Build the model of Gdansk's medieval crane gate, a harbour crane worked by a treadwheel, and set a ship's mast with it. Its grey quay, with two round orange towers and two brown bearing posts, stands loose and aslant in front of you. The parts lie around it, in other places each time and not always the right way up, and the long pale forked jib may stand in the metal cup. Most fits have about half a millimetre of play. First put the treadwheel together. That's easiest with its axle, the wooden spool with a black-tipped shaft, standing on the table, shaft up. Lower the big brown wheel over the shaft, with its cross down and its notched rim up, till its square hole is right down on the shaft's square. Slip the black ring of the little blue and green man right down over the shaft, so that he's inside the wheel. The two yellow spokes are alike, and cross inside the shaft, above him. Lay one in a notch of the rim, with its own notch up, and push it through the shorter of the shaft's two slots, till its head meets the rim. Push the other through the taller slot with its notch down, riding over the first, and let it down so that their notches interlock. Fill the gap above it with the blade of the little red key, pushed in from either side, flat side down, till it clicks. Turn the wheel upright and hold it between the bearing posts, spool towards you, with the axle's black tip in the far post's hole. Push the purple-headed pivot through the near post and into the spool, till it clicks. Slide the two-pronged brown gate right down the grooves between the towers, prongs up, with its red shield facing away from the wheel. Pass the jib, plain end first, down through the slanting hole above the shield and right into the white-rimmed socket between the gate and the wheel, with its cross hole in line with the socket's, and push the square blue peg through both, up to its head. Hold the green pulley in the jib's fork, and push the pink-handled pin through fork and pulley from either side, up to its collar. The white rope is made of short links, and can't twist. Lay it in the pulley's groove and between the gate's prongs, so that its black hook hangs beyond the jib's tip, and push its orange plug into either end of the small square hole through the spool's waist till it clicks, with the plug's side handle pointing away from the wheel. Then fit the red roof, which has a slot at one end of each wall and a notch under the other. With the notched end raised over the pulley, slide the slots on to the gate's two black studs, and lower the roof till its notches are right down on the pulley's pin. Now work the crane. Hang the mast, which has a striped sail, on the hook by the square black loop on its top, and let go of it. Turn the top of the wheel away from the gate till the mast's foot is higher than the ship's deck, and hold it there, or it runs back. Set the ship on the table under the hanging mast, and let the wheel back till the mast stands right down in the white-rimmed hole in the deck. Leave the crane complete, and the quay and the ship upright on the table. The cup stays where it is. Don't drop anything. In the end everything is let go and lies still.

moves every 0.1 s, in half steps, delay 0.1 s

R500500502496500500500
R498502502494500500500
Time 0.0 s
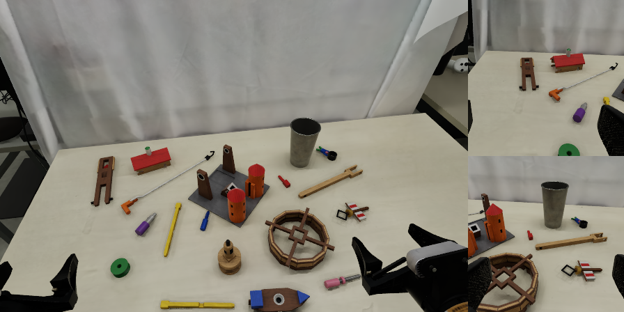C543 R561610316482526595598496520100 L414609305487524596599503513100

R498502508484502499500
R497500514476502501500
R495502522466504500500
R492506526460506500500
R492512532458506497460
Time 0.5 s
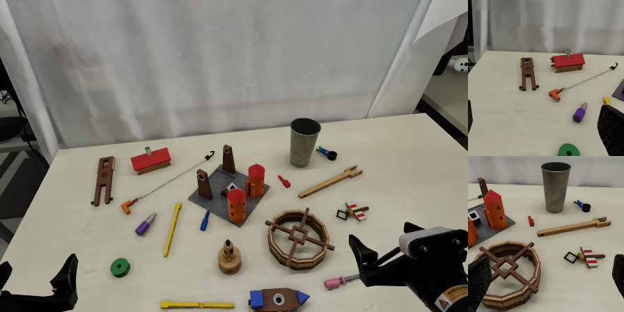C543 R561612318483543589598499519100 L414609305487524596599503513100

R490516535458508497460
R488522537458508497460
R485526541458508495460
R483532543458508495472
R479538543456506495489
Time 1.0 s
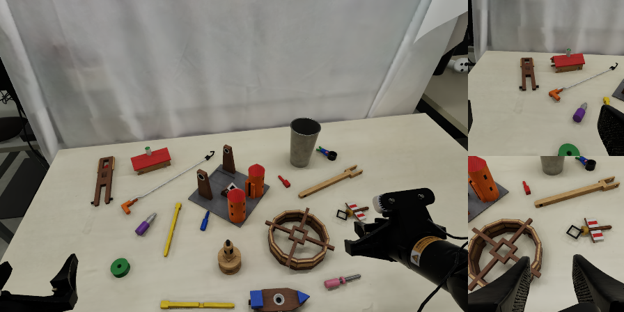C543 R558617326488569571599503514025 L414609305487524596599503513100

R478548541456506495500
R476554541456506495500
R474562536458506495500
R474562532462506496500
R481550523470504496500
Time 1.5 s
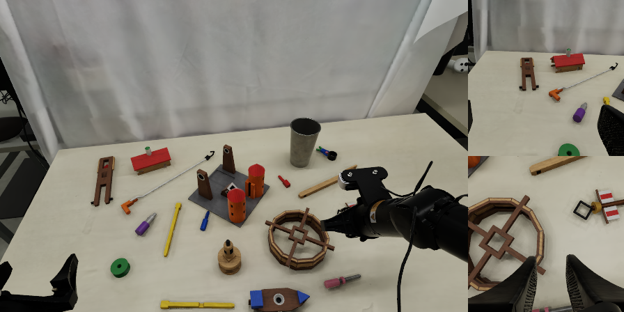C543 R554629334494588547600501510023 L414609305487524596599503513100

R485542517476504497500
R487536513480504499500
R487534511482504499500
R489528509484504499500
R492524508486502497500
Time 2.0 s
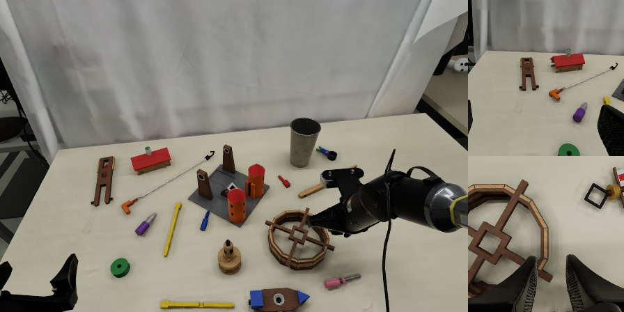C543 R552637337497594534600501507023 L414609305487524596599503513100

R492518504490502497500
R492516504490502499500
R494516504492502500500
R494516504490502499500
R494516504490502499500
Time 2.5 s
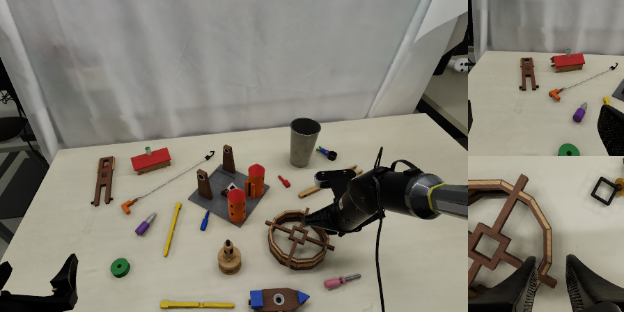C543 R551641338498596528600500506023 L414609305487524596599503513100

R496512502494502500500
R498506500
hold
hold
hold
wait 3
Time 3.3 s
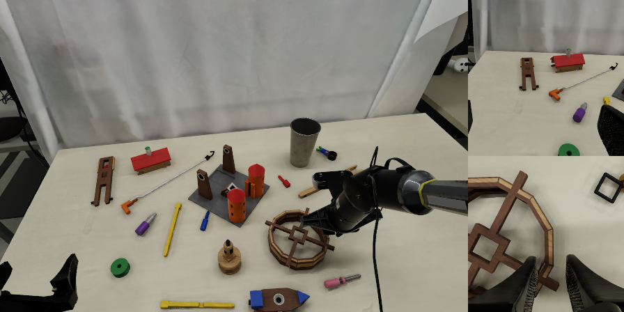C543 R550642338499596526600500506023 L414609305487524596599503513100

hold
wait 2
R500510504
R500518506
R497530510
R497534514
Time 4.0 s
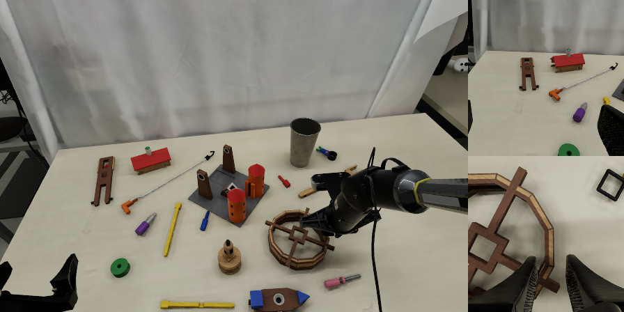C543 R550645338499597525600500506023 L414609305487524596599503513100

R497534514
R500528508
R502524506
R504522504
R504520504
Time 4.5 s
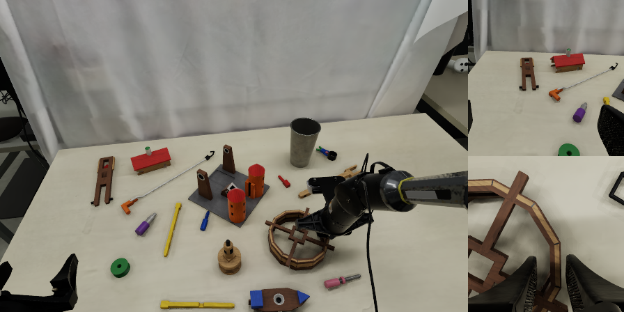C543 R549650341498597525600501505023 L414609305487524596599503513100

R504520504
R504518502
R504516502
R504514500
R504510500
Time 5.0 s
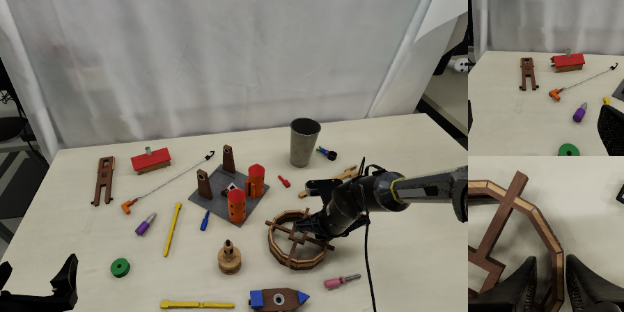C543 R549653342498597525600500505023 L414609305487524596599503513100

R504508498
R504506498
R504504498
R504504496502498500477
R504504496502498500477
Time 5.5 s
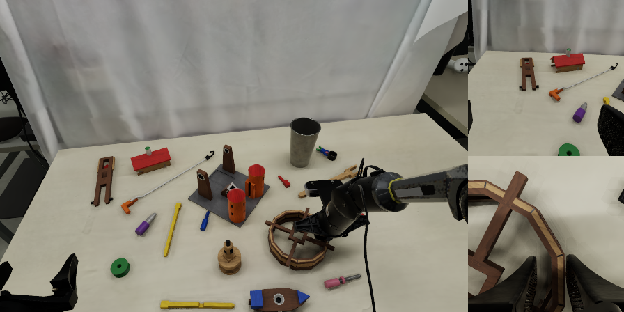C543 R549654342498597525600500505009 L414609305487524596599503513100

R504502498502498500491
R502502498500498500492
R502502498500498500492
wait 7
R502502498
R502492498 L510496503502504498500
R500480500 L520492505504510496500
R492458494498502504492 L541478511511522491500
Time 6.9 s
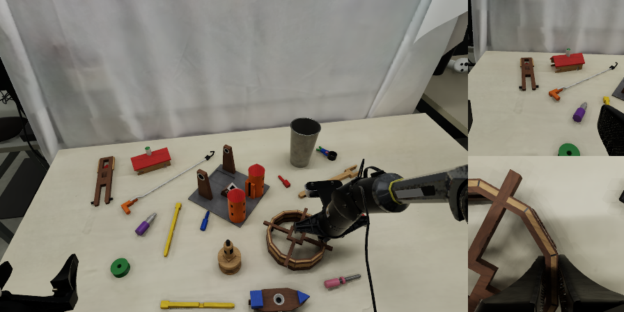C543 R549653341498597526600500507009 L414609305489524596599503511100

R485434487496504508492 L559466516515530487500
R465424480493506520492 L567460514517534483500
R450422473488506527492 L567458512515534481500
R451438475488504525492 L554464507513528485500
R448440471488506527492 L550462505513526485500
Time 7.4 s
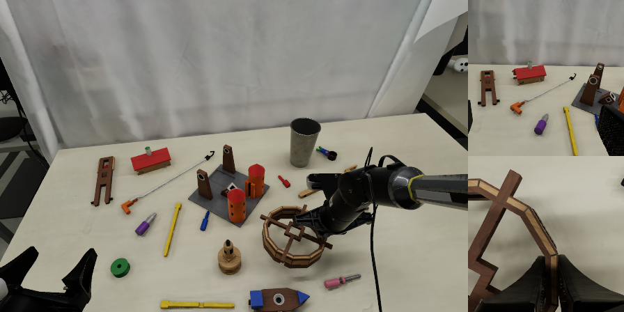C543 R544643336489598519599511502009 L427604307513515598599493488100

R444438467488506529492 L552458501513528485500
R446440471488504527492 L548462501511526485500
R442438468488504529492 L550458497511526483460
R438434464488504533492 L552456495511528479460
R442438466488504529492 L546460495509524481460
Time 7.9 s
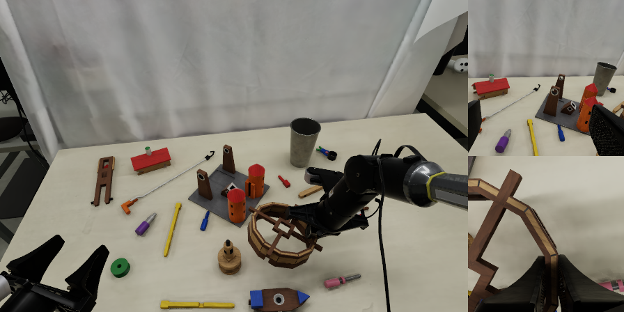C543 R535634329473596510596528495009 L437597307532505595594487469066

R440436464488504531492 L547458491507526478464
R436432462486504533492 L551458487507528478477
R442436466488504531492 L545460489507526480491
R440434464488504531492 L547458485507526478500
R436430460486506533492 L549456483505528476500
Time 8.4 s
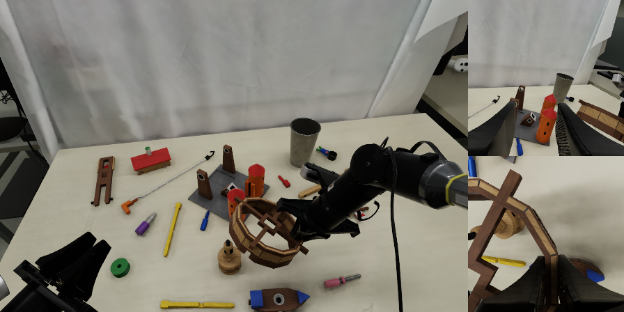C543 R525625323456590504589544488009 L447591304550496587584479451030

R442434464488504531492 L543460485503524478500
R440430462486506533492 L541458480503524476500
R436428460486506535492 L543458477503526476500
R442432462488504531492 L539462478501524478500
R440430460486504531492 L538460476501524476500
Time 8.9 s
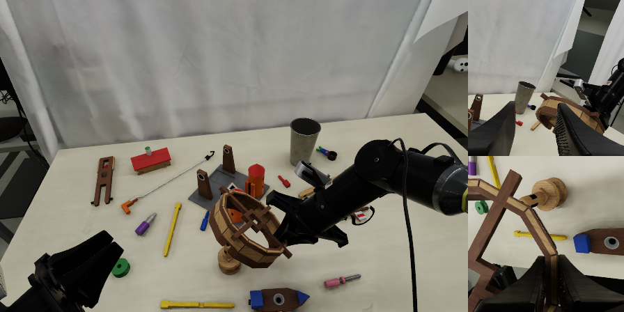C543 R514615315439579498578559478009 L455584300564486576570469435030

R439428456486504533492 L538456472501526476500
R444432459486504531492 L534460474501524478500
R445428457486504533492 L534460472499524478500
R443428452484504535492 L534458470497526476500
R447434455484504531492 L530462474497524478500
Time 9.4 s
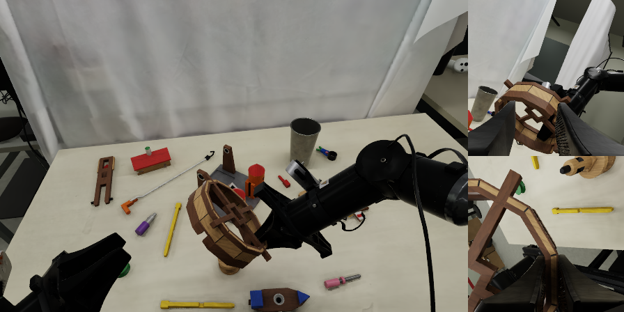C543 R503605308425566495565570470009 L462578294574476563552461424030

R447434455484504533492 L528460472497524476500
R445432457484506533492 L526460470495524476500
R450434463486506533492 L524462471495522478500
R456438467488506529492 L520466475493520480500
R462444470490504525492 L515472481493516482500
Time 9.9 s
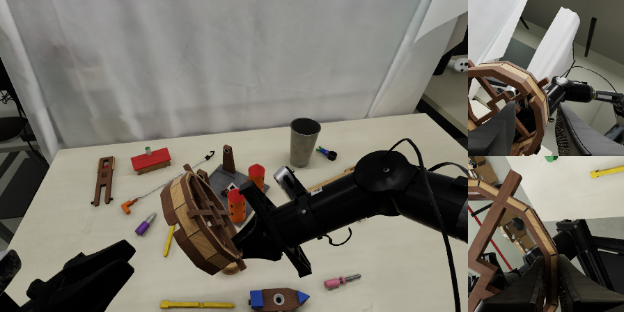C543 R493596300414551491550577460009 L467572288580466550532453417030

R468448474491504523492 L513476485495514484500
R473454476493502520492 L511480489497510488500
R477458481493502518492 L509482491497508490500
R481462483495502516492 L508486492496506492500
R485464485495502514492 L508486494496506492500
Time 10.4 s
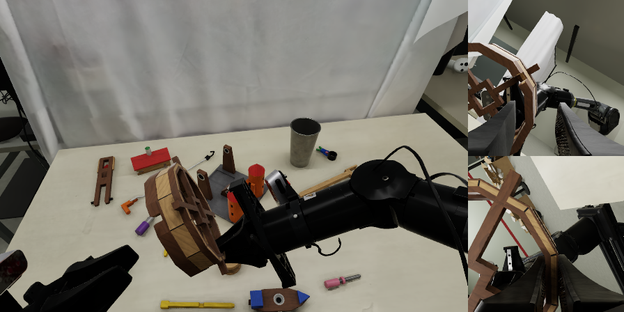C543 R488591297410542491541579455009 L469569284581461544520449417030

R485466485497500514492 L506488494498504494500
R487466483497500514492 L506486494498504494500
R487464483497500514492 L506488494498504494500
R489468485497498512492 L506490496
R493472490499498510492 L504492500
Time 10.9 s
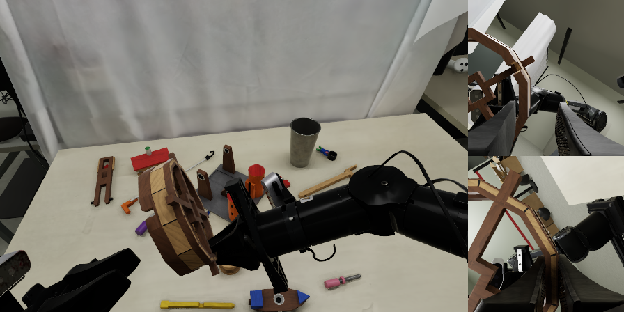C543 R486589296408538492537579452009 L470567283581459541515447416030

R494474492502498508492 L504494502
R496476492502498508492 L504496502
R496476492502498508492 L504494502
R496476492502498508492 L504494502
R496480492502498506492 L502496502
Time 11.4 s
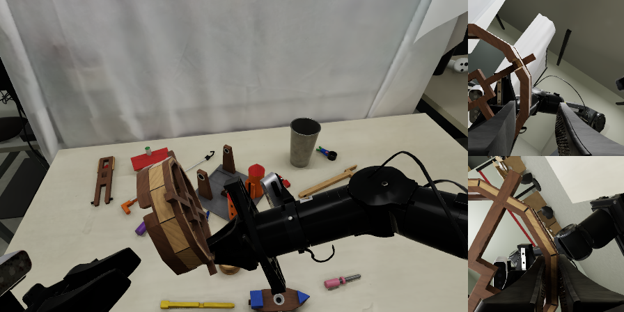C543 R485588295407536492535580451009 L470566283581458541515447417030

R498486494
R498490496
R500492498
R498494500
R500496500
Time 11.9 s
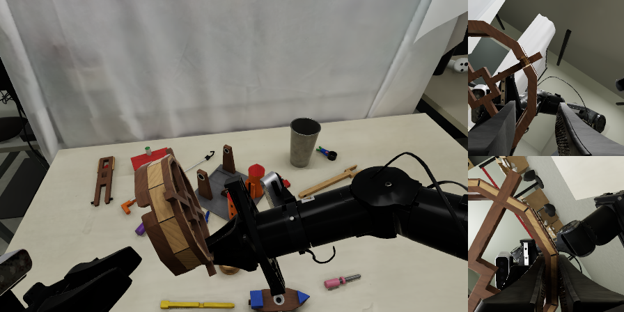C543 R485586295407535492534581452009 L471566283581458541515447417030

hold
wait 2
L508496504
L515492509
L525488516
L529486516
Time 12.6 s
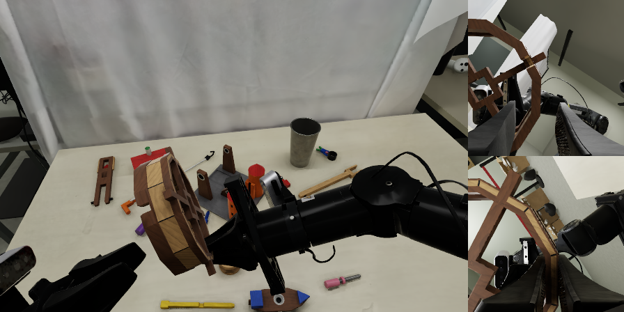C543 R485586294407535492534581452009 L473565285581459543516447417030

L529486516500504496500
L519490509
L514490507
L512492507
L513492509
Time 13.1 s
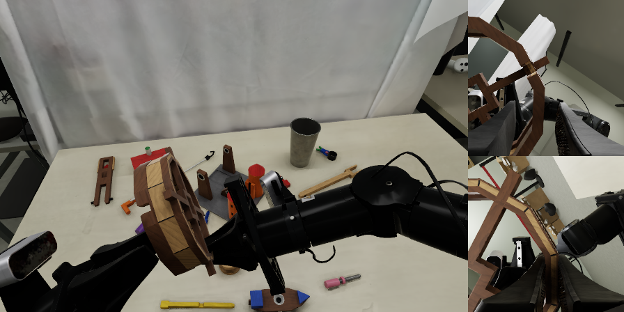C543 R485586294407535492534581452009 L477563287581458541514446417030

L513492509
L512492507
L510492507
L510494505
L506496504
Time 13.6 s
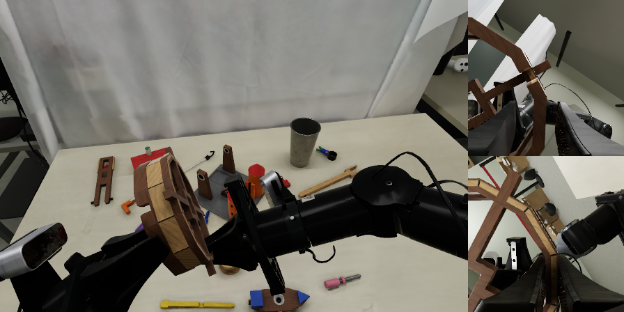C543 R485586294407535492534581452009 L480562289581458541514446417030

L504498500
hold
hold
L498498500500500500471
L498500500500500500471
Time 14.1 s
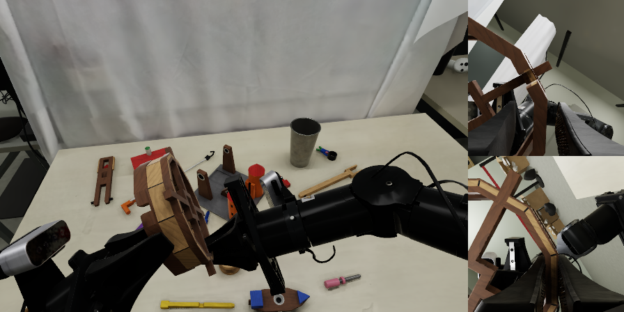C543 R485586294407535492534581452009 L480562289581458541514446417015

L500500500500500500486
L500502500500500500492
L500500500500500500492
L498500500500500500492
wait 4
R500500500500500500514
R500500500500500500511 L500500500
R500500500500500500507
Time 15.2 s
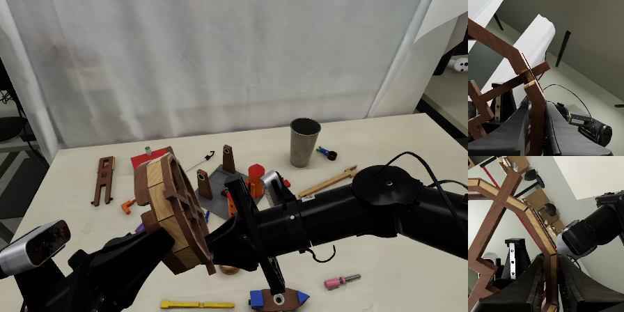C543 R485586294407535492534581452019 L481562289581458541514446417009

hold
R508500504
R516496505
R536490506
R554488509
R558500532494508496500 L506504504502498506492
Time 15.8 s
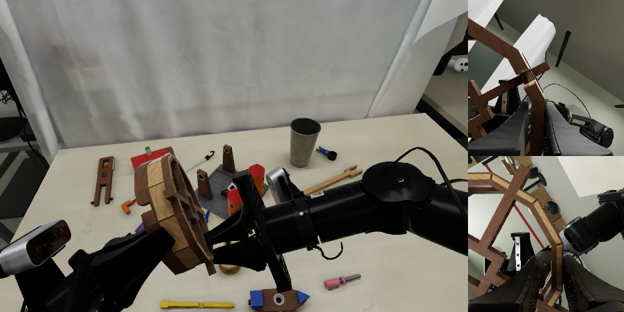C543 R490583295406533492533582452019 L481562289581458541514446417009

R555510553488514493500 L513508511501496510492
R542522571484520493500 L523514519501492518492
R533528578482524493500 L530516526503490522492
R525534586480526493500 L534520532500490526492
R529536588480526495538 L534524536500490528492
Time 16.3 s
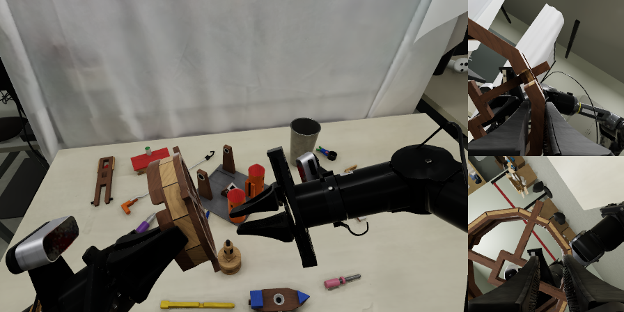C543 R498584308406535502527577442019 L485565292584467544524449417009

R531538586480526497538 L534526538500490530492
R533536584480526497523 L534528536500490530492
R523524557486518499500 L525518524501492522492
R527524556486518499500 L523518523501494522492
R534528564484520501500 L525522526501494524492
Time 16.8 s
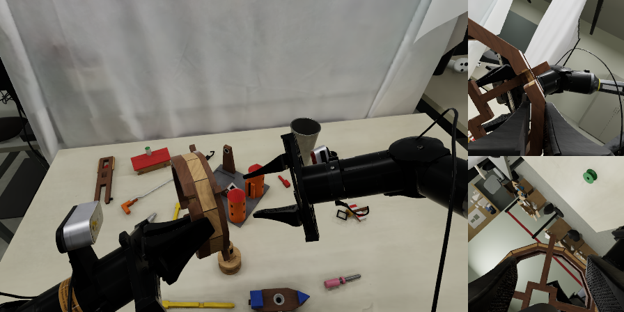C543 R504589322408537512519570431056 L490570298586484549538455419009

R541532577480524501500 L530526530500494528492
R531524554484518501500 L521518521501494520492
R533524552484518503500 L519520523501494520492
R541528557484522503500 L521526525501496524492
R552534567482526505500 L524528528500496528492
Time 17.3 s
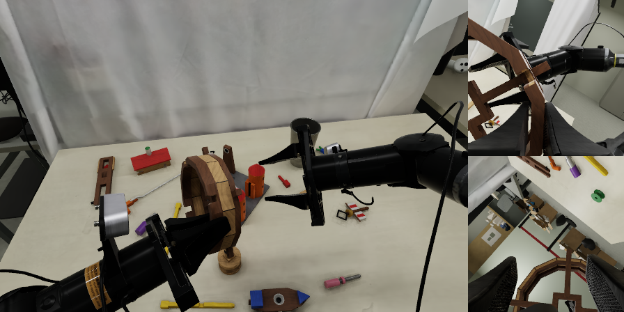C543 R511594334410538522508563423056 L494577303585500552548463421009

R537526548486518503500 L519518521499496520492
R541526547486518503500 L517520519501498520492
R549528551484520505500 L517524521499498522492
R559534560482524505500 L521530525498498528492
R542528543486518505500 L515522519501498522492
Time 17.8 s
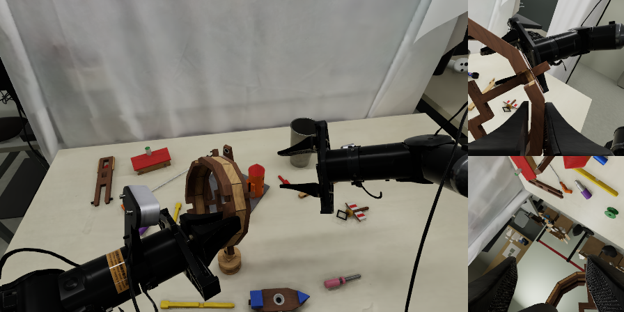C543 R521599344413539531495556418056 L498583307583515553555471422009

R546528539486518505500 L515522517501500522492
R555530543484520507500 L515526519501500524492
R567536550482524507500 L517532521498500528492
R548528537486518505500 L513522515499500520492
R546530537486518505500 L511524515499502520492
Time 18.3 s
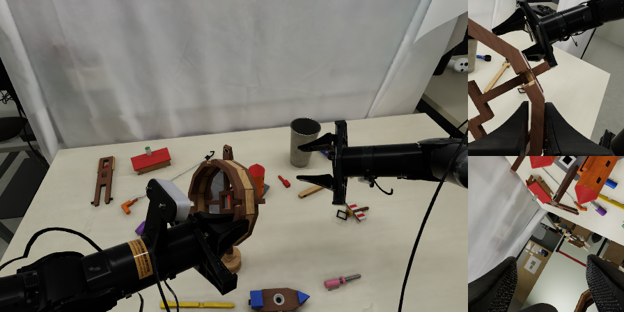C543 R532604353417539539483549415056 L500589309580531552559482421009

R549536543484520505500 L511526517497502522492
R561544552482524505500 L513532519496502528492
R561550558478524503500 L513536517494504530492
R560554564478526501500 L511536515496506530492
R558556566476526501500 L509536515496506530492
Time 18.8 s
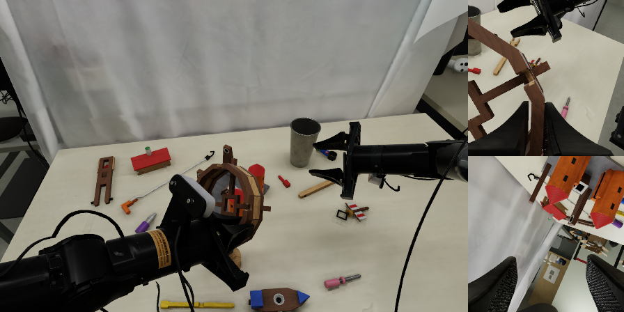C543 R541610362421541546471541414056 L502597312573547550560491420009

R541544545482518499500 L505524510497506520492
R540546542482516499500 L503522510495506520492
R543550549480518497500 L503524510495508522492
R553560557476522497500 L503528510494508526492
R542548541482516497500 L504520506495506518492
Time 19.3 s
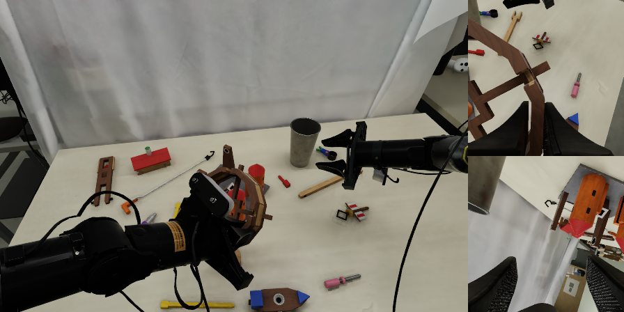C543 R549617373427546551460531414056 L502603313566560545556500417009

R542550539482516497500 L500520506493504518492
R545552545480518497500 L498522506495506522492
R553560555476522497500 L498528506492510526492
R542550539480516497500 L500520506495508520492
R544550539480516497500 L498520504495508520492
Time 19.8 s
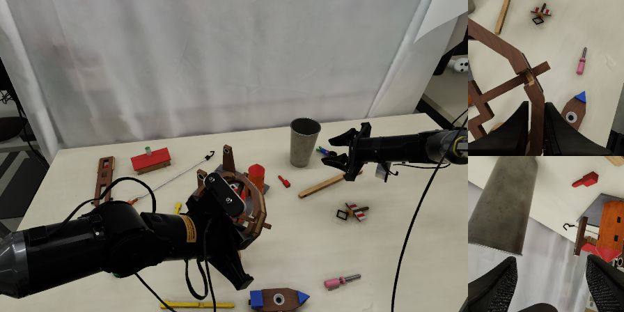C543 R556625383433553553451522416056 L501608314558572538551505414009

R547552545480518497500 L498522500493508520492
R555560555478522497500 L496526500491512523492
R544550539482518499500 L496518502493510518492
R544550539482518499500 L496518500493510520492
R547552545480518497500 L496520498491510519492
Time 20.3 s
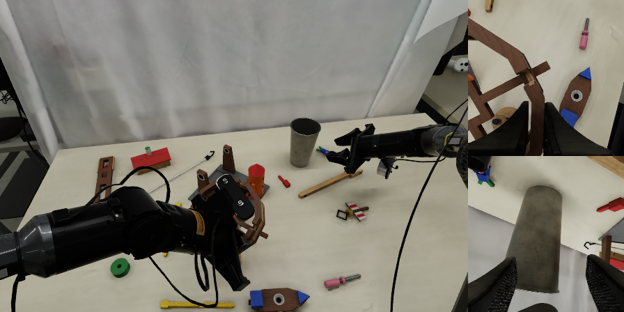C543 R563631392439558554443515419056 L500612314550581531543508410009

R555558555478522497500 L494524496489512523492
R544548537482518497500 L496518498491510517492
R546550537482518497500 L494518496491512517492
R548550541480518497500 L492518496489512519492
R549552545480520497500 L492518494489514519492
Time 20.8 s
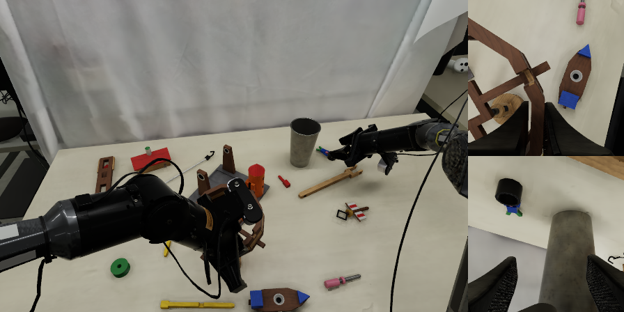C543 R570639403445564553435507424056 L499616313540589522534508406009

R542546531482516497500 L494514494489510515492
R537542524486514497500 L491518489487514517492
R533536522488514497500 L489520487485516521492
R529530518488512499500 L491518487485514519492
R522524507492508500500 L495520490487510513492
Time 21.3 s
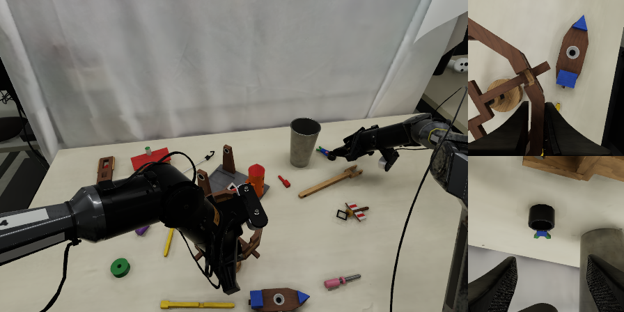C543 R576644409450569553429502430056 L496620311528595511523504403009

R516520499494504500500 L496520492492506508492
R510518495 L498520494494504506492
R508518494 L500520494494502504492
R508518494 L500516494494500504492
R508516494 L500518494494500502492
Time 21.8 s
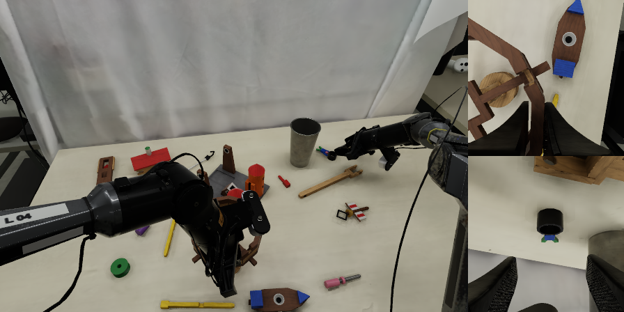C543 R577645410451569553428501431056 L496623311525597508519503402009

R508514496 L500518494
R506510496 L500518494
R502504498 L502514498
L504508498
L504506500
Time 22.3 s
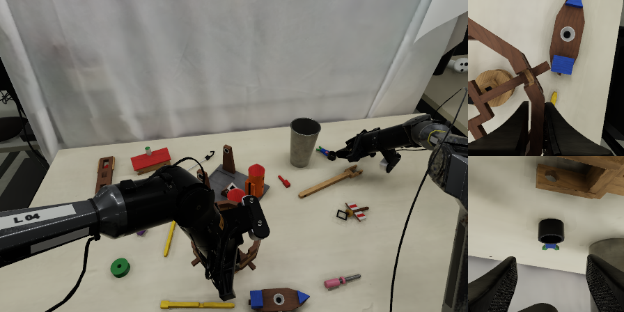C543 R578646409451570552428501431056 L495625310524597506518502402009

L504504498
L504504498
L502504498
hold
hold
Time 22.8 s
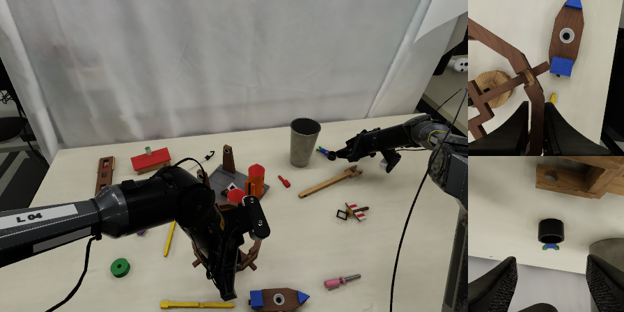C543 R578646409451570552428501431056 L496626310524597506519501402009

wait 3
L500504502
L502510502
L502514502
L502516502
L502512502500500498492
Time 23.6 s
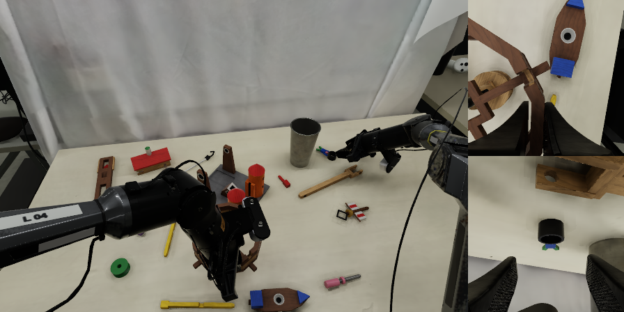C543 R578647409451570552428501431056 L496628311524597505520500402009

L502512502
L502514502
L502514502
L502512502
L500506502
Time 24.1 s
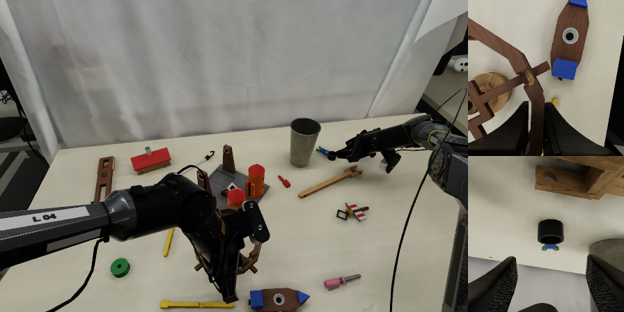C543 R578647409451570552428501431056 L496631311525597505520500402009

L500502500
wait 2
L500502500
hold
L502504500500498500492
L502506500
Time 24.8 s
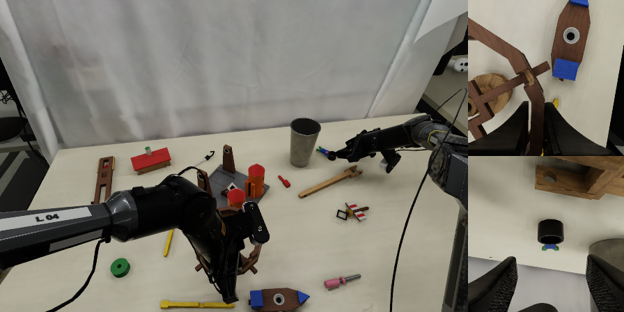C543 R578647409451570552428501431056 L496631311525597505520500402009

L502508500
L502508498
L500512498
L502516498
L502514498
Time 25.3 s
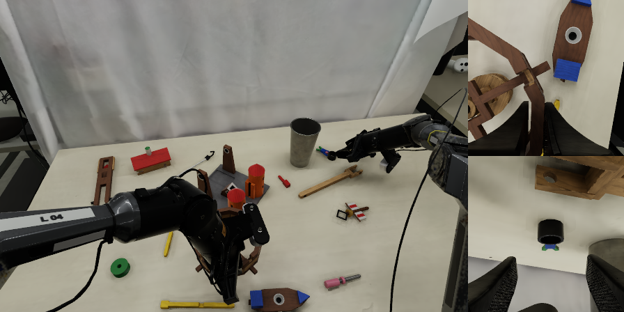C543 R578647409451570552428501431056 L496633311525597506520501402009

L502516498
L502516498
L502516498
L502516498
L502516498
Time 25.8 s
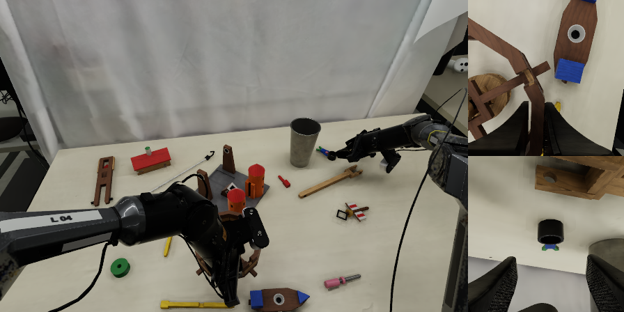C543 R578647409451570552428501431056 L496636311525597506521500402009

L502514496
L502516496
L502516496
L500516498
L500518498
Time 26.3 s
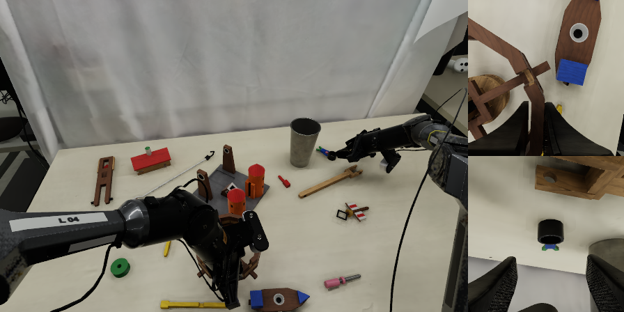C543 R578647409451570552428501431056 L496639311525597506521500402009

L502518498
L502514496
L502516496
L502516498
L502516498
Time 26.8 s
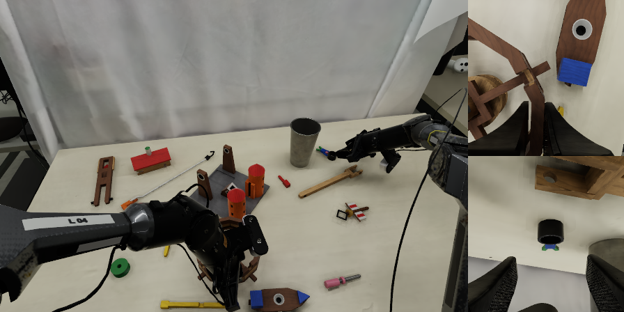C543 R578647409451570552428501431056 L496643311525597506521500402009

L502516496
L502516496
L502512496
L502506498
L500504496
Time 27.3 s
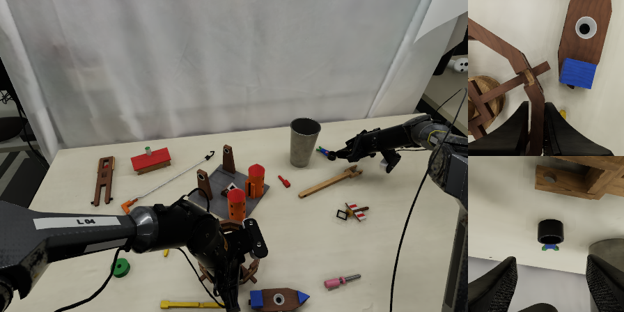C543 R578647409451570552428501431056 L496645312525597506522500402009

L500504496
L500504496
L502504496
L500504496
L500504498
L500500500
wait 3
R496508506
R491518509
R487530517
R483538521
R481538523
R485526519
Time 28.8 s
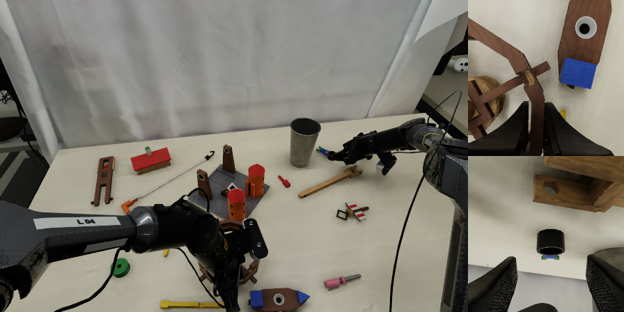C543 R576652411451571551428500431056 L496645312525597506521500402009

R487518517500502500500
R489514517
R489514517
R489518515
R491518513
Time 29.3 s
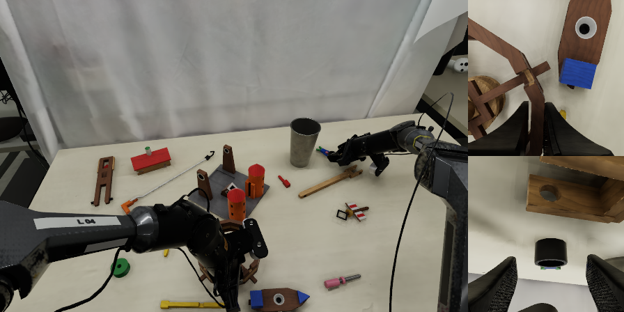C543 R574655413452571551427500431056 L496645312525597506521500402009

R491516511
R491516511
R493510510
R496508508
R498504506
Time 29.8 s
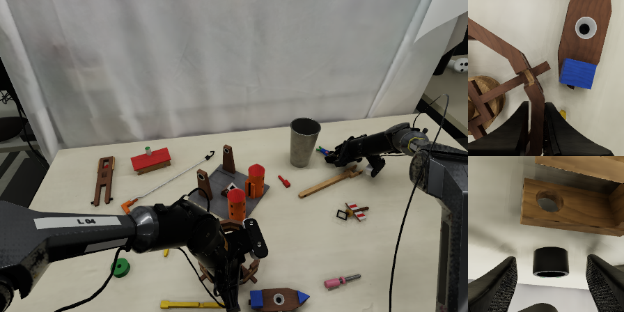C543 R573657414452571551427500431056 L496645312525597506521500402009

R500504506
R500504504500500502460
R498504504500500502460
R498504502500500500460
R500502502500500500473
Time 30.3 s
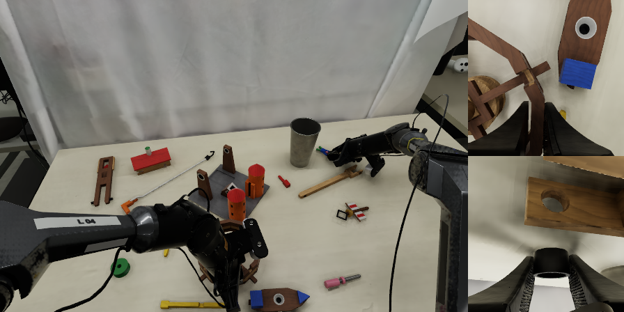C543 R573657415452571551427500431028 L496645312525597506521500402009

R500502502500500500473
R498502500500500500473
hold
hold
R498502498
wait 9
R498490500 L500500500500500500514
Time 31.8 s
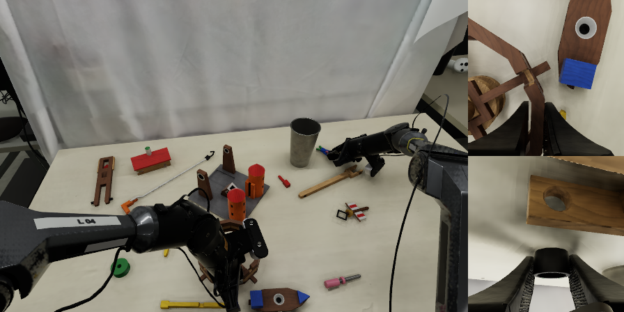C543 R573657415452571552427500432028 L496645312525597506521500402009

R498478500 L500500500500500500513
R500448502504496496490 L500500500500500500510
R506420504508494492490
R508416504510494493490 L502496502
R509406509517492489490 L500490500
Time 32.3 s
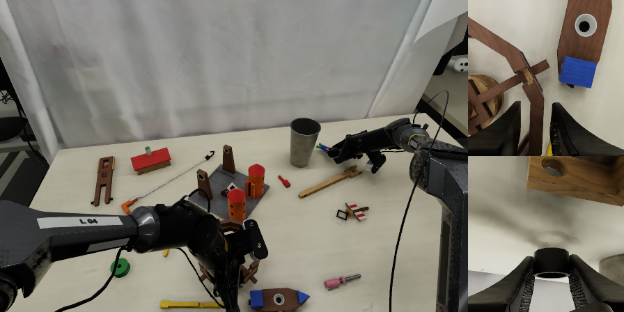C543 R573651415453571552428503431028 L496645311525597505521500402021

R511400511521492483490 L498484500
R511392511525488481490 L496478500
R510418507519490485490 L498478502
R510404505523488479490 L490458503504498498500
R512380503530486474490 L482438503504496496500
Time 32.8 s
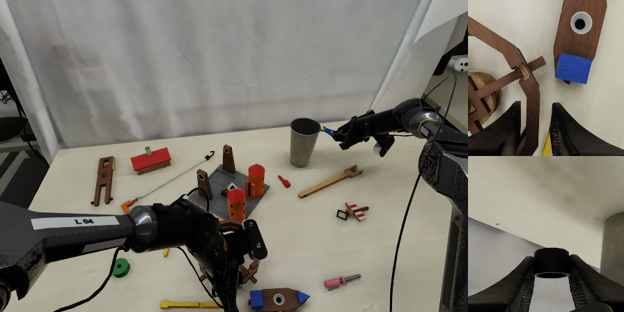C543 R574636417456569558432517428028 L495643310524597504520499402021

R512368501532484470490 L467434508506488496500
R510372499530486472490 L455440513506480496500
R510386495528488474490 L447450517506476496500
R508418496519490481490 L459468512504482498500
R508418494519490481490 L453476513504480498500
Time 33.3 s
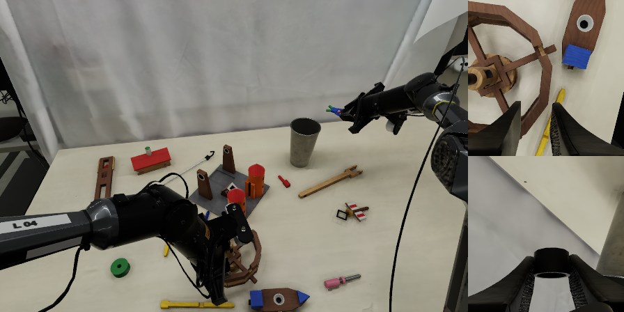C543 R575615416462565566443539428028 L489632312527596510530501405021

R509412491521490479490 L445476515506476498500
R509394489526490475490 L435474518508470496500
R506410492521492479490 L451478515508478496500
R507414488521492479490 L451482517508476496500
R507410484523492477490 L447482521508472494500
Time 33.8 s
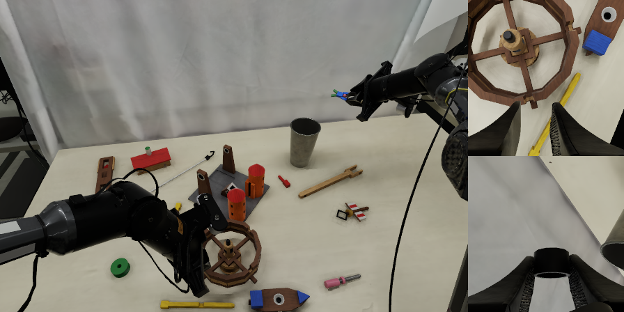C543 R576602415465562570451552430028 L479628314526595516544503410021

R507396482526490473490 L436482524510468495500
R507418486521494479490 L455484521510478495500
R499432488517490477490 L449484523510474495500
R491438485518486471490 L434480526512468493500
R491446485516488473490 L438482524512470495500
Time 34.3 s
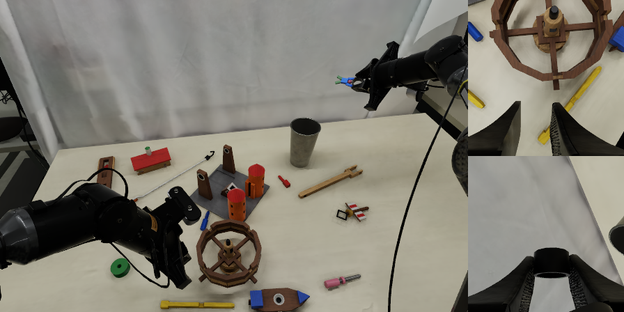C543 R575590412468559574464565433028 L468626317525594524561504421021

R479464487514482469490 L434480524512466495500
R471488486510478467490 L428478526512464493500
R475496490506480470490 L436480524512468493500
R473500490506480470490 L434480524512468495500
R471500488508478468490 L426478526514464495500
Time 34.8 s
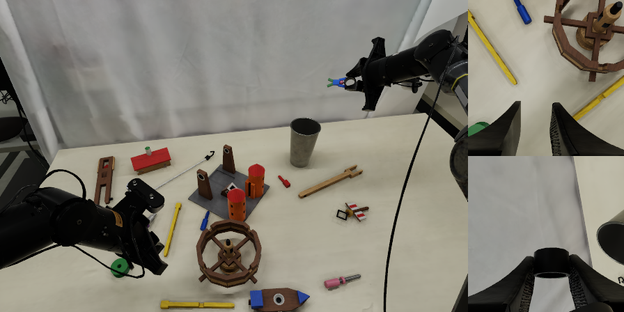C543 R568590410468562572485571432028 L455622320522592534577505436021

R475498488508480470490 L436482524512468495500
R473500490508478468490 L432480524512468495500
R471498490510476467490 L424478525514464495500
R478494493510480473490 L441480520512472495500
R477494491510478471490 L455484517510478497500
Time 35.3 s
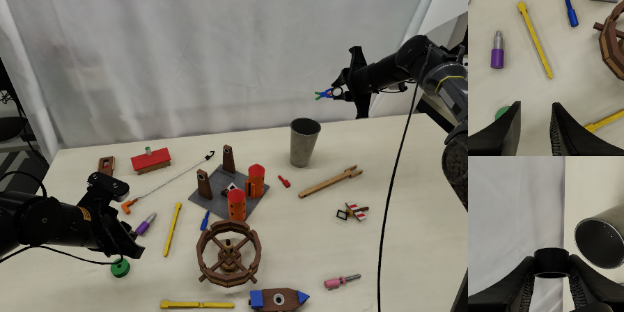C543 R560596407468568566510572431028 L440619324515589543590506456021

R471498488510474467490 L463486514510482497500
R465502484510468461490 L475490511508486496500
R463502484510466461490 L485492509506492498500
R465502482512464461490 L494492506506494498500
R467502482512464461490 L496494506506496498500
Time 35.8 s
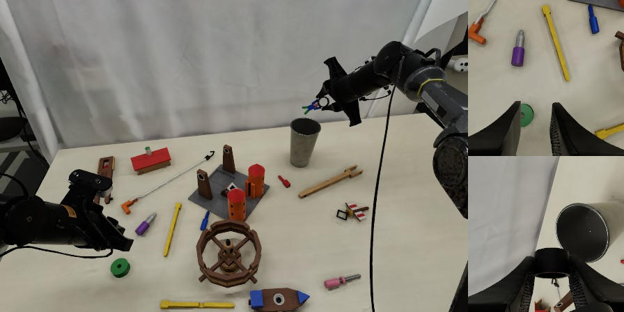C543 R551601403469574560539567437028 L436618325513588546592506462021

R467502482512464461490 L496494506506496498500
R469500482512464461490 L496494506506498498500
R469498482514464463490 L498494506
R471498482514464463490 L498496504
R471496484514464465490
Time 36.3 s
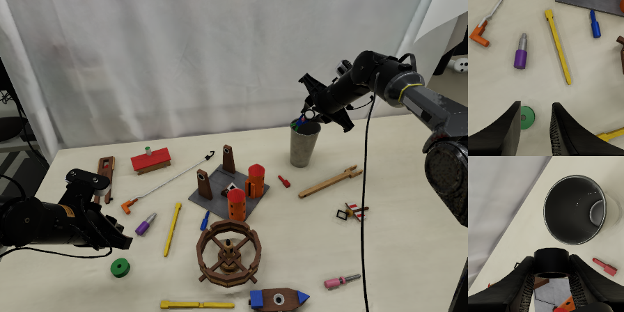C543 R543606397472580554569556454028 L436618326513587548593506464021

R473496484514462465490
R473496484514462465490
R475496484514462465490
R475494482516462465490
R475494482516460467490
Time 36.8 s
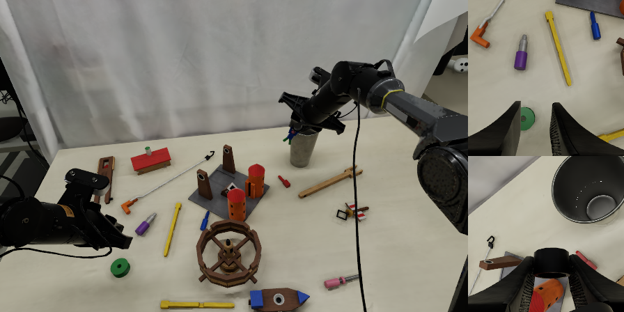C543 R535610392476584549589539477028 L436618326513587548593506464021

R475492484516460467490
R475492484516460467490
R477492485516460467490
R477492485516460469490
R479490485516460469490
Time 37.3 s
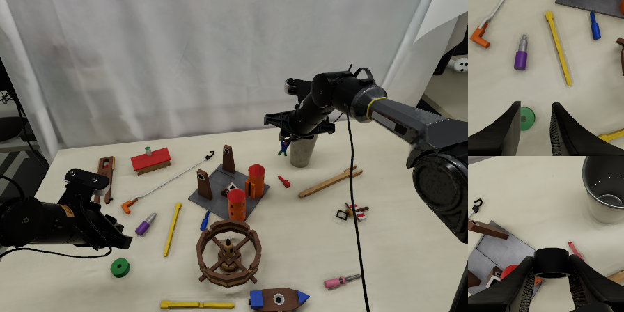C543 R529614386480586546598520506028 L436618326513587548593506464021

R479490485516460469490
R477490485516460469490
R477488485516460471490
R479488485516458471490
R479488485516458471490
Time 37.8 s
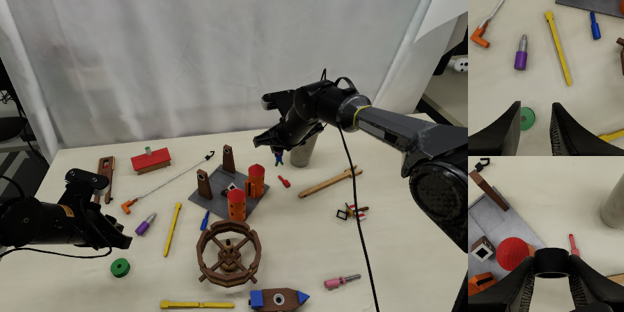C543 R523616380484588545594499534028 L436618326513587548593506464021

R479488485516458471490
R479488485516458473490
R479488485516458473490
R479486487518458473490
R481486487518458473490
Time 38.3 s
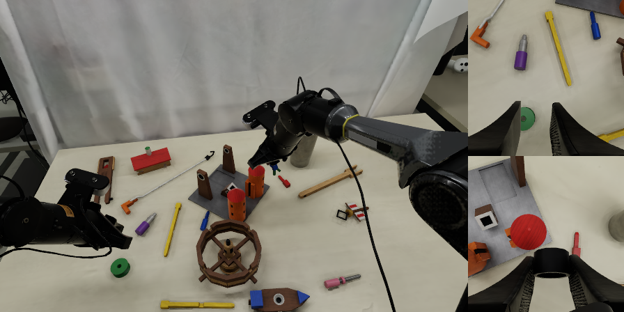C543 R517619374488589545578481560028 L436618326513587548593506464021

R481486487516458473490
R481484487516458473490
R479484485516458473490
R481486485516458473490
R481484485516458475490
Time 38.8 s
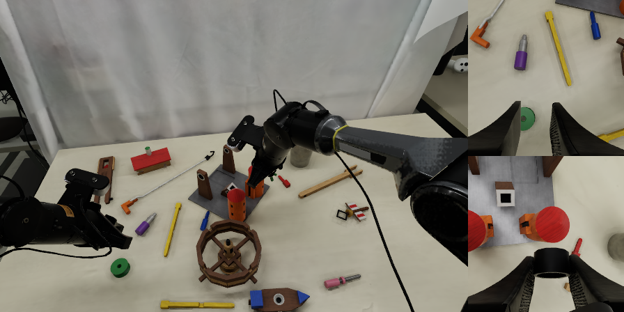C543 R513620368491588546552464578028 L436618326513587548593506464021

R481484487516458475490
R479484487516456475490
R479484487516456475490
R479484485516456475490
R479482487518458475490
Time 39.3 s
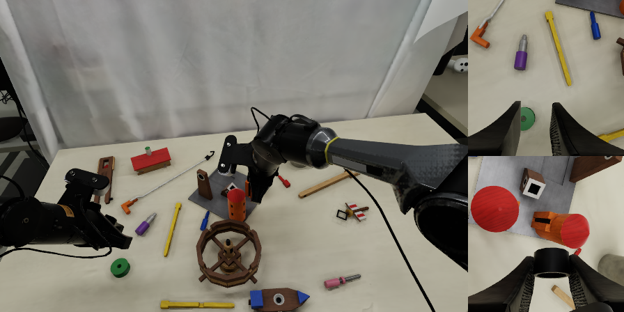C543 R508622363493587548519454587028 L436618326513587548593506464021

R479482487518458475490
R479482487518458475490
R479482487516456475490
R479482485515456477490
R479482485515458477490
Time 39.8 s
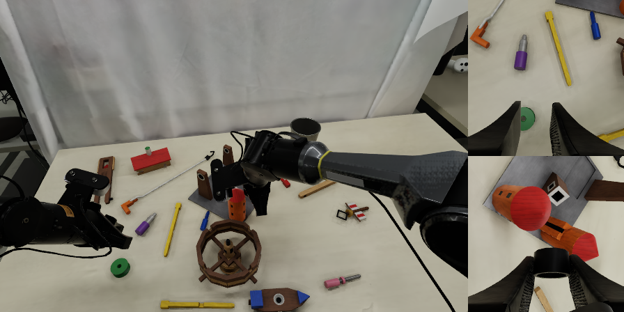C543 R504622357494586552484448584028 L436618326513587548593506464021

R479482485517458477490
R479482487517458477490
R477482487517456477490
R477482485517456477490
R477480485517456477490
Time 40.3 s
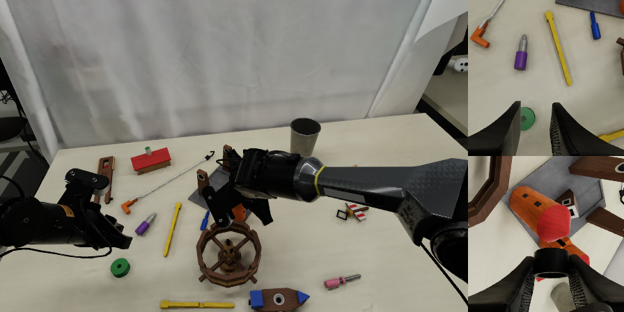C543 R500623351493583556451449571028 L436618326513587548593506464021

R479480485515458477490
R479480485515458477490
R479482483517458477490
R479482483517460477490
R481480487515464481490
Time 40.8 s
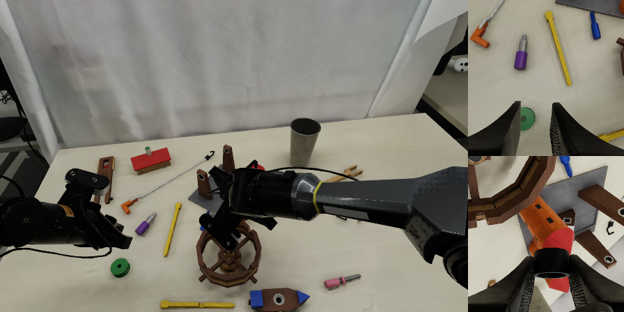C543 R496624345491580559425456549028 L436618326513587548593506464021

R482480493513470485490
R488480499510480493490
R490480499510482493490
R488480497510482493490
R486480495511478491490
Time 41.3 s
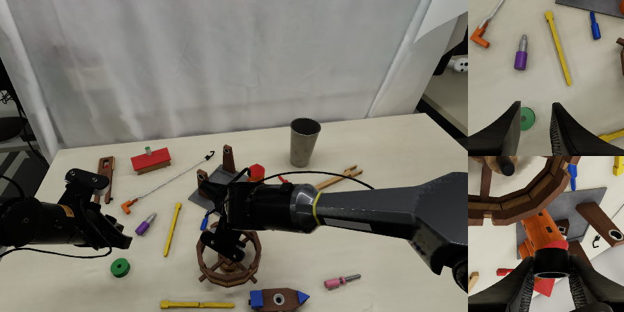C543 R494623342489579561414462535028 L436618326513587548593506464021

R486482495511478491490
R490482501510484495490
R492480506508492498490
R496480508506496500490
R495480510506498502490
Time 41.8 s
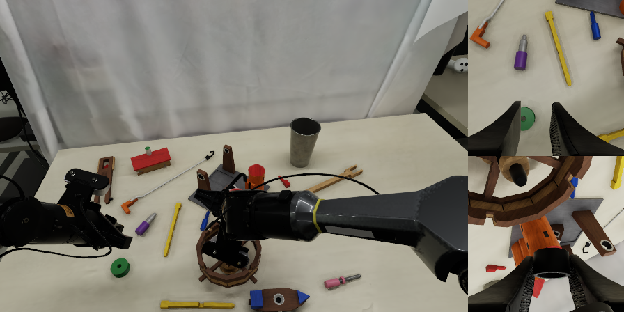C543 R492624340488578562410465526028 L436618326513587548593506464021

R495480510506498502490
R495480510
R496484508
R496488506
R498490506
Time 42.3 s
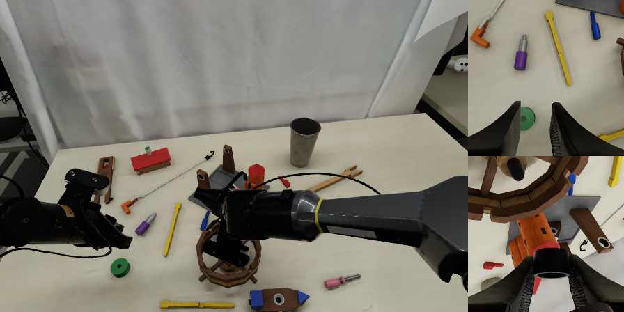C543 R492622341487577563410465524028 L436618326513587548593506464021

R498492504
R498496502
hold
hold
R495502490503486490490
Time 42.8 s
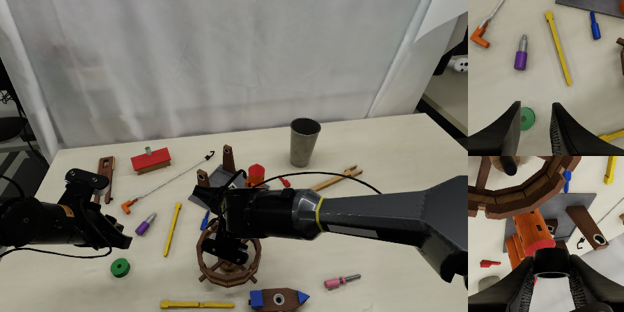C543 R492621341486576563410464524028 L436618326513587548593506464021

R489502481507474482490
R486502473511464477490
R486504467514460473490
R488510463514460471490
R490512463514460471490
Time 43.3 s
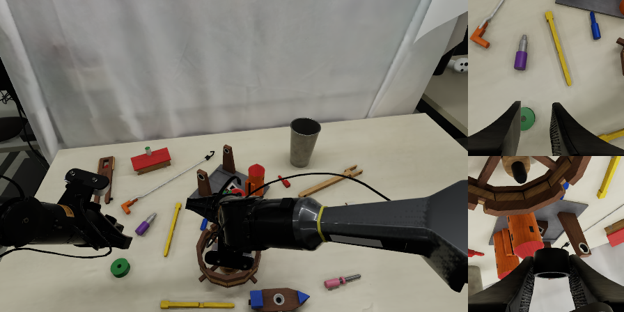C543 R489620337482573566403476501028 L436618326513587548593506464021

R498518460514466469490
R508524460512472469490
R512522467510482475490
R517524479507490480490
R517526487505496484490
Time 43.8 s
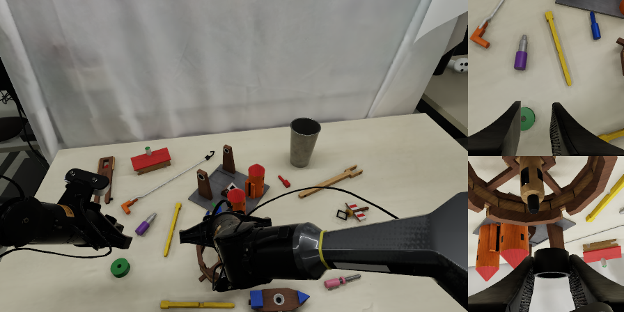C543 R487623330480571567402492480028 L436618326513587548593506464021

R517528489503498486490
R517528491503498488490
R517530491501500488490
R514534495501502490490
R512534497500502492490
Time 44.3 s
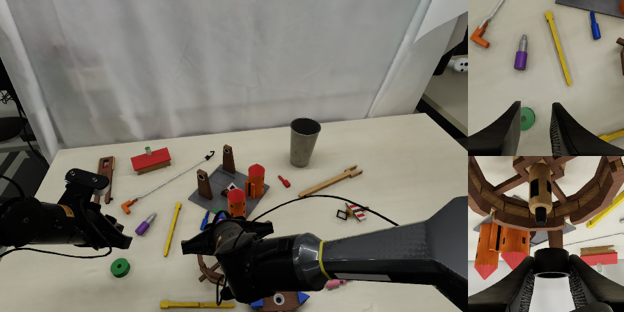C543 R488625328481571568403497476028 L436618326513587548593506464021

R514532497500504494490
R512526497498502494490
R510522497
R510520497
R508520496
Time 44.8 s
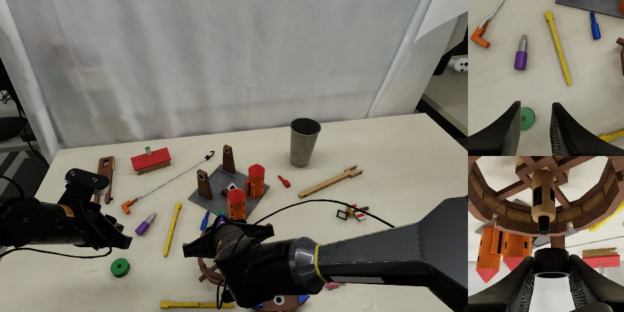C543 R488627328482570569403497477028 L436618326513587548593506464021

R510520497
R510520497
R508516496
R504510498
R502504500
hold
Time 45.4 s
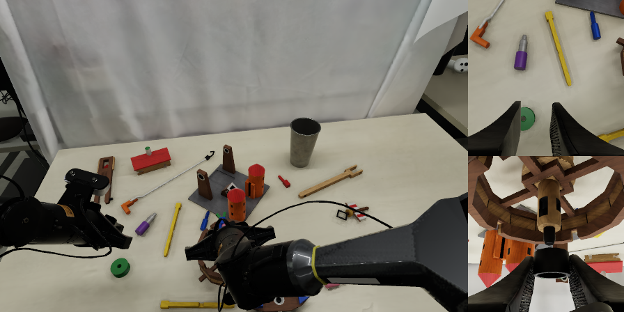C543 R489629328484571568403500477028 L436618326513587548593506464021

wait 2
R502506498
R502510496
R502514494498502500490
R502514494
R500510494
R498510496
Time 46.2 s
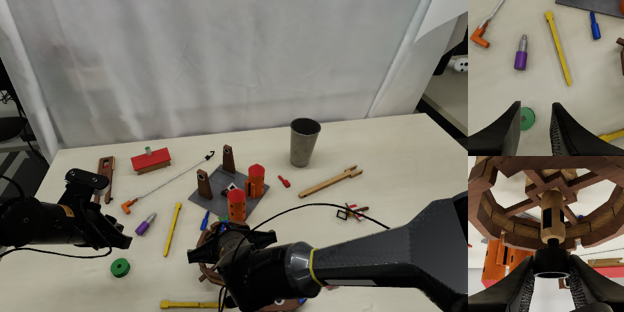C543 R491632327485572568402500479028 L436618326513587548593506464021

R496510498
R496508498
R496508498
R498504500
hold
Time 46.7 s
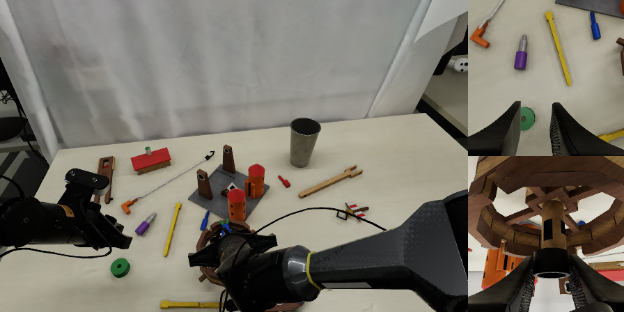C543 R491634327485572568402500479028 L436618326513587548593506464021

hold
hold
R498500498
R500502498500500500490
R500504496
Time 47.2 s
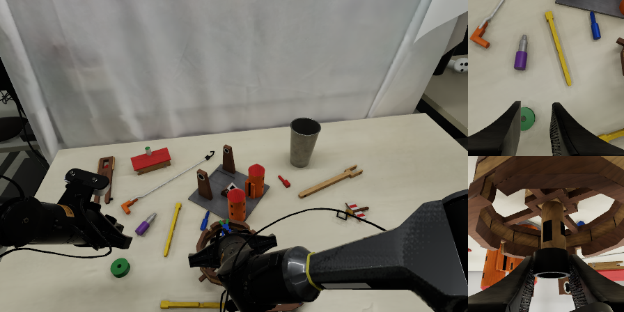C543 R491634326485572568402500479028 L436618326513587548593506464021

R500504496
R498506496
R498506496
R500512496
R500516496
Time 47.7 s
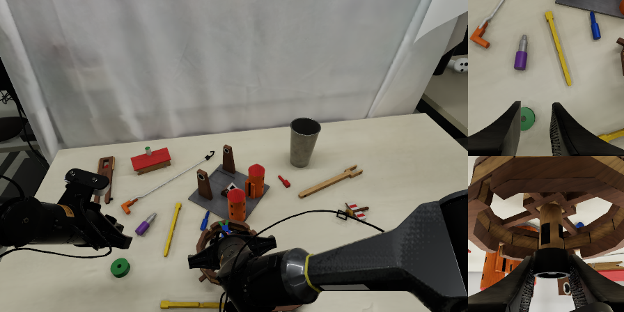C543 R490635326485572568402499479028 L436618326513587548593506464021

R500514496
R500516496
R500516498
R500514498
R500516498
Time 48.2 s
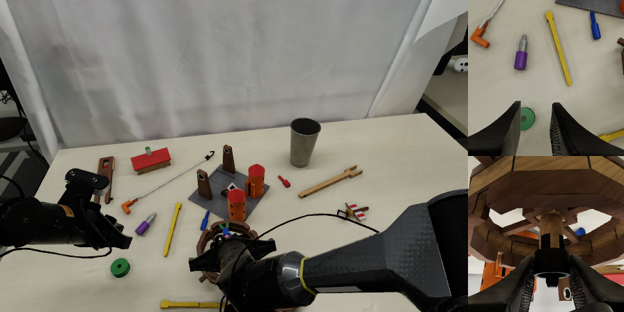C543 R490638326485572568402500479028 L436618326513587548593506464021

R500518498
R500518498
R500518496
R500518496
R500516498
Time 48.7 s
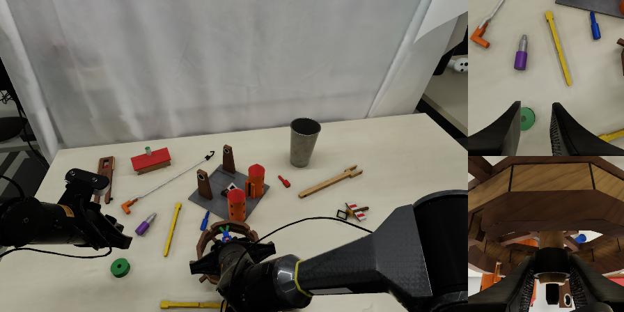C543 R490641326485572568402499479028 L436618326513587548593506464021

R500518498
R500518498
R500516498
R500516498
R500516498
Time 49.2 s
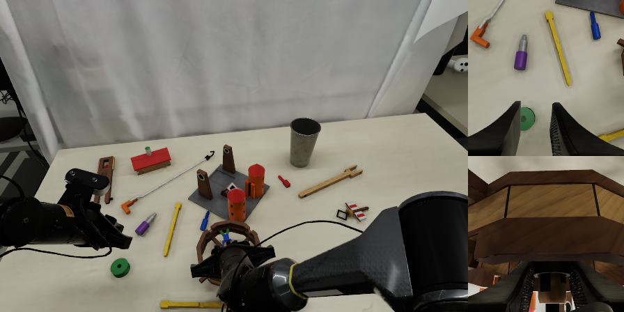C543 R490644326485572568402500479028 L436618326513587548593506464021

R500512498
R500506498
hold
hold
hold
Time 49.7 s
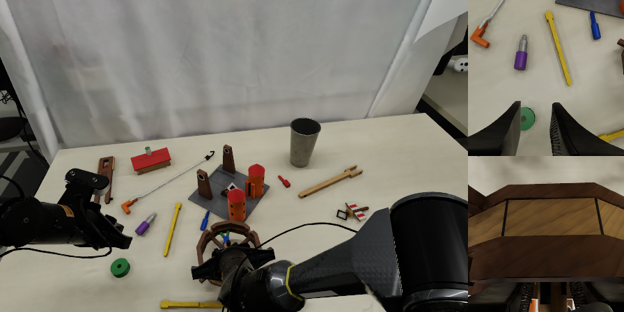C543 R490645326485572568402499479028 L436618326513587548593506464021

R500500498500500500514 L504504496498504502500
R500500498500500500510 L506510492496510504500
R500500500500500500508 L513520485493522510500
L519530477489532513500
R502494498 L526540470485540515500
R502490492 L528546466481544517500
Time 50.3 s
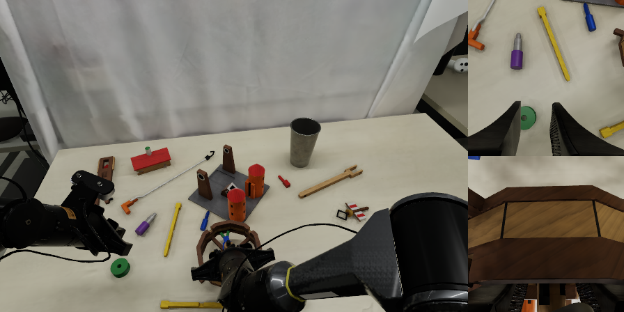C543 R490645325485572568402499478037 L438620324515588545587511451021

R507474480 L528548464481546517523
R510458469 L528548464481546519523
R509438485506504502500 L528548464481546519511
R508426504510506505500 L528546464481544519500
R508420533511512511500 L524546463481544519500
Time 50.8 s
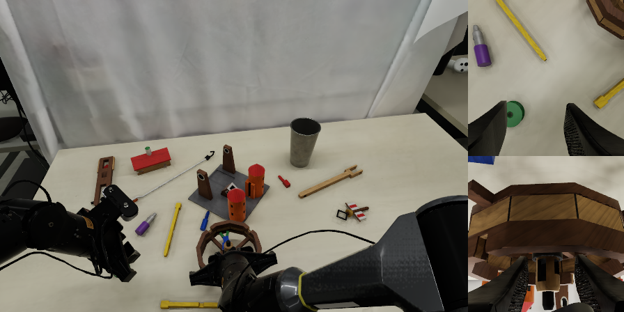C543 R491639322484571569402499479037 L444628319516594531566513426043

R505416548509516519500 L522546463483544519500
R503436542507514518500 L514534471485534515500
R511436545503520522500 L514534471485534515500
R517432549500526530500 L516538469485538517500
R523424553500530536500 L520542465483544521500
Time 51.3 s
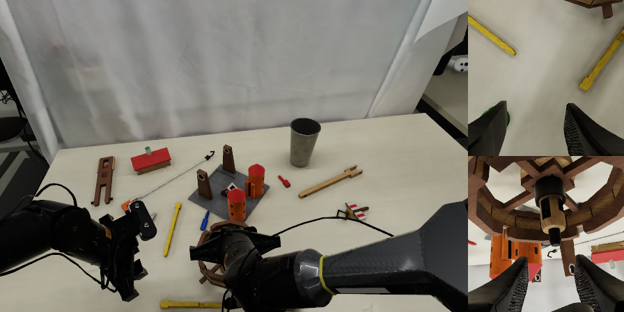C543 R492627329483567573402488488037 L448634314514597520545511412043

R527426550498532538500 L520544465483548521500
R536454534494534534500 L520542465483548521500
R545478521488536529500 L522540467485548519500
R556508505482540525500 L522538469485546519500
R566528494477540521500 L520536469485544519500
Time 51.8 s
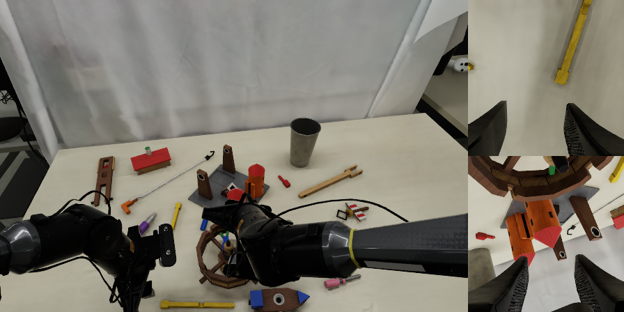C543 R499619336486567573406469511037 L453642308507599507515506401043

R571538488477540517500 L513528477487536517500
R565536488479538515500 L509520483491526513500
R551526491483530513500 L503514488493518510500
R541520492487526513500 L501508490496510508500
R534516494489522511500 L498506494496508506500
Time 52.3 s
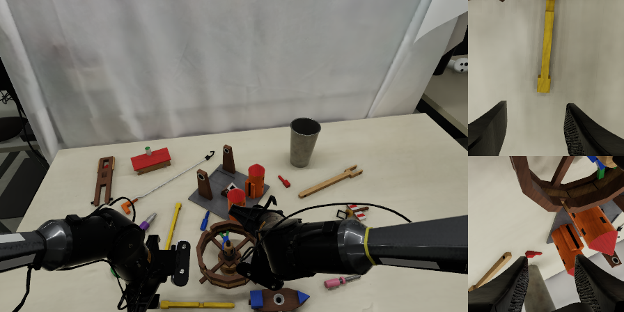C543 R512627333498575566413466536037 L456646305502600502499502400043

R528512496489520511500 L498504494496506506500
R524510497491516509500 L496504494496504506500
R518506497493514510500 L496504494496504504500
R514504497494510508500 L496504496
R514502499494510508500
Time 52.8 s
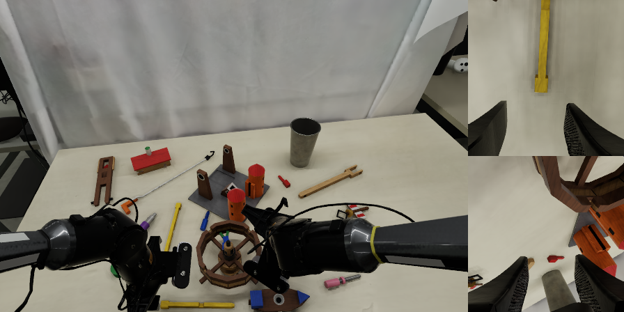C543 R517631332501579562418466545037 L456646304501600501497501400043

R514504499494510508500
R514504497496510508500
R512502499496508506500
R506498500498508506500
R502496500500506506500
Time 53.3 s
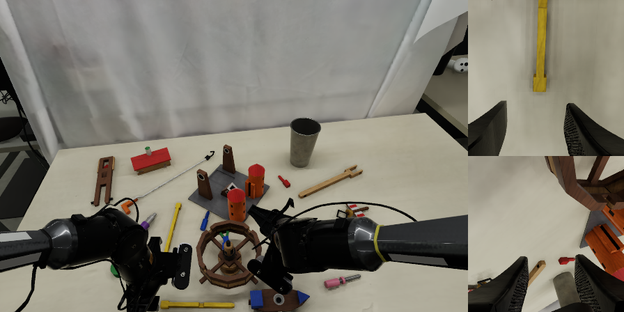C543 R519632332503581559420466550037 L456646304500600501496501400043

R500494500500504506500
R500494500500502506500
R500494502
R500496502
hold
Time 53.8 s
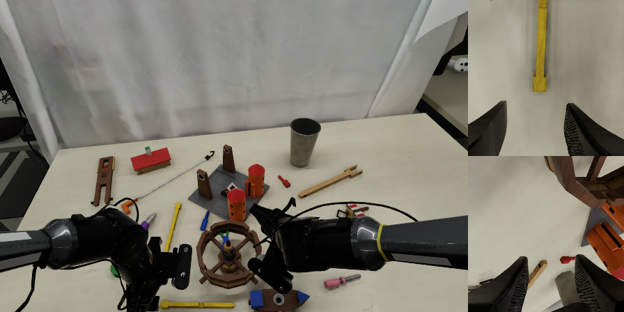C543 R519632332502581559422465551037 L456646304500600501496501400043

hold
hold
L500510500
L500520498
L502536500
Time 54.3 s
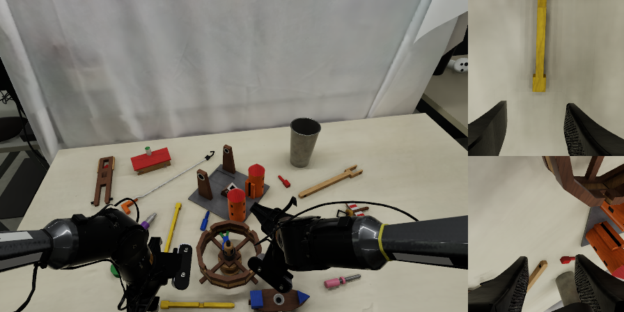C543 R519632332502581559422464552037 L455647304500600500496500400044

L500544500
L502544500
L502530498
L502524498
L502522498
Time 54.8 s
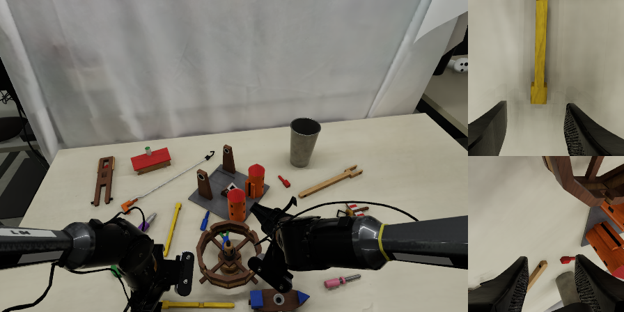C543 R519632332502581559422464552037 L455654304499600500496500400044

L502522498
L502522496
L502520496
L502518496
L502518496
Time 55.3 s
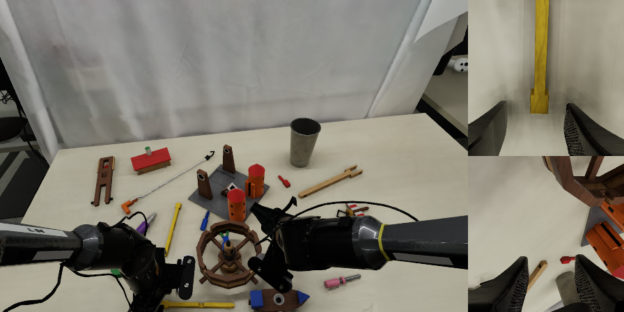C543 R519632332502581559422464552037 L455658304499600500495500400044

L502512496
L502508496
L502504496
L502504496
L502506496500498498460
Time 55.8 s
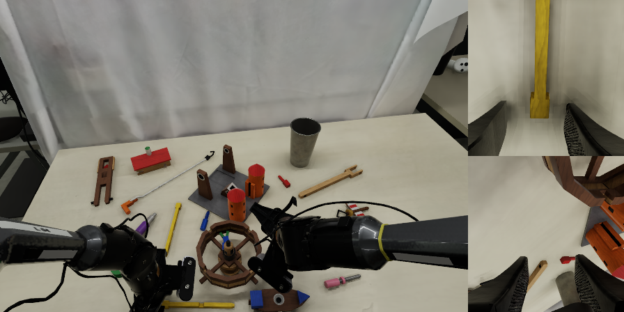C543 R519632332502581559422464552037 L455659304499600500495500400044

L502506496500498498460
L502504494500498500472
L499504490498498502488
L499504490498498502488
L499506490498498502488
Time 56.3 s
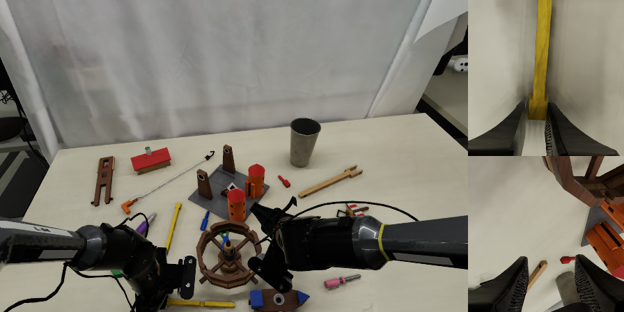C543 R519632332502581559422464552037 L456659305500600502496502400013

L499506490
L499504490
L499504490
L497506490
L497504490
L499504490
L497504490
L497506490
R500500498496504502500 L498490494
R498500496494508504500 L500476498500500500490
R496498494487516509500 L501450490504502496490
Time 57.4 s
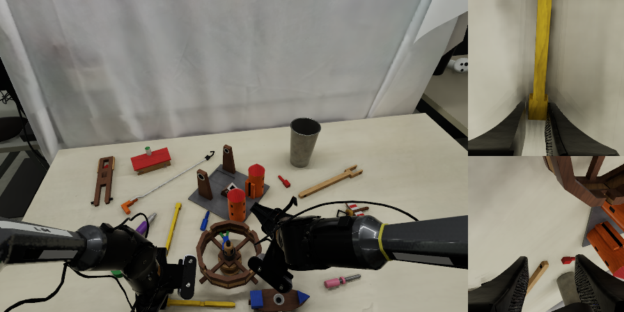C543 R520632332502582557424464554037 L455659305500600501496501400013

R492496494483522513500 L503426482506504492490
R494498496485520511500 L503434482506504492490
R496500494485520509500 L502436468509504489490
R498500494483522509500 L503434456511506485490
R498500494483522509500 L503432452511508483490
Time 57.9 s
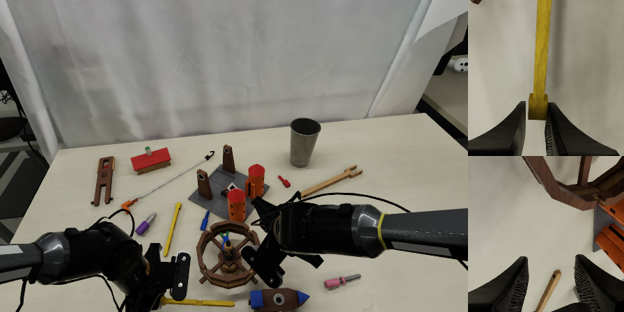C543 R518631331501587549436463567037 L456645301507600507493508401013

R499504490477526511500 L504442460509496487490
R497504488475530513500 L506450468505484490490
R497504486473532514500 L507464484498466496490
R495506484471534514500 L506474498494456502490
R495506486471534514500 L507478510494450504490
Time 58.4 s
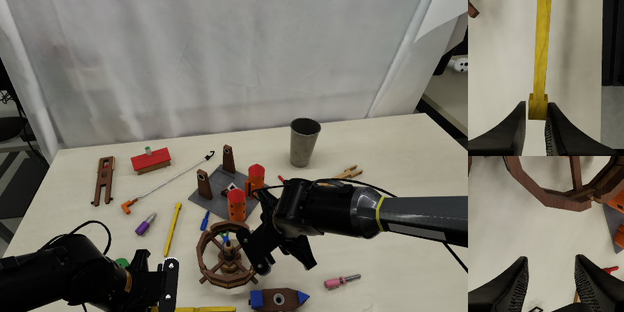C543 R517631329499594534457469584037 L457637294511599509506509401013

R495506486471532516500 L509480513494450504490
R493504484471532516492 L507484512492450504490
R493504484469532516492 L507484512492450504490
R491504483469534516500 L507486512492450506490
R491504483469534516500 L507484512492450506490
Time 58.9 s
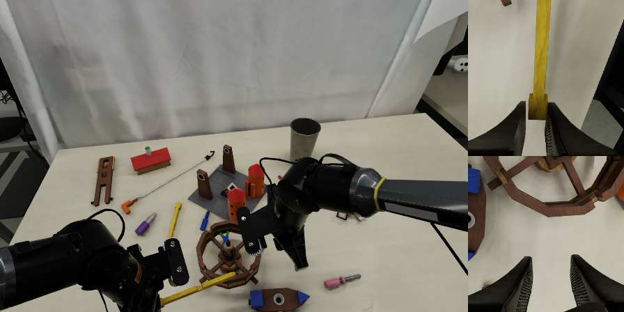C543 R517631326493598517482482597030 L459635296505600506539503408013

R491504483471532518500 L507486512492452506490
R491502483471532518500 L507488512492452506490
R491502483471532518500 L505500510494462504490
R491502483469532518500 L503512510496470502490
R489502483469534518500 L502518508498482502490
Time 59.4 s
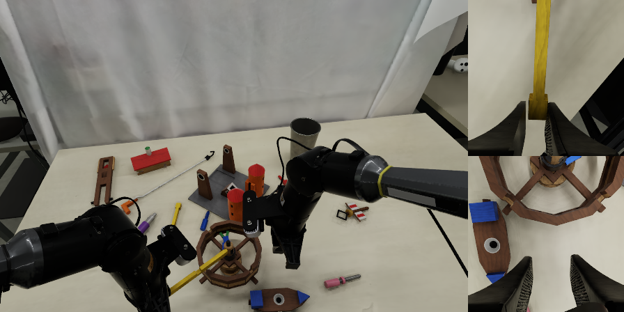C543 R516631324482598502508500600030 L460635297499600500563501422013

R489502483469534518500 L504518506500490500490
R489504483469532518500 L504512506502494498490
R491506481469532518500 L504504506502496498490
R491506477467534518500 L504500506
R491506475467534518500 L504498506
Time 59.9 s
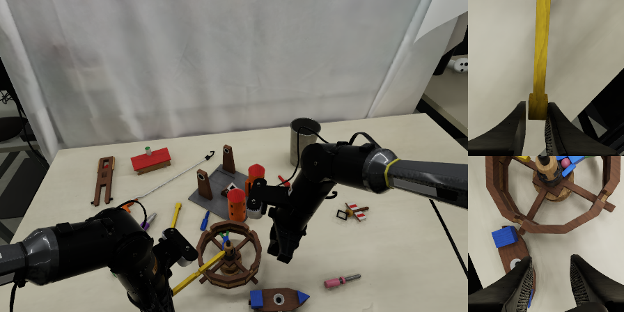C543 R514630322467594491530520593030 L460638297498600499565500424013

R491506477465534518500 L504498506
R491506477465534518500 L504498506504496496490
R491506477465534518500 L504498506
R491504477467534518500 L502498504
R489504477467532520500
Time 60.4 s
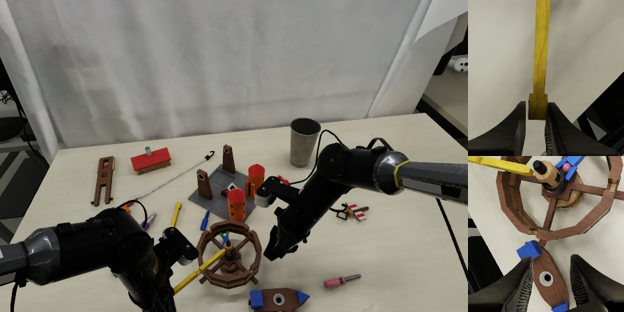C543 R513631319451586483547542577030 L460638298499600500566501425013

R489502479467532520500
R489500479467532520500
R489502479467532520500
R489502479467532520500
R489500479467532522500
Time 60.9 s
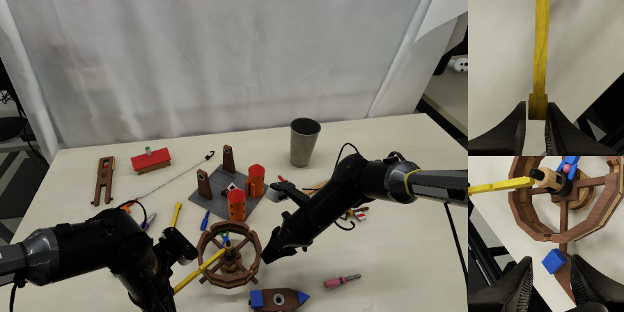C543 R512631317436575482557562553030 L460638298499600500566501425013

R489498479469532522500
R487498481469532522500
R487496481471532522500
R487496483470532524500
R489494483473530522500
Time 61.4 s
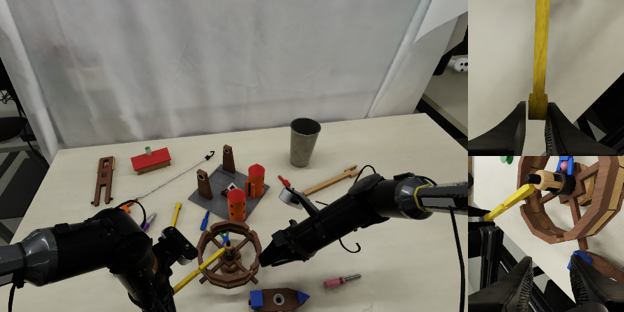C543 R510631314423562487558578524030 L460637298500600501566501425013

R489494483473528522500
R489494485479522519500
R491494489483516515500
R492494492491508511500
R494494494496502508500
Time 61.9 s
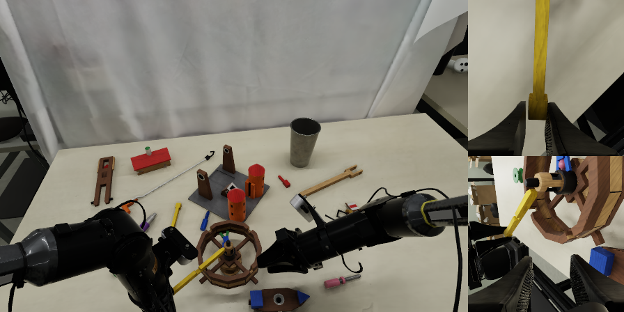C543 R509631312415553494553585504030 L460637298500600501566501425013

R494496494496498506500
R496496492496498506500
R496496492498498506500
R496498494
R498500496
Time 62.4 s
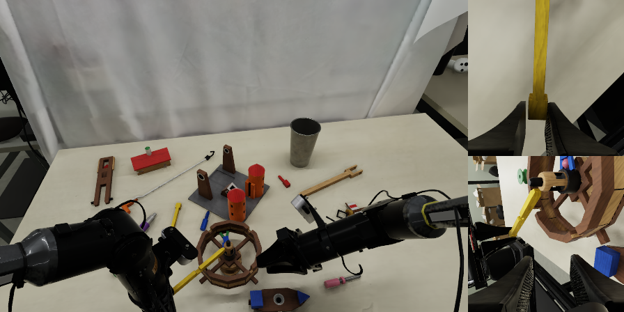C543 R509630311414551493550586504030 L460637298500600501566501425013

hold
hold
hold
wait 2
L500502496500498500490
L500504494500496500490
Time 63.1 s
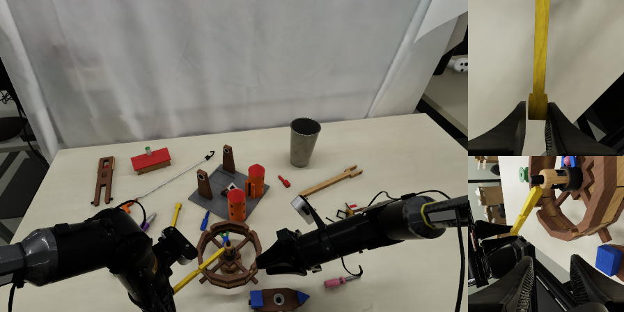C543 R509630311414550493550587503030 L460637298500600501567501425013

L502508492500494500490
L502510492
L504510494
L504508496
L504506496
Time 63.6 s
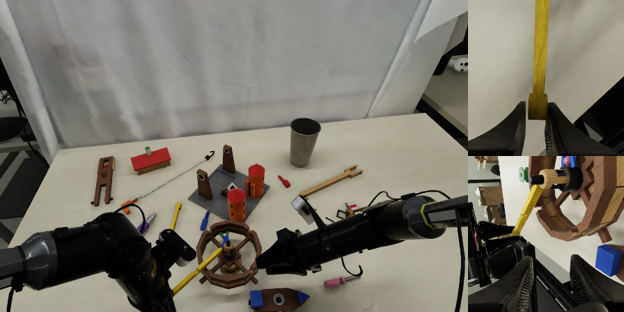C543 R509630311414550493550587503030 L460639298500600501570501428013

L502506496
L502506496
L502504496
L502504496
L500504496
L500504498
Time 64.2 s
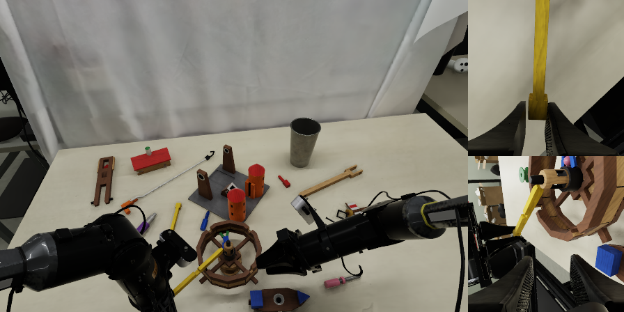C543 R509630311414550493550587503030 L460639297500600501569501428013

hold
hold
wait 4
L500502500
L500504498
L500504498
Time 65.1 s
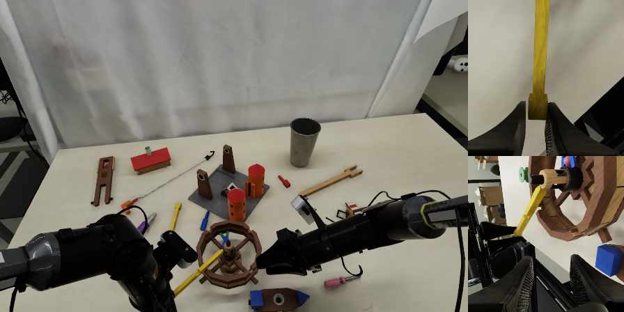C543 R509630311414550493550587503030 L460640297500600501569501428013

L500504498
L500506500
L500508500
L500510500
L500512500
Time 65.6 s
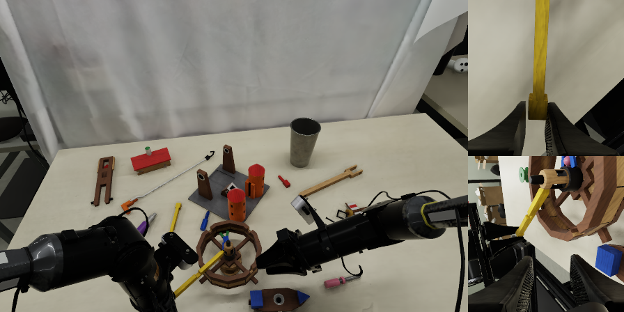C543 R509630311414550493550587503030 L461641297500600501569501427013

L500514500
L500510500
L500504500
hold
hold
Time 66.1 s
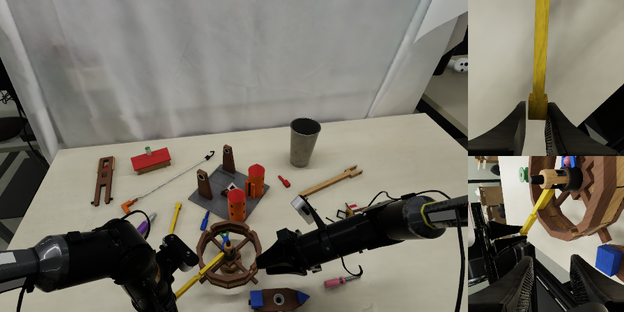C543 R509630311414550493550587503030 L461642297500600501569501427013

L502502500498500498509
L504502504
L506500504
L508500504
L506498506
L506498504
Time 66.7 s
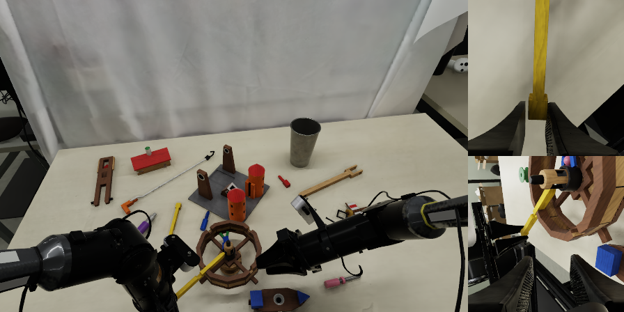C543 R509630311414550493550587503030 L461643297500600500569500427014

L504498502
L504498502
L504498504
L504498504
hold
hold
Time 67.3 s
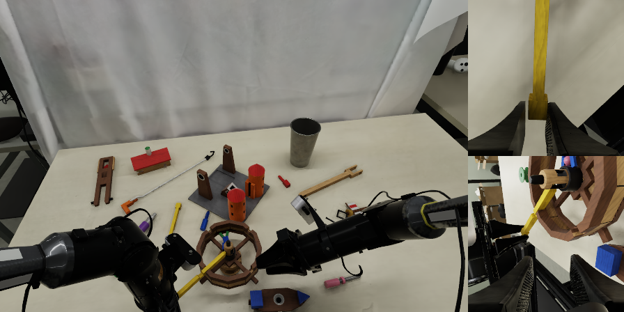C543 R509630311414550493550587503030 L462643298500600500568500427014

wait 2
L500500500
L502500500
L504500500498498502500
L504500500
L504500500
L504498500
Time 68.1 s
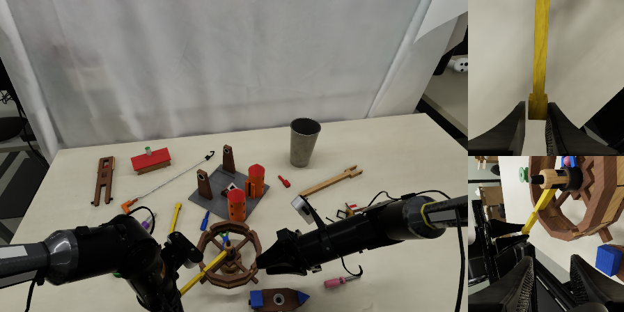C543 R509630311414550493550587503030 L463643299501600500569500427014

L506498502
L510498505498498502500
L512498507
L511498509
L512500507
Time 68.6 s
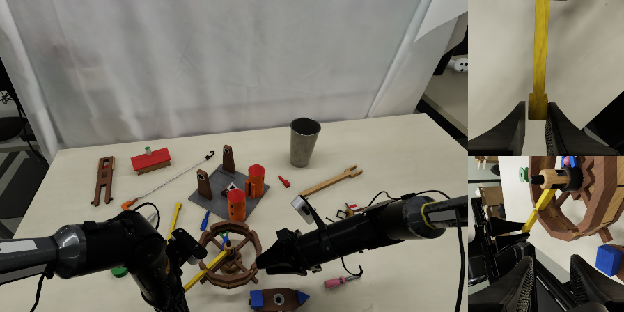C543 R509630311414550493550587503030 L464642300500600499569500427014

L512500507
L512500507
L510500507
L510500507
L510500505
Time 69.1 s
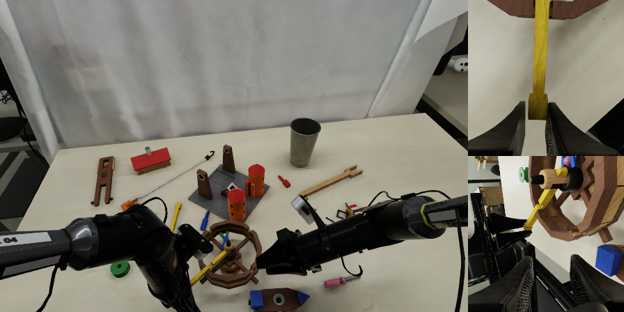C543 R509630311414550493550587503030 L467643303500600500569500427014

L506498502
L502500498
L498500496
L498500496
L498500496
L500500496
L500500496
hold
L504500500
L508502504
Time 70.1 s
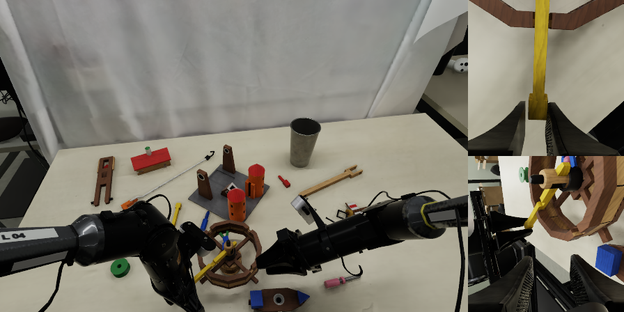C543 R509630311414550493550587503030 L468642303500600499569500428014

L511502509
L513502511
L511500511
L511500511
L513500511
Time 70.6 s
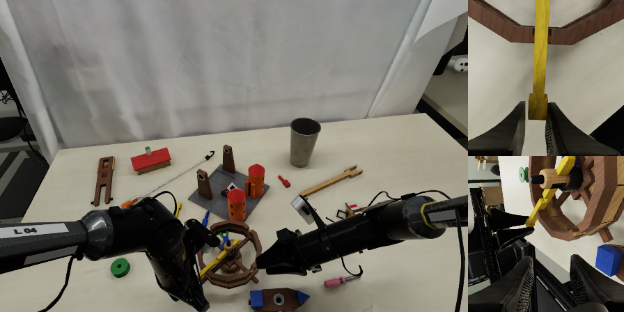C543 R509630311414550493550587503030 L470642305499600499570499428014

L511500509
L511500511
L511500511
L509500509
L511500511
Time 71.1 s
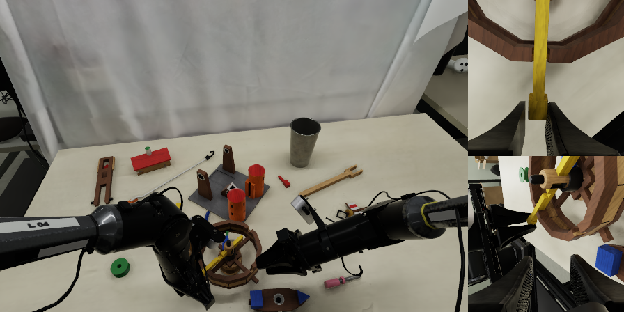C543 R509630311414550493550587503030 L472642307499600499570499428014

L511500511
L511500511
L511500511
L511500511
L509500511
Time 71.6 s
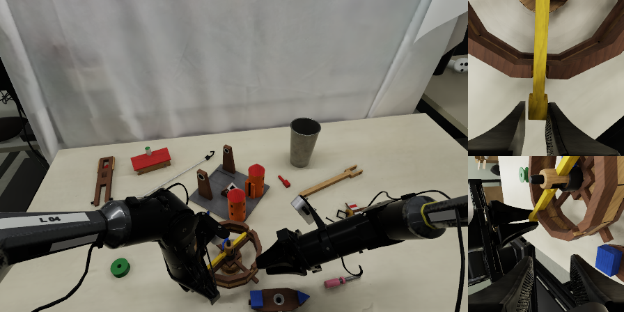C543 R509630311414550493550587503030 L474642309499600499570499429014

L509500511
L511500511
L509500511
L509500511
L509500511
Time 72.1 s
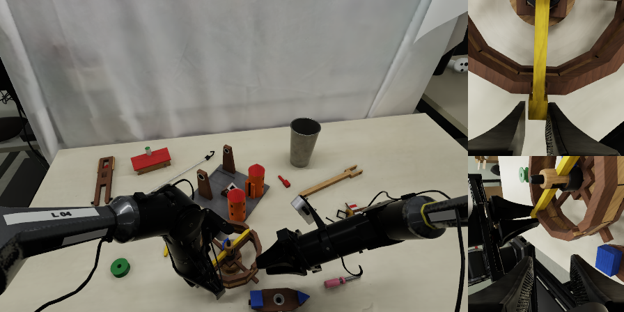C543 R509630311414550493550587503030 L476642311499600499570499429014

L508500508
L504500504
hold
L502500504
L502500504
L502500502
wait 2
L500500500500500500514
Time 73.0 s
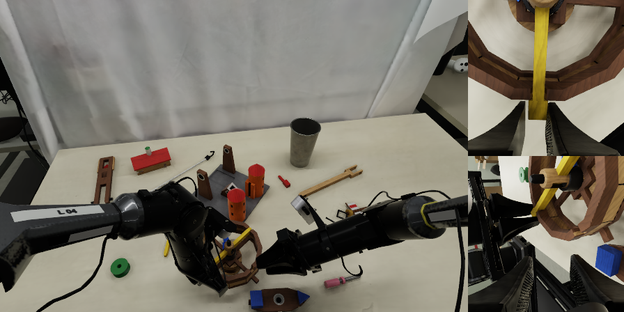C543 R509630311414550493550587503030 L477642312499600498570499429014

L500500498500500500511
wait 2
L498492498
L498486498
L498466502
L498446504
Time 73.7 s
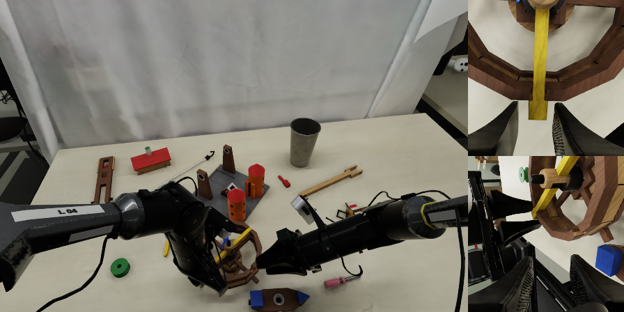C543 R509630311414550493550587503030 L477642312499600498570499429025

L490442525504490498500
L479448543506484498500
L468466564510474497520
L461480578512470497520
L463488578512472497510
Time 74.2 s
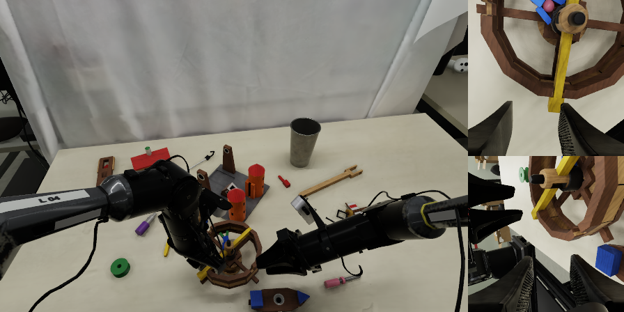C543 R509630311414550493550587503030 L474634320501600501578500437043

L465494580512472497500
L465500584512470495500
L467502584514470495500
L467510584514470495500
L467516586514470495500
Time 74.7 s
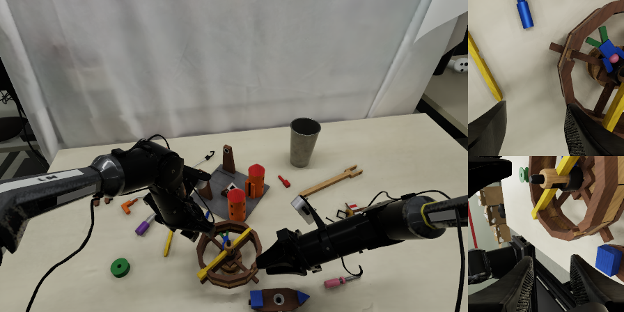C543 R509630311414550493550587503030 L467634336502600509589502454044

L467518584514472495500
L465522584514472495500
L467526584514472495500
L467528582514472497500
L477516557510480497500
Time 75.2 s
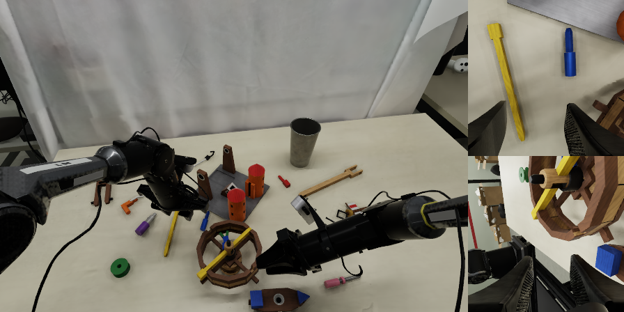C543 R509630311414550493550587503030 L461640351503599517596502472044

L479514551510482497500
L479512551510484497500
L479514553510484497500
L479512547508484498500
L484508539508486498500
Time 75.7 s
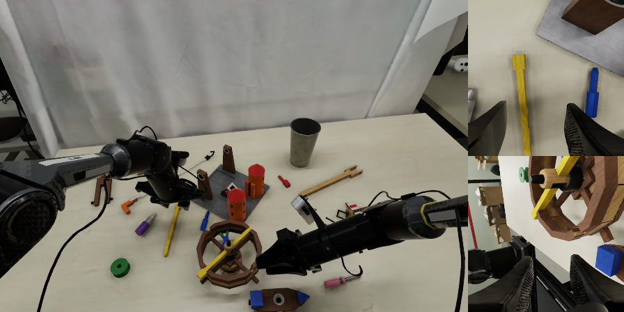C543 R509630311414550493550587503030 L457644360502598521598501483044

L486504531506490498500
L488502527506492498500
L488502525506492498500
L488502525506492498500
L488502525506492498500
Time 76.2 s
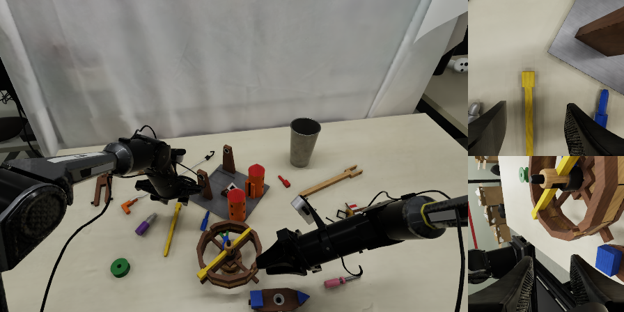C543 R509630311414550493550587503030 L456646364502597523599501488044

L486502525506494498500
L489500521506494500500
L491498515506496500500
L493496512
L495496510
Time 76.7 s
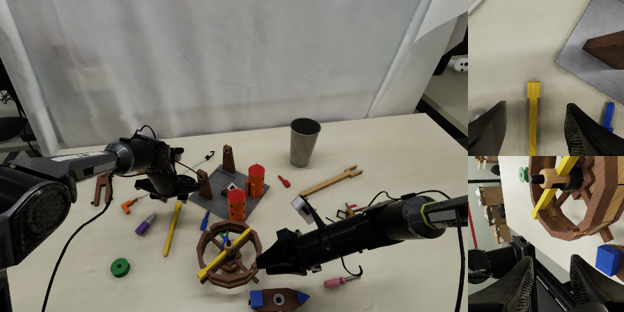C543 R509630311414550493550587503030 L455646366501597524600501491044

L496496508
L496496508
L496496506
L496496504
L498498502
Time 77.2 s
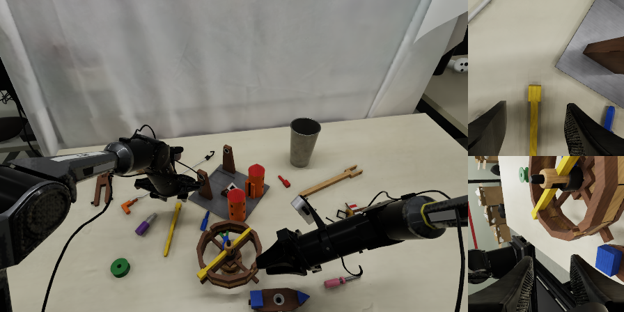C543 R509630311414550493550587503030 L455646367501597526600501491044

hold
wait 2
L498510502
L498520506
L497534510
L498544508
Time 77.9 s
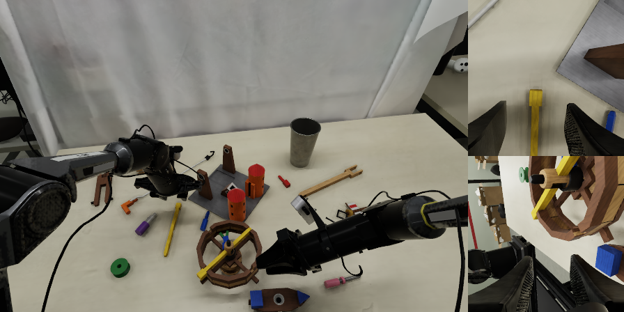C543 R509630311414550493550587503030 L454648368502596527600501492044

L498544508
L498532506
L498528506
L498524506
L500524506
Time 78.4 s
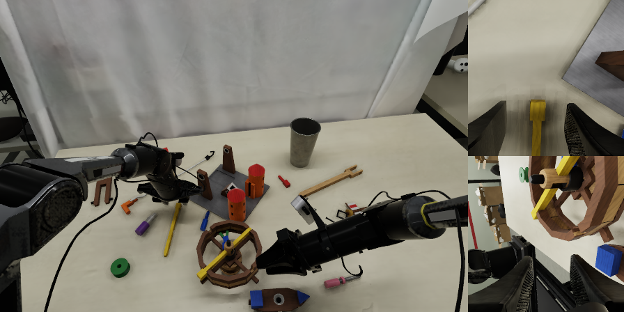C543 R509630311414550493550587503030 L454654369501597526600501492044

L500522506
L502518506
L502516508
L502514508
L500510506
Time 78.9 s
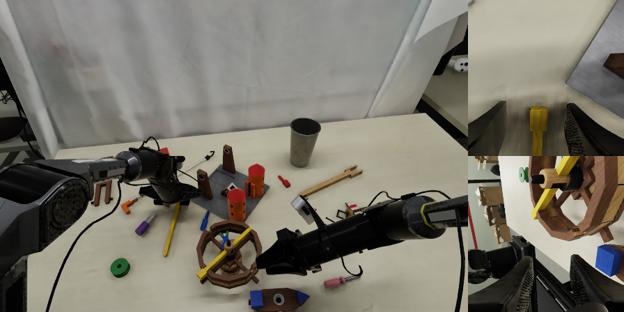C543 R509630311414550493550587503030 L454658370501597526600501492044

L500506504
L500504502
L502504502
L502504502500502500460
L500502502500502500460
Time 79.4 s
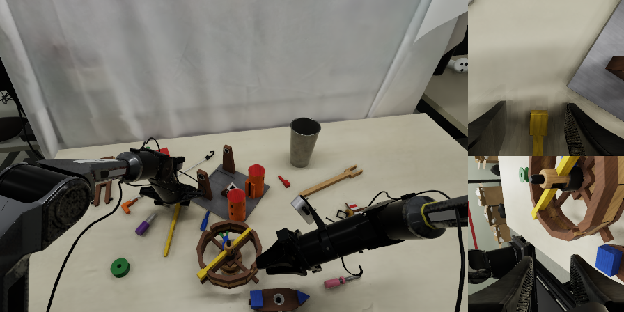C543 R509630311414550493550587503030 L454658370501597526600501492029

L500502502500502500471
L500502500500500500488
L502500500500500500488
L500500498500500500488
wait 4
R500492496496500496500 L500490498
R500482492494502492500 L500480498
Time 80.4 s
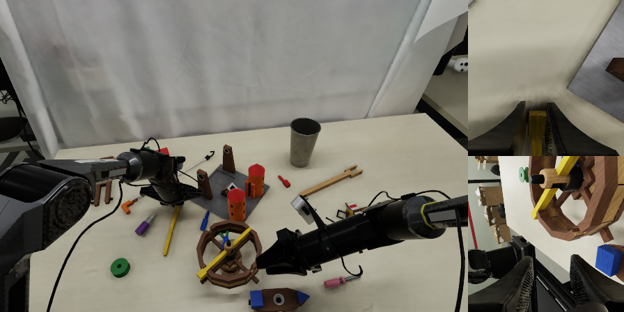C543 R509630311414550493550586503030 L454658371501596526600501491013

R505476486491504483500 L499452490500494500490
R507472484491506475500 L497426482500490498490
R509492487492508471500 L498410468500480496490
R511512491492510469500 L497412456500474496490
R510522497494510472500 L495428452498472496490
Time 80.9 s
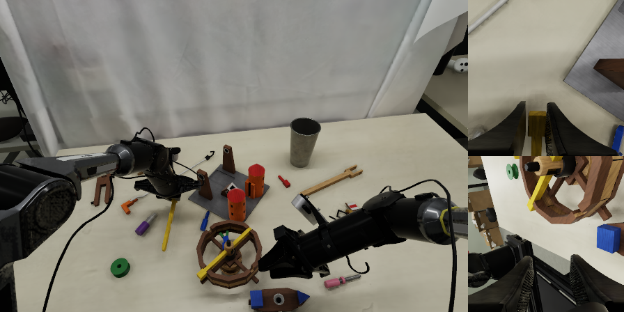C543 R510628307422561491562578492030 L453646368501596528600499501013

R512526503498514472500 L497432446498470496490
R513530509500518470500 L497428444498468496490
R513528511502516474500 L497434448500470496490
R517530513504522472500 L503446454498466498490
R521532515508526470500 L508456460498460500490
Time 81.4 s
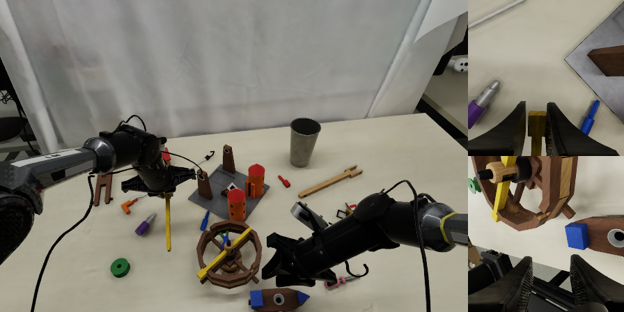C543 R513634307434575496574565482030 L452632360498596529597496522013

R521530523512532471500 L516476473496456500490
R520526529516536473500 L521488487496454502490
R514514539521538479500 L524496497496452502490
R507502545525540487500 L526508498494452504490
R495486548530540498500 L524514495492454504490
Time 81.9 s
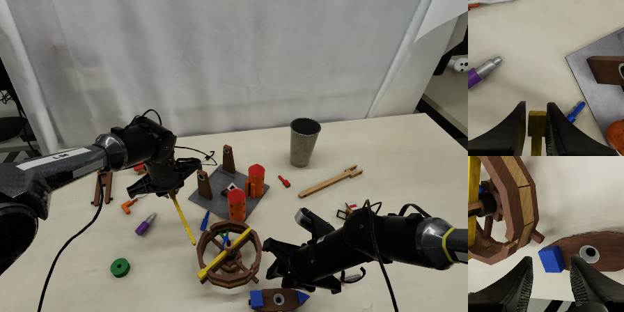C543 R516640310450585515579552468030 L457630358489596526586496551013

R487472547532538506500 L522516495492456504490
R477458543533534516500 L516522495494466504490
R470448540533532524500 L512530493496474504490
R460438534530528532500 L504528492496486504490
R456430527528526536500 L502524494498494502490
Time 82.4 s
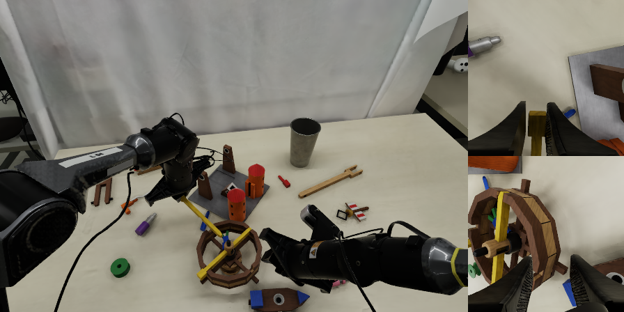C543 R513635317450576541566564462030 L461635358483597520572499569013

R469444520521518525500 L500512496
R473450514519514525500 L500506494
R471454508518510527500 L500504496
R472456506516506527500 L500504496
R472470504515502525500 L500502496
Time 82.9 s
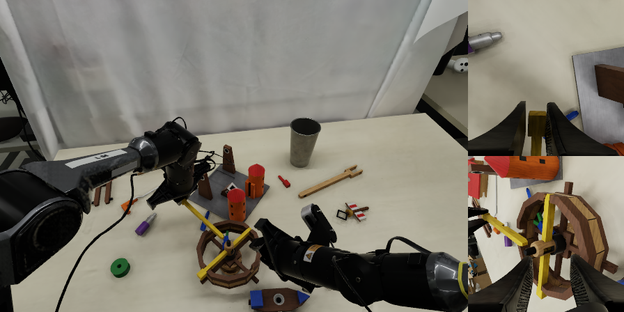C543 R507628319443563553550578461030 L461637358483597519572499570013

R474486500511500521500 L500504496
R474496496509498519500 L500502496
R476498497507498516500 L500502496
R480494499507498512500 L498502496
R482494499507496512500 L498502496
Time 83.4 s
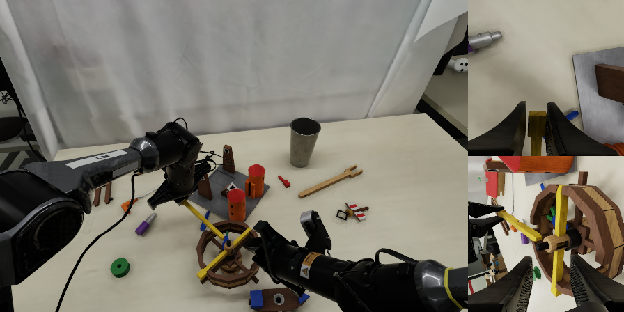C543 R504629318438556555542583463030 L461637358482596519572499570013

R484498497507496510500
R484500497505496510500
R484498497505496510500
R486494497506496508500
R488490497506496506500
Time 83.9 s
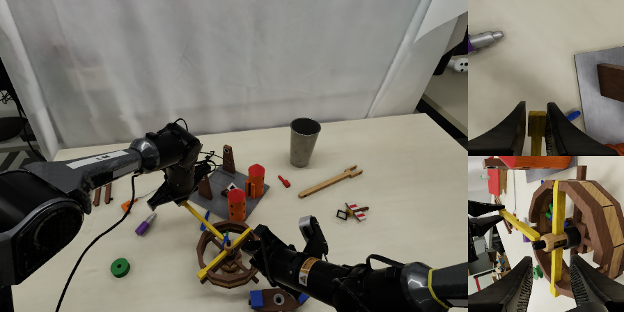C543 R503631318436553556539585464030 L461637357482596519572500570013

R488488499506496506500
R488488499506498506500
R490488499506498504500
R490488497504498504500
R494492500
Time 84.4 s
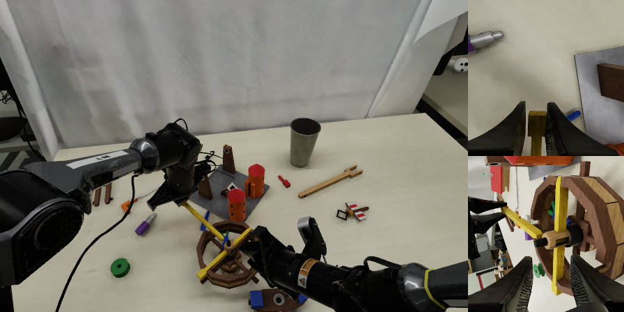C543 R502631318435552555538586465030 L461637357482596519572500570013

R496492502
R498494502
R498496502
R498496500
hold
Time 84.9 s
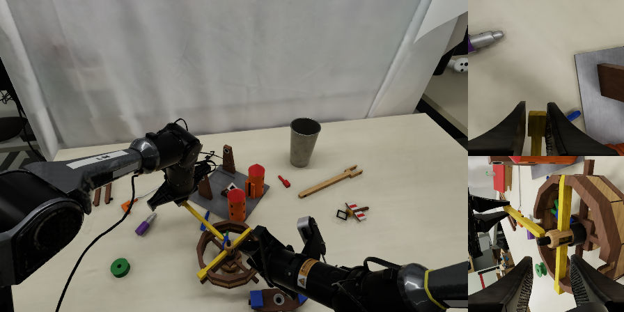C543 R501630318434551556538586466030 L461637357482596519572500570013

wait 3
L500504498498498500490
L500508496
L500510496
L500514498
L500510498
L502508500
L502506502
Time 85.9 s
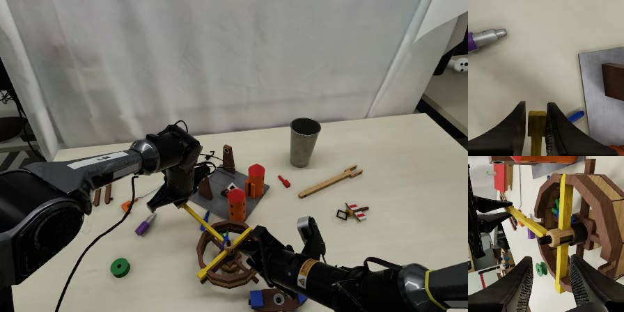C543 R501630318434551556538586466030 L460638356481597518571501570013

L502506502
L502506502
L502506502
L502504502
hold
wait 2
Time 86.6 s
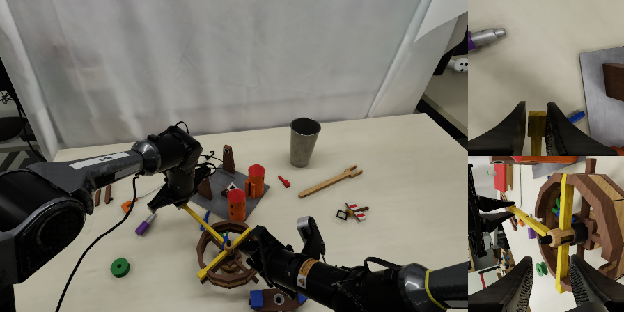C543 R501630318434551556538586466030 L460639357481597518571501570013

hold
L500500500
L500502500
L500504500
L500504500
L500506498
L500506498
L500508498
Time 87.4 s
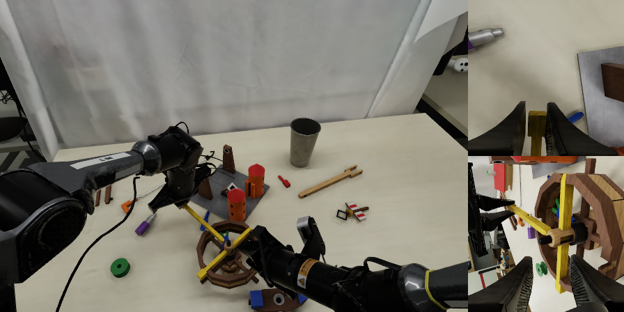C543 R501630318434551556538586466030 L461639357482597518571500570013

L500508498
L500506498
L498506498
L498504498
L498504498
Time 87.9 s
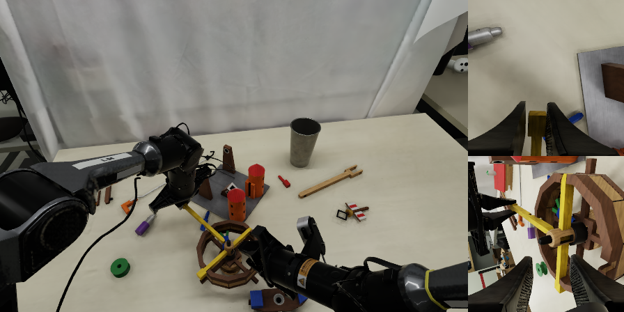C543 R501630318434551556538586466030 L461640357482597518571500570013

L498502498
L498502498
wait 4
L502500498500500500509
L506500496500502502500
L508500494
L508500494
L504500496
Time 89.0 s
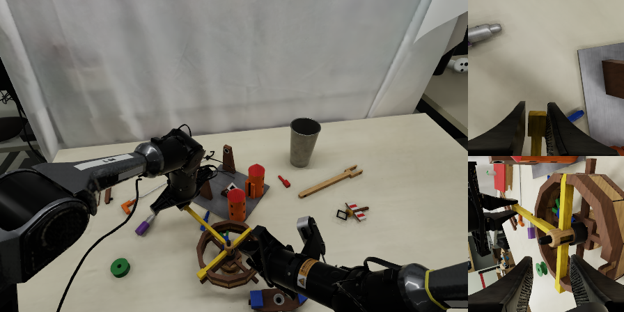C543 R501630318434551556538586466030 L462640356482597518572501570014

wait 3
L500500498
L502500498
L502500496
L504500496
L504500496
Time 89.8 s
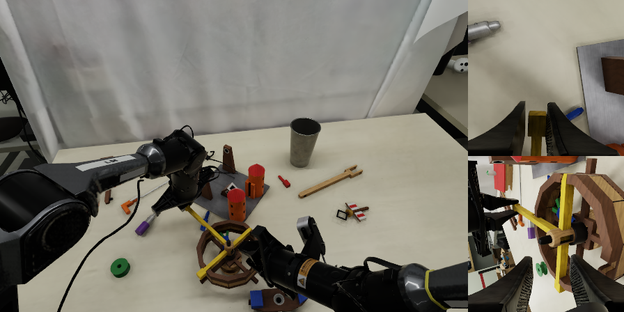C543 R501630318434551556538586466030 L463641356481596518572501570014

L504498496
L506498494
L508498492
L511498491
L511496489
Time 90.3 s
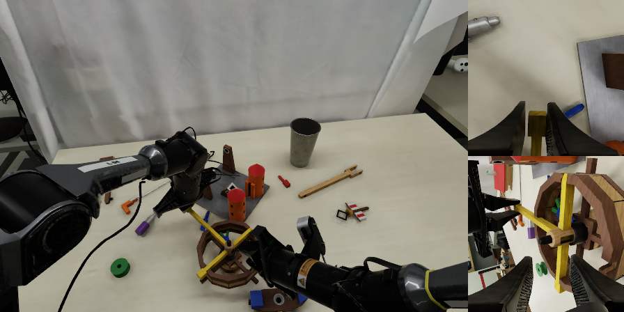C543 R501630318434551556538586466030 L463641355481596519572501569014

L513496487
L515496485
L515494485
L515492485
L515492485
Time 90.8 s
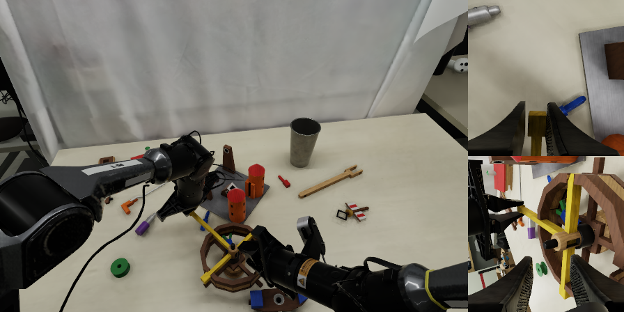C543 R501630318434551556538586466030 L466642353480596518572502570014

L513490487
L509490491
L506490494
L504490496
L504490496
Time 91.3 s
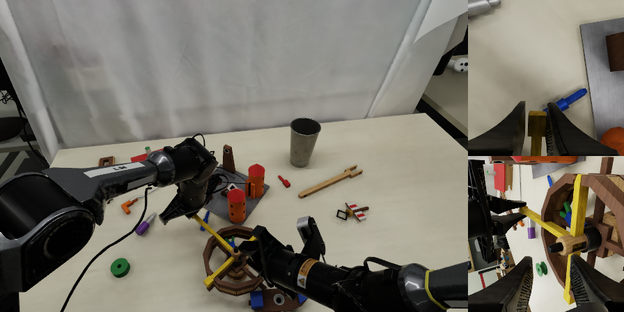C543 R501630318434551556538586466030 L467642351480596518572501570014

L504488496
L502490498
L500494498
hold
hold
hold
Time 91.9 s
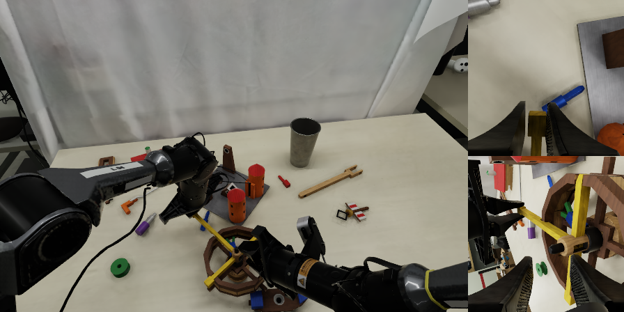C543 R501630318434551556538586466030 L467641351481596519572501569014

hold
L498500502
L496500504
L494500508
L493500510
L496500508
L496500506
L498500506
L498500506
L498500506
L498500506
L498500506
L498500506
L498500504
hold
hold
hold
L498502500500500502500
L496502500
L496502500
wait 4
L500502500
L500504498
L500504498
L502504498
L502504500
L504502500
L504500498
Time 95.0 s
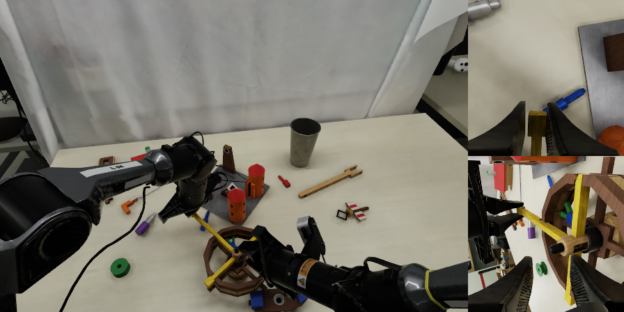C543 R501630318434551556538586466030 L467641351481596518572501569014

L504496498
L502496496
L502496496
L502498496
L500500494
L502500494
L504502496
L506500496
L506500496
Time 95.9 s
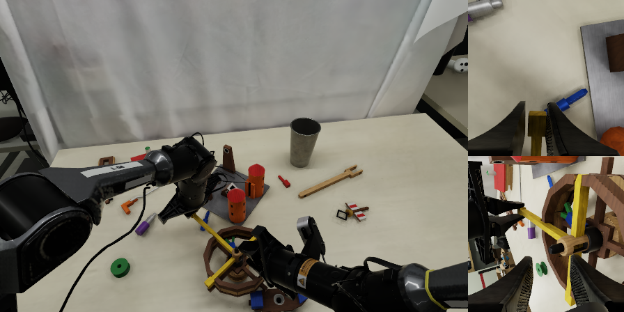C543 R501630318434551556538586466030 L467641351480596518572501570014

L506498496
L508496494
L511496491
L515496487
L517496483
L517496483
L519496479
L519496479
L519494479
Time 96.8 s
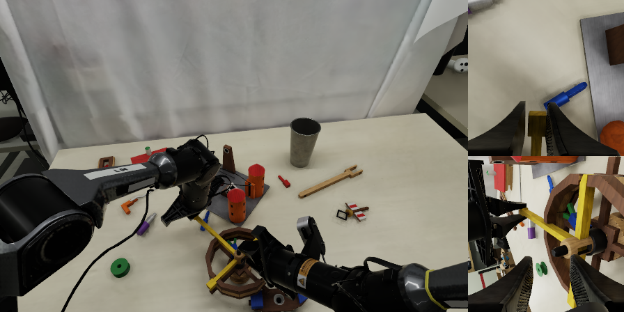C543 R501630318434551556538586466030 L469641349480596518572502570014

L519492481
L515492485
L513494487
L509494489
L509494491
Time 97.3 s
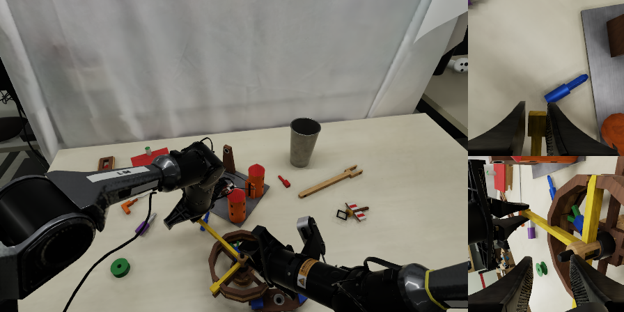C543 R501630318434551556538586466030 L470641348479596518572502570014

L509494491
L509492491
L508494492
L504496496
hold
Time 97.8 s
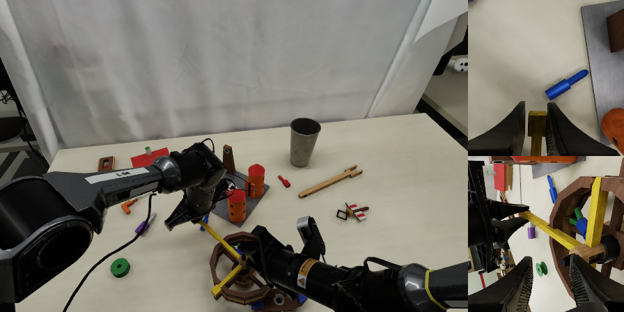C543 R501630318434551556538586466030 L471641347480596519572501569014

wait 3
L502500496500498500500
L504500492
L509500489
L509500487
L507500490
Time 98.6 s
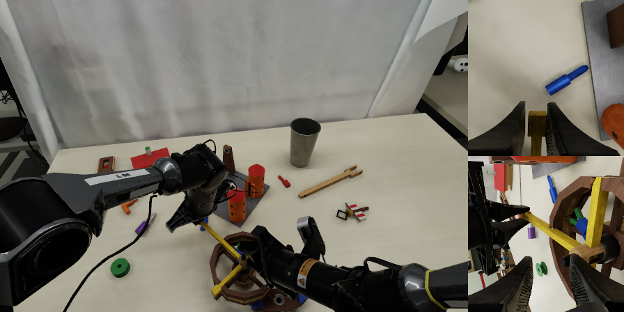C543 R501630318434551556538586466030 L472640345480596519572501570014

L509502491
L509502489
L507502490
L507500490
L509500489
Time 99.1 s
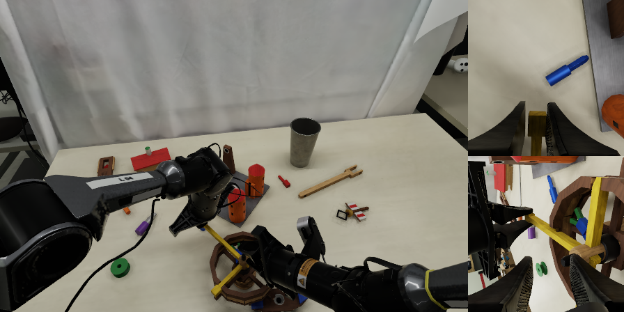C543 R501630318434551556538586466030 L474640343480596519572501570014

L507500490
L509500491
L509500489
L507500490
L507500490
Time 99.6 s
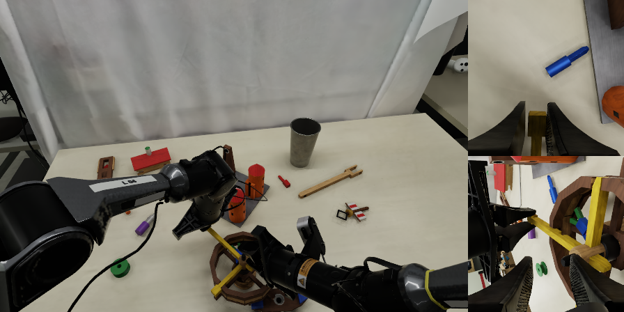C543 R501630318434551556538586466030 L476640341480596519572501570014

L507500488
L507500490
L507500488
L509500489
L507500490
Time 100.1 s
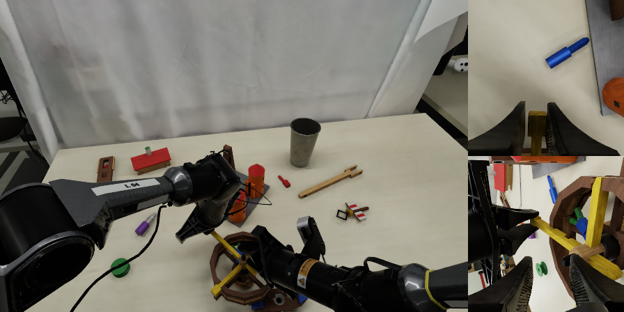C543 R501630318434551556538586466030 L478640339480596519572501570014

L507500490
L509500491
L507500490
L509500491
L509502489
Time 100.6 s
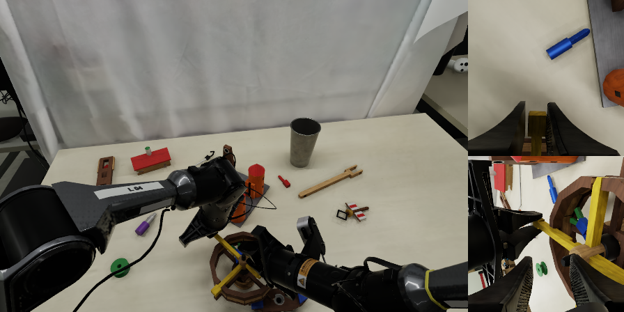C543 R501630318434551556538586466030 L480640338480596519572501570014

L507502490
L509502491
L509500489498498500500
L507500490
L509500489
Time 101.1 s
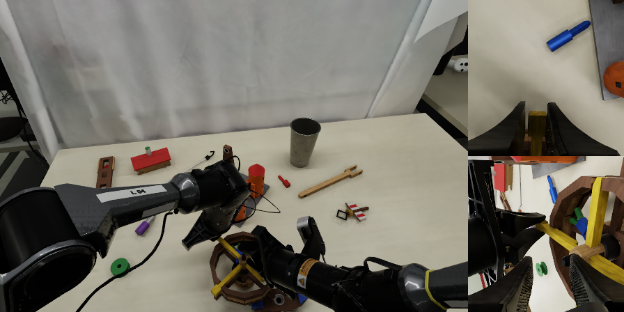C543 R501630318434551556538586466030 L482641336480596519572501570014

L511500487
L511500489
L511500489
L511500489
L508500492
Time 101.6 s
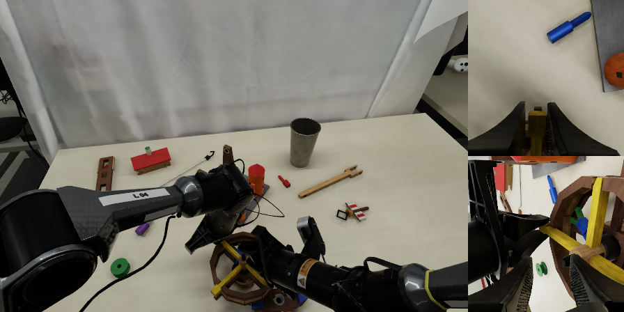C543 R501630318434551556538586466030 L484641334480596520572500570014

L504500494
L502500498
L502502498
L502502498
hold
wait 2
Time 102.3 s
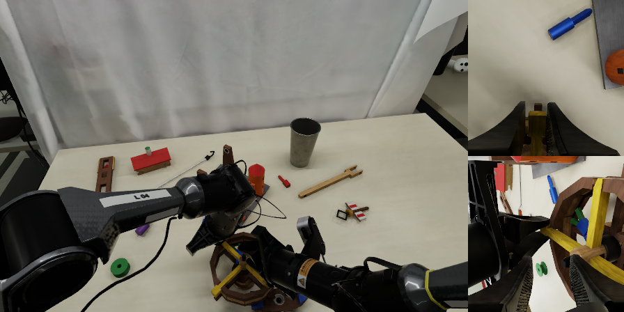C543 R501630318434551556538586466030 L484640333480596519571501570014

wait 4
L498504500500500502500
L500504498
L502506498
L502508498
L502508498
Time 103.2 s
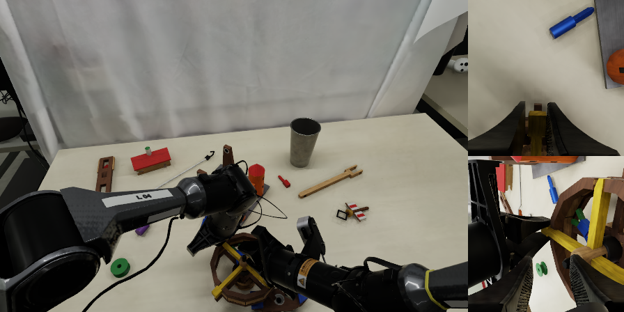C543 R501630318434551556538586466030 L484641333479596518571502570014

L500508498
L500508500
L500508500
L500508500
L500506500
L500506500
L500506500
L500506500
L498504500
hold
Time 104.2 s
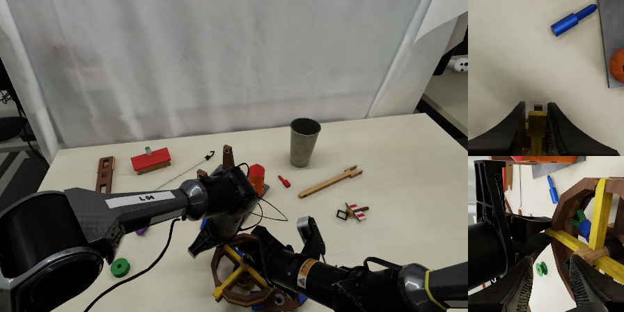C543 R501630318434551556538586466030 L484642332479596518571502571014

hold
hold
R508498502502498496500 L500500500500500500514
R516496505505498490500 L500500500498500500511
R535494512513496481513
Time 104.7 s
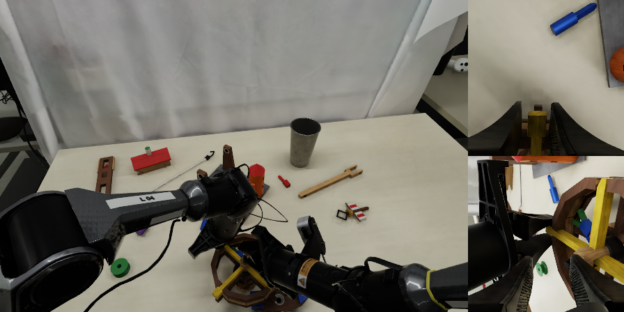C543 R502629318434551555539586467030 L484642332479596518571502570025

R555492521518494471513
R569492526522494463506 L502492500
R575496525522492459500 L502488500
R575498525521492457500 L504476496
R575500527519492457500 L506464492
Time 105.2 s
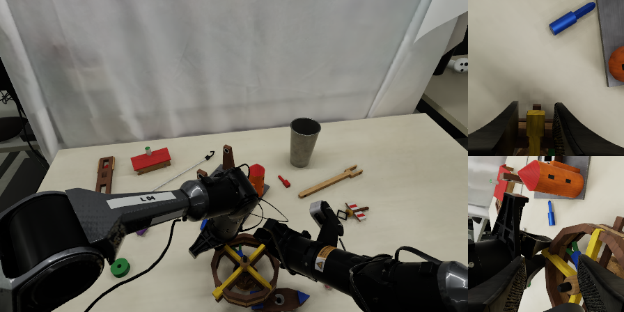C543 R513625323443555561558579483042 L485642333479596518571502570025

R556508535511490455500 L506460492
R539512548505490456500 L508460492
R520516561495486458500 L506468494
R512528569487486457500 L504478496
R514536573482482459500 L502482496
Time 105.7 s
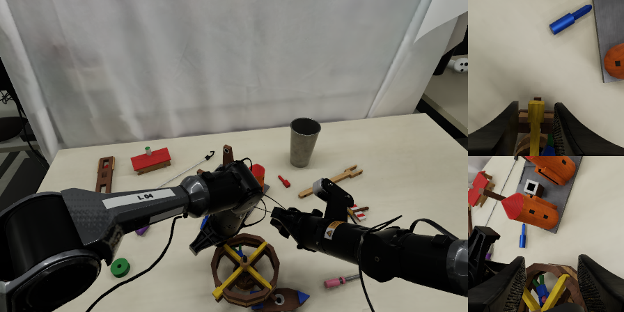C543 R521626334456568558579560490042 L485638332478596518571503571025

R519538575484478459500 L502484496
R527540576490474461500 L502484496
R529540576496472466500 L502484498
R523532551497478478500 L502488498
R523530551501478480500 L502492500
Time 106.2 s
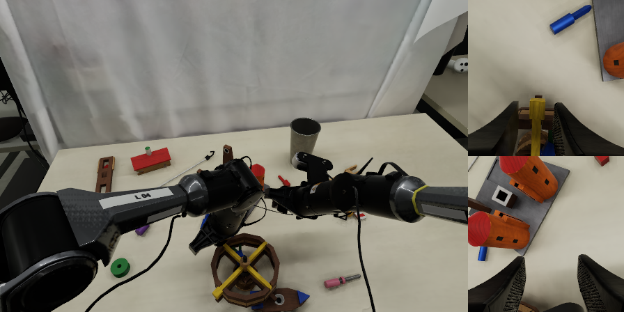C543 R525632350465580548592539503042 L486636332479596518571502571025

R524534560503476478500
R521530551503480480500
R523530555503478478500
R526534562503474476500
R525530552503478480500
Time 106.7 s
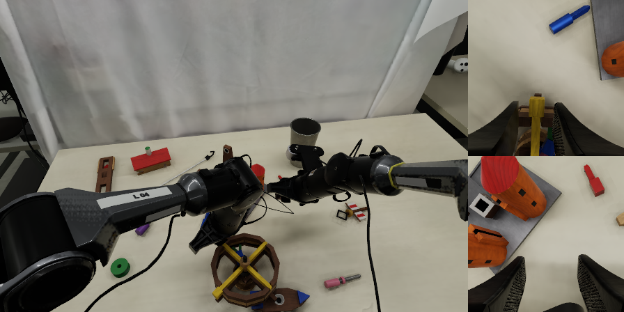C543 R528637362468583546595526518042 L486636331479596518571502570025

R527532554505476478500
R525532556505476478500
R523530551503478478500
R523528543503480480500
R522526537501482482500
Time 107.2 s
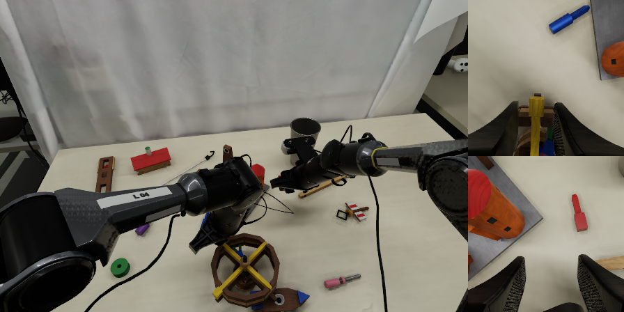C543 R531641373472584545593513534042 L486636332479596518571502570025

R520524533501484486500
R518522527501488488500
R517520521501490490500
R515518515498492492500
R513516515498492492500
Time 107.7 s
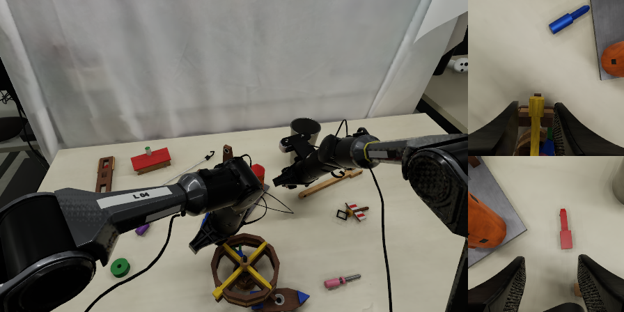C543 R533644379474585545590506542042 L486636332479596518571502570025

R513516513498494492500
R513516515500494492500
R515516513500494492500
R513514509498496494500
R512510505
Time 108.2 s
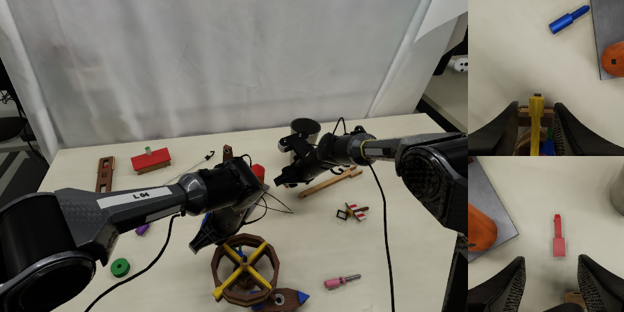C543 R534645382475586545589502546042 L486636332479596518571502570025

R510510503
R510510501
R510510499
R510510499
R508508498
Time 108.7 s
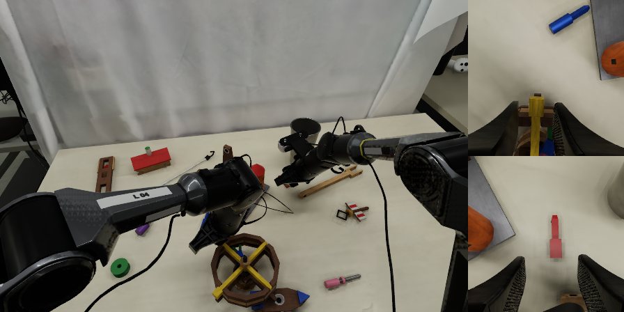C543 R535646382475586544588501547042 L486636332479596518571502570025

R504504500
hold
hold
hold
hold
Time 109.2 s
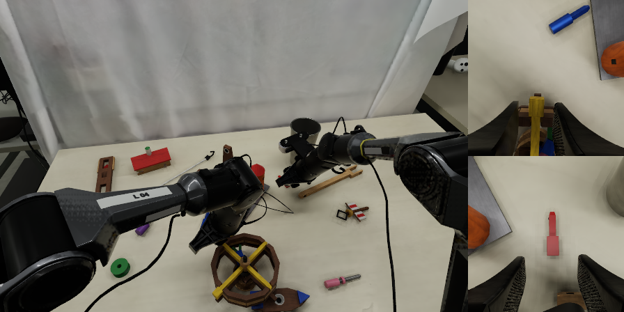C543 R535646382476587544588501547042 L486636332479596518571502570025

R498510504
R496518508
R493530516
R491532521
R489530523506502500500
R491518519
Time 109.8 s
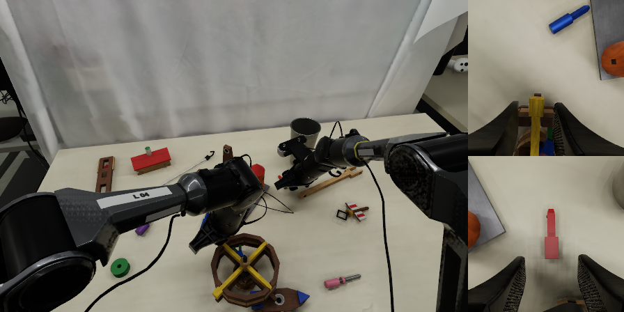C543 R535653384477588542589501546042 L486636332479596518571502570025

R489514515
R489510515
R489510515
R487510513
R487510511
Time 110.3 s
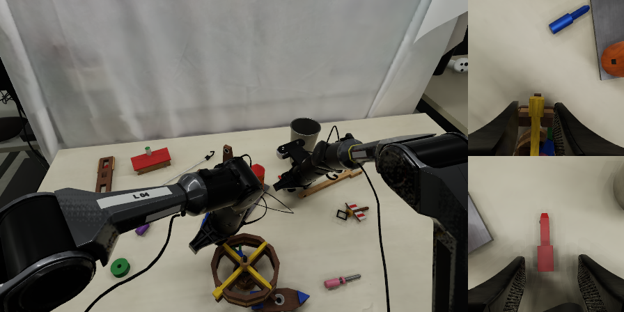C543 R535656386477587543589501545042 L486636332479596518571502570025

R487508511
R487508511
R487502509
R490498505
R490498503
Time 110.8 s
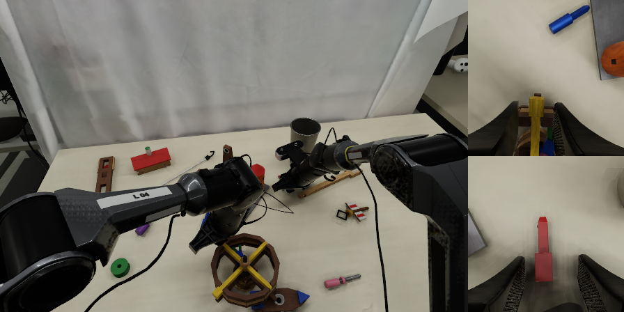C543 R535658388477587544589501545042 L486636332479596518571502570025

R490498503
R490498503504500500460
R490498501502498500460
R492498502502500500474
R496498500500500500488
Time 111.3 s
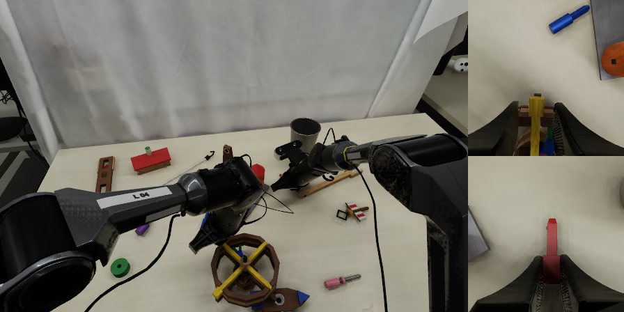C543 R534658388477587544589500546012 L486636332479596518571502570025

R498498500500500500488
R500498500500500500488
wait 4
R500488500 L490492503500502498500
R500480498 L481484509500504496500
R495456484496502500490 L463470518502510492500
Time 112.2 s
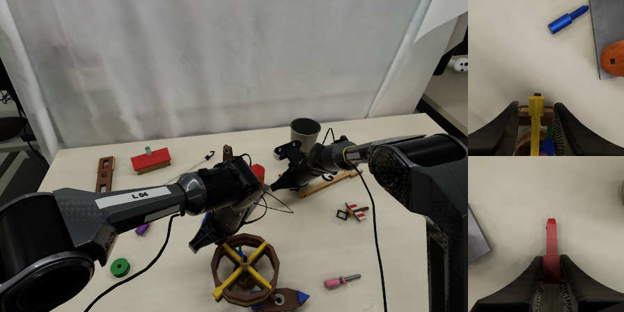C543 R533658388477587544589501545012 L485634332481596518572502569025

R492432469494504500490 L444462527505512490500
R487428449488506499490 L450468525504512492500
R486438433482510497490 L465478520502510492500
R487454423480512497490 L477488513502506494500
R489462417478512495490 L488498507
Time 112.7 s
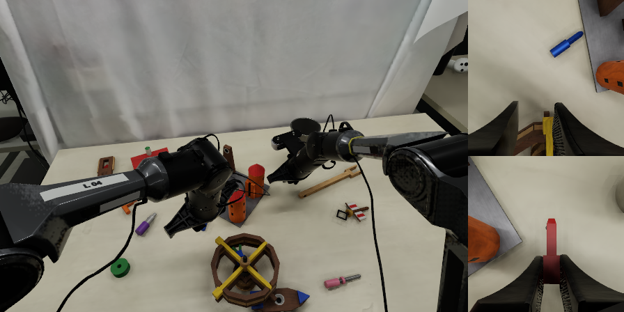C543 R530644380480589540592503540012 L476627335486597520577497564025

R489462415478512495490 L494502506
R489460415478512495490 L498504504
R485464413482510495490 L498504504
R483470411486506493490 L498504504
R481474411491502491490 L498506504
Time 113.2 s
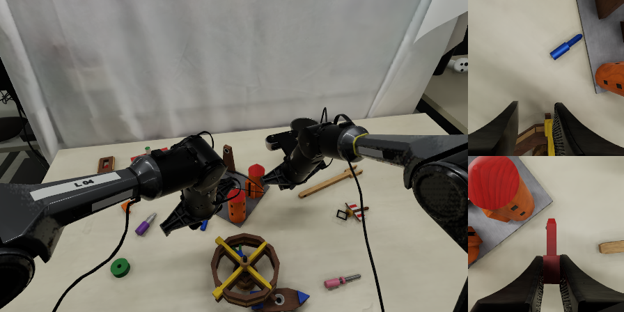C543 R526635365484594531594505533012 L476627336487597521577497564025

R479480413496496492490 L500504504
R477486412502490492490
R477490412507488490490
R488494441504492492490
R489492443508490496490
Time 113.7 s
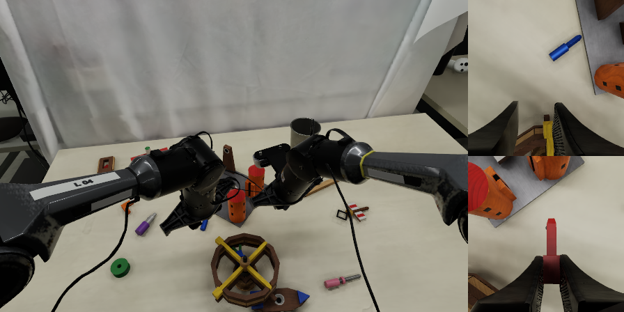C543 R519632348488594531592499538012 L476627336487597521577496564025

R488490435510488497490
R485490421512484497490
R489494443508490498490
R493496443510488501490
R494496434512486501490
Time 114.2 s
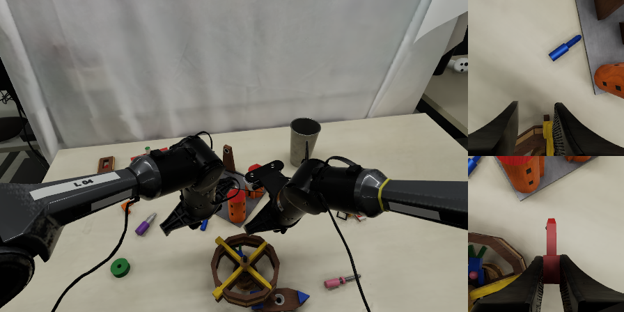C543 R517630336486592536589496545012 L476627336487597521577496564025

R493496417514480501490
R497498444510486501490
R501500444510484503490
R502502434512482507490
R503504420512478507490
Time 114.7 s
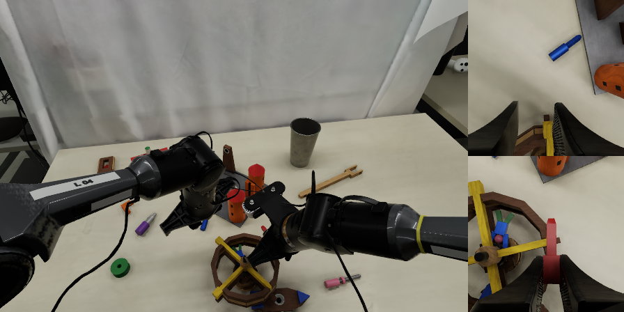C543 R515629321479589542583493556012 L476627336487597521577496564025

R496512426506478508490
R494518440502478508490
R491520449498482508490
R494516464498486506490
R493518478498490504490
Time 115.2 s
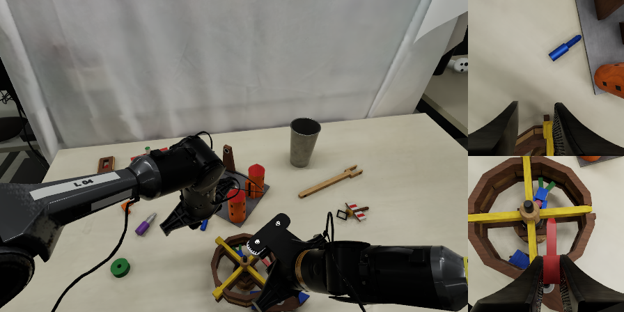C543 R513631309468586539575497567012 L476627336488597521577496564025

R493522488498492502490
R492524492496494502490
R494526494496494500490
R498526496496496498490
R502522496
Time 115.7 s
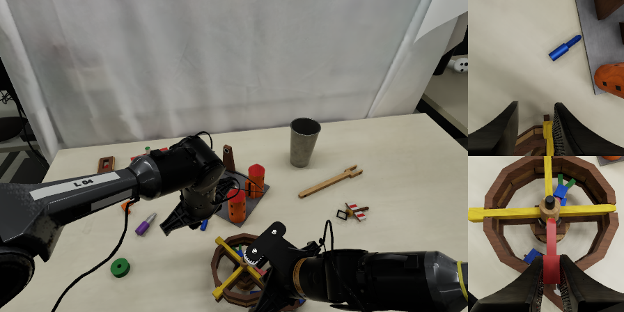C543 R510634307464586536572501570012 L476627336488597521577496564025

R504522498
R504524502
R506522504
R508516502
R510514501
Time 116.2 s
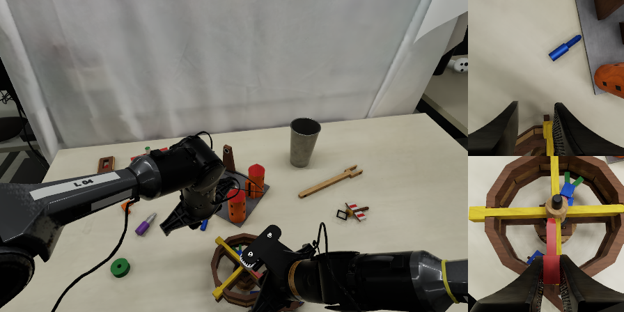C543 R509636307463586536571501570012 L476627336488597521577496564025

R510512501
R510512501
R510512501
R510510501
R506506500
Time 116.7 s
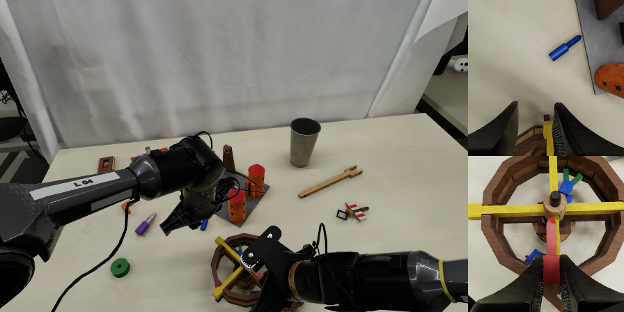C543 R510637307465587535571500570012 L476627336488597521577496564025

hold
hold
hold
R502504502
R502508502500498500490
R500510504
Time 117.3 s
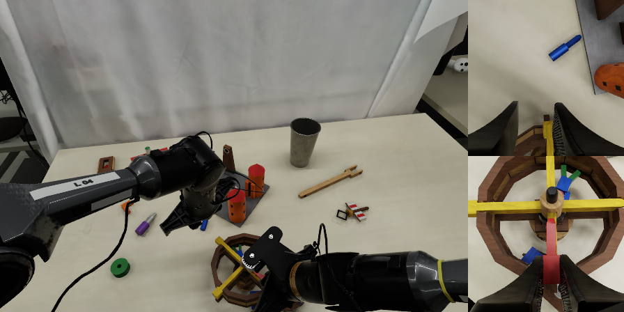C543 R510638308465587535571500570012 L476627336488597521577496564025

R498508506
R494504506
R494502506
R496502504
R496502504
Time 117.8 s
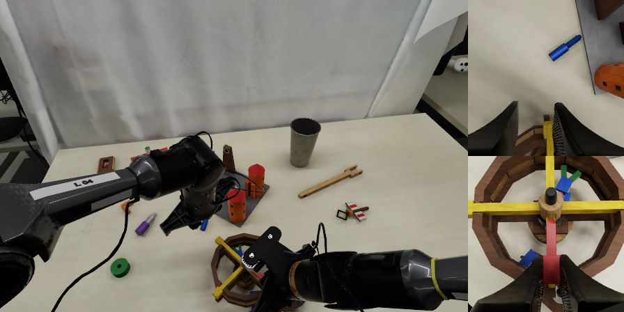C543 R509639309464587535571501571012 L476627336488597521577496564025

hold
hold
hold
hold
hold
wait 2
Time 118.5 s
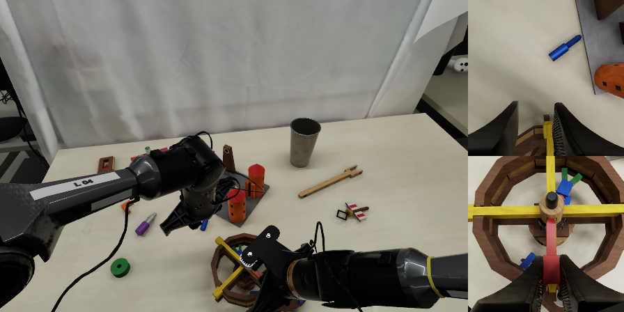C543 R509639309464587535571501571012 L476627336488597521577496564025

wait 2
R502500500
R500500502
R498500504
R498500504
R498500504
R496500508
R491500511
R500500500
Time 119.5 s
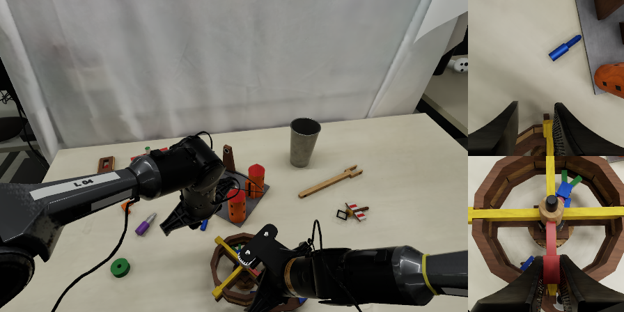C543 R508639310465587535571500571012 L476627336488597521577496564025

R500500500
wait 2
R504500496
R506500494
R508502494
R508502492
R508504494
R506506496502498500490
R506506496
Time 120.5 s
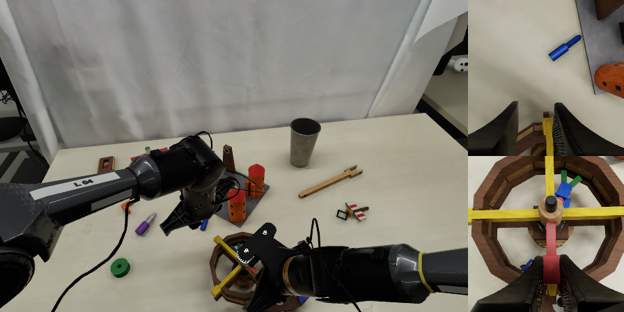C543 R508639310464586535571500570012 L476627336488597521577496564025

R500500500500500500490
hold
hold
hold
hold
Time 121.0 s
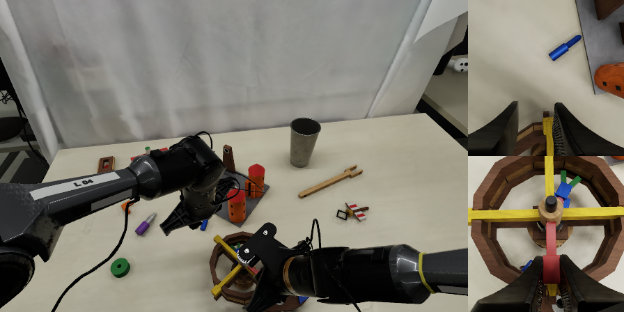C543 R508639311464586536571500571012 L476627336488597521577496564025

R500500500
R500502502
hold
R498502504
R500500500
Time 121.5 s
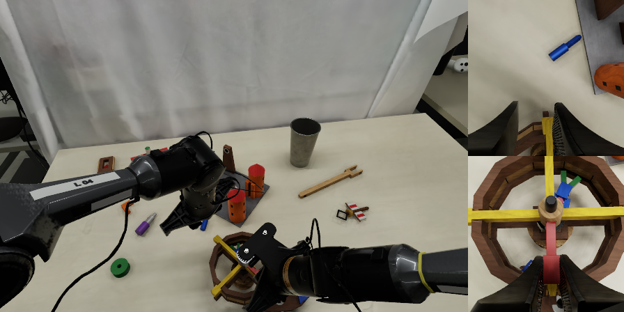C543 R507639311464586535571500571012 L476627336488597521577496564025

hold
R500498500
R502496500
hold
hold
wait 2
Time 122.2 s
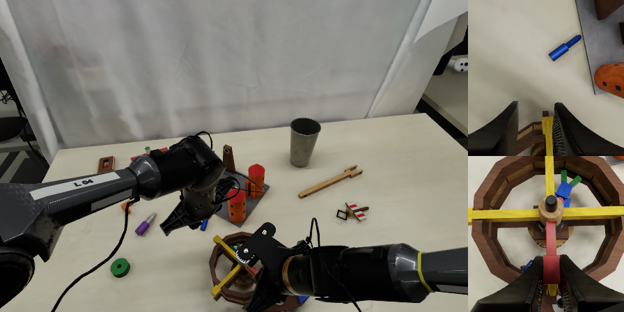C543 R507639310464587535571500571012 L476627336488597521577496564025

R504498498
R506496494
R504496496
R504496496500498500490
R502496498
R502496498
R502496498
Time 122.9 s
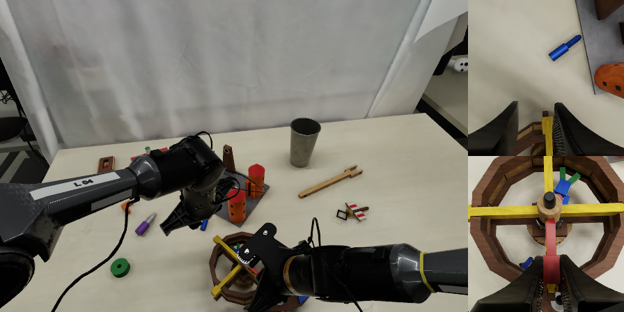C543 R508639310465587535570500571012 L476627336488597521577496564025

R500496500
R500496500
R500496500
R500496500
hold
hold
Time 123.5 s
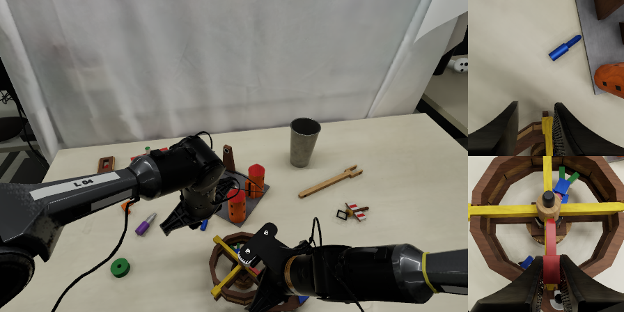C543 R509638310465587535570500571012 L476627336488597521577496564025

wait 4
R496500502
R496502502502498502490
R496500504
R498498504
R496496504
R494494502
R492494500
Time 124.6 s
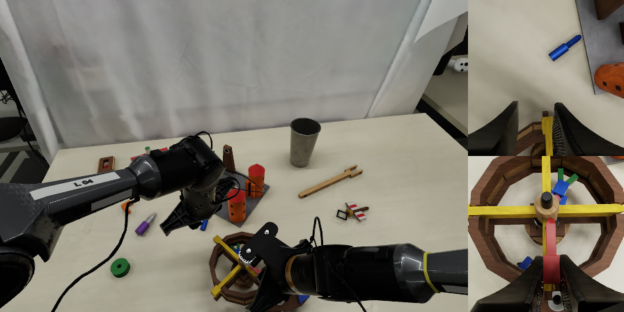C543 R509639310465587535570499572012 L476627336488597521577496564025

R490496499
R490498499
R490498499
R492500502
R492500504
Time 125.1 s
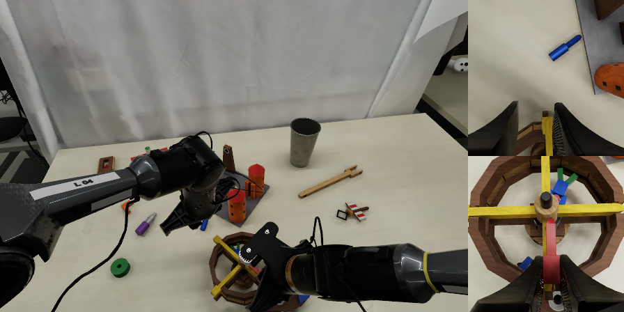C543 R509638311465587535571500571012 L476627336488597521577496564025

R492500504
R492498504
R486500505
R484500507
R484500507
R486498507
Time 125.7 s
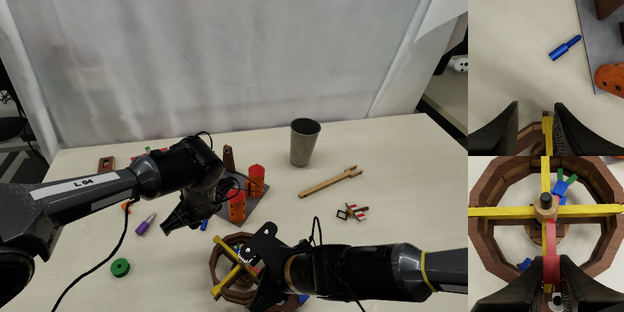C543 R508639311465587535570500571012 L476627336488597521577496564025

R486498505
R488498505
R486498505
R486498503
R500500500500500500490
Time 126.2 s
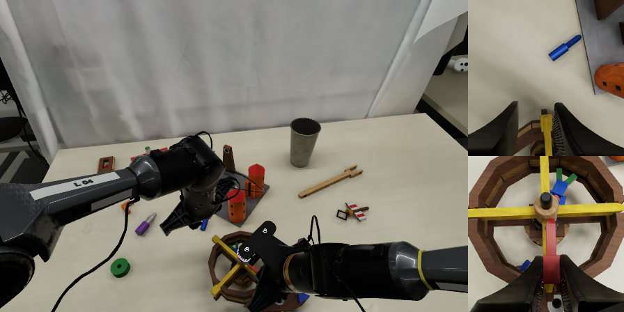C543 R508639312465587535570499571012 L476627336488597521577496564025

R500500500
hold
hold
R502500498
R504500496
R502500498500496500490
R502502498500494500490
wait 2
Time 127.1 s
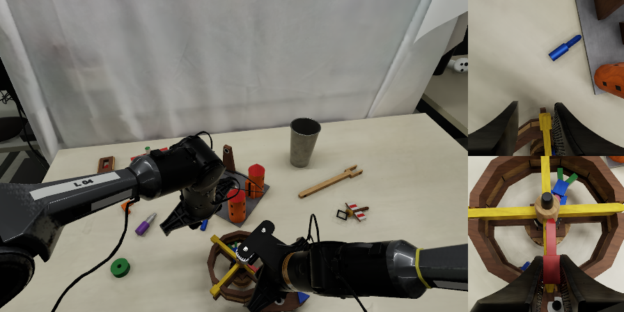C543 R508639312464587535569499573012 L476627336488597521577496564025

hold
hold
R502502500
R500502500
R500500500
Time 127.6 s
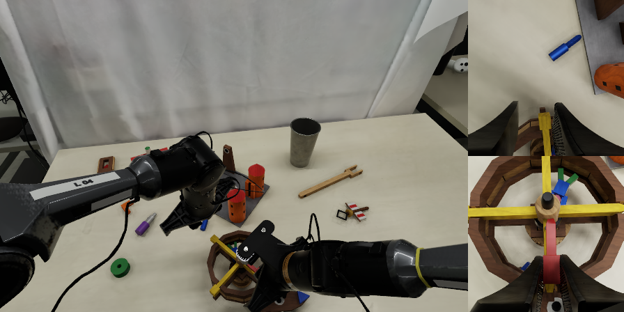C543 R507639312464587534568499573012 L476627336488597521577496564025

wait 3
R502500498
R504500496
R502500496
R502500494
R500500496500498500490
R498502496
R498500496
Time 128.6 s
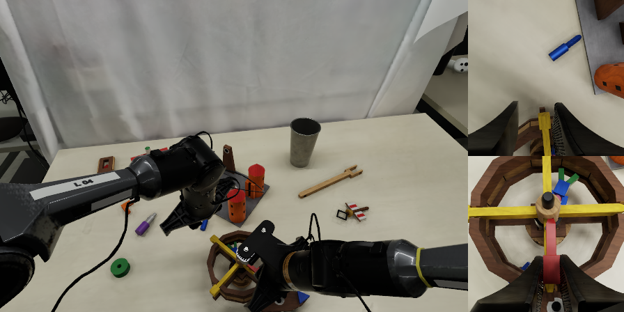C543 R507639312463586534567499574012 L476627336488597521577496564025

hold
hold
hold
hold
hold
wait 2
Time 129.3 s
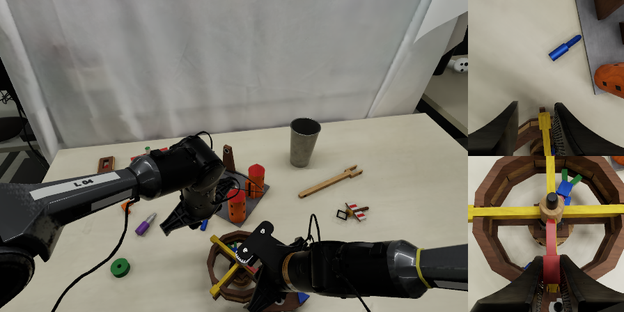C543 R507639311463586534567500574012 L476627336488597521577496564025

hold
R500502500
R498502502
R498500504
R500500504
R500498504
R500496506
R498494504
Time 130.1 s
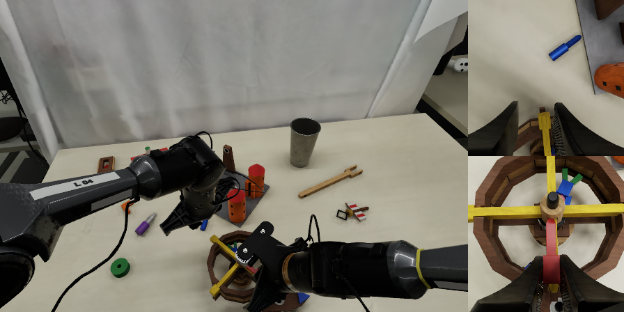C543 R507639311463586534567500574012 L476627336488597521577496564025

R496494502
R494496502
R492496502
R492498502
R494500504
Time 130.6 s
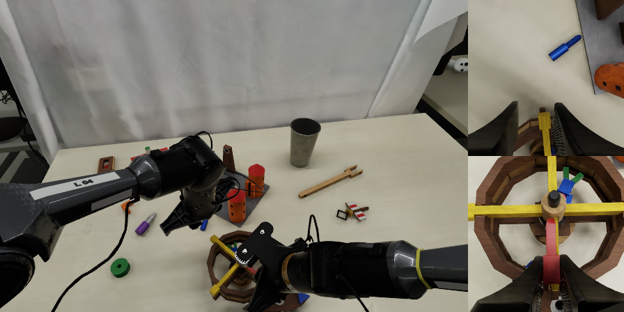C543 R507639311463587534567500574012 L476627336488597521577496564025

R496500508
R496500508
R494498508
R492498508
R489498511
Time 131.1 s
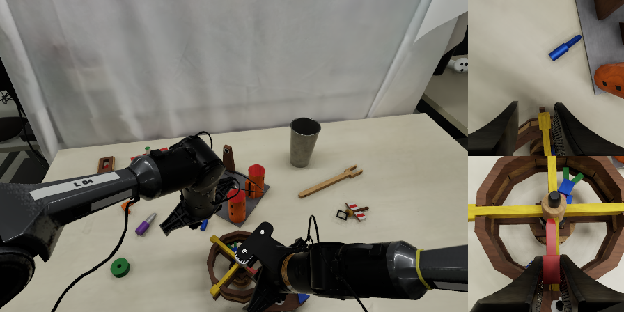C543 R507639311463587534567499574012 L476627336488597521577496564025

R489498515
R491498515
R491496513
R491496509
R493498510
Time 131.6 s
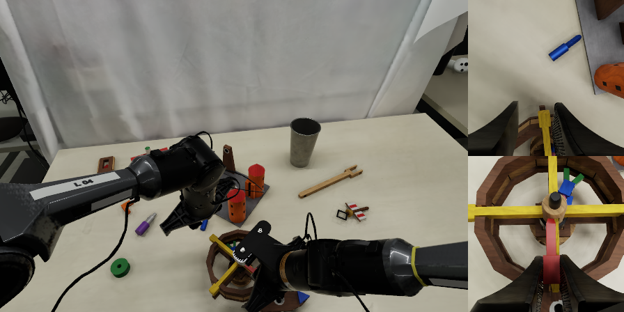C543 R506639311464587534567499575012 L476627336488597521577496564025

R493496510
R493496510
R494498508
R496498504
hold
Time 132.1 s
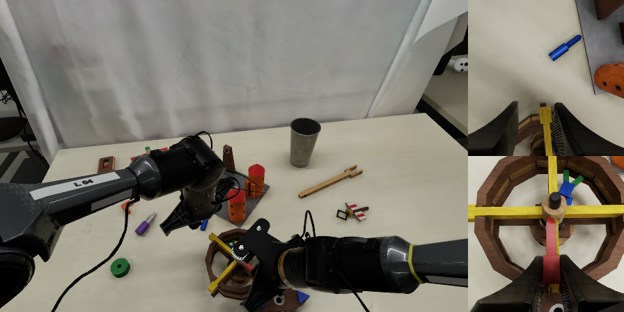C543 R506638313463587534567499574012 L476627336488597521577496564025

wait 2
R502500498
R506500496
R506502498
R506502500498502500490
R506504502
R506506502496500500490
R504504502
hold
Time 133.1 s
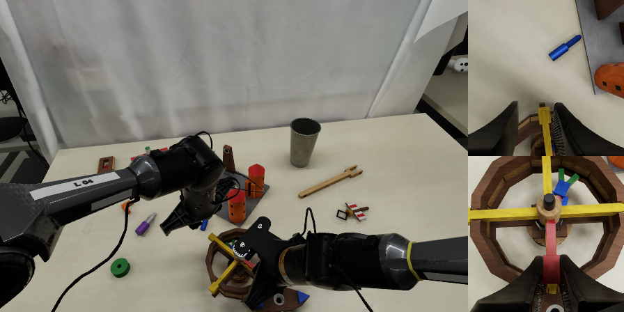C543 R506639313463587533568500574012 L476627336488597521577496564025

hold
hold
hold
R500502500
R500500502
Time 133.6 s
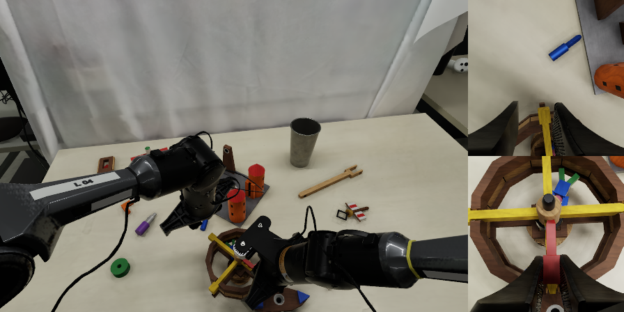C543 R506639313463587533567501574012 L476627336488597521577496564025

R498500504502498500490
R498502504
R498502504502498502490
R498502506502496502490
R496502506
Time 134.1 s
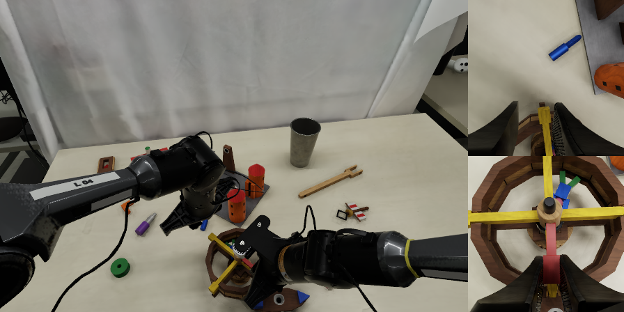C543 R506639314462587533566500575012 L476627336488597521577496564025

R494500504
R500500500
hold
hold
hold
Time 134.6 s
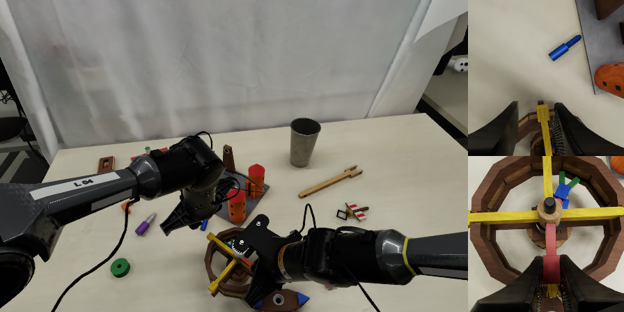C543 R505639315462586533565500576012 L476627336488597521577496564025

R500500500500500500514 L502498496500506500500
R500500500500500500511 L506494494500510500500
R500500500500500500507 L513488487502524502540
L521482481504534502540
R504492496 L526478475504542502540
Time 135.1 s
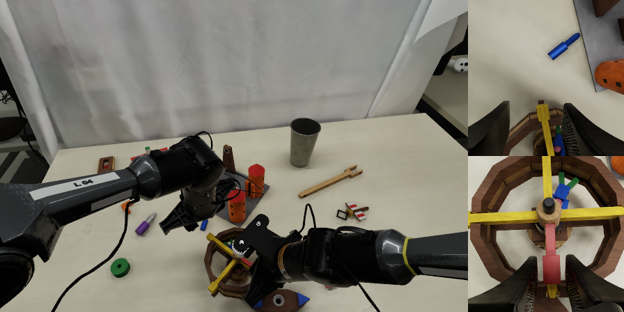C543 R505639315462586533565500576022 L477627335488597522582497557058

R508484492 L530480474506548502525
R523464489500502500500 L530486474506548502512
R535448484500504498500 L530492474506550502500
R556450495502514498500 L528496474506548502500
R574458508502522498500 L526496475508546500500
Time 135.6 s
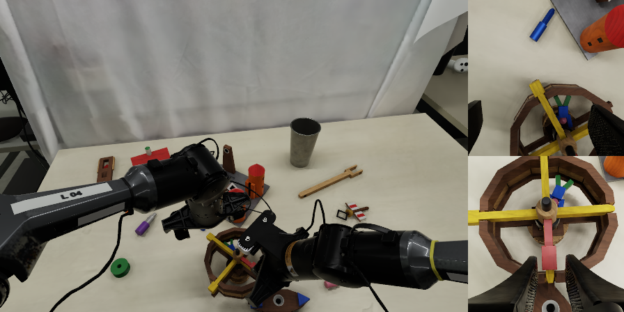C543 R509632313461586534567501574022 L482625331495596526596498528083

R565472514502522500500 L521496481506534500500
R573482520502524498500 L519494483506532500500
R579484525502528500500 L519494483506532500500
R583484527504532500500 L521496481506534500500
R585484527504532500500 L521496481506534500500
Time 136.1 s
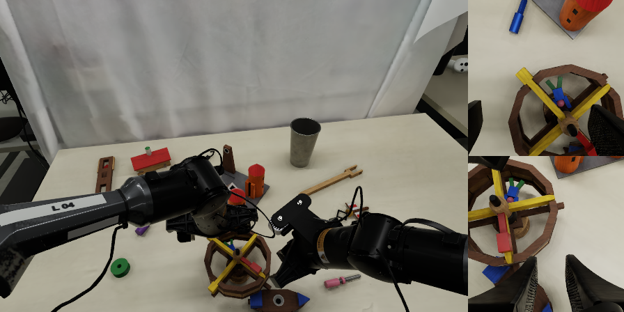C543 R523626319467584543580500560022 L486626327500596529600498506083

R585484527502532500500 L521496481506534500500
R584484529504532500500 L521496481506534500500
R585484527502532500500 L523496479506536500500
R583484525502530500500 L523496477504536500500
R575486521502528500500 L521494479504532498500
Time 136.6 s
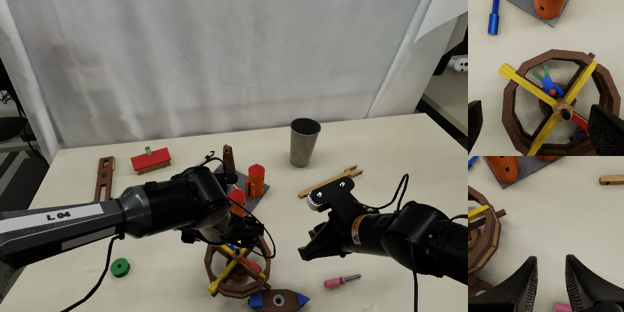C543 R541622326477582553592500539022 L490626325505595530599500483083

R547490511502518500500 L517494483504522498500
R538490508502514500500 L521496479504528498500
R538490508502512500500 L524498475504534498500
R530492506500510500500 L521496479504530498500
R516494501 L523496477504532498500
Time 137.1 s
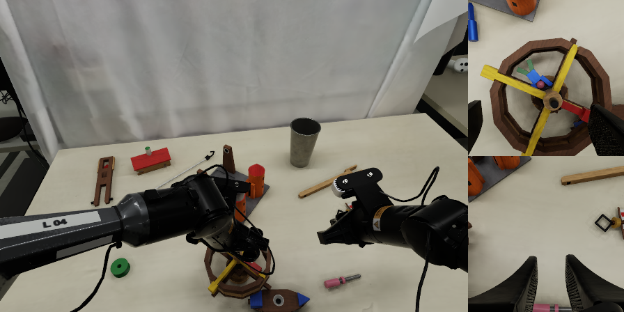C543 R549620329483581557596501527022 L493627322510595530593501464083

R506496498 L523496477504534498500
R502494498 L521496477504532498500
R500494498 L519494479502528498500
R500494498 L519494481502526498500
R500494498 L519494481504526498500
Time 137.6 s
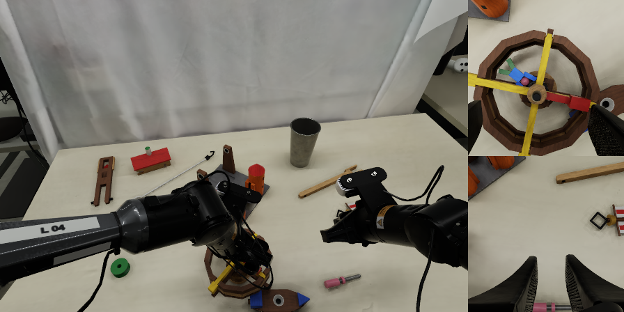C543 R550620329484581556596501527022 L496627319515595528585503448083

L517494481504524498500
L515494483502520498500
L515494483502518498500
L513494487502514496500
L511494491502508496500
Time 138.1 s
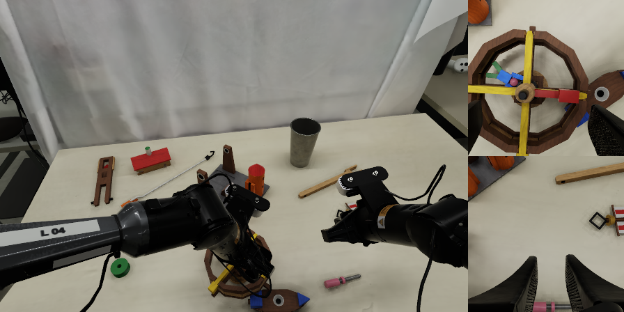C543 R550620329484581556596501527022 L498627317517595527578504437083

L507494490502504496500
L504494492
L504494492
L504492492
L504494494
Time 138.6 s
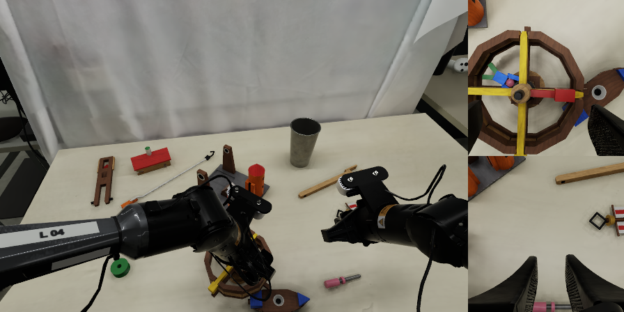C543 R550620329484581556596501527022 L499627316519594528577503436083

L502496496
hold
hold
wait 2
L502508502
L504518504
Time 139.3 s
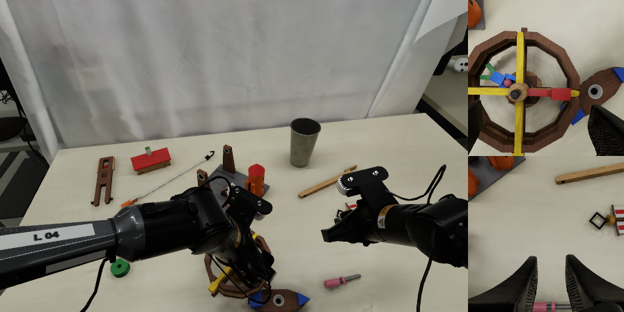C543 R550620329484581556596501526022 L499627316520594528576503435083

L508528508498500498500
L507538510
L505542510
L502536508498498500500
L499530510
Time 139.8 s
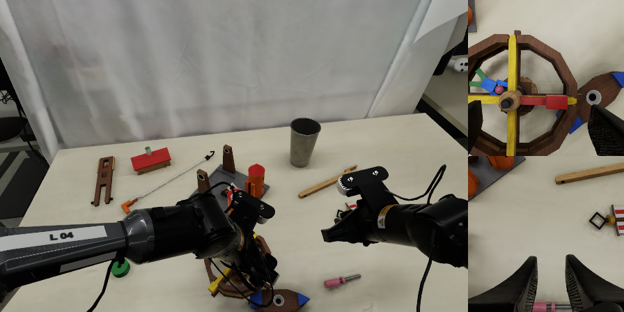C543 R550620329484581556596501526022 L502631317522593528576501435083

L499528510
L499528512
L499528510
L497526510
L497524510
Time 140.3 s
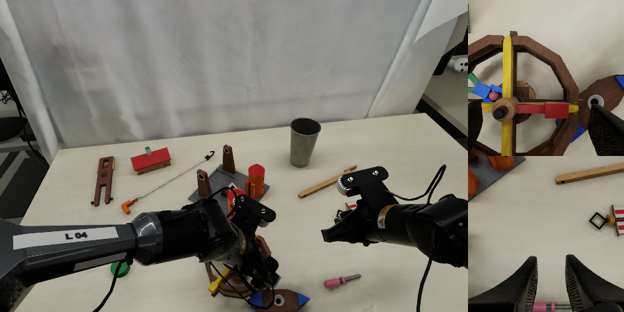C543 R550620329484581556596501526022 L503634317523593528576501435083

L496520508
L494516508
L494514508
L494514506
L494514506
L494512506
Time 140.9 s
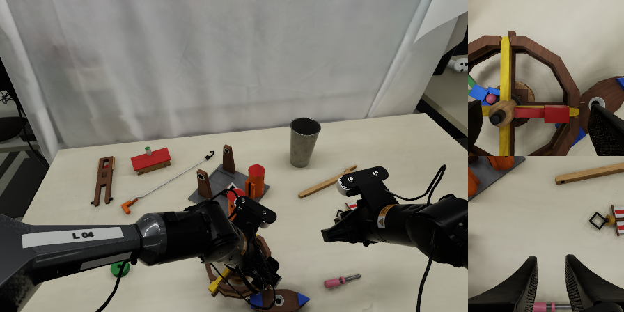C543 R550620329484581556596501526022 L503636318523593528576501435083

L494510506
L496506504
hold
hold
hold
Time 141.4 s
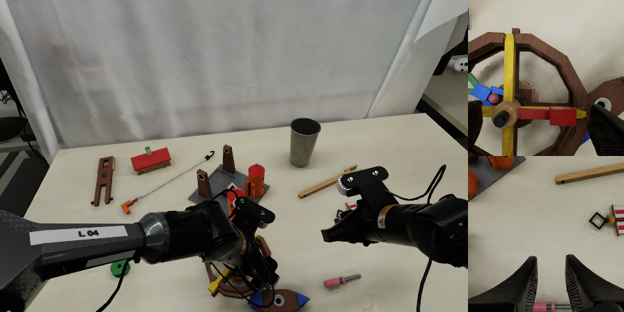C543 R550620329484581556596501526022 L502637318522594527577501436083

hold
L500500500500500500487
L500500500500500500487
L498500502500500500482
L498500502500500500487
L498500502500502500489
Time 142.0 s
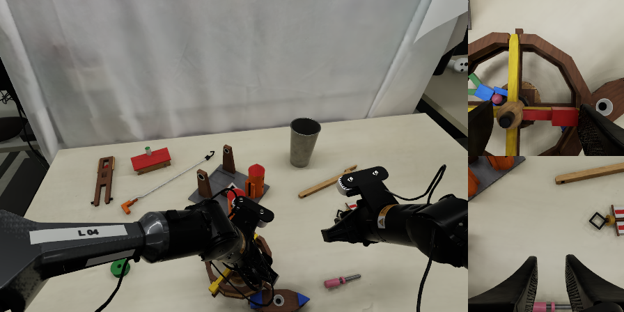C543 R550620329484581556596501526022 L501637319521594527577501437060

L498500502500502500494
L496500500500502500493
L496498500500504500495
L498498500500504500493
L498498500500504498495
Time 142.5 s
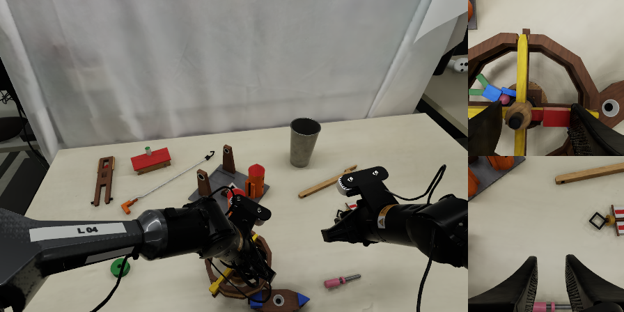C543 R550620329484581556596501526022 L500637320521594527577502436049

L500496500500502498493
L500496500500502498494
L498496500500500498491
L498496500500502498494
L500496498500502498460
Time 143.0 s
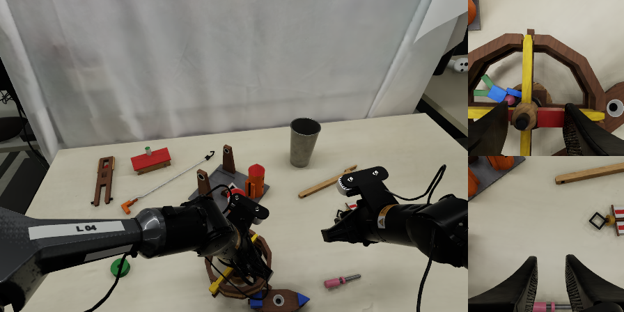C543 R550620329484581556596501526022 L499638321521594528577502436041

L500496498500502498460
L500496498500502498460
L500496498
L500496498
L500496498
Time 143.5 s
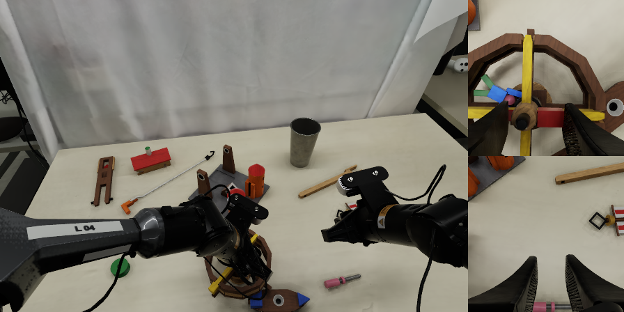C543 R550620329484581556596501526022 L499638321522594527576501435041

hold
hold
hold
hold
hold
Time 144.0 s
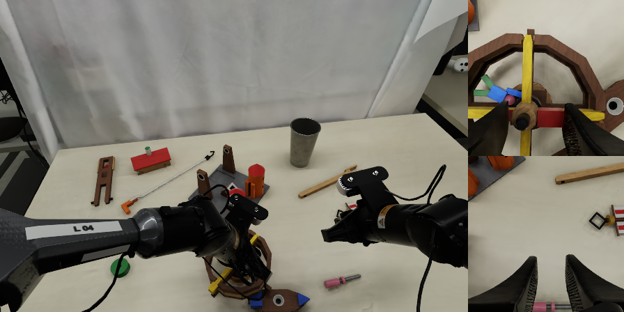C543 R550620329484581556596501526022 L499638321522594527576501435041

L500498500500500500520
L500500500500500500520
L500500500500500500517
hold
L498494498
L496490496
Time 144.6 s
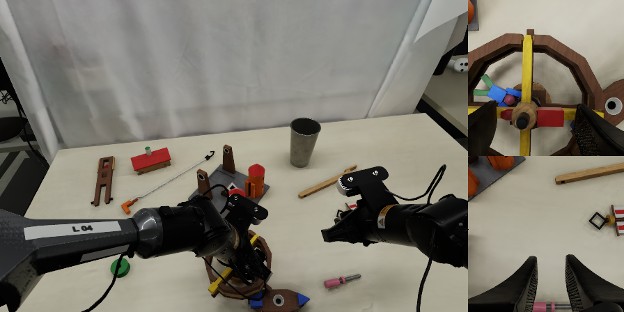C543 R550620329484581556596501526022 L499637320522594527576501435060

L491472491
L483458485
L463454482504492502500
L447456483508486500500
L426472490510476501463
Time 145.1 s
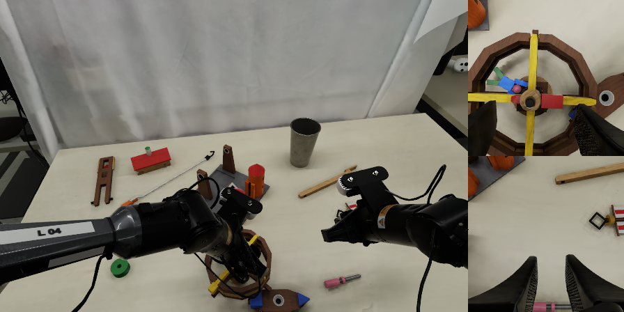C543 R550620329484581556596501526022 L495629318523593530579500439060

L422484493512474501463
L434492498512478503477
L448500505506474502495
L459504512502472502500
L471506510500478502500
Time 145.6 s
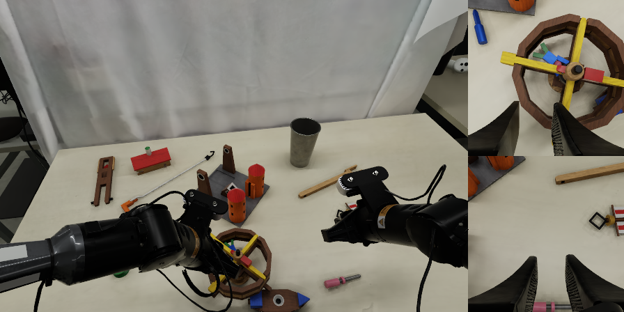C543 R550620329484581556596501526022 L482627317517591538589503454024

L481512513492476504500
L489518515486474505500
L493520516486476505500
L497522512484478503500
L497520510486478503500
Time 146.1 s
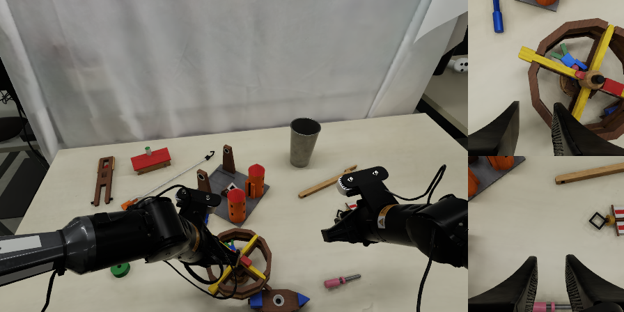C543 R550620329484581556596501526022 L480629320510593535595502468024

L497520510486478503500
L498518508486482503500
L498518508488484503500
L498518508488486503500
L498514506492490504500
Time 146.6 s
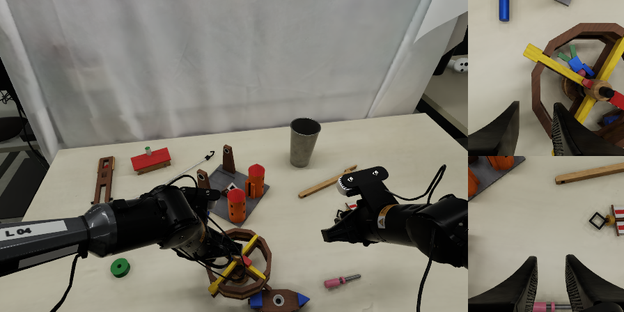C543 R550620329484581556596501526022 L480631321506596528598500479024

L498510504494494504500
L498508502498496504500
L498506502
L498506502
L498508502
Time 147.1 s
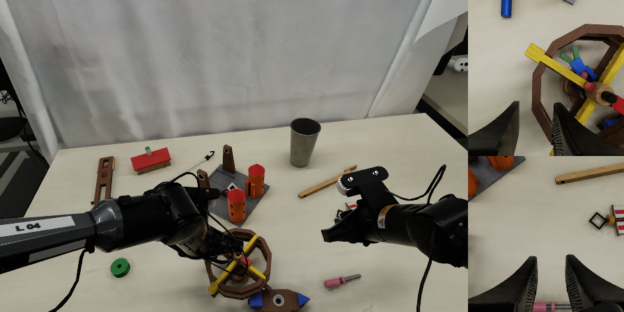C543 R550620329484581556596501526022 L480632321505596527598500482024

L500506502
hold
hold
hold
hold
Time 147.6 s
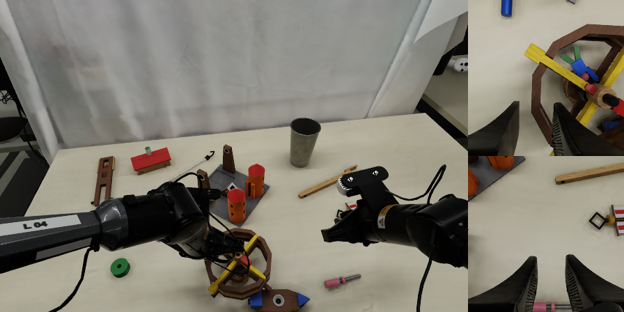C543 R550620329484581556596501526022 L480633322504596526598500482024

hold
hold
L500508502
L500518504
L500532508
L501538510
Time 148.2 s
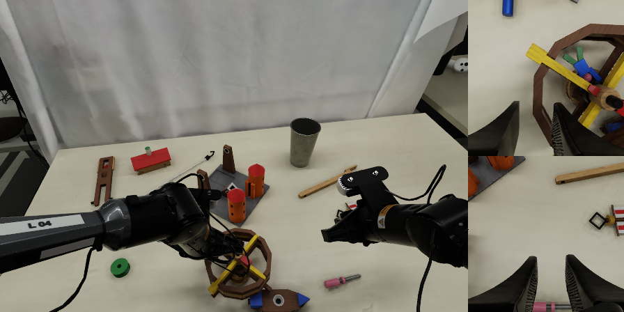C543 R550620329484581556596501526022 L480635322503597526598502482024

L499538512
L499530510
L500524508
L500522506
L498520506
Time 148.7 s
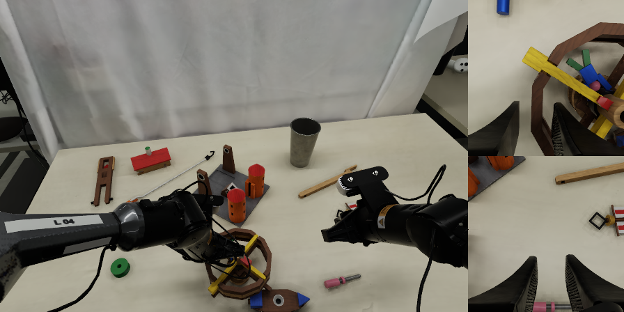C543 R550620329484581556596501526022 L480641323503597526598502482024

L498520506500500500500
L498518506
L500516506
L500514506
L500510504
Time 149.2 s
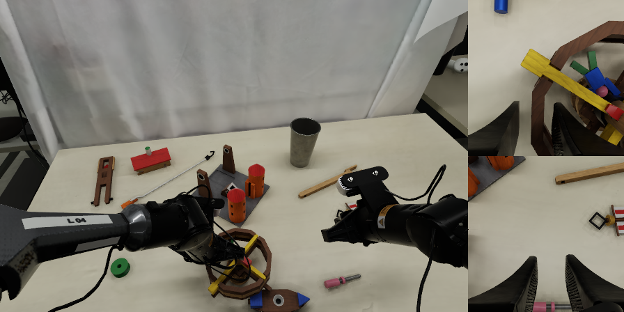C543 R550620329484581556596501526022 L480644324502597525598503482024

L500508504
L498506502
L498504502
L498504502500500498477
L498504502500500498477
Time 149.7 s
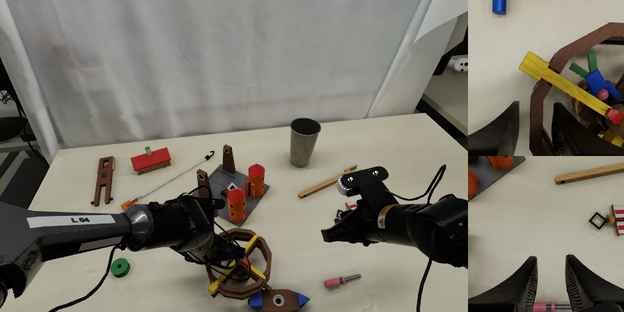C543 R550620329484581556596501526022 L480644325503597526598502482010

L498502500500500498491
L498504498500500500492
L498504500500500500492
L498502500500500500492
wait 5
L498504498
hold
hold
R498498504506496498500 L498490500
R494496508510494499500 L498478500
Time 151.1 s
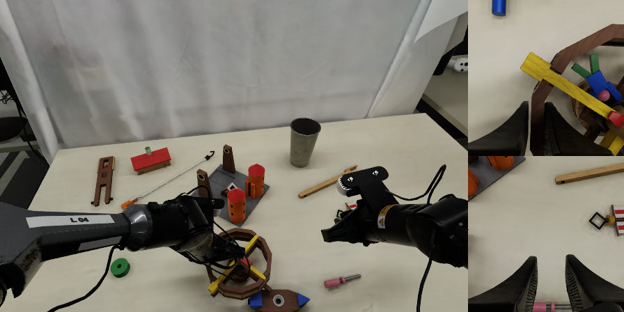C543 R550620329484581557596500527022 L480644325503596526598502481009

R483490515522488497500 L498462500
R473488518530482498500 L500446500
R463484518536474500500 L502448502
R455482515538470500500 L508456504
R445480507538466504507 L512468505504500494492
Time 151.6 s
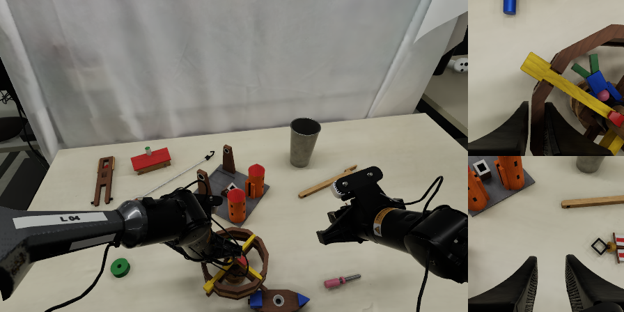C543 R545617332477569569592493538022 L478640324500597525598505481009

R440478498536466506507 L512474505502500494492
R435476488534464508500 L512474505502500494492
R433476480531464510500 L512474505502500494492
R434474470531464512500 L512466501501496490492
R434474466533464512500 L510460497499492488492
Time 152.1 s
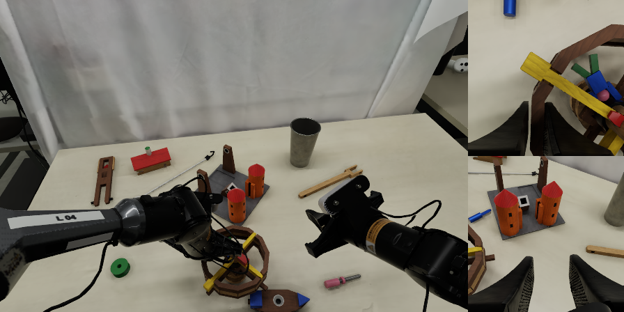C543 R533612331455550574580486558029 L479638324501597525598503482009

R434472460533464512500 L505448490491482479492
R438472458531464514500 L501438484487476475492
R443472448527464516500 L497434486488472469492
R442474438525460516500 L497436490490470465492
R442476428523458515500 L494440496492470461492
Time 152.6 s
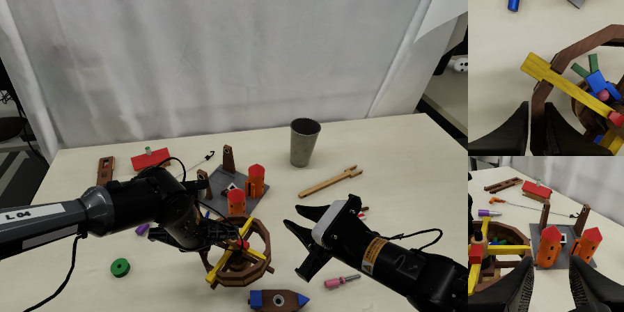C543 R520606322433530567564478574029 L479627322514597520599486499009

R447478423519458517500 L492446496492470461492
R465486444513470513500 L496464496494480474492
R470488440509470513500 L498462498496480474492
R468488430509466515500 L498456500496478470492
R472490432507470512500 L494448500496472464492
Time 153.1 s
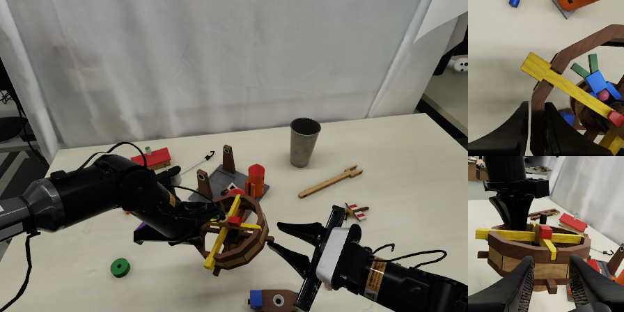C543 R511603310416517552547475585029 L477619321530593519592466519009

R479492445507476510500 L496446500494470460492
R490496467504486506500 L510450495490474459492
R499498486502494504500 L525456489486478459492
R500500492 L545464481482486461492
R500502494 L554474475478490465492
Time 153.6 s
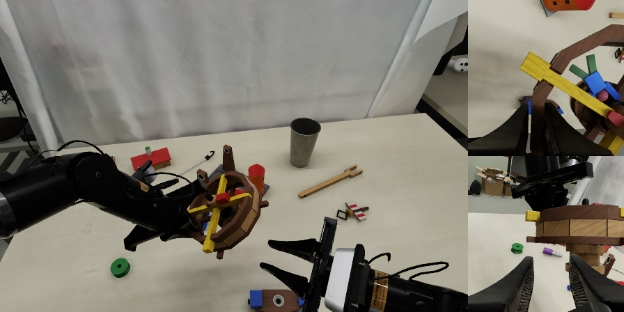C543 R508601303410513542538473589029 L478610320550585519575447539009

R502502496 L547480479482496473492
R502502496 L541486478483498477492
L537492480485500481492
L535496482485500483492
L531498484487500485492
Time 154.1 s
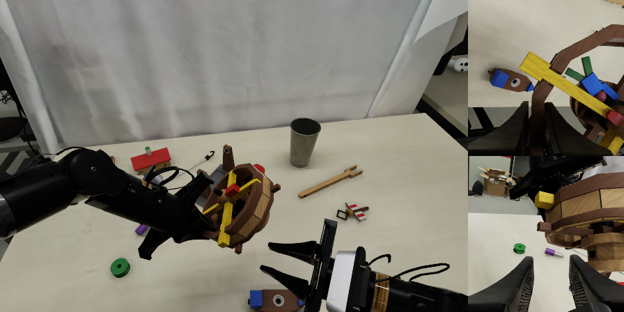C543 R508602302410512542538474589029 L486607316562577512564440548009

L527500486489500487492
L523500487491502491492
L523500487491502491492
L523500485491502491492
L525498485491502489492
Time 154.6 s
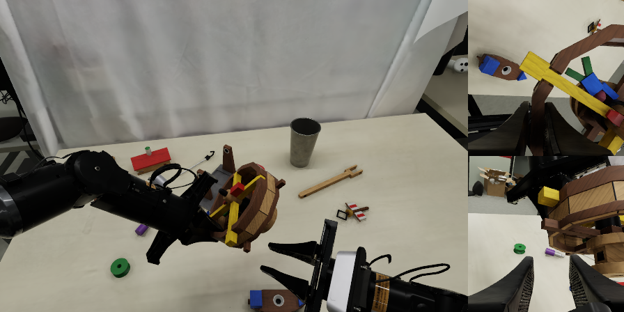C543 R508601302410512542538474589029 L489606315567574509560439553009

L521500487492504492492
L515502489494504496492
L511502491
L509504491
L508504492
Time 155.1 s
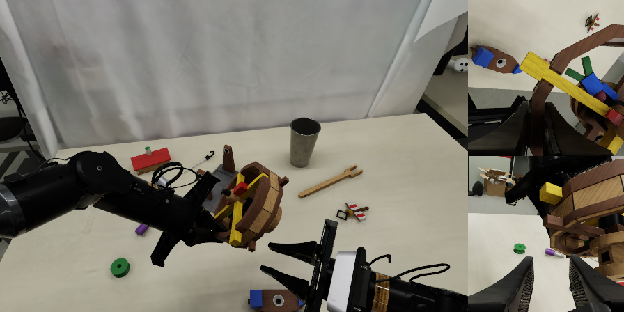C543 R508601302410512542538474589029 L491606314569572508558439554009

L508502492
L506502492
L504500496
hold
hold
hold
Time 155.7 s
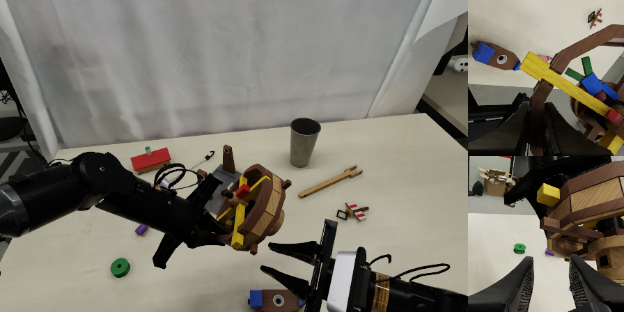C543 R508601302410512542538474589029 L491606313569572506558439554009

hold
R492502506
R483504509500502502500
R471502516
R465504520502502504500
R463500522
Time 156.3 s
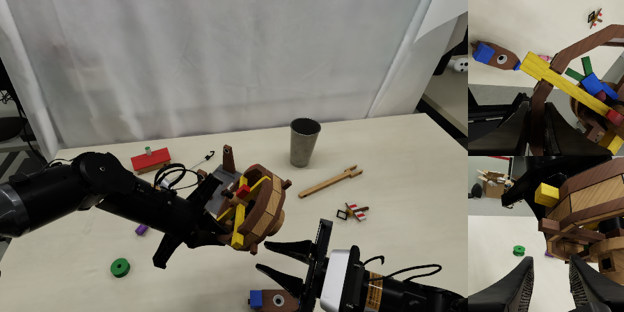C543 R506603304410512543539475589029 L491606313569572506558439554009

R473494516504502504500
R475492513
R477496511
R475496513504500502500
R477498511
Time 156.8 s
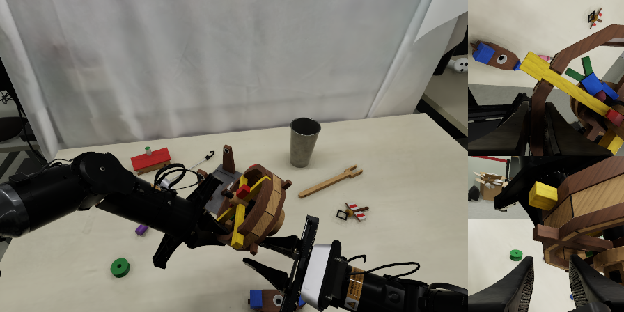C543 R501603306411510544540476588029 L491606313569572506558439554009

R477496509
R479496509
R479496509
R484496507
R488496503
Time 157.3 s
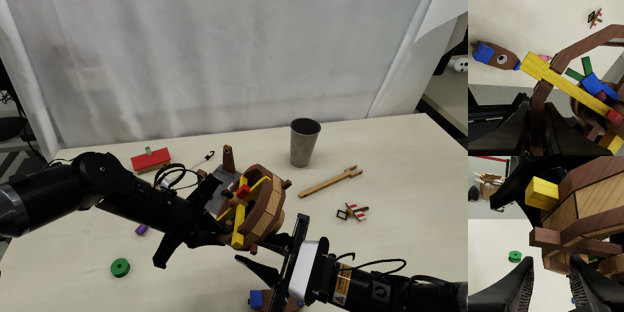C543 R499604308411510544540476588029 L491606313569572506558439554009

R490496501
R492496502
R492496502502500500471
R492498504502500500471
R494498502502500500486
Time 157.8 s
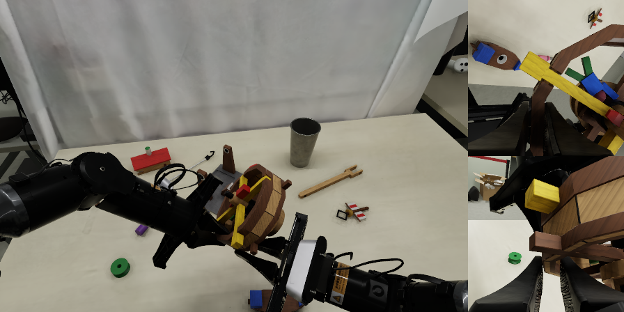C543 R498604308410509543540475588009 L491606313569572506558439554009

R496498504500500500492
R496498502500500500492
R498498502500500500492
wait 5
L502500496
L502500496
L502500496
R500500500 L502500498500500500514
L500500500500500500511
L500500500500500500507
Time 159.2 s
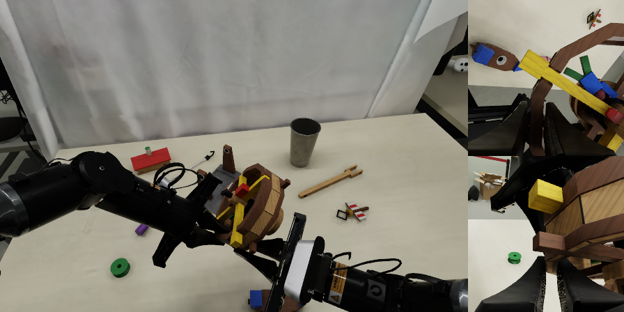C543 R497605308411511543540475588009 L492606313570571506558439553019

R502494498 L496504502
R502494498 L490498501
R500494498 L484492501
R500494498 L468478500
R500494498 L454464499
R506494502498502504492 L439476508503496510500
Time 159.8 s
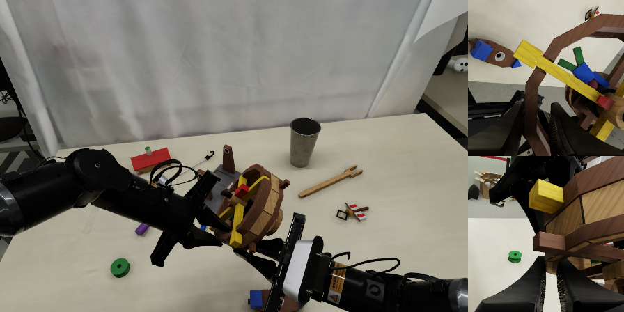C543 R497604308410510543540475588009 L489602313571571506557438554019

R510492505494506508492 L431494516507492516500
R515488513487512515492 L424524527509486525500
R523482519481518519492 L422544533510482531500
R523482517483516519492 L434548530508484529500
R523482519481518519492 L432550536512482531500
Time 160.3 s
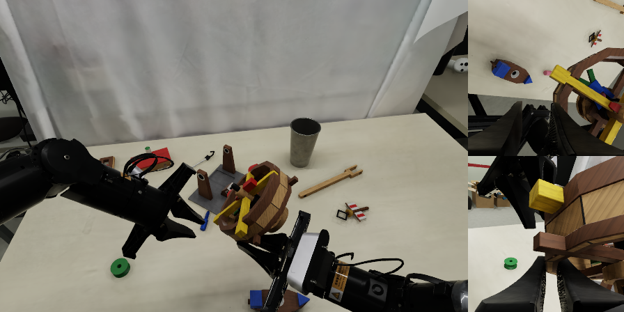C543 R500601311414506550549487586009 L477604317560579513562444555019

R525486522479518521492 L425550540516482531500
R523486519481518519492 L430544538514484529500
R525486520479518521492 L425542540516484529500
R527482522479520523492 L421540541520484531500
R525486520481518519492 L428536538518486527500
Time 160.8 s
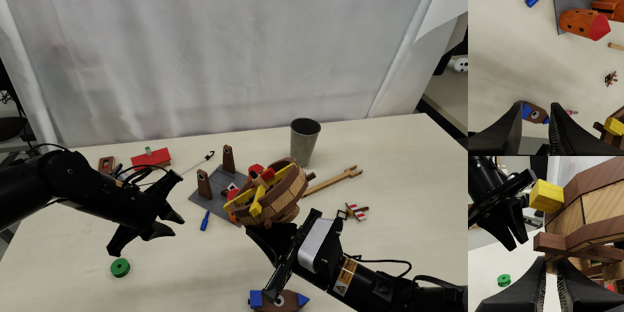C543 R504598315420502560560506580009 L466612323543587526566450556019

R525484522479518519492 L423532539520488529532
R523482525477518521492 L417530543522488531532
R515484521481514519492 L430524536520490527519
R502478532479514521492 L426520538524492530500
R491470546474514525492 L419520541528492532500
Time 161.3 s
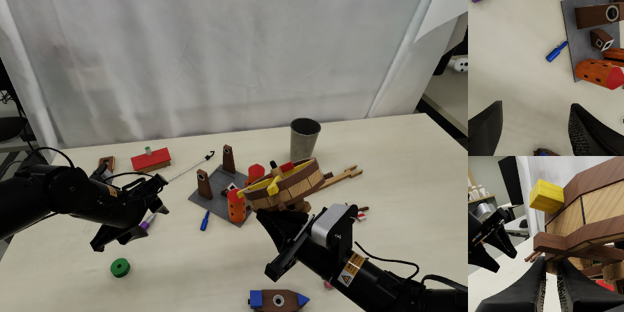C543 R508595321429501570568526569009 L454617330525589539571456554051

R488476537479508519492 L434514532523494525500
R481480545477508519492 L438508532525498526500
R473482556473508518492 L436506534526502528500
R475484549477506515492 L444504529523502523500
R475482553475506517492 L448502529525506524500
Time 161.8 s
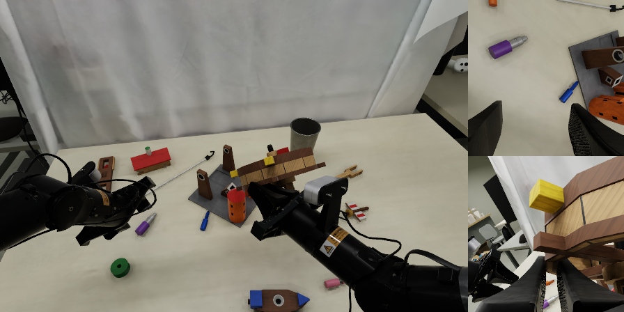C543 R504589331434501575566548558009 L442619336510584553578460548051

R470478558473508520492 L450500529528510526500
R475482549477506517492 L460500524525510522500
R473482552475508519492 L469498520525514522500
R472482562473510520492 L475498519525520522500
R477486551477508517492 L479500515521516517500
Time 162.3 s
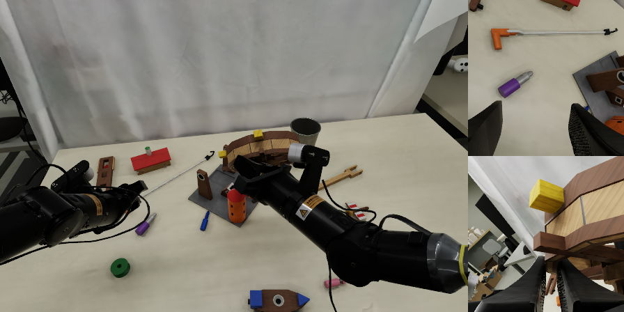C543 R498585342438505578561566544009 L436619341503576565587465536051

R477498557479512515492 L492502508519522515500
R472510564479516517492 L500506500517526513500
R474514561481516515492 L504506498515526513500
R474522563481518515492 L510510493513528511500
R474526569483520515492 L515512487512528507500
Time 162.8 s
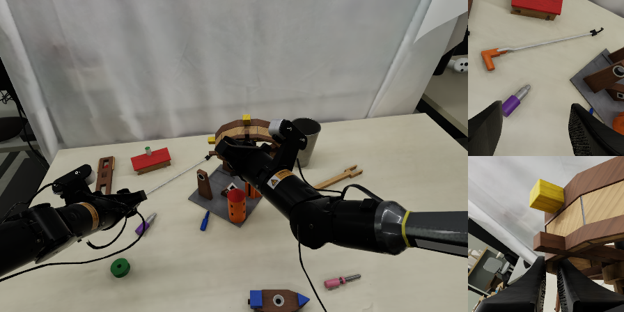C543 R492586353445510583556578527009 L436620342508569572594470518051

R472526570485522515492 L517514483512530507500
R472526572485524515492 L521516477510532507500
R472526572485526515492 L526516473509534509500
R472526568487524513492 L526518472509532509500
R470528568487524513492 L522526475506532506500
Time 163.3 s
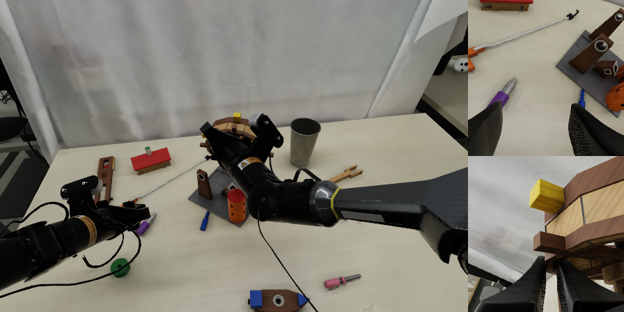C543 R486594368460515590549587507009 L441623338522565573596473496051

R468528570487524513492 L517534479504532508500
R470528566487522513492 L515540481500532508500
R468528566485522513492 L507556488499534510500
R466530566485522513492 L498568496499534512500
R468528562485520511492 L494568500501532512500
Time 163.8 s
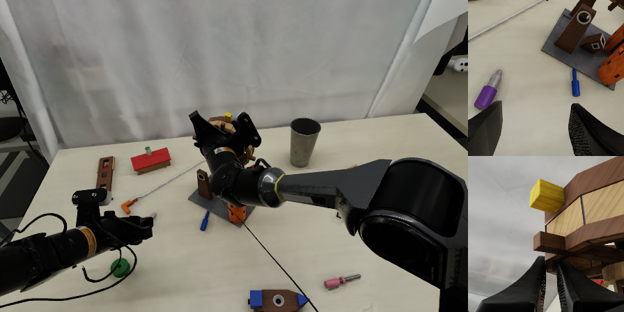C543 R479601383475521594538592490009 L443631337533565568594477476051

R473532554487518509492 L482570505509530513500
R475532549490514507492 L471570510515526513500
R482524537492510506492 L471556508515520511500
R491514523496504502492 L469542508515514511500
R495506512 L470534504515508509500
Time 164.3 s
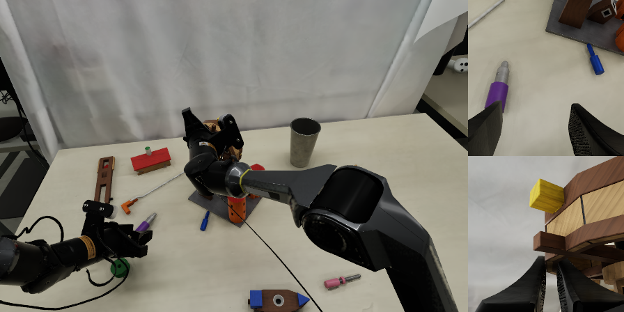C543 R474609391484528595530593478009 L438643340538564567591488460051

R498498508 L470532502513506509500
R496496506 L474528500511506509500
R496494506 L478522499510504507500
R496492504 L486516495508504504500
R496490504 L488512495506502502500
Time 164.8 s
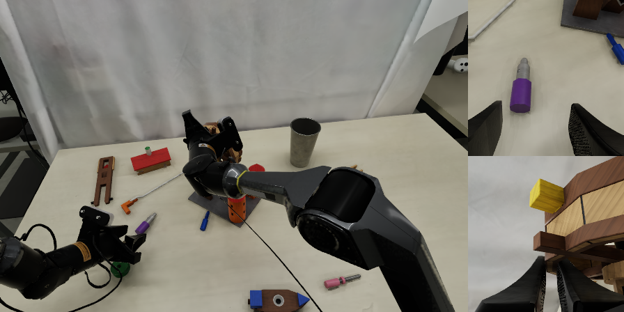C543 R474611392485529595530592477009 L433648342537560571590497456051

R496488504 L488512493504500502500
R496488504 L486514493504500502500
R496488504 L486514493504500502500
R496490504 L489512491504500502500
R496492502 L492508492
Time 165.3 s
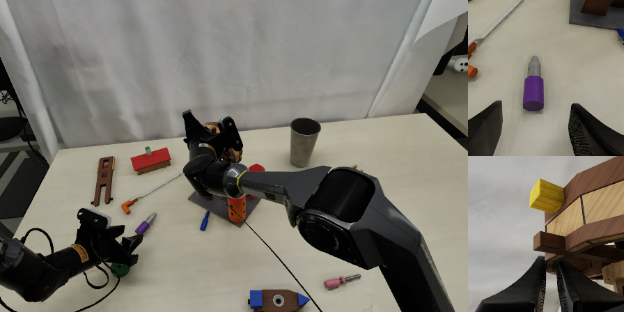C543 R474610392485528595531593478009 L430649343535559573590501456051

R494494500 L497506490
R494494500 L501506488
R496496500 L501506488
R498496500 L501506488
L503504488
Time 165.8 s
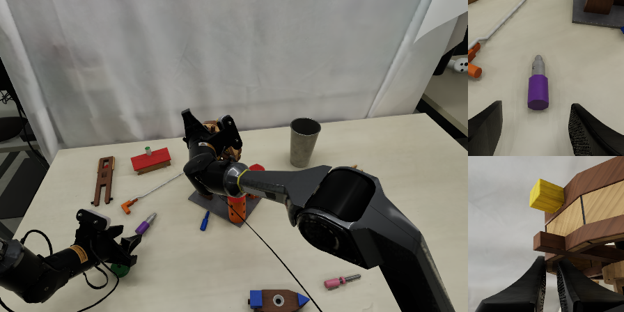C543 R473610392484527595531593478009 L430650342535559573590502456051

L502502492
L502502494
hold
hold
hold
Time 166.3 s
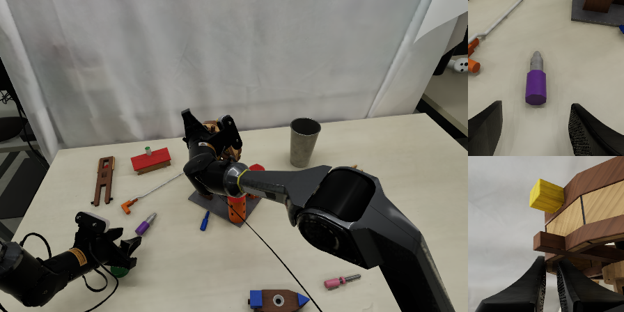C543 R473610392483527595531593479009 L430650341535559573590501456051

hold
L504506508
L505510516
L510516529502500500500
L512514539
L512512539
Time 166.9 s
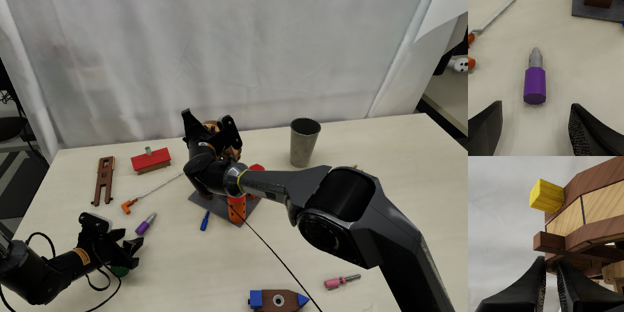C543 R473610392483527595531593479009 L431653344535559572590500456051

L508508531504498500500
L506506526
L507506524
L507504524
L509504525
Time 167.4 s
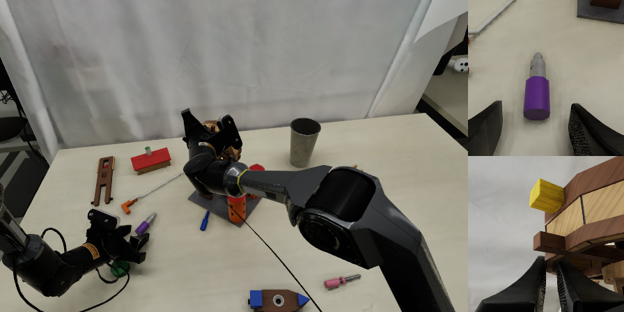C543 R473610392483527595531593479009 L432656348535559573590500457051

L507502522
L507502520
L507502520
L505500516
L503498512
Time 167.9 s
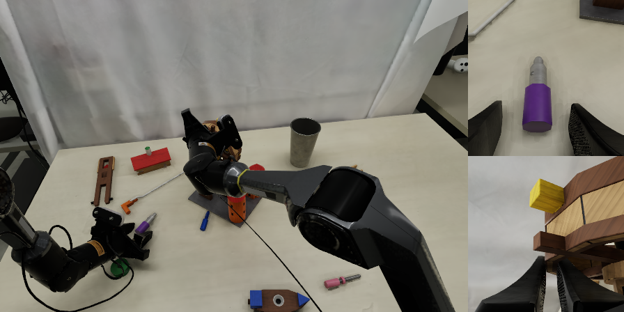C543 R473610392483527595531593479009 L433657350535559573590501457051

L501498510
L501496510
L501496510504498500460
L502496506502498500460
L502498504502498500464
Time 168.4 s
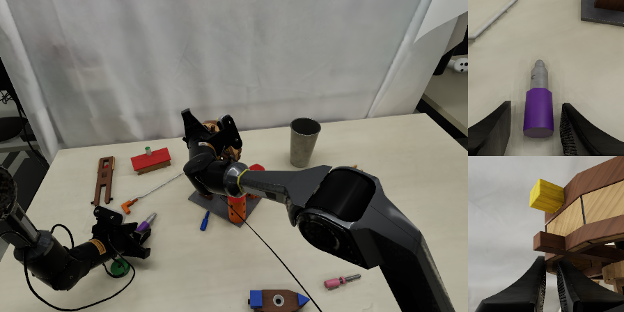C543 R473610392483527595531593479009 L433657351534558574590501457021

L502498502502500500480
L500498502500500500480
L500498502500500500481
hold
hold
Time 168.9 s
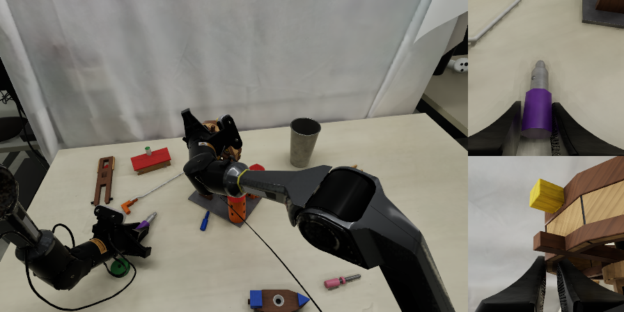C543 R473610392483527595531593479009 L433657351534558574591501458021

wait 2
L500488498
L500478498
L506458502498502494490
R500500498 L514444503495504486490
L523442509492508473490
L529446516490510465490
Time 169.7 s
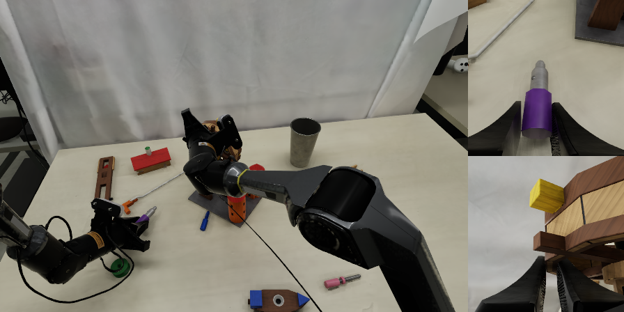C543 R473609392483527595531593479009 L436649353539556573589495455020

L531452520486510459490
L535454522487510455490
L535452522487510453490
L537450522487510451490
L537454522487512453490
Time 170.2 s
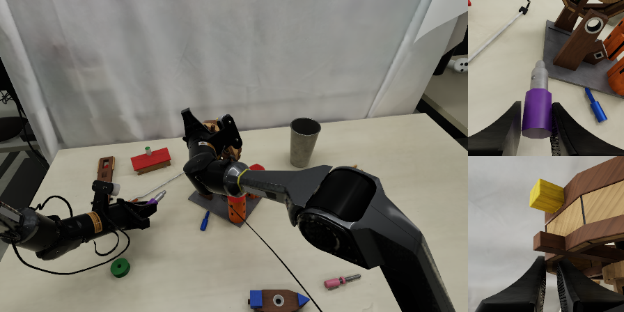C543 R473609392483527595531593479009 L443639358560547565580466451020

L533460518487510457490
L523470513490508467490
L517476509492506471490
L515480509491506475490
L513482509493506478490
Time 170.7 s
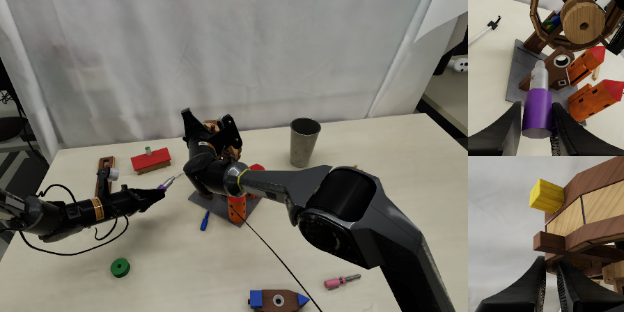C543 R474609392483527595531593479009 L449633362573536559567445450020

L512484507495504482490
L510486505495504484490
L506492502497504488490
L506492502497504488490
L508490502497504486490
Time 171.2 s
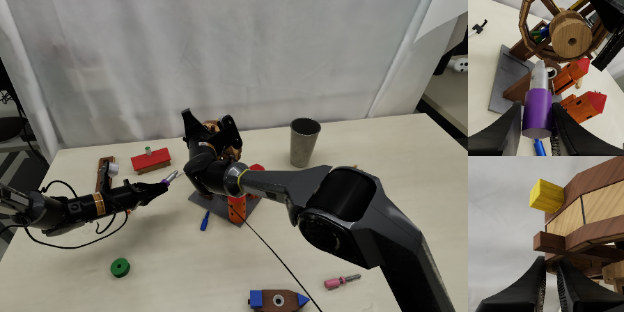C543 R474609392483527595531593479009 L451630363577530556560437451020

L508488504497504488490
L506492502496502492490
L502496500
hold
hold
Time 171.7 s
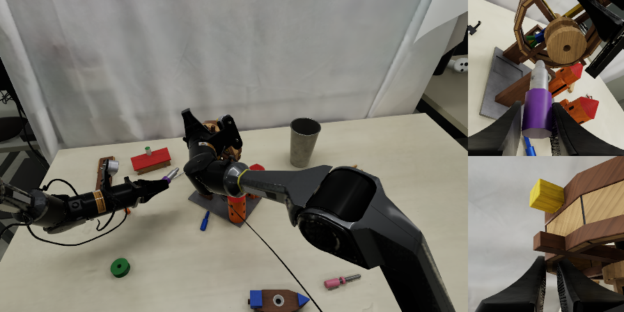C543 R474609392483527595531593479009 L452629364579527556557434452020

R500504498500502498492
R500508494
R502512496
R500520496
R496520498
R496520498
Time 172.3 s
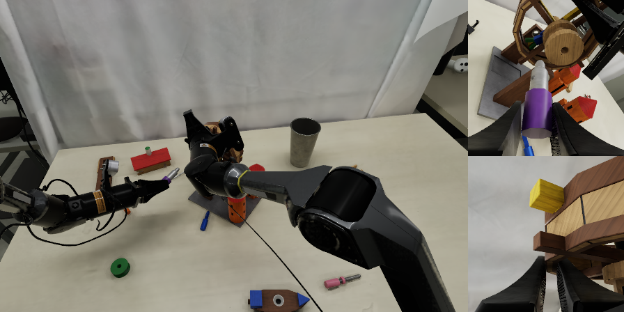C543 R475611392485527595530593478009 L452629364579527555556433451020

R494524498
R494528498
R494528498
R492526496
R492524496
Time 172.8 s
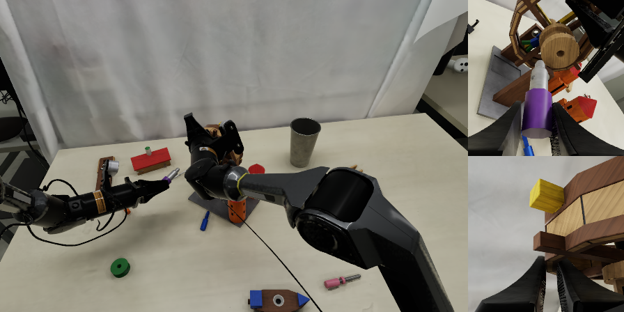C543 R475613392485527595529593478009 L452629364579527555556433451020

R492524496
R494524496
R494526496
R496526498
R496526498
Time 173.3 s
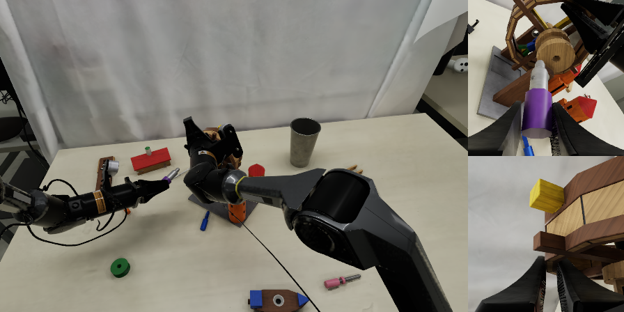C543 R474615391485527595529593478009 L452629364579527555556433451020

R496528500
R496530500
R498530502
R498530500
R498528502
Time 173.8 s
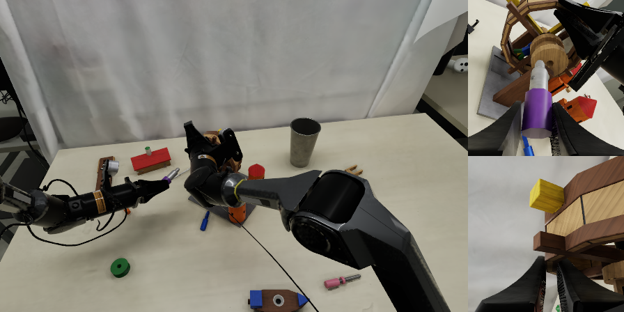C543 R474618391485527595530593478009 L452629364579527555556433451020

R500528502
R500522502
R500518502
R500516502
R502514502
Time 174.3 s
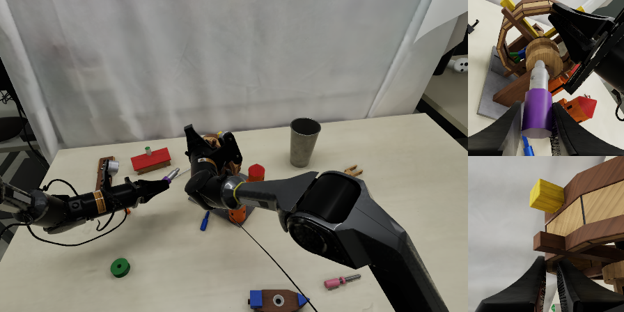C543 R474620391484527595530593478009 L452629364579527555556433451020

R502512502
R502512500
R500512500
R500508500
R500504500
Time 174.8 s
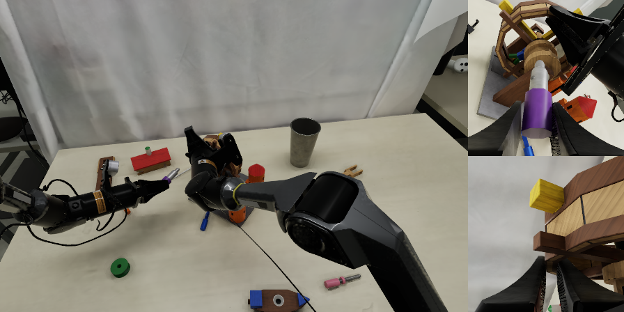C543 R474621391485528595531592478009 L452629364579527555556433451020

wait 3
R498500498
R496500496
R496500498
R496502500
hold
hold
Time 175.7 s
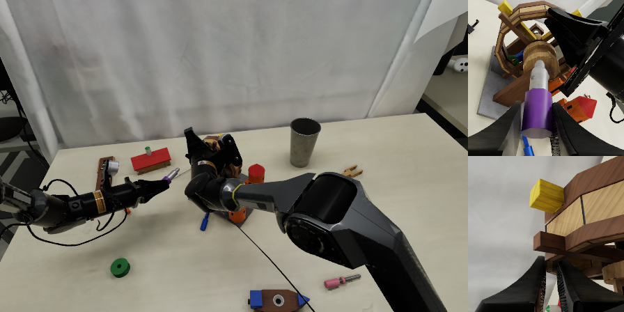C543 R474622391485528595531592478009 L452629364579527555556433451020

hold
R498496500
R498496500
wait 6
R500500502
R502500502
R502500504
R504500506
R504500506
R504502506
R504502508
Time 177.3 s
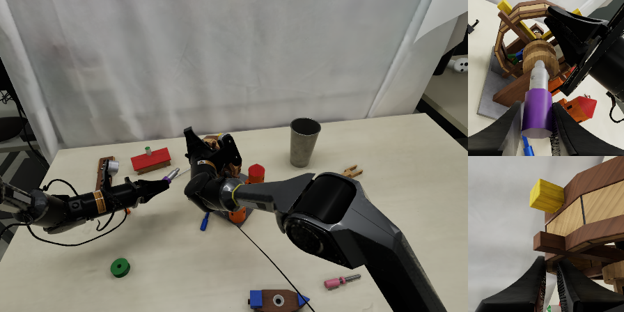C543 R473621391485527595531593478009 L452629364579527555556433451020

R505502512
R509502515
R511504517
R511504513
R511504513
R513504513
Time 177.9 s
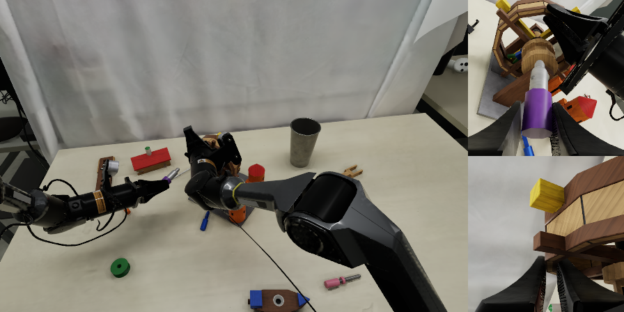C543 R473621392484528595531593478009 L452629364579527555556433451021

R513504513
R513504513
R513504511
R500500500500500500492
hold
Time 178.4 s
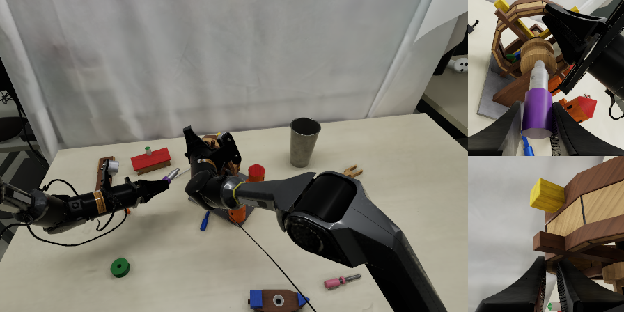C543 R472621392483528594531593478009 L452629364579527555556433451021

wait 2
R500500498
R498500496
R502500494502502498492
R506500494
R504500494
R504502494
R504500494
R504500494
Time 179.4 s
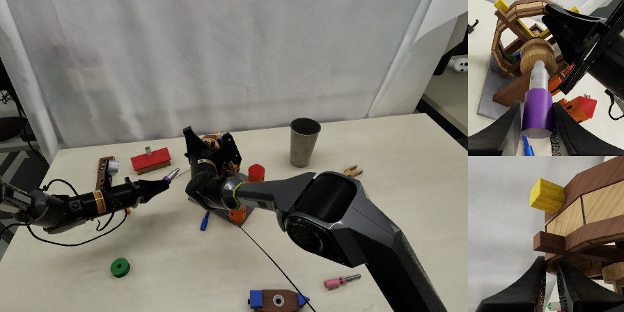C543 R473621392483527595531593479009 L452629364579527555556433451021

R504500494
R504500496
R502498496
hold
R496498498
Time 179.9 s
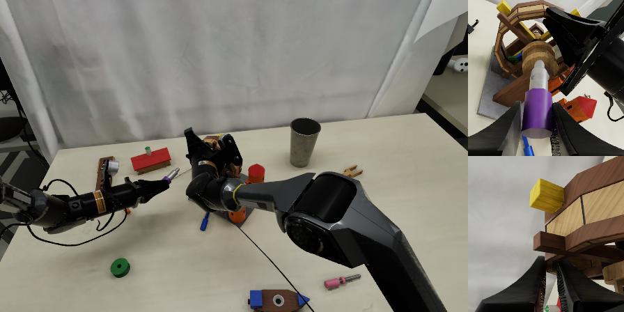C543 R474622392485527595532592479009 L452629364579527555556433451021

R494498496
R494498498
R494498498
R494498498
R494498498
R494498498
R494500498
R496500498
R496500498
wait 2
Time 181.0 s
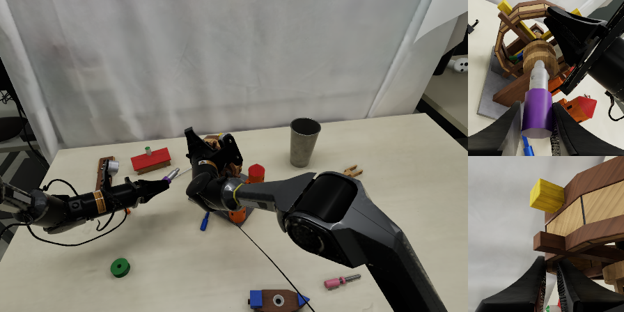C543 R474622391484527595532592479009 L452629364579527555556433451021

hold
R500502502
R500502504500502500492
R500500504
R500500506500504500492
R502502504
R502500504
R504502502
R506502502
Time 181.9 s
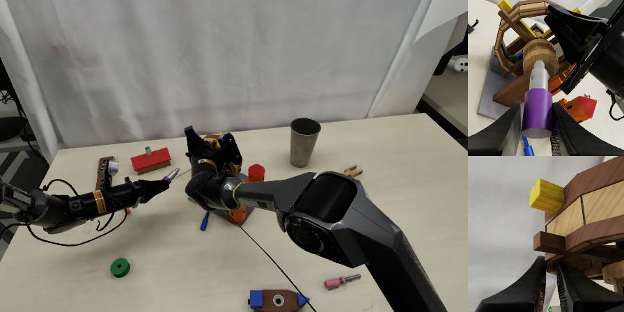C543 R474621392485527595531593478009 L452629364579527555556433451021

R506504502
R506506502
R504506502
R502508504
R502506504
R500504506
R502504504
R506504504
R508502506
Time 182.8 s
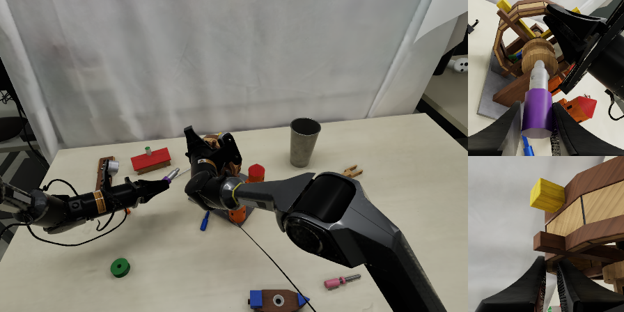C543 R473621392485527595531593478009 L452629364579527555556433451021

R509502509
R511502511
R513502515
R511502513
R509502511
R508502508
R506502506
R506502506
R506502506
R506502506
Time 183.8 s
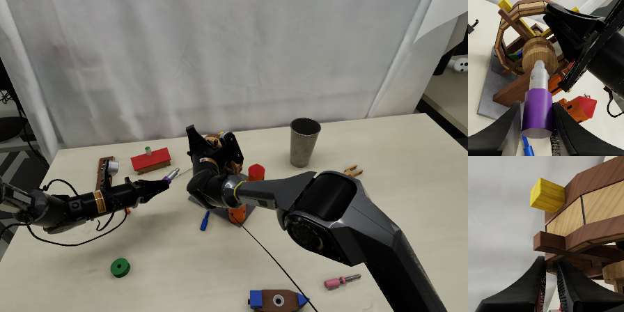C543 R475621393485527595531593478009 L452629364579527555556433451021

R504502504
R504500504
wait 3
L510508495498500500490
L519514491494500502490
L531524486490498503490
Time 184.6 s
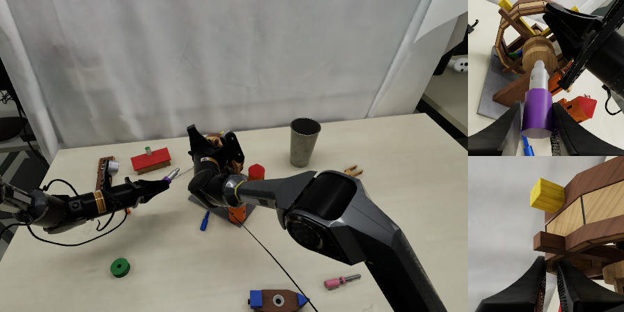C543 R475622394485527595531592478009 L453629364579527554556433451021

L537530484488496503490
L533532486488494503490
L525526491492494506490
L520522497494496506490
L516518499494496504490
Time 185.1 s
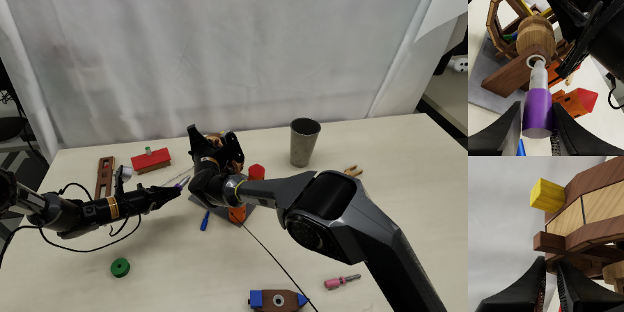C543 R475622394485527595531592478009 L460633361579531553557431456021

L516516501496496504490
L514518501496496504490
L514518501494496504490
L510516503496498504490
L508512506
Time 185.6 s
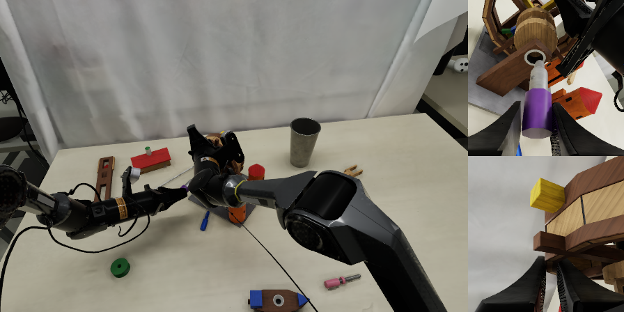C543 R475622394485527595531592478009 L463635361578533553558430458021

L504508508
L502504508
L500504506
L498504504
L498504504
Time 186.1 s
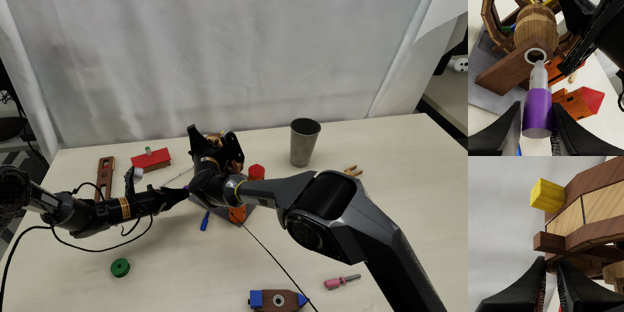C543 R475622394485527595531592478009 L464635362578533553558431458021

L498504504
L500504502
hold
hold
hold
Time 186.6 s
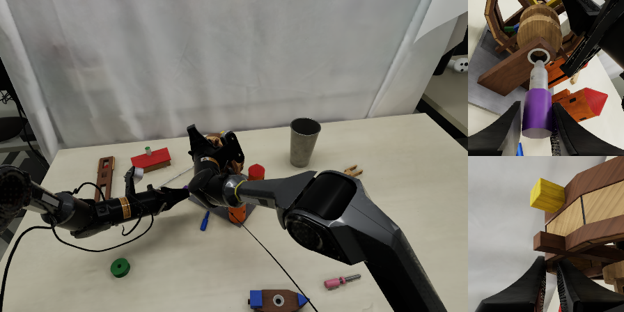C543 R475622394485527595532592478009 L463636362577534554559431459021

hold
L504502504
L508500506
L511500511498502502490
L511500513
L509502513
L511504509
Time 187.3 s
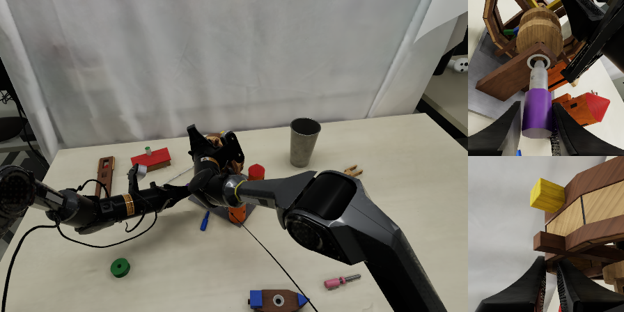C543 R475622394485527595532592478009 L465636365577535554560431460021

L511502509
L510502507
L508500508
L506500508
L504500506
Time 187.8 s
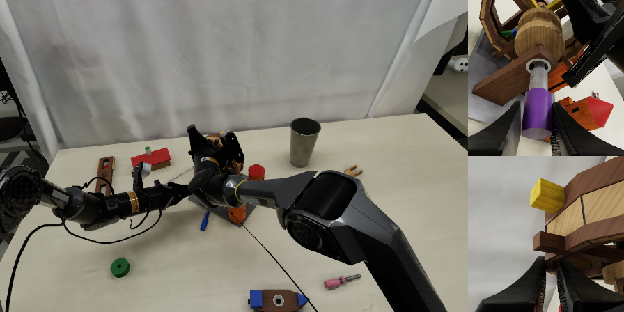C543 R475622394485527595532592478009 L467637366577536553560431459021

hold
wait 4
L502500500
L504500500
L504500502
L504500504
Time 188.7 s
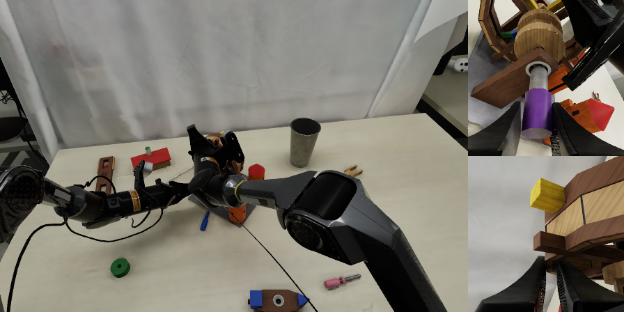C543 R475622394485527595532592478009 L467637367577536553560431459021

L504500506
L506500506
L506500506
L506500506
L508500506
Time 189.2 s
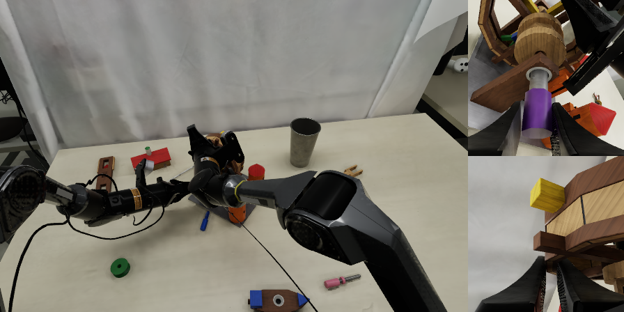C543 R475622394485527595532592478009 L468637368577536553560431459021

L508500506
L508500508
L508500508
L508500508
L508500508
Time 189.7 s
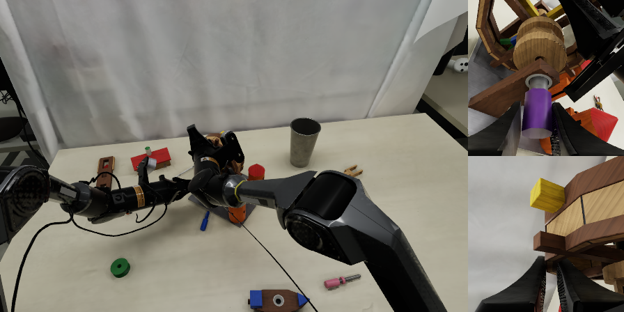C543 R475622394485527595532592478009 L469637370577536553560431460021

L508500506
L506500504
hold
hold
hold
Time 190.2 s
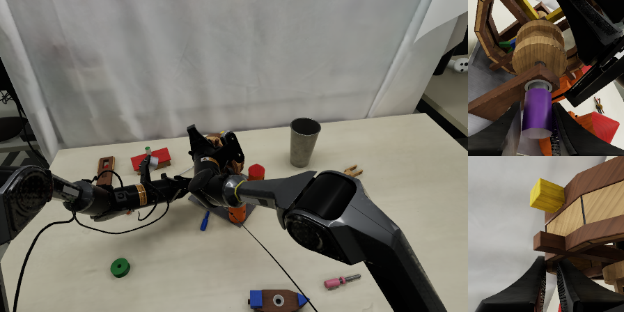C543 R475622394486527595532592478009 L470636371577536553560431460021

R500508498498500500492
R500516498496500500492 L502500502
R500520498
R500526496494500500492
R500534496492498500492
R500536494490498499492
R500544494488498499492
R500552492488498497492
R500552492488498497492
R500550492488498497492 L502500502
R500550492488498497492 L504500504
R500550492488498497492 L504500504
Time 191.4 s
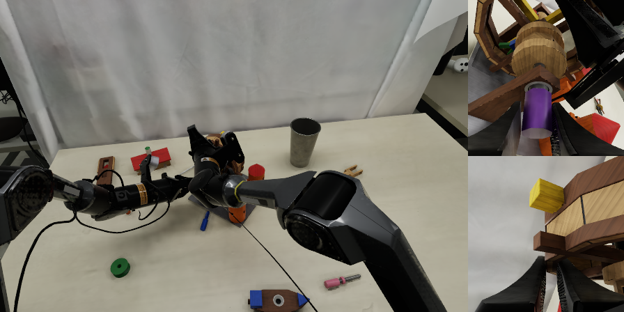C543 R475622394486527595532592478009 L470637372577536553560431460021

R500550492488498497492 L504500506
R500550492488498497492 L508498508
R500548492488498499492 L509498513
R500544492488498499492 L509498513
R500542492490498499492 L509498515
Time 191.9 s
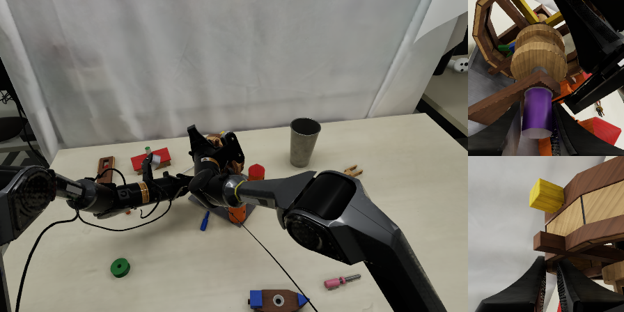C543 R475622394486528595532592478009 L471637373577536553560430460021

R500540492490500497492 L509498513
R498540492490498497492 L507498510
R496530492492498498492 L504500504
R496522494494498500492 L500500500
R496516494496498500492 L498500496
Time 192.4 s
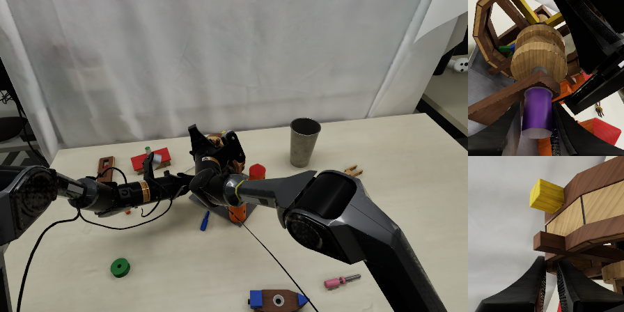C543 R476622394486528595532592478009 L471637373577536552559430460021

R496510494498500500492 L496500494
R496506496 L496500494
R494502496500498500492 L496500492
R494498498 L494500492
R496494498502500502492 L494500492
R496488498 L494500492
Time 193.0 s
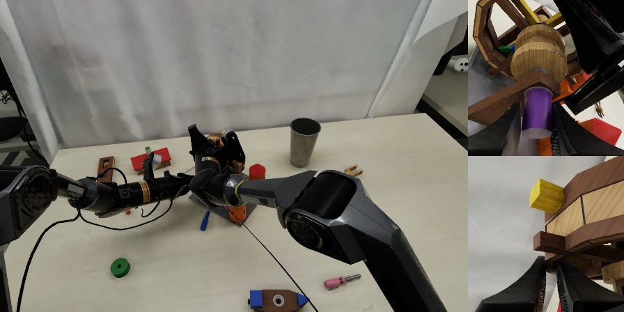C543 R476622394486528595532592478009 L471637373577535553559430460021

R496488498 L494500492
R496488498 L494500492
R496490498 L496500494
R496488498 L498500494
R496488498 L498500494
R496490498 L500500496
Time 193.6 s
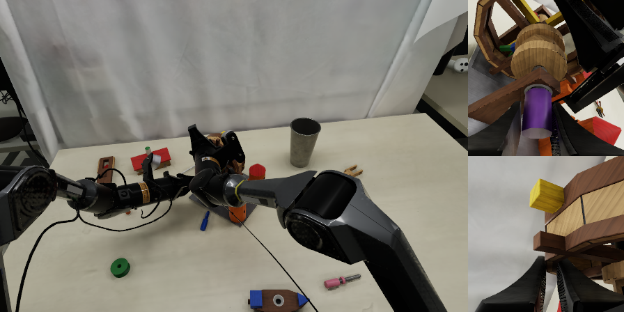C543 R476622394486528595532592478009 L471637373577536553560431460021

R496490500
R498490500
R500490500
R500492500
R500492502
R500492502
R500492500
R498494500
R500494500
R500494502
R500494502
R500494500
R500494500
R500494500
R500494500
R500494500
R500496502
R500496502
R500496500
R500504500
R502512500498500500492 L502500502
R504520500494500500492
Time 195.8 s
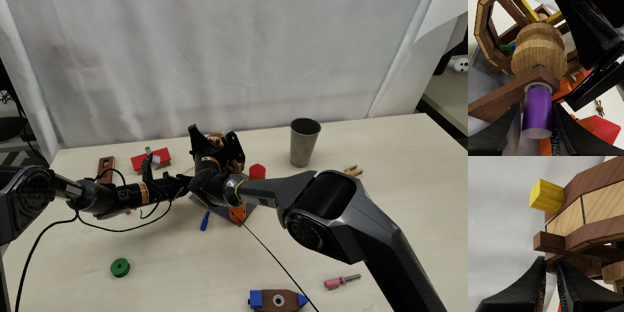C543 R476622394486528595531592478009 L471637372577536553560431460021

R502524500494500498492
R500532498492498498492
R500538496490498497492
R498546494490498497492
R498546494490498497492
R500552492488498497492
R500560492486498497492
R499564490484498497492
R499562490484498497492 L504500502
R499562490486498497492 L506500504
R499562490486496497492 L506500506
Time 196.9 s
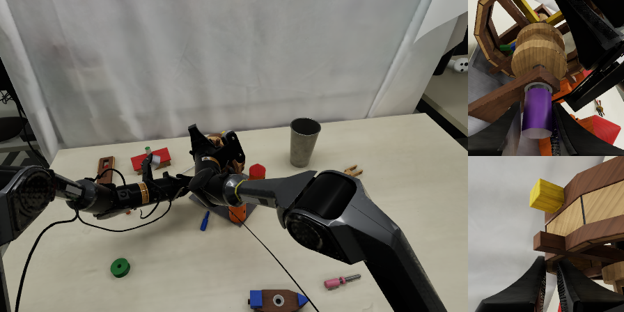C543 R476622394486528595531592477009 L471637372577536553560431460021

R498562492486498497492 L506500506
R499562490486498497492 L509498513
R499562490486498497492 L513498517
R500558492486498497492 L513498517
R500554492488498497492 L513498517
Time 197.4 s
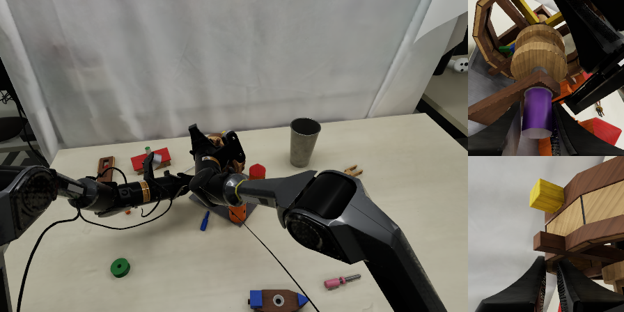C543 R476622395487528595531592477009 L471637374578536552559430459021

R500552492488498497492 L515498519
R501552490488498497492 L513498517
R501552490488498497492 L511498515
R497544490490498497492 L506500508
R496536492492498498492 L502500502
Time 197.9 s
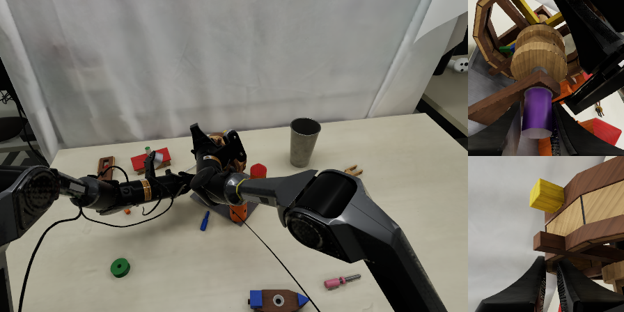C543 R477622395487528595531592477009 L472637374578536552559430459021

R496528494494498498492 L500500498
R498526494494498498492 L498500496
R498520494496498498492 L496500496
R498512496 L496500494
R498508496498498498492 L496500494
R498504498500498498492 L494500492
R498502498 L494500492
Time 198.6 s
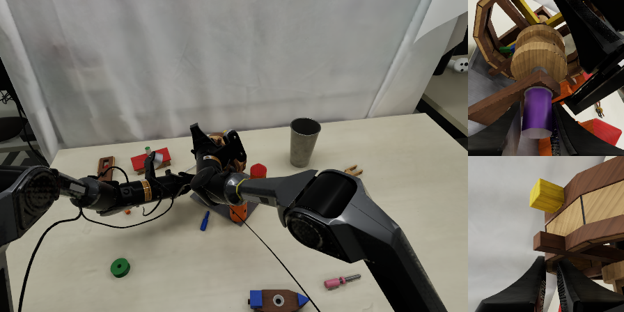C543 R477622395487528595531592477009 L472637374578535552559430459021

R498498498500500500492 L496500494
R498492500502500500492 L496500494
R498490500 L496500494
R496492500 L496500496
R496492500 L498500496
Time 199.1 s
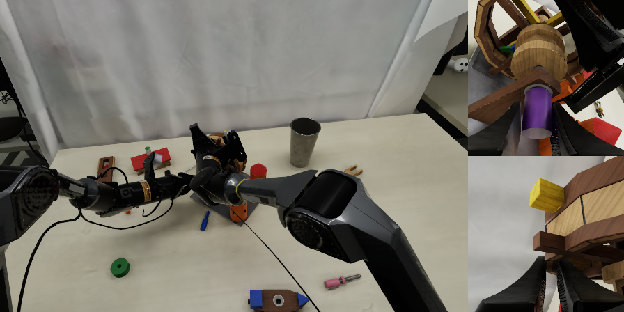C543 R477622395487528595531592477009 L472637374577535553560430460021

R498492500
R498492500
R498492500
R498494500
R498494500
R498494500
R498494500
R498494500
R498494500
R498494500
R498494500
R498494500
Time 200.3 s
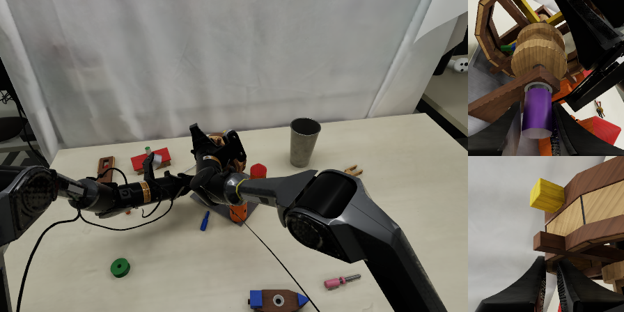C543 R477622395487528595531592477009 L471637373577536553560431460021

R498496500
R498496500
R498496500
R498496500
R500496500
R500496500
R498496500
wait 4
R500504500
R502514500496500500492 L502500502
R502516500 L504500502
R502524498494500500492
R502532498492500500492
R502532498492500500492
R502538496492500498492
R504544496490500497492
R504544496490500497492 L504500504
R504542496490500497492 L506500504
R504542496490500497492 L506500506
R504542496490500497492 L506500506
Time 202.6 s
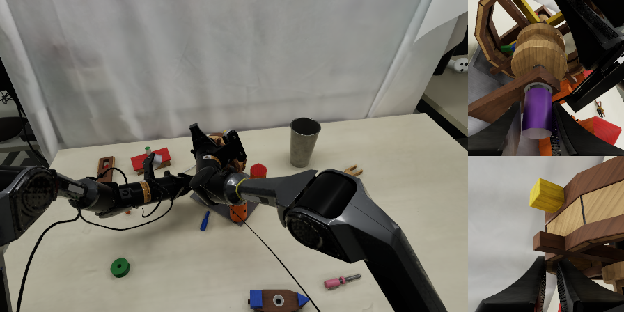C543 R477622395487529595531592477009 L472637373577536553560431460021

R504542496490500497492 L509498513
R504542496490500497492 L513498519
R504540496492500498492 L517498521
R502538494492500500492 L515498519
R500536494492498500492 L515498521
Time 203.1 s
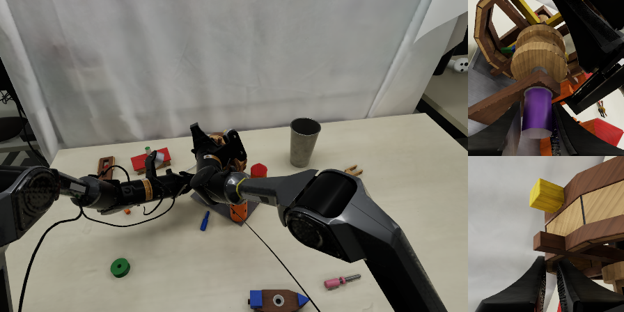C543 R477622396488529595532592476009 L473636375577537552561432459021

R498536492492498500492 L515498521
R497536490492498500492 L513498519
R495536488492498500492 L511498517
R493528490494498500492 L505498510
R493524490 L500500504
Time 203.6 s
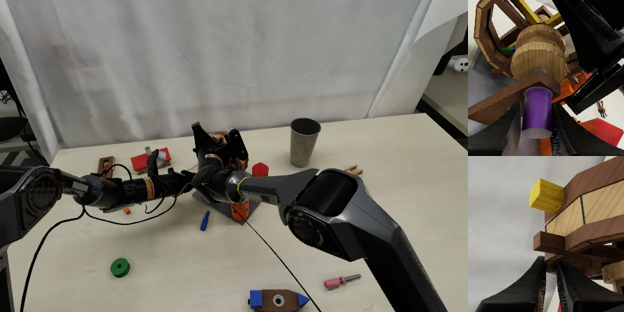C543 R478622396488529595532592476009 L473637375577537552560432459021

R493518490496498500492 L496500498
R492516492 L494500494
R492510492498498500492 L494500494
R492504494 L492500494
R494500494502498500492 L492500492
R494498496 L492500492
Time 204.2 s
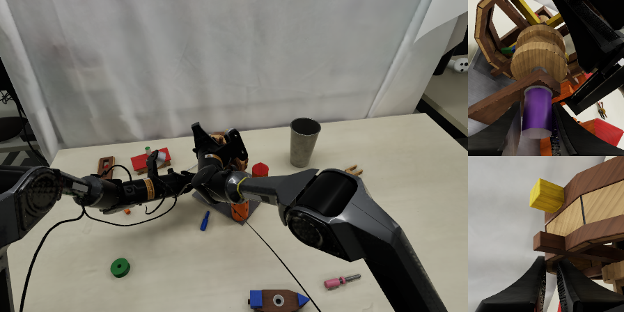C543 R478622396488529595532592476009 L473637375577537553561432459021

R494494496 L492500494
R494490498502498500492 L492500494
R496490498 L494500494
R496490498 L494500494
R496490498 L496500496
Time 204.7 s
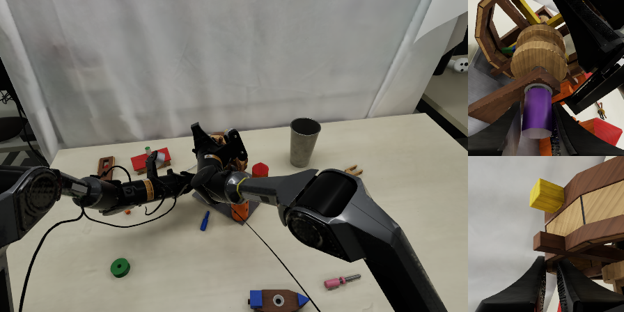C543 R478622396488528595532592477009 L473637374577536553560431460021

R496492498
R498492498
R498490500
R498490500
R498492500
R502498502
R506504506498500500492 L502500502
R506504506
R506508504
R504510504
R502512502
R504514502496500500492
R504514504 L502500504
R506514504 L504498506
R504512504 L504498506
R504512504 L506498508
R504512504 L509498515
R504512504 L513498521
R504512502 L519498525
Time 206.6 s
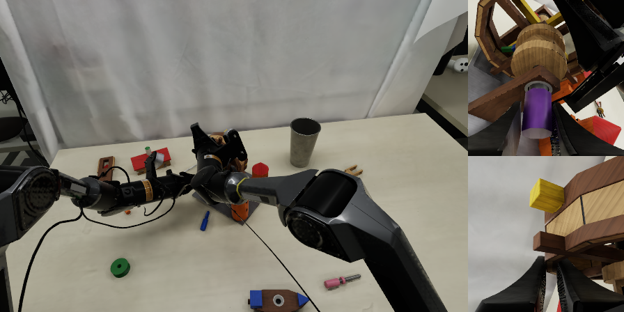C543 R478622396488529595533592477009 L473637374577536552560431459021

R502512502 L520498527
R502512502 L518498527
R500514500 L517498523
R498512498 L515498521
R496512496 L515498521
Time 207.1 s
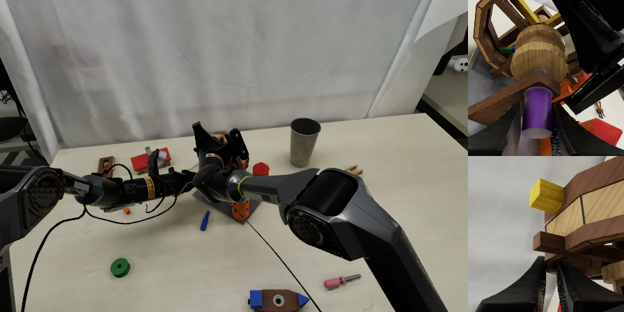C543 R479622397489529595532592476009 L474637376578536551559431458021

R496514496 L515498521
R496514496 L513498521
R496512496 L513498519
R496512496 L513498519
R496512496 L513498519
R496512496 L509498515
R494512496 L506498508
R494512496 L504500504500498500490
R494510496 L500500500
R494510496
R492510496 L500500498
R492508496498496500492 L498500496
R492508496 L498500496500496500490
R492508496 L496500496
R494510496
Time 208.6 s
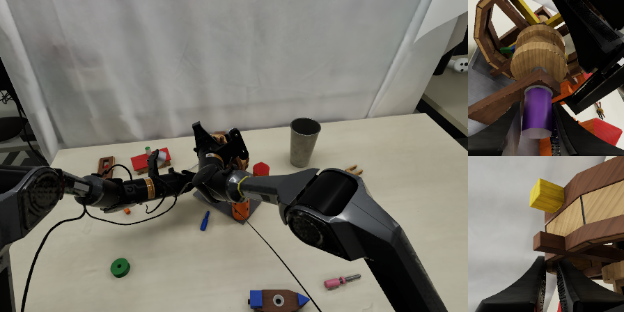C543 R478622397489529595532592476009 L474637376578536552559431459021

R494510496
R494510496
R494510496
R494510496
R494508496
R494508496
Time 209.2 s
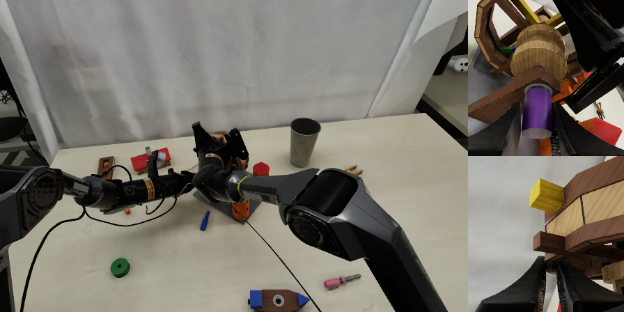C543 R478622397488529595532592476009 L473637375577536552560431459021

R494510496
R494508496
R494510496
R498514498 L502500504
R500518500 L506500504
R500520500 L506500504
R500522500494498500492 L506500504
R500524498494498500492 L504500504
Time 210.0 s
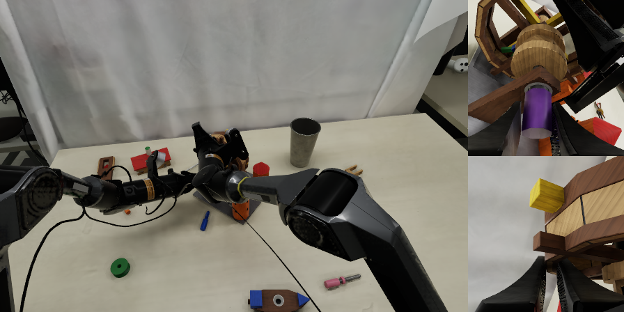C543 R478622396488528595533592477009 L473637375577536553560431459021

R500526498494498500492 L506500504
R500526498494498500492 L506500506
R500526500494498500492 L506498508
R500524500494498500492 L508498508
R498524498494498500492 L508500508
R498526498494498500492 L511498515
R498524498494498500492 L515498519
R498524498494498500492 L519498523
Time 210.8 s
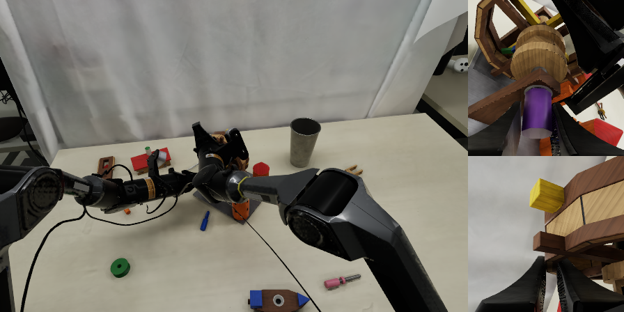C543 R479622397488529595533592477009 L474637376577537552561432459021

R496524496494498500492 L517498521
R494524494494498500492 L513498519
R492524492494496500492 L511498515
R491524491494496500492 L511498515
R491524491494496500492 L509498515
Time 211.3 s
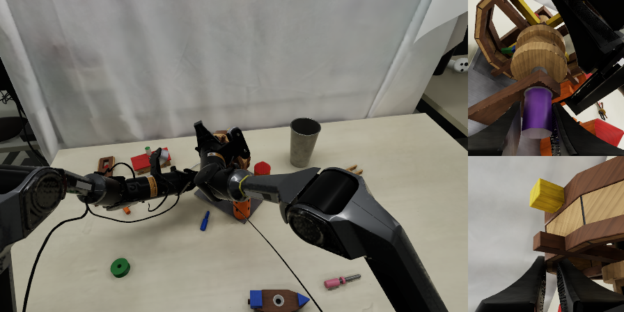C543 R480622398489529595532592476009 L475637377577537552560432458021

R491526491494496500492 L509498515
R491524491494496500492 L509498515
R491524491494496500492 L509498515
R489524491494496500492 L509498513
R489524489494496500492 L507498510498498494490
R487522489494496500492 L505498510498496494490
R487522489494496500492 L504498508498496494490
R485522489494494500492 L504498508498496494490
R485522489494494500492 L504498506498496492490
R485522489494494500492 L504498506498496492490
R485522489494494500492 L504498506498496494490
R485522489494494500492 L504498506498498494490
R485522489494494500492 L504498506498498494490
R485522489494494500492 L504498506498496494490
R485522489494494500492 L504498506498496494490
R485522489494494500492 L504498506498498494490
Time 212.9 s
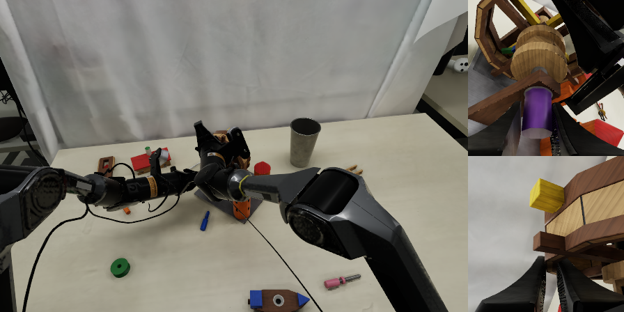C543 R480622398489529595532592476009 L475637377577536552560432459021

R485522489494496500492 L504498506498498494490
R487524489494496500492 L504498508498498494490
R489524489494496500492 L505498510
R489524489494496500492 L505498510
R489524489494496500492 L506498508498498494490
R489524489494496500515 L506498508498498496514
R489524489494496500515 L506498508498498496513
R491522491494496500511 L506498508498498494511
R496508496 L496502506
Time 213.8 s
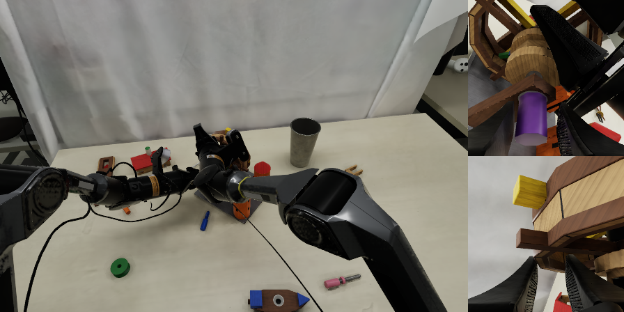C543 R478624397488531594531591474023 L477636377578535552559431458033

R496508496 L492504504
R498506496 L492504504
R496506496 L494502502
R498508496 L496498502
R498508496
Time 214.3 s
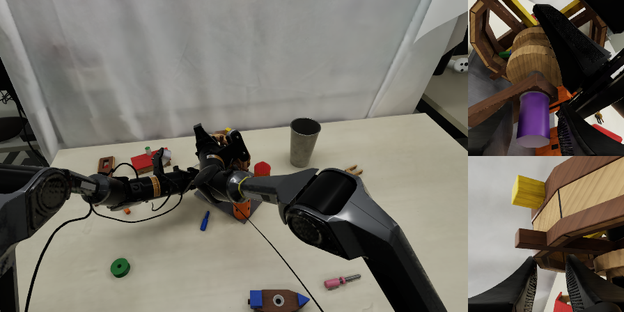C543 R478625397488531594531592474023 L476637377578535552559430460033

R499504488 L492496498
R499502480 L488494493
R502498460 L471490482
R504488442 L458484469500500504500
R500490442 L438480472497496510539
R495492448500496494500 L425478479495492518539
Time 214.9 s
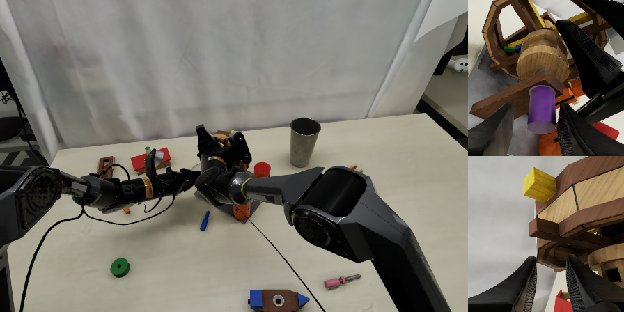C543 R480626390487534593531590471023 L470635375577536553560430462048

R499474476506498498500 L418484499495486524524
R508474494506502498500 L413494513494480530505
R510474503508502498500 L429502516494484526500
R510474505508502498500 L434500528503482524500
R510476505506502498500 L435494544511478523500
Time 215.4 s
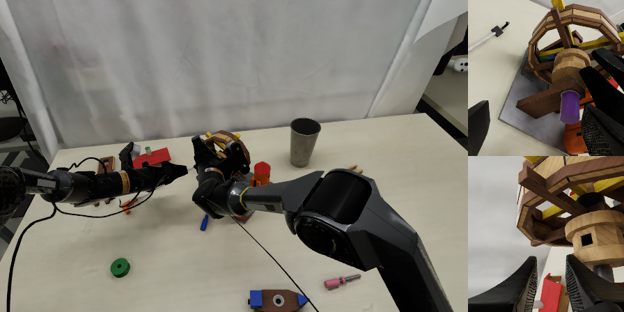C543 R478626386486535593532590471023 L455633377565547560572437471072

R510474505506502496500 L443490543513480521500
R510476507506502496500 L437486548515478523500
R508476506506502498500 L431486552517474525500
R508478506506502500500 L437488546515476523500
R506480508506502500500 L429490546513474523500
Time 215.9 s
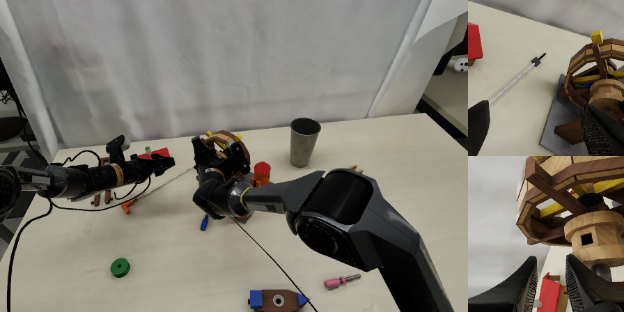C543 R478626385486535593533590471023 L443631387548549573584450478072

R506480508506502500500 L423494545511474525500
R504482506 L430498538509476523500
R502482506 L424506533503474524500
R500486504 L418510531500472526500
R498488502 L424512525499476524500
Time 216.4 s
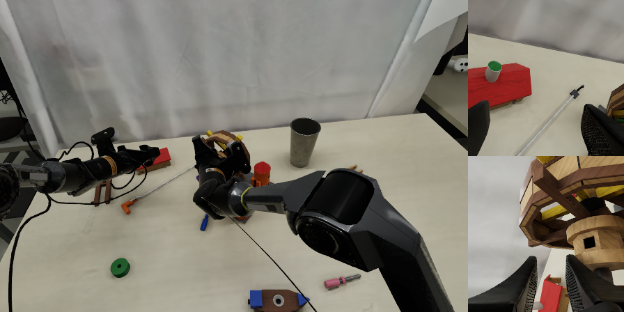C543 R479625386486533593534590473023 L430630395528549582593464490072

R498492502 L419514519494476526500
R498494502 L413518515490474525500
R498496502 L423518509491476523500
R498496502 L422526503485478523500
R498496502 L420534497478478525500
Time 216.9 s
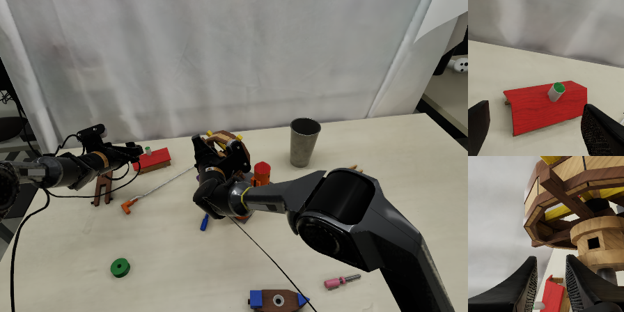C543 R479624386486533593533590473023 L415632399507555583597478506072

L434530494479482521500
L433534486475484521500
L431538480471484520500
L443532481475488517500
L447532475471490514500
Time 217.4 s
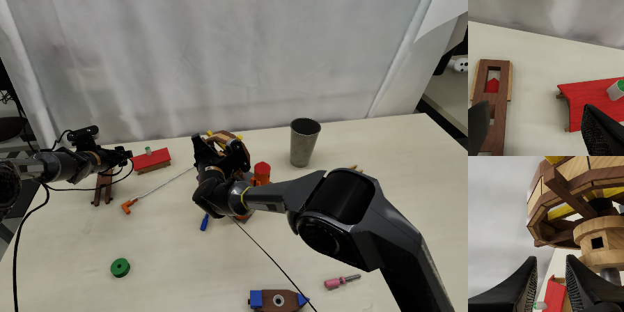C543 R479624386486533594533591473023 L402638397490567574598492521072

L454530473471492510500
L460530472471494508500
L471524476478496505500
L483524477478498501500
L491522477480500499500
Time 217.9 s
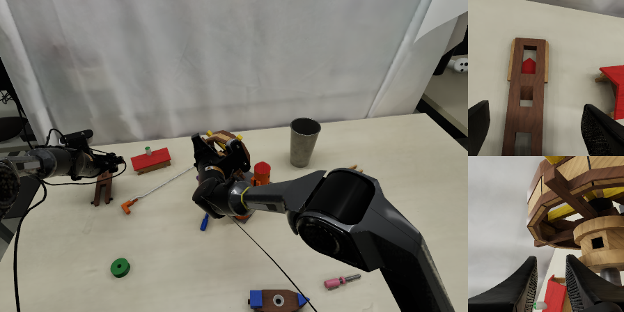C543 R479624386486533594533591473023 L395643393483576563597500526072

L493522476480502497500
L495520478482502497500
L495520478482502497500
L497514484486502499500
L501514484486502497500
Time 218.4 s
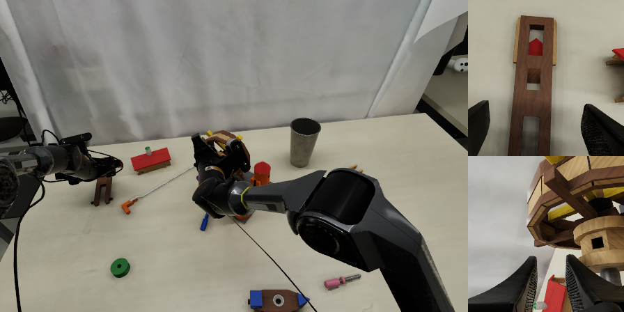C543 R479624386486533594533591473023 L394646390486582555597500525072

L503514482486504497500
L503512484488504497500
L501510488490502497500
L500506492494502500500
L500504492
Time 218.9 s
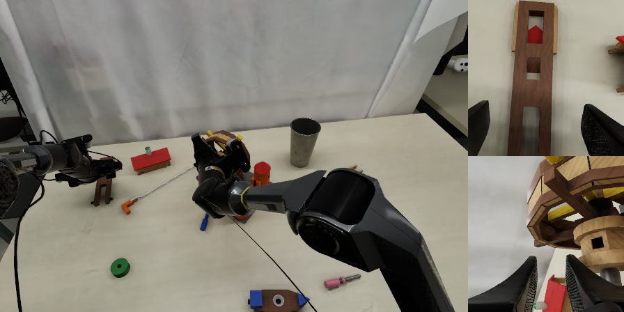C543 R479624386486533594533591473023 L395647388488585551597499525072

L498504492
L500504492
L500504492
L500502494
L500502496
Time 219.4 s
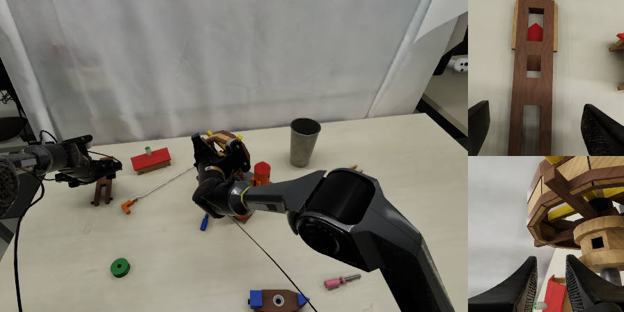C543 R479624386486533594533591473023 L395647388488586550597499524072

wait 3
L498510504
L498522508
L495532516
L491532521
L488524527
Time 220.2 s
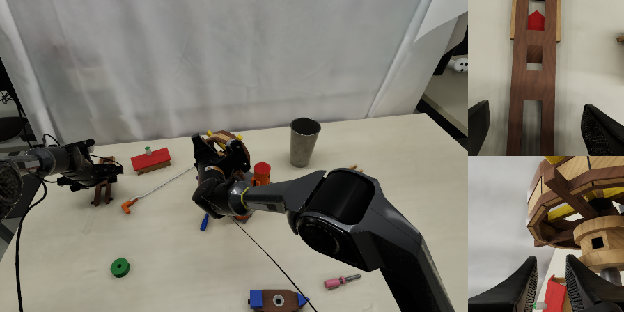C543 R479624386486533594533591473023 L395653388489587547597500524072

L490514525506500502500
L493510524506500502500
L495508522
L495508522
L495508522
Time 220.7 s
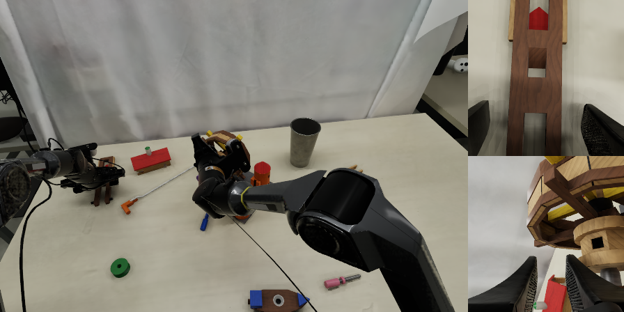C543 R479624386486533594533591473023 L394657390488587547597500523072

L495504520
L495504518
L495502518506500502500
L495502516
L497502514
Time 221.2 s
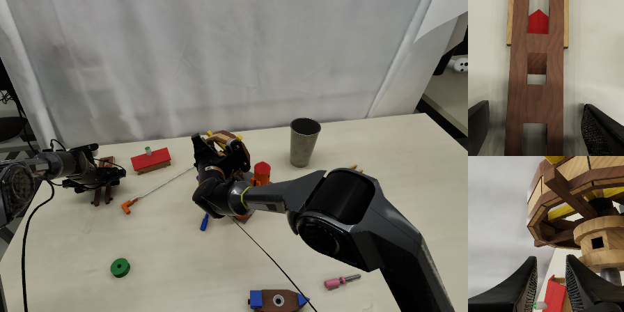C543 R479624386486533594533591473023 L393658391488587548597501523072

L497502512
L497500510
L497502510504498500460
L500502508504498500460
L500502506502498500460
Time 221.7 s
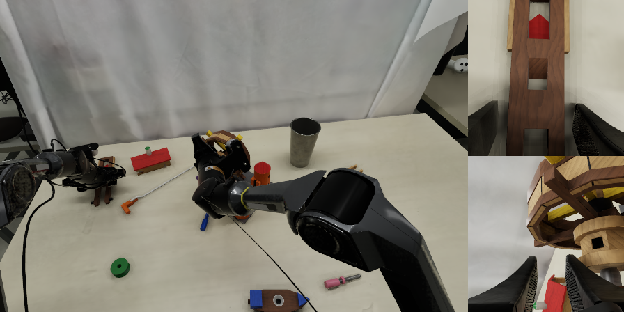C543 R479624386486533594533591473023 L392658392487586549597501523041

L502502504500500500460
L502502502500500500460
L504502500500502500460
hold
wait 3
R504492496502498496500 L502492498
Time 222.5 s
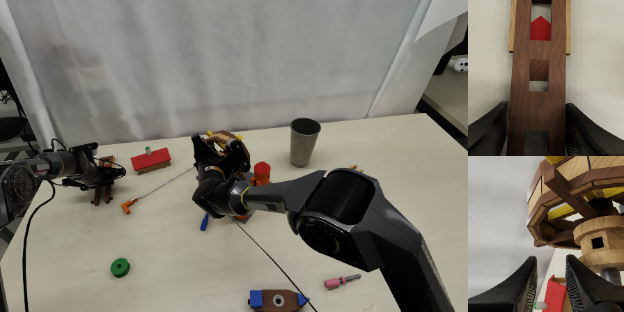C543 R479624386486533594533591473023 L392658393487586550597501524042

R508484492504494492500 L502482498498500498490
R517468483509484483500 L502468498
R526456475514476473500 L502452496
R530450468514472467539 L502452498
R532452462516470465539 L500454502
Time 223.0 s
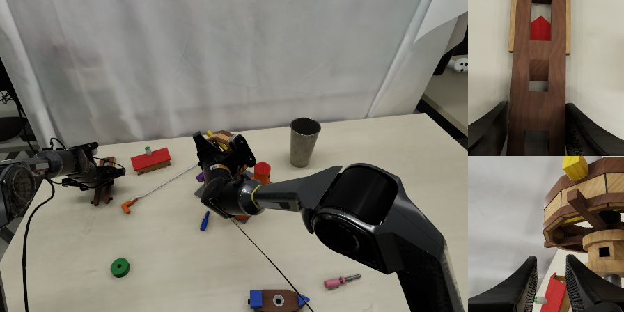C543 R482617383480529594544588483038 L393657391488587547597501523042

R533458456514468461523 L500460508
R533466450514466461500 L500466506
R535474446515466459500 L512458501502496496490
R536482442514468461500 L526446494500494492490
R535488452510472463500 L543432485499492488490
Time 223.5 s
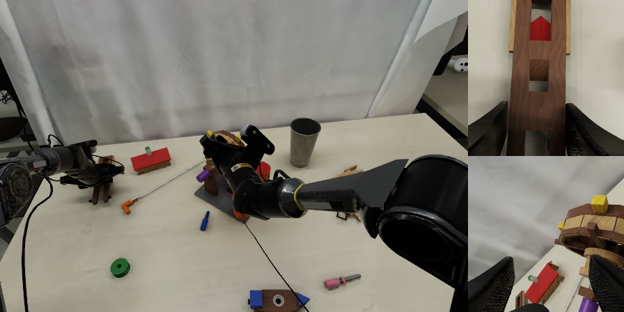C543 R490609373466526590566575503061 L393654391488588546597500524042

R534494464506478464500 L559424478495490484490
R534498472504482466500 L568424472493490482490
R535500480502484468500 L570426468491488481490
R537500486500484468500 L570426466491488481490
R539500488498486466500 L570426464491488481490
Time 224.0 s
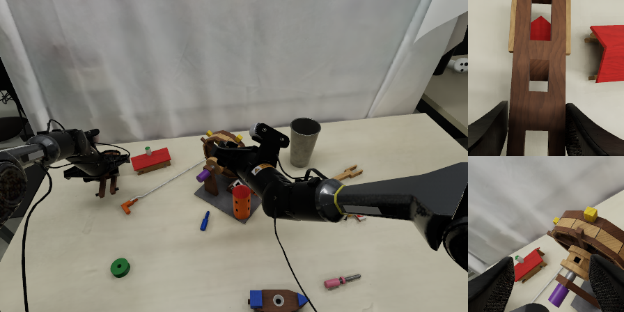C543 R497606368460532586578560514061 L405642386495591541595492530042

R527504490500490474500 L550440475495490486490
R527504488500488474500 L552444473493490486490
R533504486498488474500 L560442472493488484490
R537502484498484470500 L574436466491488479490
R527504488497488478500 L555444477495490484490
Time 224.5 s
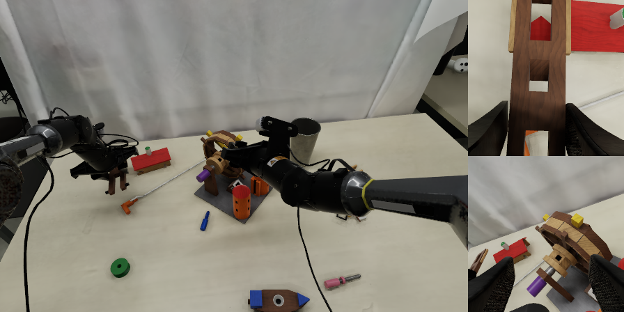C543 R503604367458539582586545522061 L417635380501594534592486537042

R525504483497488480500 L558450475495490484490
R527502480497486478500 L564452470493488482490
R532500476497482476500 L578448463491488479490
R523502481499488482500 L562456472493490484490
R521502479499486482500 L562456470493490484490
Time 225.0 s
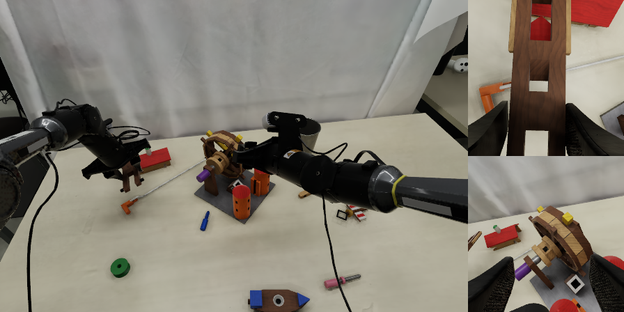C543 R508602364456544578589533531061 L429629375509596528587479544042

R524502475499484478500 L566454468491488481490
R528500472499480476500 L577448461491488479490
R520502475499484482500 L560454470493490484490
R518502473499484484500 L562454470493490484490
R520502469499482482500 L566454466491490481490
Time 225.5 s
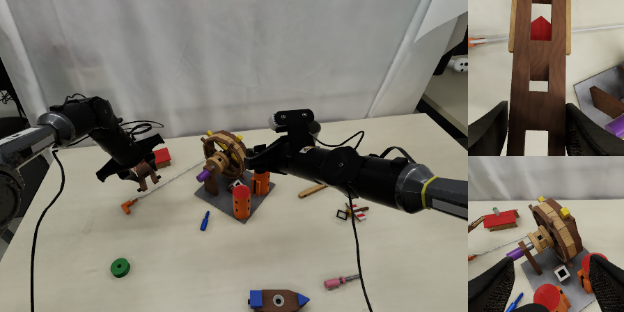C543 R512600360453548574588523542061 L441625369517596523582474552042

R524500465501478478500 L579450459491488477490
R518502473501484482500 L562456468493490482490
R518504471501484482500 L562456468493490482490
R520504467501480480500 L566456462491490481490
R524504461503478478500 L577450457489488479490
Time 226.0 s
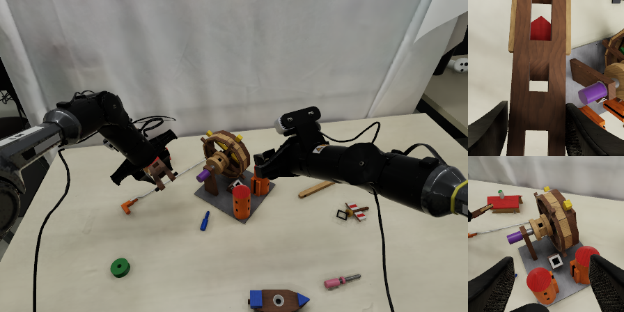C543 R516598355450553569584512553061 L453621364526595518574468559042

R518504469503482484500 L560456464493492484490
R516504469503482484500 L560456464491492483490
R518502465503480484500 L566452462491490481490
R521502459503476482500 L577450457489488477490
R514504467503482488500 L560454466493492482490
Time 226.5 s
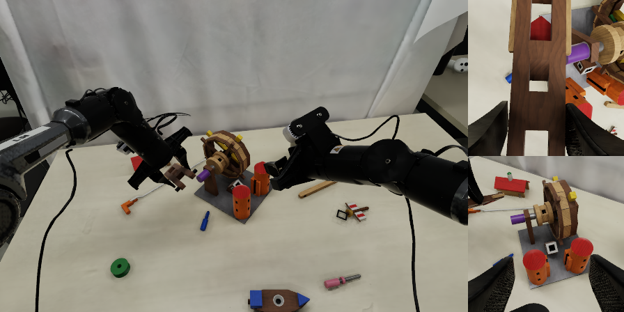C543 R520596349447556564576498565061 L467616358535593514566465566042

R510504467503480488500 L560454464491492481490
R512502463503478488500 L567454460489490481490
R515500457505476486500 L579448455489490477490
R510502465503482490500 L560454464493492482490
R508502464503482490500 L560456464493492482490
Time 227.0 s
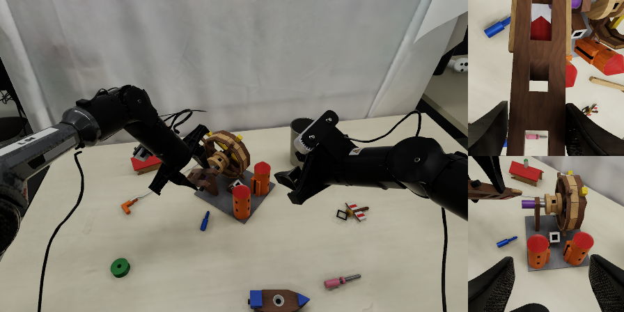C543 R523595343444558558566489575061 L480611351545589510557463573042

R508502462505478488500 L566458462491490479490
R511500457507474486500 L579456457489488477490
R506504466505480490500 L560462466493490482490
R504502464504480492500 L560470464491490481490
R504502460506480492500 L566476462491488479490
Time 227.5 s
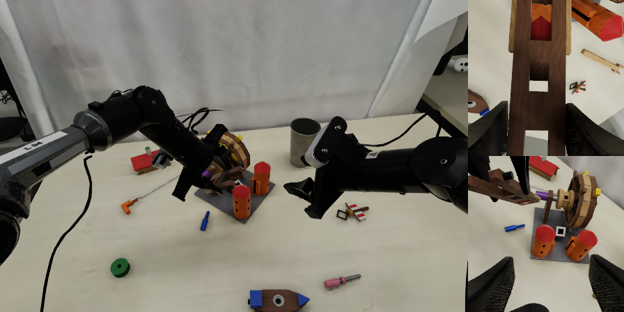C543 R525594337441560554554480582061 L492608345553584508549462579042

R505498454507476490500 L579478457489488477490
R502502464504480492500 L560478466493490482490
R502502466504482494500 L556476467493490482490
R500502468504482494500 L552478469493490482490
R500502466504484494500 L552478471493490482490
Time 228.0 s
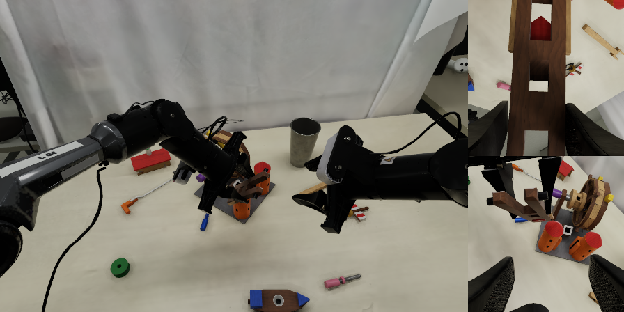C543 R526592331438561549541471587061 L504609340561579507539462584042

R498502470502486496500 L548478471493492484490
R500504474502488496500 L540476474495494486490
R499506480500490498500 L529478480497496488490
R499506482500492498500 L523480483497496490490
R499506484500492498500 L521480485496496492490
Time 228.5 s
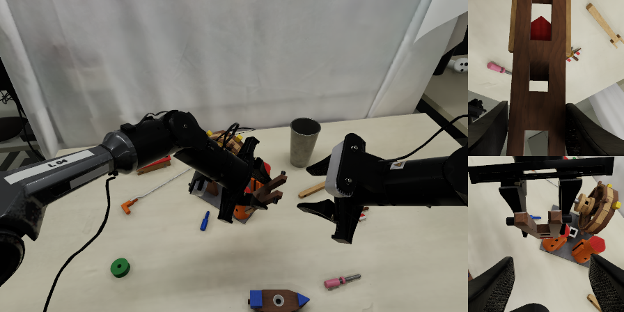C543 R527591327436561547533467588061 L512608336566575507533463587042

R497506484500494500500 L521480483496496492490
R499506486500494500500 L519482483496498492490
R497506486500494500500 L519484483496498492490
R497504486498494500500 L519484485496498492490
R497506488 L513484487498498494490
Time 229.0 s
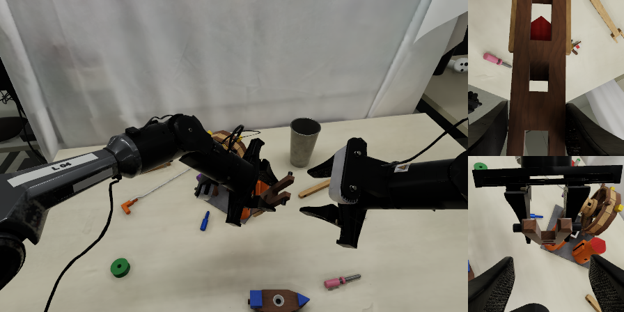C543 R527591325436561546530465589061 L515608334568573507530463588042

R497506490 L509484491
R496504494 L504486492
R496504494 L504484492
R496504494 L504486492
R496504494 L504486492
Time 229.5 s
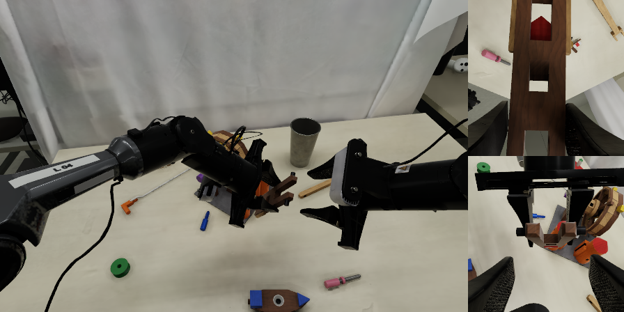C543 R527591325436562545529465589061 L516608334569572507529463588042

R496504496 L502486492
R498504496 L502488494
L500490496
L500494498
hold
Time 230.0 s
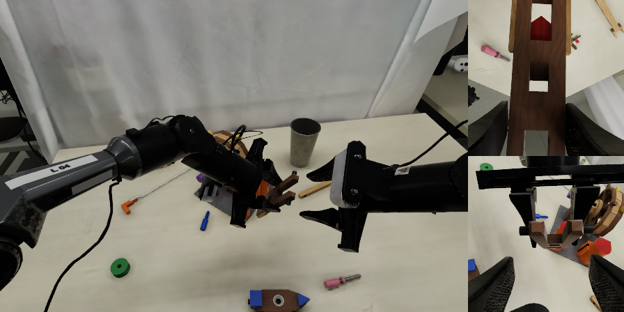C543 R526592324435562544529466590061 L516606333570571507529463588042

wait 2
R494506506
R485512509
R477520521504502502500
R474524527
R476524529504502502500
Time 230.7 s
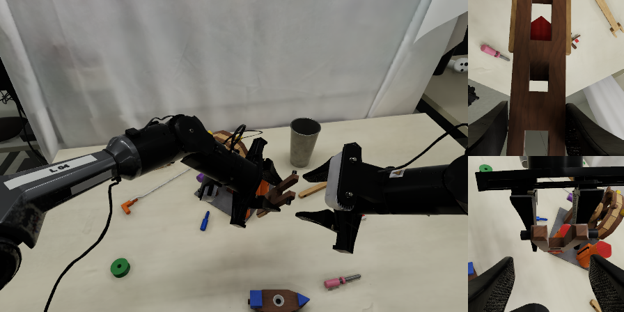C543 R524594325434560546529465589061 L516606333570571507529463588042

R483516521
R485514519
R485516517
R485518517
R485516515502500500500
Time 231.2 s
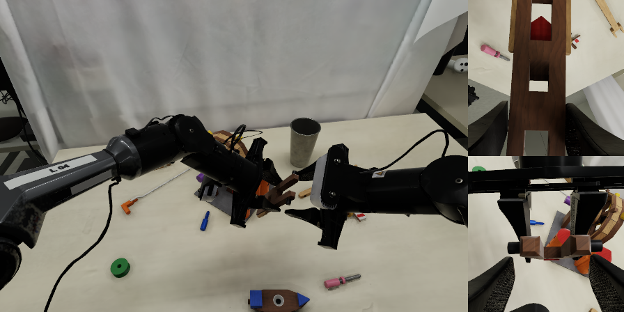C543 R521596328434559546530464588061 L516606333570571507529463588042

R487514515
R487514513
R487514513
R489512509
R494510508
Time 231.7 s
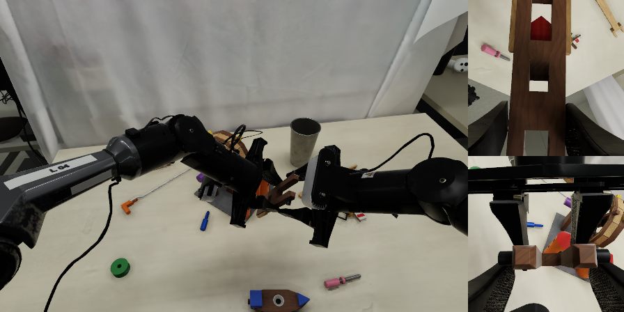C543 R519599330434559546529464588061 L516606333570571507529463588042

R496508506
R498506506
R498506504500500500460
R498506504500502500460
R498504504500502500460
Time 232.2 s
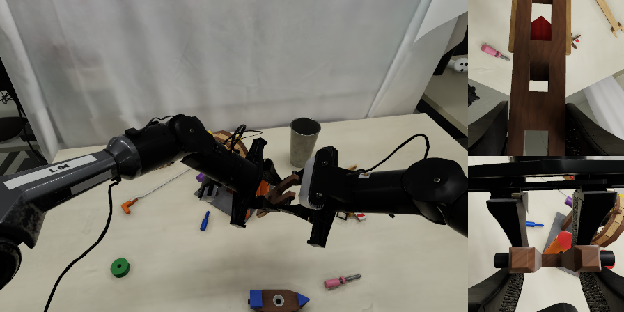C543 R518599331433558546530464588042 L516606333570571507529463588042

R498504504498500500460
R500504502498500500460
R500500500500500500460
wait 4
L500498500500500500514
R498500498 L500498500500500500511
L500498500500500500509
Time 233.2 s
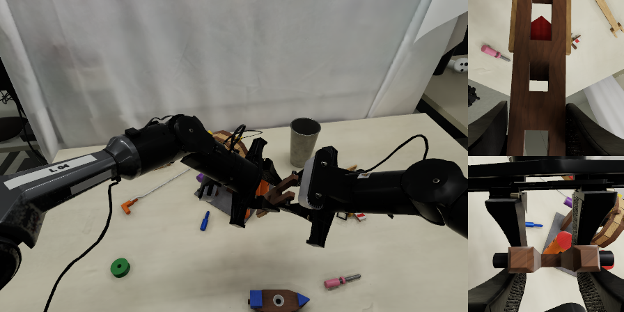C543 R518600331434559546530464589041 L516606333570571507528463589052

hold
L492494502
L484488499
L466472500
L450464499
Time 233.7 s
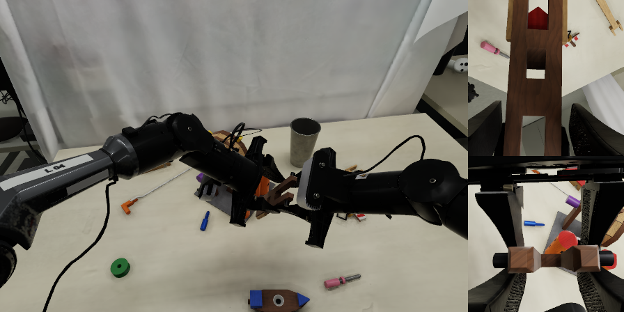C543 R518600331434559546529464589041 L516603332571570507528463588052

R496490508498502500490 L427470508509502509500
R493484516496502500490 L413484513517502513500
R493484518 L427500512517502515500
R484474533490502499490 L425512517521504517500
R473466546484502499490 L417518519525504520500
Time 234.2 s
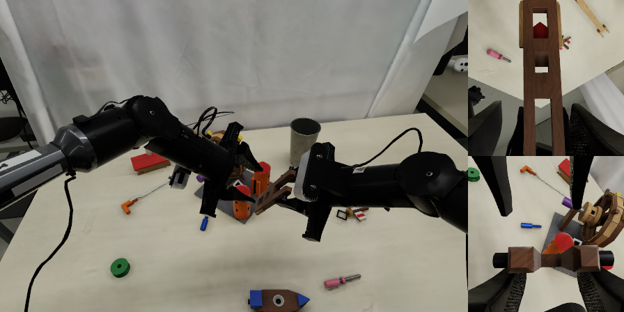C543 R517598334434560546532466589041 L503597333568572512531457585052

R471462552482502499490 L413518521527504520500
R472466560478504497490 L414518523529504520500
R472470564476508497490 L416516527529504520500
R474472571474510494490 L416514529531504520500
R483482547482508495490 L438512524523502515500
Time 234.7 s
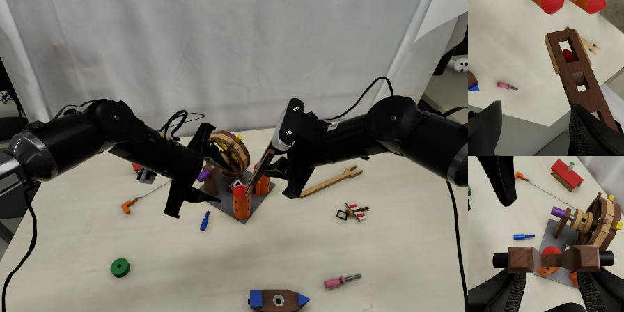C543 R510590348437567540536479591041 L487598336561576522539447575052

R487488549484512493490 L453512521517500513500
R486490559483516491490 L459512520515500511500
R486488569481518491490 L459512518513500511500
R491500576479524489490 L469510516511500509500
R493510578477528487490 L479510513508500506500
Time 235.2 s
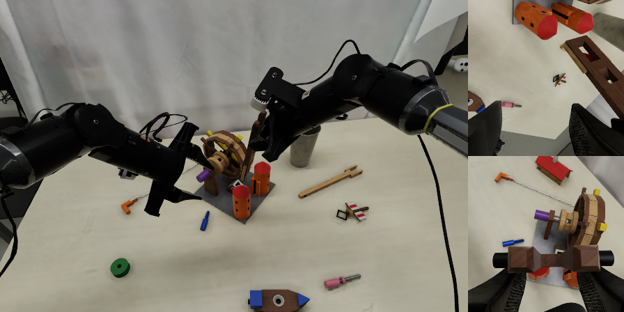C543 R507588361445574538546489588041 L481598338557577528542443571052

R498512558481522489490 L485510511506500506500
R501532542481518489490 L485510511506498506500
R502546530483512489490 L485510511506498504500
R500552526483512489490 L487508509504498504500
R501538520489508491490 L492506508
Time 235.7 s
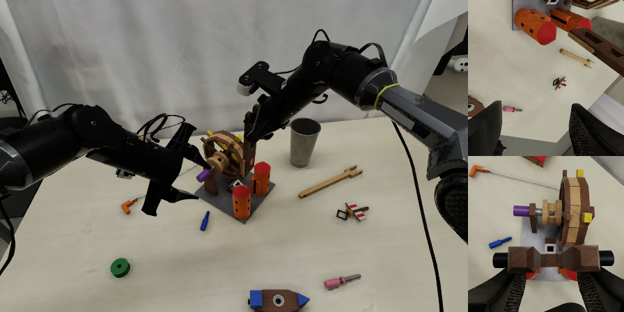C543 R506596371456583534557497582041 L479599338556577530543442570052

R501530512492506494490 L494504506
R504524508496502494490 L496504504
R504524508496502496490
R504522508
R504520508498502496490
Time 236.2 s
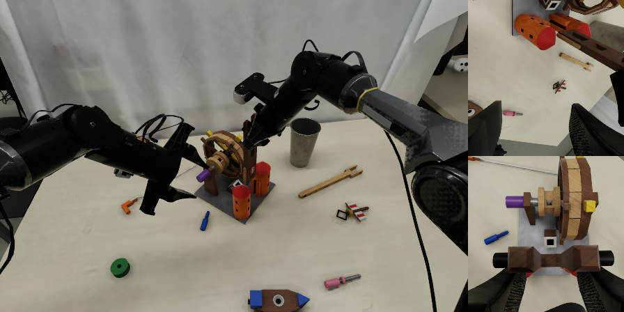C543 R506602372459586530559500580041 L479599339555577531543442569052

R504520508
R504516506
R504516504
R504518504
R504516504
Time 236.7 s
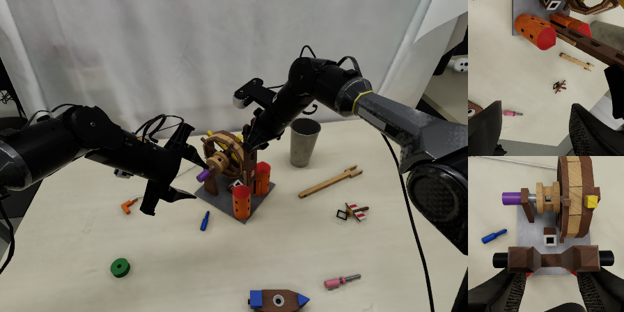C543 R506605373460587530560501580041 L479599339555577530543442569052

R502508504
R502504504
R502502504
R502502504
R502502504
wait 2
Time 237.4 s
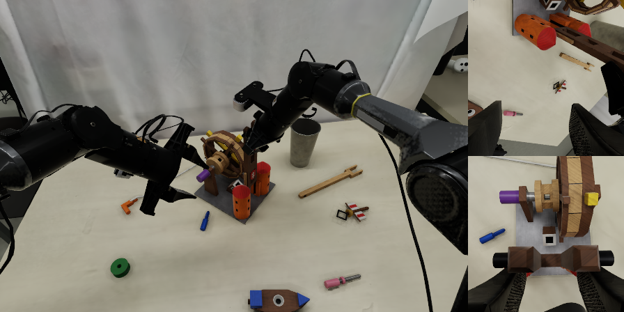C543 R506606373460587530561500580041 L479599339555577530543442569052

hold
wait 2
R500502498
R498504496500496502490
R500508496
R500508496
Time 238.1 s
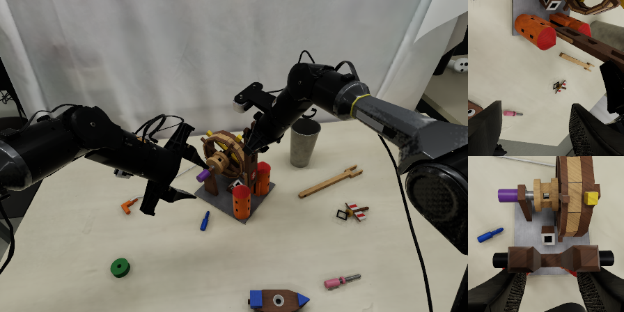C543 R506607373460587530559499581041 L479599339555577530543442569052

R498504496
hold
hold
hold
hold
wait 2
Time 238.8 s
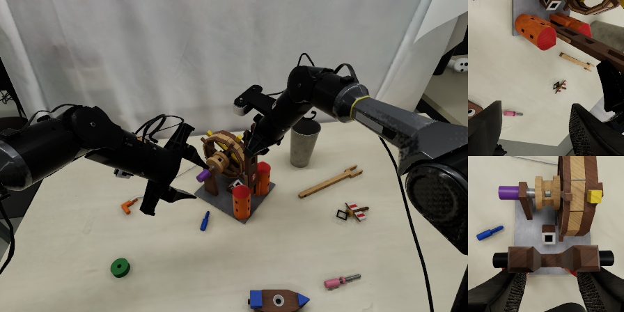C543 R506608373460587530559499581041 L479599339555578530543442569052

hold
hold
hold
hold
hold
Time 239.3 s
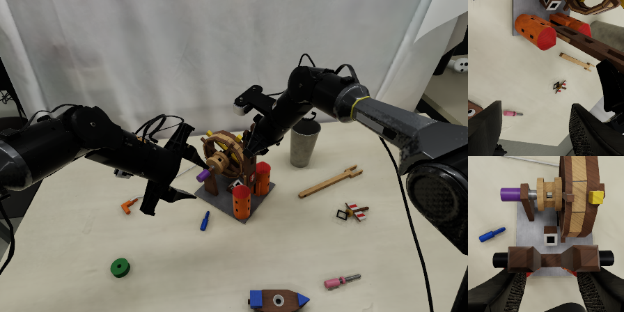C543 R506608372459586530559500581041 L479599339555578530543442569052

R502500500
R502502500
R502504500
R502506500
R502508500
R502512500500502500490
R502518500
R500522500
R500524500
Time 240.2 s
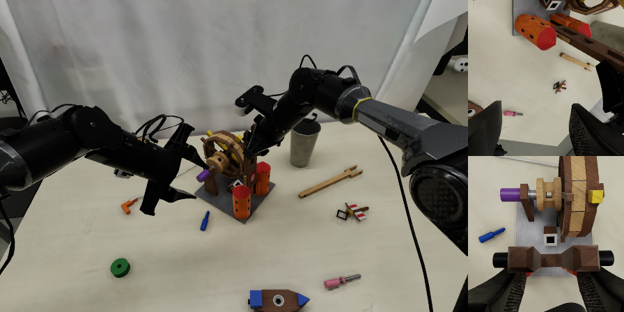C543 R506608372459586531560500580041 L479599339555578530543442569052

R500530502
R500500500500500500490
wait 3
R500500500
R500496500
R498498502
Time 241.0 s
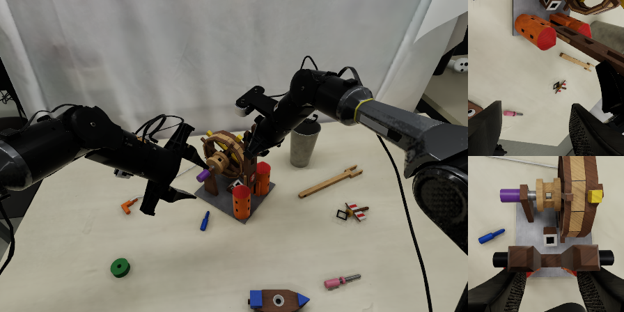C543 R506608372458585531560500580041 L479599339555578530543442569052

R498502506498498498490
R498504506
R500504504
R500504502
R500504502
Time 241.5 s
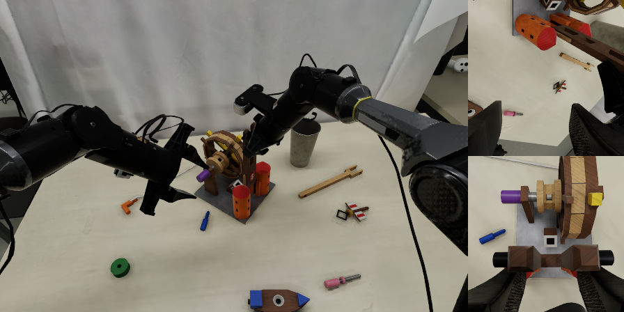C543 R506607372458586531559500581041 L479599339555578530543442569052

R500504502
R502504502
R502504502
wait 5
R500502502
R498504502
R500504504
R502504506
R504504504
R504506502
R502506500
R502506496
R500506496
R498508496
R498508498
R498508500
R500508502
R500508504
R502510502
R502512502
R502518502
R502522500
R500500500
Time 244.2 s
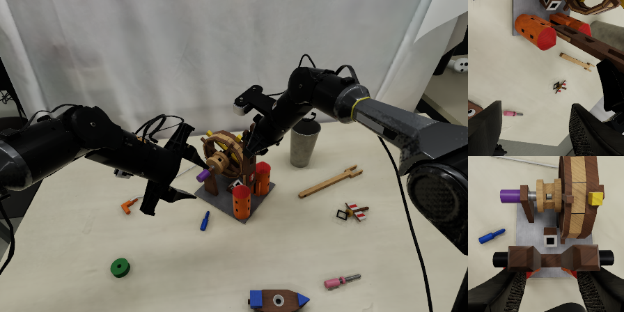C543 R506608373458586530559500581041 L479599339555578530543442569052

hold
hold
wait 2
R502498500
R502494500
R502494498
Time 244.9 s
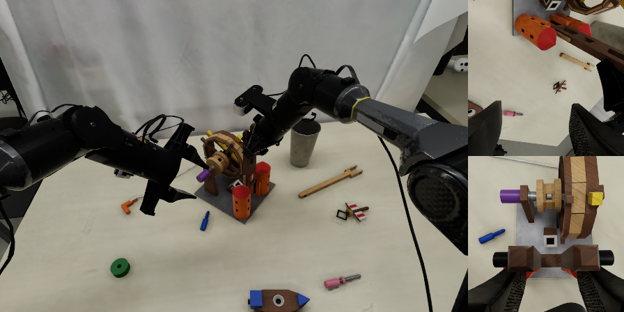C543 R506608373459586530559500581041 L479599339555578530543442569052

R504496498
R504498498
R506500496
R504500496
R504500496
R504500498
R504500498
R504500498
R504500498
R504500498
hold
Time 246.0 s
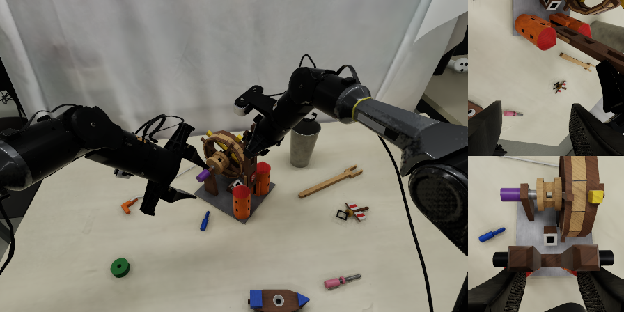C543 R506608372459586530559500581041 L479599339555578530543442569052

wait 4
R500502500
R500504502
hold
R500504498
R502504498
R504506498
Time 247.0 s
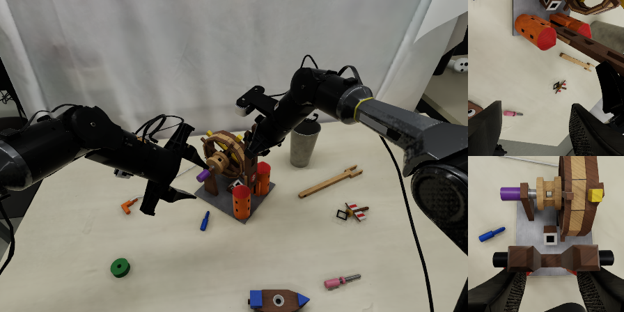C543 R507608372458586530559500581041 L479599339555578530543442569052

R504506500
R504506502
R504506504
R502506506
R500506504
R498506504
R498508504
R500510502
R500514502
R500520502
R500524502
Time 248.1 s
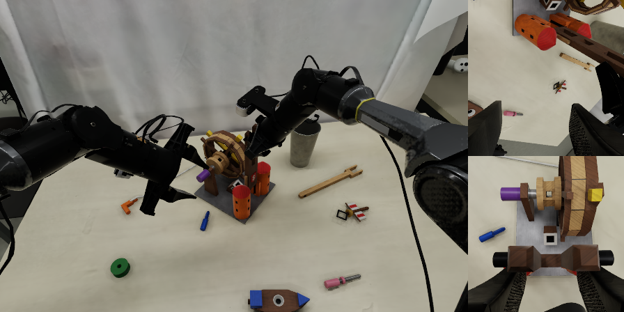C543 R507608372458585531559500581041 L479599339555578530543442569052

R500530504
R500500500500500500490
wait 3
R500500500
R498496500
R496498502
R492500504498500496490
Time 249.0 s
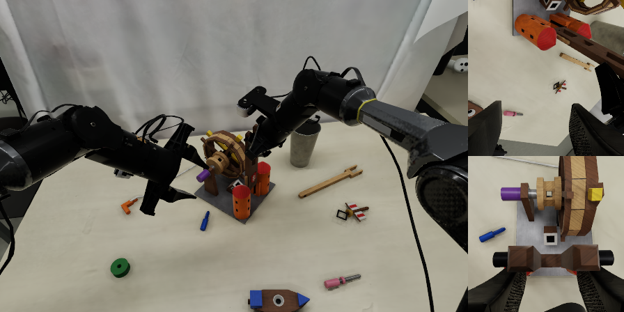C543 R507608372458585531559500581041 L479599339555578530543442569052

R492500504
R494498504
R496498502
R496500502
R496500502
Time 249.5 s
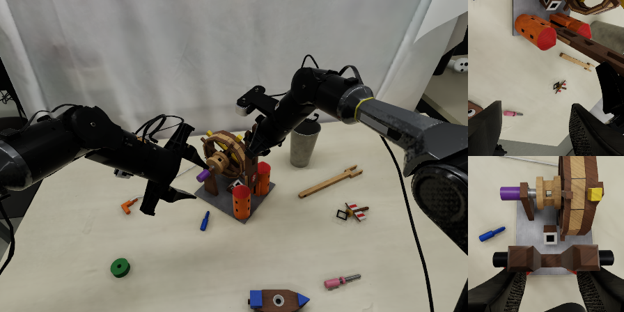C543 R507608372459586530559500580041 L479599339555578530543442569052

R496498502
R498498502
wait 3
R498502502
R498504502
R496504502
R494504504
R496504504
R498506504
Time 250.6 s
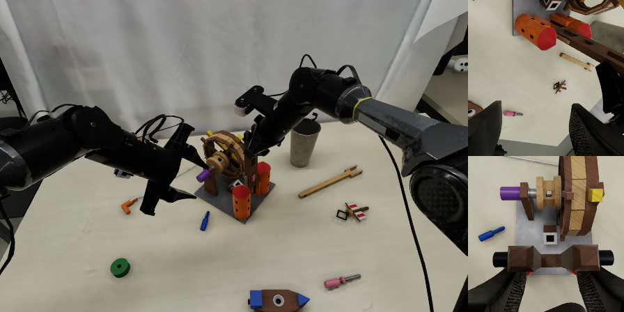C543 R506608372459586530559500581041 L479599339555578530543442569052

R500506502
R502506500
R500506498
R498506496
R498506496
R496506496
R496506498
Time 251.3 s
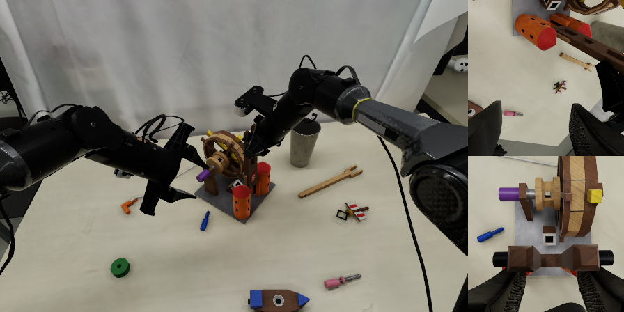C543 R506608372459586531559499581041 L479599339555578530543442569052

R496506500
R498506500
R498508498
R500510498
R500514498
R500520498
R500522498
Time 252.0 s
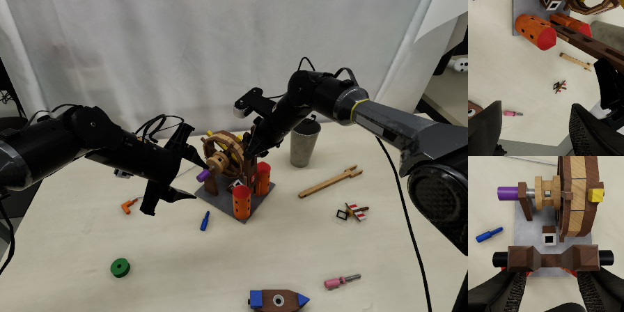C543 R506610373459586531560499580041 L479599339555578530543442569052

R500522498
R500522498
R500522498
R500522498
R500522498
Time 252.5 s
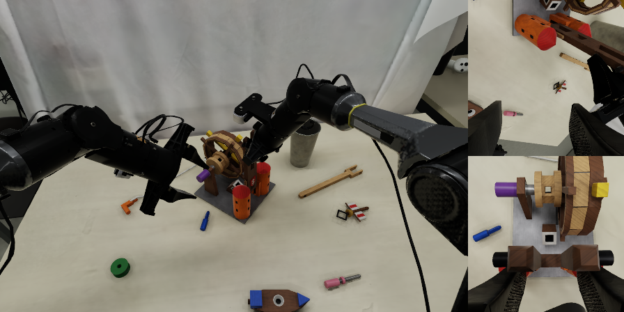C543 R506613372460586531559499581041 L479599339555578530543442569052

R500522498
R500522498
R500522498
R500522498
R500520498
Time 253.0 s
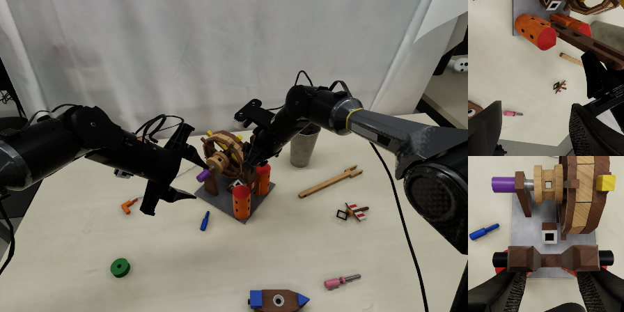C543 R506617372460586531559499581041 L479599339555578530543442569052

R500522500
R500522500
R500520498
R500522498
R500524500
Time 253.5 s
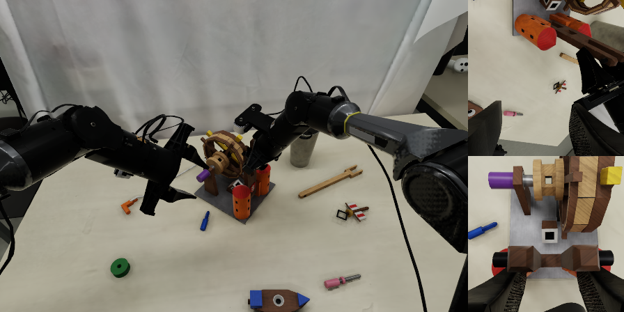C543 R506619372460586531559499581042 L479599339555578530543442569052

R500524500
R500526500
R500530500
R500526500
R500522500
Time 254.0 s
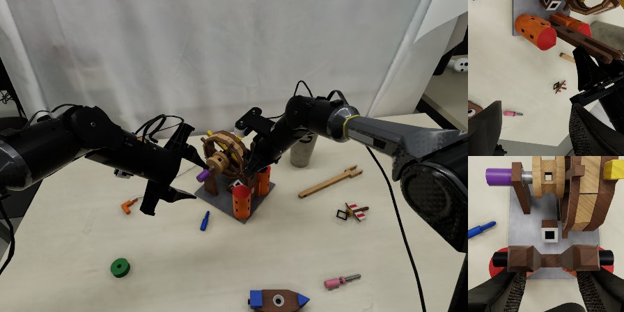C543 R506621372459586531559499581042 L479599339555578530543442569052

R500520500
R500518500
R500500500
R500500500
hold
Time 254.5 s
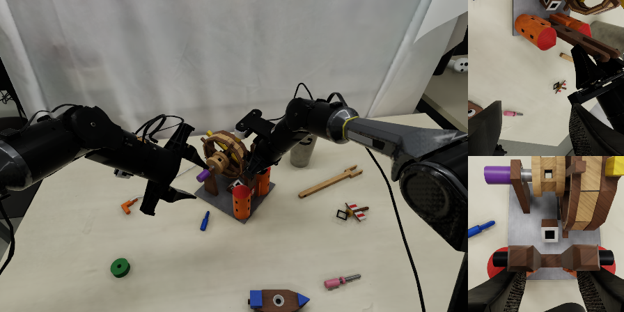C543 R506622372459586531559499581042 L479599339555578530543442569052

hold
R500500500500500500514
R500500500500500500513
R500500500500500500510
R500494500
R504484496
R506478494
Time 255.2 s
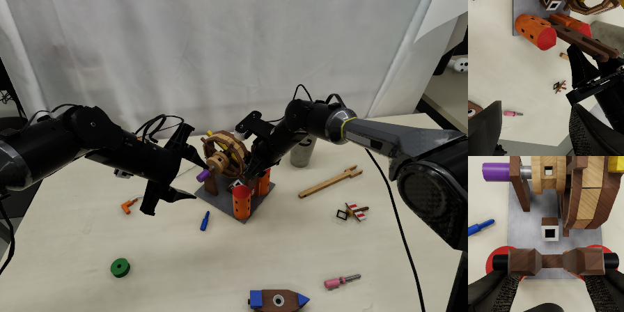C543 R506624372459586530559499581053 L479599339555578530543442569052

R517460487
R527444480502498498500
R538440472504492492500
R544444471507486484500
R548454471509476477491
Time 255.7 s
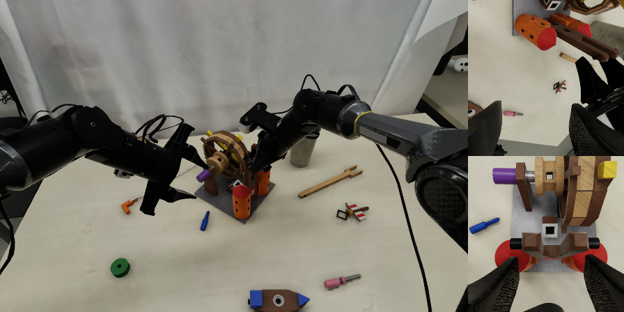C543 R510615370460586531556497583053 L479599339555578530543442569052

R552462471512470471491
R552462473516466467495
R552460473518466467500
R557474477512468465500
R563490482508468464500
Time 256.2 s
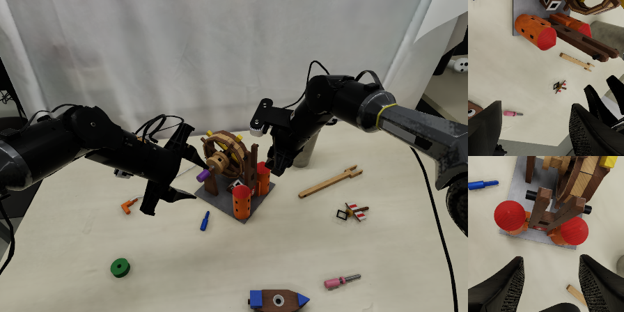C543 R519608365471590532534479592044 L479599339555578530543442569052

R573516488498470464500
R580532495494472464500
R562528496494482472500
R562538498490482471500
R568548496488480469500
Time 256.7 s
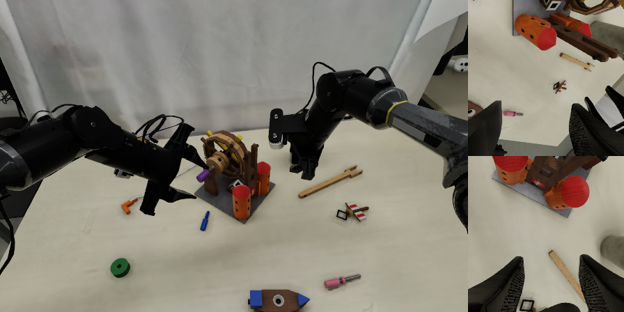C543 R531612364484595526513475596044 L479599339555578530543442569052

R558540496490482473500
R562544498488482471500
R568552498486480467500
R558544498488484473500
R552550509490480473500
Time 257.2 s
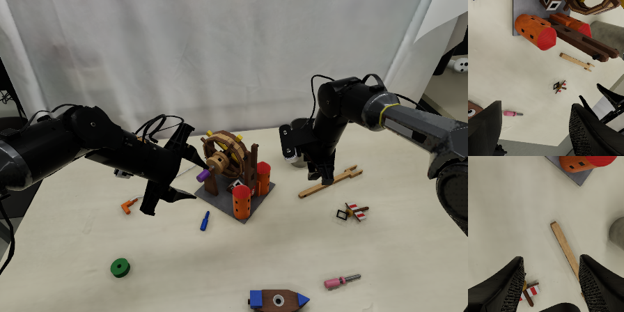C543 R542621366499598520495480598044 L479599339555578530543442569052

R545558519488476473500
R537548518489480477500
R530548530493478478500
R524548540495476480500
R520548541495476480500
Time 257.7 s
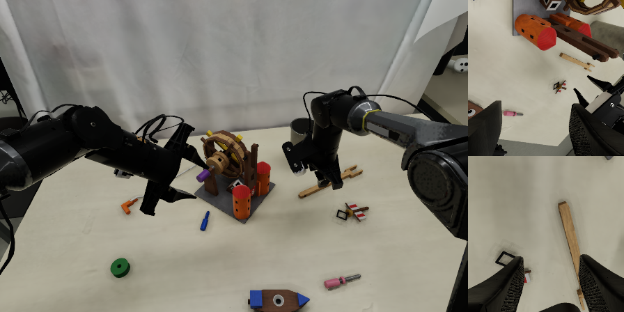C543 R547633370511599513477489597044 L479599339555578530543442569052

R518544537495478482500
R516536533497482484500
R514528529499484486500
R511522525499486488500
R509518523499488490500
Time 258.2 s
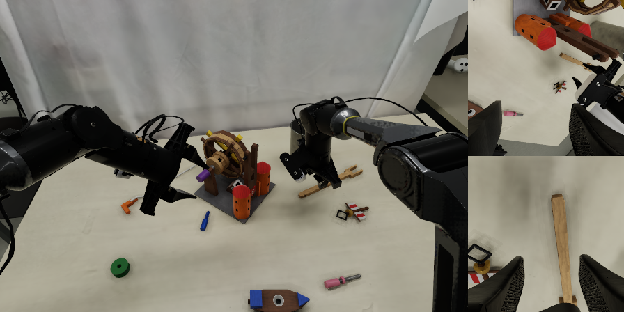C543 R549642376518598512464495593044 L479599339555578530543442569052

R507512516498490492500
R507510512498492494500
R507508510500492494500
R509508513500492492500
R509510515500492492500
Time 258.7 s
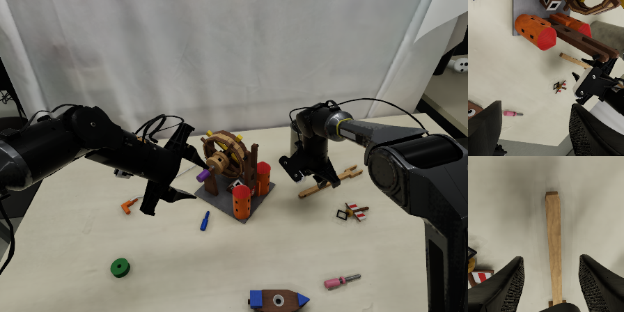C543 R550645379520597512459497591044 L479599339555578530543442569052

R507506512500494494500
R506502506500496496500
R504498504
R506496502
R506496502
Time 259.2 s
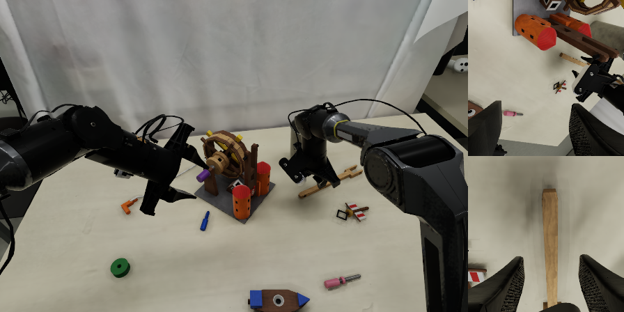C543 R550647380521597512456498590044 L479599339555578530543442569052

R506496502
R504496502
R502496502
hold
hold
hold
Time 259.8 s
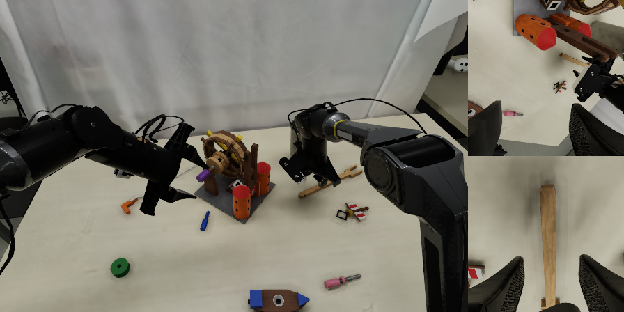C543 R551646381522597513456498590044 L479599339555578530543442569052

hold
R504510500
R506520502
R510534503
R514544501
R516546499
R514536497498502498500
R512530497
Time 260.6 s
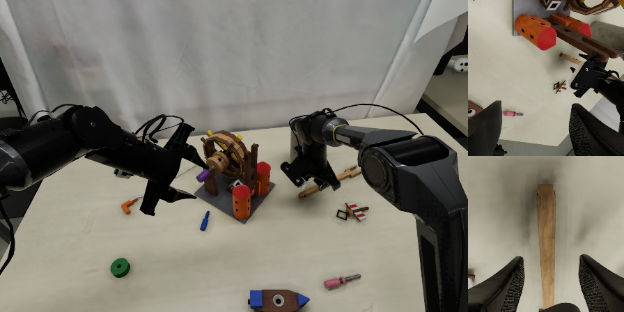C543 R552652382522597514455498589044 L479599339555578530543442569052

R510526497
R510526497
R510526497
R510524495
R510522495
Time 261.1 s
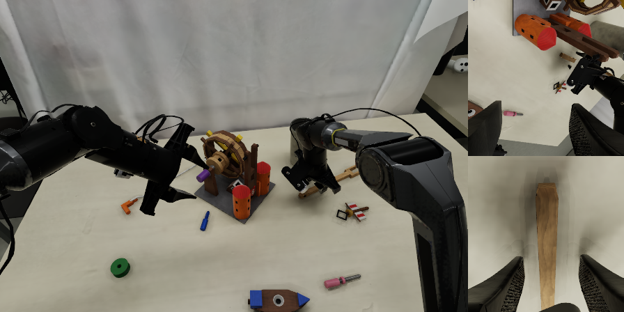C543 R553656383523596514454498589044 L479599339555578530543442569052

R508522494
R508518494
R506512492
R506510492
R506508492
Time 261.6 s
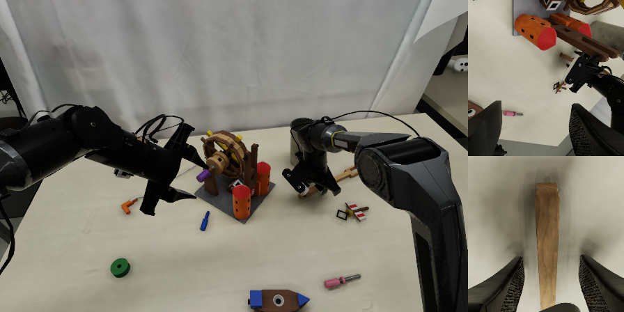C543 R554658383523596514454498589044 L479599339555578530543442569052

R506508492496504500460
R504508492496504500460
R504506494498504500472
R502504496500502500487
R500504496498502500487
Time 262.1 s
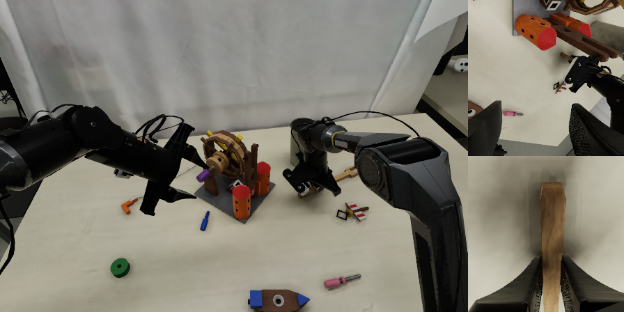C543 R554658383523596513455498589013 L479599339555578530543442569052

R502504494498500500487
R502504496
R500504498
R502502496
R502504496
R502504496
R500502498
hold
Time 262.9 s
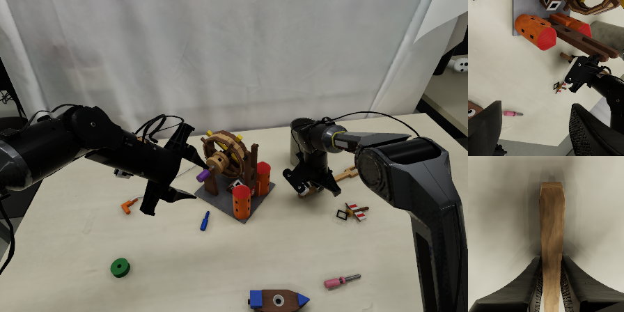C543 R554658383523596514456498590013 L479599339555578530543442569052

hold
R500492498 L492504508502496504500
R500480498 L481510517506494506500
R495462488502498500490 L462520534511486515500
R489444477506494500490 L445526549517480521500
R485442483508494500490 L453522543515482517500
R469442476518488501490 L451518545517484517500
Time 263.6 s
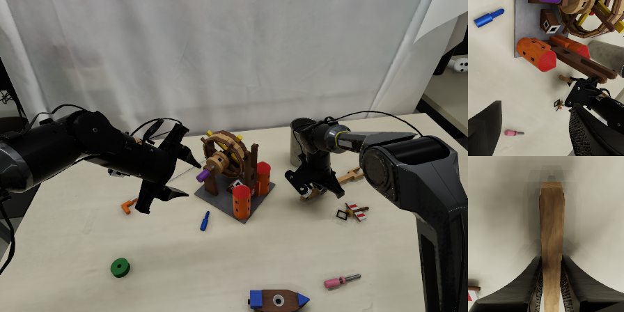C543 R555655378523596512456499590013 L472603345545580540544442568052

R456444461524482501490 L451514545521486519500
R450448459526480504490 L451514545521486519500
R446448459530480504490 L449510547523486519500
R447448455532480504490 L451506547525488518500
R447448451532480504490 L453504547527488518500
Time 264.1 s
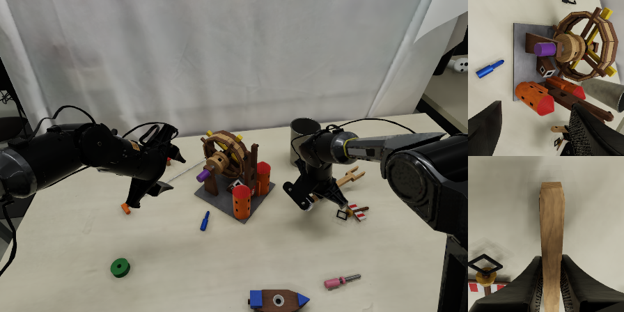C543 R549648365522594525446490583013 L462606353531579554547438564052

R445448451532478506490 L457498545529492518500
R445448451532478506490 L461494546529494516500
R443448450530478506490 L465492544529498516500
R443448448530478508490 L472490540529502514482
R441450446530478508490 L480488537531506514482
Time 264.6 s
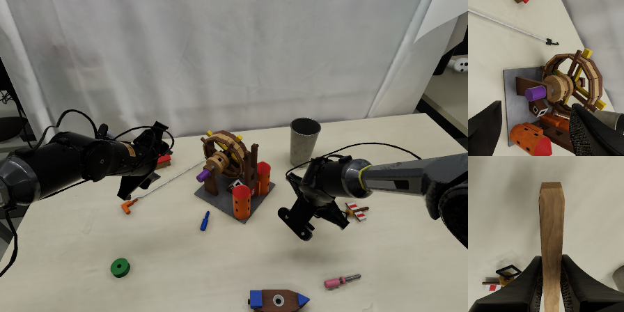C543 R541642351516589543435477572013 L454606361520570568553434553043

R443452448530478508490 L486486533529508512491
R435454450525476510490 L496484528529512510500
R427456451523474509490 L505484522530516508500
R426460457519474511490 L509486517528516508500
R422462459517472511490 L515486513528520506500
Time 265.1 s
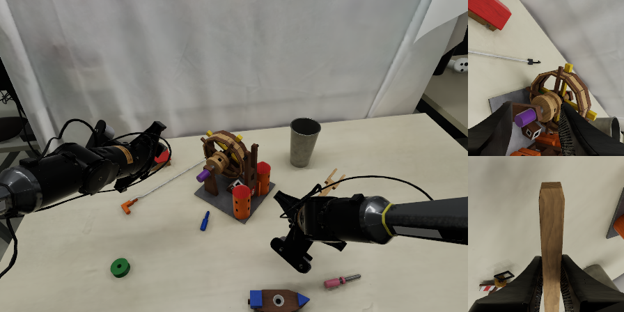C543 R530636339505582557424466556013 L453604366521558579562429535035

R418464461513470511490 L521486509528522506500
R418464463511472511490 L524486505526522504500
R416464461511470513490 L526486502526524504500
R414464459511470513490 L528488498524526505500
R416464461511470513490 L530490496522526503500
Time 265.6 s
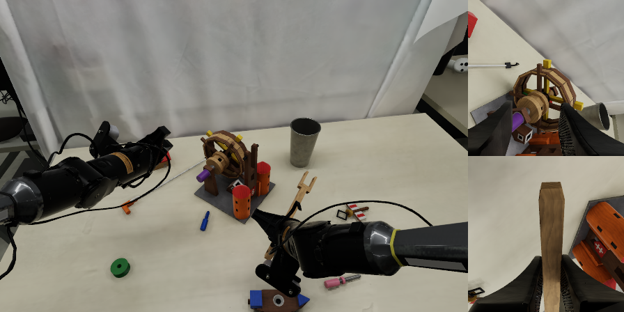C543 R516633330490579560416460538013 L456603367532545583568428513035

R414464459511470513490 L535494488518528501500
R410462457511468515490 L541498480516530501500
R410462459509468515490 L541500476514530499500
R406458458509468517490 L546504467510534499500
R402458456509468517490 L549508457506536498500
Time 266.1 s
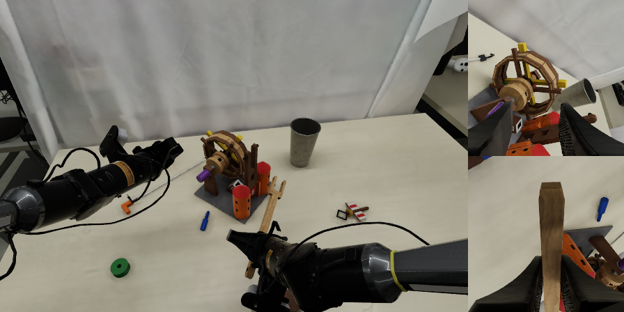C543 R503630321475576560412457519013 L463603364548537580570429491035

R412462461509472515490 L545508459504532496500
R426468467507476512490 L547514449500536496500
R438470472505480510490 L550518439498540496500
R451472481503486510490 L539516450496532496500
R463474488504492508490 L538518442494532496500
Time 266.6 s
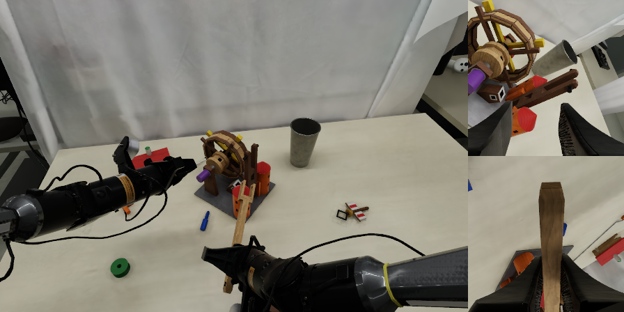C543 R492628314464573558412452505013 L473607353566536565565428474035

R470476494504494508490 L538520436492534496500
R474478496504496508490 L532518442492530496500
R476478497504496508490 L530520436490532495500
R476478497502496508490 L528522432486532495500
R480482497502498506490 L524520435486528497500
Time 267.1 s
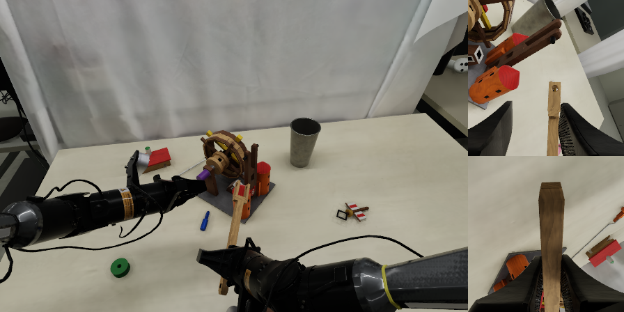C543 R490627314461572558413451503014 L479611342579538548557425465035

R488488497 L520518439486526497500
R494494498 L515514447488522497500
L513510453490520497500
L510510461490516497500
L508508468492512498500
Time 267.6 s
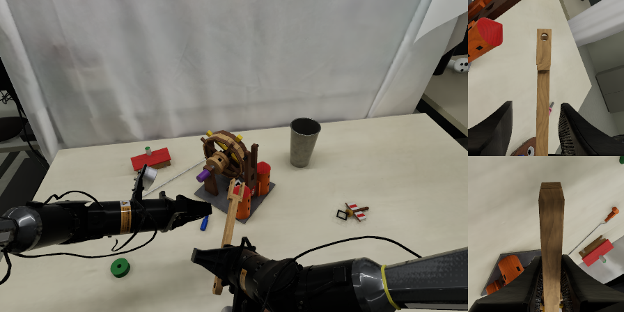C543 R489625313460571558414449502014 L482614331585540532551422463035

L506506474492510498500
L505506478492508498500
L503504478492508498500
L503504478494508498500
L503504476494508498500
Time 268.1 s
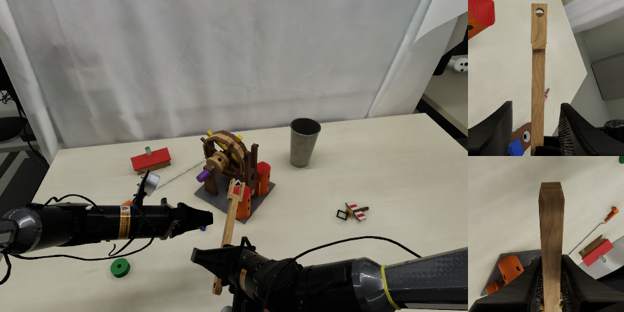C543 R488625313459571558414449502014 L482615327587541526548421463035

L503504482494506498500
L503502488496504498500
L502500492
L502500494
L502500496
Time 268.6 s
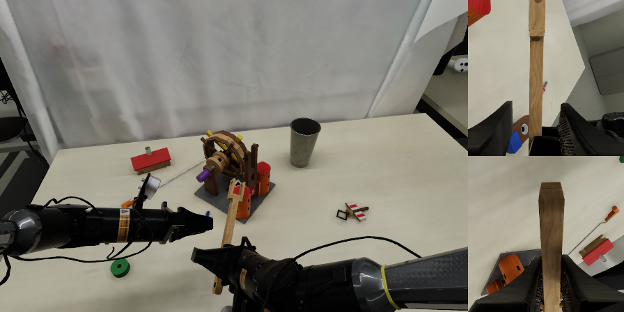C543 R489625314460571558414449502014 L483616326588541524547420462035

L502500496
L502500496
hold
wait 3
L508504502
L516506507
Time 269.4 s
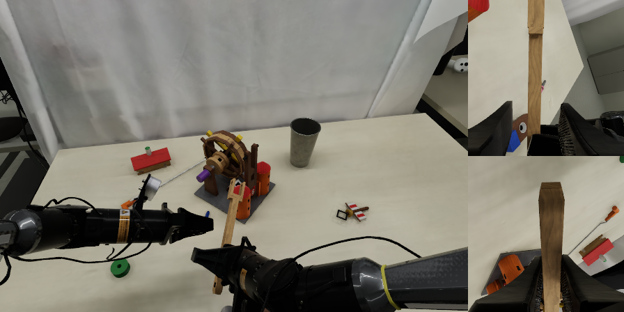C543 R489625314460571558414449502014 L483616325588541523547420463035

L525512514
L533512518
L531512522
L521506519
L517504517
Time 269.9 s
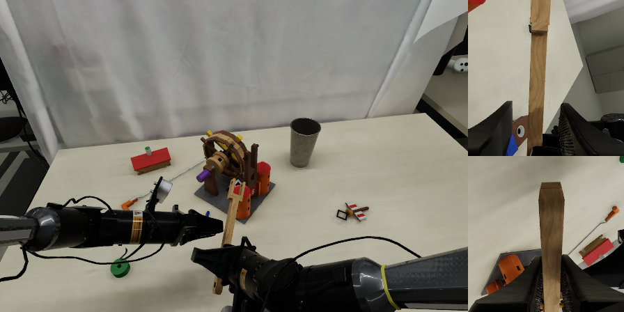C543 R489625314460571558414449502014 L488619326589541521546418465035

L517502517
L519504517
L517504515
L515504515
L513502515
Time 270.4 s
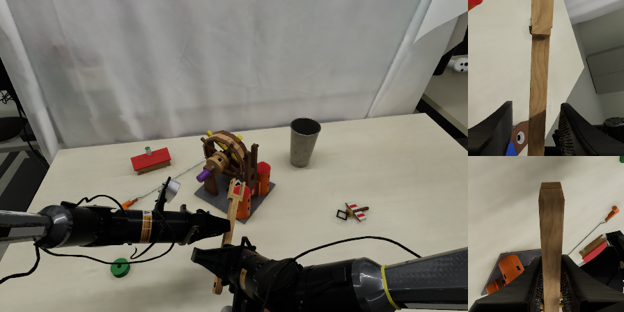C543 R489625314460571558414449502014 L491621327589541521546418465035

L513502515
L511500513
L507498510
L504496508
L504496508
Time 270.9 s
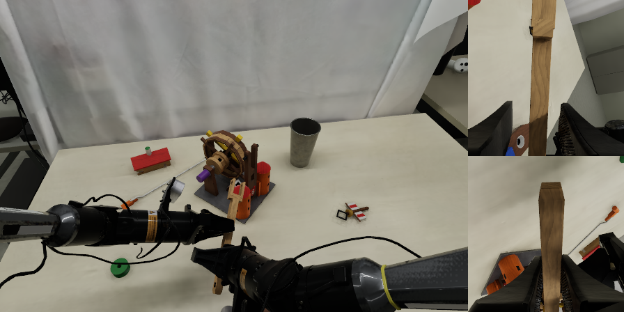C543 R489625314460571558414449502014 L492621328589541522546418465035

L504496508504498502466
L504496508504498502466
L502496508504498500481
L500496508502498500488
L500498506502500500488
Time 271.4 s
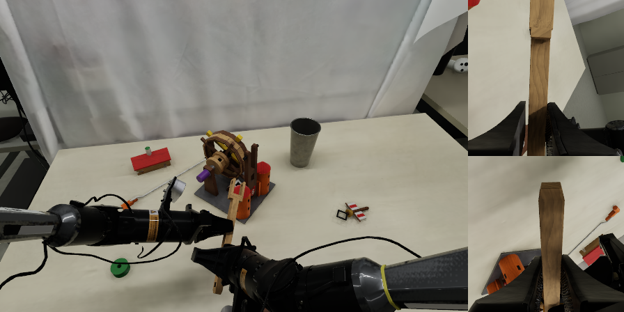C543 R489625314460571558414450502014 L493621328589541522546419464014

L500498506502500500488
L500498506
L498498504
L498500504
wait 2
R500500500500500500514 L500500500
R500500500500500500511
R500500500500500500507
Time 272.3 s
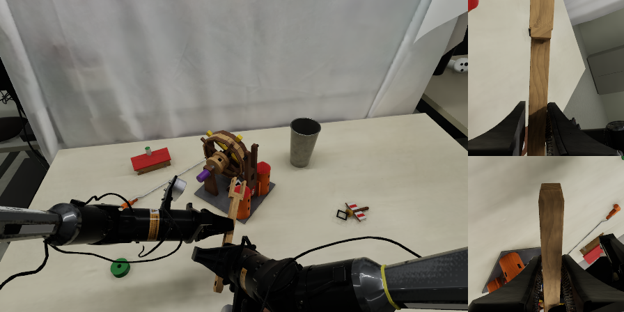C543 R489625314460571559414450502024 L493621329588541523547420463014

L500500494
R504494494 L500500492
R507488490 L500500492
R515472479 L500500494
R526460470 L500500494
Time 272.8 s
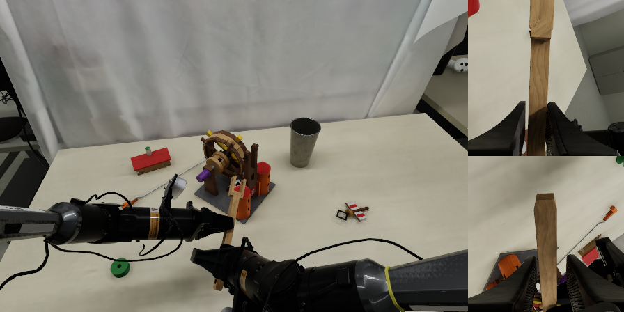C543 R489623312458571557415448502024 L493621329588541523547420463014

R534454476507494490500 L500500494
R533454484511488487500 L500500494
R530458500519480479510 L500500496
R525460510524474475510
R523464515526472472505
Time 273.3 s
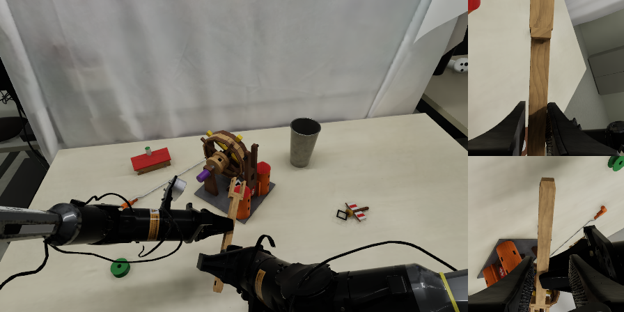C543 R493614308458569558411455489033 L493621329588541522547419464014

R523464517526472472500
R525476520515484479500
R527486522507498486500
R531502522492516496500
R531514520482530503500
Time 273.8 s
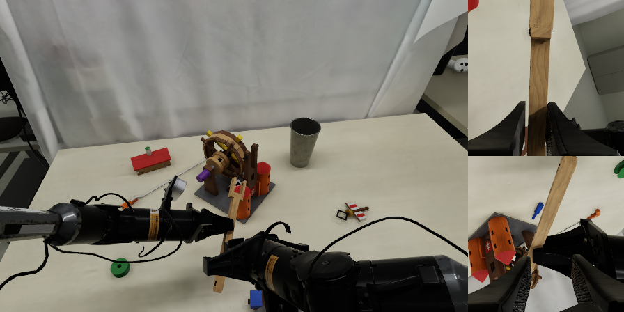C543 R496610310459569559409467475033 L493621329589541522546419464014

R533520520475536509500
R531522518473540510500
R529524516473542512500
R529524514473542512500
R529526514473544510500
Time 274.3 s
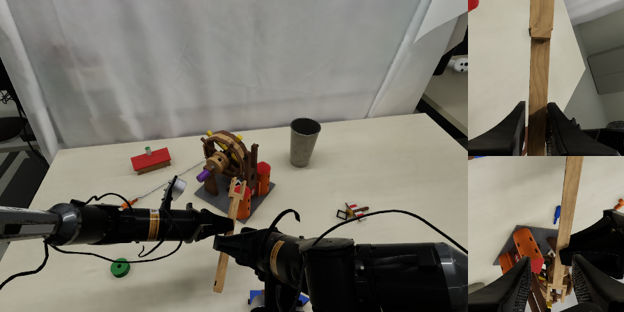C543 R501612313466576556410456505033 L493621329589541522546419464014

R527528512471544508500
R527528510471544510500
R526526508473544510500
R526526508473544510500
R524526507473542510500
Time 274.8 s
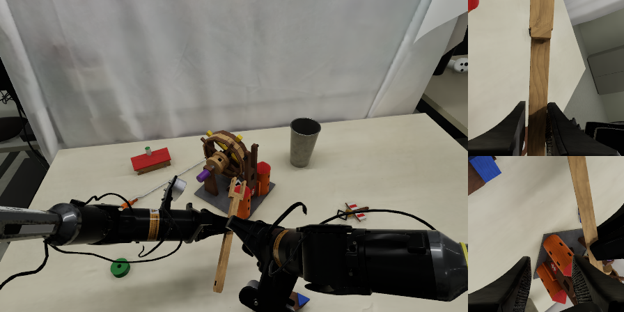C543 R505616314474583550421452538033 L493621329589541522546419464014

R524524505473542510500
R522524503473544510500
R520522501473544510500
R520522501473544510500
R518522501473544510500 L500498504
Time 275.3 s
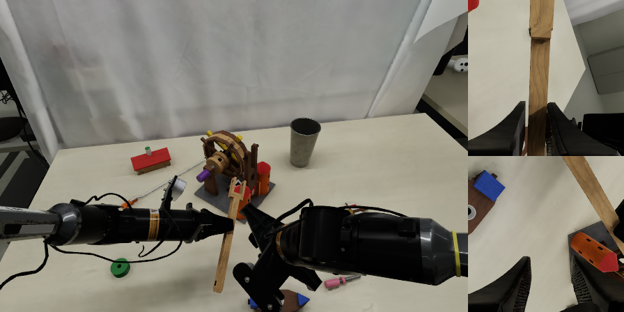C543 R509619315478588542441454566033 L493621329589541522546419464014

R518522501473544510500 L500496508504498500490
R516520501473544510500 L495490524514492503490
R514518501473544510500 L490486539526488504490
R512518499473544510500 L483480557536480508490
R512516499473544510500 L476478567541476511490
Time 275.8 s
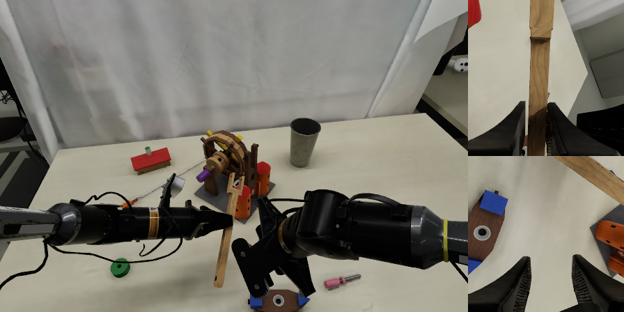C543 R511622315480592533467462586033 L492620333587539530549424458014

R510516499473544510500 L468478570541474515490
R510516499473544510500 L466478568541474517490
R508514498473544512500 L458480566539472520490
R506512498475544513500 L454480565537472524490
R504510498475544513500 L448484559534472528490
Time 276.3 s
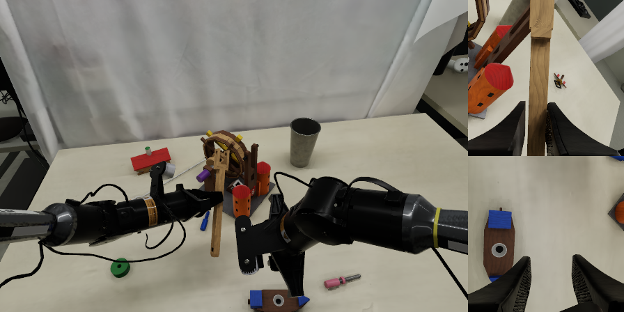C543 R512623315479595524498475597033 L485616346576536555564443448014

R504510500473542510500 L444486557532472530490
R504510500473542510500 L441488551528472532490
R502510500473542512500 L437490546526472534490
R502508500473544512500 L433496540520474537490
R500506502473544512500 L432500534516474541490
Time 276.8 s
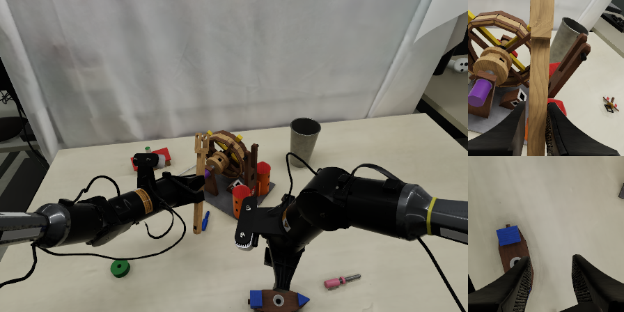C543 R512624315475596516528492596033 L473614356556538574583470453014

R498504502473542512500 L428508524509476543490
R498504504473542512500 L429510518507478545490
R498502504473542512500 L434516504501484544490
R498502506473542512500 L436524494495488546490
R496500506473542514500 L449530479487496545490
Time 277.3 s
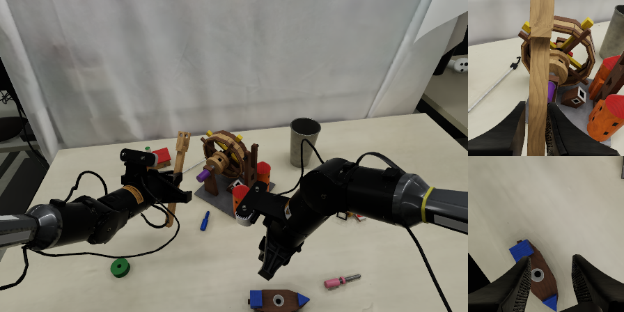C543 R511624316469595509555510583033 L459617359532548582593500463014

R496500508473542514500 L460534470481504543490
R494498508471542514500 L481534457478514539490
R493498510471542514500 L495532452476522533490
R493496512471540514500 L507528446478530529490
R493494512473540514500 L515524443480530529490
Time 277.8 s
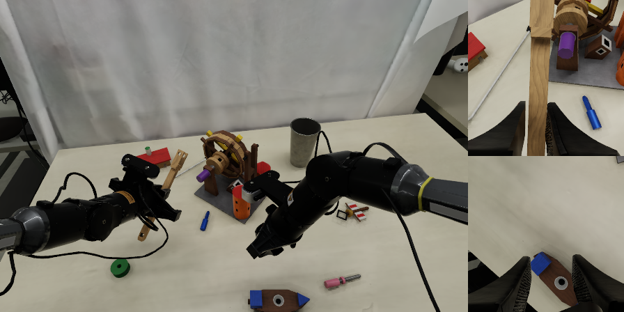C543 R509622319460592504574529561033 L454624352524566572586519453014

R498498508479528511500 L513514459487522521490
R500502502488514505500 L510506475491512511490
R502504500492504502500 L507502488496506504490
R502506498 L506498494
R504506498 L508496494
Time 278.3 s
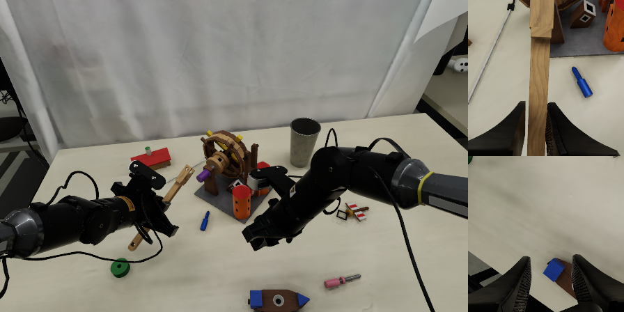C543 R508621319456590502579537549033 L455626347524571566580524445014

R504506498 L508496494
R502506498 L506496496
L502496498
L502498500
hold
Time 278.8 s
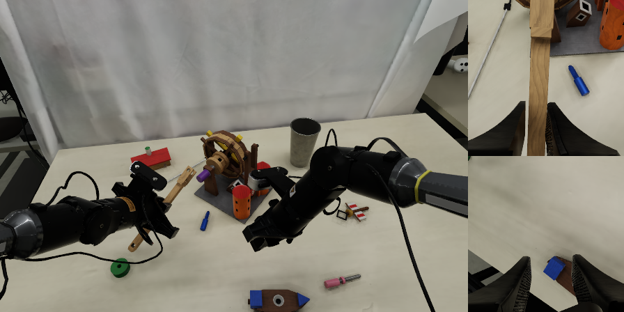C543 R509622319456590501579538548033 L456626346524572565579524444014

hold
hold
hold
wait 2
L498500498500502502490
L498502494498502504490
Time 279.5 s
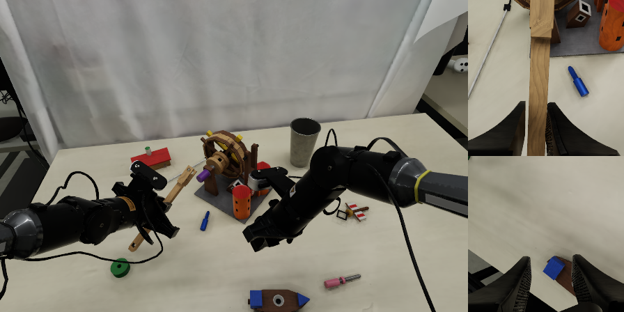C543 R509622319456590501579538548033 L456626346525572565579524444014

L497506490496504504490
L499508486494508506490
L501508482494512506490
L503506478494514506490
L505504478494514504490
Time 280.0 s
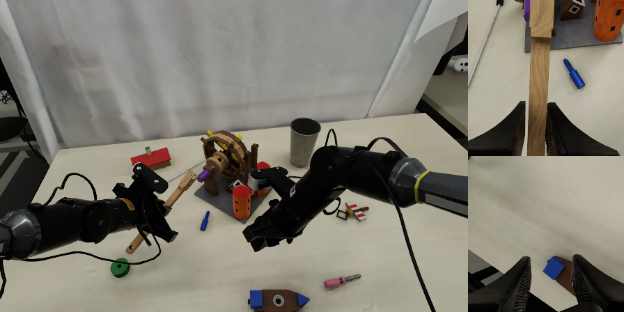C543 R509622319456590501579538548033 L457627344526575561575525438014

L509504477494516502490
L511506477494516500490
L511504479494516500490
L511502481496514500490
L509502483496512498490
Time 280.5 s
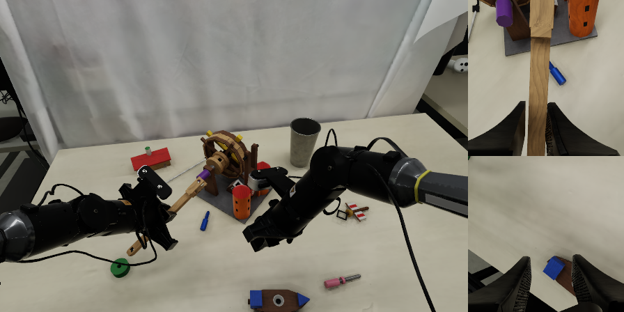C543 R509622319456590501579538548033 L460626340533576556566523429014

L507502486496510498490
L505502488498506498490
L500504492
L496506494
L494508494
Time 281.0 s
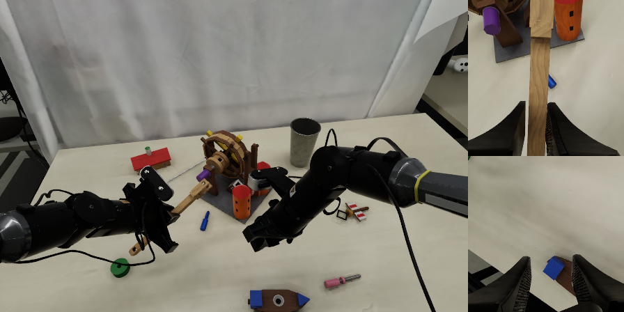C543 R509622319456590501579538548033 L462625339537575555564523426014

L494508494
L494508494
L494506494
L496504496
L496504498
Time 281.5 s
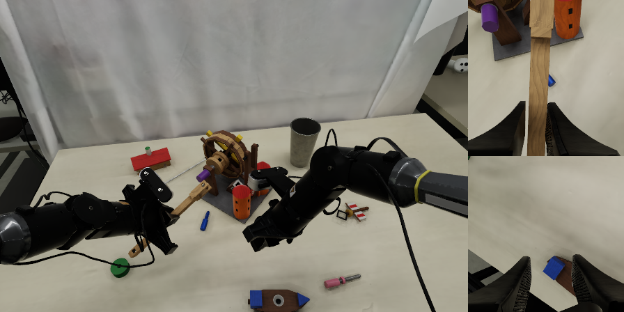C543 R509622319456590501579538548033 L462626338537576554564522426014

hold
hold
R502500500 L502500498498502502490
R502500500502502498500 L502500498
R500494506494514504500 L500500500
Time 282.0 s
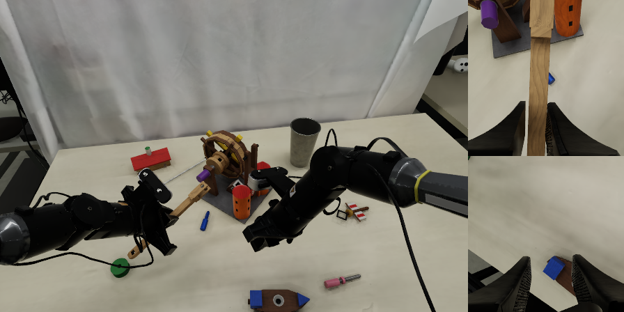C543 R509622319456590501579538548033 L461626338536577553564522426014

R495490514485528511500 L502498502
R493484520481536515500 L502496504
R491482521477540519500 L502496504
R489480523477540519500 L506500504504506502490
R488476525477540519500 L508506502506512506490
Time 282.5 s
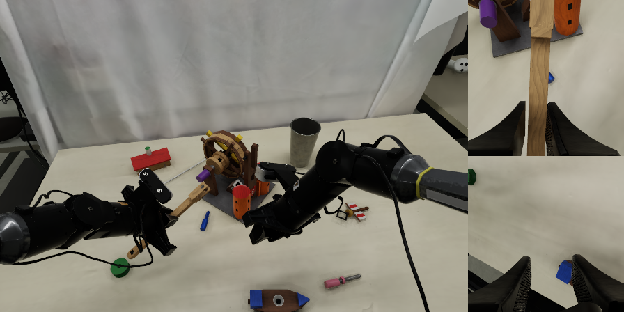C543 R508621322449586501583549525033 L461626338536576553563522426014

R488474529477540521500 L497516522515508517490
R490472531477540521500 L481528541521500525490
R490472531477540521500 L477530557530494530490
R490470531477538521500 L478526561536492530490
R492470534477538523500 L492514560541498524490
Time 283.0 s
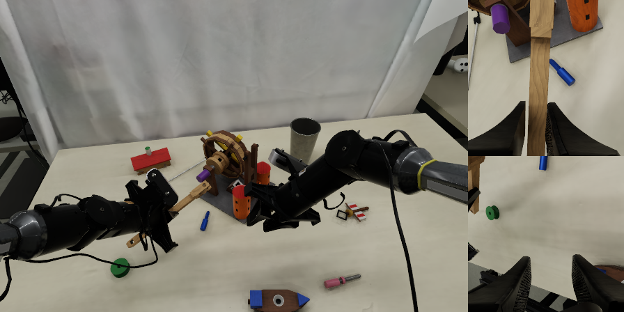C543 R507617328439579503579561492033 L459629346525572564557542430014

R494468536477538523500 L508504559543504519490
R496466538477538523500 L533494548544514509490
R498466538476538525500 L548486539544518503490
R498466540476536525500 L569482522540526494490
R500464540476536525500 L581480511539530490490
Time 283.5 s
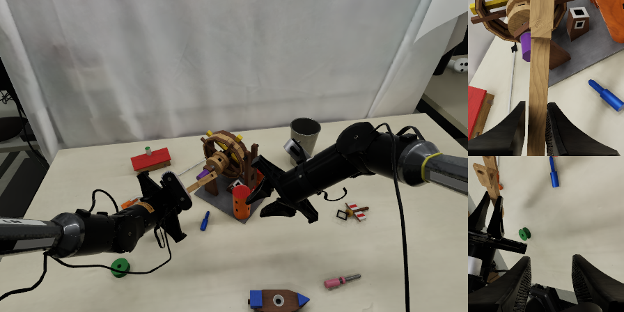C543 R506612335429570509562568462033 L465628356527553581548565442014

R501464542476534525500 L589482493533534484490
R504466538478532525500 L587484483527534482490
R502472530483524519500 L567490482517528485490
R500486526487514513500 L555494477513524487490
R499496524491506509500 L547496477509520487490
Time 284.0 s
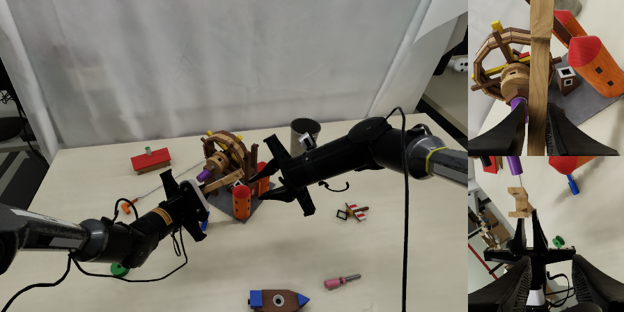C543 R507608341423562516544569442033 L479625355547535581543571444014

R499502522494504508500 L546498475507520488490
R499500520496502506500 L540498476505518488490
R499498516 L533500478505514490490
R497494512 L523502483502510494490
R497496510500496504500 L519504485500508494490
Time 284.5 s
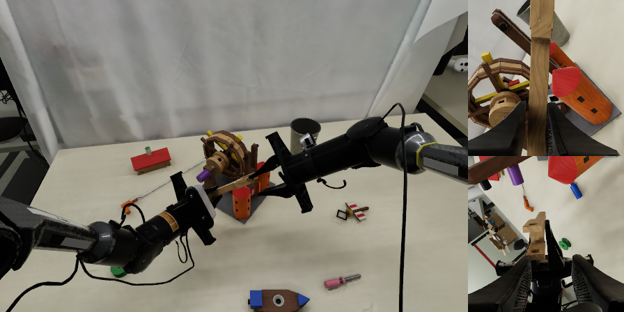C543 R507610345422560515540567438033 L486623352557529577541571443014

R497500510 L515504485500508494490
R497504510502494502500 L519502483502510494490
R497506512 L521498483502510494490
R497506514502496500500 L525494483504512494490
R497504514 L523490483506512494490
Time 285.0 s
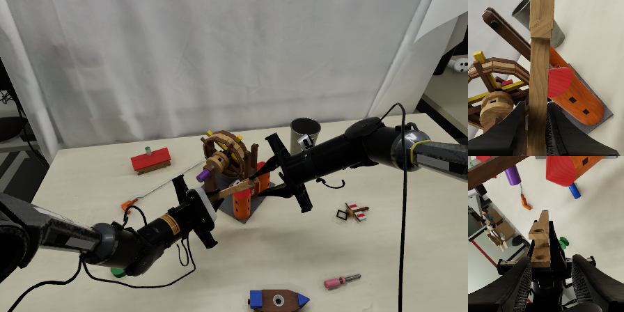C543 R507612345421560511542567439033 L486626351557530576542568441014

R497500512 L523486483508510494490
R499498510 L525484485510510497490
R499496512 L525482485510512497490
R499496512 L525482485510512497490
R499496512 L525482485510510495490
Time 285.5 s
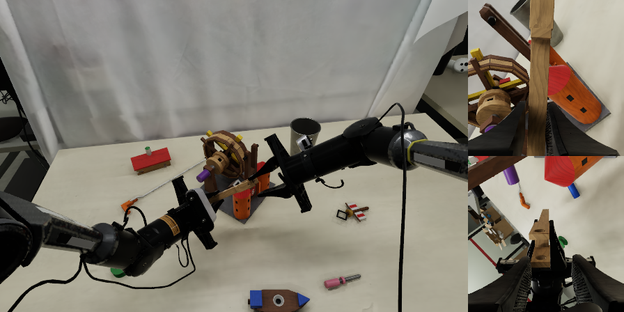C543 R507612345420560510542567439033 L486626351558530576543567440014

R499498510 L523484485508510496490
R500500508 L521486487508510498490
R500502508 L521486487508510498490
R500500508 L517488489506508500490
R498496500 L494500504
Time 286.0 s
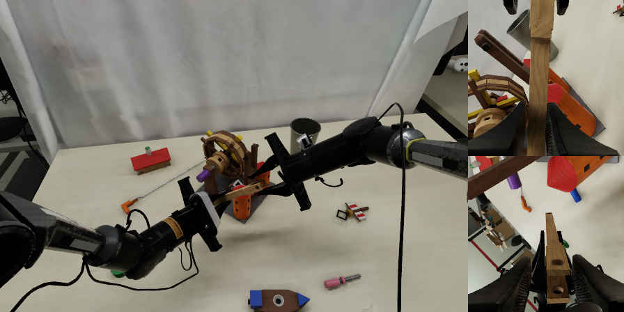C543 R507613347421560512542567439033 L492623348565525572539571441014

R498494496 L485506509496492500490
R498496496 L485508509496494500490
R498496496 L488508507496494500490
R498496496 L492506506
R498496496 L492506504
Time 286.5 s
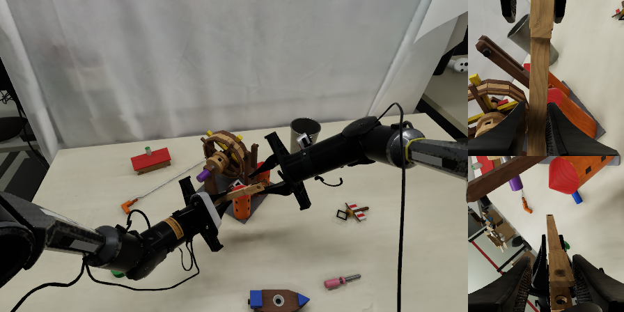C543 R507613347421560512542567439033 L491623348564525573540570441014

R498496496 L494506504
R500496496 L496504502
hold
hold
hold
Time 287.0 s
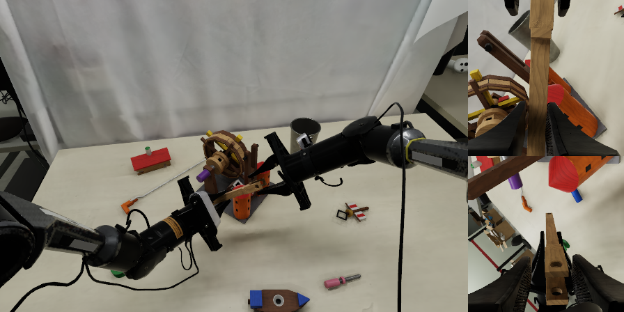C543 R507613347421560512542567439033 L490624349563525574541570441014

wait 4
R494510504
R490518505502500500500
R475530509
R465542510504500502500
R474540506
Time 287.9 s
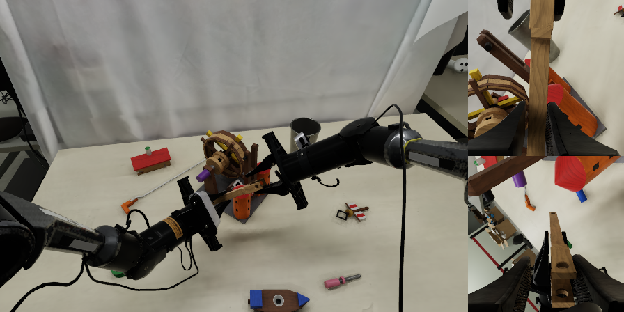C543 R504614348420558513541570441033 L490624349563526574541570441014

R476540505500500500500
R476538505500500500500
R476538505
R484532505500500500500
R488530503
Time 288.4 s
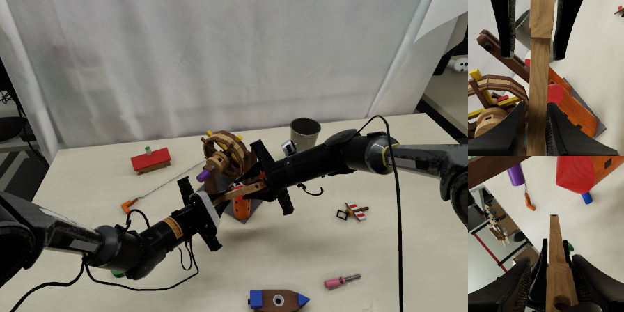C543 R499618348418556513540572443033 L490624349563526574541570441014

R488530503
R488530503
R488530503
R490526503498500498500
R490524503
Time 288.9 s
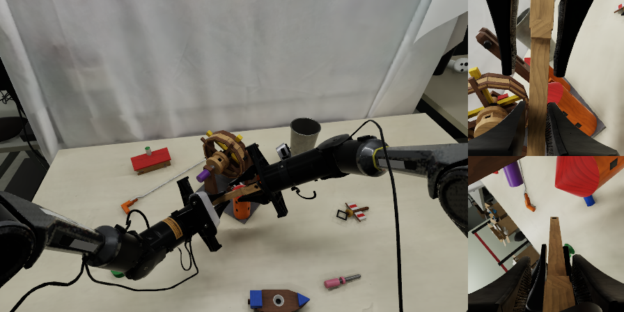C543 R496621349418556513540572443033 L490624349562526574541570441014

R488524501 L504494500
R490520501 L506492500
R492518500 L506490500
R492516498 L506490500
R492516498 L506490500
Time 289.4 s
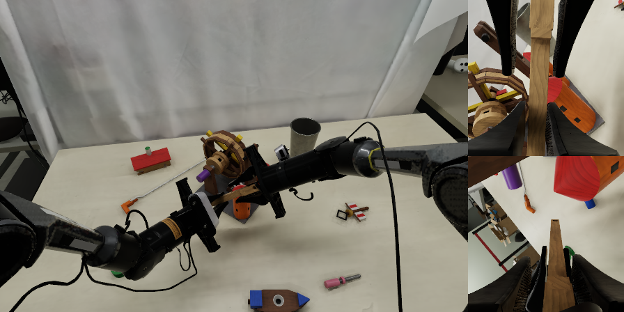C543 R496622349418556513540572443033 L489625349562528574541569440014

R492516498498500498467 L506490500
R492516498498500498467 L504492500
R494514498498498498482 L506492498
R494508498500498500487 L508490496
R494508498500500500487 L508490496
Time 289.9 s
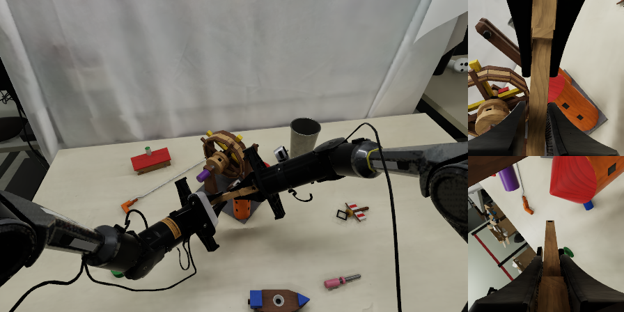C543 R495623349418556513540572443014 L488625350561528575540570441014

R496508498500498500487 L508490498
R496508498 L508492498
R496508498 L508492496
R496506498 L508490496
R496506498 L508492498
R496506498 L508492498
R496506498 L508492496
R496508498 L506492498
R496508498 L508492498
R498504500 L504498498500502500514
R502500500500500500490 L500502498498500502511
L500502498500502502507
R504496502 L482520501497498510500
R504496502 L468528496495494512500
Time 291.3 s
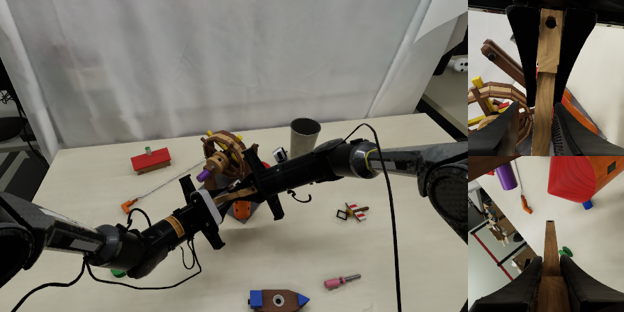C543 R495623349418556512541571443014 L492621349565523573542569441024

R504498502 L461526490495494514500
R504498502 L445522475493492514500
R504498502 L434520460493492514500
R512492501 L432528460489486509500
R518488499500502498490 L432534466486478503500
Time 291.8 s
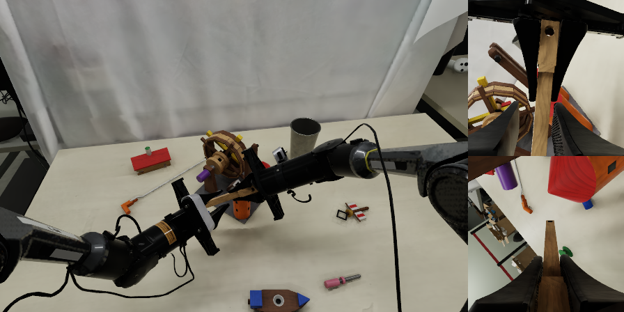C543 R495623349418556512541571443014 L488619342565522573543568441024

R539472490498504494490 L437542478480470497500
R561460484497506490490 L443546487476464493500
R557466481494504492490 L450546495480468497500
R561466480495504490490 L450546495480468499521
R567464478495504490490 L450550495480468499521
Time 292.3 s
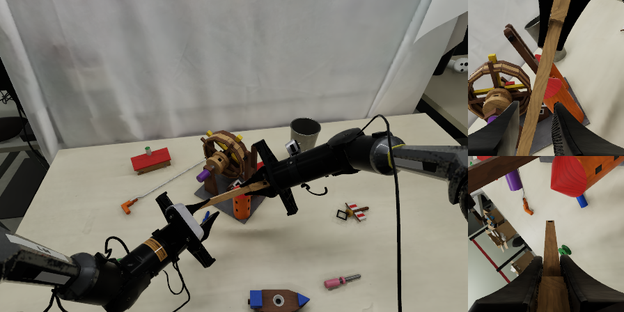C543 R503616347421560514542570442014 L483619339556521580560556444034

R574458476495506488490 L448556493478468499510
R575454481495506486490 L446560493476466499500
R577454483499508484490 L446562491474466498500
R569456490501508486490 L448560491474468500500
R568452504511510483490 L444562491474466498500
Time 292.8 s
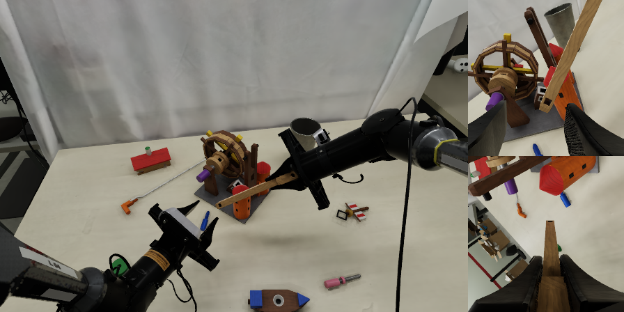C543 R517607344427566516545565439014 L480622337544522587577541451044

R569448516517510479490 L443564489472464498500
R557458515517510481490 L446562491476470503500
R557458523519510477490 L444564491472468500500
R560454530524512473490 L445568489470464496500
R547466543526508470490 L450588497464462492500
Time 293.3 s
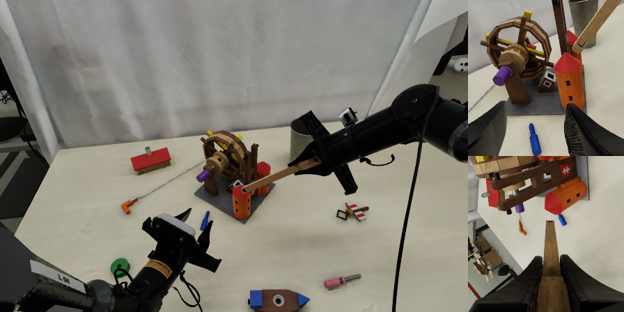C543 R528598347438573528551565445014 L476625335531526591589525462044

R531484550526504468490 L457606509458464491500
R518496539517502477490 L463592508466476498500
R504508534511502485490 L469590508470482502500
R498514528505502490490 L469586510472486504500
R494516528504502492490 L471586512472486506500
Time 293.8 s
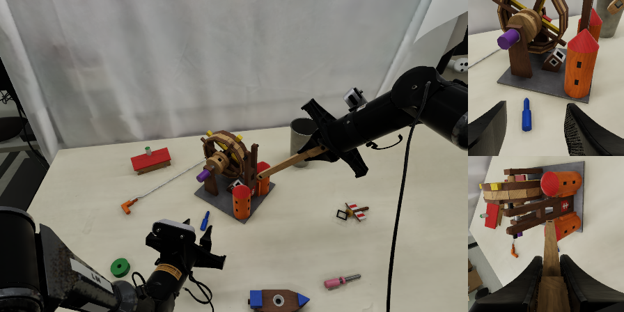C543 R531597353448578535561563451014 L475635338522535591596507473044

R494514526504502494490 L469582510473488508500
R497510524506502494490 L470574506475492509500
R499506520506502496490 L468566502477492511500
R501504518504504496490 L468562500479494513500
R501504516504504496490 L468560500479494513500
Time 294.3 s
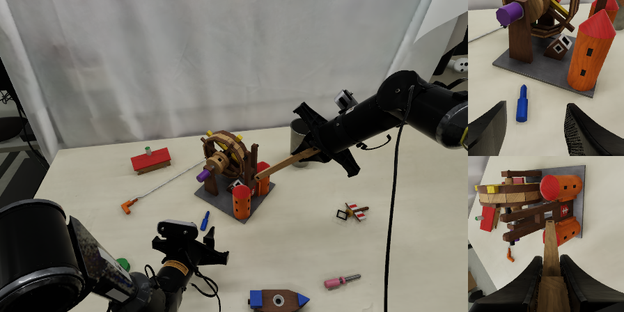C543 R530600355450579536563562452014 L476642340521541589597500477044

R501506514 L468560500479494513500
R501504516 L468560500479494513500
R501506514 L468560498481494513500
R503506512 L466556496481494515500
R503504510 L464550494483494517500
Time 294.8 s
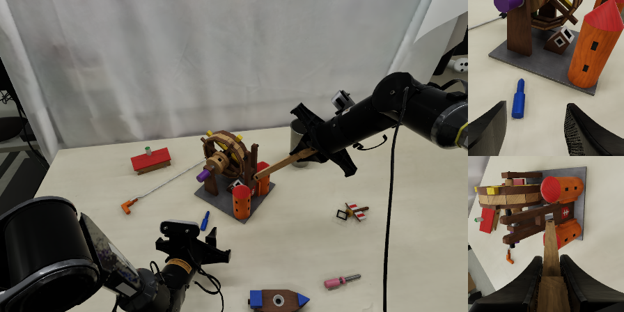C543 R529600356450579537563562453014 L477645342521543588598496478044

R505504510 L464544494485496517500
R505504510 L462544494485496517500
R506504508 L462544494485496517500
R506502508 L462544492485496517500
R504502508 L468536492487498515500
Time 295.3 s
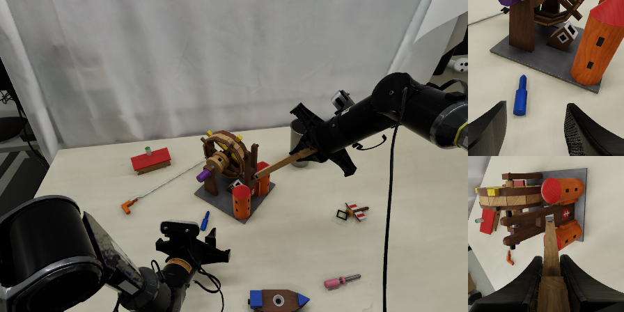C543 R529601357451579537563562453014 L475647342519546587598497480044

R504502504 L476524493491498511500
L486514495496500508500
L494506496
L496502498
hold
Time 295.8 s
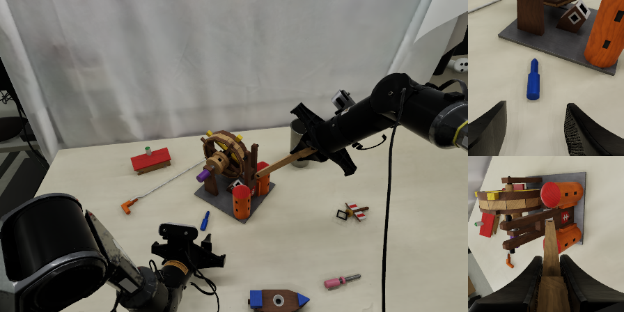C543 R529601357452579538563561452013 L472650341517550585598502479044

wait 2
R498498502
R496496502500498500490
R494496502
R492498504
R492502504
R494502504
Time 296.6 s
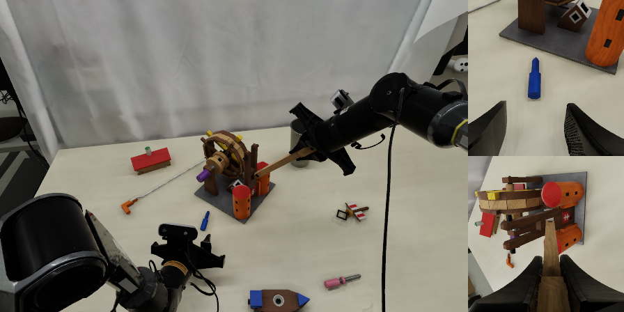C543 R529601358451579537563561452013 L472651341517550585598502479044

R496500504
R496498504
R496498502
R498498502
R498498502
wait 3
R500496502
hold
hold
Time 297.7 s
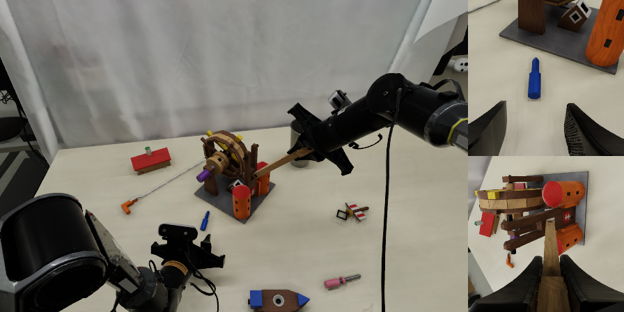C543 R528601358451579538563562453013 L472651341517550585598502479044

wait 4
R500502500
R498504500
R498504502
R496504502
R496504502
R494506504
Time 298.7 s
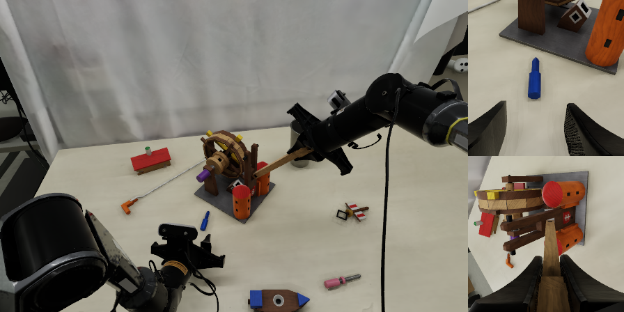C543 R528602358451579537563561453013 L472651341517550585598502479044

R494510506
R492512506
R492514506
R490516507
R490518507
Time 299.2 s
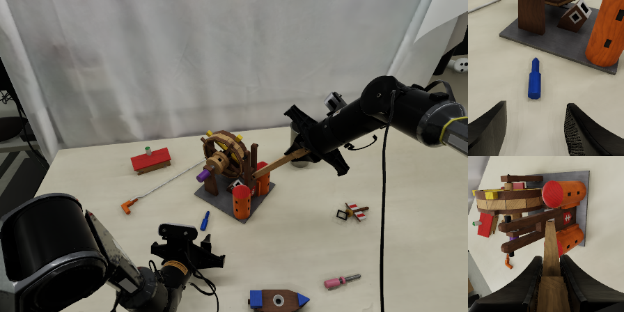C543 R527604359452579537564561453013 L472650341517550585598502479044

R490518507
R492518508
R492518508
R492518508
R492518508
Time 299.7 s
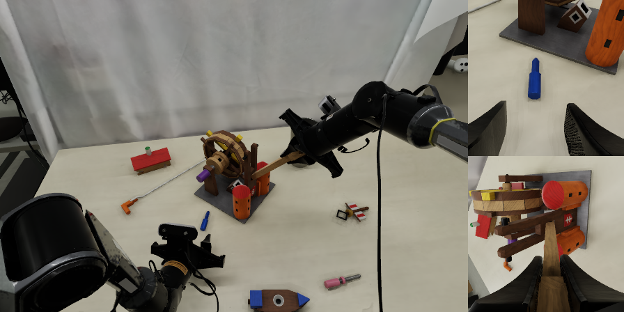C543 R525607361452579537564561453013 L472650341517550585598502479044

R490520507
R492520508
R492520508
R492518508
R492518508
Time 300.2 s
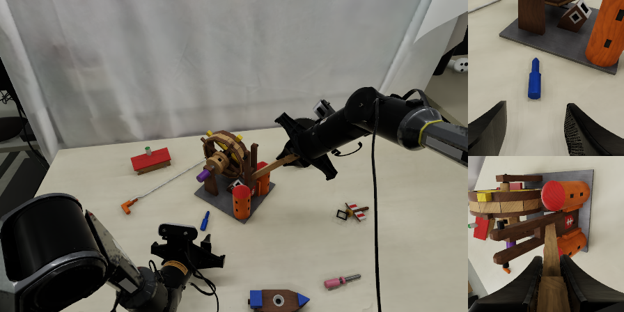C543 R523610362451579537564561453013 L472650341517550585598502479044

R492518508
R492518506
R492518506
R492518508
R492518508
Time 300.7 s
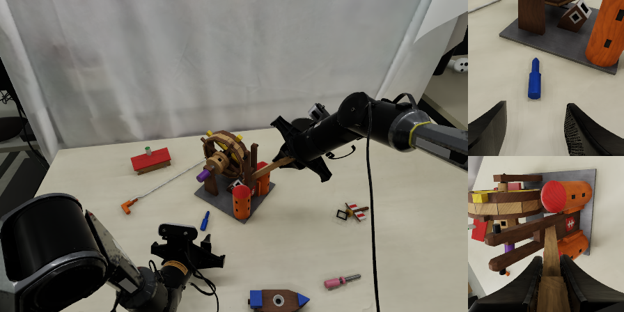C543 R521613363452579537564561453013 L472650341517550585598502479044

R492520508
R492518506
R494518506
R494518506
R494518506
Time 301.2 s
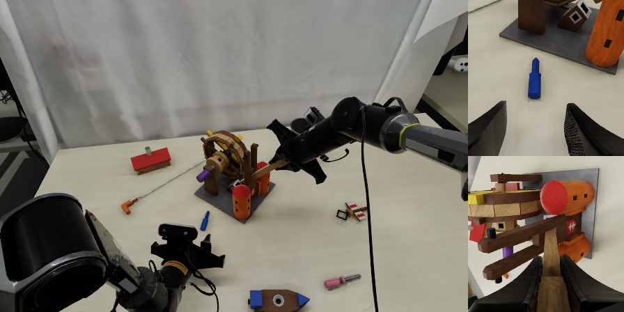C543 R519616365451579537564561453013 L472650341517550585598502479044

R496512504
R498508502
R500506500
R502504500
R500504500
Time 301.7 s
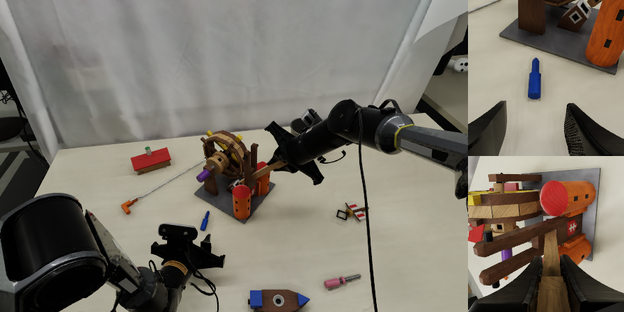C543 R519617365451579537564561453013 L472650341517550585598502479044

hold
hold
hold
hold
hold
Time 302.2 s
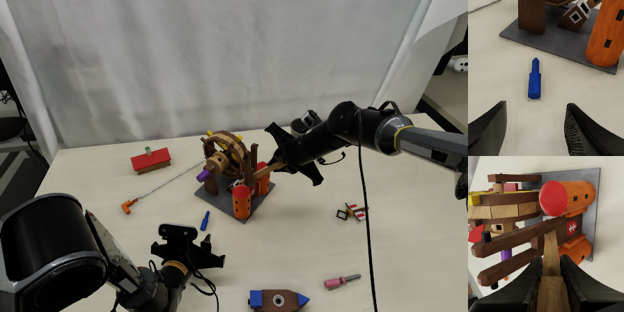C543 R519617365451579537564561453013 L472650341517550585598502479044

R498502500
R496506502
R496508504
R494510504
R496506502
R498504502
hold
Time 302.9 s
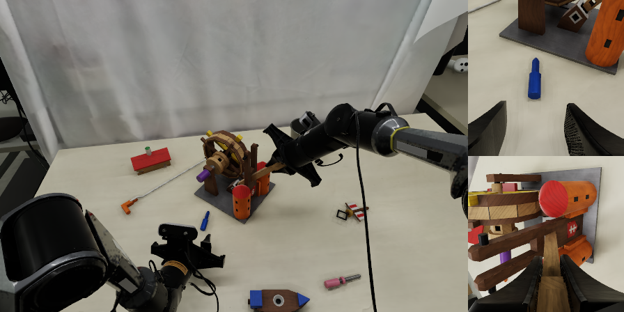C543 R518618365451579537564561453013 L472650341517550585598502479044

hold
R498502500
R498500500
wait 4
R500500500
hold
R498502500
R498504502
R496504502
R496504502
R496506502
R496506502
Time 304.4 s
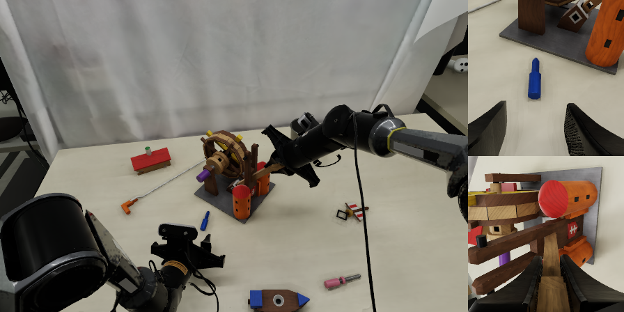C543 R517620366452579537564561453013 L472650341517550585598502479044

R494508504
R492510506
R492514506
R492514508
R492514508
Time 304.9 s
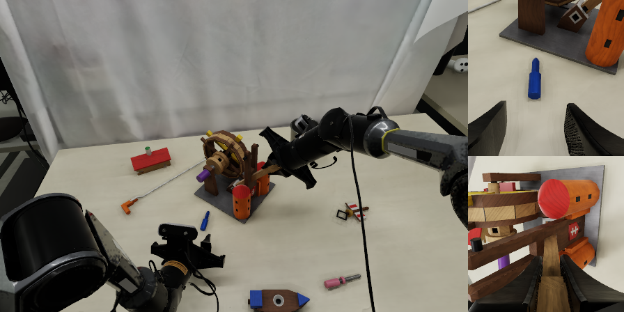C543 R516622367451579538563561453013 L472650341517550585598502479044

R492514508
R492512506
R494512506
R494512506
R494512508
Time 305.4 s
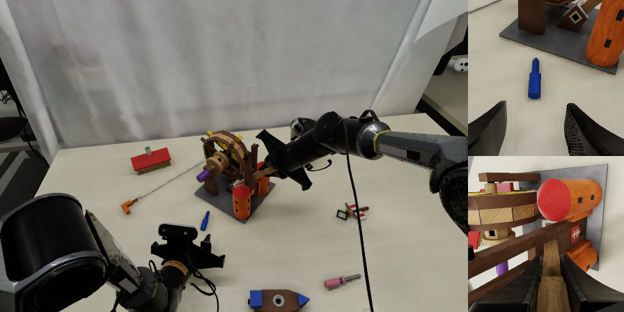C543 R514624368451579538563561453014 L472650341517550585598502479044

R496508506
R500500500
hold
R500500500
R502498498
R502498498
R504496496
R504496496
R502496496500500500509
R502496496
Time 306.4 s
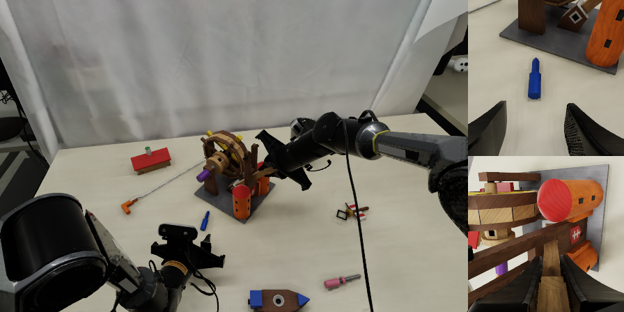C543 R514624368451579538563561453014 L472650341517550585598502480044

R502496496
R504496496
R502500496
R502504494498500500500
R500508492
R500512492496498500500
R498514492
R498518492494498498500
R498518492494498498500
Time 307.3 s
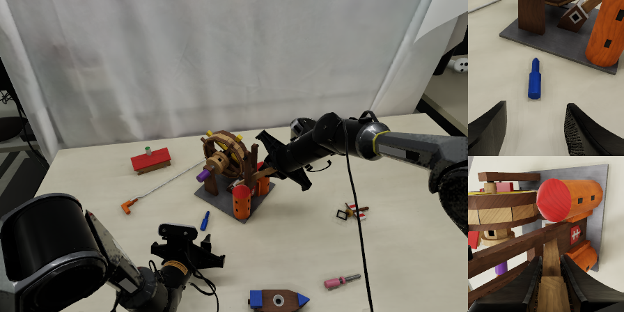C543 R514624368451579538563562453014 L472650341517550585598502480044

R498518492
R498518492
R498518492
R498518492
R498518492
R498516494
R498516494
R498514494
R498514494
R498514494
R498514494
R500506494498500500500
R502496496
R502498496
R502498496
R502502496
R500506494
R500510494
R498516492496498498500
R498520492
R498524492494498498500
R496524492494498498500
R496524494
R496524494
R496524492
R496524492
R496524494
R496524494
R496524492
R496524492
R496524494
R496524492
R496524492
R500510494498498500500
R502496496500500500500
R502498496
R502500496
R502504494
R500508494496500500500
R500514494
R500518492
R498520492494498498500
R498526492494498498500
R498526492494500498500
R496526494494498498500
R496526494494498498500
R496526494494498498500
R496526494494500498500
R496526494494498498500
R496526494494498498500
R496526494494500498500
R496526494494498498500
R496526494494498498500
R496526494494498498500
R496526494494500498500
R500512494496500500500
R502498496500500500500
R502498496
R502500496
R500506494
R500510494496500500500
R500514494
R498518494
R498522492494498498500
R496526492494498498500
R496526492494498498500
R496526494494498498500
R496526494494498498500
R496526494494498498500
R496526494494500498500
R496526494494498498500
R496526494494498498500
R496526494494498498500
R496526494494498498500
R496526494494498498500
R496526494494498498500
R496526494494498498500
R496526494494498498500 L500506508
R496526494494498498500 L501512516
R496526494494498498500 L502516530
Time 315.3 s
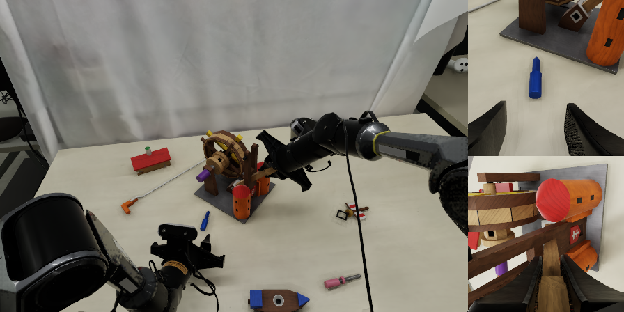C543 R514624368451579538563562452014 L471652341516551585598503480044

R496526494494498498500 L508516541
R496526494494498498500 L510514541
R496526494494498498500 L508510529
R496526494494498498500 L509508525
R496526494494498498500 L509508523
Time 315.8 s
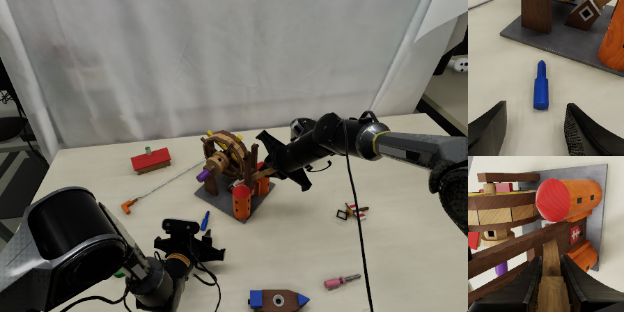C543 R514624368451579538563562452014 L472655347515551585598503480044

R496526494494498498500 L509508523
R496526494494498498500 L507508520
R496526494494498498500 L507508518500500498500
R496526494494498498500 L507508516
R496526494494498498500 L507508514
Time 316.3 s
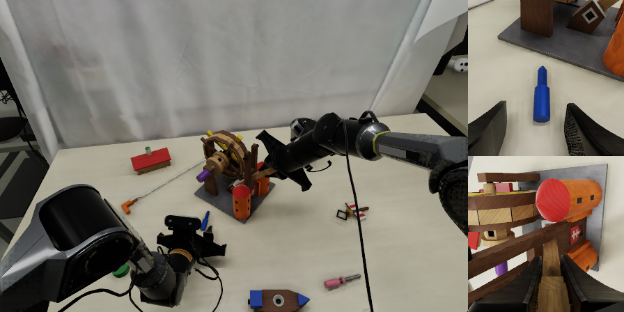C543 R514624368451579538563562452014 L472656351515550585598503481044

R496526494494498498500 L505504512
R496526494494498498500 L506502508
R496526494494498498500 L506502504
R496526494494500498500 L506502504
R496526494494498498500 L506502504500502498460
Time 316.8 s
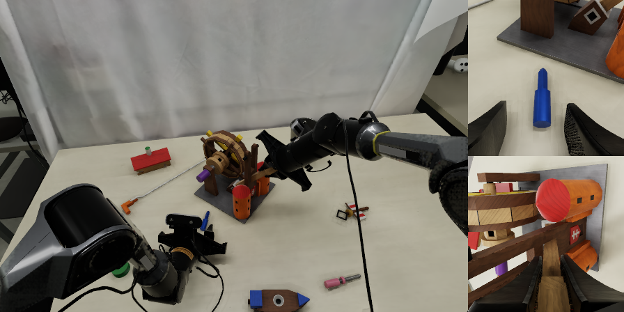C543 R514624368451579538563562452014 L472657351515550585598503481044

R496526494494498498500 L506502504500502498460
R496526494494498498500 L504502502500502498472
R496526494494498498500 L502500502500500498487
R496526494494498498500 L500500502500500500488
R496526494494498498500 L500500500500500500488
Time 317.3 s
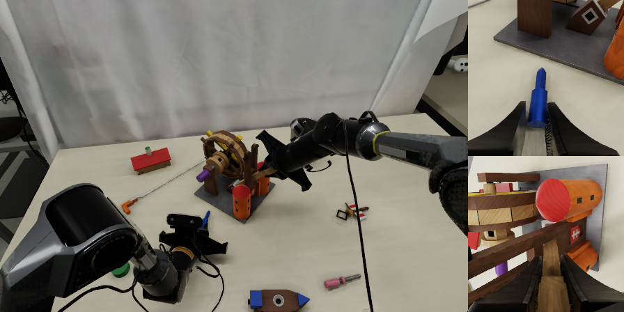C543 R514624368451579538563562452014 L473657352516550585598502480013

R496526494494498498500
R496526494494498498500
R496526494494498498500
R496526494494498498500
R496526494494500498500
R496526494494498498500
R496526494494498498500
R496526494494498498500
R500512494496500500490 L500490498
R504496496500500500490 L500480498
R502498496 L502452502498506500490
R502500496 L506426504498510498490
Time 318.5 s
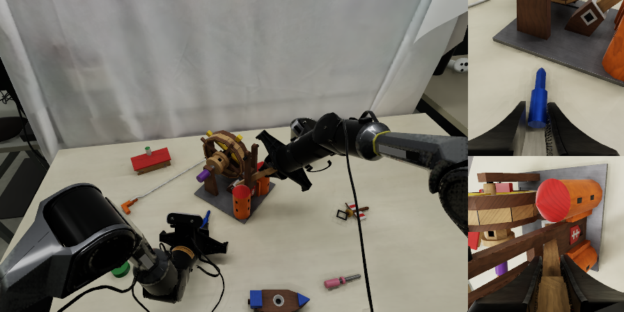C543 R514624368451579538563562452014 L473655352517550585598501480013

R502500496 L502438504500508500490
R502500496498500500514 L511444513498520498490
R502500496498500500513 L519446519496530496490
R502500496498500500508 L526456528496540492490
L534468532497544490490
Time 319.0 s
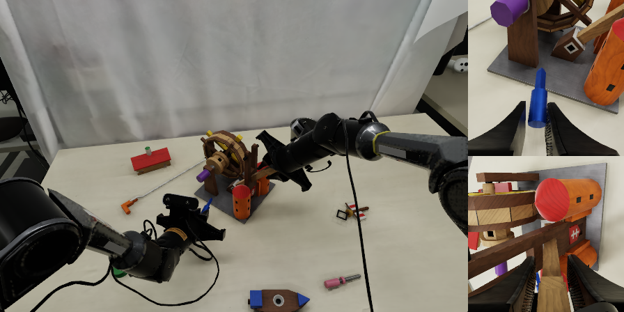C543 R514624368451579538563561452025 L475644356531552580594497466013

R504494494 L538504534497544488490
R506492494 L538534532497542488490
R515476487 L536550530496532492490
R523458483 L536544530498524492490
R531440482 L530518528502514494490
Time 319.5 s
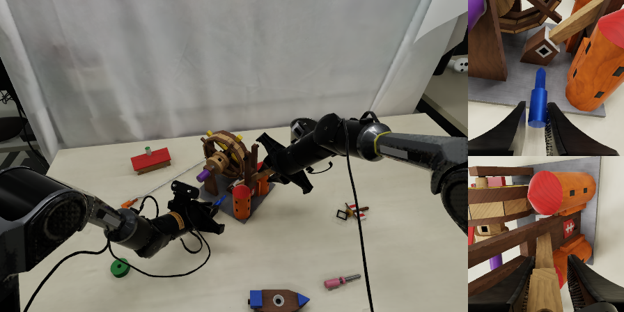C543 R515624364451580535564560451025 L482651362553553566582490443013

R535436482 L523500523504508494490
R531444486 L515490517504502496490
R527452490 L509490513
R523458491 L506492508
R520462493 L504494504
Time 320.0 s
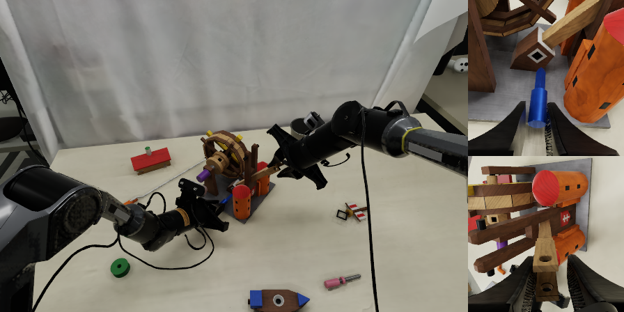C543 R520615361451580534564560451025 L485652365556551565580489441013

R518464497 L504494504
R516468499 L504494504
R514470501506502502500 L504496502
R514470501506502500500 L502496502
R514470501506500500500
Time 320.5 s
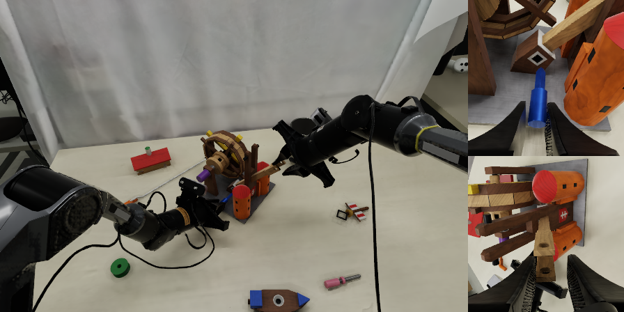C543 R522612359451580534563560451025 L485652365556551566580489441013

R514470499506500500500
R512472503506502500500
R508474506508502500500
R506478508508502502500
R506478508508502502500
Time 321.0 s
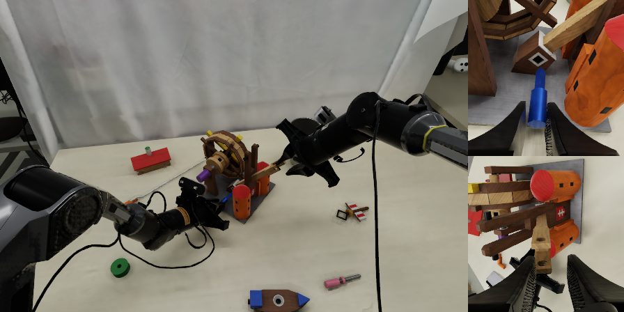C543 R524611358452581534564559451025 L485652366556551566580489441013

R506478508508502502500
R504480508508500502500
R502484508506500500500
R500488506
R500490506
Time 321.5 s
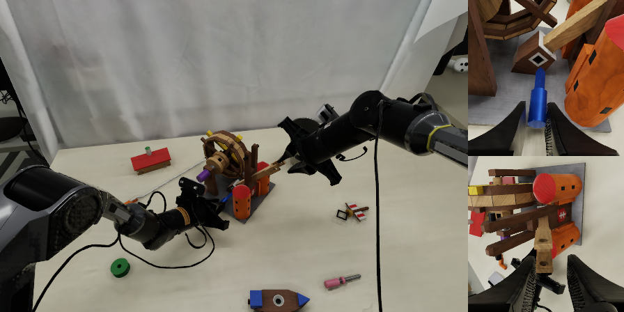C543 R524609358452580535564560452025 L485652366556551566580489441013

R500492506
R500494504
R500496504
hold
hold
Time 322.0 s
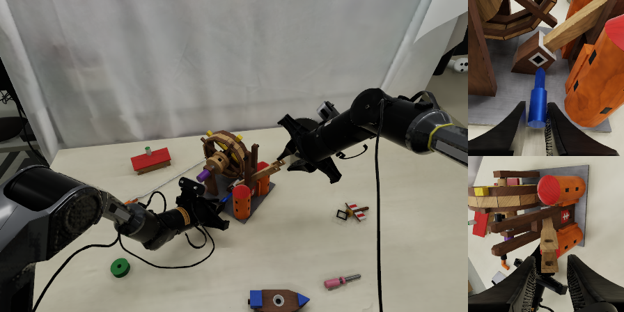C543 R524608359451579537564561453025 L485652366556551566580489441013

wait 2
L502500502500498500490
L502498504500494500490
L504498506
L506500506
L508500506
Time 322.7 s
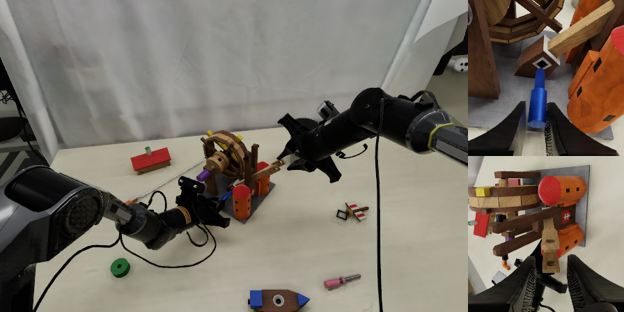C543 R524608359451579537563561452025 L485651367554550568582488444013

L508502504
L504506500
L502508496
L502508496
L502508496
L502508496
L502508496
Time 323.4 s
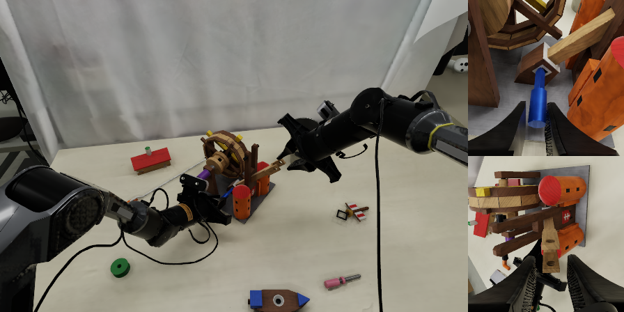C543 R524608359451579537563561452025 L486650368554550568582488444013

L500506498
L500504498
hold
hold
hold
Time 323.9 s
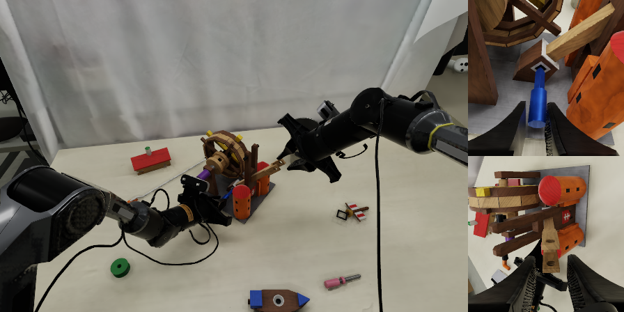C543 R524608359451579537563561452025 L486651368554551567582489443013

hold
L502500500
L502500502
L504500504
L504500504
L506500504
L508500508
L509500513
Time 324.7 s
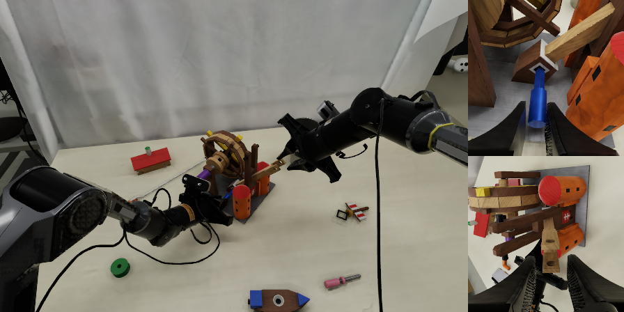C543 R524608359451579537563561452025 L487651369554551567582489443013

L507500512
L509500511
L509500511
L509500511
L509500511
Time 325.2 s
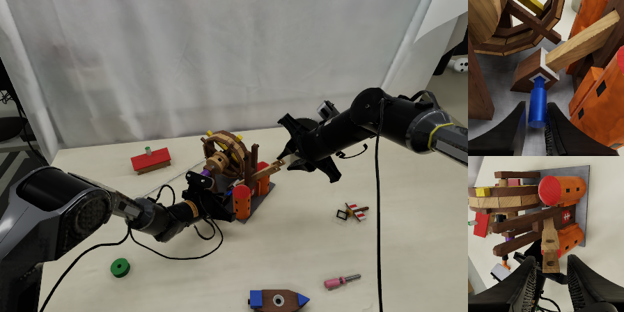C543 R524608359451579537563561452025 L488651371554550568582490443013

L509500511
L509500511
L509500511
L509500511
L506500508
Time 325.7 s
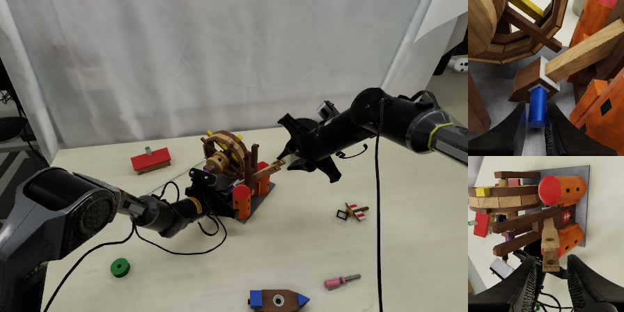C543 R524608359451579537563561452025 L490651374553550568582490443013

L500500500
hold
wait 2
L500500500500500500514
L500500500500500500514
L500500500500500500511
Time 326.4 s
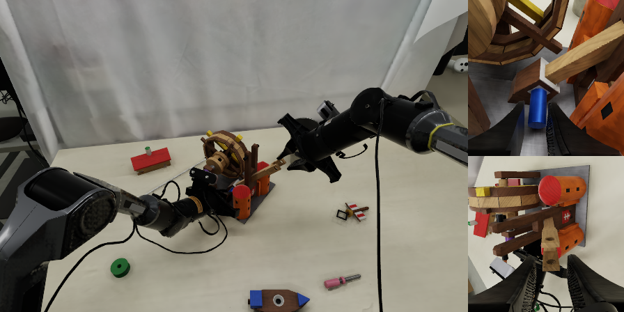C543 R524608359451579537563561452025 L490651374553550568582489444025

hold
L496498496
L491494489
L480484473
L468474458
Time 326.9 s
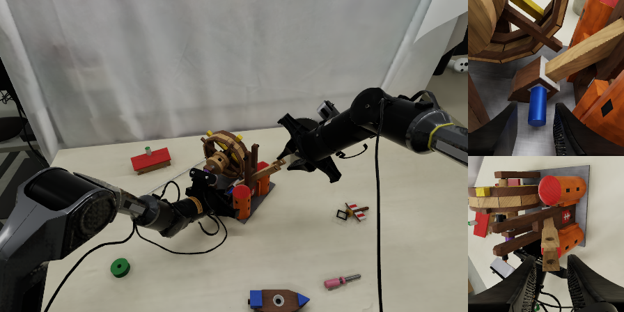C543 R524608359451579537563561452025 L489652372553552567582489444026

L459462447502492500500
L451458443502486498500
L457464453504486498500
L457470449502482496540
L457470441502478498540
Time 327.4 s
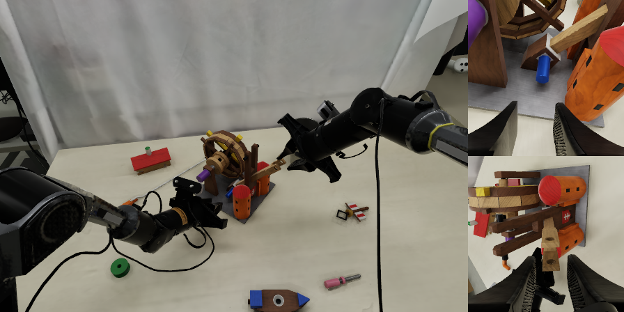C543 R524608359451579537563561452025 L480647361548554570586488450041

L452472435502474498529
L448472435502472498510
L446472437502472498500
L444472436502472498500
L442474436500472500500
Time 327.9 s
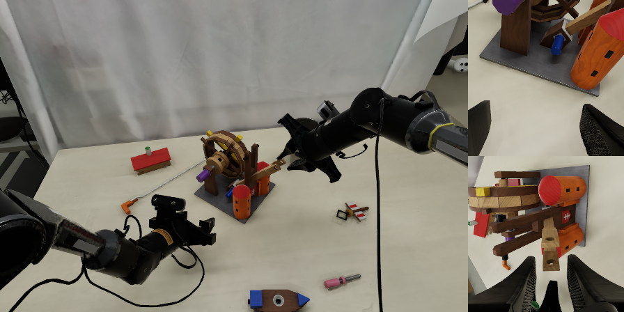C543 R524608359451579537563561452025 L471643346535555576593487467070

L440476434500470500500
L442480438500472500500
L433490444498470504500
L425496447496466506500
L434500458496470506500
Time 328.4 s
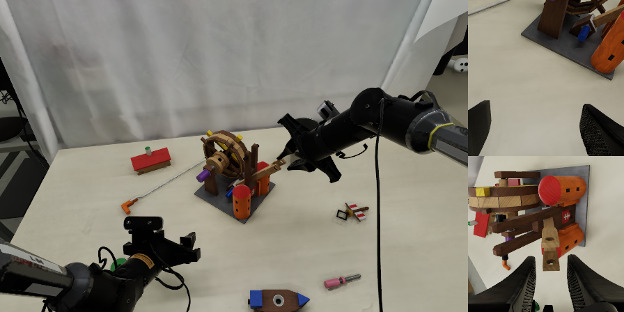C543 R524608359451579537563561452025 L459640334519558579598487486070

L428508462494470508500
L422514463489468509500
L432512468491472509500
L428518466489470509500
L428520462487470509500
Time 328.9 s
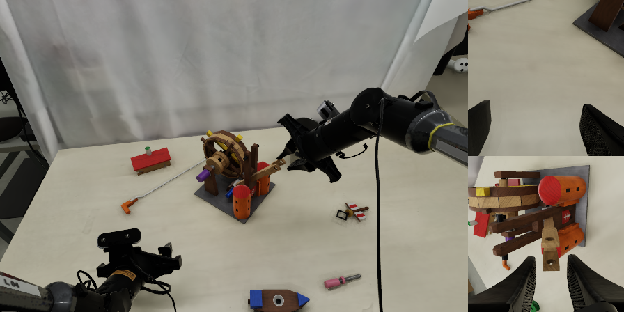C543 R524608359451579537563561452025 L447643327499563577599491508070

L434518464489474509500
L440516466489476509500
L446514471492480508500
L454512473492484508500
L459510476494486506500
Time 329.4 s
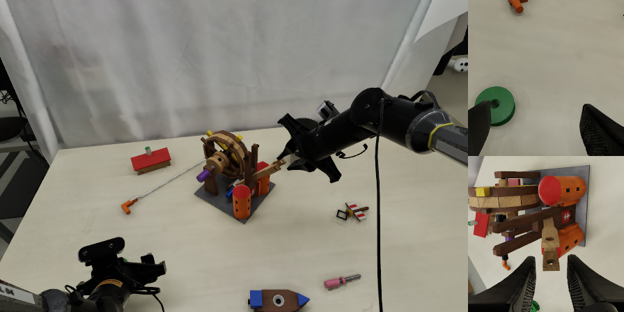C543 R524608359451579537563561452025 L436646322484568572597497524070

L465508480494488506500
L471506482496490506500
L473506484496492506500
L473506484496492504500
L471506484494492506500
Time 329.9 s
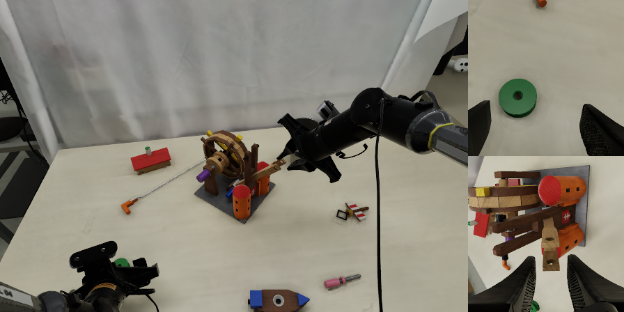C543 R524608359451579537563561452025 L433647319479569569595499530070

L471506484494492506500
L475506484496494504500
L481504489498496504500
L485502491
L486502493
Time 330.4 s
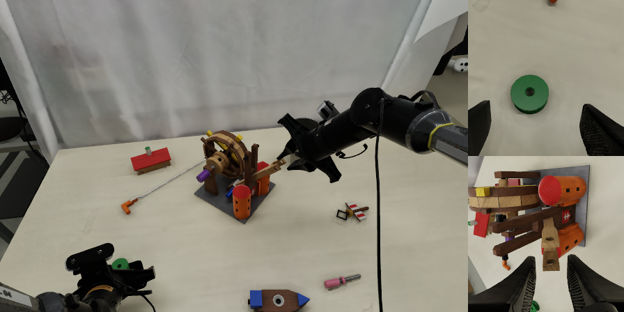C543 R524608359451579537563561452025 L431648318477570567595501532070

L486502493
L486500493
L488500493
L492500496
L496498500
hold
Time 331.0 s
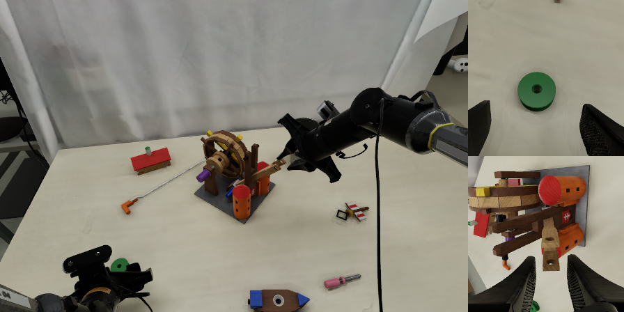C543 R524608359451579537563561452025 L429648317475571566594502533070

hold
hold
L498506508
L495514514
L493526524
L492530528500500500500
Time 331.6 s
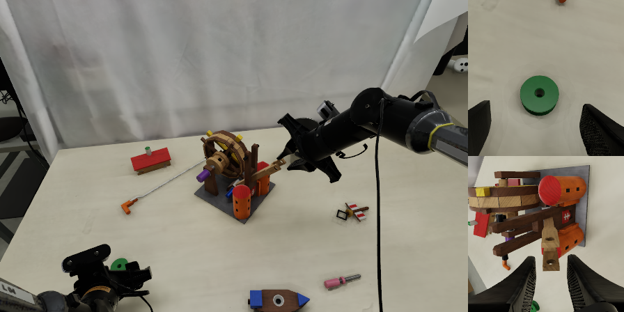C543 R524608359451579537563561452025 L427650319474570566594502534070

L494530528
L501522524
L503518522
L503516520
L501516518
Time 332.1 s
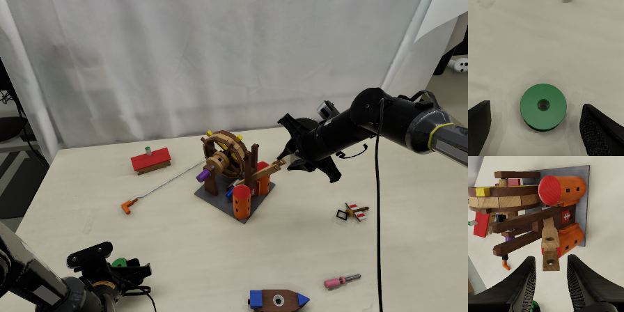C543 R524608359451579537563561452025 L426654322473570566594503535070

L501516516
L503514516500500498500
L503514514
L503512514
L503510510
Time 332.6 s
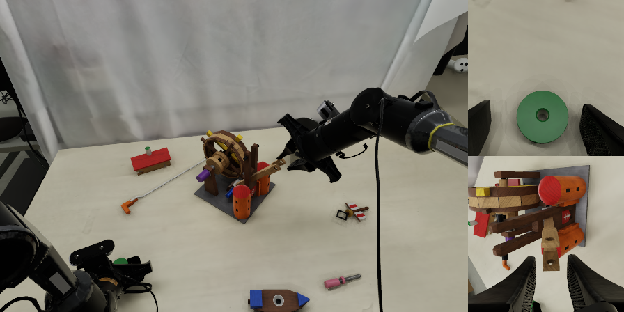C543 R524608359451579537563561452025 L425656325473570566594502535070

L504508508
L504506506
L506504504
L506504504500500498460
L506504504500500498460
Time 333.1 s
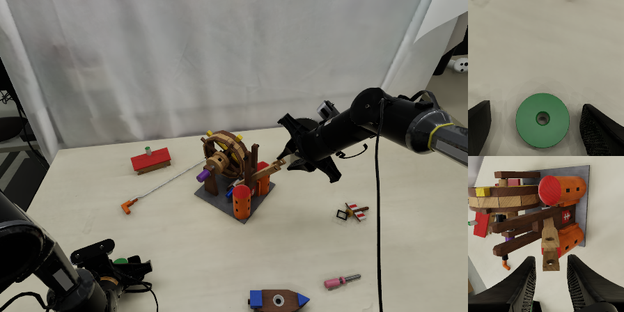C543 R524608359451579537563561452025 L425657325473570566594502535055

L504504504500500498460
L504504502500502500462
L502504500500500500462
L502504498498500500462
L502504498
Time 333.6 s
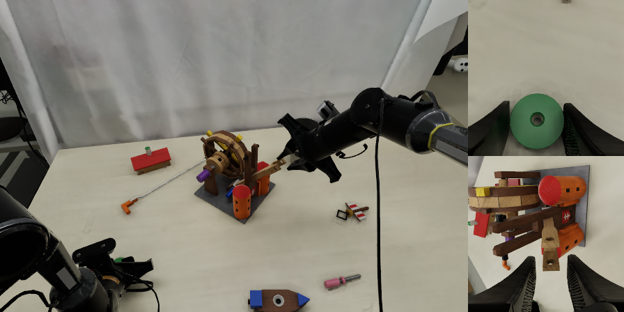C543 R524608359451579537563561452025 L425657326474569567594501535039

L500504496
L500504496
L500504496
L500504496
L500502496
L500502496
L500502496
R494492494500502506500 L500492498
R487482487499506510500 L500480500
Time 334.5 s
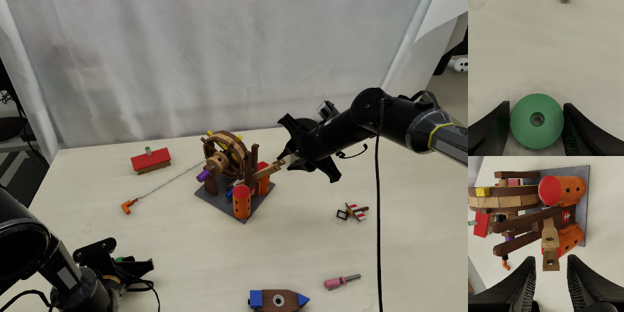C543 R524608359451579537563561452025 L426657326474570567594502534039

R470462474497512520535 L504452504504500496490
R454442459496518532535 L506426508510498493490
R445438455492518536520 L513408517517498487490
R445444457490516535500 L521406521521500481490
R452456465490512529500 L521418519519500483490
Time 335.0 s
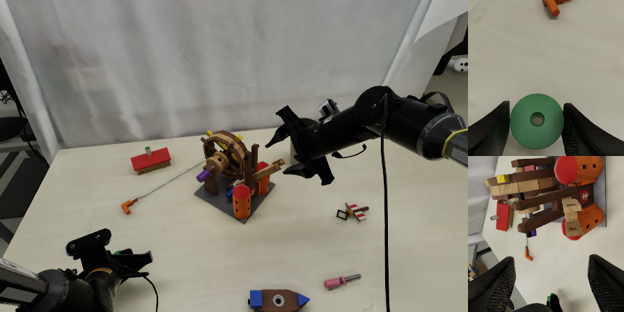C543 R517599353443572540548568445059 L429645327480570569594493533039

R446474471484510527500 L523420521521500479490
R435486474480510525500 L527416524521500477490
R435492478479508523500 L527420522521500477490
R427498484477508523500 L532420528523502479490
R421502489473508522500 L538422530525500477490
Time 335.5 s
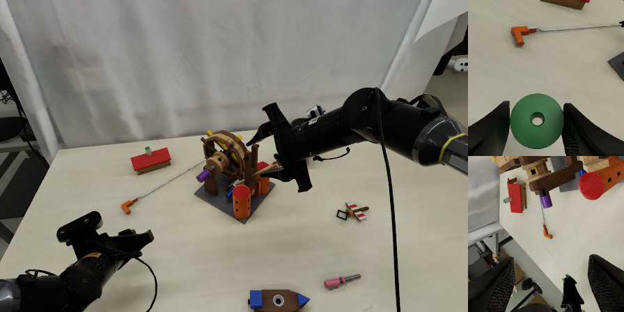C543 R505596348435567535534567434059 L435631331492563577592474530039

R424502491475506521500 L538430530525500479490
R424502491475506521500 L544432535527500478490
R421502489473506522500 L550432539530500476490
R425502489475506521500 L548432541529500478490
R426502490475506521500 L547432543531500478490
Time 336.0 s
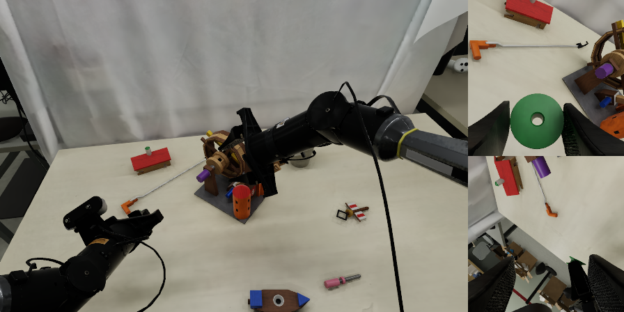C543 R490598347428564525524557422059 L446621337504553585587456523039

R426502490475506521500 L549434543531500478490
R432500490477506519500 L548438541529500480490
R448498491481504515500 L542440537527500482490
R464496494487504511500 L534446532525500483490
R474496494491502509500 L528450528523500485490
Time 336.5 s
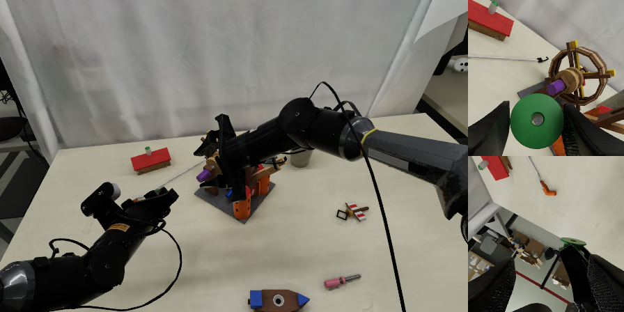C543 R478600345423561519516548414059 L456613343512540591580442515039

R480496495494502508500 L523454523521498489490
R482496495494502506500 L519458521519498491490
R484494495496502506500 L513464517518498493490
R488494497496502506500 L511466515516498493490
R490494497 L511466515516498493490
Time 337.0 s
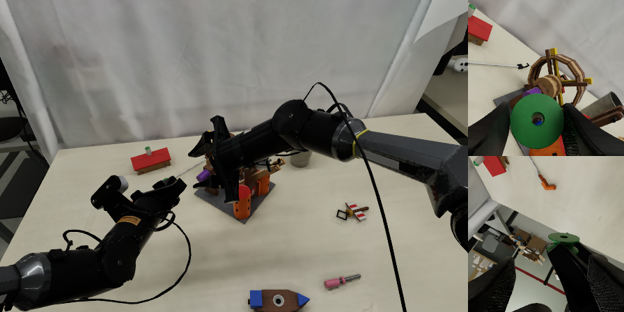C543 R476600345422559518514546413059 L460609346515533593577436511039

R492496498 L511466515516498493490
R494496498 L511464515516498493490
R494494498 L507468512514498495490
R494496496 L503470510512498497490
R496498498 L502474508510498499490
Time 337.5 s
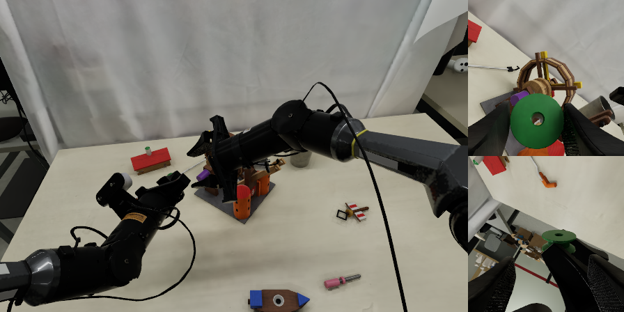C543 R475599345421558518513546412059 L463607348516530594575434508039

L500476506510498499490
L498478506510498499490
L498478504510498499490
L498482504508498498490
L500488502
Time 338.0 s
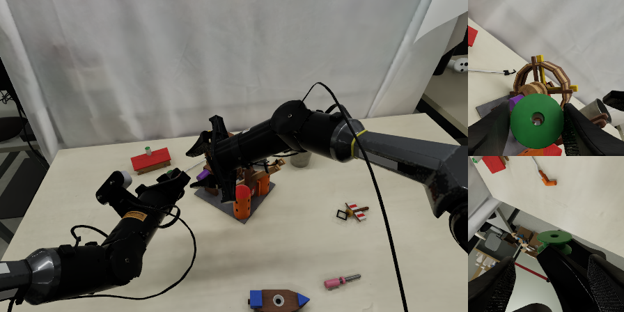C543 R475599345421558518513545412059 L463605348516527595574433507039

L500492502
L500496500
hold
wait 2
R492504502
R484510503
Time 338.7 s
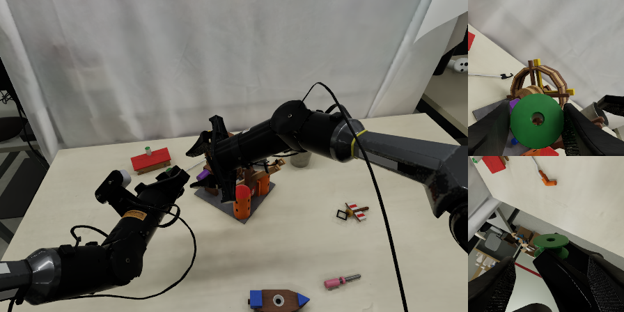C543 R475599345421558518513545412059 L463604349515526595574433506039

R472518504
R466522506
R465520508502498498500
R480510505
R484508505
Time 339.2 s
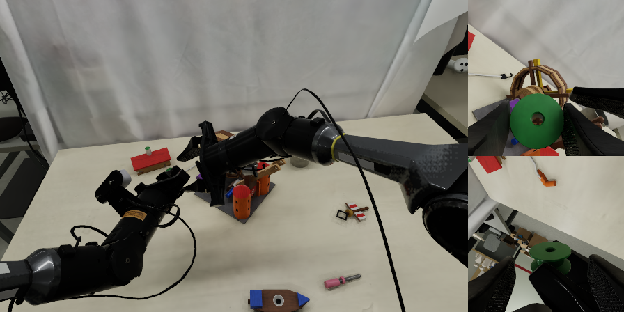C543 R469603346421558518514545412059 L463604349515526595574433506039

R486508503
R484510503
R486510503
R486510503
R488510503
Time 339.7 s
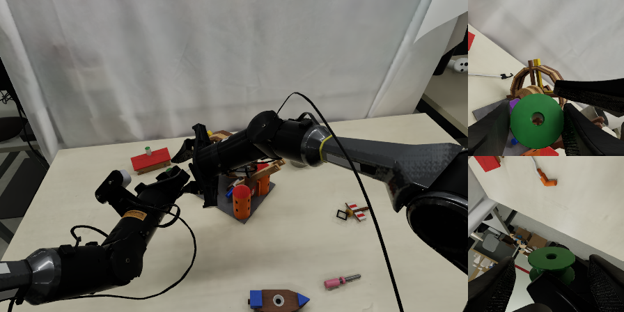C543 R466606346421559518514546412059 L463604349515526595574433506039

R488508503
R492504502
R494500502
hold
hold
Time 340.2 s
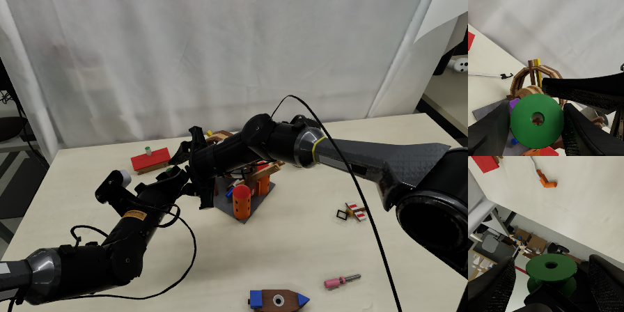C543 R464607347421559518514546412059 L463604349515526595574433506039

R500498500500500500460
R500498500500500500460
R500498500500500500460
R500498498500500500462
R500498498500500500462
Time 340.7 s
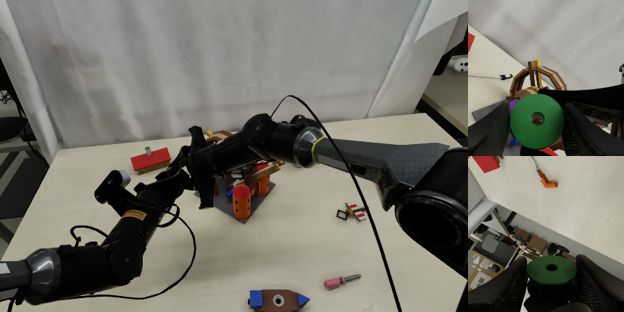C543 R464607347421559518514546412039 L462604349515525596574433506039

R500498498500500500462
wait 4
L500500500500500500514
L500500500500500500512
L500500500500500500510
hold
L499496490
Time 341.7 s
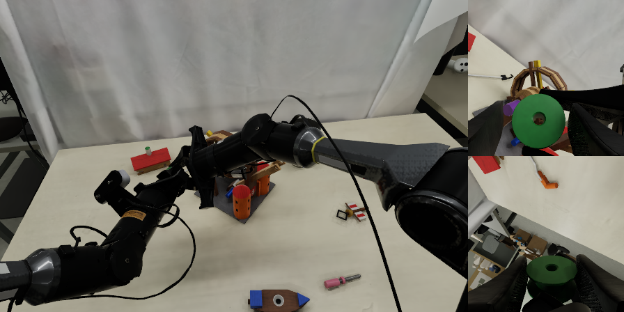C543 R464607347422559518514546412039 L462604349515525596574433506050

L497496482
L494492460
L491492443498500500500
R514502501502498496490 L502496440498506508500
R524508497504494494490 L513502447497512514500
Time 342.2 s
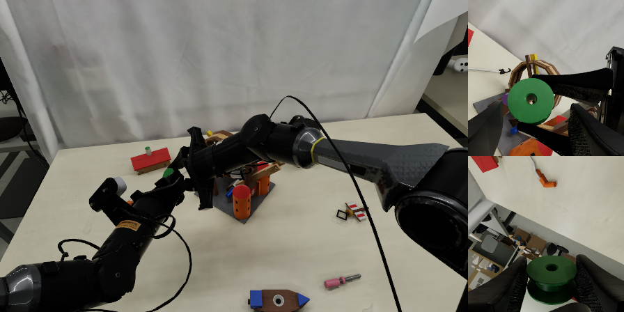C543 R464607347421559518515546412039 L464603340519526595575434503050

R552514495511488485490 L531510458497518520500
R577520491517482477490 L548520465496526526500
R568520496515486479490 L535520478497518518500
R572508504517488479490 L533520482497518516495
R577494511517488479490 L539520484497520518495
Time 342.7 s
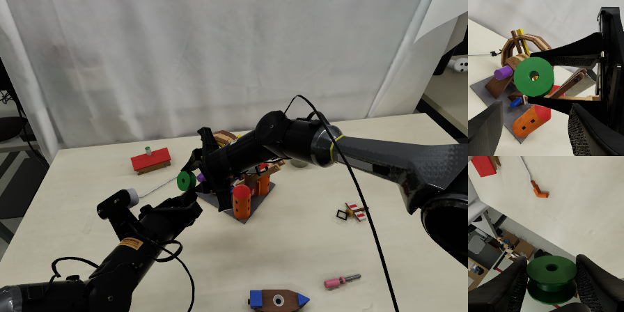C543 R474607345426565517526551418039 L471604333529530591583444492048

R585488515519488479490 L543524483495522522500
R589482517519490477490 L545524483495522522500
R589480517519490479490 L547520483497522520500
R589478519519490477490 L547520483497522520500
R565486516515492483490 L533514490497514514500
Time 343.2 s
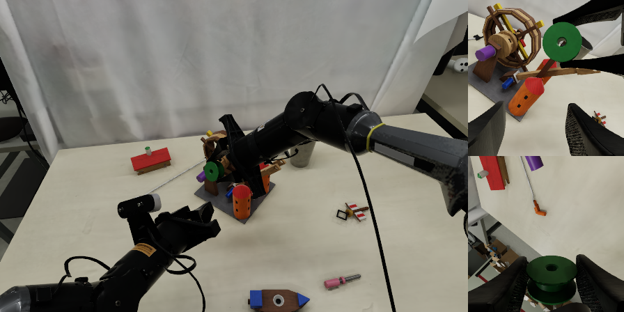C543 R490601348433571521538557427039 L481608329539537584588457478046

R565482516515492485490 L535514490497516514500
R571476518517492483490 L539516488497518516500
R583468521521492481490 L545520483495520520500
R563478518517494485490 L533516488497514514500
R567482518515492483490 L533518488497514514500
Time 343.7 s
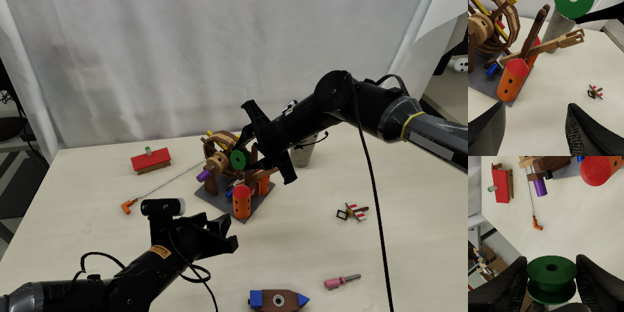C543 R503595351438574526546561436039 L489611325546543578588468465046

R575482521517492483490 L537520486495516516500
R585478521519490479490 L545520485495520520500
R587500521521490479490 L549524481495522522500
R585524519521490479490 L551526479493524522500
R575538517517490481490 L545524481493520520500
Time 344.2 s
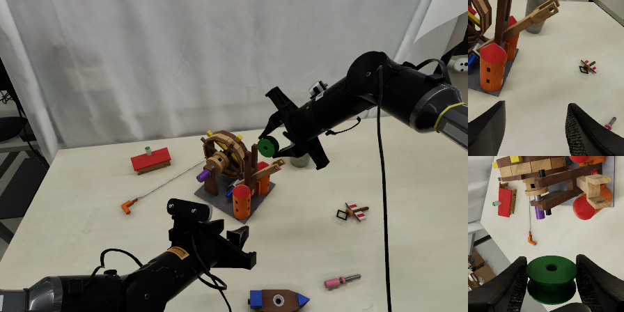C543 R517593354444577532556563446039 L498614321552551569585479452046

R563556518515492483490 L549526479493524522500
R553566521515494483490 L558528475492528526500
R533556520511496489490 L572530476494532526500
R515538519506498494490 L579530479497536522500
R507522514 L583534485499536516500
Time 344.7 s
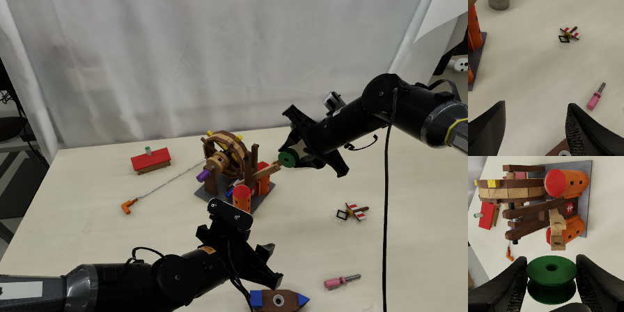C543 R525602356450579536564562455039 L511618317556561556574493434046

R507518510 L583536489501536510500
R508518506 L566532494500528506500
R508518506 L562540496498528508500
R508518506 L562548498497530510500
R508518506500502498490 L550546499495524510500
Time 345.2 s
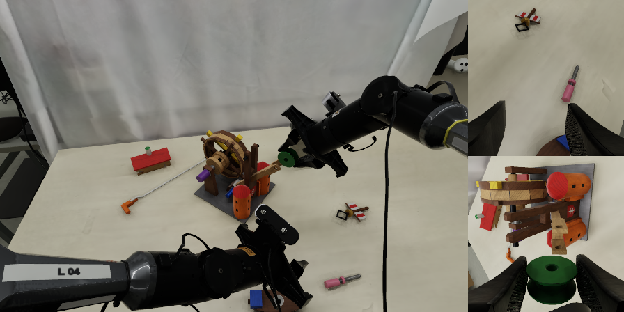C543 R525602357450578536564562455039 L526626313564565541555499416046

R508514506 L544552501495524510500
R506508504 L542556501493524510500
R502504502 L540554502494522508500
L530552502496520508500
L522546503496518506500
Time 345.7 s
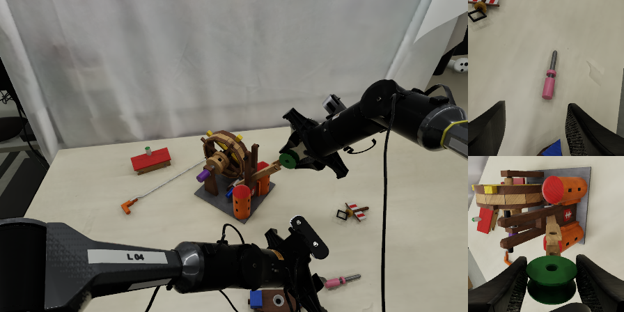C543 R526604358450579537564562455039 L536637311563572527537503407046

L516540505496514504500
L514532505494510502500
L512526507494506502500
L508520506494502502500
L506518506494502502500
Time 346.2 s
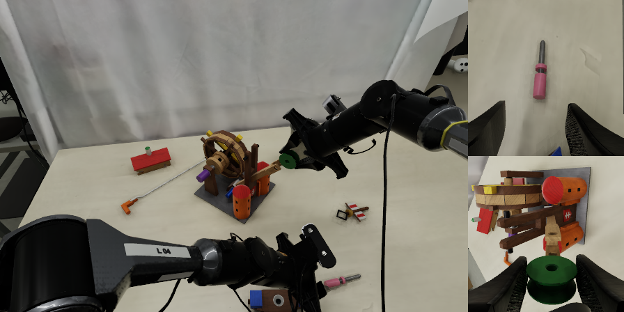C543 R526604358450579537564562455039 L538644311563575520526504404046

L504518506494502502500
L504518506494502504500
L504520506
L502514508496498502500
L500508508
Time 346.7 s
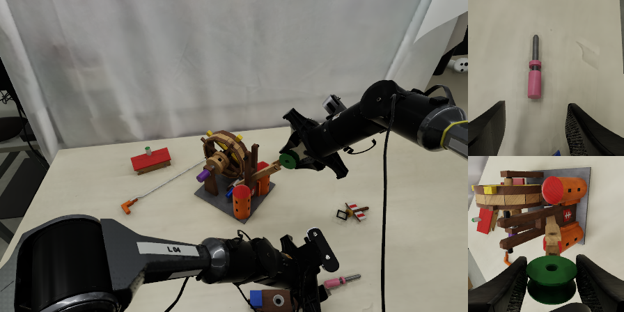C543 R526604358450579537564562455039 L539647310562577517522504403046

L500504508
L500502508496496500500
L500502508
L500502508496496500500
L498502508496496500500
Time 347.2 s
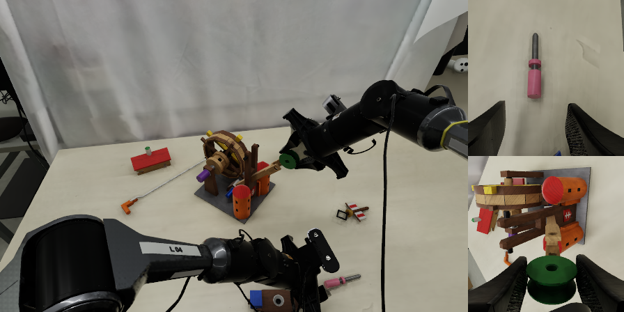C543 R526604358450579537564562455039 L539647311562577517522504402046

L498502506
L500502504
hold
hold
hold
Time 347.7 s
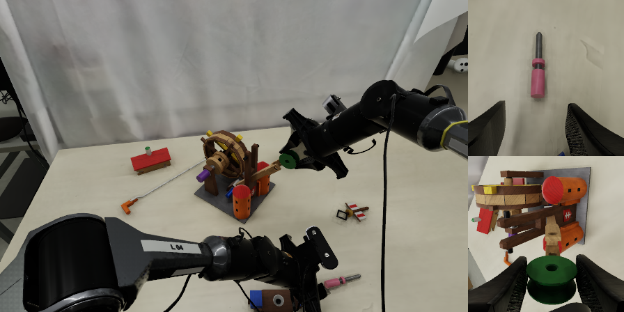C543 R526604358450579537564562455039 L539647311562577517523502403046

hold
L506508502
L512516503
L520526505
L524530505
L524528505
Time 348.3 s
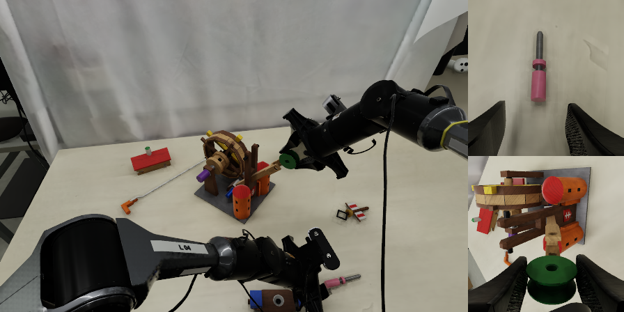C543 R526604358450579537564562455039 L542651312561577516523502403046

L518520501
L516516501
L514512501
L514512501
L514512501
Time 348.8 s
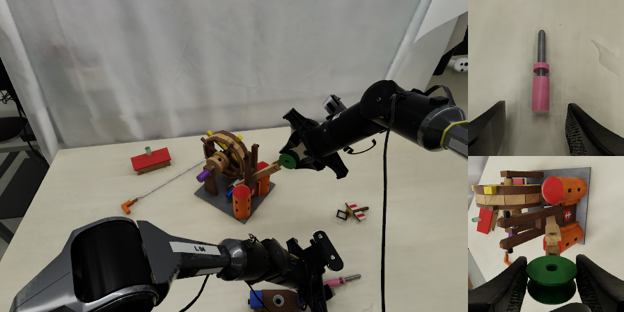C543 R526604358450579537564562455039 L544655314561577516523501403046

L514512501
L514508499
L514506499
L510502497
L506500496
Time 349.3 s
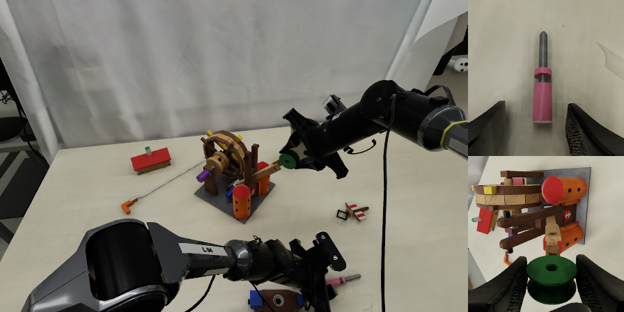C543 R526604358450579537564562455039 L546657314562577516524501403046

L504498496
L504498496
L504500496502500500460
L504500496502500500460
L504500496502500500470
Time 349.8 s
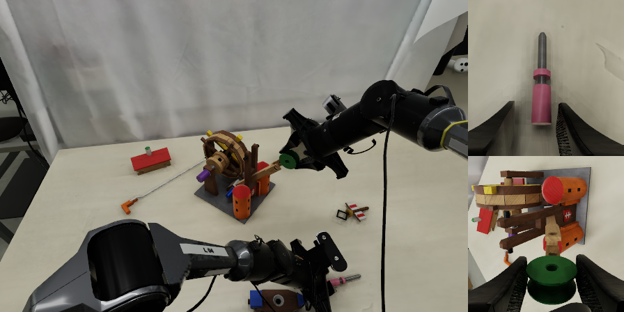C543 R526604358450579537564562455039 L547657314562577516523501403015

L502500500502498500486
L500500500502498500487
L500500500500500500487
hold
hold
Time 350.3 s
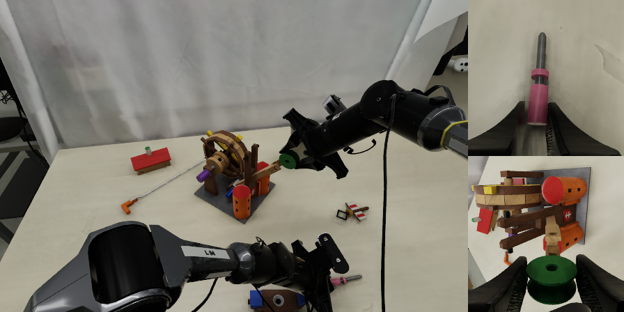C543 R526604358450579537564562455039 L547657314561577517524502403015

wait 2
L500492500
L500486500
L500460498
L498436496
L494404494500500500490
L491384491500500502490
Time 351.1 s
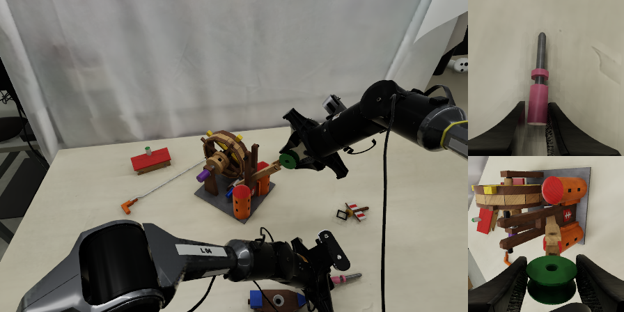C543 R526604358450579537564562455039 L546651313560578516524502403014

L476388501506492504490
L463398512512486507490
L451418523520478507490
L440436528525474510490
L432446534527470512490
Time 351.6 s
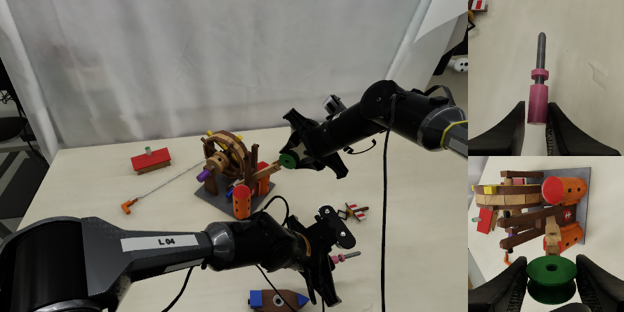C543 R526604358450579537564562455039 L539632317554579529533512406014

L427446540529470512490
L425440544531468512490
L423436545533468510490
L423436545533466510490
L423436545533466510490
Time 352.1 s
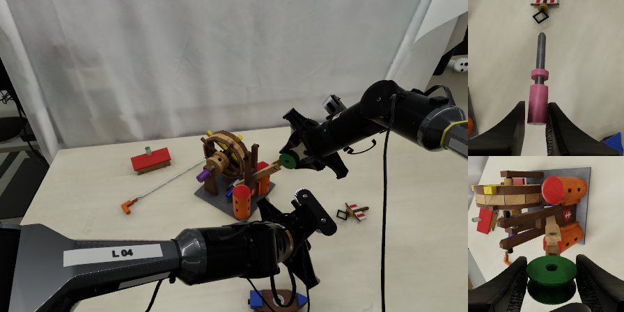C543 R526604358450579537564562455039 L524622326537574556550536421014

L421436545533466510490
L421436545533466512490
L427450542529470512490
L436468534525474510490
L446480527522478507490
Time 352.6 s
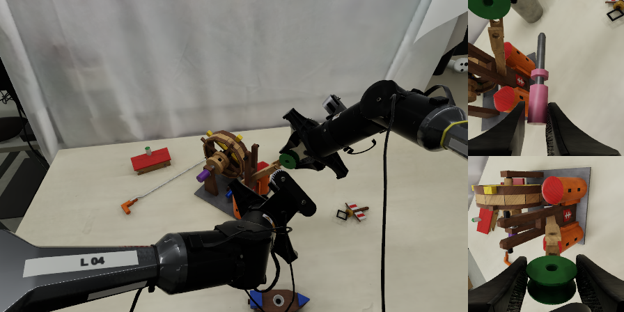C543 R526604358450579537564562455039 L510612334517562576560555442014

L463486518516484505490
L475492517514488503490
L483500517510492503490
L487508515510494503490
L487512515508494504490
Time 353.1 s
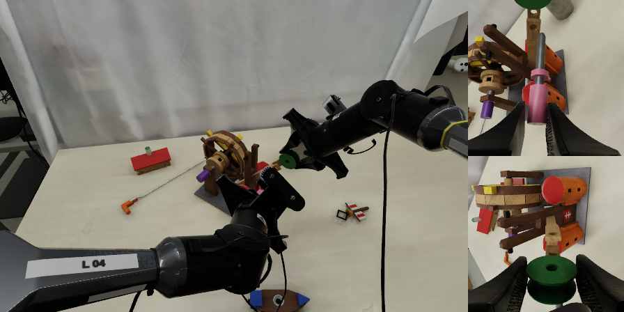C543 R526604358450579537564562455039 L506611337511556582563560451014

L485514515508492504490
L487508513506494504490
L491504513504494502490
L495502518504496502490
L495500518
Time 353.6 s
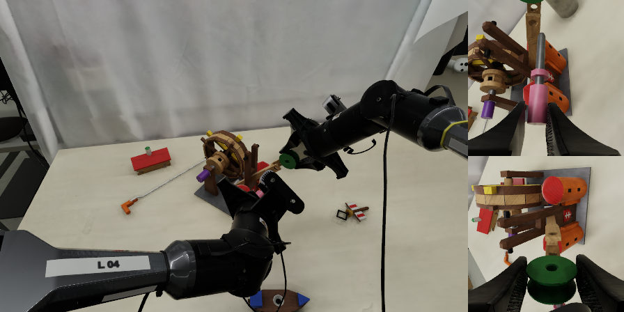C543 R526604358450579537564562455039 L506613339508555583563562453014

L495496514
L495494510
L495492510
L494494508
L494494508
L494496508
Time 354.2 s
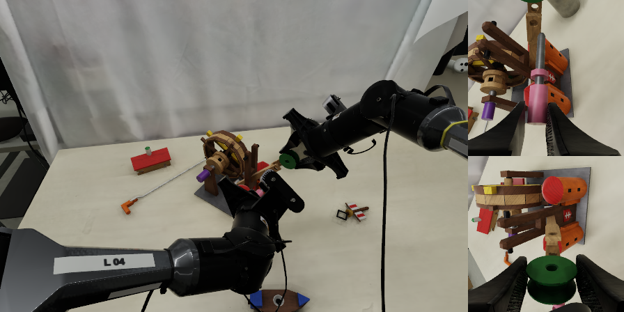C543 R526604358450579537564562455039 L506613340508554584563562454014

L496496506
L498498502
hold
hold
hold
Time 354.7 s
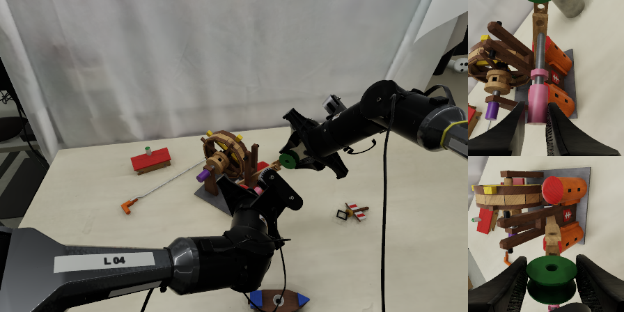C543 R526604358450579537564562455039 L505613341507554584563563455014

hold
R502500502502502498490
R502502502504504496490
R502504504508510494490
R502506506513512491490
R504504506517514489490
R504502508519516489490
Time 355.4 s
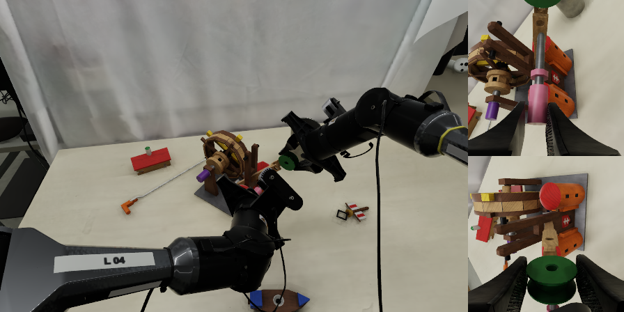C543 R526606359456579543563561453039 L505613341507554584563563455014

R504498508517512491490
R504496508514510493490
R504492506510504495490
R502492502506502496490
R502492500
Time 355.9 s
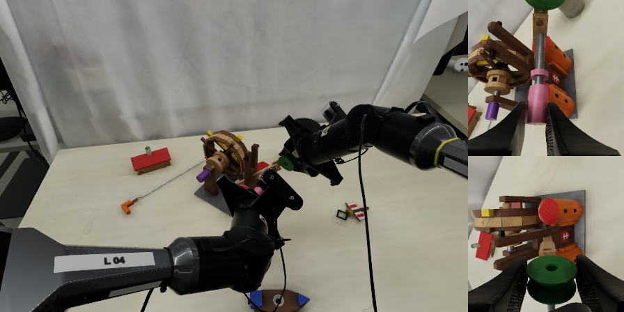C543 R527607360463577551562562452039 L505613341507554584563563455014

R500492500
R502492500
R500492500
R500496500
hold
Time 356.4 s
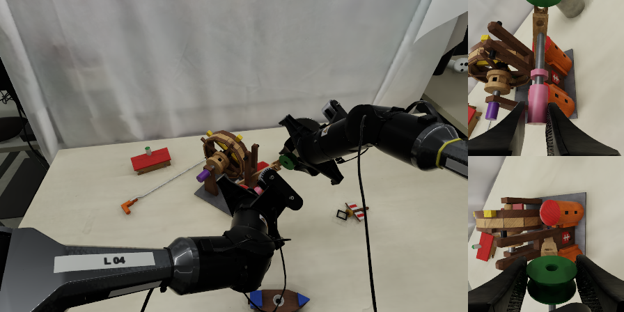C543 R527606360463577552563562453039 L505613341507554584563563455014

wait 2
R498502500
R498504502
R498506504
R496506502
R494508500
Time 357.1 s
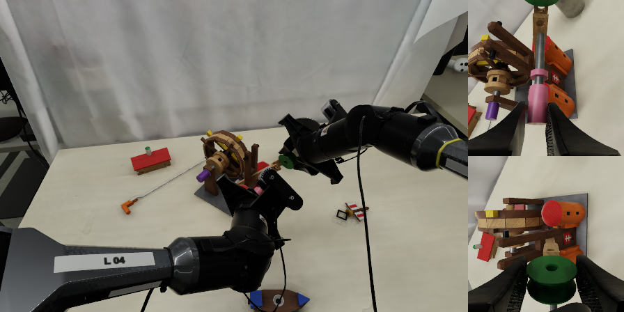C543 R526606360463576553563563454039 L505613341507554584563563455014

R494508496
R494508496
R494508494
R494508494
R496508496498498500490
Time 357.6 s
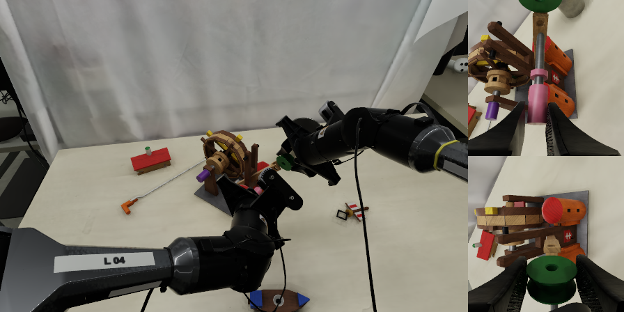C543 R525607359463577552563562454039 L505613341507554584563563455014

R496506498498498502490
R498506502496494504490
R498508504494494506490
R496510504490492505490
R496514504488492505490
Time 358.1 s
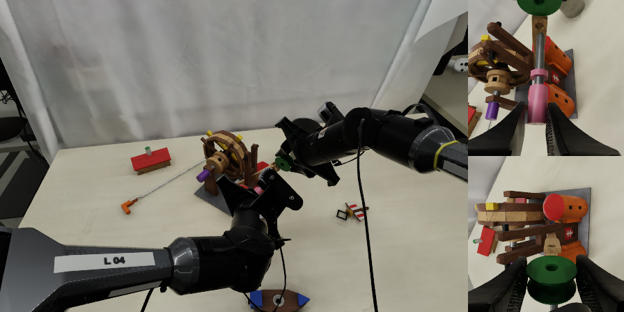C543 R525607359460576551564563455039 L505613341507554584563563455015

R496514506488492505490
R496516506488492505490
R496514506488492505490
R496514508488492505490
R496514508490492505490
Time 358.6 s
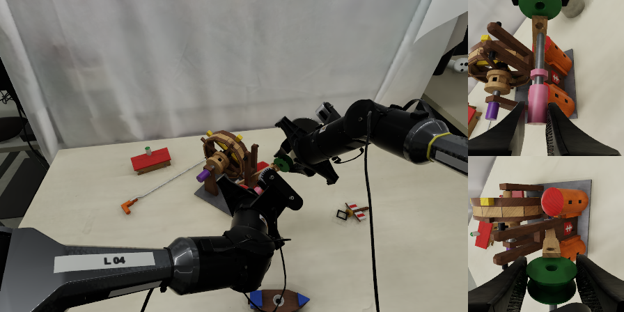C543 R524609360456578544564562455039 L505613341507554584563563455015

R496514508490492507490
R495514510492492508490
R493514510492494506490
R493512510492494506490
R493512510492494504490
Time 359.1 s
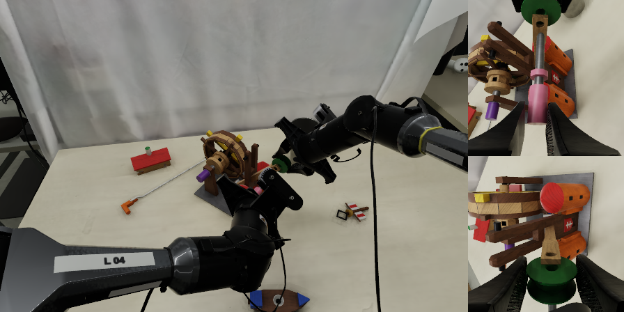C543 R523611362452578539564562455039 L505613341507554584563563455015

R496512508494496504490
R496510506
R496506504
R498504504
R498504504
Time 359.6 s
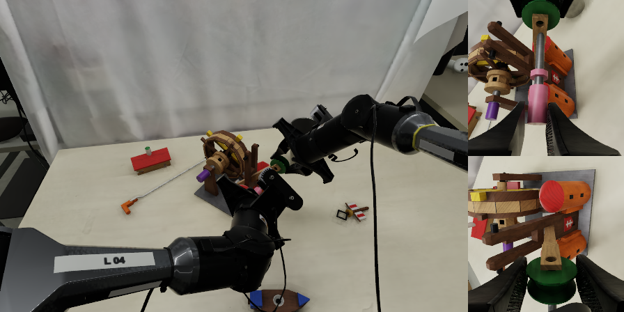C543 R522613362451579537564562455039 L505613341507554584563563455015

R498504504
R498504504
hold
hold
hold
hold
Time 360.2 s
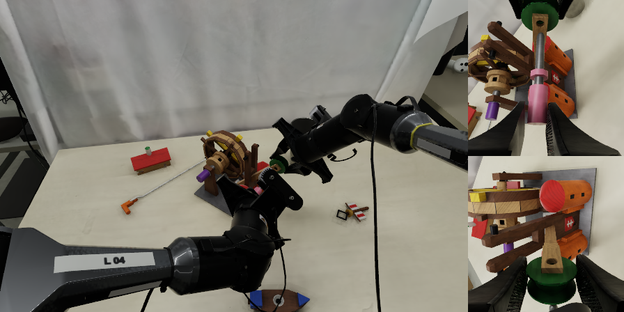C543 R522613363450579536564562454039 L505613341507554584563563455015

hold
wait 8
L502498504498498502490
L504496506
L508496508
L505500510498496504490
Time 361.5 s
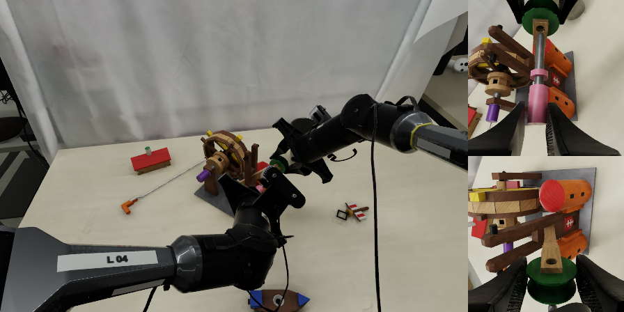C543 R522613363450579536564562454039 L507612341507553584563563455015

L503502512
L499504512
L496504508
L496504504
L496502502
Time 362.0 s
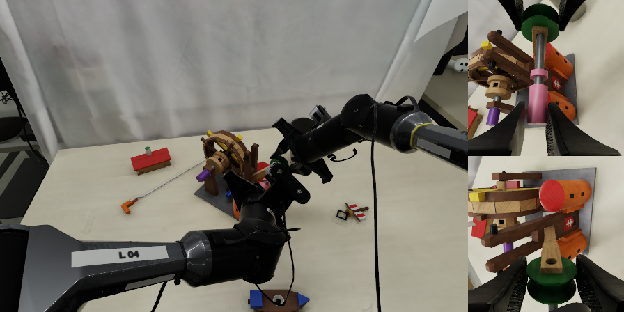C543 R522613363450579536564562454039 L508612343505554584563564456015

L496502502
L496504502
L496502502
hold
hold
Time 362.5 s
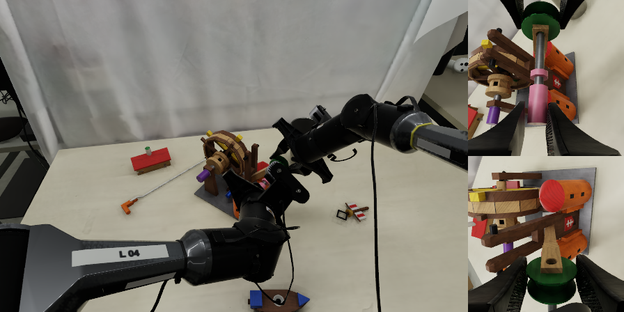C543 R522613363450579536564562454039 L507612343504554584563564456015

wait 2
L500500502
hold
L502500504
L504500504
L504502504
L504502504
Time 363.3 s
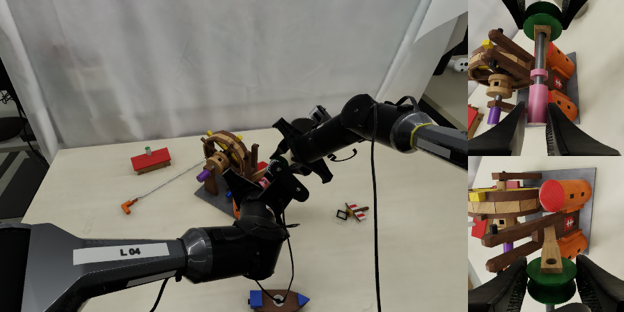C543 R522613363450579536564562454039 L507612344504554584563564456015

L506502506
L508502508
L508500508
L508500508
L507500510
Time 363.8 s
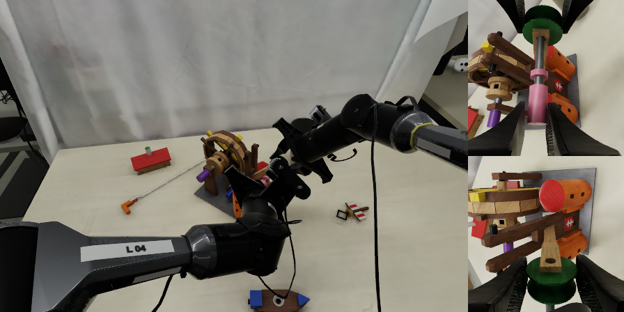C543 R522613363450579536564562454039 L508612345504554584563564456015

L507500510
L507500512
L507500512
L507500512
L507500512
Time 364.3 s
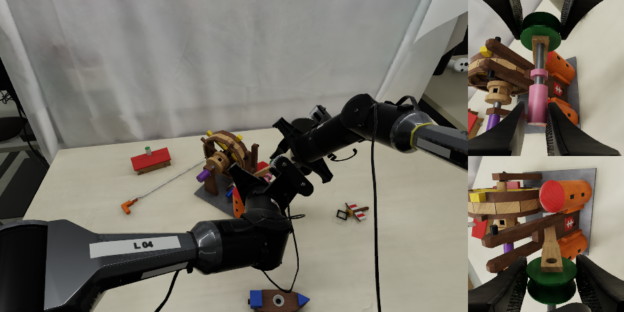C543 R522613363450579536564562454039 L510612347504554584563564456015

L507500512
L507500512
L507500512
L507500512
L507500512
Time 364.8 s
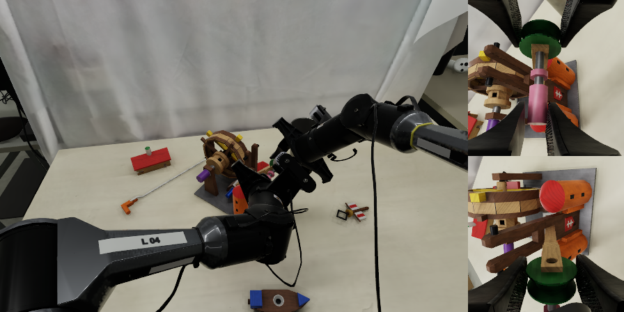C543 R522613363450579536564562454039 L511612349504554584563564456015

L507500512
L507500512
L507500512
L507500512
L507500512
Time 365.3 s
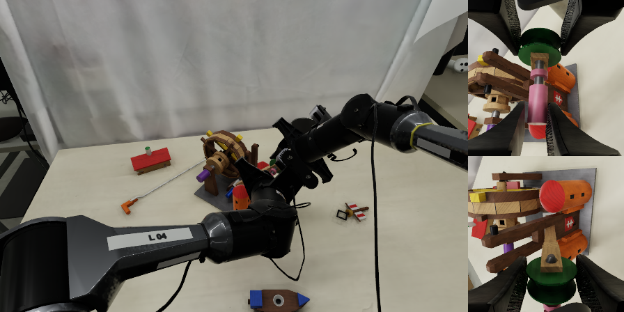C543 R522613363450579536564562454039 L513612351504554584563564456015

L507500512
L507500510
L504500508
L502500506
L502500504
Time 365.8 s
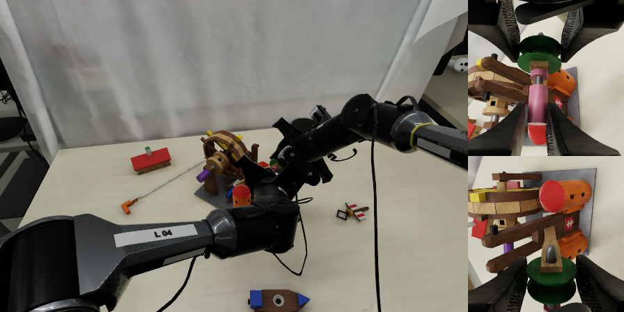C543 R522613363450579536564562454039 L513612352504554584563564456015

L502500504
hold
hold
hold
hold
hold
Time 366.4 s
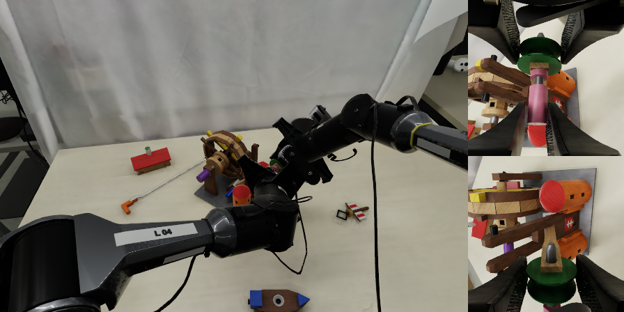C543 R522613363450579536564562454039 L514612352504554584563564455015

R500500500500500500514 L500500500500500500514
R500500498500500500512 L498500500500500500514
R500500500500500500509 L498500500500500500510
L502500496
R504494496 L505496486
R508486492 L505492480
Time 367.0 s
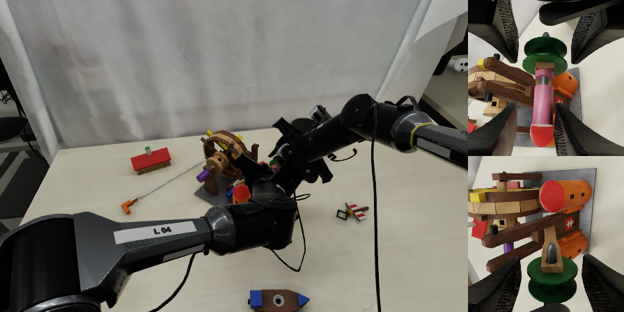C543 R522613363450579536564562454050 L513612353503554584563564456027

R519470485 L500480466
R531456480 L495468452498500498500
R531458482 L482448467495502490500
R527464488 L471436488491506483500
R518476495 L463434516489508477473
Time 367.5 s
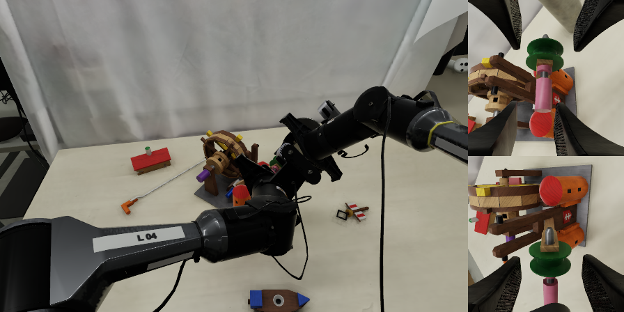C543 R526608359449579535564562454050 L511605348507556583566560454027

R512482501 L460438536487510475473
R508486504 L462444540487512475488
R508488504 L463450544486512473500
R506488504 L463452546486514469500
R508488504 L472456540490512471500
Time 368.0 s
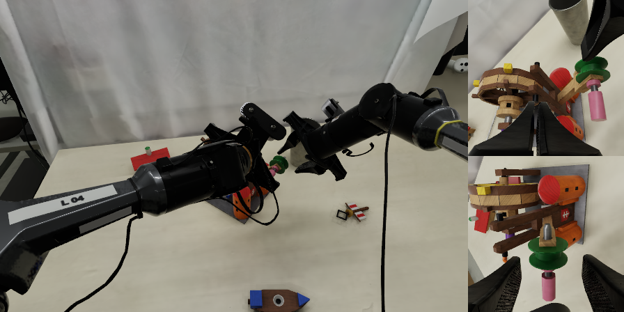C543 R526607359449579535564562454050 L502595358521562575573541445000

R506490504 L469472544490514469500
R504494502 L467488550488514465500
L478494537494512474500
L478506535493510476500
L476518539493510476500
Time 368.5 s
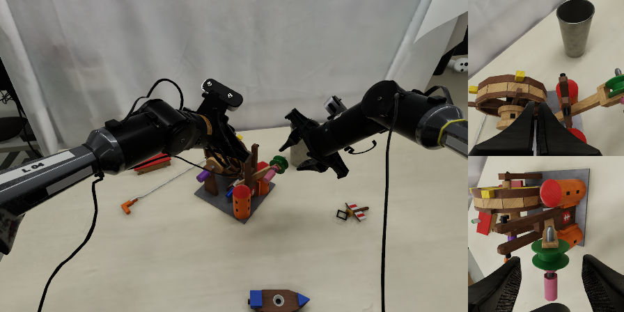C543 R527605359450579536564562454050 L494594368538563568576521438000

L469528544492512471500
L463538550490510471500
L463542552488512469500
L463544554488512469500
L478532537491510477500
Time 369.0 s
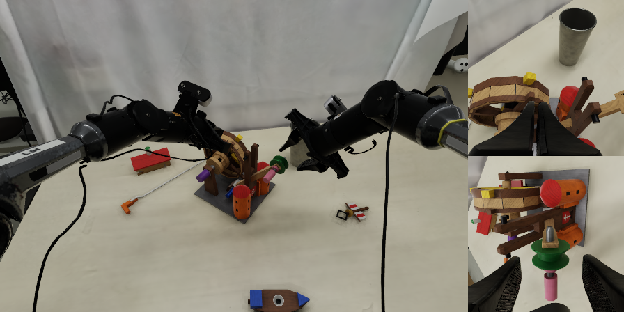C543 R527605359450579536564562454050 L485601379555559560574500433000

L480528535489510475500
L476526541488512471500
L478524539490514473500
L469528542488514473500
L471528544488514471500
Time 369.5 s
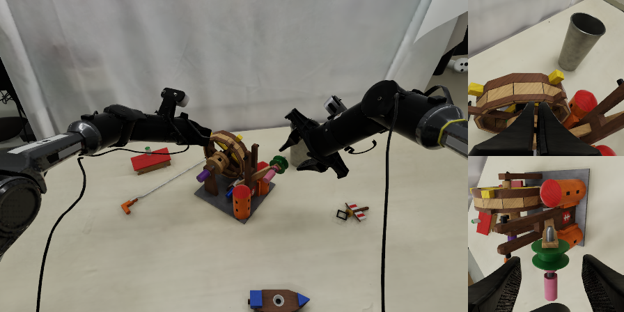C543 R527605359450579536564562454050 L478608389567553552569481430000

L476524539488514471500
L478522533490512473500
L484516527491510477500
L489510521493510480500
L493508518493510484500
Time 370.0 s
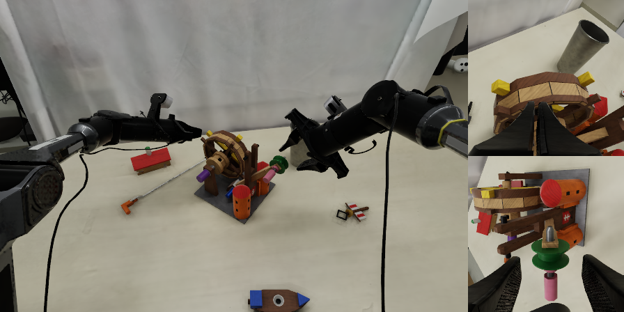C543 R527605359450579536564562454050 L471615397577546545562466429000

L495504512495508486500
L498502508495506486500
L498502506495506488500
L498500506495506488500
L498500508495506488500
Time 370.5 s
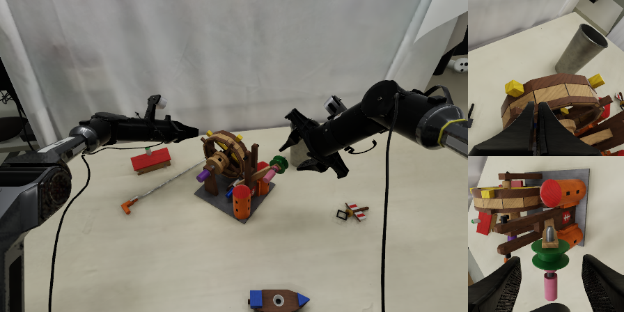C543 R527605359450579536564562454050 L469617401581542541557459429000

L498500506497506488500
L502498502497504490500
L504496498498504494500
L506492496498502494500
L506492494
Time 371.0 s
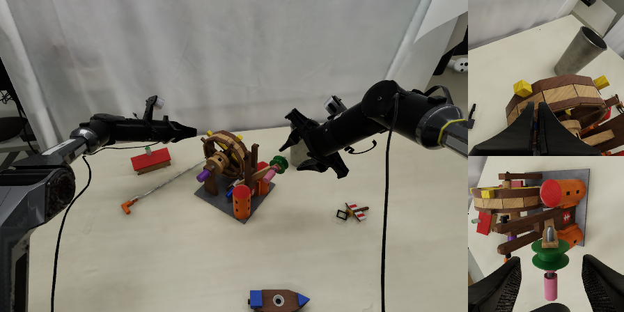C543 R527605359450579536564562454050 L468618402583540540555456429000

L506494494
L506494494
L506496494
L504498496
hold
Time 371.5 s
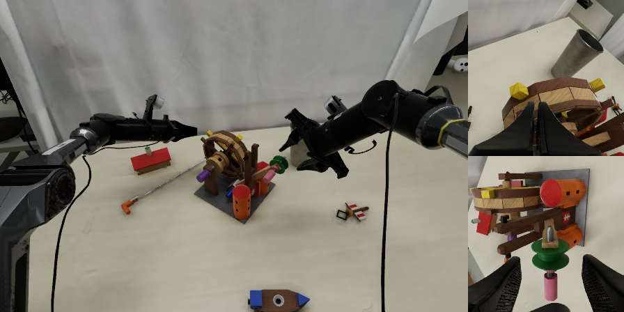C543 R527605359450579536564562454050 L469617402584538539554455429000

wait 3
L506502502
L512504505
L528510508502500502500
L539514514
L545514517
L543512517504500504500
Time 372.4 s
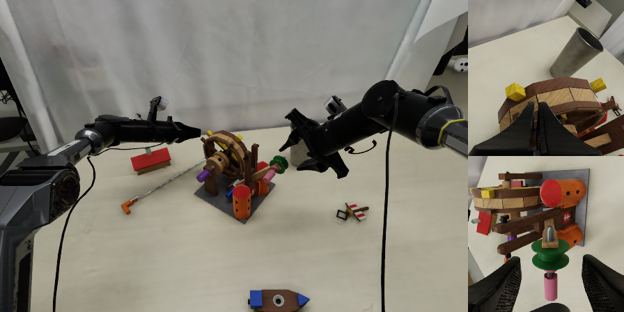C543 R527605359450579536564562454050 L473619402584538538553455429000

L527508514
L511504513
L499508512
L493512514
L487522517
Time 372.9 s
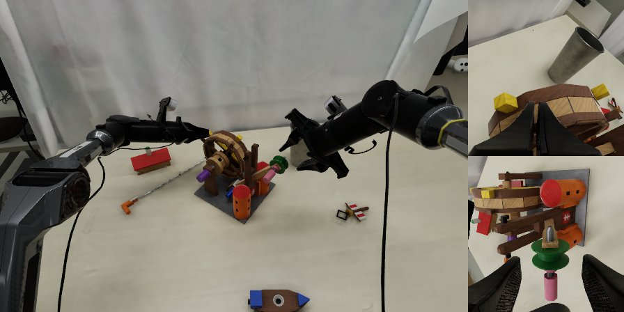C543 R527605359450579536564562454050 L476621404584538538553455428000

L485528517
L483530517
L481532517
L481532515
L483532513
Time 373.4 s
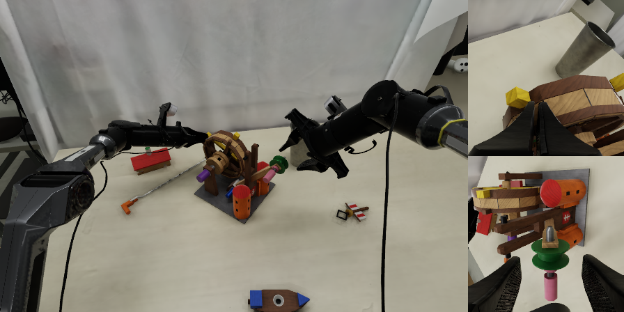C543 R527605359450579536564562454050 L474627406584539538554454429000

L487532511
L491530509
L494530508
L496530506
L500532506
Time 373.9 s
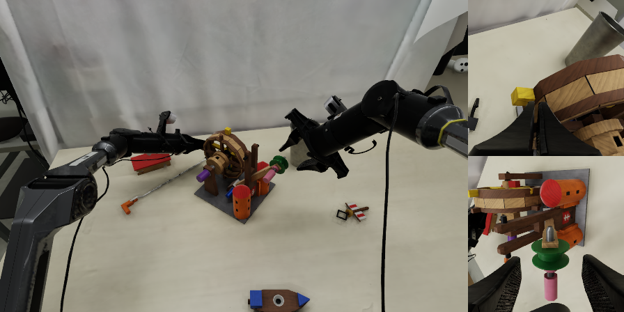C543 R527605359450579536564562454050 L472634407584539538554455429000

L502534504
L502536502
L504538502
L504540502
L504542502
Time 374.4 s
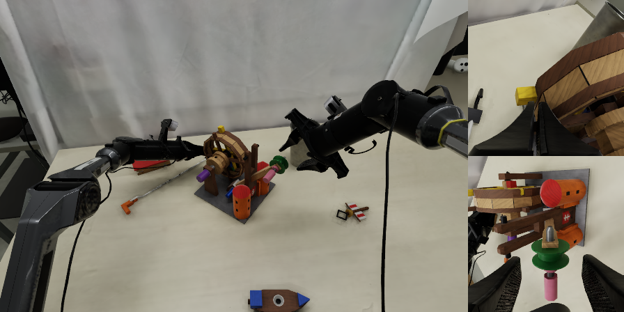C543 R527605359450579536564562454050 L473640406584538538553455428000

L504542500
L506542500
L510540499
L516538495
L518536493
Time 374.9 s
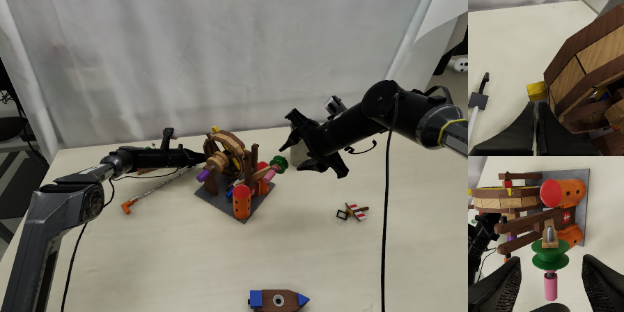C543 R527605359450579536564562454050 L473647406584538539553455429000

L518534493
L514526497
L510518499
L504508502
L500502504
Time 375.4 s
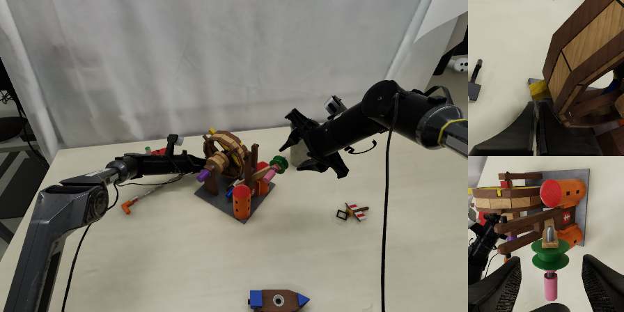C543 R527605359450579536564562454050 L475651404584538539553455429000

L490492503
L480484503
L474480496
L468478492
L469478490
L475480490
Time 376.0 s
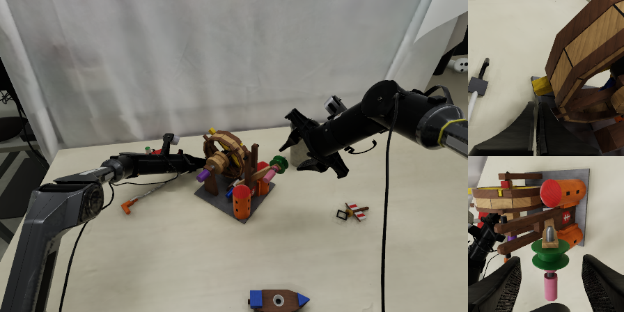C543 R527605359450579536564562454050 L471649404584539539554454430000

L481484491504504502500
L486486493504504502500
L488486493504504504500
L486486493506502504500
L484486493506502504500
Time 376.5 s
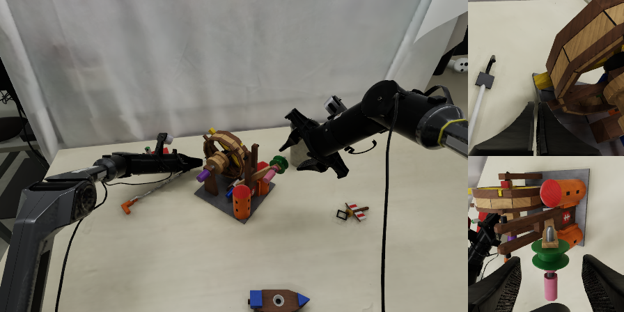C543 R527605359450579536564562454050 L468647402584539539554453430000

L486486493506502504500
L490488497
L494488500
L496490500
L498490500
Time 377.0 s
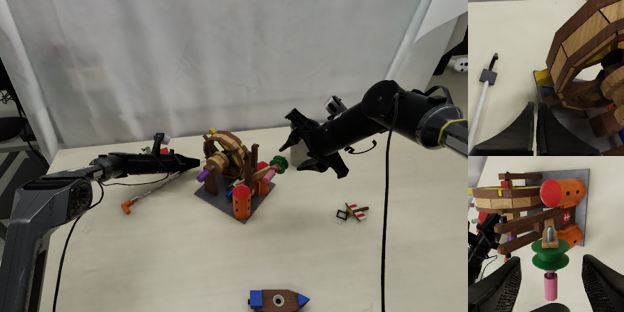C543 R527605359450579536564562454050 L467647402583539539555454430000

L498490500
L498492500
L498494500
L498498500
hold
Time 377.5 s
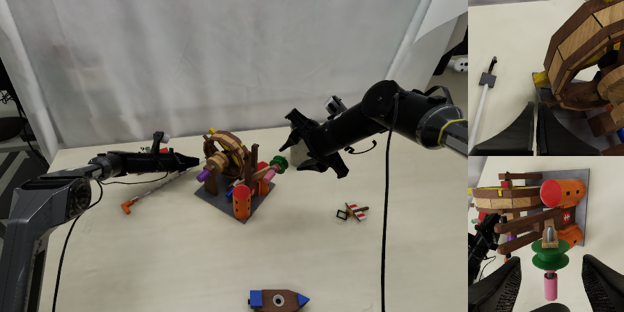C543 R527605359450579536564562454050 L466646402583539539554456428000

hold
hold
L496488494500496500500
L491478489498490502500
L479452479500476506540
L469430476499462510540
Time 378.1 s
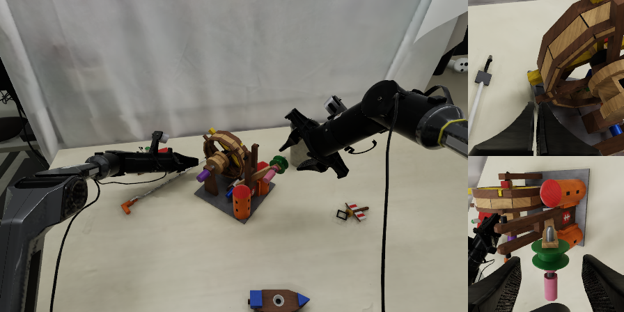C543 R527605359450579536564562454050 L465642398582541541557456430011

L464432472497456514531
L466442470493456516512
L472488468481462519500
L480530465473468520500
L480558463467470522500
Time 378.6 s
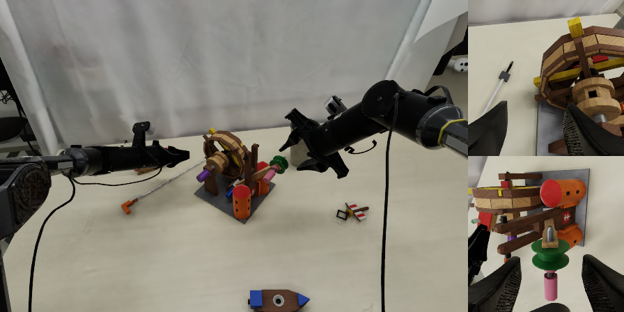C543 R527605359450579536564562454050 L458631392563552558578461451043

L476572459464470524500
L468568458468466526500
L462562460472464526500
L456550463482462527500
L452542465488460529500
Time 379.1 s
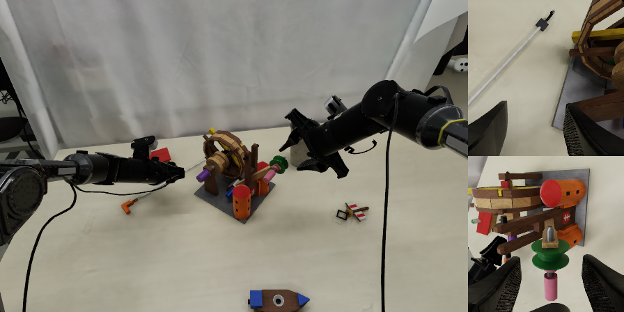C543 R527605359450579536564562454050 L452644383540573556592468476043

L450524469496458528500
L450510473502456526500
L449496475513456523500
L449488477513458521500
L465488484515468513500
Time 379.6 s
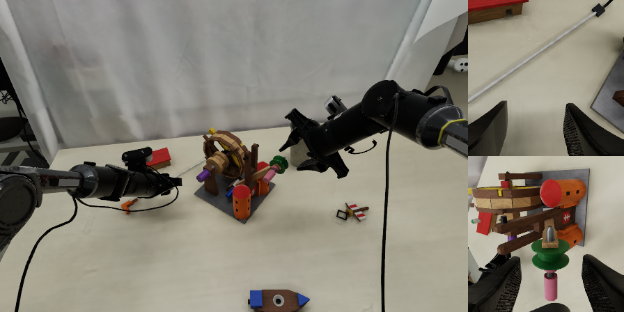C543 R527605359450579536564562454050 L442645376510577562599485502043

L471476488525474510500
L475462490534474508500
L482448493540474504500
L490442495544478503500
L489464487536474504500
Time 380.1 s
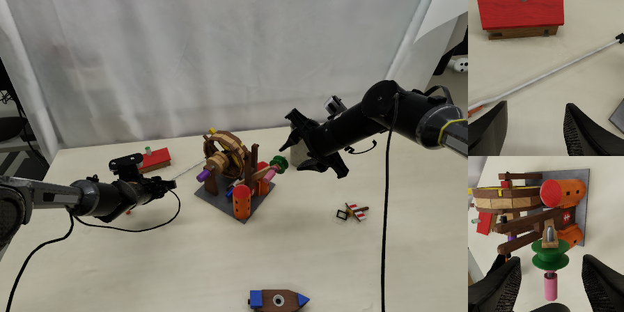C543 R527605359450579536564562454050 L438639372494565576598489517043

L483488481528470508500
L472514470517462513500
L458536463509454515500
L453550457503452516500
L455550457501456518500
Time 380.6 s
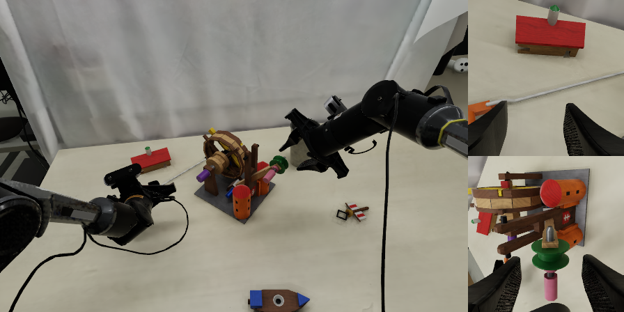C543 R527605359450579536564562454050 L433641367472555579592492538043

L462538464501466516500
L468530470501472514500
L473524476501476512500
L477520479503478512500
L481516485503480510500
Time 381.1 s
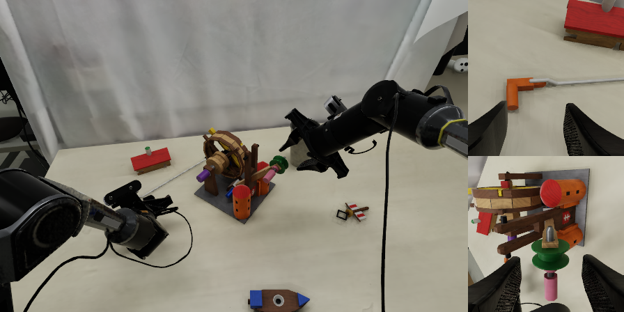C543 R527605359450579536564562454050 L428648361454554571583499555043

L483512487503484510500
L487508489504488508500
L489508489504488508500
L489508489504488508500
L487510489504486508500
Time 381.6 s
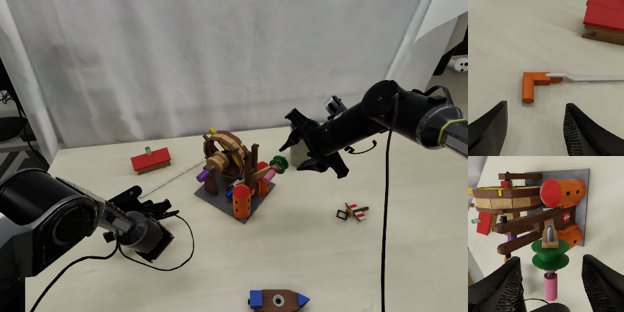C543 R527605359450579536564562454050 L426650359447552567579501561043

L489506491504488508500
L492502496504492506500
L494500498504496506500
L496498498504498506500
L496498498504498506500
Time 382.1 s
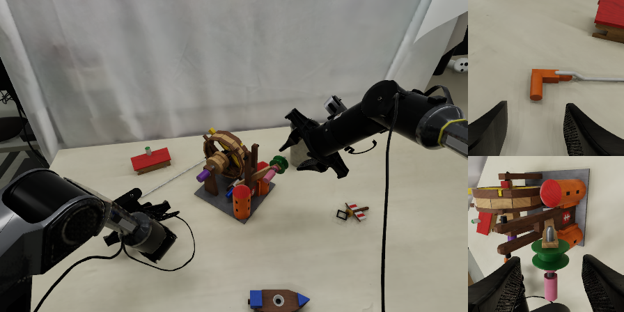C543 R527605359450579536564562454050 L425651358444552565576502564043

L496498498504498506500
L496500498
hold
hold
hold
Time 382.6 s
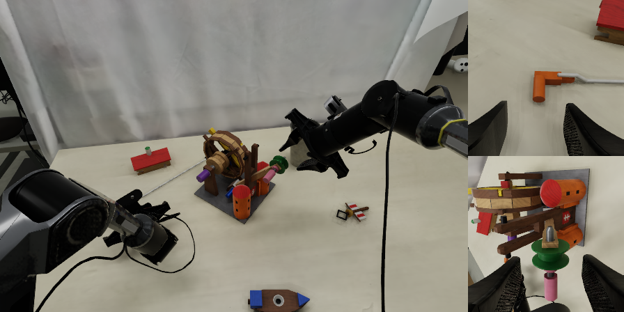C543 R527605359450579536564562454050 L424651357442549565576503565043

hold
hold
L496504508
L489510513
L481514523
L476516529
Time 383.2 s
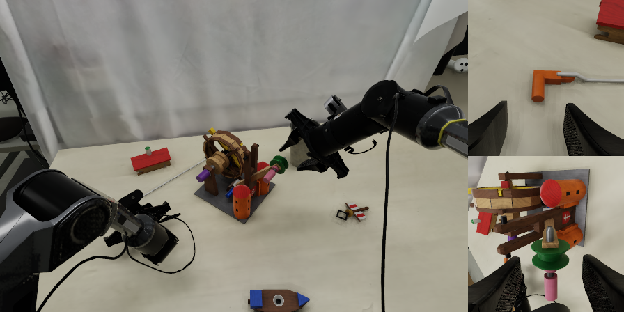C543 R527605359450579536564562454050 L424652359442549565576503565043

L476516529502500498500
L483514521
L487514517
L489512515
L489512515
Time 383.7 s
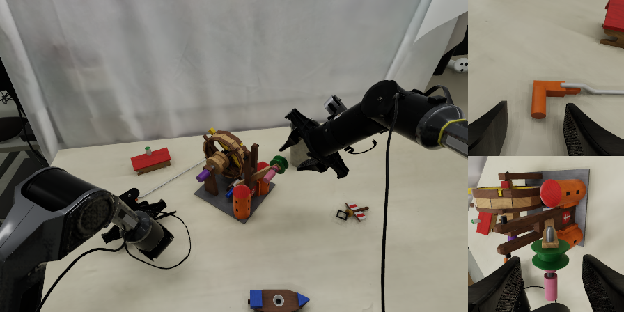C543 R527605359450579536564562454050 L420654363442548566576503565043

L489512515
L491512513
L491510511
L493510512
L495508510
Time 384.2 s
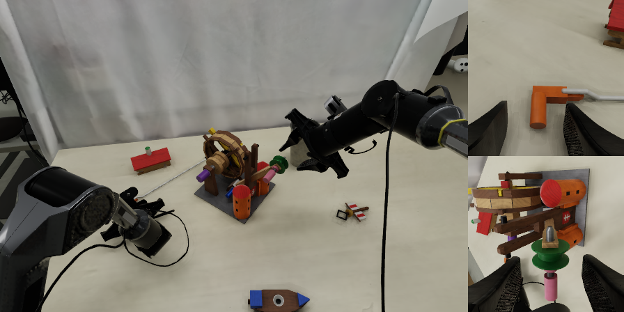C543 R527605359450579536564562454050 L418656365442548566576503565043

L496506506
L498506504
L498506504
L498506504498500496460
L498504504498500496460
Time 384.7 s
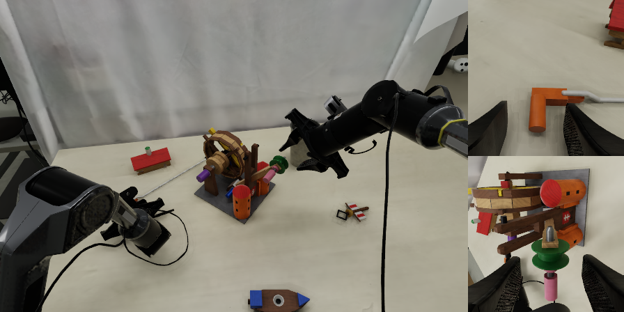C543 R527605359450579536564562454050 L418656365442548566576503565028

L500504502500500498473
L500502502500500498489
L500500500500500498489
L500502500500500500489
hold
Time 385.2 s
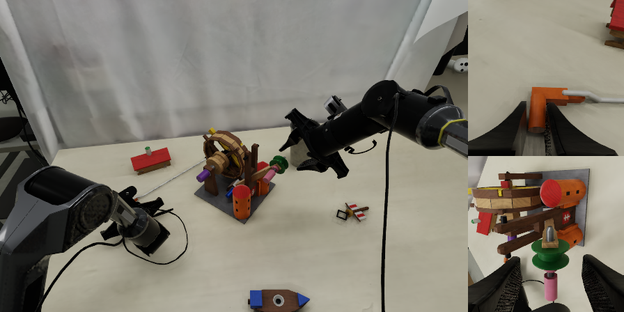C543 R527605359450579536564562454050 L418656366442549566576502565012

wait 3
R500500498504496498500 L500496500
R500500496506492498500 L500492500
R498502492516482497500 L500480498
R499506488522474495500 L498468498
R497508486528470494500 L498446498502502502490
R499506488533468492500 L494430496502504504490
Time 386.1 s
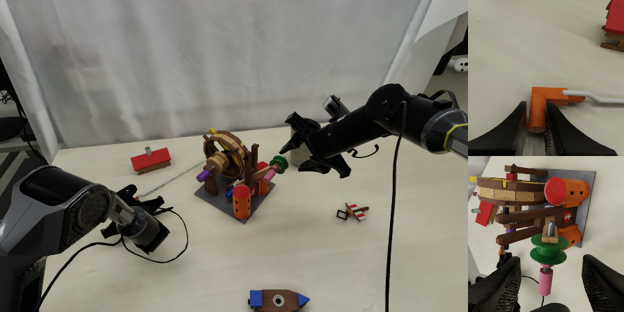C543 R527605357447576537571564470050 L418653366444549567577501564012

R499506490533470492480 L490416495504504504490
R501506490533470492480 L490410493504504504490
R500506494524480493491 L490430493
R502506494522482493500 L490430493502504506490
R504506494522484493500 L489422491502506506490
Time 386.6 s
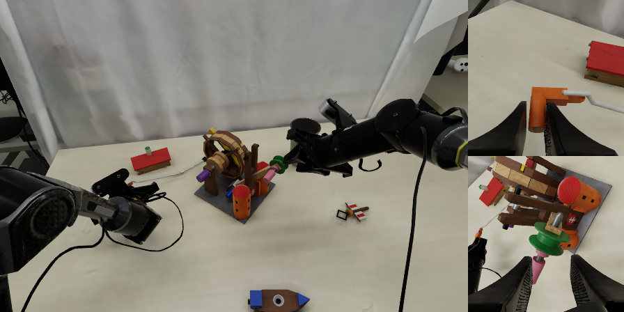C543 R527606355443571541577563498031 L418638367445546570579500561012

R504506494522484493500 L491420491504506506490
R504506492525484491500 L490416493506506506490
R506508492525482491500 L490414493506506506490
R506508494523484491500 L488418493506506506490
R508510494525484489500 L488416493508508506490
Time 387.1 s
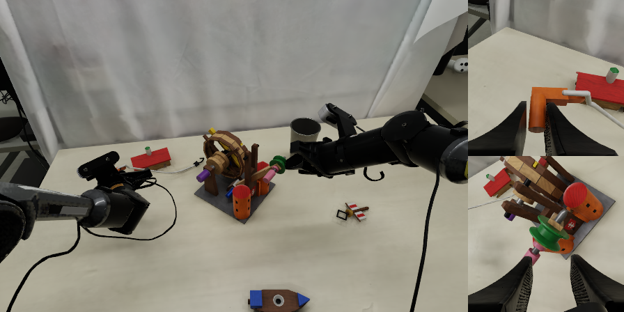C543 R528606354441567545580557519031 L417622367448541575582500557012

R508510492529484488500 L488414495510510505490
R508510492525486489500 L490428495508510502490
R510510493527486488500 L492424498512514501490
R513512491529484484500 L492416500514518499490
R510510495521488487500 L494436500512514501490
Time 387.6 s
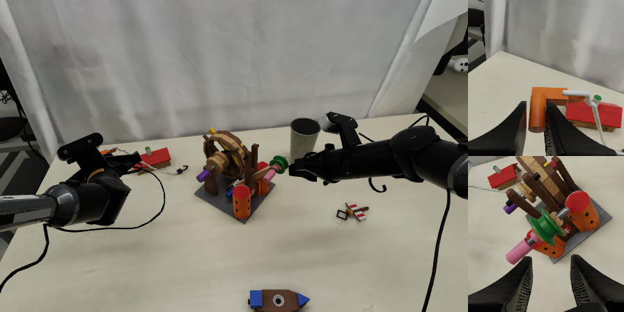C543 R530607352441563550581544539031 L416607367455535582586495550012

R512512493523488485500 L494434502512518499490
R517514491527486482500 L494430504514524495490
R521520487532484476500 L492420504517528491490
R523520487534484474500 L494416506517530489490
R523522487532484474500 L496418506513530489490
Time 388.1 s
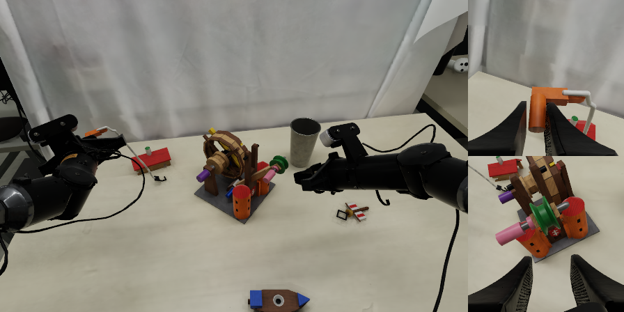C543 R533609350443561555579523556031 L414593369470529591593487535012

R523522487532484474500 L498414506511530489490
R519518489523490477500 L498408506508526492490
R517514491517494483500 L498404504506524494490
R510510495509498491500 L498404504502520500490
R506508498 L498404502500518502490
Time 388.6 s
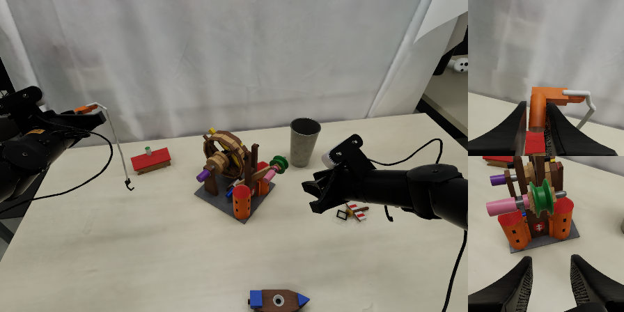C543 R536611348447559561576501565031 L413578372489529595596479517012

R502508498 L504408498498516506490
R502508498 L502428494498508506490
R502508498 L502426492496502508490
R502508498 L499418490495498510490
R500506498 L501406490497498514490
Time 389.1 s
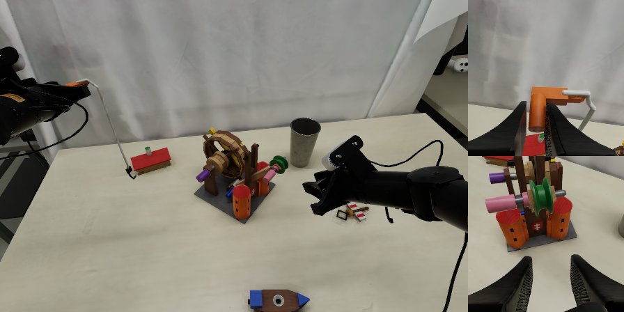C543 R537612348447559561576500565031 L412565372493533594598484512012

R500504498 L505404488497496514490
L509408489495494516490
L511414489495488514490
L511420489497484514490
L519428491499484512490
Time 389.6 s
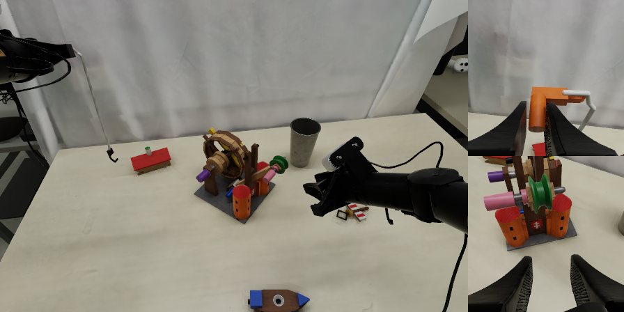C543 R537612348448559562576500565031 L412546371484536592598495519012

L526432494501484510490
L540442498503490510490
L552450503506494508490
L568458508508502508490
L577464511508506508490
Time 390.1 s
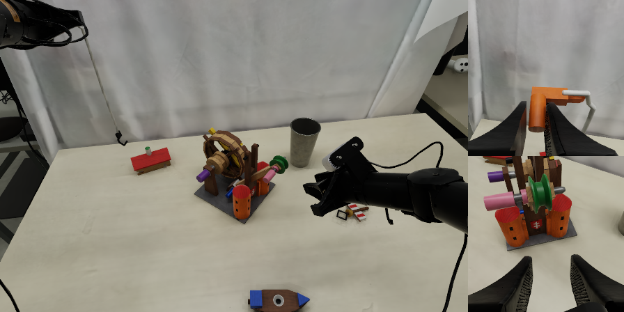C543 R537612348448559562576500565031 L421535371475533591597502526012

L585474511509514509490
L589482511509520509490
L574486508508518506490
L580484507512520507490
L586480503513522509490
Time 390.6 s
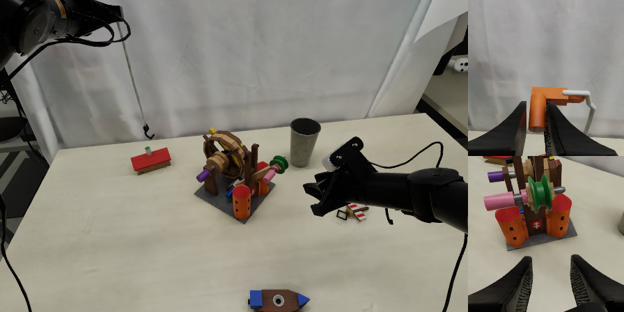C543 R537612348448559562576500565031 L436533374482529594598507517012

L580480501514522507490
L584486497511524511490
L591490493511526513490
L579490493511522511490
L581488489511524513490
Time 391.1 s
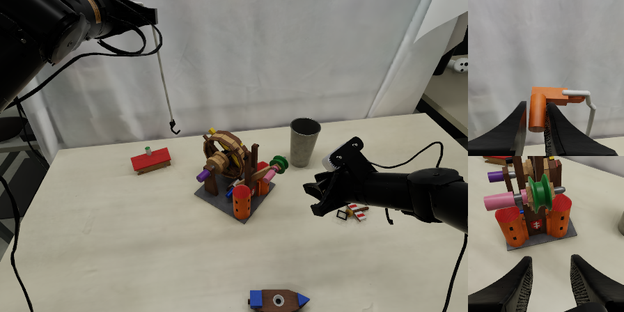C543 R537612348448559562576500565031 L452532373494522597599514503012

L587488485511526515490
L577488487509524513490
L581488483509526517490
L585486479511530519490
L575484481511526517490
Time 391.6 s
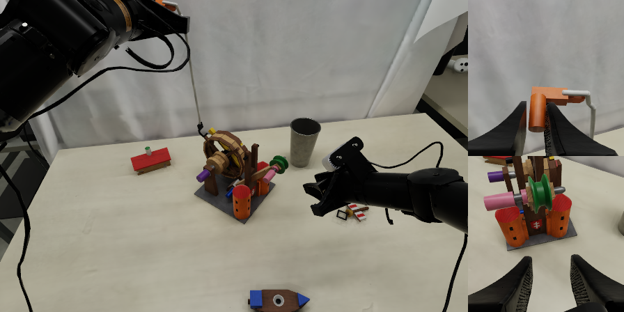C543 R537612348448559562576500565031 L466531371506518598597522490012

L579482479511530519490
L588484477511532521490
L575482481509528517490
L580478477511530515490
L586476475513534517490
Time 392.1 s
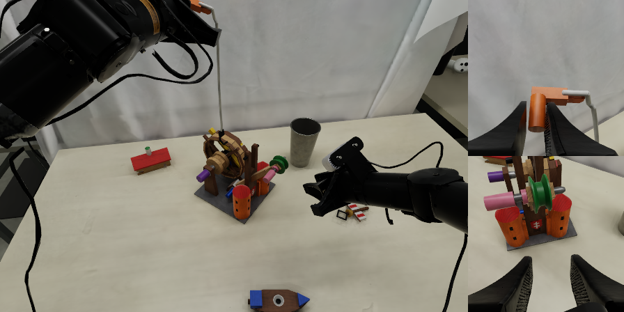C543 R537612348448559562576500565031 L480530368520516597590535475012

L574478476513530513490
L578478475515530513490
L584476473517532513490
L572476476517528511490
L578476475521530513490
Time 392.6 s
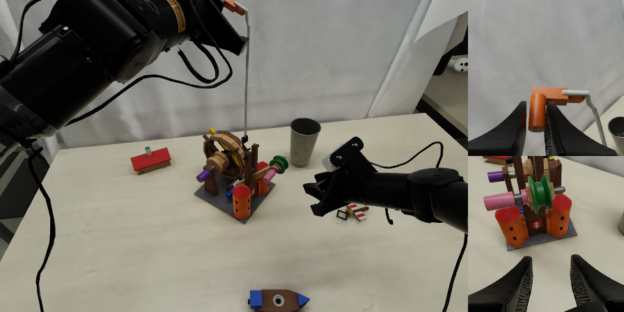C543 R537612348448559562576500565031 L494528365537513592579548462012

L586476473523530513490
L570478476519526509490
L570482476519528509490
L569486478521530509490
L571494478524532507490
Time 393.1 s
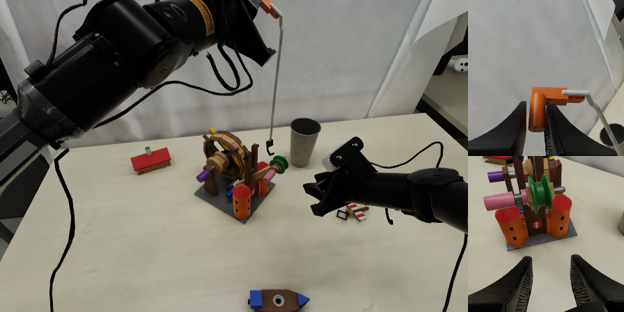C543 R537612348448559562576500565031 L507528363550508586566560456012

L567502480524532505490
L555518485518528503490
L543530489514524503490
L524544493510518499490
L512552497508514496490
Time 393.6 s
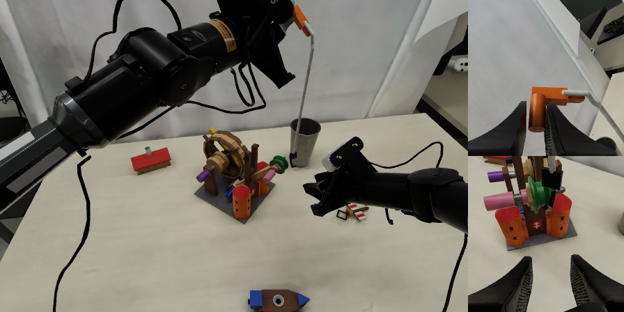C543 R537612348448559562576500565031 L519536360566504575553569450012

L502552496508506492490
L494540492509500491490
L491508489509498489490
L489500491511494489490
L489498491511490491490
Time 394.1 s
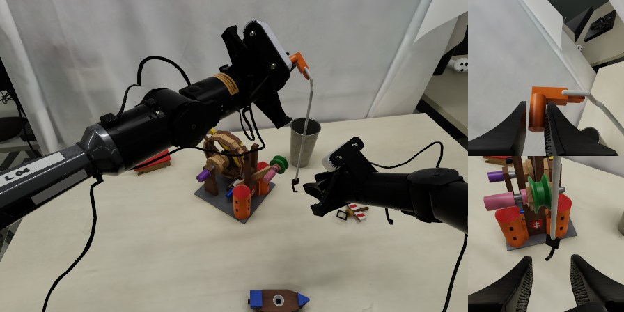C543 R537612348448559562576500565031 L520551361568504573551569449012

L489498491509490491490
L491500491506490492490
L491496491506492492490
L491494491506492492490
L492490492504494492490
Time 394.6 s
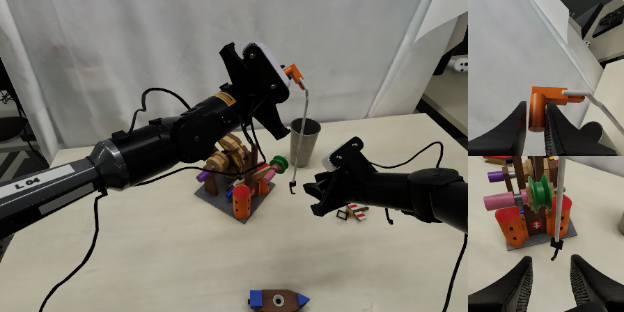C543 R537612348448559562576500565031 L519557361564503577554570453012

L492488492504494492490
L494490492504492492490
L494492492504492492490
L494492492502492494490
L492492494502492494490
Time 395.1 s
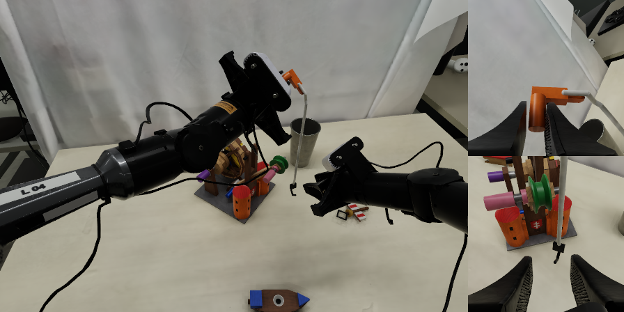C543 R537612348448559562576500565031 L518559361561501579557569455012

L494490494502494496490
L494486496502496496490
L494484496502496496490
L496484496502498494490
L496484494504498494490
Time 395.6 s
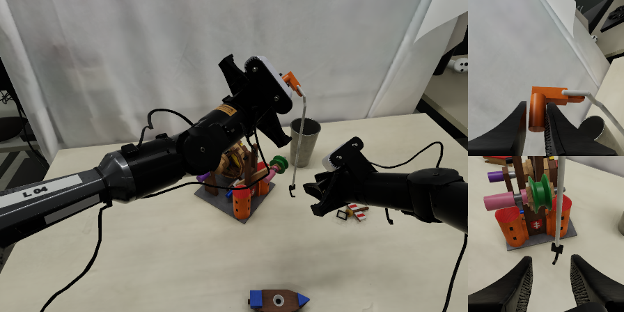C543 R537612348448559562576500565031 L518559361559502581558569456012

L496484494504498496490
L496488496
L498490496
L498492498
L498496498
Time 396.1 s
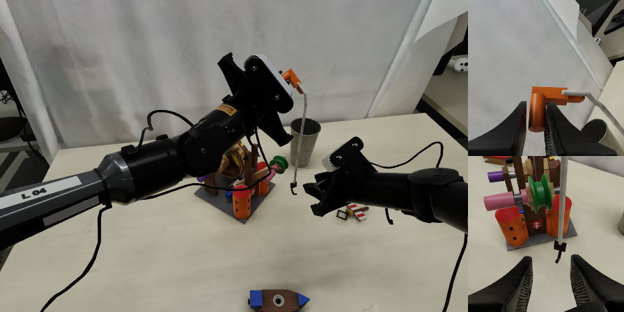C543 R537612348448559562576500565031 L518558360559499581559569458012

hold
hold
hold
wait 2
L496500498
L490500497
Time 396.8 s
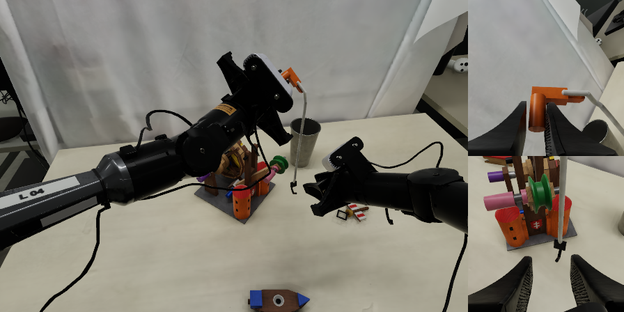C543 R537612348448559562576500565031 L518557360558499581559569458012

L478500495
L468500496498498498490
L464502502
L459502514498494500490
L457504523496494502490
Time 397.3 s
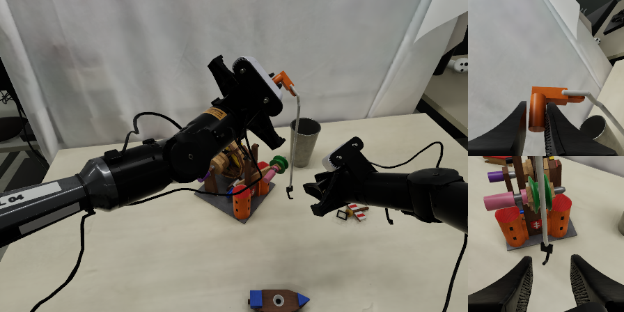C543 R537612348448559562576500565031 L513558358558500581560568458012

L458504528496494504490
L458508530494494506490
L460512530494496506490
L460522532492496508490
L460530534492494506490
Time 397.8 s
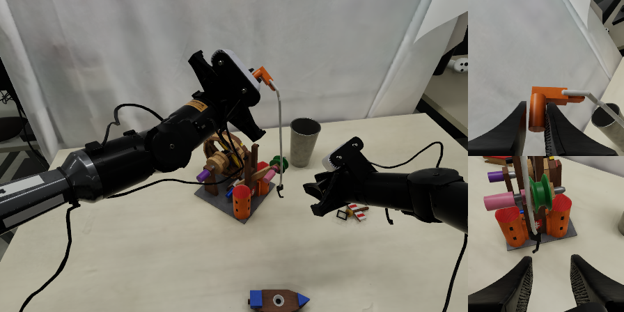C543 R537612348448559562576500565031 L504558364554503584560568459012

L458546536490492507490
L456558539490492507490
L455568543487492509490
L457576545485490509490
L457582547485490509490
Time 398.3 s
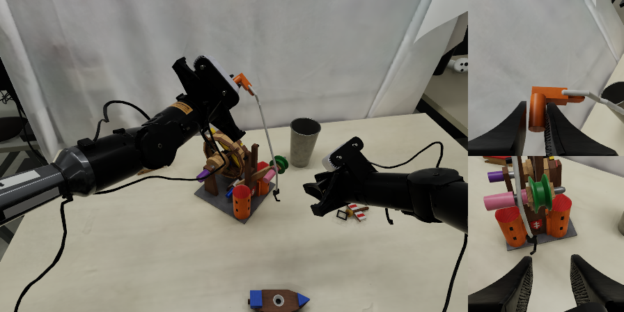C543 R537612348448559562576500565031 L495566371549509587560569460012

L457584547485490509490
L455582547485490509490
L453580545487490509490
L453580543487488509490
L451580543487488509490
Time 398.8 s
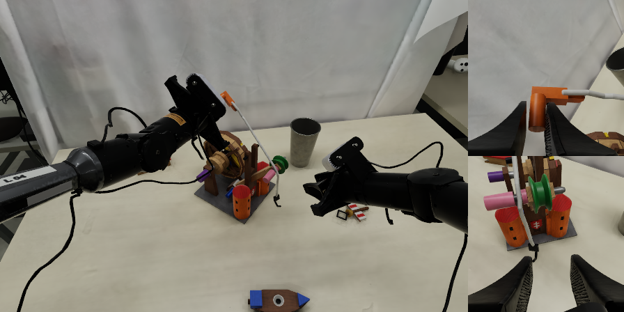C543 R537612348448559562576500565031 L487580378542519589559569458012

L451580543490488507490
L449580543490488507490
L449580543490488507490
L451580541488488507490
L454582539488488507490
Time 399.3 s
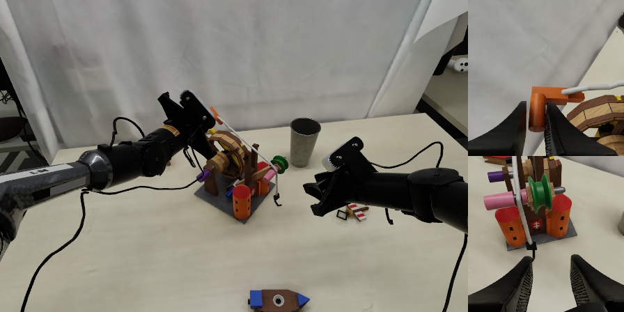C543 R537612348448559562576500565031 L478594386534527590559569458012

L456584537488488507490
L458586536490488507490
L460582534492488508490
L468560526494492506490
L477556521494494504490
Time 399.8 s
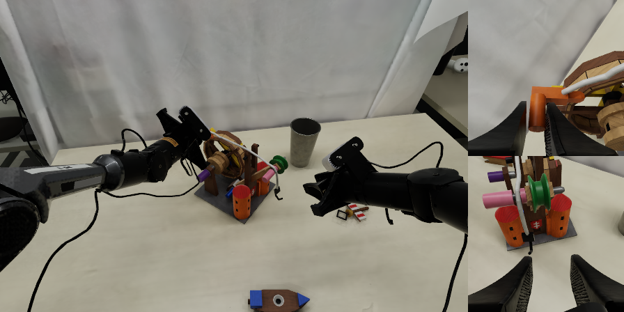C543 R537612348448559562576500565031 L472609391527534590559569457012

L483552517496494504490
L485552515496494502490
L487542511
L490538507
L492536506
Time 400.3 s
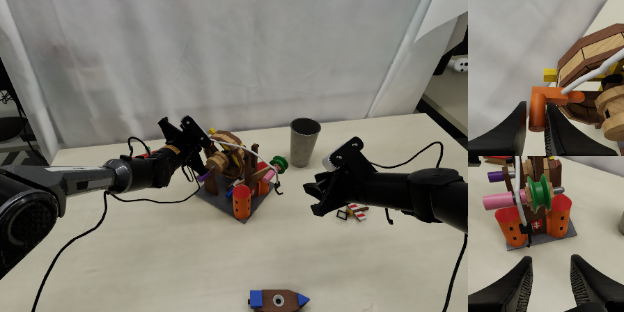C543 R537612348448559562576500565031 L471615393525535590558569457012

L494538504
L496538504
L498538502
L498536502
L498536502
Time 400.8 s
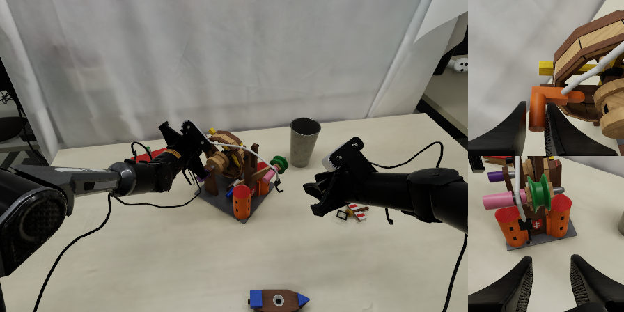C543 R537612348448559562576500565031 L470618393524535591559569458012

L498530502
L498524500
L498520500
L498520500
L498520500
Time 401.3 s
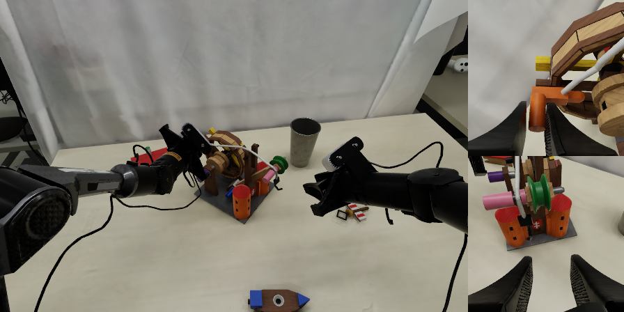C543 R537612348448559562576500565031 L470620394523535591560569459012

L498520500
L498516500
L498510500
L498506500
hold
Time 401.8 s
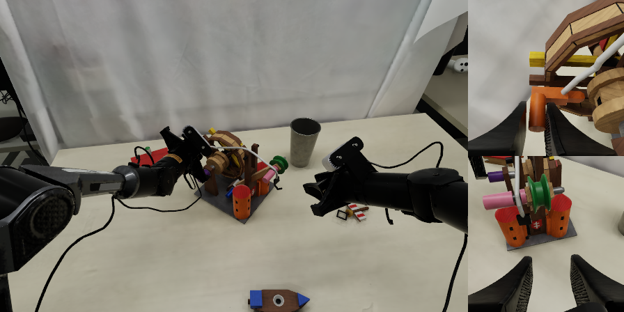C543 R537612348448559562576500565031 L470622393523536590559568457012

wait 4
L498492500
L498484500
L494464500
L492444500
L494426496504502500490
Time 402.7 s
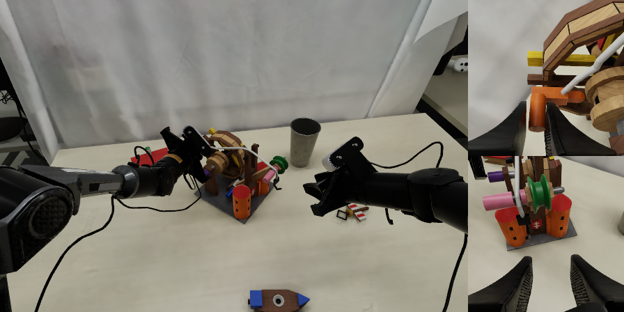C543 R537612348448559562576500565031 L470620393524537590558568456012

L498416494506502498490
L509416489508504494490
L517420483508506494490
L523420479508508492490
L527422478508510492490
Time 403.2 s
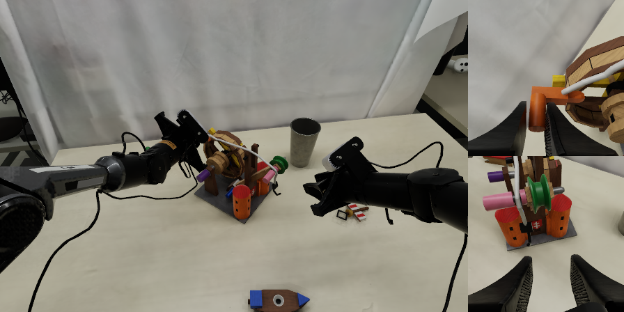C543 R537612348448559562576500565031 L471607391527532591559569458012

L536426472508510492490
L538428470508510494490
L540428468508510494490
L538430468508510494490
L538430468508510492490
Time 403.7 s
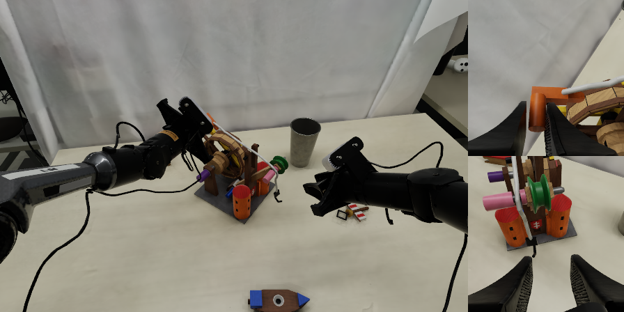C543 R537612348448559562576500565031 L478595386534526590559569458012

L538428468508510492490
L538428468508510492490
L540426468508510492490
L538426466508508492490
L538426466508508492490
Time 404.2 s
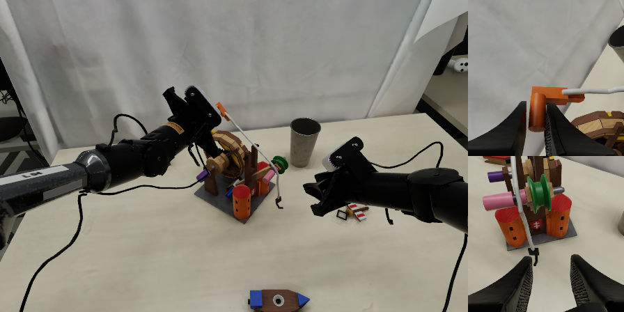C543 R537612348448559562576500565031 L486584380541521589559569457012

L536428464510508493490
L536428464511510491490
L536428462510510493490
L536426462511508491490
L536424462510508493490
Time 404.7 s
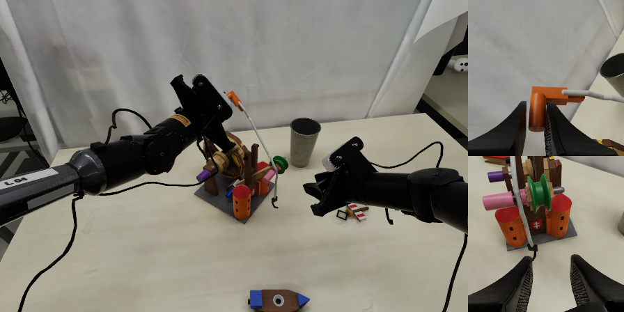C543 R537612348448559562576500565031 L494574373547514587559569458012

L534426462508508492490
L532428464508508492490
L532432464508510492490
L532442466508508492490
L532450468506508492490
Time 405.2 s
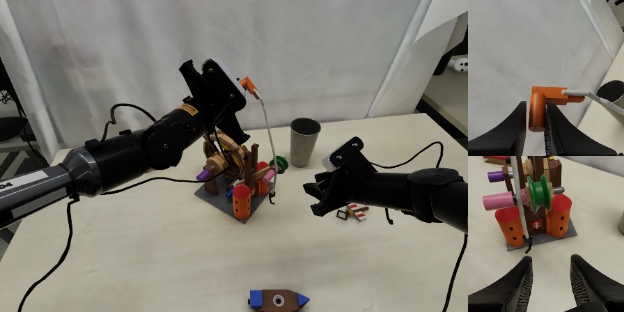C543 R537612348448559562576500565031 L501564367552508585559569458012

L532458468506508492490
L530462470508506492490
L528464472508504492490
L526466473508504492490
L523470477506504492490
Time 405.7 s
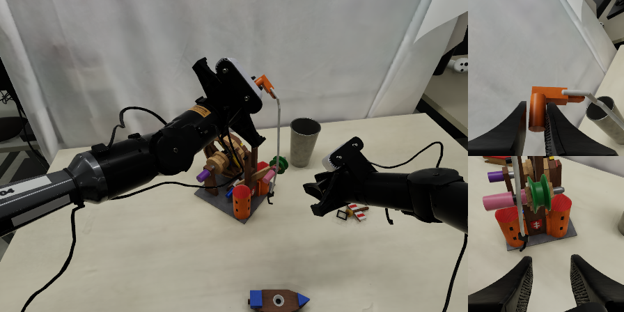C543 R537612348448559562576500565031 L508561362556505583558569457012

L523472479506504492490
L521472481506504492490
L523476483506502492490
L521478489504502494490
L518482493
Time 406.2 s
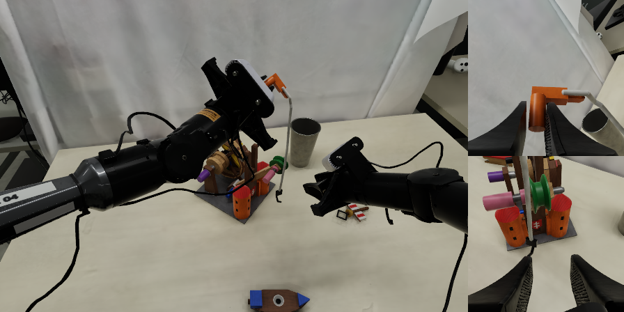C543 R537612348448559562576500565031 L512559359558501582559569458012

L516484499
L516486501
L516486503
L514486503
L514486503
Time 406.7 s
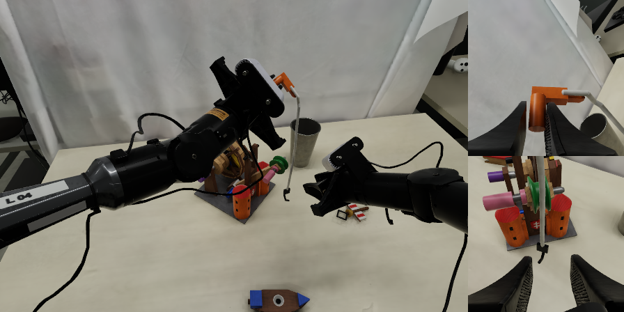C543 R537612348448559562576500565031 L515559359558501581559569458012

L514486501
L512484501
L508484500
L506484500
L504486498
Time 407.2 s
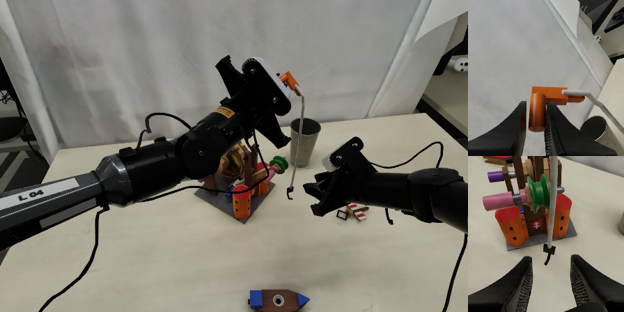C543 R537612348448559562576500565030 L517559360558500582559569458012

L504486498
L502486496
L502486496
L502490498
L500492498
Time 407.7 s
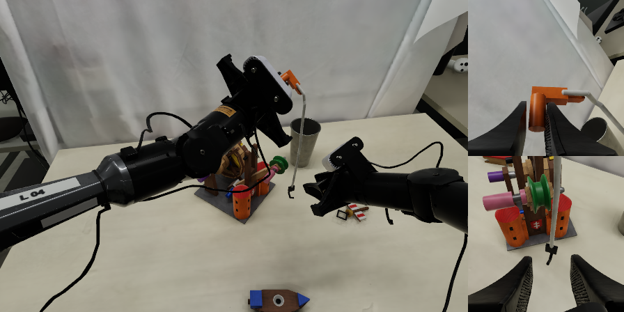C543 R537612348448559562576500565030 L518558360558500581559569458012

L500494498
hold
hold
hold
hold
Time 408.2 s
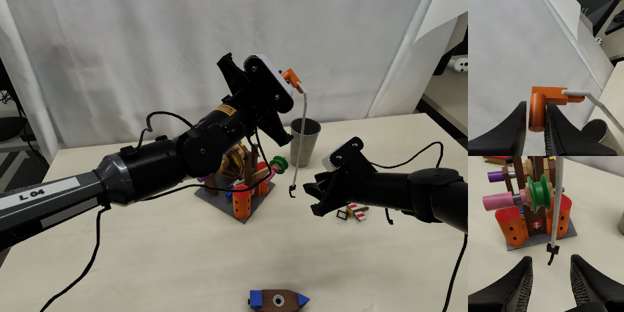C543 R537612348448559562576500565030 L518558360558499581559569458012

L498500500
L496502502
L494500502
L492502504
L488502503
L488502503
L484504505
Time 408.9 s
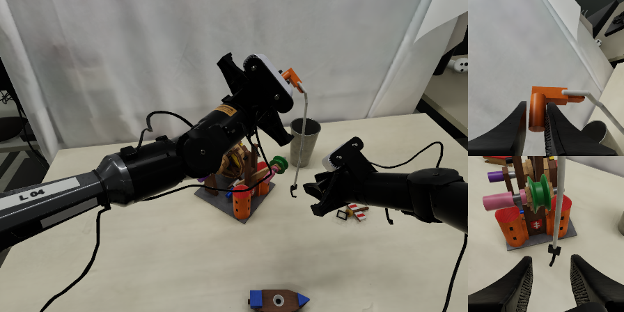C543 R537612348448559562576500565030 L518558360559499581560568458012

L482502507
L482504505
L482504505
L486504503
L488504503
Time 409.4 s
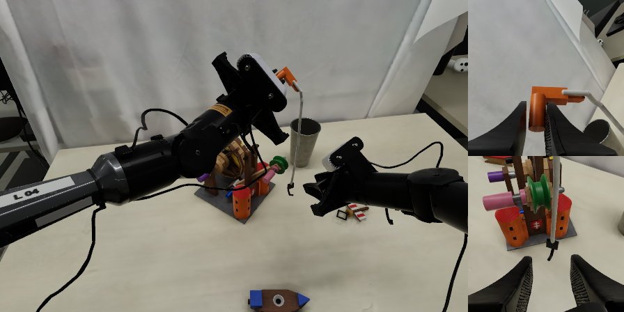C543 R537612348448559562576500565030 L516557360558498581560568459012

L490506503
L492506502
L492508502
L492508502
L494506502
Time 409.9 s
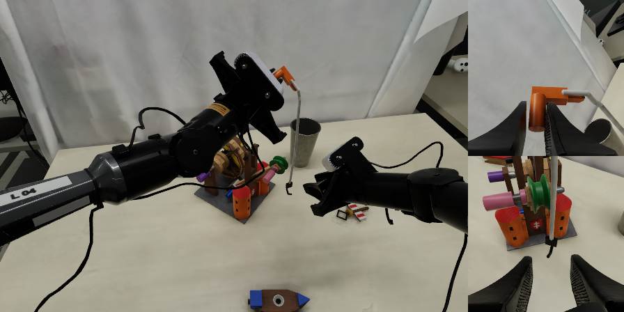C543 R537612348448559562576500565030 L515557361558499581560568458012

L498504500
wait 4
L498500500
hold
L496500500
L492500502
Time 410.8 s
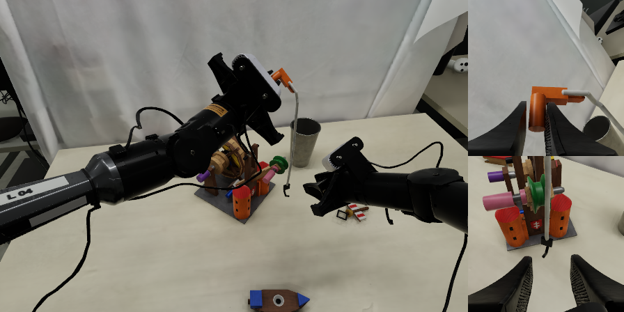C543 R537612348448559562576500565030 L514558361558499581560568458012

L486500505
L481502509498498500490
L479502513498496502490
L477502515
L475504517498496504490
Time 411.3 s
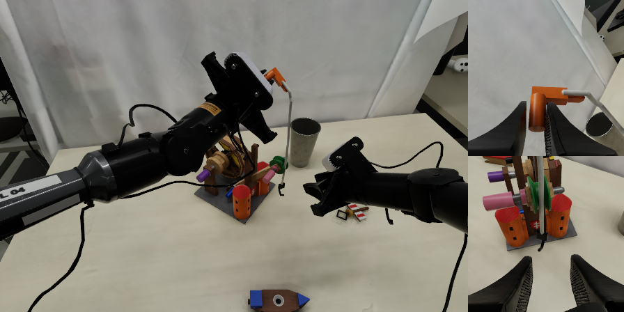C543 R537612348448559562576500565030 L511558362557500582560568458012

L473504518496496502490
L473506520496496504490
L471504522496496504490
L466512524494494504490
L464518526494494504490
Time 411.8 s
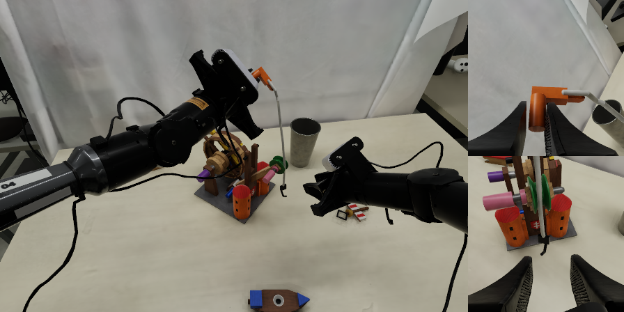C543 R537612348448559562576500565030 L504560367554505584559569458012

L462532530494492504490
L460548532492492506490
L460558534492490506490
L460566538492490508490
L460570540490490507490
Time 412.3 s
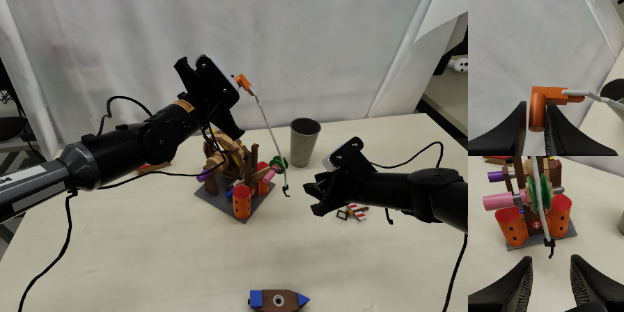C543 R537612348448559562576500565030 L495567372549511587560568458012

L459572542492490508490
L459572542492488506490
L459572542492488506490
L460570540492488506490
L458570540492488506490
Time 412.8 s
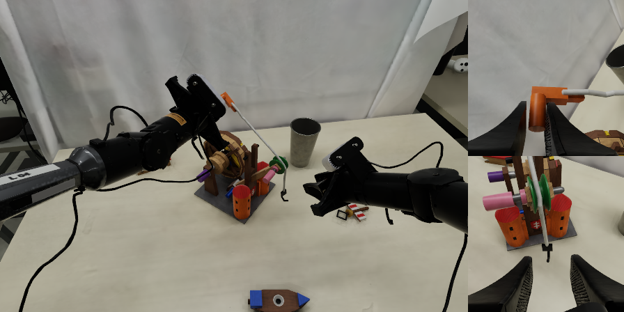C543 R537612348448559562576500565030 L487581380542520589559568457012

L458570540492490508490
L456570539492490508490
L458572540492488508490
L458574538492488508490
L460576536492488508490
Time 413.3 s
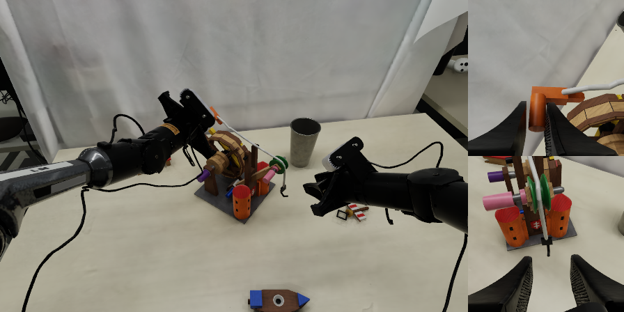C543 R537612348448559562576500565030 L478594387534528590558569457012

L460578534492488506490
L464580534492488506490
L466578530492488506490
L475556523496492506490
L483550517498494504490
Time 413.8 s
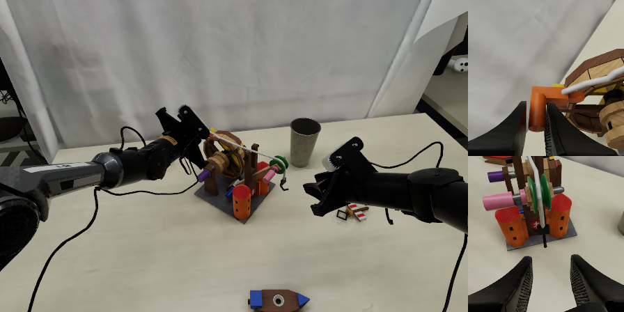C543 R537612348448559562576500565030 L471609392527535590558568456012

L489546513500494502490
L491550511
L494542508
L496536506
L498530504
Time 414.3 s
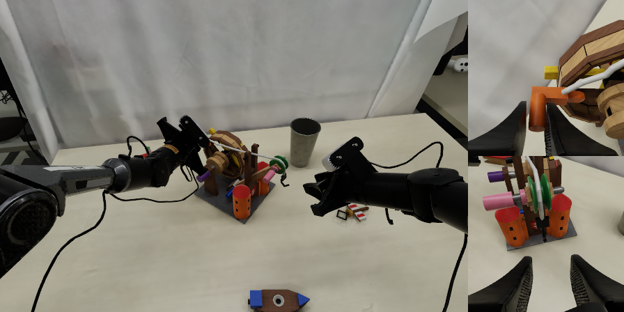C543 R537612348448559562576500565030 L470615393525536590559568457012

L500530504
L502530502
L504530502
L504524502
L504524500
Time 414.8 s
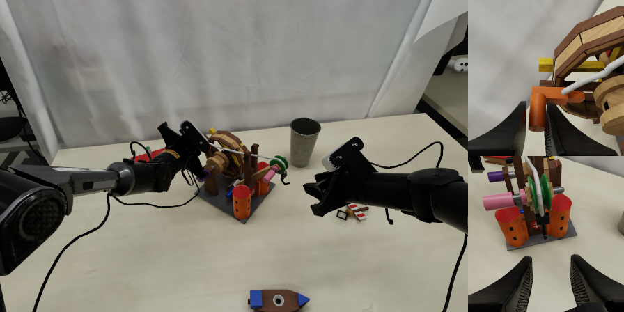C543 R537612348448559562576500565030 L470619393524536590560568457012

L506526500
L506522500
L504518500
L504514498
L504512498
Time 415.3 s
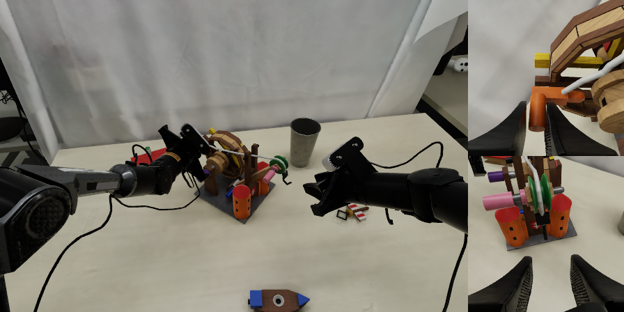C543 R537612348448559562576500565030 L470621394524536590560568458012

L504512500
L504512500
L504510500
L504506500
L504502498
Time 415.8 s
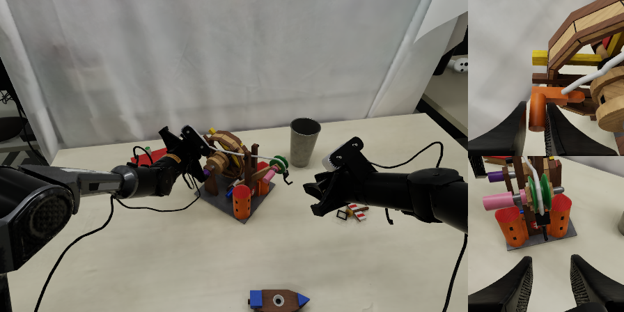C543 R537612348448559562576500565030 L470622394523535591559568458012

L502502498
hold
hold
hold
L502504496498498502490
L504508492
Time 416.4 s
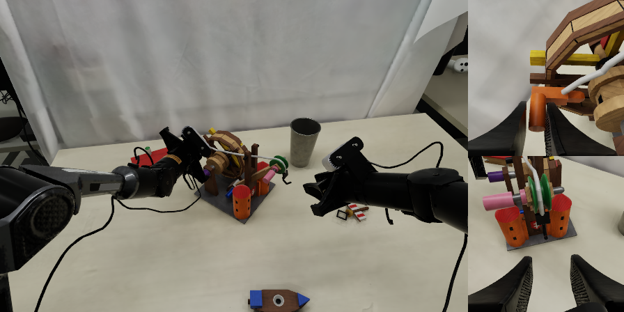C543 R537612348448559562576500565030 L470622393524535591559569458012

L502508494498496502490
L502510494
L502510494496494500490
L502510494
L502510494
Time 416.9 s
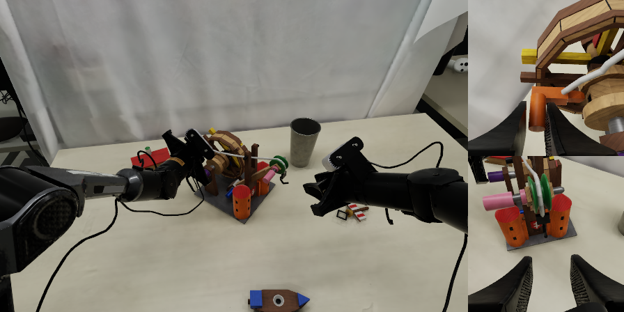C543 R537612348448559562576500565030 L471624392521537590560568458012

L500506496
L498504498
hold
hold
hold
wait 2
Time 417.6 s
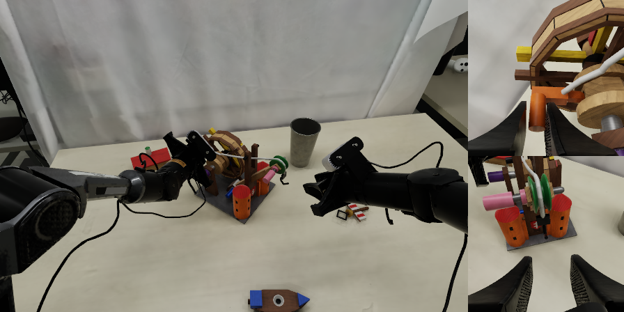C543 R537612348448559562576500565030 L472625391521538590560568458012

hold
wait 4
L502502498
L504502498
L504504498498500500490
L504506498
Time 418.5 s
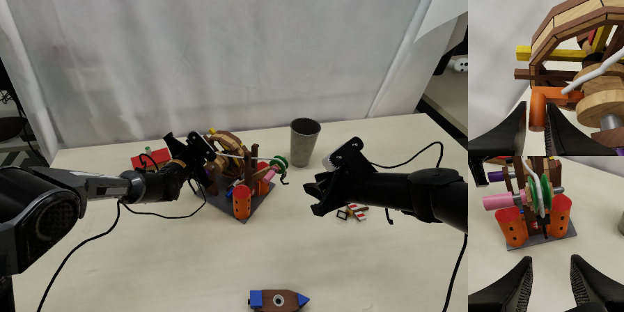C543 R537612348448559562576500565030 L472625391521538590560568458012

L504506498
L506508498496502500490
L508508496
L508510496
L508510496
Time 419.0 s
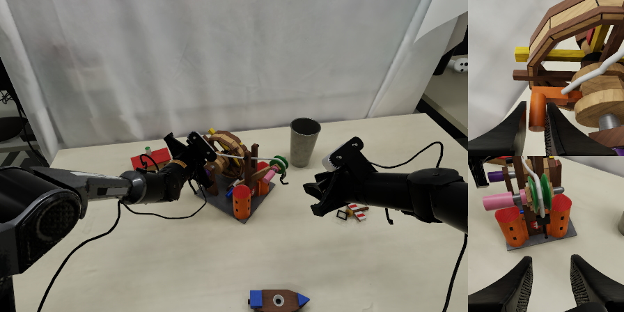C543 R537612348448559562576500565030 L472625391520538590560568458012

L508510496
L508508496
L506508496
L506508496
L506508496
L506508496
L506506496
L506506496
L506506496
L506506496
L500500500500500500490
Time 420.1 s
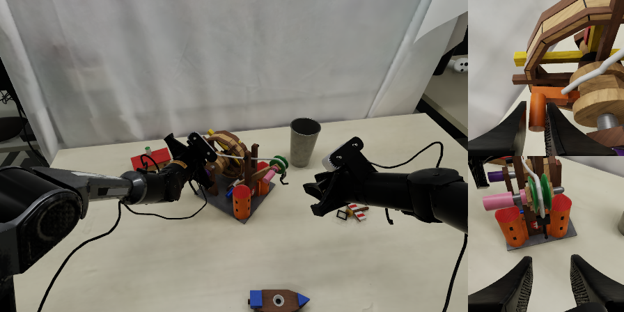C543 R537612348448559562576500565030 L472626391521539590560567457012

L500500500
L496498502
L496496502
L496496502
L496496502
L496496502
L496496504498498502490
L498496504
L498496502
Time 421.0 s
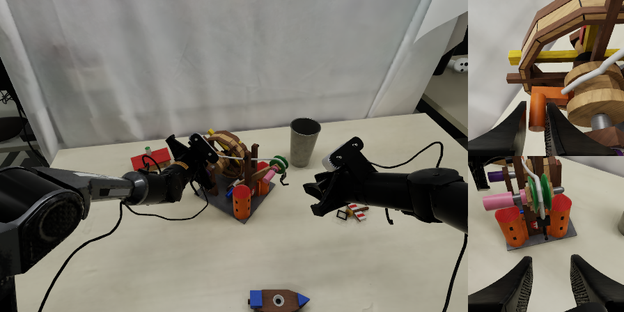C543 R537612348448559562576500565030 L473626391520539590561567457012

L498498502
L498500502
L500500500
L500500498
L502502498
hold
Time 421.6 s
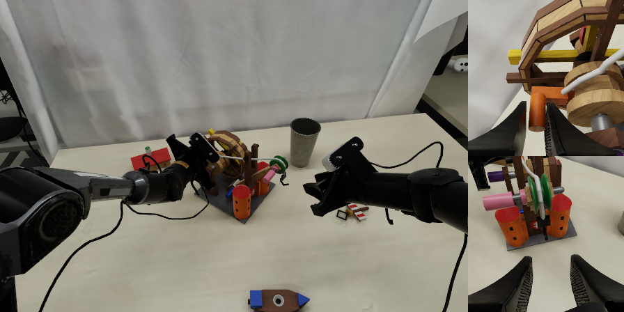C543 R537612348448559562576500565030 L473626391520540590560567457012

hold
L502504498
L504504496
L506502496
L504506496
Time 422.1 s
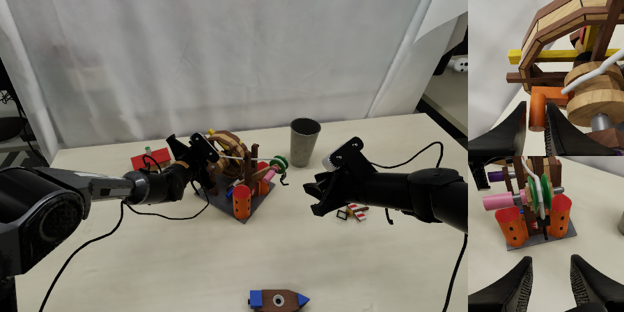C543 R537612348448559562576500565030 L473626390520540590561567457012

L504508496
L506508496
L506506494
L506508494
L506508494
L506508494
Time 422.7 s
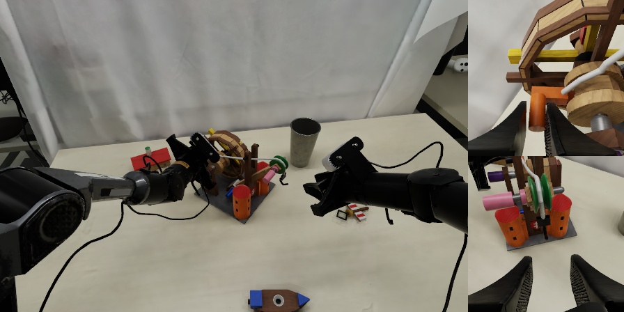C543 R537612348448559562576500565030 L473626390520540590560567457012

L504508496
L500504498
hold
L498504500
hold
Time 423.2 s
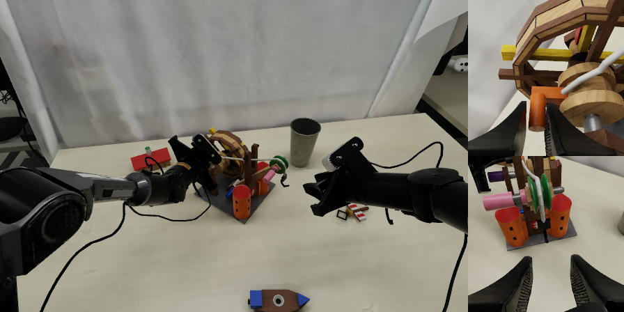C543 R537612348448559562576500565030 L474627390520540590560567457012

hold
hold
hold
L498500500500500500514
L496498502500500500510
L496496502500500500507
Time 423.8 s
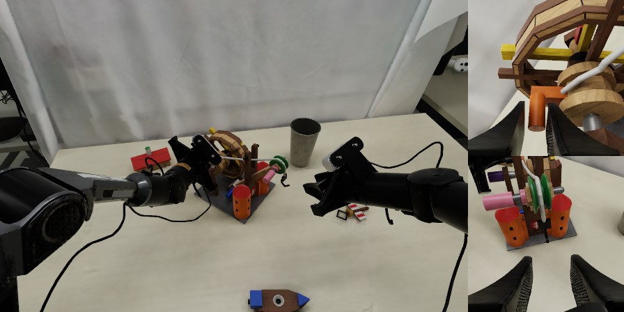C543 R537612348448559562576500565030 L474628389520540589560567456022

L498488504
L496486498
L496484492
L492476471
L489468455
L481458455502498494500
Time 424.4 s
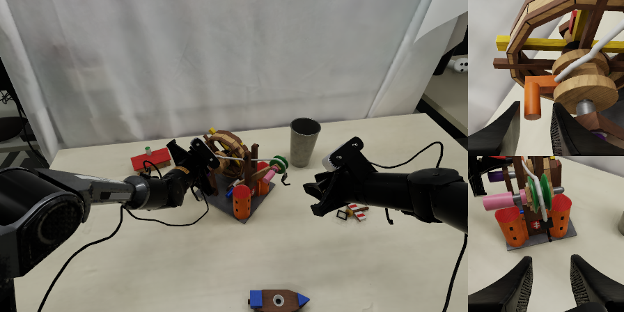C543 R537612348448559562576500565030 L472628385520542589559567455022

L474452460503494490500
L452452491501486480518
L435452518500482470518
L420464537498478464509
L413478543496476464500
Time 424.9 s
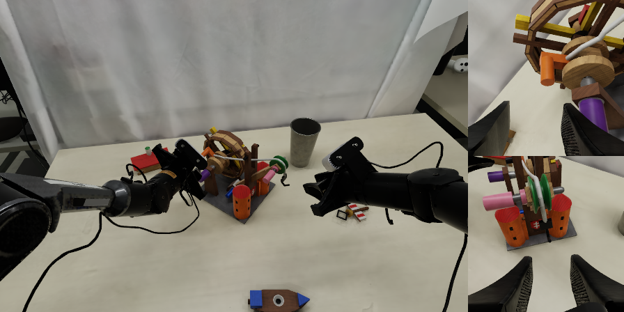C543 R537612348448559562576500565030 L463625382517543588570557458040

L438480534498482472500
L442488537500484474500
L437498542498482472500
L444498537497484476500
L438500538498482474500
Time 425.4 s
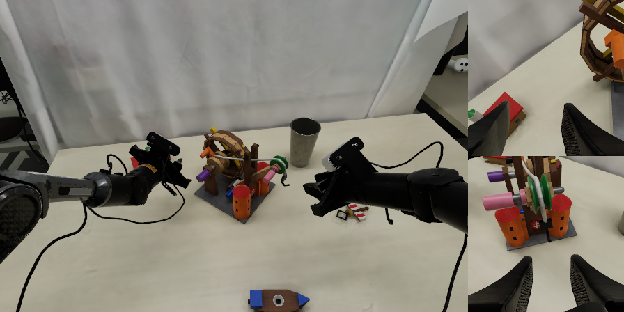C543 R537612348448559562576500565030 L450628388514546588585540466040

L433502542498482472500
L440498538499484476500
L435500540499482476500
L435500542499484476500
L440496538499484476500
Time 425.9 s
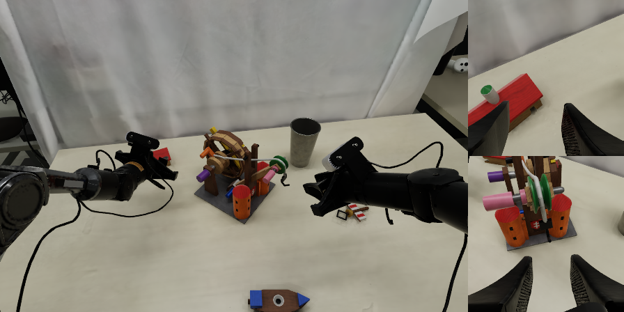C543 R537612348448559562576500565030 L439633394511548587594523476040

L444494535499486480500
L452492531501488482500
L458490530501490486500
L462488526503492488500
L469486522503492490500
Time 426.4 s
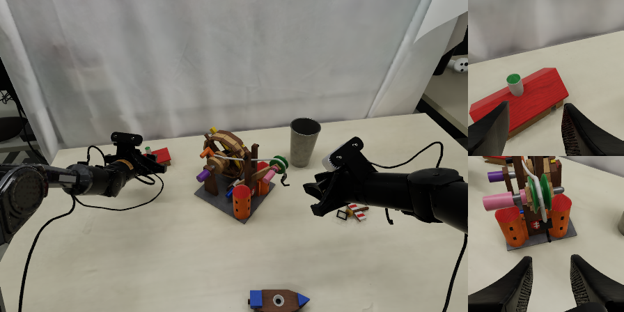C543 R537612348448559562576500565030 L430636398509550586598510484040

L473484520502494492500
L475484519502494494500
L473482518504494494500
L473482518504494494500
L475482519504494494500
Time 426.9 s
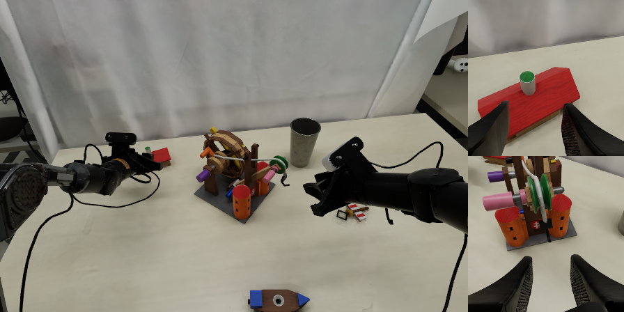C543 R537612348448559562576500565030 L427638400509551586599504488040

L479480517504496496500
L485478513
L487478511506498500500
L487476511506498502500
L487476511506500502500
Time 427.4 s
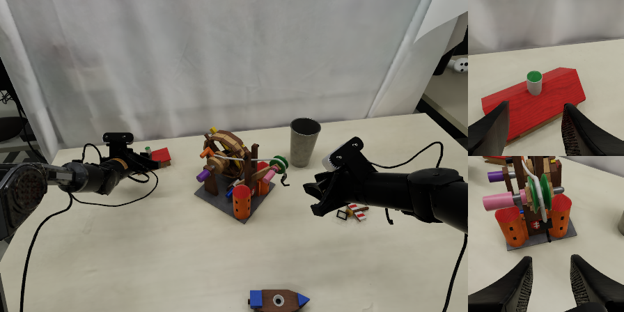C543 R537612348448559562576500565030 L426638401509551585599502489040

L489476511506500502500
L489480509506498502500
L494484506
L498488504
L498490504
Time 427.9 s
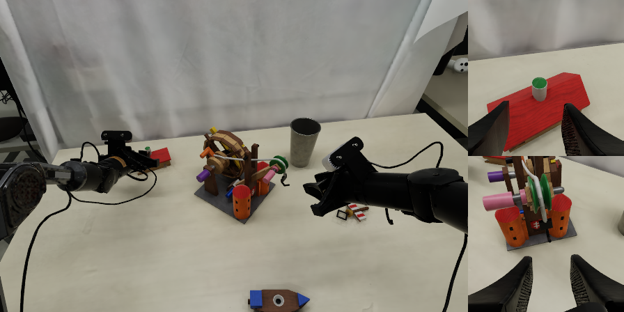C543 R537612348448559562576500565030 L425637402508550586599503489040

L498492502
L500494500
L500494500
L500496500
hold
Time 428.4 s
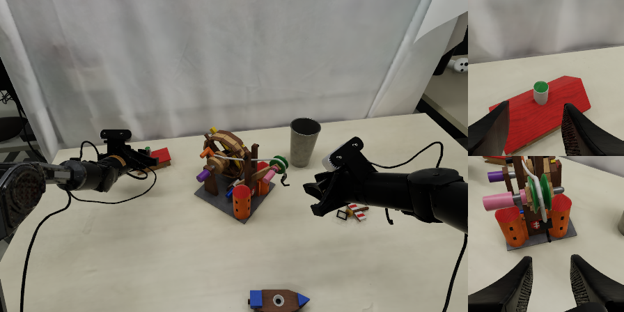C543 R537612348448559562576500565030 L424635402507549587599504490040

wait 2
L502504508
L501508516
L504518528500502498500
L506532532
L506538528
L505536518494502500500
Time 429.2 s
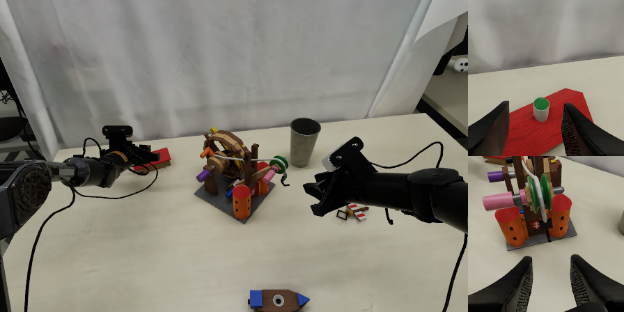C543 R537612348448559562576500565030 L425636408508547588599503490040

L505530514494502500500
L505528514
L505528514
L505528512
L505528510
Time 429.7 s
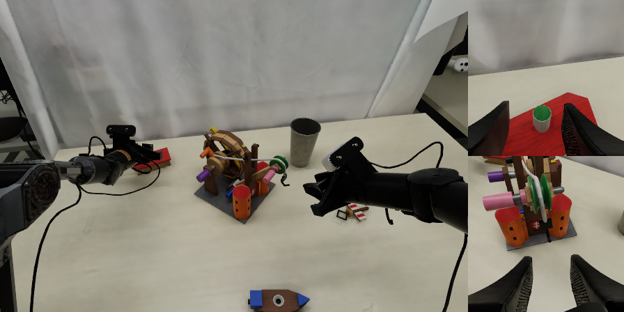C543 R537612348448559562576500565030 L425638411508547588599503489040

L508526508
L508524508
L506522504
L506522502
L506520498
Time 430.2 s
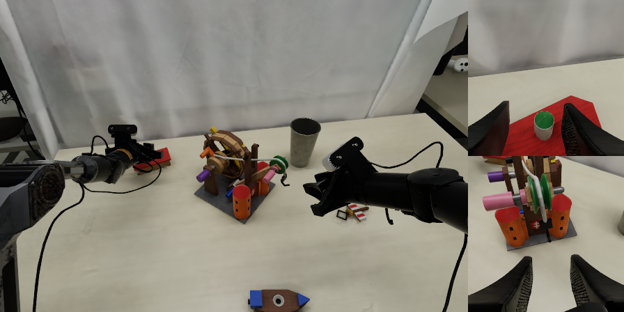C543 R537612348448559562576500565030 L425639413508547588599503489040

L506520498
L506520498496502500461
L506520498496502500461
L504516498496502500476
L502512498496502500486
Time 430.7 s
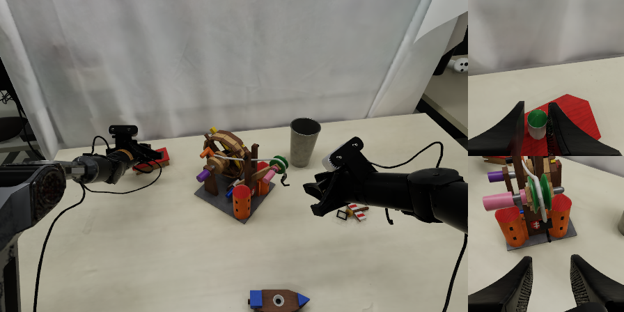C543 R537612348448559562576500565030 L425640413509548587599503489015

L500512496496500500486
L500512496498500500486
L500512496
L498510496
L498510496
L498510496
L500510496
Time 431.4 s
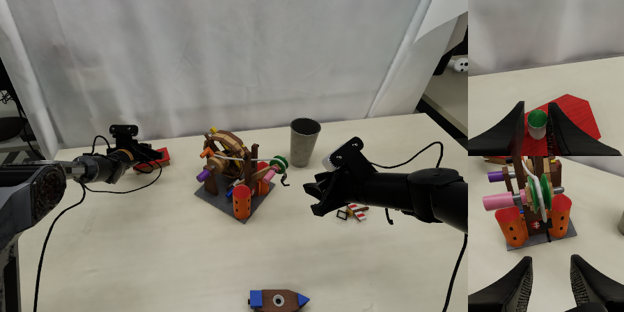C543 R537612348448559562576500565030 L425640413509548587599502488015

L500510496
L500508496
L500508498
L498508498
L500508498
L500508498
L500506498
L500506498
L500506498
L498506498
L498506498
R500498498496504504500 L500494498
R498494498494506508500 L500482498
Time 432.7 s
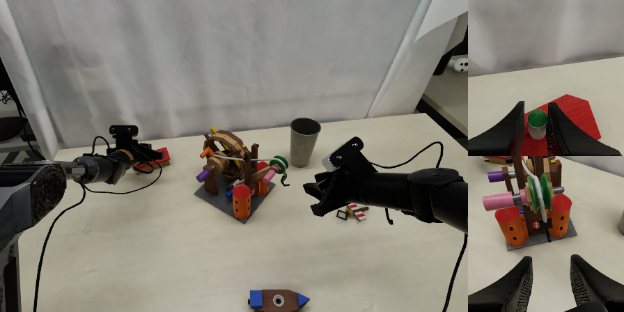C543 R537612348448559562577501564030 L425640413509547588599503488015

R498486494485512517500 L500454500498496500490
R496476492481516523500 L500426504498494500490
R494472492478518527500 L512400507498492502490
R494470492478518529500 L523378513502494504490
R498474494483514523500 L529372518510498503490
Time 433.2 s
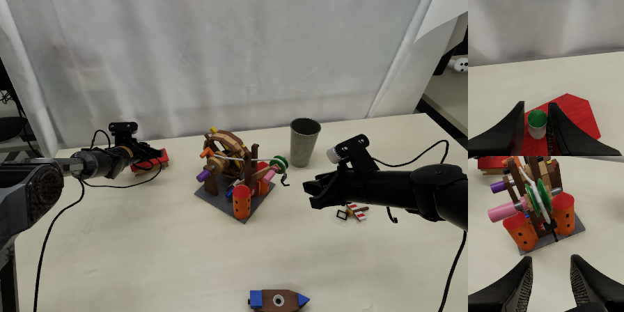C543 R536610346446559560582521554030 L425638411504557582600503492015

R498474496483514521500 L541356519514500499490
R498474496483514521500 L549346517514502497490
R498474496483514521500 L555344513512506497490
R500482498489510513500 L541366513514508497490
R500482496489510513500 L546370505514510493490
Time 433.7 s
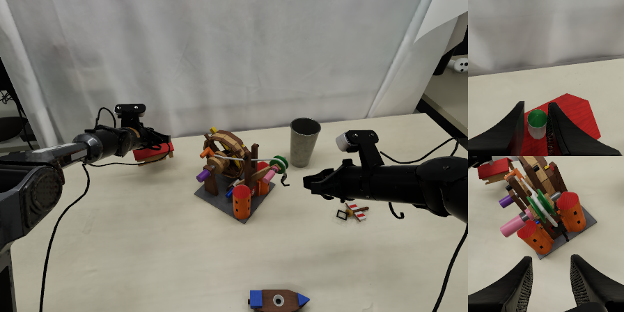C543 R535606345443559558582539541030 L433625412505560580600503492015

R500478496487512515500 L552368497513508491490
R498474496485514521500 L562360494513510489490
R498474496483514521500 L573354490515514487490
R498474496483514521500 L575354486517516485490
R500474494483514521500 L573360482515518485490
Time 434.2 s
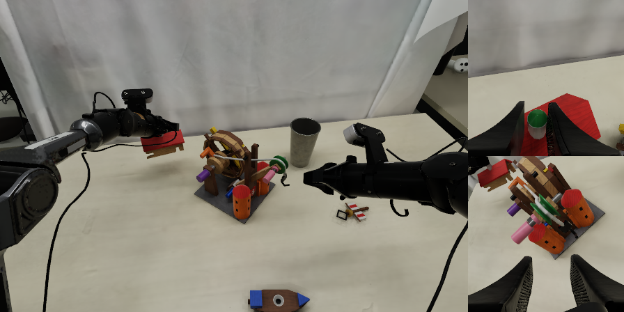C543 R535603344441558556580554528030 L444615408514564576599497485015

R500476494483516521500 L573362478515520485490
R500476494483516521500 L574362476517522485490
R500474496483516521500 L574360474519522485490
R500474496483514521500 L572360472519524485490
R500474494483514521500 L572360468521524483490
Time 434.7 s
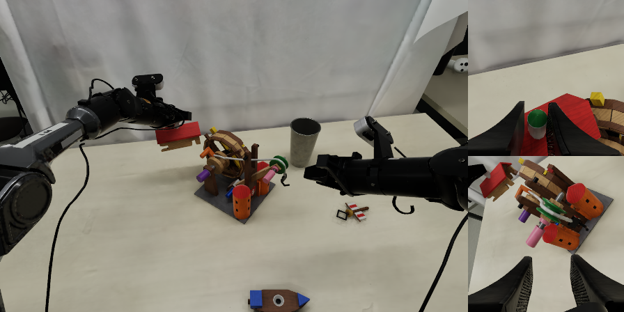C543 R534600342439556556572568510030 L459605402530564571595487471015

R498474494483514521500 L570362466521524483490
R498474494483516521500 L568362464521524483490
R500474494483516521500 L568360462521526483490
R500476494483516521500 L567362460523526483490
R500476494485516521500 L565360456525526483490
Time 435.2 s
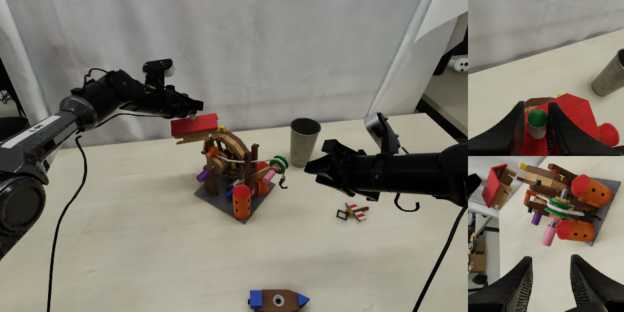C543 R534596340437554555561579492030 L472593396548560564587479455015

R500474494483516521500 L563360454525526483490
R500474496483516521500 L561360452525526483490
R500474496483514521500 L559360449525526481490
R500476496485514519500 L557360445527526482490
R500476494485514519500 L556362443527526482490
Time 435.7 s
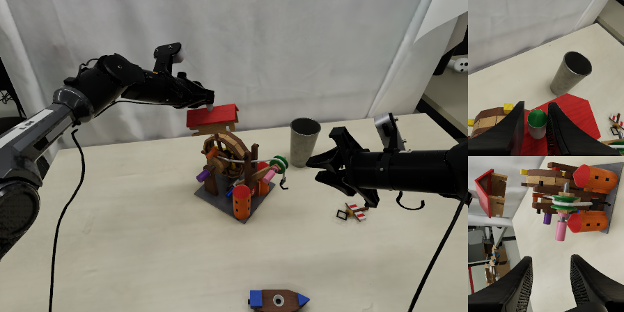C543 R533593339435552555547585475030 L484581387564553556575474439015

R500478496487512515500 L562380440527528482490
R500480496489510513500 L568396438525530481490
R502484498494506508500 L555410449523524483490
R502488500 L553442455519522485490
R502492502 L555466459515520487490
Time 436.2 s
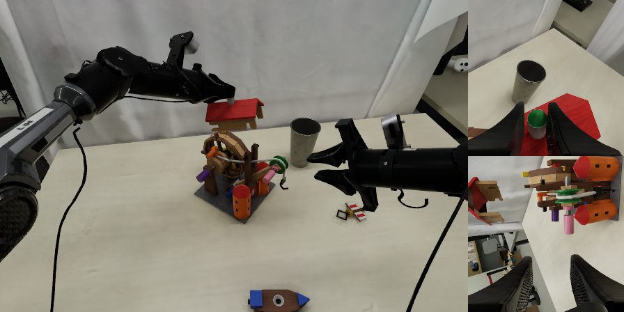C543 R533590338434551555537586465030 L496574379578544546560472425015

R504492502 L559480459515520487490
R502494502 L560490462513520485490
R504494502 L560500466513518485490
R502496500 L558502469513516485490
L552500473513512485490
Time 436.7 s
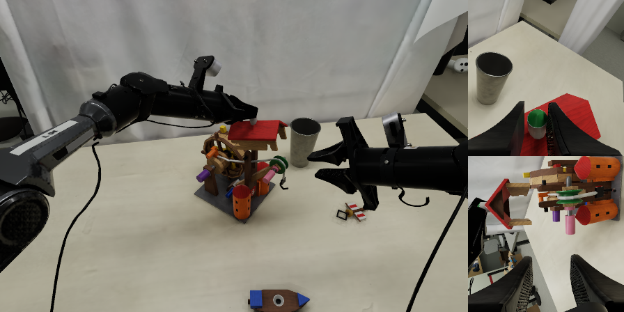C543 R533590338434550556537586466030 L509585370586539532545468417015

L543494479513508487490
L535488484513506487490
L531488490513504489490
L522476493513502491490
L512476497512500493490
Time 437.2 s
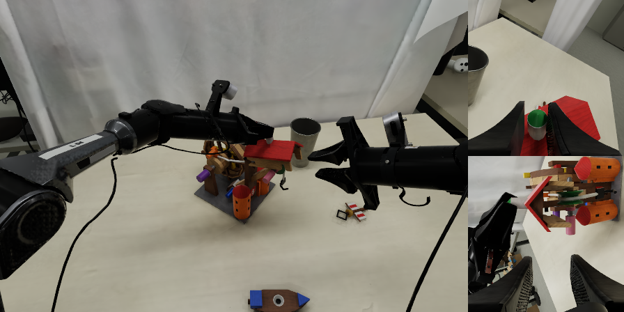C543 R533590338434550556537586466030 L515591367590534527538467414015

L508480496510500495490
L504476502510500493490
L502480502508500494490
L502482502508500496490
L498484504508500496490
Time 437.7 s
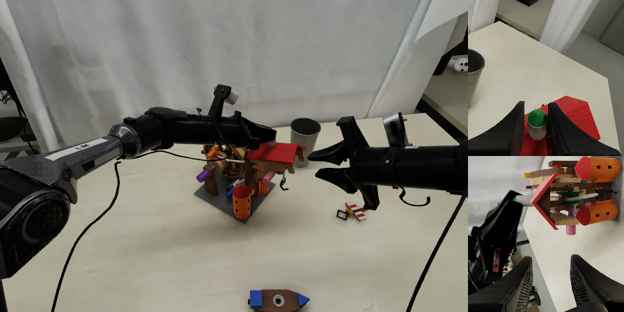C543 R533590338434550556537586466030 L516592366591531527537467413015

L492486508508500498490
L492486508506500498490
L496486506506500498490
L496484504506500500490
L498484504508500500490
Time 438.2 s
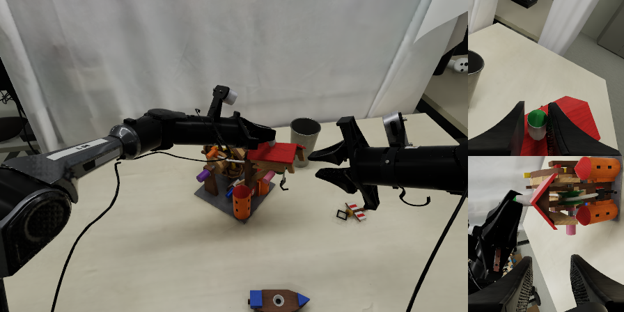C543 R533590338434550556537586466030 L516593367592530526536466413015

L498484502508500500490
L498486502508500500490
L498486504508500500490
L498486504506500500490
L498488504
L498488504
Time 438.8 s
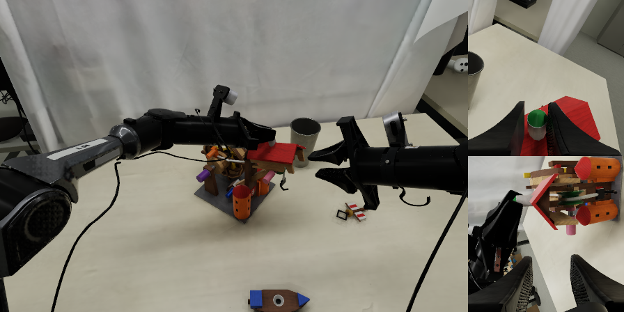C543 R533590338434550556537586466030 L516593367592530526535468412015

L498488502
L498490502
L498490502
L498490502
L500490502
L500490500
L500492500
L500494500
L500494500
L500494500
L500494500
L500494500
L500496500
L500496500
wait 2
L498494502500498496490
L494490504502496494490
L490490505502496492490
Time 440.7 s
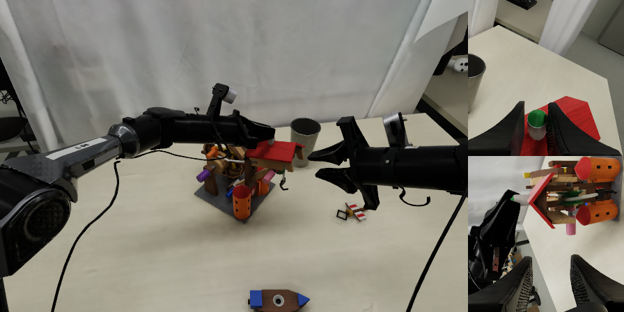C543 R533590338434550556537586466030 L516591367592528527536469412015

L488494505502496492490
L490502503
L492506502
L494508500
L498508496
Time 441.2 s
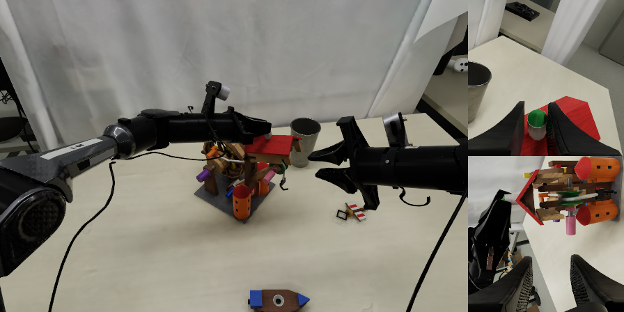C543 R533590338434550556537586466030 L514589369592525530537468413015

L500508494
L502508492
L502508494
L500508494
L502506494
L502504494
L502502496
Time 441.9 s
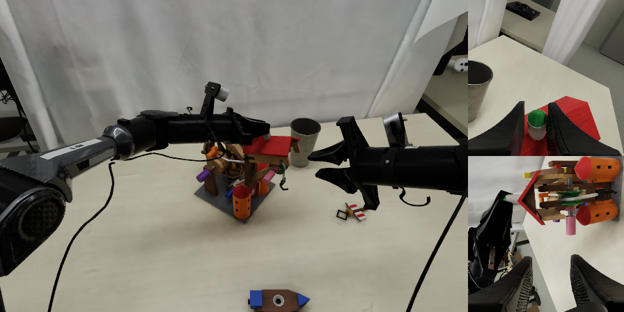C543 R533590338434550556537586466030 L513590369592525530537469413015

hold
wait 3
L498502500
L498502502
L496502504
L496502504
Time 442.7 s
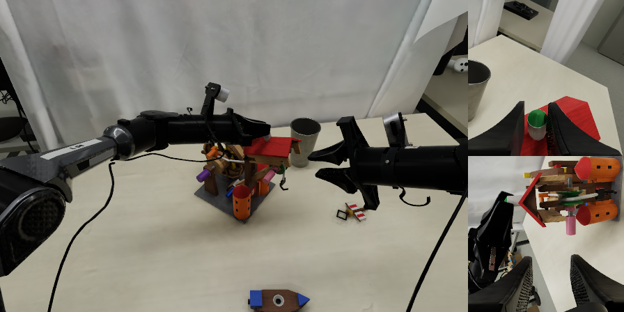C543 R533590338434550556537586466030 L513590368592525529536468412015

L494504506502498502490
L494506506
L491508509
L487508511
L485510513
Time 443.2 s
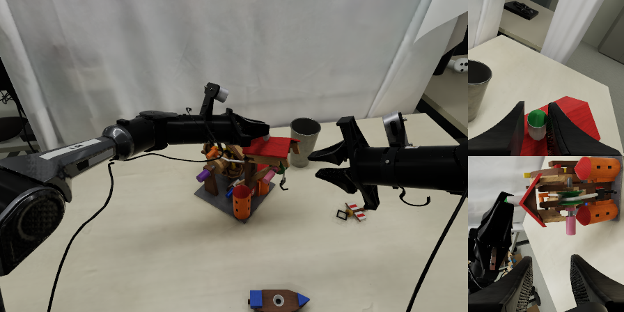C543 R533590338434550556537586466030 L512590369592525530537469412015

L485510513
L485512513
L485514515
L483514517
L485514515
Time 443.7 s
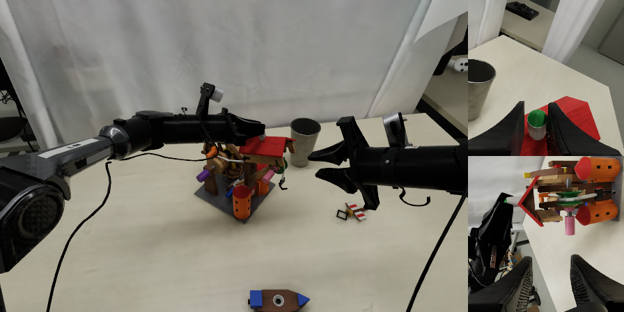C543 R533590338434550556537586466030 L510591370592524529536469412015

L489510513
L491508511
L491506511
L493506512
L493506510
L493506510
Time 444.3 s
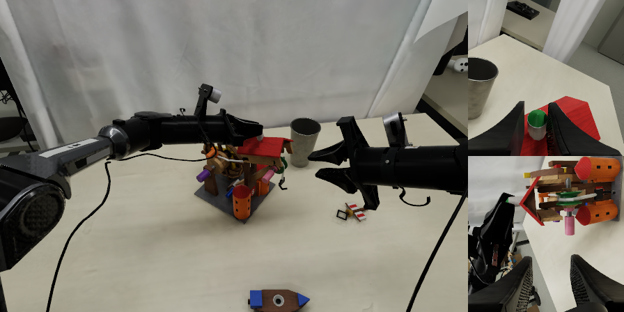C543 R533590338434550556537586466030 L510592371592525529536469412015

L496504508
L498502506
hold
hold
hold
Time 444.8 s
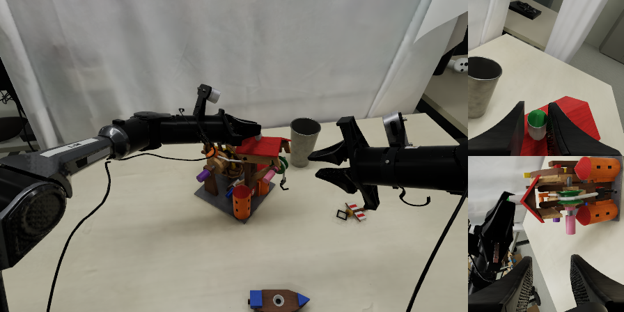C543 R533590338434550556537586466030 L509593372592525530537469412015

hold
L502500498504500504490
L506502496506500508490
L510502495509500515490
L515502491511500517490
L510502493511498515490
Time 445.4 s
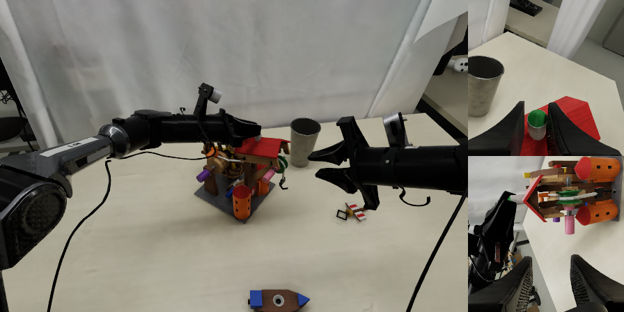C543 R533590338434550556537586466030 L509593372591529530538475411015

L508500492507498510490
L506500494506498506490
L504500496504498504490
L504500496504498506490
L504500494506498508490
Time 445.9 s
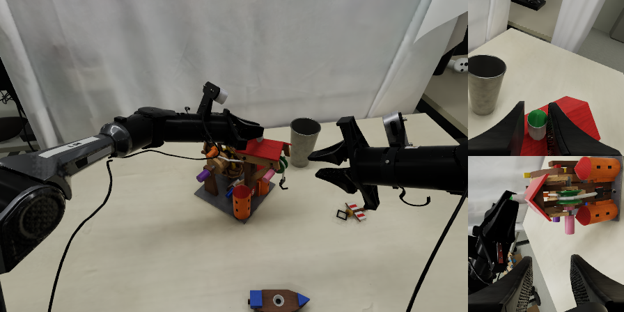C543 R533590338434550556537586466030 L510593371590532531539479410015

L506500494506498508490
L506500494504498508490
L504502496504498506490
L504500496504498506490
L506500496504498506490
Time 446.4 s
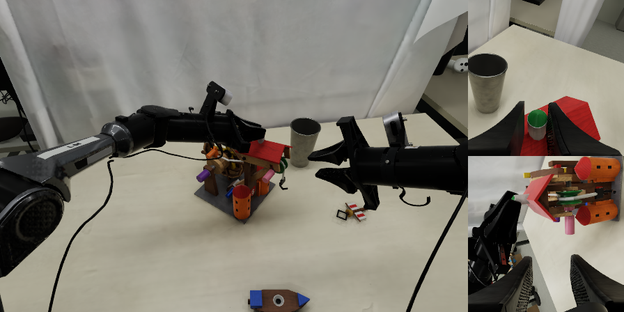C543 R533590338434550556537586466030 L511594370588535533540485409015

L506502494504498508490
L506502494506498508490
L506502496504498508490
L504500496504498506490
L504500496504498506490
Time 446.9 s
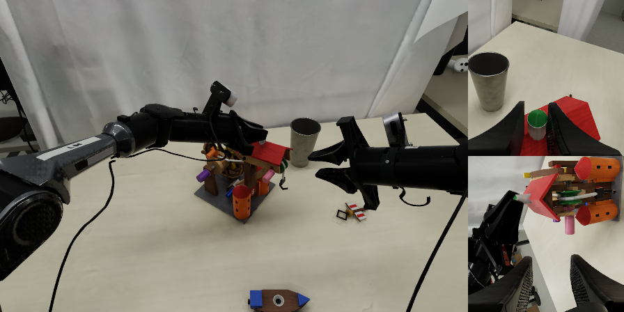C543 R533590338434550556537586466030 L512594370586538534541490409015

L504500496
hold
hold
hold
hold
hold
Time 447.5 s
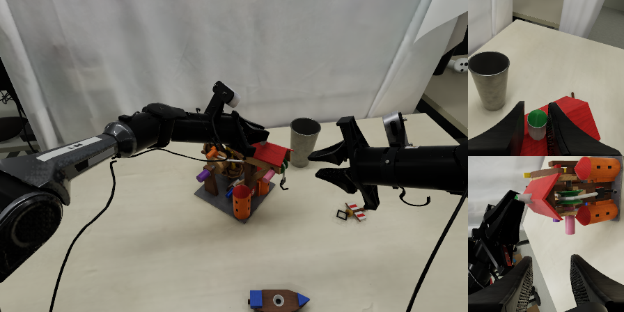C543 R533590338434550556537586466030 L513594369585540535541492409015

hold
hold
hold
hold
L502500500500500502490
L504502498502500504490
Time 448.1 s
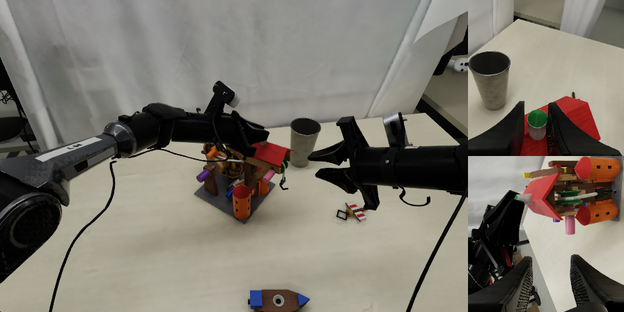C543 R533590338434550556537586466030 L513594369585540535542492409015

L506502496504500506490
L506502496506500508490
L506504496508498508490
L506504498507498510490
L506504498507500510490
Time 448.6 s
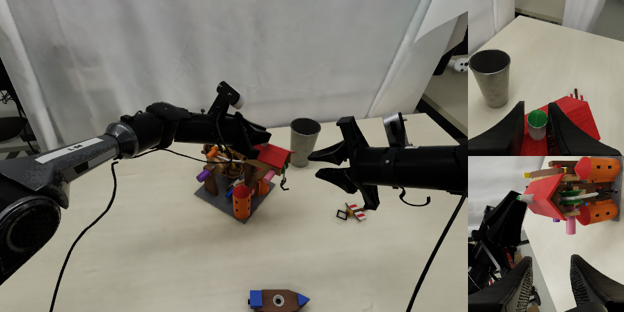C543 R533590338434550556537586466030 L514595368582543537542498409015

L504504498507500510490
L502502500506500506490
hold
hold
hold
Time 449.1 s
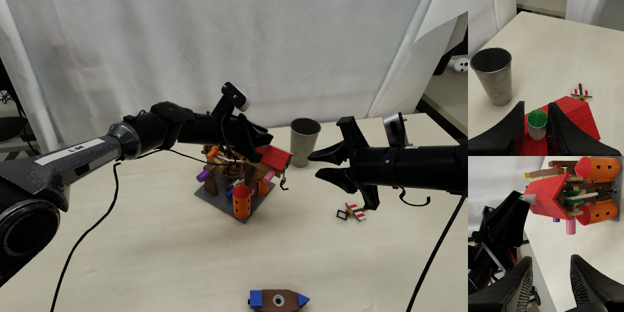C543 R533590338434550556537586466030 L515595368580545538542502409015

R504508506502494498500 L500500502500500500514
R507518510502490496500 L500498500498500500514
R513538523503476490500 L500498500498500500511
R518554533503468486500
R518562529505462480500 L494494496
R517566523505462476500 L489492491
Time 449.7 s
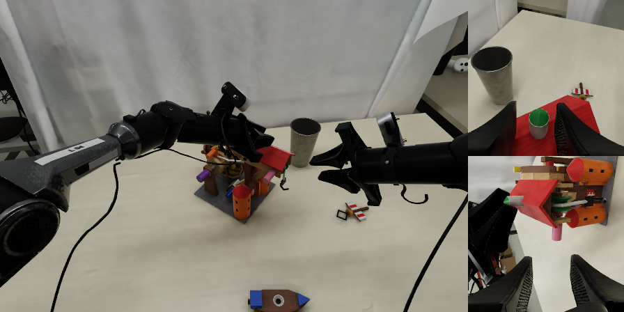C543 R536598342431555546549583474030 L514595368580546539543502410028

R511560509506462470500 L473484482
R512562497504464464500 L457482477
R513562491504464462500 L457484479
R511562489504464464500 L467490480
R511560489504462464500 L483498483
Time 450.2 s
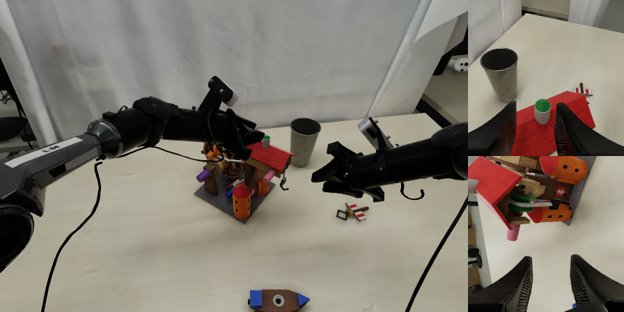C543 R539609342435569531571570492030 L508590366580545541544503410028

R515558491504462464500 L493506488
R518556493504462464500 L496508492
R520556493504464464500 L498508492
R520554495506462466500 L498506492
R522552497506462466500 L498506492
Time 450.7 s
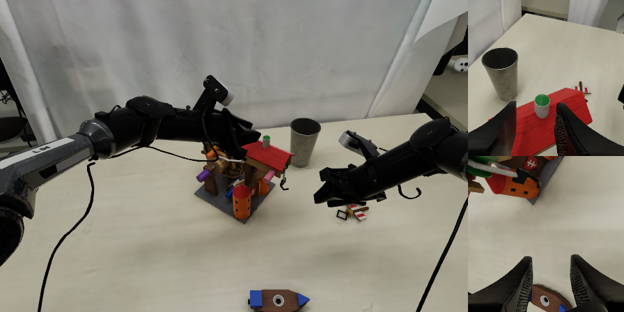C543 R542619339447583517585552514030 L507590365580545540544502410028

R524548501506460466500 L500504494
R526546502506460468500
R526544502506460468500
R528544504506460468500
R528542506504458470500
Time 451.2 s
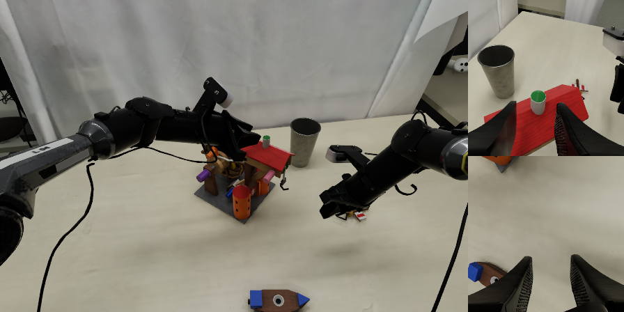C543 R547628338462592507586532539030 L507591364580546538542502409028

R528540508504458470500
R528538508504456470500
R527536510504456470500
R527534512504456472500
R527532514504456472500
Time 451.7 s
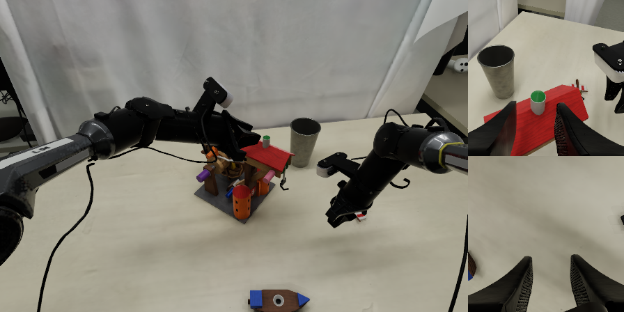C543 R553634339480598500575515564030 L507591364580546538542501409028

R527530516504456472500
R527528518504456474500
R527528520504456474500
R525526522504454474500
R523524523502454474500
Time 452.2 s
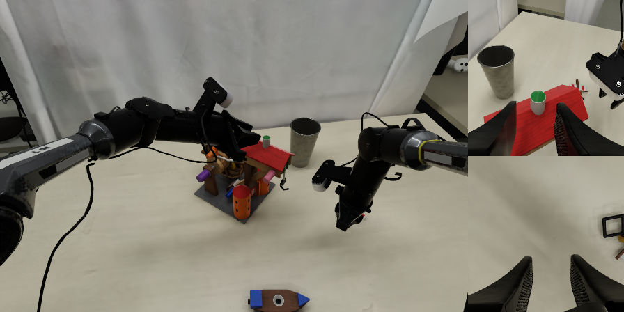C543 R558639342498600498554503584030 L507591364580546538542501409028

R523522525502454474500
R520522527501454476500
R520520527501454476500
R518518529499454476500
R516518531499454476500
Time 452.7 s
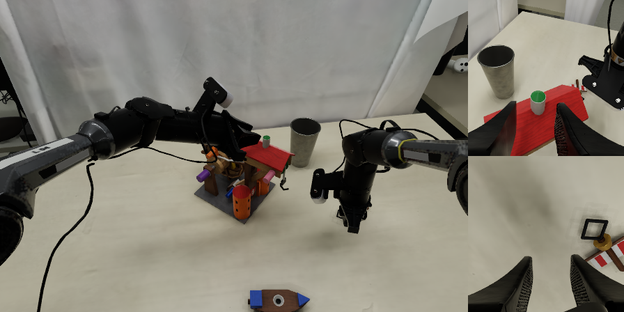C543 R563642346515599500526496596030 L507591364580546538542501409028

R514516533499452476500
R512516533499452476500
R510514533499454476500
R508514533499458478500
R504512526499468484500
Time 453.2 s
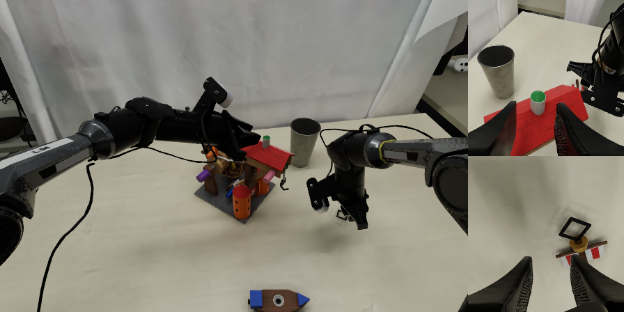C543 R565644352530595506495495600030 L507591364580546538542501409028

R503510524499472486500
R501508522499474488500
R499508522499472486500
R499508520499476488500
R499508518499480490500
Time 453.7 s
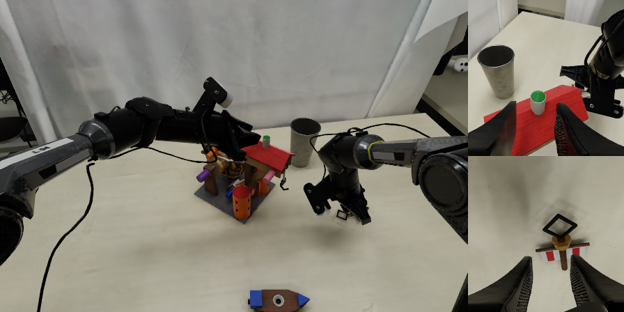C543 R566645356536592511477497597030 L507591364580546538542501409028

R497510516498482492500
R497508512498486494500
R496508508498490496500
R496506506498494498500
R496506504
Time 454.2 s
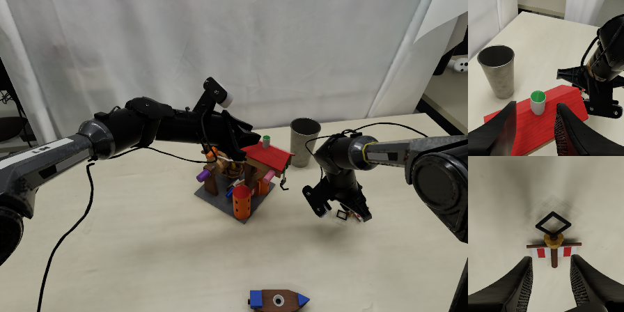C543 R566645357538591513471498596030 L507591364580546538542501409028

R498508504
R498508502
R498506502
R498502502
hold
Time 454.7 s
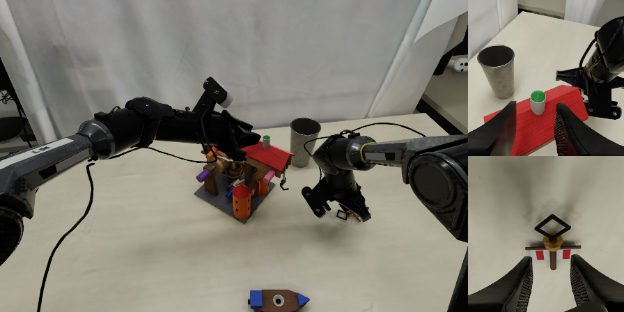C543 R566646358539591513470499595030 L507591364580546538542501409028

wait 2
R504510502
R508518502
R514530505
R516536503
R520538499
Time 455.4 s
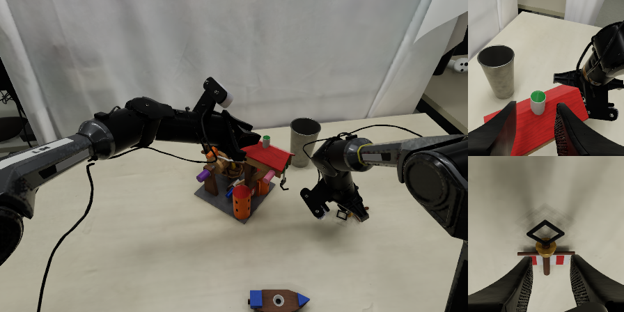C543 R566650360538591515467499594030 L507591364580546538542501409028

R518530495
R518526495
R516522495500504500500
R516522493
R516522493
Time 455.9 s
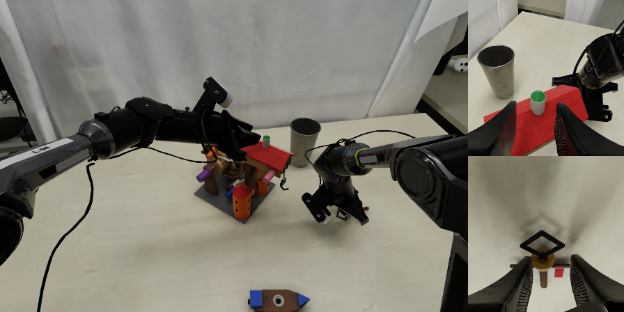C543 R567654360538591516466498594030 L507591364580546538542501409028

R516518493
R514518493
R515520491
R513518491
R511510491
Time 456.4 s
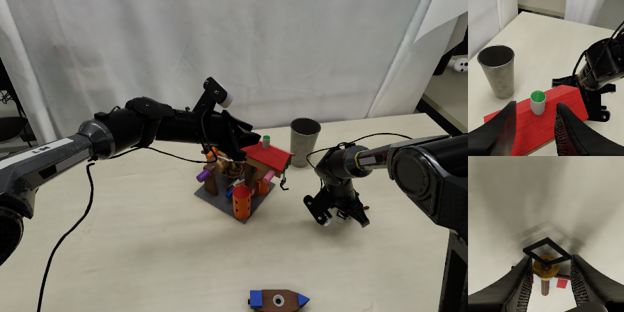C543 R568657361538591516466498594030 L507591364580546538542501409028

R511506489
R511506489
R511506489498506500470
R511504489498506500470
R511504491498504500471
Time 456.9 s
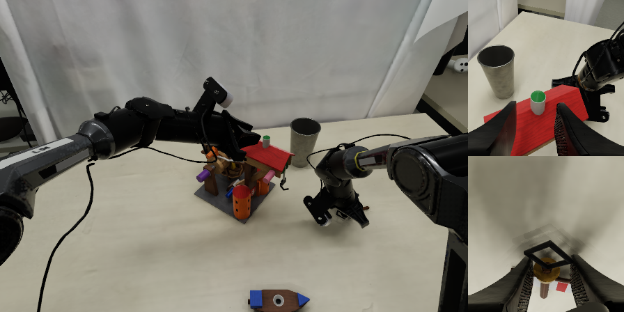C543 R569657361538591516466498594029 L507591364580546538542501409028

R509504491498504500471
R507504490498502500471
R504504492
R502504492
R502504494
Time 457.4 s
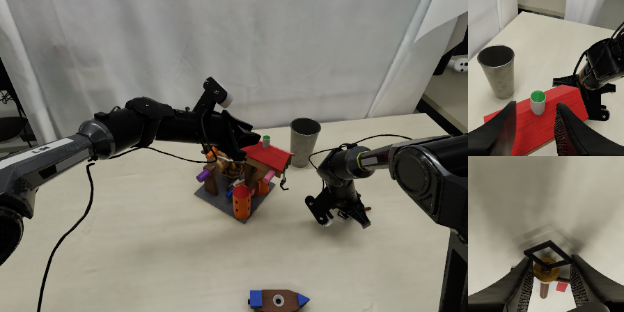C543 R570657361538591516467497594029 L507591364580546538542501409028

R502504494
R500504494
R500504494
R502504494
R500504494
R500502498500500500517
R500500500500500500517
R500500500500500500513
R495496510
R491490511
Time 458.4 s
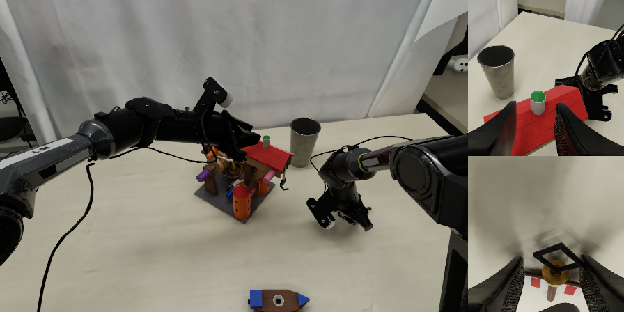C543 R571658359538591514468499595045 L507591364580546538542501409028

R489486509
R484472507
R478456503
R470440500
R464430500502498500500
R466438504
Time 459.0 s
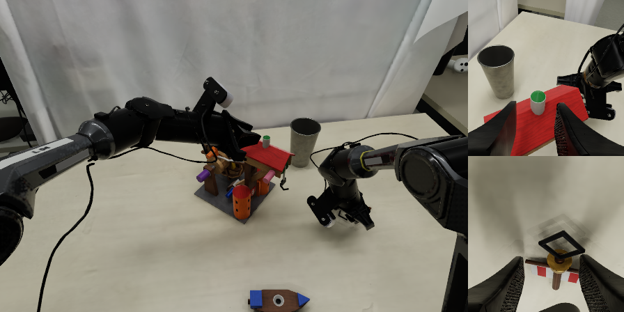C543 R569653357540591512470500595045 L507591364580546538542501409028

R470448506
R475464511504496502500
R479474513504496502500
R481478515506496502500
R481480515506496502500
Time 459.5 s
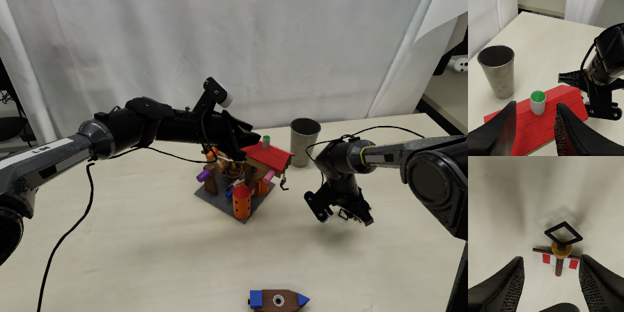C543 R568649356540591511470502596045 L507591364580546538542501409028

R481480517506496504500
R483480517506496504500
R485482513506496502500
R492490508
R496496502
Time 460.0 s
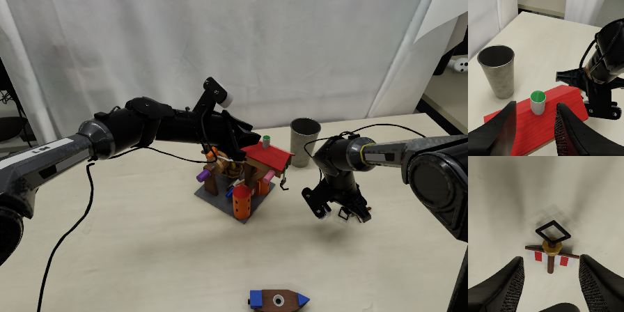C543 R566646358539591514469499595045 L507591364580546538542501409028

hold
hold
hold
R504498502500500500490
R506496502500500500490
R508494502500500500495
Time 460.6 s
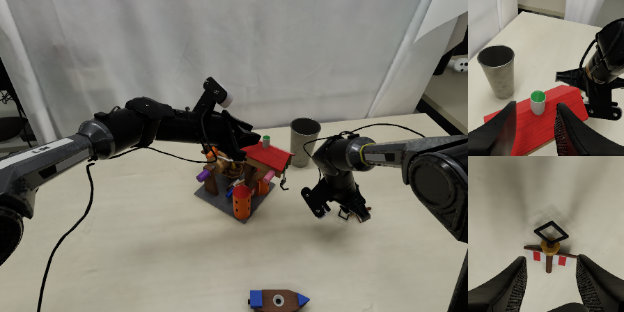C543 R565646358538591514468498595036 L507591364580546538542501409028

R508494502
R508496502
R508498500
R508500500
R506500500
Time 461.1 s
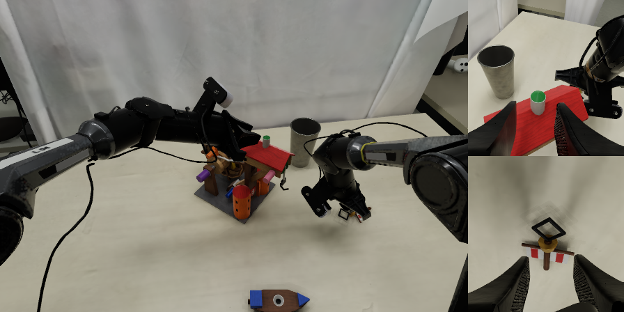C543 R566645358538591515467498595035 L507591364580546538542501409028

R506500500
R506500500
R504502498
R502502498
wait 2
R506510500500502500500
R512518503500504500500
R520534505500508500500
R524544507500508502500
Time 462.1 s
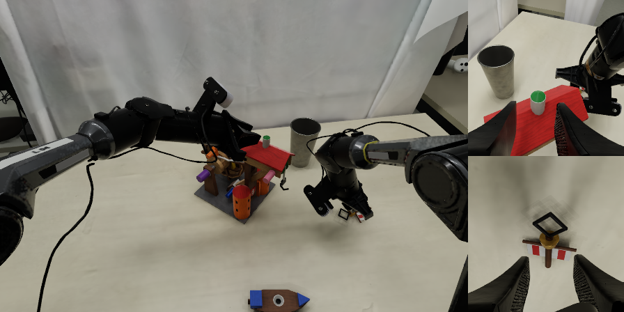C543 R568646359539591514470499595035 L507591364580546538542501409028

R524546507500508502500
R518536505
R514532503500502498500
R512530501500502498500
R512528501
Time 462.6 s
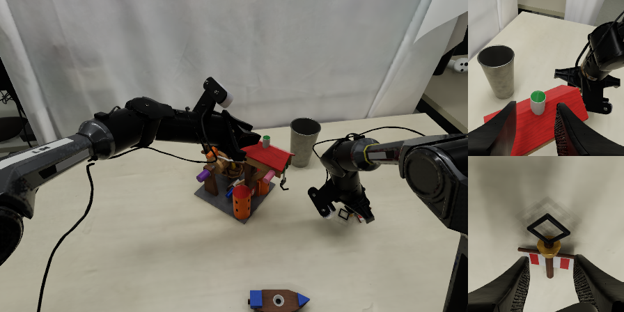C543 R571652360538592512474498597035 L507591364580546538542501409028

R510528501
R510528501500502500500
R508524498
R508522498
R506522498
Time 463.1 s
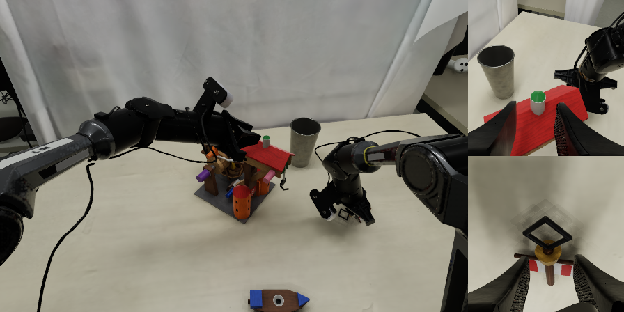C543 R573655361538592512476497597035 L507591364580546538542501409028

R504520496
R504516496
R502514496
R502512496
R502514496498498498465
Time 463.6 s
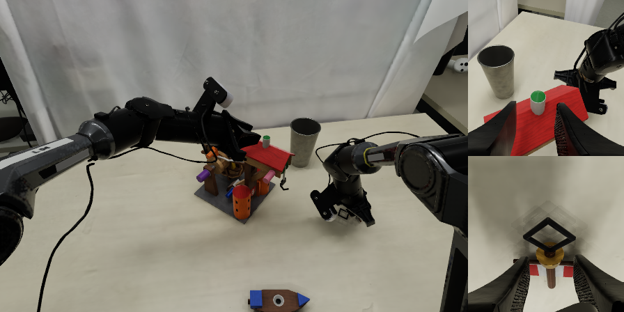C543 R573656361538592512476497597035 L507591364580546538542501409028

R502514496498498498465
R500510498498500498480
R500510496498500500480
R500510496498500500480
R498508496
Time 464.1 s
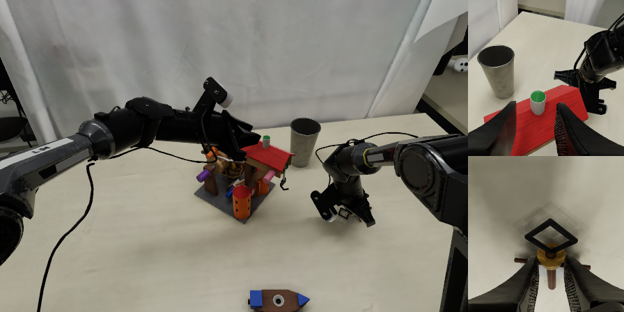C543 R574656361539591513476497597020 L507591364580546538542501409028

R500508494
R500508494
R500508494
R500508494
R500508494
R500508494
R500508494
R500494498
R500478500500500500490
R496460500502502506490
R490442497503506510490
R478434497507512522490
R470436498510516531490
R462442500512520537490
R458444499514522541490
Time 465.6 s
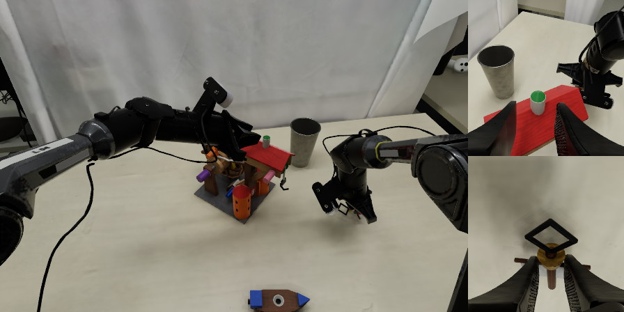C543 R570649359527596512484492598020 L507591364580546538542501409028

R467454508518522535490
R479460517522522529490
R500474528531524518490
R514480539537526510490
R517484547544528509490
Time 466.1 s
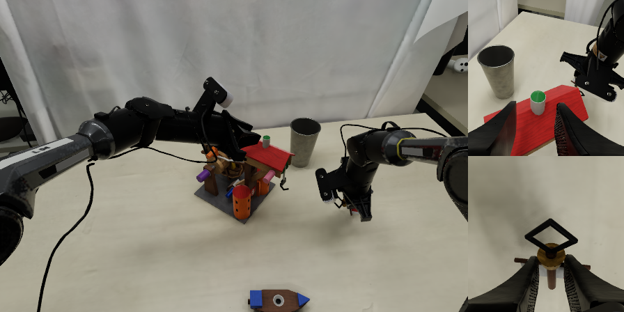C543 R568645360513597521503478598020 L507591364580546538542501409028

R519482553546526509490
R511478553547524513490
R503474550547522517490
R491472544545518523490
R484472539542516529490
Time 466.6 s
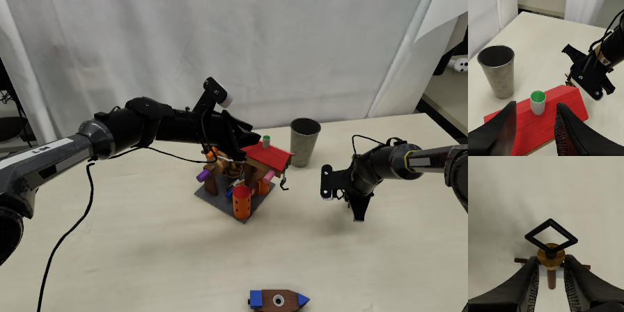C543 R570647368512589544521455587020 L507591364580546538542501409028

R474470530540514534490
R466468526538512538490
R463466520534510540490
R461464518532510542490
R455462511527508544490
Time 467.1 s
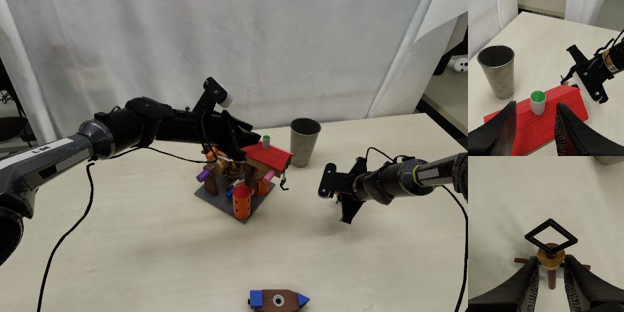C543 R564646369495580560542447574020 L507591364580546538542501409028

R449462509525506546490
R444460501521502547490
R440460496519500547490
R439458488513498549490
R437458484511498549490
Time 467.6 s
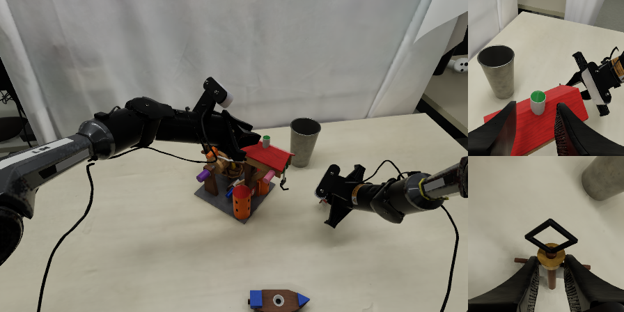C543 R553645366473570566559458569020 L507591364580546538542501409028

R437456476505496548490
R438456472503494548490
R440456468499494548490
R444456467499494546490
R461460480502496534490
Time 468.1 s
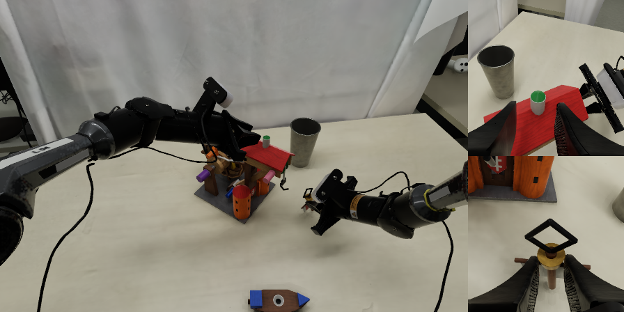C543 R541642358450560562567482572020 L507591364580546538542501409028

R467462484500496528490
R471464486500496526490
R471466484501496524490
R477468491503496518490
R478470501503498514490
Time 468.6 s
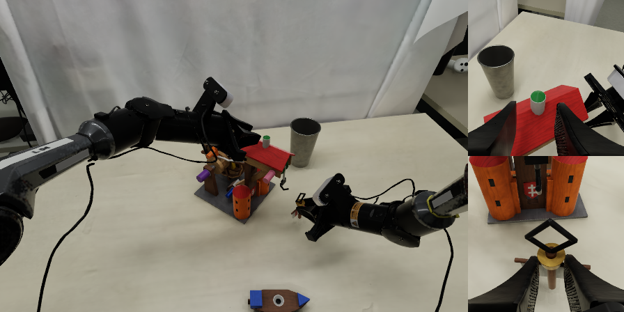C543 R535640353439554558567497574020 L507591364580546538542501409028

R479472509503498510490
R477474511505498510490
R475474513506498508490
R479474515508498506490
R483478521508500504490
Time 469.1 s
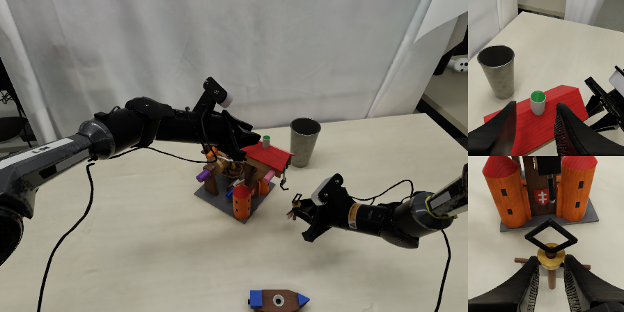C543 R532639352436553556567502574020 L507591364580546538542501409028

R484478525508500504490
R486478527508502504490
R491478523508502504490
R495478520508502502490
R497478520508502502490
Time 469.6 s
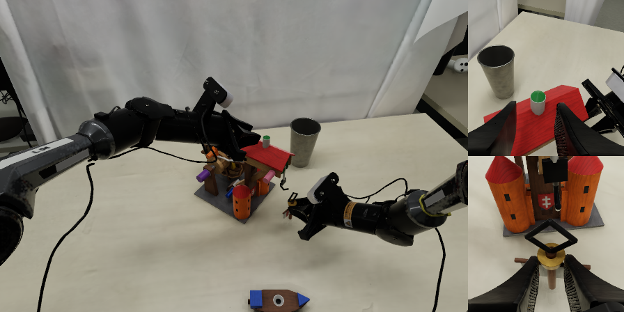C543 R531639353436553556567503575020 L507591364580546538542501409028

R497478520508502502490
R497478520508502502490
R497482514508502502490
R498486508
R498490506
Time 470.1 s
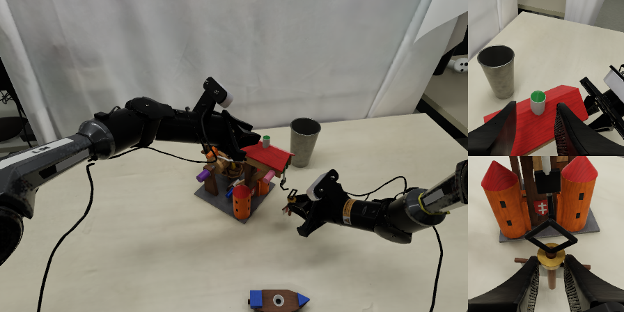C543 R531637355436551558568502574020 L507591364580546538542501409028

R498492502
R498494502
R498496500
R500498500
hold
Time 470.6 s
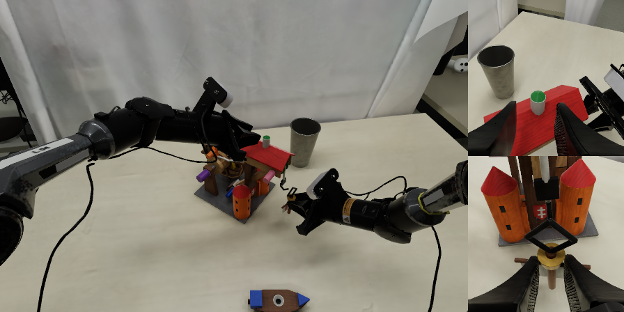C543 R530636355436550558567501574020 L507591364580546538542501409028

hold
hold
R498498502498490500490
R494498504498480500490
R490500503498480500490
R490508503496486502490
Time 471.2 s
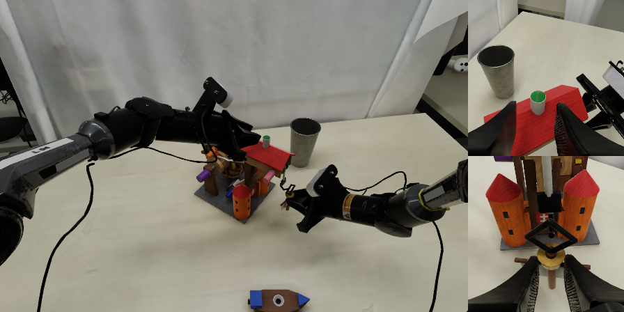C543 R529634356431548554561499579020 L507591364580545538542501409028

R492514504494494502490
R494514508
R494518506
R496524504
R496526504
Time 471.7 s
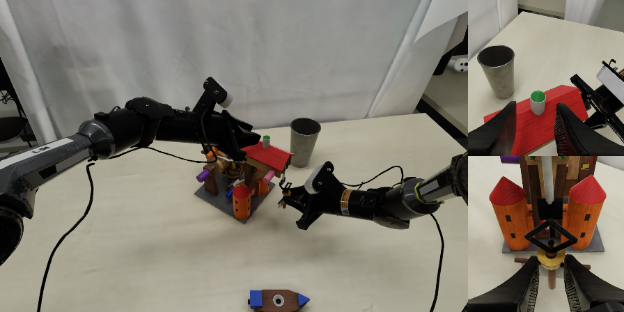C543 R527636358429548552559500581020 L507591364580545538542501409028

R496526504
R494524506
R494522506
R496522504
R498524502
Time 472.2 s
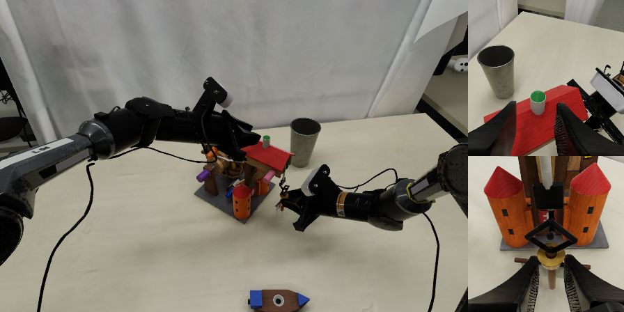C543 R526639359429549551559501580020 L507591364580545538542501409028

R498526502
R498526500
R498522500
R500522500
R500524498
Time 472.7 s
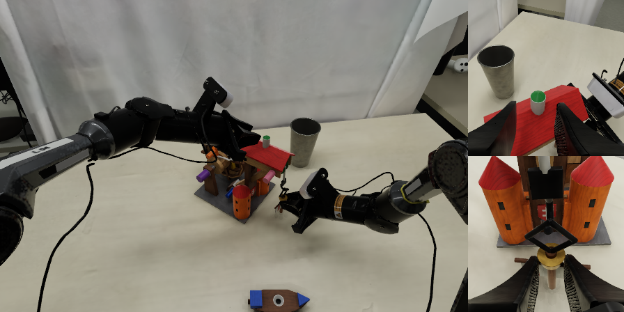C543 R526642359429548552559501580020 L507591364580545538542501409028

R500522498
R500518498
R500514498
R500512498
R500510498
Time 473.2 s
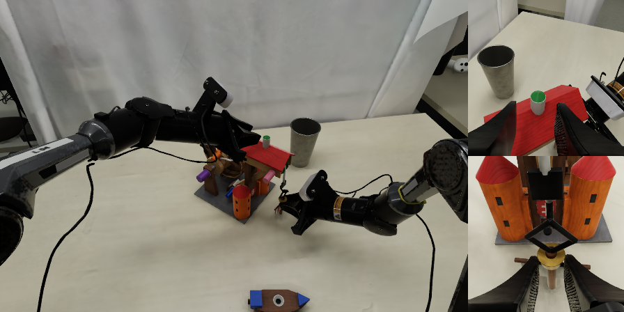C543 R526643359429549552559501580020 L507591364580545538542501409028

R500510498
R500508498
R500508498
R500504498
hold
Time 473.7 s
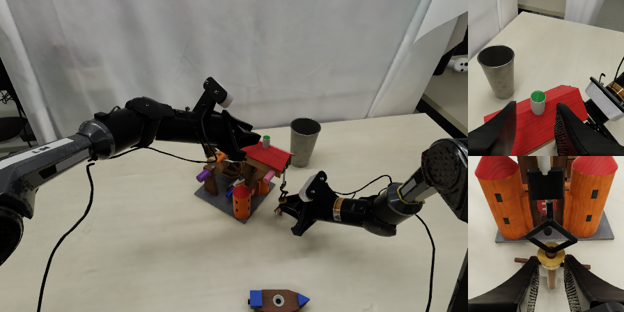C543 R526644359429549551559502580020 L507591364580545538542501409028

hold
hold
hold
hold
hold
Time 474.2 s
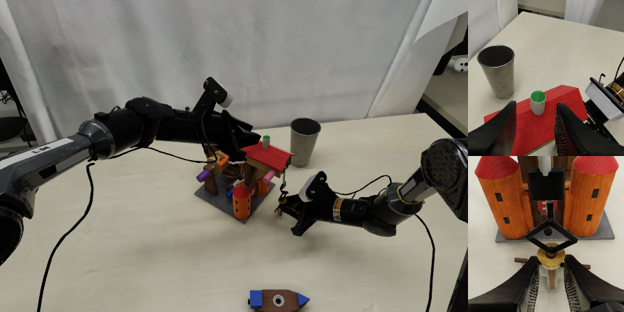C543 R526644359429549551559502580020 L507591364580545538542501409028

hold
R500500500500500500519 L503506488502502504540
R500500500500500500519 L506512474504504508540
R500500500500500500514 L505526450503508514531
L508538432503512520512
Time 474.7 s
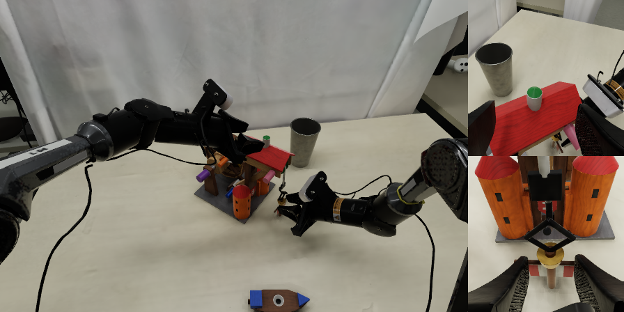C543 R526644359429549551559502581038 L507592360580548537541502409071

L508540434503512520500
R502498498 L504546434501512520500
R504496498 L500552434499514522500
R506496496 L498554432497514522500
R513490491 L498556430497514522500
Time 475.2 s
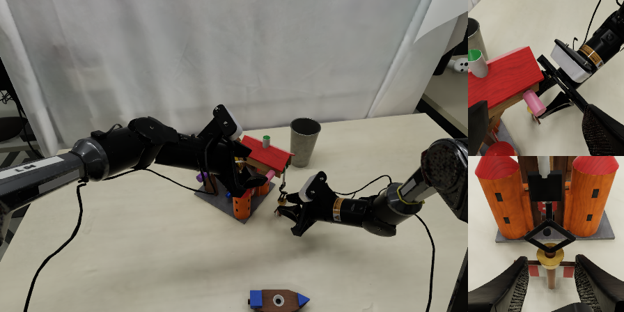C543 R526644359429549551559502581038 L507601346576559528531506405074

R519486483 L498556428495514522500
R525484479 L498556428495514522500
R530482474 L498556430495514522500
R532480472 L498556430495514522500
R532480472 L498556430495514522500
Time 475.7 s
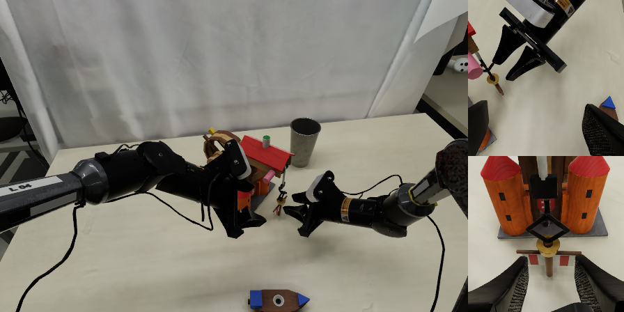C543 R531641357430549551559501580038 L507613330569571517519505402074

R526484475 L498556432497514522500
R517488479 L498558432497514522500
R513490483 L498558436497514520500
R509494487 L501564444497512518500
R507496490 L503572450497510516500
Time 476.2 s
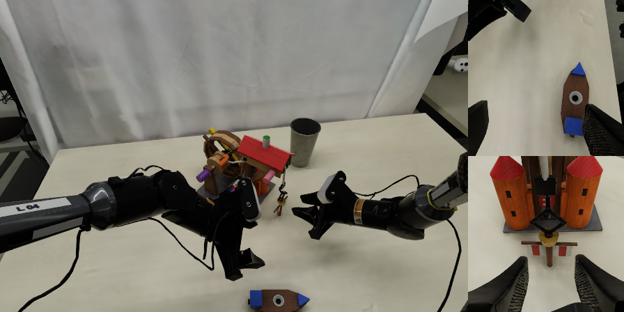C543 R534638354429549551559501581038 L507624316560580507508503400074

R504498492 L505578456497510514500
R502498492 L500580462497508514500
R502498492 L500572470499508510500
R502498492 L499560476500506508500
R502498494 L499552482500504506500
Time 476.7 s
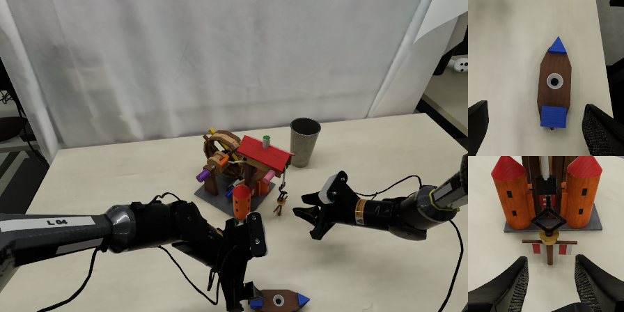C543 R534638353429549551559501581038 L507637308554584502502501400074

L499544484500502506500
L499536488500502506500
L499532490500502506500
L497530490500502506500
L497530488500502506500
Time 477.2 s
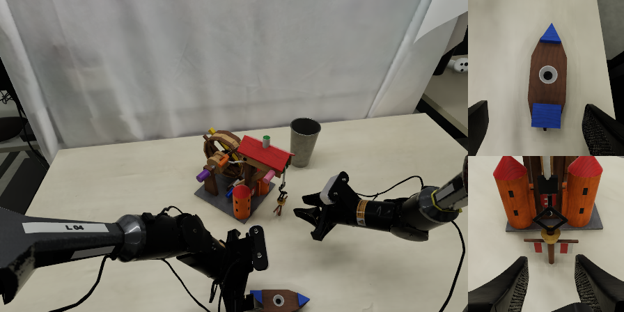C543 R535638353429549551559502581038 L506642306552585502501501400074

L497530488500504506500
L497530490500504506500
L496526492
L496520492
L496516494
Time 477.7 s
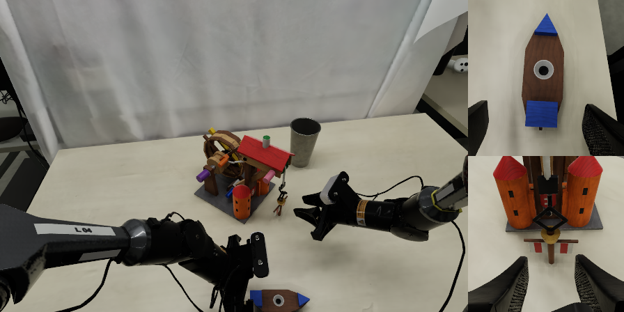C543 R535638353429549551559502581038 L506644305551586501500501400074

L498514496
L498512496
L498512496
L498510496
L498508498
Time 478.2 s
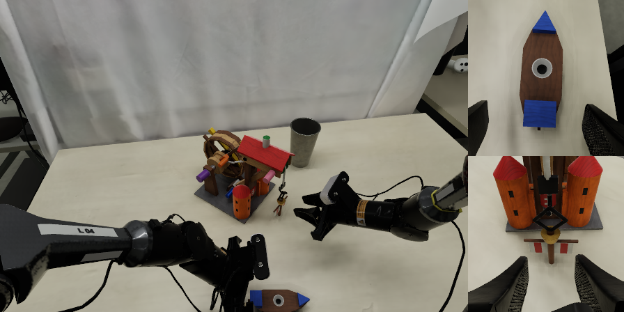C543 R535638353429549551559502581038 L506646305550586501500501400074

L498504498
hold
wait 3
L504508500
L510516499
L518526499
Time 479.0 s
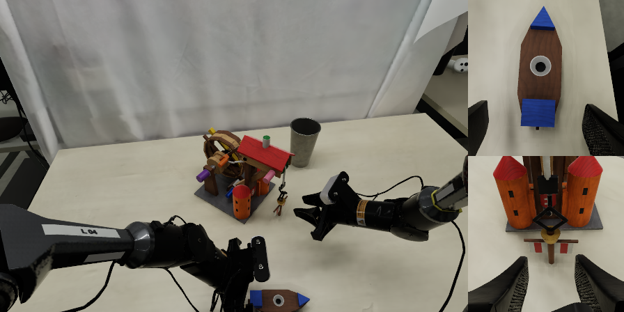C543 R535638353429549551559502581038 L506647304549587501499501400074

L522530499500502500500
L524528501
L522516505
L520510507
L518508507
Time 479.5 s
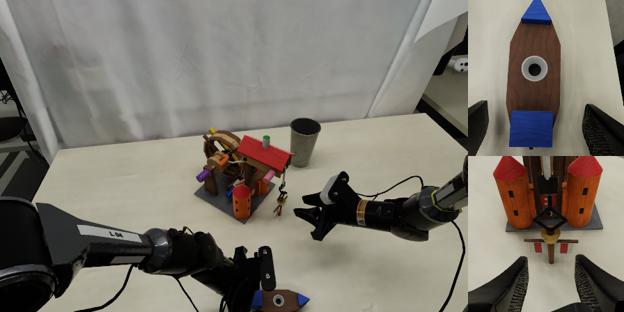C543 R535638353429549551559502581038 L509654303548588499498501400074

L518508505
L518510505
L518508505
L516506505
L516504505
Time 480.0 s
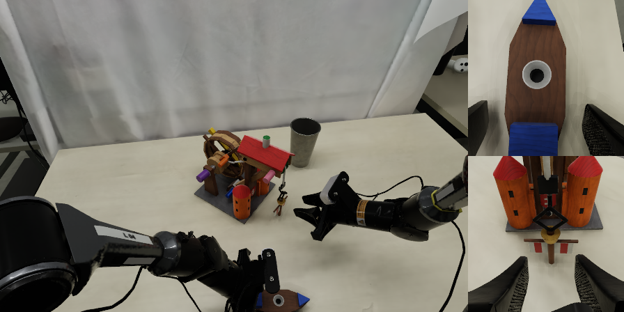C543 R535638353429549551559502581038 L511657304548588500498501400074

L514500505
L512496505
L510494505
L508494504
L508494504500500496460
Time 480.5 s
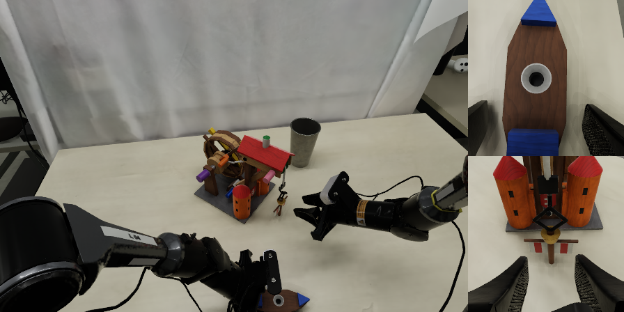C543 R535638353429549551559502581038 L511658304548588500498501400074

L508494504500500496460
L506494504500500498460
L504496502500500498460
L502496502500500498460
L500498500500500500460
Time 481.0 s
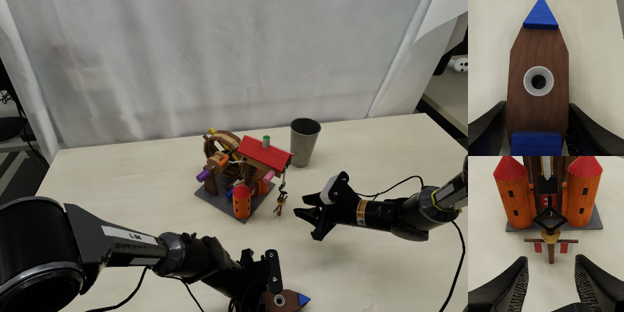C543 R535638353429549551559502581038 L512657304549587501498502400044

hold
hold
hold
hold
R494488494502498498500 L500488500
R491478485506496498500 L500478500
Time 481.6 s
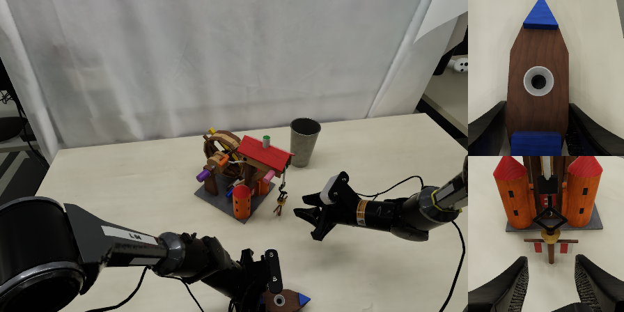C543 R535637353429549551559501581038 L512657304549587501499501400044

R478454469512494497526 L491452511504504500490
R467436454516490495526 L485428521510508501490
R457422441520488493513 L463414546520516501490
R454422435523486491500 L446412569528522504490
R458442435521488491500 L442424573530524506490
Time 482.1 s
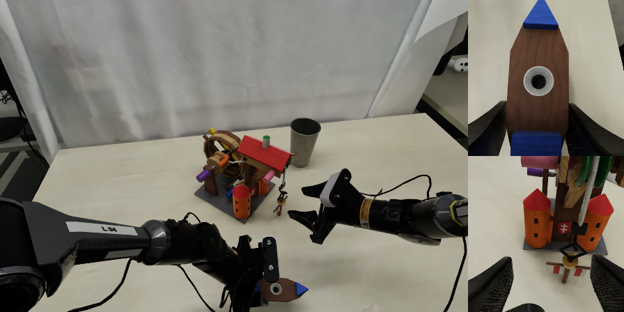C543 R528622344427543553553488584063 L508645310548587504490510401044

R462460440517488491500 L444434567528524506490
R463472442514490493500 L448442559526522506490
R476484462510494495500 L464458540518518503490
R474486460510494495500 L466458540518516503490
R469484452514492495500 L461452546522518503490
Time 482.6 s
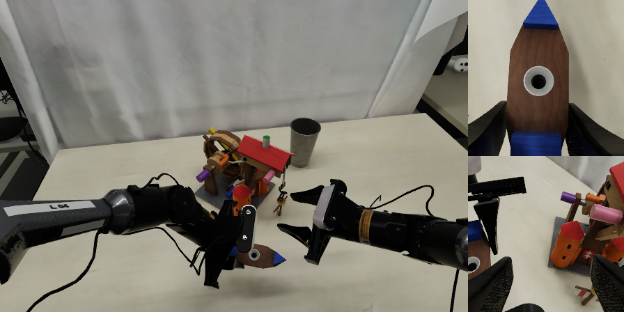C543 R521615332424540550545477586063 L499635322547588511477524406044

R463482442516490495500 L457446553524520503490
R462482440516490493500 L461452548522518503490
R461482442516492493500 L470460536518514501490
R469488456512494493500 L479472523514510501490
R473504482505500486500 L487482513508506500490
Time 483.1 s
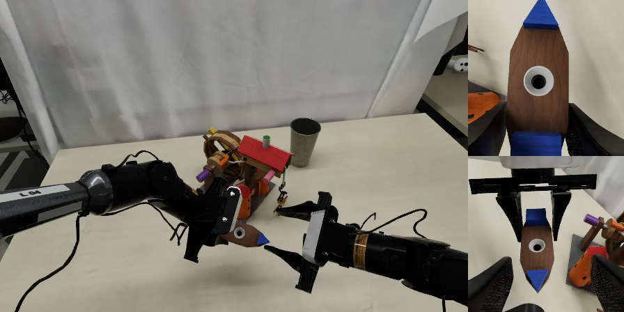C543 R512610318420537547535465587063 L492627330547587517466535413044

R472518500497506480500 L494488506504504500490
R477524517493510478500 L496490504
R482524525491510481500 L498490504
R488524525491510483500 L498492504
R491522521493508488500 L498492504
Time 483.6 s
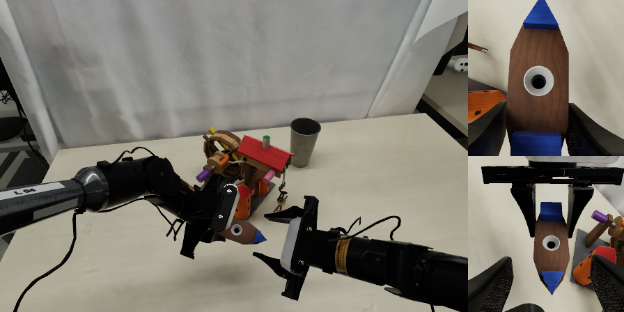C543 R508614319427547549534464587063 L491626331547587517465535413044

R491520517493506488500 L498494502
R491514515494504492500 L500494502
R491514513494504492500 L500496500
R489514511494504492500
R489514511495504490500
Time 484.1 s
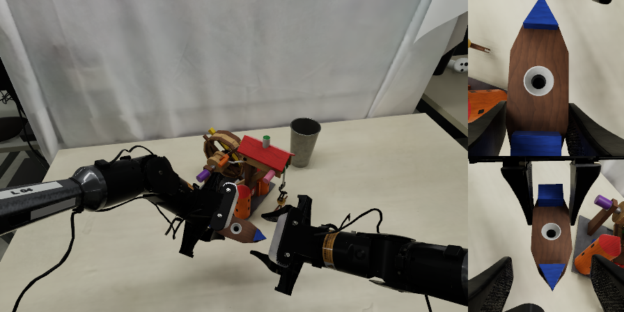C543 R507618321431553549535465587063 L491625331547587517465536414044

R493512510496502492500
R496508508
R496504504
R496502504
R496502504
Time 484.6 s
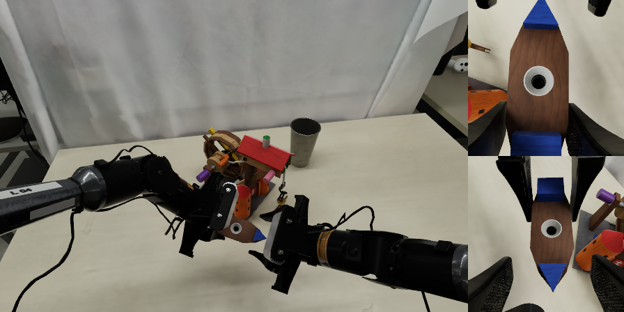C543 R506619322433555549535465587063 L491625331547587517465536414044

R496502506
R496502504
hold
hold
hold
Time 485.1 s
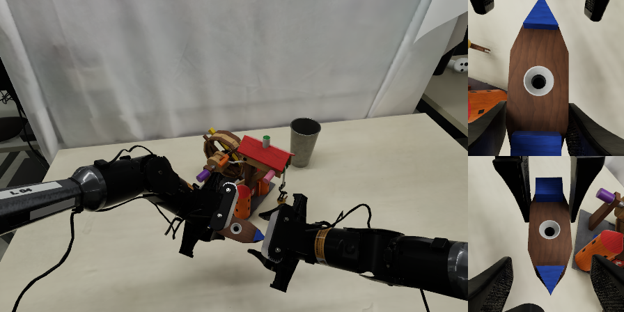C543 R506619323433556549534465587063 L491625331547587517465536414044

hold
R494504504
R487510509
R479516517
R473514518502502502500
R471510518
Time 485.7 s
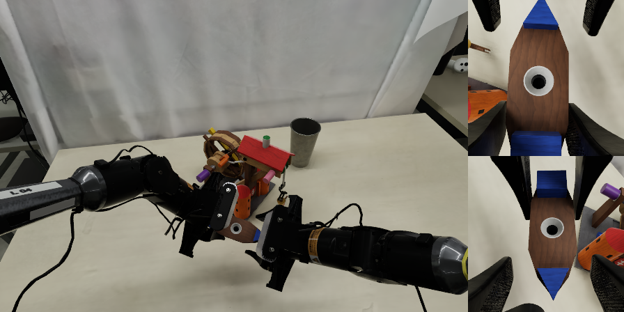C543 R504623324435559548534466588063 L491625331547587517465536414044

R479502515502502506500
R483500513502502506500
R483500511
R483500511
R485500511
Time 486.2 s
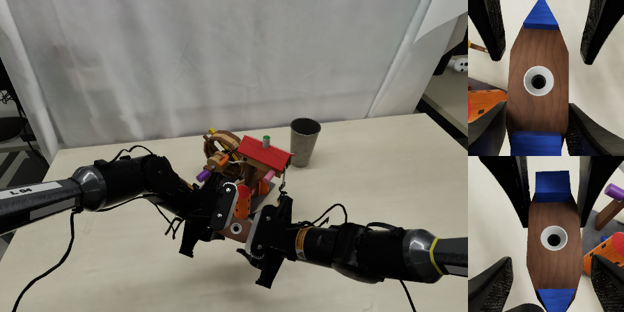C543 R500625327435558548535467588063 L491625331547587517465536414044

R487500511
R487498509
R487498509
R492496508
R494494506
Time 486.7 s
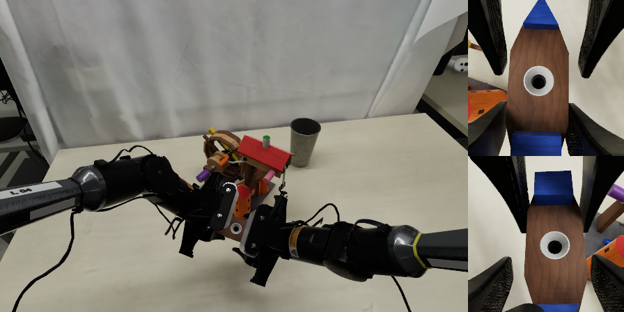C543 R498627328435558548535467588063 L491625331547587517465536414044

R496492504
R496492504
R496492504504500504460
R496492504504500504460
R498494502504500502460
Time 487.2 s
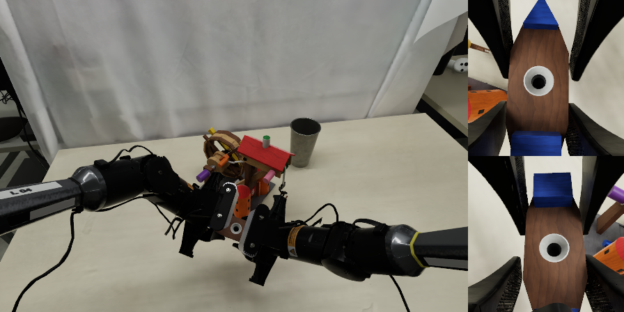C543 R498626328434558549535466587044 L491625331547587517464536414044

R498494502502500502460
R498494502502500502460
R498496500502500502460
R500496500
R498496500
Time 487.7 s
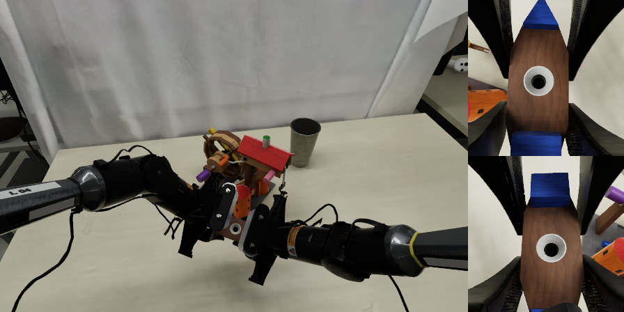C543 R498626328434557549536466587044 L491625331547587517464536414044

hold
hold
hold
hold
hold
R500498500 L500500500500500500514
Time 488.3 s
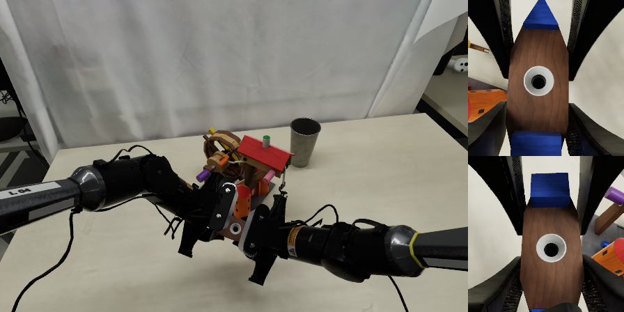C543 R498626328434557549536466587044 L491625331547587517464536414044

R500500500 L500500500500500500512
L500500500500500500509
R504506498
R506510498496502496490 L496490500
R506508498 L490482497
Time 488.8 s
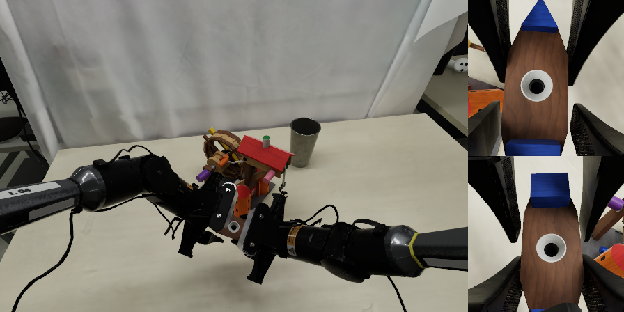C543 R497625329433555550536466587044 L491625331547587517464536414054

R506508498 L478464495
R504506500 L468448492
R508506500498504498490 L457452509504492504500
R512506503498506500490 L450464529508484508500
R530514504496514500490 L445482553513474511500
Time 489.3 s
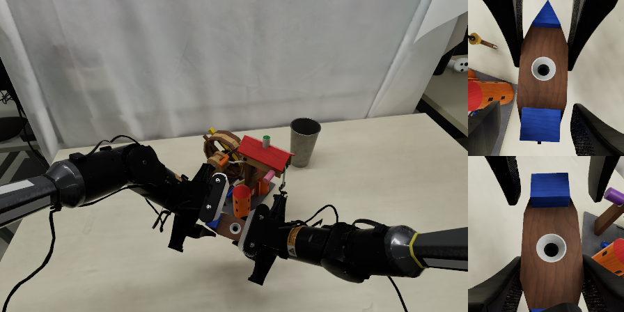C543 R498626329435557550537466587044 L486618332546587520468537413054

R544522505492522502490 L444494569517468513500
R542518505494522502490 L456496561515474509500
R548518507494526504490 L458492570520472507500
R556518509494532506490 L455494575522470507500
R550516509496528506490 L460496568520474505500
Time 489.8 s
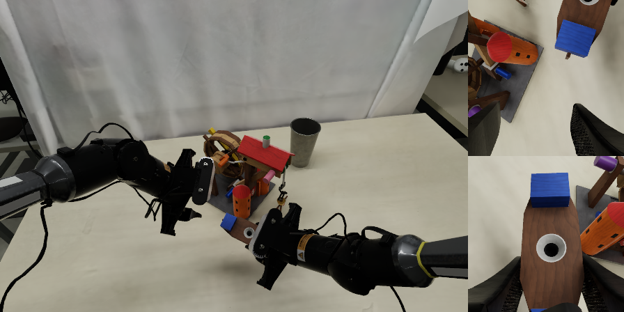C543 R507632328443561556550472582044 L477616344534586538484545412054

R553518511494530504490 L460494572520474503500
R557520511494532504490 L457490578522474503500
R553518511496528504490 L462490570520476503500
R557520511494532504490 L461482574524476499460
R561522512494534504490 L461478578528476498460
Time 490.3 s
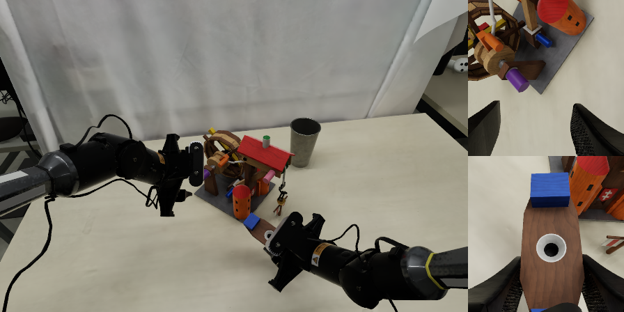C543 R518637329454563562566478572044 L469615357525580554499556417040

R555520511494530504490 L468478568526480498461
R561526512492532504490 L470474572528482496480
R566530510490534501490 L471468576531482492500
R558528507492530502490 L476470567527486492500
R557530511492536504490 L482464567529488486500
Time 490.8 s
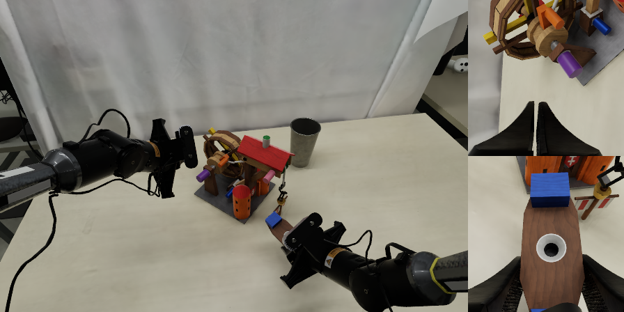C543 R529642330467567567580483557044 L463610370519568571514570430000

R561530516492540506490 L484460573531490480500
R550528527492546508490 L489454575534492470500
R538524534493548510490 L496452572534496466500
R521518545495548512490 L500452564530500462500
R509510555499548514490 L502452558528504462500
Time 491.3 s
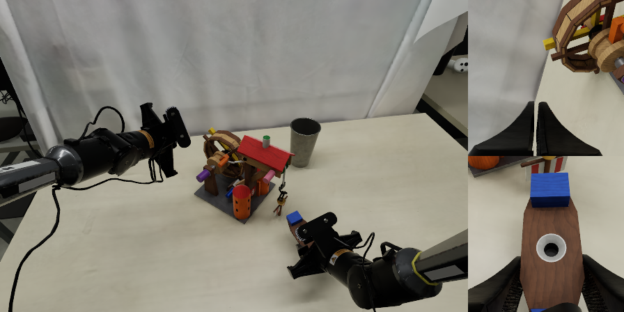C543 R538647335484570569594489532044 L461602384526547584534577446000

R503508556499548514490 L513460545522514459500
R503510552499548514490 L526468532518522461500
R503512550499546512490 L537484514506528462500
R503512548499544510490 L542496501498534466500
R502508538500534508490 L543510485488536469500
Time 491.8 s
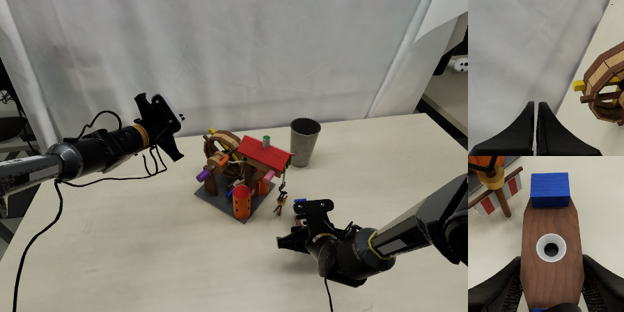C543 R538650345501571571600499499044 L465597390546529584549570448000

R504506526500524504490 L542520474484538473500
R503504514500512500490 L536530464475536476500
R504502508 L531536458471536480500
R502500506 L522540459467532484500
R502500506 L518544461465530486500
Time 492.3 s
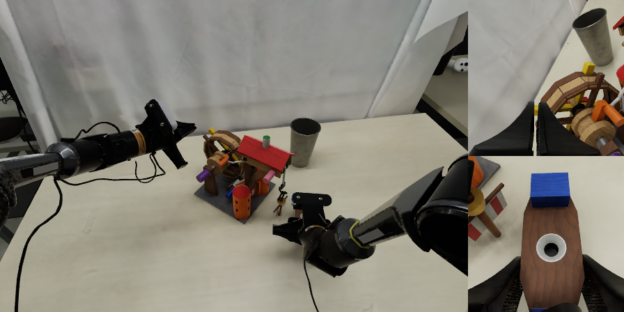C543 R539651347507571570599502489044 L472603383569531565546550427000

R502500506 L508546496463522482500
R502500506 L502546528463516478500
R500500504 L497540548469510478500
L495532550477506481500
L495524542485504485500
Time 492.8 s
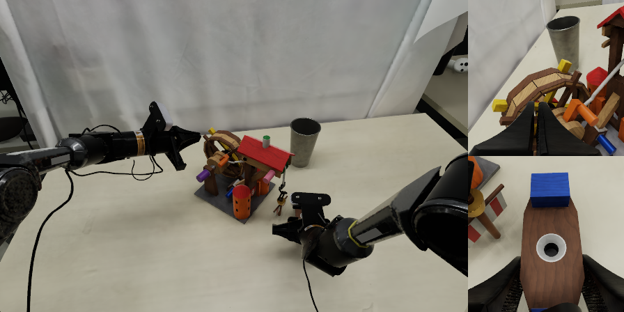C543 R539651348507571570599501489044 L473611388580533550544525414000

L496518534489502489500
L496516528491502491500
L495512520492502494500
L495510516494502496500
L495510516496502496500
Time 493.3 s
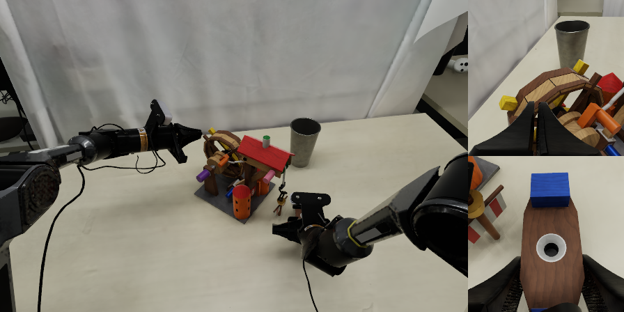C543 R539651348508571570599501489044 L473613394582530548546515412000

L497510516496502496500
L497510516496502496500
L495510514496502498500
L495508510
L496506504
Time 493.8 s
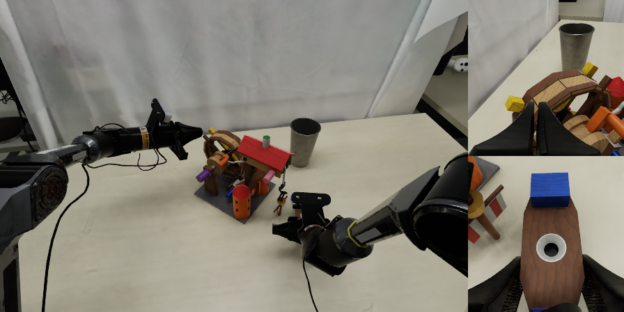C543 R539651348508571570599501489044 L473614397583529547546511412000

L496506500
L496504500
L496504500
L496504500
L496504500
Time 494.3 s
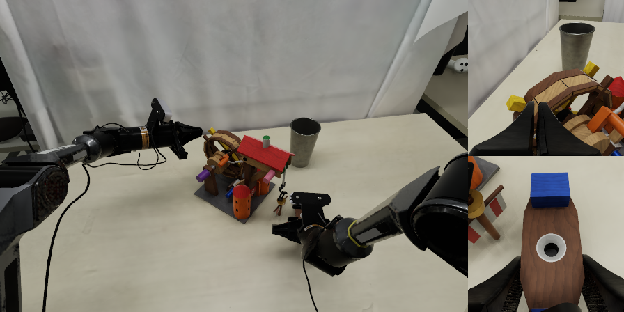C543 R539651348508571570599501489044 L473615398583529547546511412000

L498504500
hold
hold
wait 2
L506502504
L512504507
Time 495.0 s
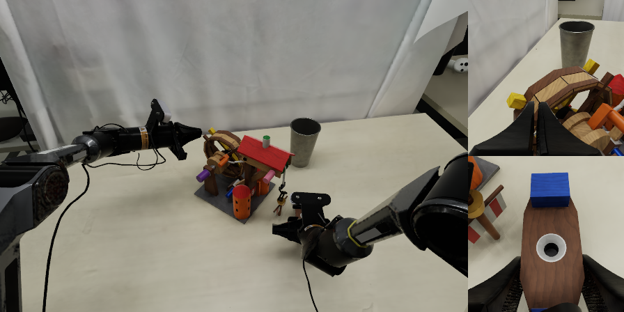C543 R539651348508571570599501489044 L472615398583530547546511412000

L525508514
L537512520
L541514522500498498500
L541514521
L525510516
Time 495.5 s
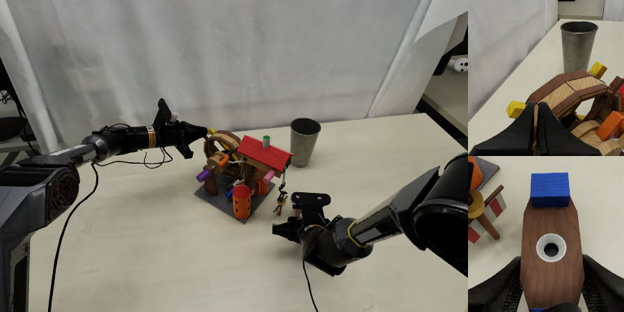C543 R539651348508571570599501489044 L477617401584529546544512411000

L513506515
L501506514
L493508516
L489514515
L487518515
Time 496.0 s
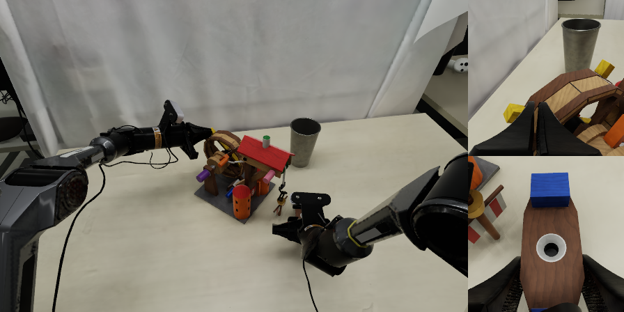C543 R539651348508571570599501489044 L478620403584529546545512411000

L483524517
L481528517
L481530515
L483532513
L485534513
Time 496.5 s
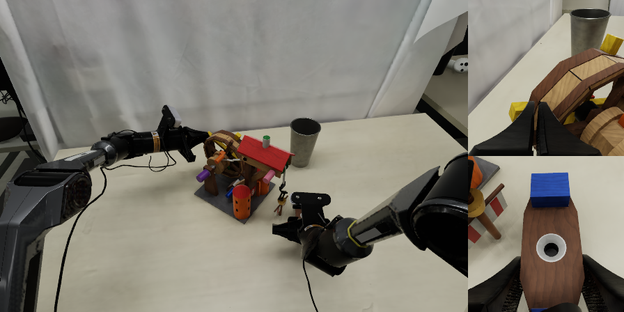C543 R539651348508571570599501489044 L475626406583529547546511412000

L487534511
L487534511
L489534511
L491534509
L496536508
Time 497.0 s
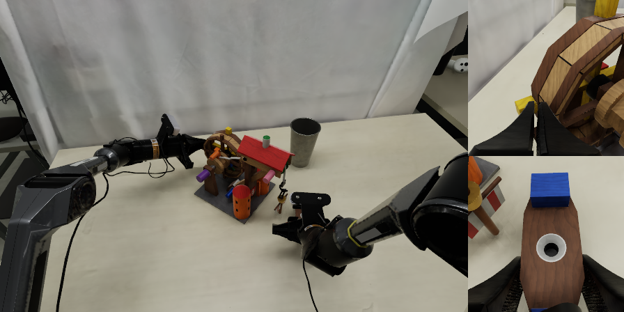C543 R539651348508571570599501489044 L472634407583530546545511412000

L500536504
L502536502
L506536500
L508536498
L512536495
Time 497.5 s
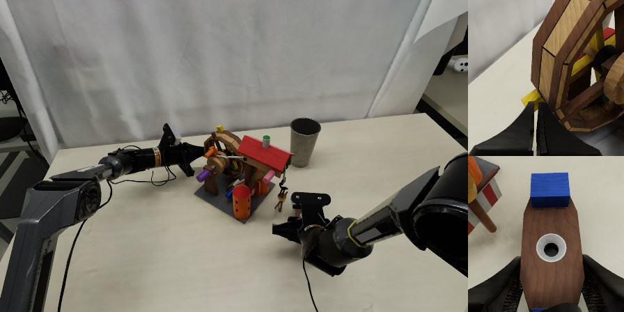C543 R539651348508571570599501489044 L472642407583529547546511412000

L516538493
L519538491
L523538489
L523532489
L523526489
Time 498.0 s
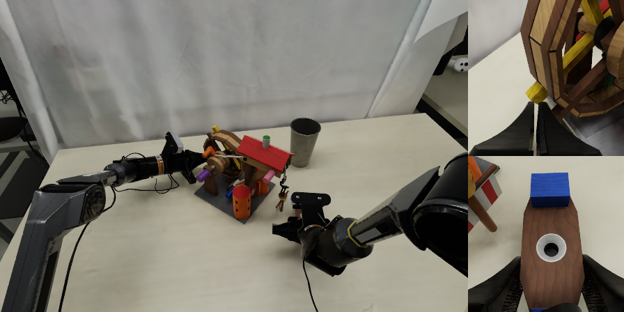C543 R539651348508571570599501489044 L473648406583528547546512412000

L521522491
L519520491
L521522491
L516518493
L516518493
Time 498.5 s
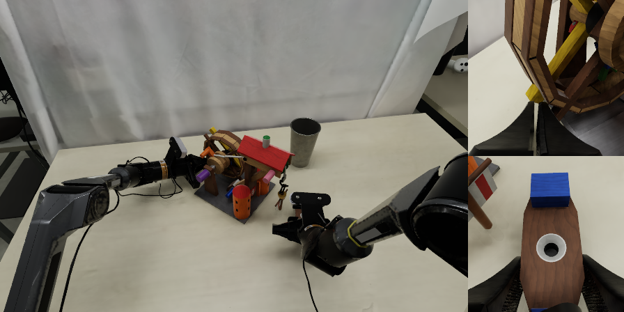C543 R539651348508571570599501489044 L476651405584528547546512412000

L516518493
L514516493
L512512495
L510510495
L510508497
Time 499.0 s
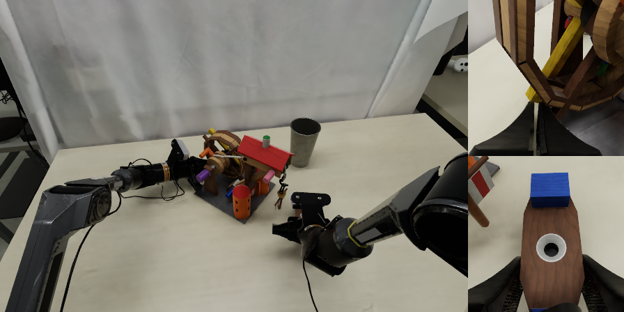C543 R539651348508571570599501489044 L476652405584528547546512412000

L508508496
L508508496
L508506496
L504504498
hold
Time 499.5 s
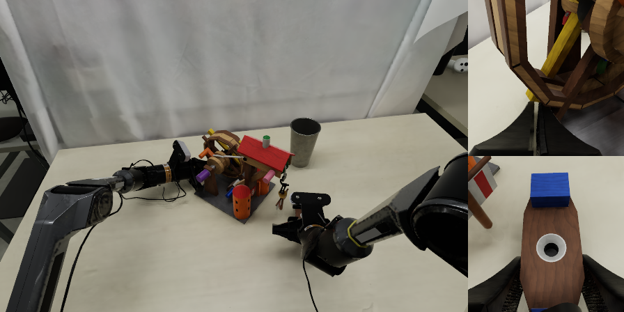C543 R539651348508571570599501489044 L478653404583529547546511412000

hold
hold
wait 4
R508504502500502500490
R514506505498504500490
R511512511
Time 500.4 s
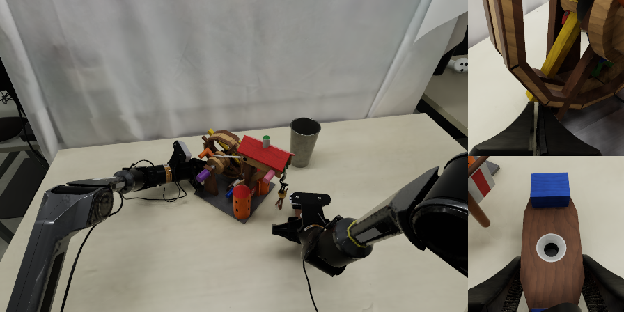C543 R539651348508571570599500489044 L478653404583529547546511412000

R511516519498506500490
R492518526498502500490
R478516531500500502490
R464512530500496502490
R460510526500494502490
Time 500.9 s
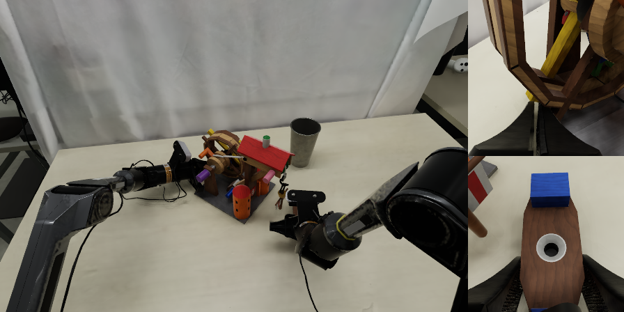C543 R537654353509571570599500488044 L478653404583529547546511412000

R469508516
R471510508
R470510502
R474508500
R478506499
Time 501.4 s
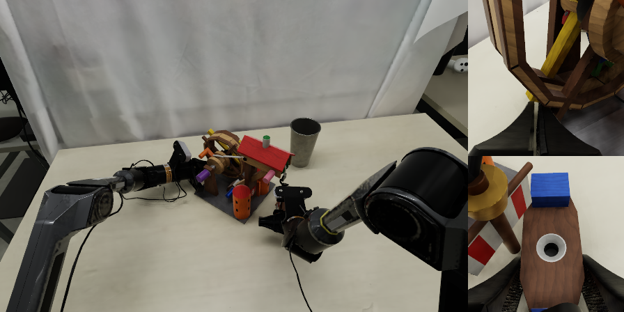C543 R530655357507570571599500490044 L478653404583529547546511412000

R482506497
R480506497
R486506495
R486506497
R486504497
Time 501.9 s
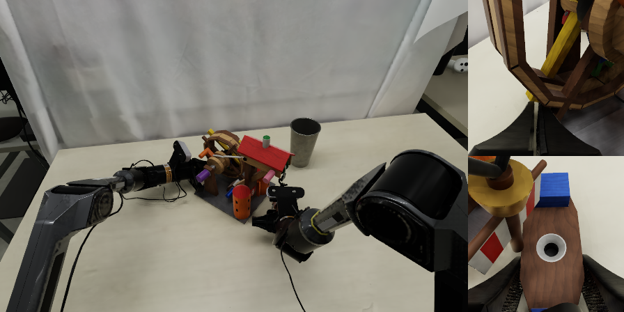C543 R527656357507570571599500490044 L478653404583529547546511412000

R488504497
R490504497
R492504498
R494502498
R498502498
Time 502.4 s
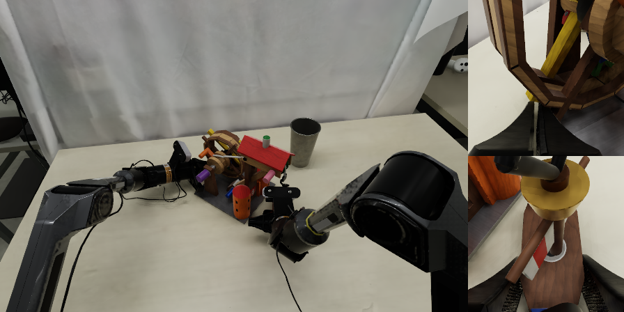C543 R525656357507571571599500490044 L478653404583529547546511412000

hold
R500502496
R500502496
hold
hold
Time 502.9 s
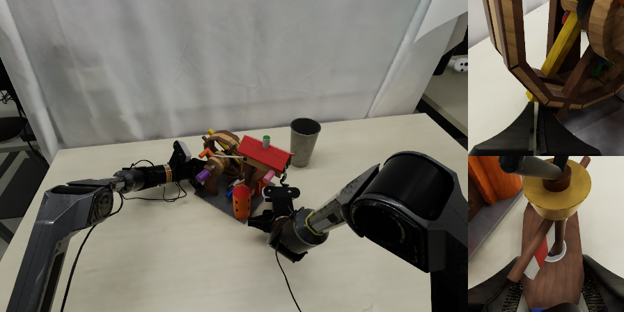C543 R525656357507571570599500489044 L478653404583529547546511412000

hold
hold
hold
hold
hold
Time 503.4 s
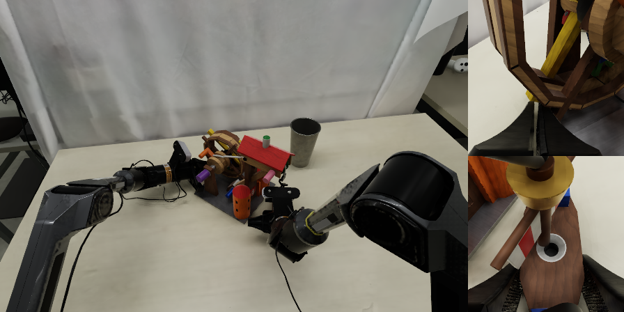C543 R525656357507571570599500490044 L478653404583529547546511412000

hold
hold
hold
hold
hold
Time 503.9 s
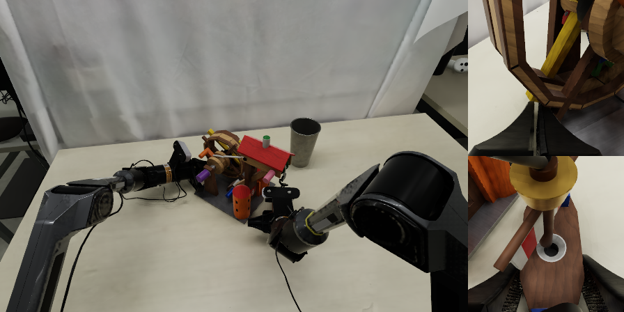C543 R525656357507571570599500490044 L478653404583529547546511412000

hold
hold
hold
hold
hold
hold
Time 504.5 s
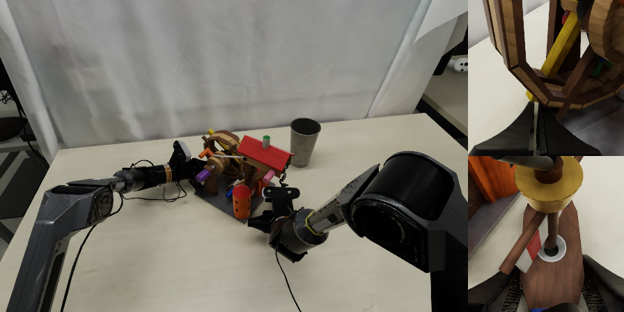C543 R525656357507571570599500490044 L478653404583529547546511412000

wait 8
R498502502
R496502504
R492504506500500502490
R490506505
R490508505
R492510506
R494508506
R494506506
R494504508
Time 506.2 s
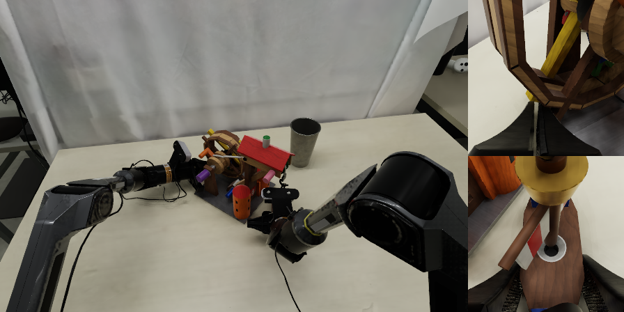C543 R525657356507572569599500490044 L478653404583529547546511412000

R494504508
R494504508
R494502506
R498502504
hold
hold
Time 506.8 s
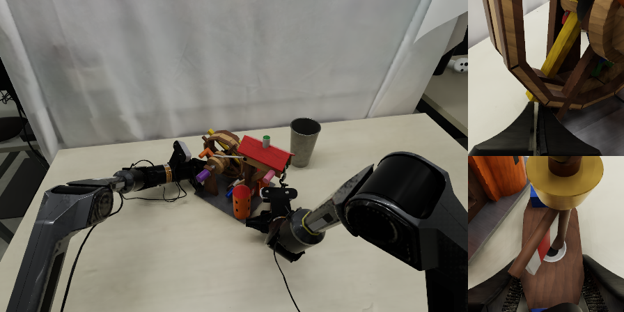C543 R524657357506571570599501490044 L478653404583529547546511412000

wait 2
R504498498
R506496494
R506498494
R504502494
R506500494
R506500494
R506500494
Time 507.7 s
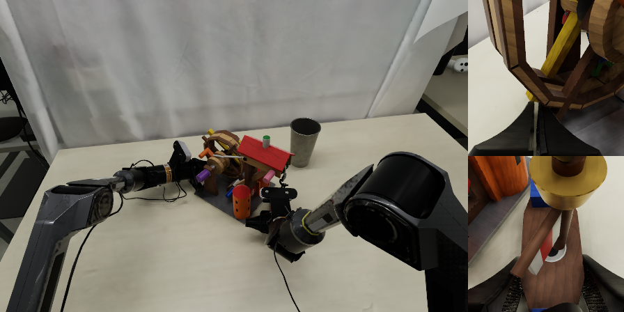C543 R523657357506571570600501490044 L478653404583529547546511412000

R506500494
R506500494
R506500494
R506500496
R504500496
hold
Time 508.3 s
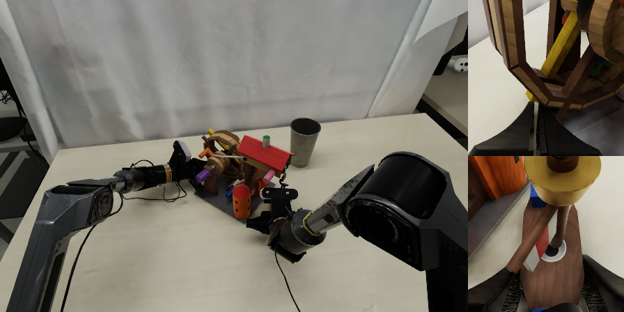C543 R524657357506571570600501491044 L478653404583529547546511412000

hold
hold
hold
R500500500500500502517
R498500500500500500517
R498500500500498500514
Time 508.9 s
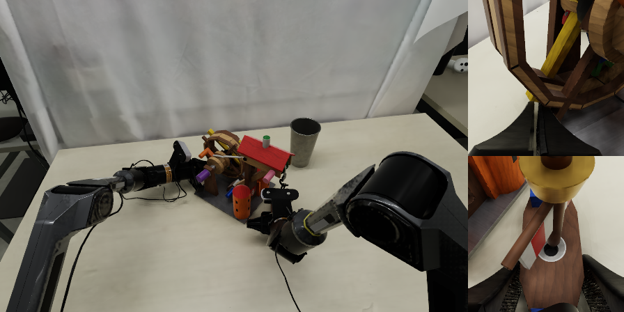C543 R525658356506571570600501490058 L478653404583529547546511412000

R496498502
R496494498
R496490494
R495476480 L498496500
R496464466 L496494502
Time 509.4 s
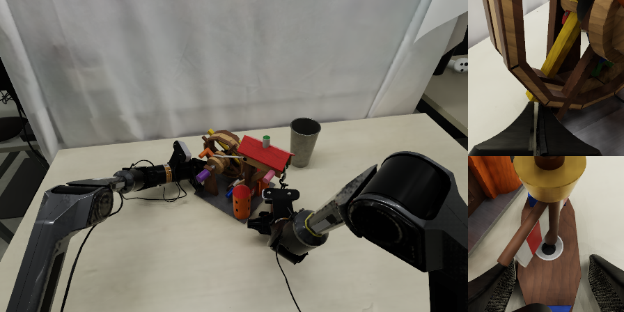C543 R524656356506571570600501491059 L478653404583529547546511412000

R495456454 L492486506
R497454450 L487476509
R500462462 L483466513
R504472474 L479456515504502500500
R505484486 L479450515
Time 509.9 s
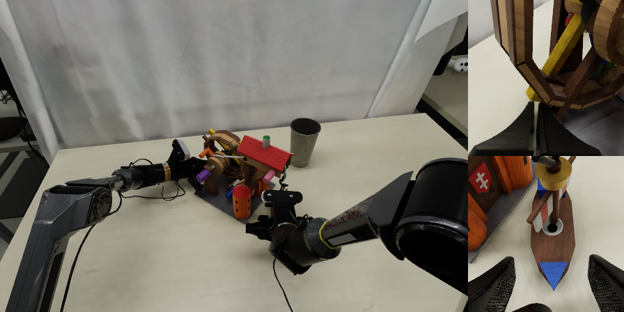C543 R523648347505571570600503491059 L476651405583530547546511412000

R504490494 L481448513
R502496498 L485446509
R502496500 L488446507
R502496500 L492444506
R502496500 L492444504
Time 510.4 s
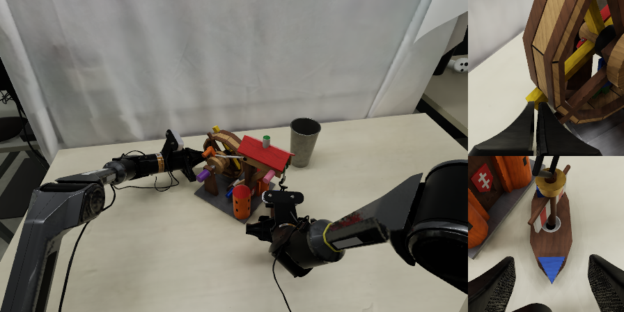C543 R523647346505571570600502491059 L473644407583529547546511412000

L494444502
L496444500
L498446498
L502448496
L504452492
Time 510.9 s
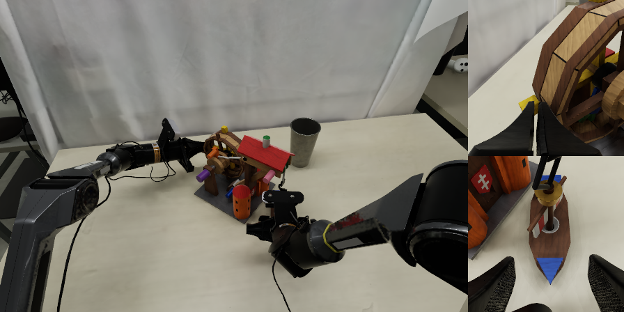C543 R524647346506571570600501491059 L473634408583528548546512412000

L509458489
L511458487
L513460489
L517460487
L521460487
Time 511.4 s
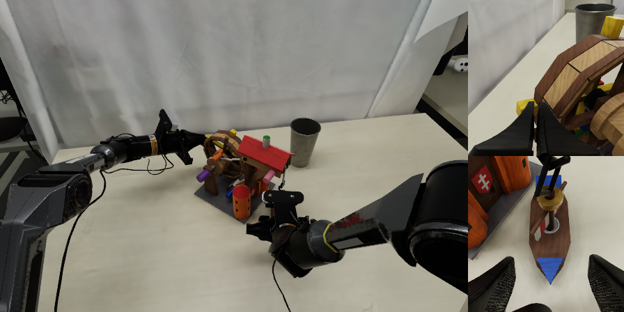C543 R524647346506571570600501491059 L473626406584528547546512412000

L517462485
L511464483
L489468475
L476470472
L475478478
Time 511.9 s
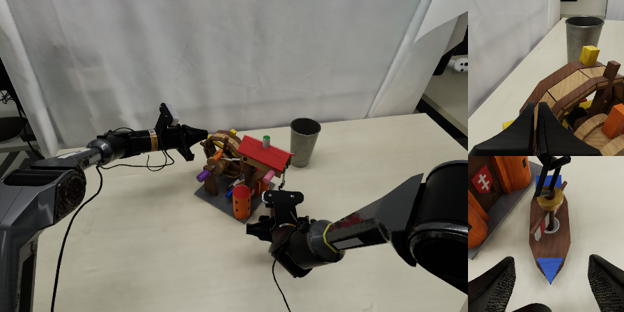C543 R524647346506571570600501491059 L475620401584528547546511412000

L471480482
L469480484
L473482484
L477482485
L481484487
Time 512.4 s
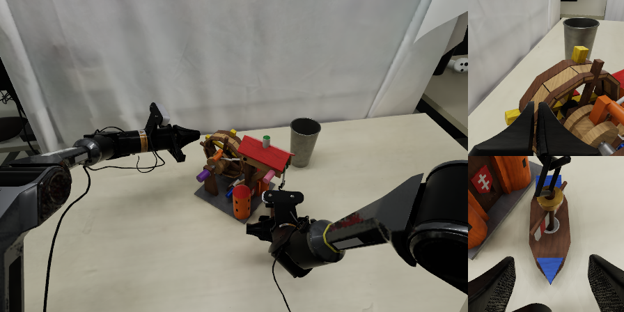C543 R524647346506571570600501491059 L470618399583528547546511412000

L485486489
L485486489
L485486489
L483486487
L487488491
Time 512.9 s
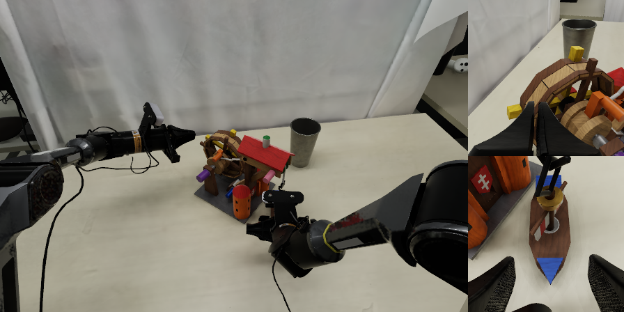C543 R524647346506571570600501491059 L467616397583528547546511412000

L492490494
L494492496
L496492496
L496492496
L496492496
L498494498
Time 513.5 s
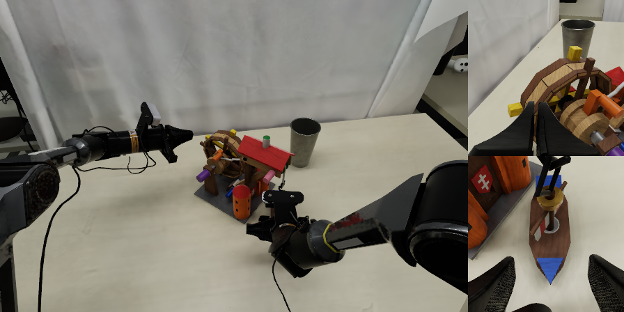C543 R524647346506571570600501491059 L466615396584528547546511412000

hold
hold
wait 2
R504494498 L494498498500500500540
R506486494500496500500 L490496493500500500540
R521472489500492500500 L481494489500500500538
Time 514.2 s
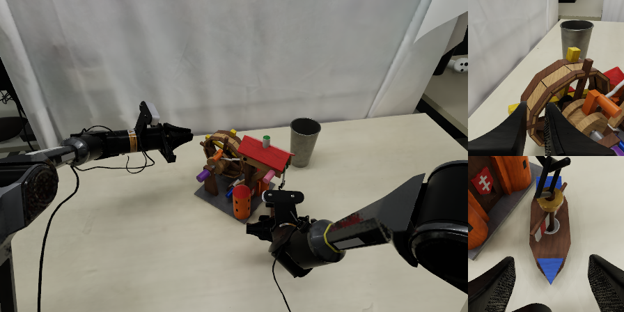C543 R524645346505571571600502491059 L465615396584528547545512412031

R533464484498490498500 L473494484500500500519
R551466481496486500500 L475494484500500500506
R567472482496484500500 L481496489
R577482485498484500500 L490500493
R569486490498482498500 L496502496
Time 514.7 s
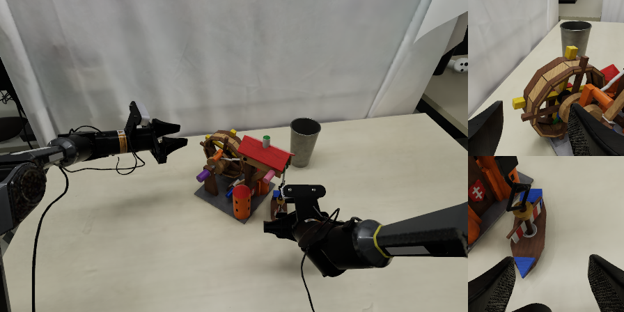C543 R535638343499571571600502499059 L461613393584528547546512412050

R557490493498482498500
R545494493498484498500
R537496492498486498500
R530498494498488498500
R524498495498490498500
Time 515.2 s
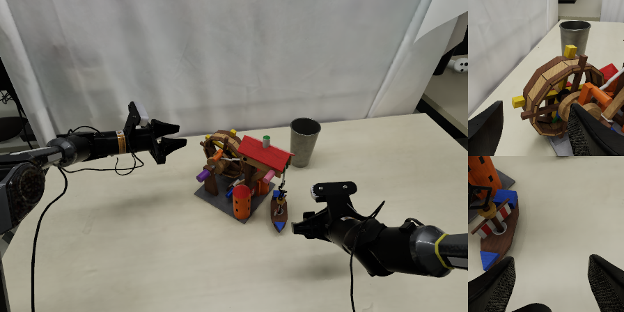C543 R546635342494571571600502507059 L461613393584528547546512412050

R518500495498492500500
R514502495498492500500
R514502495498494500500
R514502495
R514500495498496502500
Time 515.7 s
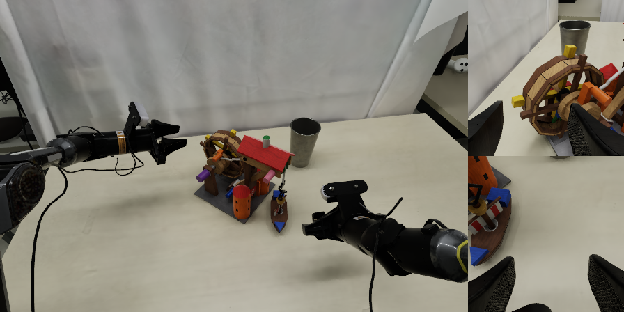C543 R549634342492570571599500511059 L461613393584528547546512412050

R510502495
R504504496
R500506496
R500506496
R500506496
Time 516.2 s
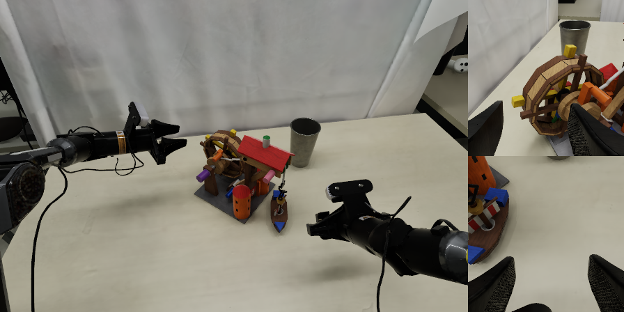C543 R551634342491570571599501512059 L461613393584528547546512412050

R500504496
R500504498
hold
hold
hold
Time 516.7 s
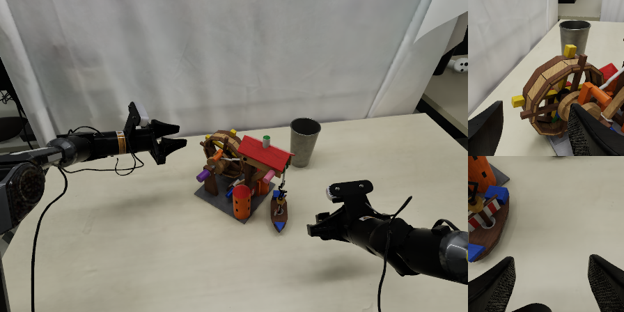C543 R551634341490571570599502512059 L461613393584528547546512412050

hold
hold
hold
hold
hold
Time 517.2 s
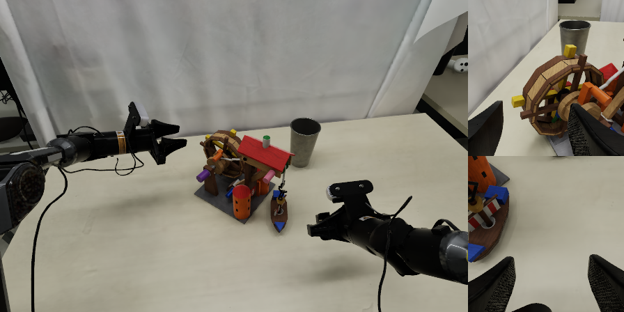C543 R551634341490571570599502512059 L461613393584528547546512412050

hold
hold
hold
hold
hold
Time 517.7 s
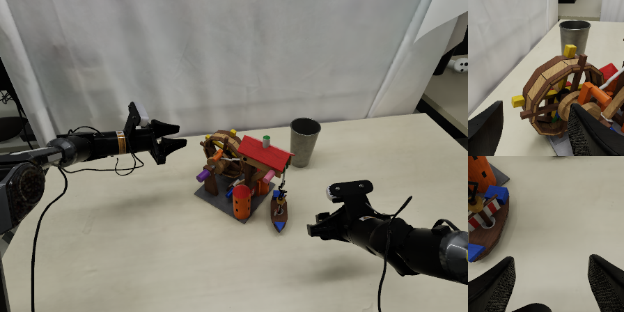C543 R551634341490571570599502512059 L461613393584528547546512412050

done
